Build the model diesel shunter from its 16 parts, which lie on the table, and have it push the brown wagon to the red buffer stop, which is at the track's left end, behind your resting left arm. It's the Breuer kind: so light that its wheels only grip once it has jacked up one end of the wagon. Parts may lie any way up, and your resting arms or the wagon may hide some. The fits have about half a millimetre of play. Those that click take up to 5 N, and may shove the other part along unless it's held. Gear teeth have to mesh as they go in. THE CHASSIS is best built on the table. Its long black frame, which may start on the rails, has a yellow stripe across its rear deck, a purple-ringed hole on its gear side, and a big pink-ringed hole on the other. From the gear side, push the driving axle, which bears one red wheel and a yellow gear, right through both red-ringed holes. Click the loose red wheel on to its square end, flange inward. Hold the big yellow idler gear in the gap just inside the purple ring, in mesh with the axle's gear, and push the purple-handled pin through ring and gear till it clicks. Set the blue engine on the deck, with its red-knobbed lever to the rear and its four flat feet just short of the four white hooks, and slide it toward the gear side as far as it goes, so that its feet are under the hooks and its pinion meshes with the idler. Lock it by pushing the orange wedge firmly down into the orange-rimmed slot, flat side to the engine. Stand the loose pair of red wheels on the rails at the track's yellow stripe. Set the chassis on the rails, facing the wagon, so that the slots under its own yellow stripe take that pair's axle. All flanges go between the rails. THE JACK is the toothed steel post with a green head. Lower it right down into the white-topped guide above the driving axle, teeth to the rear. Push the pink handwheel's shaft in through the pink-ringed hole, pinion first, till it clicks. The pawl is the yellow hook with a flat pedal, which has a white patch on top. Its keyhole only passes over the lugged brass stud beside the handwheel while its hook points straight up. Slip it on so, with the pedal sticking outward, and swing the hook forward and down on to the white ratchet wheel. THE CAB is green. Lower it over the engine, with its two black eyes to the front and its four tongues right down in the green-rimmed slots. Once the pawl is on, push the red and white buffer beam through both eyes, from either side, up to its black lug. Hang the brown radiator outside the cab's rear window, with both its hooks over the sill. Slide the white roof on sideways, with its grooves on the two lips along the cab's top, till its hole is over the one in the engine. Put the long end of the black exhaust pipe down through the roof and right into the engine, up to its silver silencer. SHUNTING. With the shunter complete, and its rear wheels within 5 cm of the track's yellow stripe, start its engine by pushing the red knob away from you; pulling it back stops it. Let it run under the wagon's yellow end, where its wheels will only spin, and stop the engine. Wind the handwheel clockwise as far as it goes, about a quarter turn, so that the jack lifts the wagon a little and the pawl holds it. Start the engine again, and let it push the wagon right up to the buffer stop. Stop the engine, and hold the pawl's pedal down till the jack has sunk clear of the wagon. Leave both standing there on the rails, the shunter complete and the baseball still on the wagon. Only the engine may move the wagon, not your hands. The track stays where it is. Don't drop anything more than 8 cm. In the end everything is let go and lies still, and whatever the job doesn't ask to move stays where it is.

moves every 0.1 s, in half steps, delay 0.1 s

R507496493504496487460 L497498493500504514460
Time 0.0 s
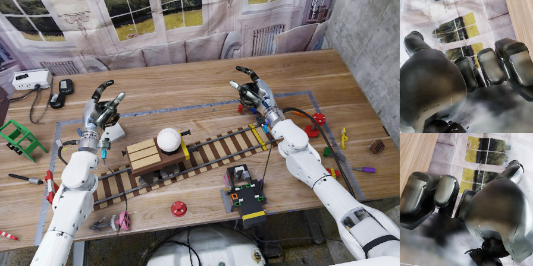C556 R530672423415462536476466409096e595656290 L440662400571465561453540578096e421655251

R516490487507492471460 L494496487499510530460
R523486484508490465483 L488494484500512536483
R519486481510490465500 L488492484500510536500
R519488481510490465500 L490492484498510536500
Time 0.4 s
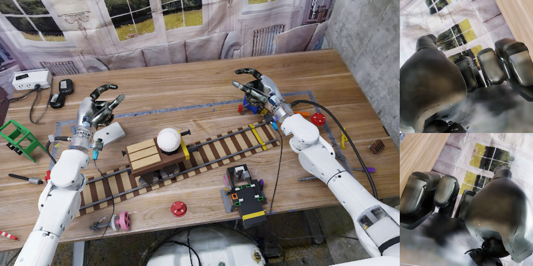C556 R533670421407477530475475406053e604653289 L439662398580480556451531581052e416651250

R519490481508490465500 L490492484498512536500
R519488481508488465500 L488492484500512536500
R520486479510488465500 L488490484500510536500
R521486481510490465500 L488490484500510536500
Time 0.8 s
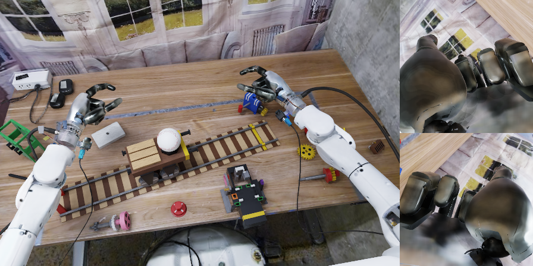C556 R536668417403500522478487403052e614646289 L438661395587502550451519585052e408644249

R519486481510490465500 L490490484500512536500
R519486481510490465500 L490490484498512536500
R519486481508490465500 L490490484500512536500
R519486481508488465500 L490490484500512536500
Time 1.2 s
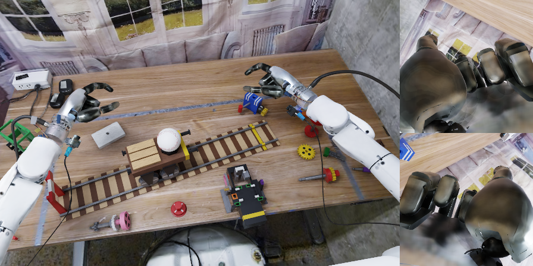C556 R541666413405526516483499401052e624637288 L436660391587528541455506589052e401635248

R517484483510488465500 L490490486500510535500
R519482485510490465500 L490490486500510536500
R519482483510490465500 L490490484498512536500
R519482483510490465500 L490488484498512536500
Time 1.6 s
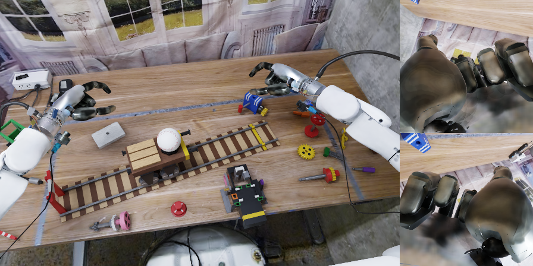C556 R544664410412546511491507401052e630628288 L435659388581547536461497592051e396627247

R517482483510490465500 L490490484500512536500
R517482483510488465500 L492490485500512536500
R517482483510488465500 L492492485500510535500
R519482485510490467500e511474498 L492492485500510535500e495484495
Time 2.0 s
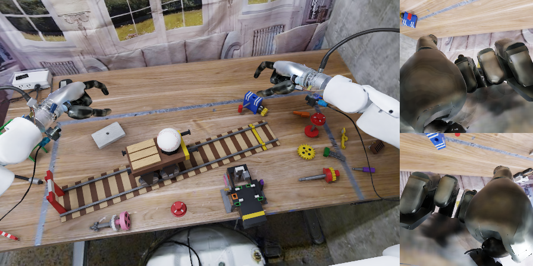C556 R549661406427568509503516401052e634619288 L433657384567568529472488595051e393619246

R515484482508490467500e507484495 L493494483498512536500e497490495
R515484482510490467500 L494486485500512535500
R517484483510488465500 L494486485500512535500
R519484483510490465500 L492488487500510535500e496490497
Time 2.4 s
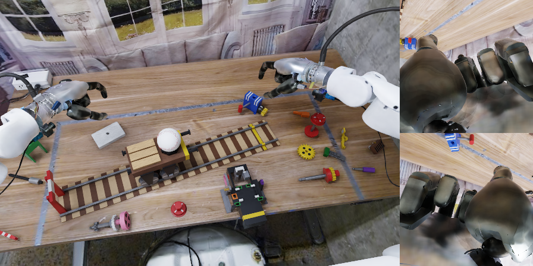C556 R552659403443582509513519403052e636614288 L431657381552582523483483597051e392615246

R517484483510490465500e502494498 L492490487500510535500e500502498
R515488480508488465500e498506498 L496488485501510533500
R511484482507490469500 L496488485500512535500
R511484484509490471500 L496490485499512532500e501502504
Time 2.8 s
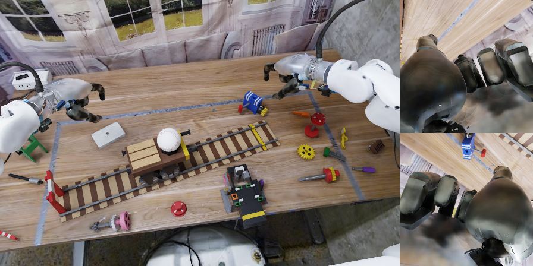C556 R557657399465593511525520405052e637611288 L429656378531593520494481598051e391613246

R511486486508492475500 L498492488500510526500e505518505
R510494488506494479500e496520499 L501490492501506518500
R505496493502496488500e490540500 L501494496500504510500
R499494492501496492500 L499496496500504512500e507522505
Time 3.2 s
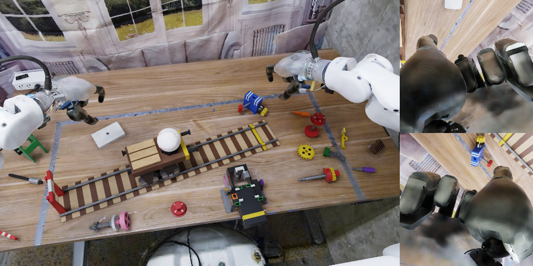C556 R559655397481597514533520408052e637610288 L429655376516597518504481598051e391614246

R509494493505496485500 L495498493499506518500e507528505
R508492491505494481500e496516501 L503494492501506516500
R506494489503494482500e491526503 L501492494502506514500
R499494494503496494500 L501494496501504508500
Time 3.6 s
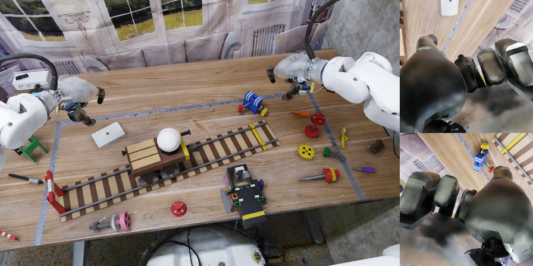C556 R561654395491598516538518409052e636613288 L428654374505598517509482598051e392616247

R498496498 Le504512503
Le506516503
hold
hold
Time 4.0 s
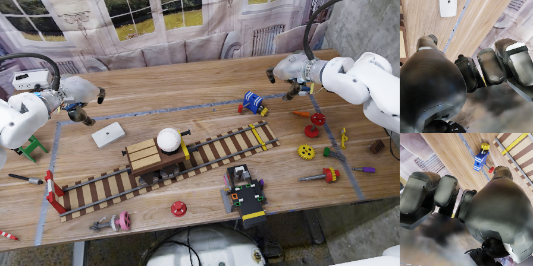C556 R561654395492598516539518410052e636615287 L428654374503598518511482598051e392617247

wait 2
R493522481492500511515
R488544464486502524515
R497542471489502518506e497540467
R499546469489504518500e494552463
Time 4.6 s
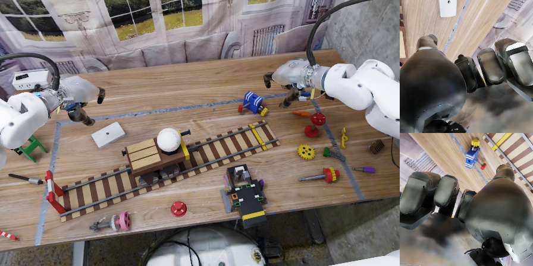C556 R559659390482598511538517409062e636618283 L428654374502598518511482598051e392617247

R490550460485504528500
R495540469487502520500
R497544469487504520500
R490548462486504526500
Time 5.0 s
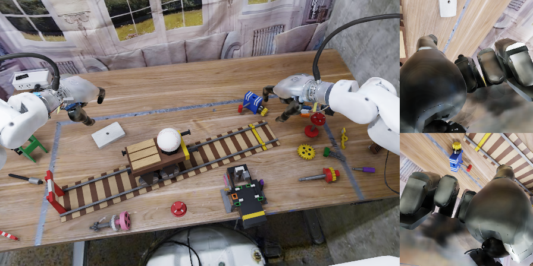C556 R557666384467594504534516407062e636625276 L428654374502598518511482598051e392617247

R495544467489502518500
R495544467488502520500
R490546462485504528500
R497542469487504518500
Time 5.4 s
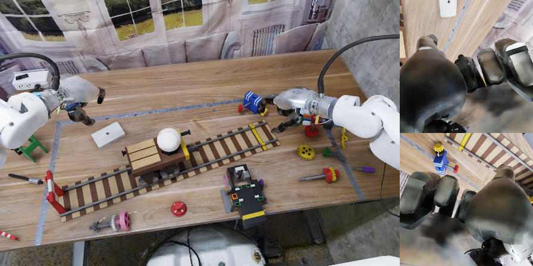C556 R554673378453588498531514406062e635630270 L428654374502598518511482598051e392617247

R497544469487502518500
R488546462485502528500
R495542469487504520500
R495544469487504518500
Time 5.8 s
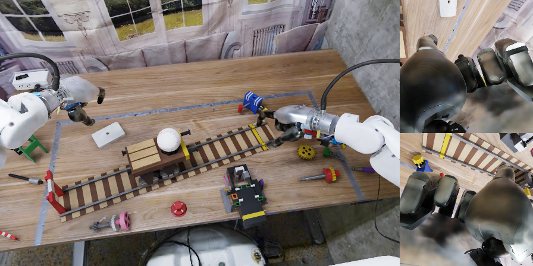C556 R553682370439579490527509404062e633636263 L428654374502598518511482598051e392617247

R488548462488502526500
R495544469488502520500
R495544469487502518500
R489538470488502520500
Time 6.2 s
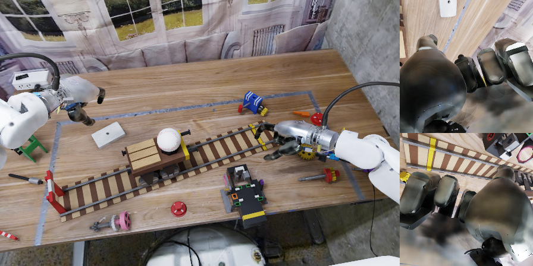C556 R551688365429569486526507404062e631639259 L428654374502598518511482598051e392617247

R491546466487502520500
R495530479490502511500
R496522485492502509500
R492520485494500511500
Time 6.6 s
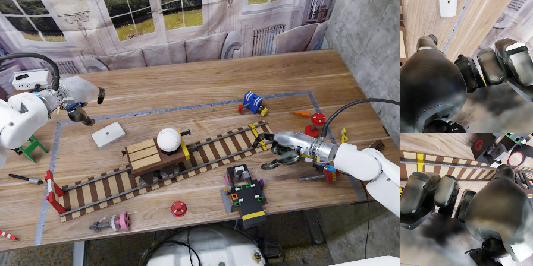C556 R550694360422560483524503403062e629642256 L428654374502598518511482598051e392617247

R493524483494500511500
R496518487494502509500
R496514489495502507500
R496514489495502507500
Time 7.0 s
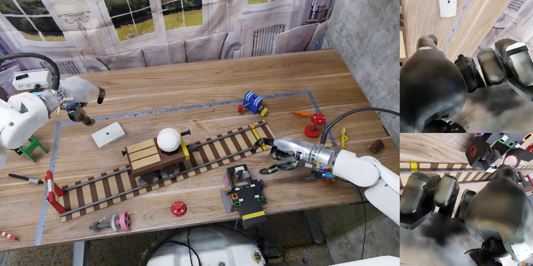C556 R549697358418555481524502403062e627644255 L428654374502598518511482598051e392617247

R496516487495500507500
R496516489495500507500
R495512493
R496506497
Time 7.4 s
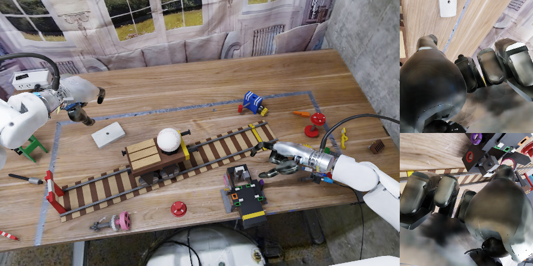C556 R548700356416551480523500403062e626645255 L428654374502598518511482598051e392617247

hold
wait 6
R488520498
R480536497500500498500
R483534495
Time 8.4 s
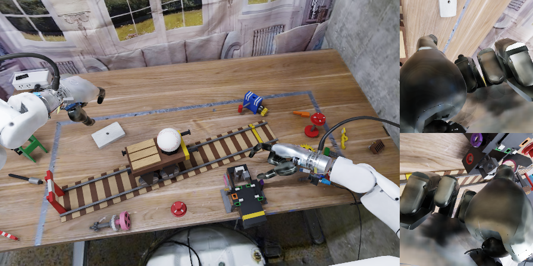C556 R546704355416551480523500403062e625647255 L428654374502598518511482598051e392617247

R481522495
R478516496
R479514494
R483510495
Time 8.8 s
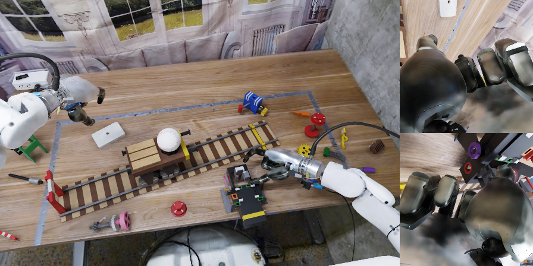C556 R542708354416551480523499403062e622649255 L428654374502598518511482598051e392617247

R488506498
R488506498
R488506498
R488506496
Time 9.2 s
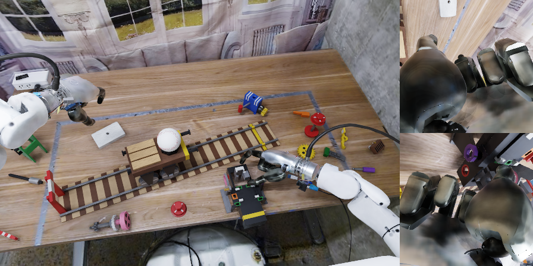C556 R540709354416551480523500403062e621650255 L428654374502598518511482598051e392617247

R488502498500500500487
R488498500500500500487
R492498501
hold
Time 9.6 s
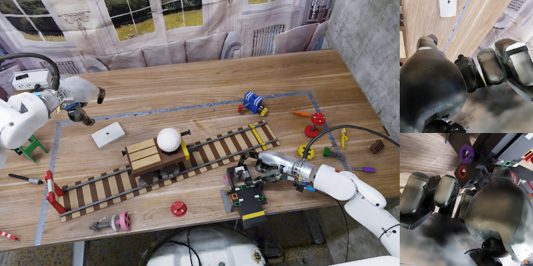C556 R538710354416550480523499403051e621650255 L428654374502598518511482598051e392617247

hold
hold
R500498500500500498491
R498498500500500500491
R498498500500498500460
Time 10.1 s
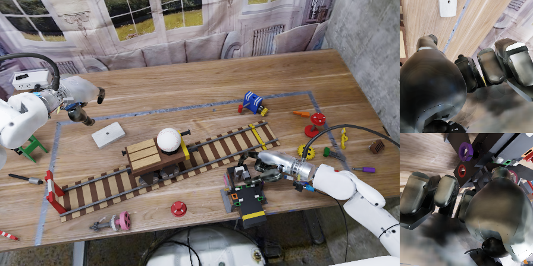C556 R538709354416551480523500403042e621650255 L428654374502598518511482598051e392617247

R502500500500500500460
R502502500500500500463
R502500500500500500463
R502502500500500498463
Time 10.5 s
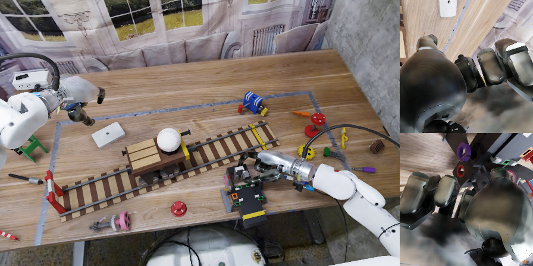C556 R538709354416551479524500403041e621650255 L428654374502598518511482598051e392617247

hold
hold
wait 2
R500484500
R500468500
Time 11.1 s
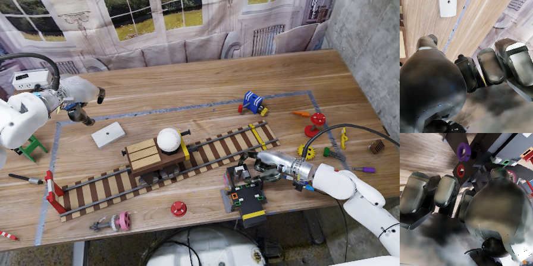C556 R538709354417551479524499403041e621650255 L428654374502598518511482598051e392617247

R500452500
R497446504
R497446504
R496448501
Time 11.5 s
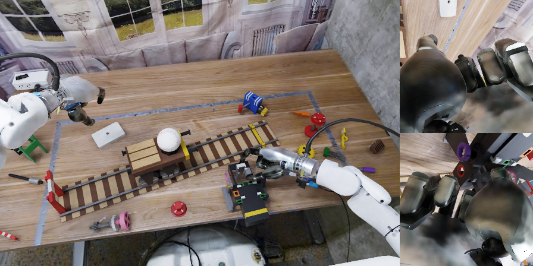C556 R538702353417552479523498403041e623648254 L428654374502598518511482598051e392617247

R496464501
R496480501
R498490502
R496490501
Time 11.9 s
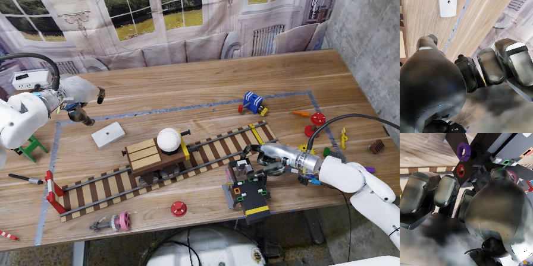C556 R538698353417552479523499403041e624647253 L428654374502598518511482598051e392617247

R496490501
R496490501
R498490502
R498494502
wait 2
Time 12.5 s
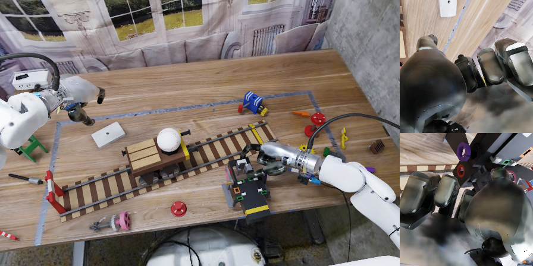C556 R538697354417551479524499403041e624647254 L428654374502598518511482598051e392617247

hold
R477502504500484502490
R456506507500470502490
R467504513500478500490
R475506516500484500490
R474514510500480500490
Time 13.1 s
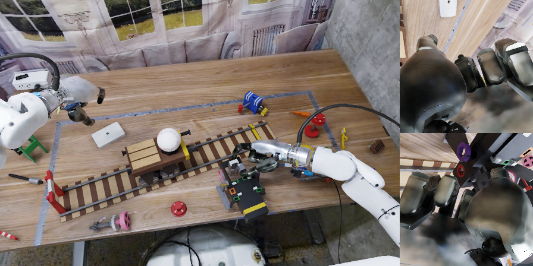C556 R532698354420550467538500407041e622649264 L428654374502598518511482598051e392617247

R472516508500480500490
R482506509500490500490
R493510507
R498516502
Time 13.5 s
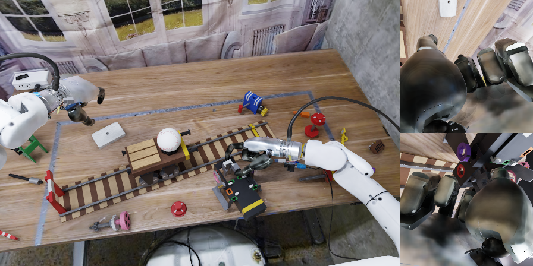C556 R528700355424551459547500412041e618650272 L428654374502598518511482598051e392617247

R500520500
R500518500
R500518500
R500518500
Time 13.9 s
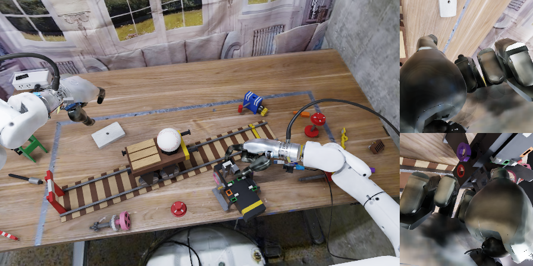C556 R528703355424551459547500412041e617651273 L428654374502598518511482598051e392617247

R500514500
R500508502
hold
hold
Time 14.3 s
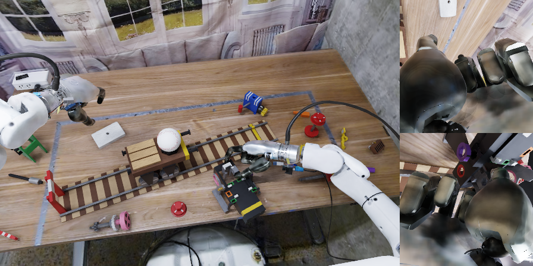C556 R528705355424551459547500412041e616651273 L428654374502598518511482598051e392617247

hold
hold
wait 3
R500506500
R500510500
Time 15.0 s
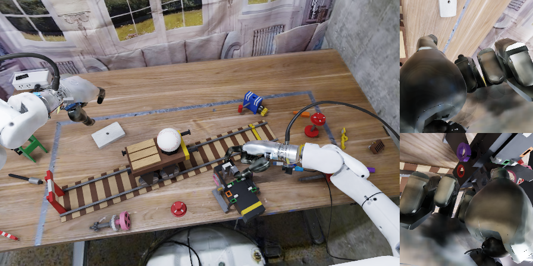C556 R528705355424551459547499412041e616651274 L428654374502598518511482598051e392617247

R500514498
R498514500
R498514500
R500514500
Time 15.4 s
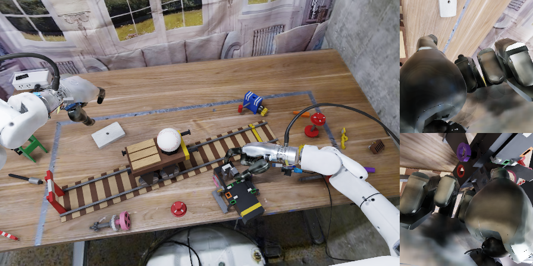C556 R528708355424551459547499412041e615652274 L428654374502598518511482598051e392617247

R500514500
R500514500
R500510500
R500500500500500500490
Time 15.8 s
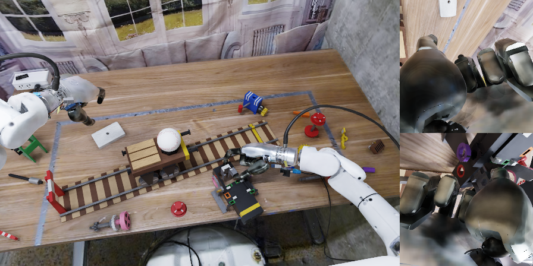C556 R527709356423550460547501412041e614652275 L428654374502598518511482598051e392617247

R500500500
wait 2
R502502498500500500514
R502504498500500500509
R504504499500500500519
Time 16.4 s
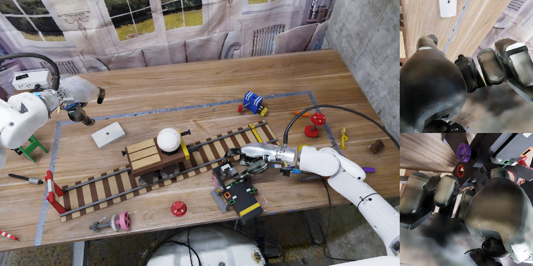C556 R527709356423550460547501412042e614652275 L428654374502598518511482598051e392617247

R504506499500500500514
R504506499500500500506
R504504501
R515496507
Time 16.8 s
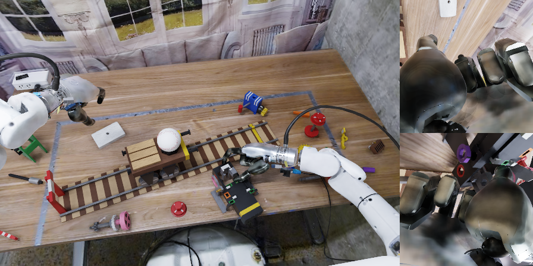C556 R527709356423550460547501412055e614652275 L428654374502598518511482598051e392617247

R524488512
R549476524
R565466533
R546478526
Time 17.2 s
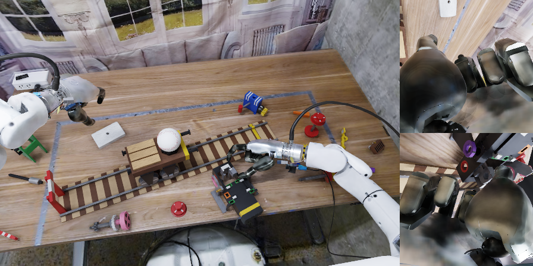C556 R533705358423549459547501412055e615651277 L428654374502598518511482598051e392617247

R520494513
R504504499
R502504498
R502504498
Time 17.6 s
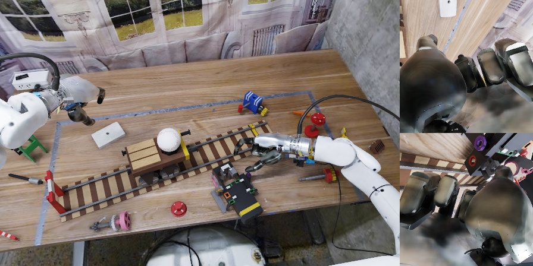C556 R537703361423550460547502412055e617649279 L428654374502598518511482598051e392617247

R502504498
R502504498
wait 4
R529502499497502483487
R555504499495504467487
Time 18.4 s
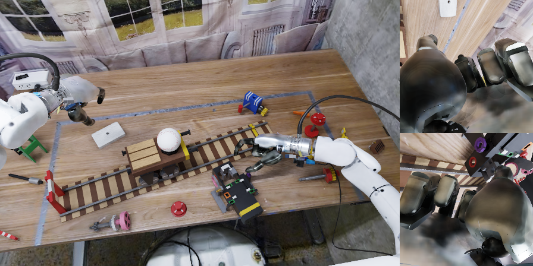C556 R538704361424551460547499412053e618648278 L428654374502598518511482598051e392617247

R567500501498504463500
R563500498498502463500
R563504496496502463500
R563500498498502463500
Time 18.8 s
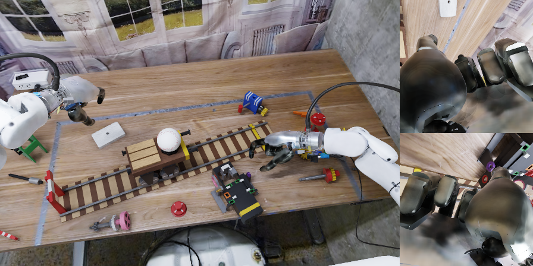C556 R551705361439568459542485411045e627640275 L428654374502598518511482598051e392617247

R565500499498502463500
R563500500498504463500
R563502500498504463500
R561502498496502463500
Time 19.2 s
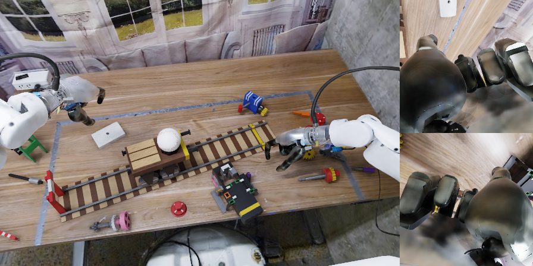C556 R565706361458581459534472410045e632633275 L428654374502598518511482598051e392617247

R561502500496502463500
R560500504498502463500
R559500502498502463500
R559502502498504463500
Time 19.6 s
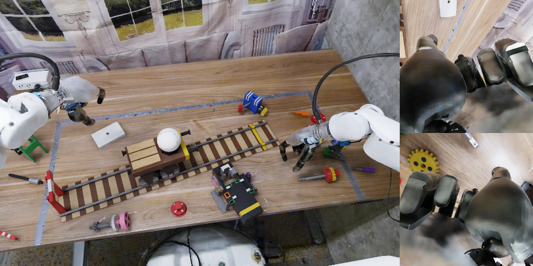C556 R579707361481588457523461411045e634627278 L428654374502598518511482598051e392617247

R557502501496504465500
R557502501496502465500
R530500503499500480500
R524500502499500484500
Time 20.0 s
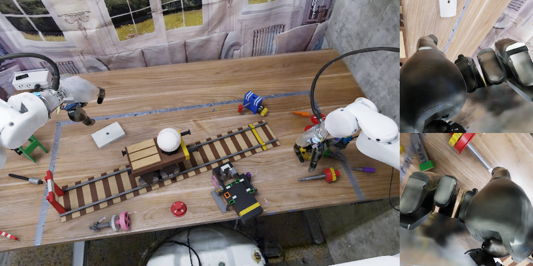C556 R591708361502589455510455411045e634625282 L428654374502598518511482598051e392617247

R536502500498502477500e499488518
R534500502500502478500e499486520
R518498503500500488500
R512500502499500492500
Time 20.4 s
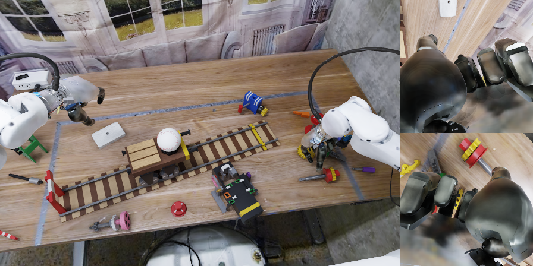C556 R598708361513588454503453412045e634623285 L428654374502598518511482598051e392617247

R518502501500502488500
R516502501498502489500
R510502500497500491500e500490514
R512502502499500492500e502486512
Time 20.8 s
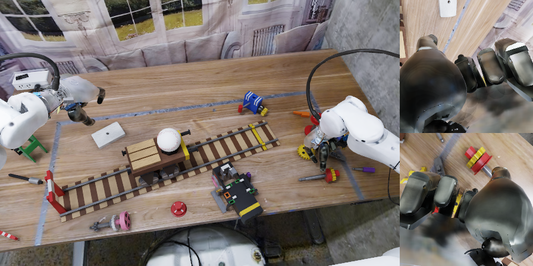C556 R601709361520586453498452412045e633623286 L428654374502598518511482598051e392617247

R512500502501500492500
R510500502501500492500
R510500500499500494500
hold
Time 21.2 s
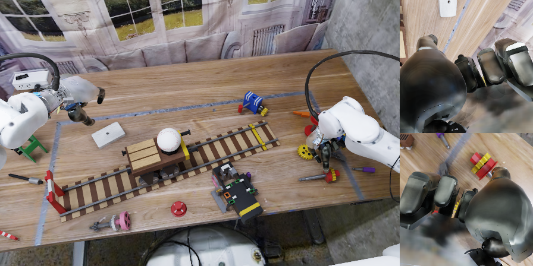C556 R604709361525584452495452412045e633622288 L428654374502598518511482598051e392617247

hold
hold
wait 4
R522500500502500500500
R547498500506498499500
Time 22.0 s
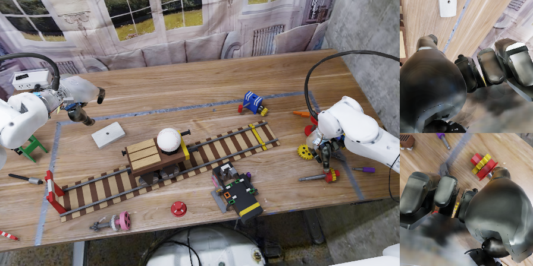C556 R605709361525584452495452412045e633621288 L428654374502598518511482598051e392617247

R562500494506498499500
R553504488504498499500
R536506490
R518514489
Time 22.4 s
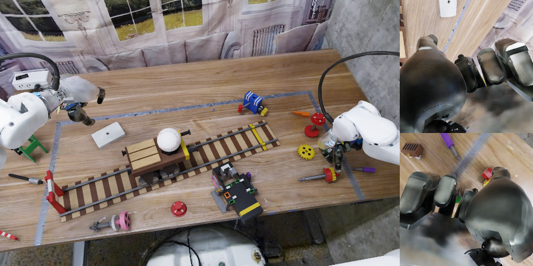C556 R614709361526586456496455411045e637615284 L428654374502598518511482598051e392617247

R510520489
R510520488
R510518488e501518482
R508510491e499522484
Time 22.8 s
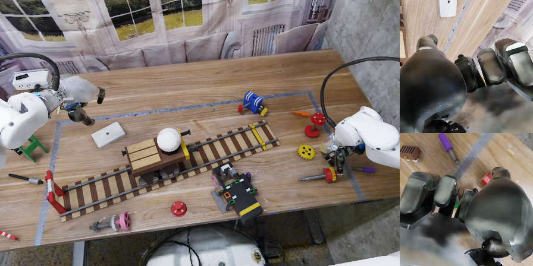C556 R616712359526586456496456410045e638614282 L428654374502598518511482598051e392617247

R501510492
R503510494
R503512494
R503512496502500500486
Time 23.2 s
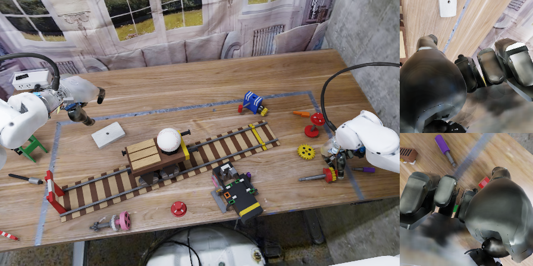C556 R617715358526586456496455411045e638617280 L428654374502598518511482598051e392617247

R500512498502500500486e496524487
R499508496e496522489
R496504497
hold
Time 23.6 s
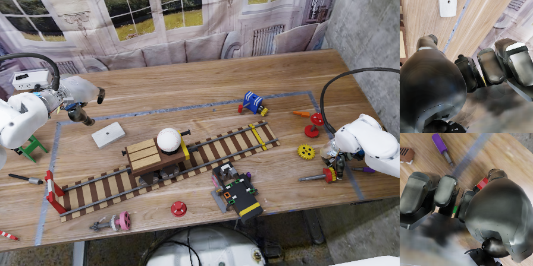C556 R617717357526586457496456410030e637620279 L428654374502598518511482598051e392617247

hold
hold
R500500502500500500491
R500502500500500500491
R500500500500500500477
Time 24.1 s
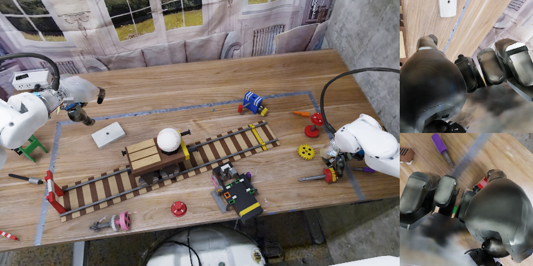C556 R617717357526586457496456410023e637620279 L428654374502598518511482598051e392617247

R500500500500500500480
R498500500500500500484
R498500500500500500484
R500500500500500500484
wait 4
R500484500
R500468500
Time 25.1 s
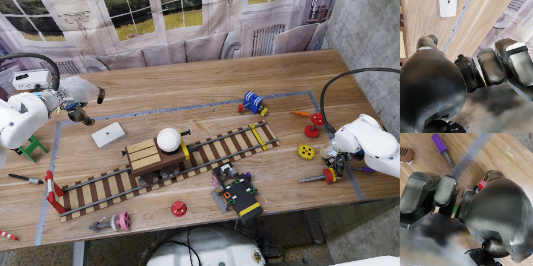C556 R617716357526586456496456410019e637619279 L428654374502598518511482598051e392617247

R501456504
R501454504
R502456502e506492491
R502456502e504498490
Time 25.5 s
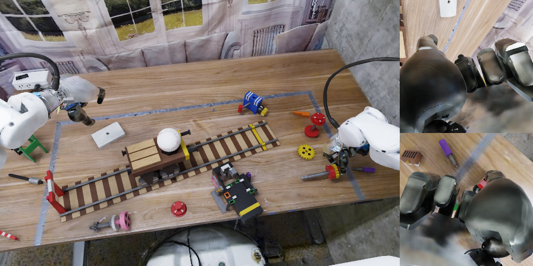C556 R617707357526586456496456411019e639615279 L428654374502598518511482598051e392617247

R498476502
R498492500
hold
hold
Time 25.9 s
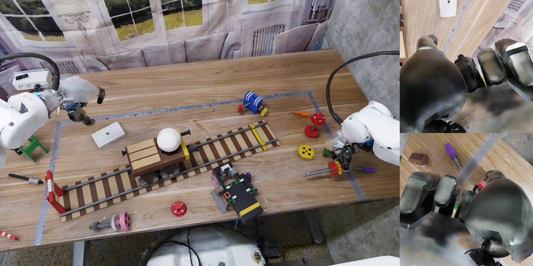C556 R617705357526586456496456410019e639615278 L428654374502598518511482598051e392617247

hold
hold
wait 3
R476506512503494505490 L518504477499496496460
R451512524507488509490 L535506451499492494460
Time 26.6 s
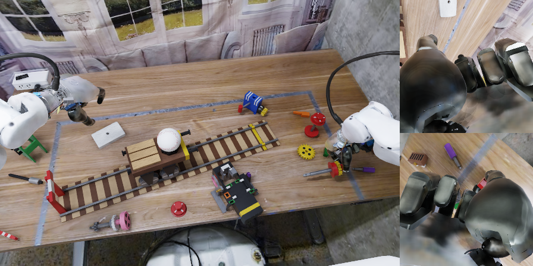C556 R617704358526586457497456410019e639616278 L428654374503598518510482598037e392618246

R439516526508486512490 L542510440497494493480
R439516526508486512490 L546520443497494491494e517544458
R439516528508484512490 L549524447498490489500e523554461
R441516527508486512490 L555524450498490488500
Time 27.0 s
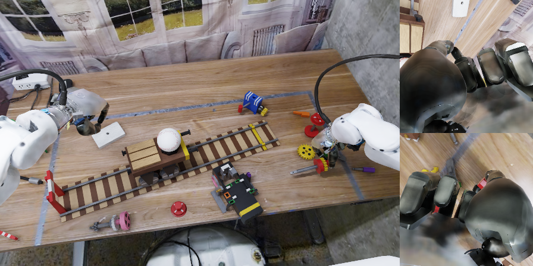C556 R605707363524590464509461408019e637620279 L436656363507598517503483598000e394622238

R443516527508486512490e483536505 L554524454498490488500
R440518529508486512490e481536507 L554528454498490488500
R441518527508486512490 L554530456496492487500
R442516529508486512490 L558536457496492487500
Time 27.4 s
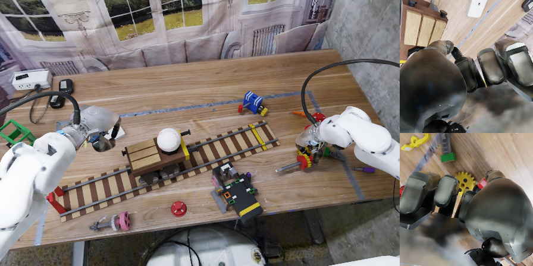C556 R594710368520594472521468408019e634626280 L446660355513598517494484598000e398630232

R440518529508486512490 L559538459496490487500
R443516527506486511490 L562538458496490485500
R441516527506486511490 L563538460496490485500
R440516531509486510490 L563540462496490485500
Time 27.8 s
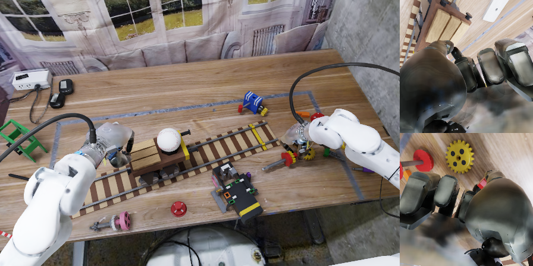C556 R582714373515597479533475409019e631631282 L455667348520596517484486598000e402636227

R441516527509486510490 L563540464494492485500
R441516523506486511490 L564544466494492485500
R443516523506488511490 L564544470496490485500
R446514521507488509490 L566544470496490485500
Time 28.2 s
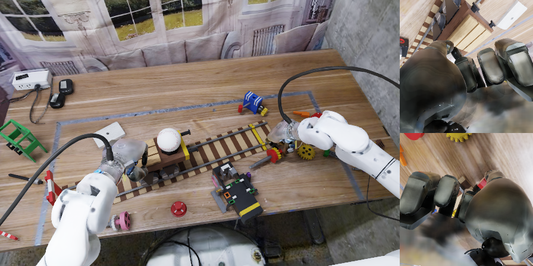C556 R569717379508599487544484412019e627635285 L467676341528594518474490596000e409644224

R456510507505494505490 L567544473496490485500
R466504494 L567546475495490483500
R470502487 L565548476495490483500
R480504488 L562548482496490485500
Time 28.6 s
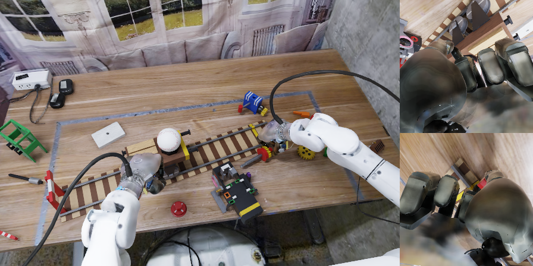C556 R563718380507599490547488412019e625638286 L477683338535592519467494594000e417651222

R489504492 L564552482496488485500
R496502497 L560552484496488485500
R496502497 L561554486494490485500
R496502497 L559554489494488485500
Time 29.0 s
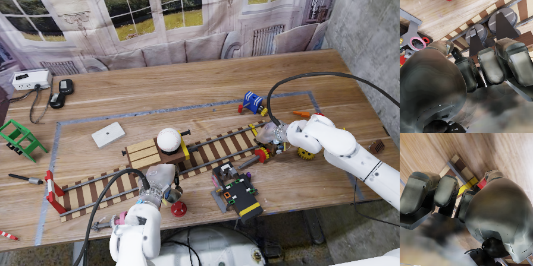C556 R562718379507599490547488413019e624638285 L488692336541589521458498591000e429658218

R496502497 L556550493496488485500
L555552497496490485500
L553554501496490487500
L546552502496490489500
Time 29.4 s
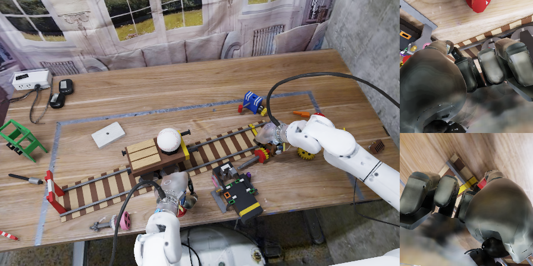C556 R561718379507599489547488413019e624639285 L498702335548585523451504587000e441662216

L532534501497494491500
L521526506499494494500
L516524513499494496500
L518526511497496495500
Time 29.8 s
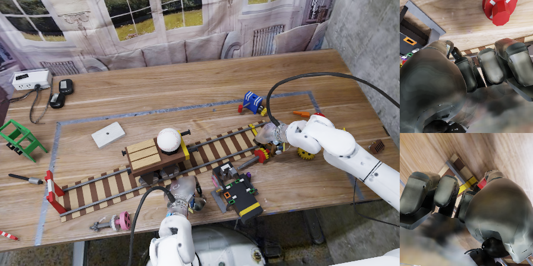C556 R561718379507599489547488413019e624639285 L504709336551582524447508584000e448663216

L514518512499496496500
L510514512
L511512510500498498500
L509510510
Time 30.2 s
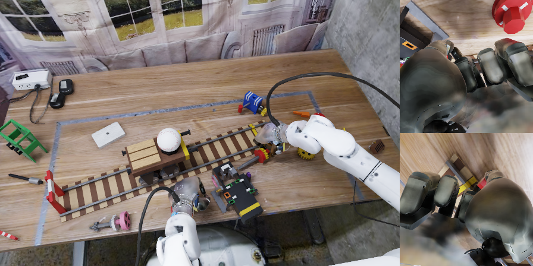C556 R561718379507599489547488413019e624639285 L507713338553581524445511583000e452664217

L509510510501498496500
L509510510
L503508507
L501504504
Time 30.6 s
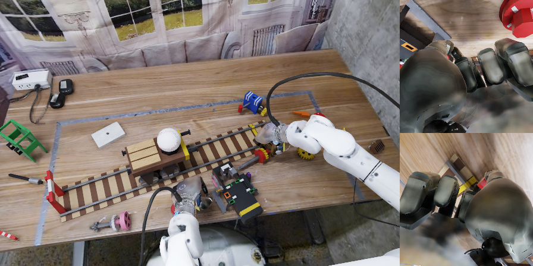C556 R561718379507599489547488413019e624639285 L508715340554580525445512582000e454665218

L499500504
L499498504
hold
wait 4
L509500508
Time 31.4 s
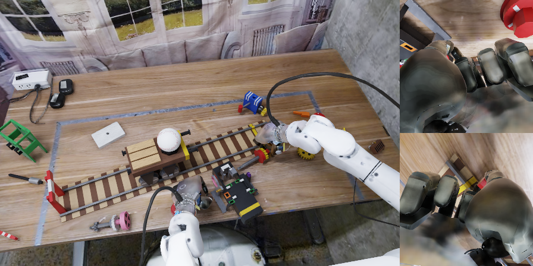C556 R561718379507599489547488413019e624639285 L508715340554580525445511582000e454665218

L516500515502500498500
L516498513
L515500509
L515500509
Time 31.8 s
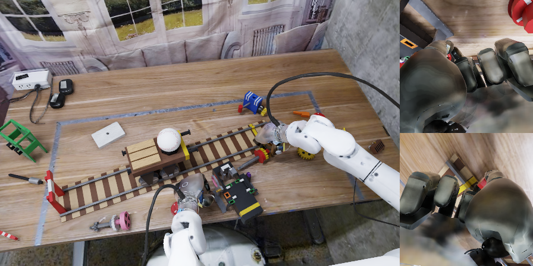C556 R561718379507599489547488413019e624639285 L511715343555580526444511582000e456666220

L515498509
L509498506
L508500503
L508502501
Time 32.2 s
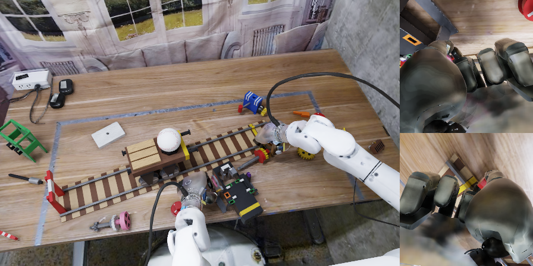C556 R561718379507599489547488413019e624639285 L513715344555580526444511582000e457666222

L510502502
L512500504
L508500503
L504498501
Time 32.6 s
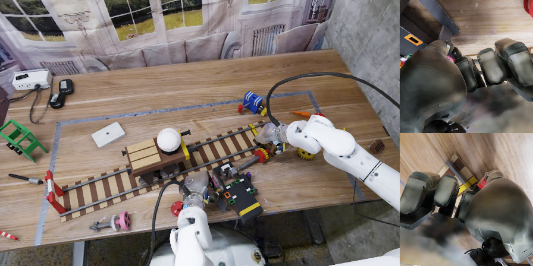C556 R561718379507599489547488413019e624639285 L514715345554580526444511582000e458666223

hold
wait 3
R500500500500508502490
R498502498498518502490
R493500495498514502490
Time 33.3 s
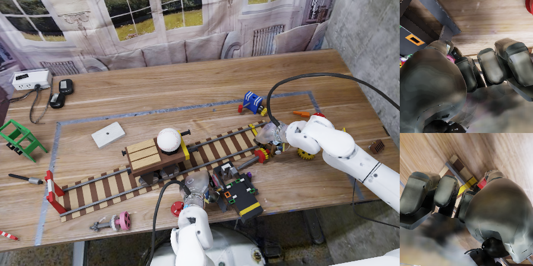C556 R561718379506599489543487411019e624639285 L514715345554580526445511582000e459666223

R487500492
R489500494
R494500499
hold
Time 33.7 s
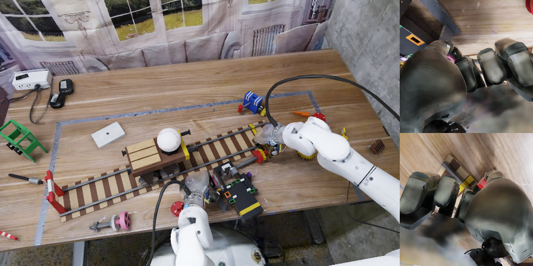C556 R560718378505599488540487409019e623641284 L514715345555580526445511582000e459666223

hold
hold
R496500497
R491500494500502498490
R491500494
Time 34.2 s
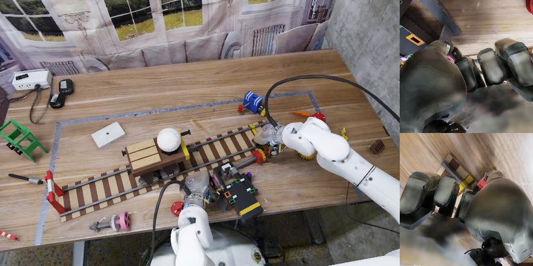C556 R559718378505599488539487409019e622641284 L514715345555580526445511582000e459666223

R487500492
R487500492
R487500492
R484502489
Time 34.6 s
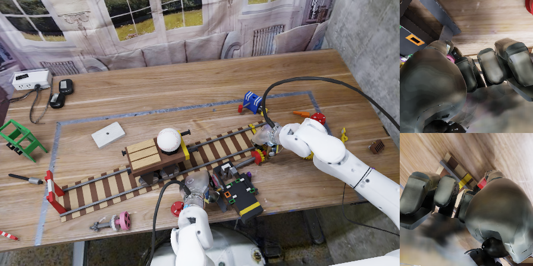C556 R558718377506599488538487408019e621642284 L514715345554580526444511582000e459666223

R480502487
R480502487
R478504484
R500500500500500500490
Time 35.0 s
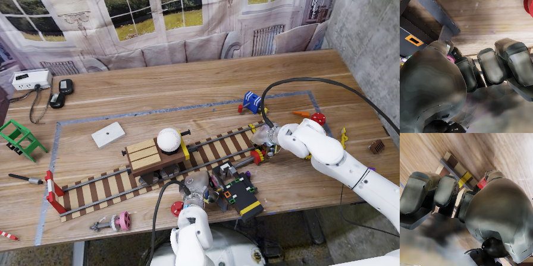C556 R557717377506599489537487408019e621643284 L514715345554580526444511582000e458666223

R500500500
L504500499
L504500499
R502500500
R506500503
R506500503
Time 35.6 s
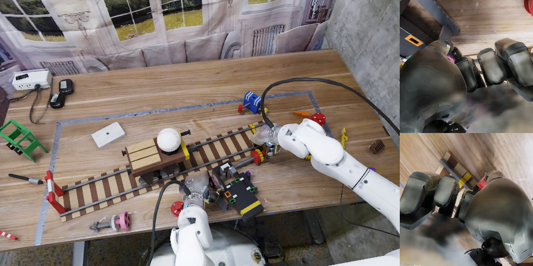C556 R558718377506599489537487408019e621643284 L514715345554580526444511582000e458666223

hold
hold
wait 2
R497498506500498500490
R494498509500494502490
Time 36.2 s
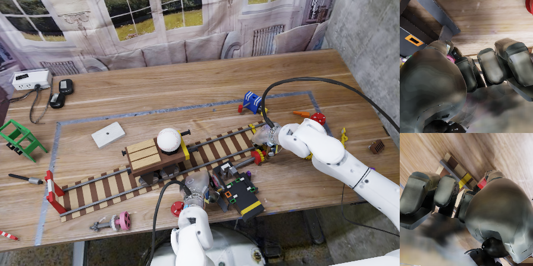C556 R558718377506599488538487408019e621642284 L514715345554580526445511583000e459666223

R490498509499494504490
R489498504
R488498500
R485500495
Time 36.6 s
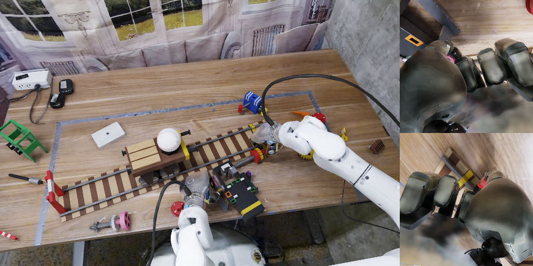C556 R557717379505599488540487409019e621642285 L514715345554580526445511582000e459666223

R483502491
R480500488
R476500486
R474502486
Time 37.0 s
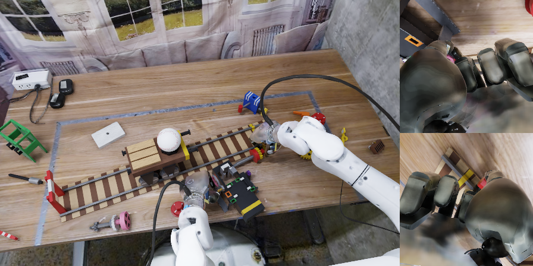C556 R557717379506599489539487409019e621642285 L514715345554580526444511582000e459666223

R472504483
R500500500500500500490
R500500500
hold
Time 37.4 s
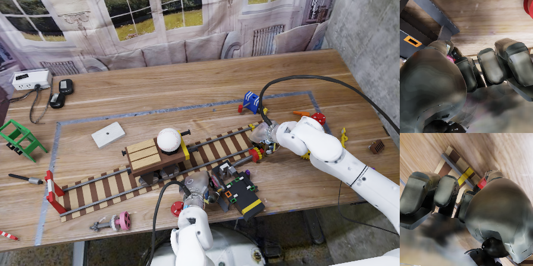C556 R556717379506599489539488409019e620643285 L514716345554580526444511582000e459666223

R496500497
R502500500
R506500503
R504500503
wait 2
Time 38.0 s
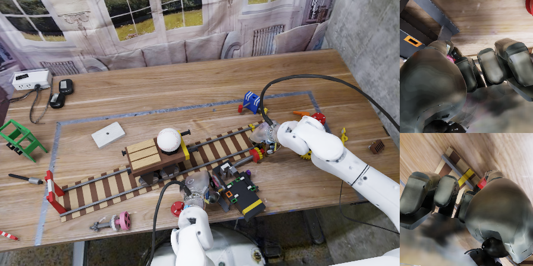C556 R557717379506599489539487409019e621642286 L514715345554580526445511583000e459666223

hold
R497502504500496502490
R495506505500492502490
R493506505498492502490
R491506503498492502490
R490504498
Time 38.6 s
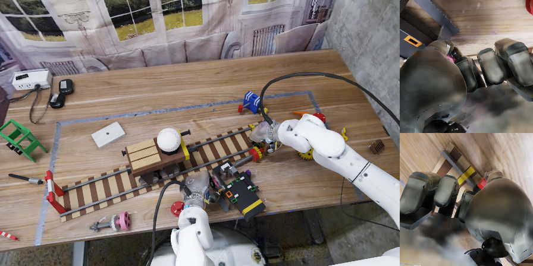C556 R556717380505599489543487411019e620642287 L514715345554580526445511583000e459666223

R500500500500500500490
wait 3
R504500503
R508500503
R508502503
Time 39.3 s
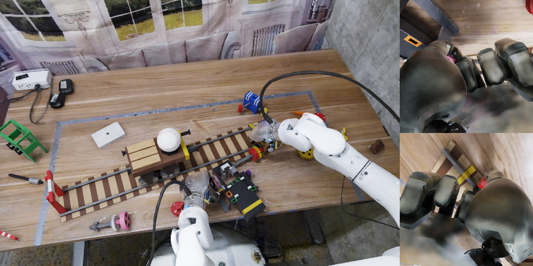C556 R556717380505599488544487411019e621641287 L514715345554580526445511583000e459666223

R506500503
R506500503
R506500503
R506500503
R506500503
R506500503
R504500503
R504500503
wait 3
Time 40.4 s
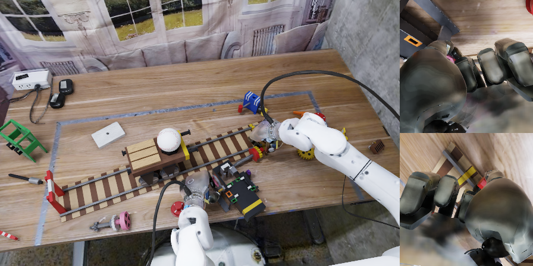C556 R556718380505599488544487411019e621641287 L514715345554580526445511583000e459666223

hold
R498502500500498502490
R492502501499496504490
R488502498
R485500493
R481500491
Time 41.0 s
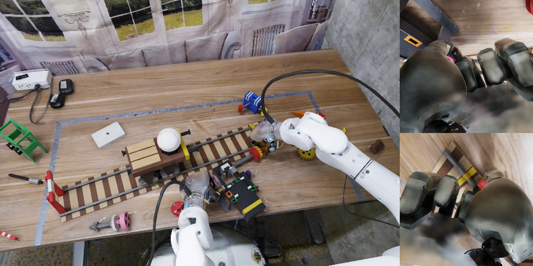C556 R557718381504599488545487412019e621641288 L514715345554580526445511583000e459666223

R478502488
R478504484
R479504482
R475504482
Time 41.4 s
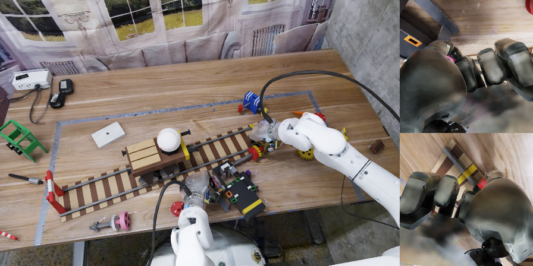C556 R555717381504599489544488411019e620641287 L514715345554580526445511582000e459666223

R471504479
R500500500500500500490
R500500500
R496500497
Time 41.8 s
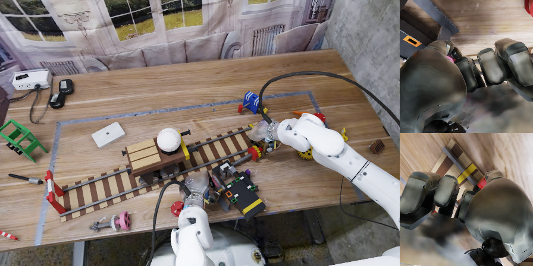C556 R555717381505599489544488411019e620642287 L514715345554580526444511582000e459666223

R492500497
R492500497
R498500498
R504500501
hold
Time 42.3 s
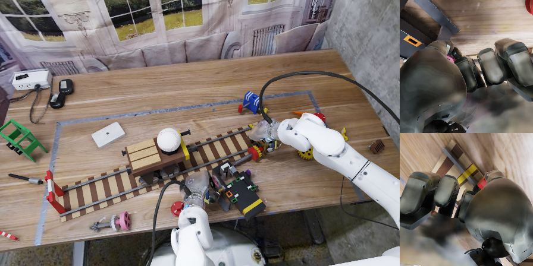C556 R556717381505599489544488411019e620642287 L514715345554580526445511583000e459666223

hold
hold
hold
R498502500500494502490
R496508497497488504490
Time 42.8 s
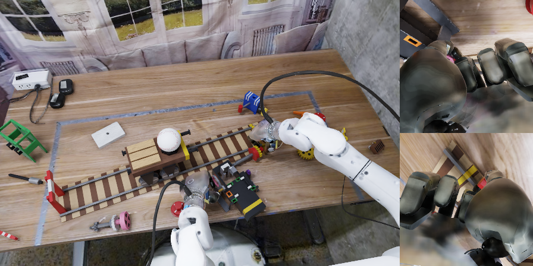C556 R556718381504599489546488412019e621641287 L514715345554580526445511583000e459666223

R497506495497492504490
R493504493
R489504490
R488504488
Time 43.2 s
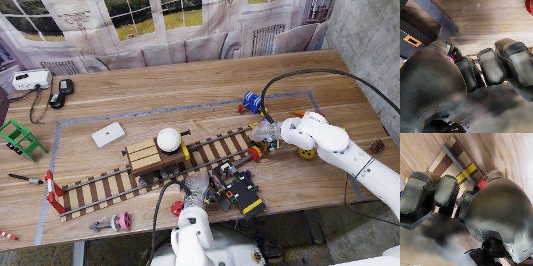C556 R555718381503599488549488413019e621640288 L514715345554580526445511582000e459666223

R484504485
R481506483
R479506482
R479506482
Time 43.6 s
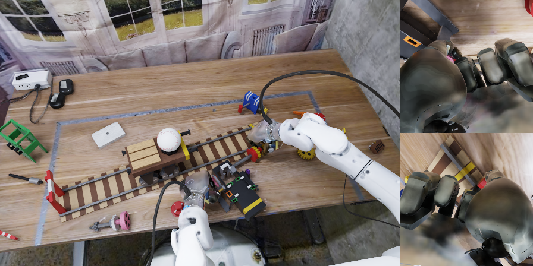C556 R554718380504599489548489413019e621641287 L514715345554580526444511582000e459666223

R479504482
R475506482
R482506485
R486504488
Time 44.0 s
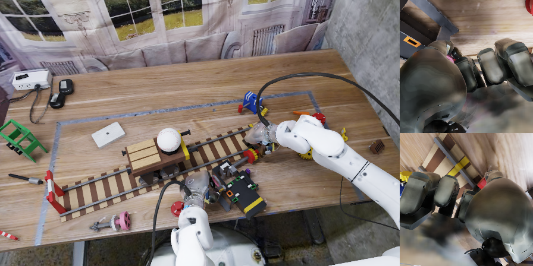C556 R551718378503599489549489413019e620642287 L514715345554580526445511582000e459666223

R486504486
R486504486
R484504485
R484504485
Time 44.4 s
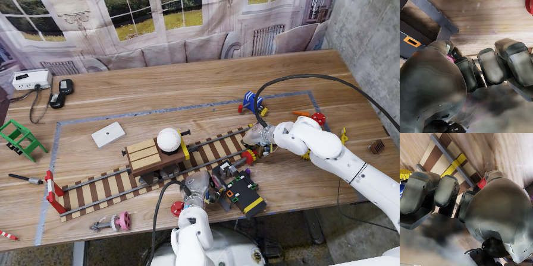C556 R549718377503599489549489413019e620643287 L514715345554580526445511582000e459666223

R484504485
R484506485
R484506485
R486504486
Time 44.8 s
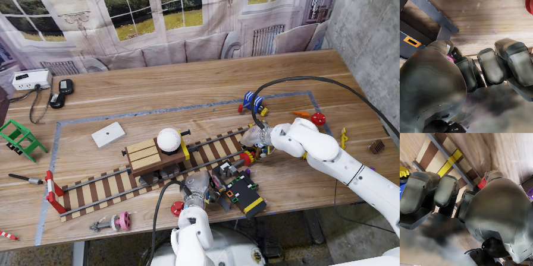C556 R547718376503599489549489413019e619643286 L514715345554580526445511583000e459666223

R486504486
R484504485
R484504485
R484504485
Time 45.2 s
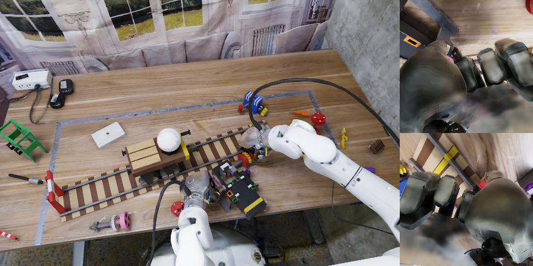C556 R545718374503599489549489413019e618644286 L514715345554580526445511583000e459666223

R484504485
R484506485
R484504485
R486504486
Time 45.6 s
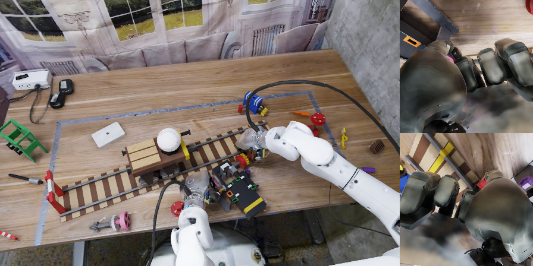C556 R543718373503599489549489413019e618645286 L514715345554580526445511583000e459666223

R484504485
R484504485
R488504488
R489504490
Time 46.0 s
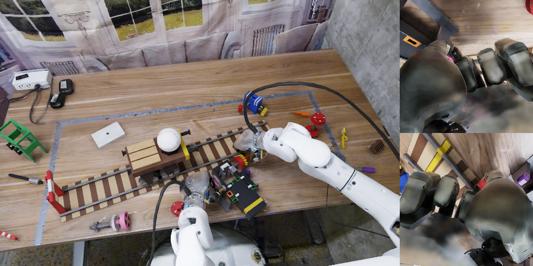C556 R542718372503599489548489413019e617646286 L514715345554580526445511582000e459666223

R489504490
R489504490
R489504490
R489504490
R491504490
R493504493
R495502493
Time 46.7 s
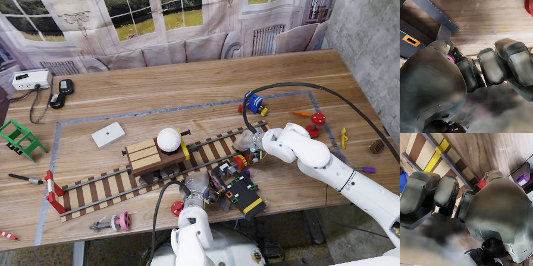C556 R542718372503599489549488413019e617646286 L514715345554580526444511582000e459666223

R500500500
hold
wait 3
R500500498500500500514
R502498498500500500510
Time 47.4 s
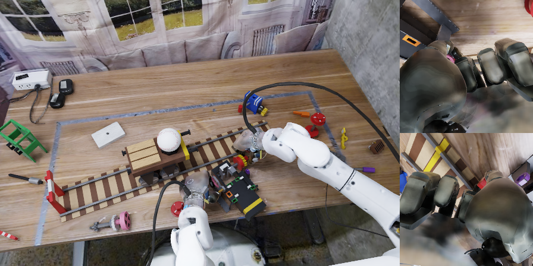C556 R542718372503599488549488413019e617646286 L514715345554580526444511582000e459666223

R504498499500500500515
R508498503502502498510
R510498504502502498505
R509498506
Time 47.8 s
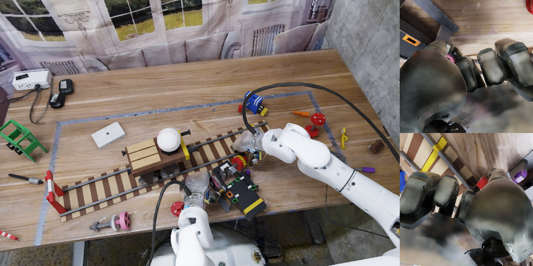C556 R541718371503599488549488414031e617646285 L514715345554580526445511583000e459666223

R509486508
R509474510
R508450513
R507434519
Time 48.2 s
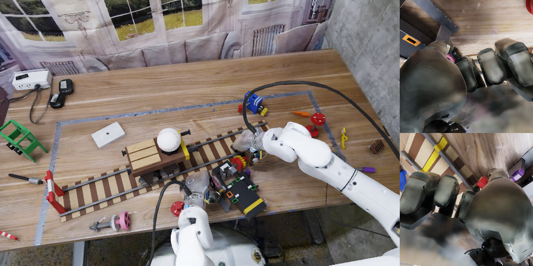C556 R541715370503599487549488414032e618645286 L514715345554580526445511583000e459666223

R507452519
R508478515
R509496508
R509498508
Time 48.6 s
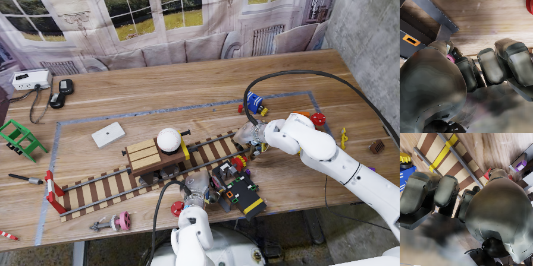C556 R541708372503599488549489414032e618644287 L514715345554580526445511583000e459666223

R509498508
R509498508
R507498505
R505498505
R504498503
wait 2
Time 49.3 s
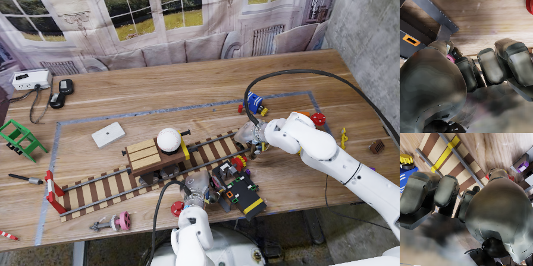C556 R542708373503599489549489413032e618643287 L514715345554580526445511583000e459666223

hold
hold
R504490503497498516467
R505482507497496530467
R520488513499498532500
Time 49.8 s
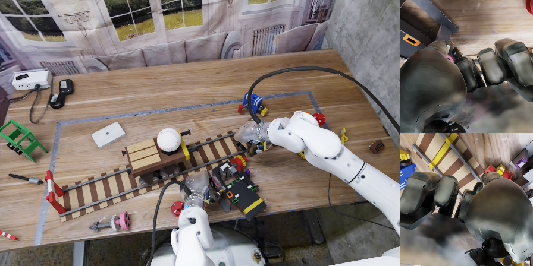C556 R540706373495599488551492414003e620642286 L514715345554580526445511583000e459666223

R519500509498498534500
R517512505496498534500
R519518505496498534500
R517524507496498536500
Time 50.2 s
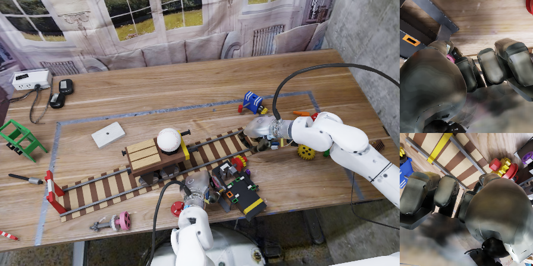C556 R542705375470595487554505416000e625639282 L514715345554580526445511583000e459666223

R517528507494498534500
R515534507494498534500
R509534510496498534500
R505526505496498522500
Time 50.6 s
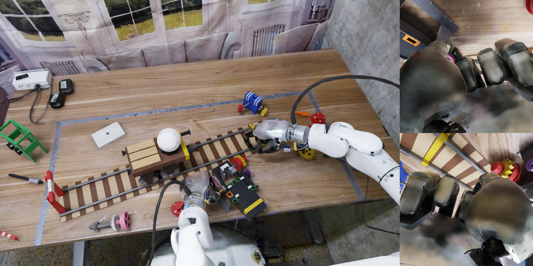C556 R545710377445582484553519417000e623640283 L514715345554580526445511583000e459666223

R503522505498500514500
R497516506500500514500
R500520502498498512500
R500518500498498510500
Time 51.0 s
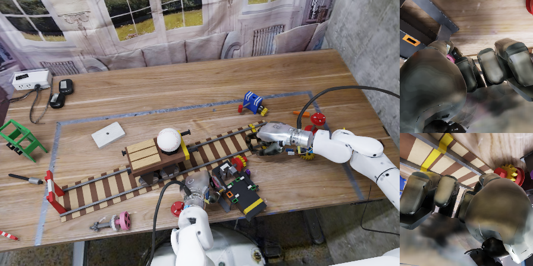C556 R546714378439577483552522417000e620643287 L514715345554580526445511583000e459666223

R499514504498500510500
R498514502498500510500
R498514502498498510500
R496508501499498506500
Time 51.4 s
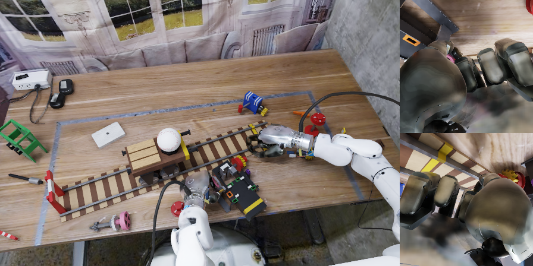C556 R546717378434573482551525418000e616644291 L514715345554580526445511583000e459666223

R495502503
R494498501
R496500497
R496500497
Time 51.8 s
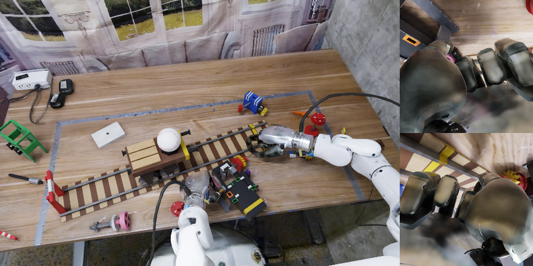C556 R546717378433572481551525418000e614644293 L514715345554580526445511583000e459666223

R496500497
R496500497
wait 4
R495502495
R489504494
R491504494
R491504492500502502500
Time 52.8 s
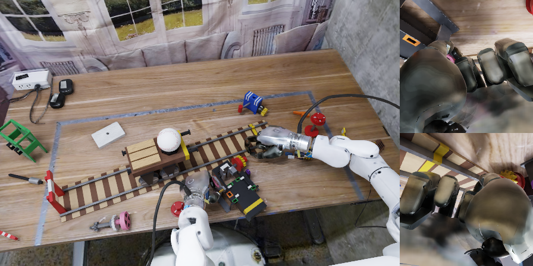C556 R545718377433572481551526418000e614644292 L514715345554580526445511583000e459666223

R491504492
R493504493
R493500495
R490498496
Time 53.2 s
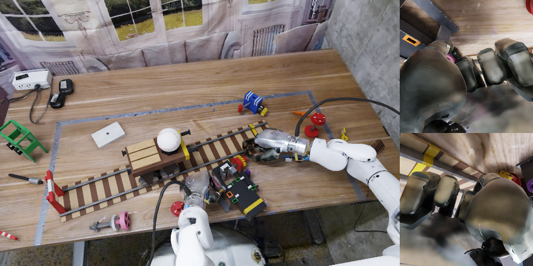C556 R542719376432571481550526417000e614645290 L514715345554580526445511583000e459666223

R494498497
R495500495
R495500495
R491500492
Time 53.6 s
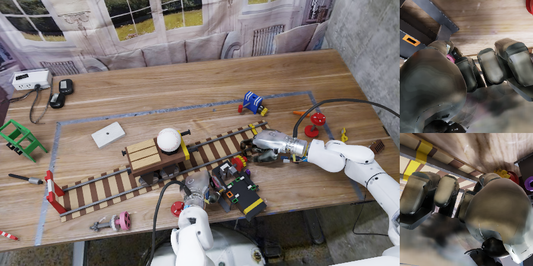C556 R541718375432571481550526417000e615646289 L514715345554580526445511583000e459666223

R491500492
R491500490
R493500491
R493502491
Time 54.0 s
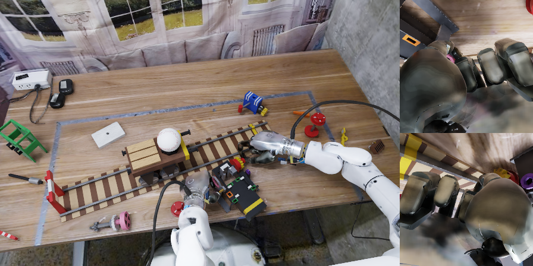C556 R538718373432571482550526417000e615647287 L514715345554580526445511583000e459666223

R493502491
R493502491
R491502490
R491502490
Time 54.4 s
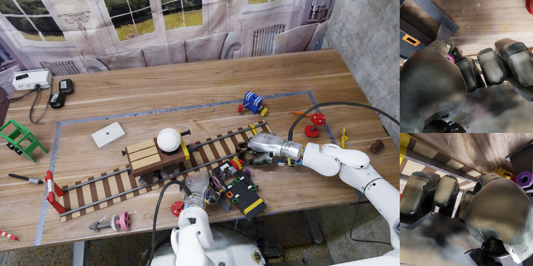C556 R536718372432571482550526417000e616647285 L514715345554580526445511583000e459666223

R492502488
R495502491
R497502493
R497502493
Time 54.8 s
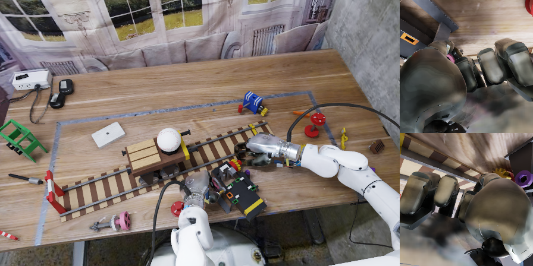C556 R535718371432571482549526417000e616648284 L514715345554580526444511582000e459666223

R497502493
R497502493
R497502493
R500500500
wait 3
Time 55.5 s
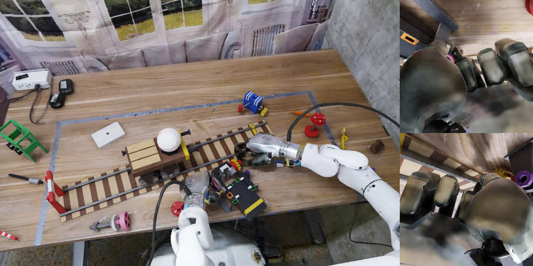C556 R535718371432571482550526417000e616648284 L514715345554580526444511582000e458666223

hold
L494498497
L489496492
L485496491
L485496491
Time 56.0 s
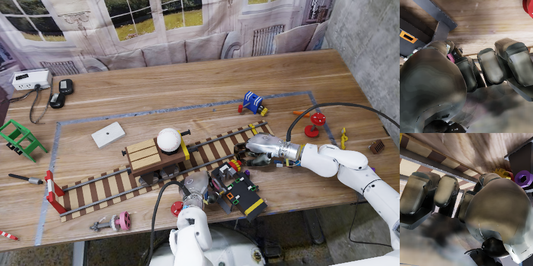C556 R535718371432571481550526417000e616648284 L513714344555579526445511583000e457666222

L486496489
L486496489
L487498492
L490502496
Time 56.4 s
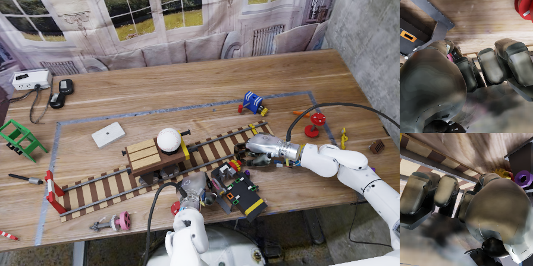C556 R535718371432571481550526417000e616648284 L512713343555579526445511583000e456666220

L492502497
L494504497
L494504499
L494504499
L494504499
L496502499
hold
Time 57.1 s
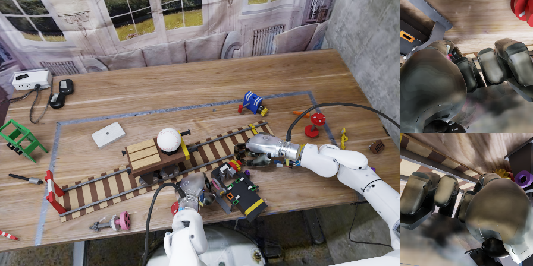C556 R535718371432571481550526417000e616648284 L511713342555579526445511583000e455666220

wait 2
L495500493507510509540
L490500488511520518540
L488502484513526522527
L488500484512528524508
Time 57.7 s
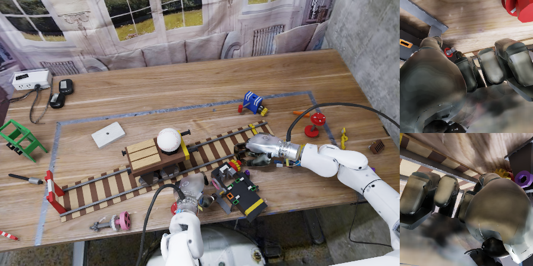C556 R535718371432571481550526417000e616648284 L509713341550583525452503587037e450665219

L488498486512528524500
L488498486513526522500
L488500484513526522500
L488500484513528522500
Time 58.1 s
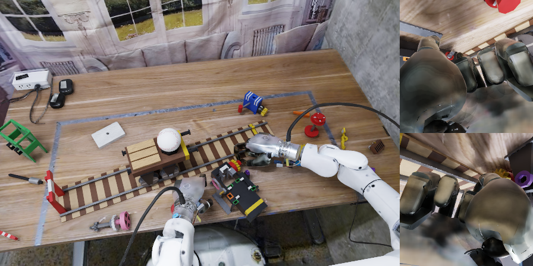C556 R535718371432571481550526417000e616648284 L506714337539589524472486595041e437661219

L488498486513528522500
L486498488512526524500
L488498486512526524500
L490500484511528522500
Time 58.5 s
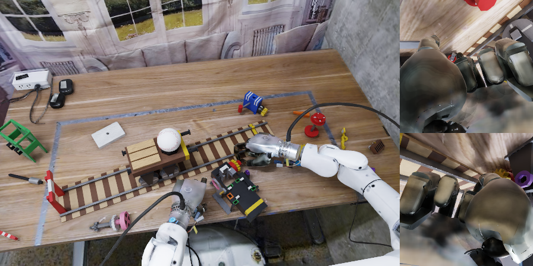C556 R535718371432571481550526417000e616648284 L504714335530592526491476597041e428658220

L490500484513528522500
L486498488513526522500
L488498484513526522500
L488498486513526522500
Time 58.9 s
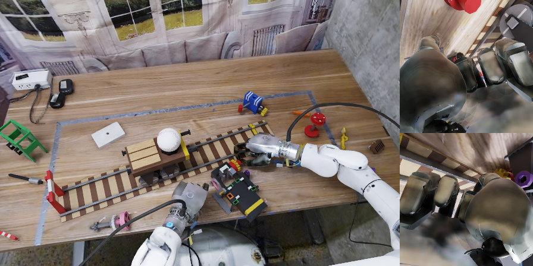C556 R535718371432571481550526417000e616648284 L501714332520594529513468594041e419652222

L490500484511528522500
L488498486513528522500
L488498488513526522500
L488500486512526524500
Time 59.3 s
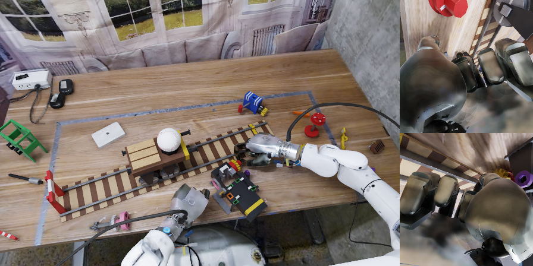C556 R535718371432571481550526417000e616648284 L498714329510593534536465586041e412646224

L488498484513526522500
L488498484511526522500
L488500484511526522500
L488498486513528522500
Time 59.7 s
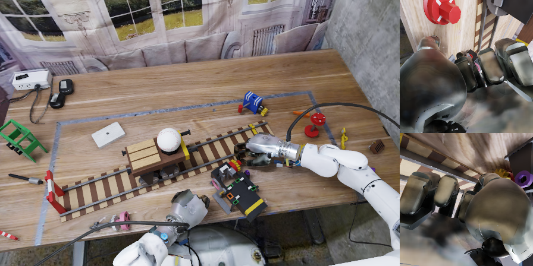C556 R535718371432571481550526417000e616648284 L495713326501591542559466573041e405640227

L488500486513528522500
L488500486511526522500
L488500486511526522500
L488498486513526522500
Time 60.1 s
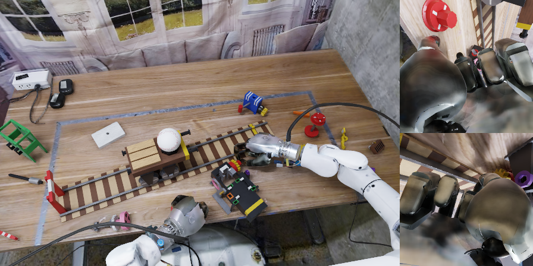C556 R535718371432571481550526417000e616648284 L493714324496587549575471559042e401635229

L488498484513526522500
L491500482511526522500
L488500484511526522500
L488498486511526522500
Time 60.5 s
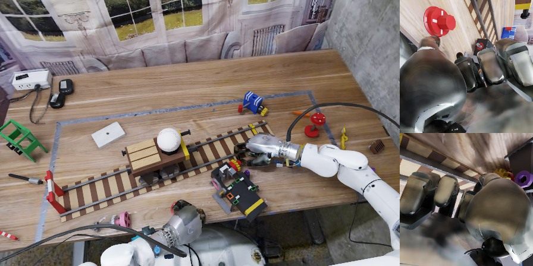C556 R535718371432571481550526417000e616648284 L490714321491581558589480541042e398630230

L493498491506516513500
L495498491506514511500
L496498489508518515500
L494500487506516513500
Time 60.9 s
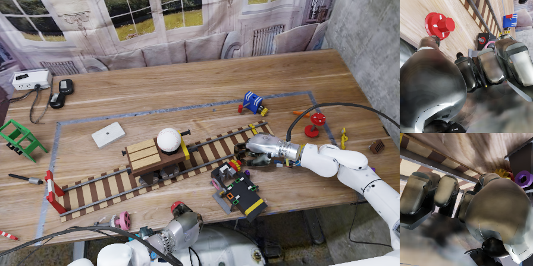C556 R535718371432571481550526417000e616648284 L488713319490576564595489528042e396626231

L493498491506516513500e497492493
L494500489508520515500e497492491
L493498491508516513500
L497500493503508507500
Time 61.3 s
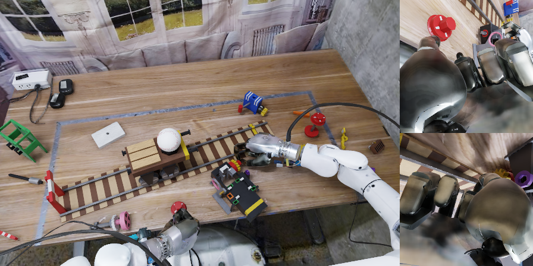C556 R535718371432571481550526417000e616648284 L486713317490572569599498516042e395624231

L501500496
hold
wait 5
L492494521500502500500
L488488538498504498500
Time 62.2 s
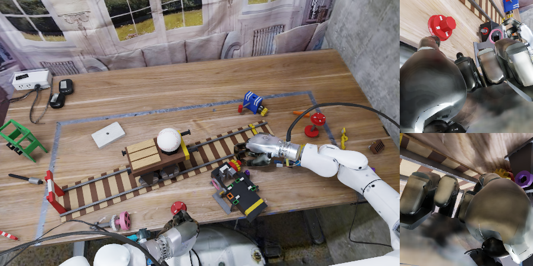C556 R535718371432571481550526417000e616648284 L486713317491571569599500513042e395623231

L483486542
L488500537
L494516525
L496518524e515532494
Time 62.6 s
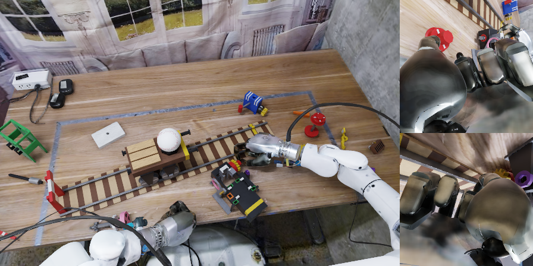C556 R535718371432571481550526417000e616648284 L484713324493572569599499511042e395624233

L499514518e513530492
L500508512
L501508508
L501512508
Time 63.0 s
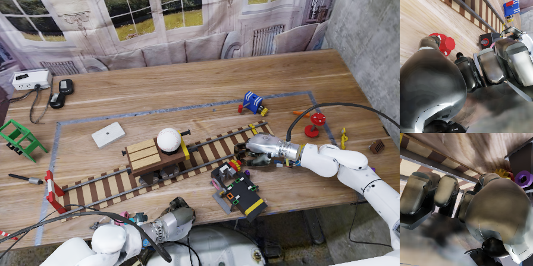C556 R535718371432571481550526417000e616648284 L484715327493572569599499511042e397628233

L498512510
L501512506500502500487
L504512503500502500487
L504510501500500500495e510516491
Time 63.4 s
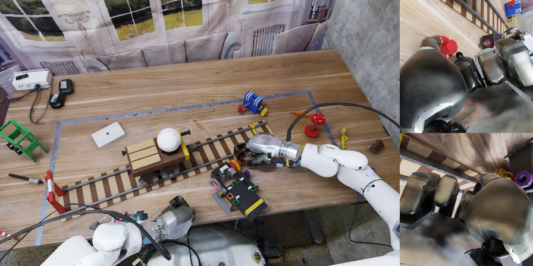C556 R535718371432571481550526417000e616648284 L483717328493571570599499511034e398630233

L504504501e508512491
hold
hold
hold
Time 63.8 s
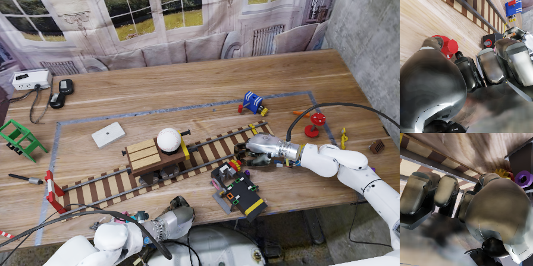C556 R535718371432571481550526417000e616648284 L484717329493571570599499511031e399632233

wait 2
L500504498500500500491
L500504498500500500491
L502502500500500500477
L502502500500500500481
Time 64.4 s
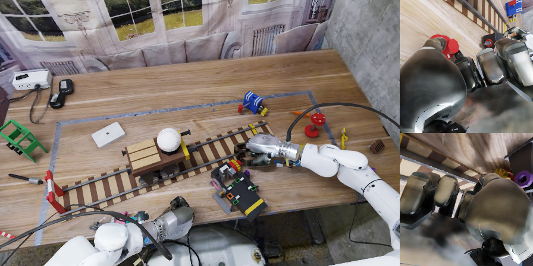C556 R535718371432571481550526417000e616648284 L484718328493571570599499511021e399632233

L502502498500500500484
L500502498500500500484
L500502498500500500484
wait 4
L498484500
L498468500
L499454504
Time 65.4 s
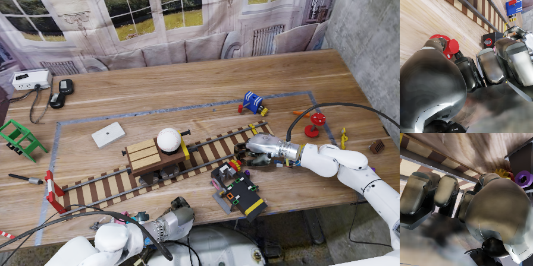C556 R535718371432571481550526417000e616648284 L484717328493572569599499511020e398631233

L499452506
L499452504
L499452504
L499468504e497492493
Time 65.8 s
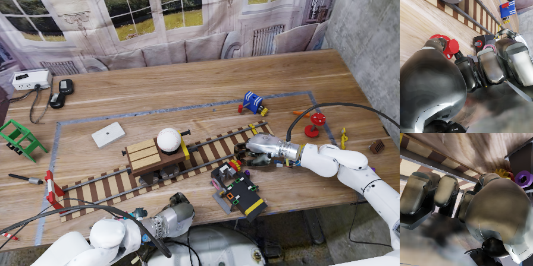C556 R535718371432571481550526417000e616648284 L484708328493572569599499511020e396626233

L499486504e503504492
L502496502
L504494503
L503494505
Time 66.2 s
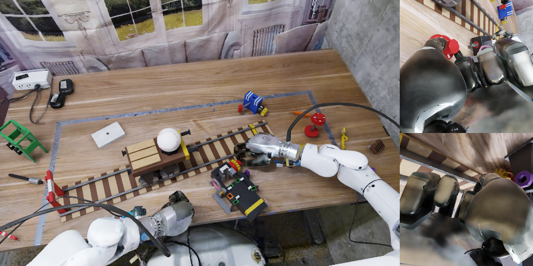C556 R535718371432571481550526417000e616648284 L484706328493572569599499511020e396625232

L501494504
L502496502
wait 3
R520496512 L506494503493490491490
R539490521 L509490506489478480490
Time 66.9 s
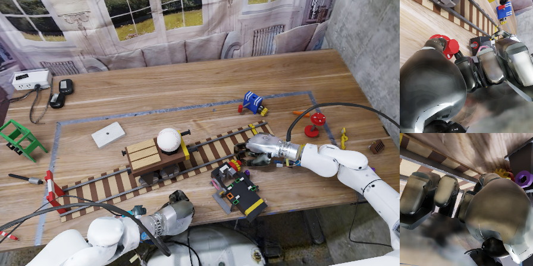C556 R536718371432571481550526417000e616647285 L484706328493572569599498512020e396626232

R550484529 L509490510488474476490
R548480528498502498500 L507496507487474478490
R528472517488502488500 L505498509487474478490e518530475
R507466505477500478500 L509500508486474475490e523534471
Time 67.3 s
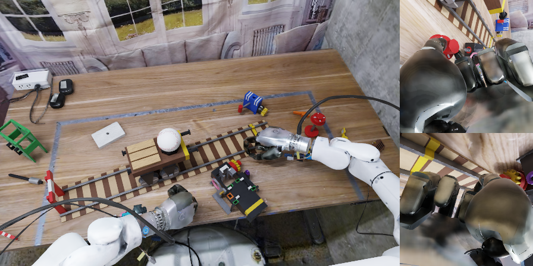C556 R545715376435573479550520415000e617644289 L487703330495580560593482532020e398629229

R490468498477496478500 L507502507486472475490
R488482496477496478500 L507502507488474476490
R490498500476498476500 L509502508488474476490
R488506500475496478500 L507504507486474477490
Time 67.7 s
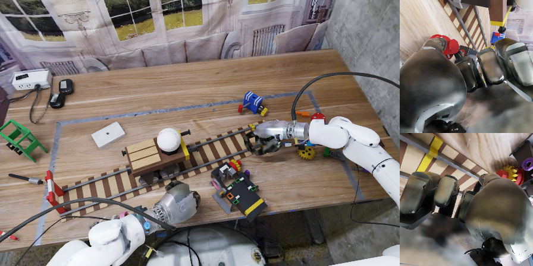C556 R545712376448578464552495415000e618641292 L488703331499586552581470551020e402635225

R486524502475496478500 L509504506486474477490
R485540504475498478500 L509504508488474476490
R489528502486500488500 L509506506486474475490
R491506503 L509508506486474475490
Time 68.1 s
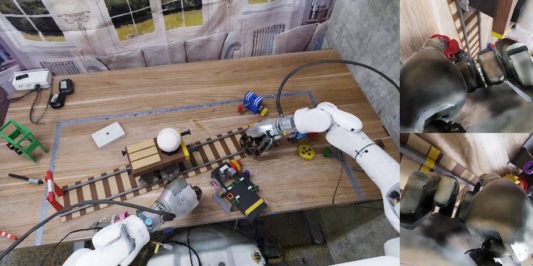C556 R543717376459578452551476417000e613640298 L490703333504589545567464565020e406640221

L509506506486474475490
L509508506486472475490
L509508506486472477490
L513508504486474475490
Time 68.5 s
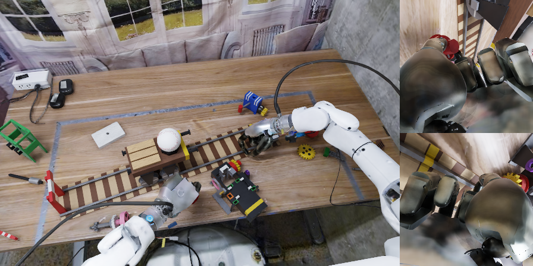C556 R543717376460578452551475418000e612640300 L492704334512592538546461580019e413645217

L516510503486476475490
L514512502486474475490
L513510504486474475490
L514510502486474473490
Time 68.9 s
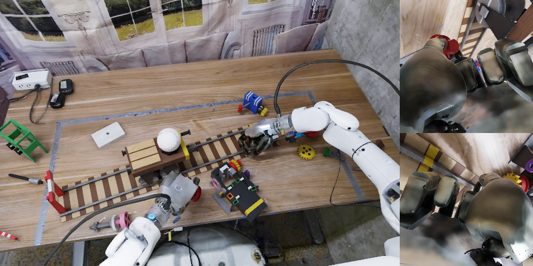C556 R543717376460578451551475418000e612640300 L494705336522592532524463590019e421651213

L513512504486474475490
L514514502484474475490
L518512503486476473490
L516512503486476475490
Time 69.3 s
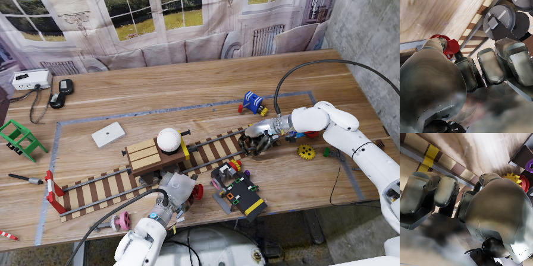C556 R543718376460578451551475418000e612640300 L496707337532590529500470595019e430655210

L516514503486474475490
L515512505486474473490
L518514503486474473490
L515514505486474475490
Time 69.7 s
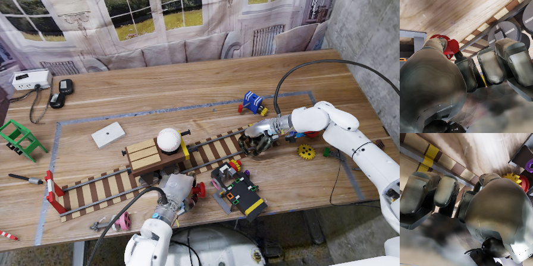C556 R543718376460578451551475418000e612641300 L497709339544586528475482595019e442659208

L518514503484476475490
L518514503486476473490
L517514505486474473490
L515516505486474475490
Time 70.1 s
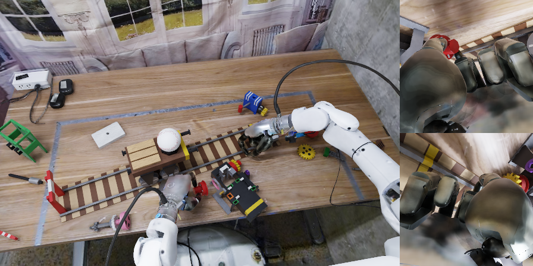C556 R543718376460578451551475418000e612641300 L499712340553580528456497590019e453661207

L517516505488476476490
L516516503489480478490
L514514502490484484490e528502505
L510512504492486487490
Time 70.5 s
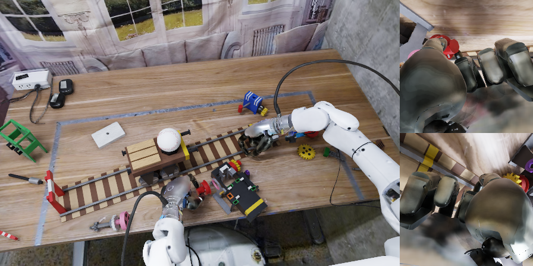C556 R543718376460578451551475418000e612641300 L501715341559575531445510583019e462662207

L512510504494488487490
L512512504492486485490
L510512504494488487490
L506506501497494493490
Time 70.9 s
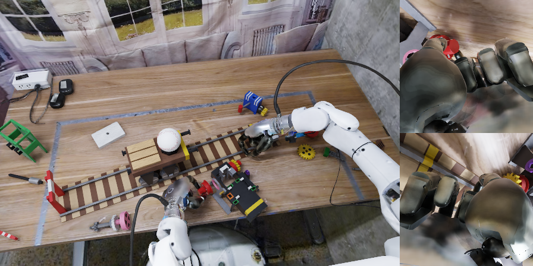C556 R543718376460578451551475418000e612641300 L503717342563570533438519576019e466662208

hold
hold
hold
R491502492
R482504485498498500500
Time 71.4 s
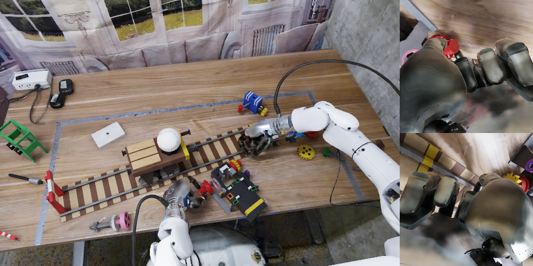C556 R542718376460578452551475417000e612641299 L503717342564569534437521575019e468662208

R481504483
R484504485
R488504486
R490502488
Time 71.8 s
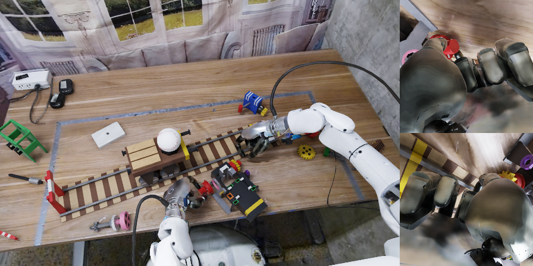C556 R539718373460577450551474418000e612641299 L503717342564569534437521575019e468662208

R491502490
R491500492
R491500492
R491500492
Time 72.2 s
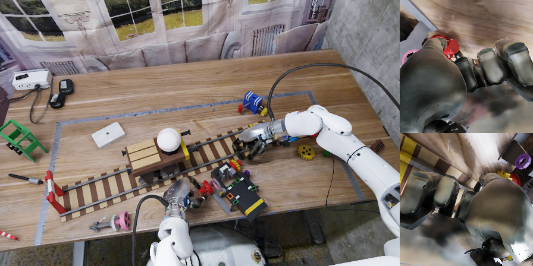C556 R537718371460577450551474418000e612642297 L503717342564569534437521575019e468662208

R495500495
hold
hold
hold
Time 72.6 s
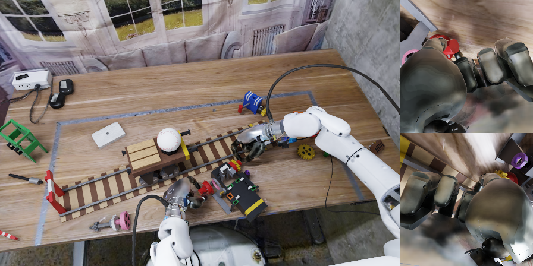C556 R536718371460577450552474418000e612643297 L503717342564569534437521575019e468662208

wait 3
L497500504502500500490
L495498507504500501490
L498498510
L502498512
L503498509
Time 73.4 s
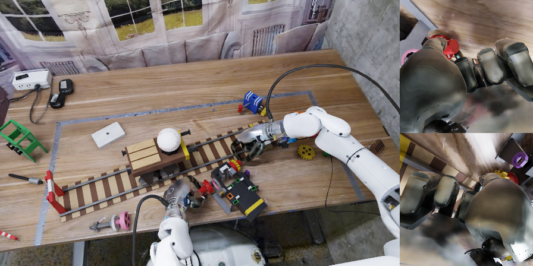C556 R536718371460577450552474418000e612643297 L504717343564569534438520575019e468662208

L501498504
hold
hold
L497498504
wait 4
L505498505
L509498510
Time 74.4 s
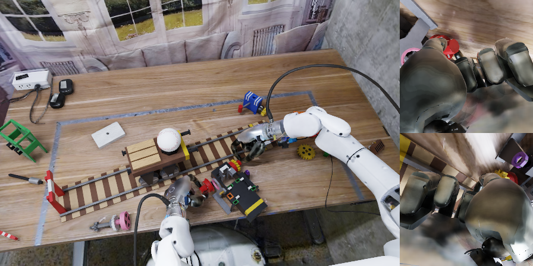C556 R536718371460577450552474418000e612643297 L504717344563569535437520575019e468662209

L509498508
L509498506
L511500506
L511500506
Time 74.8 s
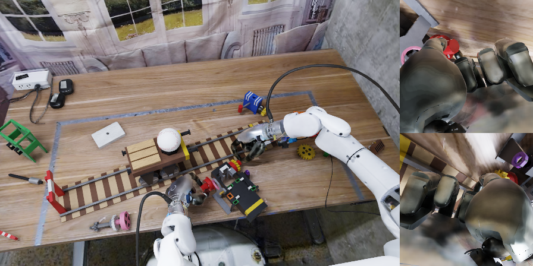C556 R536718371460577450552474418000e612643297 L505717345563569535437520575019e469663211

L511498508
L511498508
L511498506
L508500503
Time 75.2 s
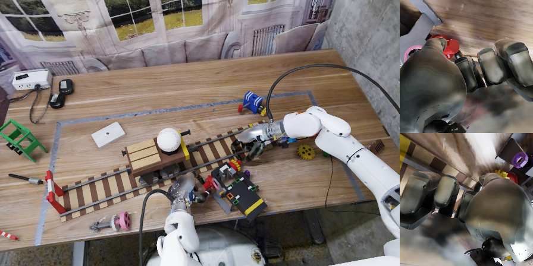C556 R536718371460577450552474418000e612643297 L507717347563569535437520575019e470663212

hold
hold
hold
Re500500500 Le489502502
L506498503
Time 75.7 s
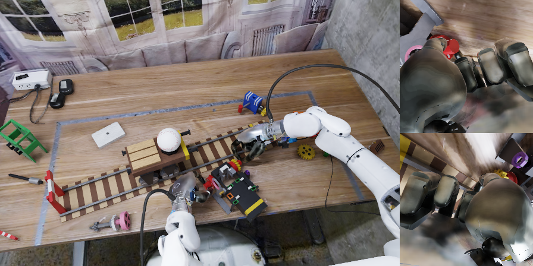C556 R536718371460577450551474418000e612643297 L507717347563569535437520575019e470663213

L509498506
L511500508
L513500508
Re500500500 L509498506e492504511
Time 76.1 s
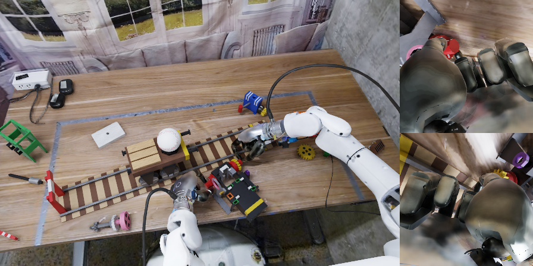C556 R537718371460577451551474418000e613643297 L509717348563569535437520575019e470664214

L509498506
L513498508
R496500497 L517498509
R495500495 L500500500
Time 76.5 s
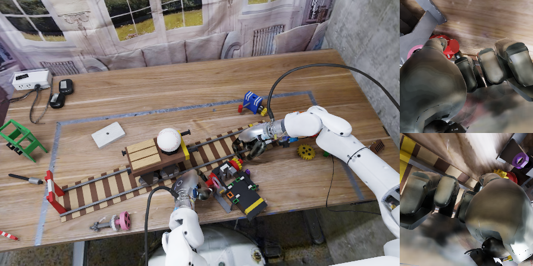C556 R537718372460578451550474418000e613642297 L509717349563570535437519575019e469664216

R493500493 L500500500500500500490
R495500495
R497500495
R504498501
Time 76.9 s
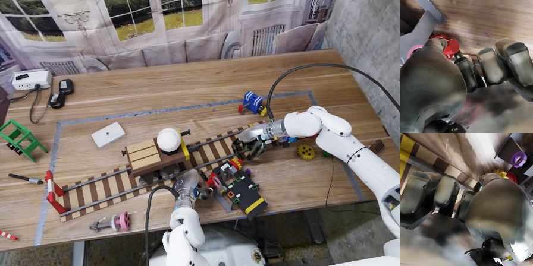C556 R537718371460577451551474418000e613642297 L509717349563569535437519575019e470664216

R509496506
R511496508
R512494512
R516492515
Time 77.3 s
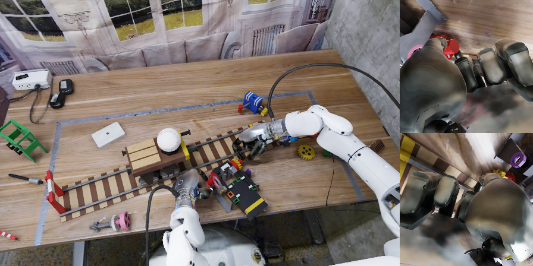C556 R537718371460577450552474419000e613642297 L510717349563570535437519575019e470664216

R518490515
R516492515
R512494512
R511496510
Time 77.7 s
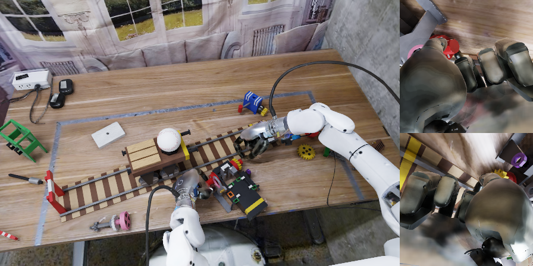C556 R539717372460577450552474419000e613641298 L510717349563569535437519575019e470664216

R509498510
R509498510
R509496510
R507496507
R505498505
hold
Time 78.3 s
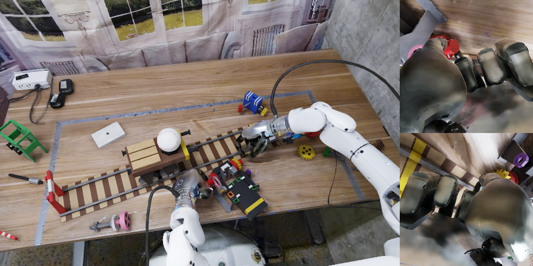C556 R540716373460577450552474418000e613641298 L510717349563569535437519575019e470664216

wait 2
L498500498500500500514
L499500496500500500510
L497500495500500500515
L497500495500500500510
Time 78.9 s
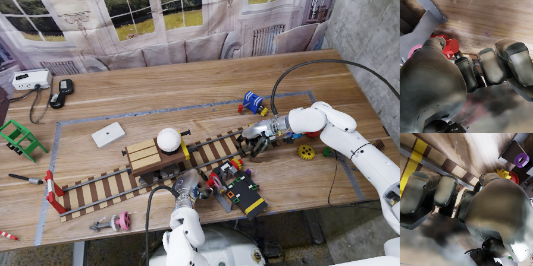C556 R540716373460577450552474418000e613641298 L509717349563569535437519575025e470664216

L499502496500500500505
hold
L488500490
L479496482
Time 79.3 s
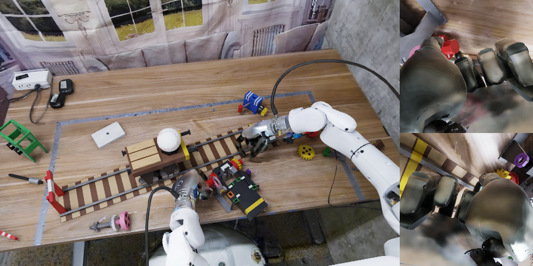C556 R540716373460577450552474418000e613641298 L509717349563569535437519575031e469664215

L473498479
L479498482
L482500485
L486498488
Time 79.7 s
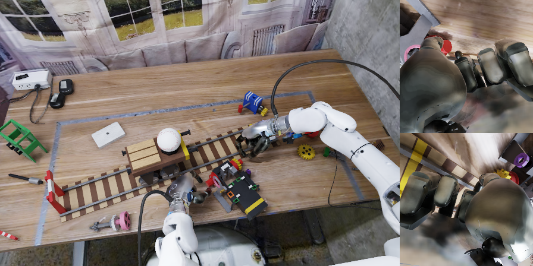C556 R540716373460577450552474418000e613641298 L505716345563569536437519575031e466663211

L486500488
L486500488
L488500488
L489500490
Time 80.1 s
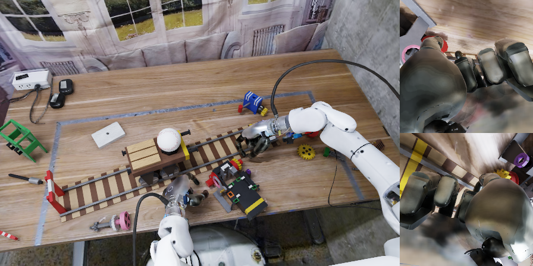C556 R540716373460577450552474418000e613641298 L502716344563569536437519575031e465663209

L493500495
L496500497
hold
hold
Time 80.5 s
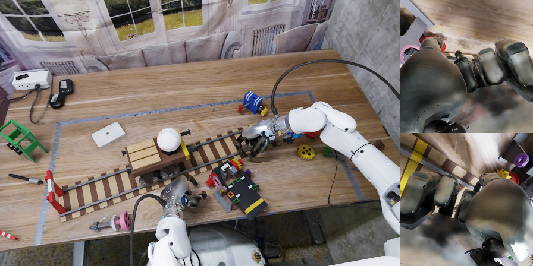C556 R540716373460577450552474418000e613641299 L501715343563569535437519575031e464662209

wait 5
R508484512
R517466521
R521456530
R521456532504500503500
R510484516514500511500
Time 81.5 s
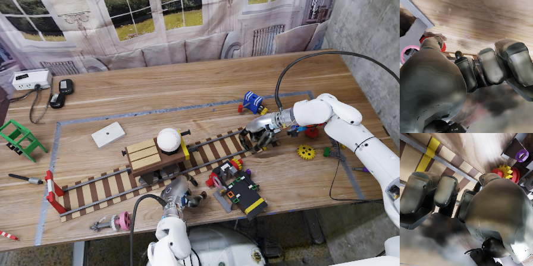C556 R543710377460577450552474418000e614639300 L501715343563569535437519575031e464662208

R502510500525500520500
R499532480525500522500
R502538474521500522500
R502532478519500521500
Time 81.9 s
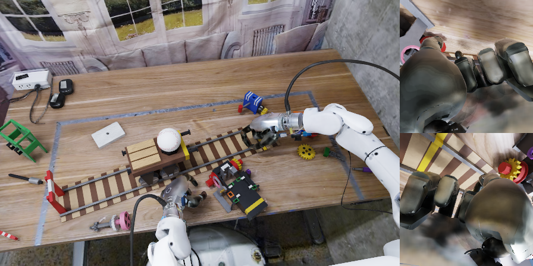C556 R543711379447578466554500416000e617640294 L501715343563569535437519575031e464662208

R501528482517502517500
R498524486514502514500
R496520485512500514500
R496518489512500514500
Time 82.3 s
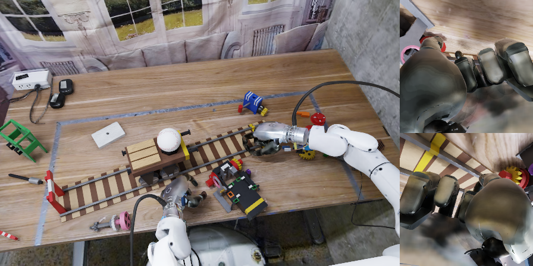C556 R543715377439576475552514416000e617643290 L501715343563569535437519575031e464662208

R496518489512500514500
R496516489510500512500
R497512491503500507500
R497506493
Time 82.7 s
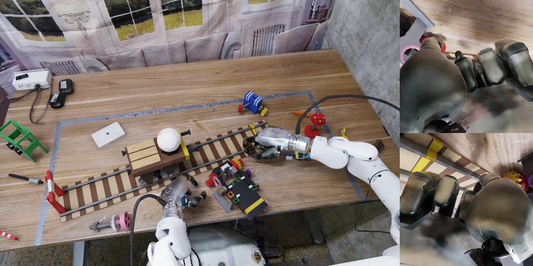C556 R543717376433572482550526417000e616645289 L501715343563569535437519575031e464662208

R495502495
R494500497
R494500497
R494500497
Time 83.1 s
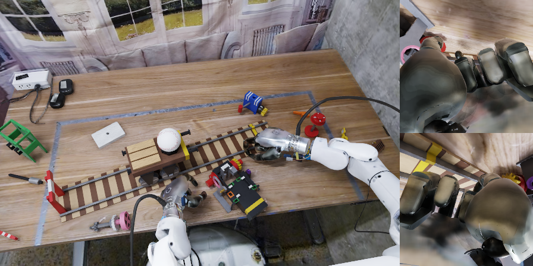C556 R543718376433572481550525417000e615645290 L501715343563569535437519575031e464662208

hold
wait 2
R487502492
R478502486
R482502485
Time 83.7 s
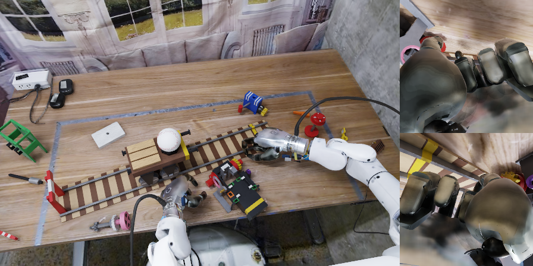C556 R541718375433572481550526417000e615645289 L501715343563569535437519575031e464662208

R488502488
R487502492
R489502490
R491502492
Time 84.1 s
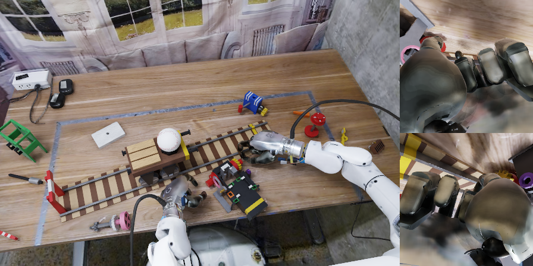C556 R538718373433571481550526418000e615647286 L501715343563569535437519575031e464662208

R493500495
R493500495
R493500493
R493500493
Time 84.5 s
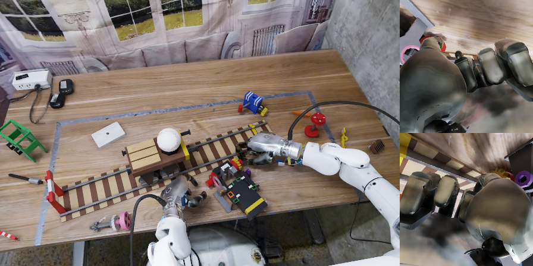C556 R536718372433571481550526417000e616647285 L501715343563569535437519575031e464662208

R491500490
R495502493
R499502496
hold
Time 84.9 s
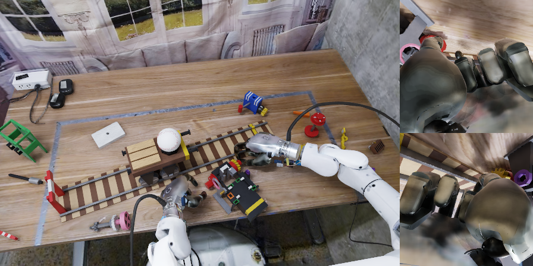C556 R535718371433571481550526417000e616647284 L501715343563569535437519575031e464662208

hold
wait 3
L504506503499506508467
L505510505497512516467
L509508508498512514500
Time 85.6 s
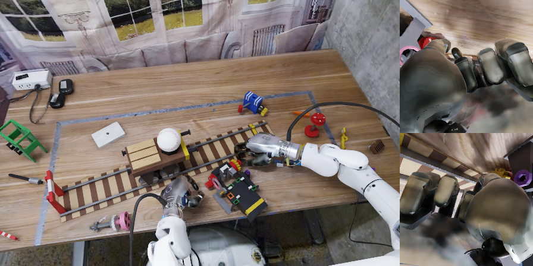C556 R535718371433571481550526417000e616647284 L501716343561572533438517576003e464663209

L511506510498510514500
L511510510497512516500
L513508508498512514500
L507504505499506508500
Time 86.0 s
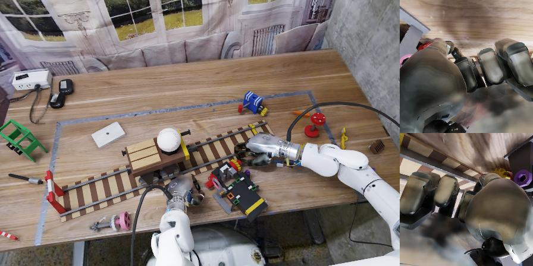C556 R535718371433571481550526417000e616647284 L503718344555579527443513581000e461664214

L506500503
hold
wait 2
L505498505
L511496508
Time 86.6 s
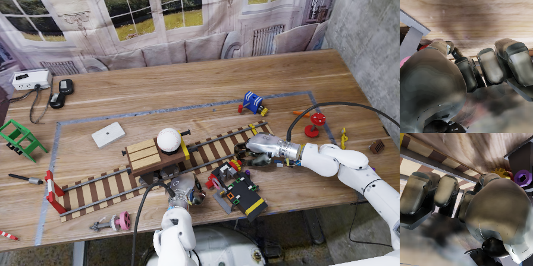C556 R535718371433571481550526417000e616647284 L503719344554581525444512582000e461665216

L513494508502498498500
L513494506
L513496506
L511496506
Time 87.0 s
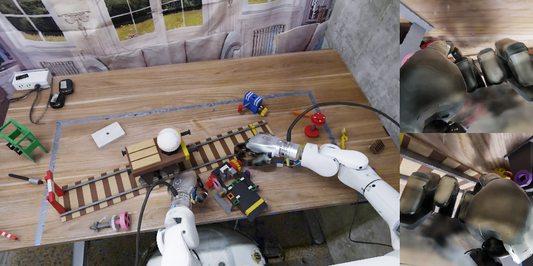C556 R535718371433571481550526417000e616647284 L505718346554580527443511581000e462665217

L513496508
L512498510
L514498511
L519496509
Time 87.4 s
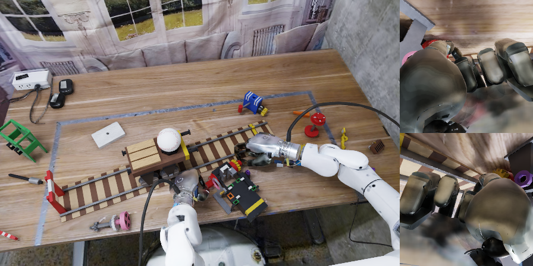C556 R535718371433572481550525417000e616647284 L506718347553580527442511581000e463666219

L523496508
L527496509
R496498497 L531494509
R495498495 L533494508
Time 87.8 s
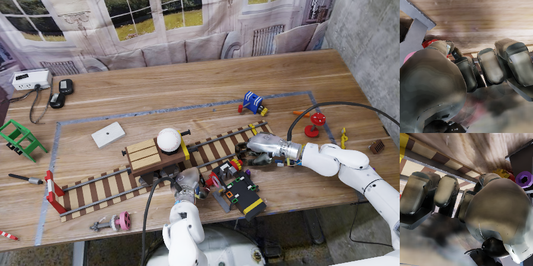C556 R536718371433572482550525417000e616647284 L506718349552581528441510580000e465666221

R491498494 L532494503
R489498492 L500500500500500500500
R489498490 L500500500
R489498490
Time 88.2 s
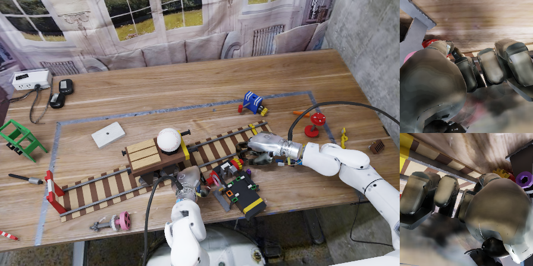C556 R537718372433572482549525417000e616647284 L507718350551581528441510580000e466666222

R489498490 L504500501
R495496495 L504500499
R500494500 L504500499
R504494503 L504500499
R505492507 L504498499
R509488510
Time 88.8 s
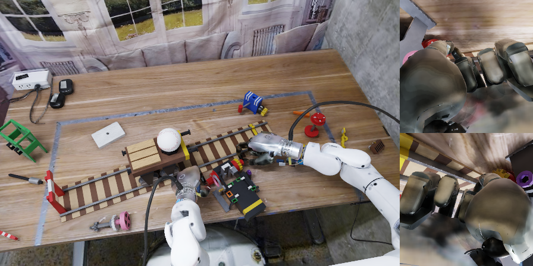C556 R537718371433572481551525417000e616647285 L507718350551581528441510580000e466666222

R510486514
R510488516
R508490513
R505492509
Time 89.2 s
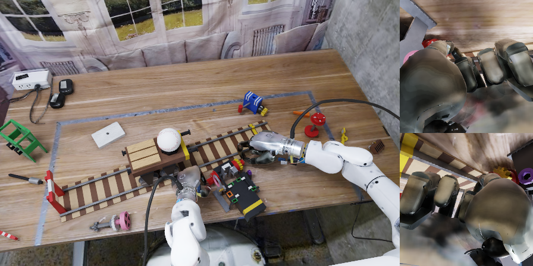C556 R538717372433572480551525418000e616646286 L507718350552581528441510580000e466666222

R503494509
R503494509
R503494509
R503494509
R501494508
R501496506
R501496504
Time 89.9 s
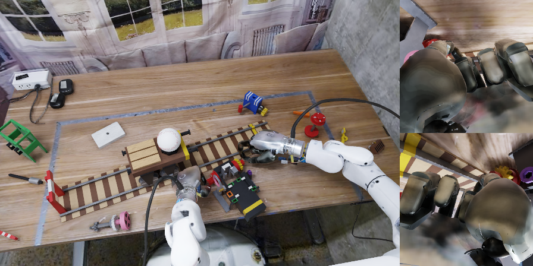C556 R539717373433572481551525418000e616646286 L507718350552581528441510580000e466666222

hold
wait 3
R515484505
R529468509
R541462511501502496540
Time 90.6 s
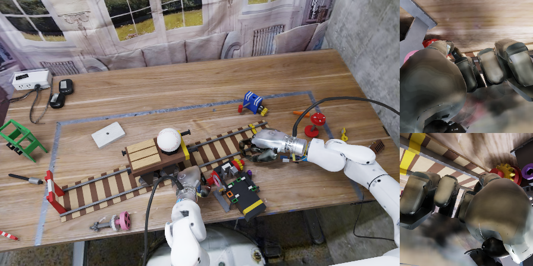C556 R541714374432571481550525417000e618645286 L507718350552581528441510580000e466666222

R541464509501502494540
R544482503501508484540
R546500502502514474540
R542508493503514470534
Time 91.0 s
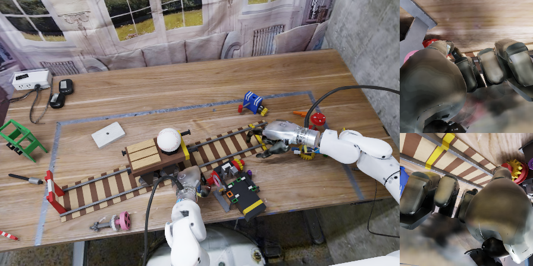C556 R550708377438577485547522415056e624640282 L507718350552581528441510580000e466666222

R540510490501514470516
R540510492501516470505
R539508494501516468500
R538508492501514468500
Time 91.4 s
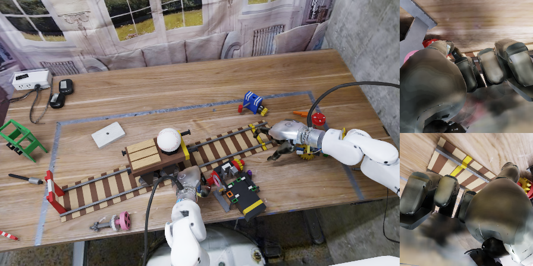C556 R559710378455589493541514410081e630636274 L507718350552581528441510580000e466666222

R537506494503514470500
R539506496503514470500
R537508494501516470500
R535506496501516472500
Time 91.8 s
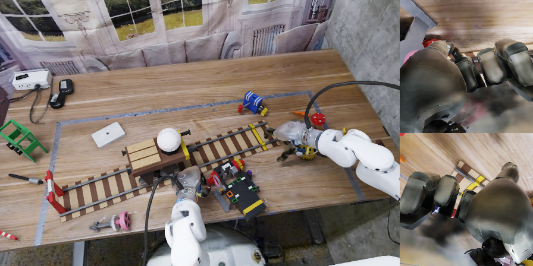C556 R569711379477597499532507406081e633634271 L507718350552581528441510580000e466666222

R533508495501514472500
R535510496501514470500
R533508499503514470500
R512504498501508484500
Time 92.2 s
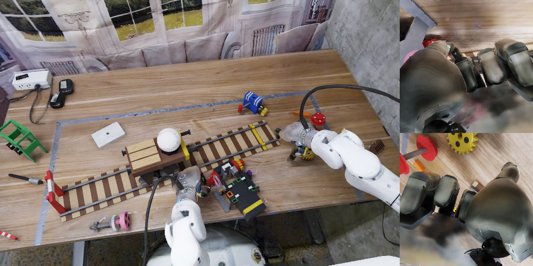C556 R580712379502600503520503402081e632635271 L507718350552581528441510580000e466666222

R507506495500506488500
R520506499501510482500
R516508499501510484500
R502506498499504492500
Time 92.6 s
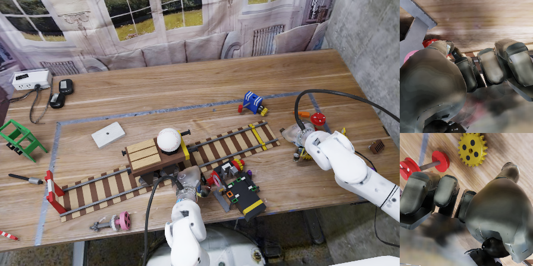C556 R584713380514599503514501401081e630637273 L507718350552581528441510580000e466666222

R502504498499502492500
R510504500502504490500
R509506497501506492500
R509508495499506492500
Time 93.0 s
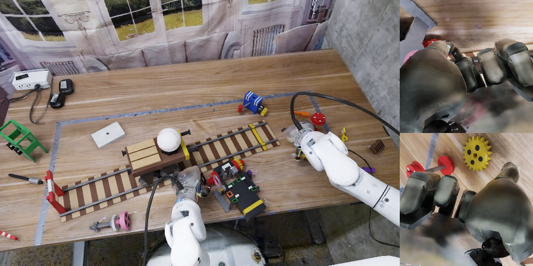C556 R585713380519598504511502401081e629638274 L507718350552581528441510580000e466666222

R511508498500506490500
R510506500500504490500
R502506498
R498506498
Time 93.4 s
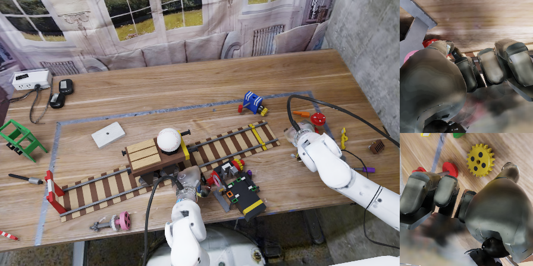C556 R588713380526597503508501400081e627640275 L507718350552581528441510580000e466666222

R499504496
R499504496
R499504496
R499504496
R498504498
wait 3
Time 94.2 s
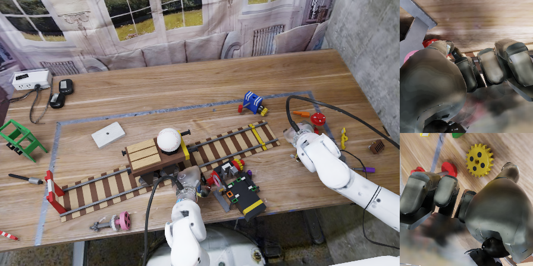C556 R588714380526597503508501400081e627640275 L507718350552581528441510580000e466666222

hold
R522498500500508500500
R540496501500514500500
R532496501500510500500
R530498503500508500500
R534500502500510500500
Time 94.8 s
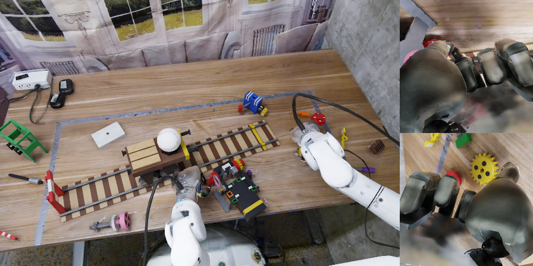C556 R593714380526597501502501400081e627640275 L507718350552581528441510580000e466666222

R536500502500512498500
R522498502500506500500
R512506502
R510510502
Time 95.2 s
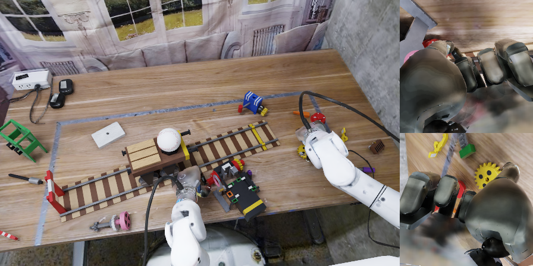C556 R598714380526597500496501400081e628639275 L507718350552581528441510580000e466666222

R510514500498502498500
R506514499
R504514501
R504512503
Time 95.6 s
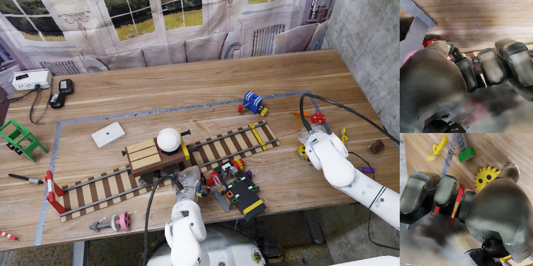C556 R599717380527596499496500400081e627640274 L507718350552581528441510580000e466666222

R504510501
R500506500
hold
hold
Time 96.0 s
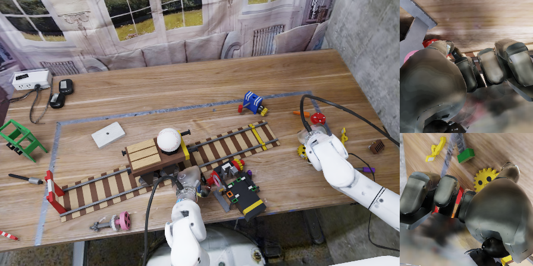C556 R600718380527596499495500400081e627640274 L507718350552581528441510580000e466666222

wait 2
R500504500
R502508500
R504512499
R502512498
R502512498
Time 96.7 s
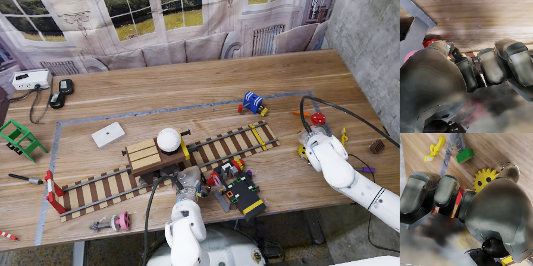C556 R600720380527596499496500400081e627641274 L507718350552581528441510580000e466666222

R502512498
R502506500
hold
hold
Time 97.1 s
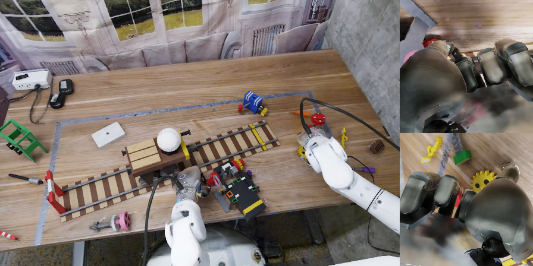C556 R601721380526596499496500400081e626641274 L507718350552581528441510580000e466666222

hold
R495498503502500500477
R491496505502500500477
R493496503500500502460
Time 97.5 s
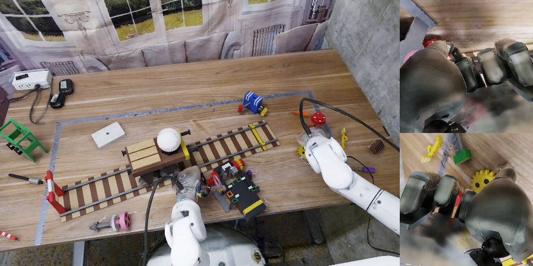C556 R600721380527596499496501400065e626641274 L507718350552581528441510580000e466666222

R497496504500502502460
R500496502500500500460
R500496502500500500460
R500498502500500500460
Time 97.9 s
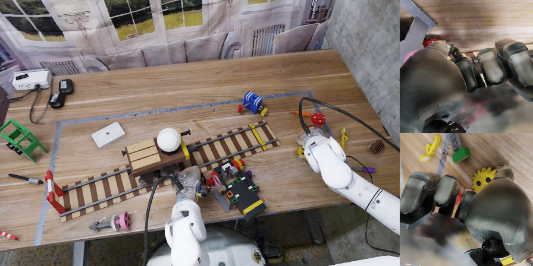C556 R600721380526597499495500400060e626642274 L507718350552581528441510580000e466666222

R500496502
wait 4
R500484500
R500466500
R501456504
R502458502
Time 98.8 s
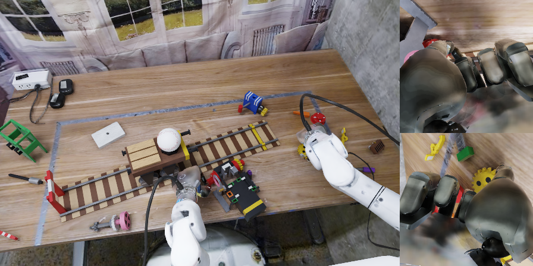C556 R599716381526597499495500400060e627640275 L507718350552581528441510580000e466666222

R502460500
R500458498
R500474500
R500492500
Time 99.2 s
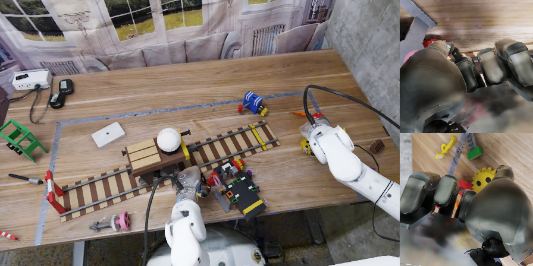C556 R600709381526597499496500400060e629637275 L507718350552581528441510580000e466666221

hold
hold
R477484494499494508490 L487496492
R453468492497488516490 L476490486
R442454496499486518490 L466490482
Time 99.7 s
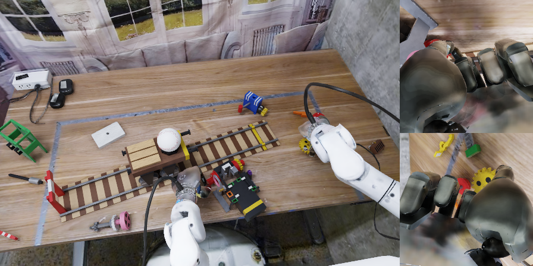C556 R596707379522598498498499400060e630636275 L507717349552581527442511580000e465666221

R465470500500492512490 L473494489
R466472498500492512490 L476490486500500502534
R452466494497488516490 L475484482502502502534
R442456496499484518490 L469480481504502503519
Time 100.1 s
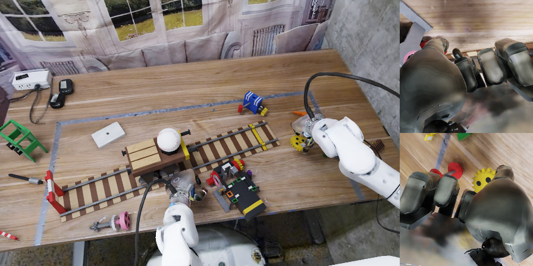C556 R585700378510600497507497400060e632633274 L502715345552581527442510581029e461665216

R465470500502490512490 L476490486
R454462496499488516490 L490462472507510505500
R427450490496482526490 L503432456513522508500
R412432495499478530490 L505420458516528513500
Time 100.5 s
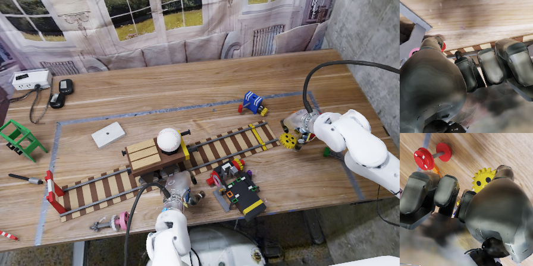C556 R575693376498600496517496401060e633631274 L500709341552581527447506584031e456663212

R411430497499480530490 L507426469516530513500
R409430497497480530490 L505426481518530513500
R409428497499480530490 L500428486518530513500
R413430498499480530490 L499430492518530513500
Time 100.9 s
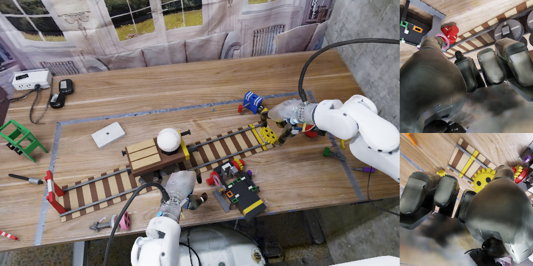C556 R556680374478597491533498405060e632632277 L503694334551582525466492594031e443659207

R413432498497480532490 L498432498518530515500
R411434499497478532490 L497432504518528515500
R409436499497478530490e477508541 L497430508520528513500
R407436497497480530490e475510542 L496432510520530513500e429472539
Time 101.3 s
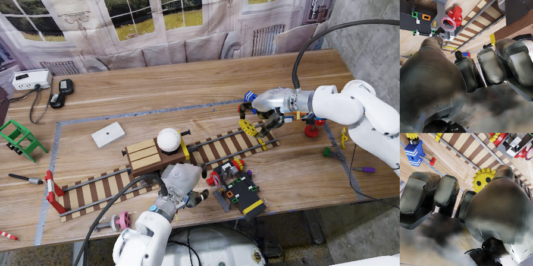C556 R535666371457588481548505413060e627635283 L505679332550584523492478597031e428654211

R407434497497480530490 L494432513520528513500
R406436494497478532490 L492432521522528514500
R406436494497478532490 L494432523522528514500
R443462499499488520490 L493434527522528516500
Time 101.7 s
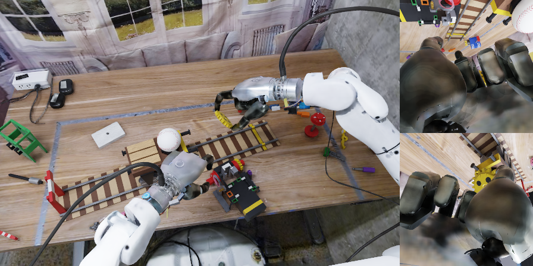C556 R517653369443577471559515421060e622638291 L506667333549584522515467593031e416649220

R481486503499496506490 L493434529522528516500
L492438535522528514500
L491438539522528514500
L491438543522528514500
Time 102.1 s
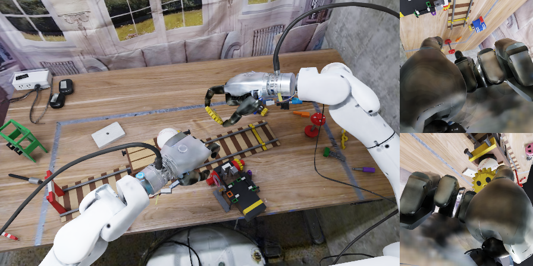C556 R514651370441575470560516422060e619639294 L507657336547585522535459584031e409645231

L490438545522528514500
L492440549522528514500
L493442552522528514500
L495446554520528513500
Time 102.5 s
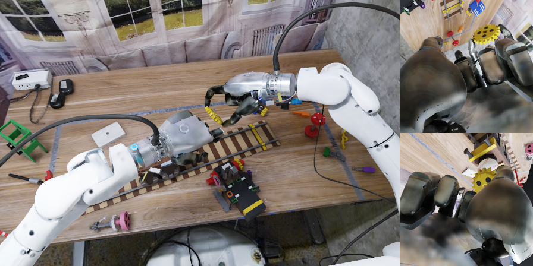C556 R514651370441575470560516422060e619639294 L507647343544587524556453568031e403639247

L495450554518524511500
L497460544513516506500
L498472536510512504500
L499482532508510503500
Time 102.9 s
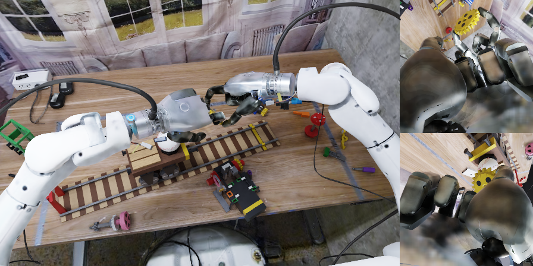C556 R514651370441575470560516422060e619639294 L507640352542587525570451553031e403633262

L499484532508508503500
L499484528506506501500
L498486522504506501500
L499488520504506503500
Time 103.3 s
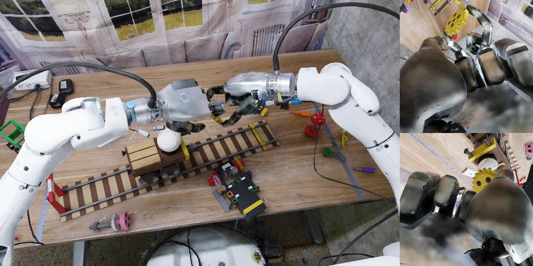C556 R514651370441575470560516422060e619639294 L506638356542587526573451548031e404632268

L499488518506504501500
L499488518506504501500
L499492516504504501500
L500492512
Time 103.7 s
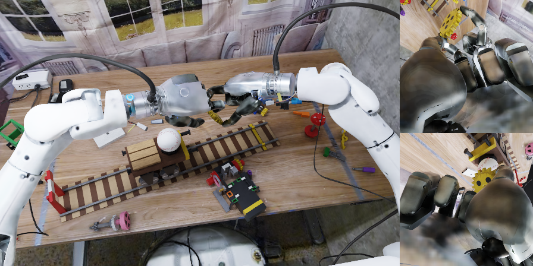C556 R514651370441575470560516422060e619639294 L506637359541587526575451544031e405631272

L501494506
L501494504
L499494504
L500496502
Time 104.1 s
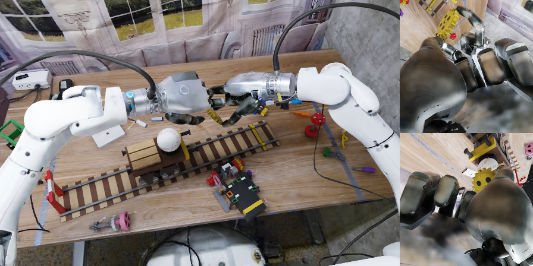C556 R514651370441575470560516422060e619639294 L506636360542587527575451543031e405631273

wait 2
L497512518499498492500
L493522531500498486500
L492526525498496488500
L502522512499498494500
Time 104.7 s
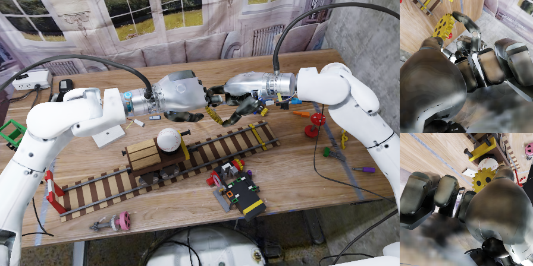C556 R514651370441575470560516422060e619639294 L505639364547584528571445544031e407633273

L511522508
L513522506
L512518502
L510516502
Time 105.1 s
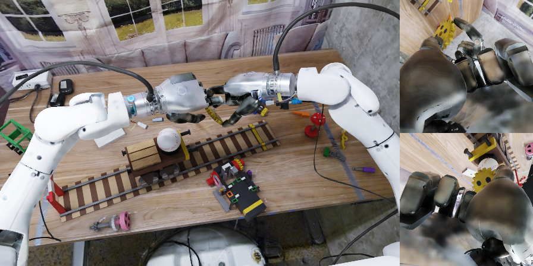C556 R514651370441575470560516422060e619639294 L507642366547583529571445544031e408635273

L508516503
L508514501
L510512500498500500487
L512510500498500500487
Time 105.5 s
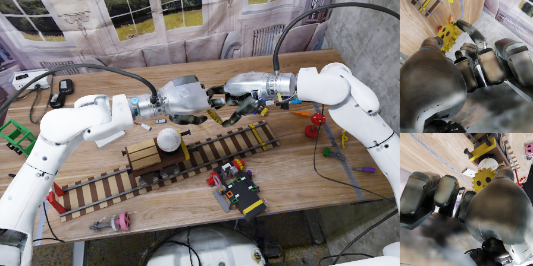C556 R514651370441575470560516422060e619639294 L508645366548583528571445544027e410636273

L508508499
L502506500
hold
hold
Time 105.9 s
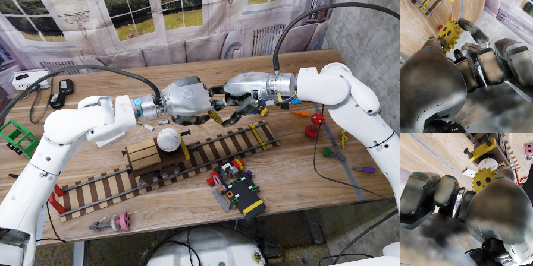C556 R514651370441575470560516422059e619639294 L509645366548583528571445544020e410637274

hold
L502504498500500500491
L504504499500500500491
L504502499500500500488
L504498499500500500491
L504496499500500500494
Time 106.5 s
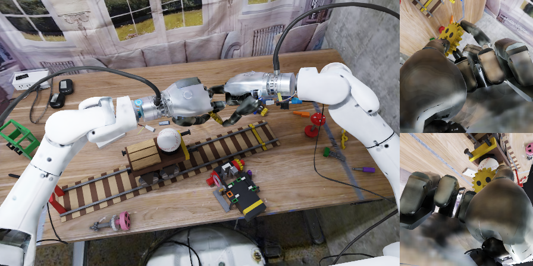C556 R514651370441575470560516422059e619639294 L509646366547584528571445544010e410637273

L504496499500500498494
L502498498500502498494
L502498498
L502496498
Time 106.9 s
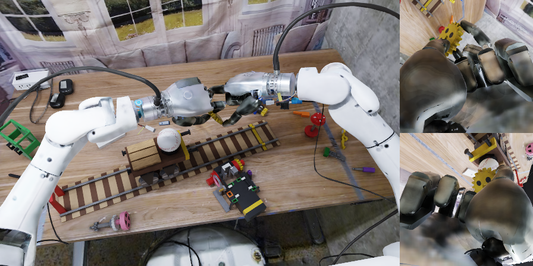C556 R514651370441575470560516422059e619639294 L509647366547584528571445544010e410637273

L502496498
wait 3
R498502500500500500514
R500502498500500500509
R500504498500500500516
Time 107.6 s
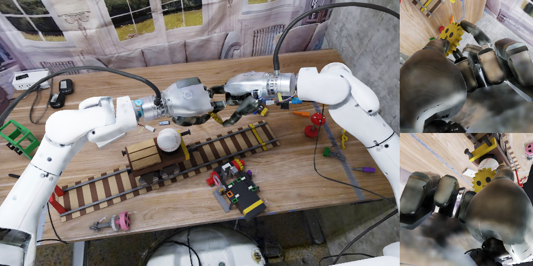C556 R514651370441575470560516422062e619639294 L510646366548583528571445544009e410637274

R502506500500500500512
R504506503500502500506 L495506503
R503504505 L495506503
R513492508 L498504502
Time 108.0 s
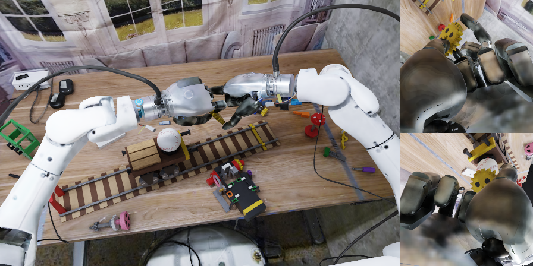C556 R514652369441575470561516422072e619639294 L510646366548583528571444544009e410637274

R522478514
R540456525
R553440533
R538458529
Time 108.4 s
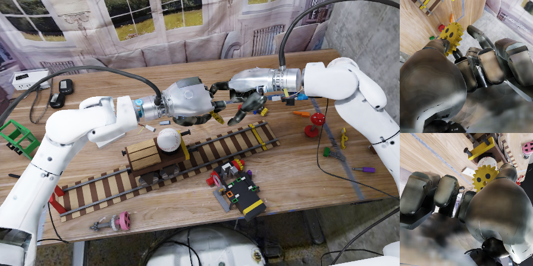C556 R520645371441574469561515422072e620637295 L510646366548583528571445544009e410637274

R517484519
R507500507
R505502505
R505502505
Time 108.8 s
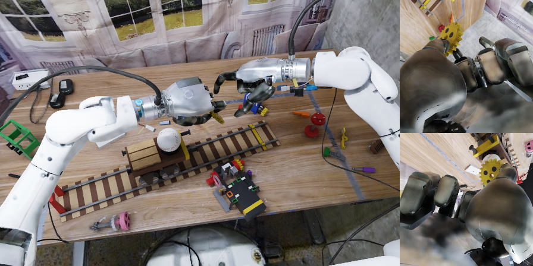C556 R521642373441575470560516422072e621635296 L510646366548583528571445544009e410637274

R505502505
R503500505
R504500503
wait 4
R527514496501504496465
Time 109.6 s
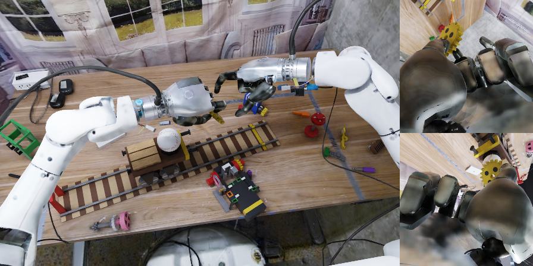C556 R522642373441575470560516422072e621634295 L510646366548583528571445544009e410637274

R552528494499508494465
R560534492497510493490
R560536490497510493500
R563536488497510493500
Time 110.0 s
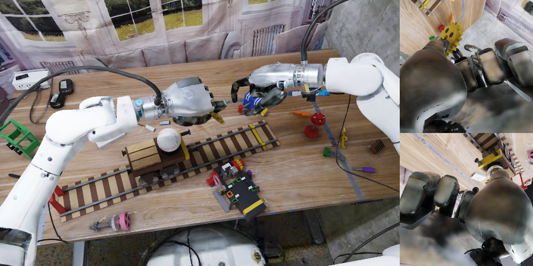C556 R533648373443577473555513418037e626633289 L510646366548583528571445544009e410637274

R559534489497510493500
R560534490497510491500
R562534490499510492500
R559534489499508494500
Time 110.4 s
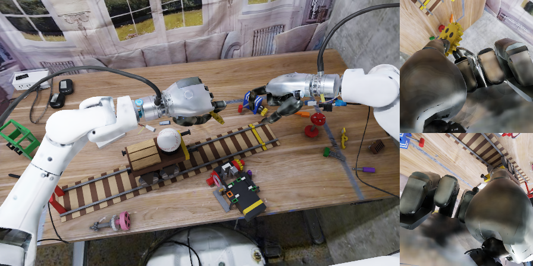C556 R544654371445580476550509414037e630632281 L510646366548583528571445544009e410637274

R559536489497508493500
R564536492497512491500
R562534492497512491500
R560534490497510493500
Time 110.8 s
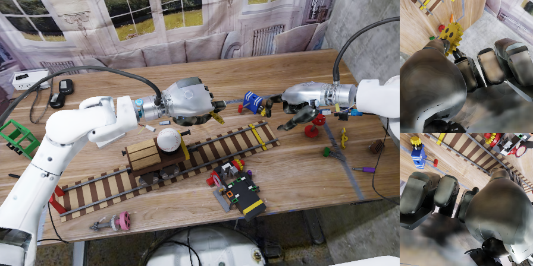C556 R558662370448583479544505410037e633632273 L510646366548583528571445544009e410637274

R563536488497510493500
R562536490497510493500
R560536490497510493500
R562536490497510493500
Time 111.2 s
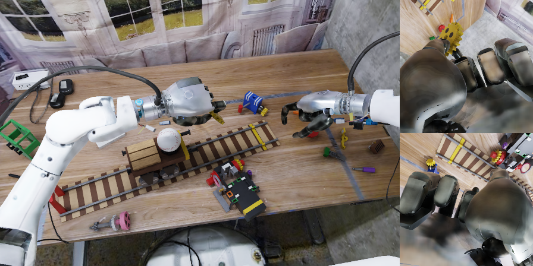C556 R570668368451585481538502408037e635632266 L510646366548583528571445544009e410637274

R560534490497510493500
R562534490497510493500
R562536490497510493500
R560536492497512493500
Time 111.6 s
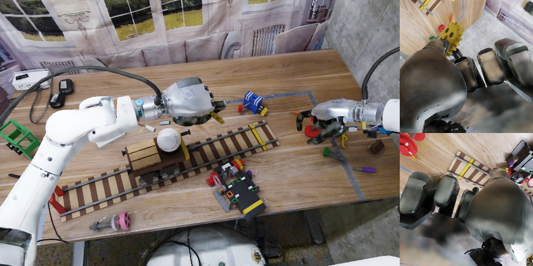C556 R581674367454587483533499405037e635633261 L510646366548583528571445544009e410637274

R560534492497512493500
R562534490497510493500e506494477
R560534492497510493500e505492481
R560536490497510493500
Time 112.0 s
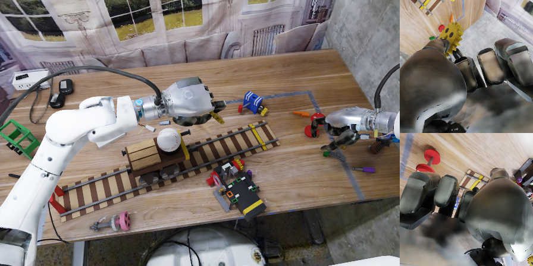C556 R594681366458589485525495403037e635632257 L510646366548583528571445544009e410637274

R562534490497510493500
R560534492497510493500
R560534494499510494500
R562534492499512494500
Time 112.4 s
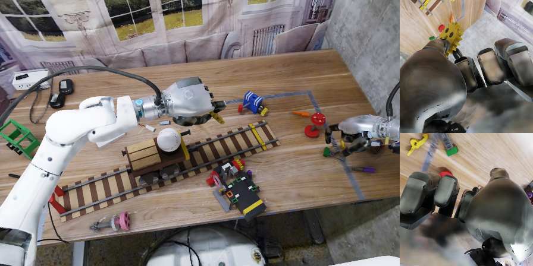C556 R606688364462591486518493402037e636632254 L510646366548583528571445544009e410637274

R560534490497512495500
R558534491497510495500
R562534492499510494500
R560532492499510494500
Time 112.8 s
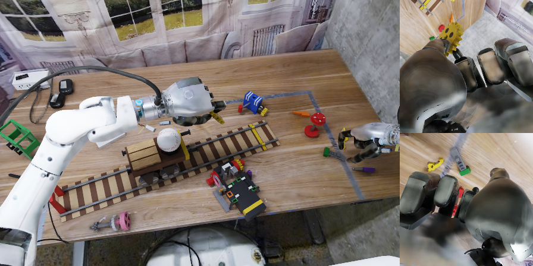C556 R620695363466593488510491401037e636632252 L510646366548583528571445544009e410637274

R559534489497510493500
R560534492497510493500
R556532493499510494500
R533520495499506496500
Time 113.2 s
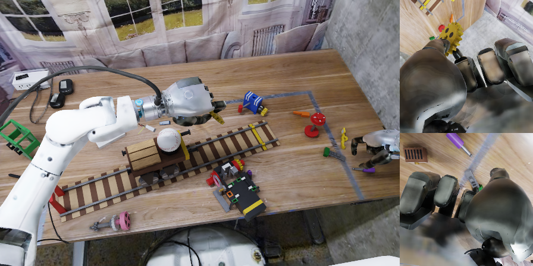C556 R631701362470595489503489401037e636632251 L510646366548583528571445544009e410637274

R525516494498504498500
R527516496498506498500
R527516496498506498500
R520512499
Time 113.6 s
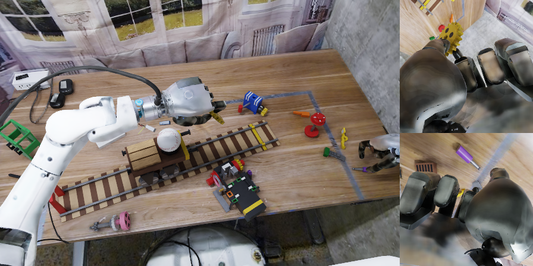C556 R638704361472595489499488401037e636632251 L510646366548583528571445544009e410637274

R516510499500502498500
R512510500
R508508499500502498500
R511510498
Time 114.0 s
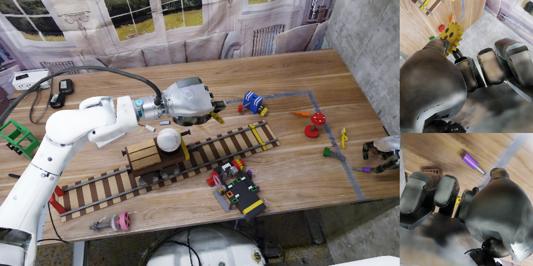C556 R641706361473596489497488401037e636632252 L510646366548583528571445544009e410637274

R509508497500502500500
R509510497
R502506500
hold
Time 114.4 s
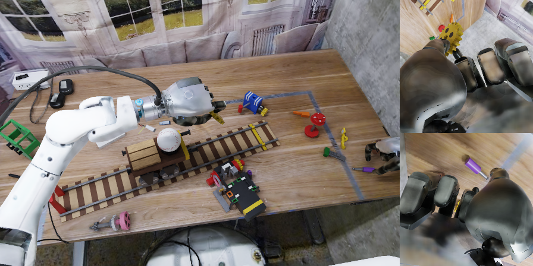C556 R644707360473596489495488401037e636632252 L510646366548583528571445544009e410637274

hold
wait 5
R519510505500504500500
R539522511500508500500
R532518505498506500500
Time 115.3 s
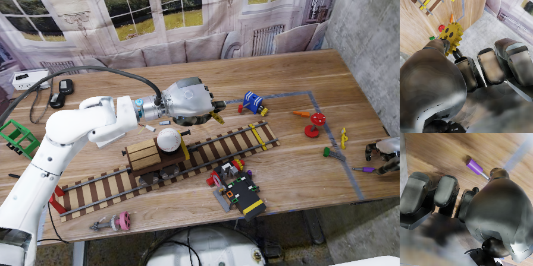C556 R647710361473596490493488401037e636632253 L510646366548583528571445544009e410637274

R525516506500506500500
R527516509
R528520505498506500500
R518512503
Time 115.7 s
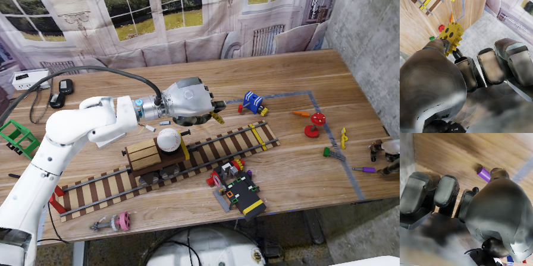C556 R651713362473596491490488401037e636632256 L510646366548583528571445544009e410637274

R506512503
R500516500
R498518498
R498518498
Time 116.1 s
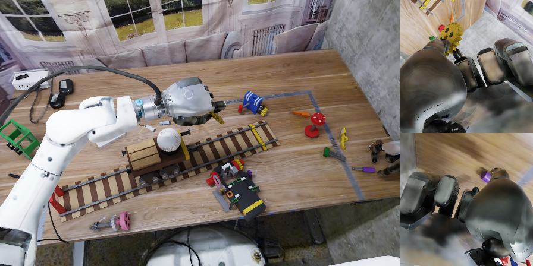C556 R653716363473596491489487401037e635632258 L510646366548583528571445544009e410637274

R498518498
R496518497
R498516498
R498510498
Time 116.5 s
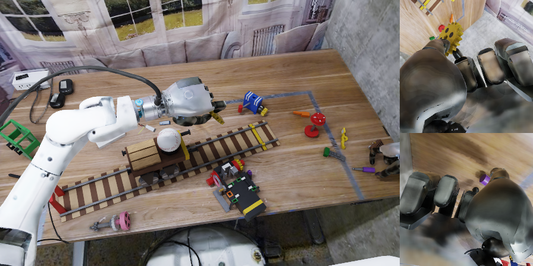C556 R653719363473596491489487401037e635633259 L510646366548583528571445544009e410637274

R498504498
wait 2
R498506500
R498510500
R496512497
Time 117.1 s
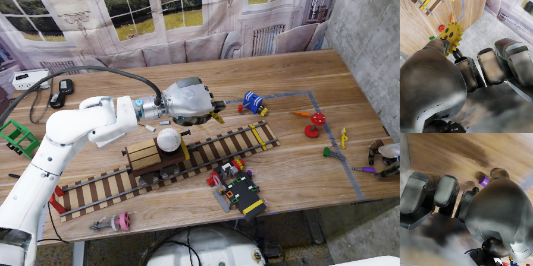C556 R652720363473596491489487401037e635633259 L510646366548583528571445544009e410637274

R496512497
R496512497
R498512498
R500508498
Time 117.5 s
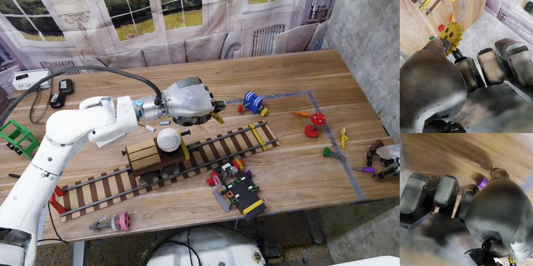C556 R652721362473596491489487401037e634634259 L510646366548583528571445544009e410637274

R500504498
R500504498
R500504498
hold
R500500500
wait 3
R495502503500500500477
R493502507500502500477
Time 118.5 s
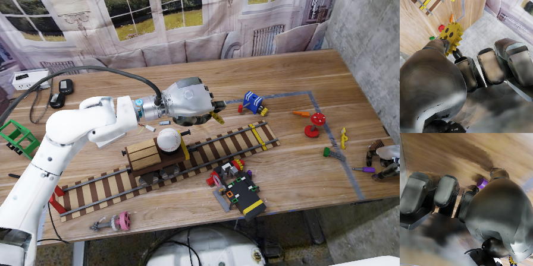C556 R652722363473596491489487401025e634634259 L510646366548583528571445544009e410637274

R493500505500500500478
R495498503500498500486
R498498502500500500488
R500498502500500500488
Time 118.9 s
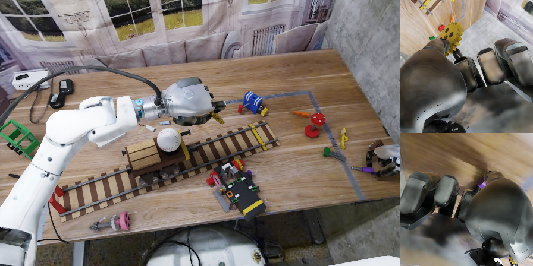C556 R651722363473596491489487401015e634635260 L510646366548583528571445544009e410637274

R500498502500500500488
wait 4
R500482500
R500466500
R504454503
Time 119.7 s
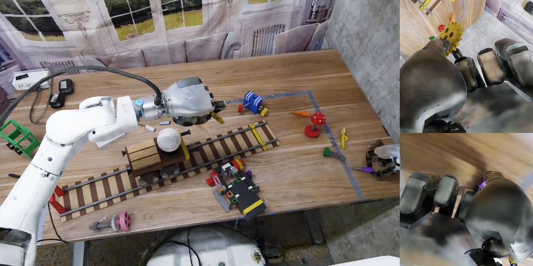C556 R650721363472596490489486402015e634634259 L510646366548583528571445544009e410637274

R506454503
R504456501
R504456501
R504472501
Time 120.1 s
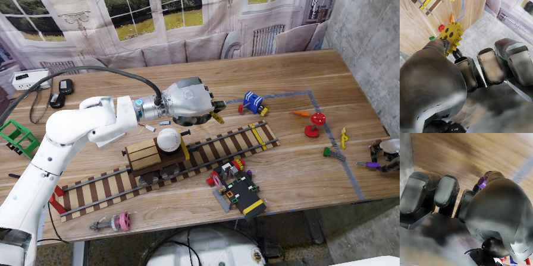C556 R650712363472596490489487402015e635632257 L510646366548583528571445544009e410637274

R504488501
hold
hold
hold
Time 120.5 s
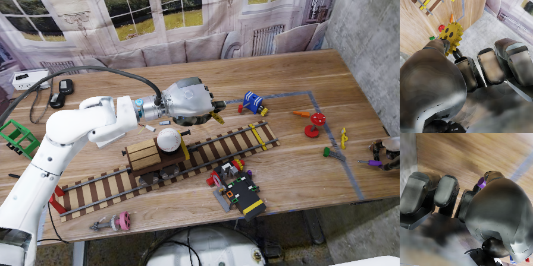C556 R651710363473596490489487402015e636632256 L510646366548583528571445544009e411637274

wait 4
R471502503500494500490 L517524495497498508494
R440504504498486500490 L535546487491498515494
R422506503496482499490 L550556478489502518494
R451506500498490500490 L537530486494502509494
R453502504498490500490 L536526490494502509494
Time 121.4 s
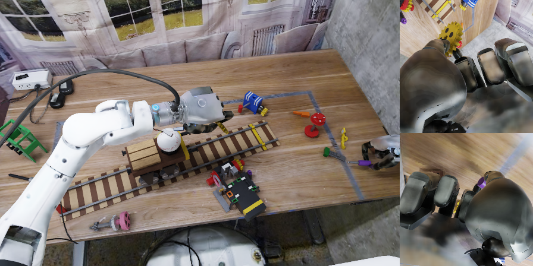C556 R641710364474596487496486401015e636632256 L515655364539589523575455548009e414639276

R440504504498488500490 L538542488491500515494
R422506505498484502490 L552552482489500516494
R451502504498490502490 L535530487492500509494
R453504504498490500490 L536530488494502509494
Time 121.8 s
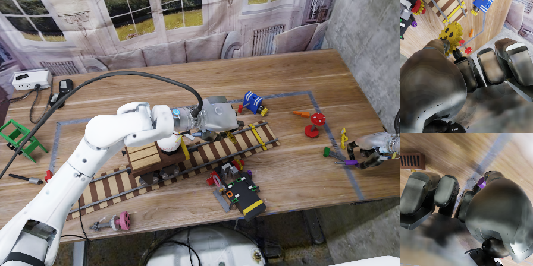C556 R630710364475595484504484401015e635633257 L522663362530594518579465551009e419641280

R440502506498486500490 L538544488491500515494
R422502507496482499490 L552554480489500518494
R453502504498488500490 L536530488494502509494
R452500506498490500490 L536528488494502509494
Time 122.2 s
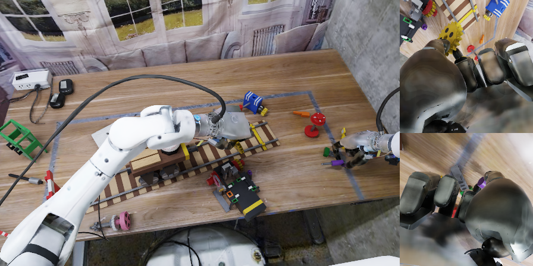C556 R619711365477595480512482402015e634634259 L529672359520597513581476553009e425643283

R440502506498488500490 L538544490491500515494
R422502507498482500490 L552554482489500516494
R453502504498488500490 L535530487492502509495
R454502507498490500490 L535530487492502509495
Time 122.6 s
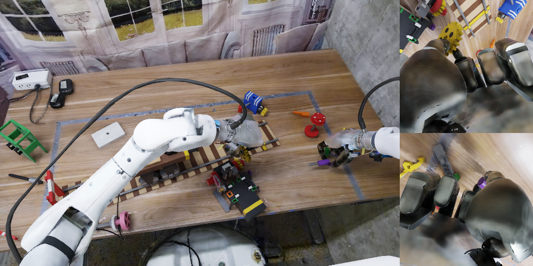C556 R607711366479595476521481404015e633635263 L537681357510599506583488554009e433644288

R440502506498488500490 L538546490491498515495
R422502505498482500490 L550556482491500519495
R422502507496482499490 L535546486494502511495
R424502508496484499490 L517534495
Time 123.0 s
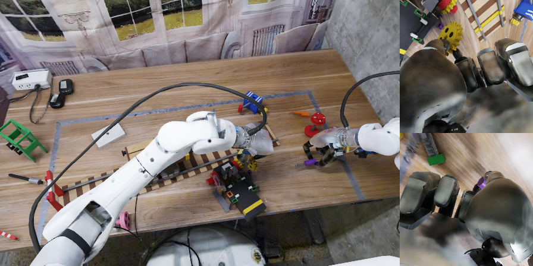C556 R594712366482594471530478407015e631637268 L543691355500600501584499555009e440645291

R423500510498484500490 L504532501
R421502509498482500490e486504538 L503520496
R422502507498482500490e483506542 L503508496
R430500507498484500490
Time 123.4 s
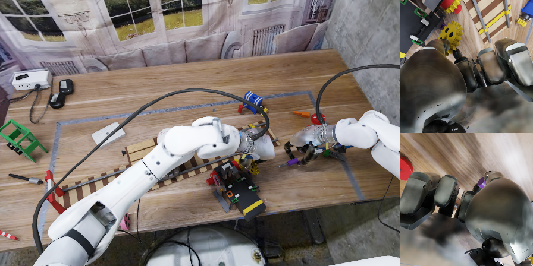C556 R581713367485594468539476411015e629638274 L543695355500600501583500555009e442646290

R452500506500490502490
R461500506500492502490
R465502504498492500490
R465502504498492500490
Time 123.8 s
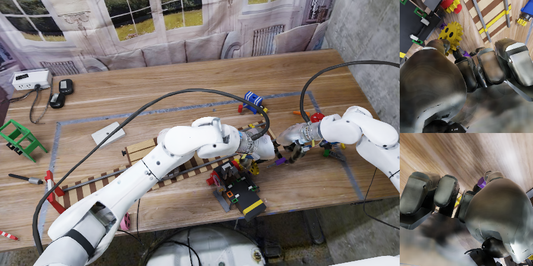C556 R572713368487593466546475414015e626640279 L543695355500600501583500555009e442646290

R471502505498494500490
R477502504
R479502503500496500490
R484502501
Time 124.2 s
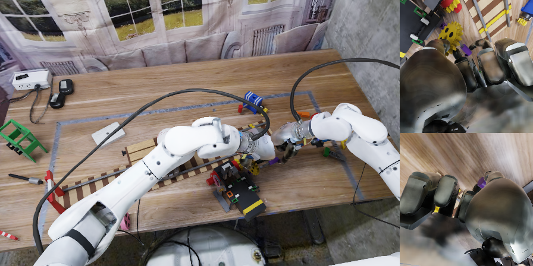C556 R566713369488593465548474416015e623641283 L544695355500600501583499555009e442646290

R484500501500496500490
R484500501500496500490
R484500501500496500490
R490502500
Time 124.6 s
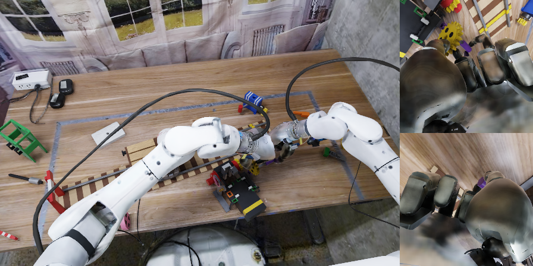C556 R563713369489593464550475417015e622642284 L544695355500600501583499555009e442646290

R496502501
hold
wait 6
L499504496506500501495
L497508491513500504495
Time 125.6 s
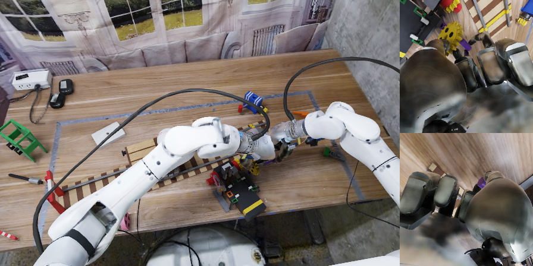C556 R563713369489593464551474418015e621642284 L544695355500600502583499555009e442646290

L496510485512502504495
L498514486
L497516495
L496516499
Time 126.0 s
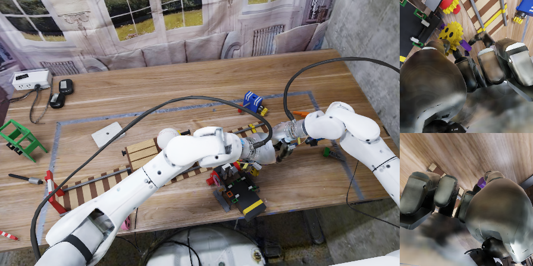C556 R563713369489593464551474418015e621642284 L544696354498600509584497554009e441647288

L496510499
L496506497
L498504498
L498504498
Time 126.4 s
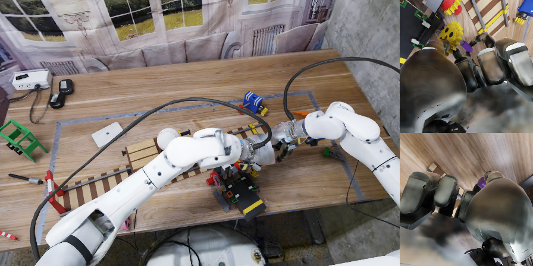C556 R563713369489593464551474418015e621642284 L543697354498600508584497554009e441648287

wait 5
L498502502
L496502501
hold
hold
hold
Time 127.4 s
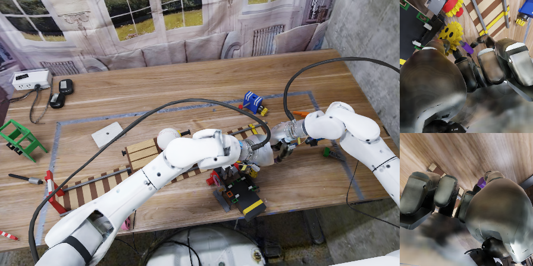C556 R563713369489593464551474418015e621642284 L543698354498600508584497554009e440648287

hold
L500506500
L500512500500498500495
L498510500
L500512498
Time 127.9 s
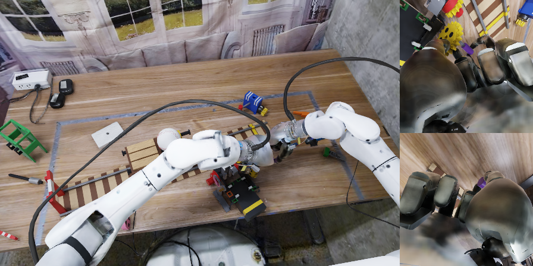C556 R563713369489593464551474418015e621642284 L543699354498600509584497555009e440648287

L500514500
L500512498
L500512498
L500514500
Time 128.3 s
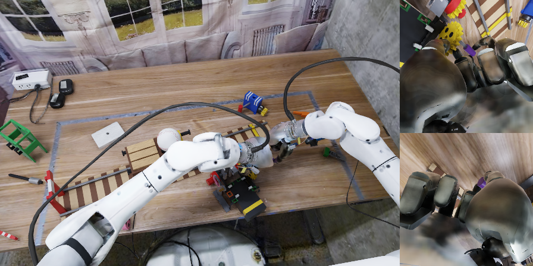C556 R563713369489593464551474418015e621642284 L543701354498600508584497555009e440649286

L500510500
L500512498
L500514498
L500512498
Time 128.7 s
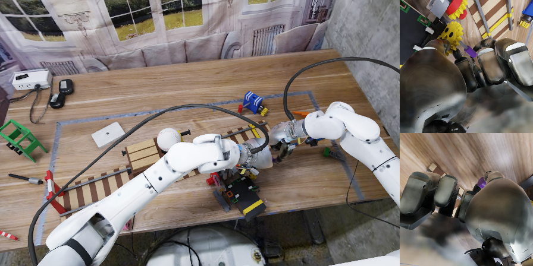C556 R563713369489593464551474418015e621642284 L543703354498600509583497555009e441649286

L500506498
L500504498
L500504498
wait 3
L500506500498500498495
L498510500496498497495
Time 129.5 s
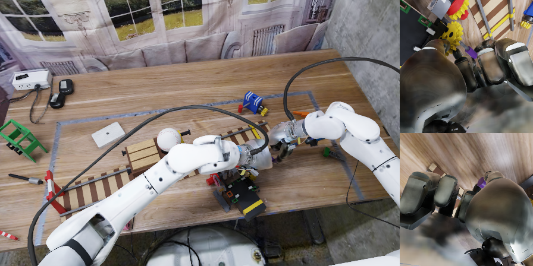C556 R563713369489593464551474418015e621642284 L543704354498600508583497555009e441649286

L500500500500500500495
L500500500
hold
hold
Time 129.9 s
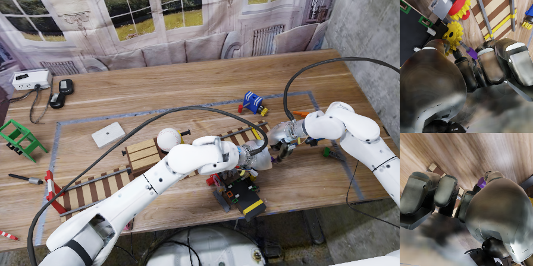C556 R563713369489593464551474418015e621642284 L543705354498600508583497555009e441649285

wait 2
L498496502491498492495
L493494505482498487495
L488498512487496492495
L487504516494496497495
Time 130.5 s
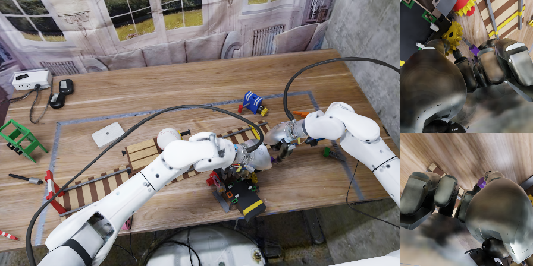C556 R563713369489593464551474418015e621642284 L542705353504600500583497556009e440649286

L497508506
L497508504
L499508504
L500510502
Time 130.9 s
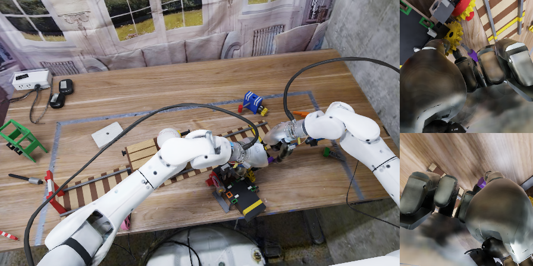C556 R563713369489593464551474418015e621642284 L542707354505600498582497557009e440649286

L500510502
L500510502
L499510504
L497508506
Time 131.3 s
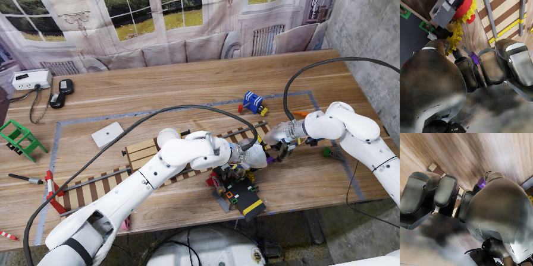C556 R563713369489593464551474418015e621642284 L541709354505600499582497557009e440649286

L499502504
hold
hold
hold
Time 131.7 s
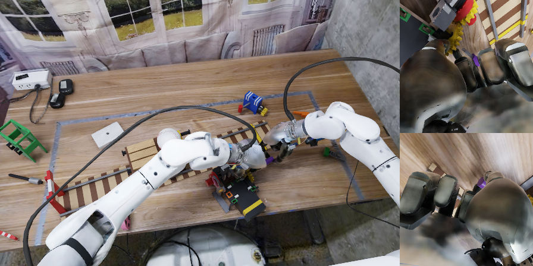C556 R563713369489593464551474418015e621642285 L541710355505600498582497557009e441649286

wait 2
R492504497495496505490
R485508493492494511490
R490506498495496507490
R492504501495496507490
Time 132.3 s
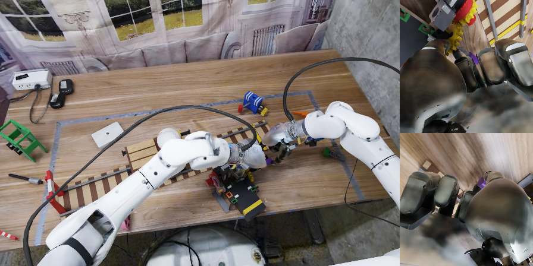C556 R561714368487591461554474420015e620642286 L541710355505600498582497557009e441649286

R488502498494496509490
R488504498494496509490
R487504496497496508490
R487504496
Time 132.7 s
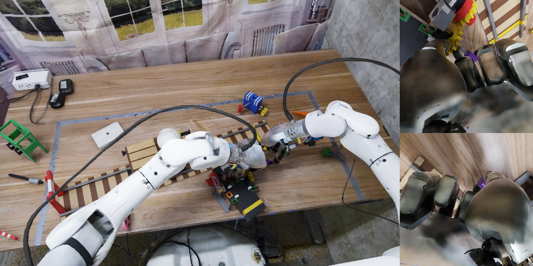C556 R559715367483589457559474423015e619642289 L541710355505600498582497557009e441649286

R487502496497498504490
R490500496
hold
hold
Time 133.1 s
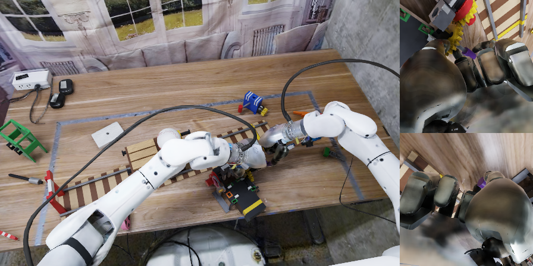C556 R557715366482588456560474424015e618643289 L541710355505600498582497557009e441649286

hold
R496500497
R493500495
R489500492
R489500490
R491500492
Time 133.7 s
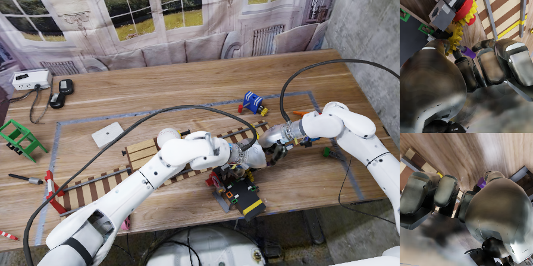C556 R555715366482588456560474424015e618643289 L541709355505600498582497557009e441649286

R491500492
R491500492
R491502492
R489500492
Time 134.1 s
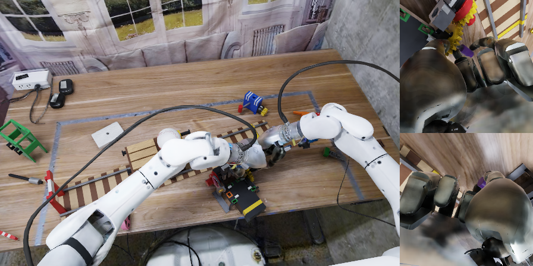C556 R554715365482588456559474424015e618643288 L541709355505600498582497557009e441649286

R488500490
R493500493
R497502495
hold
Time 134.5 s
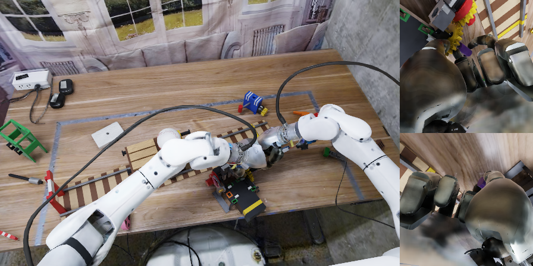C556 R553715364482588456560474424015e618644288 L541709355505600498582497557009e441649287

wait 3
L498500502500500500514
L498498502500500500510
L496496501500500500513
L494498501500500500509
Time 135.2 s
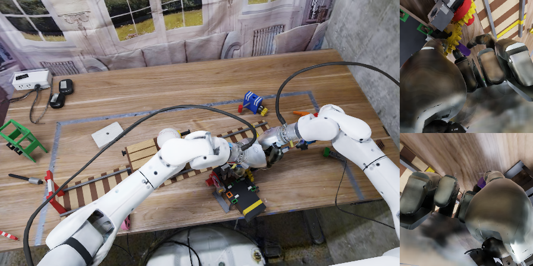C556 R552715364482588456560474424015e618644287 L541709355505600499582497557015e441648287

L494500501500500500505
L496502499
L496488497
L496474497
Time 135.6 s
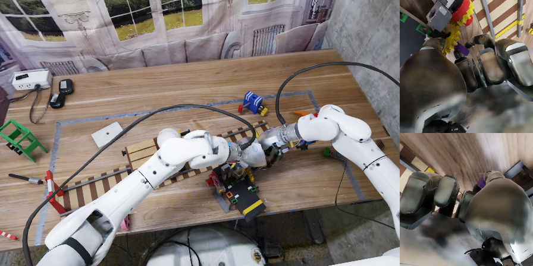C556 R552715363482588456560474424015e618644287 L541708355505600499582496557021e440648287

L494450501
L493432503
L495454505
L495484503
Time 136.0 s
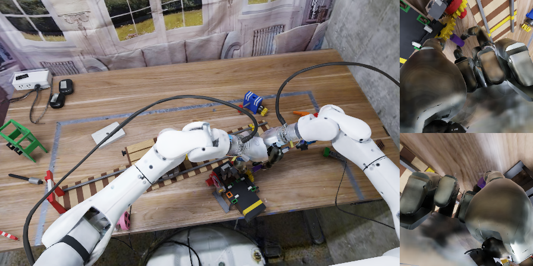C556 R552715363482588456560474424015e618644287 L541698355506600498582496557021e439647288

L494504497
L496506497
L496506497
L496506497
L496504497
L498504498
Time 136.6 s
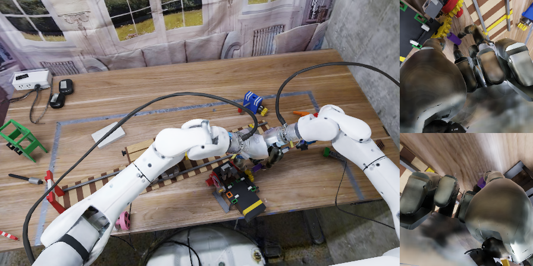C556 R552715363482588456560474424015e618644287 L540697356506600499582496557021e439647288

hold
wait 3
R497498495500504500490
R493498491500506500490
R495500493
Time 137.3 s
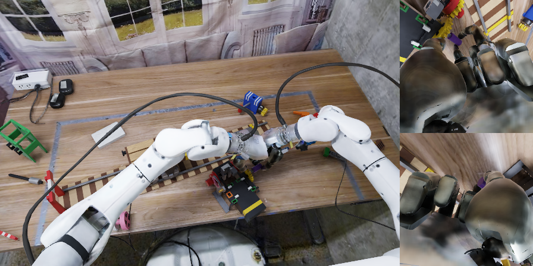C556 R552715363481588456558474423015e618644286 L540697355505600499582496557022e439647288

R493500495
R489498494
R491498494
R491500494
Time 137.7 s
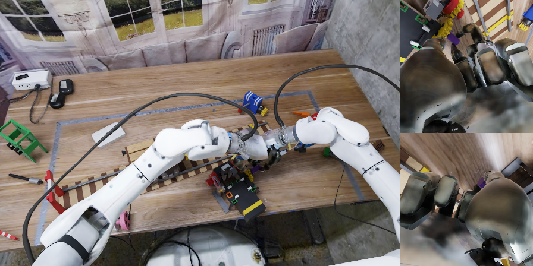C556 R551715362481588456558474422015e618645285 L540697355505600499582496557022e439647288

R487500492
R489500492
R495500495
hold
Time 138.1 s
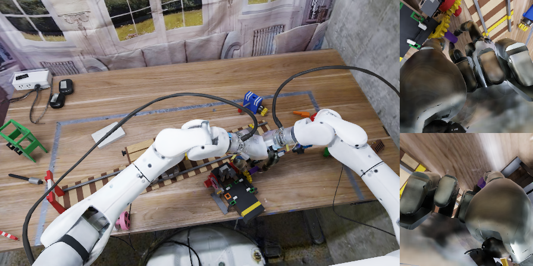C556 R549715361481588456558474422015e618646284 L540698355505600499582496557022e439647288

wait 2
R500498500500500502514
R500498500500500502509
R502498500500500500514
R506498503500500500509
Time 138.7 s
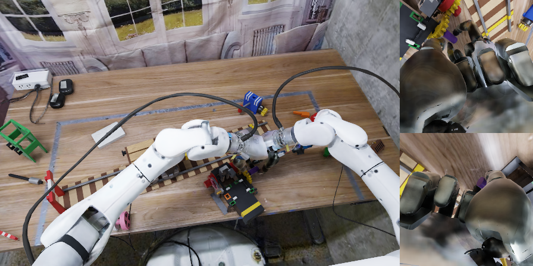C556 R549715360480588456558474423021e618646284 L540698355505600499582496557022e439647288

R506498503500500500505
R504498503
R507486509
R510474516
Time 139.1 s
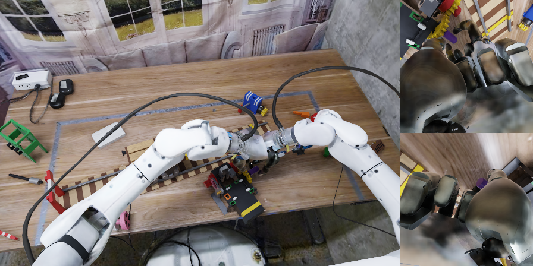C556 R549715360480587455558474423027e618645284 L540698355505600499582496557022e439647288

R513454529
R514440537
R509458530e513476522
R505480517e510482512
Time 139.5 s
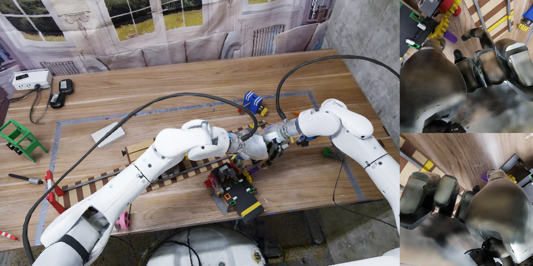C556 R551706365480587456558474423027e619643287 L540698355505600499582496557022e439647288

R504498503
hold
hold
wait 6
R502506500496508510472
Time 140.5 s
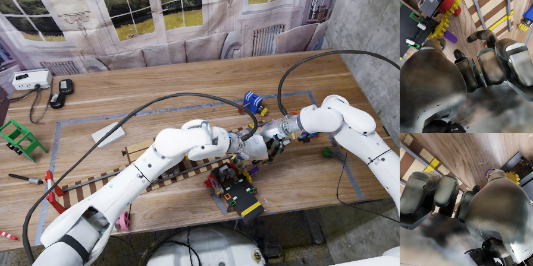C556 R551706365480588456558474423027e620642288 L540698355505600499582496557022e439647288

R506512501494516521472
R514520500492520523500
R515524496490520523500
R511522498492520525500
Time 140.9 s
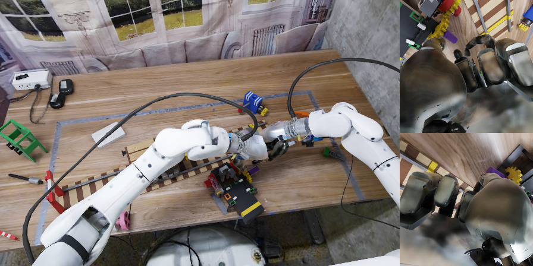C556 R552708366462581456553480417000e621643284 L540698355505600499582496557022e439647288

R511522498492520525500
R509516497494512513500
R509514497494510511500
R506510501495514519500
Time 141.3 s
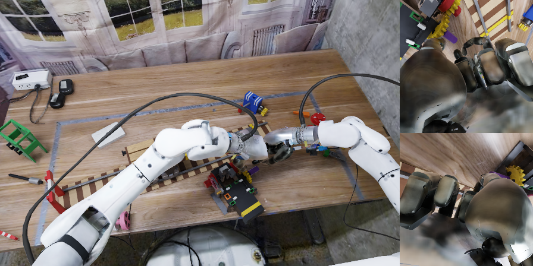C556 R553711366449574457547483414000e620645281 L540698355505600499582496557022e439647288

R508514499493512515500
R509518495493512515500
R506514499495516519500
R509516497494514513500
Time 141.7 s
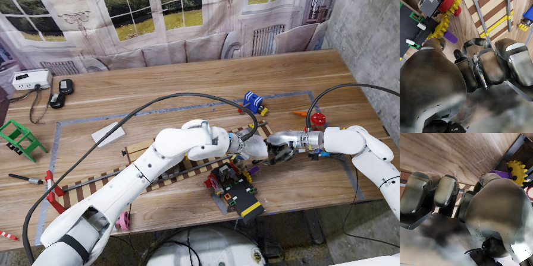C556 R554712366436566460542486410000e619647280 L540698355505600499582496557022e439647288

R507512497495506505500
hold
hold
hold
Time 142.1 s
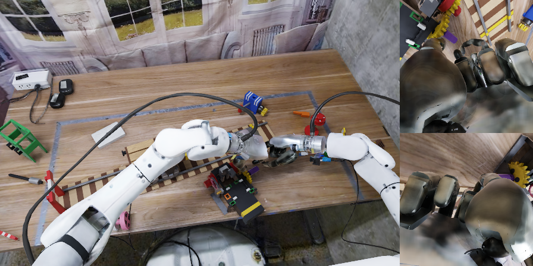C556 R555714366432562461538485409000e618648278 L540698355505600499582496557022e439647288

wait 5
R494500499
R488502496
R489504494
R489506494502498500500
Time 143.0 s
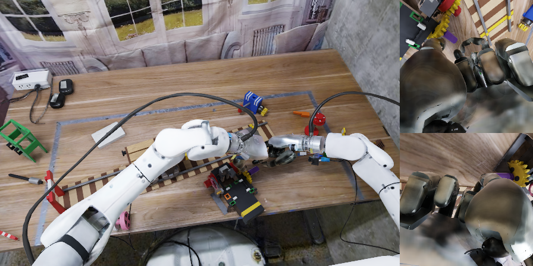C556 R553714365432562461538485409000e618648278 L540698355505600499582496557022e439647288

R487506494
R487506494
R487506492
R485506491
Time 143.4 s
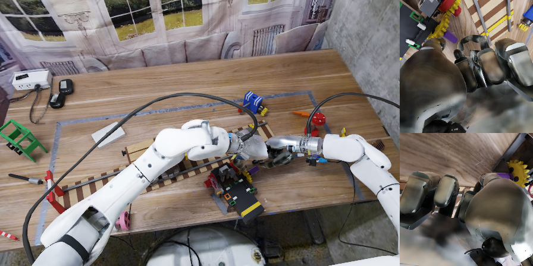C556 R552715365432562461539486409000e618649278 L540698355505600499582496557022e439647288

R487504492
R488504490
R488504490
R486504488
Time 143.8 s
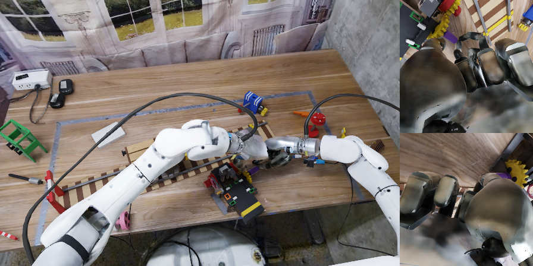C556 R550715364432562461539486409000e617649277 L540698355505600499582496557022e439647288

R486502489
R486502488
R486502488
R489502490
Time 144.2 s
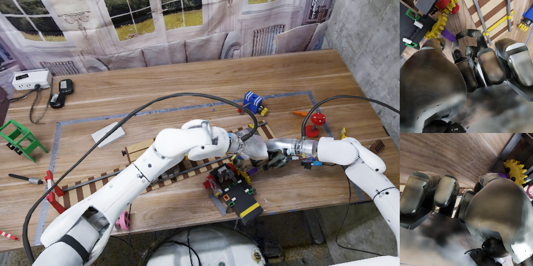C556 R547715363432562461539486409000e617650275 L540698355505600499582496557022e439647288

R495502495
hold
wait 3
R512500504
R523500510
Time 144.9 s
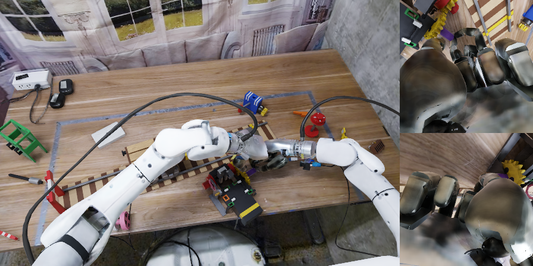C556 R547715362432562461539486409000e617650275 L540698355505600499582496557022e439647288

R526498512
R522498512
R519498509
R519498509
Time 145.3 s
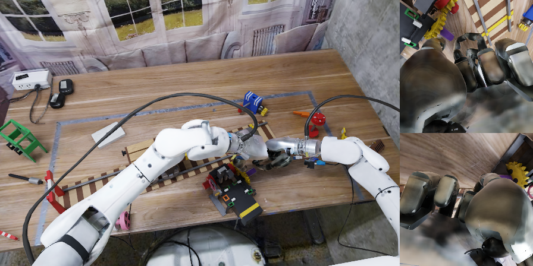C556 R551715364432562461539486409000e618649277 L540698355505600499582496557022e439647288

R517498509
R517498509
R511498506
R506496503
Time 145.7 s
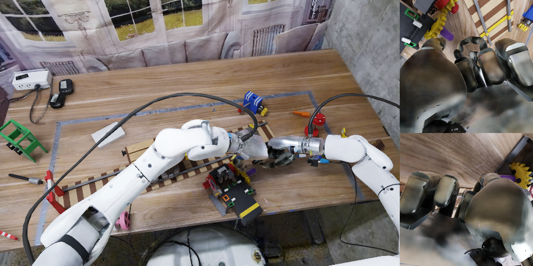C556 R553715365432562461539486409000e618648278 L540698355505600499582496557022e439647288

R500492500498500500500
R500494500
hold
hold
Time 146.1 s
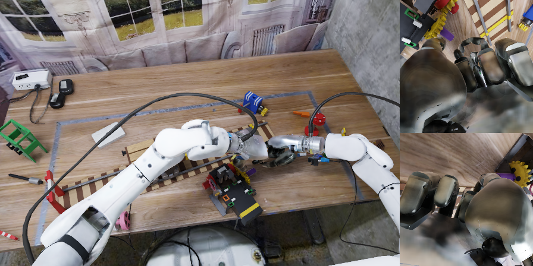C556 R553714365432561461539485409000e618648278 L540698355505600499582496557022e439647288

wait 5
R494500499
R490502496
R489504494
R487506496
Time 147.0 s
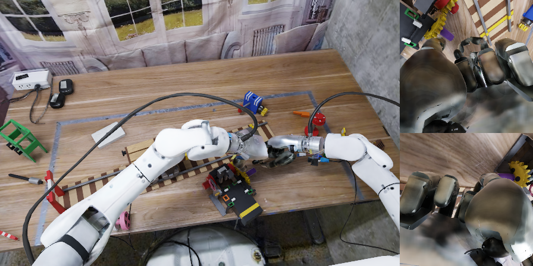C556 R553714365432562461539485409000e618648278 L540698355505600499582496557022e439647288

R485506495502500500500
R485504495
R483504491
R483502491
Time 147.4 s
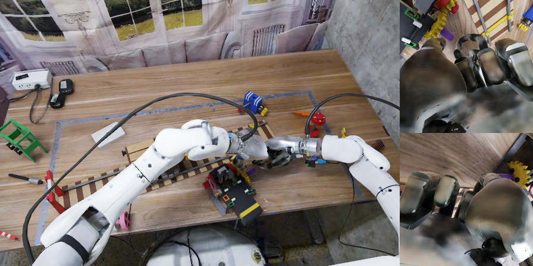C556 R551715364432562461539486409000e618649277 L540698355505600499582496557022e439647288

R487502494
R489502494
R487502492
R484502489
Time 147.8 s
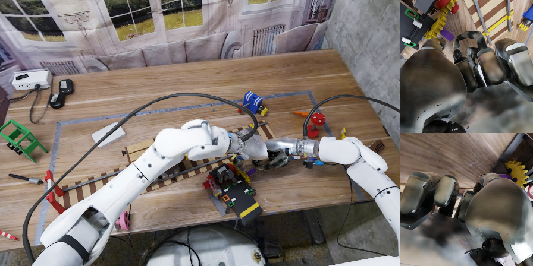C556 R549715363432562461539486409000e618649275 L540698355505600499582496557022e439647288

R485500491
R485500493
R485500493
R489500494
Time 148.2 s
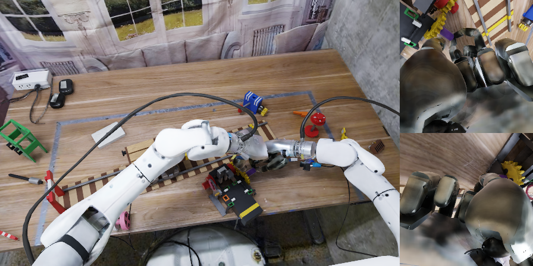C556 R546715361432562461539485409000e618650274 L540698355505600499582496557022e439647288

R493500495
R496500497
R496500499
R496500499
R496500499
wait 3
R513500506
R525498510
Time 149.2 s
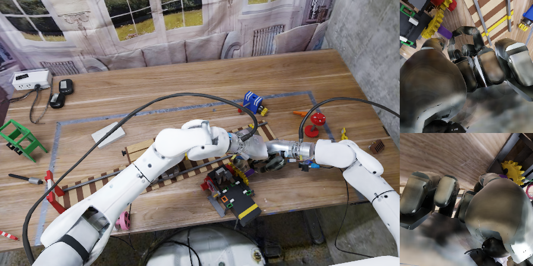C556 R545715361432562461539486409000e617650273 L540698355505600499582496557022e439647288

R526500512
R524500512
R522498512
R522498512
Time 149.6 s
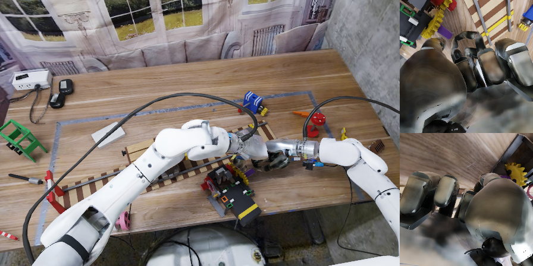C556 R550715362432562461539486409000e618649275 L540698355505600499582496557022e439647288

R520498512
R519498509
R513498506
R505496507
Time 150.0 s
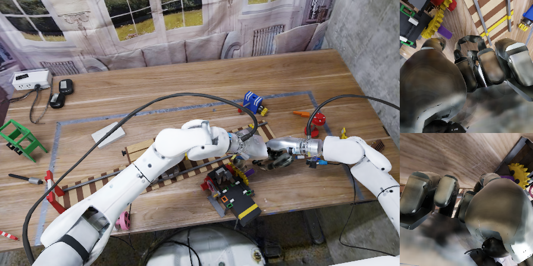C556 R552715364432562461539486409000e618649277 L540698355505600499582496557022e439647288

R499494506
R499494506
R502496502
R504498503
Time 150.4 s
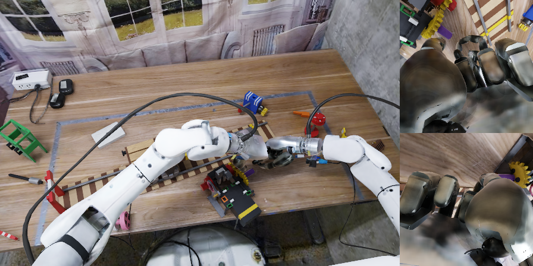C556 R552714364432562461539486409000e618649277 L540698355505600499582496557022e439647288

R504498503
R504498503
R504498503
R504498503
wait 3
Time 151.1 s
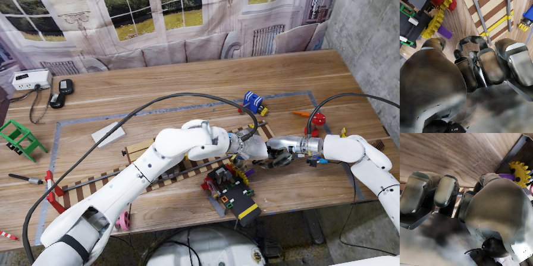C556 R552714364432562461539486409000e618648277 L540698355505600499582496557022e439647288

hold
R494502499
R488504498
R487504496
R485506493
R483510491
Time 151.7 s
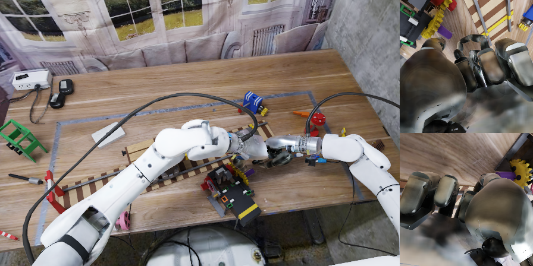C556 R550714365432562462539486409000e618649277 L540698355505600499582496557022e439647288

R486510489
R484508487
R484506487
R488506490
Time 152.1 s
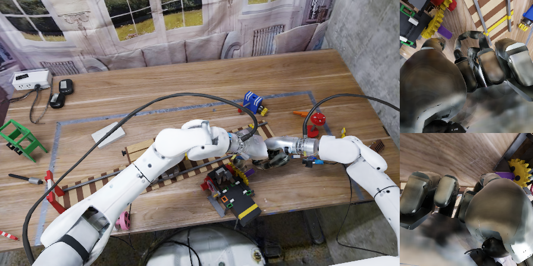C556 R548715364432562462539486409000e617649276 L540698355505600499582496557022e439647288

R488506490
R486506489
R484504487
R484504485
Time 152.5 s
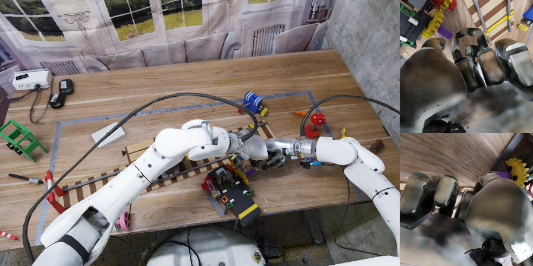C556 R546715363432562462539486409000e617650275 L540698355505600499582496557022e439647288

R484506485
R484506487
R489504490
R493504491
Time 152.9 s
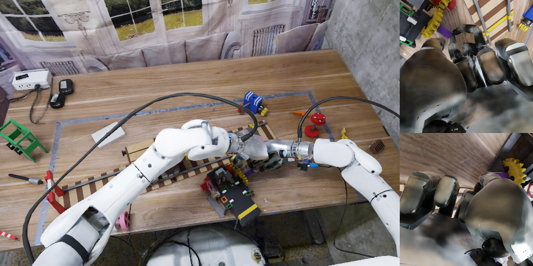C556 R544715361432562461539486409000e617650273 L540698355505600499582496557022e439647288

R497504493
R497504495
R497504495
R497504495
R499502496
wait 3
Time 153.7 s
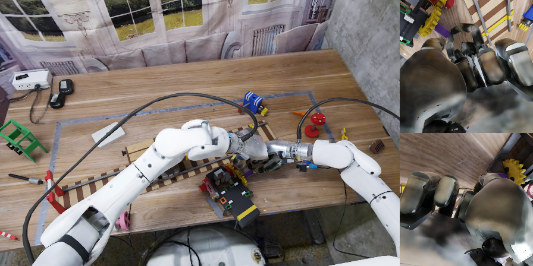C556 R544715361432562461539486409000e617651273 L540698355505600499582496557022e438647288

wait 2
L488510474504506499476
L479518454506510499476
L474524447504510499500
L485514469502506498500
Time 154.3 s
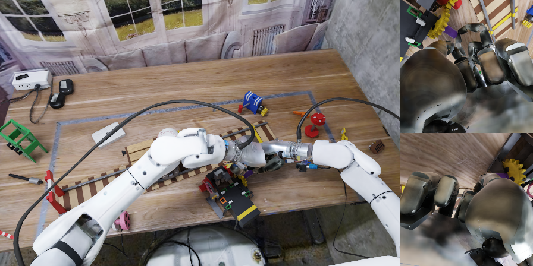C556 R544715360432562461539486409000e617651273 L538699350506600501585494553000e435648284

L488512476502504498500
L487508478504506499500
L486512473502506500500
L487510480502504500500
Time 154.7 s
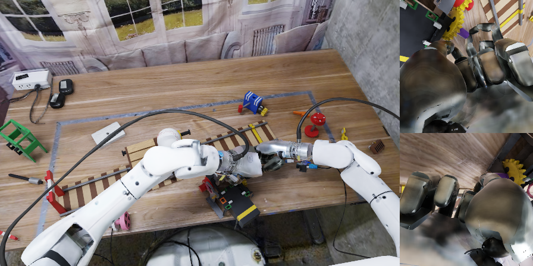C556 R544715360432562461539486409000e617651273 L536702345507600503587492549000e431649280

L490506484
L492506487502502498500
L494504489
L492506487502502500500
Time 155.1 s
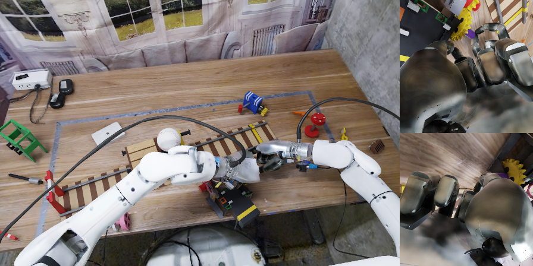C556 R544715360432562461539486409000e617651273 L534703341508600504588491547000e428649277

L492506487502504500500
L495504491
L496502497
hold
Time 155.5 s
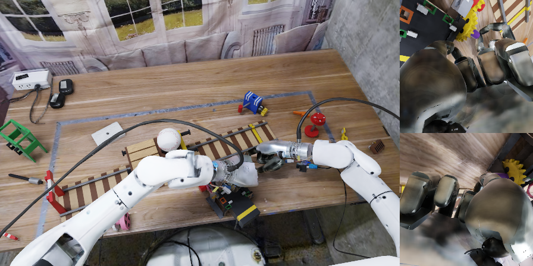C556 R544715360432562461539486409000e617651273 L533704339508600505588490546000e427650275

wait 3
L498512498
L494524497498500498500
L495522495
L495522495
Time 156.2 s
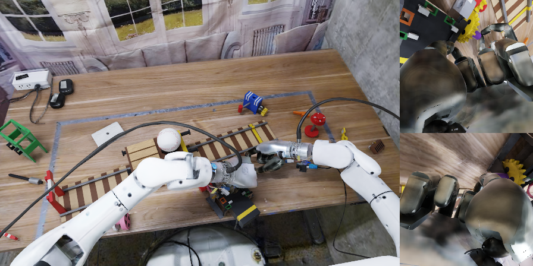C556 R544715360432562461539486409000e617651273 L533706339509599505588489545000e427650274

L499520496
L497520495
L496516497
L498514498
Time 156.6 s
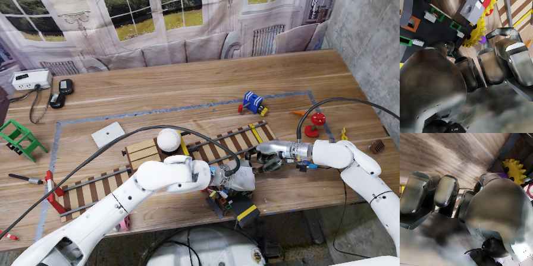C556 R544715360432562461539486409000e617651273 L532709339509599505588489545000e426650274

L498512498
L500512498
L500512500
L498516498
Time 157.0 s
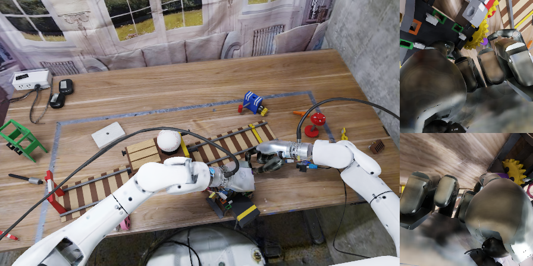C556 R544715360432562461539486409000e617651273 L532711339510599505588489545000e427651273

L501510496
L501510496
L499510496
L499510496
L499510496
L499510496
L499510496
L499510496
R494500497 L499510496
R491500494 L499510496
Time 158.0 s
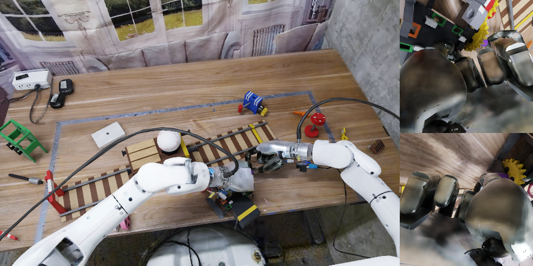C556 R544715360432562461539486409000e617651273 L532711339510599505588489545000e427651273

R487500492 L499510496
R486500489 L499510496
R482502485 L499510496
R479502482 L498510498
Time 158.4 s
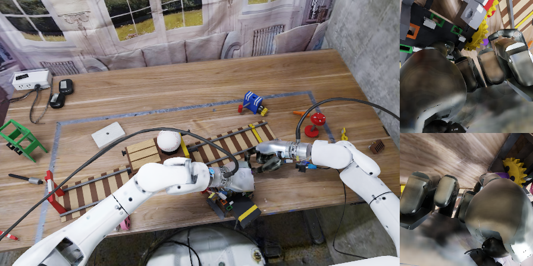C556 R543715361432563463537486408000e617651272 L532711339510599505588489545000e427651273

R483502483 L498510498
R500500500500500500500 L496510497
R500500500 L496510499
L496510499
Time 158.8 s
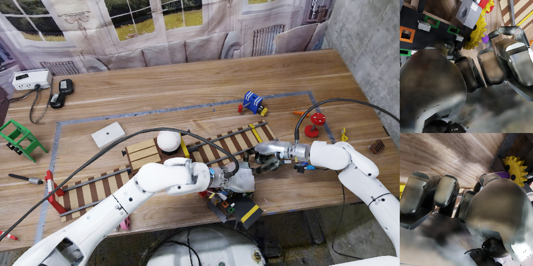C556 R542715360432563463537486408000e617651271 L533711338510599505589488545000e427651273

L496510499
R505500505 L496496499
R512498510 L496482499
R516494515 L498474502
R515490519 L499472506
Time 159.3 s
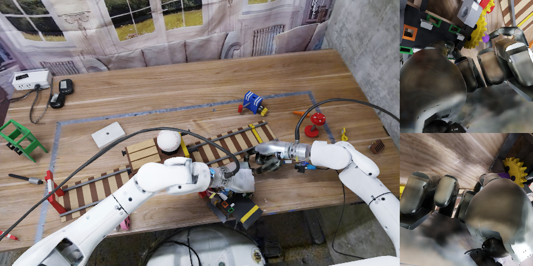C556 R543715360432562462538486409000e617651272 L532709338509599504589490545000e426650273

R513488516 L497476506
R512490514 L497486504
R512492514 L499488504
R512492514 L500486502
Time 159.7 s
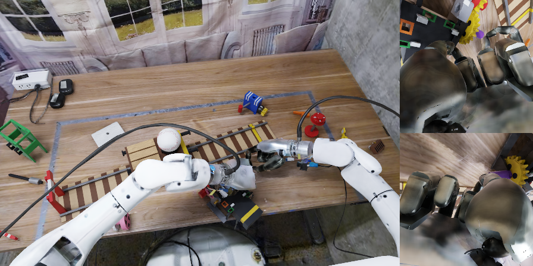C556 R544714361432562461538486409000e617650273 L532706338509599504588490545000e426650274

R512490516 L500482502
R513488516 L499482504
R512490514 L497486506
R508494513 L497492504
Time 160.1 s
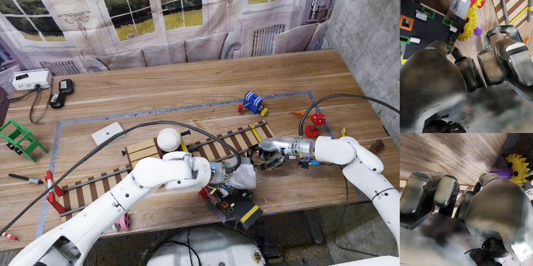C556 R545713362432562461538486409000e618650274 L532704338509599504589490545000e426650274

R506496511 L497496504
R505496509
R505496507
R505496507
R505496507
R503498505
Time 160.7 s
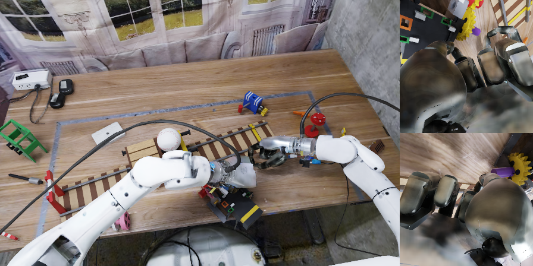C556 R546712363432563462538486409000e618650274 L532703338509599505588490545000e425649274

hold
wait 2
R507480534502516498540
R513460567505532497540
R510456575507534497533
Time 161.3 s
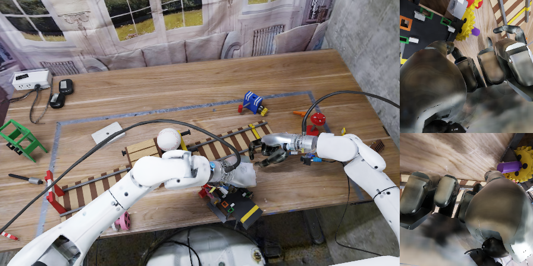C556 R548710369430564468530486406025e618650273 L532703338509599505588490546000e425649274

R508466564505530497515
R503478545502522498506
R502480549504522499500
R506480560504528499500
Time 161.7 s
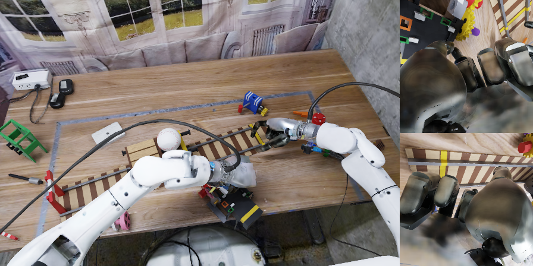C556 R550704381427566485510488401048e617651272 L532703338509599505588490546000e425649274

R502480549504522499500
R502478551504522499500
R504480561504528499500
R498484548504522499500
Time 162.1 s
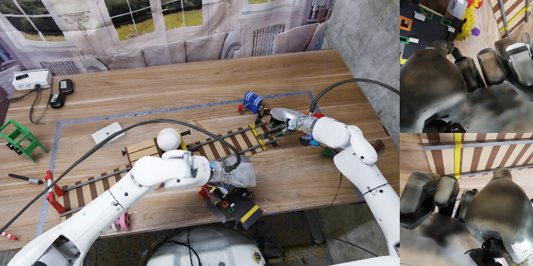C556 R553701393427568500490490401048e614653273 L532703338509599505588490546000e425649274

R496486548504522499500
R502488561505528497500
R496486550504522499500
R492486549504520501500
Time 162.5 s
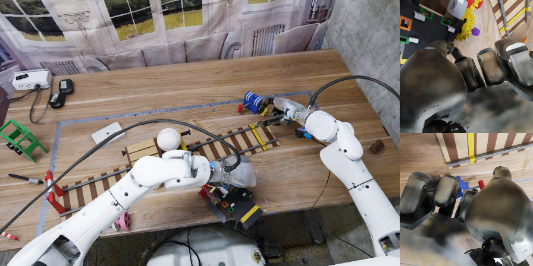C556 R556699404430570516471493404048e608656276 L532703338509599505588490546000e425649274

R500492561504528499500e467506537
R498494550504522499500e474502532
R494496548503518496500
R501500553503522496500
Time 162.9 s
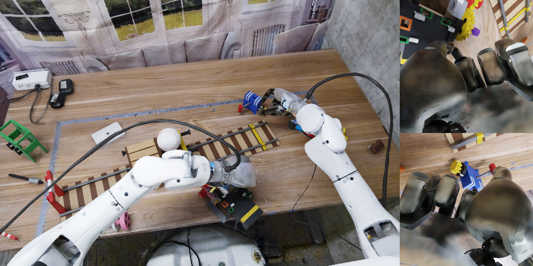C556 R557698415435570529455496411048e602657282 L532703338509599505588490546000e425649274

R498498550504522499500
R491498527502512500500
R492502521500508500500
R498504526502510498500
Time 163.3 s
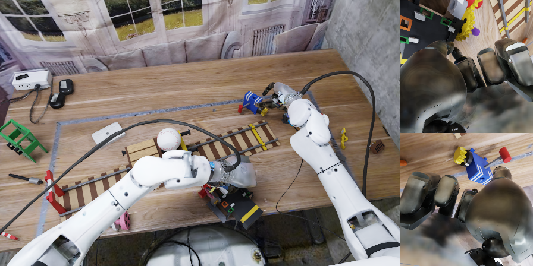C556 R558698423440571538444498417048e596657288 L532703338509599505588490546000e425649274

R498506526502510498500
R495506519500508500500
R495504515500508500500
R495502515502506500500
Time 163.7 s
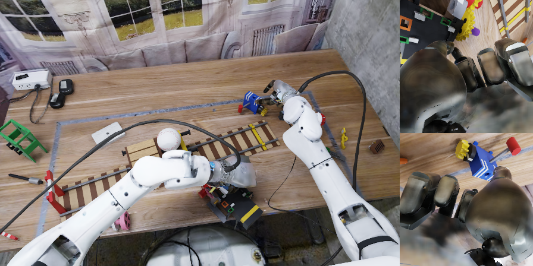C556 R559699427444571543438499421048e592657291 L532703338509599505588490546000e425649274

R494502513502506500500
R496504513500506498500
R494502513
R493500507
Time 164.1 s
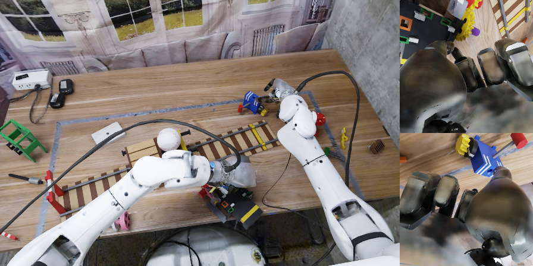C556 R560700430446571546435500424048e589657293 L532703338509599505588490546000e425649274

R495500503
R494500501
R494500499
R492500499
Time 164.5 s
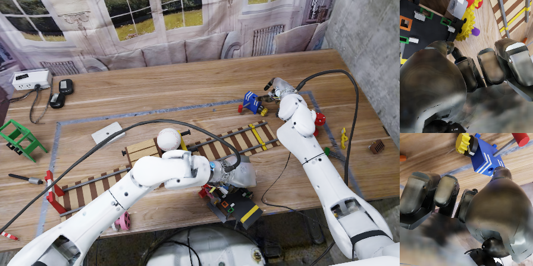C556 R560700431447571546435500424048e588657294 L532703338509599505588490546000e425649274

R492500499
R494500499
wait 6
R508524491
R515546480502502498500
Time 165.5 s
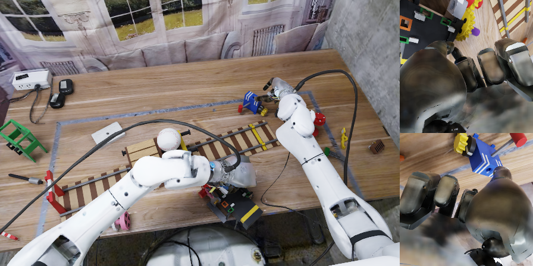C556 R559700431446571546435501424048e588657293 L532703338509599505588490546000e425649274

R520564475
R518562477
R514542486
R504530499
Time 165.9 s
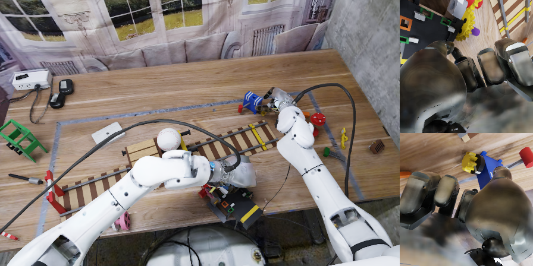C556 R561709427447571547435502424048e588659289 L532703338509599505588490546000e425649274

R495526507
R490522511
R490516511
R495510507
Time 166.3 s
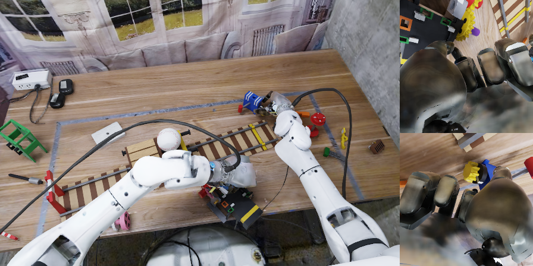C556 R560715428447571547434502425048e586659290 L532703338509599505588490546000e425649274

R495508507
R494508509
R492510509
R492508509500500500487
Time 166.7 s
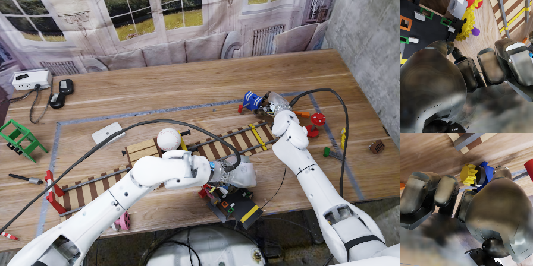C556 R559717430447571547434502425048e584659292 L532703338509599505588490546000e425649274

R492504509500500500487
R497500506
hold
hold
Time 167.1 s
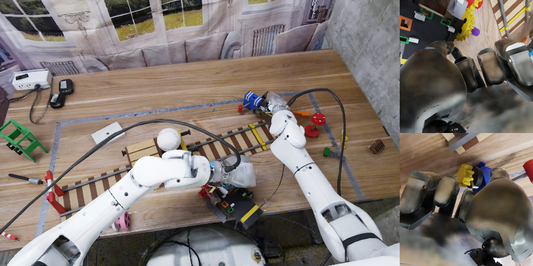C556 R558717430447571547434502424037e583658293 L532703338509599505588490546000e425649274

hold
R502500502500500500490
R501500504500500500490
R499500504500500500471
R500500502500500500474
R500500500500500500476
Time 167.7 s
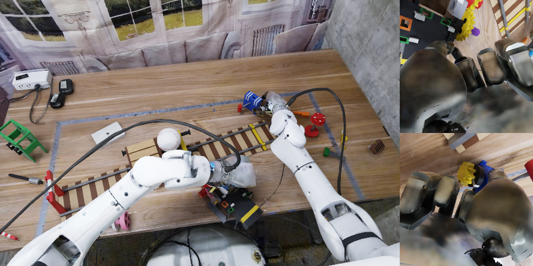C556 R558717431447571547434502424028e583658293 L532703338509599505588490546000e425649274

R500500500500500500476
R500500500500500500476
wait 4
R500482500
R500466500
R499454504
R501452504
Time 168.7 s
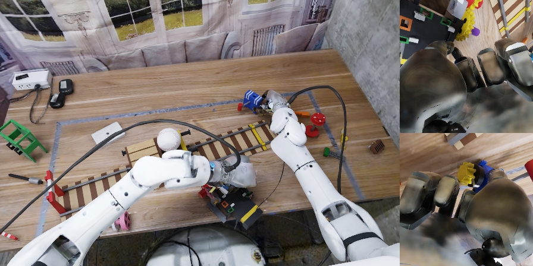C556 R558714431447571547434501425028e584658293 L532703338509599505588490546000e425649274

R500452502
R500452502
R500470502
R502486502
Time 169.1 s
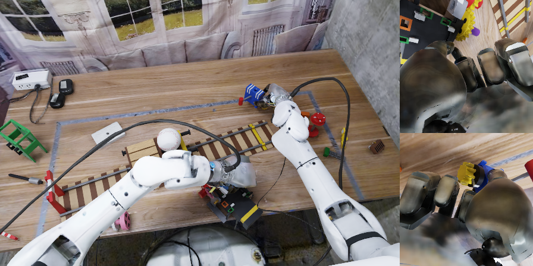C556 R557706431447571547434501425028e586658293 L532703338509599505588490546000e425649274

R502494502
R502494502
R502496502
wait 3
L496488526494496499500
L489476553488488500500
L484468574489484502500
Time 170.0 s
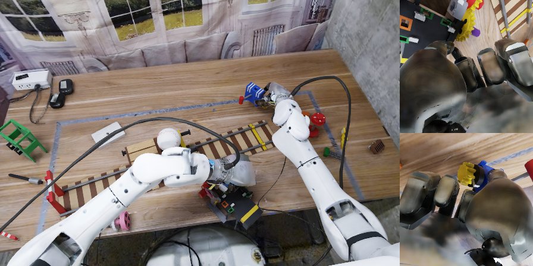C556 R558705431447571547434501424028e586657293 L531702340509600501587492548000e426648276

L486466575489484502500
L488466571488486502500
L489468567488486500500
L492478547494490501500
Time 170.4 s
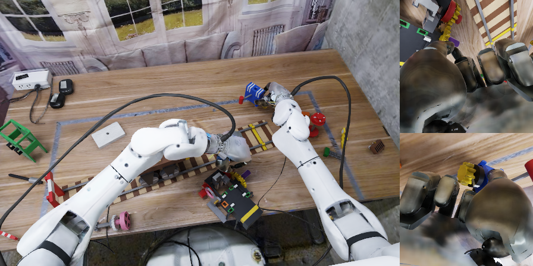C556 R558705431447571547434501424028e586657293 L528695355508599491581498558000e430644286

L494484536496492501500
L497484530494494501500
L494482534494494501500
L495484530496494499500
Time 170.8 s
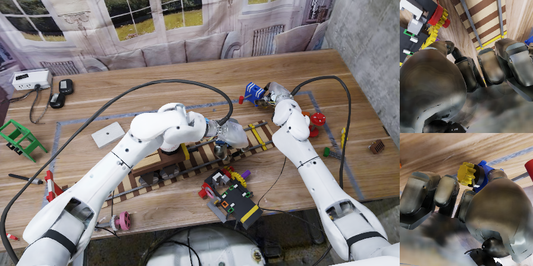C556 R558705431447571547434501424028e586657293 L527693361508599487579502562000e432642290

L496488522496494499500
L497492516
L499492516498498500500
L499492516498496500500
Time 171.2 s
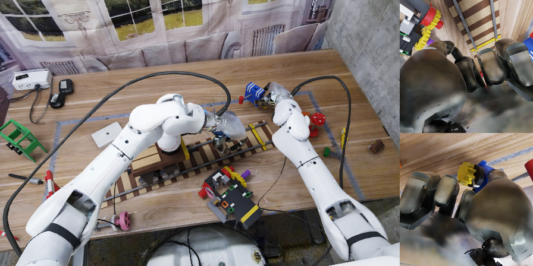C556 R558705431447571547434501424028e586657293 L526691365508599485577503564000e434640293

L498492514
L500492512498498500500
L501496508
L501498504
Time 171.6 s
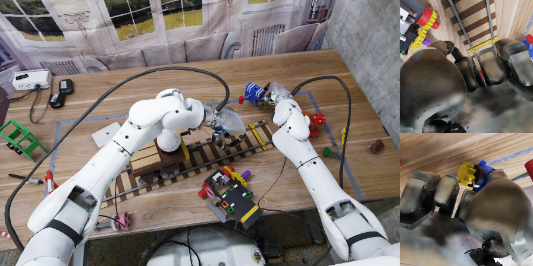C556 R558705431447571547434501424028e586657293 L525690367509598484575504566000e435639295

hold
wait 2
R517486481500490500490
R537472462500480500490
R554468454500478498490
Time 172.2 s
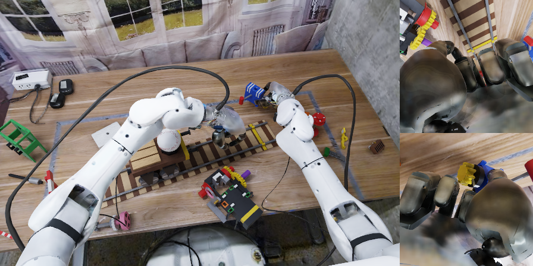C556 R559702429444571544439501421028e590657291 L525690368508598484575504566000e435638295

R544474444498476498490
R529476436498472500490
R519482444500476500490
R517486444500476498490
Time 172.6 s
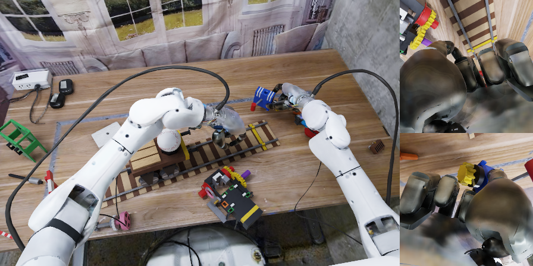C556 R565696419438571533454501411028e605655282 L525690368509598484575504566000e435638295

R511484433498472500490
R511488445498478500490
R511488445498478498490
R501486433498472500490
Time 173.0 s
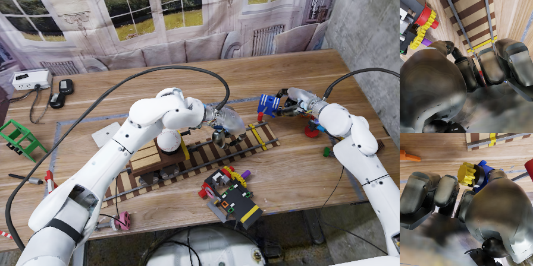C556 R567692407433571521471501404028e615652275 L525690368509598484575504566000e435638295

R503488444500476500490
R503492444500478500490
R495490434498474500490
R495492442498478500490
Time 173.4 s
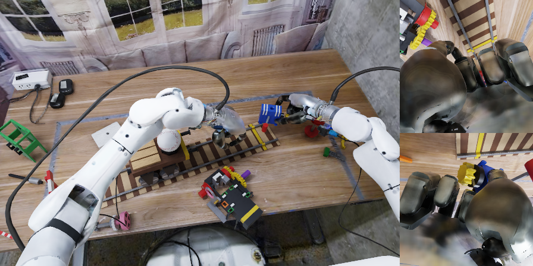C556 R566689396430571508490501401028e621648270 L525690368509598484575504566000e435638295

R493492444498478500490e529474485
R486492435498472500490e529472485
R489494441498476498490
R487496443498478500490
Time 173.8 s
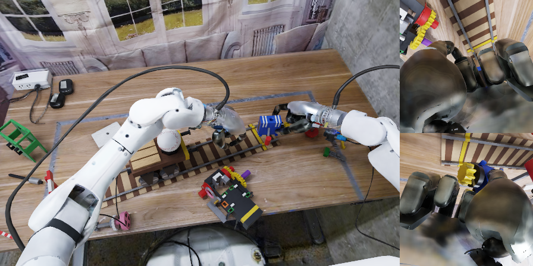C556 R563686384430571495508501400028e626643267 L525690368509598484575504566000e435638295

R480496436498474500490
R479496442498476500490
R477496443498478500490
R472496437500474500490
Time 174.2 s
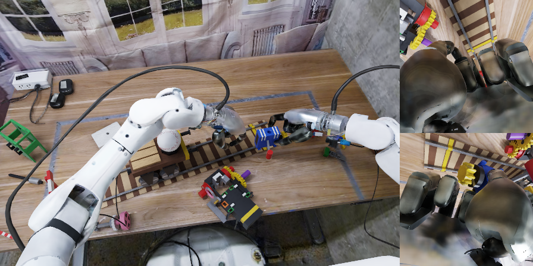C556 R558685371433572481527500404028e629640265 L525690368509598484575504566000e435638295

R470496436500474502490
R467498440498476502490
R462500437496476499490
R458502434498474500490
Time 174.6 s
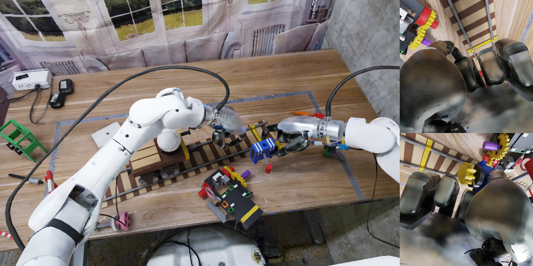C556 R553683360437572471542500409028e630639265 L525690368509598484575504566000e435638295

R456502436498476502490
R454504438498476502490
R450502437498476502490
R468500462498486500490
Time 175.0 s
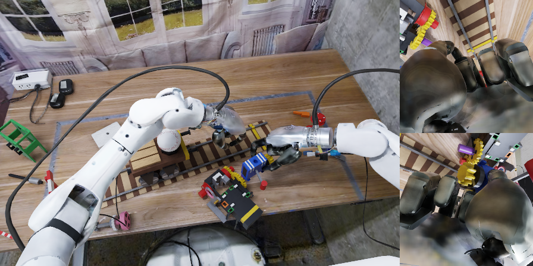C556 R545684348443572460557500418028e631638266 L525690368509598484575504566000e435638295

R466504470498490500490
R463508469498490502490
R459510465498488502490
R466508472500490502490
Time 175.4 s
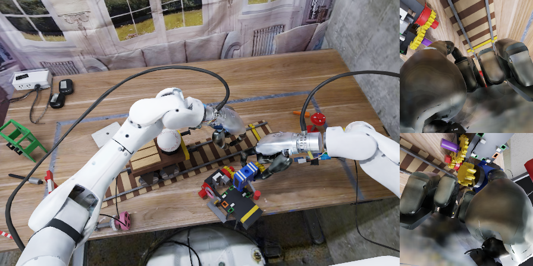C556 R538685342447572455564499423028e630639267 L525690368509598484575504566000e435638295

R471504477500492502490
R478502484
R487508492
R493514495
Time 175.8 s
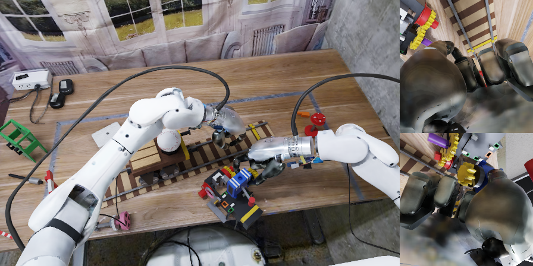C556 R534686338449572453568499426028e629640267 L525690368509598484575504566000e435638295

R493516495
R493516495
R493514495
R495514495
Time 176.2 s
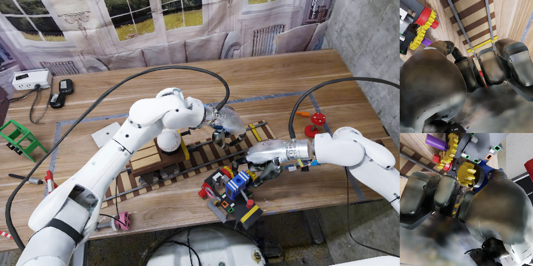C556 R533689337449572453568499426028e628641267 L525690368509598484575504566000e435638295

R494510497
R496506497
R496502497
hold
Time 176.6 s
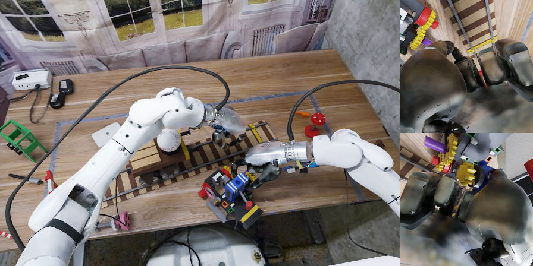C556 R532690337449572452568499426028e627642267 L525690368509598484575504566000e435638295

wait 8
R495512503497496504490
R489524504495494507490
R493528505
R495522503
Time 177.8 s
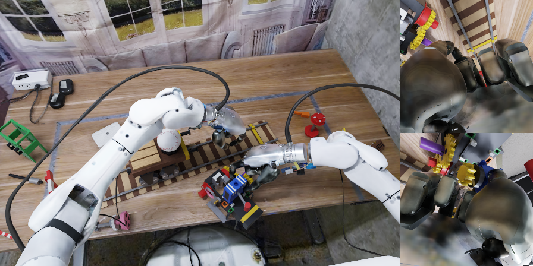C556 R531694337448569449569499428028e626644269 L525690368509598484575504566000e435638295

R498518502
R498510502
R500508502
R500510502
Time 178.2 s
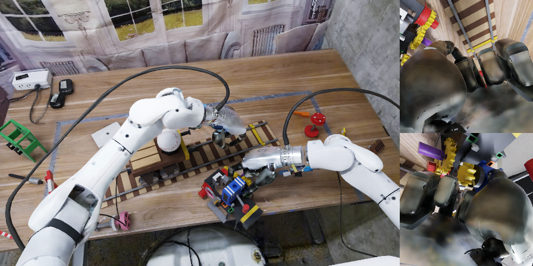C556 R531697337448568449569499428028e624645269 L525690368509598484575504566000e435638295

R500512502
R498514502
R500510502
hold
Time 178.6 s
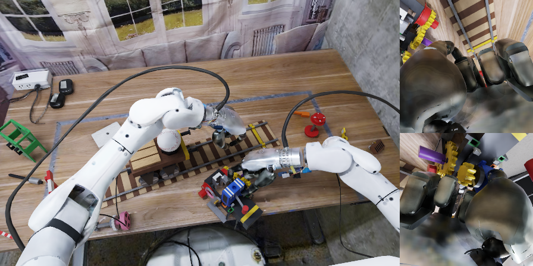C556 R531700337448568449569499428028e623646270 L525690368509598484575504566000e435638295

hold
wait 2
R498504500
R496510499
R496508497
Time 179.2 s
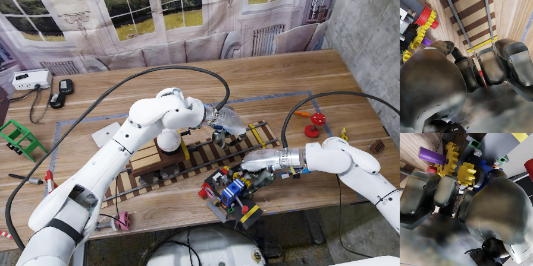C556 R530701337448569449569500428028e623646270 L525690368509598484575504566000e435638295

R498508500
R500512500
R500510500
R500510500
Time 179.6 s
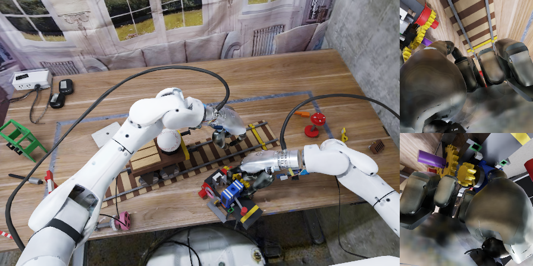C556 R530703337448569449569500428028e622647270 L525690368509598484575504566000e435638295

R500512500
R500510500
hold
hold
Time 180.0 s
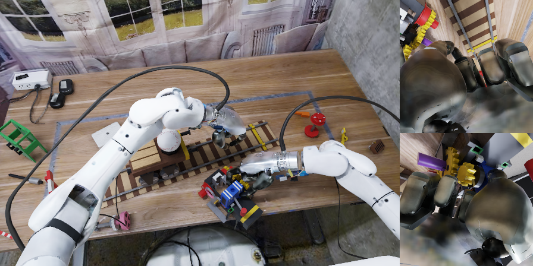C556 R530704337448568449569500428028e622647270 L525690368509598484575504566000e435638295

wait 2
R504502499500500502490
R506500499
R508500501
R509500506
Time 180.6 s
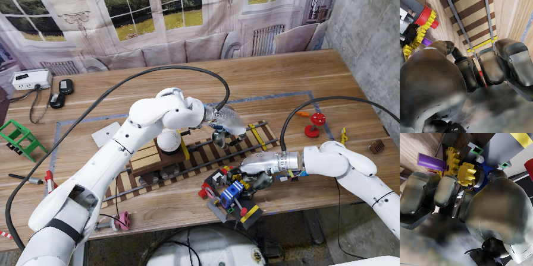C556 R530704337447568449570501428028e622647270 L525690368509598484575504566000e435638295

R513500508
R513500508
R511500508
R511500508
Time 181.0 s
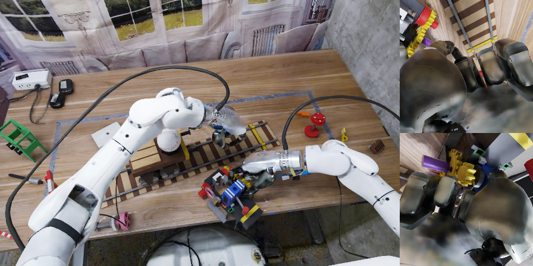C556 R532704338447568449569501428028e622647271 L525690368509598484575504566000e435638295

R509500506
R506500503
R504500503
R504500503
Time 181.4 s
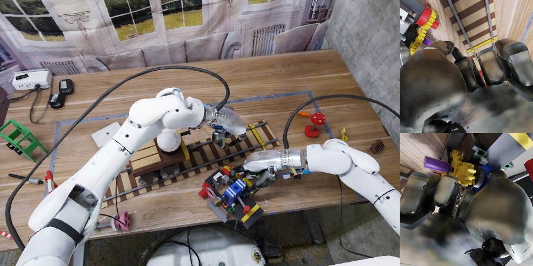C556 R533704339447568449570501428028e622647271 L525690368509598484575504566000e435638295

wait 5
R502500500500502500514
R504502501500502500508
R506502501500500500518
R504502501500500500514
R502500500500500500507
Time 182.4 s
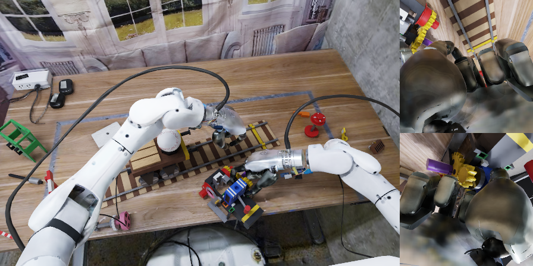C556 R534705339447568449569500428039e622647271 L525690368509598484575504566000e435638295

hold
R507488507
R514478514
R529460531
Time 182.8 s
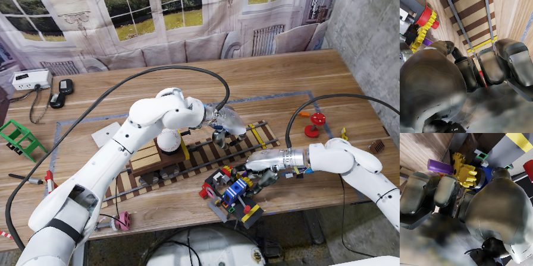C556 R535703340447568449569500428043e623645273 L525690368509598484575504566000e435638295

R541446543
R529462533
R510486516
hold
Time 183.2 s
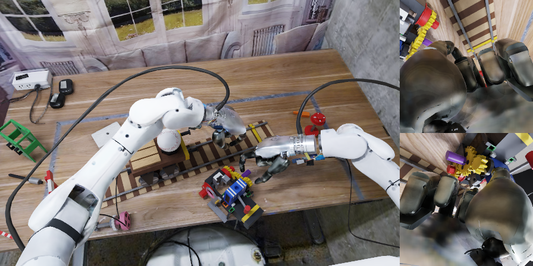C556 R540696346447568450569500428043e625642276 L525690368509598484575504566000e435638295

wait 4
R514496523504506488496
R531492548508512477500
R528488541509510483500
R528492541509510483500
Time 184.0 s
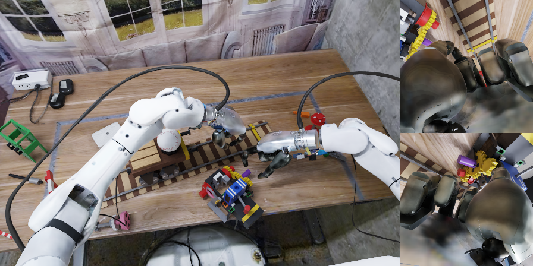C556 R544695351451574454565496424042e626640276 L525690368509598484575504566000e435638295

R536502553508514475500
R528496541507512481500
R523494542509510483500
R534502552508514477500
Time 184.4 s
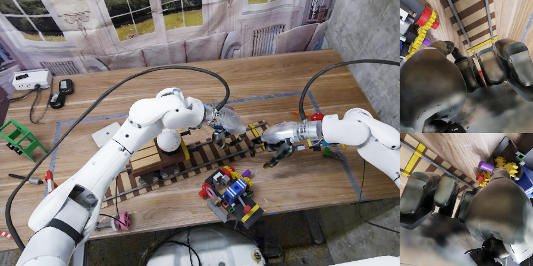C556 R550696360458582462558492419042e628638277 L525690368509598484575504566000e435638295

R525498543507510483500
R521498542507510483500
R532506552508514475500
R524500540507510481500
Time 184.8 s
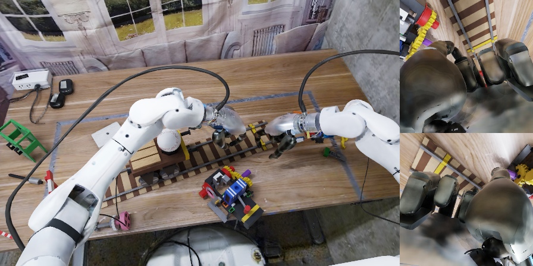C556 R557697369468590469548487413042e628637280 L525690368509598484575504566000e435638295

R520498540507508483500
R532508552508512477500
R521504542507510483500
R517502541507510483500
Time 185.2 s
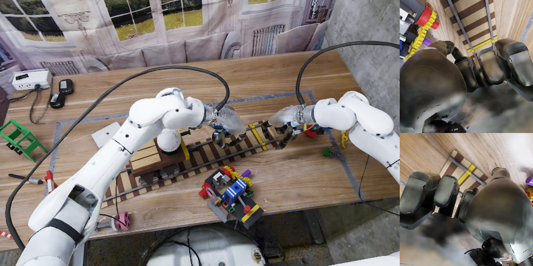C556 R563699378480595476539485409042e627636284 L525690368509598484575504566000e435638295

R528508551508512477500
R518504539507510485500
R517506541507510483500
R530514552508514477500
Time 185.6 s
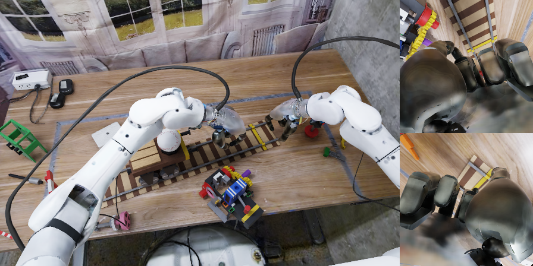C556 R569701388494598482528485405042e623637289 L525690368509598484575504566000e435638295

R520508540505510485500
R520510540505510483500
R532514554508514477500
R518512539507510483500
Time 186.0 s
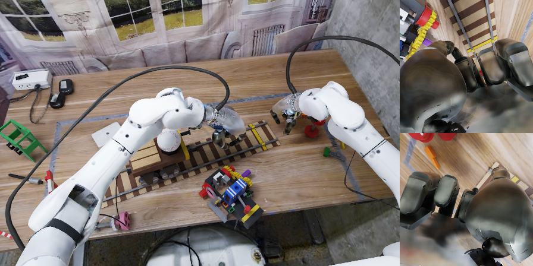C556 R575703396506599486519486403042e620638294 L525690368509598484575504566000e435638295

R517512541507510483500e479496531
R530516552508512477500e469496539
R524512540505510483500
R519514542505510483500
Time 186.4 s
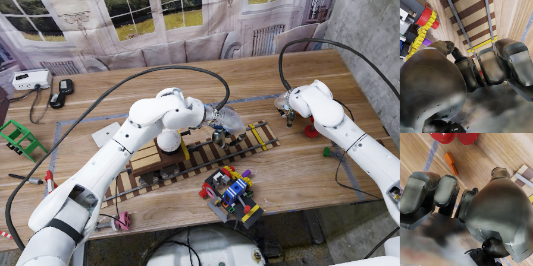C556 R581706405519598491509489401042e614639300 L525690368509598484575504566000e435638295

R530520554508514477500
R520518540505510483500
R518518537505510485500
R527516545507512481500
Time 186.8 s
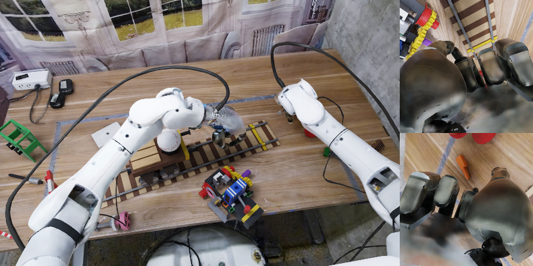C556 R586709414532595493500492400042e606640306 L525690368509598484575504566000e435638295

R523518542507510483500
R516518535504508487500
R516516527504508488500
R511512522504506490500
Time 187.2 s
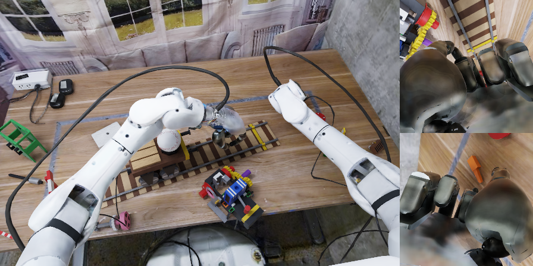C556 R591713422543590494492497400042e596639312 L525690368509598484575504566000e435638295

R507510517501504492500
R506508515501504494500
R506504515503502494500
R506504513503502494500
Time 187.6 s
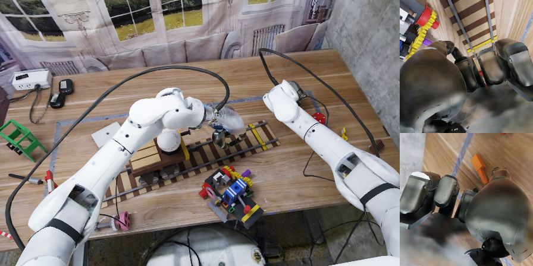C556 R593715425547588493489498401042e591639315 L525690368509598484575504566000e435638295

R506506511503504496500
R506506513503504496500
R505504509
R499500504
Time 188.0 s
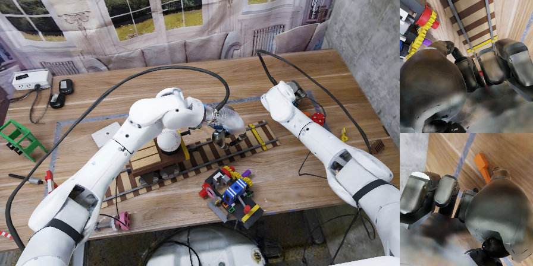C556 R594716427549587494487500401042e587638317 L525690368509598484575504566000e435638295

hold
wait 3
R517498497500496500500
R532496493
R538498490498498500500
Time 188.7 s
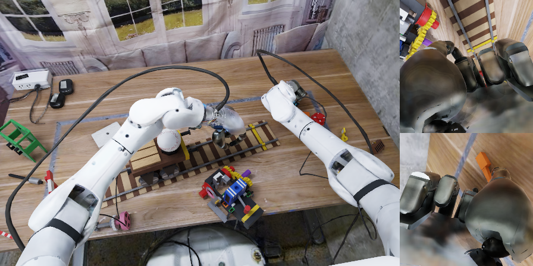C556 R597715427549587495489501401042e589638316 L525690368509598484575504566000e435638295

R522500491
R513506496
R511514496
R515516494
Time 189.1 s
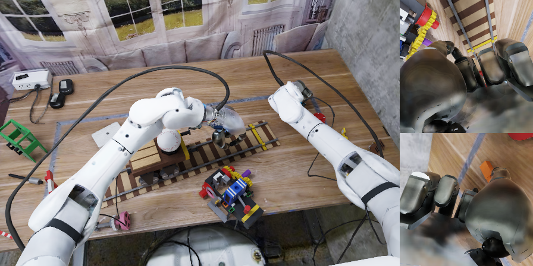C556 R600716426550587495489500401042e592638315 L525690368509598484575504566000e435638295

R515516494
R515514496
R513514496500500500500
R511514496
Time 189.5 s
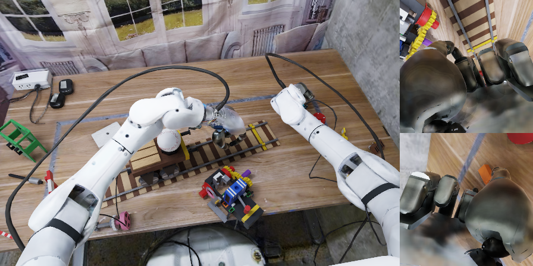C556 R602718426550587495490500401042e592639315 L525690368509598484575504566000e435638295

R509510495
R507504497
R502502498
R502502498
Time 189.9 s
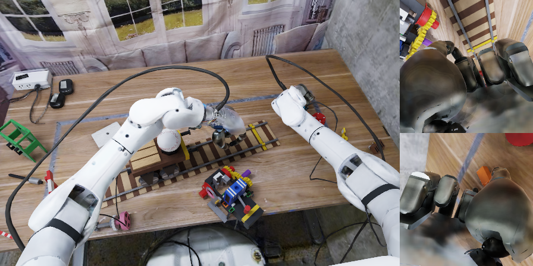C556 R603719425550587495490500401042e592639314 L525690368509598484575504566000e435638295

R504502499
R504502499
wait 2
R504504499
R504508499
R506510499
R504510499
R502510498
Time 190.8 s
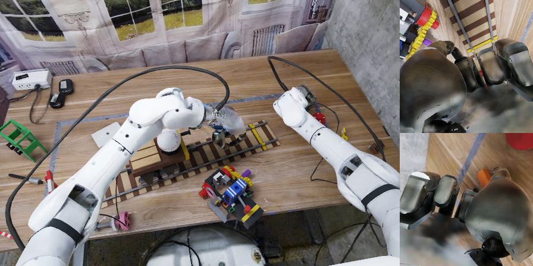C556 R604721425550587495489500401042e592639314 L525690368509598484575504566000e435638295

R500510498
R498508498
R496504499
R496502499
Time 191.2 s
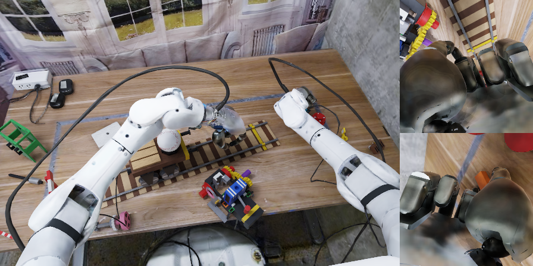C556 R605722425550587495489500401042e592640314 L525690368509598484575504566000e435638295

hold
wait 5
R495504503500498502476
R495508505500498502476
R499504504498500500478
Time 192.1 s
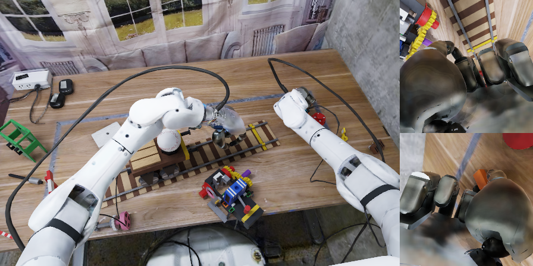C556 R604723425549587495490500400020e591640314 L525690368509598484575504566000e435638295

R502502500498502498486
R502502498500500498488
R502502498500500500488
R502502498498500500488
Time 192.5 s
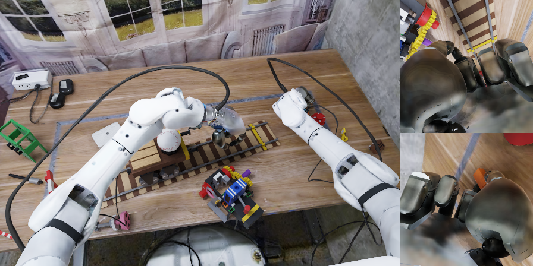C556 R604723426549587495490500401016e590639315 L525690368509598484575504566000e435638295

hold
hold
hold
hold
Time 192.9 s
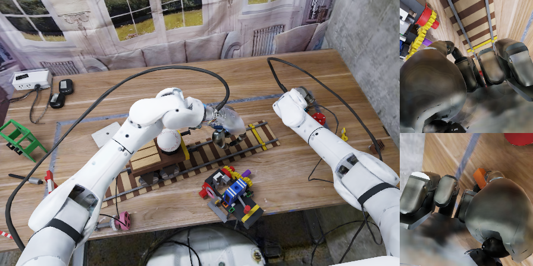C556 R604723426549587495490500401016e590639315 L525690368509598484575504566000e435638295

hold
R502484498
R500468498
R499454504
R499450508
R499450508
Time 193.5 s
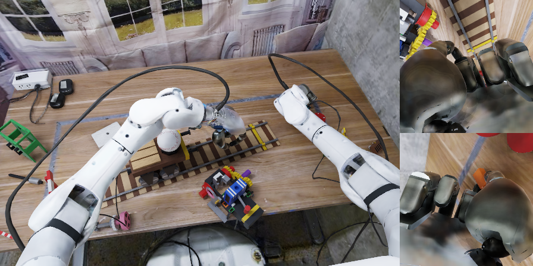C556 R604717425550587493490498401016e594638314 L525690368509598484575504566000e435638295

R499452506
R499468506
R499484506
R499494504
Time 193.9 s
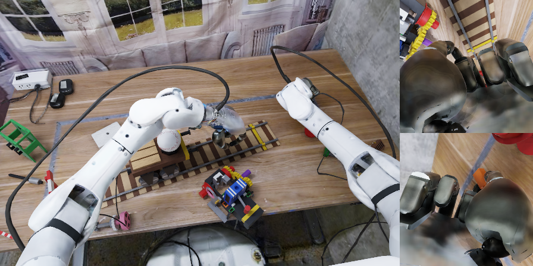C556 R604712425550587494490499401016e597637314 L525690368509598484575504566000e435638295

R499494504
R501494504
R501496504
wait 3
L481464493503488496536
L460428487506478491536
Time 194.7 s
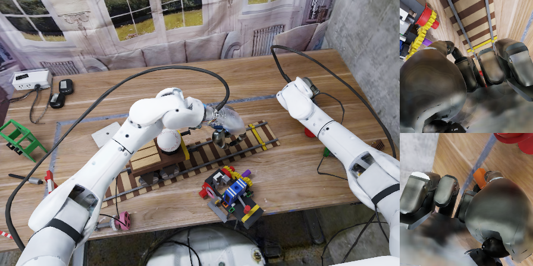C556 R604711425549587494490499401016e597637314 L525689367509598484574504567007e434639294

L448412485510474488521
L444414485510472488500
L447414479508474487500
L444416481508474487500
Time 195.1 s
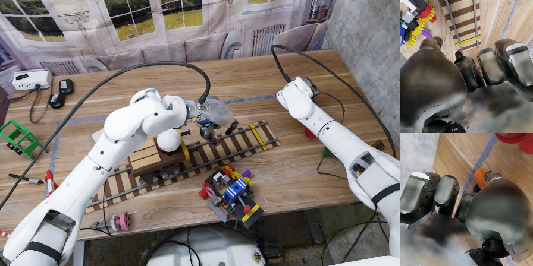C556 R604711426549587494490499401016e597637314 L516671365520598493561494579033e424642283

L444414483510474488500
L444416483510472489500
L446416481510472489500
L448414481510474488500
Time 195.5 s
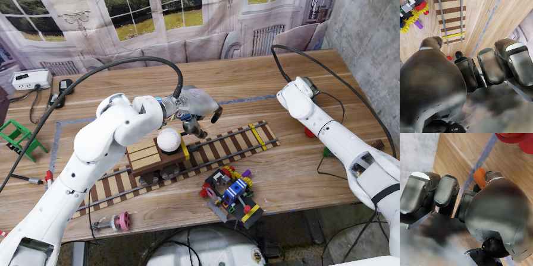C556 R604711426549587494490499401016e597637314 L506654362529596503544484588033e417644272

L448414483510474488500e466488460
L446414483508474487500e467484468
L446414483510474489500
L448412483510474489500
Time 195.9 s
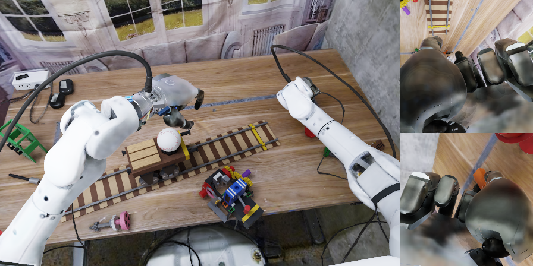C556 R604711426549587494490499401016e597637314 L496636359536592515525475594033e412643265

L469448489507484495500
L488482496502494498500e487488496
L499502496e488490496
hold
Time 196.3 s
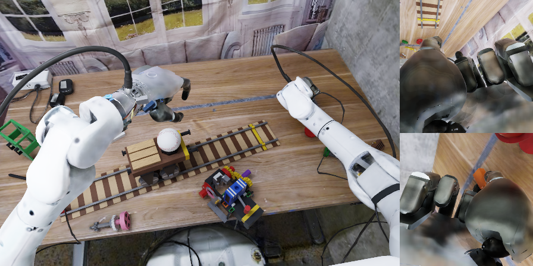C556 R604711426549587494490499401016e598637314 L491627357538590522514471595033e410642263

hold
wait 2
R505468493496496513490
R512436488491492529490
R518420491492494533490
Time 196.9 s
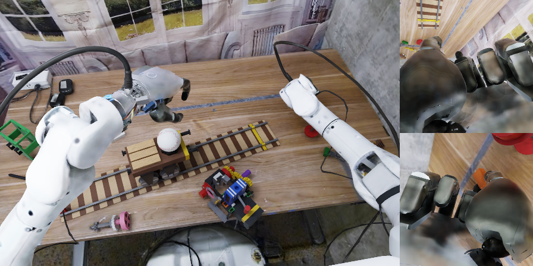C556 R603708424543590492493495400016e601635313 L491627357537590522515471595033e409641263

R508430487492494533490
R493446483490494533490
R495450481489494533490
R495452483488494535490
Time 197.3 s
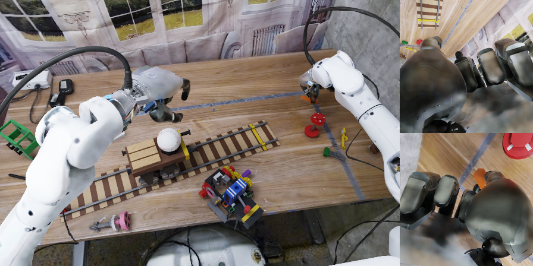C556 R602695420517598486501485401016e613628310 L491627357537590522514471595033e409641263

R496450485490496533490
R496452485490498533490
R491454482488498535490
R491456482488500535490
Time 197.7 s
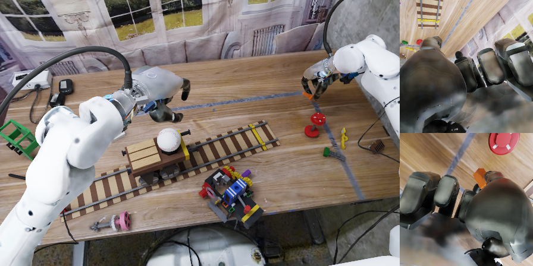C556 R599687417495598479509479403016e616624311 L491627357537590522514471595033e409641263

R490458484489500533490
R488460484489500533490e506466515
R485460483488500535490e501466516
R489466482487500532490
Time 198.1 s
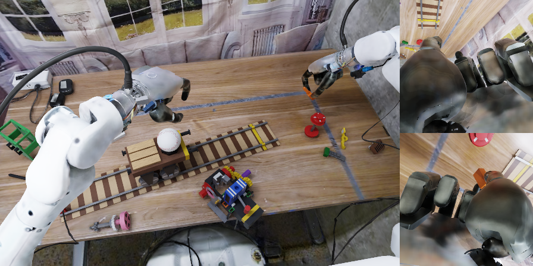C556 R595678413471591471516474405016e617619313 L491627357537590522514471595033e409641263

R485468481486502534490
R477466482486502534490
R476466484486502534490
R474466484486502534490
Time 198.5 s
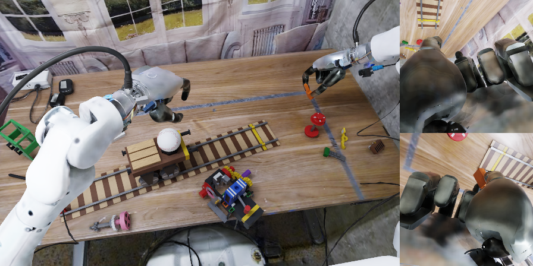C556 R591672409451578462522469408016e614614318 L491627357537590522514471595033e409641263

R474466484486504534490e477466531
R474466484486504534490
R479476478483504532490
R473474479482506534490
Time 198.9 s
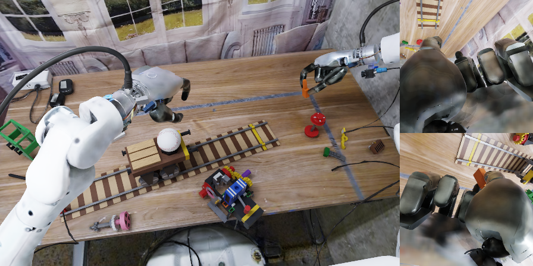C556 R584664406431559457529468410016e609609323 L491627357537590522514471595033e409641263

R482488475481502527490
R481498468477500527490
R477496470477500527490
R477496470477500527490
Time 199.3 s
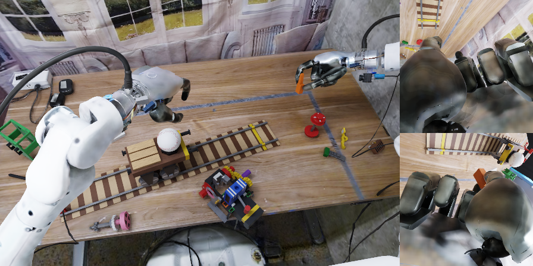C556 R578657402417535456533466412016e611611322 L491627357537590522514471595033e409641263

R473492469479502529490
R471494469479502529490
R469494468477504529490
R468488470479506531490
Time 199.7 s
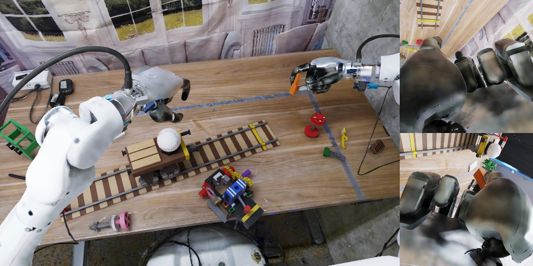C556 R572653398411510455538462416016e615614317 L491627357537590522514471595033e409641263

R467486468479506531490e539508460
R465490468477506529490e535504461
R463500464475504526490
R461496465475504528490
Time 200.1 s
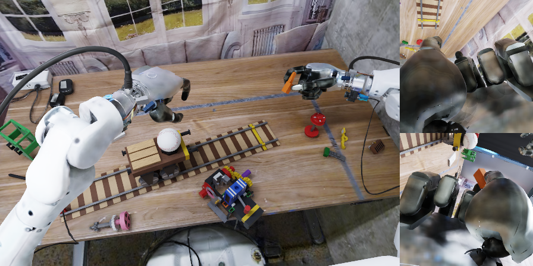C556 R565648394409483461542459419016e622616309 L491627357537590522514471595034e409641263

R461492467475506528490
R461490469475506526490
R461492467475506526490
R459492467475506526490
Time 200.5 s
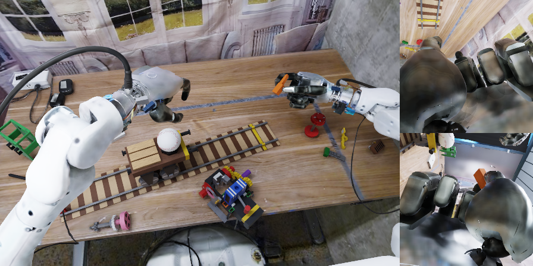C556 R558645389413459471546455423016e627618302 L491627357537590522514471595034e409641263

R459492467473506526490
R457492466473506528490
R457492466473506526490
R455494466471506526490
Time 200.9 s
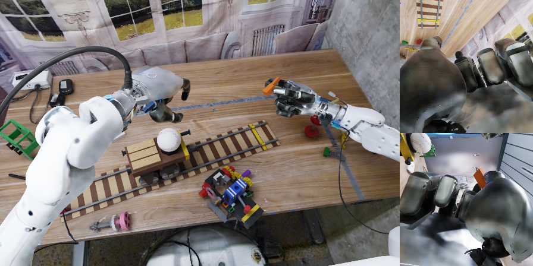C556 R549642385422439485551452429016e631619296 L491627357537590522514471595034e409641263

R455494466471506526490
R453496464471504526490
R453498464472504524490
R451498465472504524490e505520472
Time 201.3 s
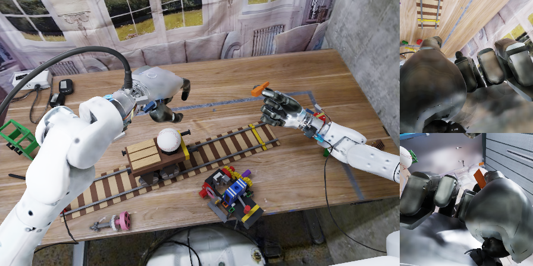C556 R541639380434425502556449435016e633620291 L491627357537590522514471595034e409641263

R451496465469504525490e503524472
R451494467469504525490
R449494465470504523490
R449494467470504523490
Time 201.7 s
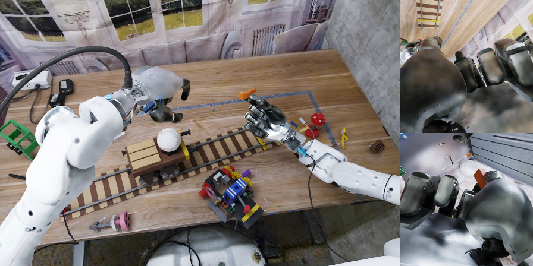C556 R532638375448417521562446443016e633623287 L491627357537590522514471595034e409641263

R447496465469504525490
R445500465469502525490
R443500464468502523490
R443500466468502523490
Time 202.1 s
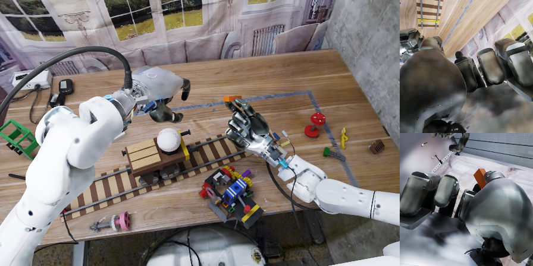C556 R520637370465417543570446453016e630630285 L491627357537590522514471595034e409641263

R441500466469500525490
R439506465468500523490
R444508468470500521490e465556478
R462506475481498515490e473542479
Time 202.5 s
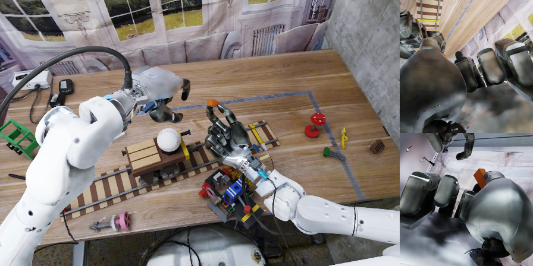C556 R510637365476422558577448462016e626638283 L491627357537590522514471595034e409641263

R472510485486500510490
R473512489488500508490
R472510485488500508490
R476512488491500507490
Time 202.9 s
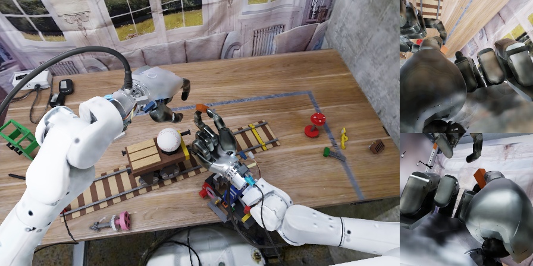C556 R504638362482427565581451467016e621645280 L491627357537590522514471595034e409641263

R482510489493498505490
R486510489493498503490
R485512491493500503490
R483510491493500505490
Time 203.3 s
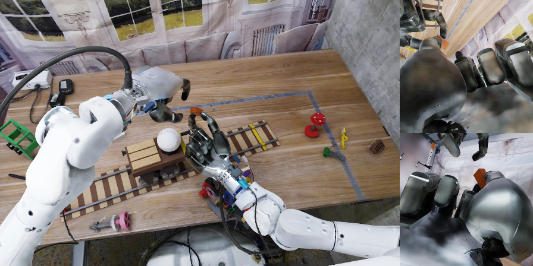C556 R501640361484429568582452469016e618648280 L491627357537590522514471595034e409641263

R483510491493498505490
R491510492
R495508495
R497508495
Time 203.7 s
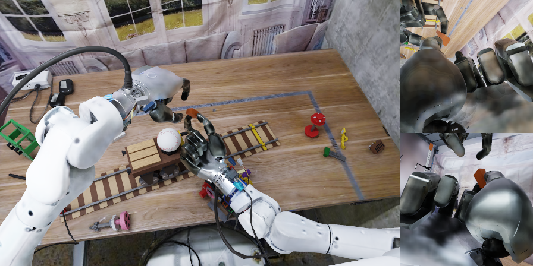C556 R498640360486430570583453471016e616650279 L491627357537590522514471595034e409641263

R499506496
R499506496
R499504496
R499504496
hold
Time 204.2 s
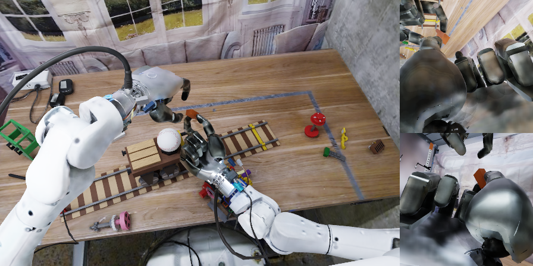C556 R498641360485431571583453471016e615650279 L491627357537590522514471595034e409641263

hold
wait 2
L511514506504502499500
L518526511507504497500
L517532505
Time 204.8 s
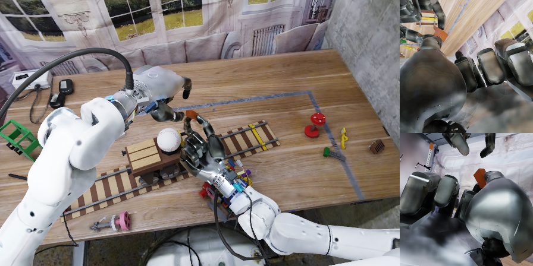C556 R498641360485431571584453471016e615650279 L492628358538589524515468594034e409642262

L512530504
L511522506
L510522504
L508514501
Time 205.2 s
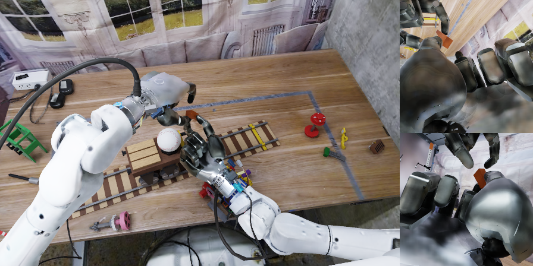C556 R498641360485431571584453471016e615650279 L494633359539589524516468593034e410644260

L506512503
L505512505
L506510503
L508510501500500498487
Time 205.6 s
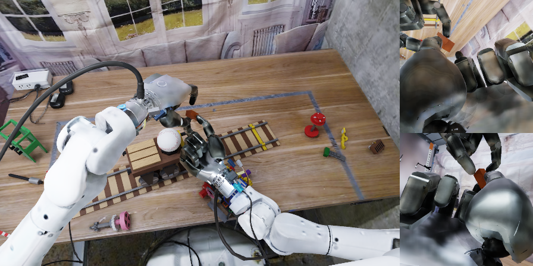C556 R498641360485431571584453471016e615650279 L495635360539589524516468593034e411644260

L510508504500500498487
L508508503500500500495
L504504503
hold
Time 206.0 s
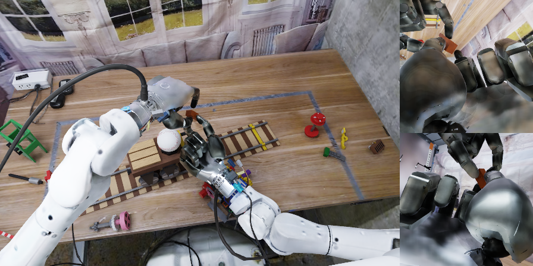C556 R498641360485431571584453471016e616650279 L496637360539589524516468593023e412645260

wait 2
L502500502500500500491
L504500501500500500491
L504500501500500500486
L502496502500500498489
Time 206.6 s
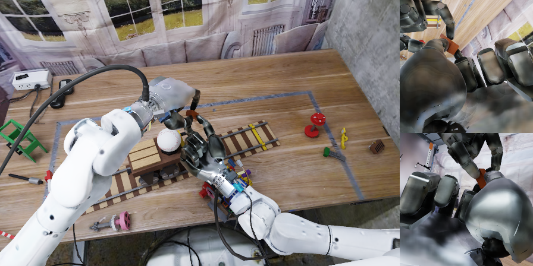C556 R498641360485431571583453471016e616650279 L497637360539589523516469594013e412645260

L499496504500500498492
L499496504500498500492
L500496502502498500492
L500496502
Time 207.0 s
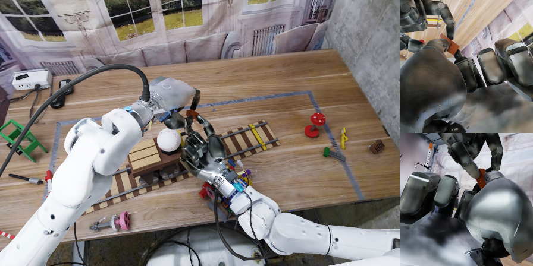C556 R498641360486431571583453471016e616650279 L497637360539589523516469594012e412645260

L500496502
L500496502
L500496502
L500496502
L500496502
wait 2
R498500498500500500514
R499500496500500500509
R499500494500500500517
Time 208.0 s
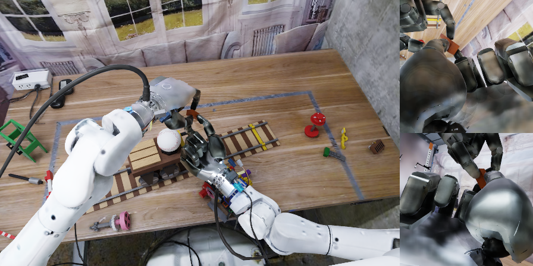C556 R498641360485431571583453471018e616650279 L497637360539589524515468594012e412646260

R500500498498502500512
R502498500500502500505
hold
R506510491
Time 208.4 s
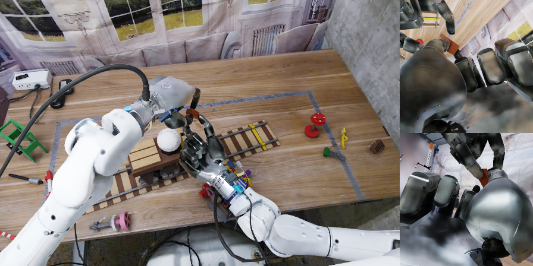C556 R498641359485431571584453471029e615650278 L497637360539589524515468593012e412646260

R508522479
R506532475
R508530479
R507524485
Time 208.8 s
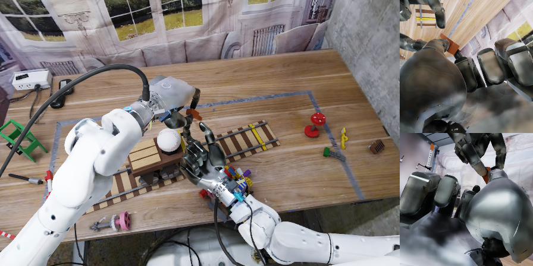C556 R499645354486431571584454471029e616651276 L497637360539589524515468593012e412646260

R506518489
R506516491
R506514491
R506514491
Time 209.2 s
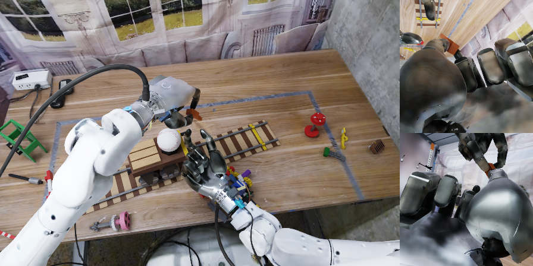C556 R499647352486431571584453471029e616651274 L497637360539589524515468593012e412646260

R506514491
R505512493
R504508499
R504504503
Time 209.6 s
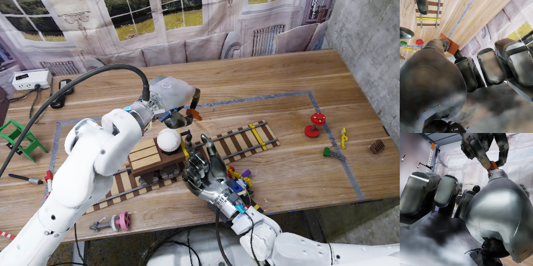C556 R499649350486431571584453472029e616651273 L497637360539589524515468593012e412646260

R504502503
R504500503
R504500503
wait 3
R528496515
R554490527
R563484533
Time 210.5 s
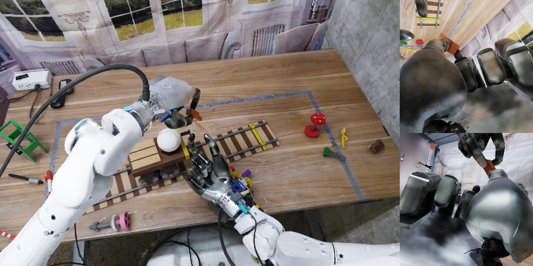C556 R503650351486431571584453471029e619649273 L497637360539589524515468593012e412646260

R562480531
R562482531
R560482530
R560482530
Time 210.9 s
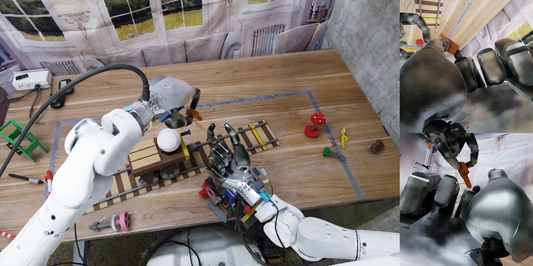C556 R517647359486431571583453471029e629638275 L497637360539589524515468593012e412646260

R562482531
R556484530
R534488518
R528490515
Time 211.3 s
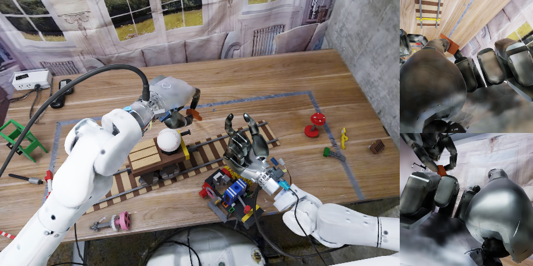C556 R527645363486431571583453471029e634629276 L497637360539589524515468593012e412646260

R530492515
R530492515e512478490
R522494514e510486488
R520496512
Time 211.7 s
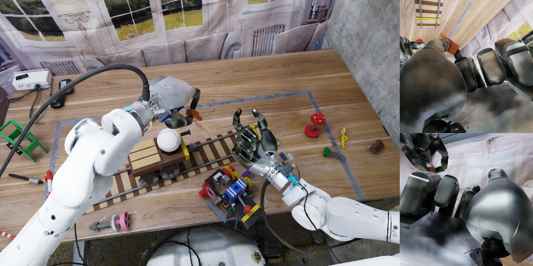C556 R532643366486431571584453471030e636625276 L497637360539589524515468593012e412646260

R517498509
R515496507
R513496506
R513496508
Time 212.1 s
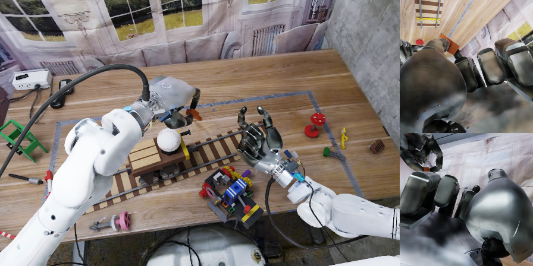C556 R536643368486431571583453471030e637623276 L497637360539589524515468593012e412646260

R511496508e504496488
R507496505e502500488
hold
hold
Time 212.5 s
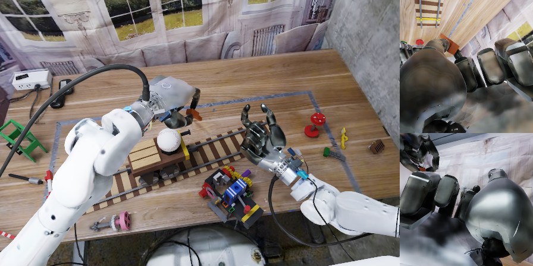C556 R538642369486431571583453471030e638622275 L497637360539589524515468593012e412645260

hold
hold
L505504493503516505492
L511508484507530507492
L500516486511532510492
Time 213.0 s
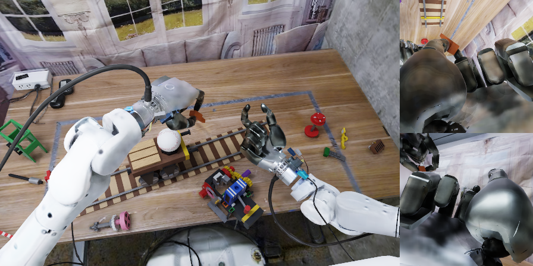C556 R538642369486431571583453471030e638622275 L500637358540589522527466590012e410644260

L498522486510530512492
L502526486508530512492
L505526485508532512492
L505528485508532512492
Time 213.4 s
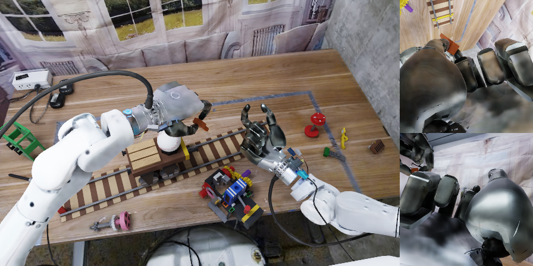C556 R538642369486431571583453471030e638622275 L501641354538590519550462578012e406639259

L507530485509534510492
L509530485509534510492
L509530485508532512492
L511528484510534512492
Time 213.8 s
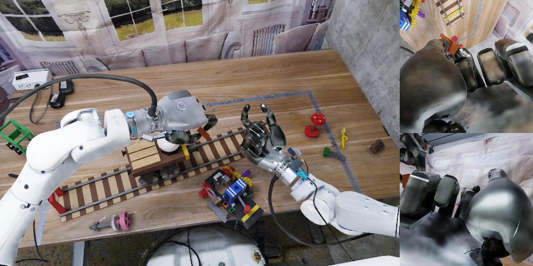C556 R538642369486431571583453471030e638622275 L503646350537592516568462563012e404636262

L511528484511534510492
L512528486509534510492
L513530484509534510492
L515528484509534510492
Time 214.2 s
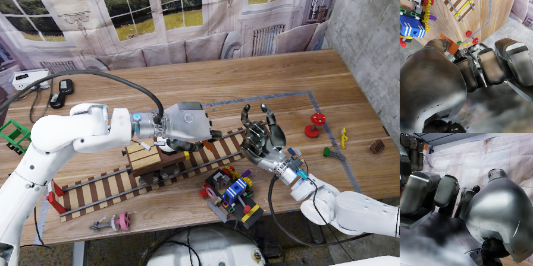C556 R538642369486431571583453471030e638622275 L506651346533593514584464541012e406634269

L515530482509534510492
L517530483509534510492
L517530483509534510492
L517528483509534508492e520482548
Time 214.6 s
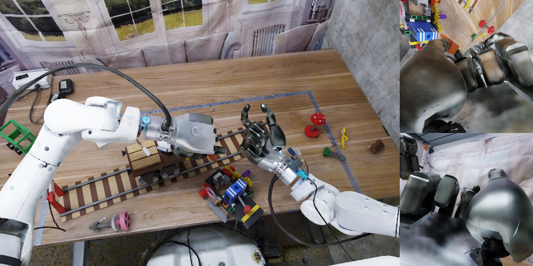C556 R538642369486431571583453471030e638622275 L508659342529595513594470513012e411633280

L517528481509536508492e519480546
L513532480509536510492
L518532479509536510492
L522530479509534508492e510462540
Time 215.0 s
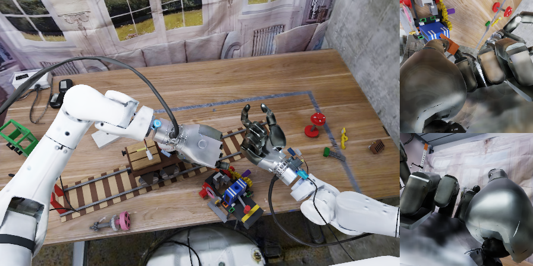C556 R538642369486431571583453471030e638622275 L511665339526596512596475490012e415630287

L516530476509536510492
L512538474508536513492
L516536474508536512492
L519536473509538510492e508448538
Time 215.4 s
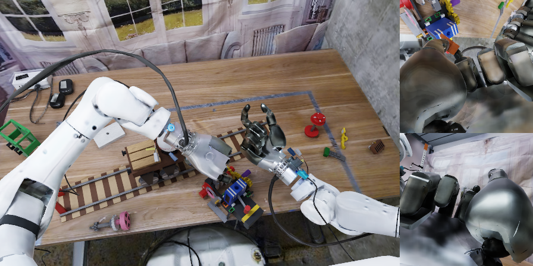C556 R538642369486431571583453471030e638622275 L514672335523596513592483465012e418624295

L517540472509536510492e506438539
L506548475510536514492
L504550474510536516492
L510544475506532511492
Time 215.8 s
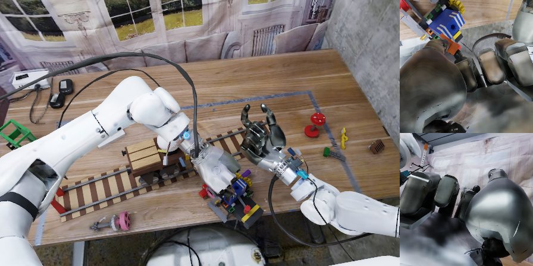C556 R538642369486431571583453471030e638622275 L517681330519597515579494440012e422615303

L510540479505526507492e523458530
L506536487505520507492e518456527
L497530493505514509492
L498524498501508504492
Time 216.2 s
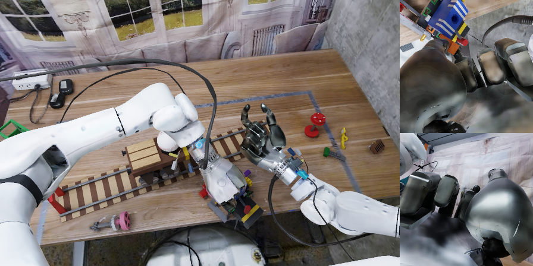C556 R538642369486431571583453471030e638622275 L519687327517597516570499428012e426609307

L500520498
L500518502e507480509
L502518500e506476511
L495520505
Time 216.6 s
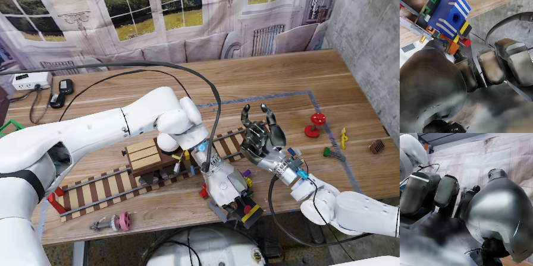C556 R538642369486431571583453471030e638622275 L521690327518597515569498427012e427608309

L497520506
L500512502
L500508502e505488505
L500504502e503488505
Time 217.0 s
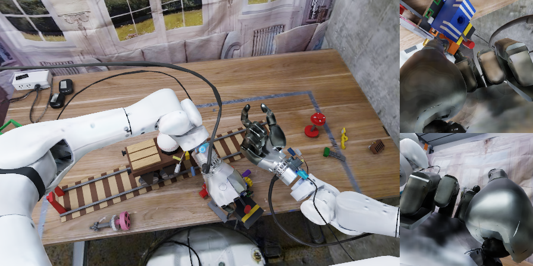C556 R538642369486431571583453471030e638622275 L521692327518597515569498427012e428606310

L497502504
hold
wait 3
L494506501502498500492
L488508500504496499492
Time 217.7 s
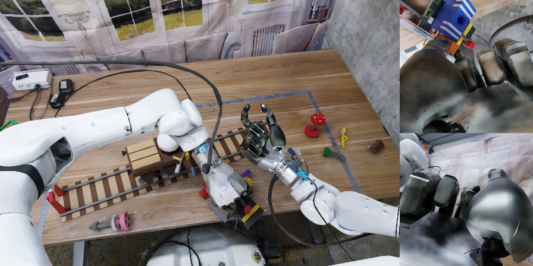C556 R538642369486431571583453471030e638622275 L520692328517597515569499427012e428605310

L488506498
L494508497
L498512500e500490502
L498510498e499486504
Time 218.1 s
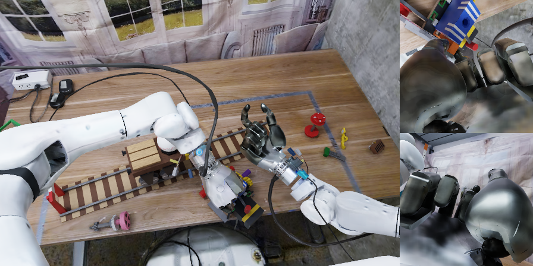C556 R538642369486431571583453471030e638622275 L519694328518597518570500428012e426606309

L496512499
L500512500
L500512498
L501506494
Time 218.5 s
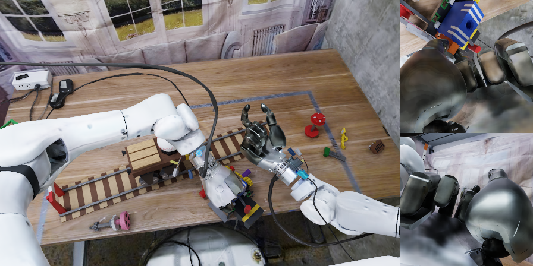C556 R538642369486431571583453471030e638622275 L519696329518597518570500429012e427604309

L501502494
L501502496
L501502496
L501502496
L501500496
Le498490502
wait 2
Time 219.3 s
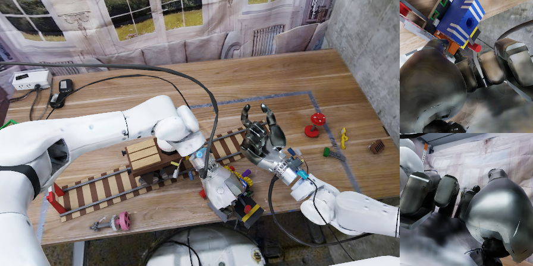C556 R538642369486431571583453471030e638622275 L519697328518597517570499428012e427604309

hold
hold
hold
hold
hold
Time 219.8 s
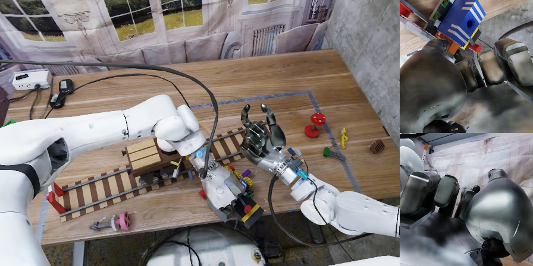C556 R538642369486431571583453471030e638622275 L519697328518597517570500429012e427604310

hold
L500500498
L499500496500500498492
hold
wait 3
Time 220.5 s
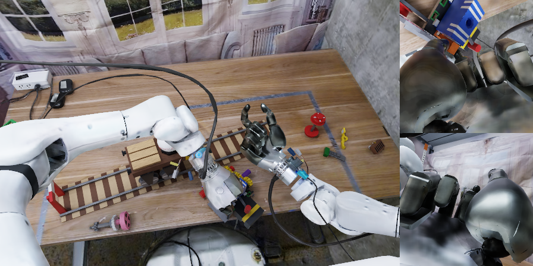C556 R538642369486431571583453471030e638622275 L519696328519597517570499428012e427604309

L498508502
L500512502
L500516500
L500516500
L500512500
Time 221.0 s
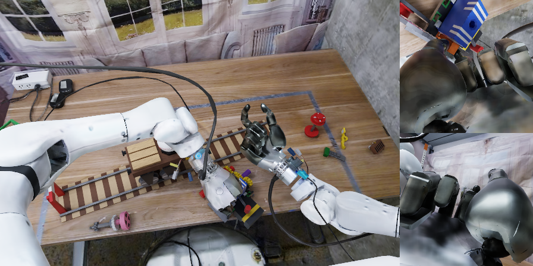C556 R538642369486431571583453471030e638622275 L519699328519597517570499429012e427605309

L500506500e503490505
Le503488505
hold
hold
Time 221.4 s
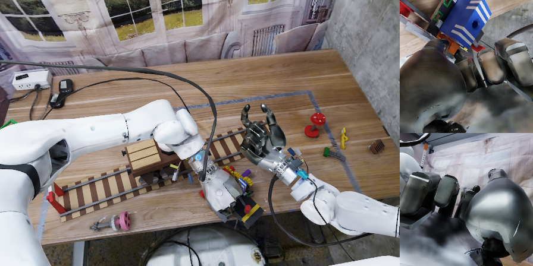C556 R538642369486431571583453471030e638622275 L519700328519597517570499428012e427604310

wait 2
L502504500
L502510500
L502510500500502498492
L500508500
hold
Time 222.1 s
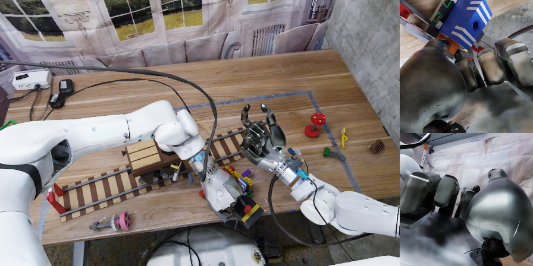C556 R538642369486431571583453471030e638622275 L519701328519597517569499428012e428605310

hold
hold
L500500500500500500514
L500498502500500500509
L500496502500500500514
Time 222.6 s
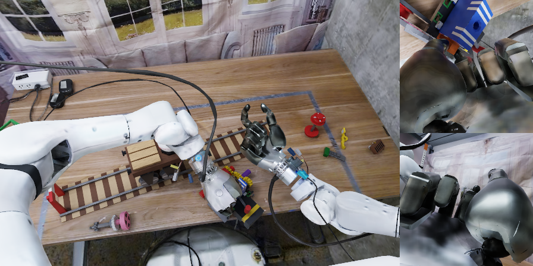C556 R538642369486431571583453471030e638622275 L519701328520597517569499428014e428605310

L499496504500500502509
L497498504500500502505
hold
L496488497e494480501
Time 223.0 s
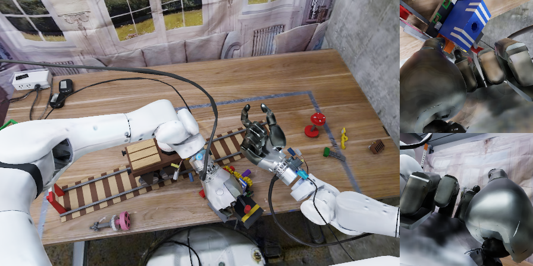C556 R538642369486431571583453471030e638622275 L520701329519597517569499428023e428604310

L495476495e489470502
L489454494
L483440493
L490458496
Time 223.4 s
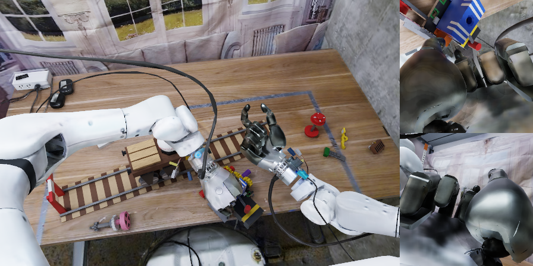C556 R538642369486431571583453471030e638622275 L518693327519597516569499428023e427600310

L497482504
hold
hold
hold
L500504500509492510475
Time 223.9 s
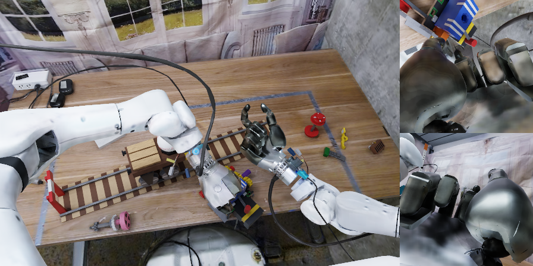C556 R538642369486431571583453471030e638622275 L517691327519597517569499428023e425597310

L502510502517484519475
L505502497512492512500
L509502497512492512500
L506510501517486519500
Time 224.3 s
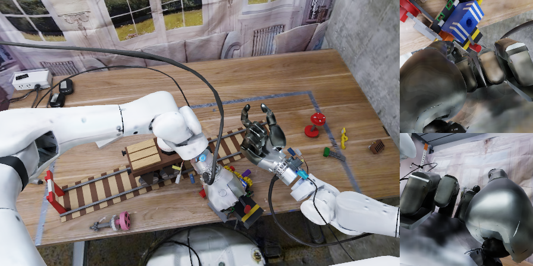C556 R538642369486431571583453471030e638622275 L517693328507596527575513435000e425597310

L509506495510492514500
L509500493
L504498499
hold
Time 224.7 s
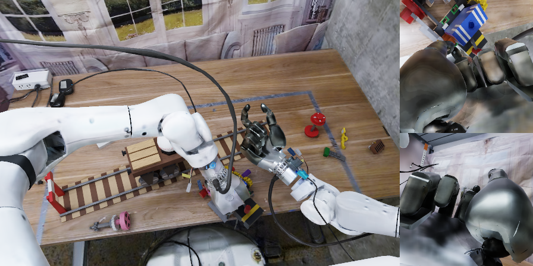C556 R538642369486431571583453471030e638622275 L518694328498595533576522439000e428598311

hold
L502506500
L502512498
L502512498
L500514498500502500500
L500516500
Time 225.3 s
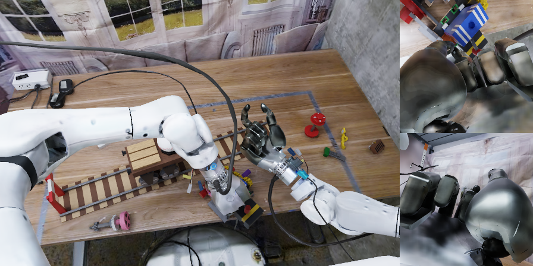C556 R538642369486431571583453471030e638622275 L518695328499594533576522439000e428599311

L501514496
L501514496
L500516498
L498512498
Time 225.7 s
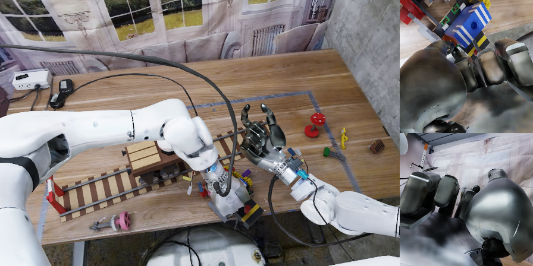C556 R538642369486431571583453471030e638622275 L518698328499594533576522439000e428600311

L499512496
L500512498
L500516498
L500516498
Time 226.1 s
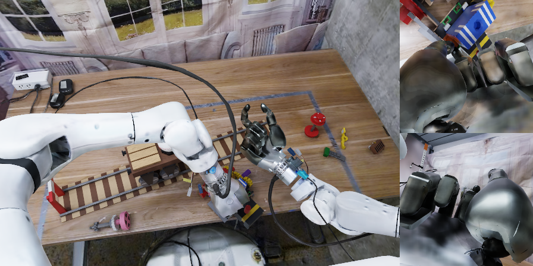C556 R538642369486431571583453471030e638622275 L518700328499594533576522439000e429601311

L500516498
L498518498
L498516498
L500500500
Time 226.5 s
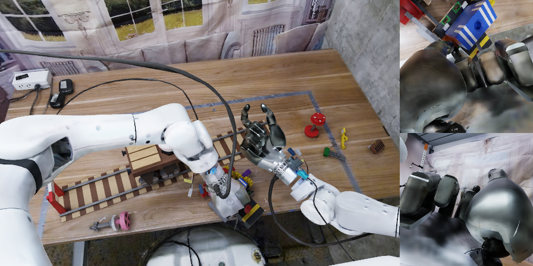C556 R538642369486431571583453471030e638622275 L519701328500595533576521439000e429602311

L500500500500500500500
hold
hold
L498490500
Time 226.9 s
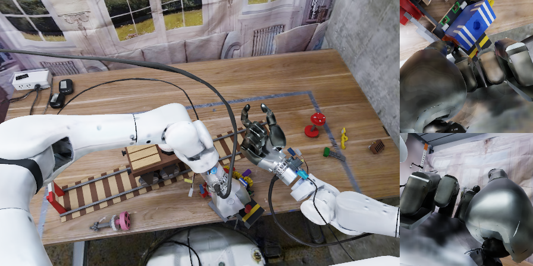C556 R538642369486431571583453471030e638622275 L519701328500594533576521439000e429602311

L498478500
L500468502
L499464506
L499478506
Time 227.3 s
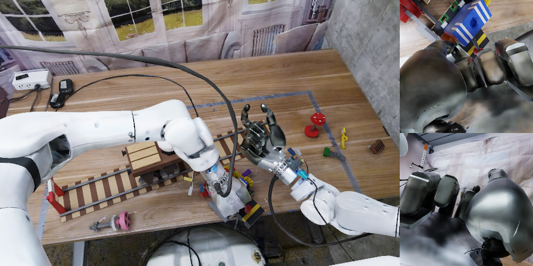C556 R538642369486431571583453471030e638622275 L519697327500595532576521439000e429600311

L499490506
hold
hold
R515512505507498485500
R533522510513498472500
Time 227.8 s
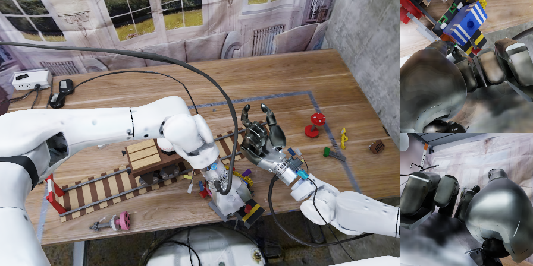C556 R538642368484430570583452471030e638621275 L519695328500595532576521439000e428599311

R546528518516500466500
R546524518516500466500
R546524516518500466500
R546522516518500464500e507472497
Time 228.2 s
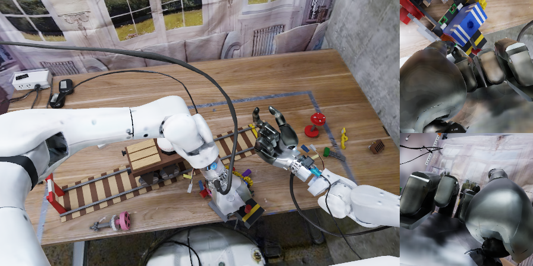C556 R546648371466429561569437465030e640613276 L519695328500595533576521439000e428598311

R546524518516500466500
R546526516516500466500
R544528515516500466500
R546528516516500466500
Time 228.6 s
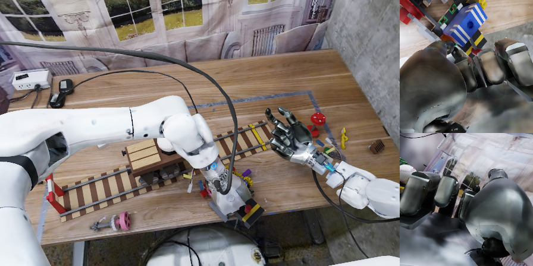C556 R554652374451431553555428458030e641609275 L519695328500595533576521439000e428598311

R546528514516500466500
R546526514516500466500
R546526516516500466500
R546526516516500466500
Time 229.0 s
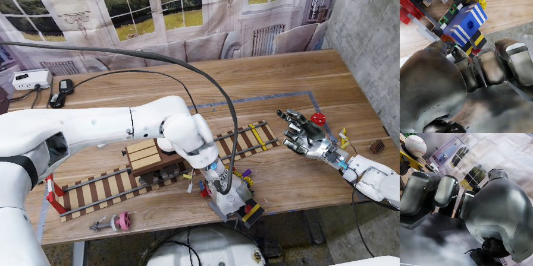C556 R562657376435440545537422449030e642608272 L519695328500595533576521439000e428598311

R546524516516500466500
R544524515516500466500
R544524515518500466500
R546524516517500468500
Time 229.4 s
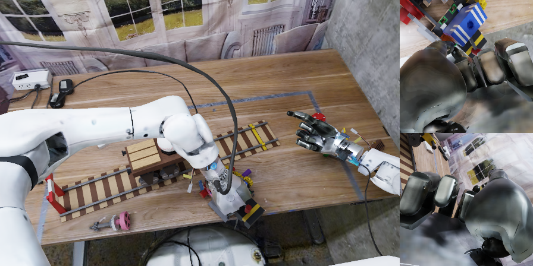C556 R570663379421452538518422440030e642607271 L519695328500595533576521439000e428598311

R546524518515500468500
R544522517516500466500e502508488
R544520517518500466500e503512484
R548520518517502468500
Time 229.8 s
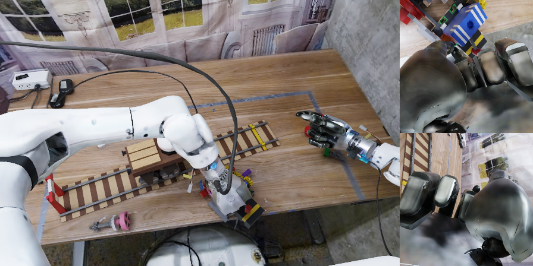C556 R579668381411469532501427432030e642607270 L519695328500595533576521439000e428598311

R546520518517502468500
R542520515515500468500e500512490
R542524513516498466500e501520484
R548520518517502468500
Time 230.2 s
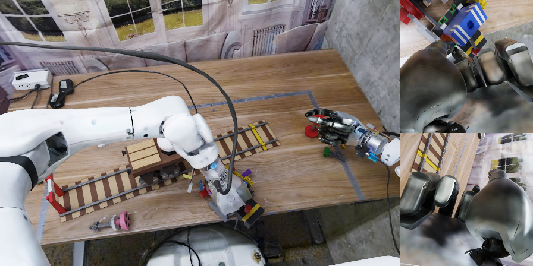C556 R587673384405487529485437424030e642609269 L519695328500595533576521439000e428598311

R545516522517502468500
R542518517517500468500
R542522515515498468500e498526488
R542524515515498468500e497534483
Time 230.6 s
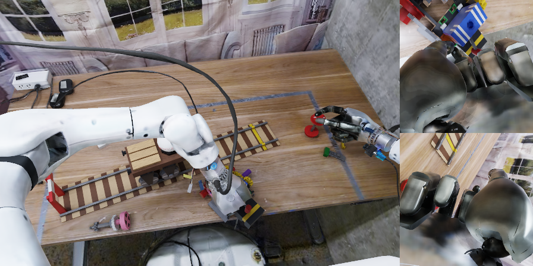C556 R596680387404510528471454416030e642610268 L519695328500595533576521439000e428598311

R547512522517502470500
R545508524519500469500
R541516519518498466500e495522493
R540524515515500468500e494530487
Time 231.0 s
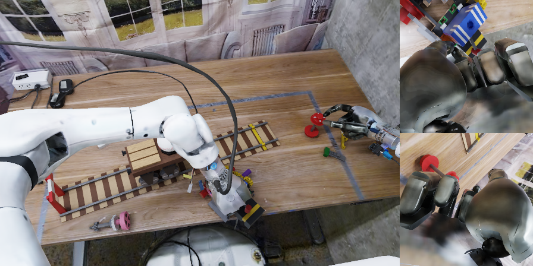C556 R605684390409529529464473411030e642614267 L519695328500595533576521439000e428598311

R539514519516502474500
R534506518516500476500
R526508512512500480500
R513510504504500488500e494526489
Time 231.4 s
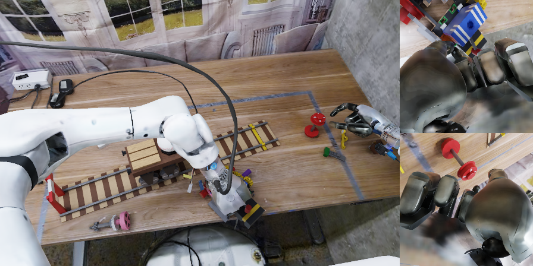C556 R611687392414540533459487409030e641618266 L519695328500595533576521439000e428598311

R511506506504500490500e492530487
R512498510507500493500
R512494512508500491500
R513502508506500491500
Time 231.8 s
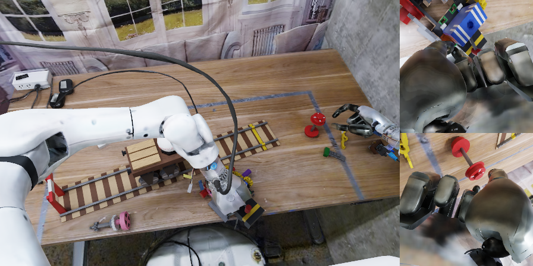C556 R614689393417545534459493409030e640621264 L519695328500595533576521439000e428598311

R512508504506500491500e495516495
R512508504506500491500e495518495
R511500508505500495500
R507494507
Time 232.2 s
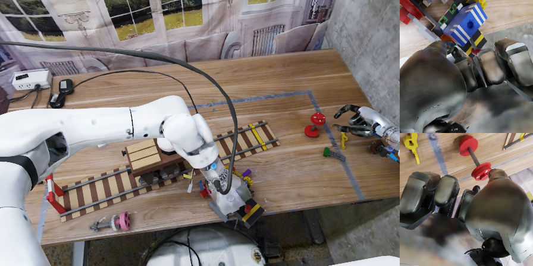C556 R617691394421550535459499409030e639623264 L519695328500595533576521439000e428598311

R501496504
hold
hold
R496524510
R491546517500502498500
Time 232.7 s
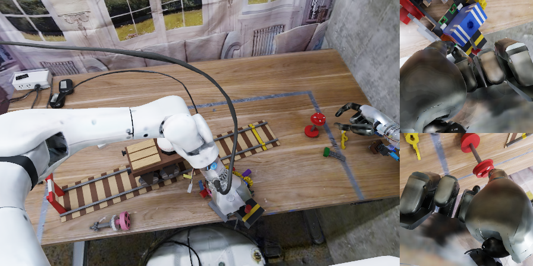C556 R617691395421550535459500409030e638625265 L519695328500595533576521439000e428598311

R488558520
R486554524
R486552526500502500500
R484544524
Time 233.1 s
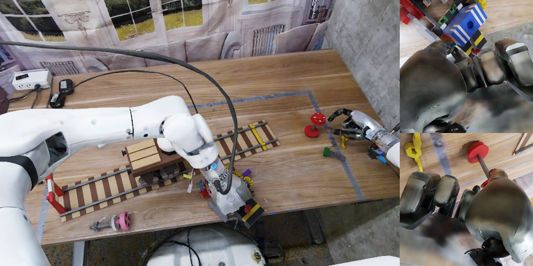C556 R615702398422551536458500409030e634632269 L519695328500595533576521439000e428598311

R487526518
R485516516
R481514515
R480514513
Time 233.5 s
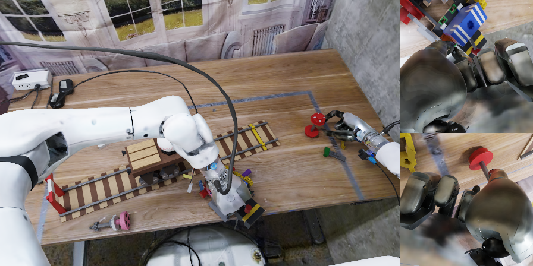C556 R612708401422551536458500409030e630637273 L519695328500595533576521439000e428598311

R484510510
R491504507
R491504505
R489506506
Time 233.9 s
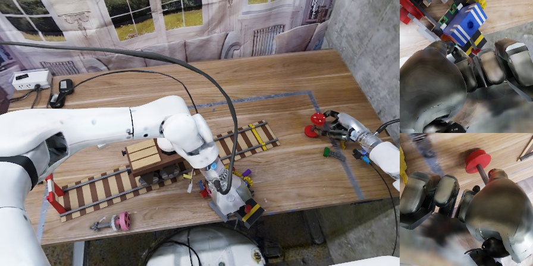C556 R609710402422551537458500409030e628639275 L519695328500595533576521439000e428598311

R487508506
R489504506500500498487
R490502509500500498487
R491498507
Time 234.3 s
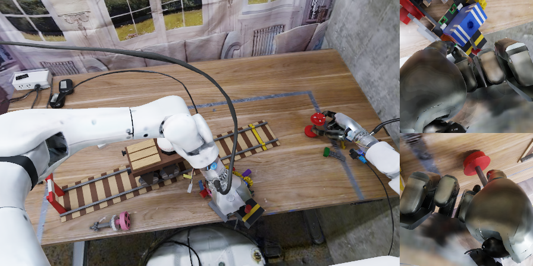C556 R607712403422551537458501409018e627639275 L519695328500595533576521439000e428598311

R495498503
hold
hold
R498500502498500500491
R495502503500500500491
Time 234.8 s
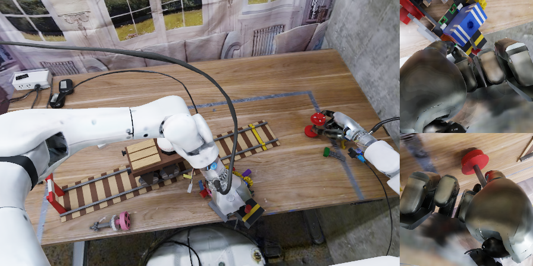C556 R607712404422551537458501409015e627640276 L519695328500595533576521439000e428598311

R495498503500500500490
R499498504500500500494
R500498502500500500495
hold
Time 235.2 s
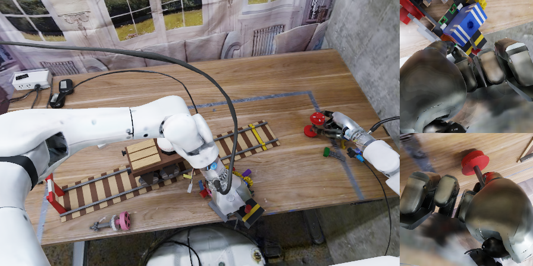C556 R606712404422551536458500409008e627639276 L519695328500595533576521439000e428598311

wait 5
R502482500
R502466500
R502456500
R500458498
R500460498
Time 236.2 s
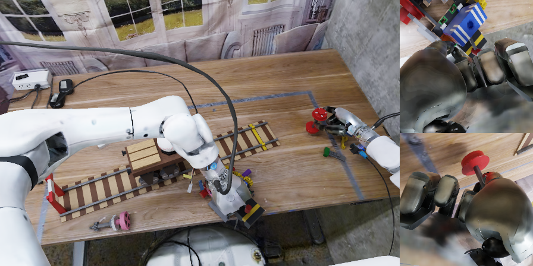C556 R606705405422551537458500409008e630636274 L519695328500595533576521439000e428598311

R500458498
R500474498
R500492498
hold
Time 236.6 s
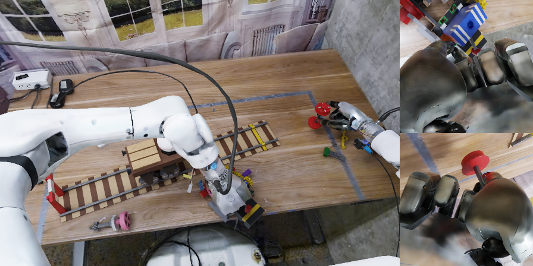C556 R606699404422551536458501409008e633633272 L519695328500595533576521439000e428598311

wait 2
R492502499506488491496
R484504497509478481496
R480502501512476478496
R481498503514476478496
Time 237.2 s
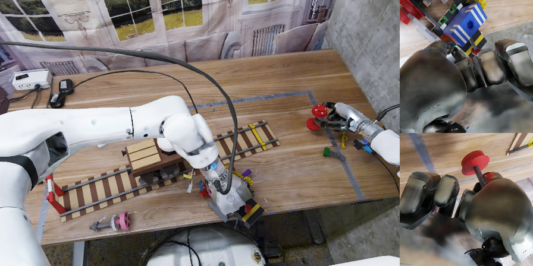C556 R604700403424557531468508406008e632633274 L519695328500595533576521439000e428598311

R479496505514474478496
R481498505514474478496
R481496505514476478496
R483496505514476478496
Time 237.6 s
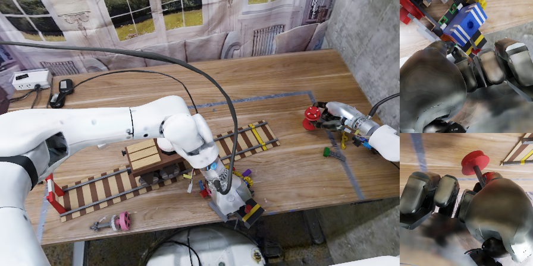C556 R599701403429567522489520403008e631632279 L519695328500595533576521439000e428598311

R481496505514474478496
R481496505513474480496
R479494507513476480496
R477496506514476478496
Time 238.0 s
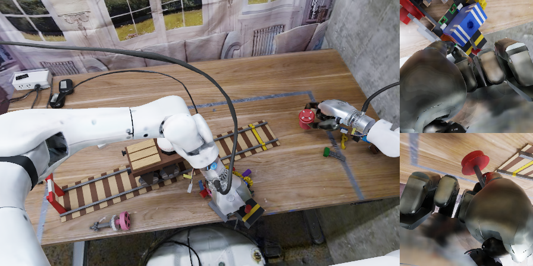C556 R595701402438577515514530406008e630630286 L519695328500595533576521439000e428598311

R477494504514474478496
R479494505513474480496
R481494505513476480496
R479494505514476478496
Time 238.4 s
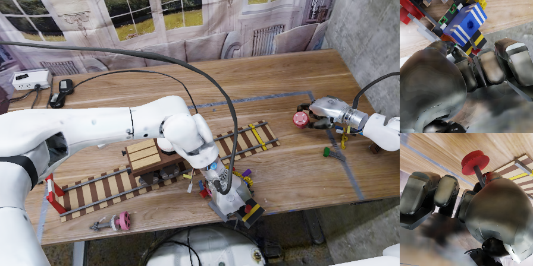C556 R591702402447584512533534412008e629629290 L519695328500595533576521439000e428598311

R475494504514474478496
R473492504514472478496
R473492504514474478496
R473492504513474480496
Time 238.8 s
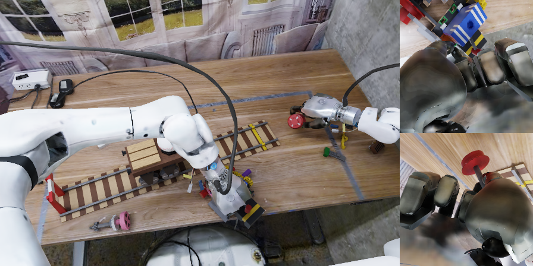C556 R587702402460591512555534423008e628626294 L519695328500595533576521439000e428598311

R473494502513472480496
R473496504514474478496
R471494503514474478496
R473494502513472480496
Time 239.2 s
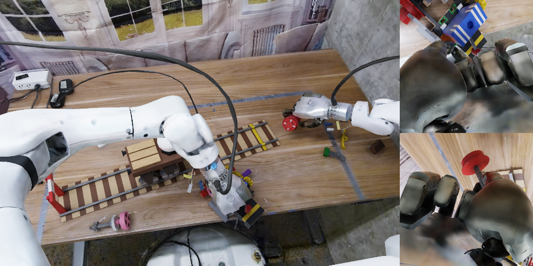C556 R582703402473595514573530438008e627624297 L519695328500595533576521439000e428598311

R473494502513472480496
R473494504514474478496
R471494501514474478496
R473494502514474478496
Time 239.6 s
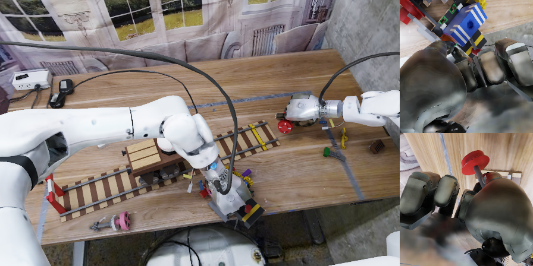C556 R578703401486597518587521456008e627622300 L519695328500595533576521439000e428598311

R473496502513474480496
R471496501513472480496
R472496499514472478496
R470496499514472478496
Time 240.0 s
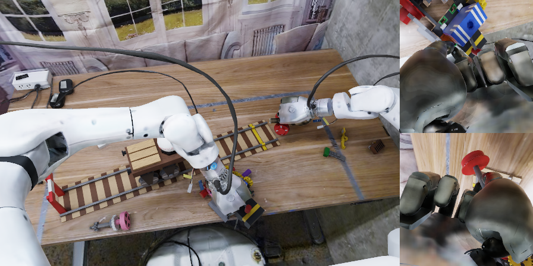C556 R574704401498597526596509475008e626621302 L519695328500595533576521439000e428598311

R468496499513472480496
R470498499513474480496
R468496499512474480496
R468498499512472478496
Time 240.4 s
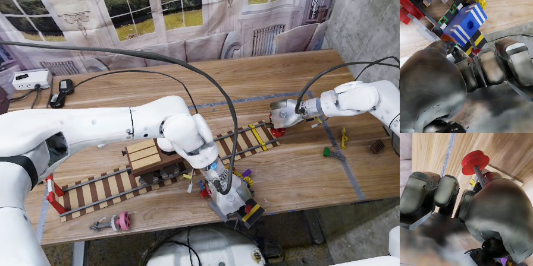C556 R570704401508593535600494494008e625619304 L519695328500595533576521439000e428598311

R468496499514472478496
R468498497513472480496
R468500497512472480496
R470500497512474478496
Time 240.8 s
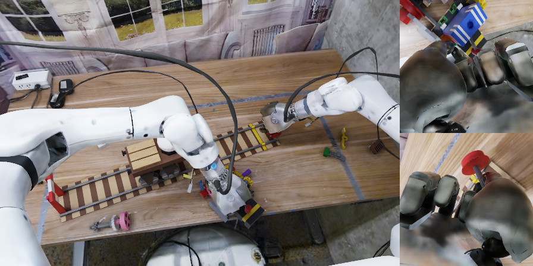C556 R565704401515588546597478511008e624619306 L519695328500595533576521439000e428598311

R468498497514472478496
R468498497514472478496
R470500497512472480496
R468502497512472480496
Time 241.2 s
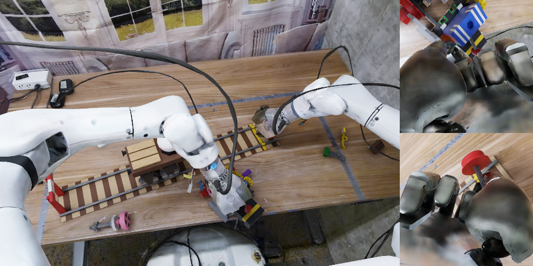C556 R561705400519580557588460526008e622618309 L519695328500595533576521439000e428598311

R478508496506484487496
R485512495501494496496
R496514501
R500514502502498498496
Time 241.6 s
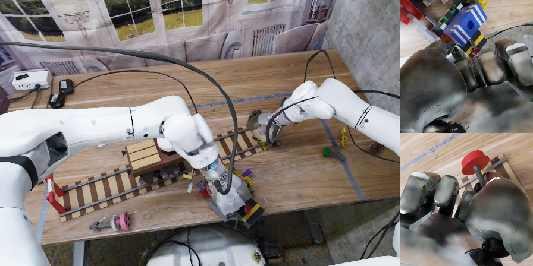C556 R557706400519576562582453533008e620619311 L519695328500595533576521439000e428598311

R498516500
R498518498
R498514500
R500506500
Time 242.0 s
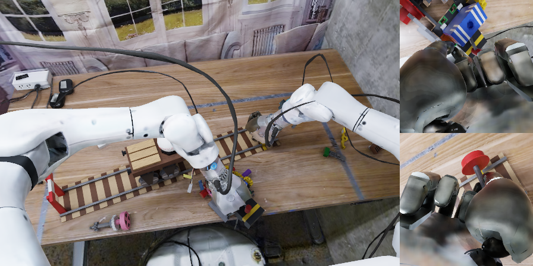C556 R557709400519576562581452533008e619619310 L519695328500595533576521439000e428598311

hold
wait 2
R498508502500498500496
R496514501498496500496
R498512500
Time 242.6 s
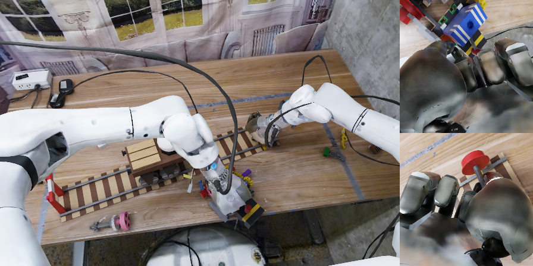C556 R557711400519576562581452534008e619620311 L519695328500595533576521439000e428598311

R498508502
R497508504
R498508502498498498496
R500512500
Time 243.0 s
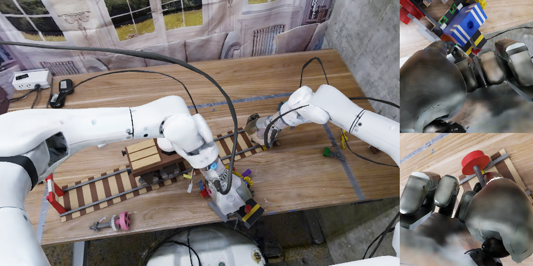C556 R556712400518576562581452535008e618621311 L519695328500595533576521439000e428598311

R500512502
R500508502
R500504500
hold
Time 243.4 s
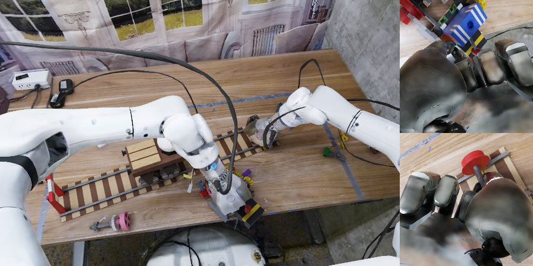C556 R557714400519577562580452536008e617621312 L519695328500595533576521439000e428598311

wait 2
R500508500
R500512500
R500514498
R500514498
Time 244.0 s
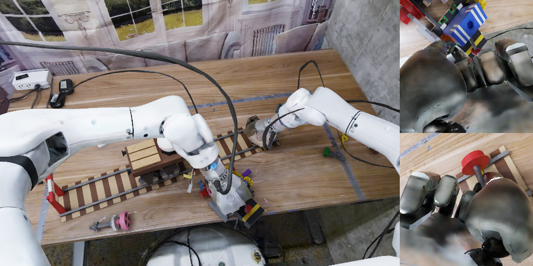C556 R556716400519577562580452536008e617622312 L519695328500595533576521439000e428598311

R500508500
R500504500
R500500500
hold
R500498500
hold
R500498498500500500514
R500496498500500500509
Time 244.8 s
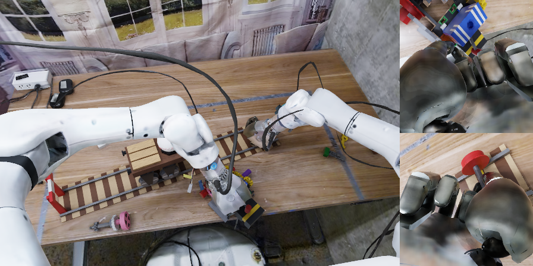C556 R556717400519577562580452536008e616622312 L519695328500595533576521439000e428598311

R500494500500500500512
R502492500500500500509
R502494502500500500505
R502494502
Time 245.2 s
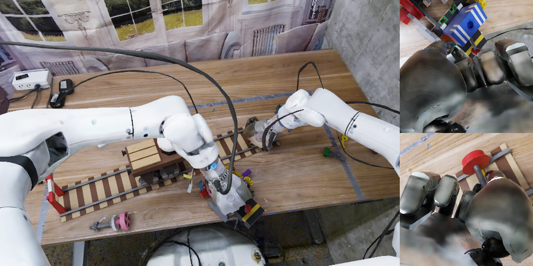C556 R556716400518577562580452536019e617622312 L519695328500595533576521439000e428598311

R501480496
R500468490
R494440487
R493420483
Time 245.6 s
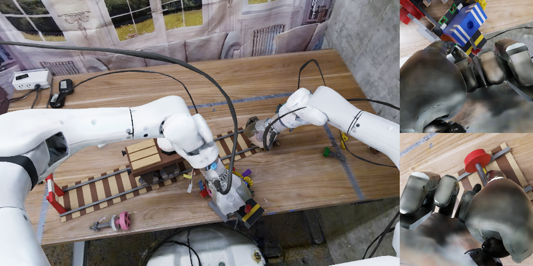C556 R556712397519577561580452536020e618620311 L519695328500595533576521439000e428598311

R493442493
R497474504
R504496501
R504498501
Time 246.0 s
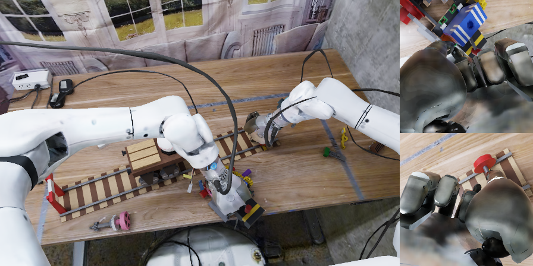C556 R555704396518577562580452536020e621617311 L519695328500595533576521439000e428598311

hold
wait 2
L501480492
L500460486
L502446486500502498540
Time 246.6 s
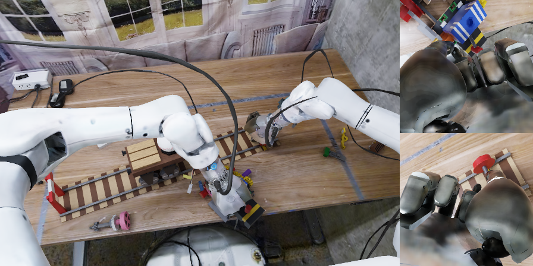C556 R555704396518577561580452536020e621617310 L519693326499595532576521439000e427598311

L502444488503502496540
L504470503505508485534
L505494517504514474515
L500510514502512474506
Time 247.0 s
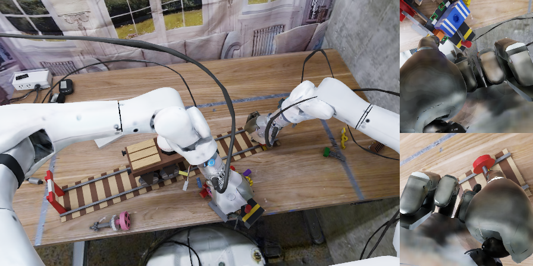C556 R555704396518577561580452536020e621617310 L520685326509594534574517435045e423594309

L501512506500512478500
L500512502499510482500
L501510506501508484500
L501512508501510482500
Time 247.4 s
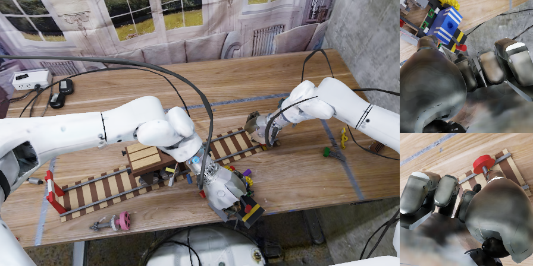C556 R555704396518577562580452536020e621617310 L521686329526590534570507429048e417598305

L500512510499510480500
L497510504498504489500
L496508499
hold
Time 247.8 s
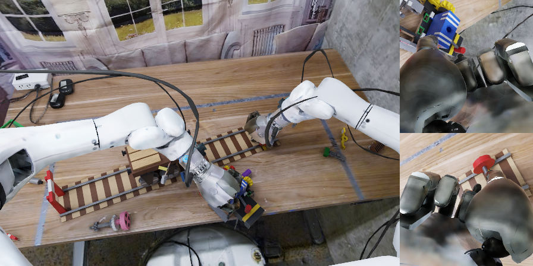C556 R555704396518577562580452536020e621617310 L521687331537587533567500426048e415601303

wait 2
L514512512
L524518524
L523516520500502500500
L518516513
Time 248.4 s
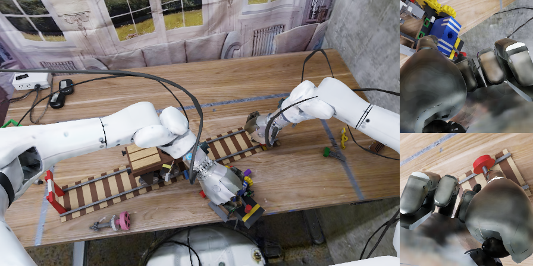C556 R555704396518577562580452536020e621617310 L523690333536587533567500426048e418602304

L514520511
L511520506e518498513
L508518501e516494511
L502512502
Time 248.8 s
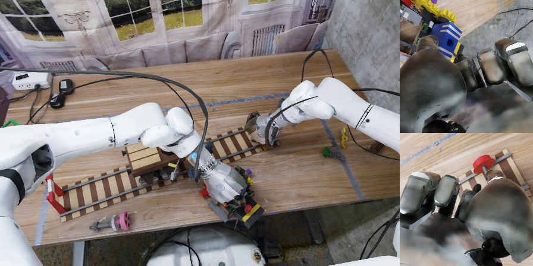C556 R555704396518577562580452536020e621617310 L526693335537587532567499425048e422603307

L503510505
L507510505
L506510503
L504512499498502500487
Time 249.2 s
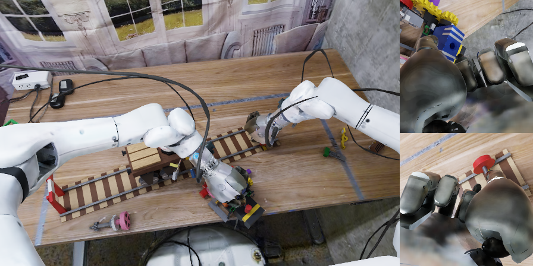C556 R555704396518577562580452536020e621617310 L527695336537587533567500426048e423603308

L503512496500502500487e507494505
L501508496e505492505
hold
hold
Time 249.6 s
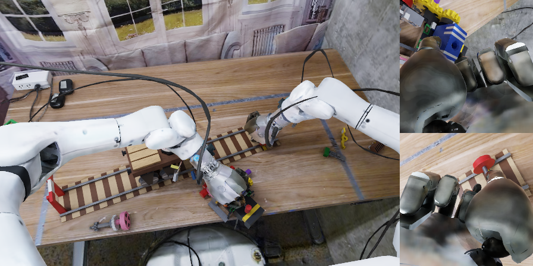C556 R555704396518577562580452536020e621617310 L527697336537587532566500425038e424603308

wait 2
L502500500500500500490
L502502498500500500490
L502502498500500500471
L500502500500500500474
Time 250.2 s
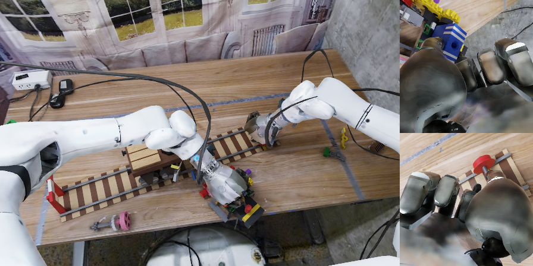C556 R555704396518577562580452536020e621617310 L527697336537587532566500425028e424603308

L500502500500500500477
L500502500500500500477
L500502500500500500477
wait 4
L500484500
L500468500
L500454500
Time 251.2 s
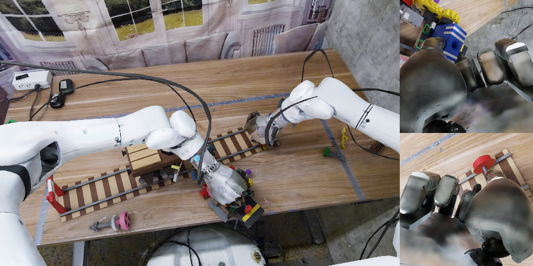C556 R555704396518577562580452536020e621617310 L527697335536588532566500425027e424602308

L505444507
L508438512
L508438512
L507456509
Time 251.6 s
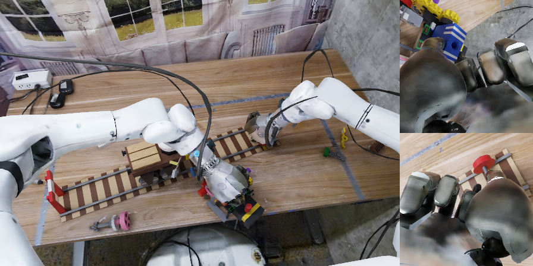C556 R555704396518577562580452536020e621617310 L526689334536588531566500425027e423598308

L507474509e500480502
L505484505e502484502
L505486505
L505486505
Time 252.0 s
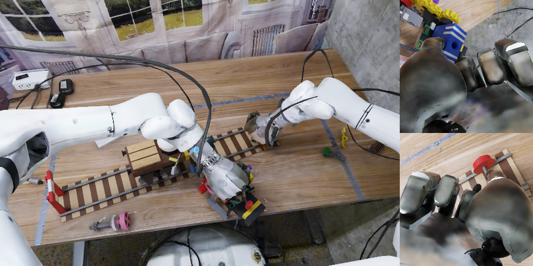C556 R555704396518577562580452536020e621617310 L526687335536588532566500425027e422595308

L508486503
L508488503
L504492503
L502496500
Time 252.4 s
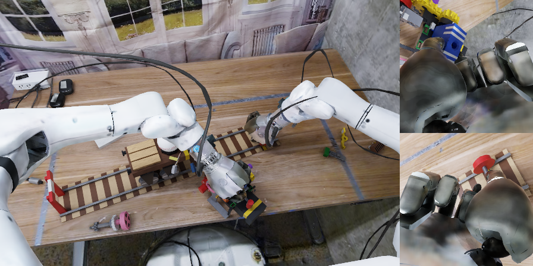C556 R555704396518577562580452536020e621617310 L527685335537587532566500425027e422595309

hold
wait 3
R524468490506498503500
R550436480509496508500
R569450475513496508500
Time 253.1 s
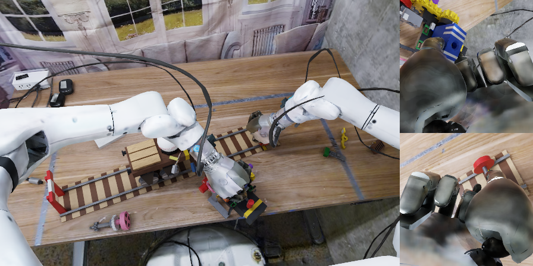C556 R559697394515575564581453536020e626613305 L527685335537587532566500425027e422595309

R572482471513496508500
R567506464509496508500
R564526466509496506500
R560540469509496506500
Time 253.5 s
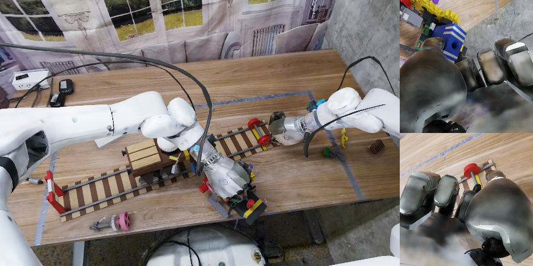C556 R570694391509570571583455534020e636605294 L527685335537587532566500425027e422595309

R556550467505498505500
R541540474
R526538480500500502500
R518536487
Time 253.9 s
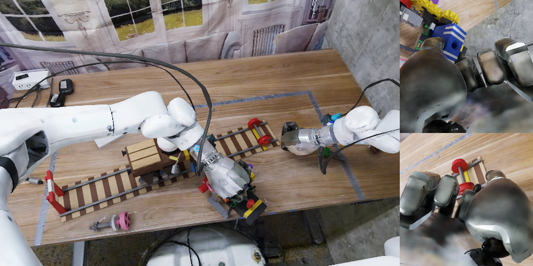C556 R579700387506567574584456533020e639603286 L527685335537587532566500425027e422595309

R520538487502498500500
R516530490
R512528488
R512524492500500502500
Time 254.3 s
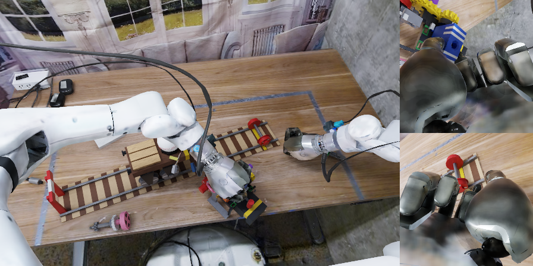C556 R582705386504565576583456533020e639605284 L527685335537587532566500425027e422595309

R507522493
R510522491
R508522491
R507518493e500518490
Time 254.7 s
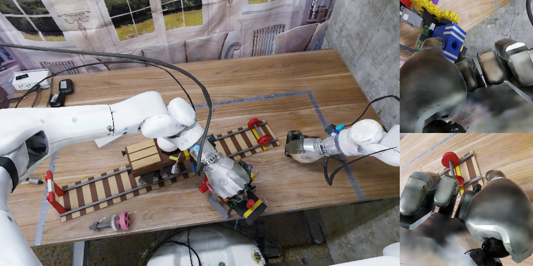C556 R583708385504565576584457533020e639606284 L527685335537587532566500425027e422595309

R505514493e500516490
R501508494
R501506494
R500504498
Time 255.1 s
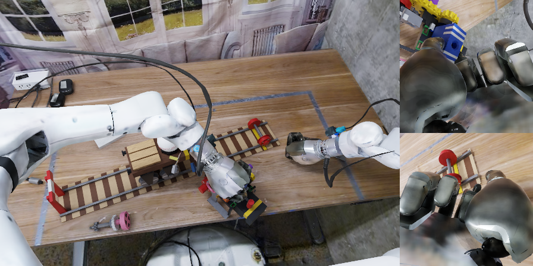C556 R584709384504565576584457533020e639608283 L527685335537587532566500425027e422595309

R500504498
hold
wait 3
L506494525500484500490
L512490551500468500490
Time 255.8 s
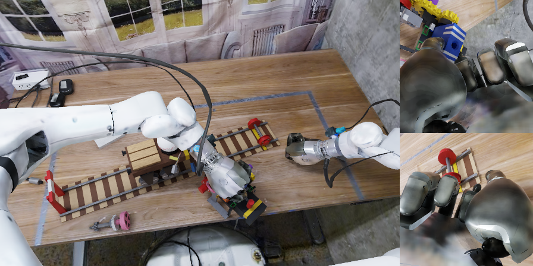C556 R584710384504565576584457533020e639608283 L528685337536587533569499428027e422595309

L512488565502464500490
L510490562502464500490
L511490559502464500490
L513490559500464500490
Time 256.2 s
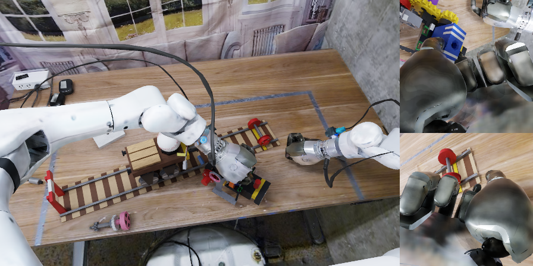C556 R584710384504565576584457533020e639608283 L530682348527587542584500446027e422596309

L514488561500464500490
L516488561502464500490
L516488560502466500490
L517490558502466500490
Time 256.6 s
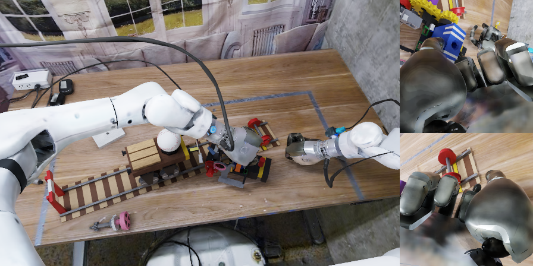C556 R584710384504565576584457533020e639608283 L533680361514587548596501471027e424598309

L518488560502464498490
L518486560502464498490
L518488560502466500490
L518488562502466500490
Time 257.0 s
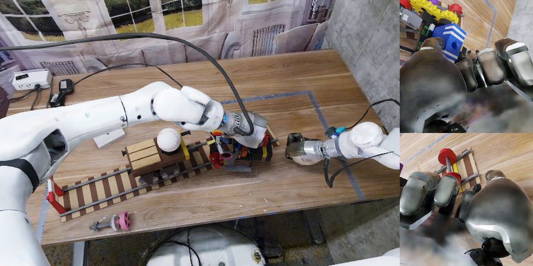C556 R584710384504565576584457533020e639608283 L535678373501586550600501497027e428601311

L520486560502464498490
L521486558502466498490
L514492535502480500490
L513494529502484500490
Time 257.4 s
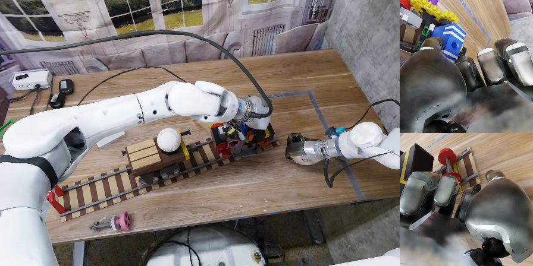C556 R584710384504565576584457533020e639608283 L538675384489586550598501521027e435603313

L511496530502482500490
L511494534502482500490
L510494526502486500490
L508504513502492500490e516516501
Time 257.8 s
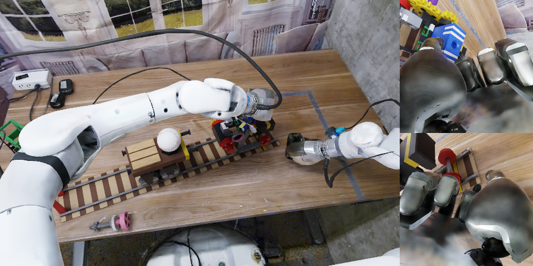C556 R584710384504565576584457533020e639608283 L539674391481586548594501534027e440605315

L505512505
L504518503
L502516502
L502516502
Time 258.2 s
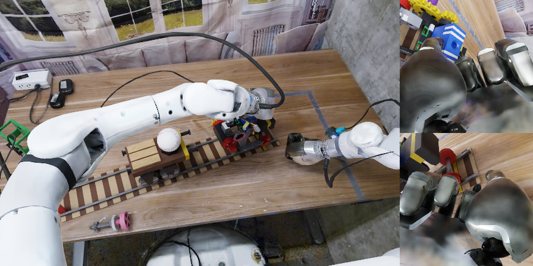C556 R584710384504565576584457533020e639608283 L540676392481586548593500536027e442607315

L500520502
L500514502
L500508500
hold
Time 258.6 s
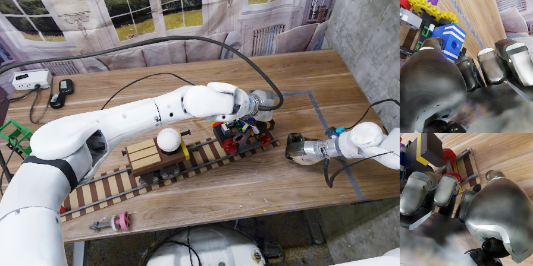C556 R584710384504565576584457533020e639608283 L540679392481586548593501536027e443608314

hold
hold
L502508498506500503490
L503512494508500503490
L504516490505502505490
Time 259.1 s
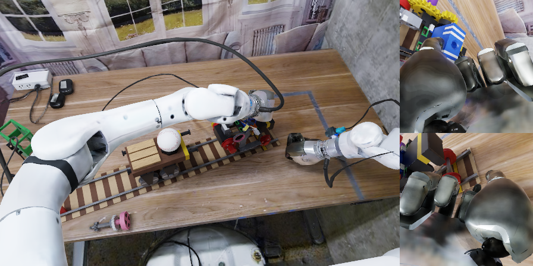C556 R584710384504565576584457533020e639608283 L540679392480584550593500536027e443608314

L501518492
L498516498
L498514500
L500510500
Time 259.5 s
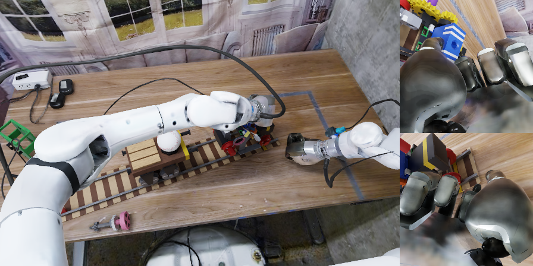C556 R584710384504565576584457533020e639608283 L541682391479583552593501535027e443610314

L500504500
hold
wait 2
L498500502504500501490
L496500499506502501490
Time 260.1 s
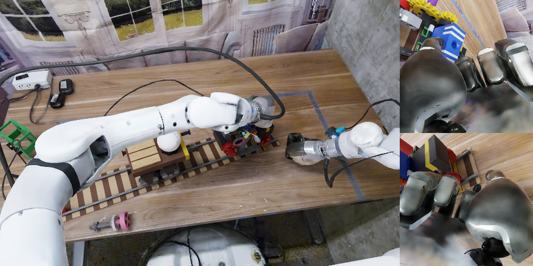C556 R584710384504565576584457533020e639608283 L541683391479583552594501535027e443610314

L494502497
L494504501
hold
hold
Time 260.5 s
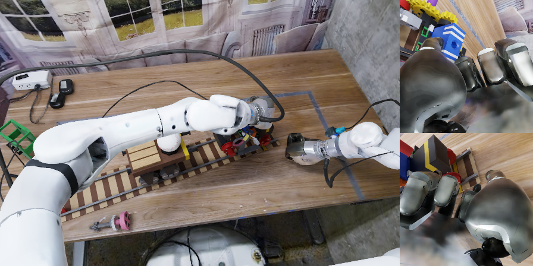C556 R584710384504565576584457533020e639608283 L540683391479582554594501535027e442611314

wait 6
L498500502502498502490
hold
hold
L505498497
L503498496
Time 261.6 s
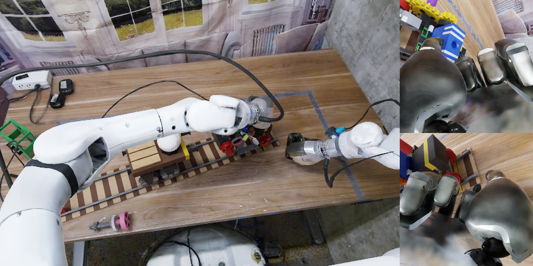C556 R584710384504565576584457533020e639608283 L540683391478581554593502535027e442611313

hold
hold
hold
hold
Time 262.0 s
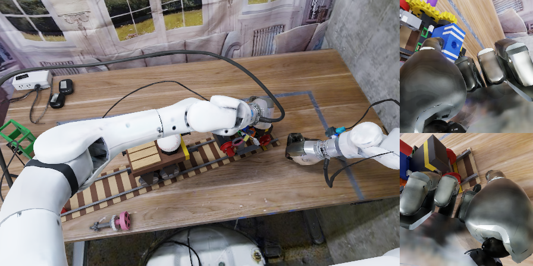C556 R584710384504565576584457533020e639608283 L540683391478581554593502535027e442611313

hold
L503500496506500501490
L505500493513502504490
L504504488513502504490
L502510488509500506490
L499512492506500503490
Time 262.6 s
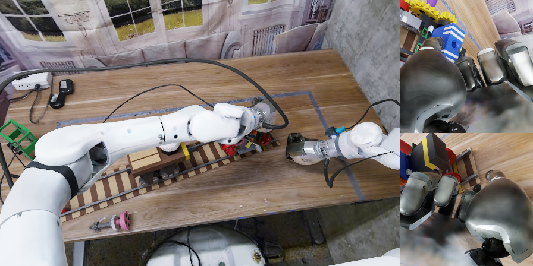C556 R584710384504565576584457533020e639608283 L541683390476576561594501535027e442612313

L501510494
L503508496498500500490
L498506500496500499490
L497504506492500497490
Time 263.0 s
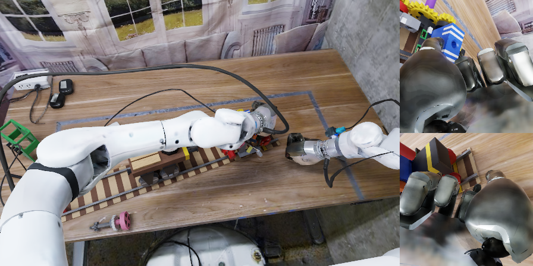C556 R584710384504565576584457533020e639608283 L541684389476576561594501535027e442613313

L496502510492500497490
L493500515494500497490
L496502513494500497490
L498504512
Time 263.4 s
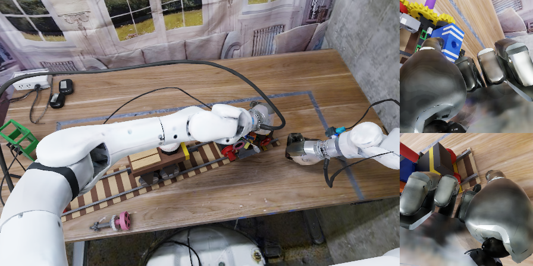C556 R584710384504565576584457533020e639608283 L541686390478579557594501535027e442613313

L496506510496500499490
L499504504
hold
hold
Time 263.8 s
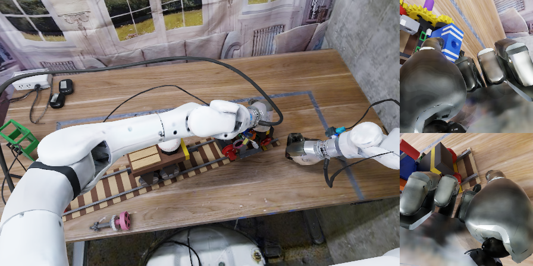C556 R584710384504565576584457533020e639608283 L540686391478581555594501535027e443613313

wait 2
L498500498513502506490
L499500496526502512490
L501510492519502507490
L499520494
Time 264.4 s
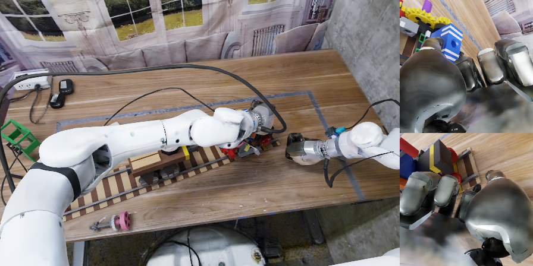C556 R584710384504565576584457533020e639608283 L541686391476572564594501534027e443614313

L496516499
L494520497
L495524495
L495524493
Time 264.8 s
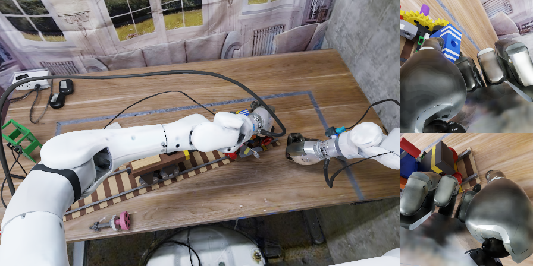C556 R584710384504565576584457533020e639608283 L540687392476572565594500535027e443615312

L498526489
L498530488
L500530486
L500526486
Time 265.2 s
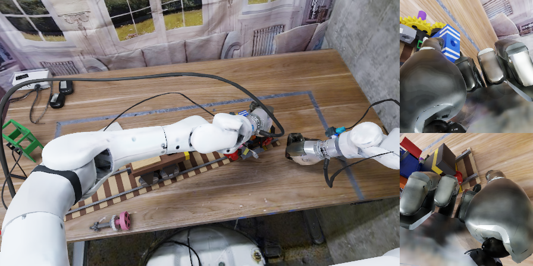C556 R584710384504565576584457533020e639608283 L540688393476571566594500535027e443616312

L498522486
L496522485
L496522485
L500500500500500500490
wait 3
L500498498
L500494498
L500494498
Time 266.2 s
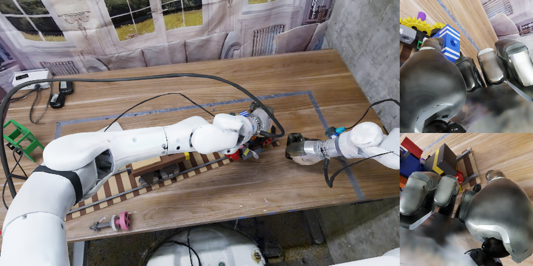C556 R584710384504565576584457533020e639608283 L541688393476572566594500535027e443616312

L498494502
L497494504
L497494506
L497494506
L497494506
L497494506
L497494506
L499496506
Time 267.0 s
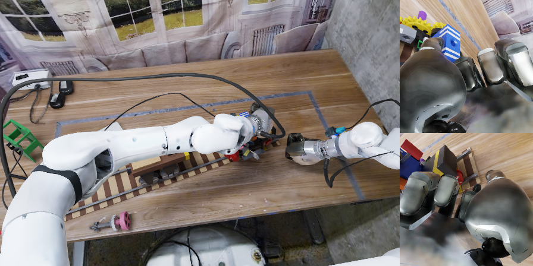C556 R584710384504565576584457533020e639608283 L541688392476572565594500534027e443616312

L499496504
L502494502
L502496502
L500494500513500508490
L501494496524502516490
L507500485525504518490
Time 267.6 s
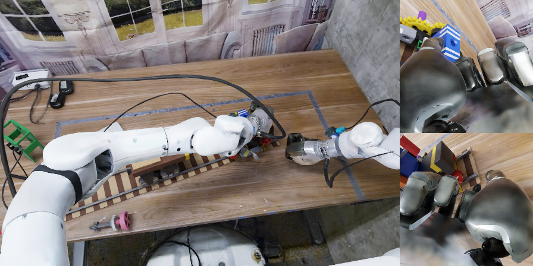C556 R584710384504565576584457533020e639608283 L540687393473566570594502535027e444616312

L505506483525504518490
L502512488514502511490
L502518490503502505490
L501520492
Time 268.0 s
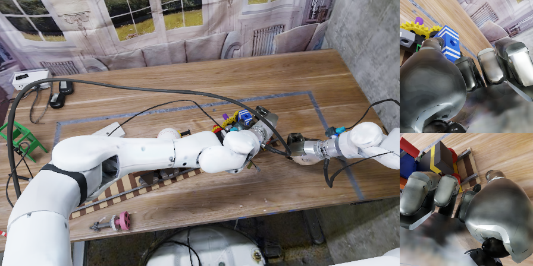C556 R584710384504565576584457533020e639608283 L540686392468553579594505534027e446617312

L499522492
L500526490
L500528488
L500530488
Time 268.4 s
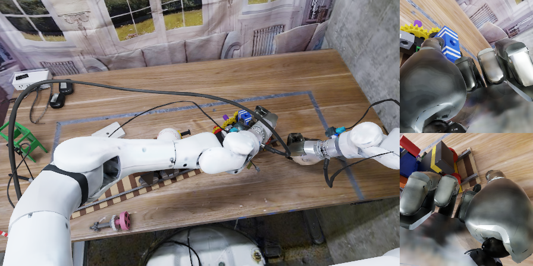C556 R584710384504565576584457533020e639608283 L540687393468552579594504535027e446618312

L500534486
L501532484
L501530480
L501528480
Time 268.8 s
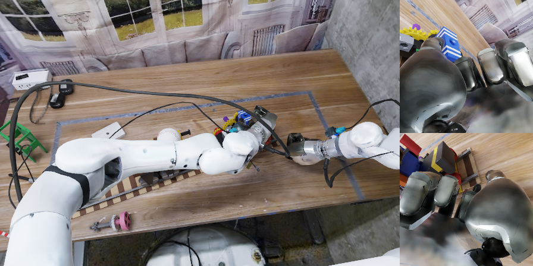C556 R584710384504565576584457533020e639608283 L540688394468552579594504535027e447619311

L501526482
L501524482
L501524482
L500522486
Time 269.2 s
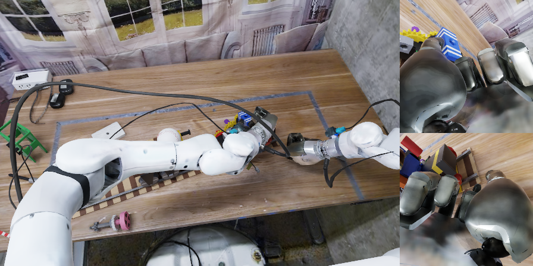C556 R584710384504565576584457533020e639608283 L540688393468552579594504535027e447619311

L500500500500500500490
hold
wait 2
L500498498
L500492498
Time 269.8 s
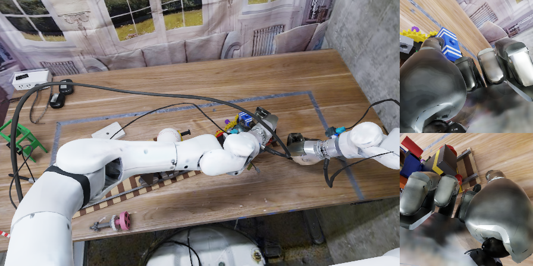C556 R584710384504565576584457533020e639608283 L541688393469552579594504534027e447619311

L498492500
L497492506
L499492508
L499492508
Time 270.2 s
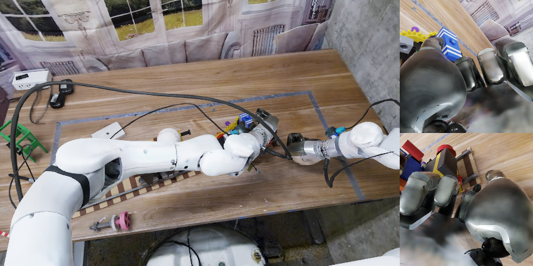C556 R584710384504565576584457533020e639608283 L541689392469553579594505534027e447619311

L497492508
L499492508
L499492506
L499492504
L499494504
L501494504
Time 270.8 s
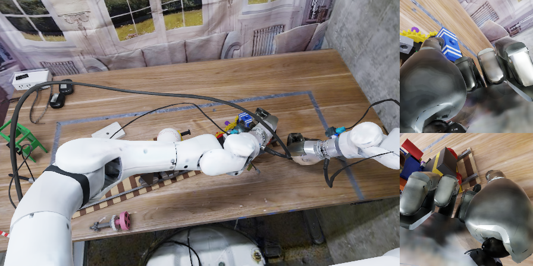C556 R584710384504565576584457533020e639608283 L541688392468553579594505534027e447619311

L502494502
L502494502
L502496502
hold
hold
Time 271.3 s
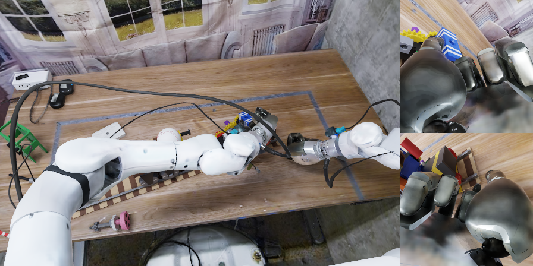C556 R584710384504565576584457533020e639608283 L541688392468552579594505534027e447619311

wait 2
L500498498513502508490
L501496496528502515490
L502504488531504519490
L503516482529504521490
L500520486518502515490
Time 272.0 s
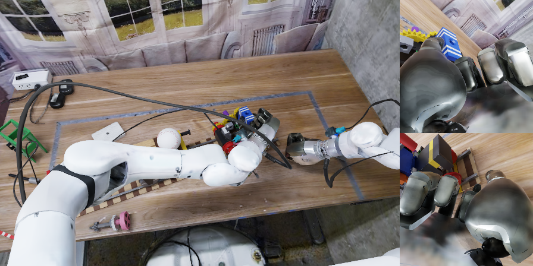C556 R584710384504565576584457533020e639608283 L541685393465532588594507534027e450620311

L500522490509502508490
L497520493
L495520495
L495520495
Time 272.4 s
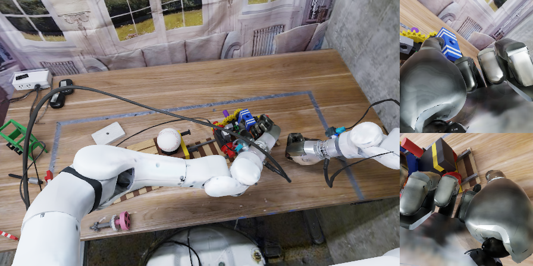C556 R584710384504565576584457533020e639608283 L541688392465525590594509534027e452623310

L496518497
L498520498
L498520498
L499516496
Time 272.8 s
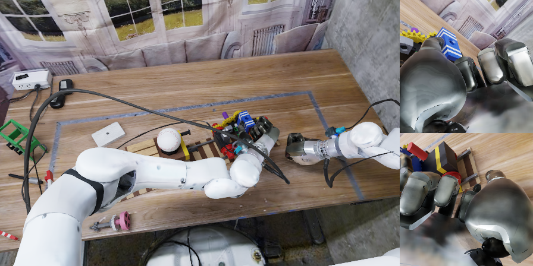C556 R584710384504565576584457533020e639608283 L541690392465524590594509534027e453624310

L497510495
L498506498
L498504498
L499504496
L498506498
L498504498
L498504498
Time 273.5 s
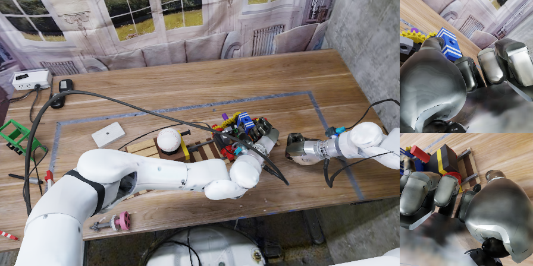C556 R584710384504565576584457533020e639608283 L541691392465524590594509534027e453625309

hold
L498504498
L498506498
L498510500
L498512500
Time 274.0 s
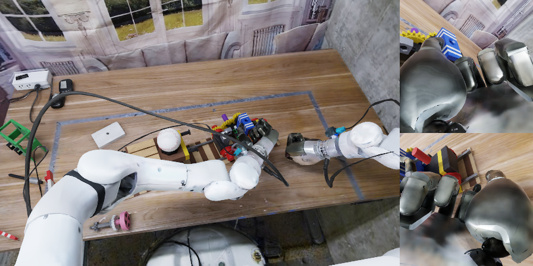C556 R584710384504565576584457533020e639608283 L540692391465524590594510534027e453625309

L500512500
L502512500
L502508500
L502504500
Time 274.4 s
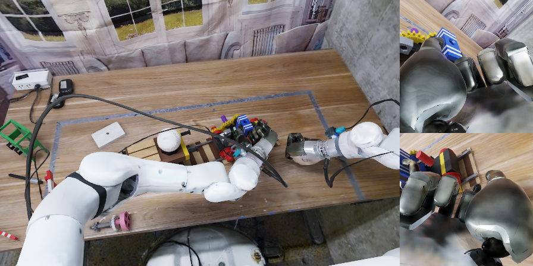C556 R584710384504565576584457533020e639608283 L540694391465524590594510534027e454626308

hold
hold
hold
hold
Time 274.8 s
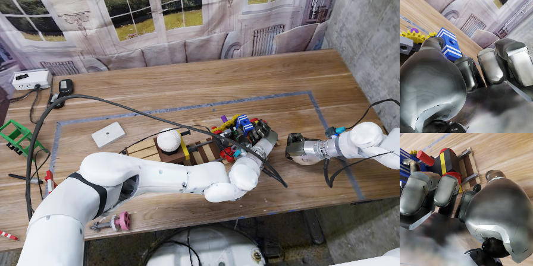C556 R584710384504565576584457533020e639608283 L540694392465524590594510534027e454626308

L498500498500500500514
L498498498500500500509
L498496498500500500519
L494500497498500502514
L493508495498500502506
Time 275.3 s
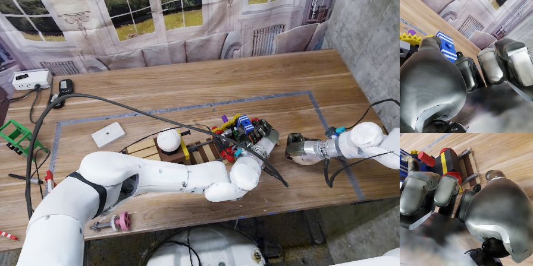C556 R584710384504565576584457533020e639608283 L541692392465523591594508533039e454626309

L490512496
L496500487
L500490478
L508468463
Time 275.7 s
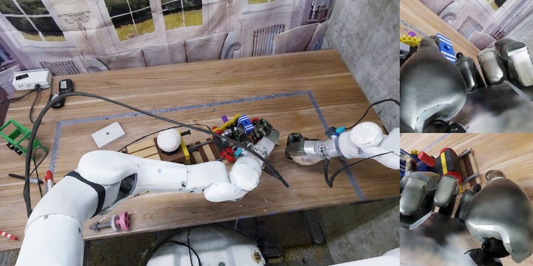C556 R584710384504565576584457533020e639608283 L541690391465523591594508534042e453625309

L512450453
L510468467
L502494488
L490514496
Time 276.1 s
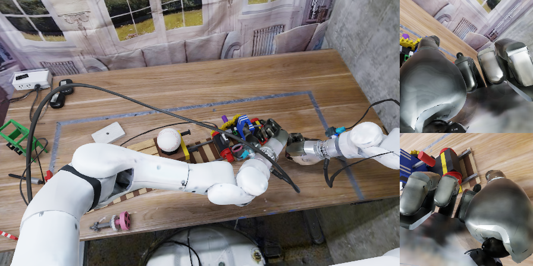C556 R584710384504565576584457533020e639608283 L544682384466523591594508533042e452622311

L490514496
L492514497
L492514497
L495510495
L496508497
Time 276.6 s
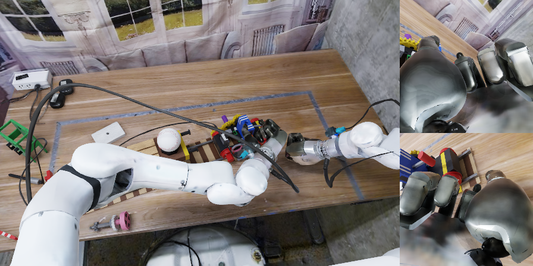C556 R584710384504565576584457533020e639608283 L543683384465523591594509534042e451622311

L498504498
hold
hold
hold
R506500499496512510532
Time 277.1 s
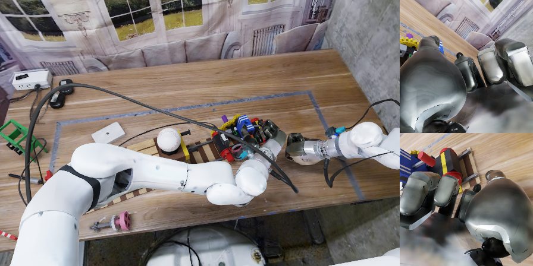C556 R584710384504565576584457533020e639608283 L543683384465524591594509534042e451622311

R514500498491522519532
R525502498489526518515
R528502501489528518500
R524500500488528520500
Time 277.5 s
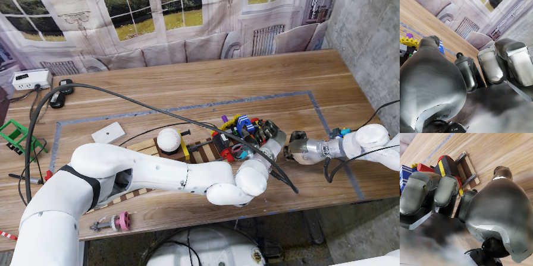C556 R586710383506572569594472520051e640607282 L543683384465524591594509534042e451622311

R526502500489528518500
R526502500491528519500e503504484
R525502498489528518500
R523504496488528520500
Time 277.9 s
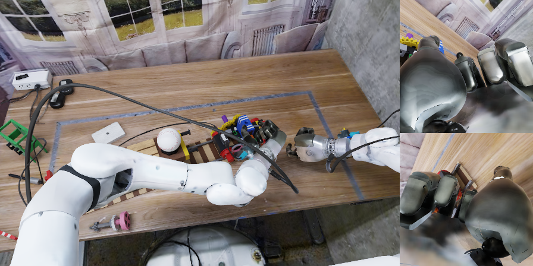C556 R590710384508578562599488502051e640607280 L543683384465524591594509534042e451622311

R523504496488528520500
R527502498489528518500
R525502498489528518500
R523502496489526518500
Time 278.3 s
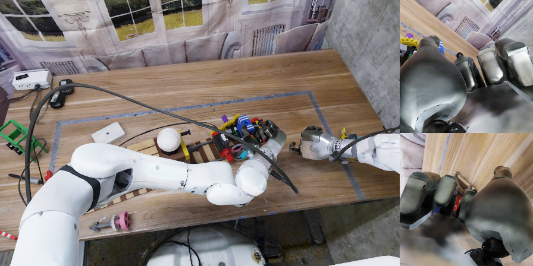C556 R593710383507584554599502484051e641607278 L543683384465524591594509534042e451622311

R523502496488526520500
R525502498487528520500
R525502498487528518500e501514480
R523502498489528518500e502520476
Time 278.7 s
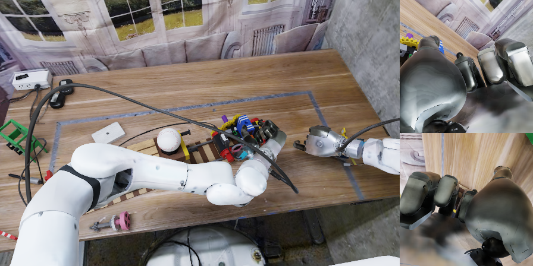C556 R598710383504590544591515462051e641608276 L543683384465524591594509534042e451622311

R521502495488528520500
R523504496488528520500
R523502498488528520500
R523504496488528520500e499538467
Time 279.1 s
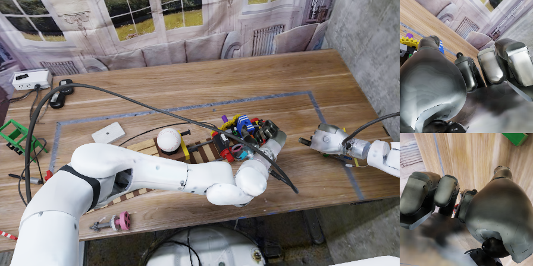C556 R601710382498593537580523445051e641610272 L543683384465524591594509534042e451622311

R521504495488526520500e496548461
R522498500488528522500
R522494504488530520500
R522498502488528520500e493536470
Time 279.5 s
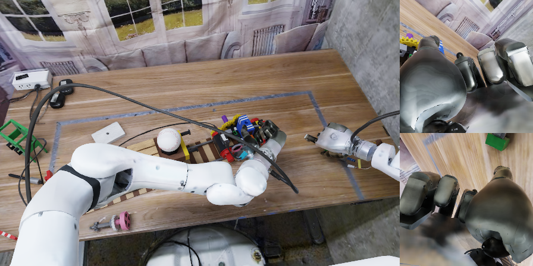C556 R606711382490595529561529426051e641618266 L543683384465524591594509534042e451622311

R519502497488526520500e491542468
R520498501490530523500
R519492505490530523500
R520498499488528520500
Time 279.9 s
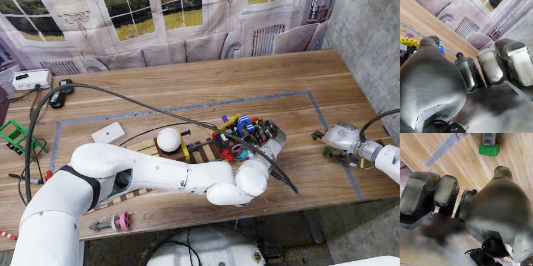C556 R609711381480595524540530413051e639623261 L543683384465524591594509534042e451622311

R521500497488528520500
R522500500490528521500
R520500499488528520500
R521500497488528520500
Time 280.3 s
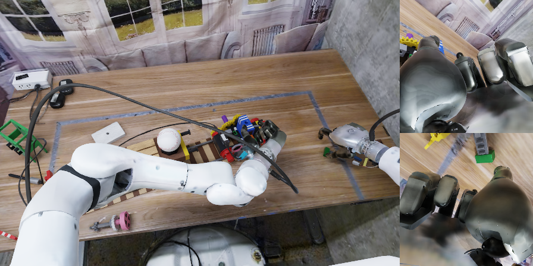C556 R612711381471593521520527406051e638626258 L543683384465524591594509534042e451622311

R518498499490526521500
R516498499488526520500
R518498499488528520500
R518496501490528521500
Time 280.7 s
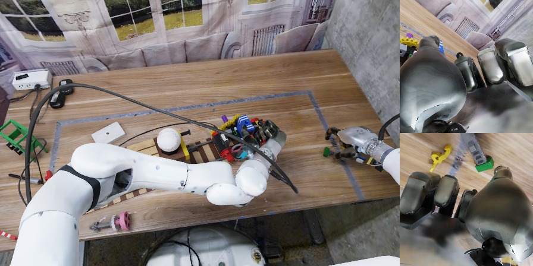C556 R617711380460590520494519402051e637630254 L543683384465524591594509534042e451622311

R516498499488528522500
R514498498488526520500
R514496502491522517500
R510494504496516513500
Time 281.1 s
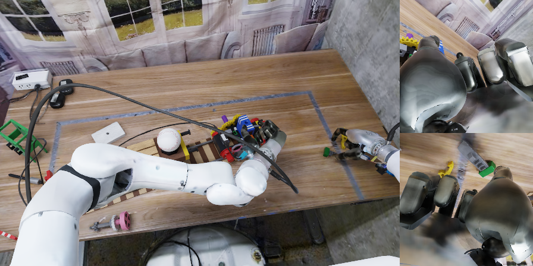C556 R620712379452586520476510403051e635633252 L543683384465524591594509534042e451622311

R510494504496518513500
R510496502491520515500
R508496501494516513500
R503492505499508508500
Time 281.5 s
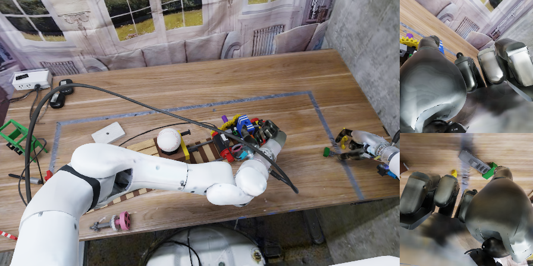C556 R623712379446581523462501408051e634635250 L543683384465524591594509534042e451622311

R501494504
R499494506
R499496504
R500496502
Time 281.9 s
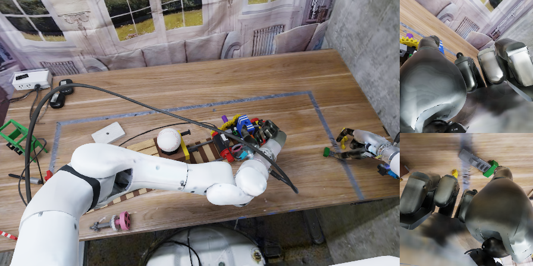C556 R623712379446581523461500408051e634635250 L543683384465524591594509534042e451622311

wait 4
R496514499500498500500
R494528497
R495534493498496498500
R497522495
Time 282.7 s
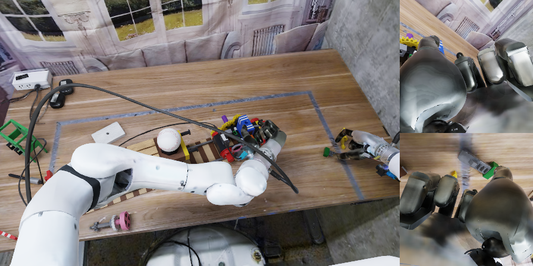C556 R622714379445581523462500408051e633636251 L543683384465524591594509534042e451622311

R496514501
R493512503
R491516503
R491516503
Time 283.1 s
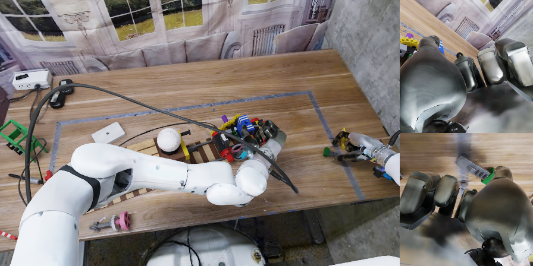C556 R621717379446581522463500407051e633637252 L543683384465524591594509534042e451622311

R492516501
R492516501
R496514501
R498508500
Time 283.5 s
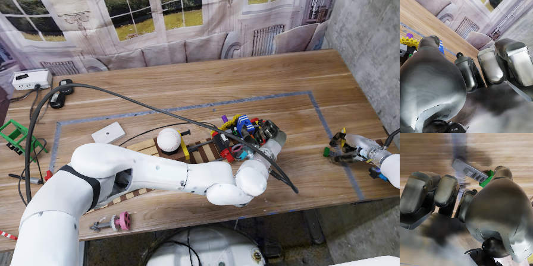C556 R620719380446581522463500407051e632638253 L543683384465524591594509534042e451622311

hold
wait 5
R498506500
R496508501
R493510503
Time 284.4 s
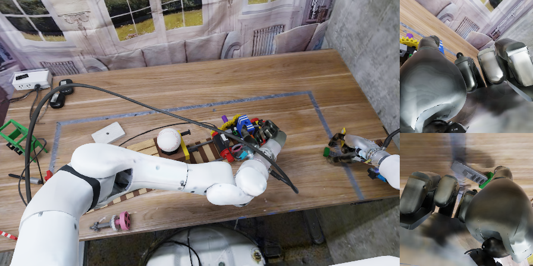C556 R619721380446581522463500407051e631639254 L543683384465524591594509534042e451622311

R493508505
R495508503
R495508503
R498504502
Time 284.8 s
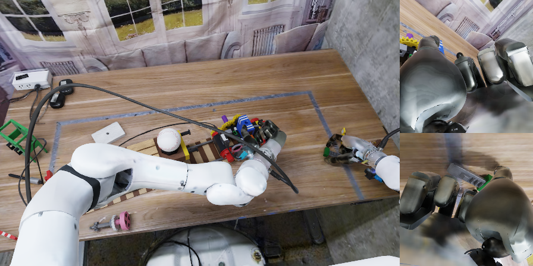C556 R618722380446581522463500407051e631639254 L543683384465524591594509534042e451622311

R500500500
R500500500
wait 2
R497498504500500500477
R493498507500500502477
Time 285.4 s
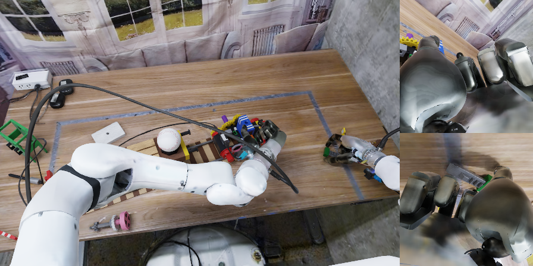C556 R618722381446581522463500407046e631640254 L543683384465524591594509534042e451622311

R493498505500500502463
R498498502500500500472
R500498500500500500473
R498498502500500500473
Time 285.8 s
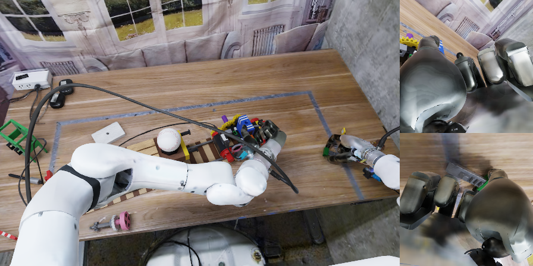C556 R617722381445581522462500407031e630640255 L543683384465524591594509534042e451622311

R498498502500500500473
hold
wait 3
R500482500
R500466500
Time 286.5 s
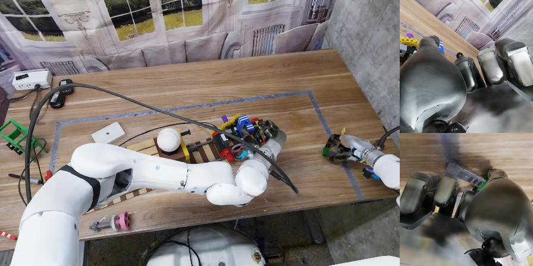C556 R617722381445581522462500407031e631640255 L543683384465524591594509534042e451622311

R504456503
R506454501
R504456501
R504456501
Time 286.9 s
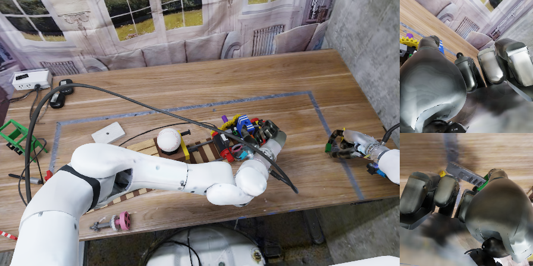C556 R617713381445581522462499407031e632637252 L543683384465524591594509534042e451622311

R504472501
R504488501
hold
hold
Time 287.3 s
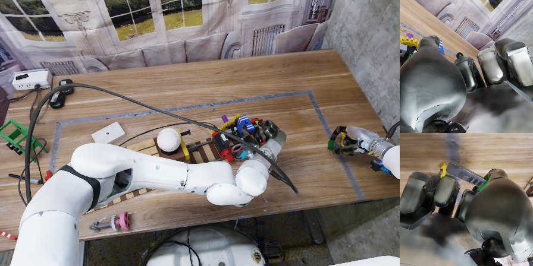C556 R617710381445581522462500407031e633636251 L543683384465524591594509534042e451622311

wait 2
R480478499501494504490 L489490492495502491493
R456458497501488508490 L480478485491504482493
R448450497503486509490 L474468486491504478500
R446452497503486509490 L472464487491504478500
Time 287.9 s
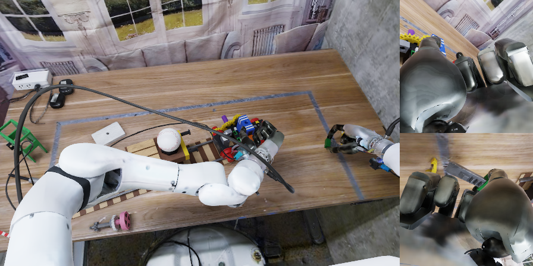C556 R611705381441579519467499406031e634635251 L541681381469530590595503531038e445620310

R444456493500484510490 L472466485491506478500
R444456495500484510490 L472466487491504478500
R446456497502486511490 L470468487491504478500
R442456496502484511490 L470466485491506478500
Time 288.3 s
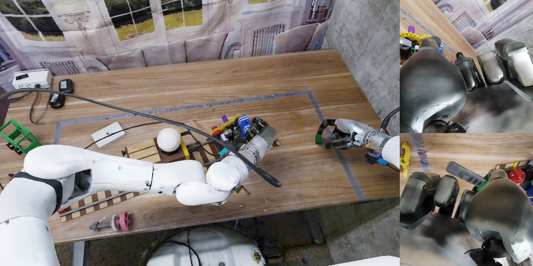C556 R600697379434574513477496403031e635633251 L536676378478541589596491528038e432618307

R442456496502484511490 L470468487491504480500
R441456498502484511490 L470468487491504478500
R440456498502484511490 L472466485491504478500
R440460498502484511490 L470468487491504480500
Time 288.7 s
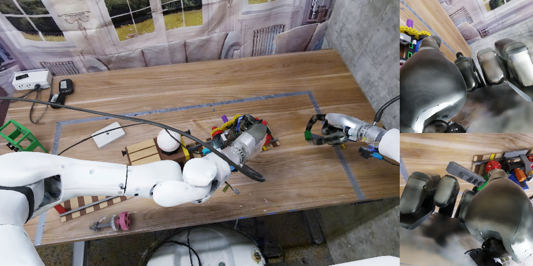C556 R588688378427568506488496401030e635633253 L531670374489549586594478525038e420615302

R438462496502484511490 L472466487491504478500
R436462495502484511490 L470466487491504478500
R436462495500484510490 L470468487491504478500
R438462496500484510490 L470466487493504479500
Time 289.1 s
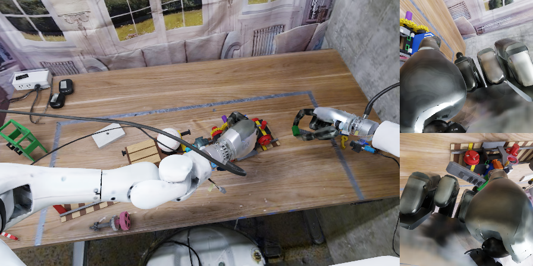C556 R576681376422562498500496400030e635633257 L526664370501556583591465523038e411612294

R436462495502482511490 L468466487493504479500
R436462495502482511490 L470470487491504480500
R436464495502484512490 L470470487491504480500
R436464497502484512490 L470466487491504478500
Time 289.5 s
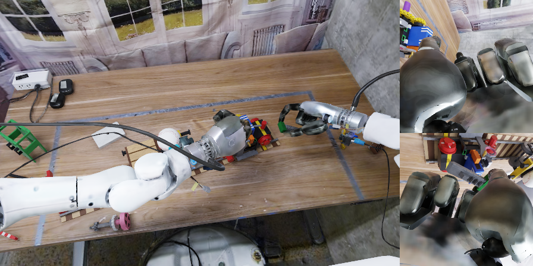C556 R564673375418556489512497401030e634633262 L521659366513561578586453522038e403610286

R436466495500484510490 L470466487491504478500
R438466498500484510490 L470466487493504479500
R434466495502482512490 L470466487493504479500
R436466495502482512490 L470470487491504480500
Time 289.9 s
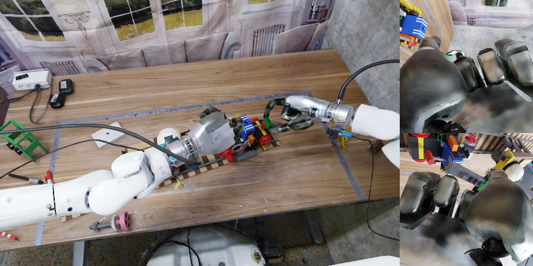C556 R551666374416550479523499403030e632635269 L517653362526563573578442522038e397607277

R436468497502484512490 L470470487491504480500
R433466499502484512490 L472468487493504481500
R434468497500482512490 L472468487493504481500
R432468497502482512490 L483480493496502489500
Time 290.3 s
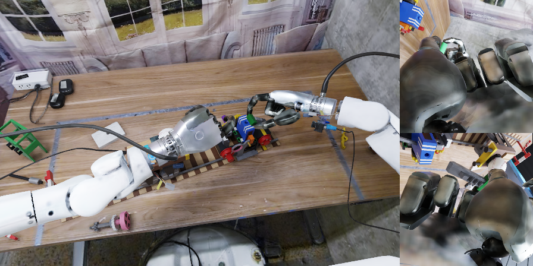C556 R537659372415542467537502407030e628638277 L511646358540563567568431524038e393604269

R432468497502484512490 L492492501
R436472495500484512490 L500496502
R460482499501490508490
R465486500501492506490
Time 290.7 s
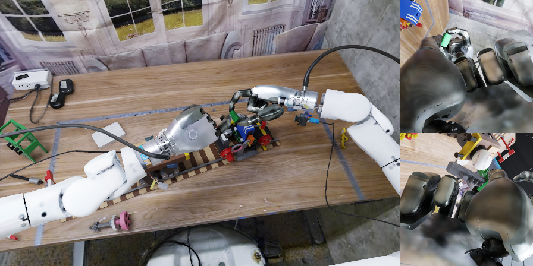C556 R526655371416536460545505411030e623641284 L510646358540563566567430525038e392603267

R466490498501492506490
R464490498501492506490
R472492499501492506490
R478494498501494504490
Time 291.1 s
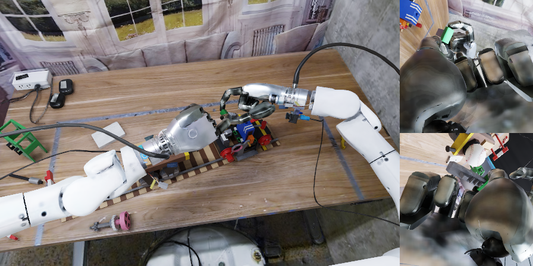C556 R520653370417533456549507413030e619643287 L510645358540563567567430525038e392603267

R482494501499496504490
R482494499
R482496499499496504490
R482496499499494504490
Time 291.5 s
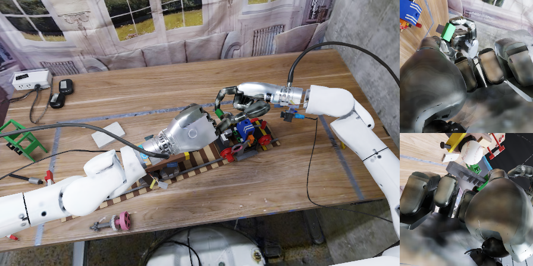C556 R517652370417531453551508415030e617644290 L510645358540563567567430525038e392603267

R484496499
R492496501
R496498501
R496498501
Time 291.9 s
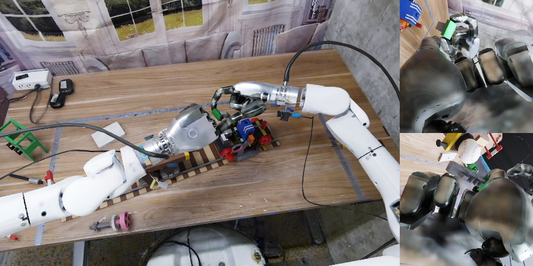C556 R515651370418530451553509416030e615644291 L510645358540563567567430524038e392604267

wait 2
Le501526482
Le501552468
Le505564458
Le509568457
L497510493e514574454
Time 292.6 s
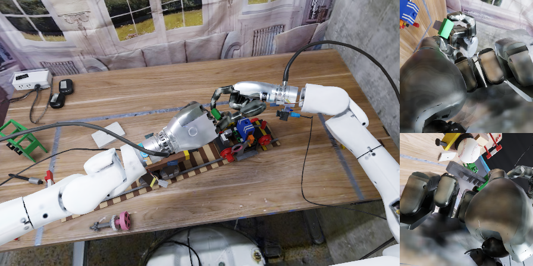C556 R514651370418530451553509416030e615644292 L510643359541561568567429523038e393612263

L495518491e519582448
L493520491e526596441
L491522492e535608435
L485522493e542618430
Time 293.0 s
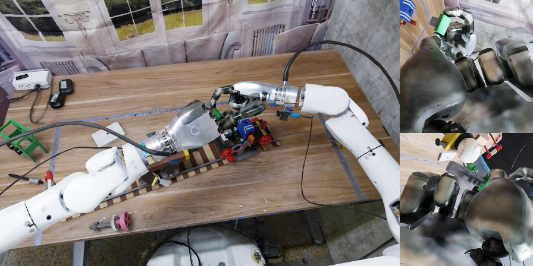C556 R514651370418530451553509416030e615644292 L512643359542561567567429522038e394618260

L479522494495496503500e551626423
L472524497495494503500e562632419
L465524500495492503500e571636416
L457526503493490503500e579638416
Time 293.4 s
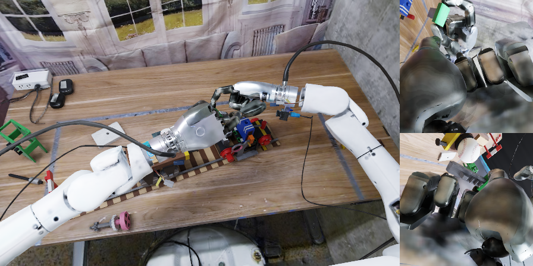C556 R514651370418530451553509416030e615644292 L516642358544560567568429519038e398628258

L450530506493488503500e587636415
L444534509491488503500e595632416
L438536510491486503500e584608423
L434540509489484502500
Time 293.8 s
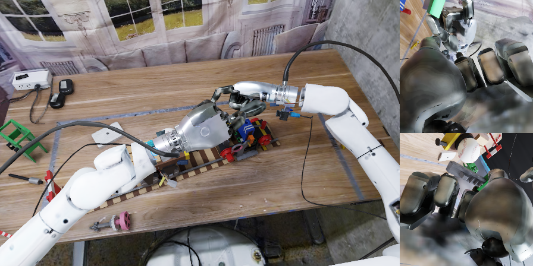C556 R514651370418530451553509416030e615644292 L518640357546559567568428516038e406640254

L434542509489484504500
L447544503491490507500e532538453
L458540497491492507500e531536459
L456538499491490503500
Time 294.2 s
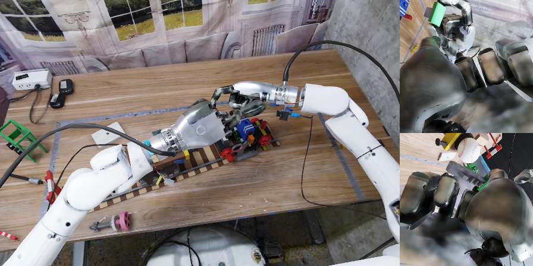C556 R514651370418530451553509416030e615644292 L516640358544559567567428519038e411647251

L452540498491492505500
L454544496491492507500
L465532500493492505500
L476520500496494501500
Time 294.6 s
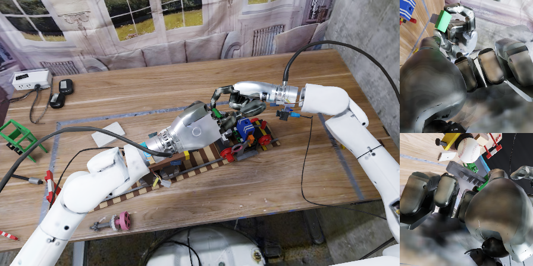C556 R514651370418530451553509416030e615644292 L512643358542561567567430522038e413649248

L486510500
L492506499
L496504499
hold
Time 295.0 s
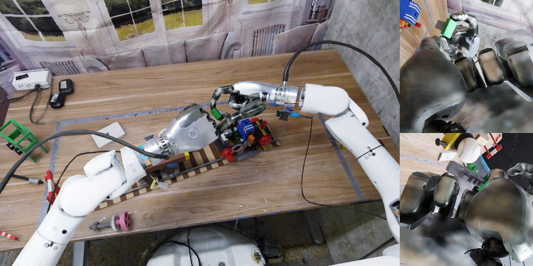C556 R514651370418530451553509416030e615644292 L510645358541562567567430524038e413650246

hold
hold
L498504522493498495500
L498508538489494492500
L496504536491494492500
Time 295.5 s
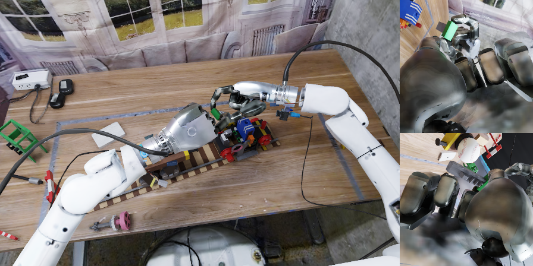C556 R514651370418530451553509416030e615644292 L509646362541564565565429529038e414650247

L506508523497498495500
L509514520
L512516514
L510510512
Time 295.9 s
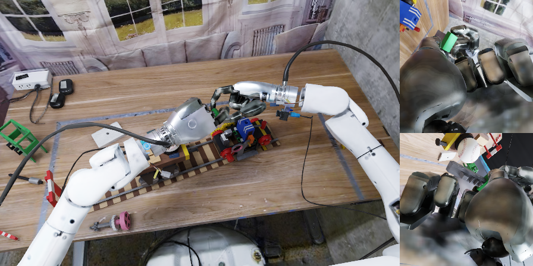C556 R514651370418530451553509416030e615644292 L510648365541564565563429530038e416652250

L510508512
L508508512
L507508507
L509506506500500500487
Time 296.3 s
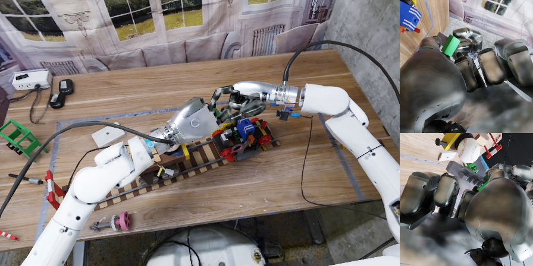C556 R514651370418530451553509416030e615644292 L511650368541564565563429530038e418653252

L511506506500500500487
L507504505
L504502503
hold
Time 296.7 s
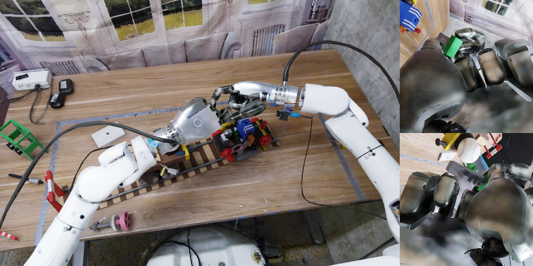C556 R514651370418530451553509416030e615644292 L513651368541564565563429530024e419653253

hold
L502500500500500500490
L504502501500500500490
L504502501500500500485
L502502500500500500488
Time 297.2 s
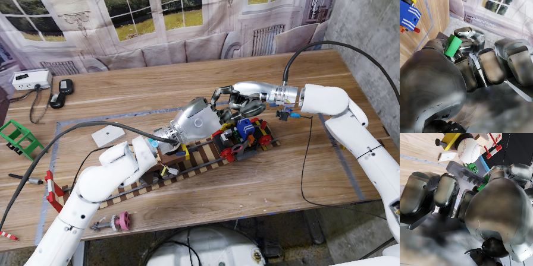C556 R514651370418530451553509416030e615644292 L513651369541564565563429530014e419653253

L502502500500500500490
L502502500500500500490
L500500500500500500490
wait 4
R502500498502500500514
R502502498502500500508
R502502498500500500516
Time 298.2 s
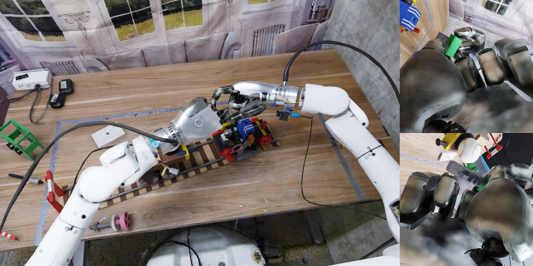C556 R514651370418530451553509416032e615644291 L513651369541564565563428530014e419653253

R504506501498500500512
R504506501498500500506
R504508501
R515502509
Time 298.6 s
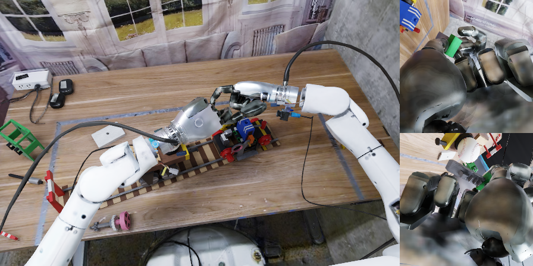C556 R515651370418530451553510416043e615644292 L513651369541564565563429530014e419653253

R528498517
R533494522
R531492521
R526496516
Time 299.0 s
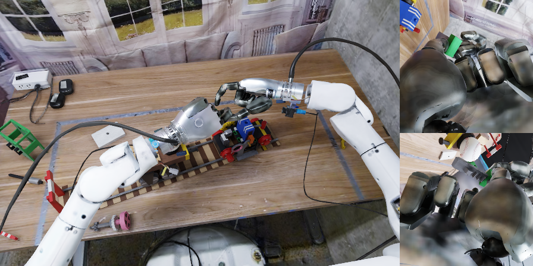C556 R519650372418529451554510416043e615643293 L513651369541564565563429530014e419653253

R520498513
R516500511
R516500511
R516500511
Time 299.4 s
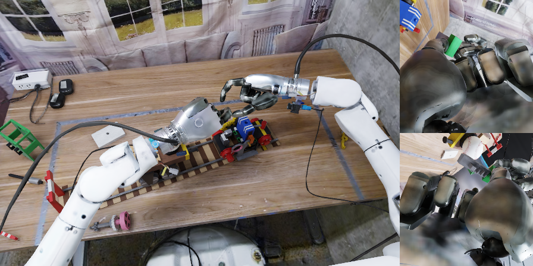C556 R522648374418530451554510416043e616642294 L513651369541564565563429530014e419653253

R516500511
R514500511
R509502508
R506502503
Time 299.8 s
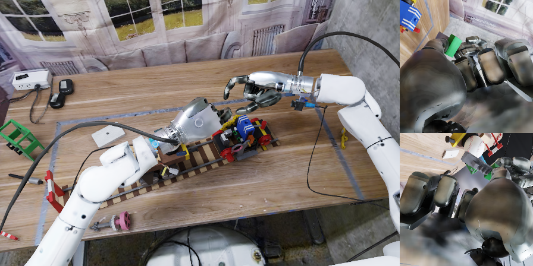C556 R524648376418530451554510416043e616641295 L513651369541564565563429530014e419653253

R504504501
R504504501
R502506500
R502506500
R502504500
R502504500
hold
R511510496494510509500
R520518489489520518500
R525528482486524522500
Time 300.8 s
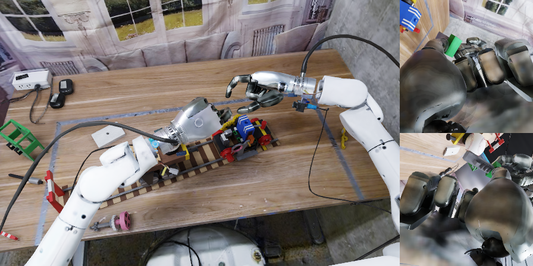C556 R527648376413523456547510412043e617643290 L513651369541564565563429530014e419653253

R526530478486526522500
R526526478486526524500
R524526478484524524500
R524526480486524524500
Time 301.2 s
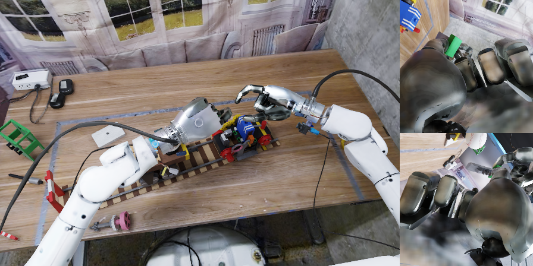C556 R532652374405507470530508405043e619648276 L513651369541564565563429530014e419653253

R524524480486524524500
R524524480486524524500
R524524480486524524500
R524522480486524524500
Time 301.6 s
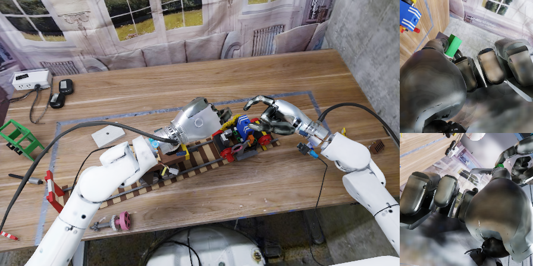C556 R537658370401486490510502401043e617652260 L513651369541564565563429530014e419653253

R523522482486526524500
R523520482486526524500
R524520480486524524500
R514512486491514515500
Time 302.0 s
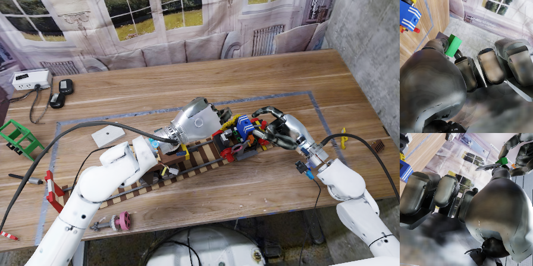C556 R542661368404472507495493400043e614655249 L513651369541564565563429530014e419653253

R512510490494514513500
R515506492493516515500
R514512488491514515500
R505508493494508509500
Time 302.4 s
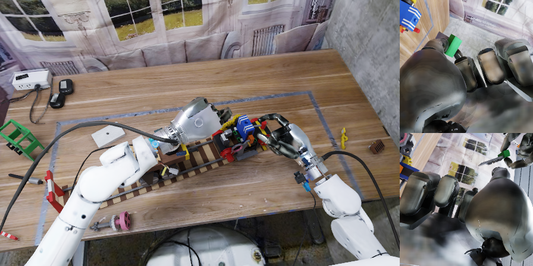C556 R545664366409464519485487402043e610657241 L513651369541564565563429530014e419653253

R503504494496508510500
R507504493496510512500
R508508491494510511500
R508508491494510511500
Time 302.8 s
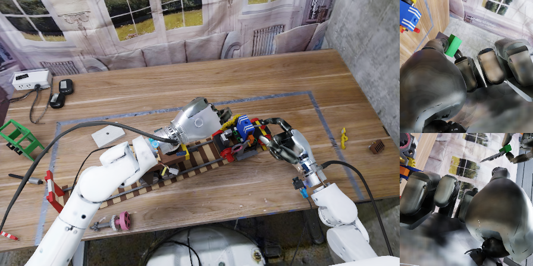C556 R547666365413459526480483404043e607657237 L513651369541564565563429530014e419653253

R507504493494510509500
R503502494497506506500
hold
hold
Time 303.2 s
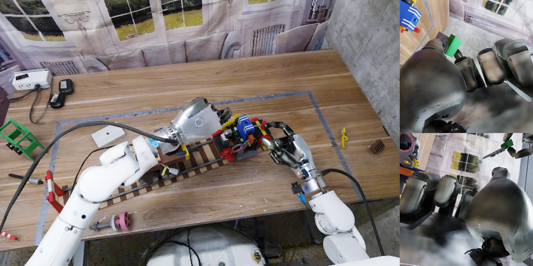C556 R548667364416456532476479405043e605657234 L513651369541564565563429530014e419653254

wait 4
L506518511492504513490
L513536522484506524490
L517534529481508527490
L521530530483508528490
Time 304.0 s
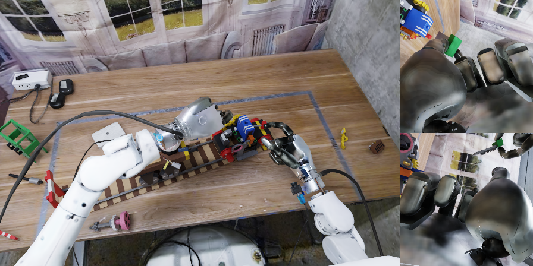C556 R548666364416455532475479405043e605657233 L514658371535574558571439535013e420651261

L521530532483508528490
L523532530483510528490
L523532532483510530490
L523532532483508530490
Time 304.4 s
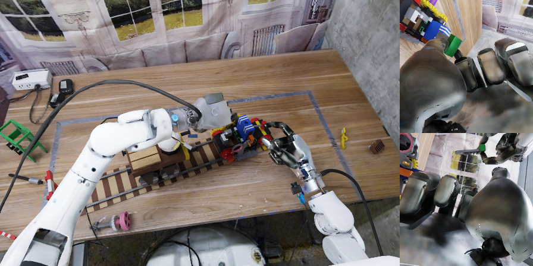C556 R548666364416455532476479405043e605657233 L517667377519588544585463538013e425644280

L523532532483508528490
L523534530481510527490
L517518519489506516490
L515512517494504513490
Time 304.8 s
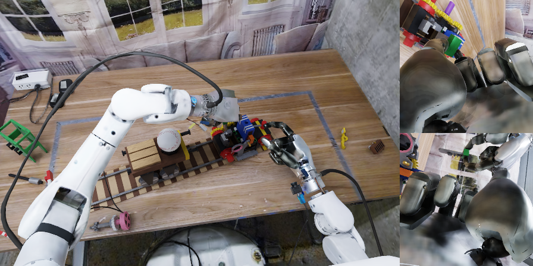C556 R548666364416455532476479405043e605657233 L520674383505594533591483537013e432636295

L514524512489506514490
L514526512489506516490
L512514512492504513490
L509512506497502506490
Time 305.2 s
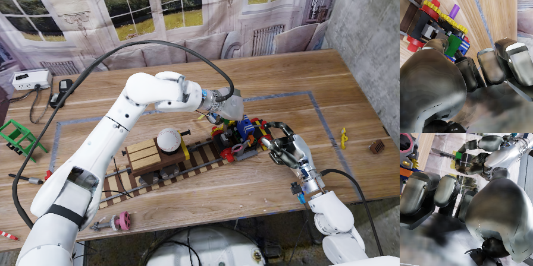C556 R548666364416455532476479405043e605657233 L522678385497596527593493535013e437632302

L506512501
L503518496
L503518496
L500518498
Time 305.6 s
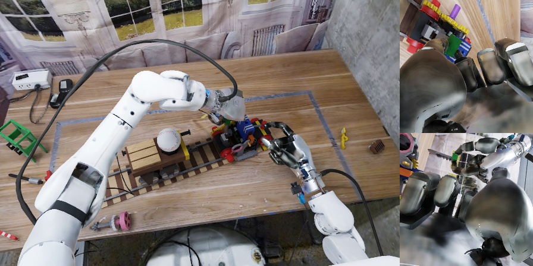C556 R548666364416455532476479405043e605657233 L523681386496596527594495535013e439631303

L500518498498500502490
L500512498
L502506498
hold
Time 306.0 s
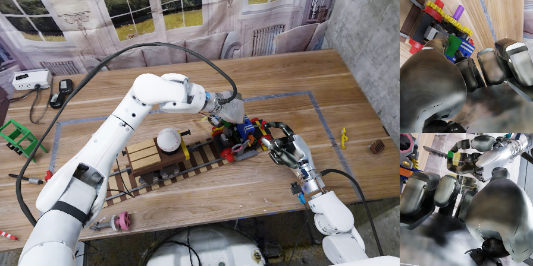C556 R548666364416455532476479405043e605657233 L522683386495597526593496535013e440631303

hold
L507504495
L509508493
L507508493
L505512495
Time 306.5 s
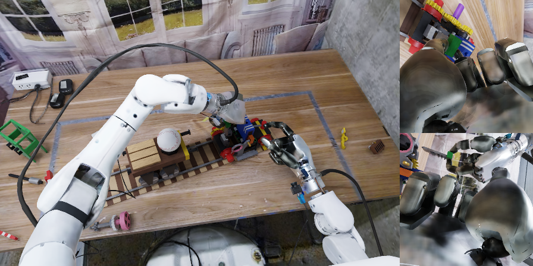C556 R548666364416455532476479405043e605657233 L523684385495597526594496535013e440631303

L502514498
L502512498
L502508498
L502504498
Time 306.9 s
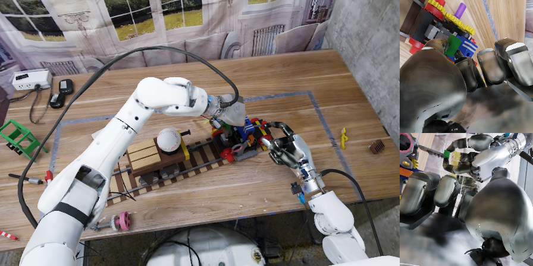C556 R548666364416455532476479405043e605657233 L523685385495596526594496535013e440632302

hold
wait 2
L500506498
L499512496
L497510495
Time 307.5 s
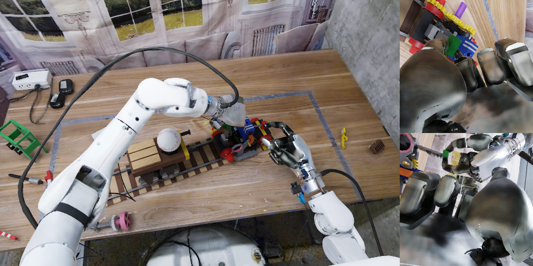C556 R548666364416455532476479405043e605657233 L524686385495596526594496535013e440632302

L496512497
L496514499
L496512497
L496514497
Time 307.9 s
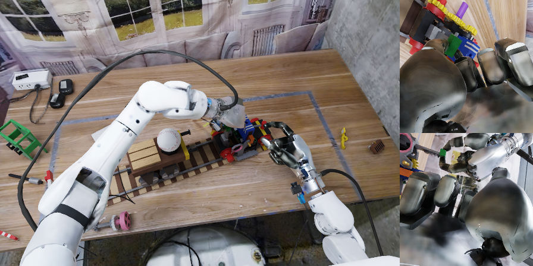C556 R548666364416455532476479405043e605657233 L523688385495596526594495535013e440633302

L496518497
L497516495
L499514496
L498516498
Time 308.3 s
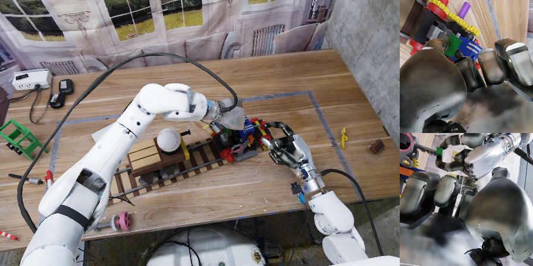C556 R548666364416455532476479405043e605657233 L523690385495596526594495535013e440633301

L498514498
L498514498
L500516498
L498514498
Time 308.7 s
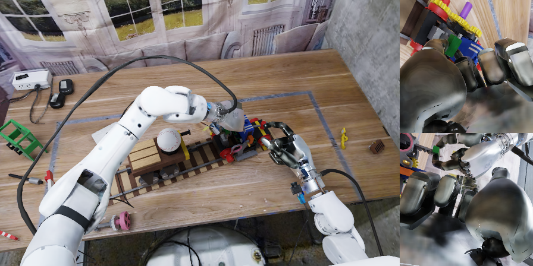C556 R548666364416455532476479405043e605657233 L523693385495596526594495535013e440634301

L498512498
L500514498
L500512498
L500514498
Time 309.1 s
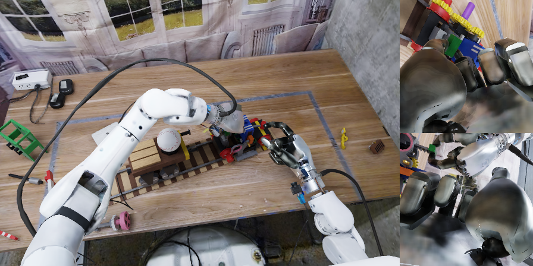C556 R548666364416455532476479405043e605657233 L523695385495596526594496535013e440634301

L500516498
L500514498
L499508496
hold
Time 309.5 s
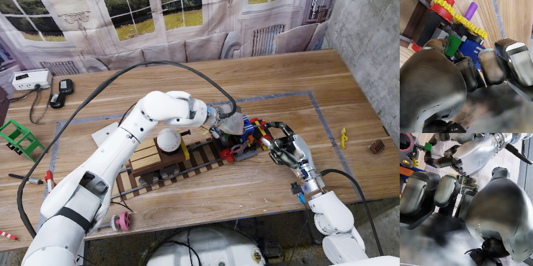C556 R548666364416455532476479405043e605657233 L523697385495596526594496535013e441635300

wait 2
L500508498
L500514498
L500512498
L500514498
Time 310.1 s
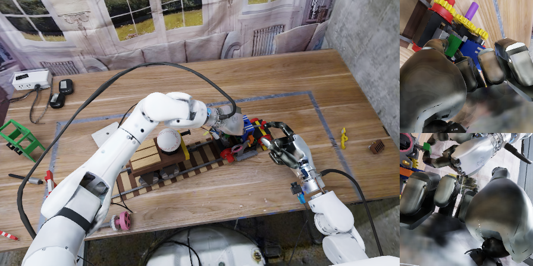C556 R548666364416455532476479405043e605657233 L523698385495596526594495535013e441635300

L502514498
L502512498
L502512498
L502514498
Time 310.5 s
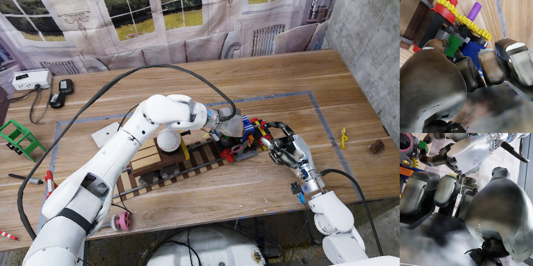C556 R548666364416455532476479405043e605657233 L523700385495596526594496535013e441636300

L502512498
L502506498
hold
hold
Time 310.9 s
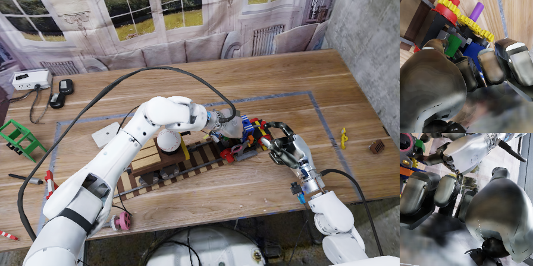C556 R548666364416455532476479405043e605657233 L523702385495596526594496535013e441636300

hold
L500498500502502498514
L500496500502502498508
L498496500500500500516
L494496501500498502512
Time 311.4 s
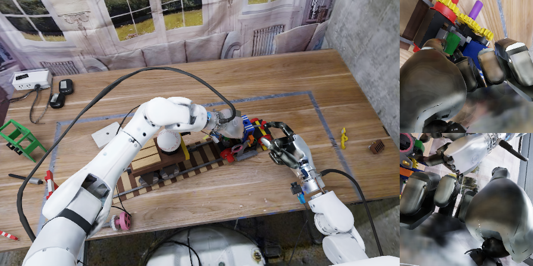C556 R548666364416455532476479405043e605657233 L524701384496596526594495534021e441636300

L493498503500498502505
L495496503
L496482499
L497468495
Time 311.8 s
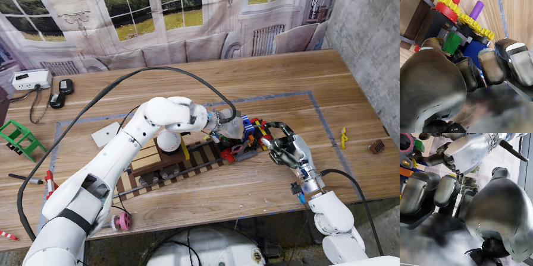C556 R548666364416455532476479405043e605657233 L524700384495596526594496535026e441636300

L500442490
L496426485
L497448495
L495480505
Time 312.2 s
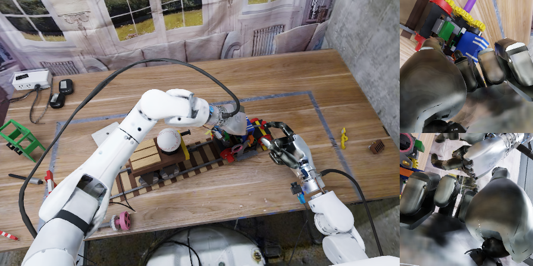C556 R548666364416455532476479405043e605657233 L525690381495597526594495534026e440636299

L491500505
L493500503
L493500503
L493500503
L493500503
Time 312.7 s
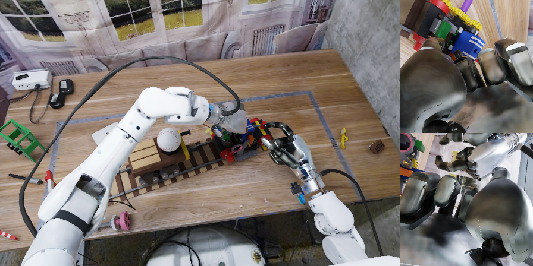C556 R548666364416455532476479405044e605657233 L524689381495596526594495535026e439636299

L496500501
hold
hold
hold
L490496472500494500540
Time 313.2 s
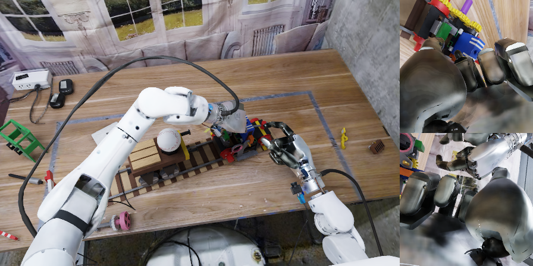C556 R548666364416455532476479405044e605657233 L524689381495596526594495535026e438637297

L481490444500488502540
L479492432498486500523
L475496433498484500508
L466500436498480502500
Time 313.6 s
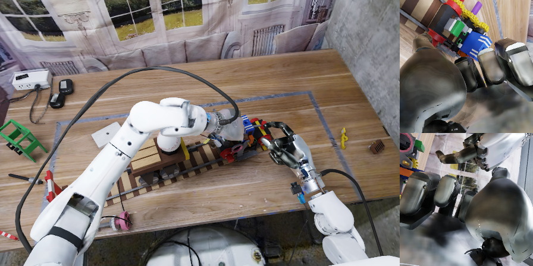C556 R548666364416455532476479405044e605657233 L520687372491596525590497543068e434642290

L468502436498482502500
L466502436500480502500
L462502435500478502500
L464504435498480502500
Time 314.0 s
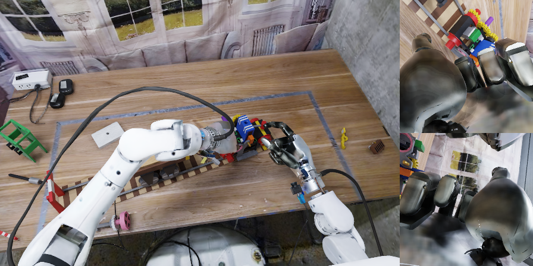C556 R548666364416455532476479405044e605657233 L512687360485596523583499556070e429650277

L462506437496480501500
L459508441498476502500
L459508442497476504500
L459510441495478503500
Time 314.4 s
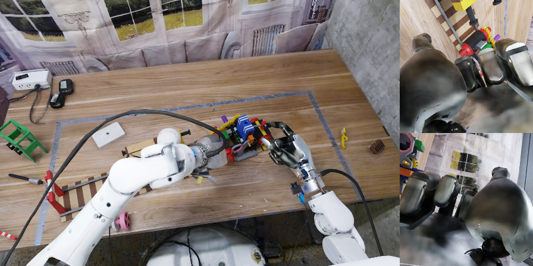C556 R548666364416455532476479405044e605657233 L503688347479596518571502570070e425654262

L455510442498476502500
L458510448498478502500e474498439
L458514446497476504500e473494443
L450514449497474506500
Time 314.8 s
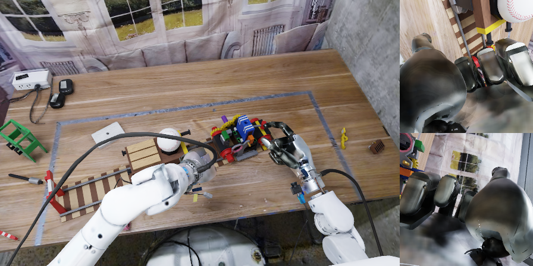C556 R548666364416455532476479405044e605657233 L494689339475596514559504580070e422656251

L462516449496480501500
L459516457498478502500
L448518457497474504500
L458518459495478503500
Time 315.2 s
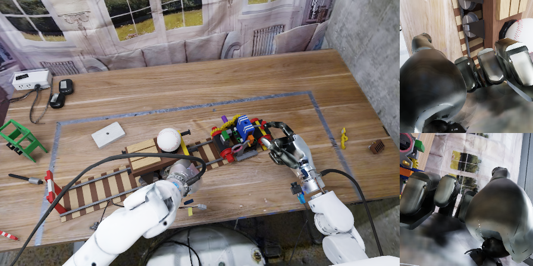C556 R548666364416455532476479405044e605657233 L485691330470595508545506589070e419655240

L456518462495478503500
L447520463497474504500e488486451
L457518468498478502500e488486462
L457522468495478503500
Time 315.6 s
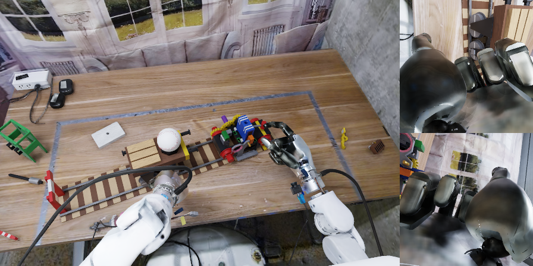C556 R548666364416455532476479405044e605657233 L475695323467594501528509596070e418653230

L446524471497472504500
L458520475498478502500
L457524477495480503500
L448526483497476504500
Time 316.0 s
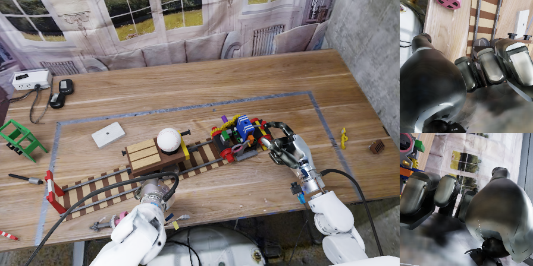C556 R548666364416455532476479405044e605657233 L466698319465594494512510599070e418652223

L454526486497478504500
L464524494498482502500
L473520504498486500500
L477516506500488500500e520512491
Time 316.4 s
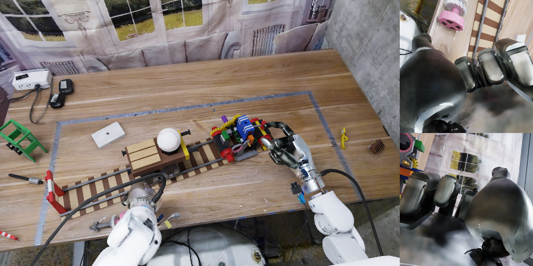C556 R548666364416455532476479405044e605657233 L457703317464593488498512599070e419652220

L481514507500492502500e522514489
L487512504498492500500
L487510506500494500500
L487508506500494500500
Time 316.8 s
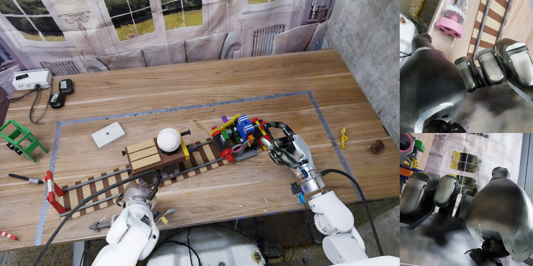C556 R548666364416455532476479405044e605657233 L453706318464592485492513599070e422654219

L487508506500494500500
L489508504500494500500
L493504505e519510493
L497502504e517510493
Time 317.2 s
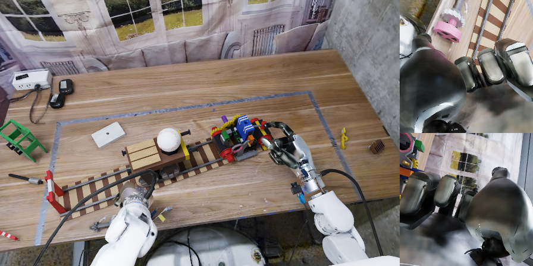C556 R548666364416455532476479405044e605657233 L451707318464592484489513599070e423654219

hold
hold
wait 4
L484510497500496500500
L470518495
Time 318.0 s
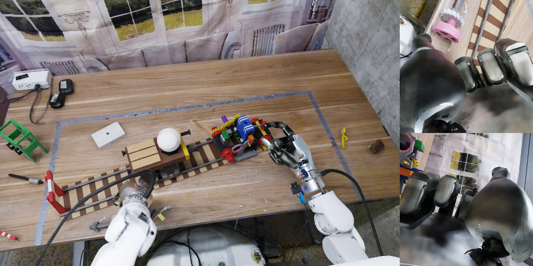C556 R548666364416455532476479405044e605657233 L450708319465592484488512598070e425655217

L471518493498494502500
L479520492e506500487
L489520494
L493520493
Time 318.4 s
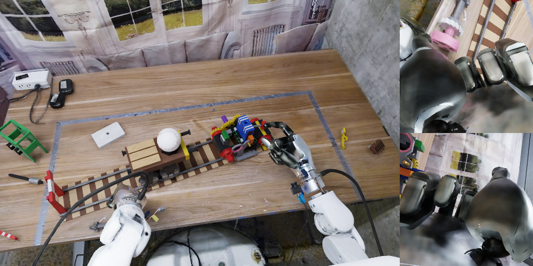C556 R548666364416455532476479405044e605657233 L446711318465592483485513598070e425654215

L493518495
L492516497
L492514497
L494510497e510502488
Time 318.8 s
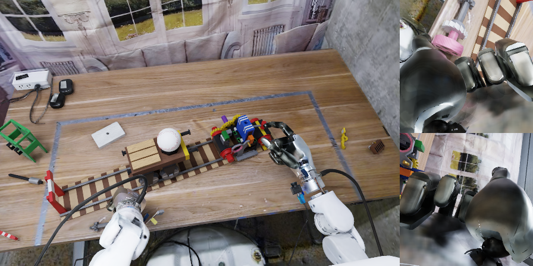C556 R548666364416455532476479405044e605657233 L444715317465592482485513598070e425654214

L498508500500500500487e514504490
L504508501500500498487
L502506500500500500495
hold
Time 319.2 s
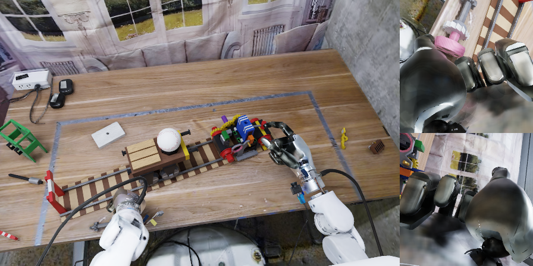C556 R548666364416455532476479405044e605657233 L444716317465592483485513598060e427654213

hold
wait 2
L502500500500500500491
L504500503500500500491
L502500502500500500460
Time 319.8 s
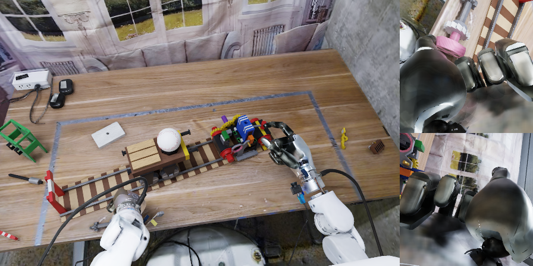C556 R548666364416455532476479405044e605657233 L444716317465592482485513598051e427655213

L502500502500500500460
L500500500500500500460
L500500500500500500460
L500500500500500500460
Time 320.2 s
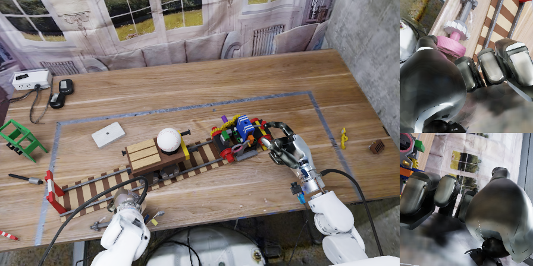C556 R548666364416455532476479405044e605657233 L445716318465592482485513598050e427655213

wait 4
L500484500
L500468500
L499456504
L497452506
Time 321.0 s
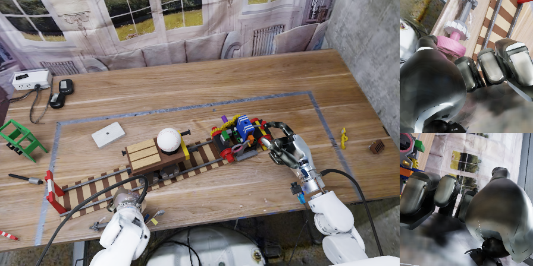C556 R548666364416455532476479405044e605657233 L445713317465592481485514598050e427655213

L497452506
L497454506e506504503
L497470506e508504499
L499488506
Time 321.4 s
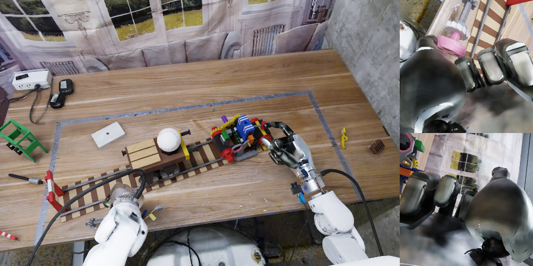C556 R548666364416455532476479405044e605657233 L445704317465592482485513598050e426655214

L498496502
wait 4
R506506511485500504500
R511514522471498505500
R514514523467498505500
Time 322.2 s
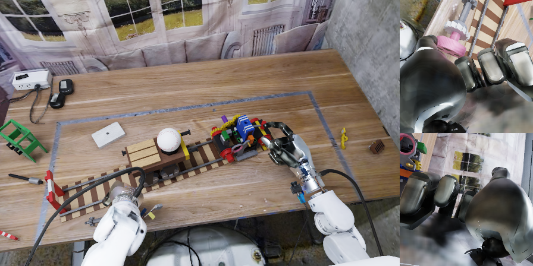C556 R549668366417456535476471407044e607656233 L445704317465592482485513598050e427655214

R516510523467498503500
R516512523465498502500
R516510523467498503500
R514510523467498505500
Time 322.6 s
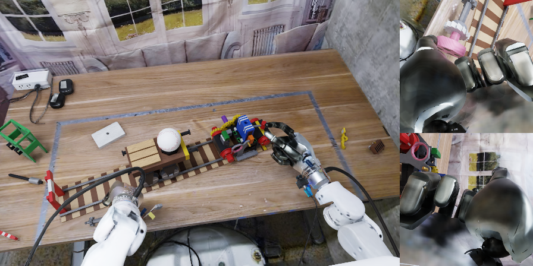C556 R552672371418463545479447418044e614652233 L445704317465592482485513598050e427655214

R516510525467498505500
R518508527467498503500
R517504529469498503500
R517504531469498503500
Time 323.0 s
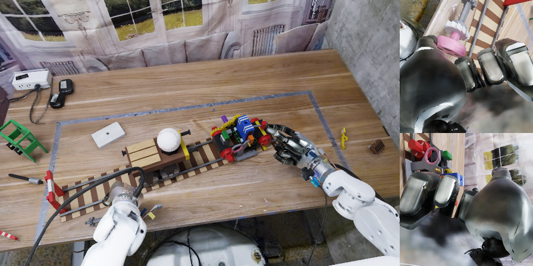C556 R555676375419473552482427434044e620649238 L445704317465592482485513598050e427655214

R519506532467498503500
R521504534469498503500
R522506536469500503500
R522506536467500503500
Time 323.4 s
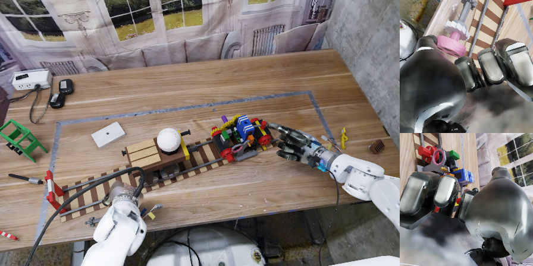C556 R557679379419484557486412455044e624647248 L445704317465592482485513598050e427655214

R520506536467500503500
R522504538469500503500
R522506538469500505500
R520508536467498505500
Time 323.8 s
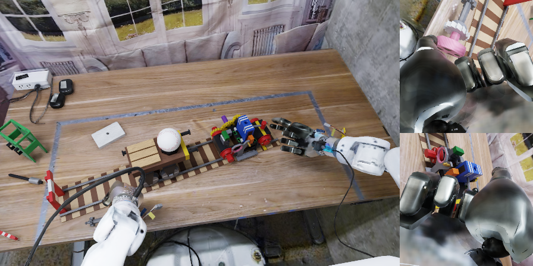C556 R561682385419496559490403479044e625645262 L445704317465592482485513598050e427655214

R518510536467498503500
R518508536471500503500
R515506531475500504500e514450571
R512506524479500503500e516448560
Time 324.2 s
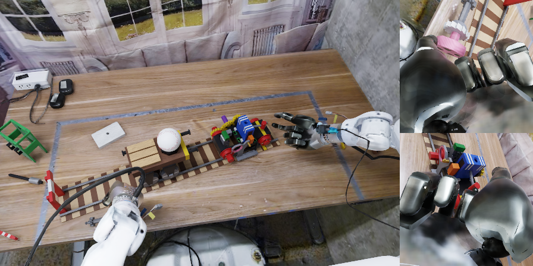C556 R563685390419506558494400501044e626640278 L445704317465592482485513598050e427655214

R514508514488500498500
R508508512490500498500
R506506511488498502500
R510504516486500502500e503464545
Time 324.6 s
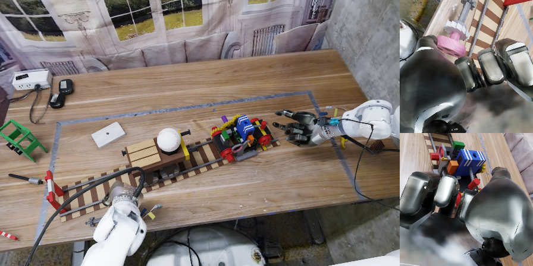C556 R565687392418511557495401512044e627634286 L445704317465592482485513598050e427655214

R511502518486500502500e503458545
R512506514488500500500
R507502509494500499500
R503498505
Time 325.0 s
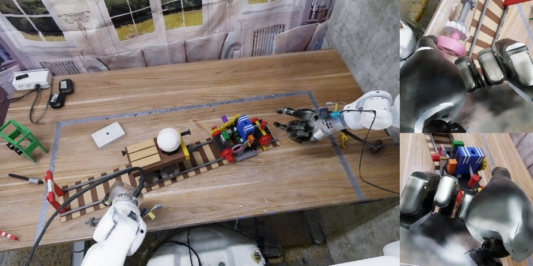C556 R567688394418515555496402521044e627629293 L445704317465592482485513598050e427655214

hold
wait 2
L531476485502512490490
L560452469503522480490
L567444475506528479490
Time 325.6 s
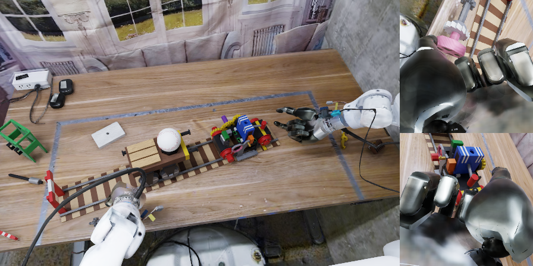C556 R567687395418515555496402521044e626629294 L452700315471595486494513599050e425653212

L561450488507530481490
L559456500507532485490
L556458503506532487490
L557458511506534489490
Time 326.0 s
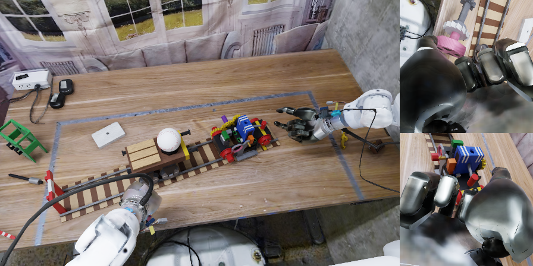C556 R567687395418516555496402521044e627628294 L464692313481598493516510598050e419648210

L554460517507534493490e458482544
L532472517507520497490e466484535
L534476516506522499490
L552472515505530497490
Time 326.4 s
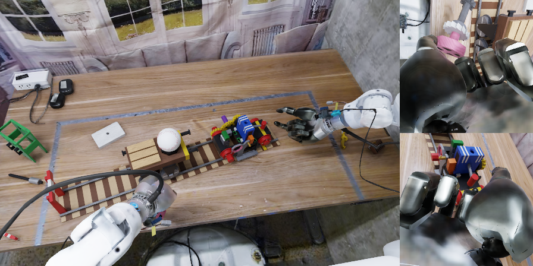C556 R567687395418516555496402521044e627628294 L474685315486599500535505593050e413646217

L538478514504522499490
L535476522506522501490e476492561
L553474521504530501490e474490583
L537480518504522501490
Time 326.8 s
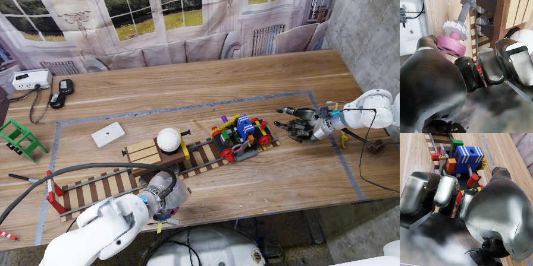C556 R567687395418516555496402521044e627628294 L483680317488599504552503586050e410645227

L537480524505522505490
L552476527505530507490
L545476524504524503490e492490582
L544476530505522505490e495484592
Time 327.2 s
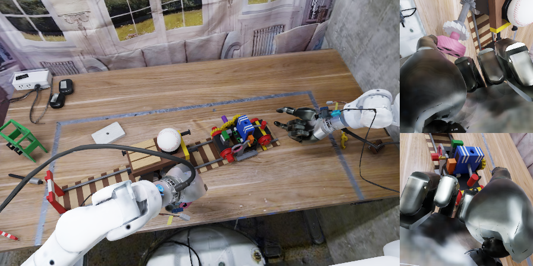C556 R567687395418516555496402521044e627628294 L492676321486599509566502575050e409645243

L549478533504528511490
L542480525505522509490
L545476532505522509490e516482598
L553478535504526515490e525468620
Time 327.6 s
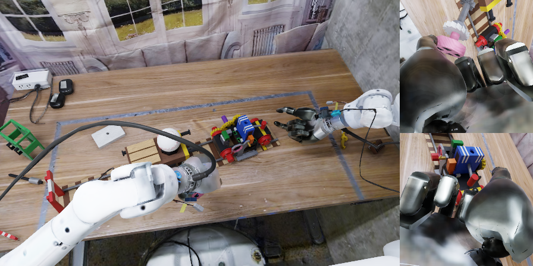C556 R567687395418516555496402521044e627628294 L500673325482597513577505564050e411644260

L543478534504520511490
L547478534504520513490
L552482539503522519490e544456611
L551480535504518515490e532444599
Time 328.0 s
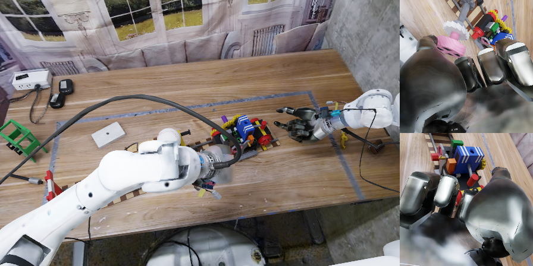C556 R567687395418516555496402521044e627628294 L508669332475595518584513552050e417639279

L546480540505516517490
L551482545505518521490
L550482541505516519490e555432584
L549484545505514521490e554418580
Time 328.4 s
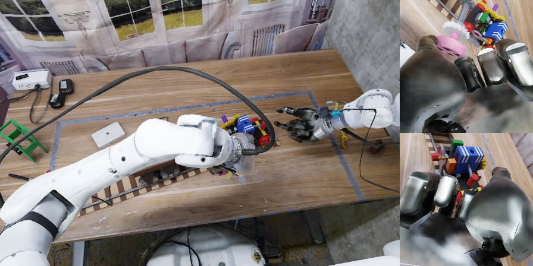C556 R567687395418516555496402521044e627628294 L518666340466591523588522542050e427629298

L546486554506512525490
L546486552506510523490
L544492554505508521490e570418554
L540498561505506521490e569408548
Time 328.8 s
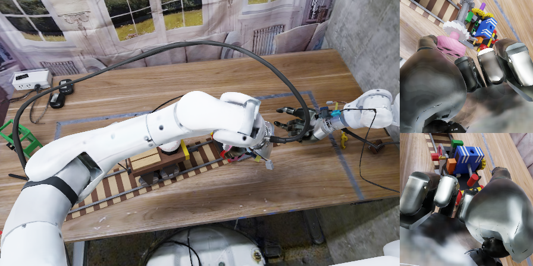C556 R567687395418516555496402521044e627628294 L528664350454584529587536535050e442614312

L533496572506504523490
L532520528504502515490
L534542481
L532558457e516494503
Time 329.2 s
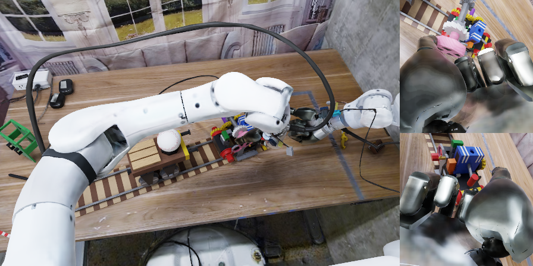C556 R567687395418516555496402521044e627628294 L535667357446578532583543536050e453605317

L527564458e513488504
L517562468
L517566470
L520572465e519516497
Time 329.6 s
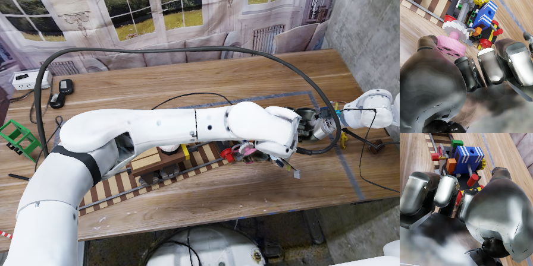C556 R567687395418516555496402521044e627628294 L539677351446578532583543536050e455606317

L520574467e521510497
L512570474
L512568478
L512562478
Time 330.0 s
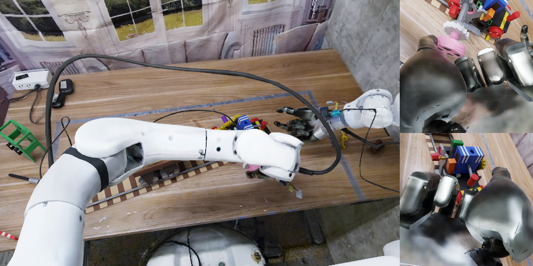C556 R567687395418516555496402521044e627628294 L543690345446578532583543535050e459610316

L509552481
L509542485e514504498
L506534489e514498500
L501520496
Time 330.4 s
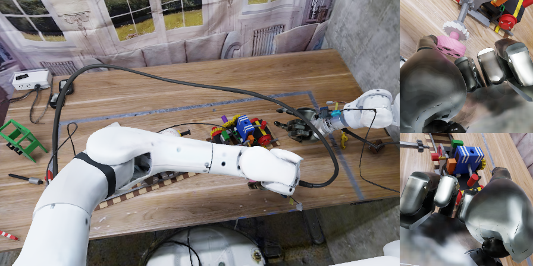C556 R567687395418516555496402521044e627628294 L545701341446578532583543535050e462614314

L497512508
L498508514
L495506515
L493506515
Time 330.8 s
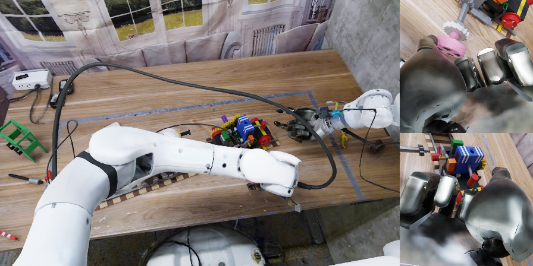C556 R567687395418516555496402521044e627628294 L545702343446578532583543535050e462613315

L493506517e501486504
L493506519e501486504
L493502515
L497502506
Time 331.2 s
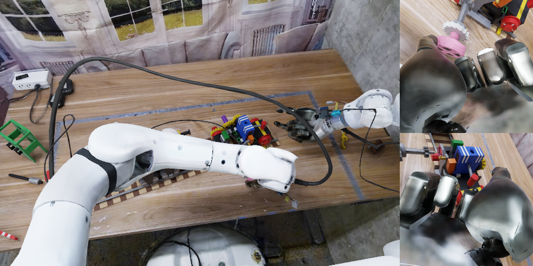C556 R567687395418516555496402521044e627628294 L544703345446578532583543535050e462612315

hold
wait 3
Le495528491
Le491554480
L503502494e490570472
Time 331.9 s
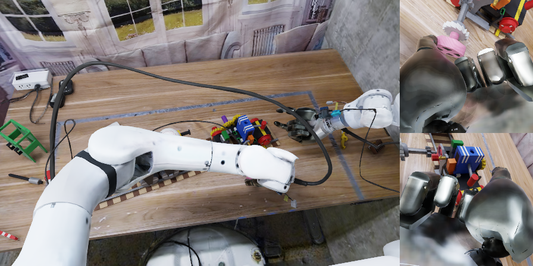C556 R567687395418516555496402521044e627628294 L543703346446577533583544535050e462616313

L503502496e495574467
Le498578461
L493502503e502580454
L491502503e507582448
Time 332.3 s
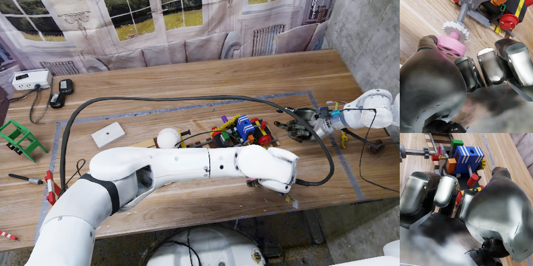C556 R567687395418516555496402521044e627628294 L545703345447578533584543534050e462626309

L489504502e513582443
L489504504
L489504502
L486500510
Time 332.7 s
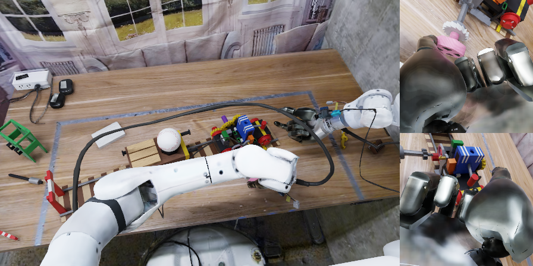C556 R567687395418516555496402521044e627628294 L545703345447579531584543534050e463635303

L488500508
L493502503
L496502501
hold
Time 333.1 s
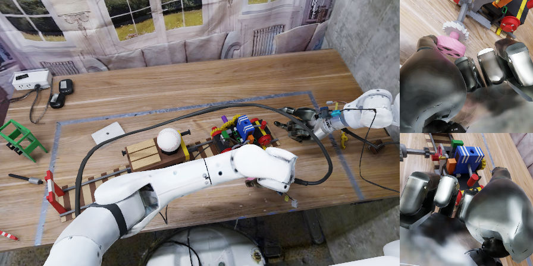C556 R567687395418516555496402521044e627628294 L544703345446578532583543535050e463637302

hold
hold
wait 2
L504500503511504498490
L508502503519510493490
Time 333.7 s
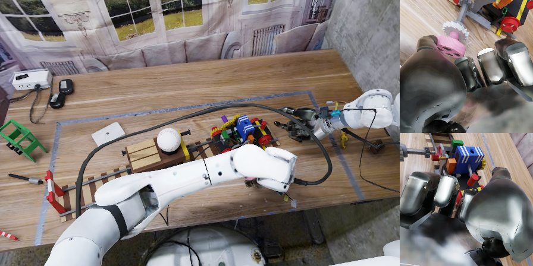C556 R567687395418516555496402521044e627628294 L544703347447577535584542536050e462638301

L502508502513508494490
L493508505504504499490
L492504513e488486512
L494500513e489482514
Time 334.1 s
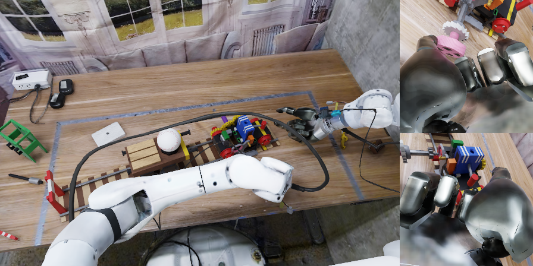C556 R567687395418516555496402521044e627628294 L544704348450576542586537535050e459639300

L489500516
L491502517
L492502513
L495502507
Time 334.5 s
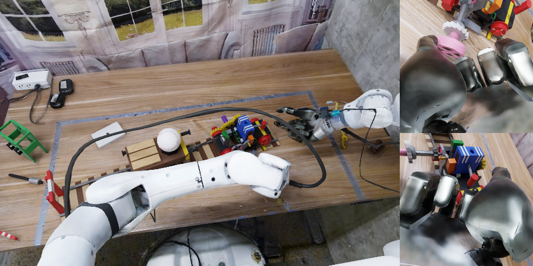C556 R567687395418516555496402521044e627628294 L543704351450576542586537535050e458637302

L497500504
hold
hold
L500500500506500499490
L500500502511500498490
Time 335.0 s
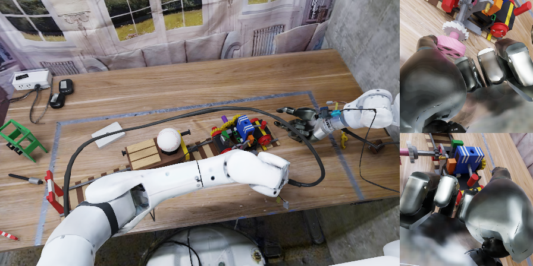C556 R567687395418516555496402521044e627628294 L543703351450575543586537536050e458637302

L499504496
L499506494
L498504498
hold
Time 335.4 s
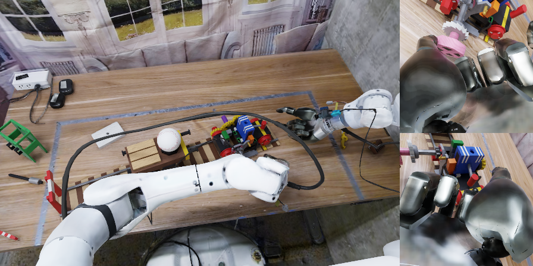C556 R567687395418516555496402521044e627628294 L543704351451574546586535537050e457638301

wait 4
L499500504
L496502510
L496500512
L494498513
L493498515
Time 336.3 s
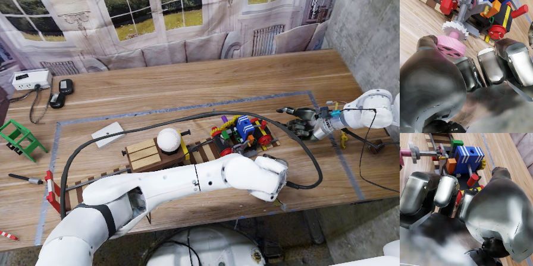C556 R567687395418516555496402521044e627628294 L542704352451574545586535536050e457637301

L494498513
L491498517
L500500500
L500500500500500500490
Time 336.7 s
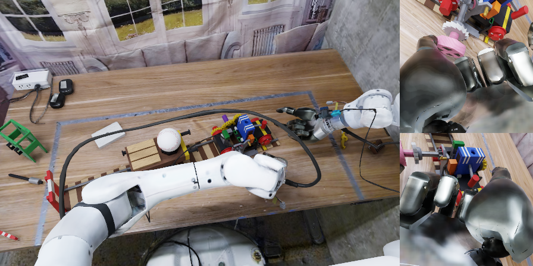C556 R567687395418516555496402521044e627628294 L542704353451575546587535536050e456637302

hold
hold
L503500496
L504500490
L503500492
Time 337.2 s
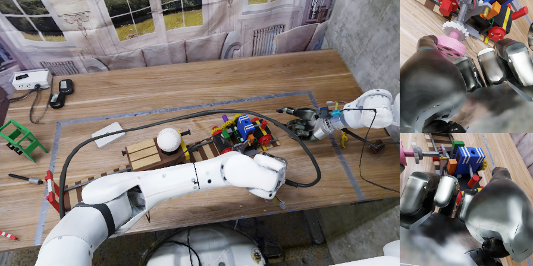C556 R567687395418516555496402521044e627628294 L542704353451574546587535536050e456637302

L501500496
hold
hold
L500496502500496500490
L499492504498494500490
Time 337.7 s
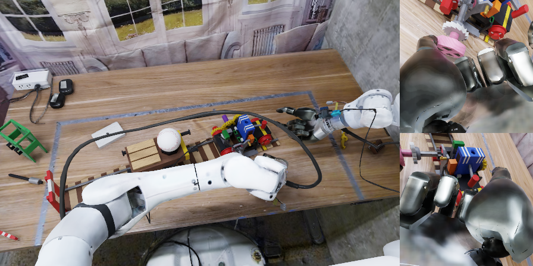C556 R567687395418516555496402521044e627628294 L542704352451574546587535536050e457637301

L501494506
L500494512
L498496514
L498496514
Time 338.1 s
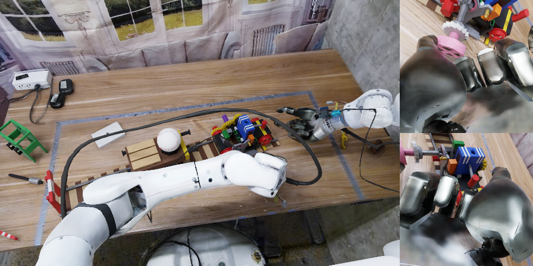C556 R567687395418516555496402521044e627628294 L542704354450575544586535538050e457637302

L498498514
L496498513
L496496513
L496496513e496484512
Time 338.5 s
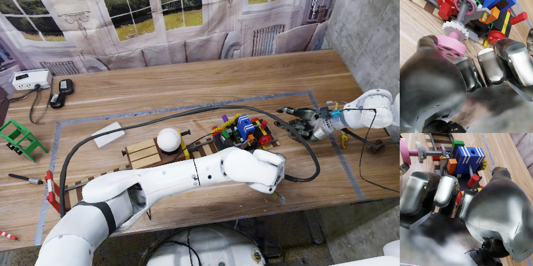C556 R567687395418516555496402521044e627628294 L541704356450575544586535538050e457636302

L494498513e494484511
L493498515
L494500513
L494500513
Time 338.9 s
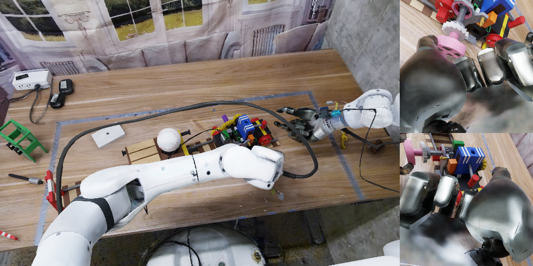C556 R567687395418516555496402521044e627628294 L541703358451575544586535538050e456634304

L494500513
L494498513
L494498513
L494498513
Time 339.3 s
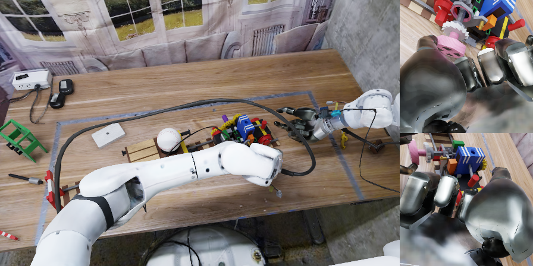C556 R567687395418516555496402521044e627628294 L540704360451575544586535538050e456633304

L493498515
L493498515
L496498512
L497498506
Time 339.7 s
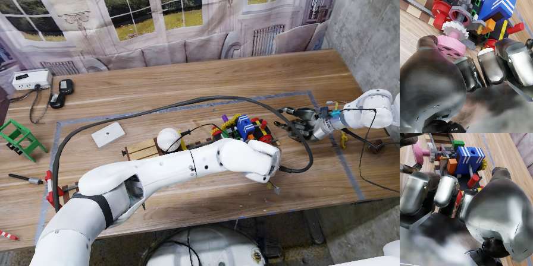C556 R567687395418516555496402521044e627628294 L539704362451575544586535538050e456632305

L499498504
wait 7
L500498500
L500498500502504500490
hold
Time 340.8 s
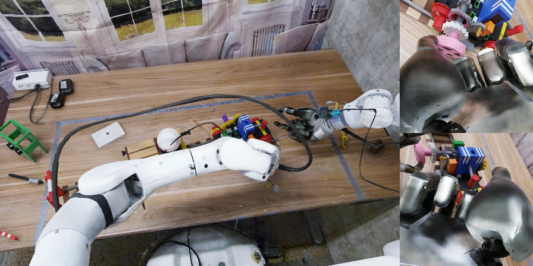C556 R567687395418516555496402521044e627628294 L539703363451575544586534537050e456632305

hold
hold
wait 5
L497498504500502502490
L497498508502502502490
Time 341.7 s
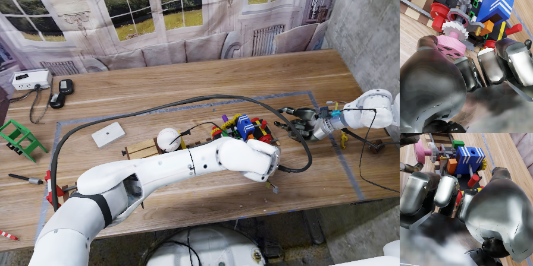C556 R567687395418516555496402521044e627628294 L539703363451574546586535536050e455632305

L496498510
L497500508
L496500510
L496500512
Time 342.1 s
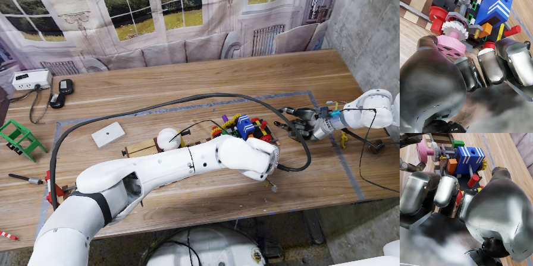C556 R567687395418516555496402521044e627628294 L538703364451574546587535536050e455631306

L494500513
L496498513
L500500500
L500500500500500500490
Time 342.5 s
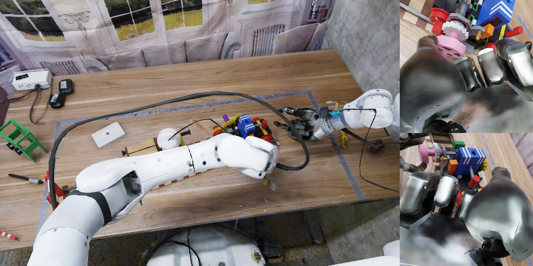C556 R567687395418516555496402521044e627628294 L538704364451574546587535535050e455631306

hold
hold
hold
hold
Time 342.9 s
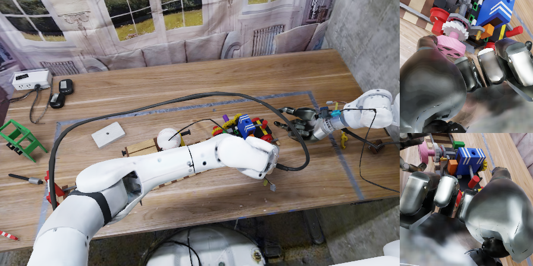C556 R567687395418516555496402521044e627628294 L538704364451574546587535535050e456630306

L503498507499498508490
L507498509499496516490
L507496509499498516490
L507496507498500512490
L503496509501500506490
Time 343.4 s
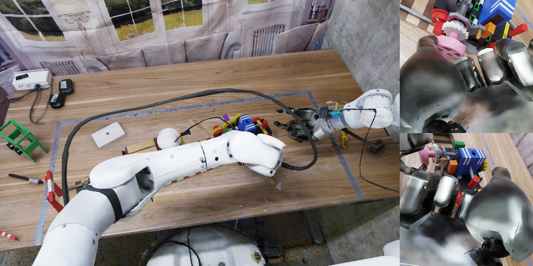C556 R567687395418516555496402521044e627628294 L539704365444571544583544535050e462629307

L499498506
L495498505504500499490
L495498505505500493490
L493500505506498489490
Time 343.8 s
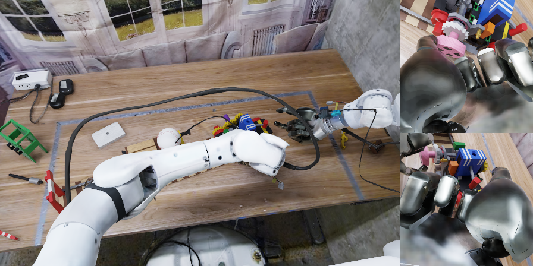C556 R567687395418516555496402521044e627628294 L539704365445570545583543535050e463628307

L491500505506498487490
L489498504507498485490
L489498504507498483490
L491498505506498487490
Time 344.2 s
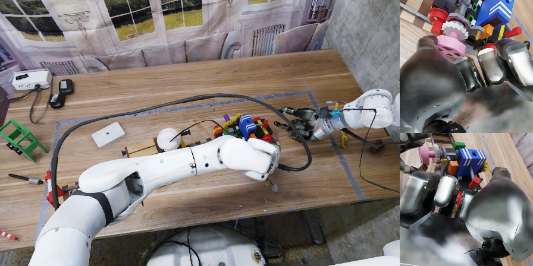C556 R567687395418516555496402521044e627628294 L539704365452574547587533536050e455631306

L491498505506498491490
L493498505505498495490
L493498507
L497498506499500504490
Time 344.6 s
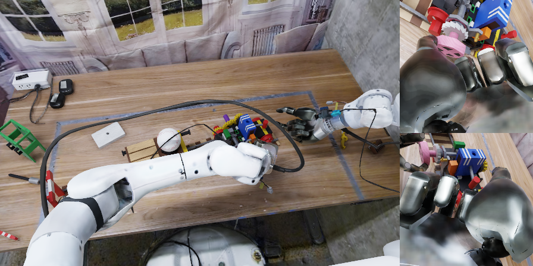C556 R567687395418516555496402521044e627628294 L538703365457575550589526538050e451633304

L499500504496500510490
L499498506496498513490
L499498506495498515490
L499498504496500510490
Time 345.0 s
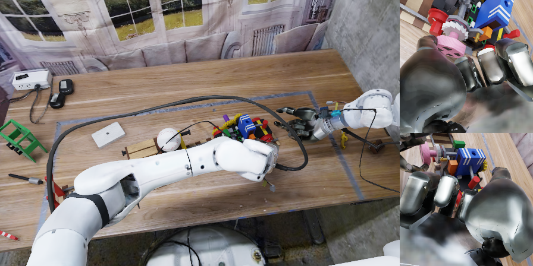C556 R567687395418516555496402521044e627628294 L538704366451574547587533537050e454632305

L501498504
hold
hold
hold
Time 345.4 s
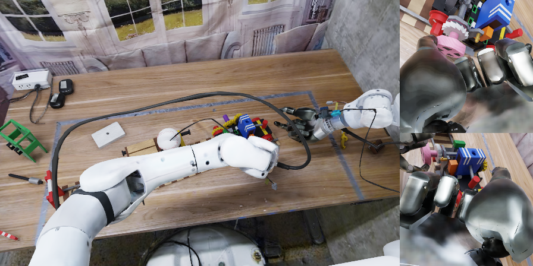C556 R567687395418516555496402521044e627628294 L538704366449573546586536537050e457630306

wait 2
L499498504
L497498508
L496498510
L496498512
L496498510
L497498506
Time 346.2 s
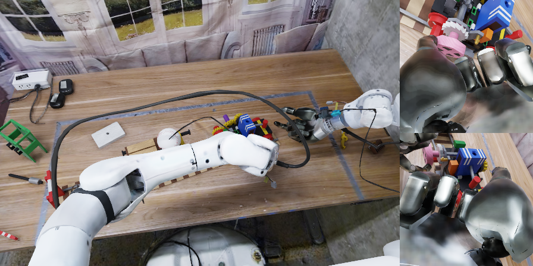C556 R567687395418516555496402521044e627628294 L538704367450573546586536536050e457630307

hold
hold
L502496502506498503490
L502494502509498508490
L499498504505498505490
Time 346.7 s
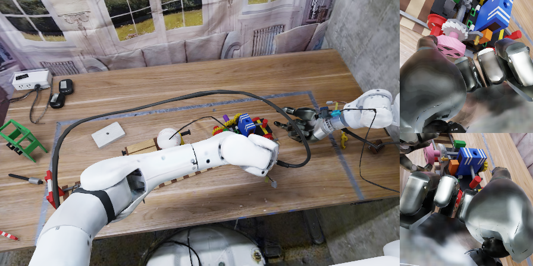C556 R567687395418516555496402521044e627628294 L538703368448571548585537537050e457630307

L497500508
L495500507
L495500507
L495500507
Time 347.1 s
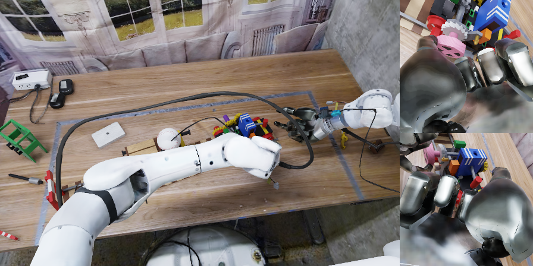C556 R567687395418516555496402521044e627628294 L538703368448570548585537538050e459630307

L495500505
L500500500500500500490
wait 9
L500498502500500500514
L498498502500500500508
L497496504500500500518
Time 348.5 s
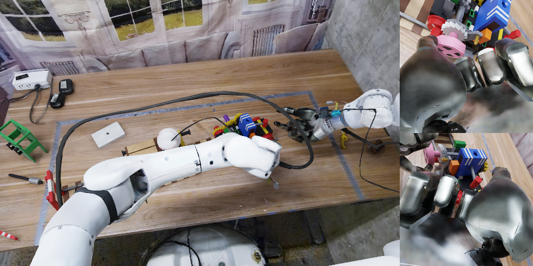C556 R567687395418516555496402521044e627628294 L538703368448570548585537538050e459630307

L497496504500500500514
L499502496498500500507
L499508492
L509498483
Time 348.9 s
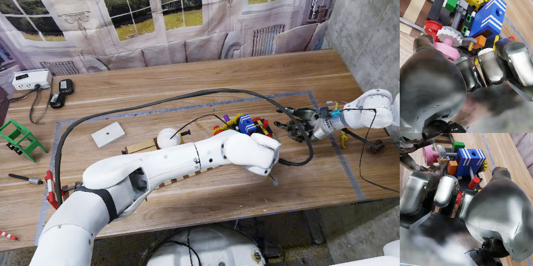C556 R567687395418516555496402521044e627628294 L538701370447570549585537539064e459629307

L518486475
L537466462
L549452451
L538468464
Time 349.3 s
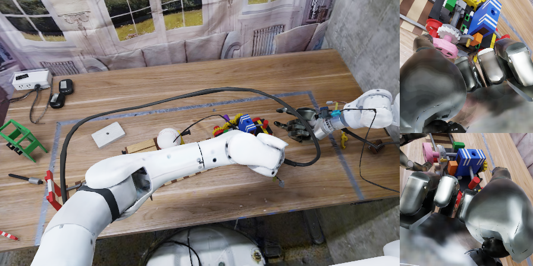C556 R567687395418516555496402521044e627628294 L541696366446569548584538540064e460629307

L521490481
L504504490
L504506490
L504506490
L501506492
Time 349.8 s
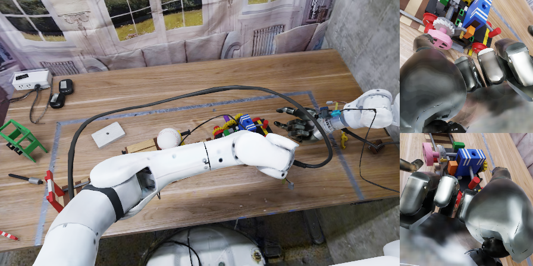C556 R567687395418516555496402521044e627628294 L544693363447570548584537539064e462628308

L501504494
L501504494
L501502496
hold
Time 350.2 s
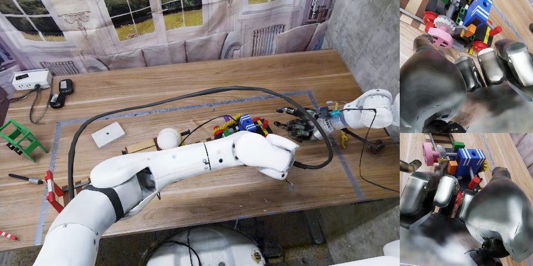C556 R567687395418516555496402521044e627628294 L544693363447570548585537538064e462628308

hold
hold
R522506502506496489481
R542514503514492476481
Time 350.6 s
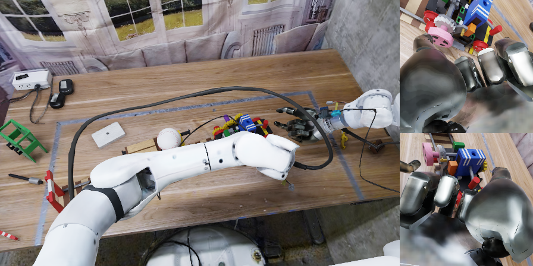C556 R567688395418516555494402520039e627628294 L544693362448570548585537538064e462628307

R552512505519490471494
R550512502519492471500e530464479
R550516502519494471500e533460473
R553524497517494468500
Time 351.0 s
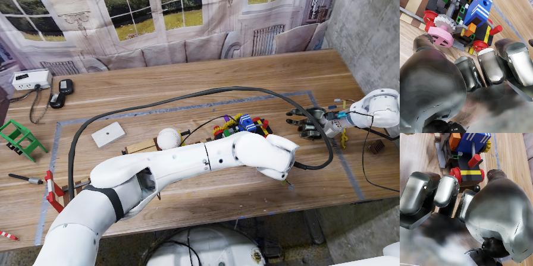C556 R578690397420525554474404506026e631624291 L544693362448570548585537538064e462628307

R550528490517494470500
R550522494517496470500
R551522496517500470500
R551522496517500470500e511506461
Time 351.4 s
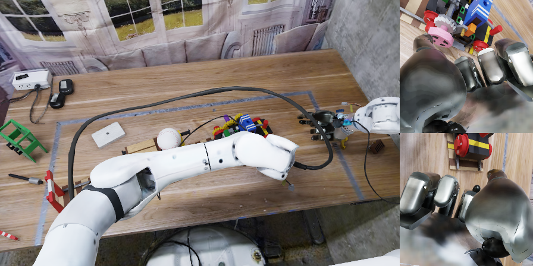C556 R589694397425535556453412493026e635619285 L544693362448570548585537538064e462628307

R554524493515502468500e506516463
R552522494515504470500
R549522496513506470500
R552524494511508469500
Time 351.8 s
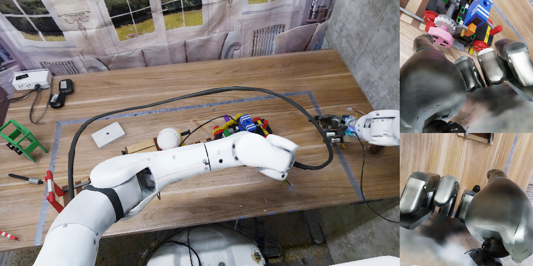C556 R601698398436545562434427484026e637620278 L544693362448570548585537538064e462628307

R551522496511508469500e496528477
R551522498509508469500e491534482
R547522498507512471500
R547522500505512468500
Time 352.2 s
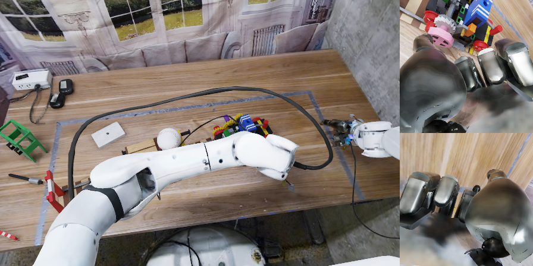C556 R613701398452553570417446484026e637624275 L544693362448570548585537538064e462628307

R545524499501512468500
R544522501501512470500
R544520503499514469500
R546522502495516471500e466546523
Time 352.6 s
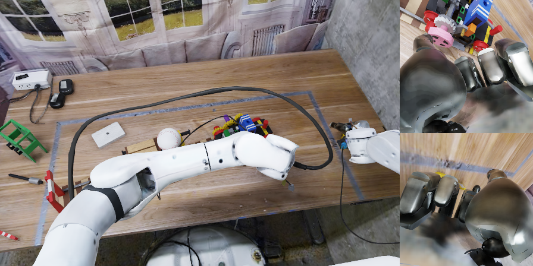C556 R624705398473561575406468492026e634629276 L544693362448570548585537538064e462628307

R522514504497508483500e471538513
R517510505498508488500
R528512503495510483500
R528512505494510485500
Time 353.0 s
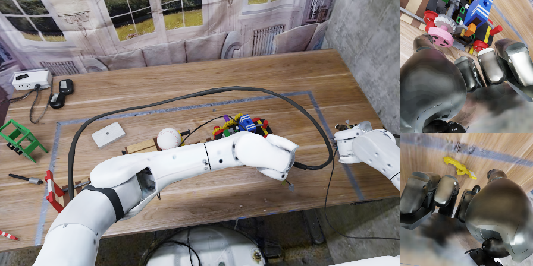C556 R631708398489566574401484499026e627638279 L544693362448570548585537538064e462628307

R513506504499508494500
R513502504499506494500e466530507
R514506500495506491500e466528509
R512508502495506493500
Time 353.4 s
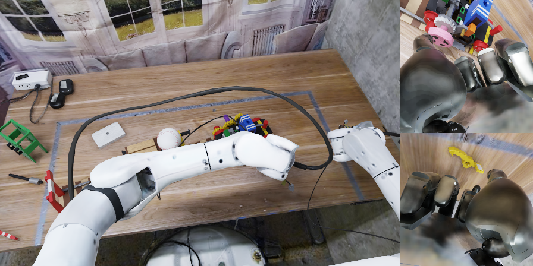C556 R635709399498568573400492504026e619646281 L544693362448570548585537538064e462628307

R512504504497506493500
R514504502497506491500
R510510500497504493500
R508508499497504495500
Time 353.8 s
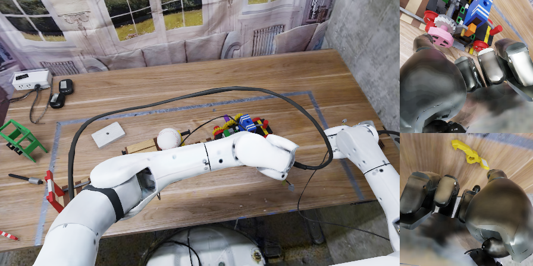C556 R638710399505570571400498508026e615649283 L544693362448570548585537538064e462628307

R506504501e477516502
Re484512499
hold
hold
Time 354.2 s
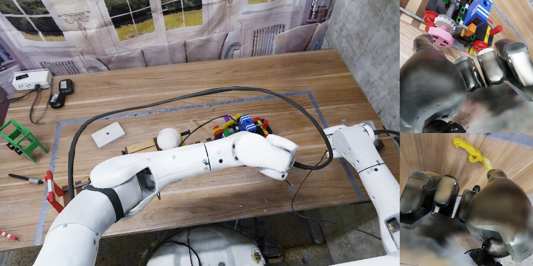C556 R639711399507571570400500509026e612651284 L544693362448570548585537538064e462628307

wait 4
R492522499
R488538498500498498500
R487538496
R493530503e471518503
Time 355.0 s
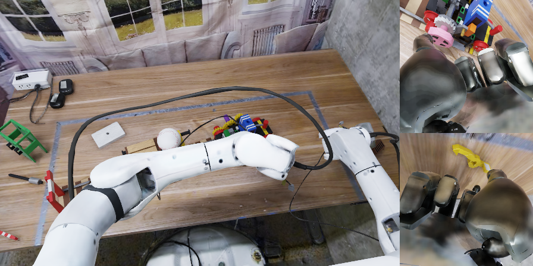C556 R638714400507570571400500510026e610652284 L544693362448570548585537538064e462628307

R498526512e466516511
R496524513
R500514514
R500510512
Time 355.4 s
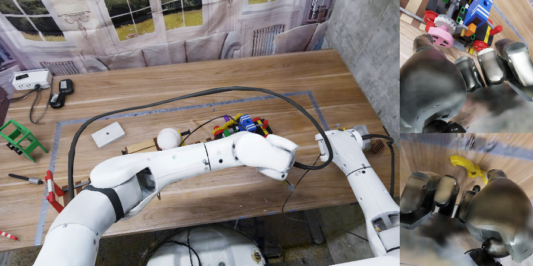C556 R638719402507571571400501509026e606654285 L544693362448570548585537538064e462628307

R498512512e478508511
R498510510e474510510
R499510508500502502486
R504508511498502500486
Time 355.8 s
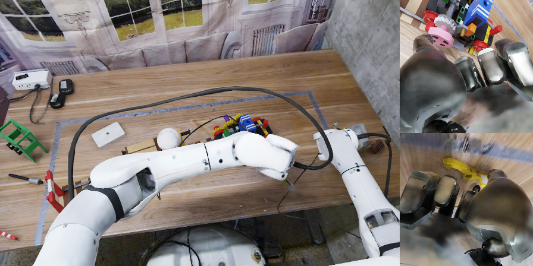C556 R638721404507571570400501509018e603654287 L544693362448570548585537538064e462628307

R503502509
R497500506
hold
hold
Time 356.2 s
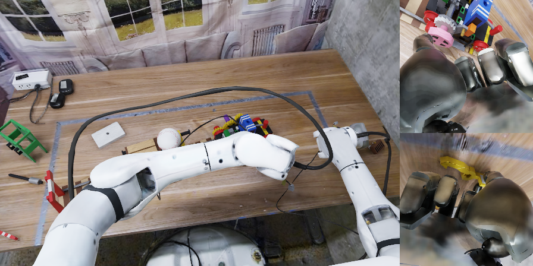C556 R639721405508571570400501510012e602654289 L544693362448570548585537538064e462628307

hold
R498502502500498500494
R501502504500498500494
R504502503500500500495
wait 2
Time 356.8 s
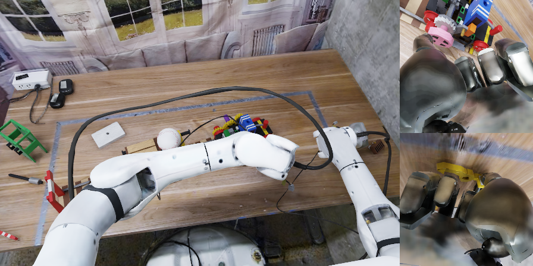C556 R639722406507571570400501509003e602654289 L544693362448570548585537538064e462628307

hold
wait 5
R500484500
R500466500
R502452502
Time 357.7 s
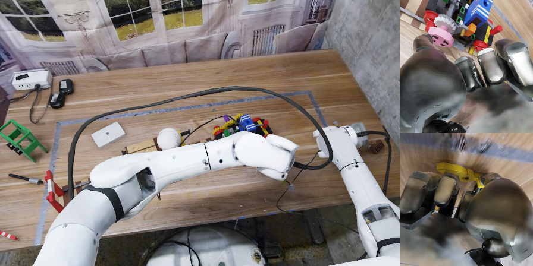C556 R638721405507572569400500509003e602654289 L544693362448570548585537538064e462628307

R506450503
R504452503
R504452503e496504497
R504468503e492506497
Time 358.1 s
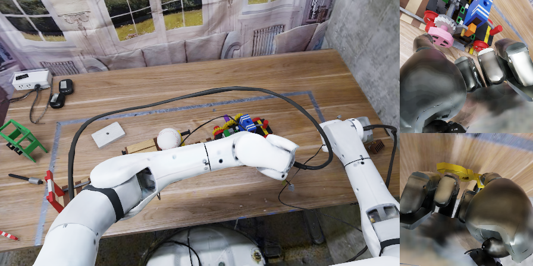C556 R639712405507572569400501509003e604653289 L544693362448570548585537538064e462628307

R498488502
hold
hold
R502496502
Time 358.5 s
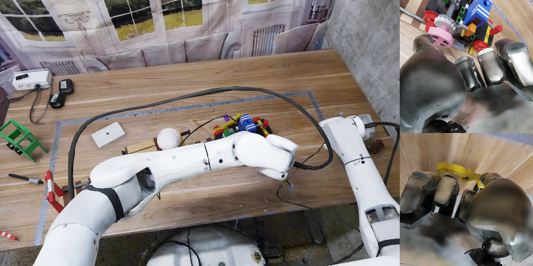C556 R639710405507571570400501509003e603654289 L544693362448570548585537538064e462628307

R502496502
R500496500
hold
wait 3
L489490502491492490478
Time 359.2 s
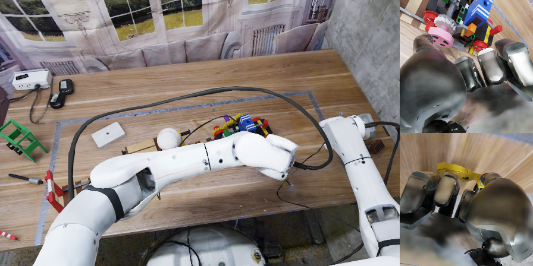C556 R639709406507571570400501509003e603654289 L544693362448570548585537538064e462629307

L479480505483484479478
L471470513482480475493
L472470512482478475500
L474470510480478472500
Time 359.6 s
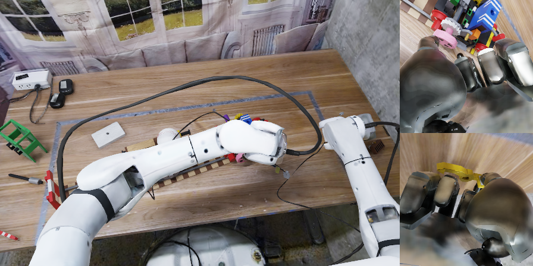C556 R639709406507571570400501509003e603654289 L541690362453582534585531543044e455629307

L472472510480480472500e447490499
L469470513480480474500e447488499
L467468517482480477500
L471468515482478475500
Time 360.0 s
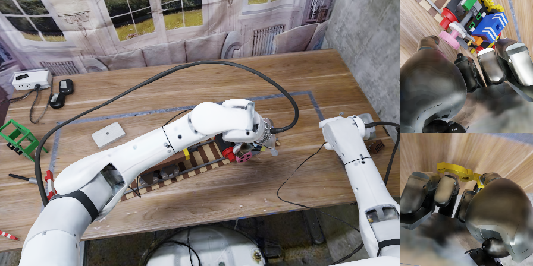C556 R639709406507571570400501509003e603654289 L536685363466593515584522550044e446629306

L472472512482478475500
L470474509480478474500
L470472509480480474500e454496486
L470472511482480475500e454494486
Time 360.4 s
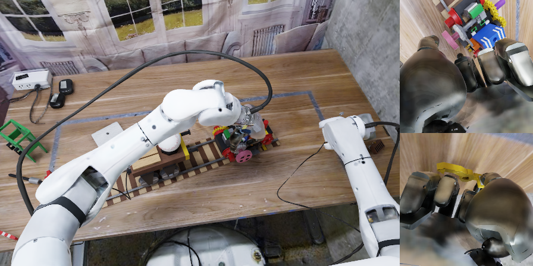C556 R639709406507571570400501509003e603654289 L530679363486599494579515560044e438629303

L467472515482478475500
L467472513480478474500
L468474511480478474500
L468474511482478475500
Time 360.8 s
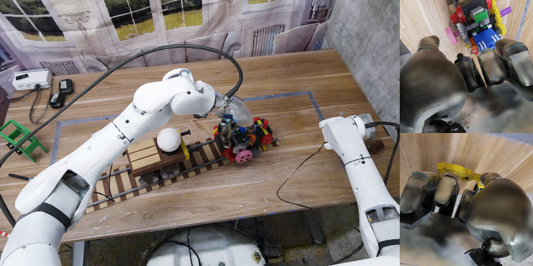C556 R639709406507571570400501509003e603654289 L526674364503598481573511568044e431630300

L470476509482478475500
L470476509480480474500
L470476509480480474500
L468476511480478476500
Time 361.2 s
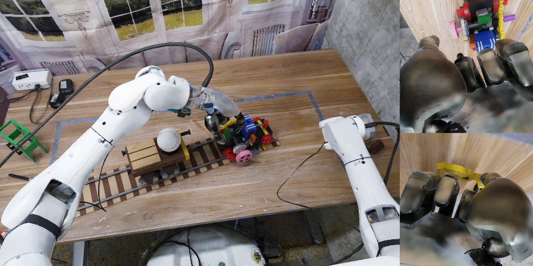C556 R639709406507571570400501509003e603654289 L520668365527591467563509577044e425632294

L468476509480478476500
L468476509480478474500
L468476511480480474500
L468478509480480476500
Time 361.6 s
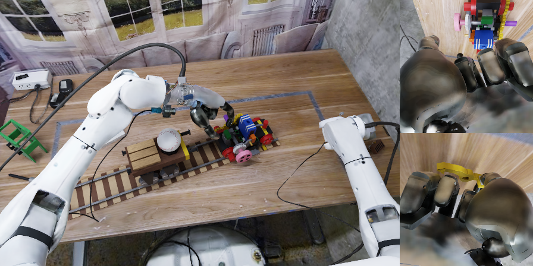C556 R639709406507571570400501509003e603654289 L515663366545580460555510583044e421634290

L470476509480478476500
L470476507480478474500
L470476507480480474500
L468478507480480476500
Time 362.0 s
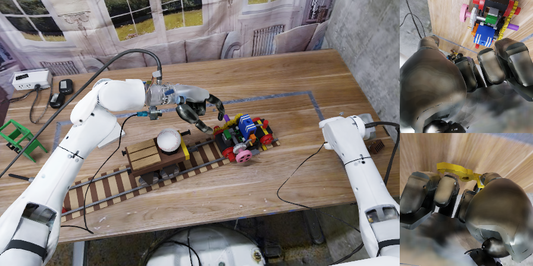C556 R639709406507571570400501509003e603654289 L510658367564564457545514588044e418637284

L468478509480478476500
L470478507480478474500
L471478505480480474500
L471478505480480476500
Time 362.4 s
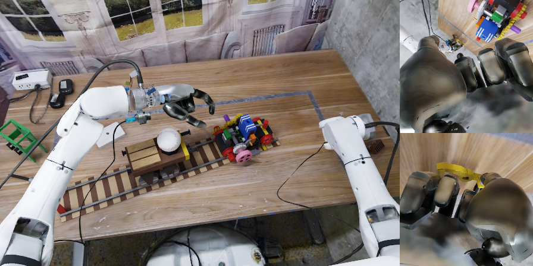C556 R639709406507571570400501509003e603654289 L504652368581542459535522591044e416640277

L470476507480478476500
L481486503490488486500
L490498500
hold
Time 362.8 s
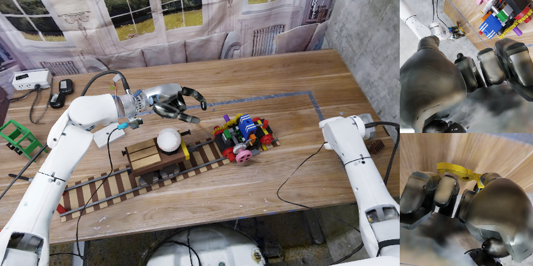C556 R639709406507571570400501509003e603654289 L501649368588530463529526592044e415643272

hold
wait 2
R475488494505494505500
R448476485511488510500
R437474479512486512500
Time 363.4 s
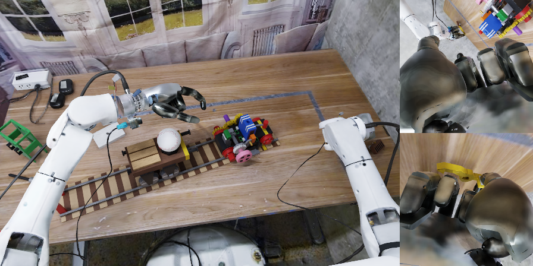C556 R635707405504569572400499507003e603655286 L500649369588530464529526592044e415643272

R437476477512486512500
R437476477514486512500
R439474480514486512500
R437476477512486512500
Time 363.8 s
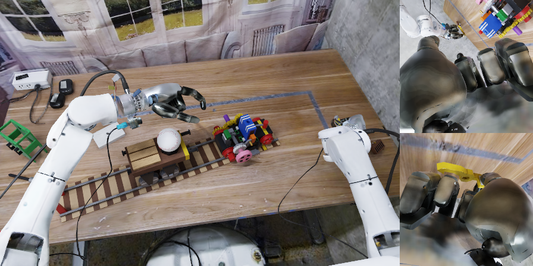C556 R621701401489561579401489495003e605658274 L500649369588530464529526592044e415643272

R437474479512486512500
R437474479512486512500
R437474477512486512500
R435474477512486512500
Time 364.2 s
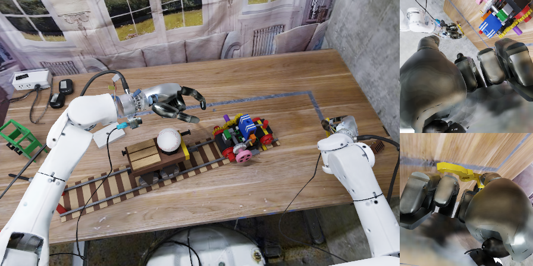C556 R610695398478553582403483486003e606659265 L500649369588530464529526592044e415643272

R437474479512486512500
R437474479512486512500
R437474479512486512500
R437476479512486512500
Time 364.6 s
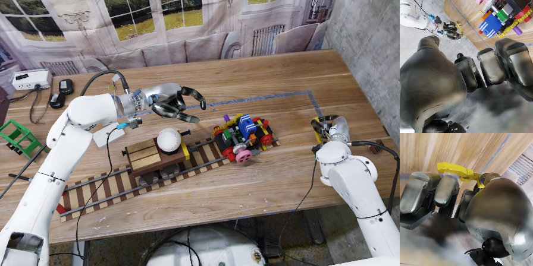C556 R597689394466543584406477474003e607659257 L500649369588530464529526592044e415643272

R437476479512486512500
R433476477512486512500
R431478476510486512500
R431478476510486512500
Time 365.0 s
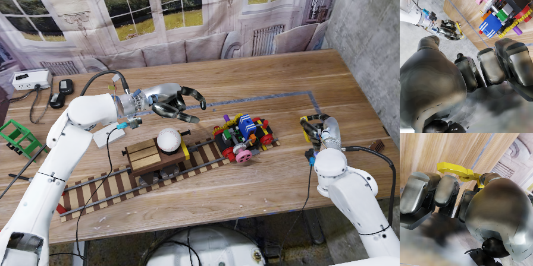C556 R585683391456531584411472464003e608659249 L500649369588530464529526592044e415643272

R431476478512486512500
R433476479512486512500
R433478479512484512500
R431476478512484512500
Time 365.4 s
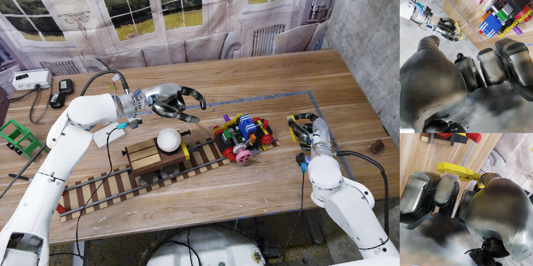C556 R571676387444518581419468451003e609658243 L500649369588530464529526592044e415643272

R433478477510486512500
R431478476510484512500
R431476478512484512500
R433476479512486512500
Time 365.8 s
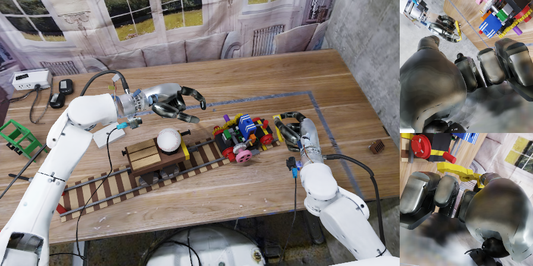C556 R558670383436505576427467441003e609657239 L500649369588530464529526592044e415643272

R433478479510486512500
R431480478510484512500
R433480479512484510500
R433480479512486510500
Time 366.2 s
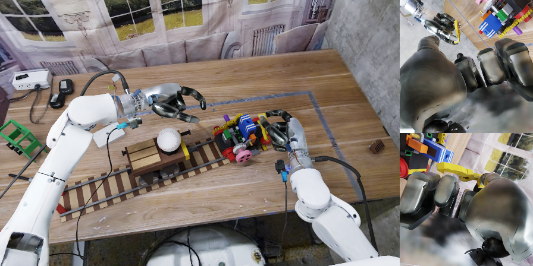C556 R545664379429493570436467431003e608657237 L500649369588530464529526592044e415643272

R433480479510486512500
R433478479510484512500
R432474481512484512500
R432476483512486512500
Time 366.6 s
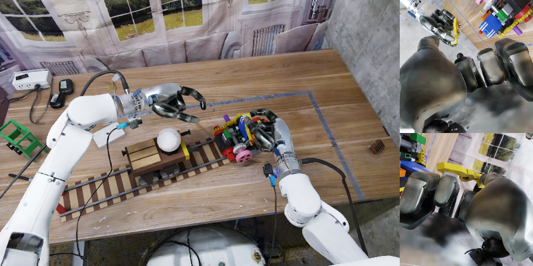C556 R534660375424483562444469423003e607657237 L500649369588530464529526592044e415643272

R436478483510488512500
R457488489507490507500
R465490490505492505500
R467488492505492505500
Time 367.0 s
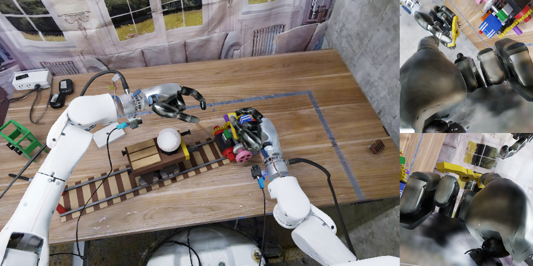C556 R524655373421474555452471417003e605659238 L500649369588530464529526592044e415643272

R465486490505492507500
R473490493505494505500
R477494494506496503500
R480496497504496503500
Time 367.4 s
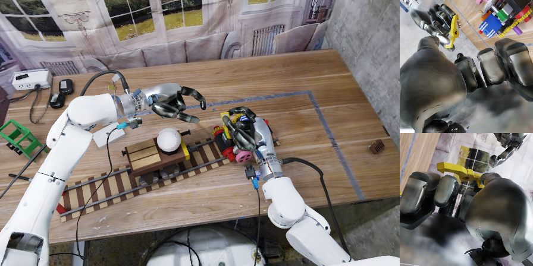C556 R519653371420469551456473414003e603660240 L500649369588530464529526592044e415643272

R480496497
R483494495502496502500
R483494495503496505500
R485494495504496503500
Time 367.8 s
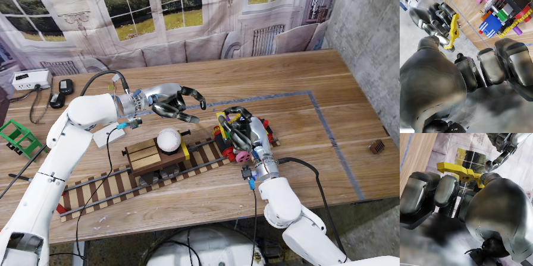C556 R516652370419467549458473413003e602660240 L500649369588530464529526592044e415643272

R488500498
R494498499
R496500499
R496500499
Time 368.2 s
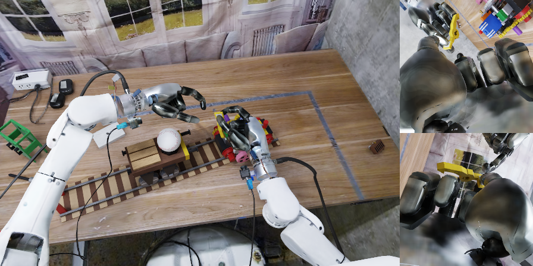C556 R515651370419466548459474413003e602661241 L500649369588530464529526592044e415643272

R496500499
R496500499
R496500499
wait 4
L519520509504498503500
L532536515505496507500
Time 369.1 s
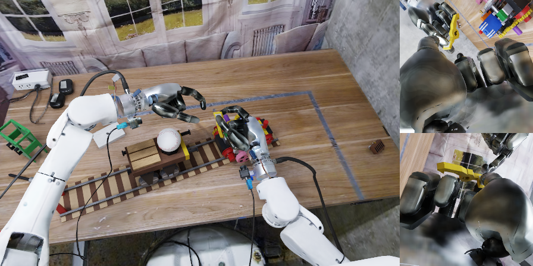C556 R515651370419466548460474412003e602661241 L500650369588530464528526592044e415643272

L533532510503498505500
L531520499
L529514495
L530516491
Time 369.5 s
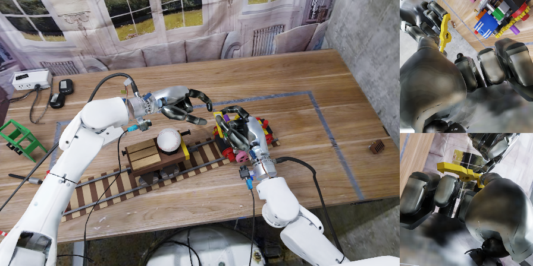C556 R515651370419466548460474412003e602661241 L506655371588533467526524593044e418644273

L528514492500500502500
L519510493
L517506493
L515508494
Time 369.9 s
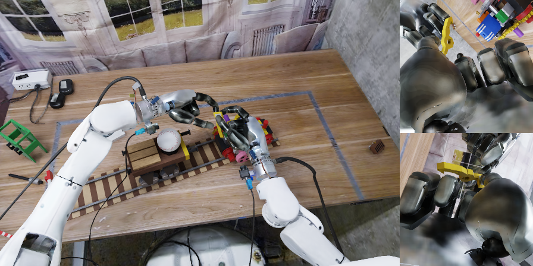C556 R515651370419466548460474412003e602661241 L510657370588534467526524593044e419646272

L517508495
L513506496
L512502498500500500486
L512502498500500500486
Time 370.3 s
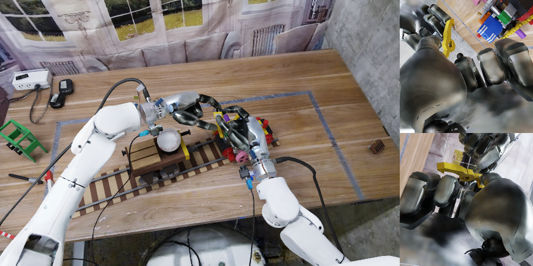C556 R515651370419466548460474412003e602661241 L512658369588534467526524593040e420646272

L511500498
L506502499
hold
hold
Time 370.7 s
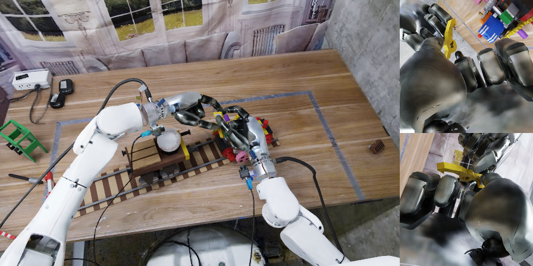C556 R515651370419466548460474412003e602661241 L513658369588534467526524593031e420647272

L504500501500498500490
L504500501500498500490
L504500499500500500478
L502502500500500500481
L502500500500500500485
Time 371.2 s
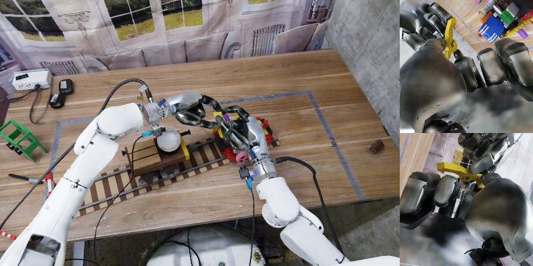C556 R515651370419466548460474412003e602661241 L514658369588534467526524594019e420647272

L502500500500500500485
L502500500500500500485
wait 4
R500502498500500500514
R501502496500500500509
R503504494500500500512
R503506492500500500510
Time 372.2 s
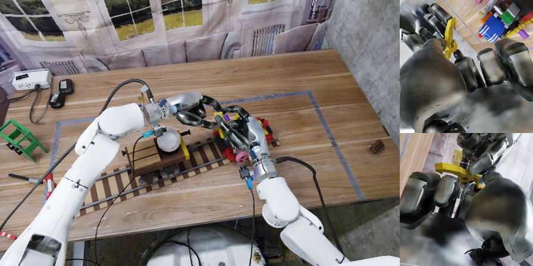C556 R515651370419465547460474412010e602661241 L514658369588534467526524593018e420647272

R503506496500500500505
R502506498
R508492501
R516476503
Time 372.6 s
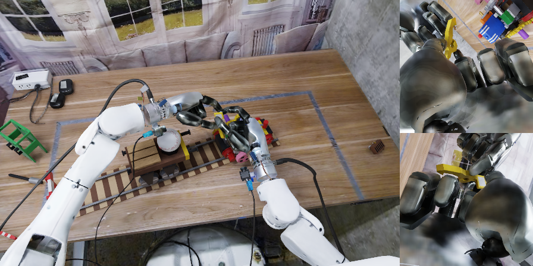C556 R515651369419465547460474412016e603660240 L514658369588534467526524593018e420647272

R530448505
R537430506
R526450504
R512480502
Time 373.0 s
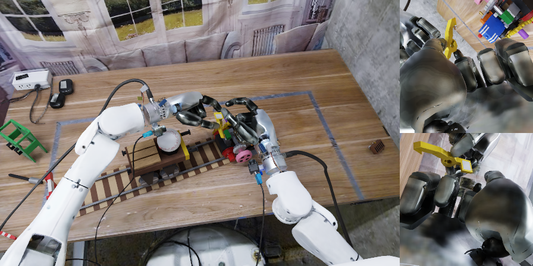C556 R520640370419465547460474412016e606659240 L514658369588534467526524594018e420647272

R504504501
R504504501
R504504501
R504502501
hold
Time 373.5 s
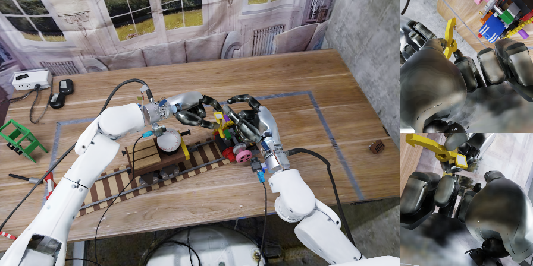C556 R520641370419465547460474412016e606658240 L514658369588534467526524594018e420647272

hold
hold
hold
R503494470490496511513 L491478494511492496490
R504486442482490521513 L483456491521484493490
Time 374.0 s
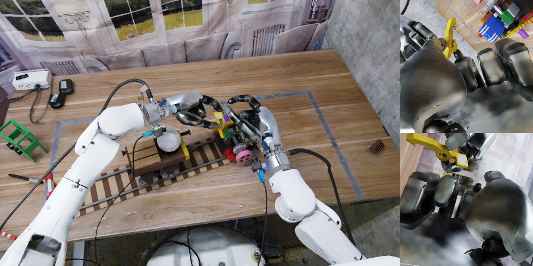C556 R520640369419465547461472412019e607658239 L514657369589534469525523594018e420647271

R502488450487492516506 L484466485515488496490
R505494460487492516500 L485474483515488494490
R503496460482490523500 L480470485522482491490
R503496460479490527500 L477472480526480490490
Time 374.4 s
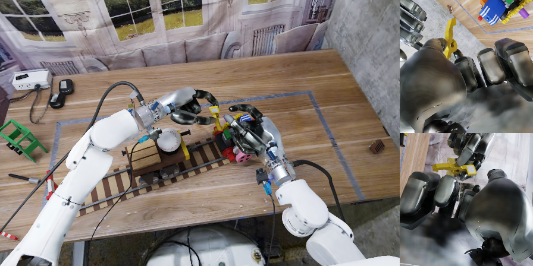C556 R521638360421459546472458414028e609654231 L511649368593533484515508599018e417649262

R502498462479488527500 L477476478524480492490
R502500466479488527500 L479480478524480492490
R503502470477490527500 L479482478524480490490
R500502474477490527500 L480488476524480490490
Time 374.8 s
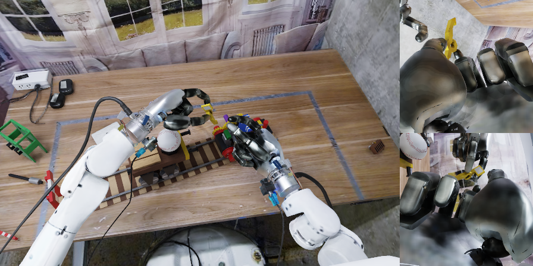C556 R520638352427450546490441420028e609651223 L506642365596528504499488599018e417652248

R500502476479488527500 L479494478524480490490
R499504480479488527500 L481496479524480490490
R501508484480490525500 L481500481522478489490
R498508486480490525500 L481508481522480487490
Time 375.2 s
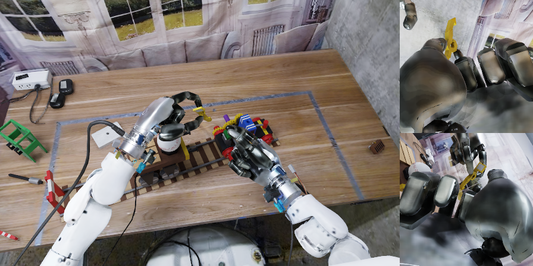C556 R520638347433444548510429431028e609649219 L501639362595519524483469594018e420655236

R498510488479488527500 L483516481524480488490
R499512492477488527500 L489520490511488494490
R501514496478490525500 L501514494
R498514498480490525500
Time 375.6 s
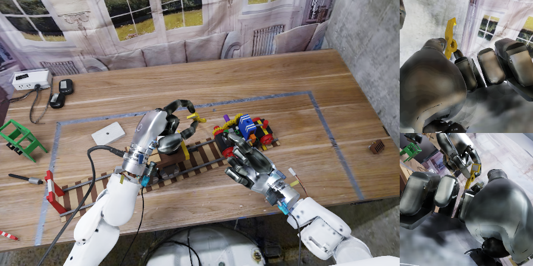C556 R519640344440439552531423444028e609648218 L498641360593510536471459586018e425658229

R496516499479490527500
R497516506479488527500
R497516508479488527500e506510523
R496518512480490525500
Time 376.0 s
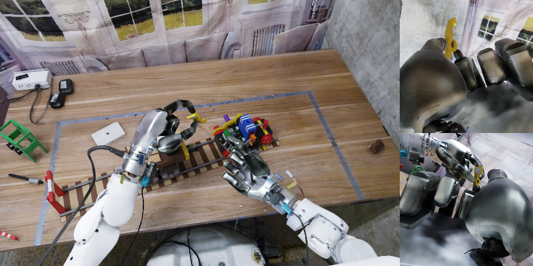C556 R518642344448436557551423460028e609649220 L498641360593510536471459586018e425658229

R492520511480488525500
R490520512479488527500
R489522516479488527500
R488524520479488527500
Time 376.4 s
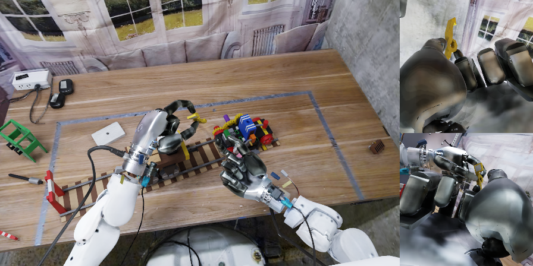C556 R516646346456436563568430477028e609652225 L498641360593510536471459587018e425658229

R488526524479488527500
R489524527485490520500
R490518525492494511500
R492512521495496507500
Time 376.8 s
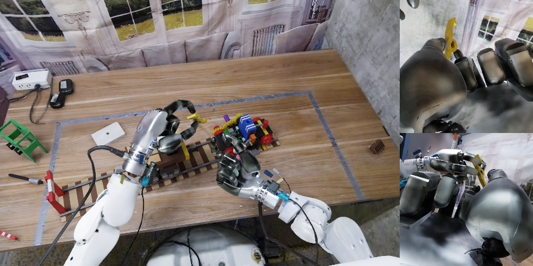C556 R515650350461438568580440491028e607656232 L498641360593510536471459587018e425658229

R493510515495496507500
R494510513495496507500
R494510513495498505500
R494508513497498506500
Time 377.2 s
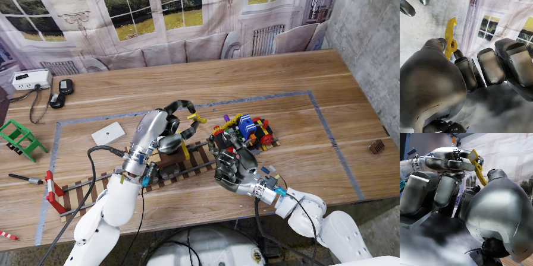C556 R514652353463438570583444495028e607657236 L498641360593510536471459587018e425658229

R494508513497498506500
R496506510
R497502504
hold
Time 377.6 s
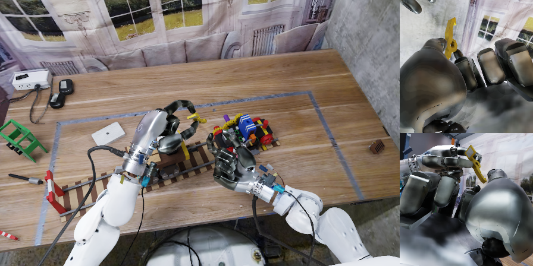C556 R513654355464439570584446496028e606658238 L498641360593510536471459587018e425658229

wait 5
R478504511498498500500
R463510518
R467506517498498500500
R476492524
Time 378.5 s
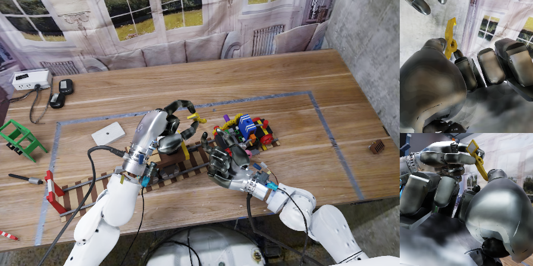C556 R509655357463439570584446498028e603660241 L498641360593510536471459587018e425658229

R478478533
R483474530
R488480520
R493490515500498498487
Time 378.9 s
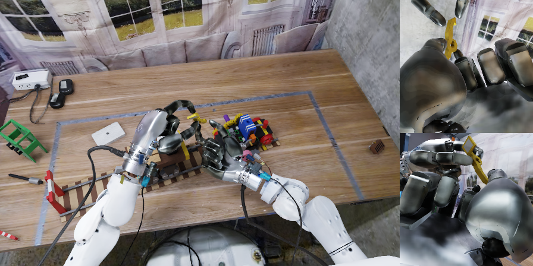C556 R505651362463440571584446498028e601662246 L498641360593510536471459587018e425658229

R494494513500500498487
R497498508500500498495
hold
hold
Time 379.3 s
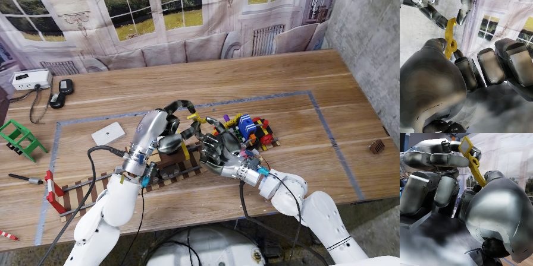C556 R504650364462440570584446499017e600662248 L498641360593510536471459587018e425658229

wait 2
R499502504500500500492
R497502506500500500492
R497500504500500500492
hold
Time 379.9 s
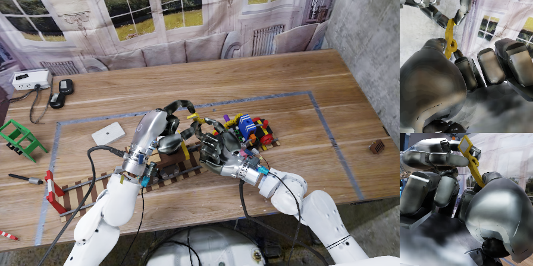C556 R504651365462440570584445499008e600663249 L498641360593510536471459587018e425658229

hold
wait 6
L500502498500500500514
L498502498500500500510
L499504496500500500518
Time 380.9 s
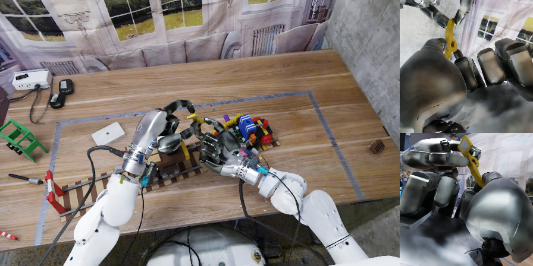C556 R504651365462440570584445499008e600663249 L498641360593510536471459586020e425658229

L496506499500500500512
L494506501500500500506
L493504503
L480500499
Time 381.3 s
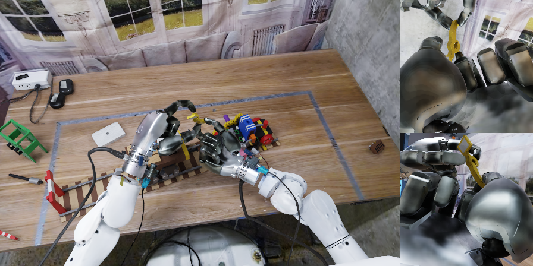C556 R504651365462440571584445499008e600663249 L498642359593510535471459587033e425658229

L464498494
L457500491
L463502492
L468502495
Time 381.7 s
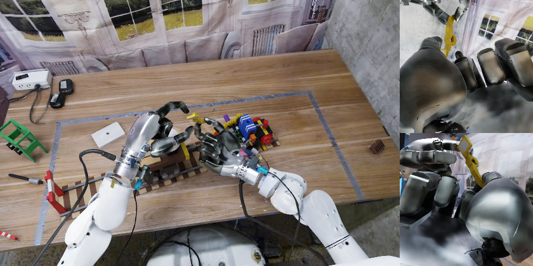C556 R504651365462440571584445499008e600663249 L493641357593509535471459587033e423656227

L474500496
L476502496
L480502497
L480502499
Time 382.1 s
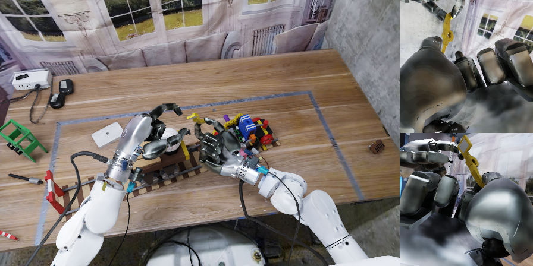C556 R504651365462440571584445499008e600663249 L489640355593509535471459587033e421654225

L480502499
L480502499
L486502502
L491504503
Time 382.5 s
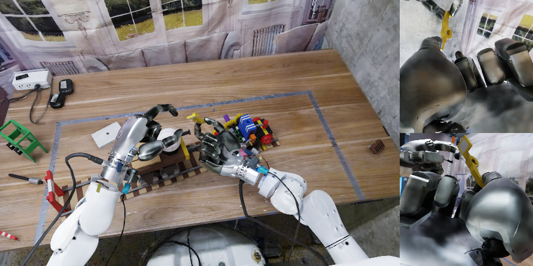C556 R504651365462440570584445499008e600663249 L487640354593509535471459587033e420653224

L493504503
L493504503
L493502503
L493502505
L495502503
hold
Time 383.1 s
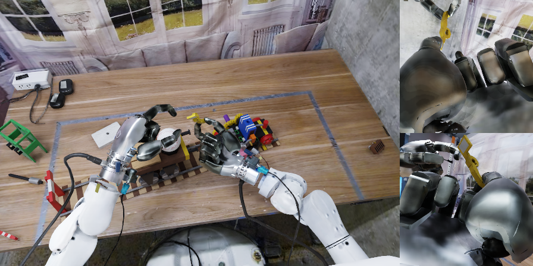C556 R504651365462440570584445499008e600662249 L486640354593510535471459587033e419653223

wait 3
R514498476513498492496
R528498454527498484496
R536508455532498481496
R534512465530496481496
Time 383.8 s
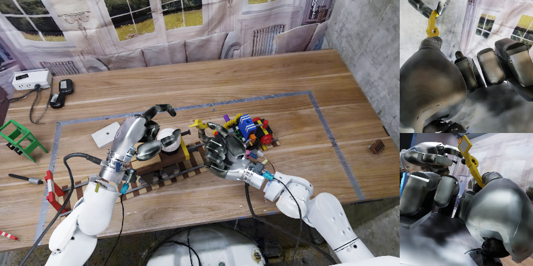C556 R507650359457434562580441492008e604661247 L486641355593510536471459587033e419653223

R535514475530496481496
R534516481530498481496
R533520485530498481496
R533520485530498481496
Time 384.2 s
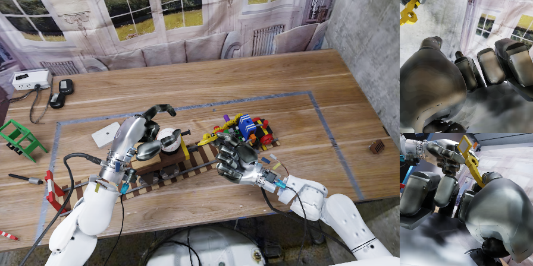C556 R513652353446428544572434480008e611657246 L486641355593510536471459587033e419653223

R534520489530498481496
R532520491532498481496
R532520493532498481496
R532520493530498481496
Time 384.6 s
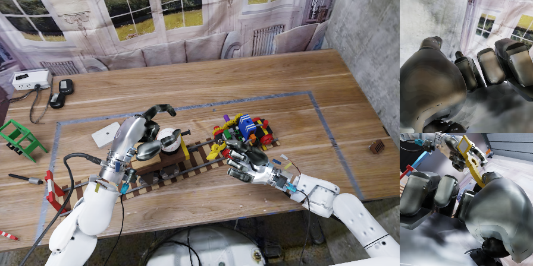C556 R518655350436428526564431465008e616653248 L486641355593510536471459587033e419653223

R531520495530498481496
R531522497532498481496
R531522499532498481496
R530520503530498481496
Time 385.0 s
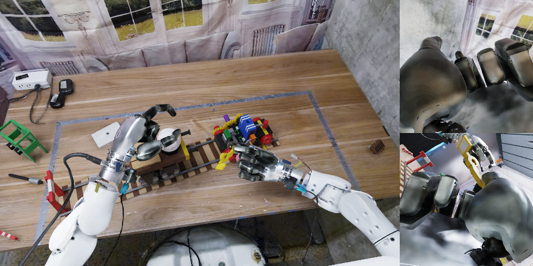C556 R524659349426433509555432451008e620651250 L486641355593510536471459587033e419653223

R530520505532498481496
R530520505532498481496
R527522507531498483496
R527520509531498483496
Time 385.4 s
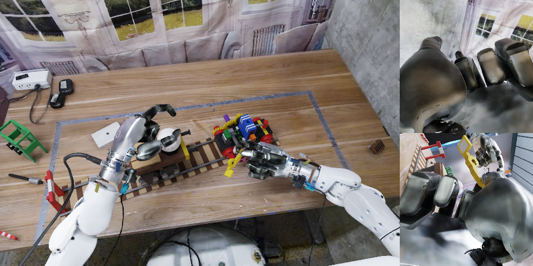C556 R529664348418443493548438438008e622649252 L486641355593510536471459587033e419653223

R527522511532498481496
R527524509532498481496
R526524512532498481496
R526524512531498483496
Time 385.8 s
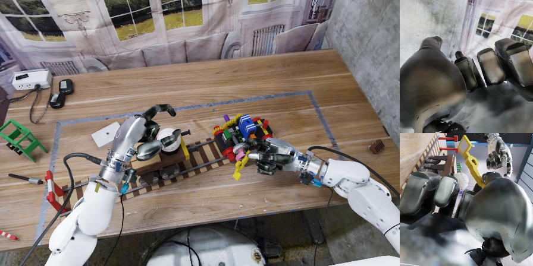C556 R535668350411458480541448425008e623648255 L486641355593510536471459587033e419653223

R526524514531496483496
R526526516532496481496
R525526520532498481496
R525526520531498483496
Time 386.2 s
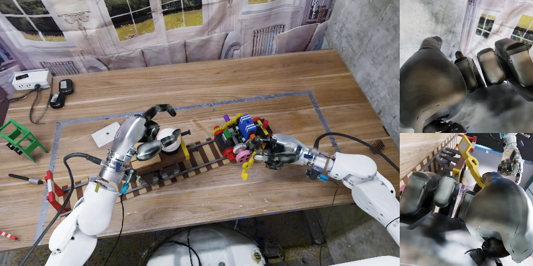C556 R540674352408476470537461416008e622648259 L486641355593510536471459587033e419653223

R523528522531498483496
R522528524532498481496
R522528526531496483496
R522528528531496483496
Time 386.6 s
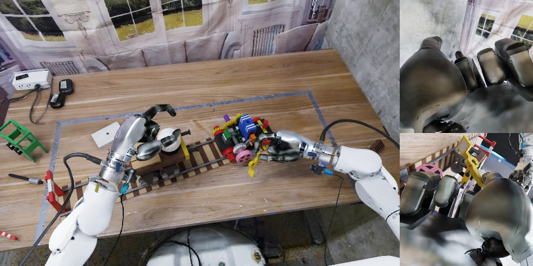C556 R545680356407496465535476409008e621649265 L486641355593510536471459587033e419653223

R521530534531498483496
R522530538533498483496
R515528543527500486496
R509522544520500491496
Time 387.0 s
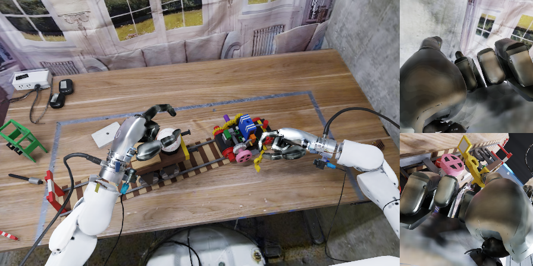C556 R549687361408517463536492407008e618650272 L486641355593510536471459587033e419653223

R506516536515500492496
R505512529511500494496
R503506519507500497496
R497502518
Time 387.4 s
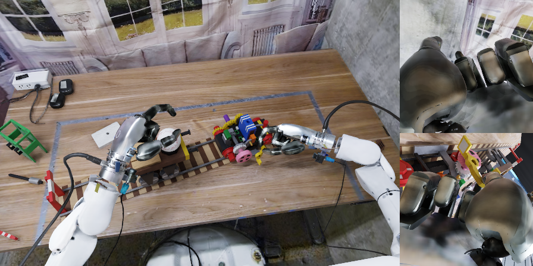C556 R550690367410525465536500407008e615650279 L486641355593510536471459587033e419653223

R493500517
R493500517
R493500515502500500496
R493500515
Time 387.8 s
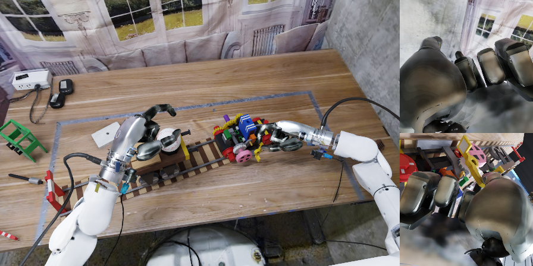C556 R549691371410525466536500407008e613650283 L486641355593510536471459587033e419653223

R493500515
R496498510
R497498504
hold
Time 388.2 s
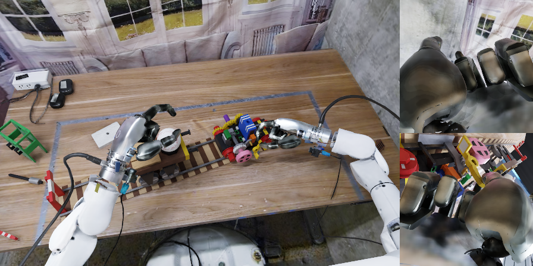C556 R549691373410525466536501407008e611650285 L486641355593510536471459587033e419653223

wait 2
R495504503
R492506509
R493504507
R494500509
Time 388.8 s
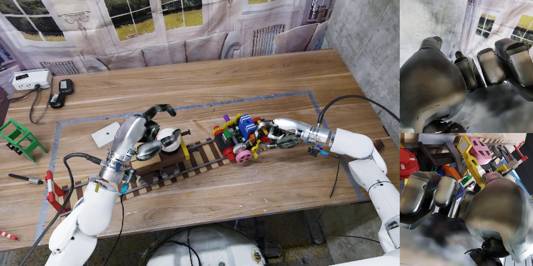C556 R548691373410525465536501407008e610650286 L486641355593510536471459587033e419653223

R494500513
R496500512
R497500506
hold
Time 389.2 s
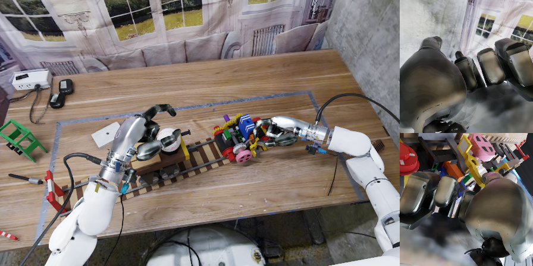C556 R547691375410525466536501407008e609650288 L486641355593510536471459587033e419653223

hold
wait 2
R499500504
R499498508500498502496
R499498508
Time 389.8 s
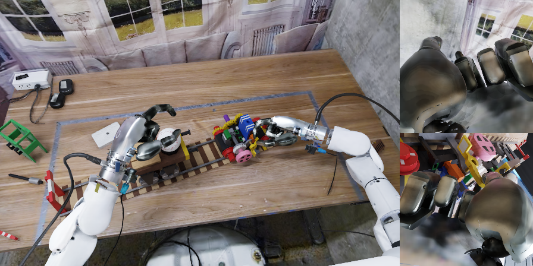C556 R547692376410525465536501407007e609650289 L486641355593510536471459587033e419653223

R496498512
R496498512
R500500500
R500500500
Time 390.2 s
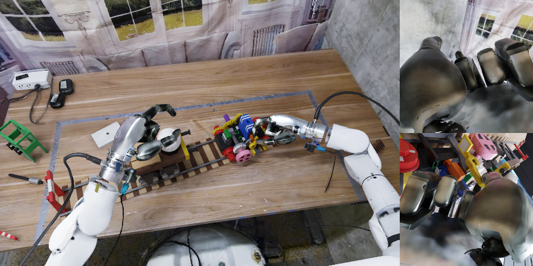C556 R546692377410525464537501407007e607650292 L486641355593510536471459587033e419653223

R502500500
hold
hold
R504498501501504506496
R504498503500508510496
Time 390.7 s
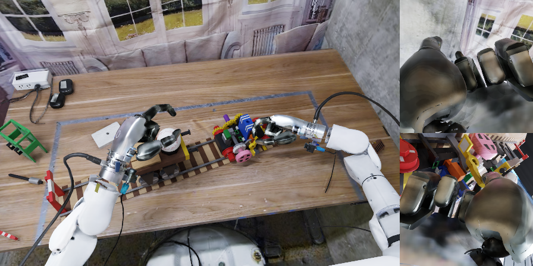C556 R546691377410524465537501407007e607650291 L486641355593510536471459587033e419653223

R504500503498506510496
R506500501499502508496
R504500503
R499500506
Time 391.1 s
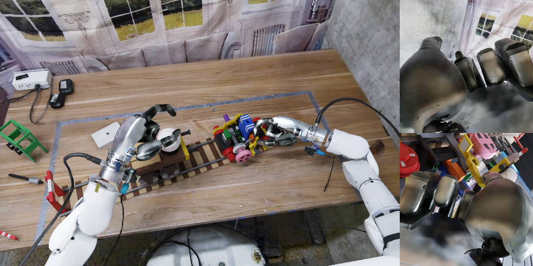C556 R547692377407519467534503406007e605651292 L486641355593510536471459587033e419653223

R497500504
R496500501501500496496
R494500501503500492496
R494500499504502490496
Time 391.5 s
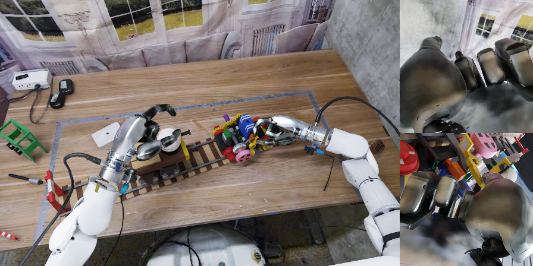C556 R546691377408521467534504406007e606650291 L486641355593510536471459587033e419653223

R494498497504500488496
R497498493504500488496
R498498498504500490496
R501498496503500492496
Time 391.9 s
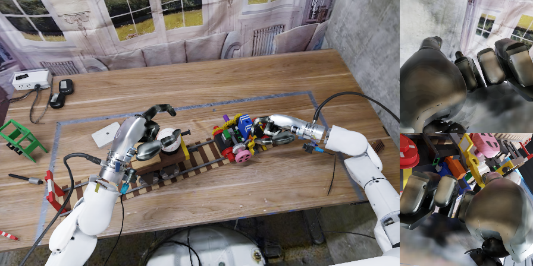C556 R545691377409528468534503406007e609651287 L486641355593510536471459587033e419653223

R502496498
R504498501
R506498503500500502496
R506500503497500506496
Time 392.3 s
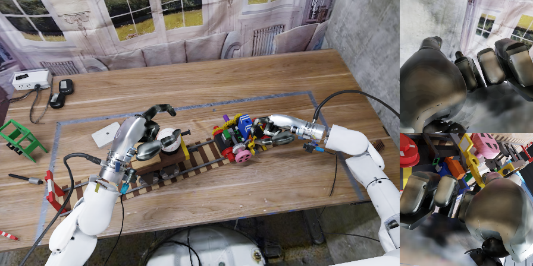C556 R545691377410531468534503406007e611650286 L486641355593510536471459587033e419653223

R503500505496500510496
R501500504496500510496
R501500504497500506496
hold
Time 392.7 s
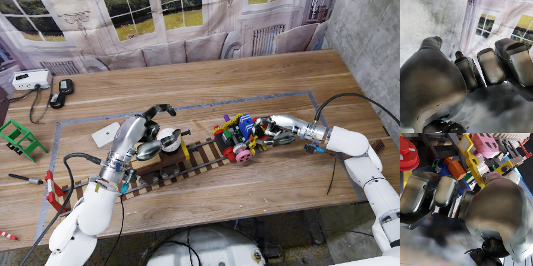C556 R546691377409525468534503406007e608650289 L486641355593510536471459587033e419653223

hold
hold
R497500504
R497500506
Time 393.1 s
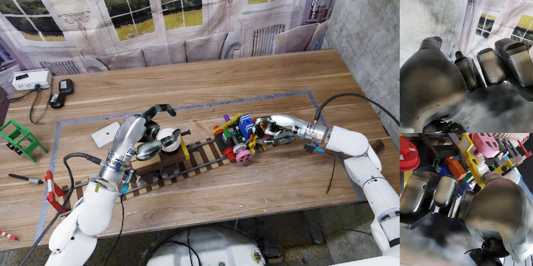C556 R546691377409525468534503406007e608650290 L486641355593510536471459587033e419653223

R497500508
R497500508
R496498510
R496500510
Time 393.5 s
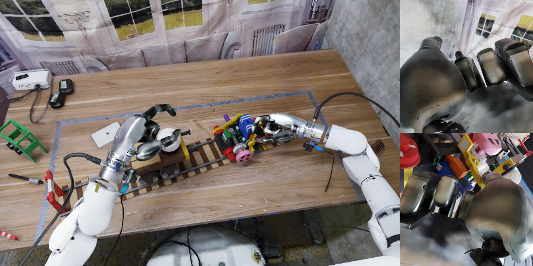C556 R545691379409524468534503406007e607650292 L486641355593510536471459587033e419653223

R497500506
hold
hold
hold
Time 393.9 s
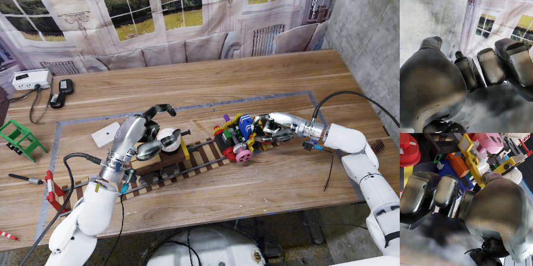C556 R545691380409524467534503406007e607650292 L486641355593510536471459587033e419653223

R496498497506500487496
R493496495511498473496
R491496492511498469496
R491498492511500469496
R491498492513500470496
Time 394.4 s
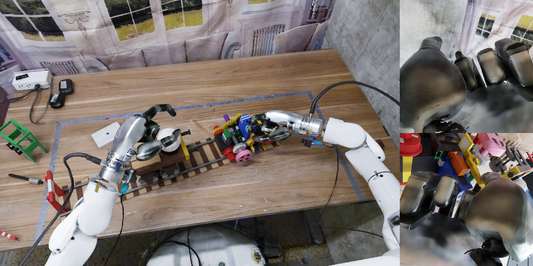C556 R543691379415542469536503407007e613648286 L486641355593510536471459587033e419653223

R491498492513500468496
R491498492513500468496
R491498492513500470496
R489500492513500470496
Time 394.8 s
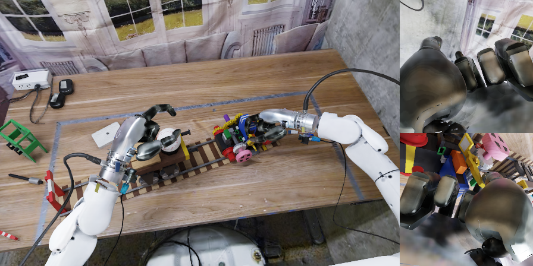C556 R541692378427563474536503407007e619646280 L486641355593510536471459587033e419653223

R489500492511500469496
R489500492511498469496
R487502492513498468496
R487502494513498468496
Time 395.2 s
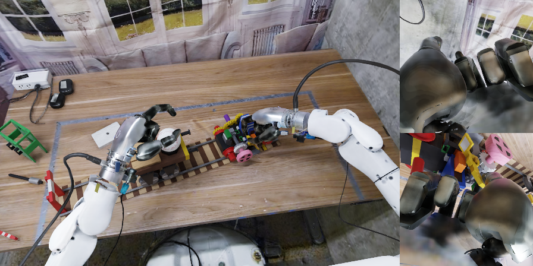C556 R539693378443580480536502407007e622644278 L486641355593510536471459587033e419653223

R487502492513498470496
R487502494511498469496
R487504494511498469496
R487504494513498470496
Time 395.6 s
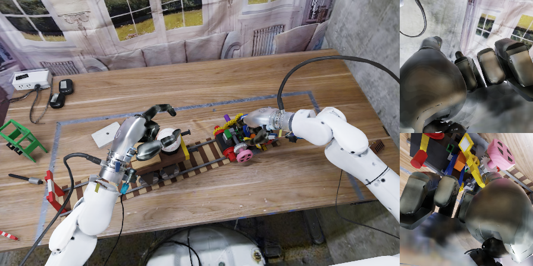C556 R538694377463592487537502407007e622644280 L486641355593510536471459587033e419653223

R487504494513498470496
R487504494511498469496
R485506493511500469496
R485506495513498470496
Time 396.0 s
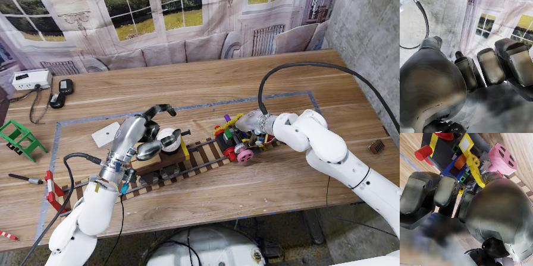C556 R537696376486599496537501407007e619645284 L486641355593510536471459587033e419653223

R483506493513498472496
R485508495511498471496
R485508495511498471496
R488504498507498483496
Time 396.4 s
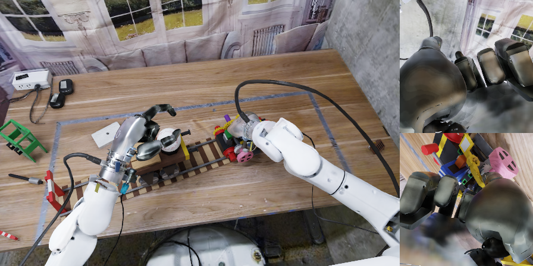C556 R536699376511599506538501407007e613647288 L486641355593510536471459587033e419653223

R490500496
hold
hold
hold
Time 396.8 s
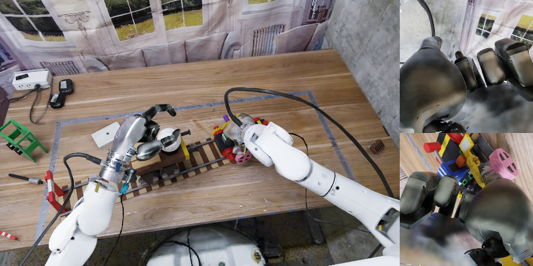C556 R534699375513599506539501408007e611648290 L486641355593510536471459587033e419653223

R500496500500500500514
R502494500500500500507
R502494500500500500509
R504496499500500500509
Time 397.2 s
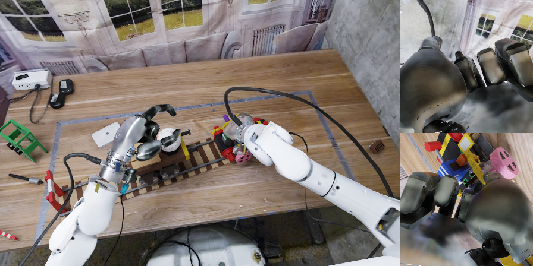C556 R534698375513599507539501408013e611648290 L486641355593510536471459587033e419653223

R504498501500500500505
hold
R500488498
R498474498
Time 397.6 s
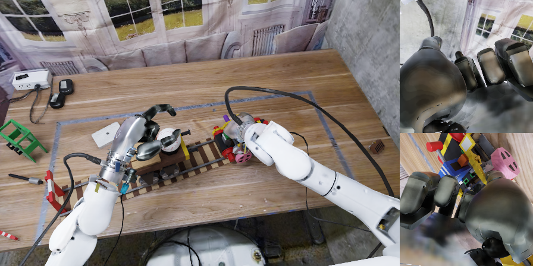C556 R534697375513599506539501408018e612647291 L486641355593510536471459587033e419653223

R494446499e506480525
R492428499e504474535
R493450503
R494482501
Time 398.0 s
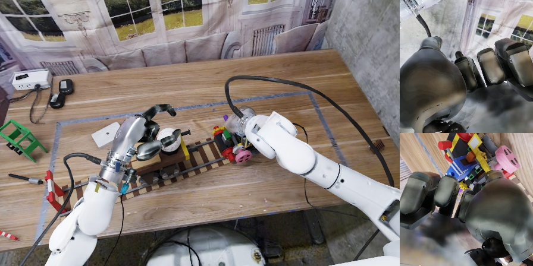C556 R533688375513599506539501408018e612645294 L486641355593510536471459587033e419653223

hold
hold
hold
hold
L471510503500500512540
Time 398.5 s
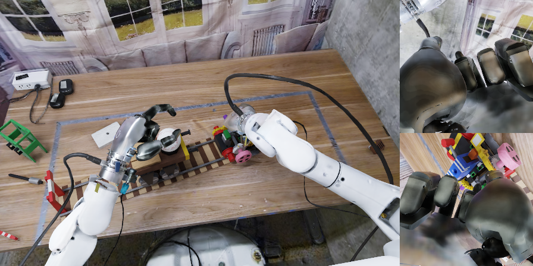C556 R533687374513599507539501408018e612644295 L486641355593510536471459587033e418652224

L442520507498502526540
L438518510498500526520
L438516508500500526505
L434520505499502528500
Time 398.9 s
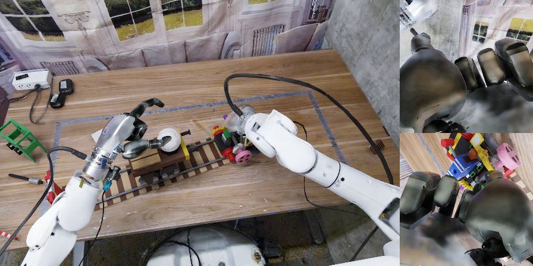C556 R533687374513599507539501408018e612644295 L477644356591524535478456587073e413648224

L438518508500502524500
L438518508500502524500
L432520509499502528500
L438516510502500527500
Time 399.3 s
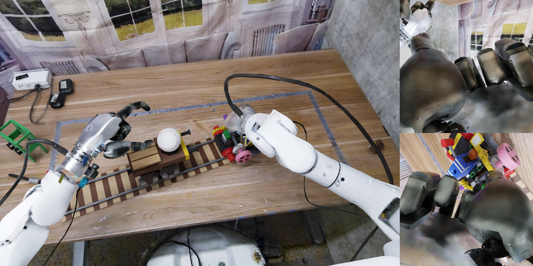C556 R533687374513599507539501408018e612644295 L465648356586540532488454588074e406641226

L438514510502500527500
L434520507499502528500
L438516510500500526500
L438514510500500526500
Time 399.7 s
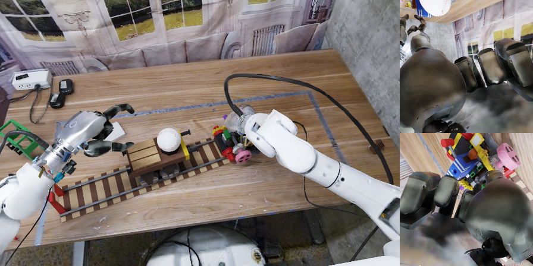C556 R533687374513599507539501408018e612644295 L453652358577556532498453588074e401635228

L434518507499502528500
L440514510500502524500
L440514510500502524500
L434518509499502528500
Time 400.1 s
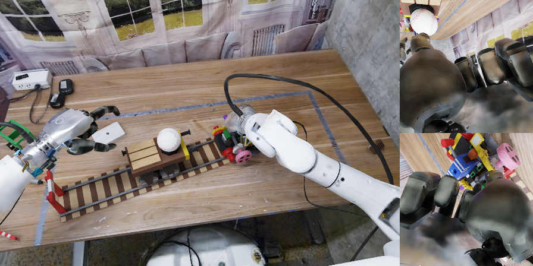C556 R533687374513599507539501408018e612644295 L441656359566569530508454588074e398629231

L440516508500500524500
L440512510500502524500
L434516507499502528500
L440512510500500524500e495490517
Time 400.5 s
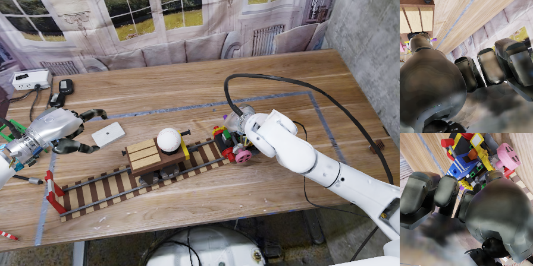C556 R533687374513599507539501408018e612644295 L429661360552580528518457588074e395625235

L442514509500502524500e497494520
L438514510502502527500
L443510511502502523500
L444512509500502524500
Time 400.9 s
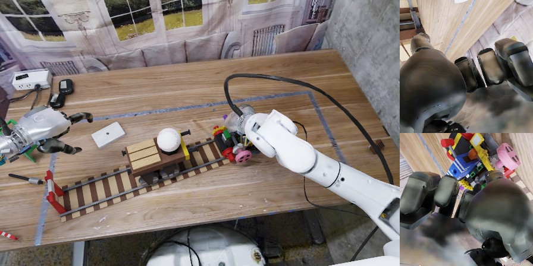C556 R533687374513599507539501408018e612644295 L416665362536589528527461588074e394622239

L438518510499502528500
L446512509500502522500e499498520
L446512509500502522500e501502520
L440514510500502526500
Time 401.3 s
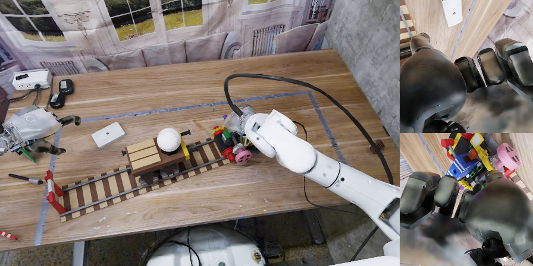C556 R533687374513599507539501408018e612644295 L404669363519594526535468588074e393620243

L450508510501502520500
L448510510500502522500
L438518508500502526500
L448516508500502522500
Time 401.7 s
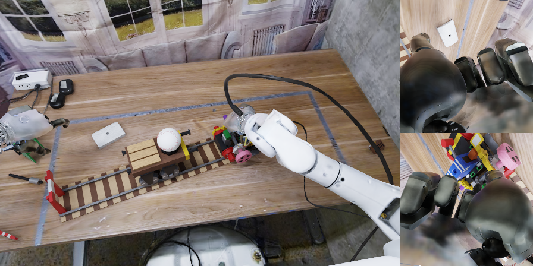C556 R533687374513599507539501408018e612644295 L392672364502597526542475588074e392618246

L448514508500502524500e500500512
L440518508499502528500e502502514
L454512511501502520500
L454514511501502520500
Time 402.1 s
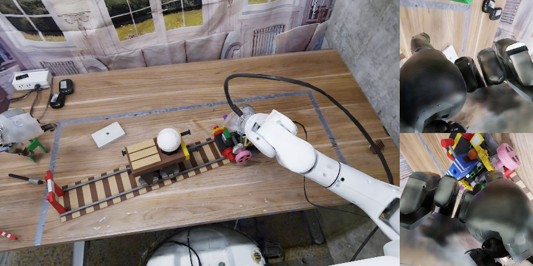C556 R533687374513599507539501408018e612644295 L380676365484595525547485587074e392617248

L446520507500502524500
L450518506500502522500
L473510504500502512500
L479508503498502510500
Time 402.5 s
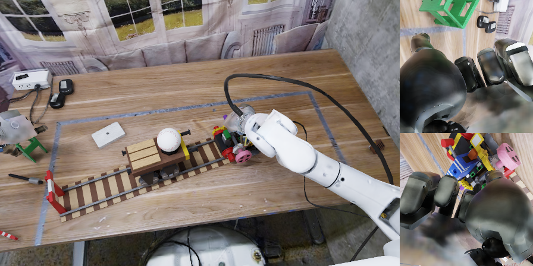C556 R533687374513599507539501408018e612644295 L370680367470592526550492586074e392616250

L475508504498502512500
L475508504500500510500e505512507
L481506503501500508500e505514505
L489506504501500504500
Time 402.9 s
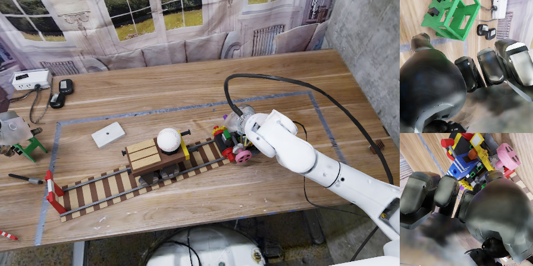C556 R533687374513599507539501408018e612644295 L364681367462589525551497586074e392616251

L489506502499502504500
L489506502499502506500
L489506502501500506500
L488506502501500506500
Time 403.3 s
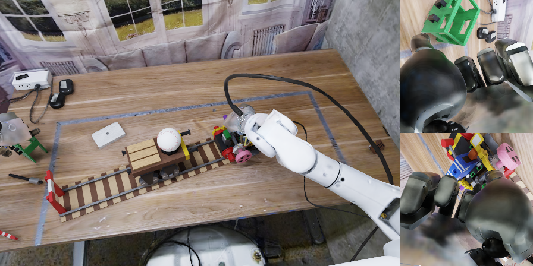C556 R533687374513599507539501408018e612644295 L362682368459588526551498586074e392617251

L492506499
hold
hold
hold
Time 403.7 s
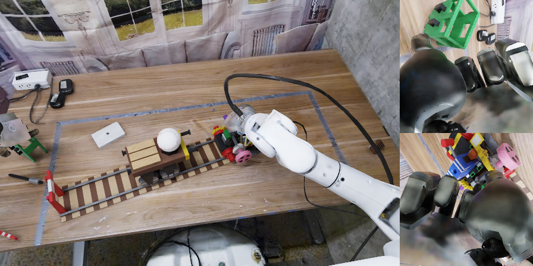C556 R533687374513599507539501408018e612644295 L360683368457587526551500586074e393617252

hold
L488498524
L477496543500502498500
L485490542
L491502531
L490518523
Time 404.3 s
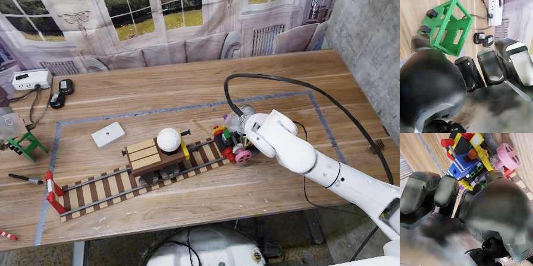C556 R533687374513599507539501408018e612644295 L356682373458587526552499585074e393616260

L491526515
L496518513
L496512512
L497512508
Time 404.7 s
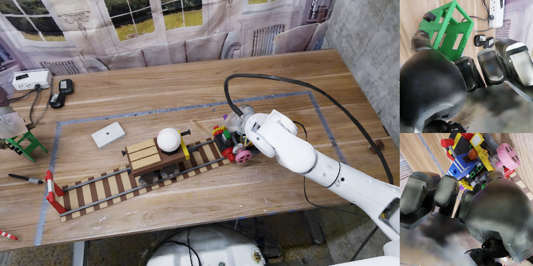C556 R533687374513599507539501408018e612644295 L354686376458587526552499586074e395617265

L497514506
L497516506
L499510504
L503508505498502498487
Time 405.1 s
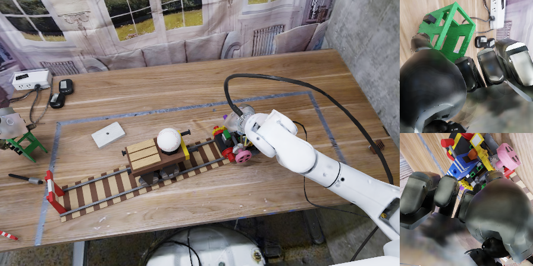C556 R533687374513599507539501408018e612644295 L353688377458587526552499586074e396617267

L506508503498502498487
L506506503
L504504501
L504502501
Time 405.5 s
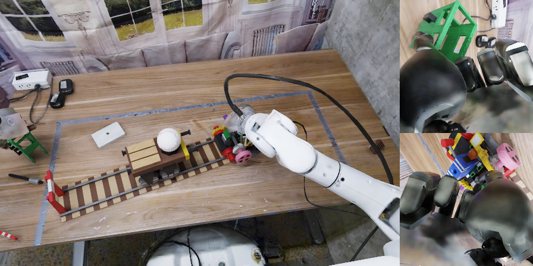C556 R533687374513599507539501408018e612644295 L353689377459587526552499585064e396617269

L504502503
hold
L504502501500500500490
L504502499500500500490
L502500498500500500460
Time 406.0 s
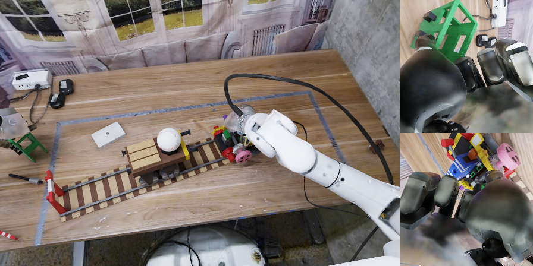C556 R533687374513599507539501408018e612644295 L354689378459587526553499585057e396617269

L500500498500500500460
L500500500500500500460
L500500500500498500460
hold
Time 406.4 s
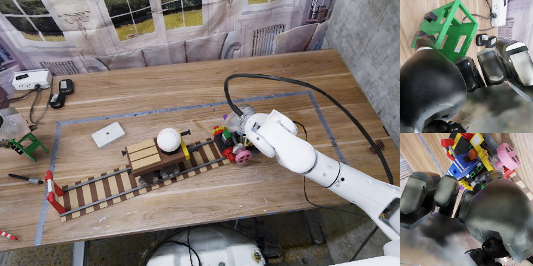C556 R533687374513599507539501408018e612644295 L354690378459587526552499585057e396617268

hold
hold
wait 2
L500484500
L500466500
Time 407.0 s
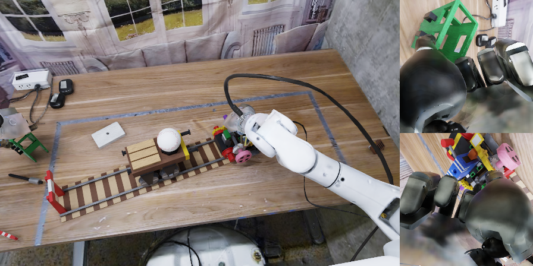C556 R533687374513599507539501408018e612644295 L354689377459588526552499585057e396617268

L496454501
L495450503
L495450503
L497450506
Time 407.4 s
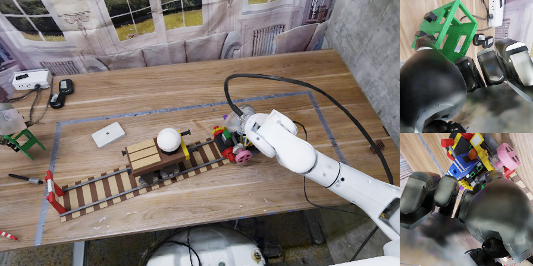C556 R533687374513599507539501408018e612644295 L355682377459588525552500585056e395615267

L495466505
L497482506
L498494502
L500496502
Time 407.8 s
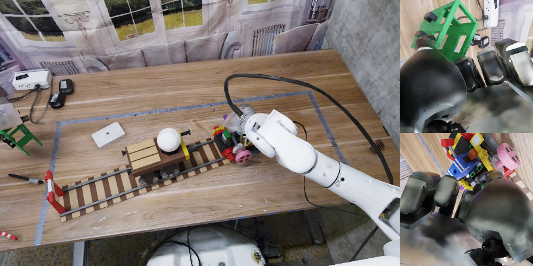C556 R533687374513599507539501408018e612644295 L354677377459588526552499585056e394613267

L500496502
L498496502
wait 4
R527490511 L521490518500504500490
R553482521 L543480535
R568474530 L557474548502506500490
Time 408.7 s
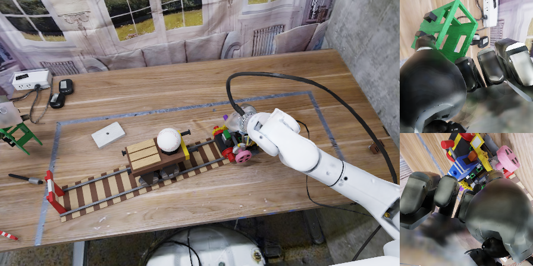C556 R536686375512599506539500408018e614642294 L356676379459587525552500585056e394613268

R568474528 L567474546502508500490
R568474528e554440495 L569476538500508500490
R568474528e552436494 L572478532500508498490
R570472530 L572478530502508498490
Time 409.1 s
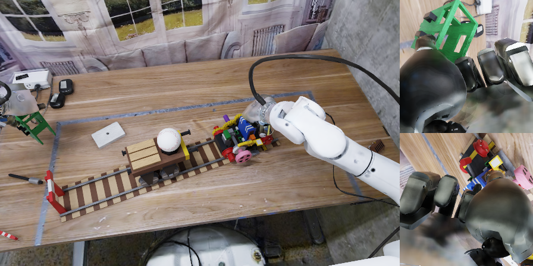C556 R549682380512599505539500408018e624633293 L368672386459587527556500583056e396614272

R568472532 L572478528502508500490
R570478528 L573482524500508500490
R570478528 L573484522500508498490e503498509
R570476528 L575482523500508498490e503496509
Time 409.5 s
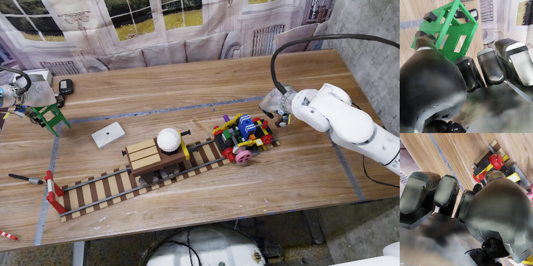C556 R561677385512599506540501408018e632622290 L382668391461587530560500580056e398616274

R570476528 L566484519500506502490
R570476528 L568486517500506502490
R570478528e512490480 L578484519500510500490
R570478528e505506481 L576484519500510500490e506498513
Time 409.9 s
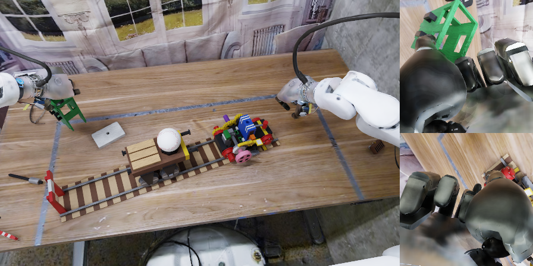C556 R576671391513599507540501408018e637613287 L397664395462587531564500577056e399616277

R569480526 L576484519502508500490e504494513
R569478526 L571486514500508502490
R571476526e501506492 L569490511498506502490
R544486515e492532497 L579486513500508500490
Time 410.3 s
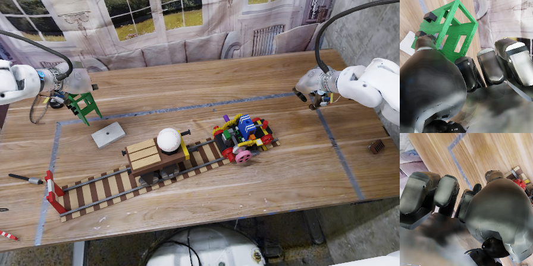C556 R587668395513599507540501408018e638613284 L409662398463587533567501574056e401616279

R515496507 L581484513502510498490e510498516
L577486511500508498490e508494515
Re492526501 L571488510500506502490
Re490532500 L573488510500508502490
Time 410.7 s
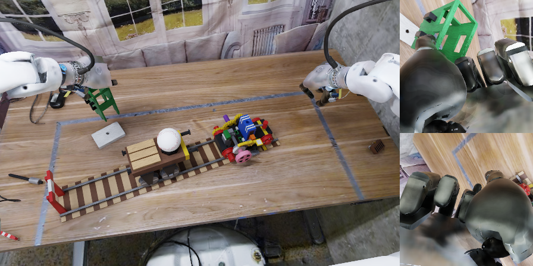C556 R591667396514599506539501408018e637617284 L424658401465587534570500571056e404616284

L582488510500510500490
R502496502 L580488507500508500490
L580488505500508500490e513494520
L580488505500508500490e511490520
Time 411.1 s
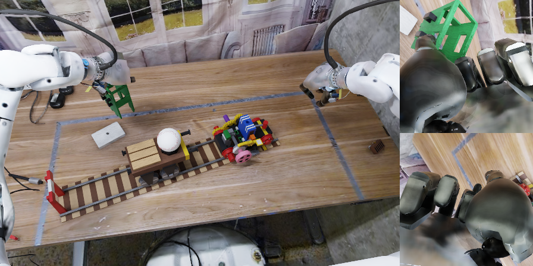C556 R590667396513599507539501408018e636619284 L438656402467587536574500568056e407617288

Re491522503 L574490504500508502490
Re491522503 L574490504500508500490
L581488503500510500490
L581488501500508500490
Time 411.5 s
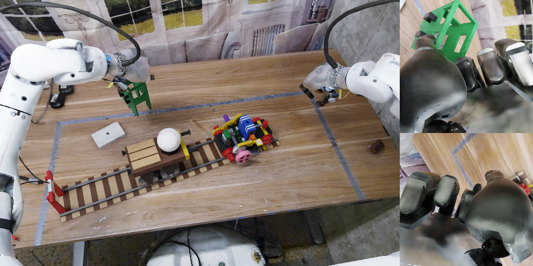C556 R590667396513599507539501408018e635622284 L452654403468587537577501564056e410617292

L583488500500508500490
L581490499500508500490
L579490499500508500490
L582490497500510500490
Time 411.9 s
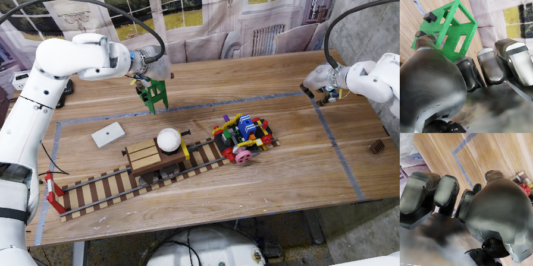C556 R590667396513599507539501408018e635622284 L466652403469587538579501561056e415617297

L582490495500510500490
L582492495500508498490
L580492495500508500490
L580492493500508500490
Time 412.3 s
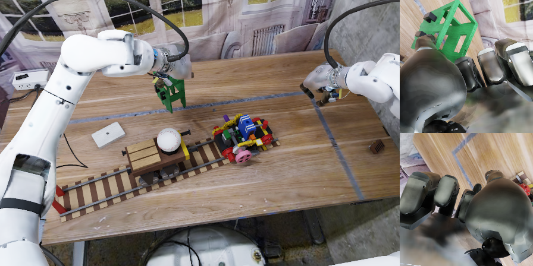C556 R590667396513599507539501408018e635622284 L483651402472587540583501556056e422618302

L581492491500508500490
L581494489500508500490
L581494489500508500490
L581494489500508500490
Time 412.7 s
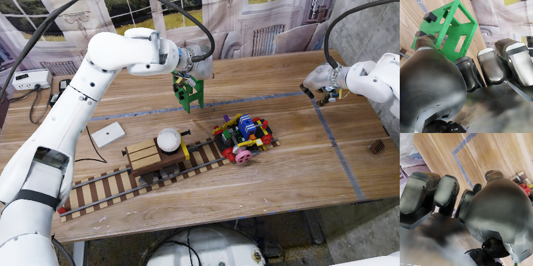C556 R590667396513599507539501408018e635622284 L496649401473587541585501553056e428618306

L579494487500508500490
L579494487500508500490e534490518
L578494485500508500490e534490518
L576496484500508500490
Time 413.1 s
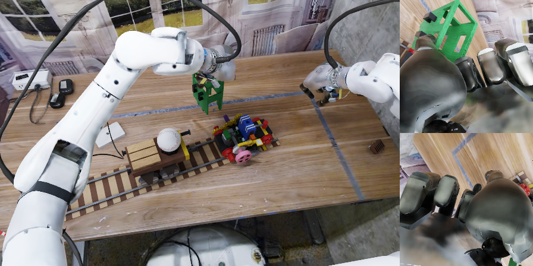C556 R590667396513599507539501408018e635622284 L510648399475587543587501549056e435617309

L578498483500508500490
L576498480500508500490
L577498476500508502490
L575498478500508502490
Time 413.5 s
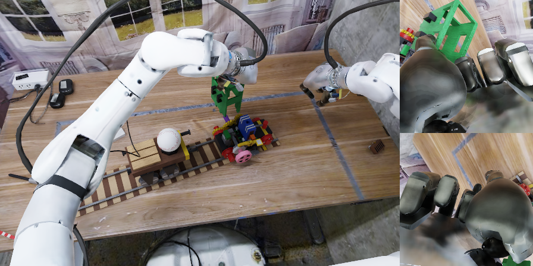C556 R590667396513599507539501408018e635622284 L526647395477587544590501544056e444616312

L569502473500506500490
L555506473500504500490
L545508473
L536508478500504500490
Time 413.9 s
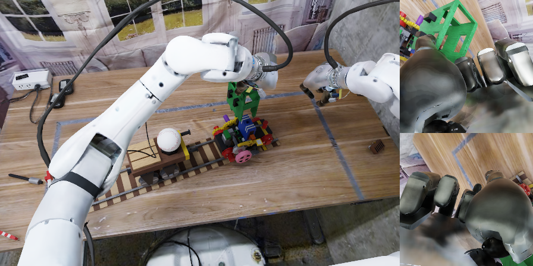C556 R590667396513599507539501408018e635622284 L537648391478587544591501542056e449617313

L530506481
L518504487
L512510492
L507516497
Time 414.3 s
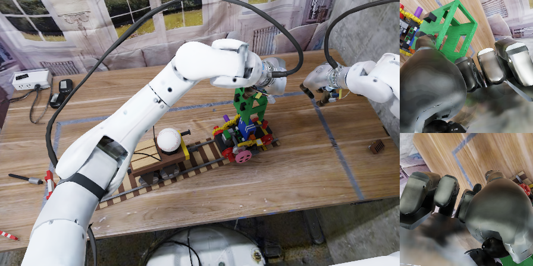C556 R590667396513599507539501408018e635622284 L541649389479587545591501541056e451618313

L507518495
L505518495
L505518495
L505518495
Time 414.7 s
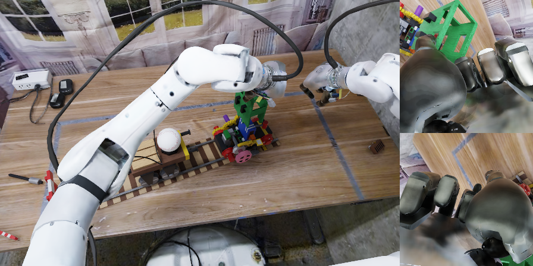C556 R590667396513599507539501408018e635622284 L542652389479587545591501541056e452619312

L503512496
L503506496
hold
hold
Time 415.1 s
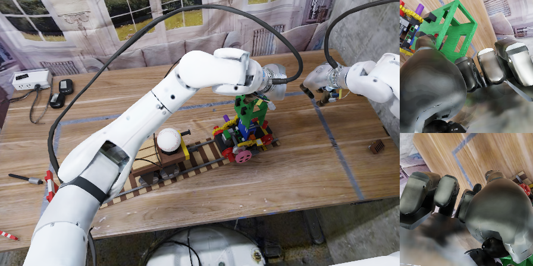C556 R590667396513599507539501408018e635622284 L542653388479587545591501540056e452620312

L505514495500504502490
L508526491502508502490
L506534491502506502490
L501536494
L501534496
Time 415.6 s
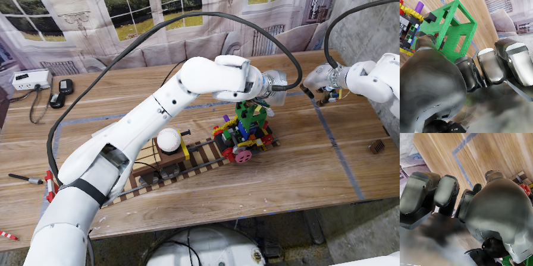C556 R590667396513599507539501408018e635622284 L543657387480586546593502538056e451622311

L501528496
L501524496
L500514498
L500512498
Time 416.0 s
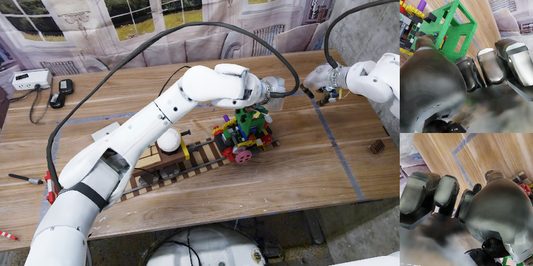C556 R590667396513599507539501408018e635622284 L543663387480586546593502537056e451624310

L500514500
L500518498
L500520498
L500514498
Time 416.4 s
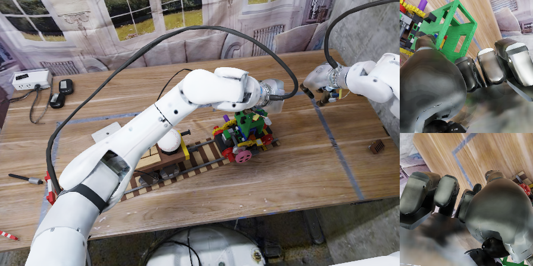C556 R590667396513599507539501408018e635622284 L543665387480586547593502537056e451625309

L500508498
hold
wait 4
L498512500
L498522500
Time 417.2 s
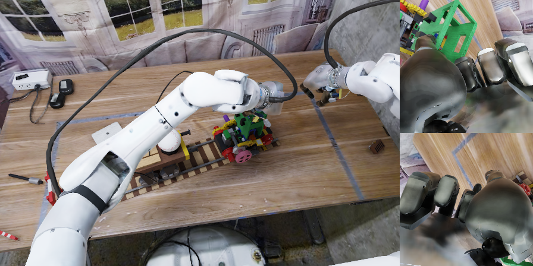C556 R590667396513599507539501408018e635622284 L543666387480586546593502537056e451626309

L496526499
L498516500500498500490
L498512500
L500512500
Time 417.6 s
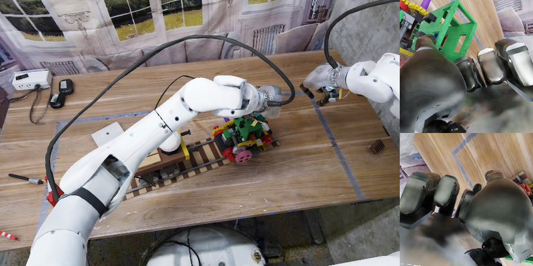C556 R590667396513599507539501408018e635622284 L543670387480586546592501538056e451627308

L500516498
L500516500
L498516500
L498510500
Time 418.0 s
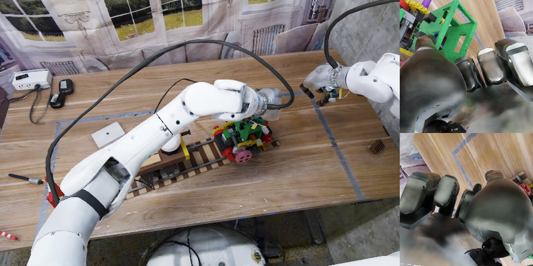C556 R590667396513599507539501408018e635622284 L543673387480586547593501538056e451628307

L498504500
hold
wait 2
L500506500
L500512500
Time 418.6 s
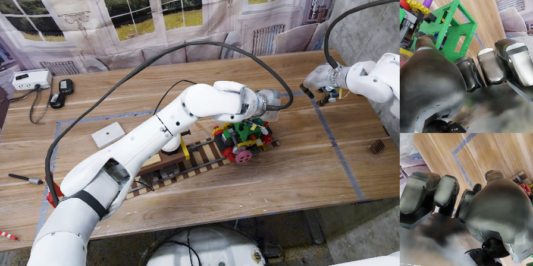C556 R590667396513599507539501408018e635622284 L543674387480586547592501538056e450629307

L498512500
L498512498
L500514500
L500512498
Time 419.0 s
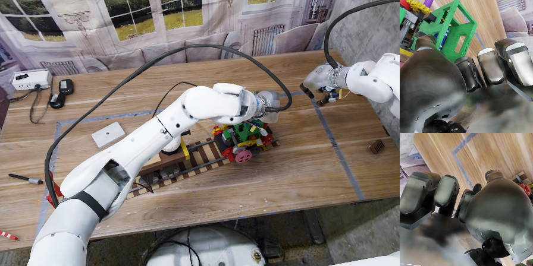C556 R590667396513599507539501408018e635622284 L542676387480586547592501538056e450629307

L500512498
L500514498
L500512498
L500506498
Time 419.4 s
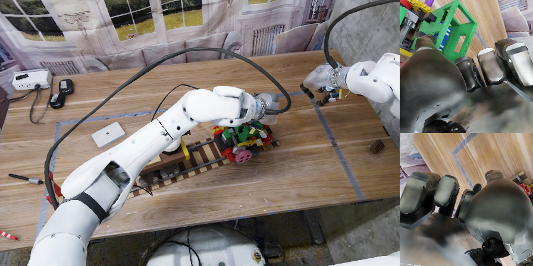C556 R590667396513599507539501408018e635622284 L543678387480586547592501538056e450630306

hold
hold
hold
L498502500500500500514
L498502500500500500506
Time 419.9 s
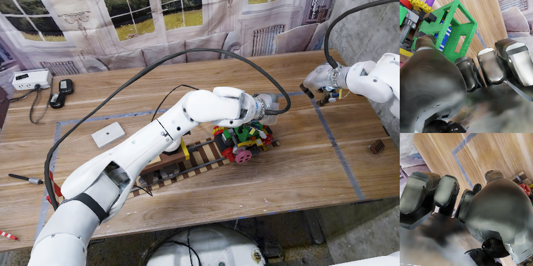C556 R590667396513599507539501408018e635622284 L542678387480586547592501538056e450630306

L496500501500500500516
L495500503500500500513
L495500503500500500506
hold
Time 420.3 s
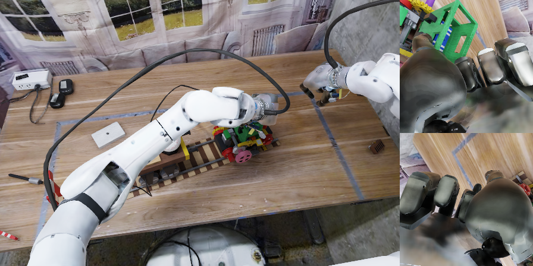C556 R590667396513599507539501408018e635622284 L542678387480586546592501538068e450630306

L501484494
L506470487
L514446476
L517428468
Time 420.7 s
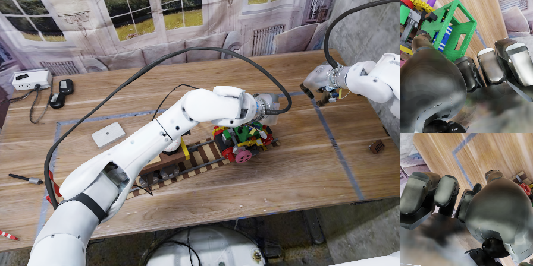C556 R590667396513599507539501408018e635622284 L542674384478586545592503539068e450630306

L515446480
L509474497
L500494502
L498496502
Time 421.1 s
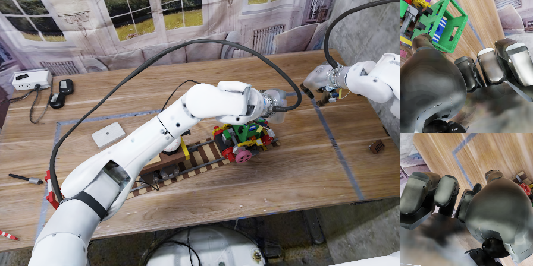C556 R590667396513599507539501408018e635622284 L544668382480586546592501538068e450629307

L500496502
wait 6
L482500475500498502461
L463498451502496502461
L457502442504494503488
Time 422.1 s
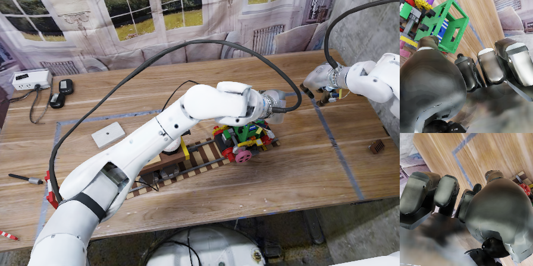C556 R590667396513599507539501408018e635622284 L541666378478586547592502539029e448631304

L450508445502492502500
L448510445502492502500
L445510450502492502500
L445514450502494502500
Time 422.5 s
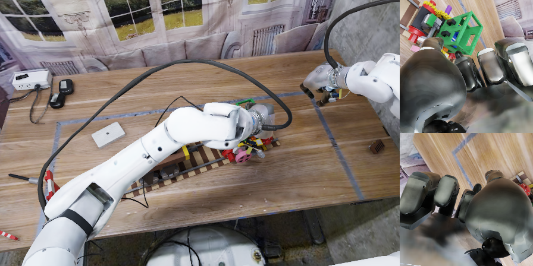C556 R590667396513599507539501408018e635622284 L532667368474584547590503544029e441637298

L441514452504492503500
L441514452504492503500
L441514452502492502500e442508456
L439514453502492502500e440500458
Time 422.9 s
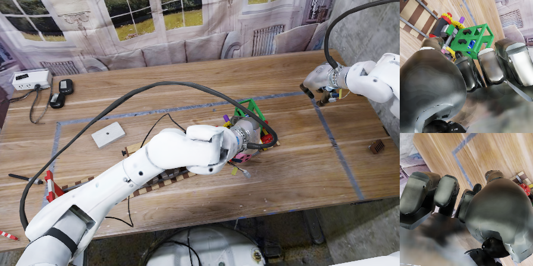C556 R590667396513599507539501408018e635622284 L521669359470583548587504549029e432642289

L439516455503492505500
L439518453503492505500
L439518453502492502500
L439516455502490502500
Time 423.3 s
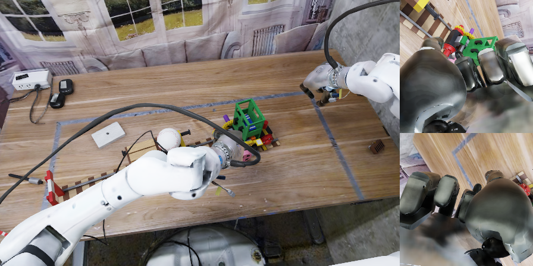C556 R590667396513599507539501408018e635622284 L510671351466581548584504554029e421642280

L436516457501490504500e444484446
L437518455503492505500e442478444
L436518457503492505500
L439522453501492504500
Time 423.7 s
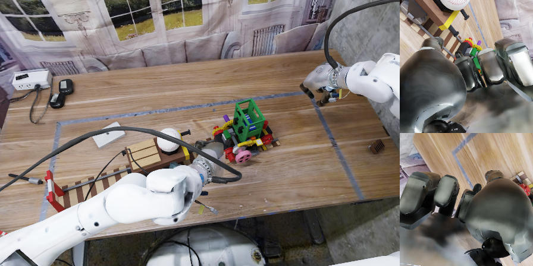C556 R590667396513599507539501408018e635622284 L497673343461579548580504559029e411640269

L436518457501492504500
L436520457501492504500
L434518459501492504500
L434520457501492504500
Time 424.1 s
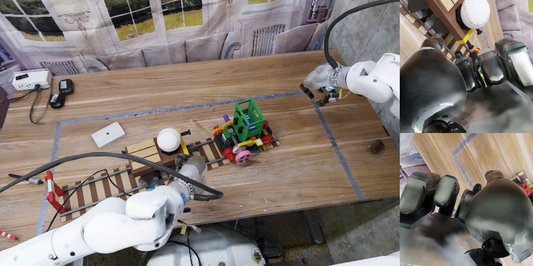C556 R590667396513599507539501408018e635622284 L485676335456577547577505564029e402634256

L434520459501492504500
L434522457501492504500
L432522456501490506500
L435524455499492506500
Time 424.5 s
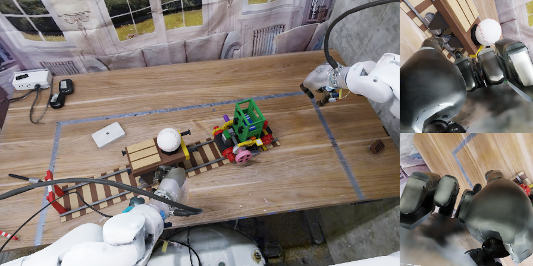C556 R590667396513599507539501408018e635622284 L471679328451574546572504569029e393619242

L436524457501492504500
L445522465501492506500
L461520467
L455516468500496502500
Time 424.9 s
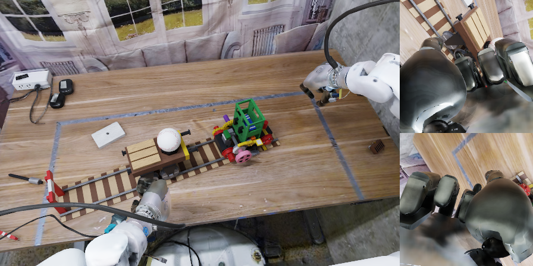C556 R590667396513599507539501408018e635622284 L462682322447572545568505573029e391609233

L437518463502494502500e531514353
L418524454501490504500e544528319
L393530446501484506500e554518312
L378536439499480508500e554494335
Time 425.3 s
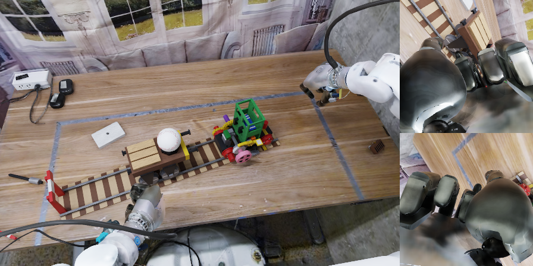C556 R590667396513599507539501408018e635622284 L456683319447570547568503573029e395611217

L396538442497482506500
L424528455500486502500
L431524462500488502500
L431524464499490504500
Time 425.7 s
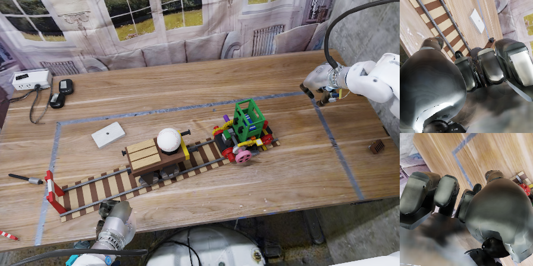C556 R590667396513599507539501408018e635622284 L436689310439568541559504580029e404608192

L433524466501490504500
L432524468502490502500e532490453
L432526468502490502500e532492457
L430522470503490505500
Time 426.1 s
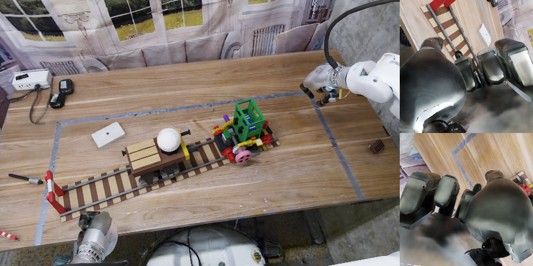C556 R590667396513599507539501408018e635622284 L424693305436566539555504583029e408606184

L432522470503490505500
L432524470502490502500
L434524473502490502500
L433524477503490505500
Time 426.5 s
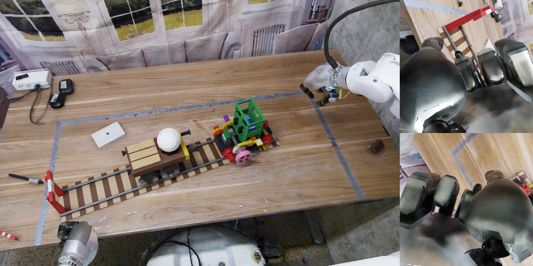C556 R590667396513599507539501408018e635622284 L411697300432563536549503587029e413605179

L433524477503492505500
L435526477504492503500
L433526479503490505500e520520489
L432526481503490505500e518524491
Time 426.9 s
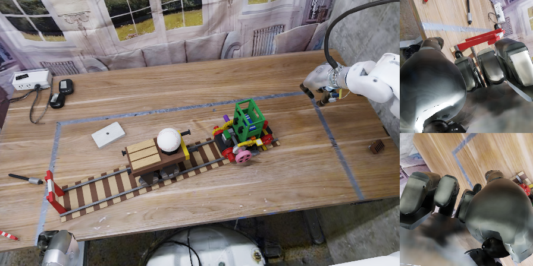C556 R590667396513599507539501408018e635622284 L397702296428560533544503590029e415606177

L436524483504492503500
L435524487504492503500
L433526487504490503500
L441526490504492503500
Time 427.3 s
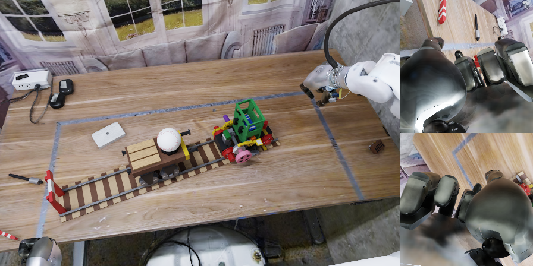C556 R590667396513599507539501408018e635622284 L383706292424558530538501593029e417610177

L463518494
L472516499500496502500
L471514503502496502500
L473514506
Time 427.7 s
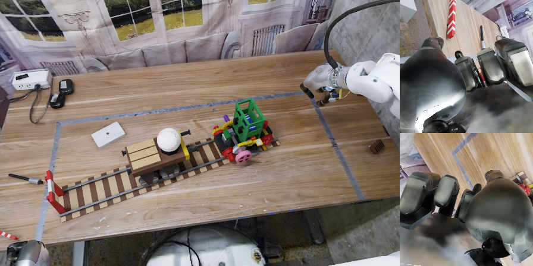C556 R590667396513599507539501408019e635622284 L375710291422556528534501594029e418614178

L481514507502498500500
L485510506
L489508506
L489508504500498500500
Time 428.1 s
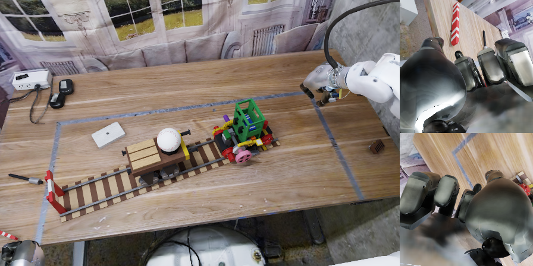C556 R590667396513599507539501408019e635622284 L370712292421555526532500595029e417617180

L491506505
L491508505
L491508503
L497504504e506510501
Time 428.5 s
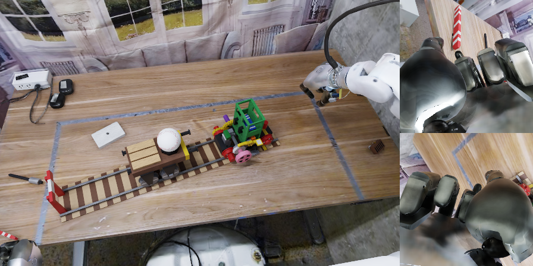C556 R590667396513599507539501408019e635622284 L367713292420555525531500595029e417619181

L502502502e506508499
hold
hold
hold
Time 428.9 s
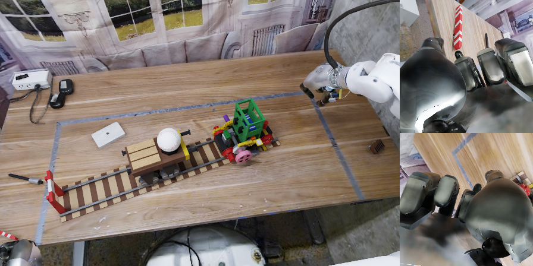C556 R590667396513599507539501408019e635622284 L367714292421555526531500595029e417620181

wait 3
L494500525
L486502546500502498500
L480504558
L479508553500504498500
L488508537
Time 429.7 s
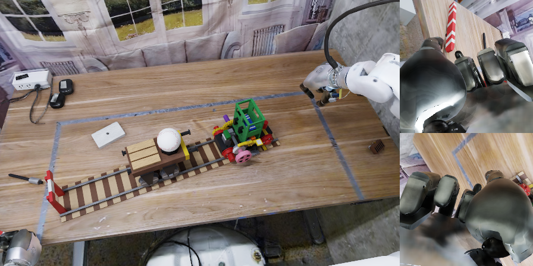C556 R590667396513599507539501408019e635622284 L364715300422556527532500595029e415623186

L485510520
L482516511
L481518507
L487514508
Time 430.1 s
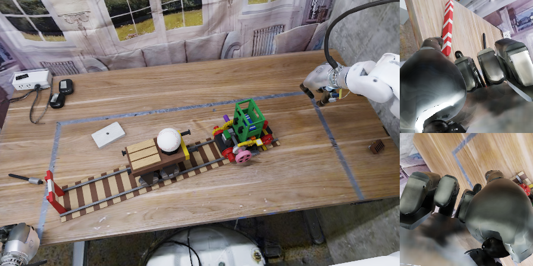C556 R590667396513599507539501408019e635622284 L360717304422556527533500594029e413626190

L489512506
L491510507
L491508505
L493510505498500500487
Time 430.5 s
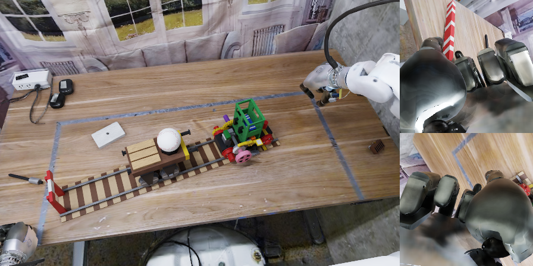C556 R590667396513599507539501408019e635622284 L358719305422556527533500594029e412628192

L495514505498500500487
L499510504
L502506500
L502502500
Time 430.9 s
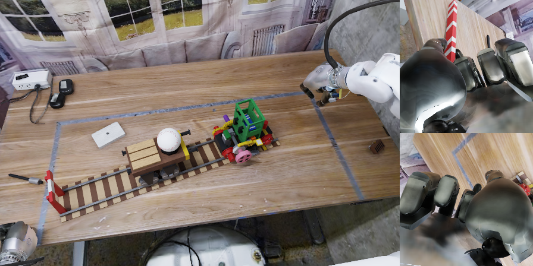C556 R590667396513599507539501408019e635622284 L357720306422557527533500595017e412629193

hold
L500504500500500500491
L500506502500500500491
L500504502500500500492
L500502500500500500495
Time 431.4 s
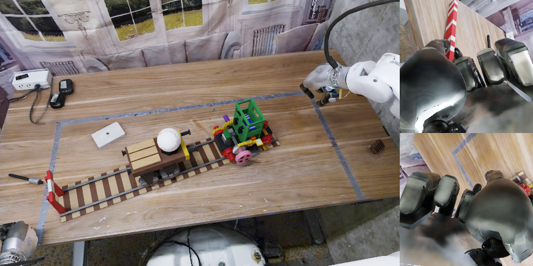C556 R590667396513599507539501408019e635622284 L357721306422557527533500595007e412629194

hold
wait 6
L500484500
L500468500
L498454502
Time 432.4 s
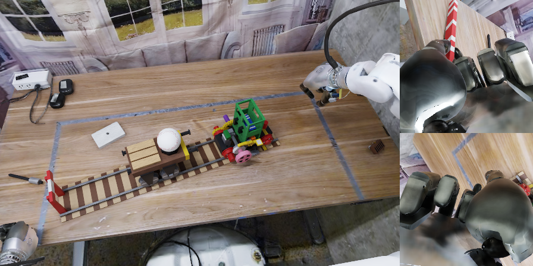C556 R590667396513599507539501408019e635622284 L357720306422557527533500594007e412628193

L495450503
L498452502
L498452502
L498468502
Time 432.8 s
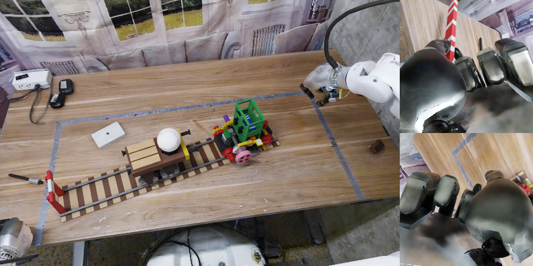C556 R590667396513599507539501408019e635622284 L357711306422557527533500595007e411623190

L496486501
L498496500
L498496502
L498496502
L498496502
L498496502
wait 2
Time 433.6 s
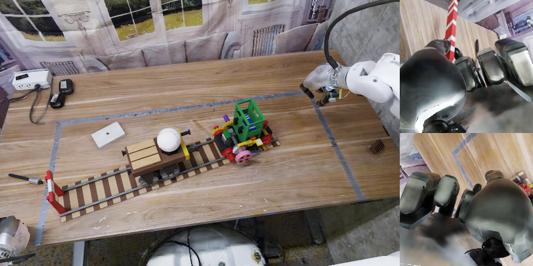C556 R590667396513599507539501408019e634622284 L357709306422557527533500594007e411621189

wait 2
R471492503504496499500
R442482505509492495500
R425478502511488494500
R449486500507492497500
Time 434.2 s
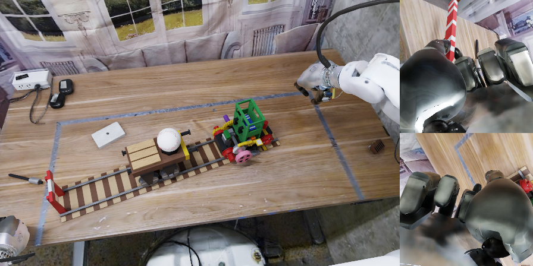C556 R584664397515598511542504409019e633623286 L357708306422557527533500595007e410621189

R451488500507492497500
R440482504511492496500
R423478501511488496500
R449488500507492497500
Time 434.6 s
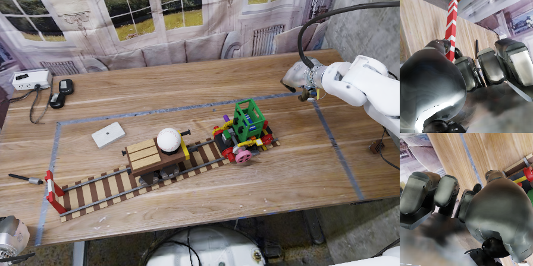C556 R573661397517597518547508412019e631625289 L357708306422557527533500595007e410621189

R451486502507492497500
R440482504509492495500e488498524
R427480502511488496500e485500528
R451486500509492497500
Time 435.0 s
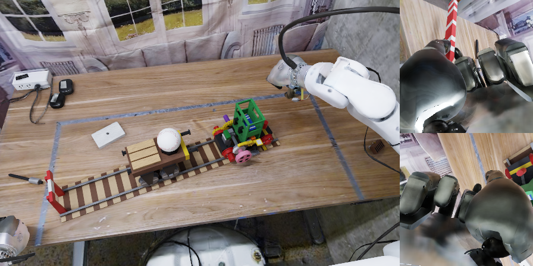C556 R562658398519595525552512415019e628626293 L357708306422557527533500595007e410621189

R460490499506494499500
R464490500505494497500
R462490500505494497500
R469490501505496497500
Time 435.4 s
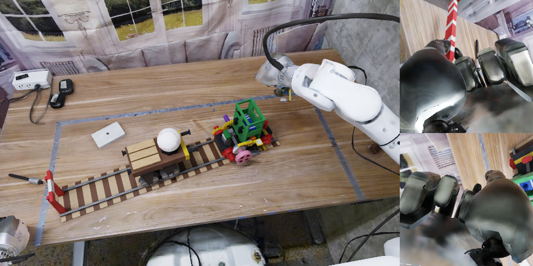C556 R555656398519593530556515418019e626627297 L357708306422557527533500595007e410621189

R474494500502496498500e498492512
R478494498502496500500e500488510
R484494499504496499500
R484496499
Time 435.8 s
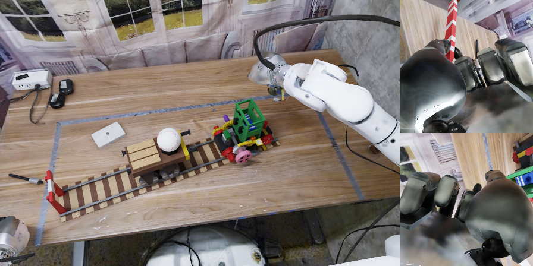C556 R550654399520593532558516420019e624627299 L357708306422557527533500595007e410621189

R484498499
R484496499502498498500
R490496500e501492506
R494500499e504490503
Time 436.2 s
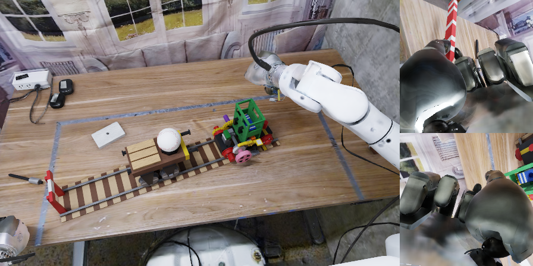C556 R548653399520592534559517421019e623628300 L357708306422557527533500595007e410621189

hold
hold
hold
L524466512500504500497
L549430522500508500497
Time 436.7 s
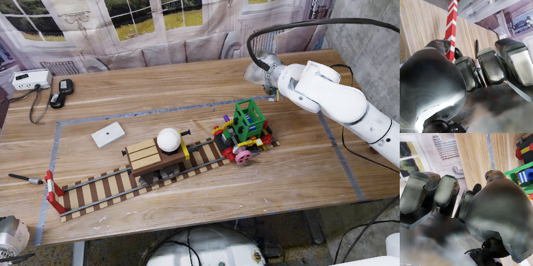C556 R547653399520592534559517421019e623627301 L358707306422557527533501594007e410619189

L567414535502512500497
L569420534502512502497
L575426535500512502497
L577428535500512502497
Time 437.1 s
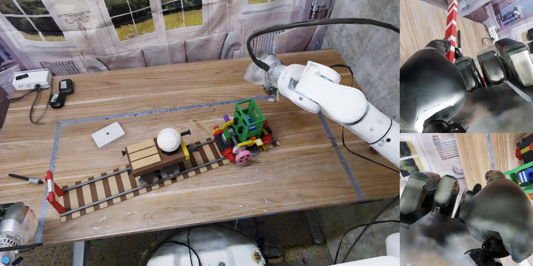C556 R547653399520592534559517421019e623626301 L370693313424556532539500592007e409613186

L581430540502514502497
L583434540502512500497e496494501
L585438540502512500497e495502507
L584434544502514502497
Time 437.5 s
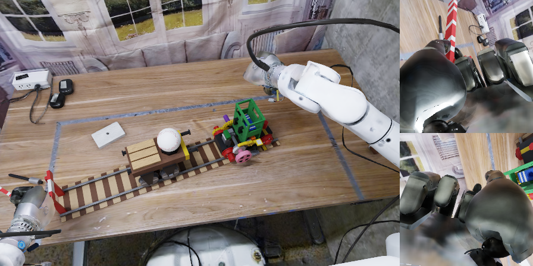C556 R547653399520592534559517421019e623626301 L386680320426556538546501589007e408610187

L575444539502512502497
L565452535502512502497
L560462530502510500497
L560464532502510500497e486512526
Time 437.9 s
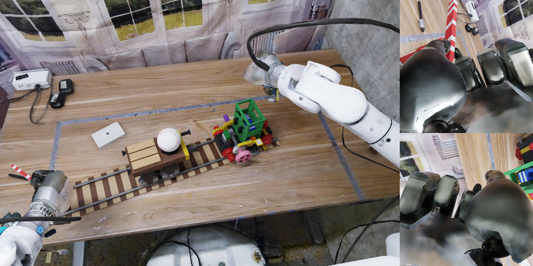C556 R547653399520592534559517421019e623626301 L402669327429556544553501584007e404610191

L561466533502510502497e485514532
L563466535502510502497
L565470533502510500497
L565472533502512500497
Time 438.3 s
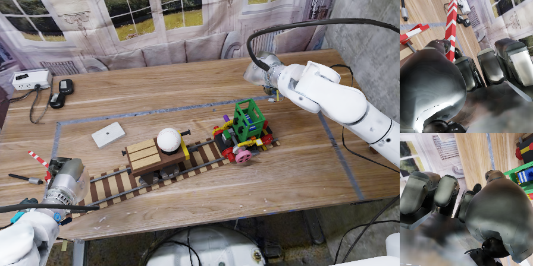C556 R547653399520592534559517421019e623626301 L412664332431555548558501582007e401611197

L565474533502512500497
L565478533502510502497
L569480534502510502497
L571484534500512500497e479504565
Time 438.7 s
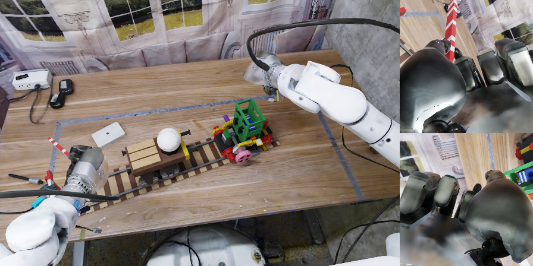C556 R547653399520592534559517421019e623626301 L425660338434554552563501578007e396609208

L570484530500512500497e483506566
L570482530502512502497
L565486525504510503497
L562480514502510502497e488486559
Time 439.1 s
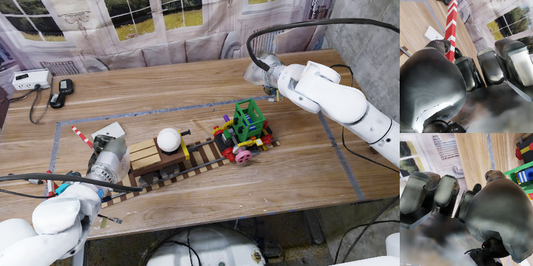C556 R547653399520592534559517421019e623626301 L439656344438554557568501573007e392607223

L564472505500510502497e490484557
L564458507502508500497
L568466507502508500497
L572478506501510504497e497544577
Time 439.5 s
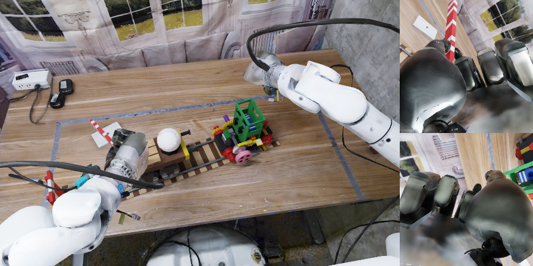C556 R547654399520592534559517421019e623626301 L452652345441555560572501570007e391606234

L578482505502510502497
L598478508504514501497e534654589
L620478510504518499497e552658604
L622478512505518493497
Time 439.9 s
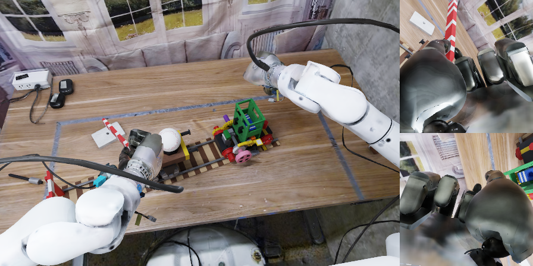C556 R547654399520592534559517421019e623626301 L461651344441553561574505567007e393618245

L598488510503514494497
L586500504500510498497
L583506504500510498497
L585510502500512498497
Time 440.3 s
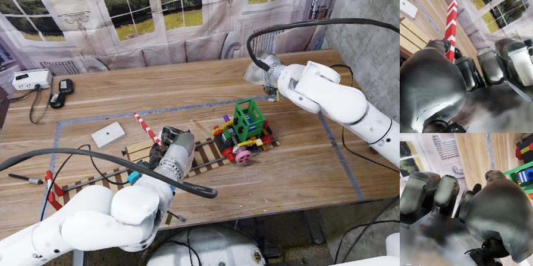C556 R547654399520592534559517421019e623626301 L478650346447553566579503561007e404636261

L581516501500510500497
L581518499500510500497
L582522497500510498497
L579524499498510498497
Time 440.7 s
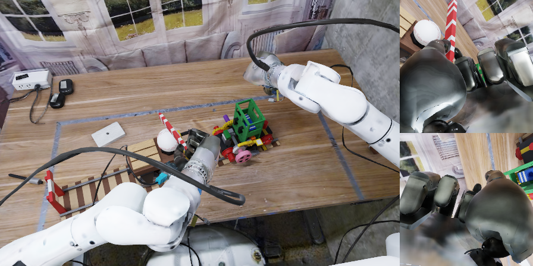C556 R547654399520592534559517421019e623626301 L495653346451552570583502556007e417646270

L578528497498510500497
L573528500500510500497
L575534498498510500497
L573534498498510500497
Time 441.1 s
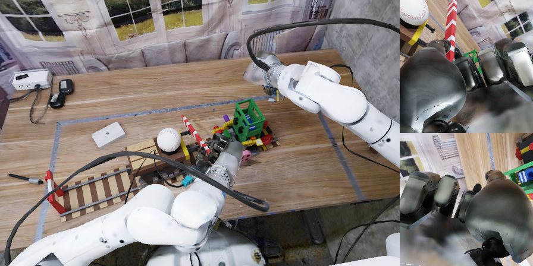C556 R547654399520592534559517421019e623626301 L508659347455552572586502552007e427651273

L572536496500510500497
L570538495500508502497e552526494
L570542495498508502497e552526490
L572544494498510500497
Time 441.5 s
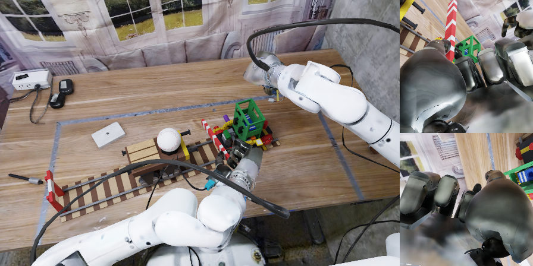C556 R547654399520592534559517421019e623626301 L521666347458551575588503547007e436655273

L568546495498508500497
L564548494498508500497
L561550496498508500497
L560552496498508502497e534514489
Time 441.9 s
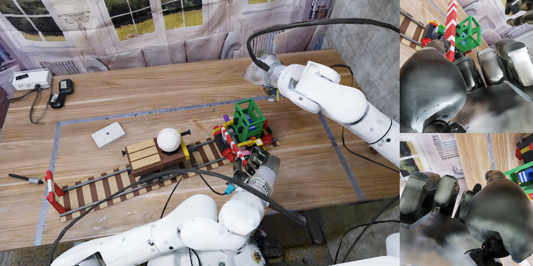C556 R547654399520592534559517421019e623626301 L532674347462552576590503543007e442657273

L557550497500508502497e536512492
L550554494498506500497
L539550496
L529542497500504500497
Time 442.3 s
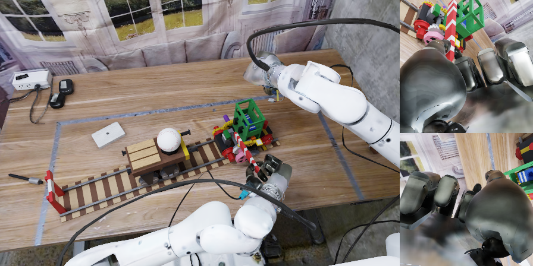C556 R547654399520592534559517421019e623626301 L541683348464552578592503540007e447659272

L525532498
L521528497
L514516498
L512508504
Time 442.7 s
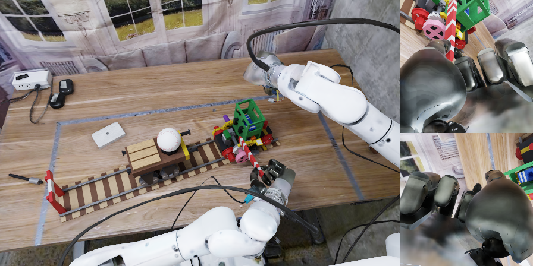C556 R547654399520592534559517421019e623626301 L545690348465552578592503539007e449660271

L508502512
L508500515
L505500517
L505500517
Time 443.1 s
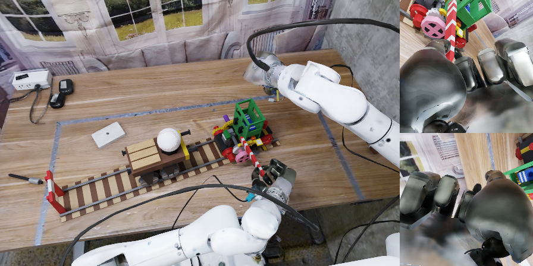C556 R547654399520592534559517421019e623626301 L546691349465552578592504539007e450660272

L505500517
L506498513
L505496507
L504496503
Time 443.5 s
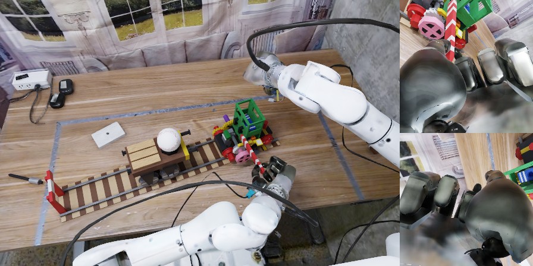C556 R547654399520592534559517421019e623626301 L547692352465552578592504539007e451659273

L502496502
L502496502
L504496503
L502496502
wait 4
L502506500503504496497
L504514503506504491497
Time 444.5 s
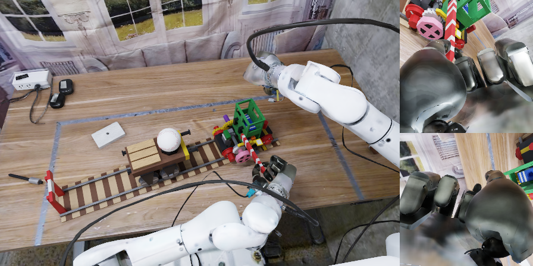C556 R547654399520592534559517421019e623626301 L548690352467551579593501537007e450659273

L497518506503502494497
L497518506
L499510506
L500506510
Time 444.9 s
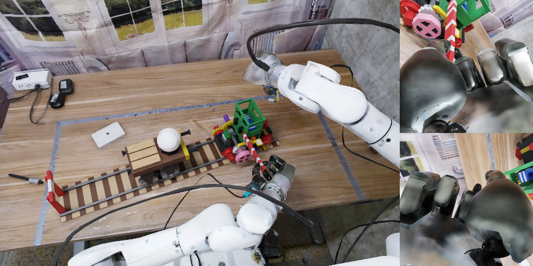C556 R547654399520592534559517421019e623626301 L548693354469551580593498537007e449659273

L502502512
L502502512
L501502506
hold
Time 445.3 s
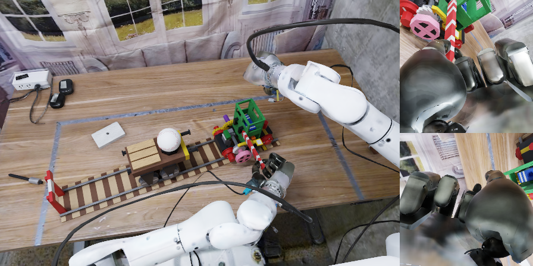C556 R547654399520592534559517421019e623626301 L548693356469551580593498537007e449659274

hold
hold
L497502504
L494502509
L494500509
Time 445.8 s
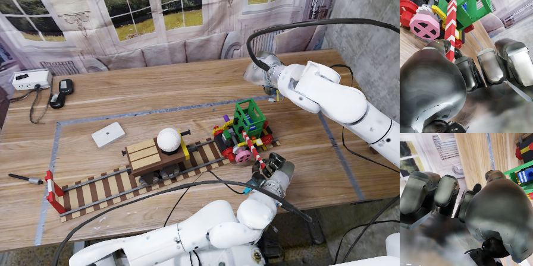C556 R547654399520592534559517421019e623626301 L548693356470551580593498536007e449658274

L492502511
L494502513
L492502511
L492502511
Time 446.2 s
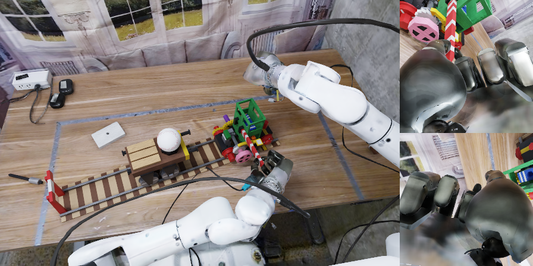C556 R547654399520592534559517421019e623626301 L547693359470551580593498536007e449658275

L492504511
L494502509
L492502511
L494502513
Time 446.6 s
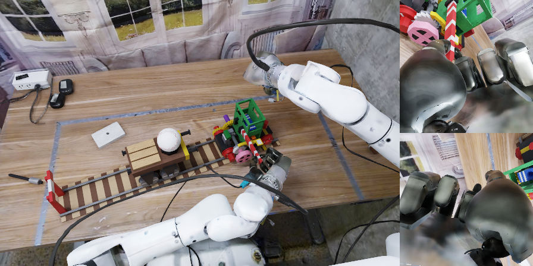C556 R547654399520592534559517421019e623626301 L547693360470551580593498536007e448658276

L492502511
L492502511
L492504513
L492502511
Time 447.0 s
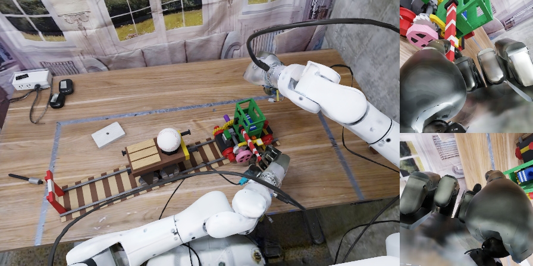C556 R547654399520592534559517421019e623626301 L546693362470551580593498536007e448657276

L492502511
L492502511
L492502511
L492504511
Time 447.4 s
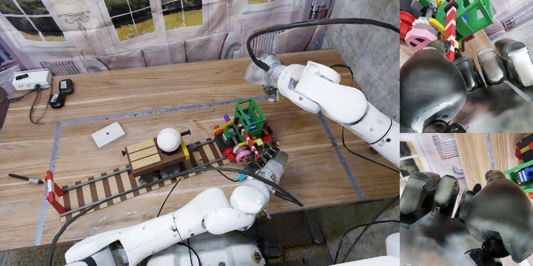C556 R547654399520592534559517421019e623626301 L545693364470551580593498536007e447656277

L492504513
L492502511
L492502511
L492504513
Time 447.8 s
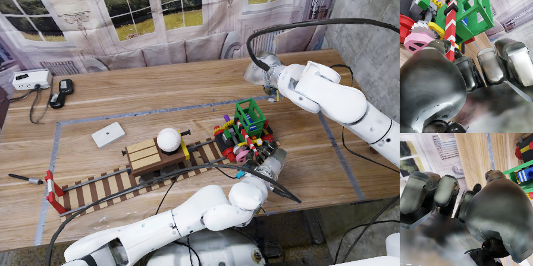C556 R547654399520592534559517421019e623626301 L544693366470551580593498536007e447656278

L492504511
L492502511
L492502511
L492504511
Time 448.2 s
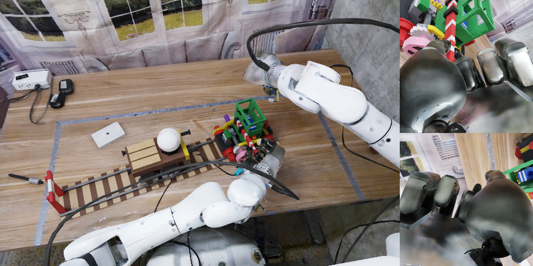C556 R547654399520592534559517421019e623626301 L544693368470551580593498536007e447655279

L492504511
L492504513
L492504509
L500500500
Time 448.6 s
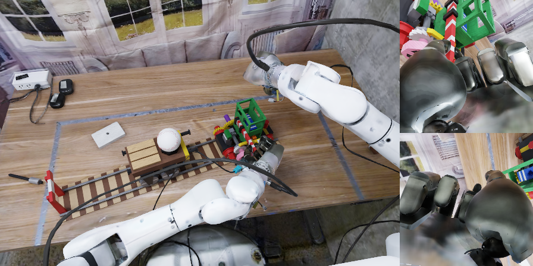C556 R547654399520592534559517421019e623626301 L543693370470551581593498536007e447655280

L500500500
hold
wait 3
L500502502500502498497
L499504504
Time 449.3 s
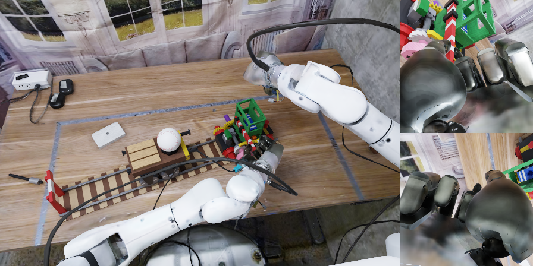C556 R547654399520592534559517421019e623626301 L543693371470551580593498536007e447655280

L497506504
L499504504
L498506502
L498506500
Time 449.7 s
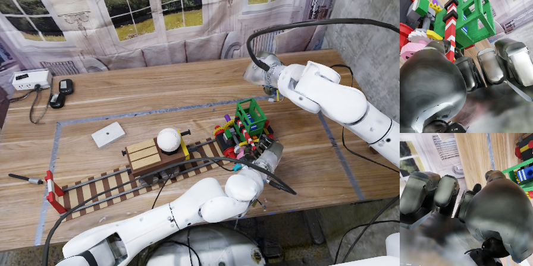C556 R547654399520592534559517421019e623626301 L543693371471551581593497536007e447655280

L498506500
L496506499
L494506501
L494504501
L494504501
L494504501
L494502501
L494502501
L495502503
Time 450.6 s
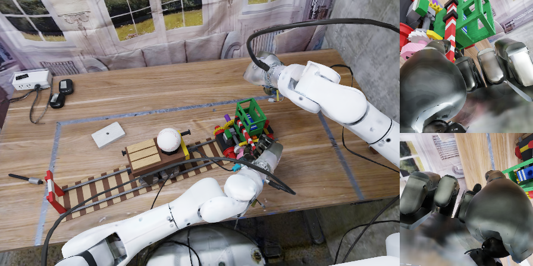C556 R547654399520592534559517421019e623626301 L543693371471551581593497535007e446655280

L497500504
L497502504
L499502504
L499502504
L498504502
L498504502
L496502501
L496502501
L496504501
L498504502
L498502502
L496502501
L496504501
L495504505
L494502511
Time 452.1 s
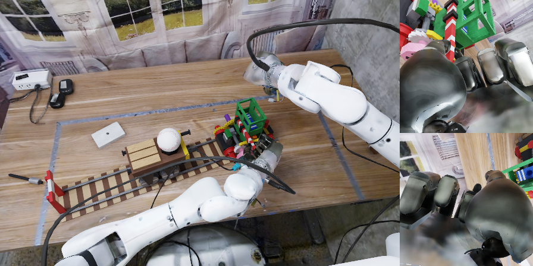C556 R547654399520592534559517421019e623626301 L543693372471551581594497535007e446654280

L500500500
L500500500500500500497
L500500500
L500498498
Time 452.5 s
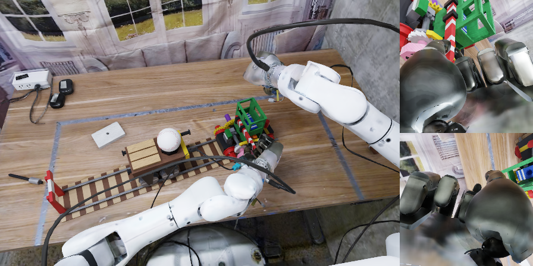C556 R547654399520592534559517421019e623626301 L543693372472552581594497535007e446654280

L501496496
L500496498
L500498498
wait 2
L505498495
L506498489
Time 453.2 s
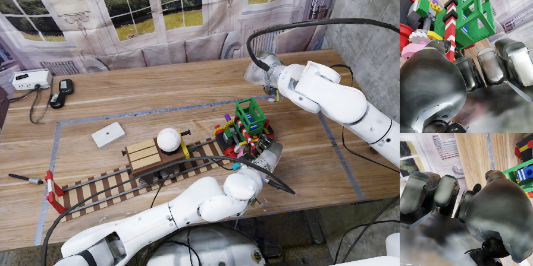C556 R547654399520592534559517421019e623626301 L543693371471551581594497535007e446654280

L506498491
L507498493
L505498497
L505498497
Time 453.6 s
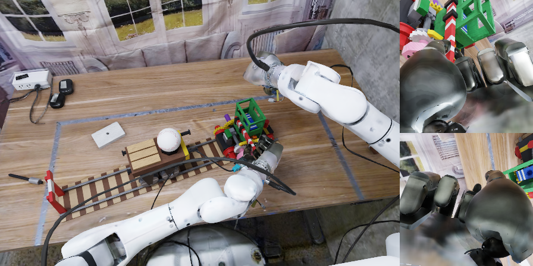C556 R547654399520592534559517421019e623626301 L543693370471551581594497535007e446655280

L505498497
L505498497
L505500497
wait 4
L500500502
L497500506502500498497
L496500510
L492504511
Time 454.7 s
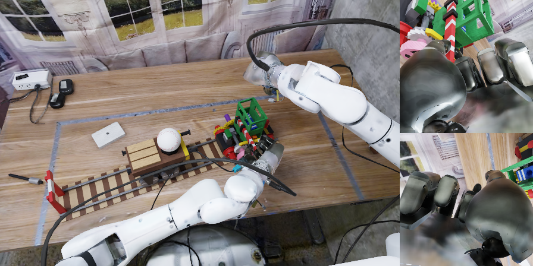C556 R547654399520592534559517421019e623626301 L544693371472551581594496535007e446655280

L492502513
L491500515
L491500515
L491500515
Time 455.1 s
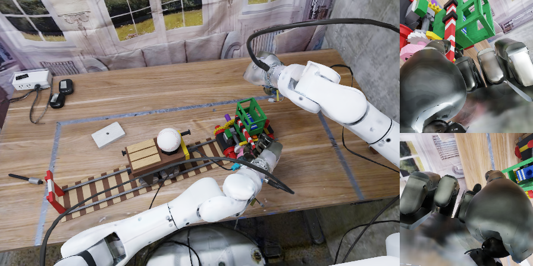C556 R547654399520592534559517421019e623626301 L543693372472551581594496535007e446654280

L491500515
L491500515
L491500515
L491500515
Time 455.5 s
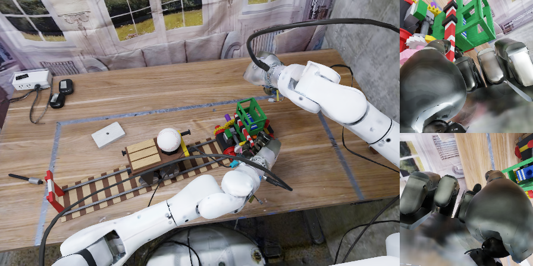C556 R547654399520592534559517421019e623626301 L542693374472551582594496535007e446654281

L500500500
L500500500
hold
hold
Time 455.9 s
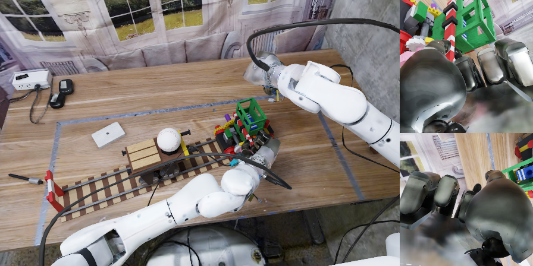C556 R547654399520592534559517421019e623626301 L542693375472551581594496535007e446654281

hold
L499502504
L499502506498502500497
L499504504
L499502504
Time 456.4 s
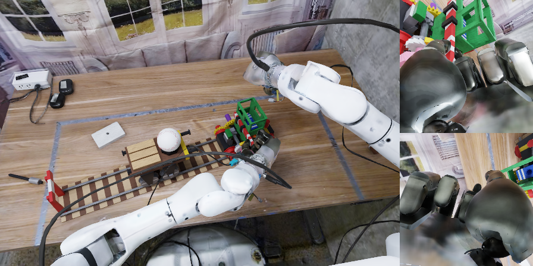C556 R547654399520592534559517421019e623626301 L542693375473551581594496534007e446654281

L497504504
L497506504
L495506503
L493506503
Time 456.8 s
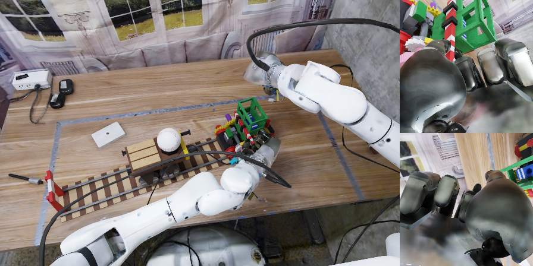C556 R547654399520592534559517421019e623626301 L543693376473551581594495534007e446653282

L494504501
L491504503
L491504503
L491502503
L491502503
L491500505
L493500505
L495500505
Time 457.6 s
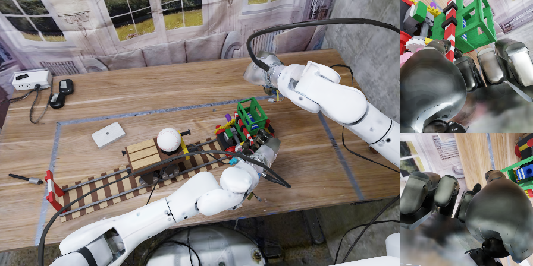C556 R547654399520592534559517421019e623626301 L542693376473552581594495534007e445653282

L495502505
L495502505
L495504505
L493504505
L493504503
L493504503
L493504503
L493502503
L493502503
L493502503
L495502503
L495502503
L493502507
L490504511
L500500500
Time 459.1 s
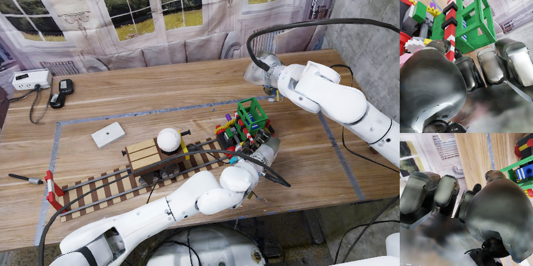C556 R547654399520592534559517421019e623626301 L543693376474552581594495534007e445653282

L500500500500500500497
hold
hold
hold
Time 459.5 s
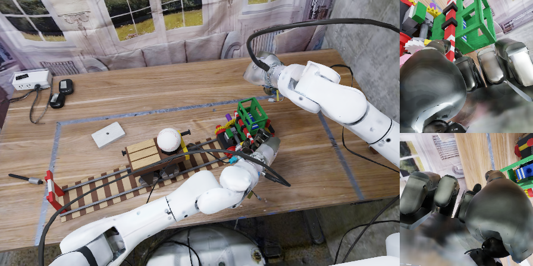C556 R547654399520592534559517421019e623626301 L543693377474552581594495534007e446653282

hold
L500502502498500502497
L499502504
L499502506
L499502504
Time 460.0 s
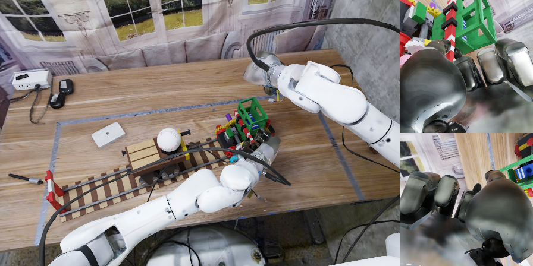C556 R547654399520592534559517421019e623626301 L543693377474552581594496533007e446653283

L497504504
L495504503
L495504503
L493506503
L493504505
L491504505
L491504505
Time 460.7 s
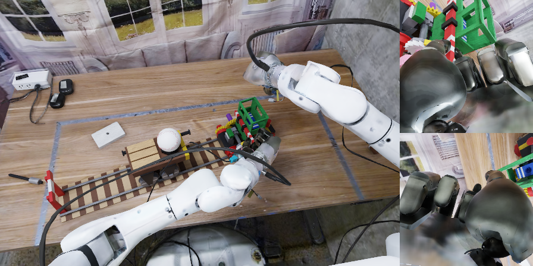C556 R547654399520592534559517421019e623626301 L543693377474552581594495533007e446653283

L491502505
L491502505
L491500505
L493500505
L493500505
L495502505
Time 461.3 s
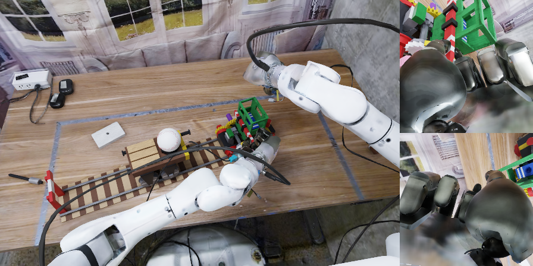C556 R547654399520592534559517421019e623626301 L543693377474552581594496533007e446653283

L495502505
L495502505
L495504503
L495504503
L495504503
L495502503
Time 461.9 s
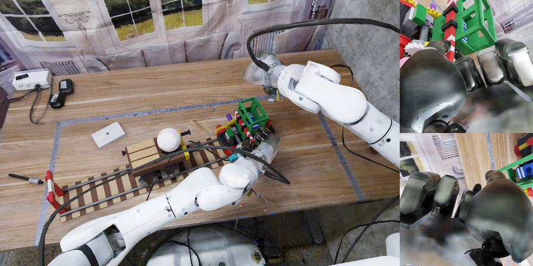C556 R547654399520592534559517421019e623626301 L542693378474552581594496533007e446652283

L496502501
L496504501
L496504501
L496502501
L496502501
L495502503
L495502503
L496504501
L498504502
L498502502
L496502501
L496502501
L496504501
L496504501
L496502501
L496500501498500502514
L496500499498500502509
L496498499500500502512
L503494496500500500509
L505492497
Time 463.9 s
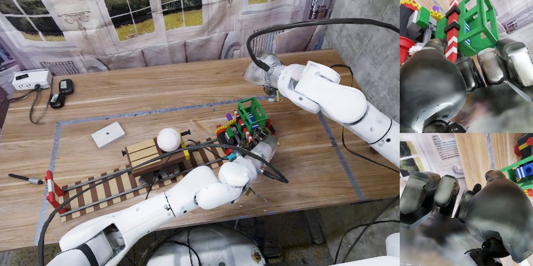C556 R547654399520592534559517421019e623626301 L541694378472553580594498534016e445652283

L506492499
L509482493
L510472488
L516452476
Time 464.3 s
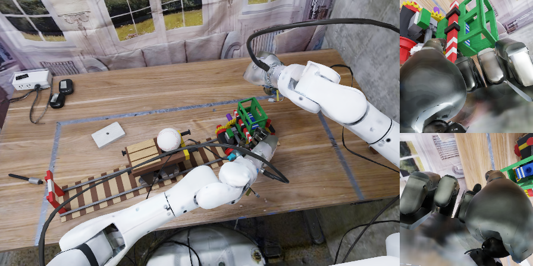C556 R547654399520592534559517421019e623626301 L541693377472553580594498534018e445652283

L517438470
L515454480
L513478492
L509492497
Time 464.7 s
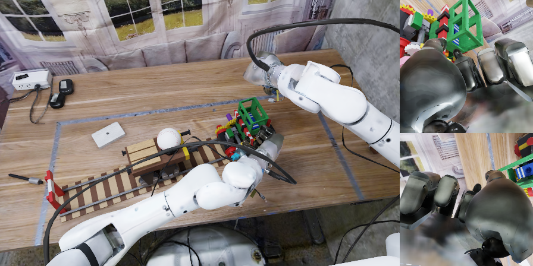C556 R547654399520592534559517421019e623626301 L542685373472553580594498534018e445652284

L509494497
L507494497
L507494497
L507496497
L504496499
hold
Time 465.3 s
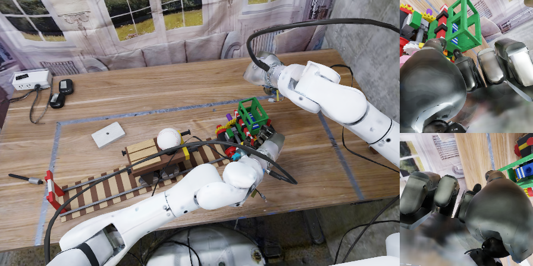C556 R547654399520592534559517421019e623626301 L543684373473553580594498534018e446652284

hold
hold
hold
L508514491506504489480
L517526481510508479480
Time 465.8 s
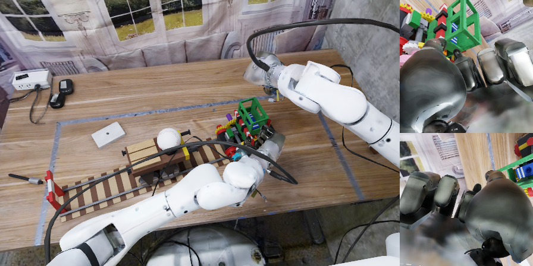C556 R547654399520592534559517421019e623626301 L544683373474552581594495533010e445652283

L513548468505510481500
L509548469505508485500
L506538479504506487500
L503528484501504492500
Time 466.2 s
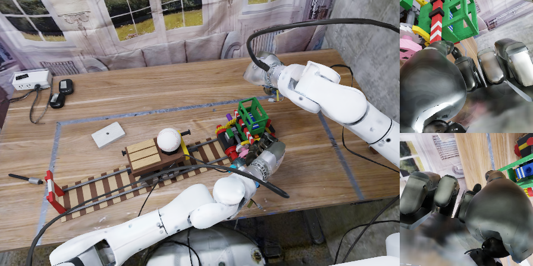C556 R547654399520592534559517421019e623626301 L547688370487549586594479527000e441655276

L500524488501504496500
L504518490503504494500
L504520490501502492500
L504522488501502492500
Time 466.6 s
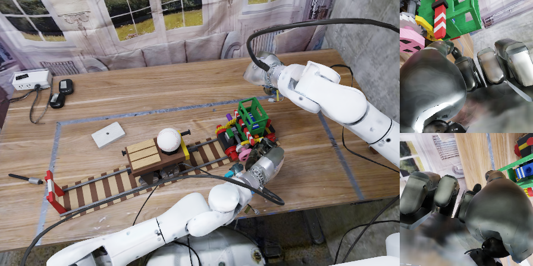C556 R547654399520592534559517421019e623626301 L549691368492548587593472524000e439657273

L504520488503504494500
L504522487503504494500
L500518490
L497514493
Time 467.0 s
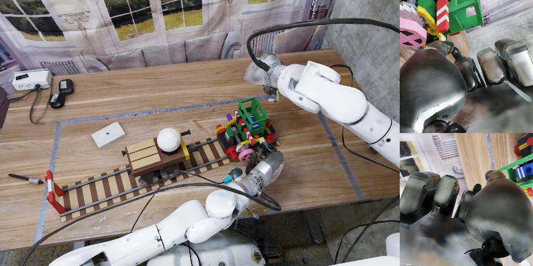C556 R547654399520592534559517421019e623626301 L550693366496547588592467521000e439658270

L498506498
L500504498
L498504498
hold
hold
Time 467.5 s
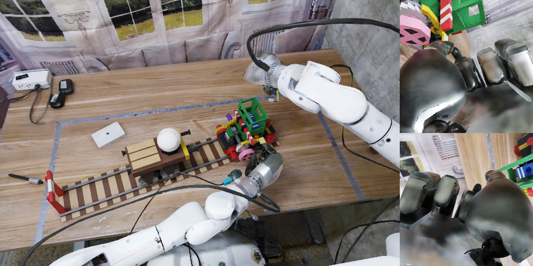C556 R547654399520592534559517421019e623626301 L549694366496547588592468521000e439658270

hold
hold
L499502506
L496502512498502502500
L496502513
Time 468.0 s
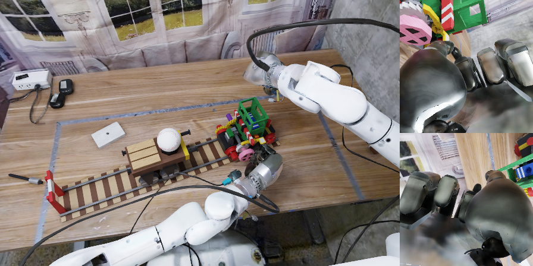C556 R547654399520592534559517421019e623626301 L550695366497547588593468521000e439658270

L493496517
L493498517500500502500
L493498515
L493496517
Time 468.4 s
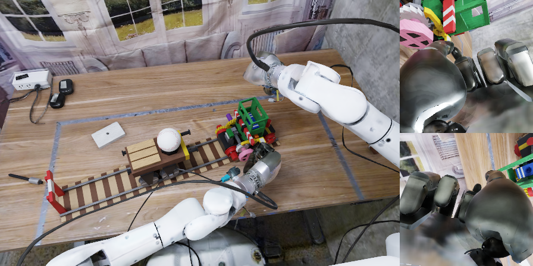C556 R547654399520592534559517421019e623626301 L549695369497548588593470520000e439657271

L493498517
L493500517
L495498517
L495496517
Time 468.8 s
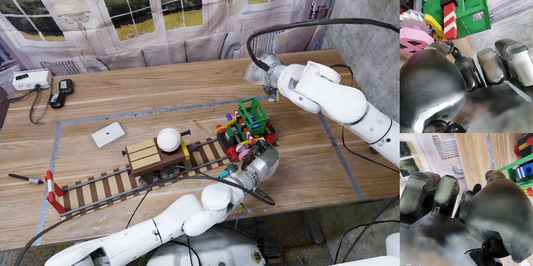C556 R547654399520592534559517421019e623626301 L547696371496548588593470520000e439656273

L495494517
L495494519
L495496519
L498496514
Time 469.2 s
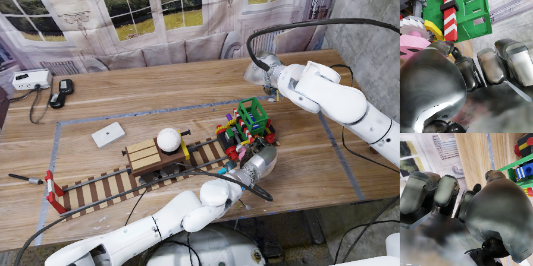C556 R547654399520592534559517421019e623626301 L547696373496548588593470520000e439656273

L499496506
L502494502
L502496502
L499496504
L499496504
L499496504
hold
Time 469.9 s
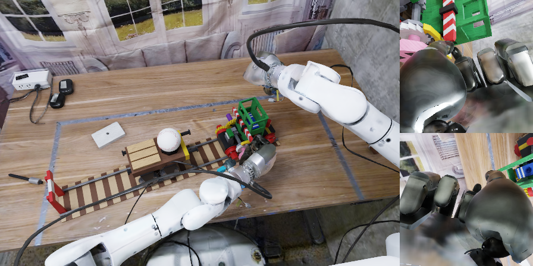C556 R547654399520592534559517421019e623626301 L546695374496548588593470520000e439656274

hold
L503500492
L504500487
L507502483
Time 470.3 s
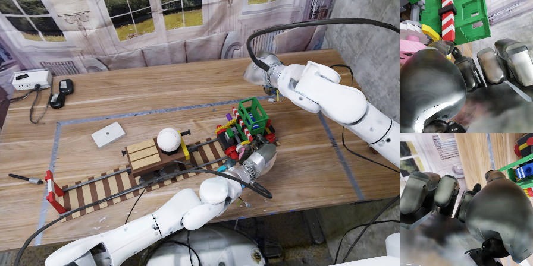C556 R547654399520592534559517421019e623626301 L546694374496548588593469521000e439656274

L507504481
L505506481
L505504481
L502506486
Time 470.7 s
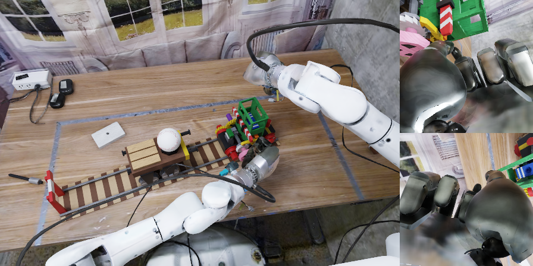C556 R547654399520592534559517421019e623626301 L548694371496548588593469520000e439656273

L501506492
L499504496
L499504496
L499504496
L498506498
L498504498
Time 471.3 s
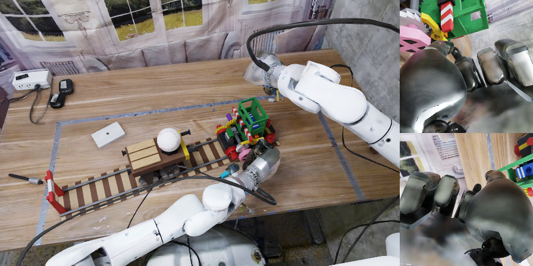C556 R547654399520592534559517421019e623626301 L548694370496548588593469520000e439657272

hold
hold
hold
hold
R527512498498510502540
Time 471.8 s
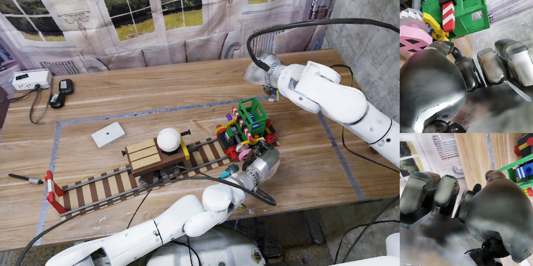C556 R547654399520592534559517421019e624627300 L548695370496548588593470520000e439657272

R553526497498520502540
R561534496498524500530
R560538494496524501515
R562538492496524501507
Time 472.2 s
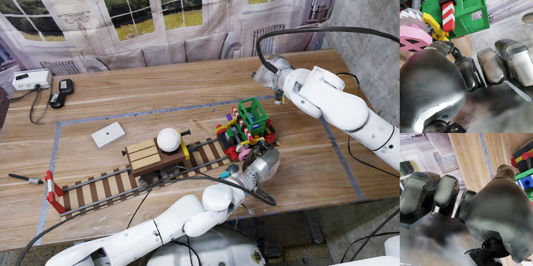C556 R558659399524592530546516413068e626627297 L548695370496548588593470520000e439657272

R562534494496524501500e517490481
R562536494496524501500e517488485
R566538495496524499500
R562540494496522499500
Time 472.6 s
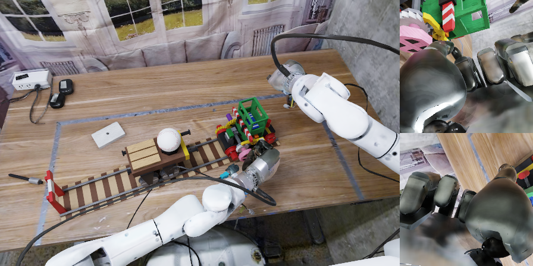C556 R569663398527593525532516407069e628626294 L548695370496548588593470520000e439657272

R562540494496524501500
R566536495496526501500
R563534496496524501500
R561536496496524501500e505494495
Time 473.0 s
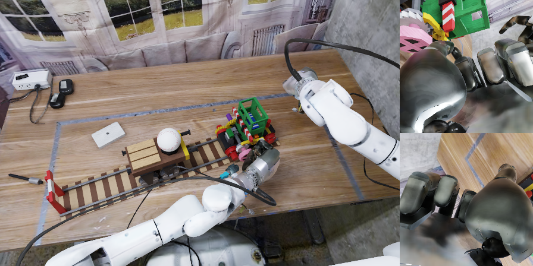C556 R581670398530594518516514402069e629627291 L548695370496548588593470520000e439657272

R565536497496526501500e505494497
R564536494496524499500
R561534496496524499500
R564538494496524501500
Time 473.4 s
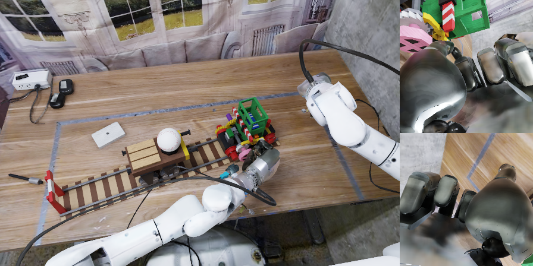C556 R594676398531594511499512401069e629627290 L548695370496548588593470520000e439657272

R560538494496524501500
R562536494496524501500
R561538496496524501500e499496506
R560536496496524501500e499494508
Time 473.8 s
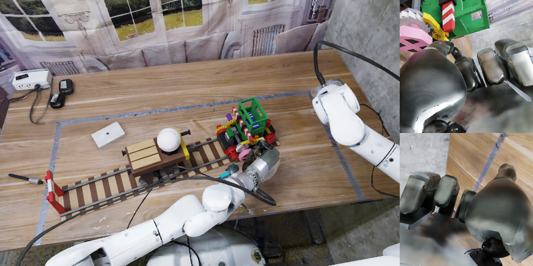C556 R606683397532595503482509402069e629629290 L548695370496548588593470520000e439657272

R561532498498524500500
R565532499498526502500
R560536496496524501500
R560534496496524501500
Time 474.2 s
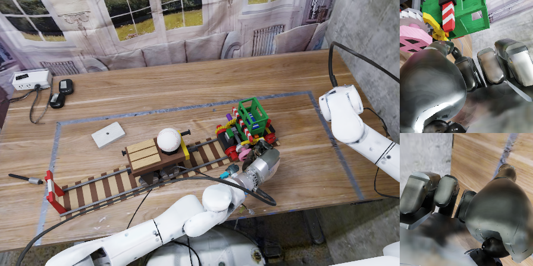C556 R619689396531595496465508407069e628629291 L548695370496548588593470520000e439657272

R561534496498524502500
R559532498498524502500e491498517
R559534498498524502500e490496521
R565530501496524499500
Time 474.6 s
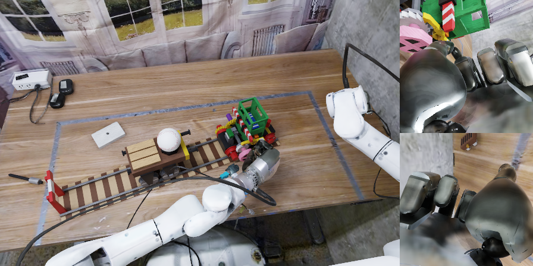C556 R631696396528595489450505414069e625631294 L548695370496548588593470520000e439657272

R561530498496524499500
R557532497498524502500
R559532500498524502500
R557530499498524502500
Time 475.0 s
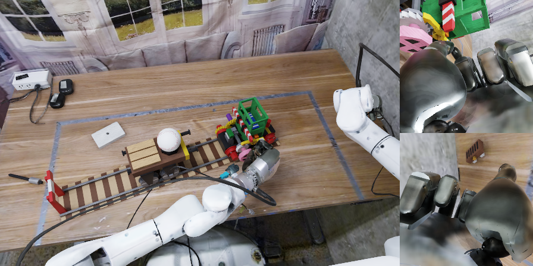C556 R644702395526595483436503423069e622632297 L548695370496548588593470520000e439657272

R533518499498514502500
R524516500500512502500e491492519
R526516500500512500500e490492521
R531512499498510498500
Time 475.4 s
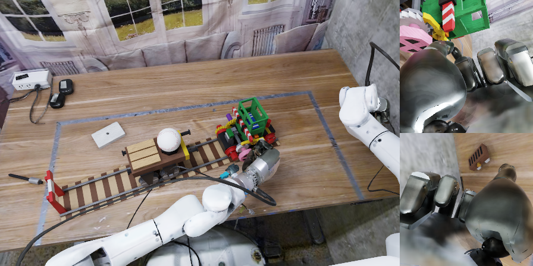C556 R651706395522595479427502431069e619632301 L548695370496548588593470520000e439657272

R522510502498508500500
R514510500498506502500
R512510500500506502500
R512508500500506500500
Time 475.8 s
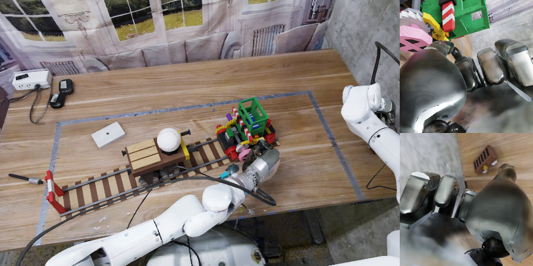C556 R656708395521595477424501435069e617632304 L548695370496548588593470520000e439657272

R512508500500506500500
R512508502500506500500
R510506500
R502504500
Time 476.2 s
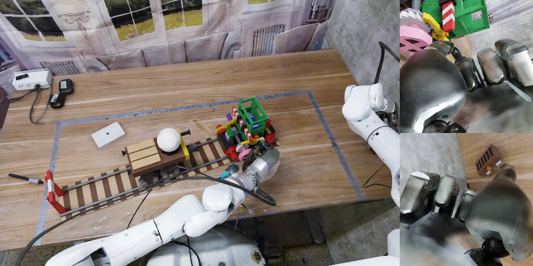C556 R659710395521595476421502439069e615632306 L548695370496548588593470520000e439657272

hold
hold
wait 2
R508504479500496502500
R516506462502492502500
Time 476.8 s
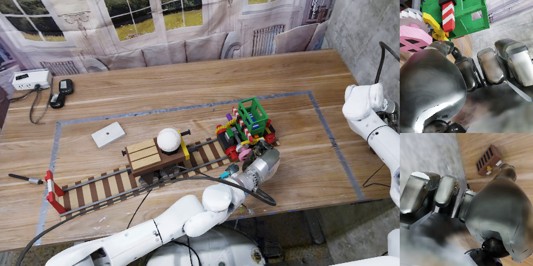C556 R658710394520595476422501438069e616632305 L548695370496548588593470520000e439657272

R523504459500494500500
R517516472
R509524485
R508524487
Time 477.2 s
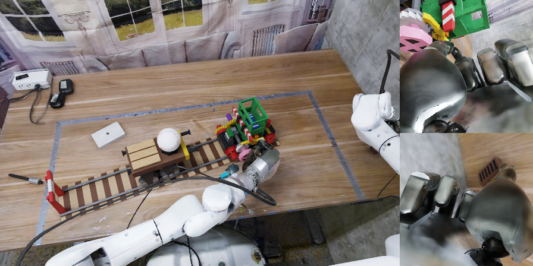C556 R662712389520595477424501435070e621632299 L548695370496548588593470520000e439657272

R506522489
R505516493500500500500
R503514492
R503514492
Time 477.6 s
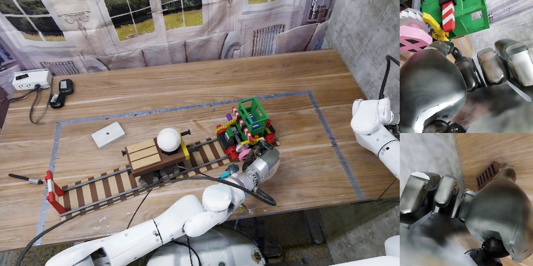C556 R663715388521595477424501435070e620633298 L548695370496548588593470520000e439657272

R505516495
R502512498500500500487
R502508500500500500487
R502504500500500500495
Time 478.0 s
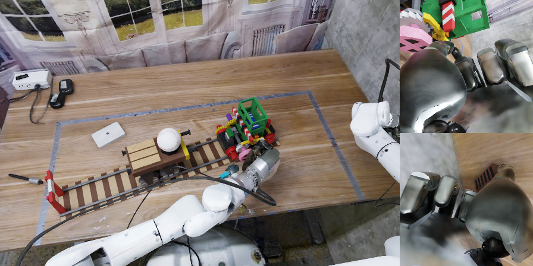C556 R663718387521595477424501435062e620634298 L548695370496548588593470520000e439657272

R500502500
hold
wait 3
R500500502500500500491
R500500502500500500491
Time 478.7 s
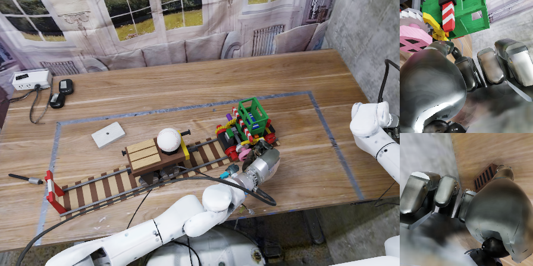C556 R663718387521595477424501435056e619634298 L548695370496548588593470520000e439657272

R500500502500500500460
R500500500500500500460
R500500500500500500460
R500500500500500500460
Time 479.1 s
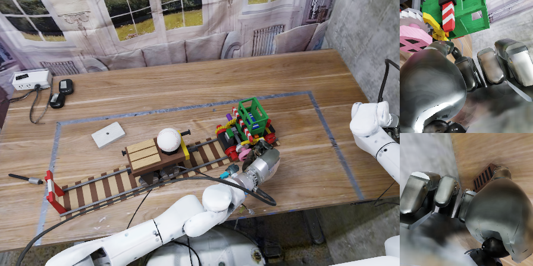C556 R663718387520595477424501435050e619634298 L548695370496548588593470520000e439657272

R500500500500500500460
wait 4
R500484500
R500468500
R504456501
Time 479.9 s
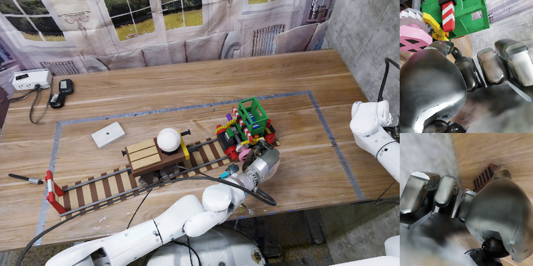C556 R663717387520595477424500435050e620634298 L548695370496548588593470520000e439657272

R504456501
R502456500
R502456500
R502472500
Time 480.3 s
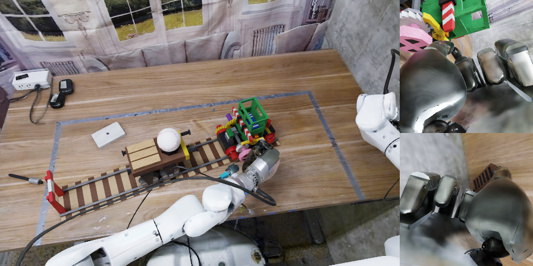C556 R663708387520595477424501435050e623630297 L548695370496548588593470520000e439657272

R502490500
hold
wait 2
R473492504503490509490
R444486509503480519490
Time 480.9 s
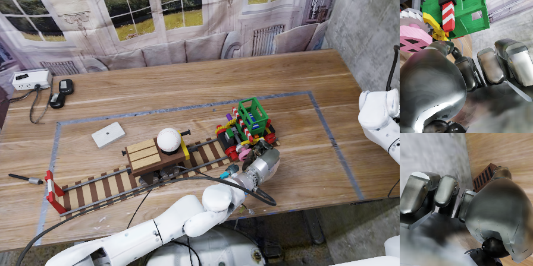C556 R662706388520595478425500434050e625629296 L548695370496548588593470520000e439657272

R454484509504484515490
R456484507504484513490
R442484509505480517490
R456486509504484513490
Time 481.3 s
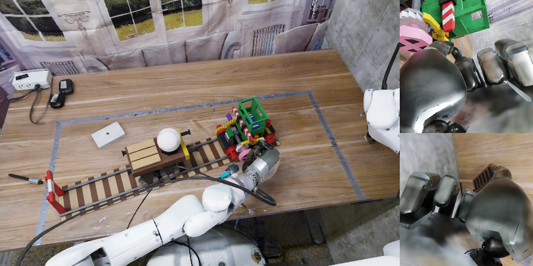C556 R651703389510598482434493425050e630626291 L548695370496548588593470520000e439657272

R456484509504484515490
R442484509503478519490
R456484509504484513490
R456484507504484513490
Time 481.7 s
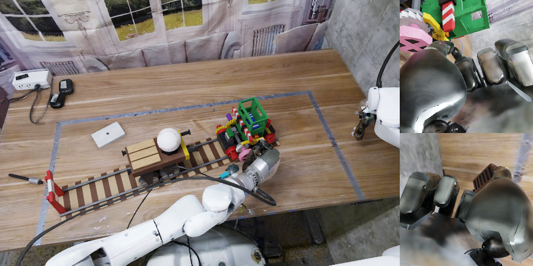C556 R639700391500599485446488417050e633623287 L548695370496548588593470520000e439657272

R442484509503480519490
R456484509504484513490
R458484509504484513490
R442484509503480519490
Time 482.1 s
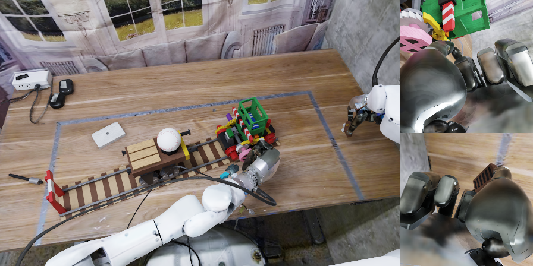C556 R630698393492599487457485411050e635621285 L548695370496548588593470520000e439657272

R456484509504484515490
R458484511504484515490e497514491
R443484511505480519490e495520495
R456488509504486515490
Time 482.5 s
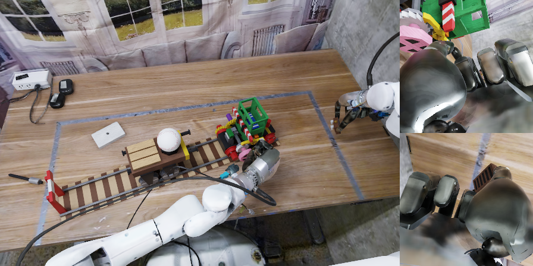C556 R619695394482598487472482406050e635622284 L548695370496548588593470520000e439657272

R458486509504486515490
R441484513505480519490
R455484513504486515490
R455484513504486515490
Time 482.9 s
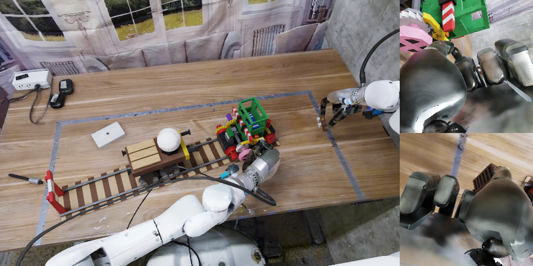C556 R607693396472595486487482403050e634624284 L548695370496548588593470520000e439657272

R441482513505480519490
R454486511504484515490
R455486513504486515490
R439484514503480521490
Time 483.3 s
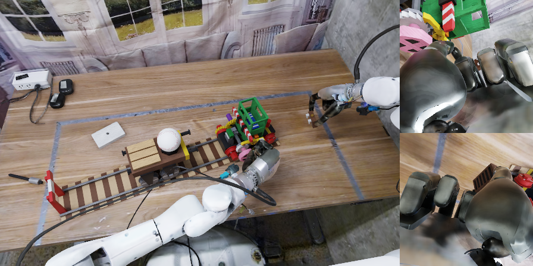C556 R599690398464592485499483401050e632625286 L548695370496548588593470520000e439657272

R452488510503484517490
R453486513504486515490
R441482514505480519490
R449486512504484515490
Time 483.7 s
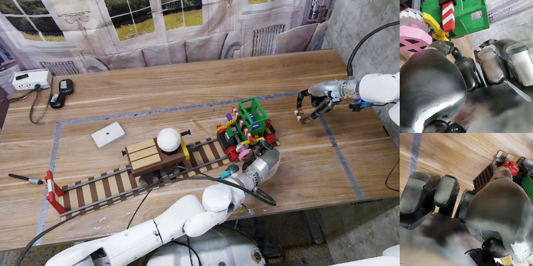C556 R588688399455588481514486402050e629627290 L548695370496548588593470520000e439657272

R453486513502486514490
R441484513503480519490
R449486512503484517490
R460488512502488512490
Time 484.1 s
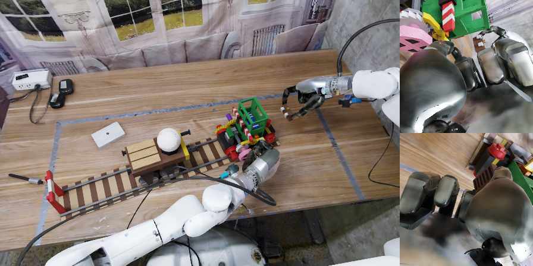C556 R577685401448582477528491404050e624629297 L548695370496548588593470520000e439657272

R462488510502488512490
R460488508502488512490
R468490507503492509490
R477492506501494506490
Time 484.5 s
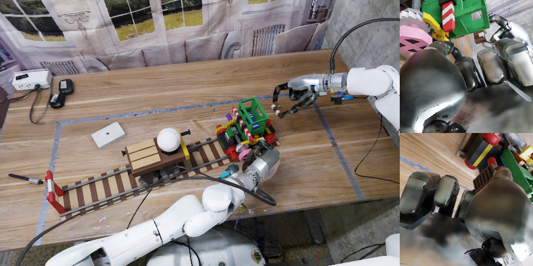C556 R570683402444579474536494407050e620630302 L548695370496548588593470520000e439657272

R480496501
R482498499
R483498495
R483498495
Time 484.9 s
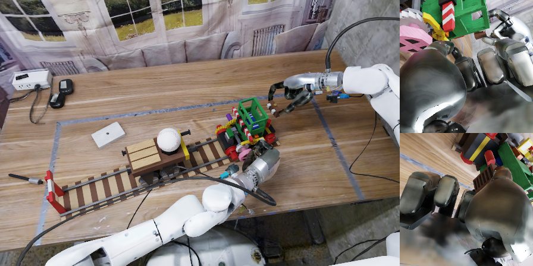C556 R566683402443578473538495408050e618630304 L548695370496548588593470520000e439657272

R485498495
R487496496
R492498497
hold
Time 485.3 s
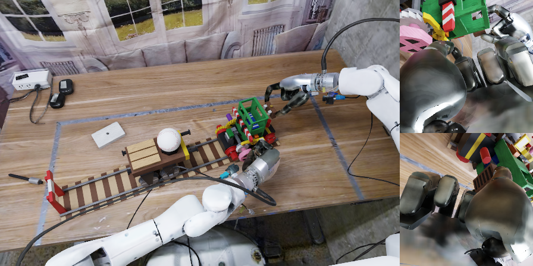C556 R563683401443577472538495408050e619631303 L548695370496548588593470520000e439657272

hold
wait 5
R492502501503500507490
R486504500504502511490
R486510498502502511490
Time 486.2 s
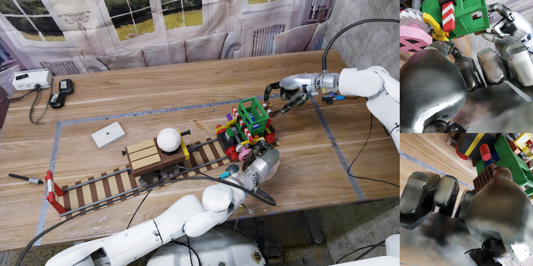C556 R562682402441576474538498407049e619632302 L548695370496548588593470520000e439657272

R487510494
R485504493
R485502493
R488500496
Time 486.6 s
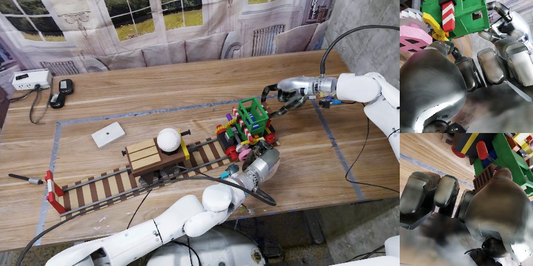C556 R560683401438574475537500407049e618633301 L548695370496548588593470520000e439657272

R494502497
hold
hold
hold
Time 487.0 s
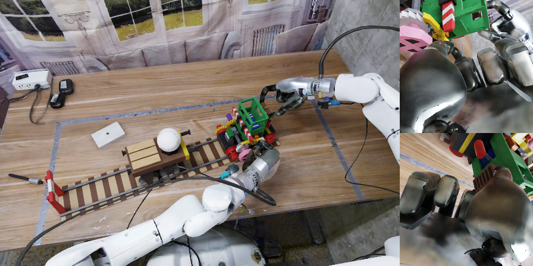C556 R559683400438574475537500407049e619634300 L548695370496548588593470520000e439657272

hold
R494500499
R490500496
R488500496
R490502496
R490502496
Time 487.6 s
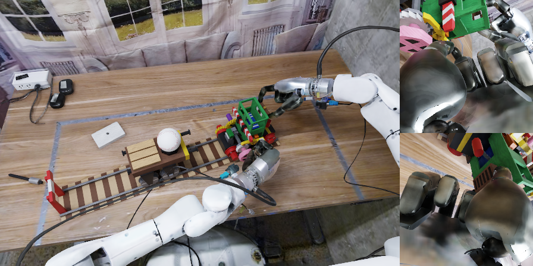C556 R557683400438574475537500407049e619634300 L548695370496548588593470520000e439657272

R489502494
R492500497
hold
hold
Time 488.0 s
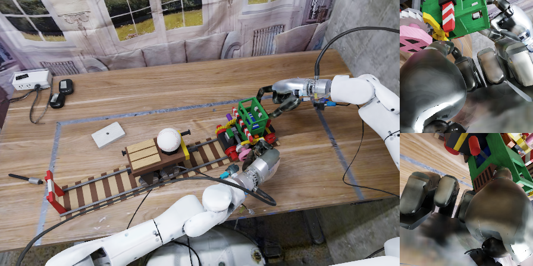C556 R555683399438574475537500407049e619635299 L548695370496548588593470520000e439657272

hold
R500504500
R502506500
R502508500
R500510500
R498510500
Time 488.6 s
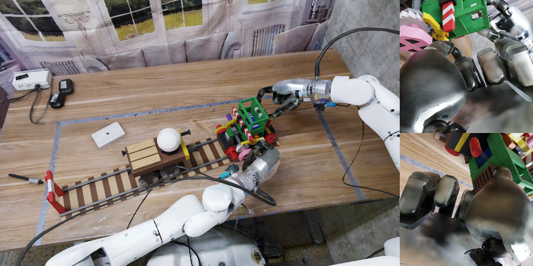C556 R556684399438574475537500407049e618635299 L548695370496548588593470520000e439657272

R498510498
R500510500
R500510500
R500508498
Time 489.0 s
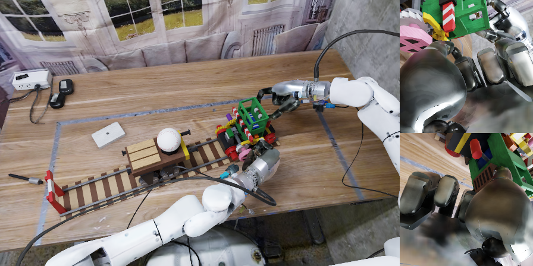C556 R556685399437574475537501407049e618635299 L548695370496548588593470520000e439657272

R500500500
hold
hold
hold
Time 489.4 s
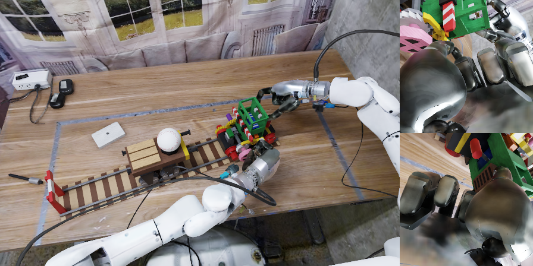C556 R556685399438574475537500407049e618635299 L548695370496548588593470520000e439657272

hold
R500502498500500500514
R502502498500500500508
R502502498500500500513
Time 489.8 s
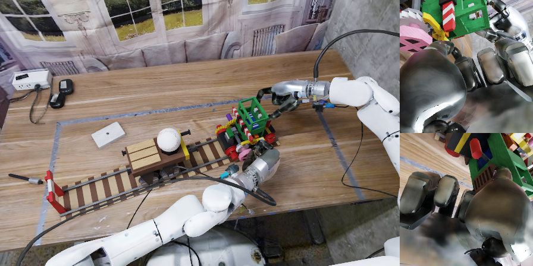C556 R555685399438574475537500407050e618635299 L548695370496548588593470520000e439657272

R502504498500500500510
R502504500500500500505
R502504500
R510492504
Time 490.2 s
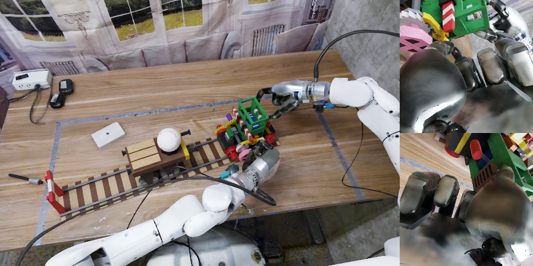C556 R556686399438574475537500407059e618635299 L548695370496548588593470520000e439657272

R517478507
R536458516
R547442522
R533458520
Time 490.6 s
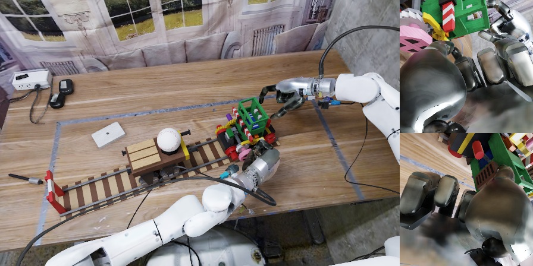C556 R560682400438574474538499408059e619633300 L548695370496548588593470520000e439657272

R512480512
hold
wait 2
L501488480
L503478458
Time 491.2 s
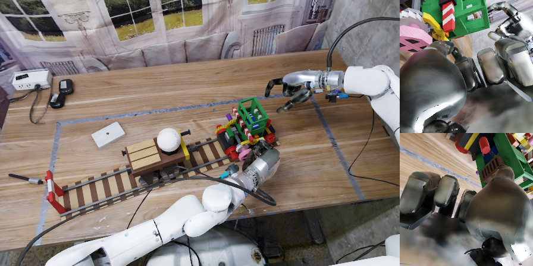C556 R563678402438574475537500407059e619631302 L548694369496548588593470521000e438657272

L499464455500500500540
L494456463498498498540
L473436506497492495540
L459422542495486493540
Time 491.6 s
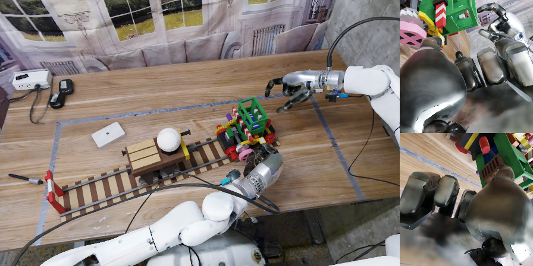C556 R563678402438574475537500407059e619631302 L546686362495550586592469523047e435656270

L436414568497478491540
L430420569496476489527
L432442558493478491512
L439452549495478491500
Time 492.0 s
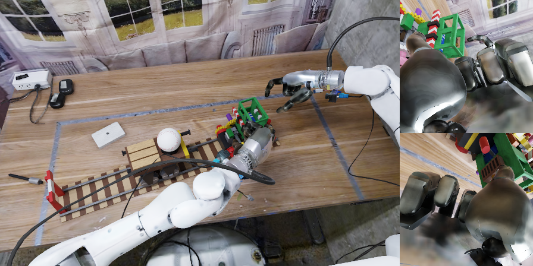C556 R563678402438574475537500407059e619631302 L534673374485555582585465539090e432654273

L442460543495480493500
L467476525497488495500e494492511
L465476527497486493500
L452476531493482493500
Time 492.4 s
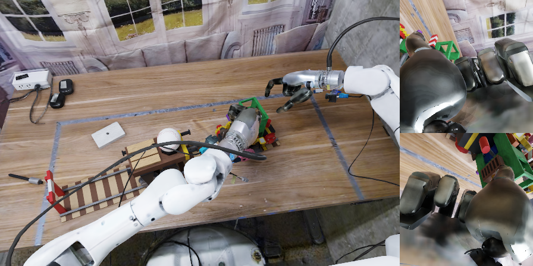C556 R563678402438574475537500407059e619631302 L526668380479558579579463548091e431653274

L441468541493478491500
L465474529499486494500
L463480526497486493500
L451484528493482493500
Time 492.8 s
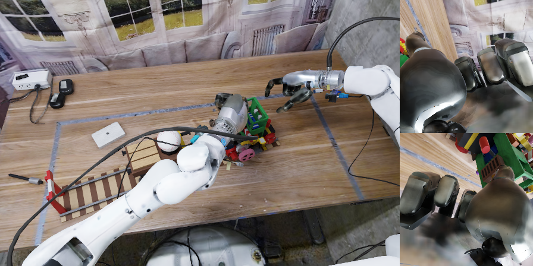C556 R563678402438574475537500407059e619631302 L517664385473563573571462559091e431652276

L439478537493478491500
L439480537493476491500
L435484536494474489500
L442486533494478489500
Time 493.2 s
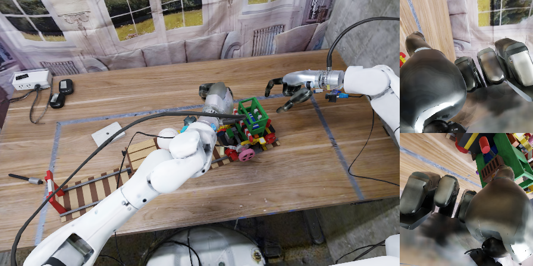C556 R563678402438574475537500407059e619631302 L505662391466568565559462571091e432651277

L440490531491478490500
L436494532491476490500
L444490529493478491500
L443498527493478491500
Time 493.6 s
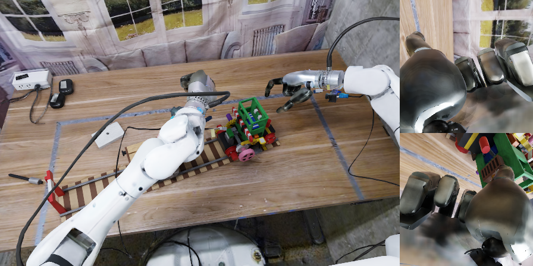C556 R563678402438574475537500407059e619631302 L493661397461574555544463582091e433651279

L439502528492476488500
L443502523493478491500
L443504523493478491500
L440512522492474488500
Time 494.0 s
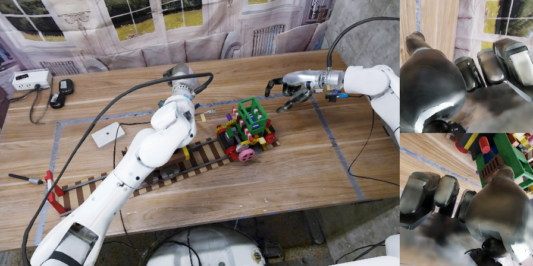C556 R563678402438574475537500407059e619631302 L481662401458580544528465589091e435650281

L444510519491478490500
L448512518491480490500
L440518518492476488500
L444518517493478491500
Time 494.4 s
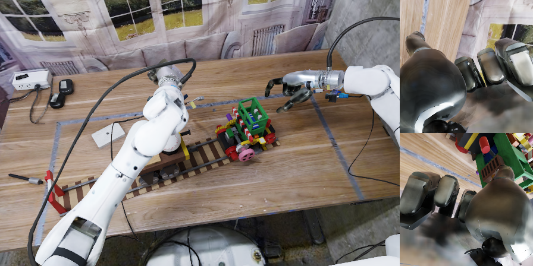C556 R563678402438574475537500407059e619631302 L470665405458585532511470595091e437650283

L447522515493478491500
L443528515492476488500
L445526511491478490500
L446528509491478490500
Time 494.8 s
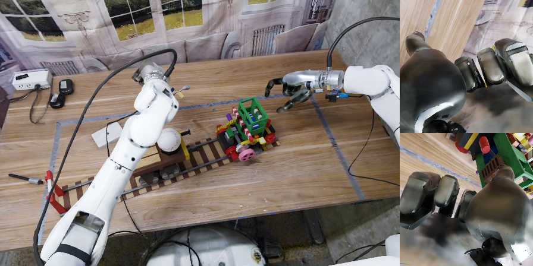C556 R563678402438574475537500407059e619631302 L456671408460589519492476597091e439649286

L446534509492476488500
L446536507491478490500
L448538506493478491500
L446542505493478491500
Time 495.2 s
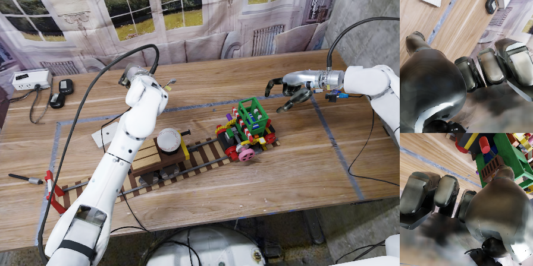C556 R563678402438574475537500407059e619631302 L447678409463592509477481595091e441648288

L447546503491478490500
L449548502491478490500
L451550500493478491500
L454552498493480491500
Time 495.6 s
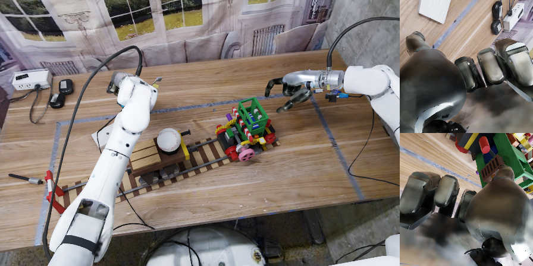C556 R563678402438574475537500407059e619631302 L436688409468595499461488591091e442646290

L474532500495488493500
L476534496495488493500
L472546495495486493500
L465556490495486493500
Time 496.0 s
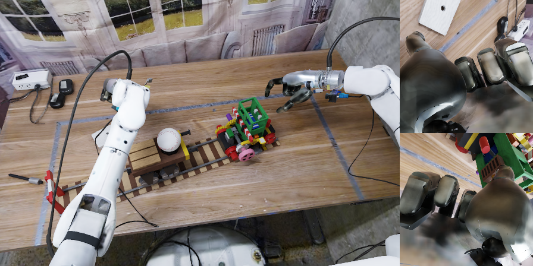C556 R563678402438574475537500407059e619631302 L429696408473596492451494587091e444645292

L479538492497490495500
L487530492497492495500
L493528493499494496500
L491528492
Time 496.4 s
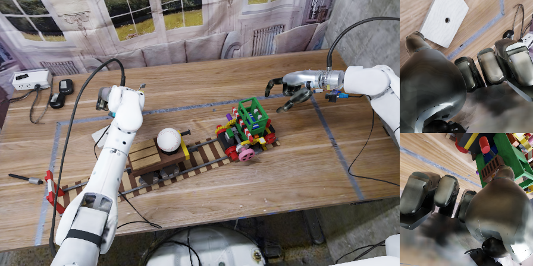C556 R563678402438574475537500407059e619631302 L424705406477597488445498583091e445645293

L495528493498496498500
L497524491
L499518494
L498514498498498498500
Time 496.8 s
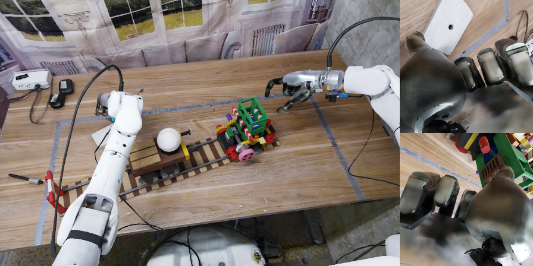C556 R563678402438574475537500407059e619631302 L423709405478597487443498582091e446645293

L497516495
L498512498
L498510498500498498500
L500508498
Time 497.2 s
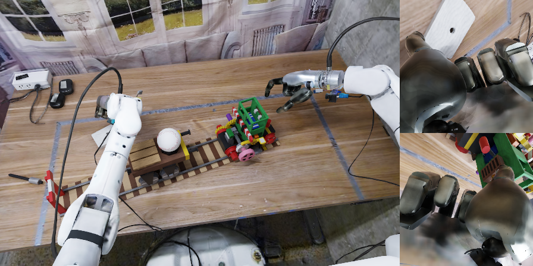C556 R563678402438574475537500407059e619631302 L422712404479597485443500582091e446645293

L502506498
L504502501
hold
hold
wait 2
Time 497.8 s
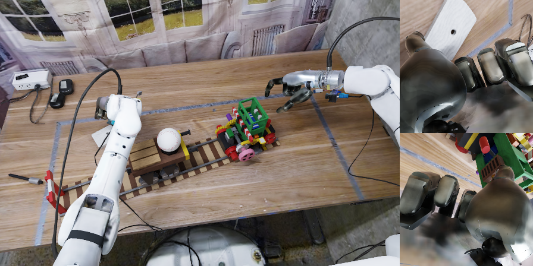C556 R563678402438574475537500407059e619631302 L422712404479597485442500582091e446645292

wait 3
L483502491
L470504483
L461504479
L474504486
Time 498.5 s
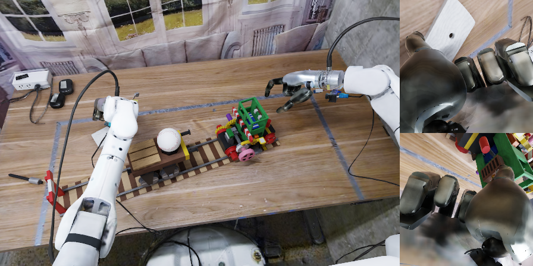C556 R563678402438574475537500407059e619631302 L418713401480597485442500582091e444646291

L485510491
L491514494
L489516494
L489516494
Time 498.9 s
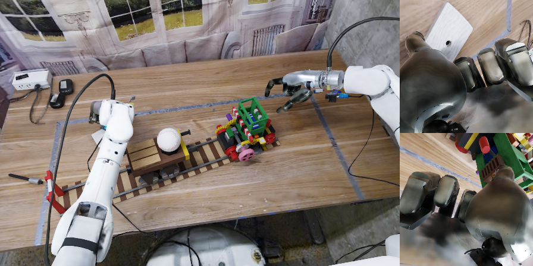C556 R563678402438574475537500407059e619631302 L417715400480597486442500582091e443647289

L491514494
L491514494
L491514494
L493508495
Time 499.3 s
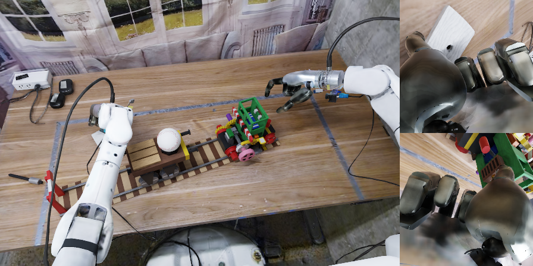C556 R563678402438574475537500407059e619631302 L416718400480597485442500582091e443648289

L494502497
L494500499
L496498499
L496498499
L496498499
hold
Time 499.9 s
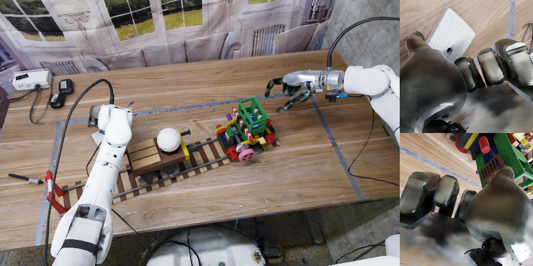C556 R563678402438574475537500407059e619631302 L415719399480597485442500582091e442648288

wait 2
L498504500
L498508498
L498512498
L498512498
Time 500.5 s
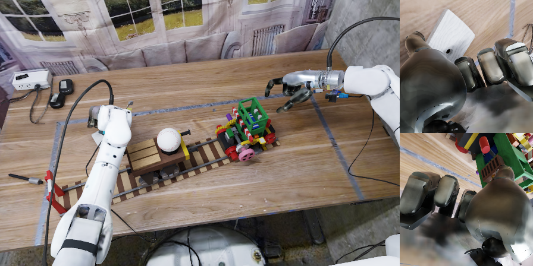C556 R563678402438574475537500407059e619631302 L414719399479597485442500582091e442648288

L498512498
L500512500
L502508500
L500500500
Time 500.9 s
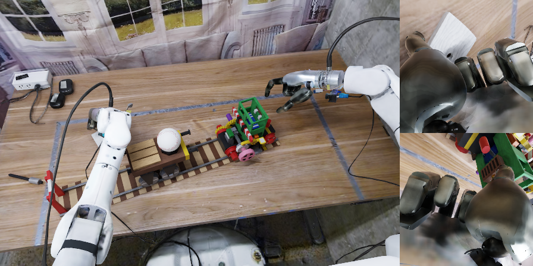C556 R563678402438574475537500407059e619631302 L413721399479597485442500581091e442648288

hold
hold
hold
L506500503500500500477
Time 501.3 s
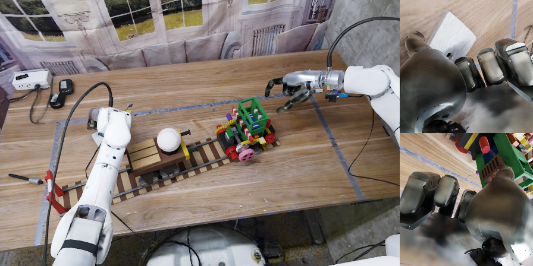C556 R563678402438574475537500407059e619631302 L414721399479597485442500581091e442648288

L509498508500500500477
L509496510500500500493
L509498506500500500460
L506498503500500500460
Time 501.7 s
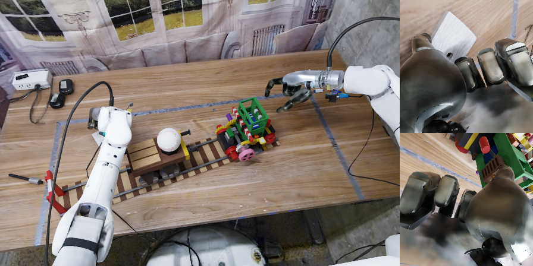C556 R563678402438574475537500407059e619631302 L414721399480597485442500581069e443647289

L504498503500500500460
L504498503500502500460
L504498503500502500460
hold
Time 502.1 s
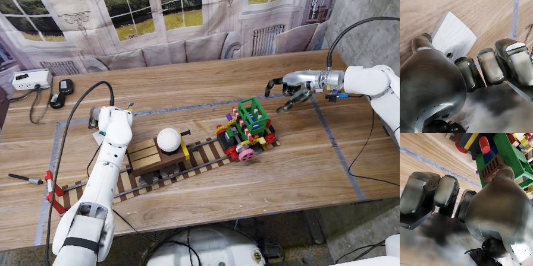C556 R563678402438574475537500407059e619631302 L415721399480597485442501581069e443647289

hold
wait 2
L500482500
L500466500
L497458504
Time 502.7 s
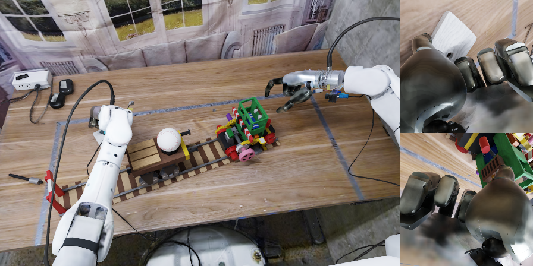C556 R563678402438574475537500407059e619631302 L415719399480597484442501582069e443647289

L498458502
L496458499
L496458501
L496476499
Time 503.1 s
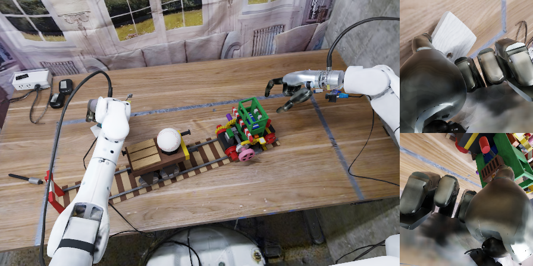C556 R563678402438574475537500407059e619631302 L415711400480597485442501582069e441647289

L496492499
L496498499
L496500497
L496500497
hold
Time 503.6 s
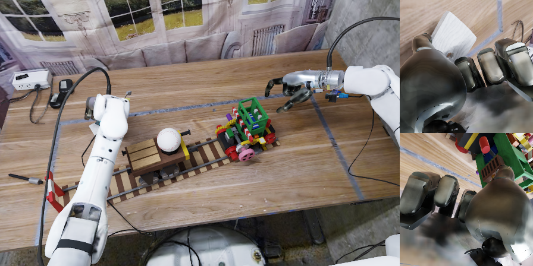C556 R563678402438574475537500407059e619631302 L415708400480597485442501582069e440647288

hold
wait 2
R508500499501504508500 L512474498500504500490
R514498498502508514500 L525448494500508500490
R523504498499512516500 L533432497502512500490
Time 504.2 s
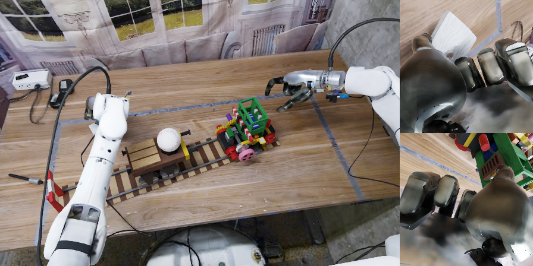C556 R563677402435572477536503407059e619631301 L416705399479597484443501582069e439647287

R515506494498508510500 L522458500502508500490
R517506497498508510500 L527464496502510500490
R519500497500510514500 L540456488500514500490
R523502498499512516500 L550444490500518500490
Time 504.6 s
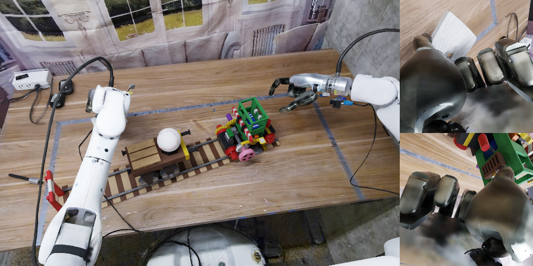C556 R566676402426564482529506404059e621634298 L423694397478597487451501587069e437648285

R515506496498506510500 L531464495502512500490
R515504496498506510500 L531468495502512500490
R517498497500510514500 L545464487500516500490
R521502497499512516500 L557450489500520500490
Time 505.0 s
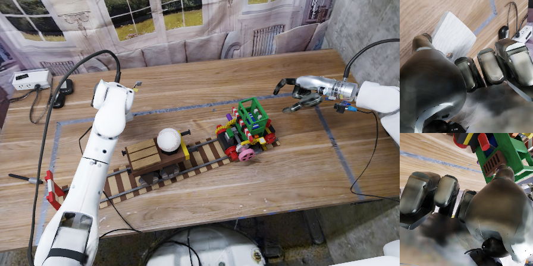C556 R569676402420558485524508403059e621635295 L429687396477597489458501591069e435649284

R515508494498506510500 L536468494500514500490
R507506497 L537470494502514500490
L548464490500518500490
L561456488500522500490
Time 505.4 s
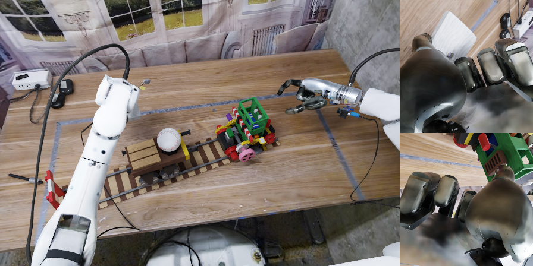C556 R571677401416553488520508402059e621636293 L438680394476597491469501595069e434649283

L537470494502512500490
L537470494502514500490
L553468488500520500490
L565460488500522500490
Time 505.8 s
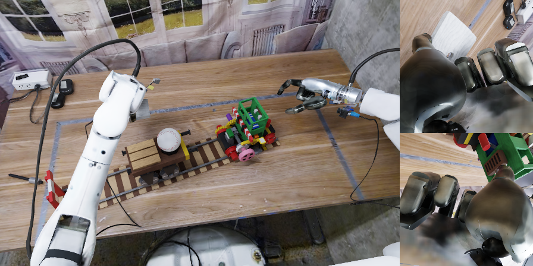C556 R571677401416553488520508402059e621636293 L447674391475597494480501598069e433648283

L539472494502514500490
L525472494503514509490
L549472488499520504490
L567464487500524502490
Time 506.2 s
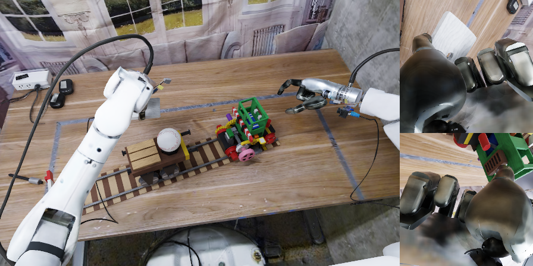C556 R571677401416553488520508402059e621636293 L457668389475597497492501600069e426642286

L535474496502514502490
L537476494502516502490
L555476487500520500490
L569470485502524500490
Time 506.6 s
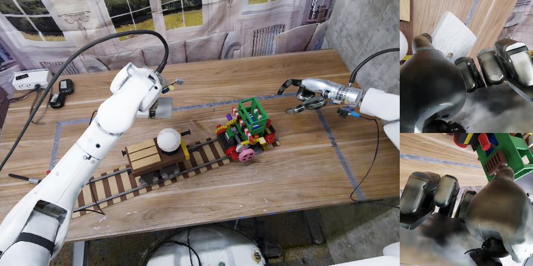C556 R571677401416553488520508402059e621636293 L468663386475597500507502600069e422636289

L542480493502516502490
L544484491500516500490e485470516
L561482486500522500490e487462520
L567474487502526502490
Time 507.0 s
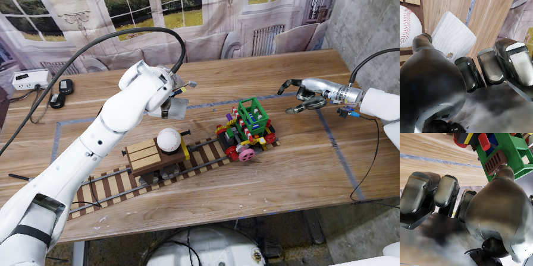C556 R571677401416553488520508402059e621636293 L477660384475597503518502598069e421633291

L542484493502516502490
L546488491502516500490
L563488486500522500490e494466521
L578484483500528498490e495456528
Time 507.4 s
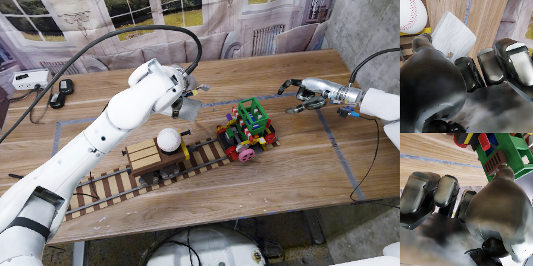C556 R571677401416553488520508402060e621636293 L487657382475597507531502595069e422629294

L569484487502526502490
L567492485502526502490
L576494482500526500490
L576498482500526500490e512466526
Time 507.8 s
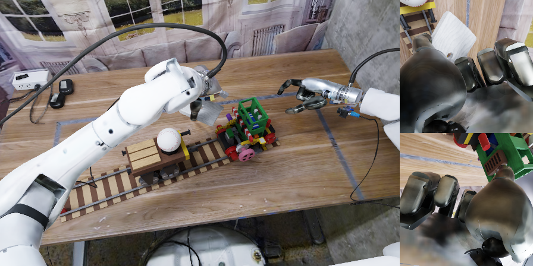C556 R571677401416553488520508402060e621636293 L501655378476596512549502587069e423623299

L576500484500526500490e512460528
L567502485502526502490
L569506485500526502490
L574510482498526500490
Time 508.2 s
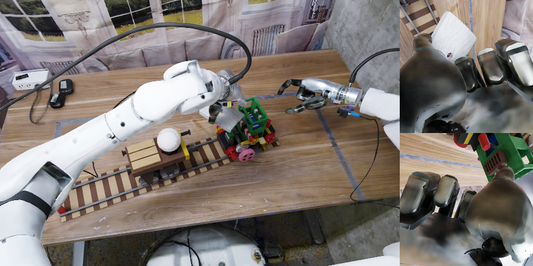C556 R571677401416553488520508402060e621636293 L517655374479596516565502576069e427618304

L576510482500526500490
L574516482500526500490e529478523
L574520482500526500490e531478523
L567522485500526502490
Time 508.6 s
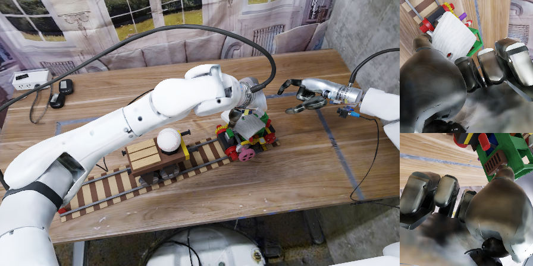C556 R571677401416553488520508402060e621636293 L530658371482597519577501564069e432617308

L542514489500516502490
L542520489500514502490
L555528487500520500490
L568536481498524500490
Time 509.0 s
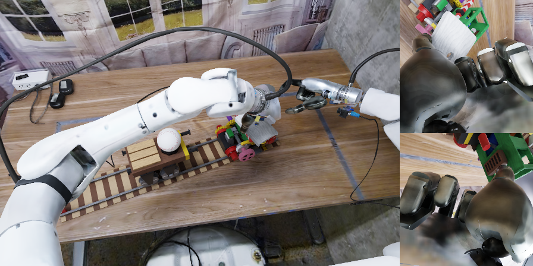C556 R571677401416553488520508402060e621636293 L542663369485596522586502551069e438615311

L540522488500514502490
L530528493500510502490
L531536495500510500490
L530542491500510500490
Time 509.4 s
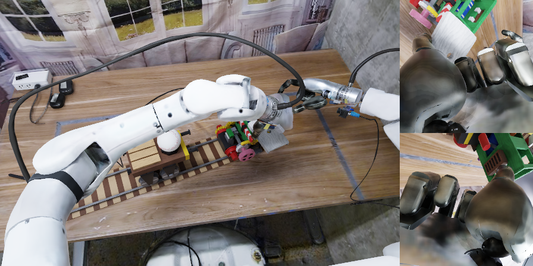C556 R571677401416553488520508402060e621636293 L549667367486596523590502544069e443615312

L526536490500510500490
L522528491498508500490
L515518494
L506510503
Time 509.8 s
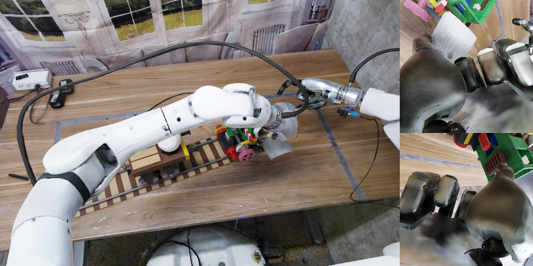C556 R571677401416553488520508402060e621636293 L553674366488596523592502539069e446617312

L503506509
L500506514
L500504514500502500490
L498502514
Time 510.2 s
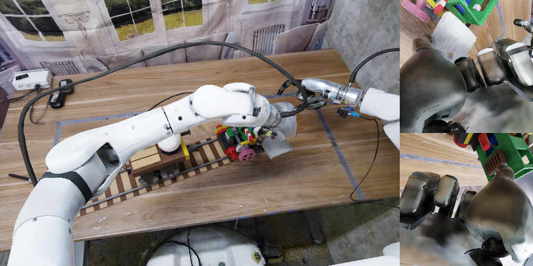C556 R571677401416553488520508402060e621636293 L553675368488597523592502539069e447617312

L498502514
L501502508
hold
L504500499
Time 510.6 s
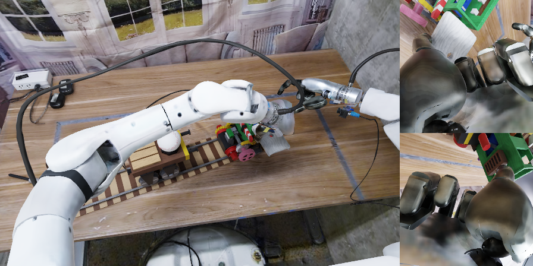C556 R571677401416553488520508402060e621636293 L552676370488597523592503538069e447616313

hold
hold
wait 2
L499500506
L498502510500502502490
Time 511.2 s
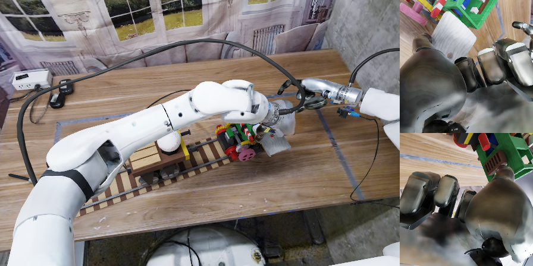C556 R571677401416553488520508402060e621636293 L553676370488597523592502538069e447616313

L496502513
L496500513
L498500510
L499500504
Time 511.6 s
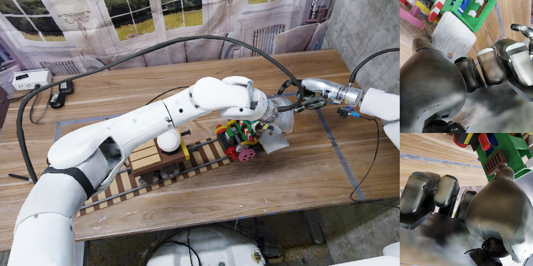C556 R571677401416553488520508402060e621636293 L552676373487596523593503537069e448614313

hold
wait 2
L497500506
L494500511
L494500511
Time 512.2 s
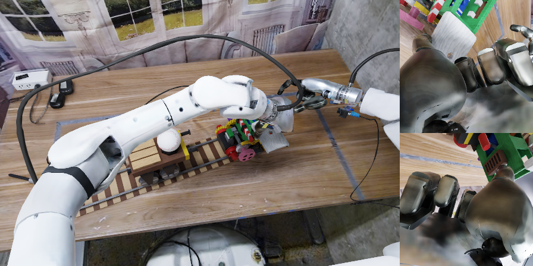C556 R571677401416553488520508402060e621636293 L551676374487596523593503537069e449614314

L496500512
L496500513
L496500513
L494498513
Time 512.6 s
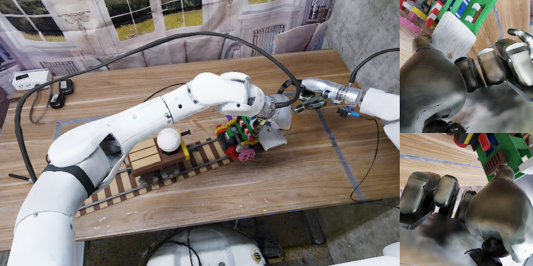C556 R571677401416553488520508402060e621636293 L551676376487596523593503537069e449613314

L494500513
L494500513
L500500500
L500500500
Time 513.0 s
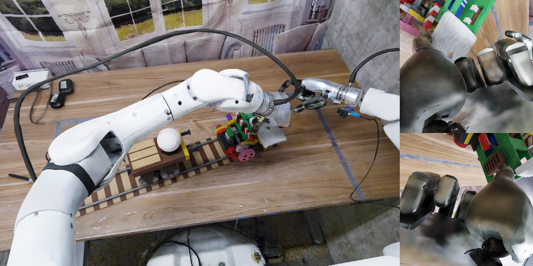C556 R571677401416553488520508402060e621636293 L551676377488597523593503537069e449612314

hold
hold
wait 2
L497496504496500497490
L497492506492500497490
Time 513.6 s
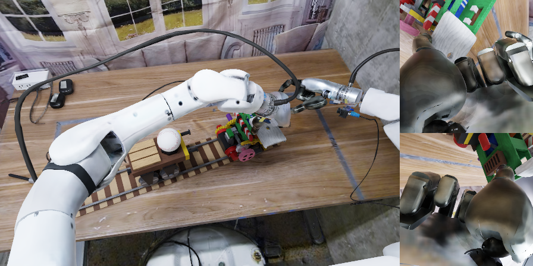C556 R571677401416553488520508402060e621636293 L551676377488597522593503537069e450612315

L497492508
L499496508
hold
L500500500
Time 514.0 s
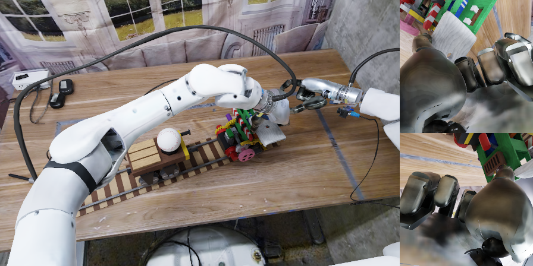C556 R571677401416553488520508402060e621636293 L550675378489597520593503537069e450611315

hold
L498500500
hold
L496500501
hold
L496498501
L498498502
L497496504
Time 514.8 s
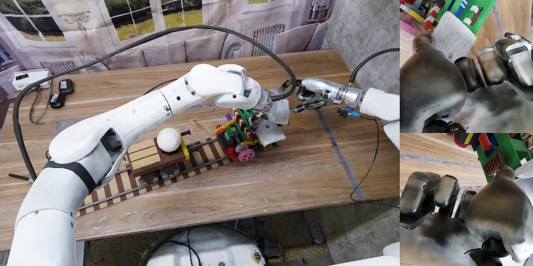C556 R571677401416553488520508402060e621636293 L550675378489597520593503537069e450611315

L499496504
L499496504
L502498502
L502500502
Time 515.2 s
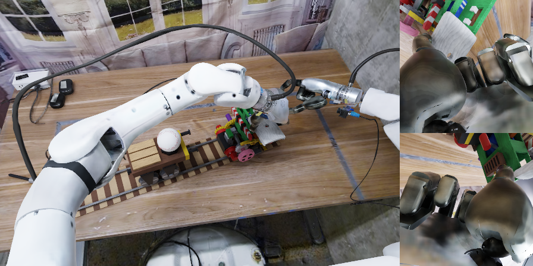C556 R571677401416553488520508402060e621636293 L550675378489597520593503537069e450611315

hold
L500502502
hold
hold
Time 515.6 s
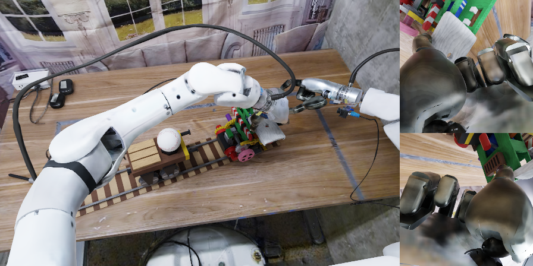C556 R571677401416553488520508402060e621636293 L550675379489597520593503537069e450611315

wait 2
L497500504
L497500508
L496500512
L496500513
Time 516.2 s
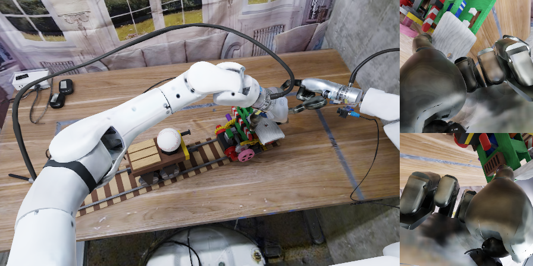C556 R571677401416553488520508402060e621636293 L549675380489597520593503537069e450610315

L494500511
L494500511
L494502513
L494502513
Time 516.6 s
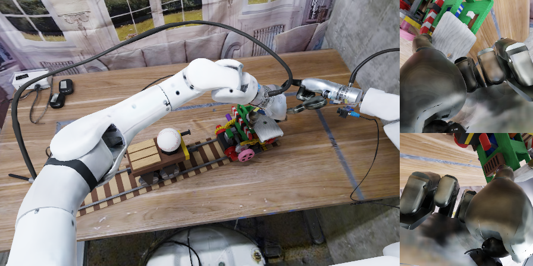C556 R571677401416553488520508402060e621636293 L549675382489597520593503537069e451609316

L494502513
L494502513
L500500500
L500500500500500500490
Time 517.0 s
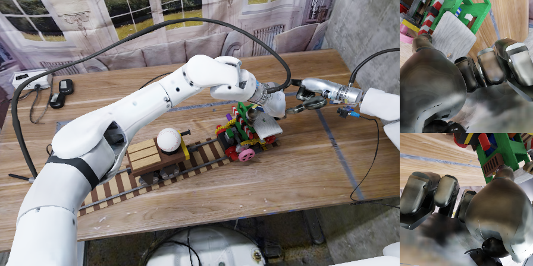C556 R571677401416553488520508402060e621636293 L548674384489597520593503537069e452608316

hold
hold
hold
hold
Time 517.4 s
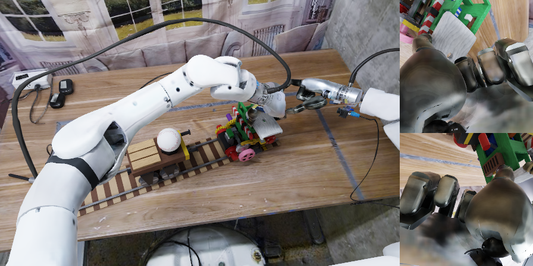C556 R571677401416553488520508402060e621636293 L548675384490597520593503536069e452608316

L500502500
L500504500500498502490
L500504500
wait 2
L500500500
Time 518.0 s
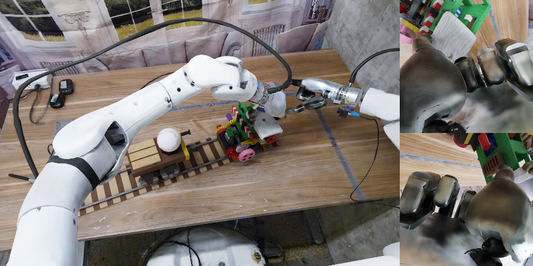C556 R571677401416553488520508402060e621636293 L549675384489597520593503537069e452608316

hold
hold
hold
L498500502500500500514
L495502503500500500510
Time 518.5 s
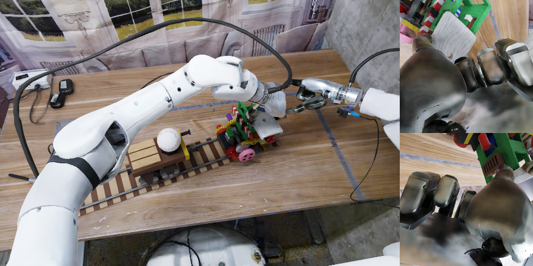C556 R571677401416553488520508402060e621636293 L549674384489597520593503537069e453608316

L495502503500500500518
L495502503500500500513
L498500502500500500506
hold
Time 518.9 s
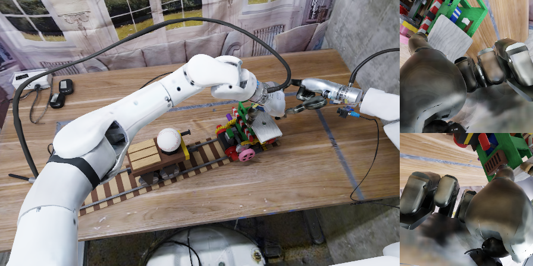C556 R571677401416553488520508402060e621636293 L548675384489597519593503537083e453608316

L500488498
L501476496
L505452493
L508436489
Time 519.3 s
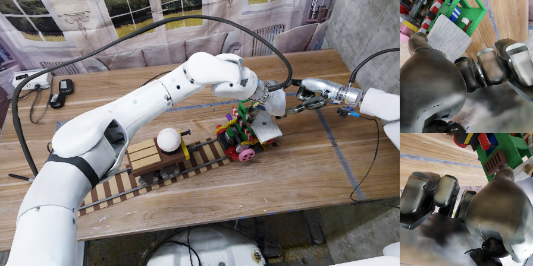C556 R571677401416553488520508402060e621636293 L548672383488597519593504537083e452607316

L507454495
L504480501
hold
hold
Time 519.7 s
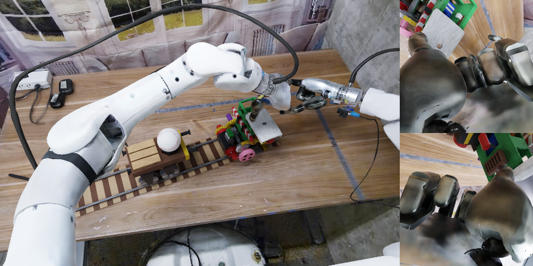C556 R571677401416553488520508402060e621636293 L549665382488597520593503537083e451605317

hold
L507476485515502496460
L515452472528504492460
L521462457532506491460
L522484455532504493460
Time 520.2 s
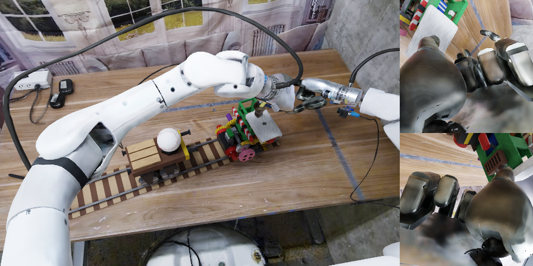C556 R571677401416553488520508402060e621636293 L551659380491594533593496536035e445608315

L520508451532504493476
L523518449532506493500
L521536447528506492500
L523544447528506492500
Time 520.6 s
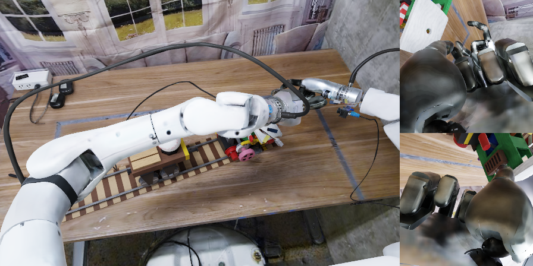C556 R571677401416553488520508402060e621636293 L554658374496583556593483532000e439618309

L521560449527506494500
L518566450523506494500
L513556460513504496500
L509548469508502499500
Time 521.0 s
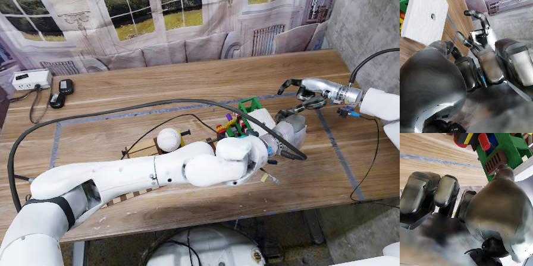C556 R571677401416553488520508402060e621636293 L558667367502570572593473525000e436630302

L507536483509502497500
L507538483507502497500
L502534486
L504528488502502500500
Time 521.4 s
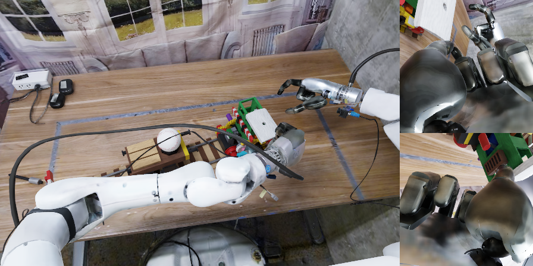C556 R571677401416553488520508402060e621636293 L559673364503565576593469522000e436635298

L503520492504502499500
L503520492
L502522490502500500500
L503518492504500501500
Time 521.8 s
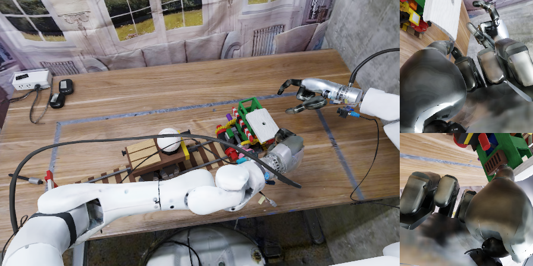C556 R571677401416553488520508402060e621636293 L560676362504563578593468521000e436637296

L503514492
L505508495
L505502497
L505500497
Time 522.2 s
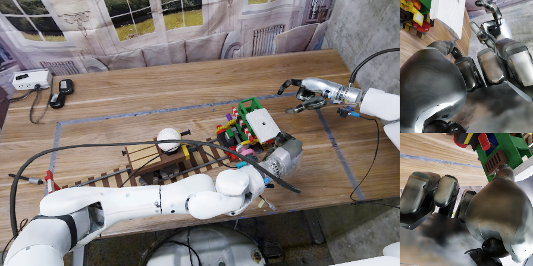C556 R571677401416553488520508402060e621636293 L560679362503562579593469521000e436638295

L503500496
L503500496
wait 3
L501502506500502500500
L500504512502504500500
L496504513
L493502515500502502500
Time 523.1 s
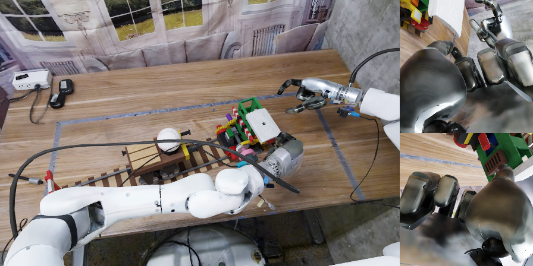C556 R571677401416553488520508402060e621636293 L561679362506561579593468518000e436638296

L493504515
L493502517501500504500
L493500515
L494498513
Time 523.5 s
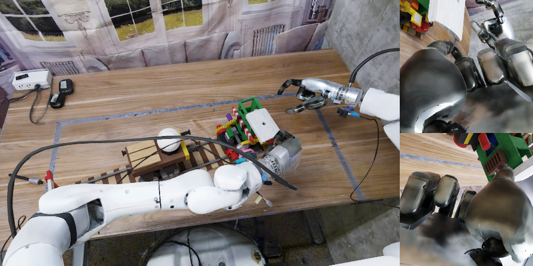C556 R571677401416553488520508402060e621636293 L560680364505561579594470517000e436637296

L493498515
L493500515
L491500517
L491500515
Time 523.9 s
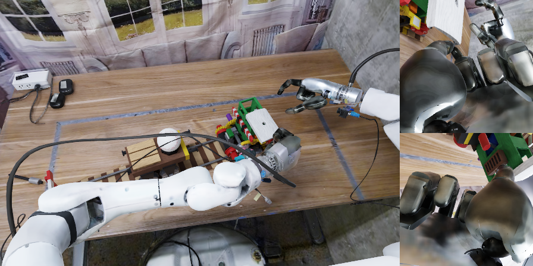C556 R571677401416553488520508402060e621636293 L560680366506561579594470517000e436637297

L494498511
L495500507
L495500505
L495500505
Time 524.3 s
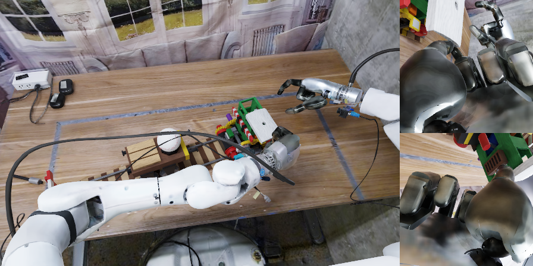C556 R571677401416553488520508402060e621636293 L559680367506561579594470517000e436636297

L495500505
L495500505
L497500506
L497500504
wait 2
L499498504
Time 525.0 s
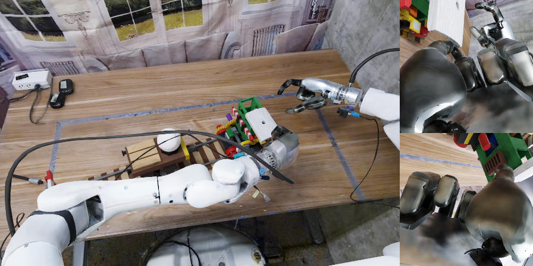C556 R571677401416553488520508402060e621636293 L559680368505561579594470517000e436636297

L497496506
L497494508
L499494508
L499494506
L499496508
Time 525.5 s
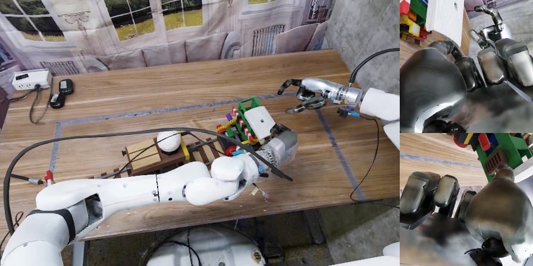C556 R571677401416553488520508402060e621636293 L558679369505561579594470518000e436635298

L499498506
hold
hold
hold
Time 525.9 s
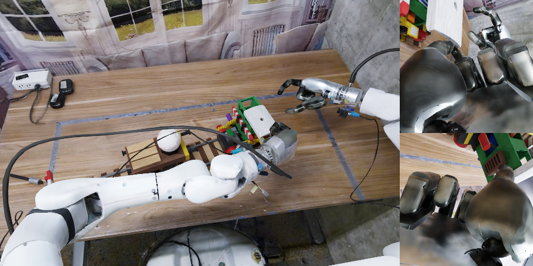C556 R571677401416553488520508402060e621636293 L558678370505561579594470517000e435635298

hold
L499500504
L496500510
L496498512
L494498513
L496498513
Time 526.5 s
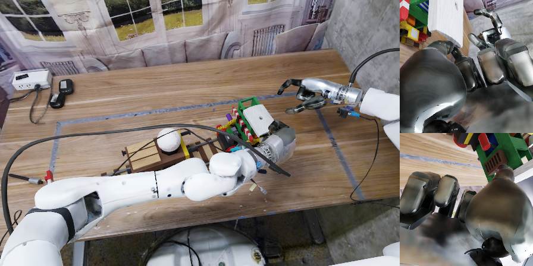C556 R571677401416553488520508402060e621636293 L557679372505561579594470517000e435635298

L496498512
L496498512
L496498512
L496498510
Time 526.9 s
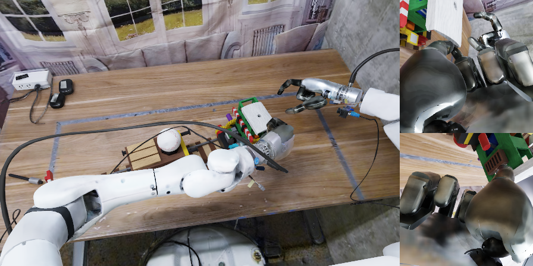C556 R571677401416553488520508402060e621636293 L556679374505561579594470517000e435634299

L496498512
L498498512
L496498512
L496498510
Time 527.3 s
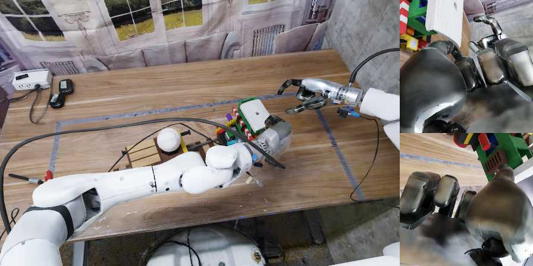C556 R571677401416553488520508402060e621636293 L555679377505561579594470517000e435633299

L496500512
L496500512
L496498512
L498498512
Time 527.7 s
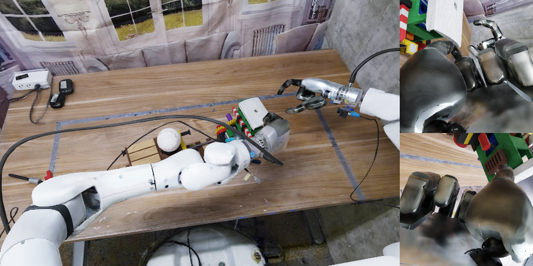C556 R571677401416553488520508402060e621636293 L554679379505561579594470517000e435633300

L498498510
L499498504
hold
L504498499
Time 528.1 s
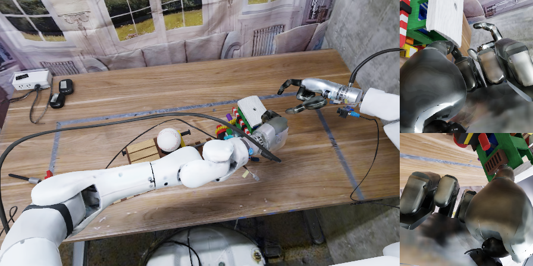C556 R571677401416553488520508402060e621636293 L554679381505561579594470517000e435632300

L504498499
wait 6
L498500502
L497500504
L497500508
L495502507
L497502506
hold
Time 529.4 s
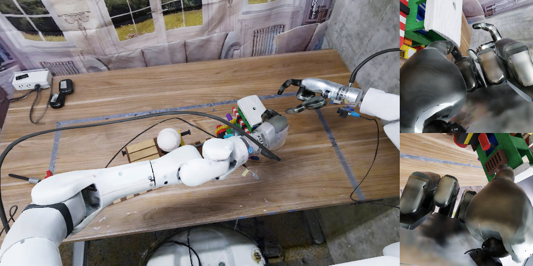C556 R571677401416553488520508402060e621636293 L553678381505561579594470517000e435632300

hold
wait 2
L497486481
L496470463
L491460456500502500540
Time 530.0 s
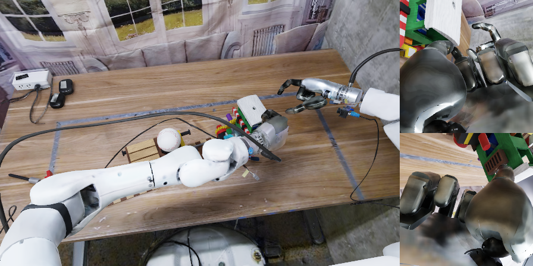C556 R571677401416553488520508402060e621636293 L553677379505561579594470518000e434632300

L485458457498500500540
L452446472498496500525
L426434480498494500506
L416442492500492500500
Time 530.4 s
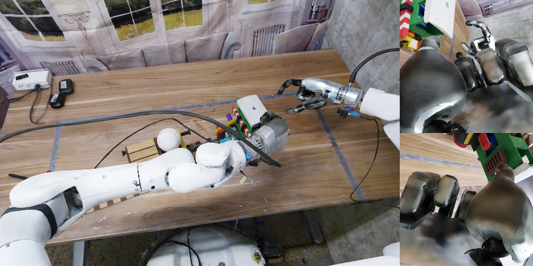C556 R571677401416553488520508402060e621636293 L548668371505563577594470519039e426628298

L424454495500492500500
L426468492498492500500
L426470492496492499500
L424474491496490499500
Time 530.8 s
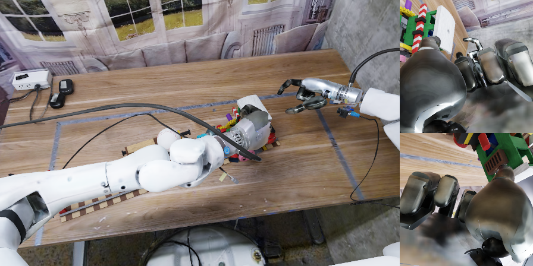C556 R571677401416553488520508402060e621636293 L532659369501565576592470525039e413621291

L424474493498490502500
L424478491498490502500
L424478493498490502500
L424482491496490499500
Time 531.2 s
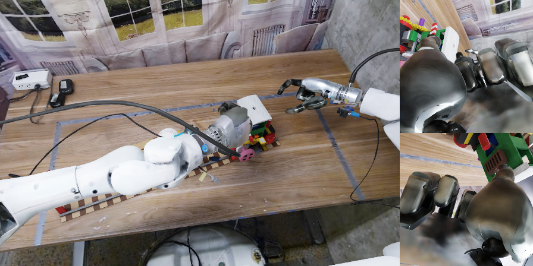C556 R571677401416553488520508402060e621636293 L519655367497567574591471530039e404616285

L422482491496490499500
L422484491496490499500
L422484493498490502500
L422486493498488502500
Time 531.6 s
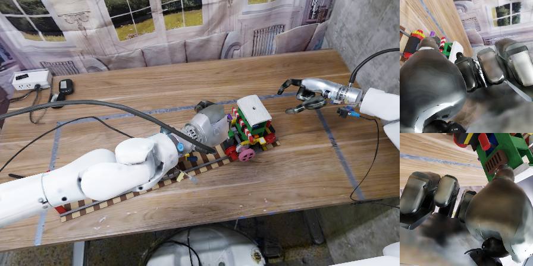C556 R571677401416553488520508402060e621636293 L505652365493569572588471537039e396610275

L422486491496488499500
L423488489496490499500
L420490491498490502500
L418492490496488501500
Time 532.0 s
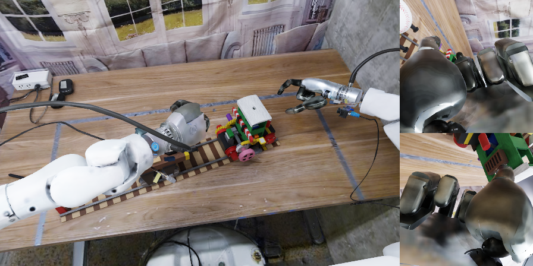C556 R571677401416553488520508402060e621636293 L490649363488571569586472544039e391603263

L420494491496488501500
L420494491496488501500
L421498489496488501500
L421498489498490500500
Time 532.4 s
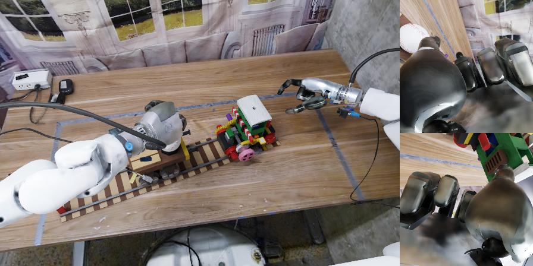C556 R571677401416553488520508402060e621636293 L476648361483574565582474551039e388597252

L410504481496488499500e512542405
L388504477492484499500e514566393
L371502472492480499500e519592386
L351502469490476498500e526606381
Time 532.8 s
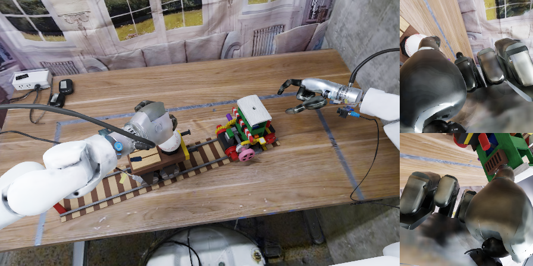C556 R571677401416553488520508402060e621636293 L471649361481574564581475552039e389602245

L361500473490476498500e524596394
L344506474490472498500e527588397
L346510474492472499500e525572411
L375512481492478497500
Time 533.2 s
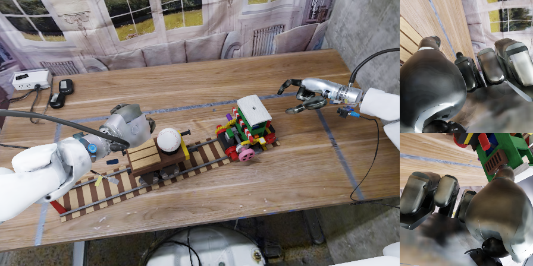C556 R571677401416553488520508402060e621636293 L449650356475578558575478563039e392616233

L409512485494484497500
L423512487494486499500
L425518488494488499500
L427520490494488499500e513524482
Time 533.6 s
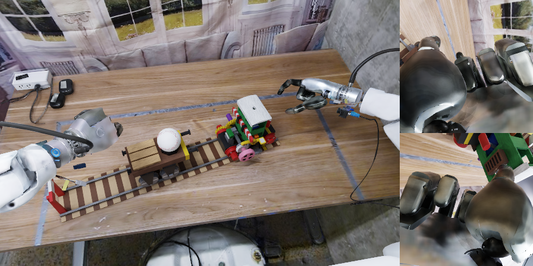C556 R571677401416553488520508402060e621636293 L435652354471580553569479569039e395621225

L427522490494486499500e513524484
L429520490496486499500
L427522490496488501500
L429526486494488499500
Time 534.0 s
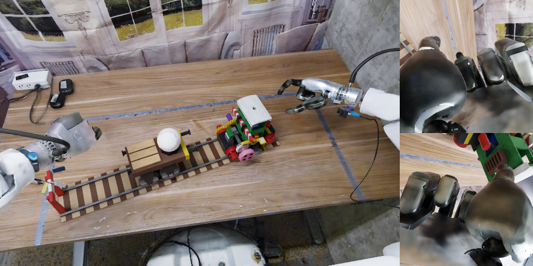C556 R571677401416553488520508402060e621636293 L421656352467582547563482576040e397624222

L429528488494488499500
L429532488494488499500
L431534487492488499500
L433536487492486501500e506514499
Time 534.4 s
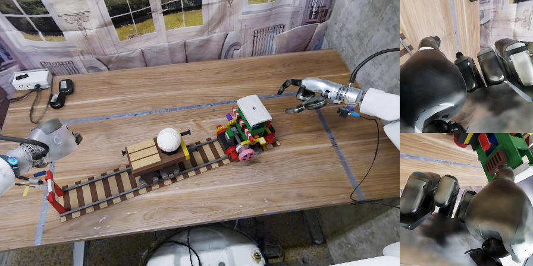C556 R571677401416553488520508402060e621636293 L407661350464584541556484581040e398625219

L433536489494488501500e508518499
L437536491494488499500
L439540490494488499500
L441544490494488499500
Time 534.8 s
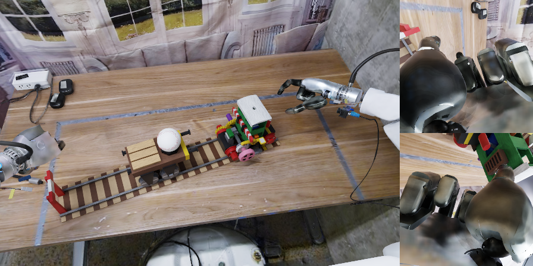C556 R571677401416553488520508402060e621636293 L393668348460585534549488586040e399627219

L443546489494488499500
L443550489494488499500
L445550489494488499500
L447552489494488499500
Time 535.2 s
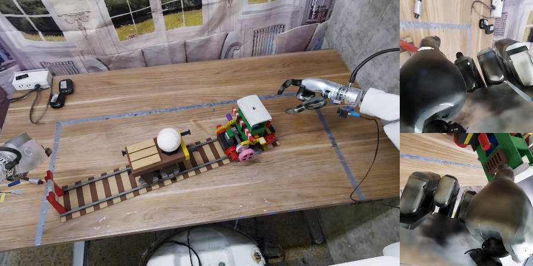C556 R571677401416553488520508402060e621636293 L381677346458586528542491590040e399628220

L451554492494490499500
L451558492494490499500
L453558492492490499500
L457560493494490499500
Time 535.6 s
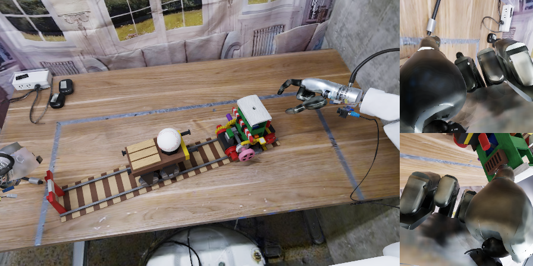C556 R571677401416553488520508402060e621636293 L371687344457588521534494594040e399629221

L463562494494490499500e507520517
L469562493494490499500e507520517
L484542497496494499500
L492536499
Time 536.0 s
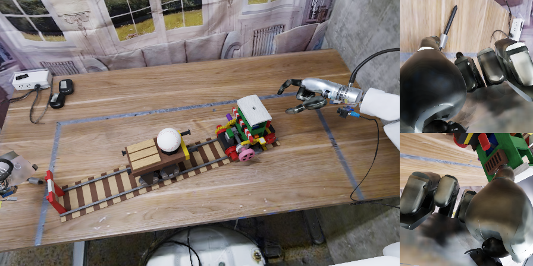C556 R571677401416553488520508402060e621636293 L363698343456589515528498596040e400631224

L496536499498498500500
L498538498
L500532500498498500500
L500524500
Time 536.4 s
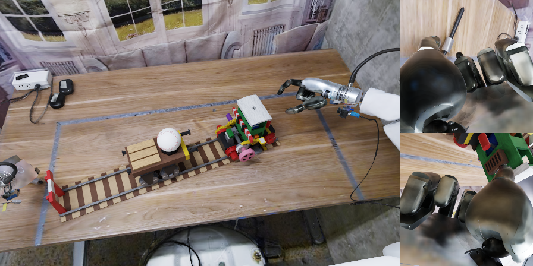C556 R571677401416553488520508402060e621636293 L362705343456589513526499596040e400633226

L500520498
L500518498500498500500
L500518500
L500520498
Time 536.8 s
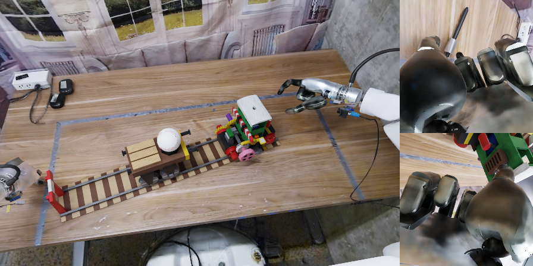C556 R571677401416553488520508402060e621636293 L362708343456589513525499597040e401634226

L498518498498498500500
L500512498
L500504500
hold
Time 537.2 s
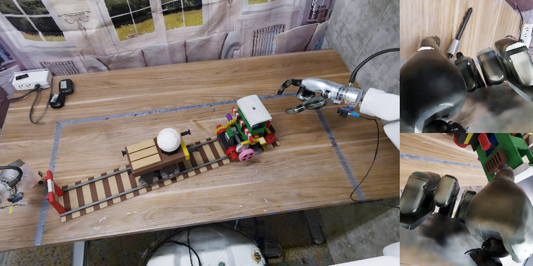C556 R571677401416553488520508402060e621636293 L362710343456589512524499597040e401635228

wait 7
L507506519500502500500
L510510536500504498500
L513508543500506498500
L507502530
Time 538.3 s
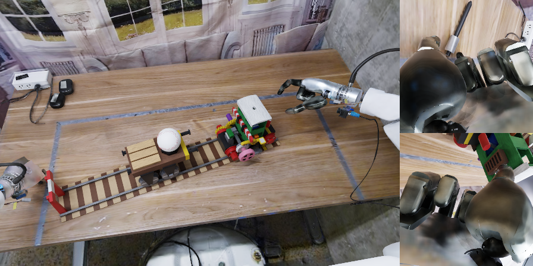C556 R571677401416553488520508402060e621636293 L363712346457589512526499597040e401636231

L501506518
L496514512
L494516509
L496514510
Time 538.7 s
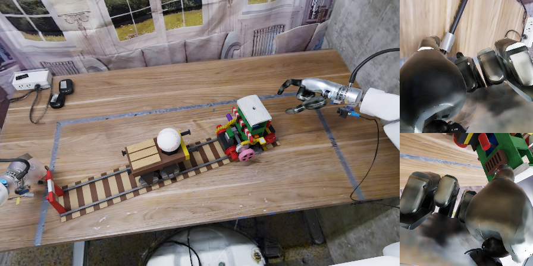C556 R571677401416553488520508402060e621636293 L363714350457589512527500596040e401636235

L498512510
L498512510500502498500
L498512510
L497508506
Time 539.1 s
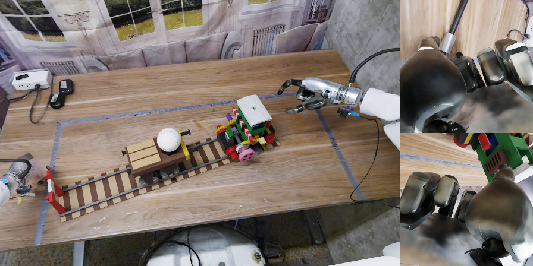C556 R571677401416553488520508402060e621636293 L362717351457590513528499596040e402637237

L499502504
hold
hold
hold
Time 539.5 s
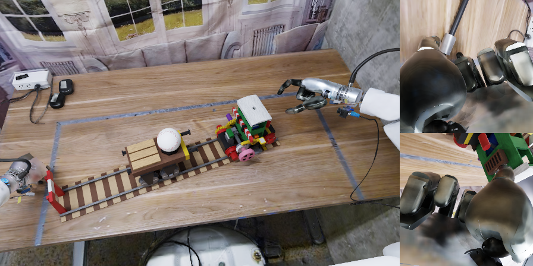C556 R571677401416553488520508402060e621636293 L362718352458590513528499596040e402637239

hold
L498504502
L496508501
L496510501
L498510502
L496510501
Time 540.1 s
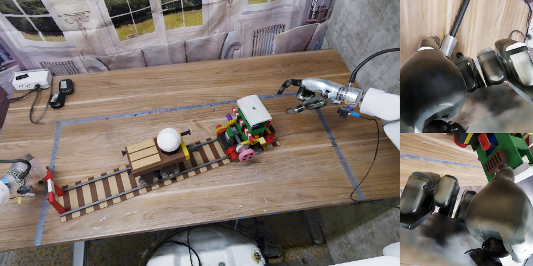C556 R571677401416553488520508402060e621636293 L361719352457590513528499596040e402637240

L496510501
L498506502
hold
hold
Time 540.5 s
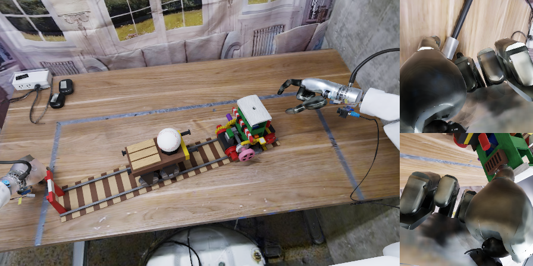C556 R571677401416553488520508402060e621636293 L361721352458590513528499596040e402637240

hold
L502504502500500500477
L506508503500500500477
L506506503500500500474
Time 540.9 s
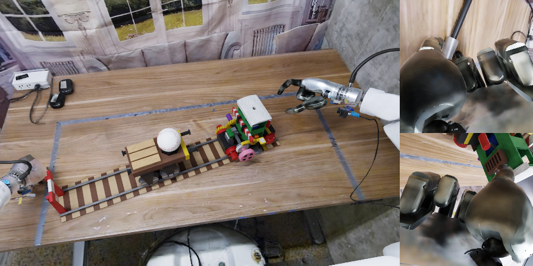C556 R571677401416553488520508402060e621636293 L361721353457590513528499596023e402638241

L504504501500500500483
L502502498498500500487
L500502498498500500487
L500502498500500500487
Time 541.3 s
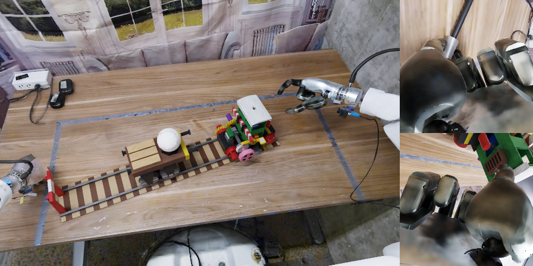C556 R571677401416553488520508402060e621636293 L361721353457590513528499596017e402638241

L501502496
L501502496
hold
hold
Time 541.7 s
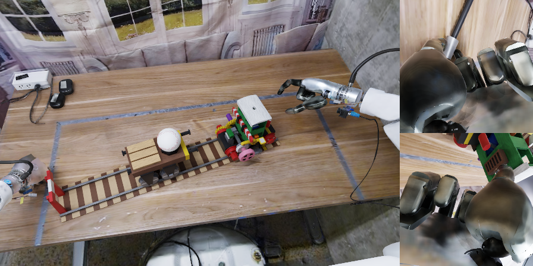C556 R571677401416553488520508402060e621636293 L361721353457589513528499596017e402638241

L500486498
L500468498
L498454502
L493448507
L493450505
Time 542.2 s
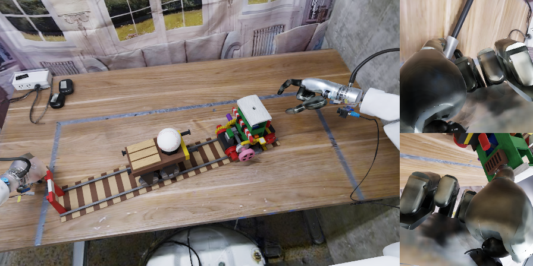C556 R571677401416553488520508402060e621636293 L362715352458590512528500596017e401636239

L495450505
L495466505
L495482505
L498494502
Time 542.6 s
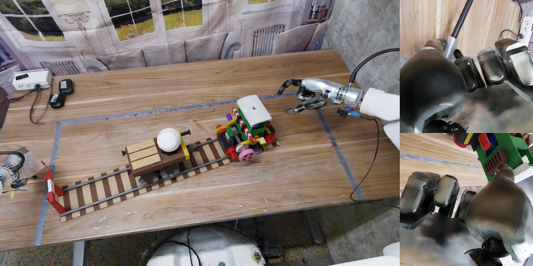C556 R571677401416553488520508402060e621636293 L362710352458590513528500596017e400635238

L497494504
L497494506
L497494504
L497494504
L497496504
hold
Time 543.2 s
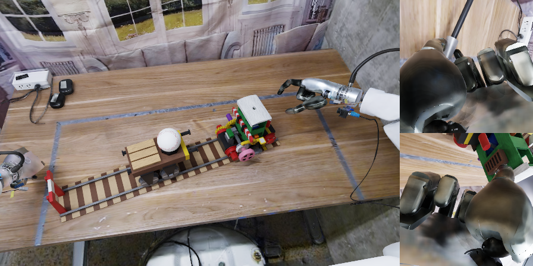C556 R571677401416553488520508402060e621636293 L361710352458590513528499596017e400634238

hold
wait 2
R498494500493504507500 L517486519499500496490
R494486497488506514500 L536472538498500489490
R493484495485506516500 L546462554500498488490
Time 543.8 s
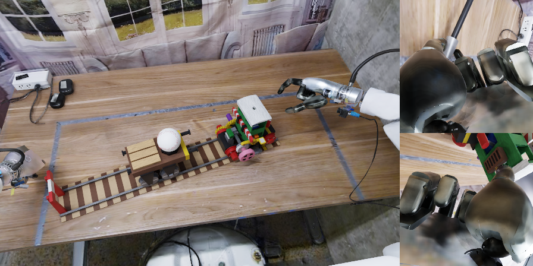C556 R571675401413548488517505402060e621637293 L365707356461591512527500596017e400635240

R494492497490504509500 L528476537501498494490
R496492497490504509500 L535478532499500492490
R494486497486506514500 L550476531498500488490
R495484495483506515500 L560466542500498486490
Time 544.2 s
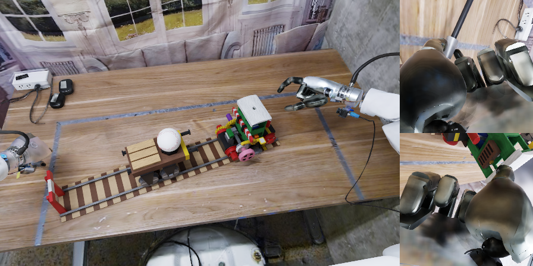C556 R570673401410541487514499401060e622638291 L371703361465593510526499597017e401635246

R495492495490504509500 L536478528499498492490
R494490497490504509500 L540480525500500490490
R494486497488506514500 L552476527498498488490
R495484495485506516500 L563470535498498486490
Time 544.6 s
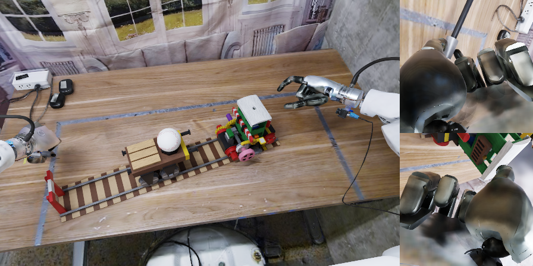C556 R569670401406532487510491401060e622638289 L379698367473596509524498597017e402636251

R497492495490504509500 L542480525502500490490
R494490497490504509500 L540480525502500490490
R494484497486506514500 L553476525498498488490
R495484495485506516500 L565468533498500486490
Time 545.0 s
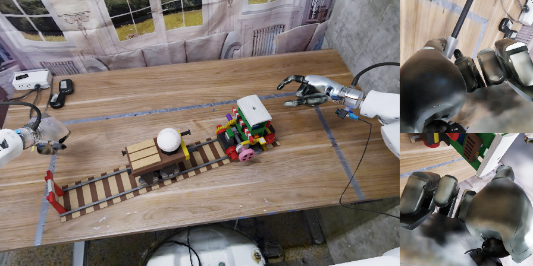C556 R568668400403522489508483402060e622639288 L388693372480598508522497597017e404638256

R497492495490502509500 L543480523499500492490
R495492495490504509500 L543480521500500490490
R494484497488506514500 L555478521498498486490
R494484497485506516500 L566470529501498484490
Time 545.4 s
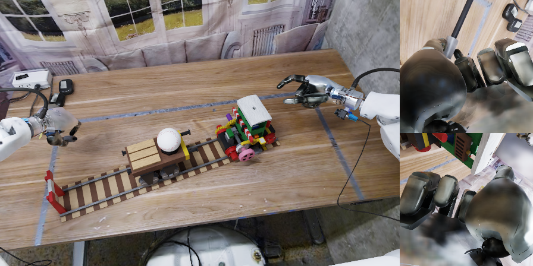C556 R567665400401513490506475403060e623640286 L398689376489599506521496598017e407639261

R496492497490504509500 L541482519499500492490
R495490495490504509500 L543482519499500492490
R494484497486506514500 L555478521498498488490
R494484497483506515500 L572472528499500484490
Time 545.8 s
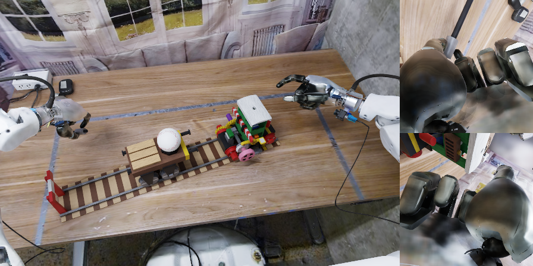C556 R566663399400504493505467406060e623640284 L407684380496600505519496598017e409641265

R496490497490504509500 L546482518500500490490
R496490497492504509500 L546480518500500490490
R494484497488506514500 L556478517498498488490
R494484497483508515500 L571470524499500484490
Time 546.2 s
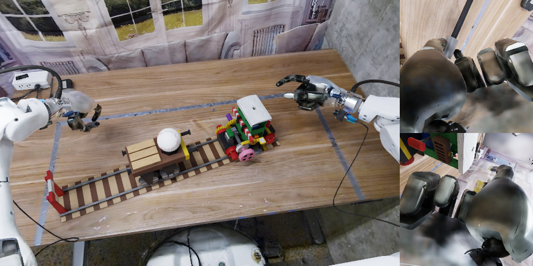C556 R565660399400495497505459409060e624641282 L417680384505600504517495598017e412642269

R496490497490504509500 L548482516500500490490
R497490495492504509500 L546482516500500490490
R494484497488506514500 L558478516498498488490
R493484495483506515500 L571472522499498484490
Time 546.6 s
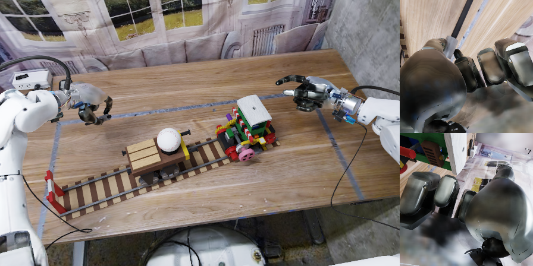C556 R564657398401484503506451413060e624642280 L429675388515599503515495599017e416643273

R496490497490504509500 L548482514500500490490
R500496498 L547482512500500490490
L559478514498498488490e512502512
L574472518499500484490e516502515
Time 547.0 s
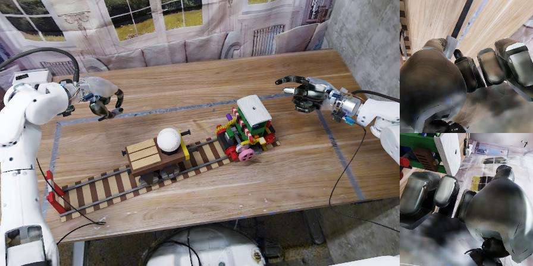C556 R563656398402481505506447415060e624642278 L438672390522597502513494599017e420644276

L547484510499502492490
L547484510499500492490
L561478512498498488490
L577474515499500484490
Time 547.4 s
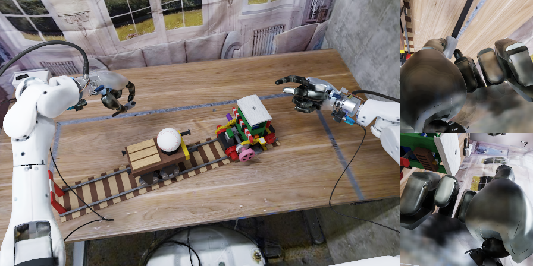C556 R563656398402481505506447415060e624642278 L449667393531595502511495599017e423645279

L551482509500500490490e507500507
L549484508500500490490e503498505
L557482510498498488490
L573476512499500484490
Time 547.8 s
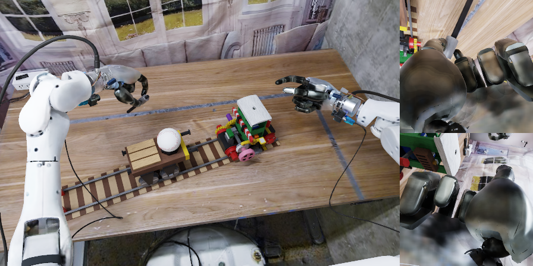C556 R563656398402481505506447415060e624642278 L459664395539592501510494599017e425646280

L552482507500502490490
L550482504498500489490
L560478508498498486490
L578474509499500484490e521504510
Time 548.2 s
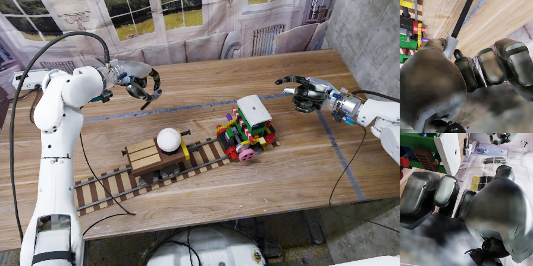C556 R563656398402481505506447415060e624642278 L469660397547588501508495600017e430647282

L552484505500500490490e505498505
L548486502499500492490
L558482506498498488490
L576476505499500484490
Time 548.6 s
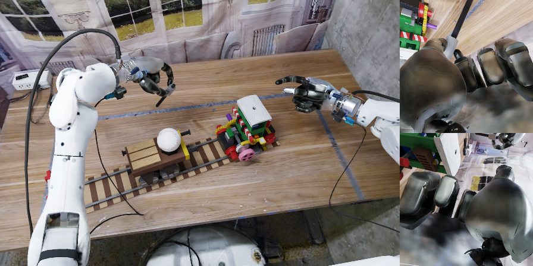C556 R563656398402481505506447415060e624642278 L480656399554584501506495600017e433647284

L552484503500500490490
L550486502500500490490
L562482504498498486490
L579478501499500484490
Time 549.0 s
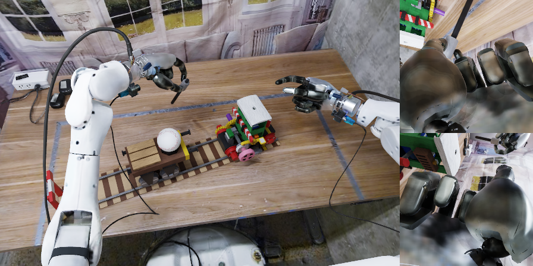C556 R563656398402481505506447415060e624642278 L492652400563578501504496600017e439649285

L553486499500500490490e516502503
L551488498498500489490e514502502
L561486500498498488490
L577478499499500484490
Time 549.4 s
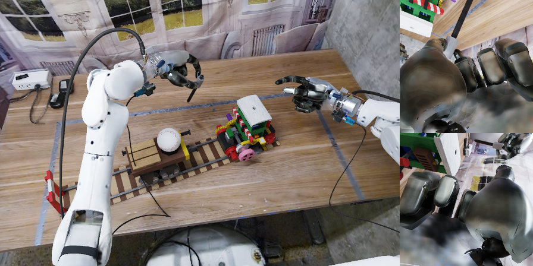C556 R563656398402481505506447415060e624642278 L501650400568573501502497600017e443650286

L554486495500502490490
L551488496498500489490
L561484498498498486490
L580480493499500484490
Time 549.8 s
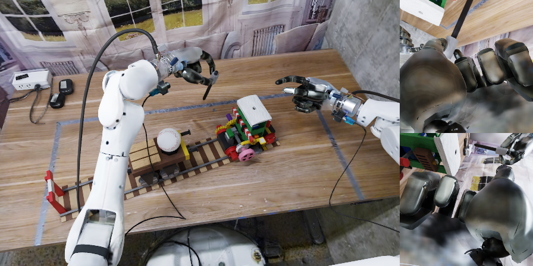C556 R563656398402481505506447415060e624642278 L512646401574567501501498600017e449651287

L554488493498500489490
L552488490498500489490
L562484492498498486490
L579484487499500484490
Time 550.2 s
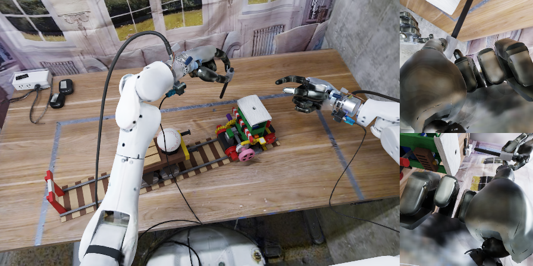C556 R563656398402481505506447415060e624642278 L525643400581559501499499600017e457652286

L555490489500500490490
L547494486500500490490
L548494482498498489490
L553496476498500489490
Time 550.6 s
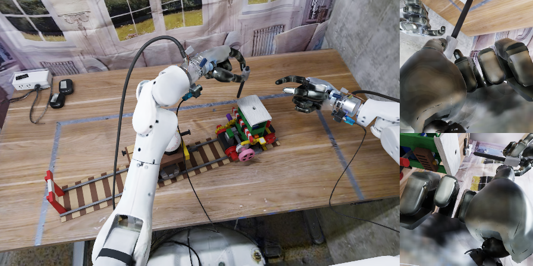C556 R563656398402481505506447415060e624642278 L534641398585553502498500600017e462653284

L546494479499500492490
L535496486499500494490
L524498490
L513506494e490504496
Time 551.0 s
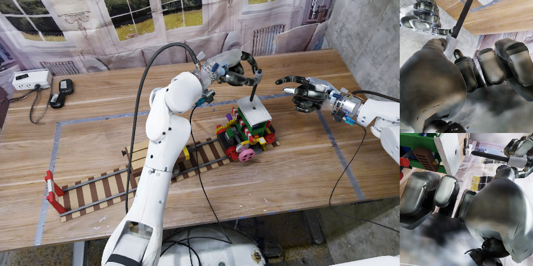C556 R563656398402481505506447415060e624642278 L541641395587549502498501600017e467655281

L507512495500500498490e485504495
L505518495
L505516495
L507516495
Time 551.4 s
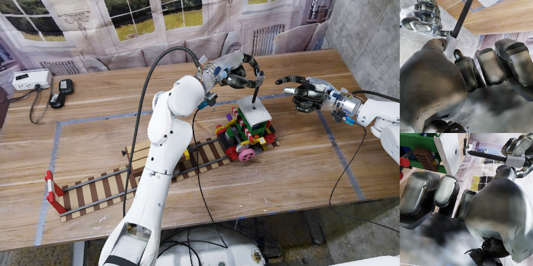C556 R563656398402481505506447415060e624642278 L542643395588548502497500600017e465656281

L507516495
L505514497498500498490
L503508496
L503502496
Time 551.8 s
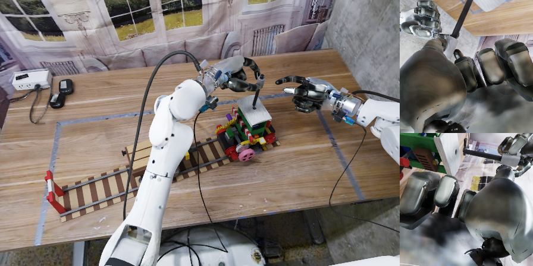C556 R563656398402481505506447415060e624642278 L543645394588548502497501600017e465656280

hold
Le491500503
Le491500503
hold
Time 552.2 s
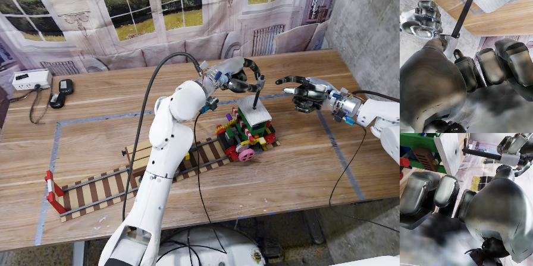C556 R563656398402481505506447415060e624642278 L543646394588547502497501600017e465656279

hold
hold
L503500505503500496490
L505502509505500495490
L501512506
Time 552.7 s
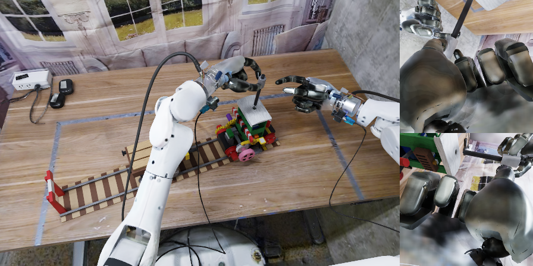C556 R563656398402481505506447415060e624642278 L544645394589546503497499600016e465656279

L498518502
L498514500
L498510500
L498504500
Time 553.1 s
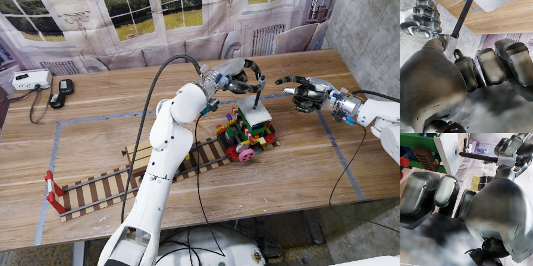C556 R563656398402481505506447415060e624642278 L544647395589546503497499600016e465657279

hold
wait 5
L498506502
L496512501
L498512500
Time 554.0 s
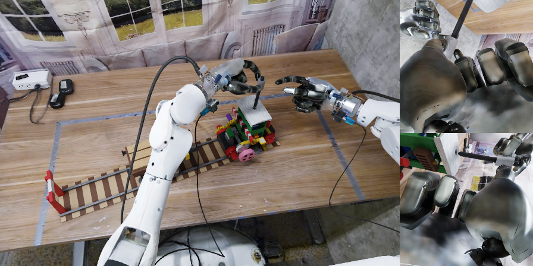C556 R563656398402481505506447415060e624642278 L544648395589545503497499600016e464657279

L500512500
L500514498
L500514498
L500516498
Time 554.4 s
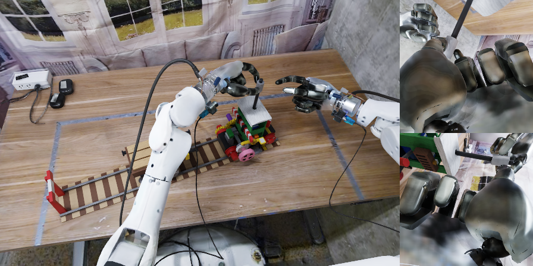C556 R563656398402481505506447415060e624642278 L543650395589545503497499600016e464657278

L502516500
L500516500
L500514498
L502514498
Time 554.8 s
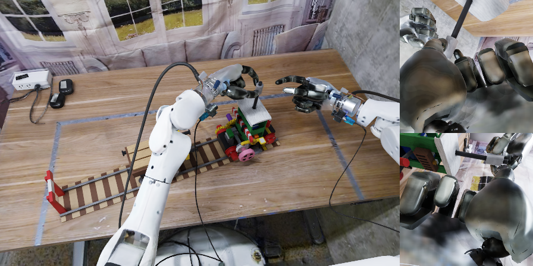C556 R563656398402481505506447415060e624642278 L543653395589545503497499600016e464658277

L502514500
L502516498
L502516498
L502514498
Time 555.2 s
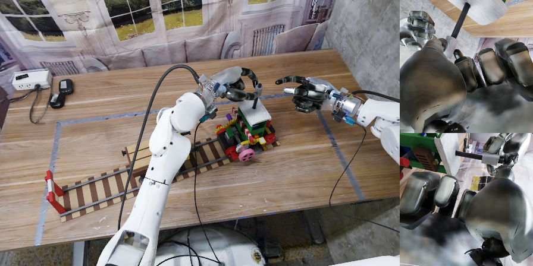C556 R563656398402481505506447415060e624642278 L543655395589545503497499600016e464658277

L502514498
L502516498
L502516498
L502516498
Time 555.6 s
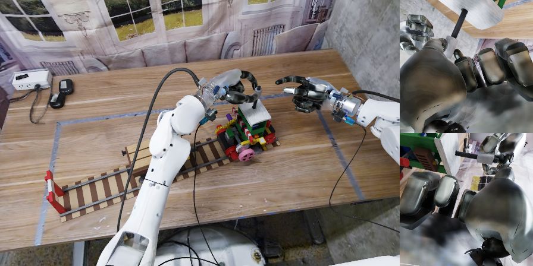C556 R563656398402481505506447415060e624642278 L543658395589545503497499600016e463658276

L502514498
L503514496
L503514496
L504516499
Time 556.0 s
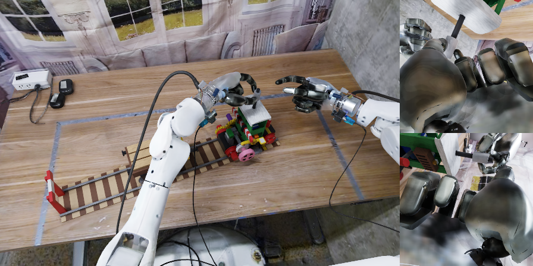C556 R563656398402481505506447415060e624642278 L543660395589545503497499600016e463659276

L504516499
L503516496
L503516496
L503514496
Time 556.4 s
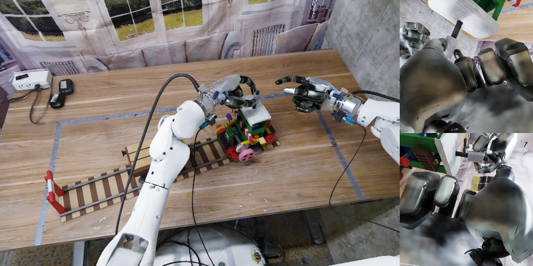C556 R563656398402481505506447415060e624642278 L543664395589545503497499600016e463659275

L504514499
L504516499
L505516497
L503514496
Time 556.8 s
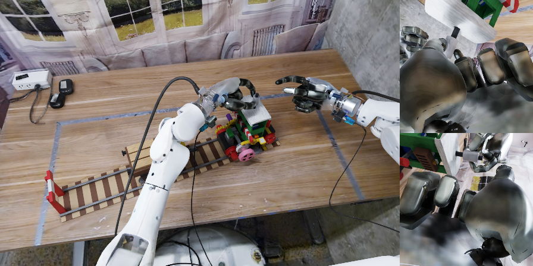C556 R563656398402481505506447415060e624642278 L543666395589545503497499600016e463659275

L503514496
L502514498
L504514499
L504516499
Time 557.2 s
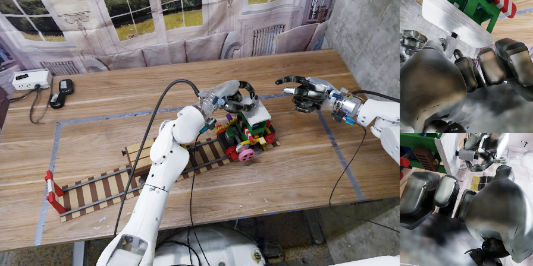C556 R563656398402481505506447415060e624642278 L543669395589545503497499600016e462659275

L505514497
L503508496
L503504496
L503504496
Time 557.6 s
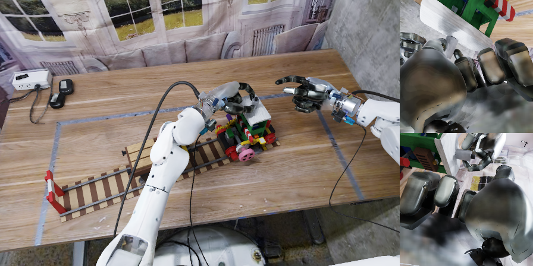C556 R563656398402481505506447415060e624642278 L543670395589545503497499600016e462659275

L502504498
L502504498
L502504498
L502504498
L502504498
L500500500
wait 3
L498500500500500500514
L496502497500500500511
L494502497500500500518
L494498499502500498512
L496492501502498498506
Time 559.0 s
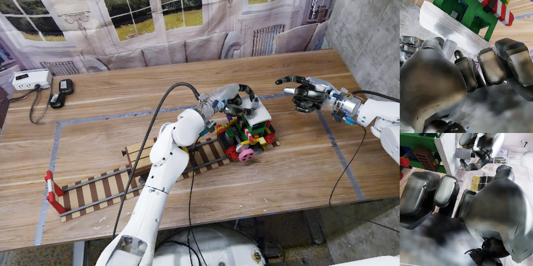C556 R563656398402481505506447415060e624642278 L543671394589546502498499600031e462659274

L495492503
L483484503
L469476503
L461474506
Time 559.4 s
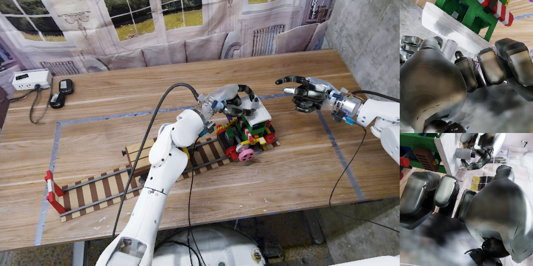C556 R563656398402481505506447415060e624642278 L542670394589546502498500600031e461660273

L464478506
L471482505
L475484504
L479484505
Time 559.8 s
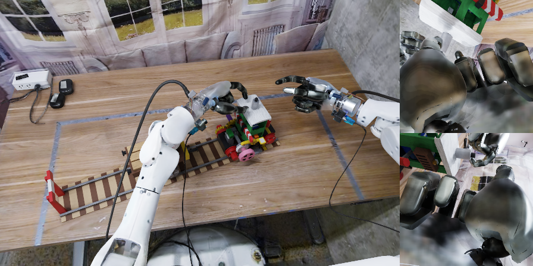C556 R563656398402481505506447415060e624642278 L536668394589546502497500600031e459660273

L483484503
L483484503
L481486503
L483486505
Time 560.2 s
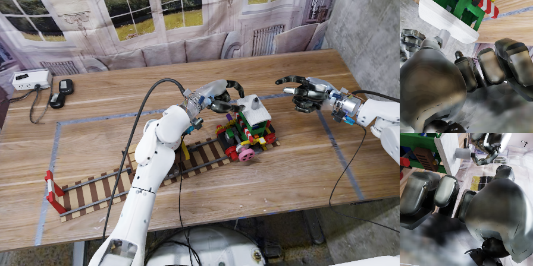C556 R563656398402481505506447415060e624642278 L533666394589546503497500600031e458660273

L489490504
L495490503
L495490503
L495492503
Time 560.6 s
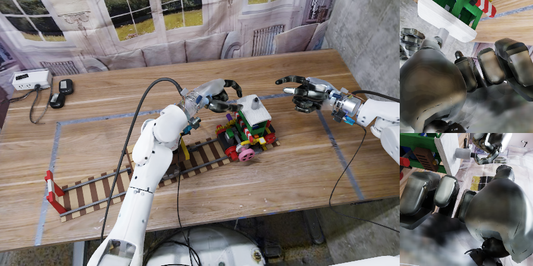C556 R563656398402481505506447415060e624642278 L532666394589546503497500600031e457660273

L497492504
L497492504
L497494504
L497496504
L500496502
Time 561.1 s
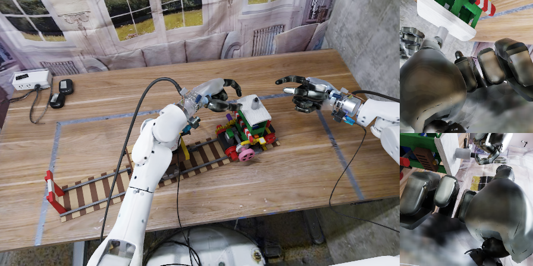C556 R563656398402481505506447415060e624642278 L532665394589545503497499600031e457660273

hold
hold
R499500471500506502460
R498500441500512502460
R496506426500510500467
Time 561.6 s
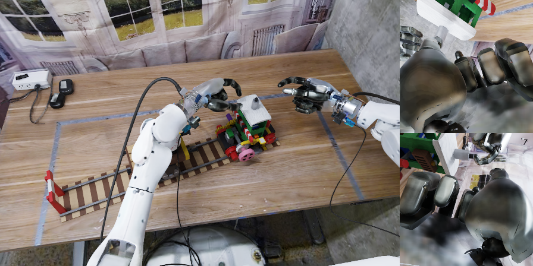C556 R563655395402480508504448415027e625643273 L532665394589545503497499600031e457660273

R496514426500514500481
R494518426500518502500
R490522427500518502500
R487528431500520502500
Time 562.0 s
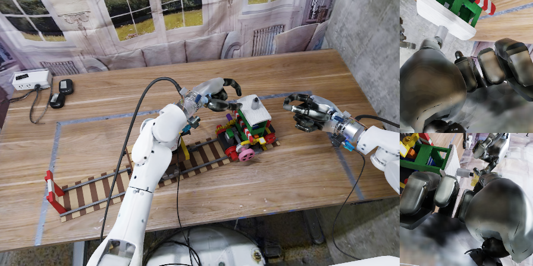C556 R562657382404479519494448415000e625646253 L532665394589545503497499600031e457660273

R485534431499524504500
R484532439499520504500
R481540444499522504500
R476548447501528504500
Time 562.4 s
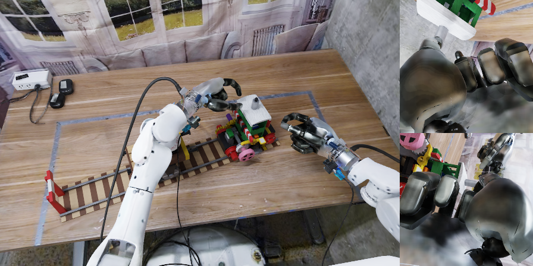C556 R560663371409477534481449416000e619648234 L532665394589545503497499600031e457660273

R475542457497518504500
R471546467497518504500e463502453
R472552475502528502500
R470546475499518506500
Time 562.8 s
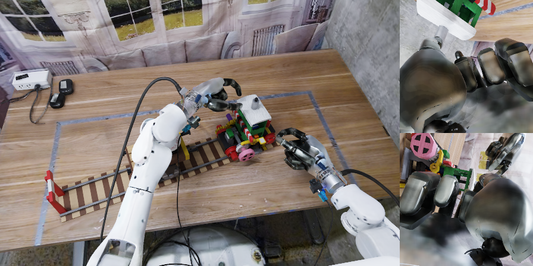C556 R556672364418476552464450421000e609650221 L532665394589545503497499600031e457660273

R470552487497516506500
R477554502502522502500
R467556501499520506500
R472542510499514506500
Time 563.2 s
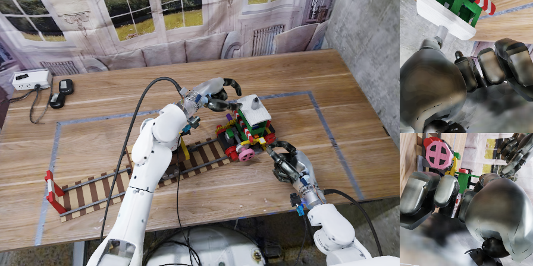C556 R552682362425475562456449426000e600653218 L532665394589545503497499600031e457660273

R479530517502508502500
R487522520502506500500
R489518516500506502500
R490514512
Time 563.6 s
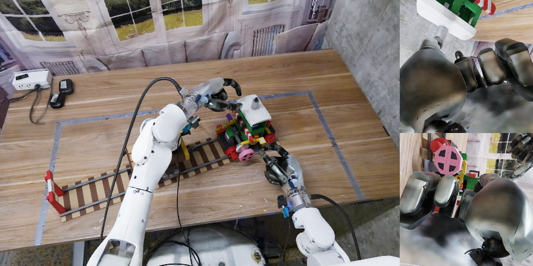C556 R549688365430473567452449429000e593656220 L532665394589545503497499600031e457660273

R490512511500504500500
R492512511
R490512509502502502500
R492512509502504502500
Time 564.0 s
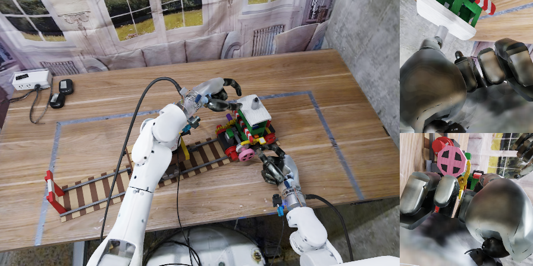C556 R548690367432473568450448430000e590658221 L532665394589545503497499600031e457660273

R493510507
R493504505
R495500503
hold
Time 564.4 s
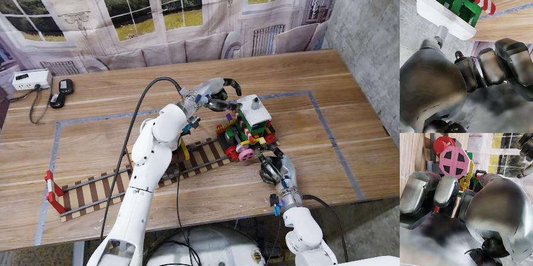C556 R548692368434472569449448431000e588659223 L532665394589545503497499600031e457660273

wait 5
R497500506
R492500509
R490500509498500498500
R490502509
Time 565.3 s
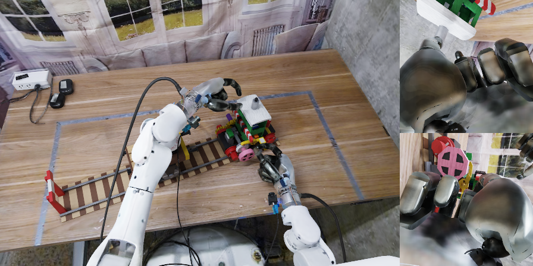C556 R546692369433473569449448431000e588660224 L532665394589545503497499600032e457660273

R490498511
R492496511
R492500509500502500500
R492502511
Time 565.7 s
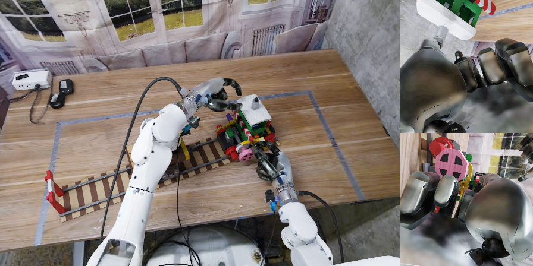C556 R545692371433473570449449431000e587660225 L532665394589545503497499600032e457660273

R491500507
R494500509
R494500511
R494500513
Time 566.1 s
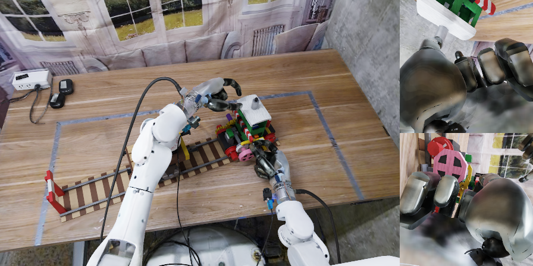C556 R543692373434473570448449432000e586661227 L532665394589545503497499600032e457660273

R494500513
R497502508
R500500500
R500500500
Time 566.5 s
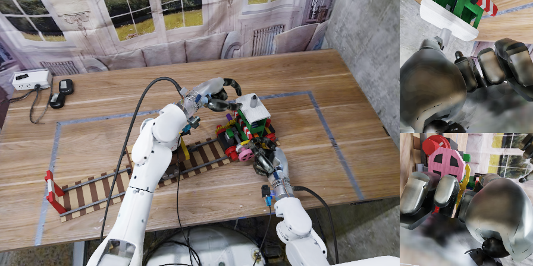C556 R543691374434473570448449431000e586662228 L532665394589545503497499600032e457660273

hold
hold
R503502492
R506502487
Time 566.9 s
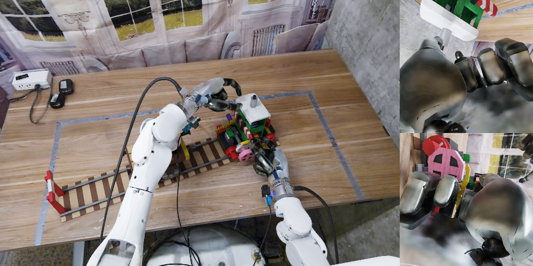C556 R543691374434473570448449432000e586662228 L532665394589545503497499600032e457660273

R507502483
R509498483
R509498485
R509500485
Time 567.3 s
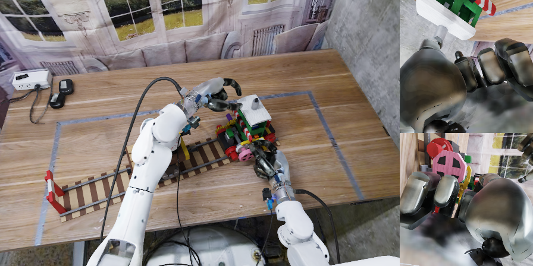C556 R543691372434473570448448432000e586661226 L532665394589545503497499600032e457660273

R508500489
R505500493
R505498497
R502498498
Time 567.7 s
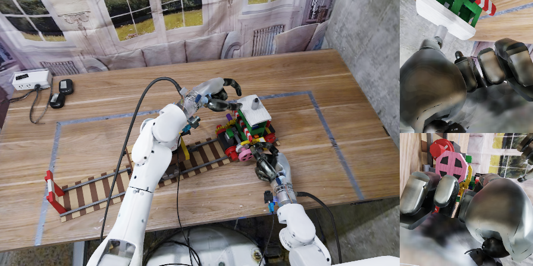C556 R544692370434473570448448432000e587660224 L532665394589545503497499600032e457660273

R502498498
R502498498
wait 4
R512504488 L477488516
R524510476 L456478531
R527514474 L449474536
R527514470501498496540 L447476538
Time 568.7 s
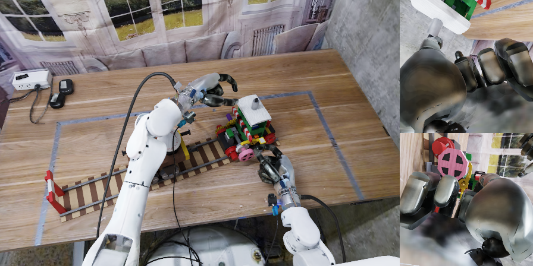C556 R548692366434473570448449431000e589658221 L526661399589545503497499600032e454658277

R530510466501496494540 L445474539
R529512470499498494540 L447476536
R527496470500490486534 L470486521
R524478467504480476521 L491498507
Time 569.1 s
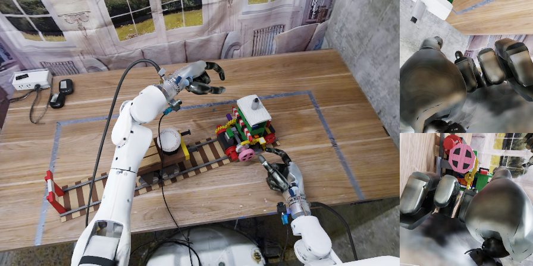C556 R552693361431475568449451429054e593656218 L518657404589545504496499600032e451655281

R528476478505478468507
R524484488503478468500
R520486499503478470500
R519486505505478470500
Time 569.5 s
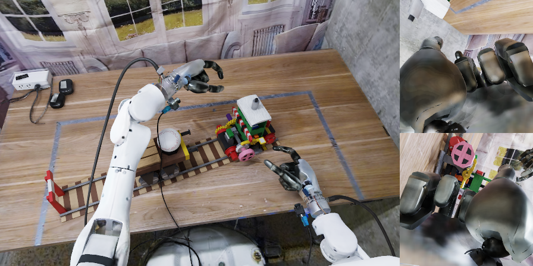C556 R557689357416491553453465419067e607650218 L517657405589545504496499600032e451654282

R520488512505478468500
R520490515505478468500
R519490519505478470500
R518490525505478470500
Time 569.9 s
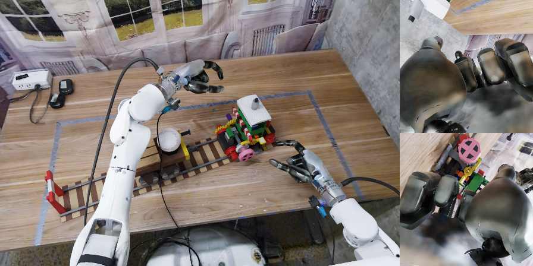C556 R560687359409506540459475412067e616646223 L517657405589545504497499600032e451654282

R519490532505478468500
R519494534505478468500
R518496537507478471500
R517498541507478471500
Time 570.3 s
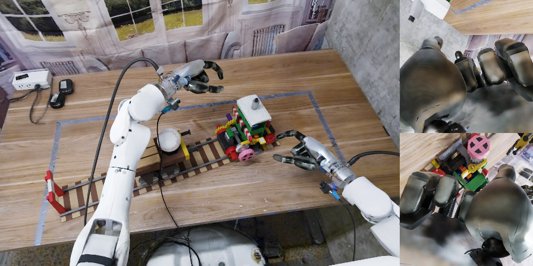C556 R562686364406525525471486405067e625642233 L517657405589545504497499600032e451654282

R517498545505478470500
R516496549505478470500
R515498555507480469500
R513502557507478471500
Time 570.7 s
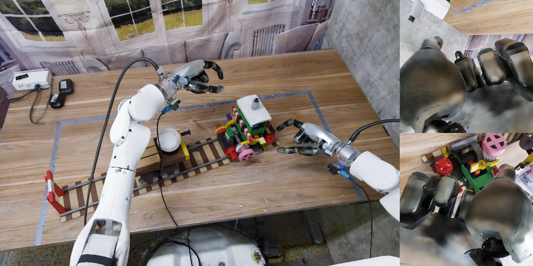C556 R565686372411544511484494401067e631638247 L517657405589545504497499600032e451654282

R509504558505478470500
R512506565505478470500
R509506570505478472500
R509508570506482475500
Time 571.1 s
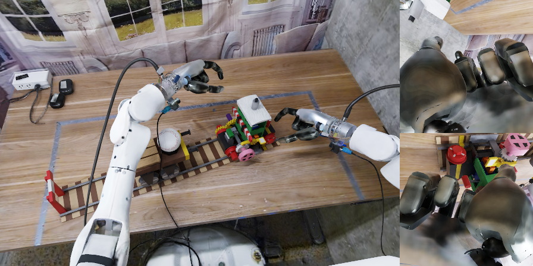C556 R567688382421561499500498400067e634634264 L517657405589545503497499600032e451654282

R503504555505488483500
R501504545502490488500
R500508538502492488500
R500504536504494490500
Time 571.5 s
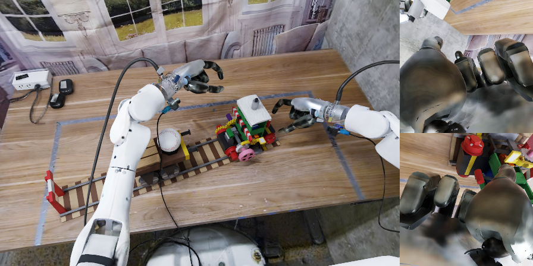C556 R568690392430571493510500400067e631633277 L517657405589545503497499600032e451654282

R497502528501494494500
R500504524501496496500
R498504522501498496500
R499506518501496496500
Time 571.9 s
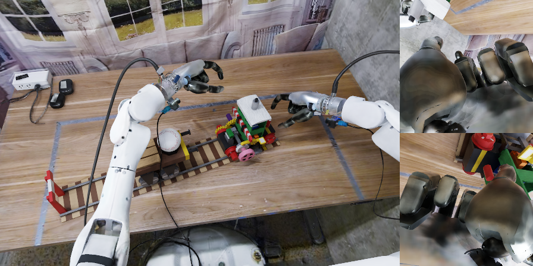C556 R568690397434574491513500401067e629633284 L517657405589545503497499600032e451654282

R497504516501496496500
R499504518501498496500
R498504514
R499502508
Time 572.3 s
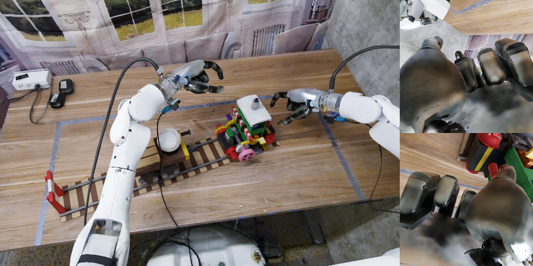C556 R568691400436576490515501401067e627633287 L517657405589545503497499600032e451654282

hold
hold
hold
R498504500
hold
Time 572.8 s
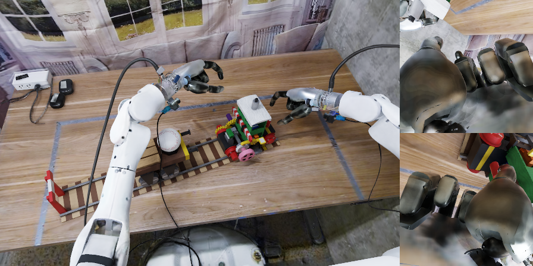C556 R568691401436576490515501401067e627633288 L517657405589545503497499600032e451654282

hold
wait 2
R488516498500498498500
R478528496
R475530494
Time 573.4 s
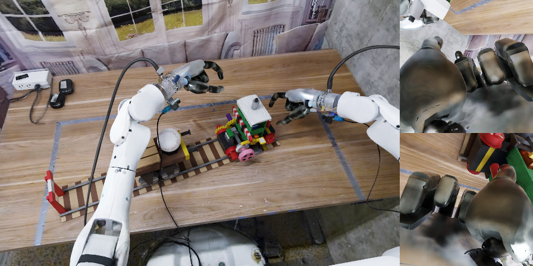C556 R567693401437577490516501401067e626634288 L517657405589545503497499600032e451654282

R481524495502500500500
R488514498
R489514494
R488512496
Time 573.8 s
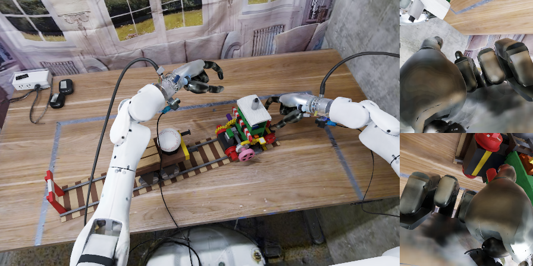C556 R563698400437577491516502401067e625636288 L517657405589545503497499600032e451654282

R488514496
R488514496
R490512496
R490512498
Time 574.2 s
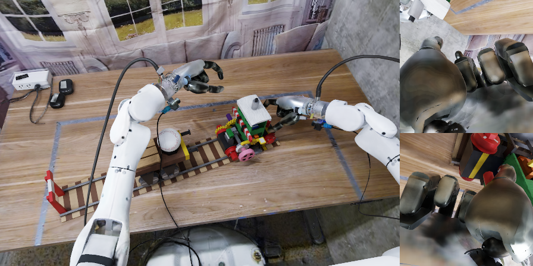C556 R561700400437577491517501401067e624637288 L517657405589545503497499600032e451654282

R494508499
R496504497
hold
hold
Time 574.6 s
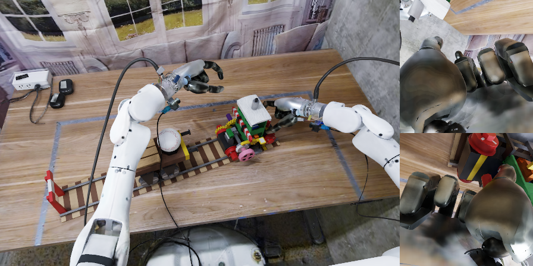C556 R560701399437577490516501401067e623638288 L517657405589545503497499600032e451654282

R497498506
R496498512
R496498513
R496500512
R494500513
R494500511
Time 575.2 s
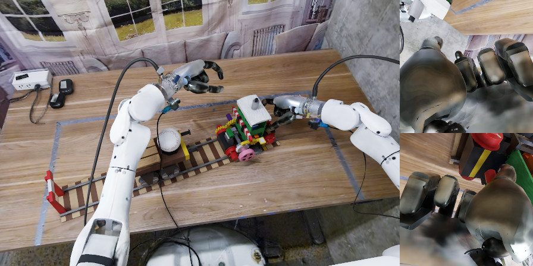C556 R559701402437577491516501401067e622638290 L517657405589545503497499600032e451654282

R494498511
R494500511
R494500511
R494498513
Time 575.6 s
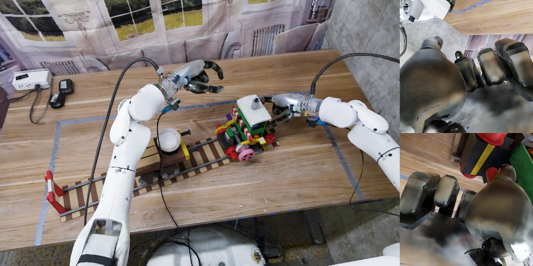C556 R559701404437577490516501401067e620638292 L517657405589545503497499600032e451654282

R495498515
R496496513
R496496513
R495496515
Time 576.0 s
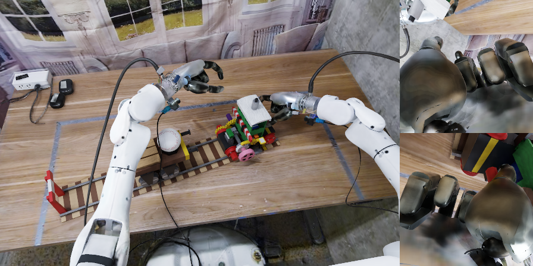C556 R558701406437577490517501401067e618639294 L517657405589545503497499600032e451654282

R495496515
R493496515
R495498515
R498498514
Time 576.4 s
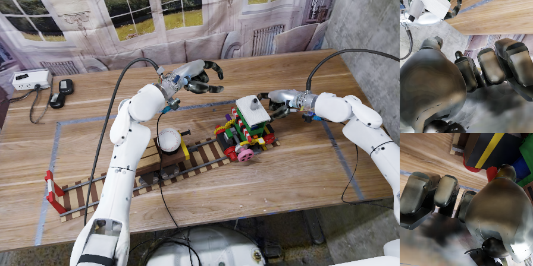C556 R556701409437577490517501401067e616639297 L517657405589545503497499600032e451654282

R498498514
R497498516
R498498514
R501496508
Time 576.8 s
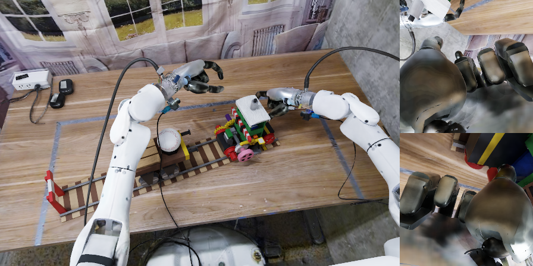C556 R555701410437577490517501401067e615639299 L517657405589545503497499600032e451654282

R503498507
R500500500
hold
hold
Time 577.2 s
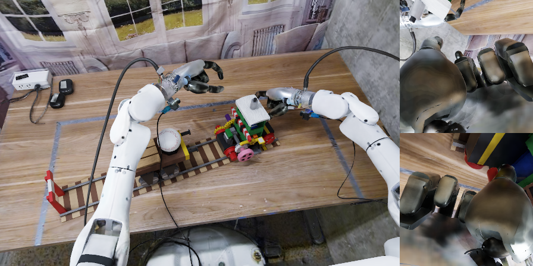C556 R555702410437577490517501401067e615639299 L517657405589545503497499600032e451654282

R503498505
R503496505
R504498503
R504498503
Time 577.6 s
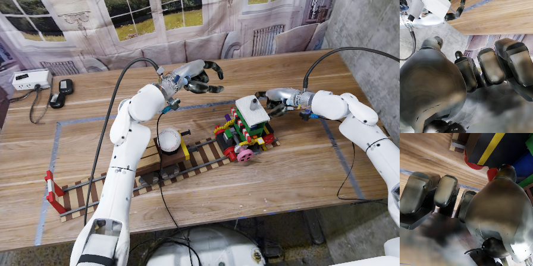C556 R555702410437577490517501401067e615639299 L517657405589545503497499600032e451654282

R502498502
hold
hold
hold
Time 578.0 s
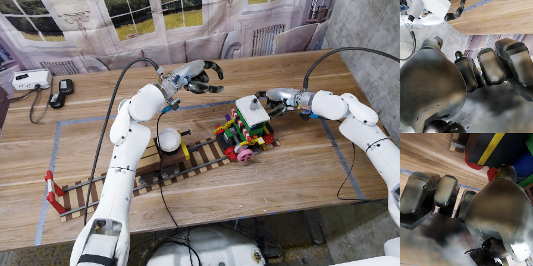C556 R555702410437577490517501401067e615639299 L517657405589545503497499600032e451654282

hold
hold
hold
hold
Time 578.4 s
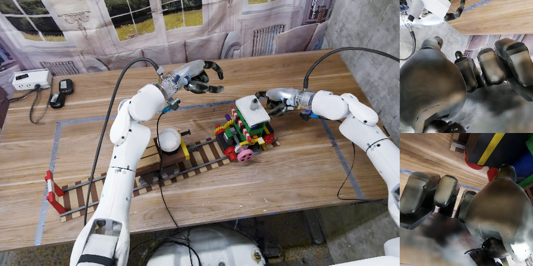C556 R555702410437577490517501401067e615639299 L517657405589545503497499600032e451654282

hold
hold
hold
hold
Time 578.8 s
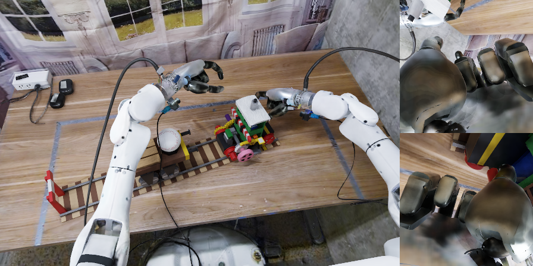C556 R555702410437577490517501401067e615639299 L517657405589545503497499600032e451654282

hold
hold
hold
hold
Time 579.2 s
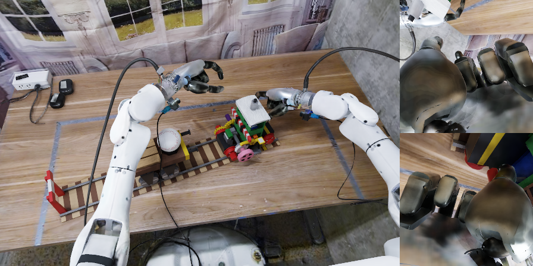C556 R555702410437577490517501401067e615639299 L517657405589545503497499600032e451654282

hold
hold
hold
hold
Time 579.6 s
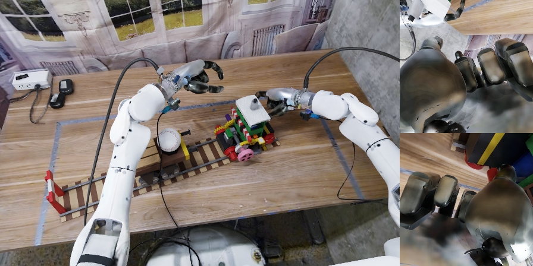C556 R555702410437577490517501401067e615639299 L517657405589545503497499600032e451654282

hold
hold
hold
hold
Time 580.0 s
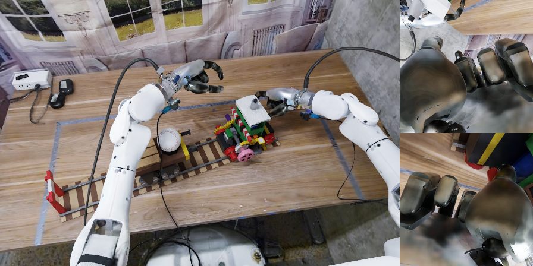C556 R555702410437577490517501401067e615639299 L517657405589545503497499600032e451654282

hold
hold
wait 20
R516488488
R533476475
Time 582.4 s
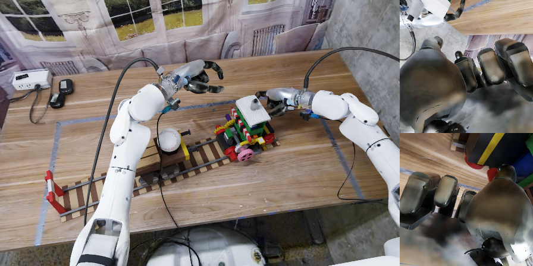C556 R555701410437577490517501401068e616638298 L517657405589545503497499600032e451654282

R544472467
R543482461
R541484458
R541482460
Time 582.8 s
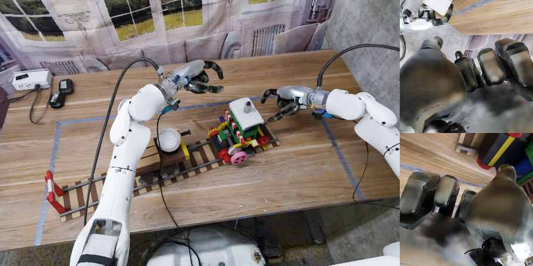C556 R563694406436576492516503401068e622636293 L517657405589545503497499600032e451654282

R527494472
R511506484
R500510488
R499508492
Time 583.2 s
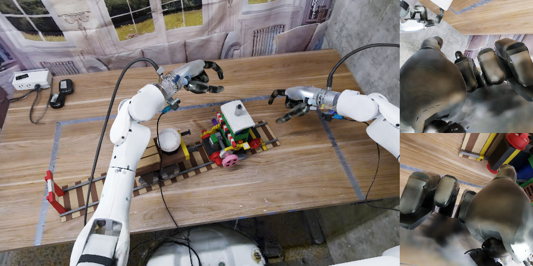C556 R567691402436577492516503401068e626634289 L517657405589545503497499600032e451654282

R499508492
R501508494
R501506496
R500504498
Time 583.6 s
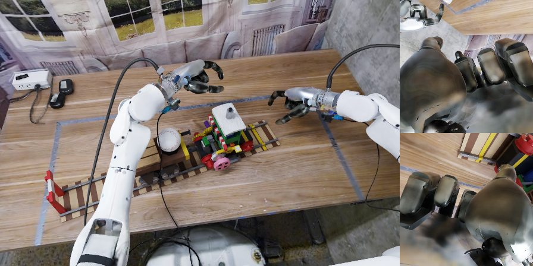C556 R567692402436577491516502401068e626634289 L517657405589545503497499600032e451654282

hold
hold
hold
hold
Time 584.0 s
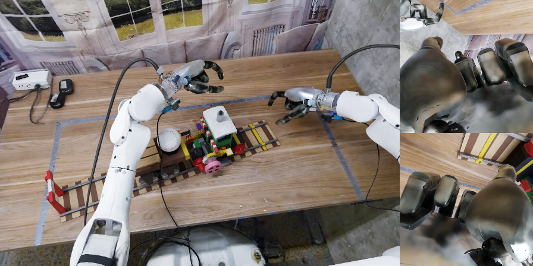C556 R567692402437577491516501401068e626634289 L517657405589545503497499600032e451654282

hold
hold
hold
hold
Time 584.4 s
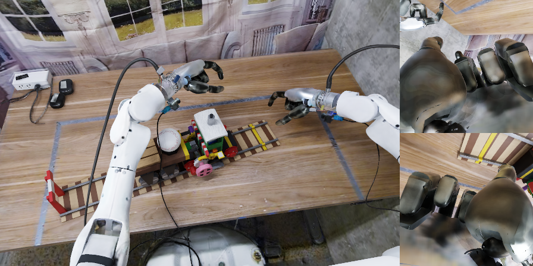C556 R567692401437577491516501401068e626634289 L517657405589545503497499600032e451654282

hold
hold
hold
hold
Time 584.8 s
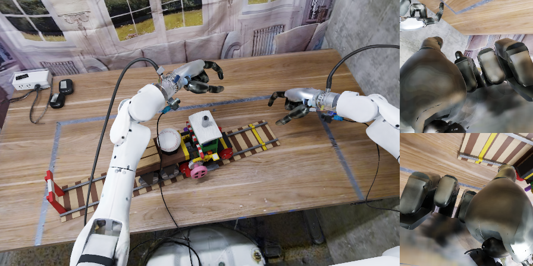C556 R567692401437577491516501401068e626634289 L517657405589545503497499600032e451654282

hold
hold
hold
hold
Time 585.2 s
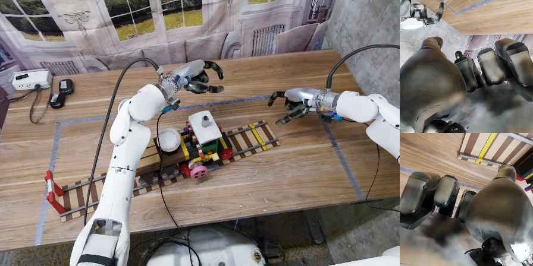C556 R567692402437577491516501401068e626634289 L517657405589545503497499600032e451654282

hold
hold
hold
hold
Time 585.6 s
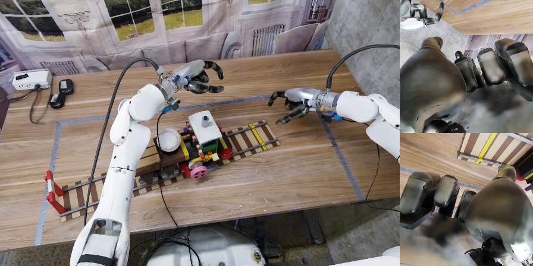C556 R567692402437577491516501401068e626634289 L517657405589545503497499600032e451654282

hold
hold
hold
hold
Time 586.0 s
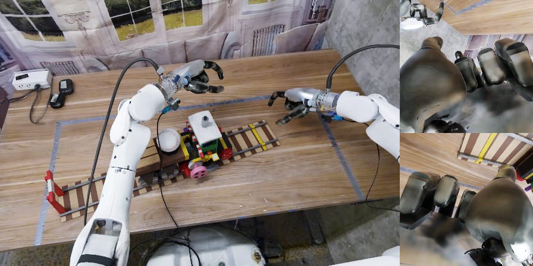C556 R567692402437577491516501401068e626634289 L517657405589545503497499600032e451654282

hold
hold
hold
R491512494
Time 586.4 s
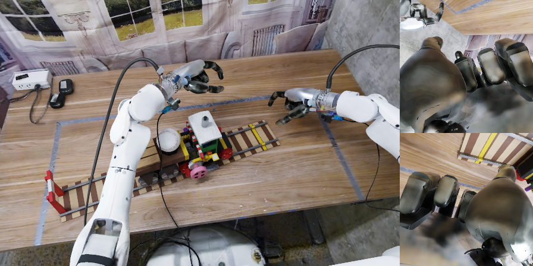C556 R567692402437577491516501401068e626634289 L517657405589545503497499600032e451654282

R483522491
R480526488498500502500
R482522489
R491512494
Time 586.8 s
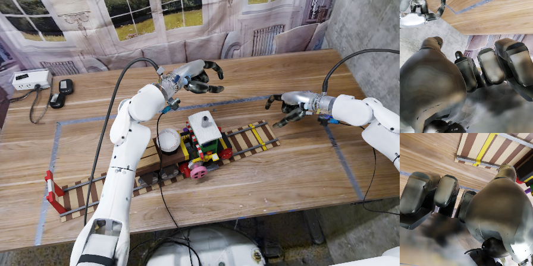C556 R565696400437577490516501401068e625635288 L517657405589545503497499600032e451654282

R490510496
R488512496
R487514496
R487512496
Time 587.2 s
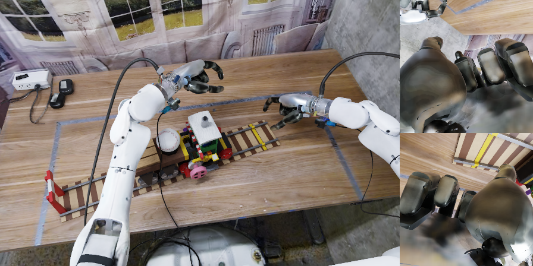C556 R563698400437577490516501401068e624636288 L517657405589545503497499600032e451654282

R488512498
R490508498
R494504499
hold
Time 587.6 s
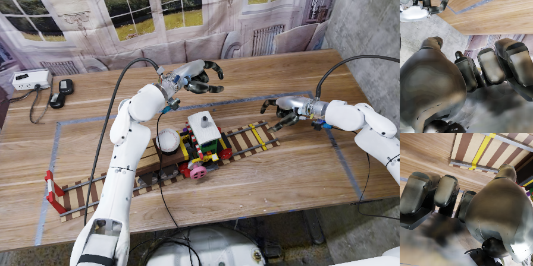C556 R561700399437577490517501401068e624637288 L517657405589545503497499600032e451654282

hold
hold
R497500506
R496500512
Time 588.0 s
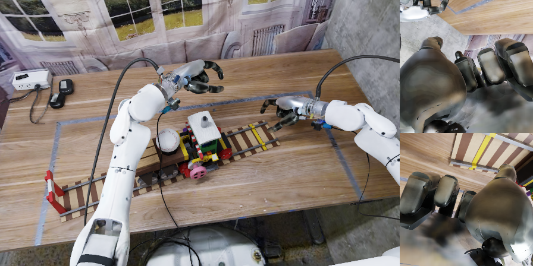C556 R561700399436577490516501401068e623637288 L517657405589545503497499600032e451654282

R496500512
R496500512
R494500511
R494500511
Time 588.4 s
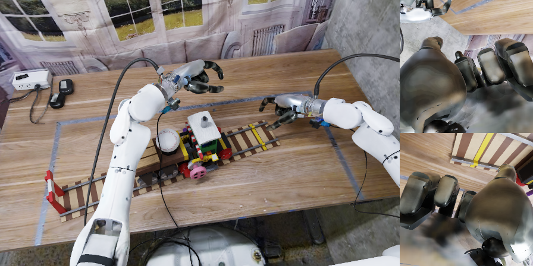C556 R560700402436577490516501401068e622638290 L517657405589545503497499600032e451654282

R496498512
R496500512
R496500512
R494500511
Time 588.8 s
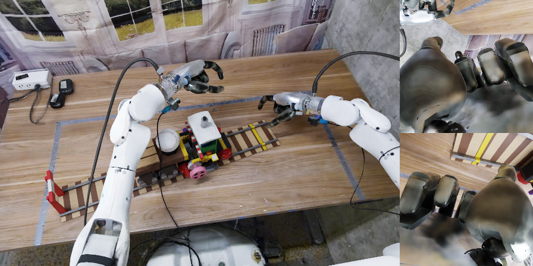C556 R560700404436577490516501401068e620638292 L517657405589545503497499600032e451654282

R494500513
R496500512
R496500512
R496500512
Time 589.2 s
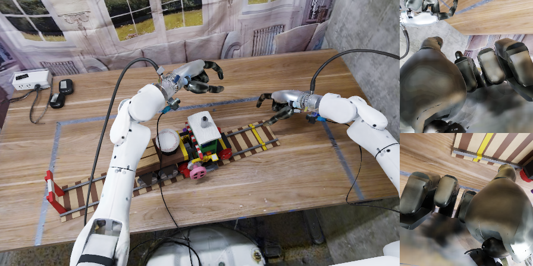C556 R559700406436577490516501401068e619638295 L517657405589545503497499600032e451654282

R494498509
R494498511
R496500513
R496500512
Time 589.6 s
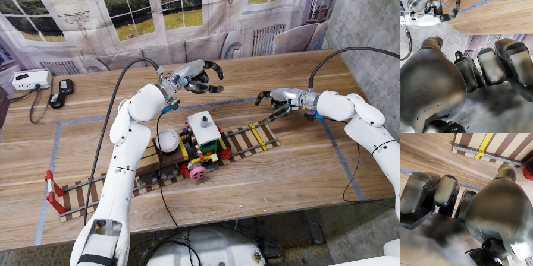C556 R558700409436577490516501401068e617638297 L517657405589545503497499600032e451654282

R496500512
R494500511
R494500509
R497500506
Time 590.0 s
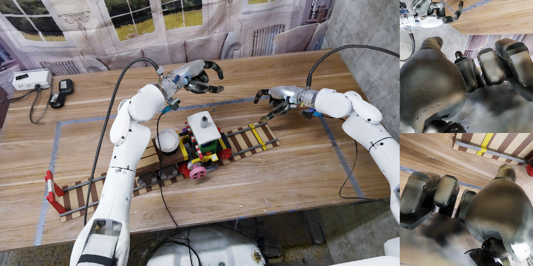C556 R557700411436576490516501401068e615638299 L517657405589545503497499600032e451654282

hold
hold
hold
hold
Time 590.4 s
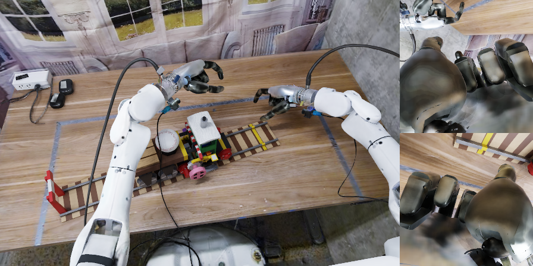C556 R556700412436576490516501401068e615638300 L517657405589545503497499600032e451654282

hold
hold
hold
hold
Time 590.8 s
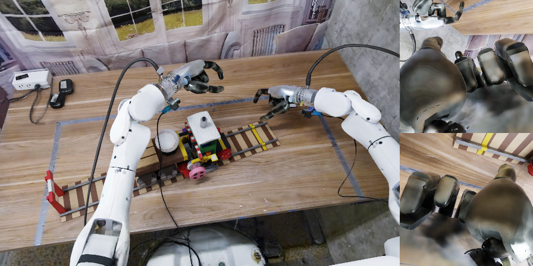C556 R556700412436577490516501401068e615638300 L517657405589545503497499600032e451654282

hold
hold
hold
hold
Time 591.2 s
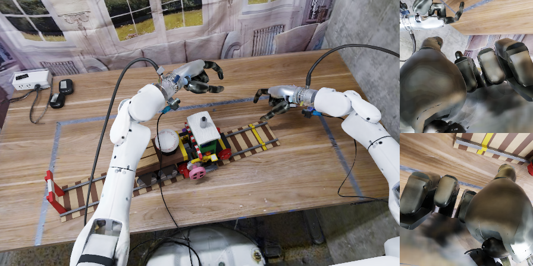C556 R556700412436577490516501401068e615638300 L517657405589545503497499600032e451654282

hold
hold
hold
hold
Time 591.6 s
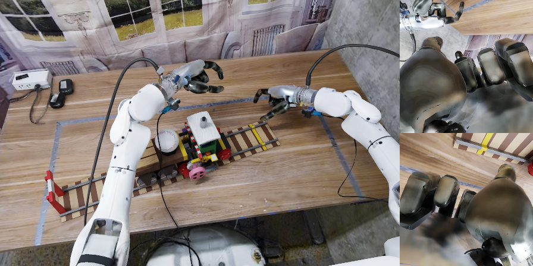C556 R556700412436577490516501401068e615638300 L517657405589545503497499600032e451654282

hold
hold
hold
hold
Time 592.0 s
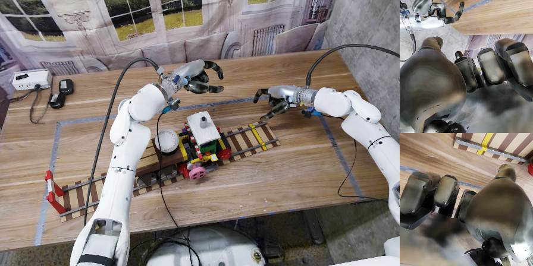C556 R556700412436577490516501401068e615638300 L517657405589545503497499600032e451654282

hold
hold
hold
hold
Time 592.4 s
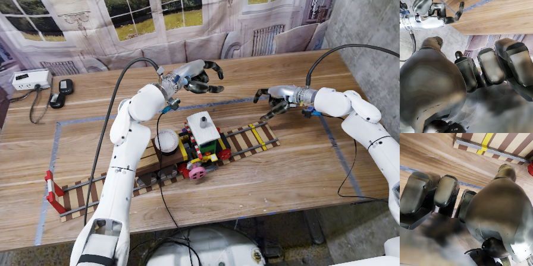C556 R556700412436577490516501401068e615638300 L517657405589545503497499600032e451654282

hold
hold
hold
hold
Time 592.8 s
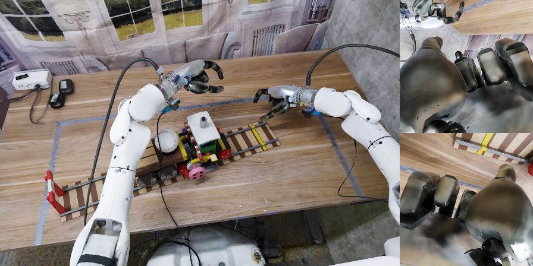C556 R556700412436577490516501401068e615638300 L517657405589545503497499600032e451654282

hold
hold
hold
hold
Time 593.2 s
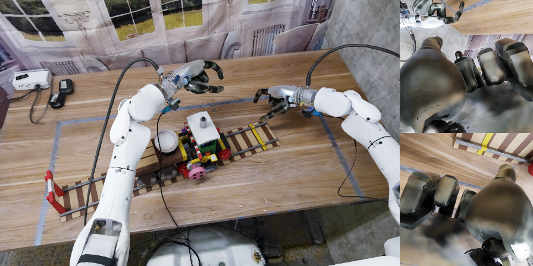C556 R556700412436577490516501401068e615638299 L517657405589545503497499600032e451654282

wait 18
R484490477
R465482454
R469484456
R464490458
R456488458
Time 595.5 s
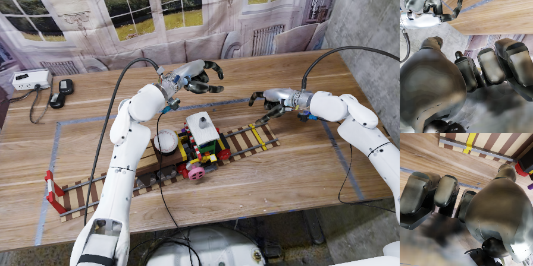C556 R550697404436577490516501401068e618640293 L517657405589545503497499600032e451654282

R452488458
R453490456
R451488453
R451486455
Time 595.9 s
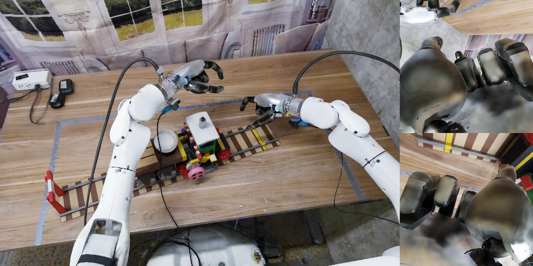C556 R541695397436577490516501401068e619642288 L517657405589545503497499600032e451654282

R451486455
R447486455
R448488457
R453506468
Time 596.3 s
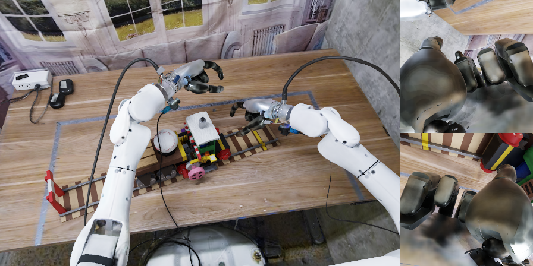C556 R531692389437577491516501401068e619644284 L517657405589545503497499600032e451654282

R459520479
R464524486
R471516491
R482508497
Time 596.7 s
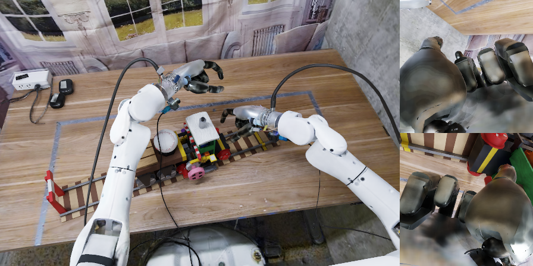C556 R524695385437577490516501401068e617647284 L517657405589545503497499600032e451654282

R488510498
R490512500
R490512498
R490512500
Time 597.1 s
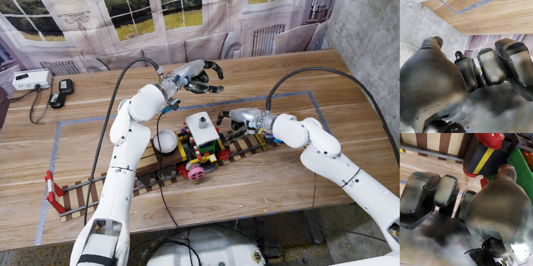C556 R521697384437577490517501401068e615648284 L517657405589545503497499600032e451654282

R490510500
R490512498
R494508501
R498504502
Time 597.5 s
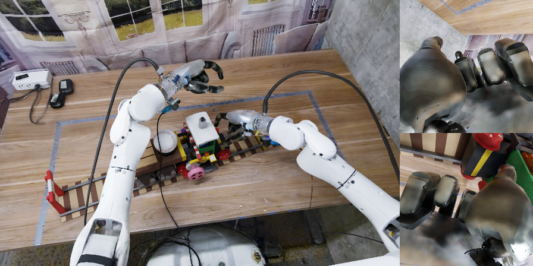C556 R519700384436577490517501401068e614649284 L517657405589545503497499600032e451654282

hold
hold
hold
R503500494
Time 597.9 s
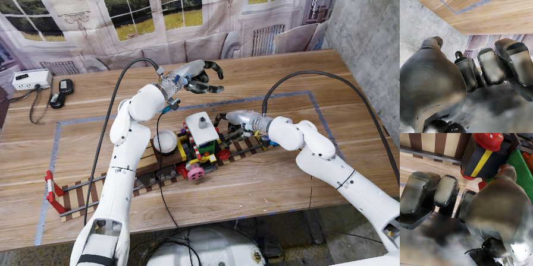C556 R519700384436577490516501401068e614649284 L517657405589545503497499600032e451654282

R504500488
R506500487
R508500487
R508498487
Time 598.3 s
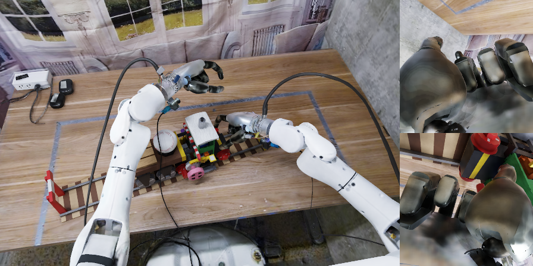C556 R519700382436577490516501401068e614649283 L517657405589545503497499600032e451654282

R506500487
R506500487
R506500487
R506498489
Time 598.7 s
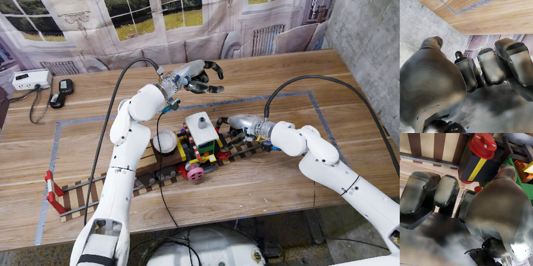C556 R520700380436577490516501401068e616649280 L517657405589545503497499600032e451654282

R506500487
R507500483
R505500485
R503500484
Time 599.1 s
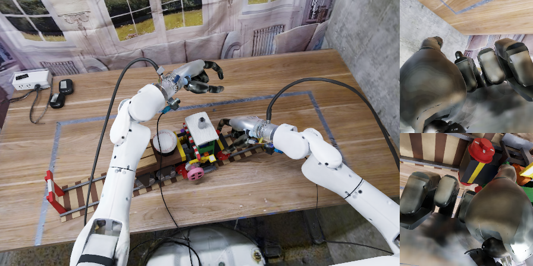C556 R522700378437577491516501401068e617649279 L517657405589545503497499600032e451654282

R503500482
R503500482
R503500482
R505500483
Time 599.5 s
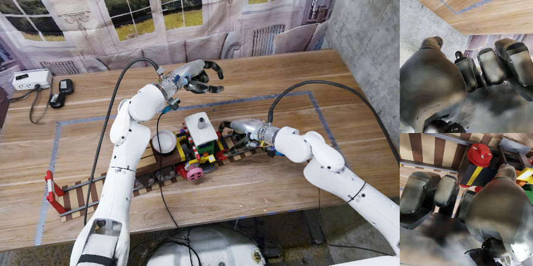C556 R522700375436577490516501401068e619648276 L517657405589545503497499600032e451654282

R505500485
R502500490
R501500494
R501500496
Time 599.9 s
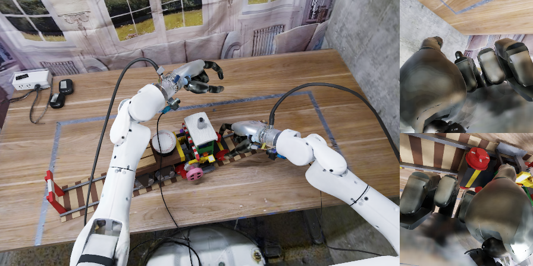C556 R523700374436577490516501401068e620648275 L517657405589545503497499600032e451654282

hold
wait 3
R504488515
R509478530
R515468545
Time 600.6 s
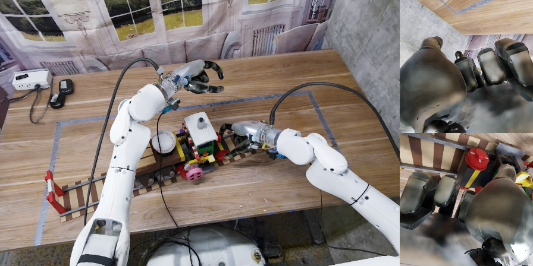C556 R523699374436576489517500401068e620647276 L517657405589545503497499600032e451654282

R520466550
R518466548
R518466548
R513478533
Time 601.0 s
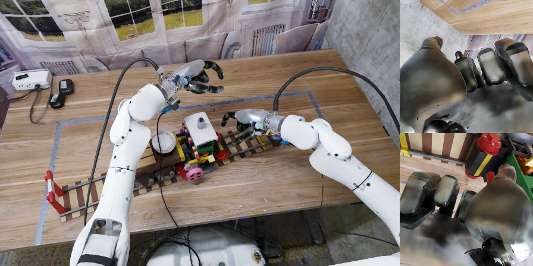C556 R526693382436576489517500401068e619646281 L517657405589545503497499600032e451654282

R507488517
R503498505
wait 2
R501500504
hold
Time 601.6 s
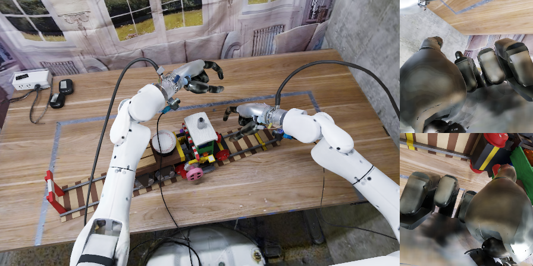C556 R527691385436576490516501401068e619645283 L517657405589545503497499600032e451654282

hold
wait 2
R514470512
R529440523
R538418539
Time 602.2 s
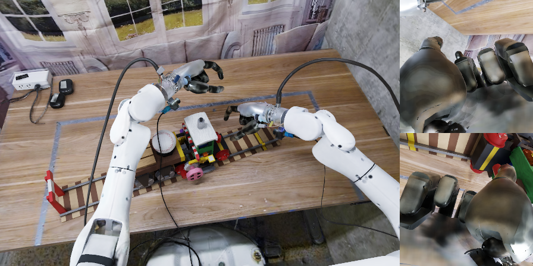C556 R528689385436576489517499401068e620644284 L517657405589545503497499600032e451654282

R538414541
R537416536
R538416537
R538418539
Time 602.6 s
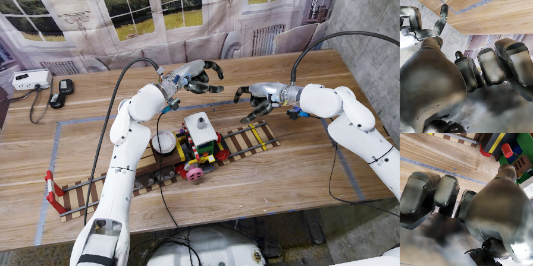C556 R536673392436576489517499401068e622639288 L517657405589545503497499600032e451654282

R538418539
R538418537
R538416537
R524446524
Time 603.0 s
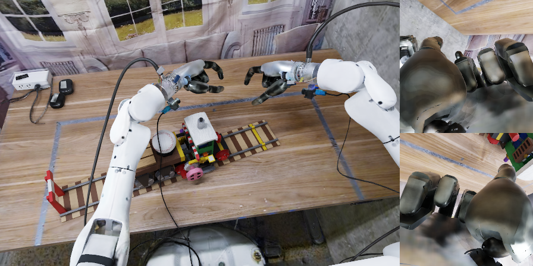C556 R543659398437576489517499401068e624633293 L517657405589545503497499600032e451654282

R510476514
hold
hold
hold
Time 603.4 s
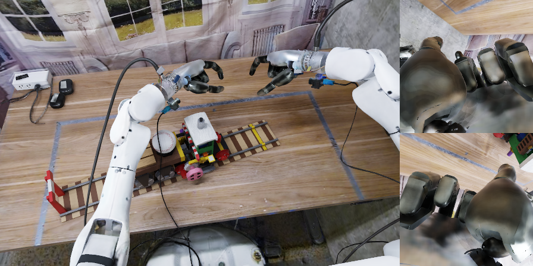C556 R545654401436577490516501401068e624631295 L517657405589545503497499600032e451654282

R493496495497502504500e500502498
R482488489495504515500e500512488
R467478478495510530500e501524472
R464472470491516541500e502534454
R470472461484522548500e502540441
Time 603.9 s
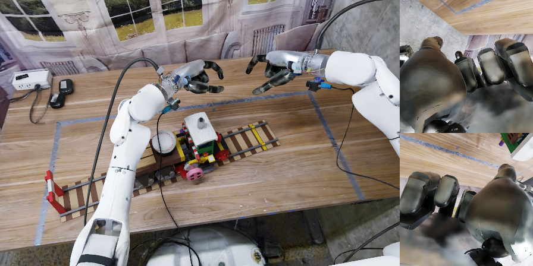C556 R540650398425566491511499401068e624634291 L517657405589545503497499600032e451654282

R487476457477528553500e504542428
R504486452473532552500e506540414
R523502447468536545500e506534404
R536518439465536539500e507528398
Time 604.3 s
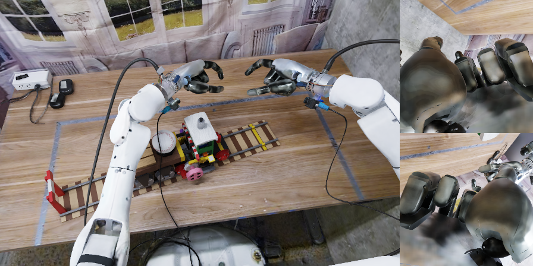C556 R538645390405532501493483402068e625641277 L517657405589545503497499600032e451654282

R544532432464534531500e507518396
R549546427464532522500e507510400
R545550426465526514500e507502408
R538546431470520507500e507496424
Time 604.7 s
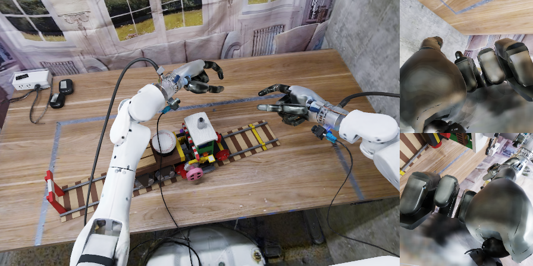C556 R545651377403514518478456413068e626645259 L517657405589545503497499600032e451654282

R532536444477516502500e504494440
R520522463488510502500e503494460
R511510486496504501500e501496480
R505504497
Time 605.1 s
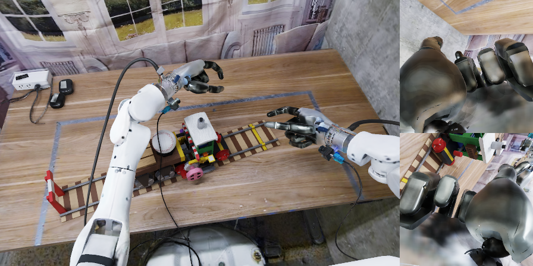C556 R550657367404514524472444422068e627644249 L517657405589545503497499600032e451654282

hold
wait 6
R487484506491508507500
R471470513481518515500
R460454520483520519500
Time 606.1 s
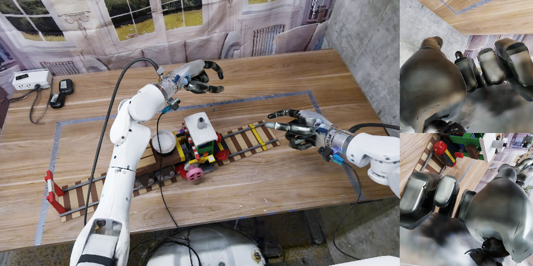C556 R549657368406512531469436430068e623648252 L517657405589545503497499600032e451654282

R458450521484518522500e422558578
R458448523482518521500e455526578
R464452524483518519500
R467458525479522519500
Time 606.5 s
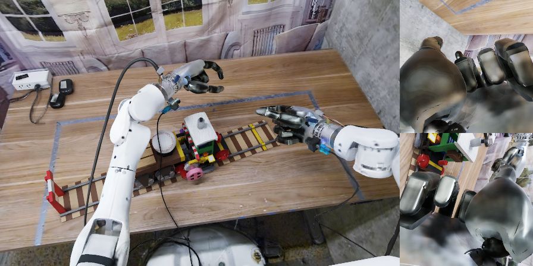C556 R542649371409504541470425441068e614655263 L517657405589545503497499600032e451654282

R462458522476522520500e522476550
R479468517476520520500e572444520
R503490507479516515500
R524530488482514511500
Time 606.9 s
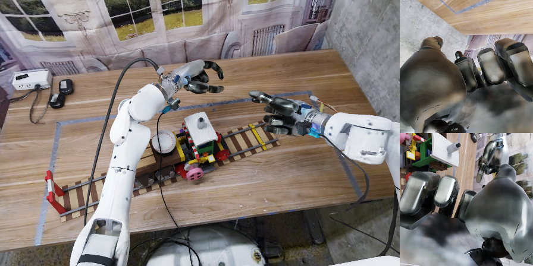C556 R538641375416497554476413458068e618651269 L517657405589545503497499600032e451654282

R530556468484512510500e534480427
R528556464486512510500e531480422
R514562462487510508500
R499568459487510508500
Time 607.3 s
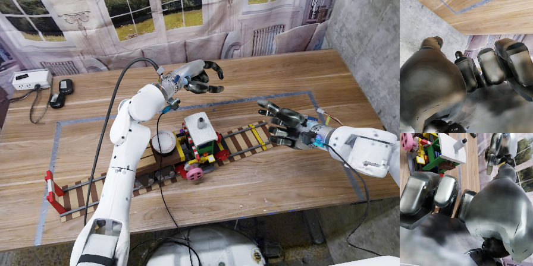C556 R543649370421497562479407469068e625646258 L517657405589545503497499600032e451654282

R488566460486510510500e502496440
R476564460488508510500e507488446
R473568457488506508500
R469566456486506510500
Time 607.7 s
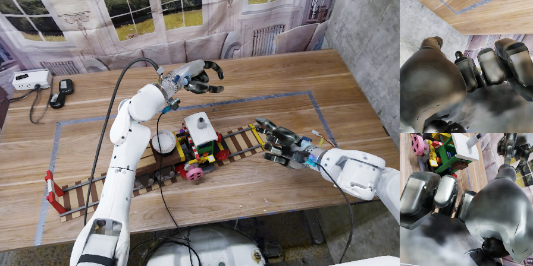C556 R542661364427497568483404477068e624647247 L517657405589545503497499600032e451654282

R464562460488506510500
R460560463490506509500e485506467
R456556462488506508500e488504472
R454556460488504508500
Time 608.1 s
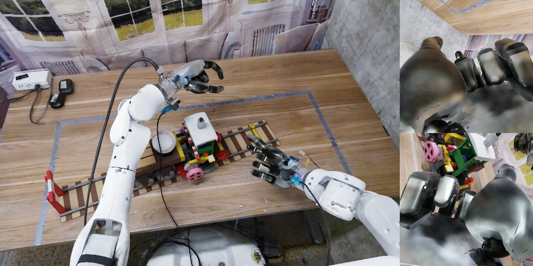C556 R536673358431497573488402485068e619649239 L517657405589545503497499600032e451654282

R452556462490506509500
R453556466490506509500
R449556465490504509500
R449554467493504507500
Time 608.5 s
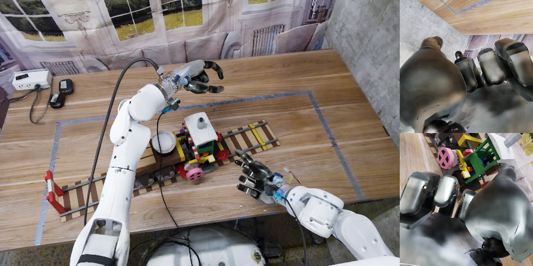C556 R528683352435498576492401491068e614652233 L517657405589545503497499600032e451654282

R449554467493504507500
R445552466491504507500
R444550468491504507500
R446544473493502507500
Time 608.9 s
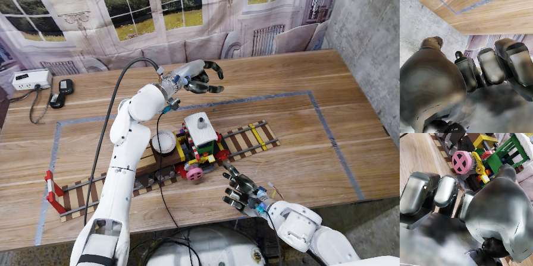C556 R519694346438500579495400496068e607655229 L517657405589545503497499600032e451654282

R462526484
R468520487497502504500
R469518491
R468518487
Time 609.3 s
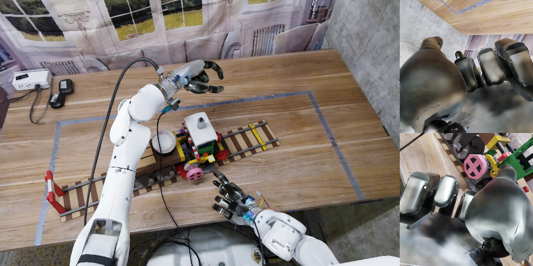C556 R512699343440500580498400499068e601657227 L517657405589545503497499600032e451654282

R473514491
R479510494500500502500e473506489
R481508495e474504488
R485510493498500502500
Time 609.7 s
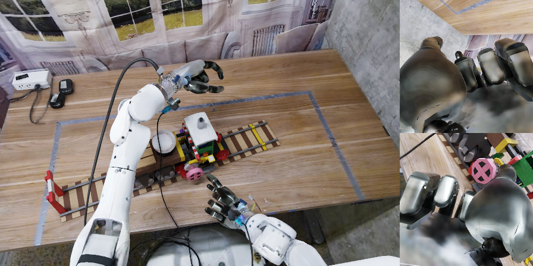C556 R508702342440500580499400499068e597658226 L517657405589545503497499600032e451654282

R487512492
R483510493
R485508495500500502500
R488502496
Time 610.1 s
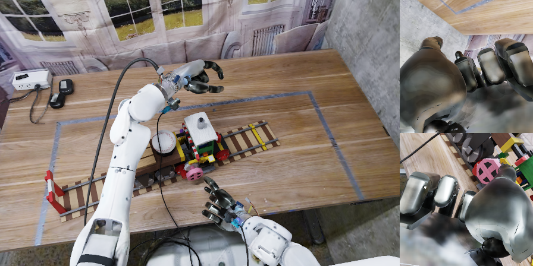C556 R506704341441501580499400500068e595658225 L517657405589545503497499600032e451654282

R494500499
R496498499
R496500499
R496500499
R496498499
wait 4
R484502513
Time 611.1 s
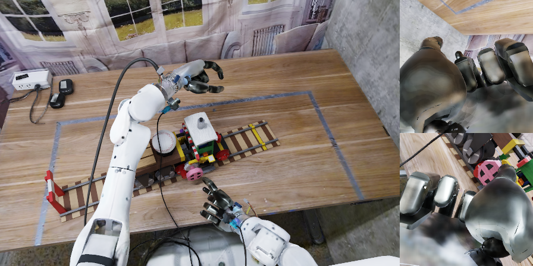C556 R505704340441500580500400500068e594659225 L517657405589545503497499600032e451654282

R471504526500498500500
R471502526
R480502523
R483502519
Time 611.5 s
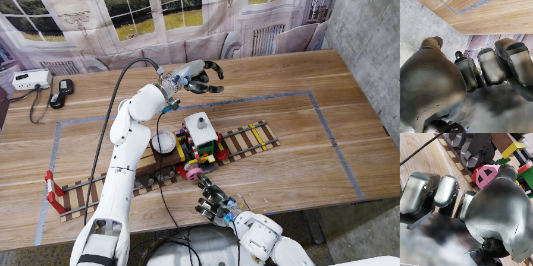C556 R500705345440500580500400500068e591661229 L517657405589545503497499600032e451654282

R485502518
R487500516
R492502511e480504501
R492502509e478504498
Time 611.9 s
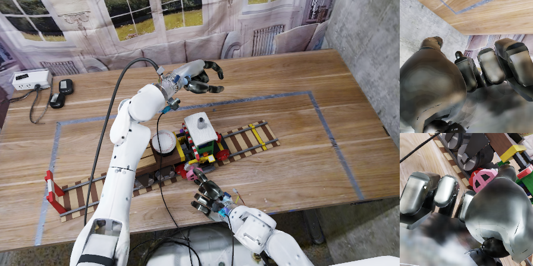C556 R497705348440500580500400500068e588663232 L517657405589545503497499600032e451654282

R496502512
R498504512
R500504510500500500489
R503506509500500500489
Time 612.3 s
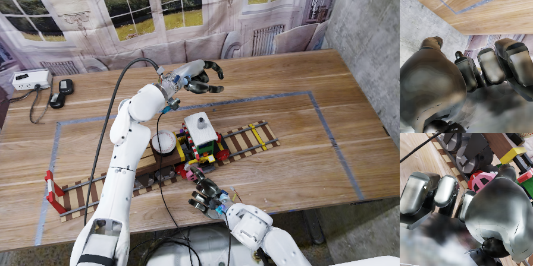C556 R496705349440500580500400500066e585664233 L517657405589545503497499600032e451654282

R503504507
R506502503e491500494
R504502501e491500494
R504502501
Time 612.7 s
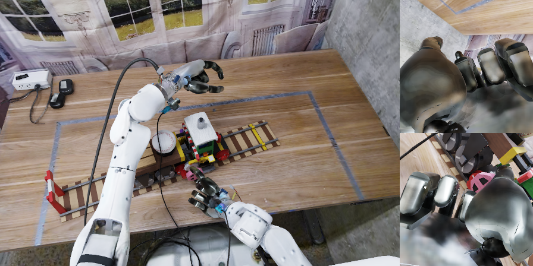C556 R496705350439500579500400500059e584664233 L517657405589545503497499600032e451654282

R504502501
R504502501
R504502501
hold
R502502500500500500491
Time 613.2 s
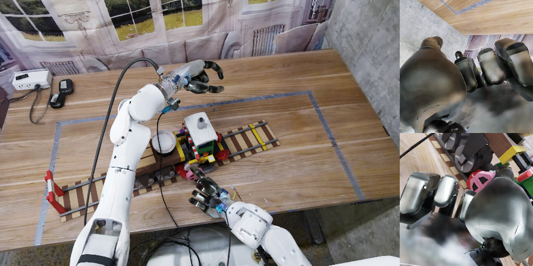C556 R496705350440500580500400500059e583664233 L517657405589545503497499600032e451654282

R502502500500500500491
R502502500500500500460
R500500500500500500460
R500500500500500500460
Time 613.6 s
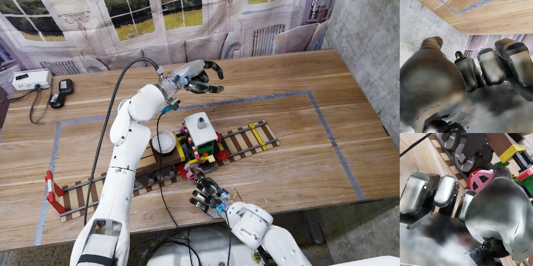C556 R496705350440500580500400500050e583664233 L517657405589545503497499600033e451654282

R500500500500500500460
R500500500500500500460
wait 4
R500500500497502508490
R500500502493504515490
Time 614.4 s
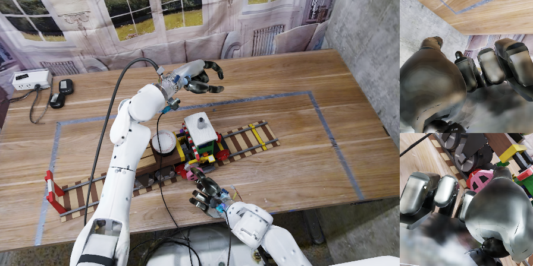C556 R496705350440500580501400500050e583664233 L517657405589545503497499600033e451654282

R502500502490508521490
R502500500488510524490
R502500500488510526490
R502500500488510526490
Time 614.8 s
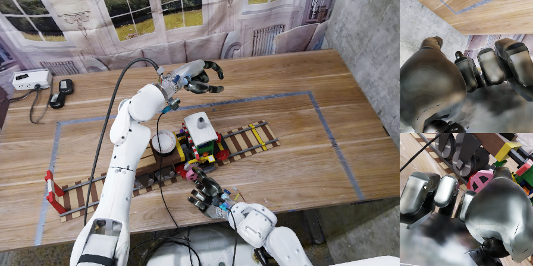C556 R496705351444496583517402507050e582663231 L517657405589545503497499600033e451654282

R502502500486510524490
R502502502486508524490
R502502502486508526490
R502502500486510526490e478498488
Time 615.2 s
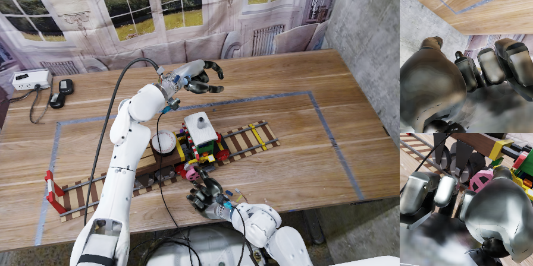C556 R496704351450495587535408515050e580663229 L517657405589545503497499600033e451654282

R504502501484510524490
R502502500484508524490
R502502500484508524490
R502504500489504514490e502500500 Le500500502
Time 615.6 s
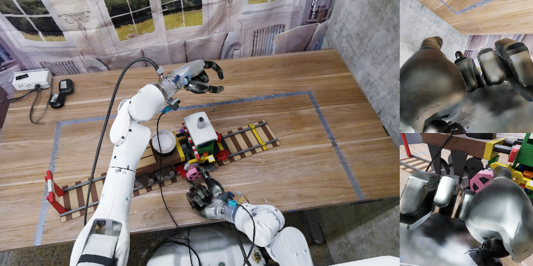C556 R496704351457496590553418521050e577663227 L517657405589545503497499600033e451654282

R502504500490504512490
R500502500487506518490
R500504500490504512490e504502503 Le500500502
R500504500489504514490
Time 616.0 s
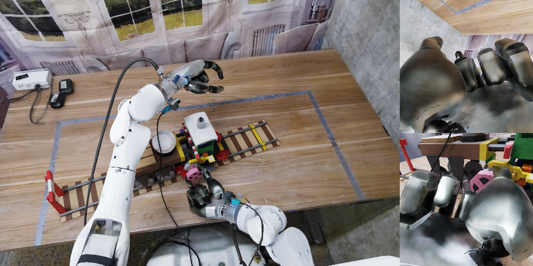C556 R497704351461498592564427526050e576663227 L517657405589545503497499600033e451654282

R500502500487504516490
R500504500487504516490
R500502500489504514490
R500502500488502514490
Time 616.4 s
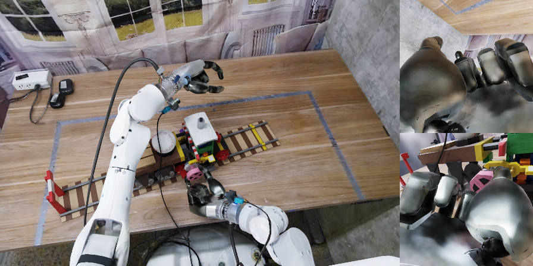C556 R497704351463501593571436529050e576663228 L517657405589545503497499600033e451654282

R498502500492502509490
hold
hold
hold
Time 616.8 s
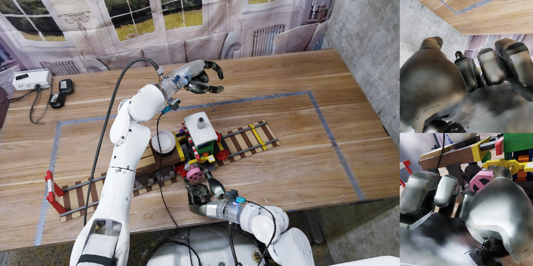C556 R497704351464503593575441530050e575663228 L517657405589545503497499600033e451654282

Re511502506 Le500500502
R498502500495500507490
R500502500490502512490
R500502500488502514490
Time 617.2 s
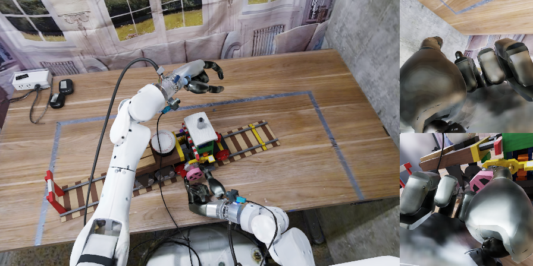C556 R497704351465504594577445531050e576663228 L517657405589545503497499600033e451654282

R500502500487502516490
R500502500487502516490
R500502500488502514490
R500502500488502514490
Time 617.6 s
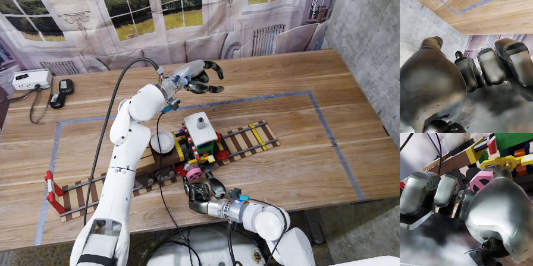C556 R497704351466508594583457534050e575663229 L517657405589545503497499600033e451654282

R500504500485502516490
R500504500485502516490e514504511
R500504500488502514490e520504512
R498502500488500514490
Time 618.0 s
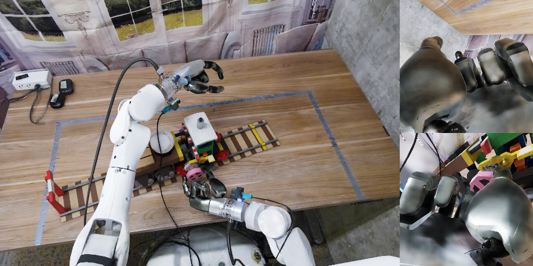C556 R497704351466514593588470536050e575663230 L517657405589545503497499600033e451654282

R500502500488500514490
R500504500488500512490
R498504500488500512490e520502512
R498504500490500511490e526502512
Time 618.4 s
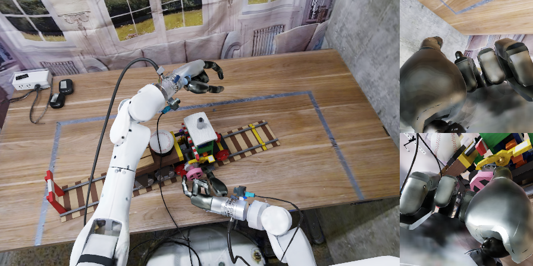C556 R498704352465519592591485538050e577664231 L517657405589545503497499600033e451654282

R498504500492500509490
R498504500492500509490
R498502500490500509490
R498502500490500509490
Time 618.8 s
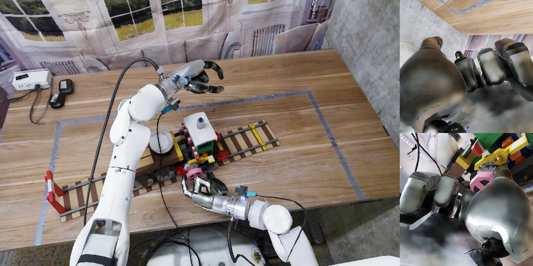C556 R498704352464521591592493538050e579664233 L517657405589545503497499600033e451654282

R498504500490500509490e511502510
R498504500490500511490e512502510
R498504500492498509490
R500500500500500500490
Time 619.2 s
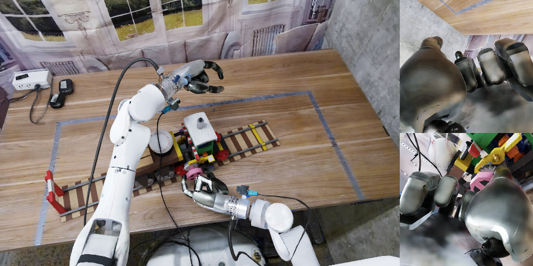C556 R498704352463524590592501538050e580664234 L517657405589545503497499600033e451654282

R500500500500500500490
hold
hold
hold
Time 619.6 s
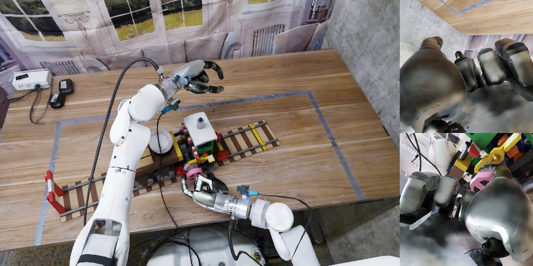C556 R498704352463524590592501538050e580664234 L517657405589545503497499600033e451654282

R500500500500500498490
R500500500501500494490
hold
hold
hold
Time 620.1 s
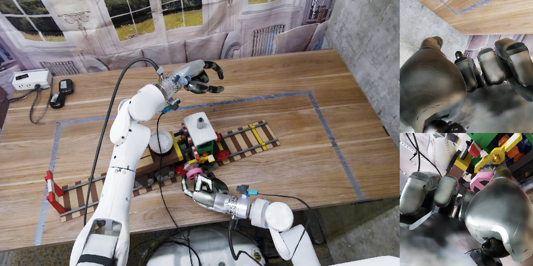C556 R498704352463524590592499538050e580664234 L517657405589545503497499600033e451654282

hold
R500498500500500500514
R500498502500500500508
R500496502500500500521
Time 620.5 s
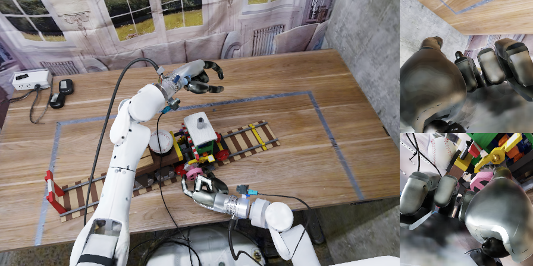C556 R498704352463524590592498538051e580664234 L517657405589545503497499600033e451654282

R501494504502500500518
R502496502502500500509
hold
R506496487
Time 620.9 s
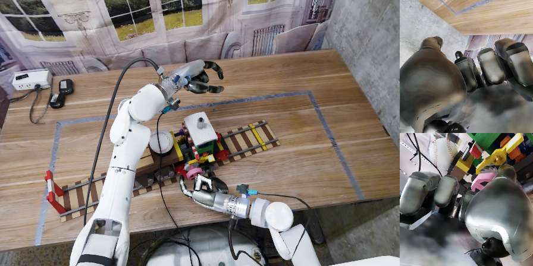C556 R498703352463524590592498538068e581664233 L517657405589545503497499600033e451654282

R512492474
R516492466
R515494470
R512496474
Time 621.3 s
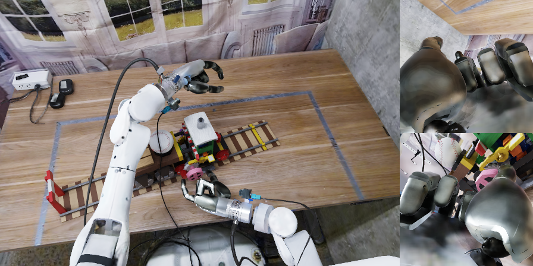C556 R500702347463524590592498538068e582663229 L517657405589545503497499600033e451654282

R512496480
R509496483
R509496485
R508496487
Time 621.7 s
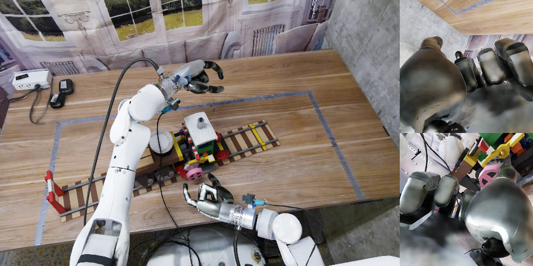C556 R501701343463524590592498538068e583661225 L517657405589545503497499600033e451654282

R508496487
R506496487e515494492
R505498493e515496496
R501500496
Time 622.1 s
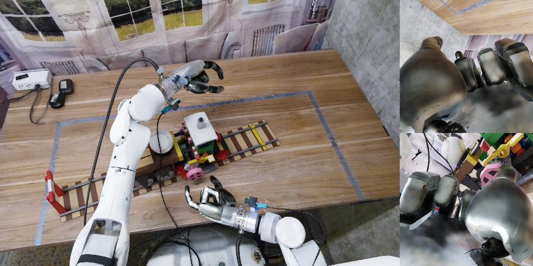C556 R503700341464524590593498538068e585660223 L517657405589545503497499600033e451654282

hold
hold
R514492502506496487460
R529484507513492472460
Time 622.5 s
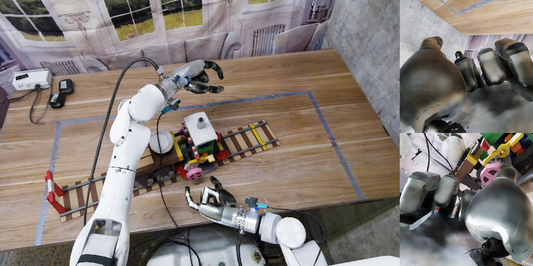C556 R503700341463524590592496538056e586660224 L517657405589545503497499600033e451654282

R535480512516490466460
R531480511516492466473
R525482508518492466500e560490518
R521484508517492468500e569488526
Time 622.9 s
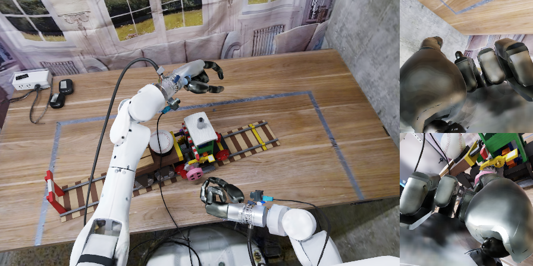C556 R509698343464523590586471542000e592659224 L517657405589545503497499600033e451654282

R515488505518490466500
R509482506518490466500
R509482506517490468500
R509482506519490469500e551488535
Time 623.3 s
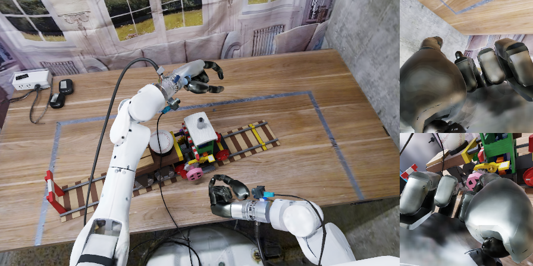C556 R513695344463521591571444542000e604657229 L517657405589545503497499600033e451654282

R509484506519492469500e556484542
R507484505520490467500
R503484505519490469500
R505486505519492469500
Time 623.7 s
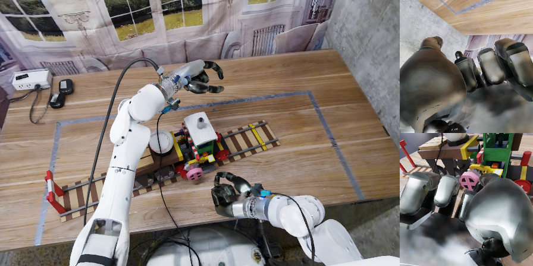C556 R516694345463518591555425537000e611655235 L517657405589545503497499600033e451654282

R505486505521492471500e534488542
R503486505521492471500e537486549
R503488505521490469500
R502488502519490469500
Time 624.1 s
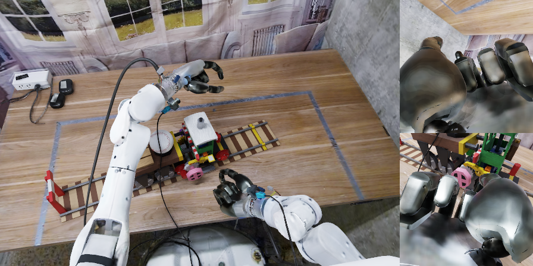C556 R518691347462512592535410527000e616653241 L517657405589545503497499600033e451654282

R504490503519492469500
R503490505521492471500
R502492502521492471500e511496530
R504492503521492469500e511494530
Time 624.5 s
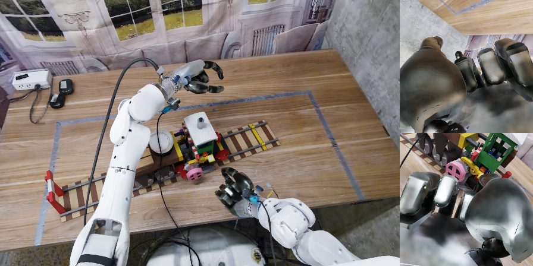C556 R520690348460508591512402514000e616653245 L517657405589545503497499600033e451654282

R502490502521490471500
R502494502521492471500
R508500503519494469500e388542366
R518510501515498470500e420522406
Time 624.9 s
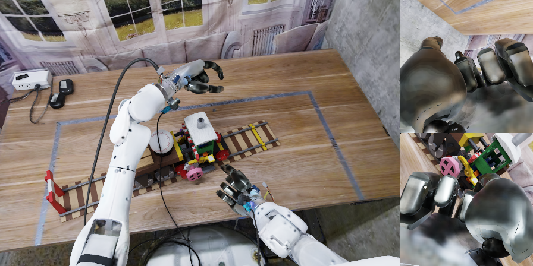C556 R519686349453500588491401495000e613655241 L517657405589545503497499600033e451654282

R522506504517498470500
R513500504521494471500
R504500501521492471500e487498480
R502500502521492471500e478500472
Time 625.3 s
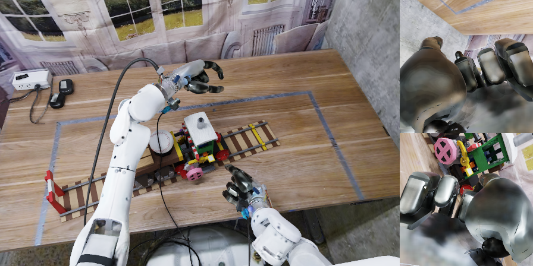C556 R522685350450497587470407479000e605657231 L517657405589545503497499600033e451654282

R504502501521494473500
R506502501521492471500
R502502498521490471500e491496480
R504498503523492471500e482498473
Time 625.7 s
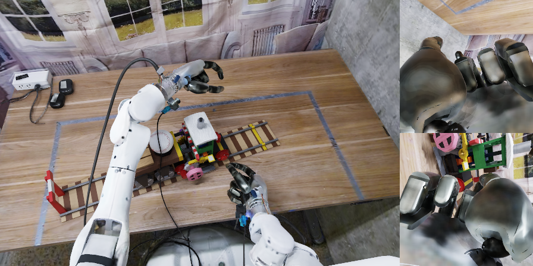C556 R523684350444494583453420462000e604656229 L517657405589545503497499600033e451654282

R510506502521494471500
R508506503521492471500
R502502502523490471500e496498489
R501498504523490471500e487498484
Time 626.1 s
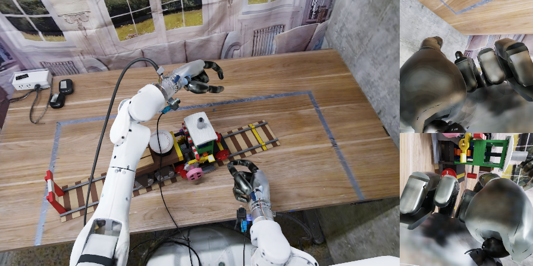C556 R524683351437492578441439447000e604656227 L517657405589545503497499600033e451654282

R508504503521494473500
R509502506523494471500
R505502505523492471500
R503500505523490471500e502500502
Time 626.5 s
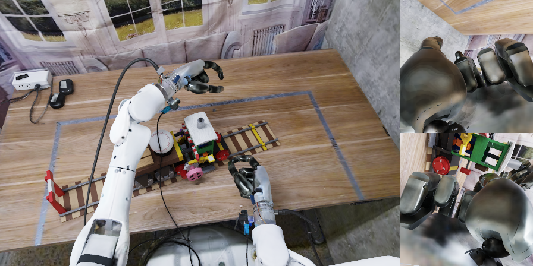C556 R525682352431493572434465433000e604655226 L517657405589545503497499600033e451654282

R503500507525490472500e496500497
R509502508523494473500
R509504508523494471500
R507496507525492472500
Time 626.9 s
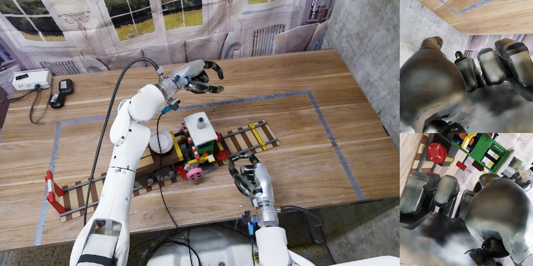C556 R525681352425495566435487425000e606655228 L517657405589545503497499600033e451654282

R503498507525490472500
R503498507523490471500e504500511
R503498509523492471500e501502506
R509500510525494472500
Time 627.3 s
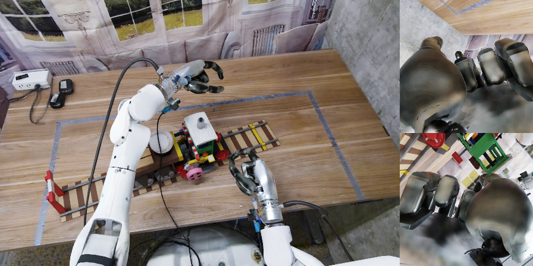C556 R524680353420499560441514421000e609655232 L517657405589545503497499600033e451654282

R507500509525492472500
R506496511525492472500
R506494511525492472500e508500515
R504496511525492472500e504500511
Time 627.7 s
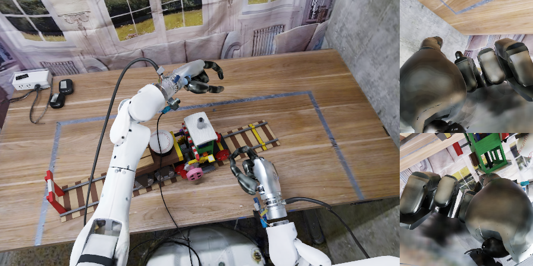C556 R524680353417506555451539422000e612654236 L517657405589545503497499600033e451654282

R508498512525492472500
R506496511525492472500
R506494511525492470500
R504494511525492472500e508498515
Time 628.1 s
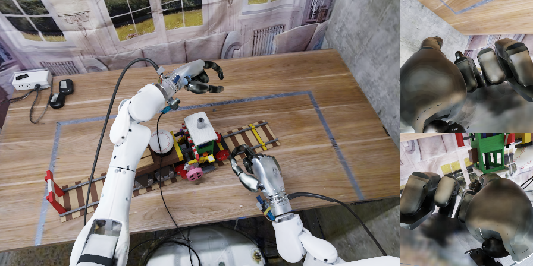C556 R524679354415514551467561428000e614654240 L517657405589545503497499600033e451654282

R504494513525494472500e504500513
R506496513525494472500
R504494511525494472500
R504494513525494472500
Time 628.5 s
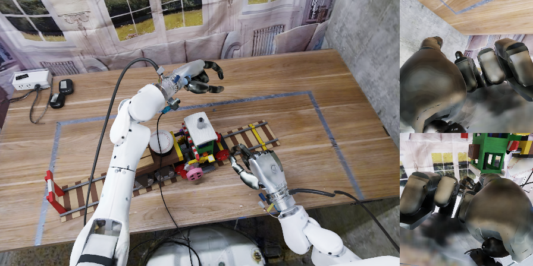C556 R524679354416524548488579440000e617652244 L517657405589545503497499600033e451654282

R502494511525492472500
R502494512527492472500
R502492512527494472500e508496515
R502492511525494472500e506494511
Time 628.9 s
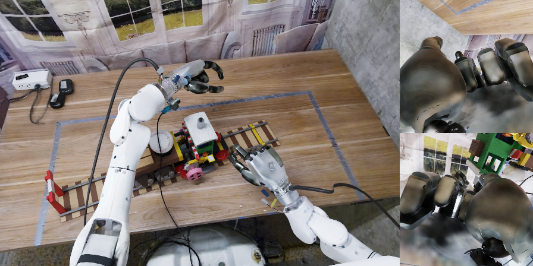C556 R523678355418531548506588453000e620650248 L517657405589545503497499600033e451654282

R502492511525494472500
R500492510525494472500
R498490512527494472500
R498490510527494472500
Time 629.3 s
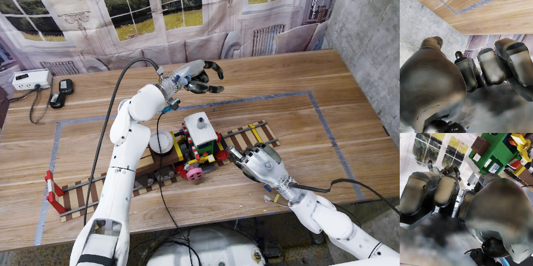C556 R522678355423539550527591470000e623648251 L517657405589545503497499600033e451654282

R496490510527494472500
R496490510527494472500
R496490510527494472500
R496490510527494472500
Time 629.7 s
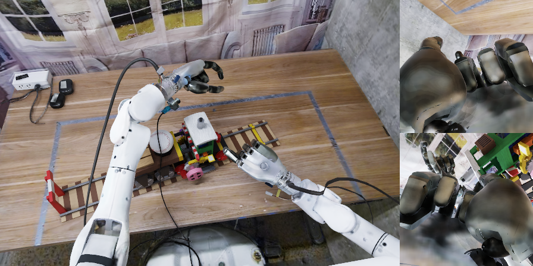C556 R521678356429545554547587488000e626645255 L517657405589545503497499600033e451654282

R494488509527494474500
R494488509527494474500
R492490509527494472500
R493490507527494472500
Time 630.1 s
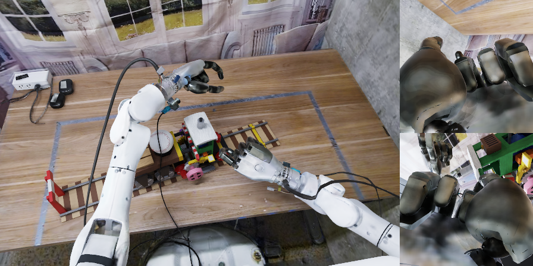C556 R520678357436549560564577506000e629642259 L517657405589545503497499600033e451654282

R491488507527494474500
R491490507527494474500
R495490507516498487500
R497492504507500497500
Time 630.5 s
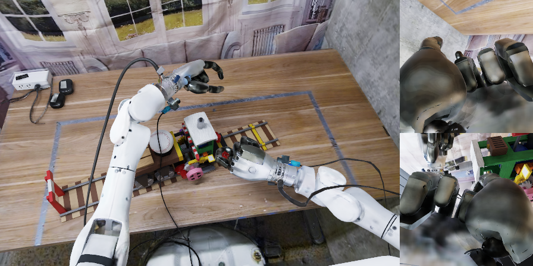C556 R518677357443549566576561520000e631639262 L517657405589545503497499600033e451654282

hold
hold
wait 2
R494498501512498490500
R489498502522496477500
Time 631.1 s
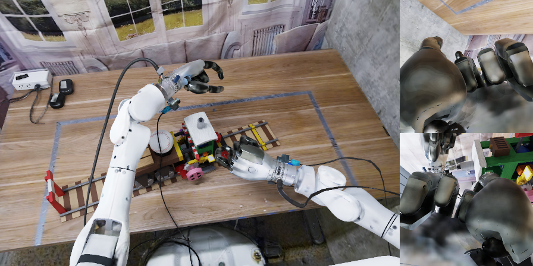C556 R518677358445548568579557523000e631638263 L517657405589545503497499600033e451654282

R488496502527494474500
R488494502527494474500
R486496502527496474500
R484496501527494474500
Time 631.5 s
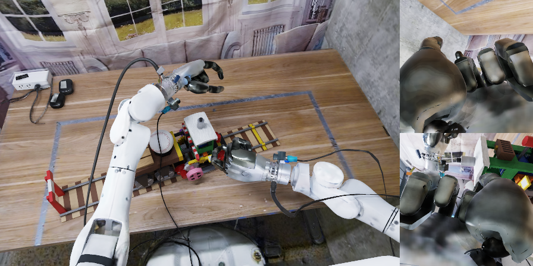C556 R515677358452544575587535535000e632636265 L517657405589545503497499600033e451654282

R480500499527494474500
R480500501526496476500
R484498497514496486500
R488498498510498491500
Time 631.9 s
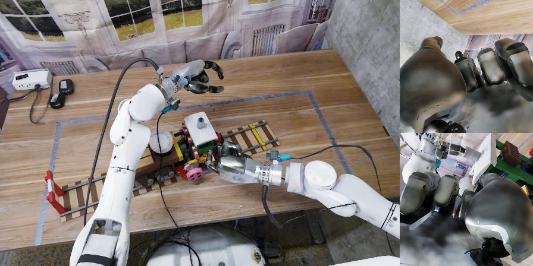C556 R512677358456539581589515542000e632635268 L517657405589545503497499600033e451654282

R488502502512498490500
R484504499512498490500
R484500499510498489500
R484500497510498491500
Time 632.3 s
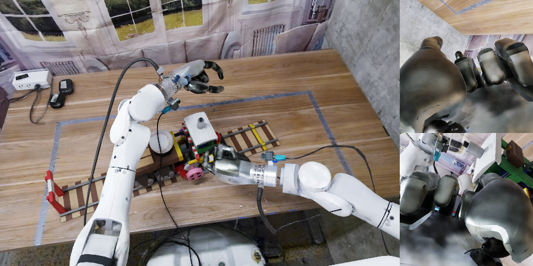C556 R510678358457536583590506543000e632635269 L517657405589545503497499600033e451654282

R490498500507500495500
R496500499
hold
hold
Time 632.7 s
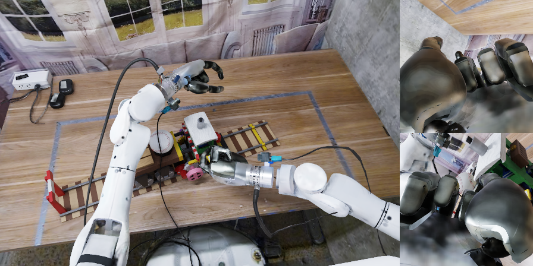C556 R508678358458535584590502544000e631636270 L517657405589545503497499600033e451654282

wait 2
R497502506
R492502511
R492502509500498500500
R494502509
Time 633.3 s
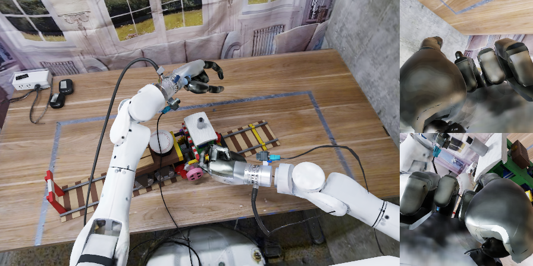C556 R507678359458534584590501544000e631637271 L517657405589545503497499600033e451654282

R494504511
R494504509
R494504509500498498500
R494504509
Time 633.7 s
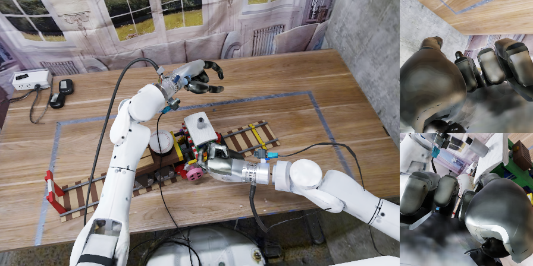C556 R506678360458534584589501545000e629639272 L517657405589545503497499600033e451654282

R496502512
R496502510
R496502510
R497502508
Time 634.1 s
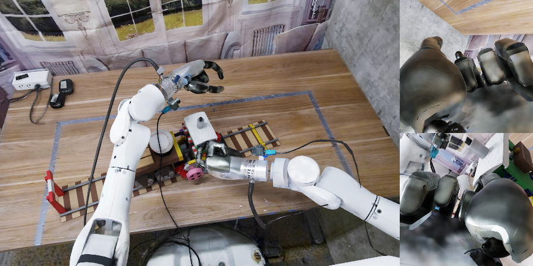C556 R505678362457534584589501545000e628639273 L517657405589545503497499600033e451654282

R499502508
R498502510
R499502506
hold
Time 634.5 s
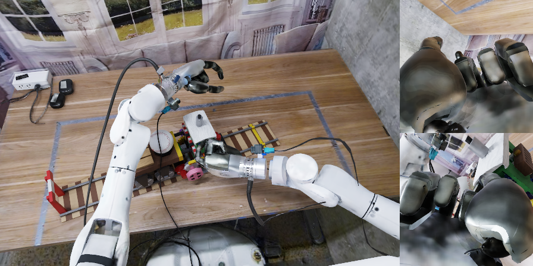C556 R504678364457534584589501545000e627640274 L517657405589545503497499600033e451654282

hold
hold
R504502490
R507502485
R509500481
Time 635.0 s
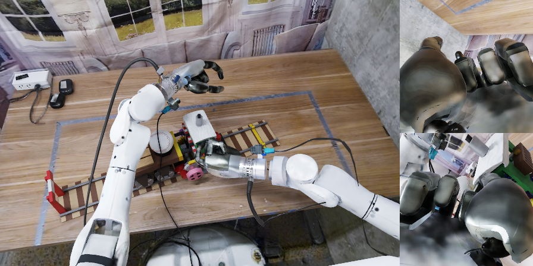C556 R505678363457535584589501545000e627640274 L517657405589545503497499600033e451654282

R506498489
R506498491
R506498489
R506500487
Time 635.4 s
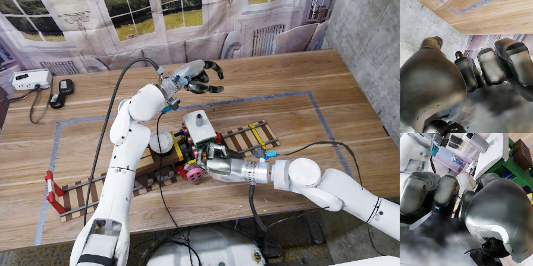C556 R506678360457535584589500545000e629639272 L517657405589545503497499600033e451654282

R507500485
R506498491
R503498496
hold
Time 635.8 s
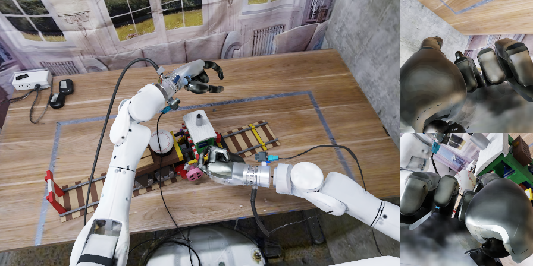C556 R507679358457535583589500545000e631636271 L517657405589545503497499600033e451654282

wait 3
R509470483487506506540
R518444466472510512540
R516444466470510511540
R516462478470510509534
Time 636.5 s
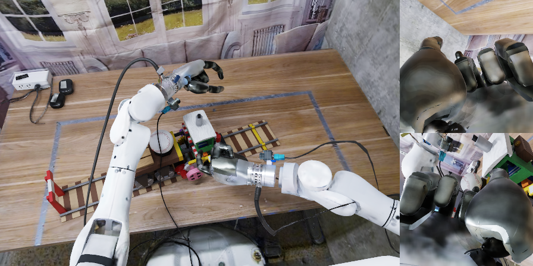C556 R509672354459543580591512540041e634632269 L517657405589545503497499600033e451654282

R516474487470512511521
R517476493470512511507
R515482494470512511500
R514482498470512511500e502500486
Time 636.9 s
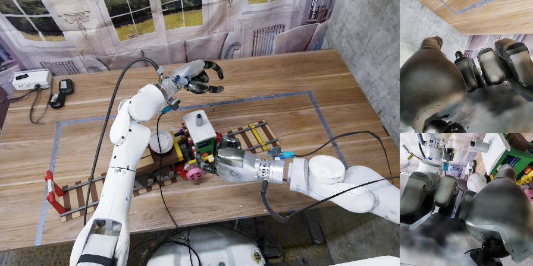C556 R512666351461558572592528527067e637627268 L517657405589545503497499600033e451654282

R514486498470512511500e500506488
R516486503470512511500
R515488505470512511500
R515490509470512511500
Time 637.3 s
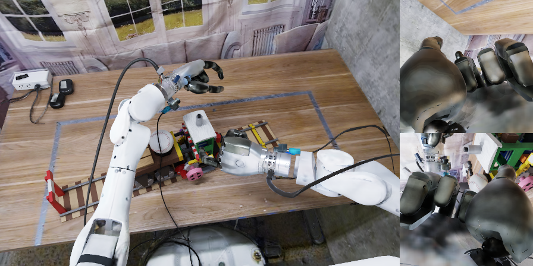C556 R514664351461570560591540511067e637626266 L517657405589545503497499600033e451654282

R516494511467512513500
R516494513469512513500
R515496517470514511500
R515498517470514511500
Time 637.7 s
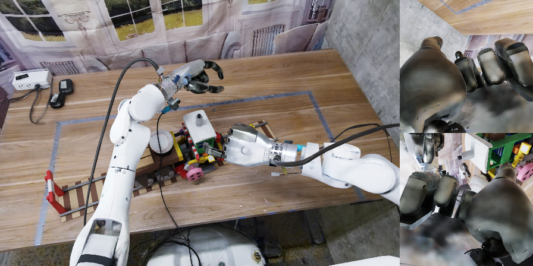C556 R517663351458580543586550490067e637627267 L517657405589545503497499600033e451654282

R513500518470512511500
R513502518470512511500
R513506520470514511500
R513508520467514513500
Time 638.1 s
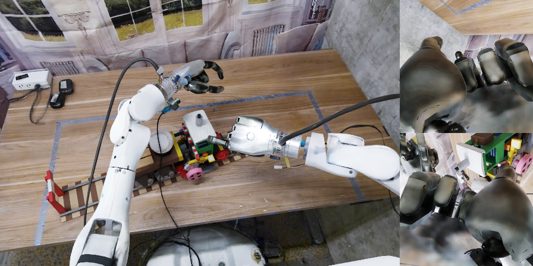C556 R519663354455584530581552474067e637627268 L517657405589545503497499600033e451654282

R513510520467512513500
R513512522467512513500
R510516524468512511500
R510518524468512511500
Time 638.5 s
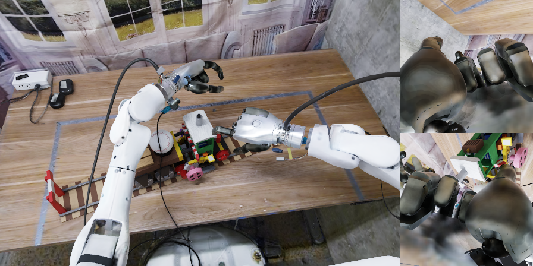C556 R521665357449585513573551454067e636628271 L517657405589545503497499600033e451654282

R510518526467512513500
R512520528467512513500
R509522530470512511500
R509522530470514511500
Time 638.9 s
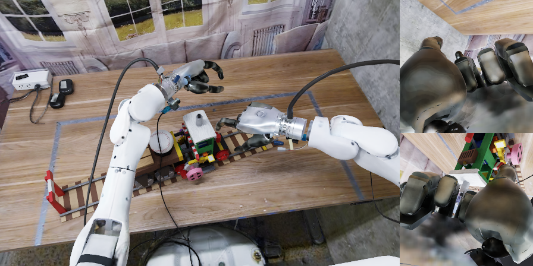C556 R523668362442582498564544437067e633631275 L517657405589545503497499600033e451654282

R507526532467514513500
R509528534467512513500
R508530536467512513500
R508532536467512513500
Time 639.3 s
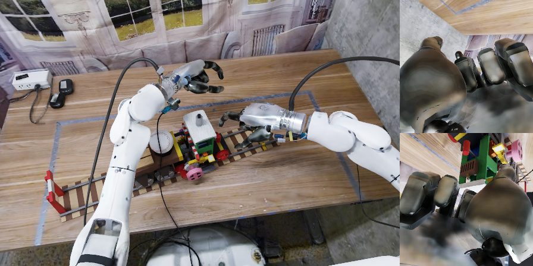C556 R525674368434574485554532422067e630634279 L517657405589545503497499600033e451654282

R506536537467512513500
R505538541467512513500
R505542545467512513500
R505542545470512511500
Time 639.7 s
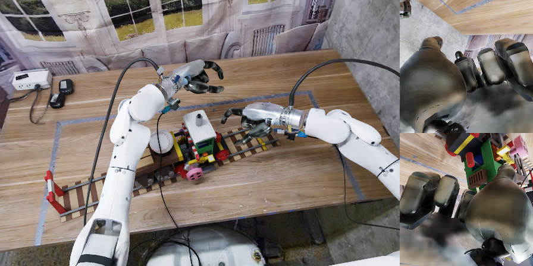C556 R527681375426562474545517412067e625639284 L517657405589545503497499600033e451654282

R501528531481508507500
R498522524489506504500
R498522524491504505500
R498526522491502505500
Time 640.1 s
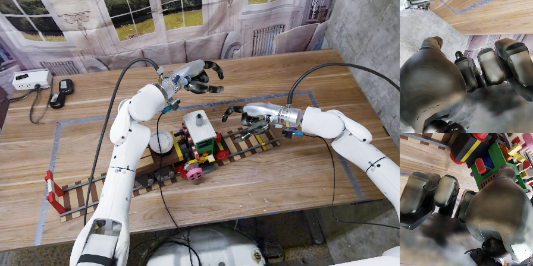C556 R527687381422555471539507408067e619642289 L517657405589545503497499600033e451654282

R499520520491502503500
R497514516493502503500
R498510514495502503500
R498512510496502501500
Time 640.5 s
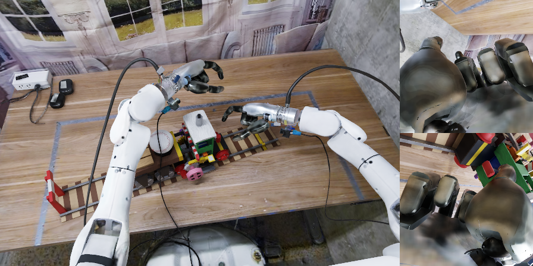C556 R528691384420552469538503407067e615643292 L517657405589545503497499600033e451654282

R496512510496502501500
R496512510496502501500
R497510508
R497504506
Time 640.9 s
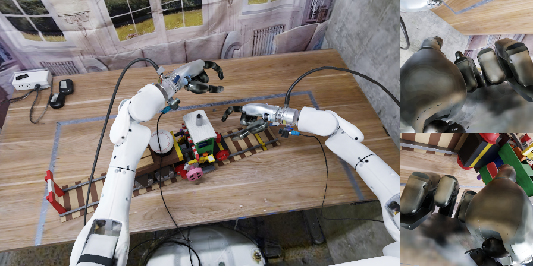C556 R527693386419550469536500407067e613644294 L517657405589545503497499600033e451654282

hold
hold
hold
hold
hold
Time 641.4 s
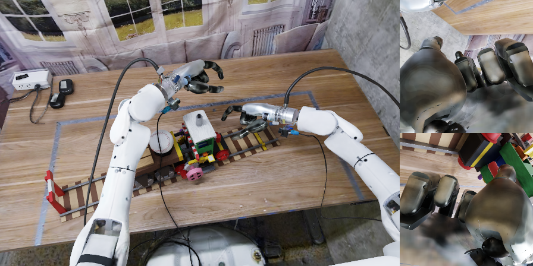C556 R527693387419550469536500407067e613644294 L517657405589545503497499600033e451654282

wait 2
R485512491
R472520485
R466522482500498502500
R472518483
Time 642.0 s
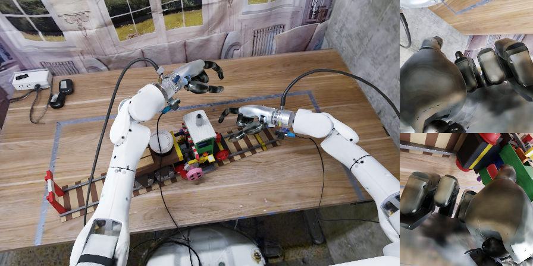C556 R524696385419550469536501407067e612645294 L517657405589545503497499600033e451654282

R483512491
R487508494
R487508494
R485508493
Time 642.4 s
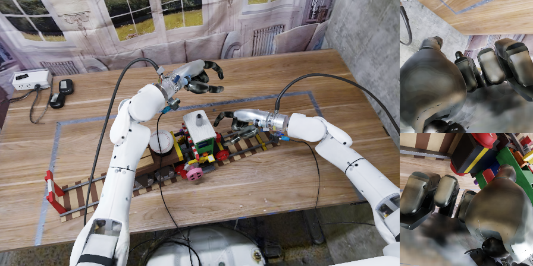C556 R520698384419550468537501407067e610647293 L517657405589545503497499600033e451654282

R487508494
R487508494
R487508492
R491506494
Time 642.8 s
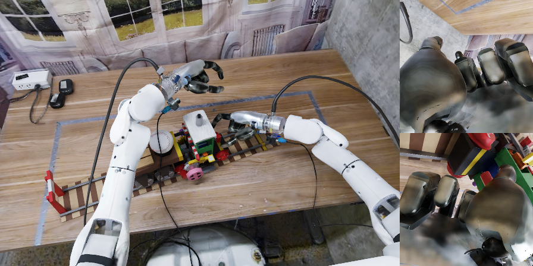C556 R518700383419550468537501407067e609648293 L517657405589545503497499600033e451654282

R494502497
hold
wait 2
R497500506
R494500509
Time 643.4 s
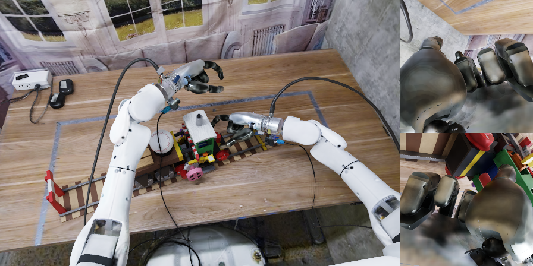C556 R517700382419550468537501407067e609648293 L517657405589545503497499600033e451654282

R496500510
R498498512
R496500513
R496500512
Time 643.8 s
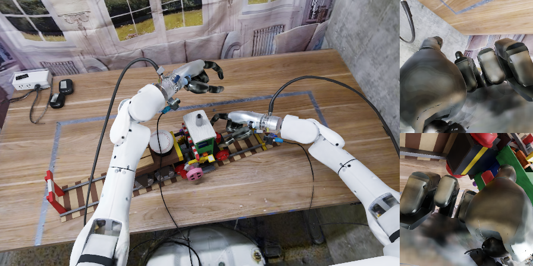C556 R516700384419550468537501407067e607648295 L517657405589545503497499600033e451654282

R496498512
R496500513
R496500512
R496498512
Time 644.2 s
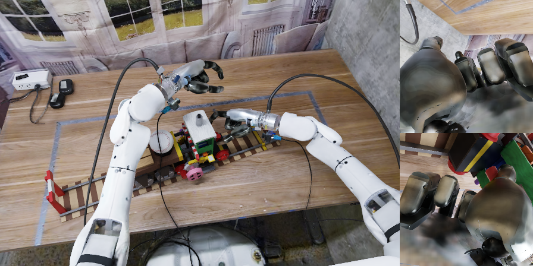C556 R515700387419550468537501407067e605648297 L517657405589545503497499600033e451654282

R496498513
R496498513
R496498513
R495498515
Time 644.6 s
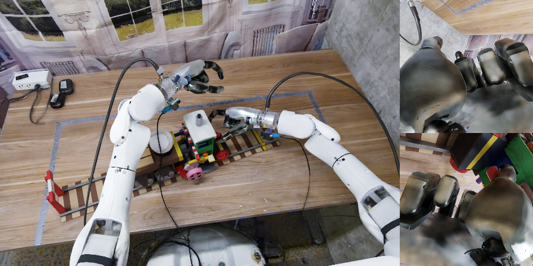C556 R515700389419550468537500407067e603647299 L517657405589545503497499600033e451654282

R496498512
R496498513
R495498515
R498498514
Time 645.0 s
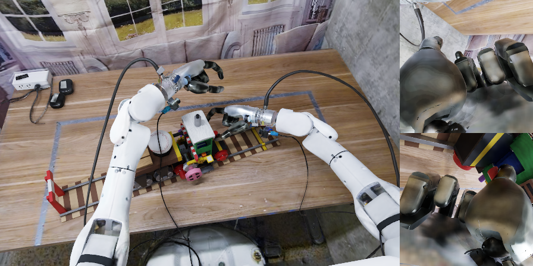C556 R513700391419550468537500407067e601647301 L517657405589545503497499600033e451654282

R498496514
R497498516
R496498512
R499500506
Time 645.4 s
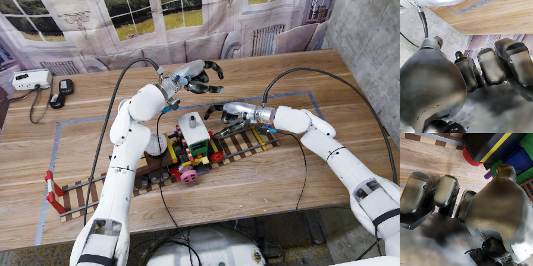C556 R512700393419550468537501407067e599646303 L517657405589545503497499600033e451654282

hold
hold
hold
hold
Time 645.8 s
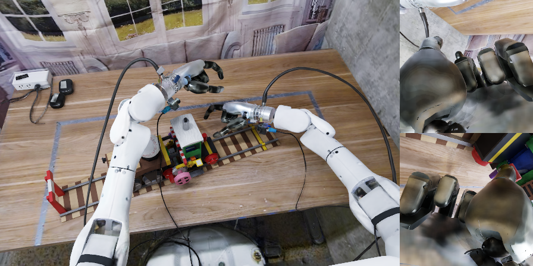C556 R513700394419550468537501407067e599646304 L517657405589545503497499600033e451654282

hold
hold
hold
hold
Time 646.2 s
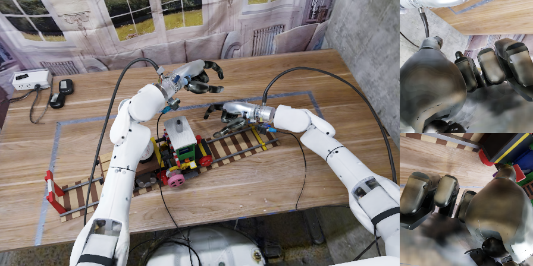C556 R513700394419550468537501407067e599646304 L517657405589545503497499600033e451654282

hold
hold
hold
hold
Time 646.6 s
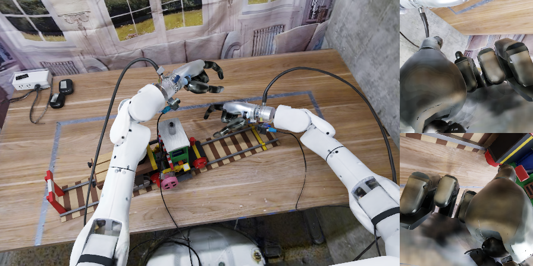C556 R513700394419550468537501407067e599646304 L517657405589545503497499600033e451654282

hold
hold
hold
hold
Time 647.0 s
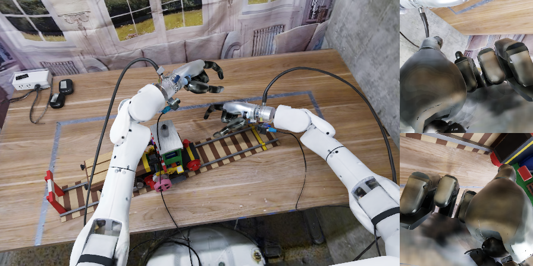C556 R513700394419550468537501407067e599646304 L517657405589545503497499600033e451654282

hold
hold
hold
hold
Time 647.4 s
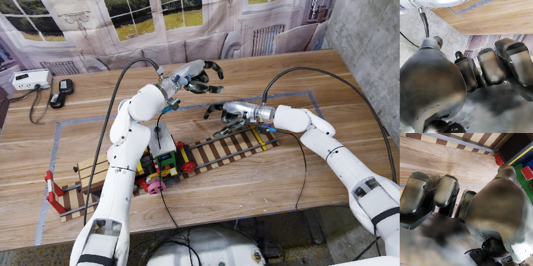C556 R513700394419550468537501407067e599646304 L517657405589545503497499600033e451654282

hold
hold
hold
hold
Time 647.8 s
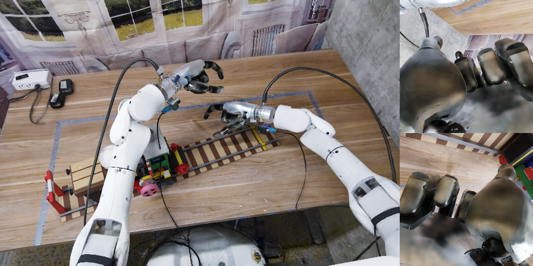C556 R513700394419550468537501407067e599646304 L517657405589545503497499600033e451654282

hold
hold
hold
hold
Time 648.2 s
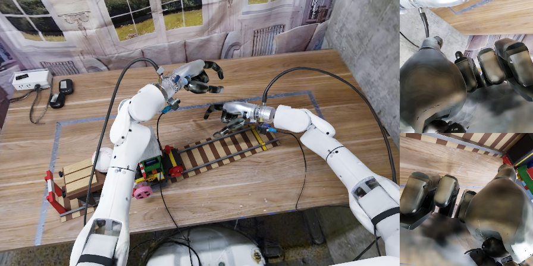C556 R513700394419550468537501407067e599646304 L517657405589545503497499600033e451654282

hold
hold
hold
hold
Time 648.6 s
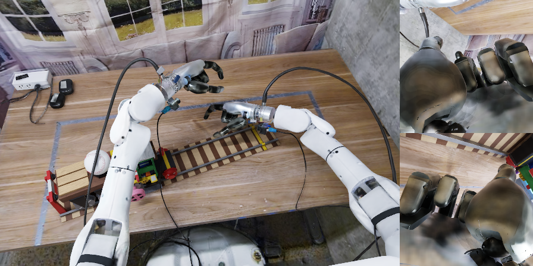C556 R513700394419550468537501407067e600647302 L517657405589545503497499600033e451654282

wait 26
R483494479
R466488458
R450486447
R445490450
R459492465
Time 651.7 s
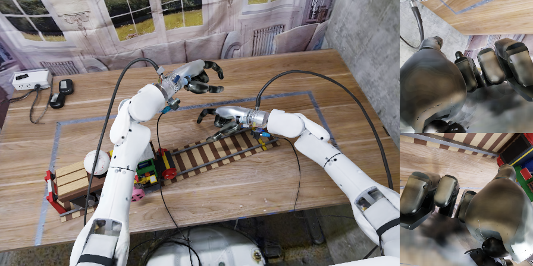C556 R505698387419550468537500407067e601649298 L517657405589545503497499600033e451654282

R457492466
R449492463
R455490464
R454492462
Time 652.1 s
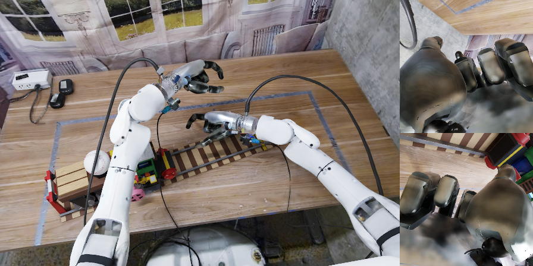C556 R495696379419550468537501407067e601653293 L517657405589545503497499600033e451654282

R448494461
R454492462
R452494462
R451496464
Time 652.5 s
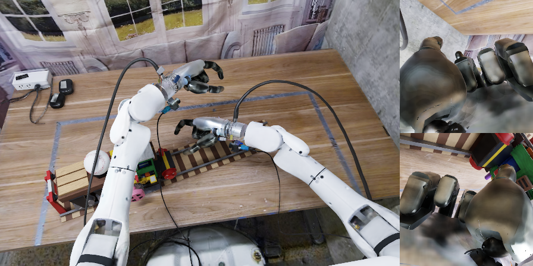C556 R487695374419550468537501407067e599655290 L517657405589545503497499600033e451654282

R452494462
R460504473
R468514487
R471516489
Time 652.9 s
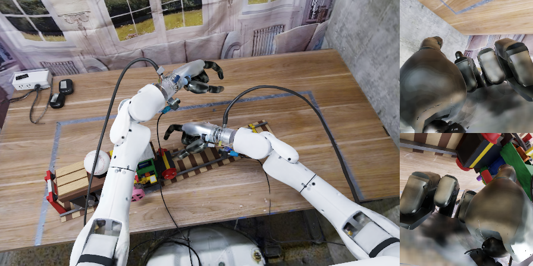C556 R479695368419550468537501407067e596657288 L517657405589545503497499600033e451654282

R477516492
R486508498
R490506496
R490506498
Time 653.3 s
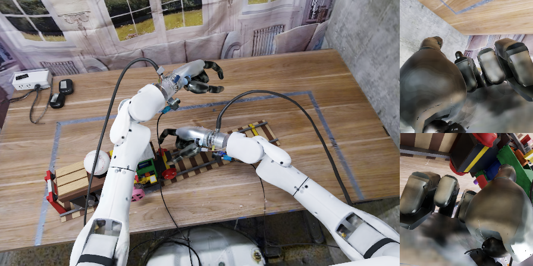C556 R475698366419550468537501407067e593658287 L517657405589545503497499600033e451654282

R487508496
R487508496
R488508496
R490506498
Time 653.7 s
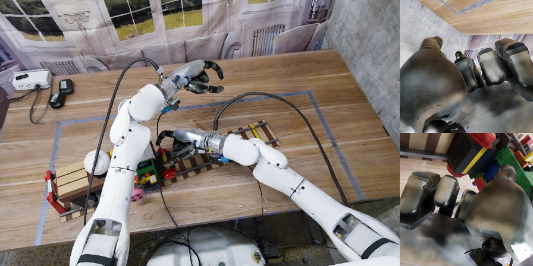C556 R472699366419550468537501407067e592659287 L517657405589545503497499600033e451654282

R496504499
hold
hold
hold
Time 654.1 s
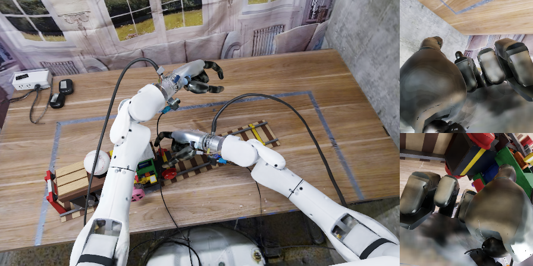C556 R471700365419550468537500407067e591659287 L517657405589545503497499600033e451654282

hold
R503500496
R504500490
R506500487
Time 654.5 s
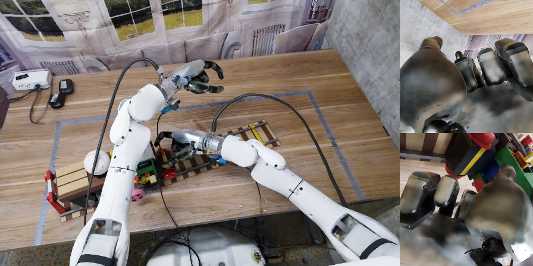C556 R471700364419550468537501407067e592659287 L517657405589545503497499600033e451654282

R508502487
R508500487
R508500489
R508500489
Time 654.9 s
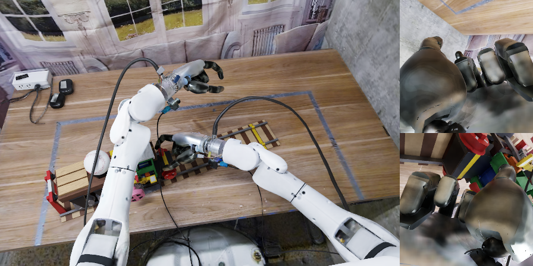C556 R472700362419550468537501407067e593659285 L517657405589545503497499600033e451654282

R508500489
R508500489
R508500489
R508500487
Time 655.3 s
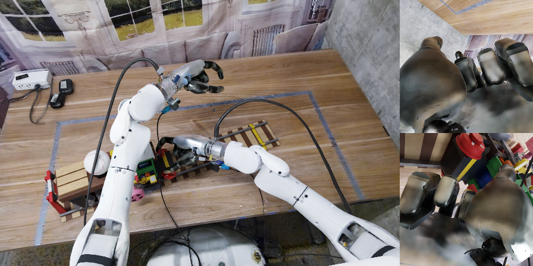C556 R473700360419550468537501407067e594660283 L517657405589545503497499600033e451654282

R508500487
R508500487
R508500487
R508500489
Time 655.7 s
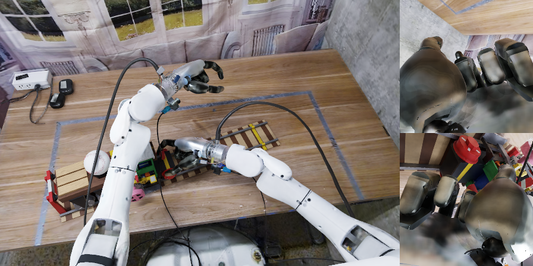C556 R474700357419550468537501407067e596660281 L517657405589545503497499600033e451654282

R508500487
R508500487
R506500489
R505500495
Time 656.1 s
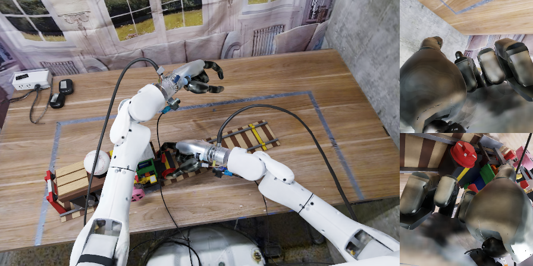C556 R475700355419550468537501407067e597660279 L517657405589545503497499600033e451654282

R505500497
hold
hold
hold
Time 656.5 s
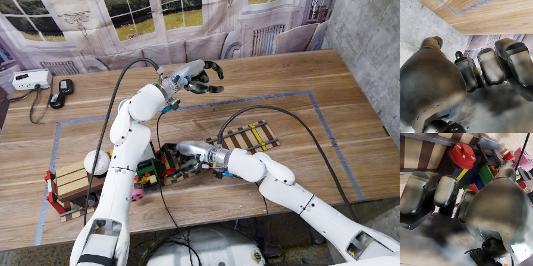C556 R475700354419550468537501407067e598660279 L517657405589545503497499600033e451654282

hold
R509492520
R514486539
R516482551
R513482545
R509484532
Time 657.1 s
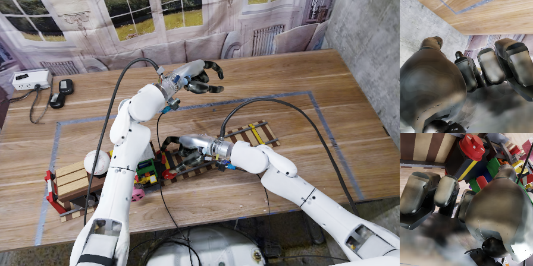C556 R478698360419550468537500407067e598659282 L517657405589545503497499600033e451654282

R505490519
R505492517
R504494515
R505492519
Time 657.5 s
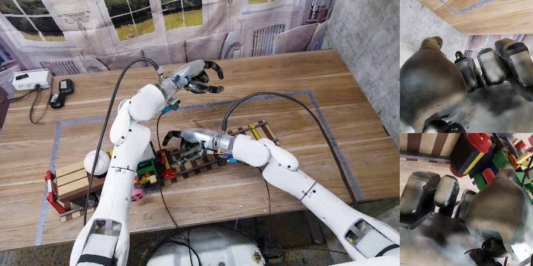C556 R479696364419550468537500407067e597658284 L517657405589545503497499600033e451654282

R503492517
R504492515
R504490515
R502492512
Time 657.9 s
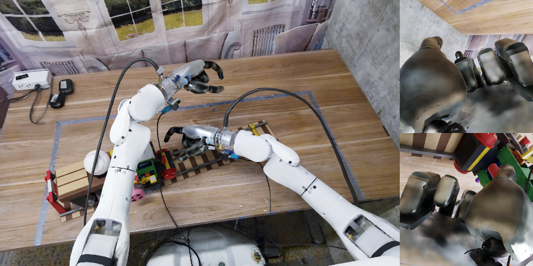C556 R480695367419550468537500407067e597658286 L517657405589545503497499600033e451654282

R501494508
hold
hold
hold
L493498470505504509466
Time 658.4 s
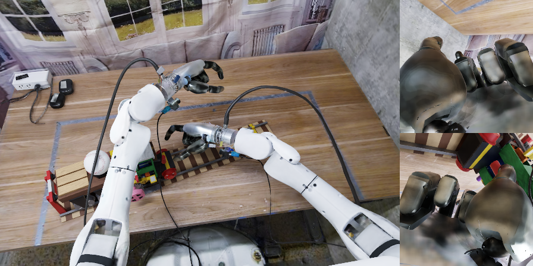C556 R480695368419550468537501407067e597657287 L517657405589545503497499600033e450655281

L487496441509506518466
L486498429511506520500
L484504426513506522500
L478510427514508527500
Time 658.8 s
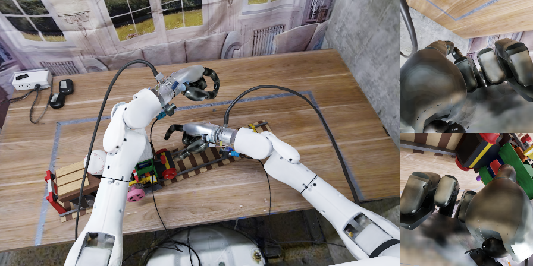C556 R480694368419550468537501407067e597657287 L514656393582557504501491600000e446658274

L485510447511506520500
L482510448511506522500
L476512437514508527500
L483508457511506518500
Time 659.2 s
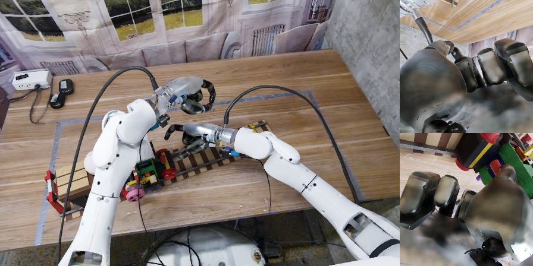C556 R480694368419550468537501407067e597657287 L510657381572569506509482598000e439660266

L480514460511506520500
L472516449514508527500
L467516440517510531500
L465520441517508533500
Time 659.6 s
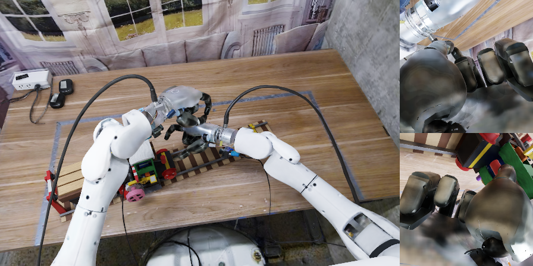C556 R480694368419550468537501407067e597657287 L506659374561578510516476596000e433660259

L467522444517508533500
L467522444517510531500
L466522448517510531500
L465524452517508531500
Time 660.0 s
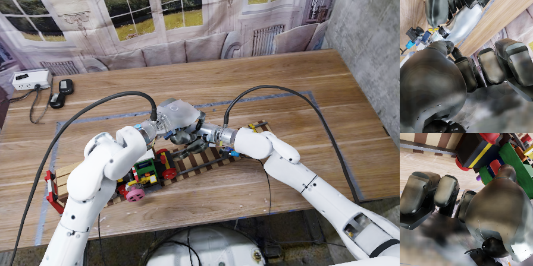C556 R480694368419550468537501407067e597657287 L499664362540590518530468590000e424657249

L467524454515508531500
L465526454515510531500
L464526460517510531500
L464530462517508533500
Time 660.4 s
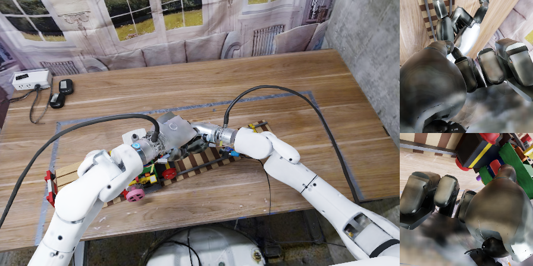C556 R480694368419550468537501407067e597657287 L493667355524593527541465584000e418654241

L466530462515508533500
L468530462515510531500
L465532468517510531500
L464536470515510531500
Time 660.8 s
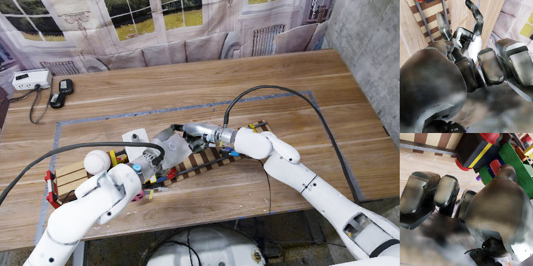C556 R480694368419550468537501407067e597657287 L485673349503592539554466577000e412649232

L464538472513510531500
L464538474515510531500
L465538480515510531500
L470538483512508526500
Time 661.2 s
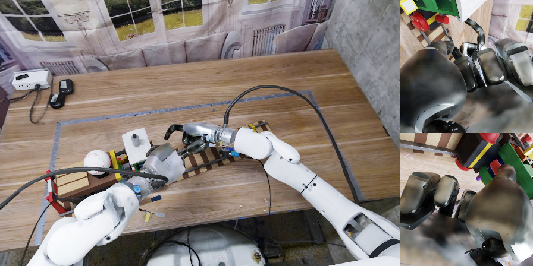C556 R480694368419550468537501407067e597657287 L477679345486585550567471568000e408643224

L480528488507504517500
L487526494504504511500
L488522502504504511500
L487520504504502511500
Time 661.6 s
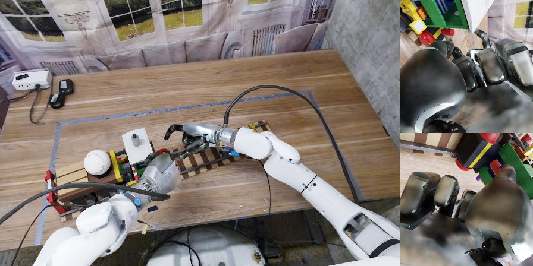C556 R480694368419550468537501407067e597657287 L473684344477579557573475564000e407640221

L491516503503502507500
L493514503503502505500
L491514503503502507500
L494516501501502506500
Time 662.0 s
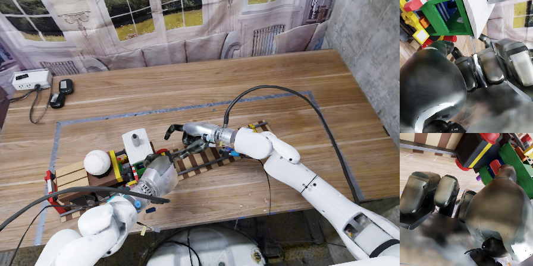C556 R480694368419550468537501407068e597657287 L470687345473576559575477563000e406640221

L493514503503502507500
L496508501
L500504498
hold
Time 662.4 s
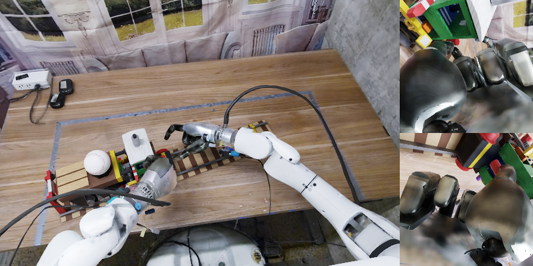C556 R480694368419550468537501407068e597657287 L469689346471574561576479561000e406639221

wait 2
L500510498
L500516498498502500500
L500520498
L498520500
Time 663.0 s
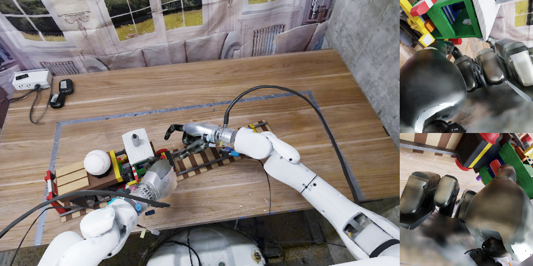C556 R480694368419550468537501407068e597657287 L469691346472574561576479561000e406640220

L498518500
L500518498500502500500
L502520498
L500522498
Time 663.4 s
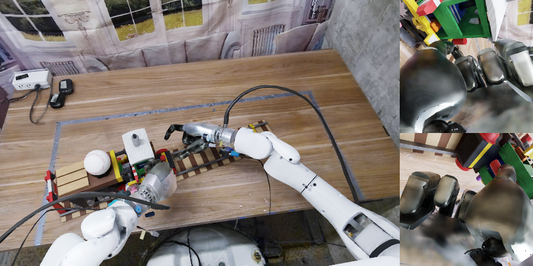C556 R480694368419550468537501407068e597657287 L469694346472574561577480560000e407640220

L500520498498502498500
L500518500
L498518500
L500516500
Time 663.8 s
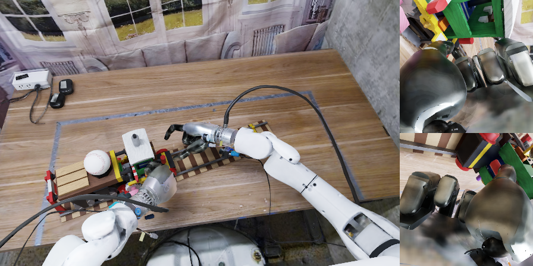C556 R480694368419550468537501407068e597657287 L469698345473575561578479559000e407640220

L502512500
L500510500
L500508502
L500508500
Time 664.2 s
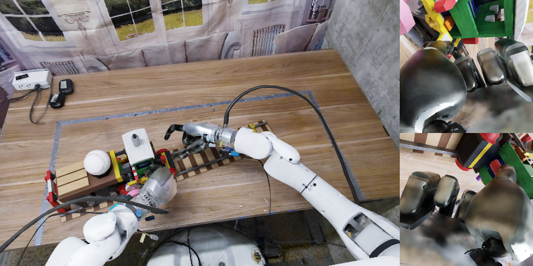C556 R480694368419550468537501407068e597657287 L469700345473575561578479559000e408641220

L500512500
L500514500
L498516498
L499518496
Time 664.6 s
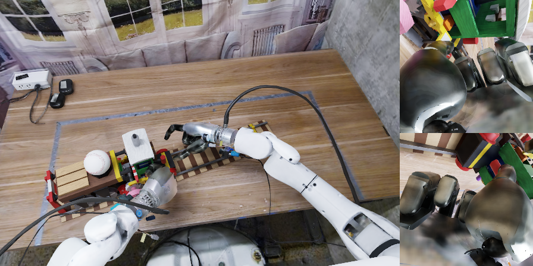C556 R480694368419550468537501407068e597657287 L469701346474574562578478559000e408641220

L499520496
L499522496
L497520493
L497518493
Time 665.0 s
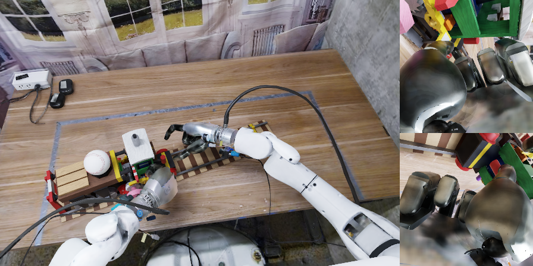C556 R480694368419550468537501407068e597657287 L469702346474574562578478559000e409642220

L500504498
hold
hold
hold
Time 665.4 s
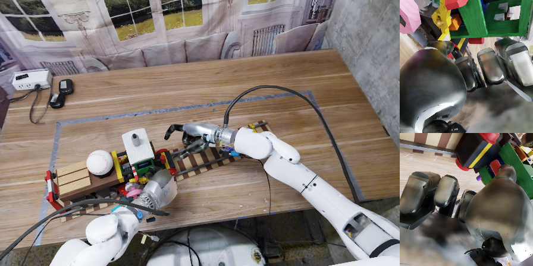C556 R480694368419550468537501407068e597657287 L469704345473575561578479559000e409642220

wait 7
L500492500
L500486500
L500480502
L498478502
L498470500
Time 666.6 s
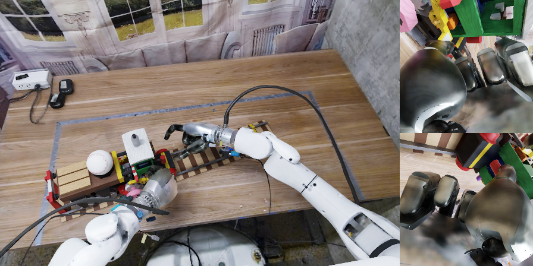C556 R480694368419550468537501407068e597657287 L469702345473575561578479560000e408641220

L498464500
L500452500
L500442500
L500460502
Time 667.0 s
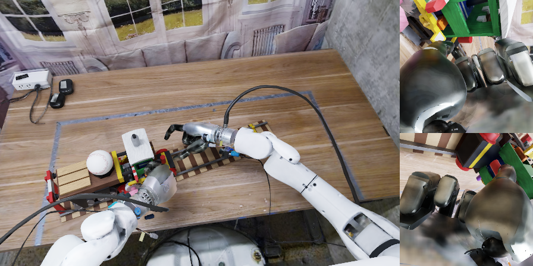C556 R480694368419550468537501407068e597657287 L469695344474575560577480560000e406639220

L497482504
hold
hold
hold
R492472497500500500481 L496488485500492500540
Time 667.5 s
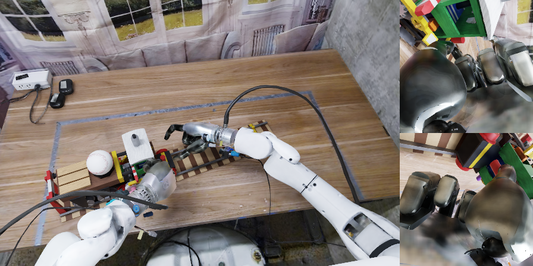C556 R480694368419550468537501407068e597657287 L469691345473575561578479560000e405638220

R485442495500500500481 L493480470500484500540
R479422494502500502494 L494478463500480500533
R475422494 L494478463498480498514
R473426491 L496476463500480498506
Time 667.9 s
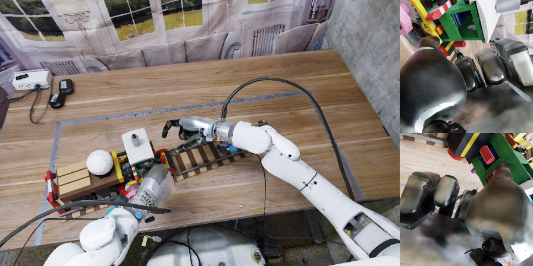C556 R477684367419550468537500407050e596657287 L467688339466575557570480568045e407637215

R475432492 L495478469500480498500
R483454495 L500488476500488498500
R483464495 L501488480500490498500
R481472495 L497490481500490498500
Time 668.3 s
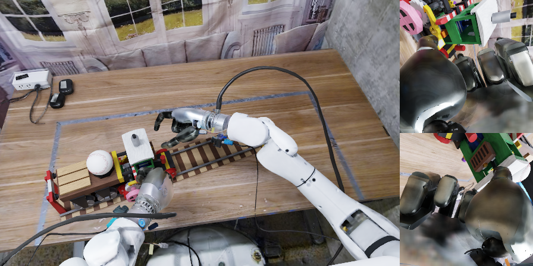C556 R473673366419549468536500407050e594657289 L465685334459575553562480576048e409638209

R477472492 L501488484500492498500
R479478490 L498492486498492500500
R483482491498500500500 L500492488500494500500
R487484492 L502494490500496498500
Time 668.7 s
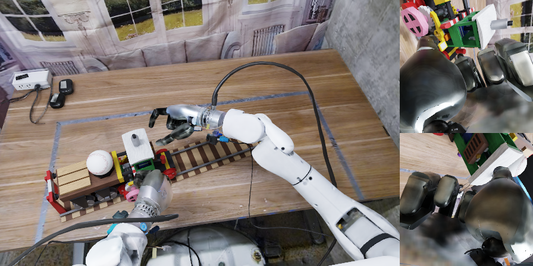C556 R470669365419549469536500407050e592657291 L464683331456575550557480580048e411638207

R489486494 L502496490500494498500
R489488494 L499494494
R487488494 L501494492500496498500
R489490494 L499494494
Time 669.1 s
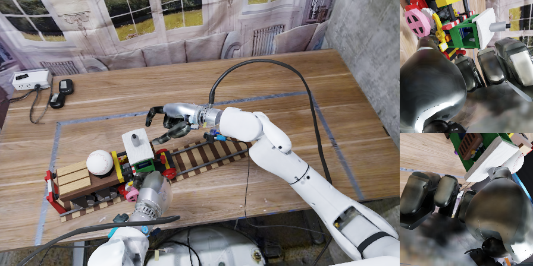C556 R468666364419549468536499407050e591657291 L464682329455575548554480581048e412638205

R493494495 L500496498
R497498495
hold
hold
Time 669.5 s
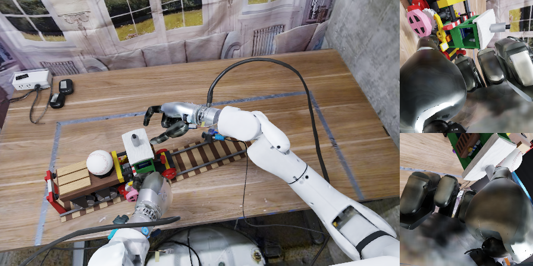C556 R467665364419549468536500407050e590657292 L464681329455575548554480582048e412638205

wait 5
R496502497
R491506494
R487506492
R489508492
R489508492500500498500
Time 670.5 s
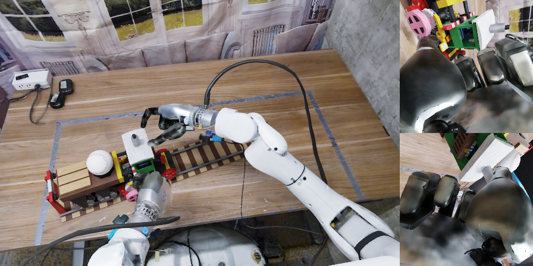C556 R465666362419549468537500407050e589658292 L464681329455575548554480582048e412638205

R489510492
R489506492
R491504494
R490506496
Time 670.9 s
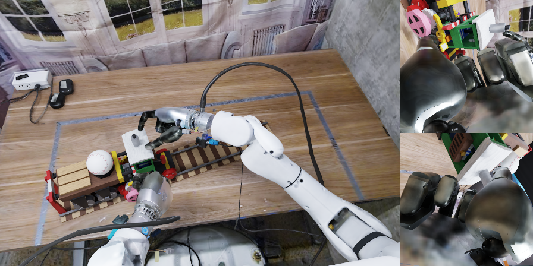C556 R463667361420550468537500407050e588658291 L464681329455575548554480582048e412638205

R489508494
R489512494
R489512494
R491512494
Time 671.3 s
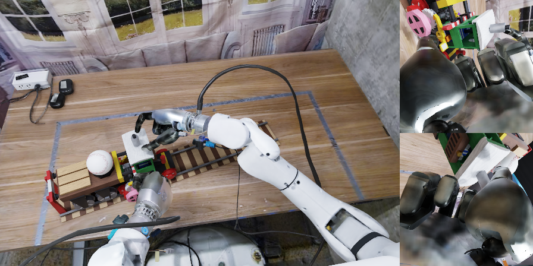C556 R461668360420550468537500407050e587658291 L464681329455575548554480582048e412638205

R493510493
R493510491
R494510489
R495506491
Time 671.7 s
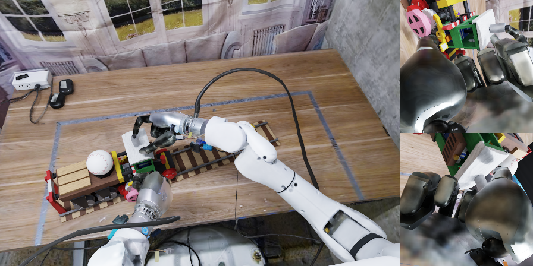C556 R459670358420550468537500407050e586659290 L464681329455575548554480582048e412638205

R499504492
R503502492
R504502490
R506504491
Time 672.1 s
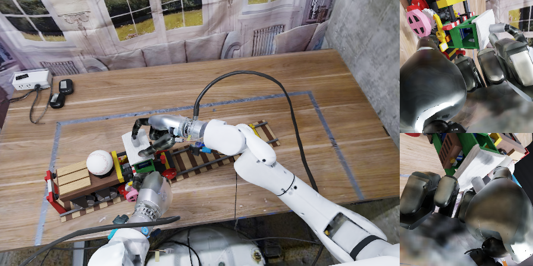C556 R459670356419550468537500407050e586659289 L464681329455575548554480582048e412638205

R505504495
R504504499
R504502501
R504502501
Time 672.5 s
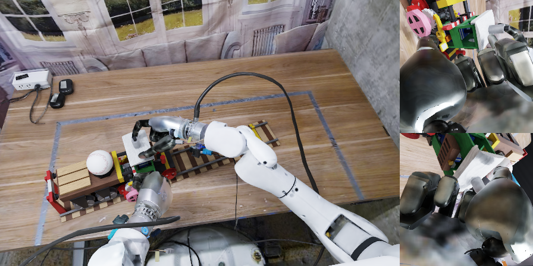C556 R459670355420550468537500407050e586660288 L464681329455575548554480582048e412638205

hold
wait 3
R498500512
R495500519
R512486526502500500520
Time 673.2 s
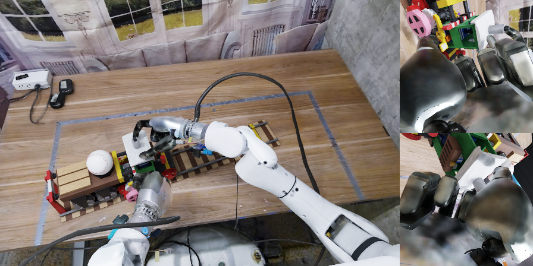C556 R460671356420550468537499407050e587660288 L464681329455575548554480582048e412638205

R528472525502500500520
R548460528502500500510
R558450530
R567442534
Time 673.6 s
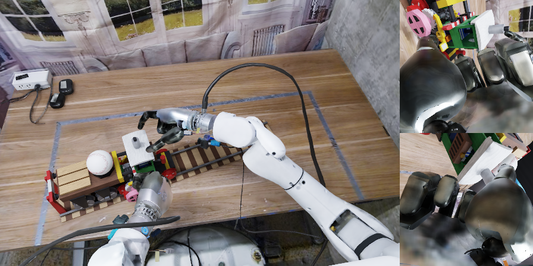C556 R466666361420550468537499407067e590658291 L464681329455575548554480582048e412638205

R571436534
R543458521
R514482511
hold
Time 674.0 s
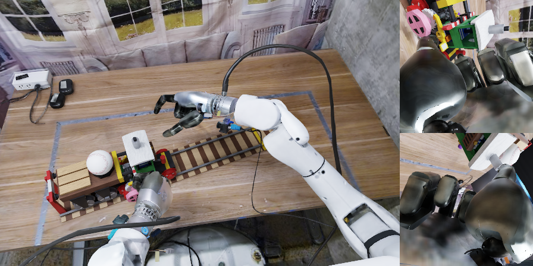C556 R477657366419550469536501407067e595655292 L464681329455575548554480582048e412638205

hold
hold
hold
hold
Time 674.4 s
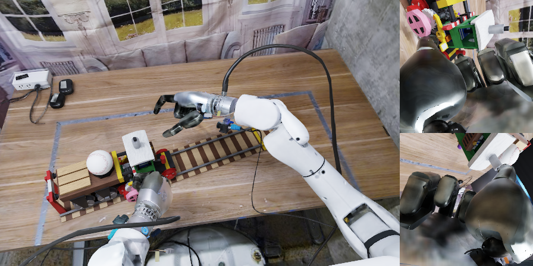C556 R477657366419550469536500407067e595655292 L464681329455575548554480582048e412638205

hold
hold
hold
hold
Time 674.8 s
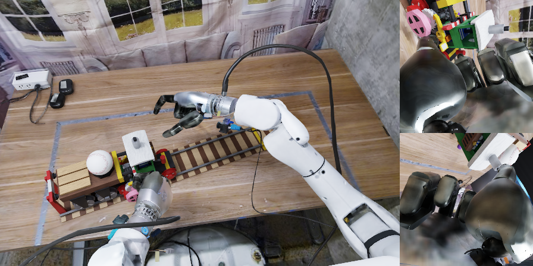C556 R477657366419550469536500407067e595655292 L464681329455575548554480582048e412638205

hold
hold
hold
hold
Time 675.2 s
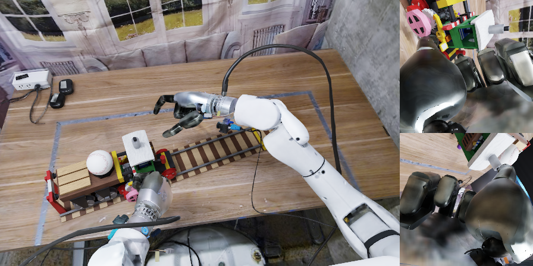C556 R477657366419550469537500407067e595655292 L464681329455575548554480582048e412638205

done
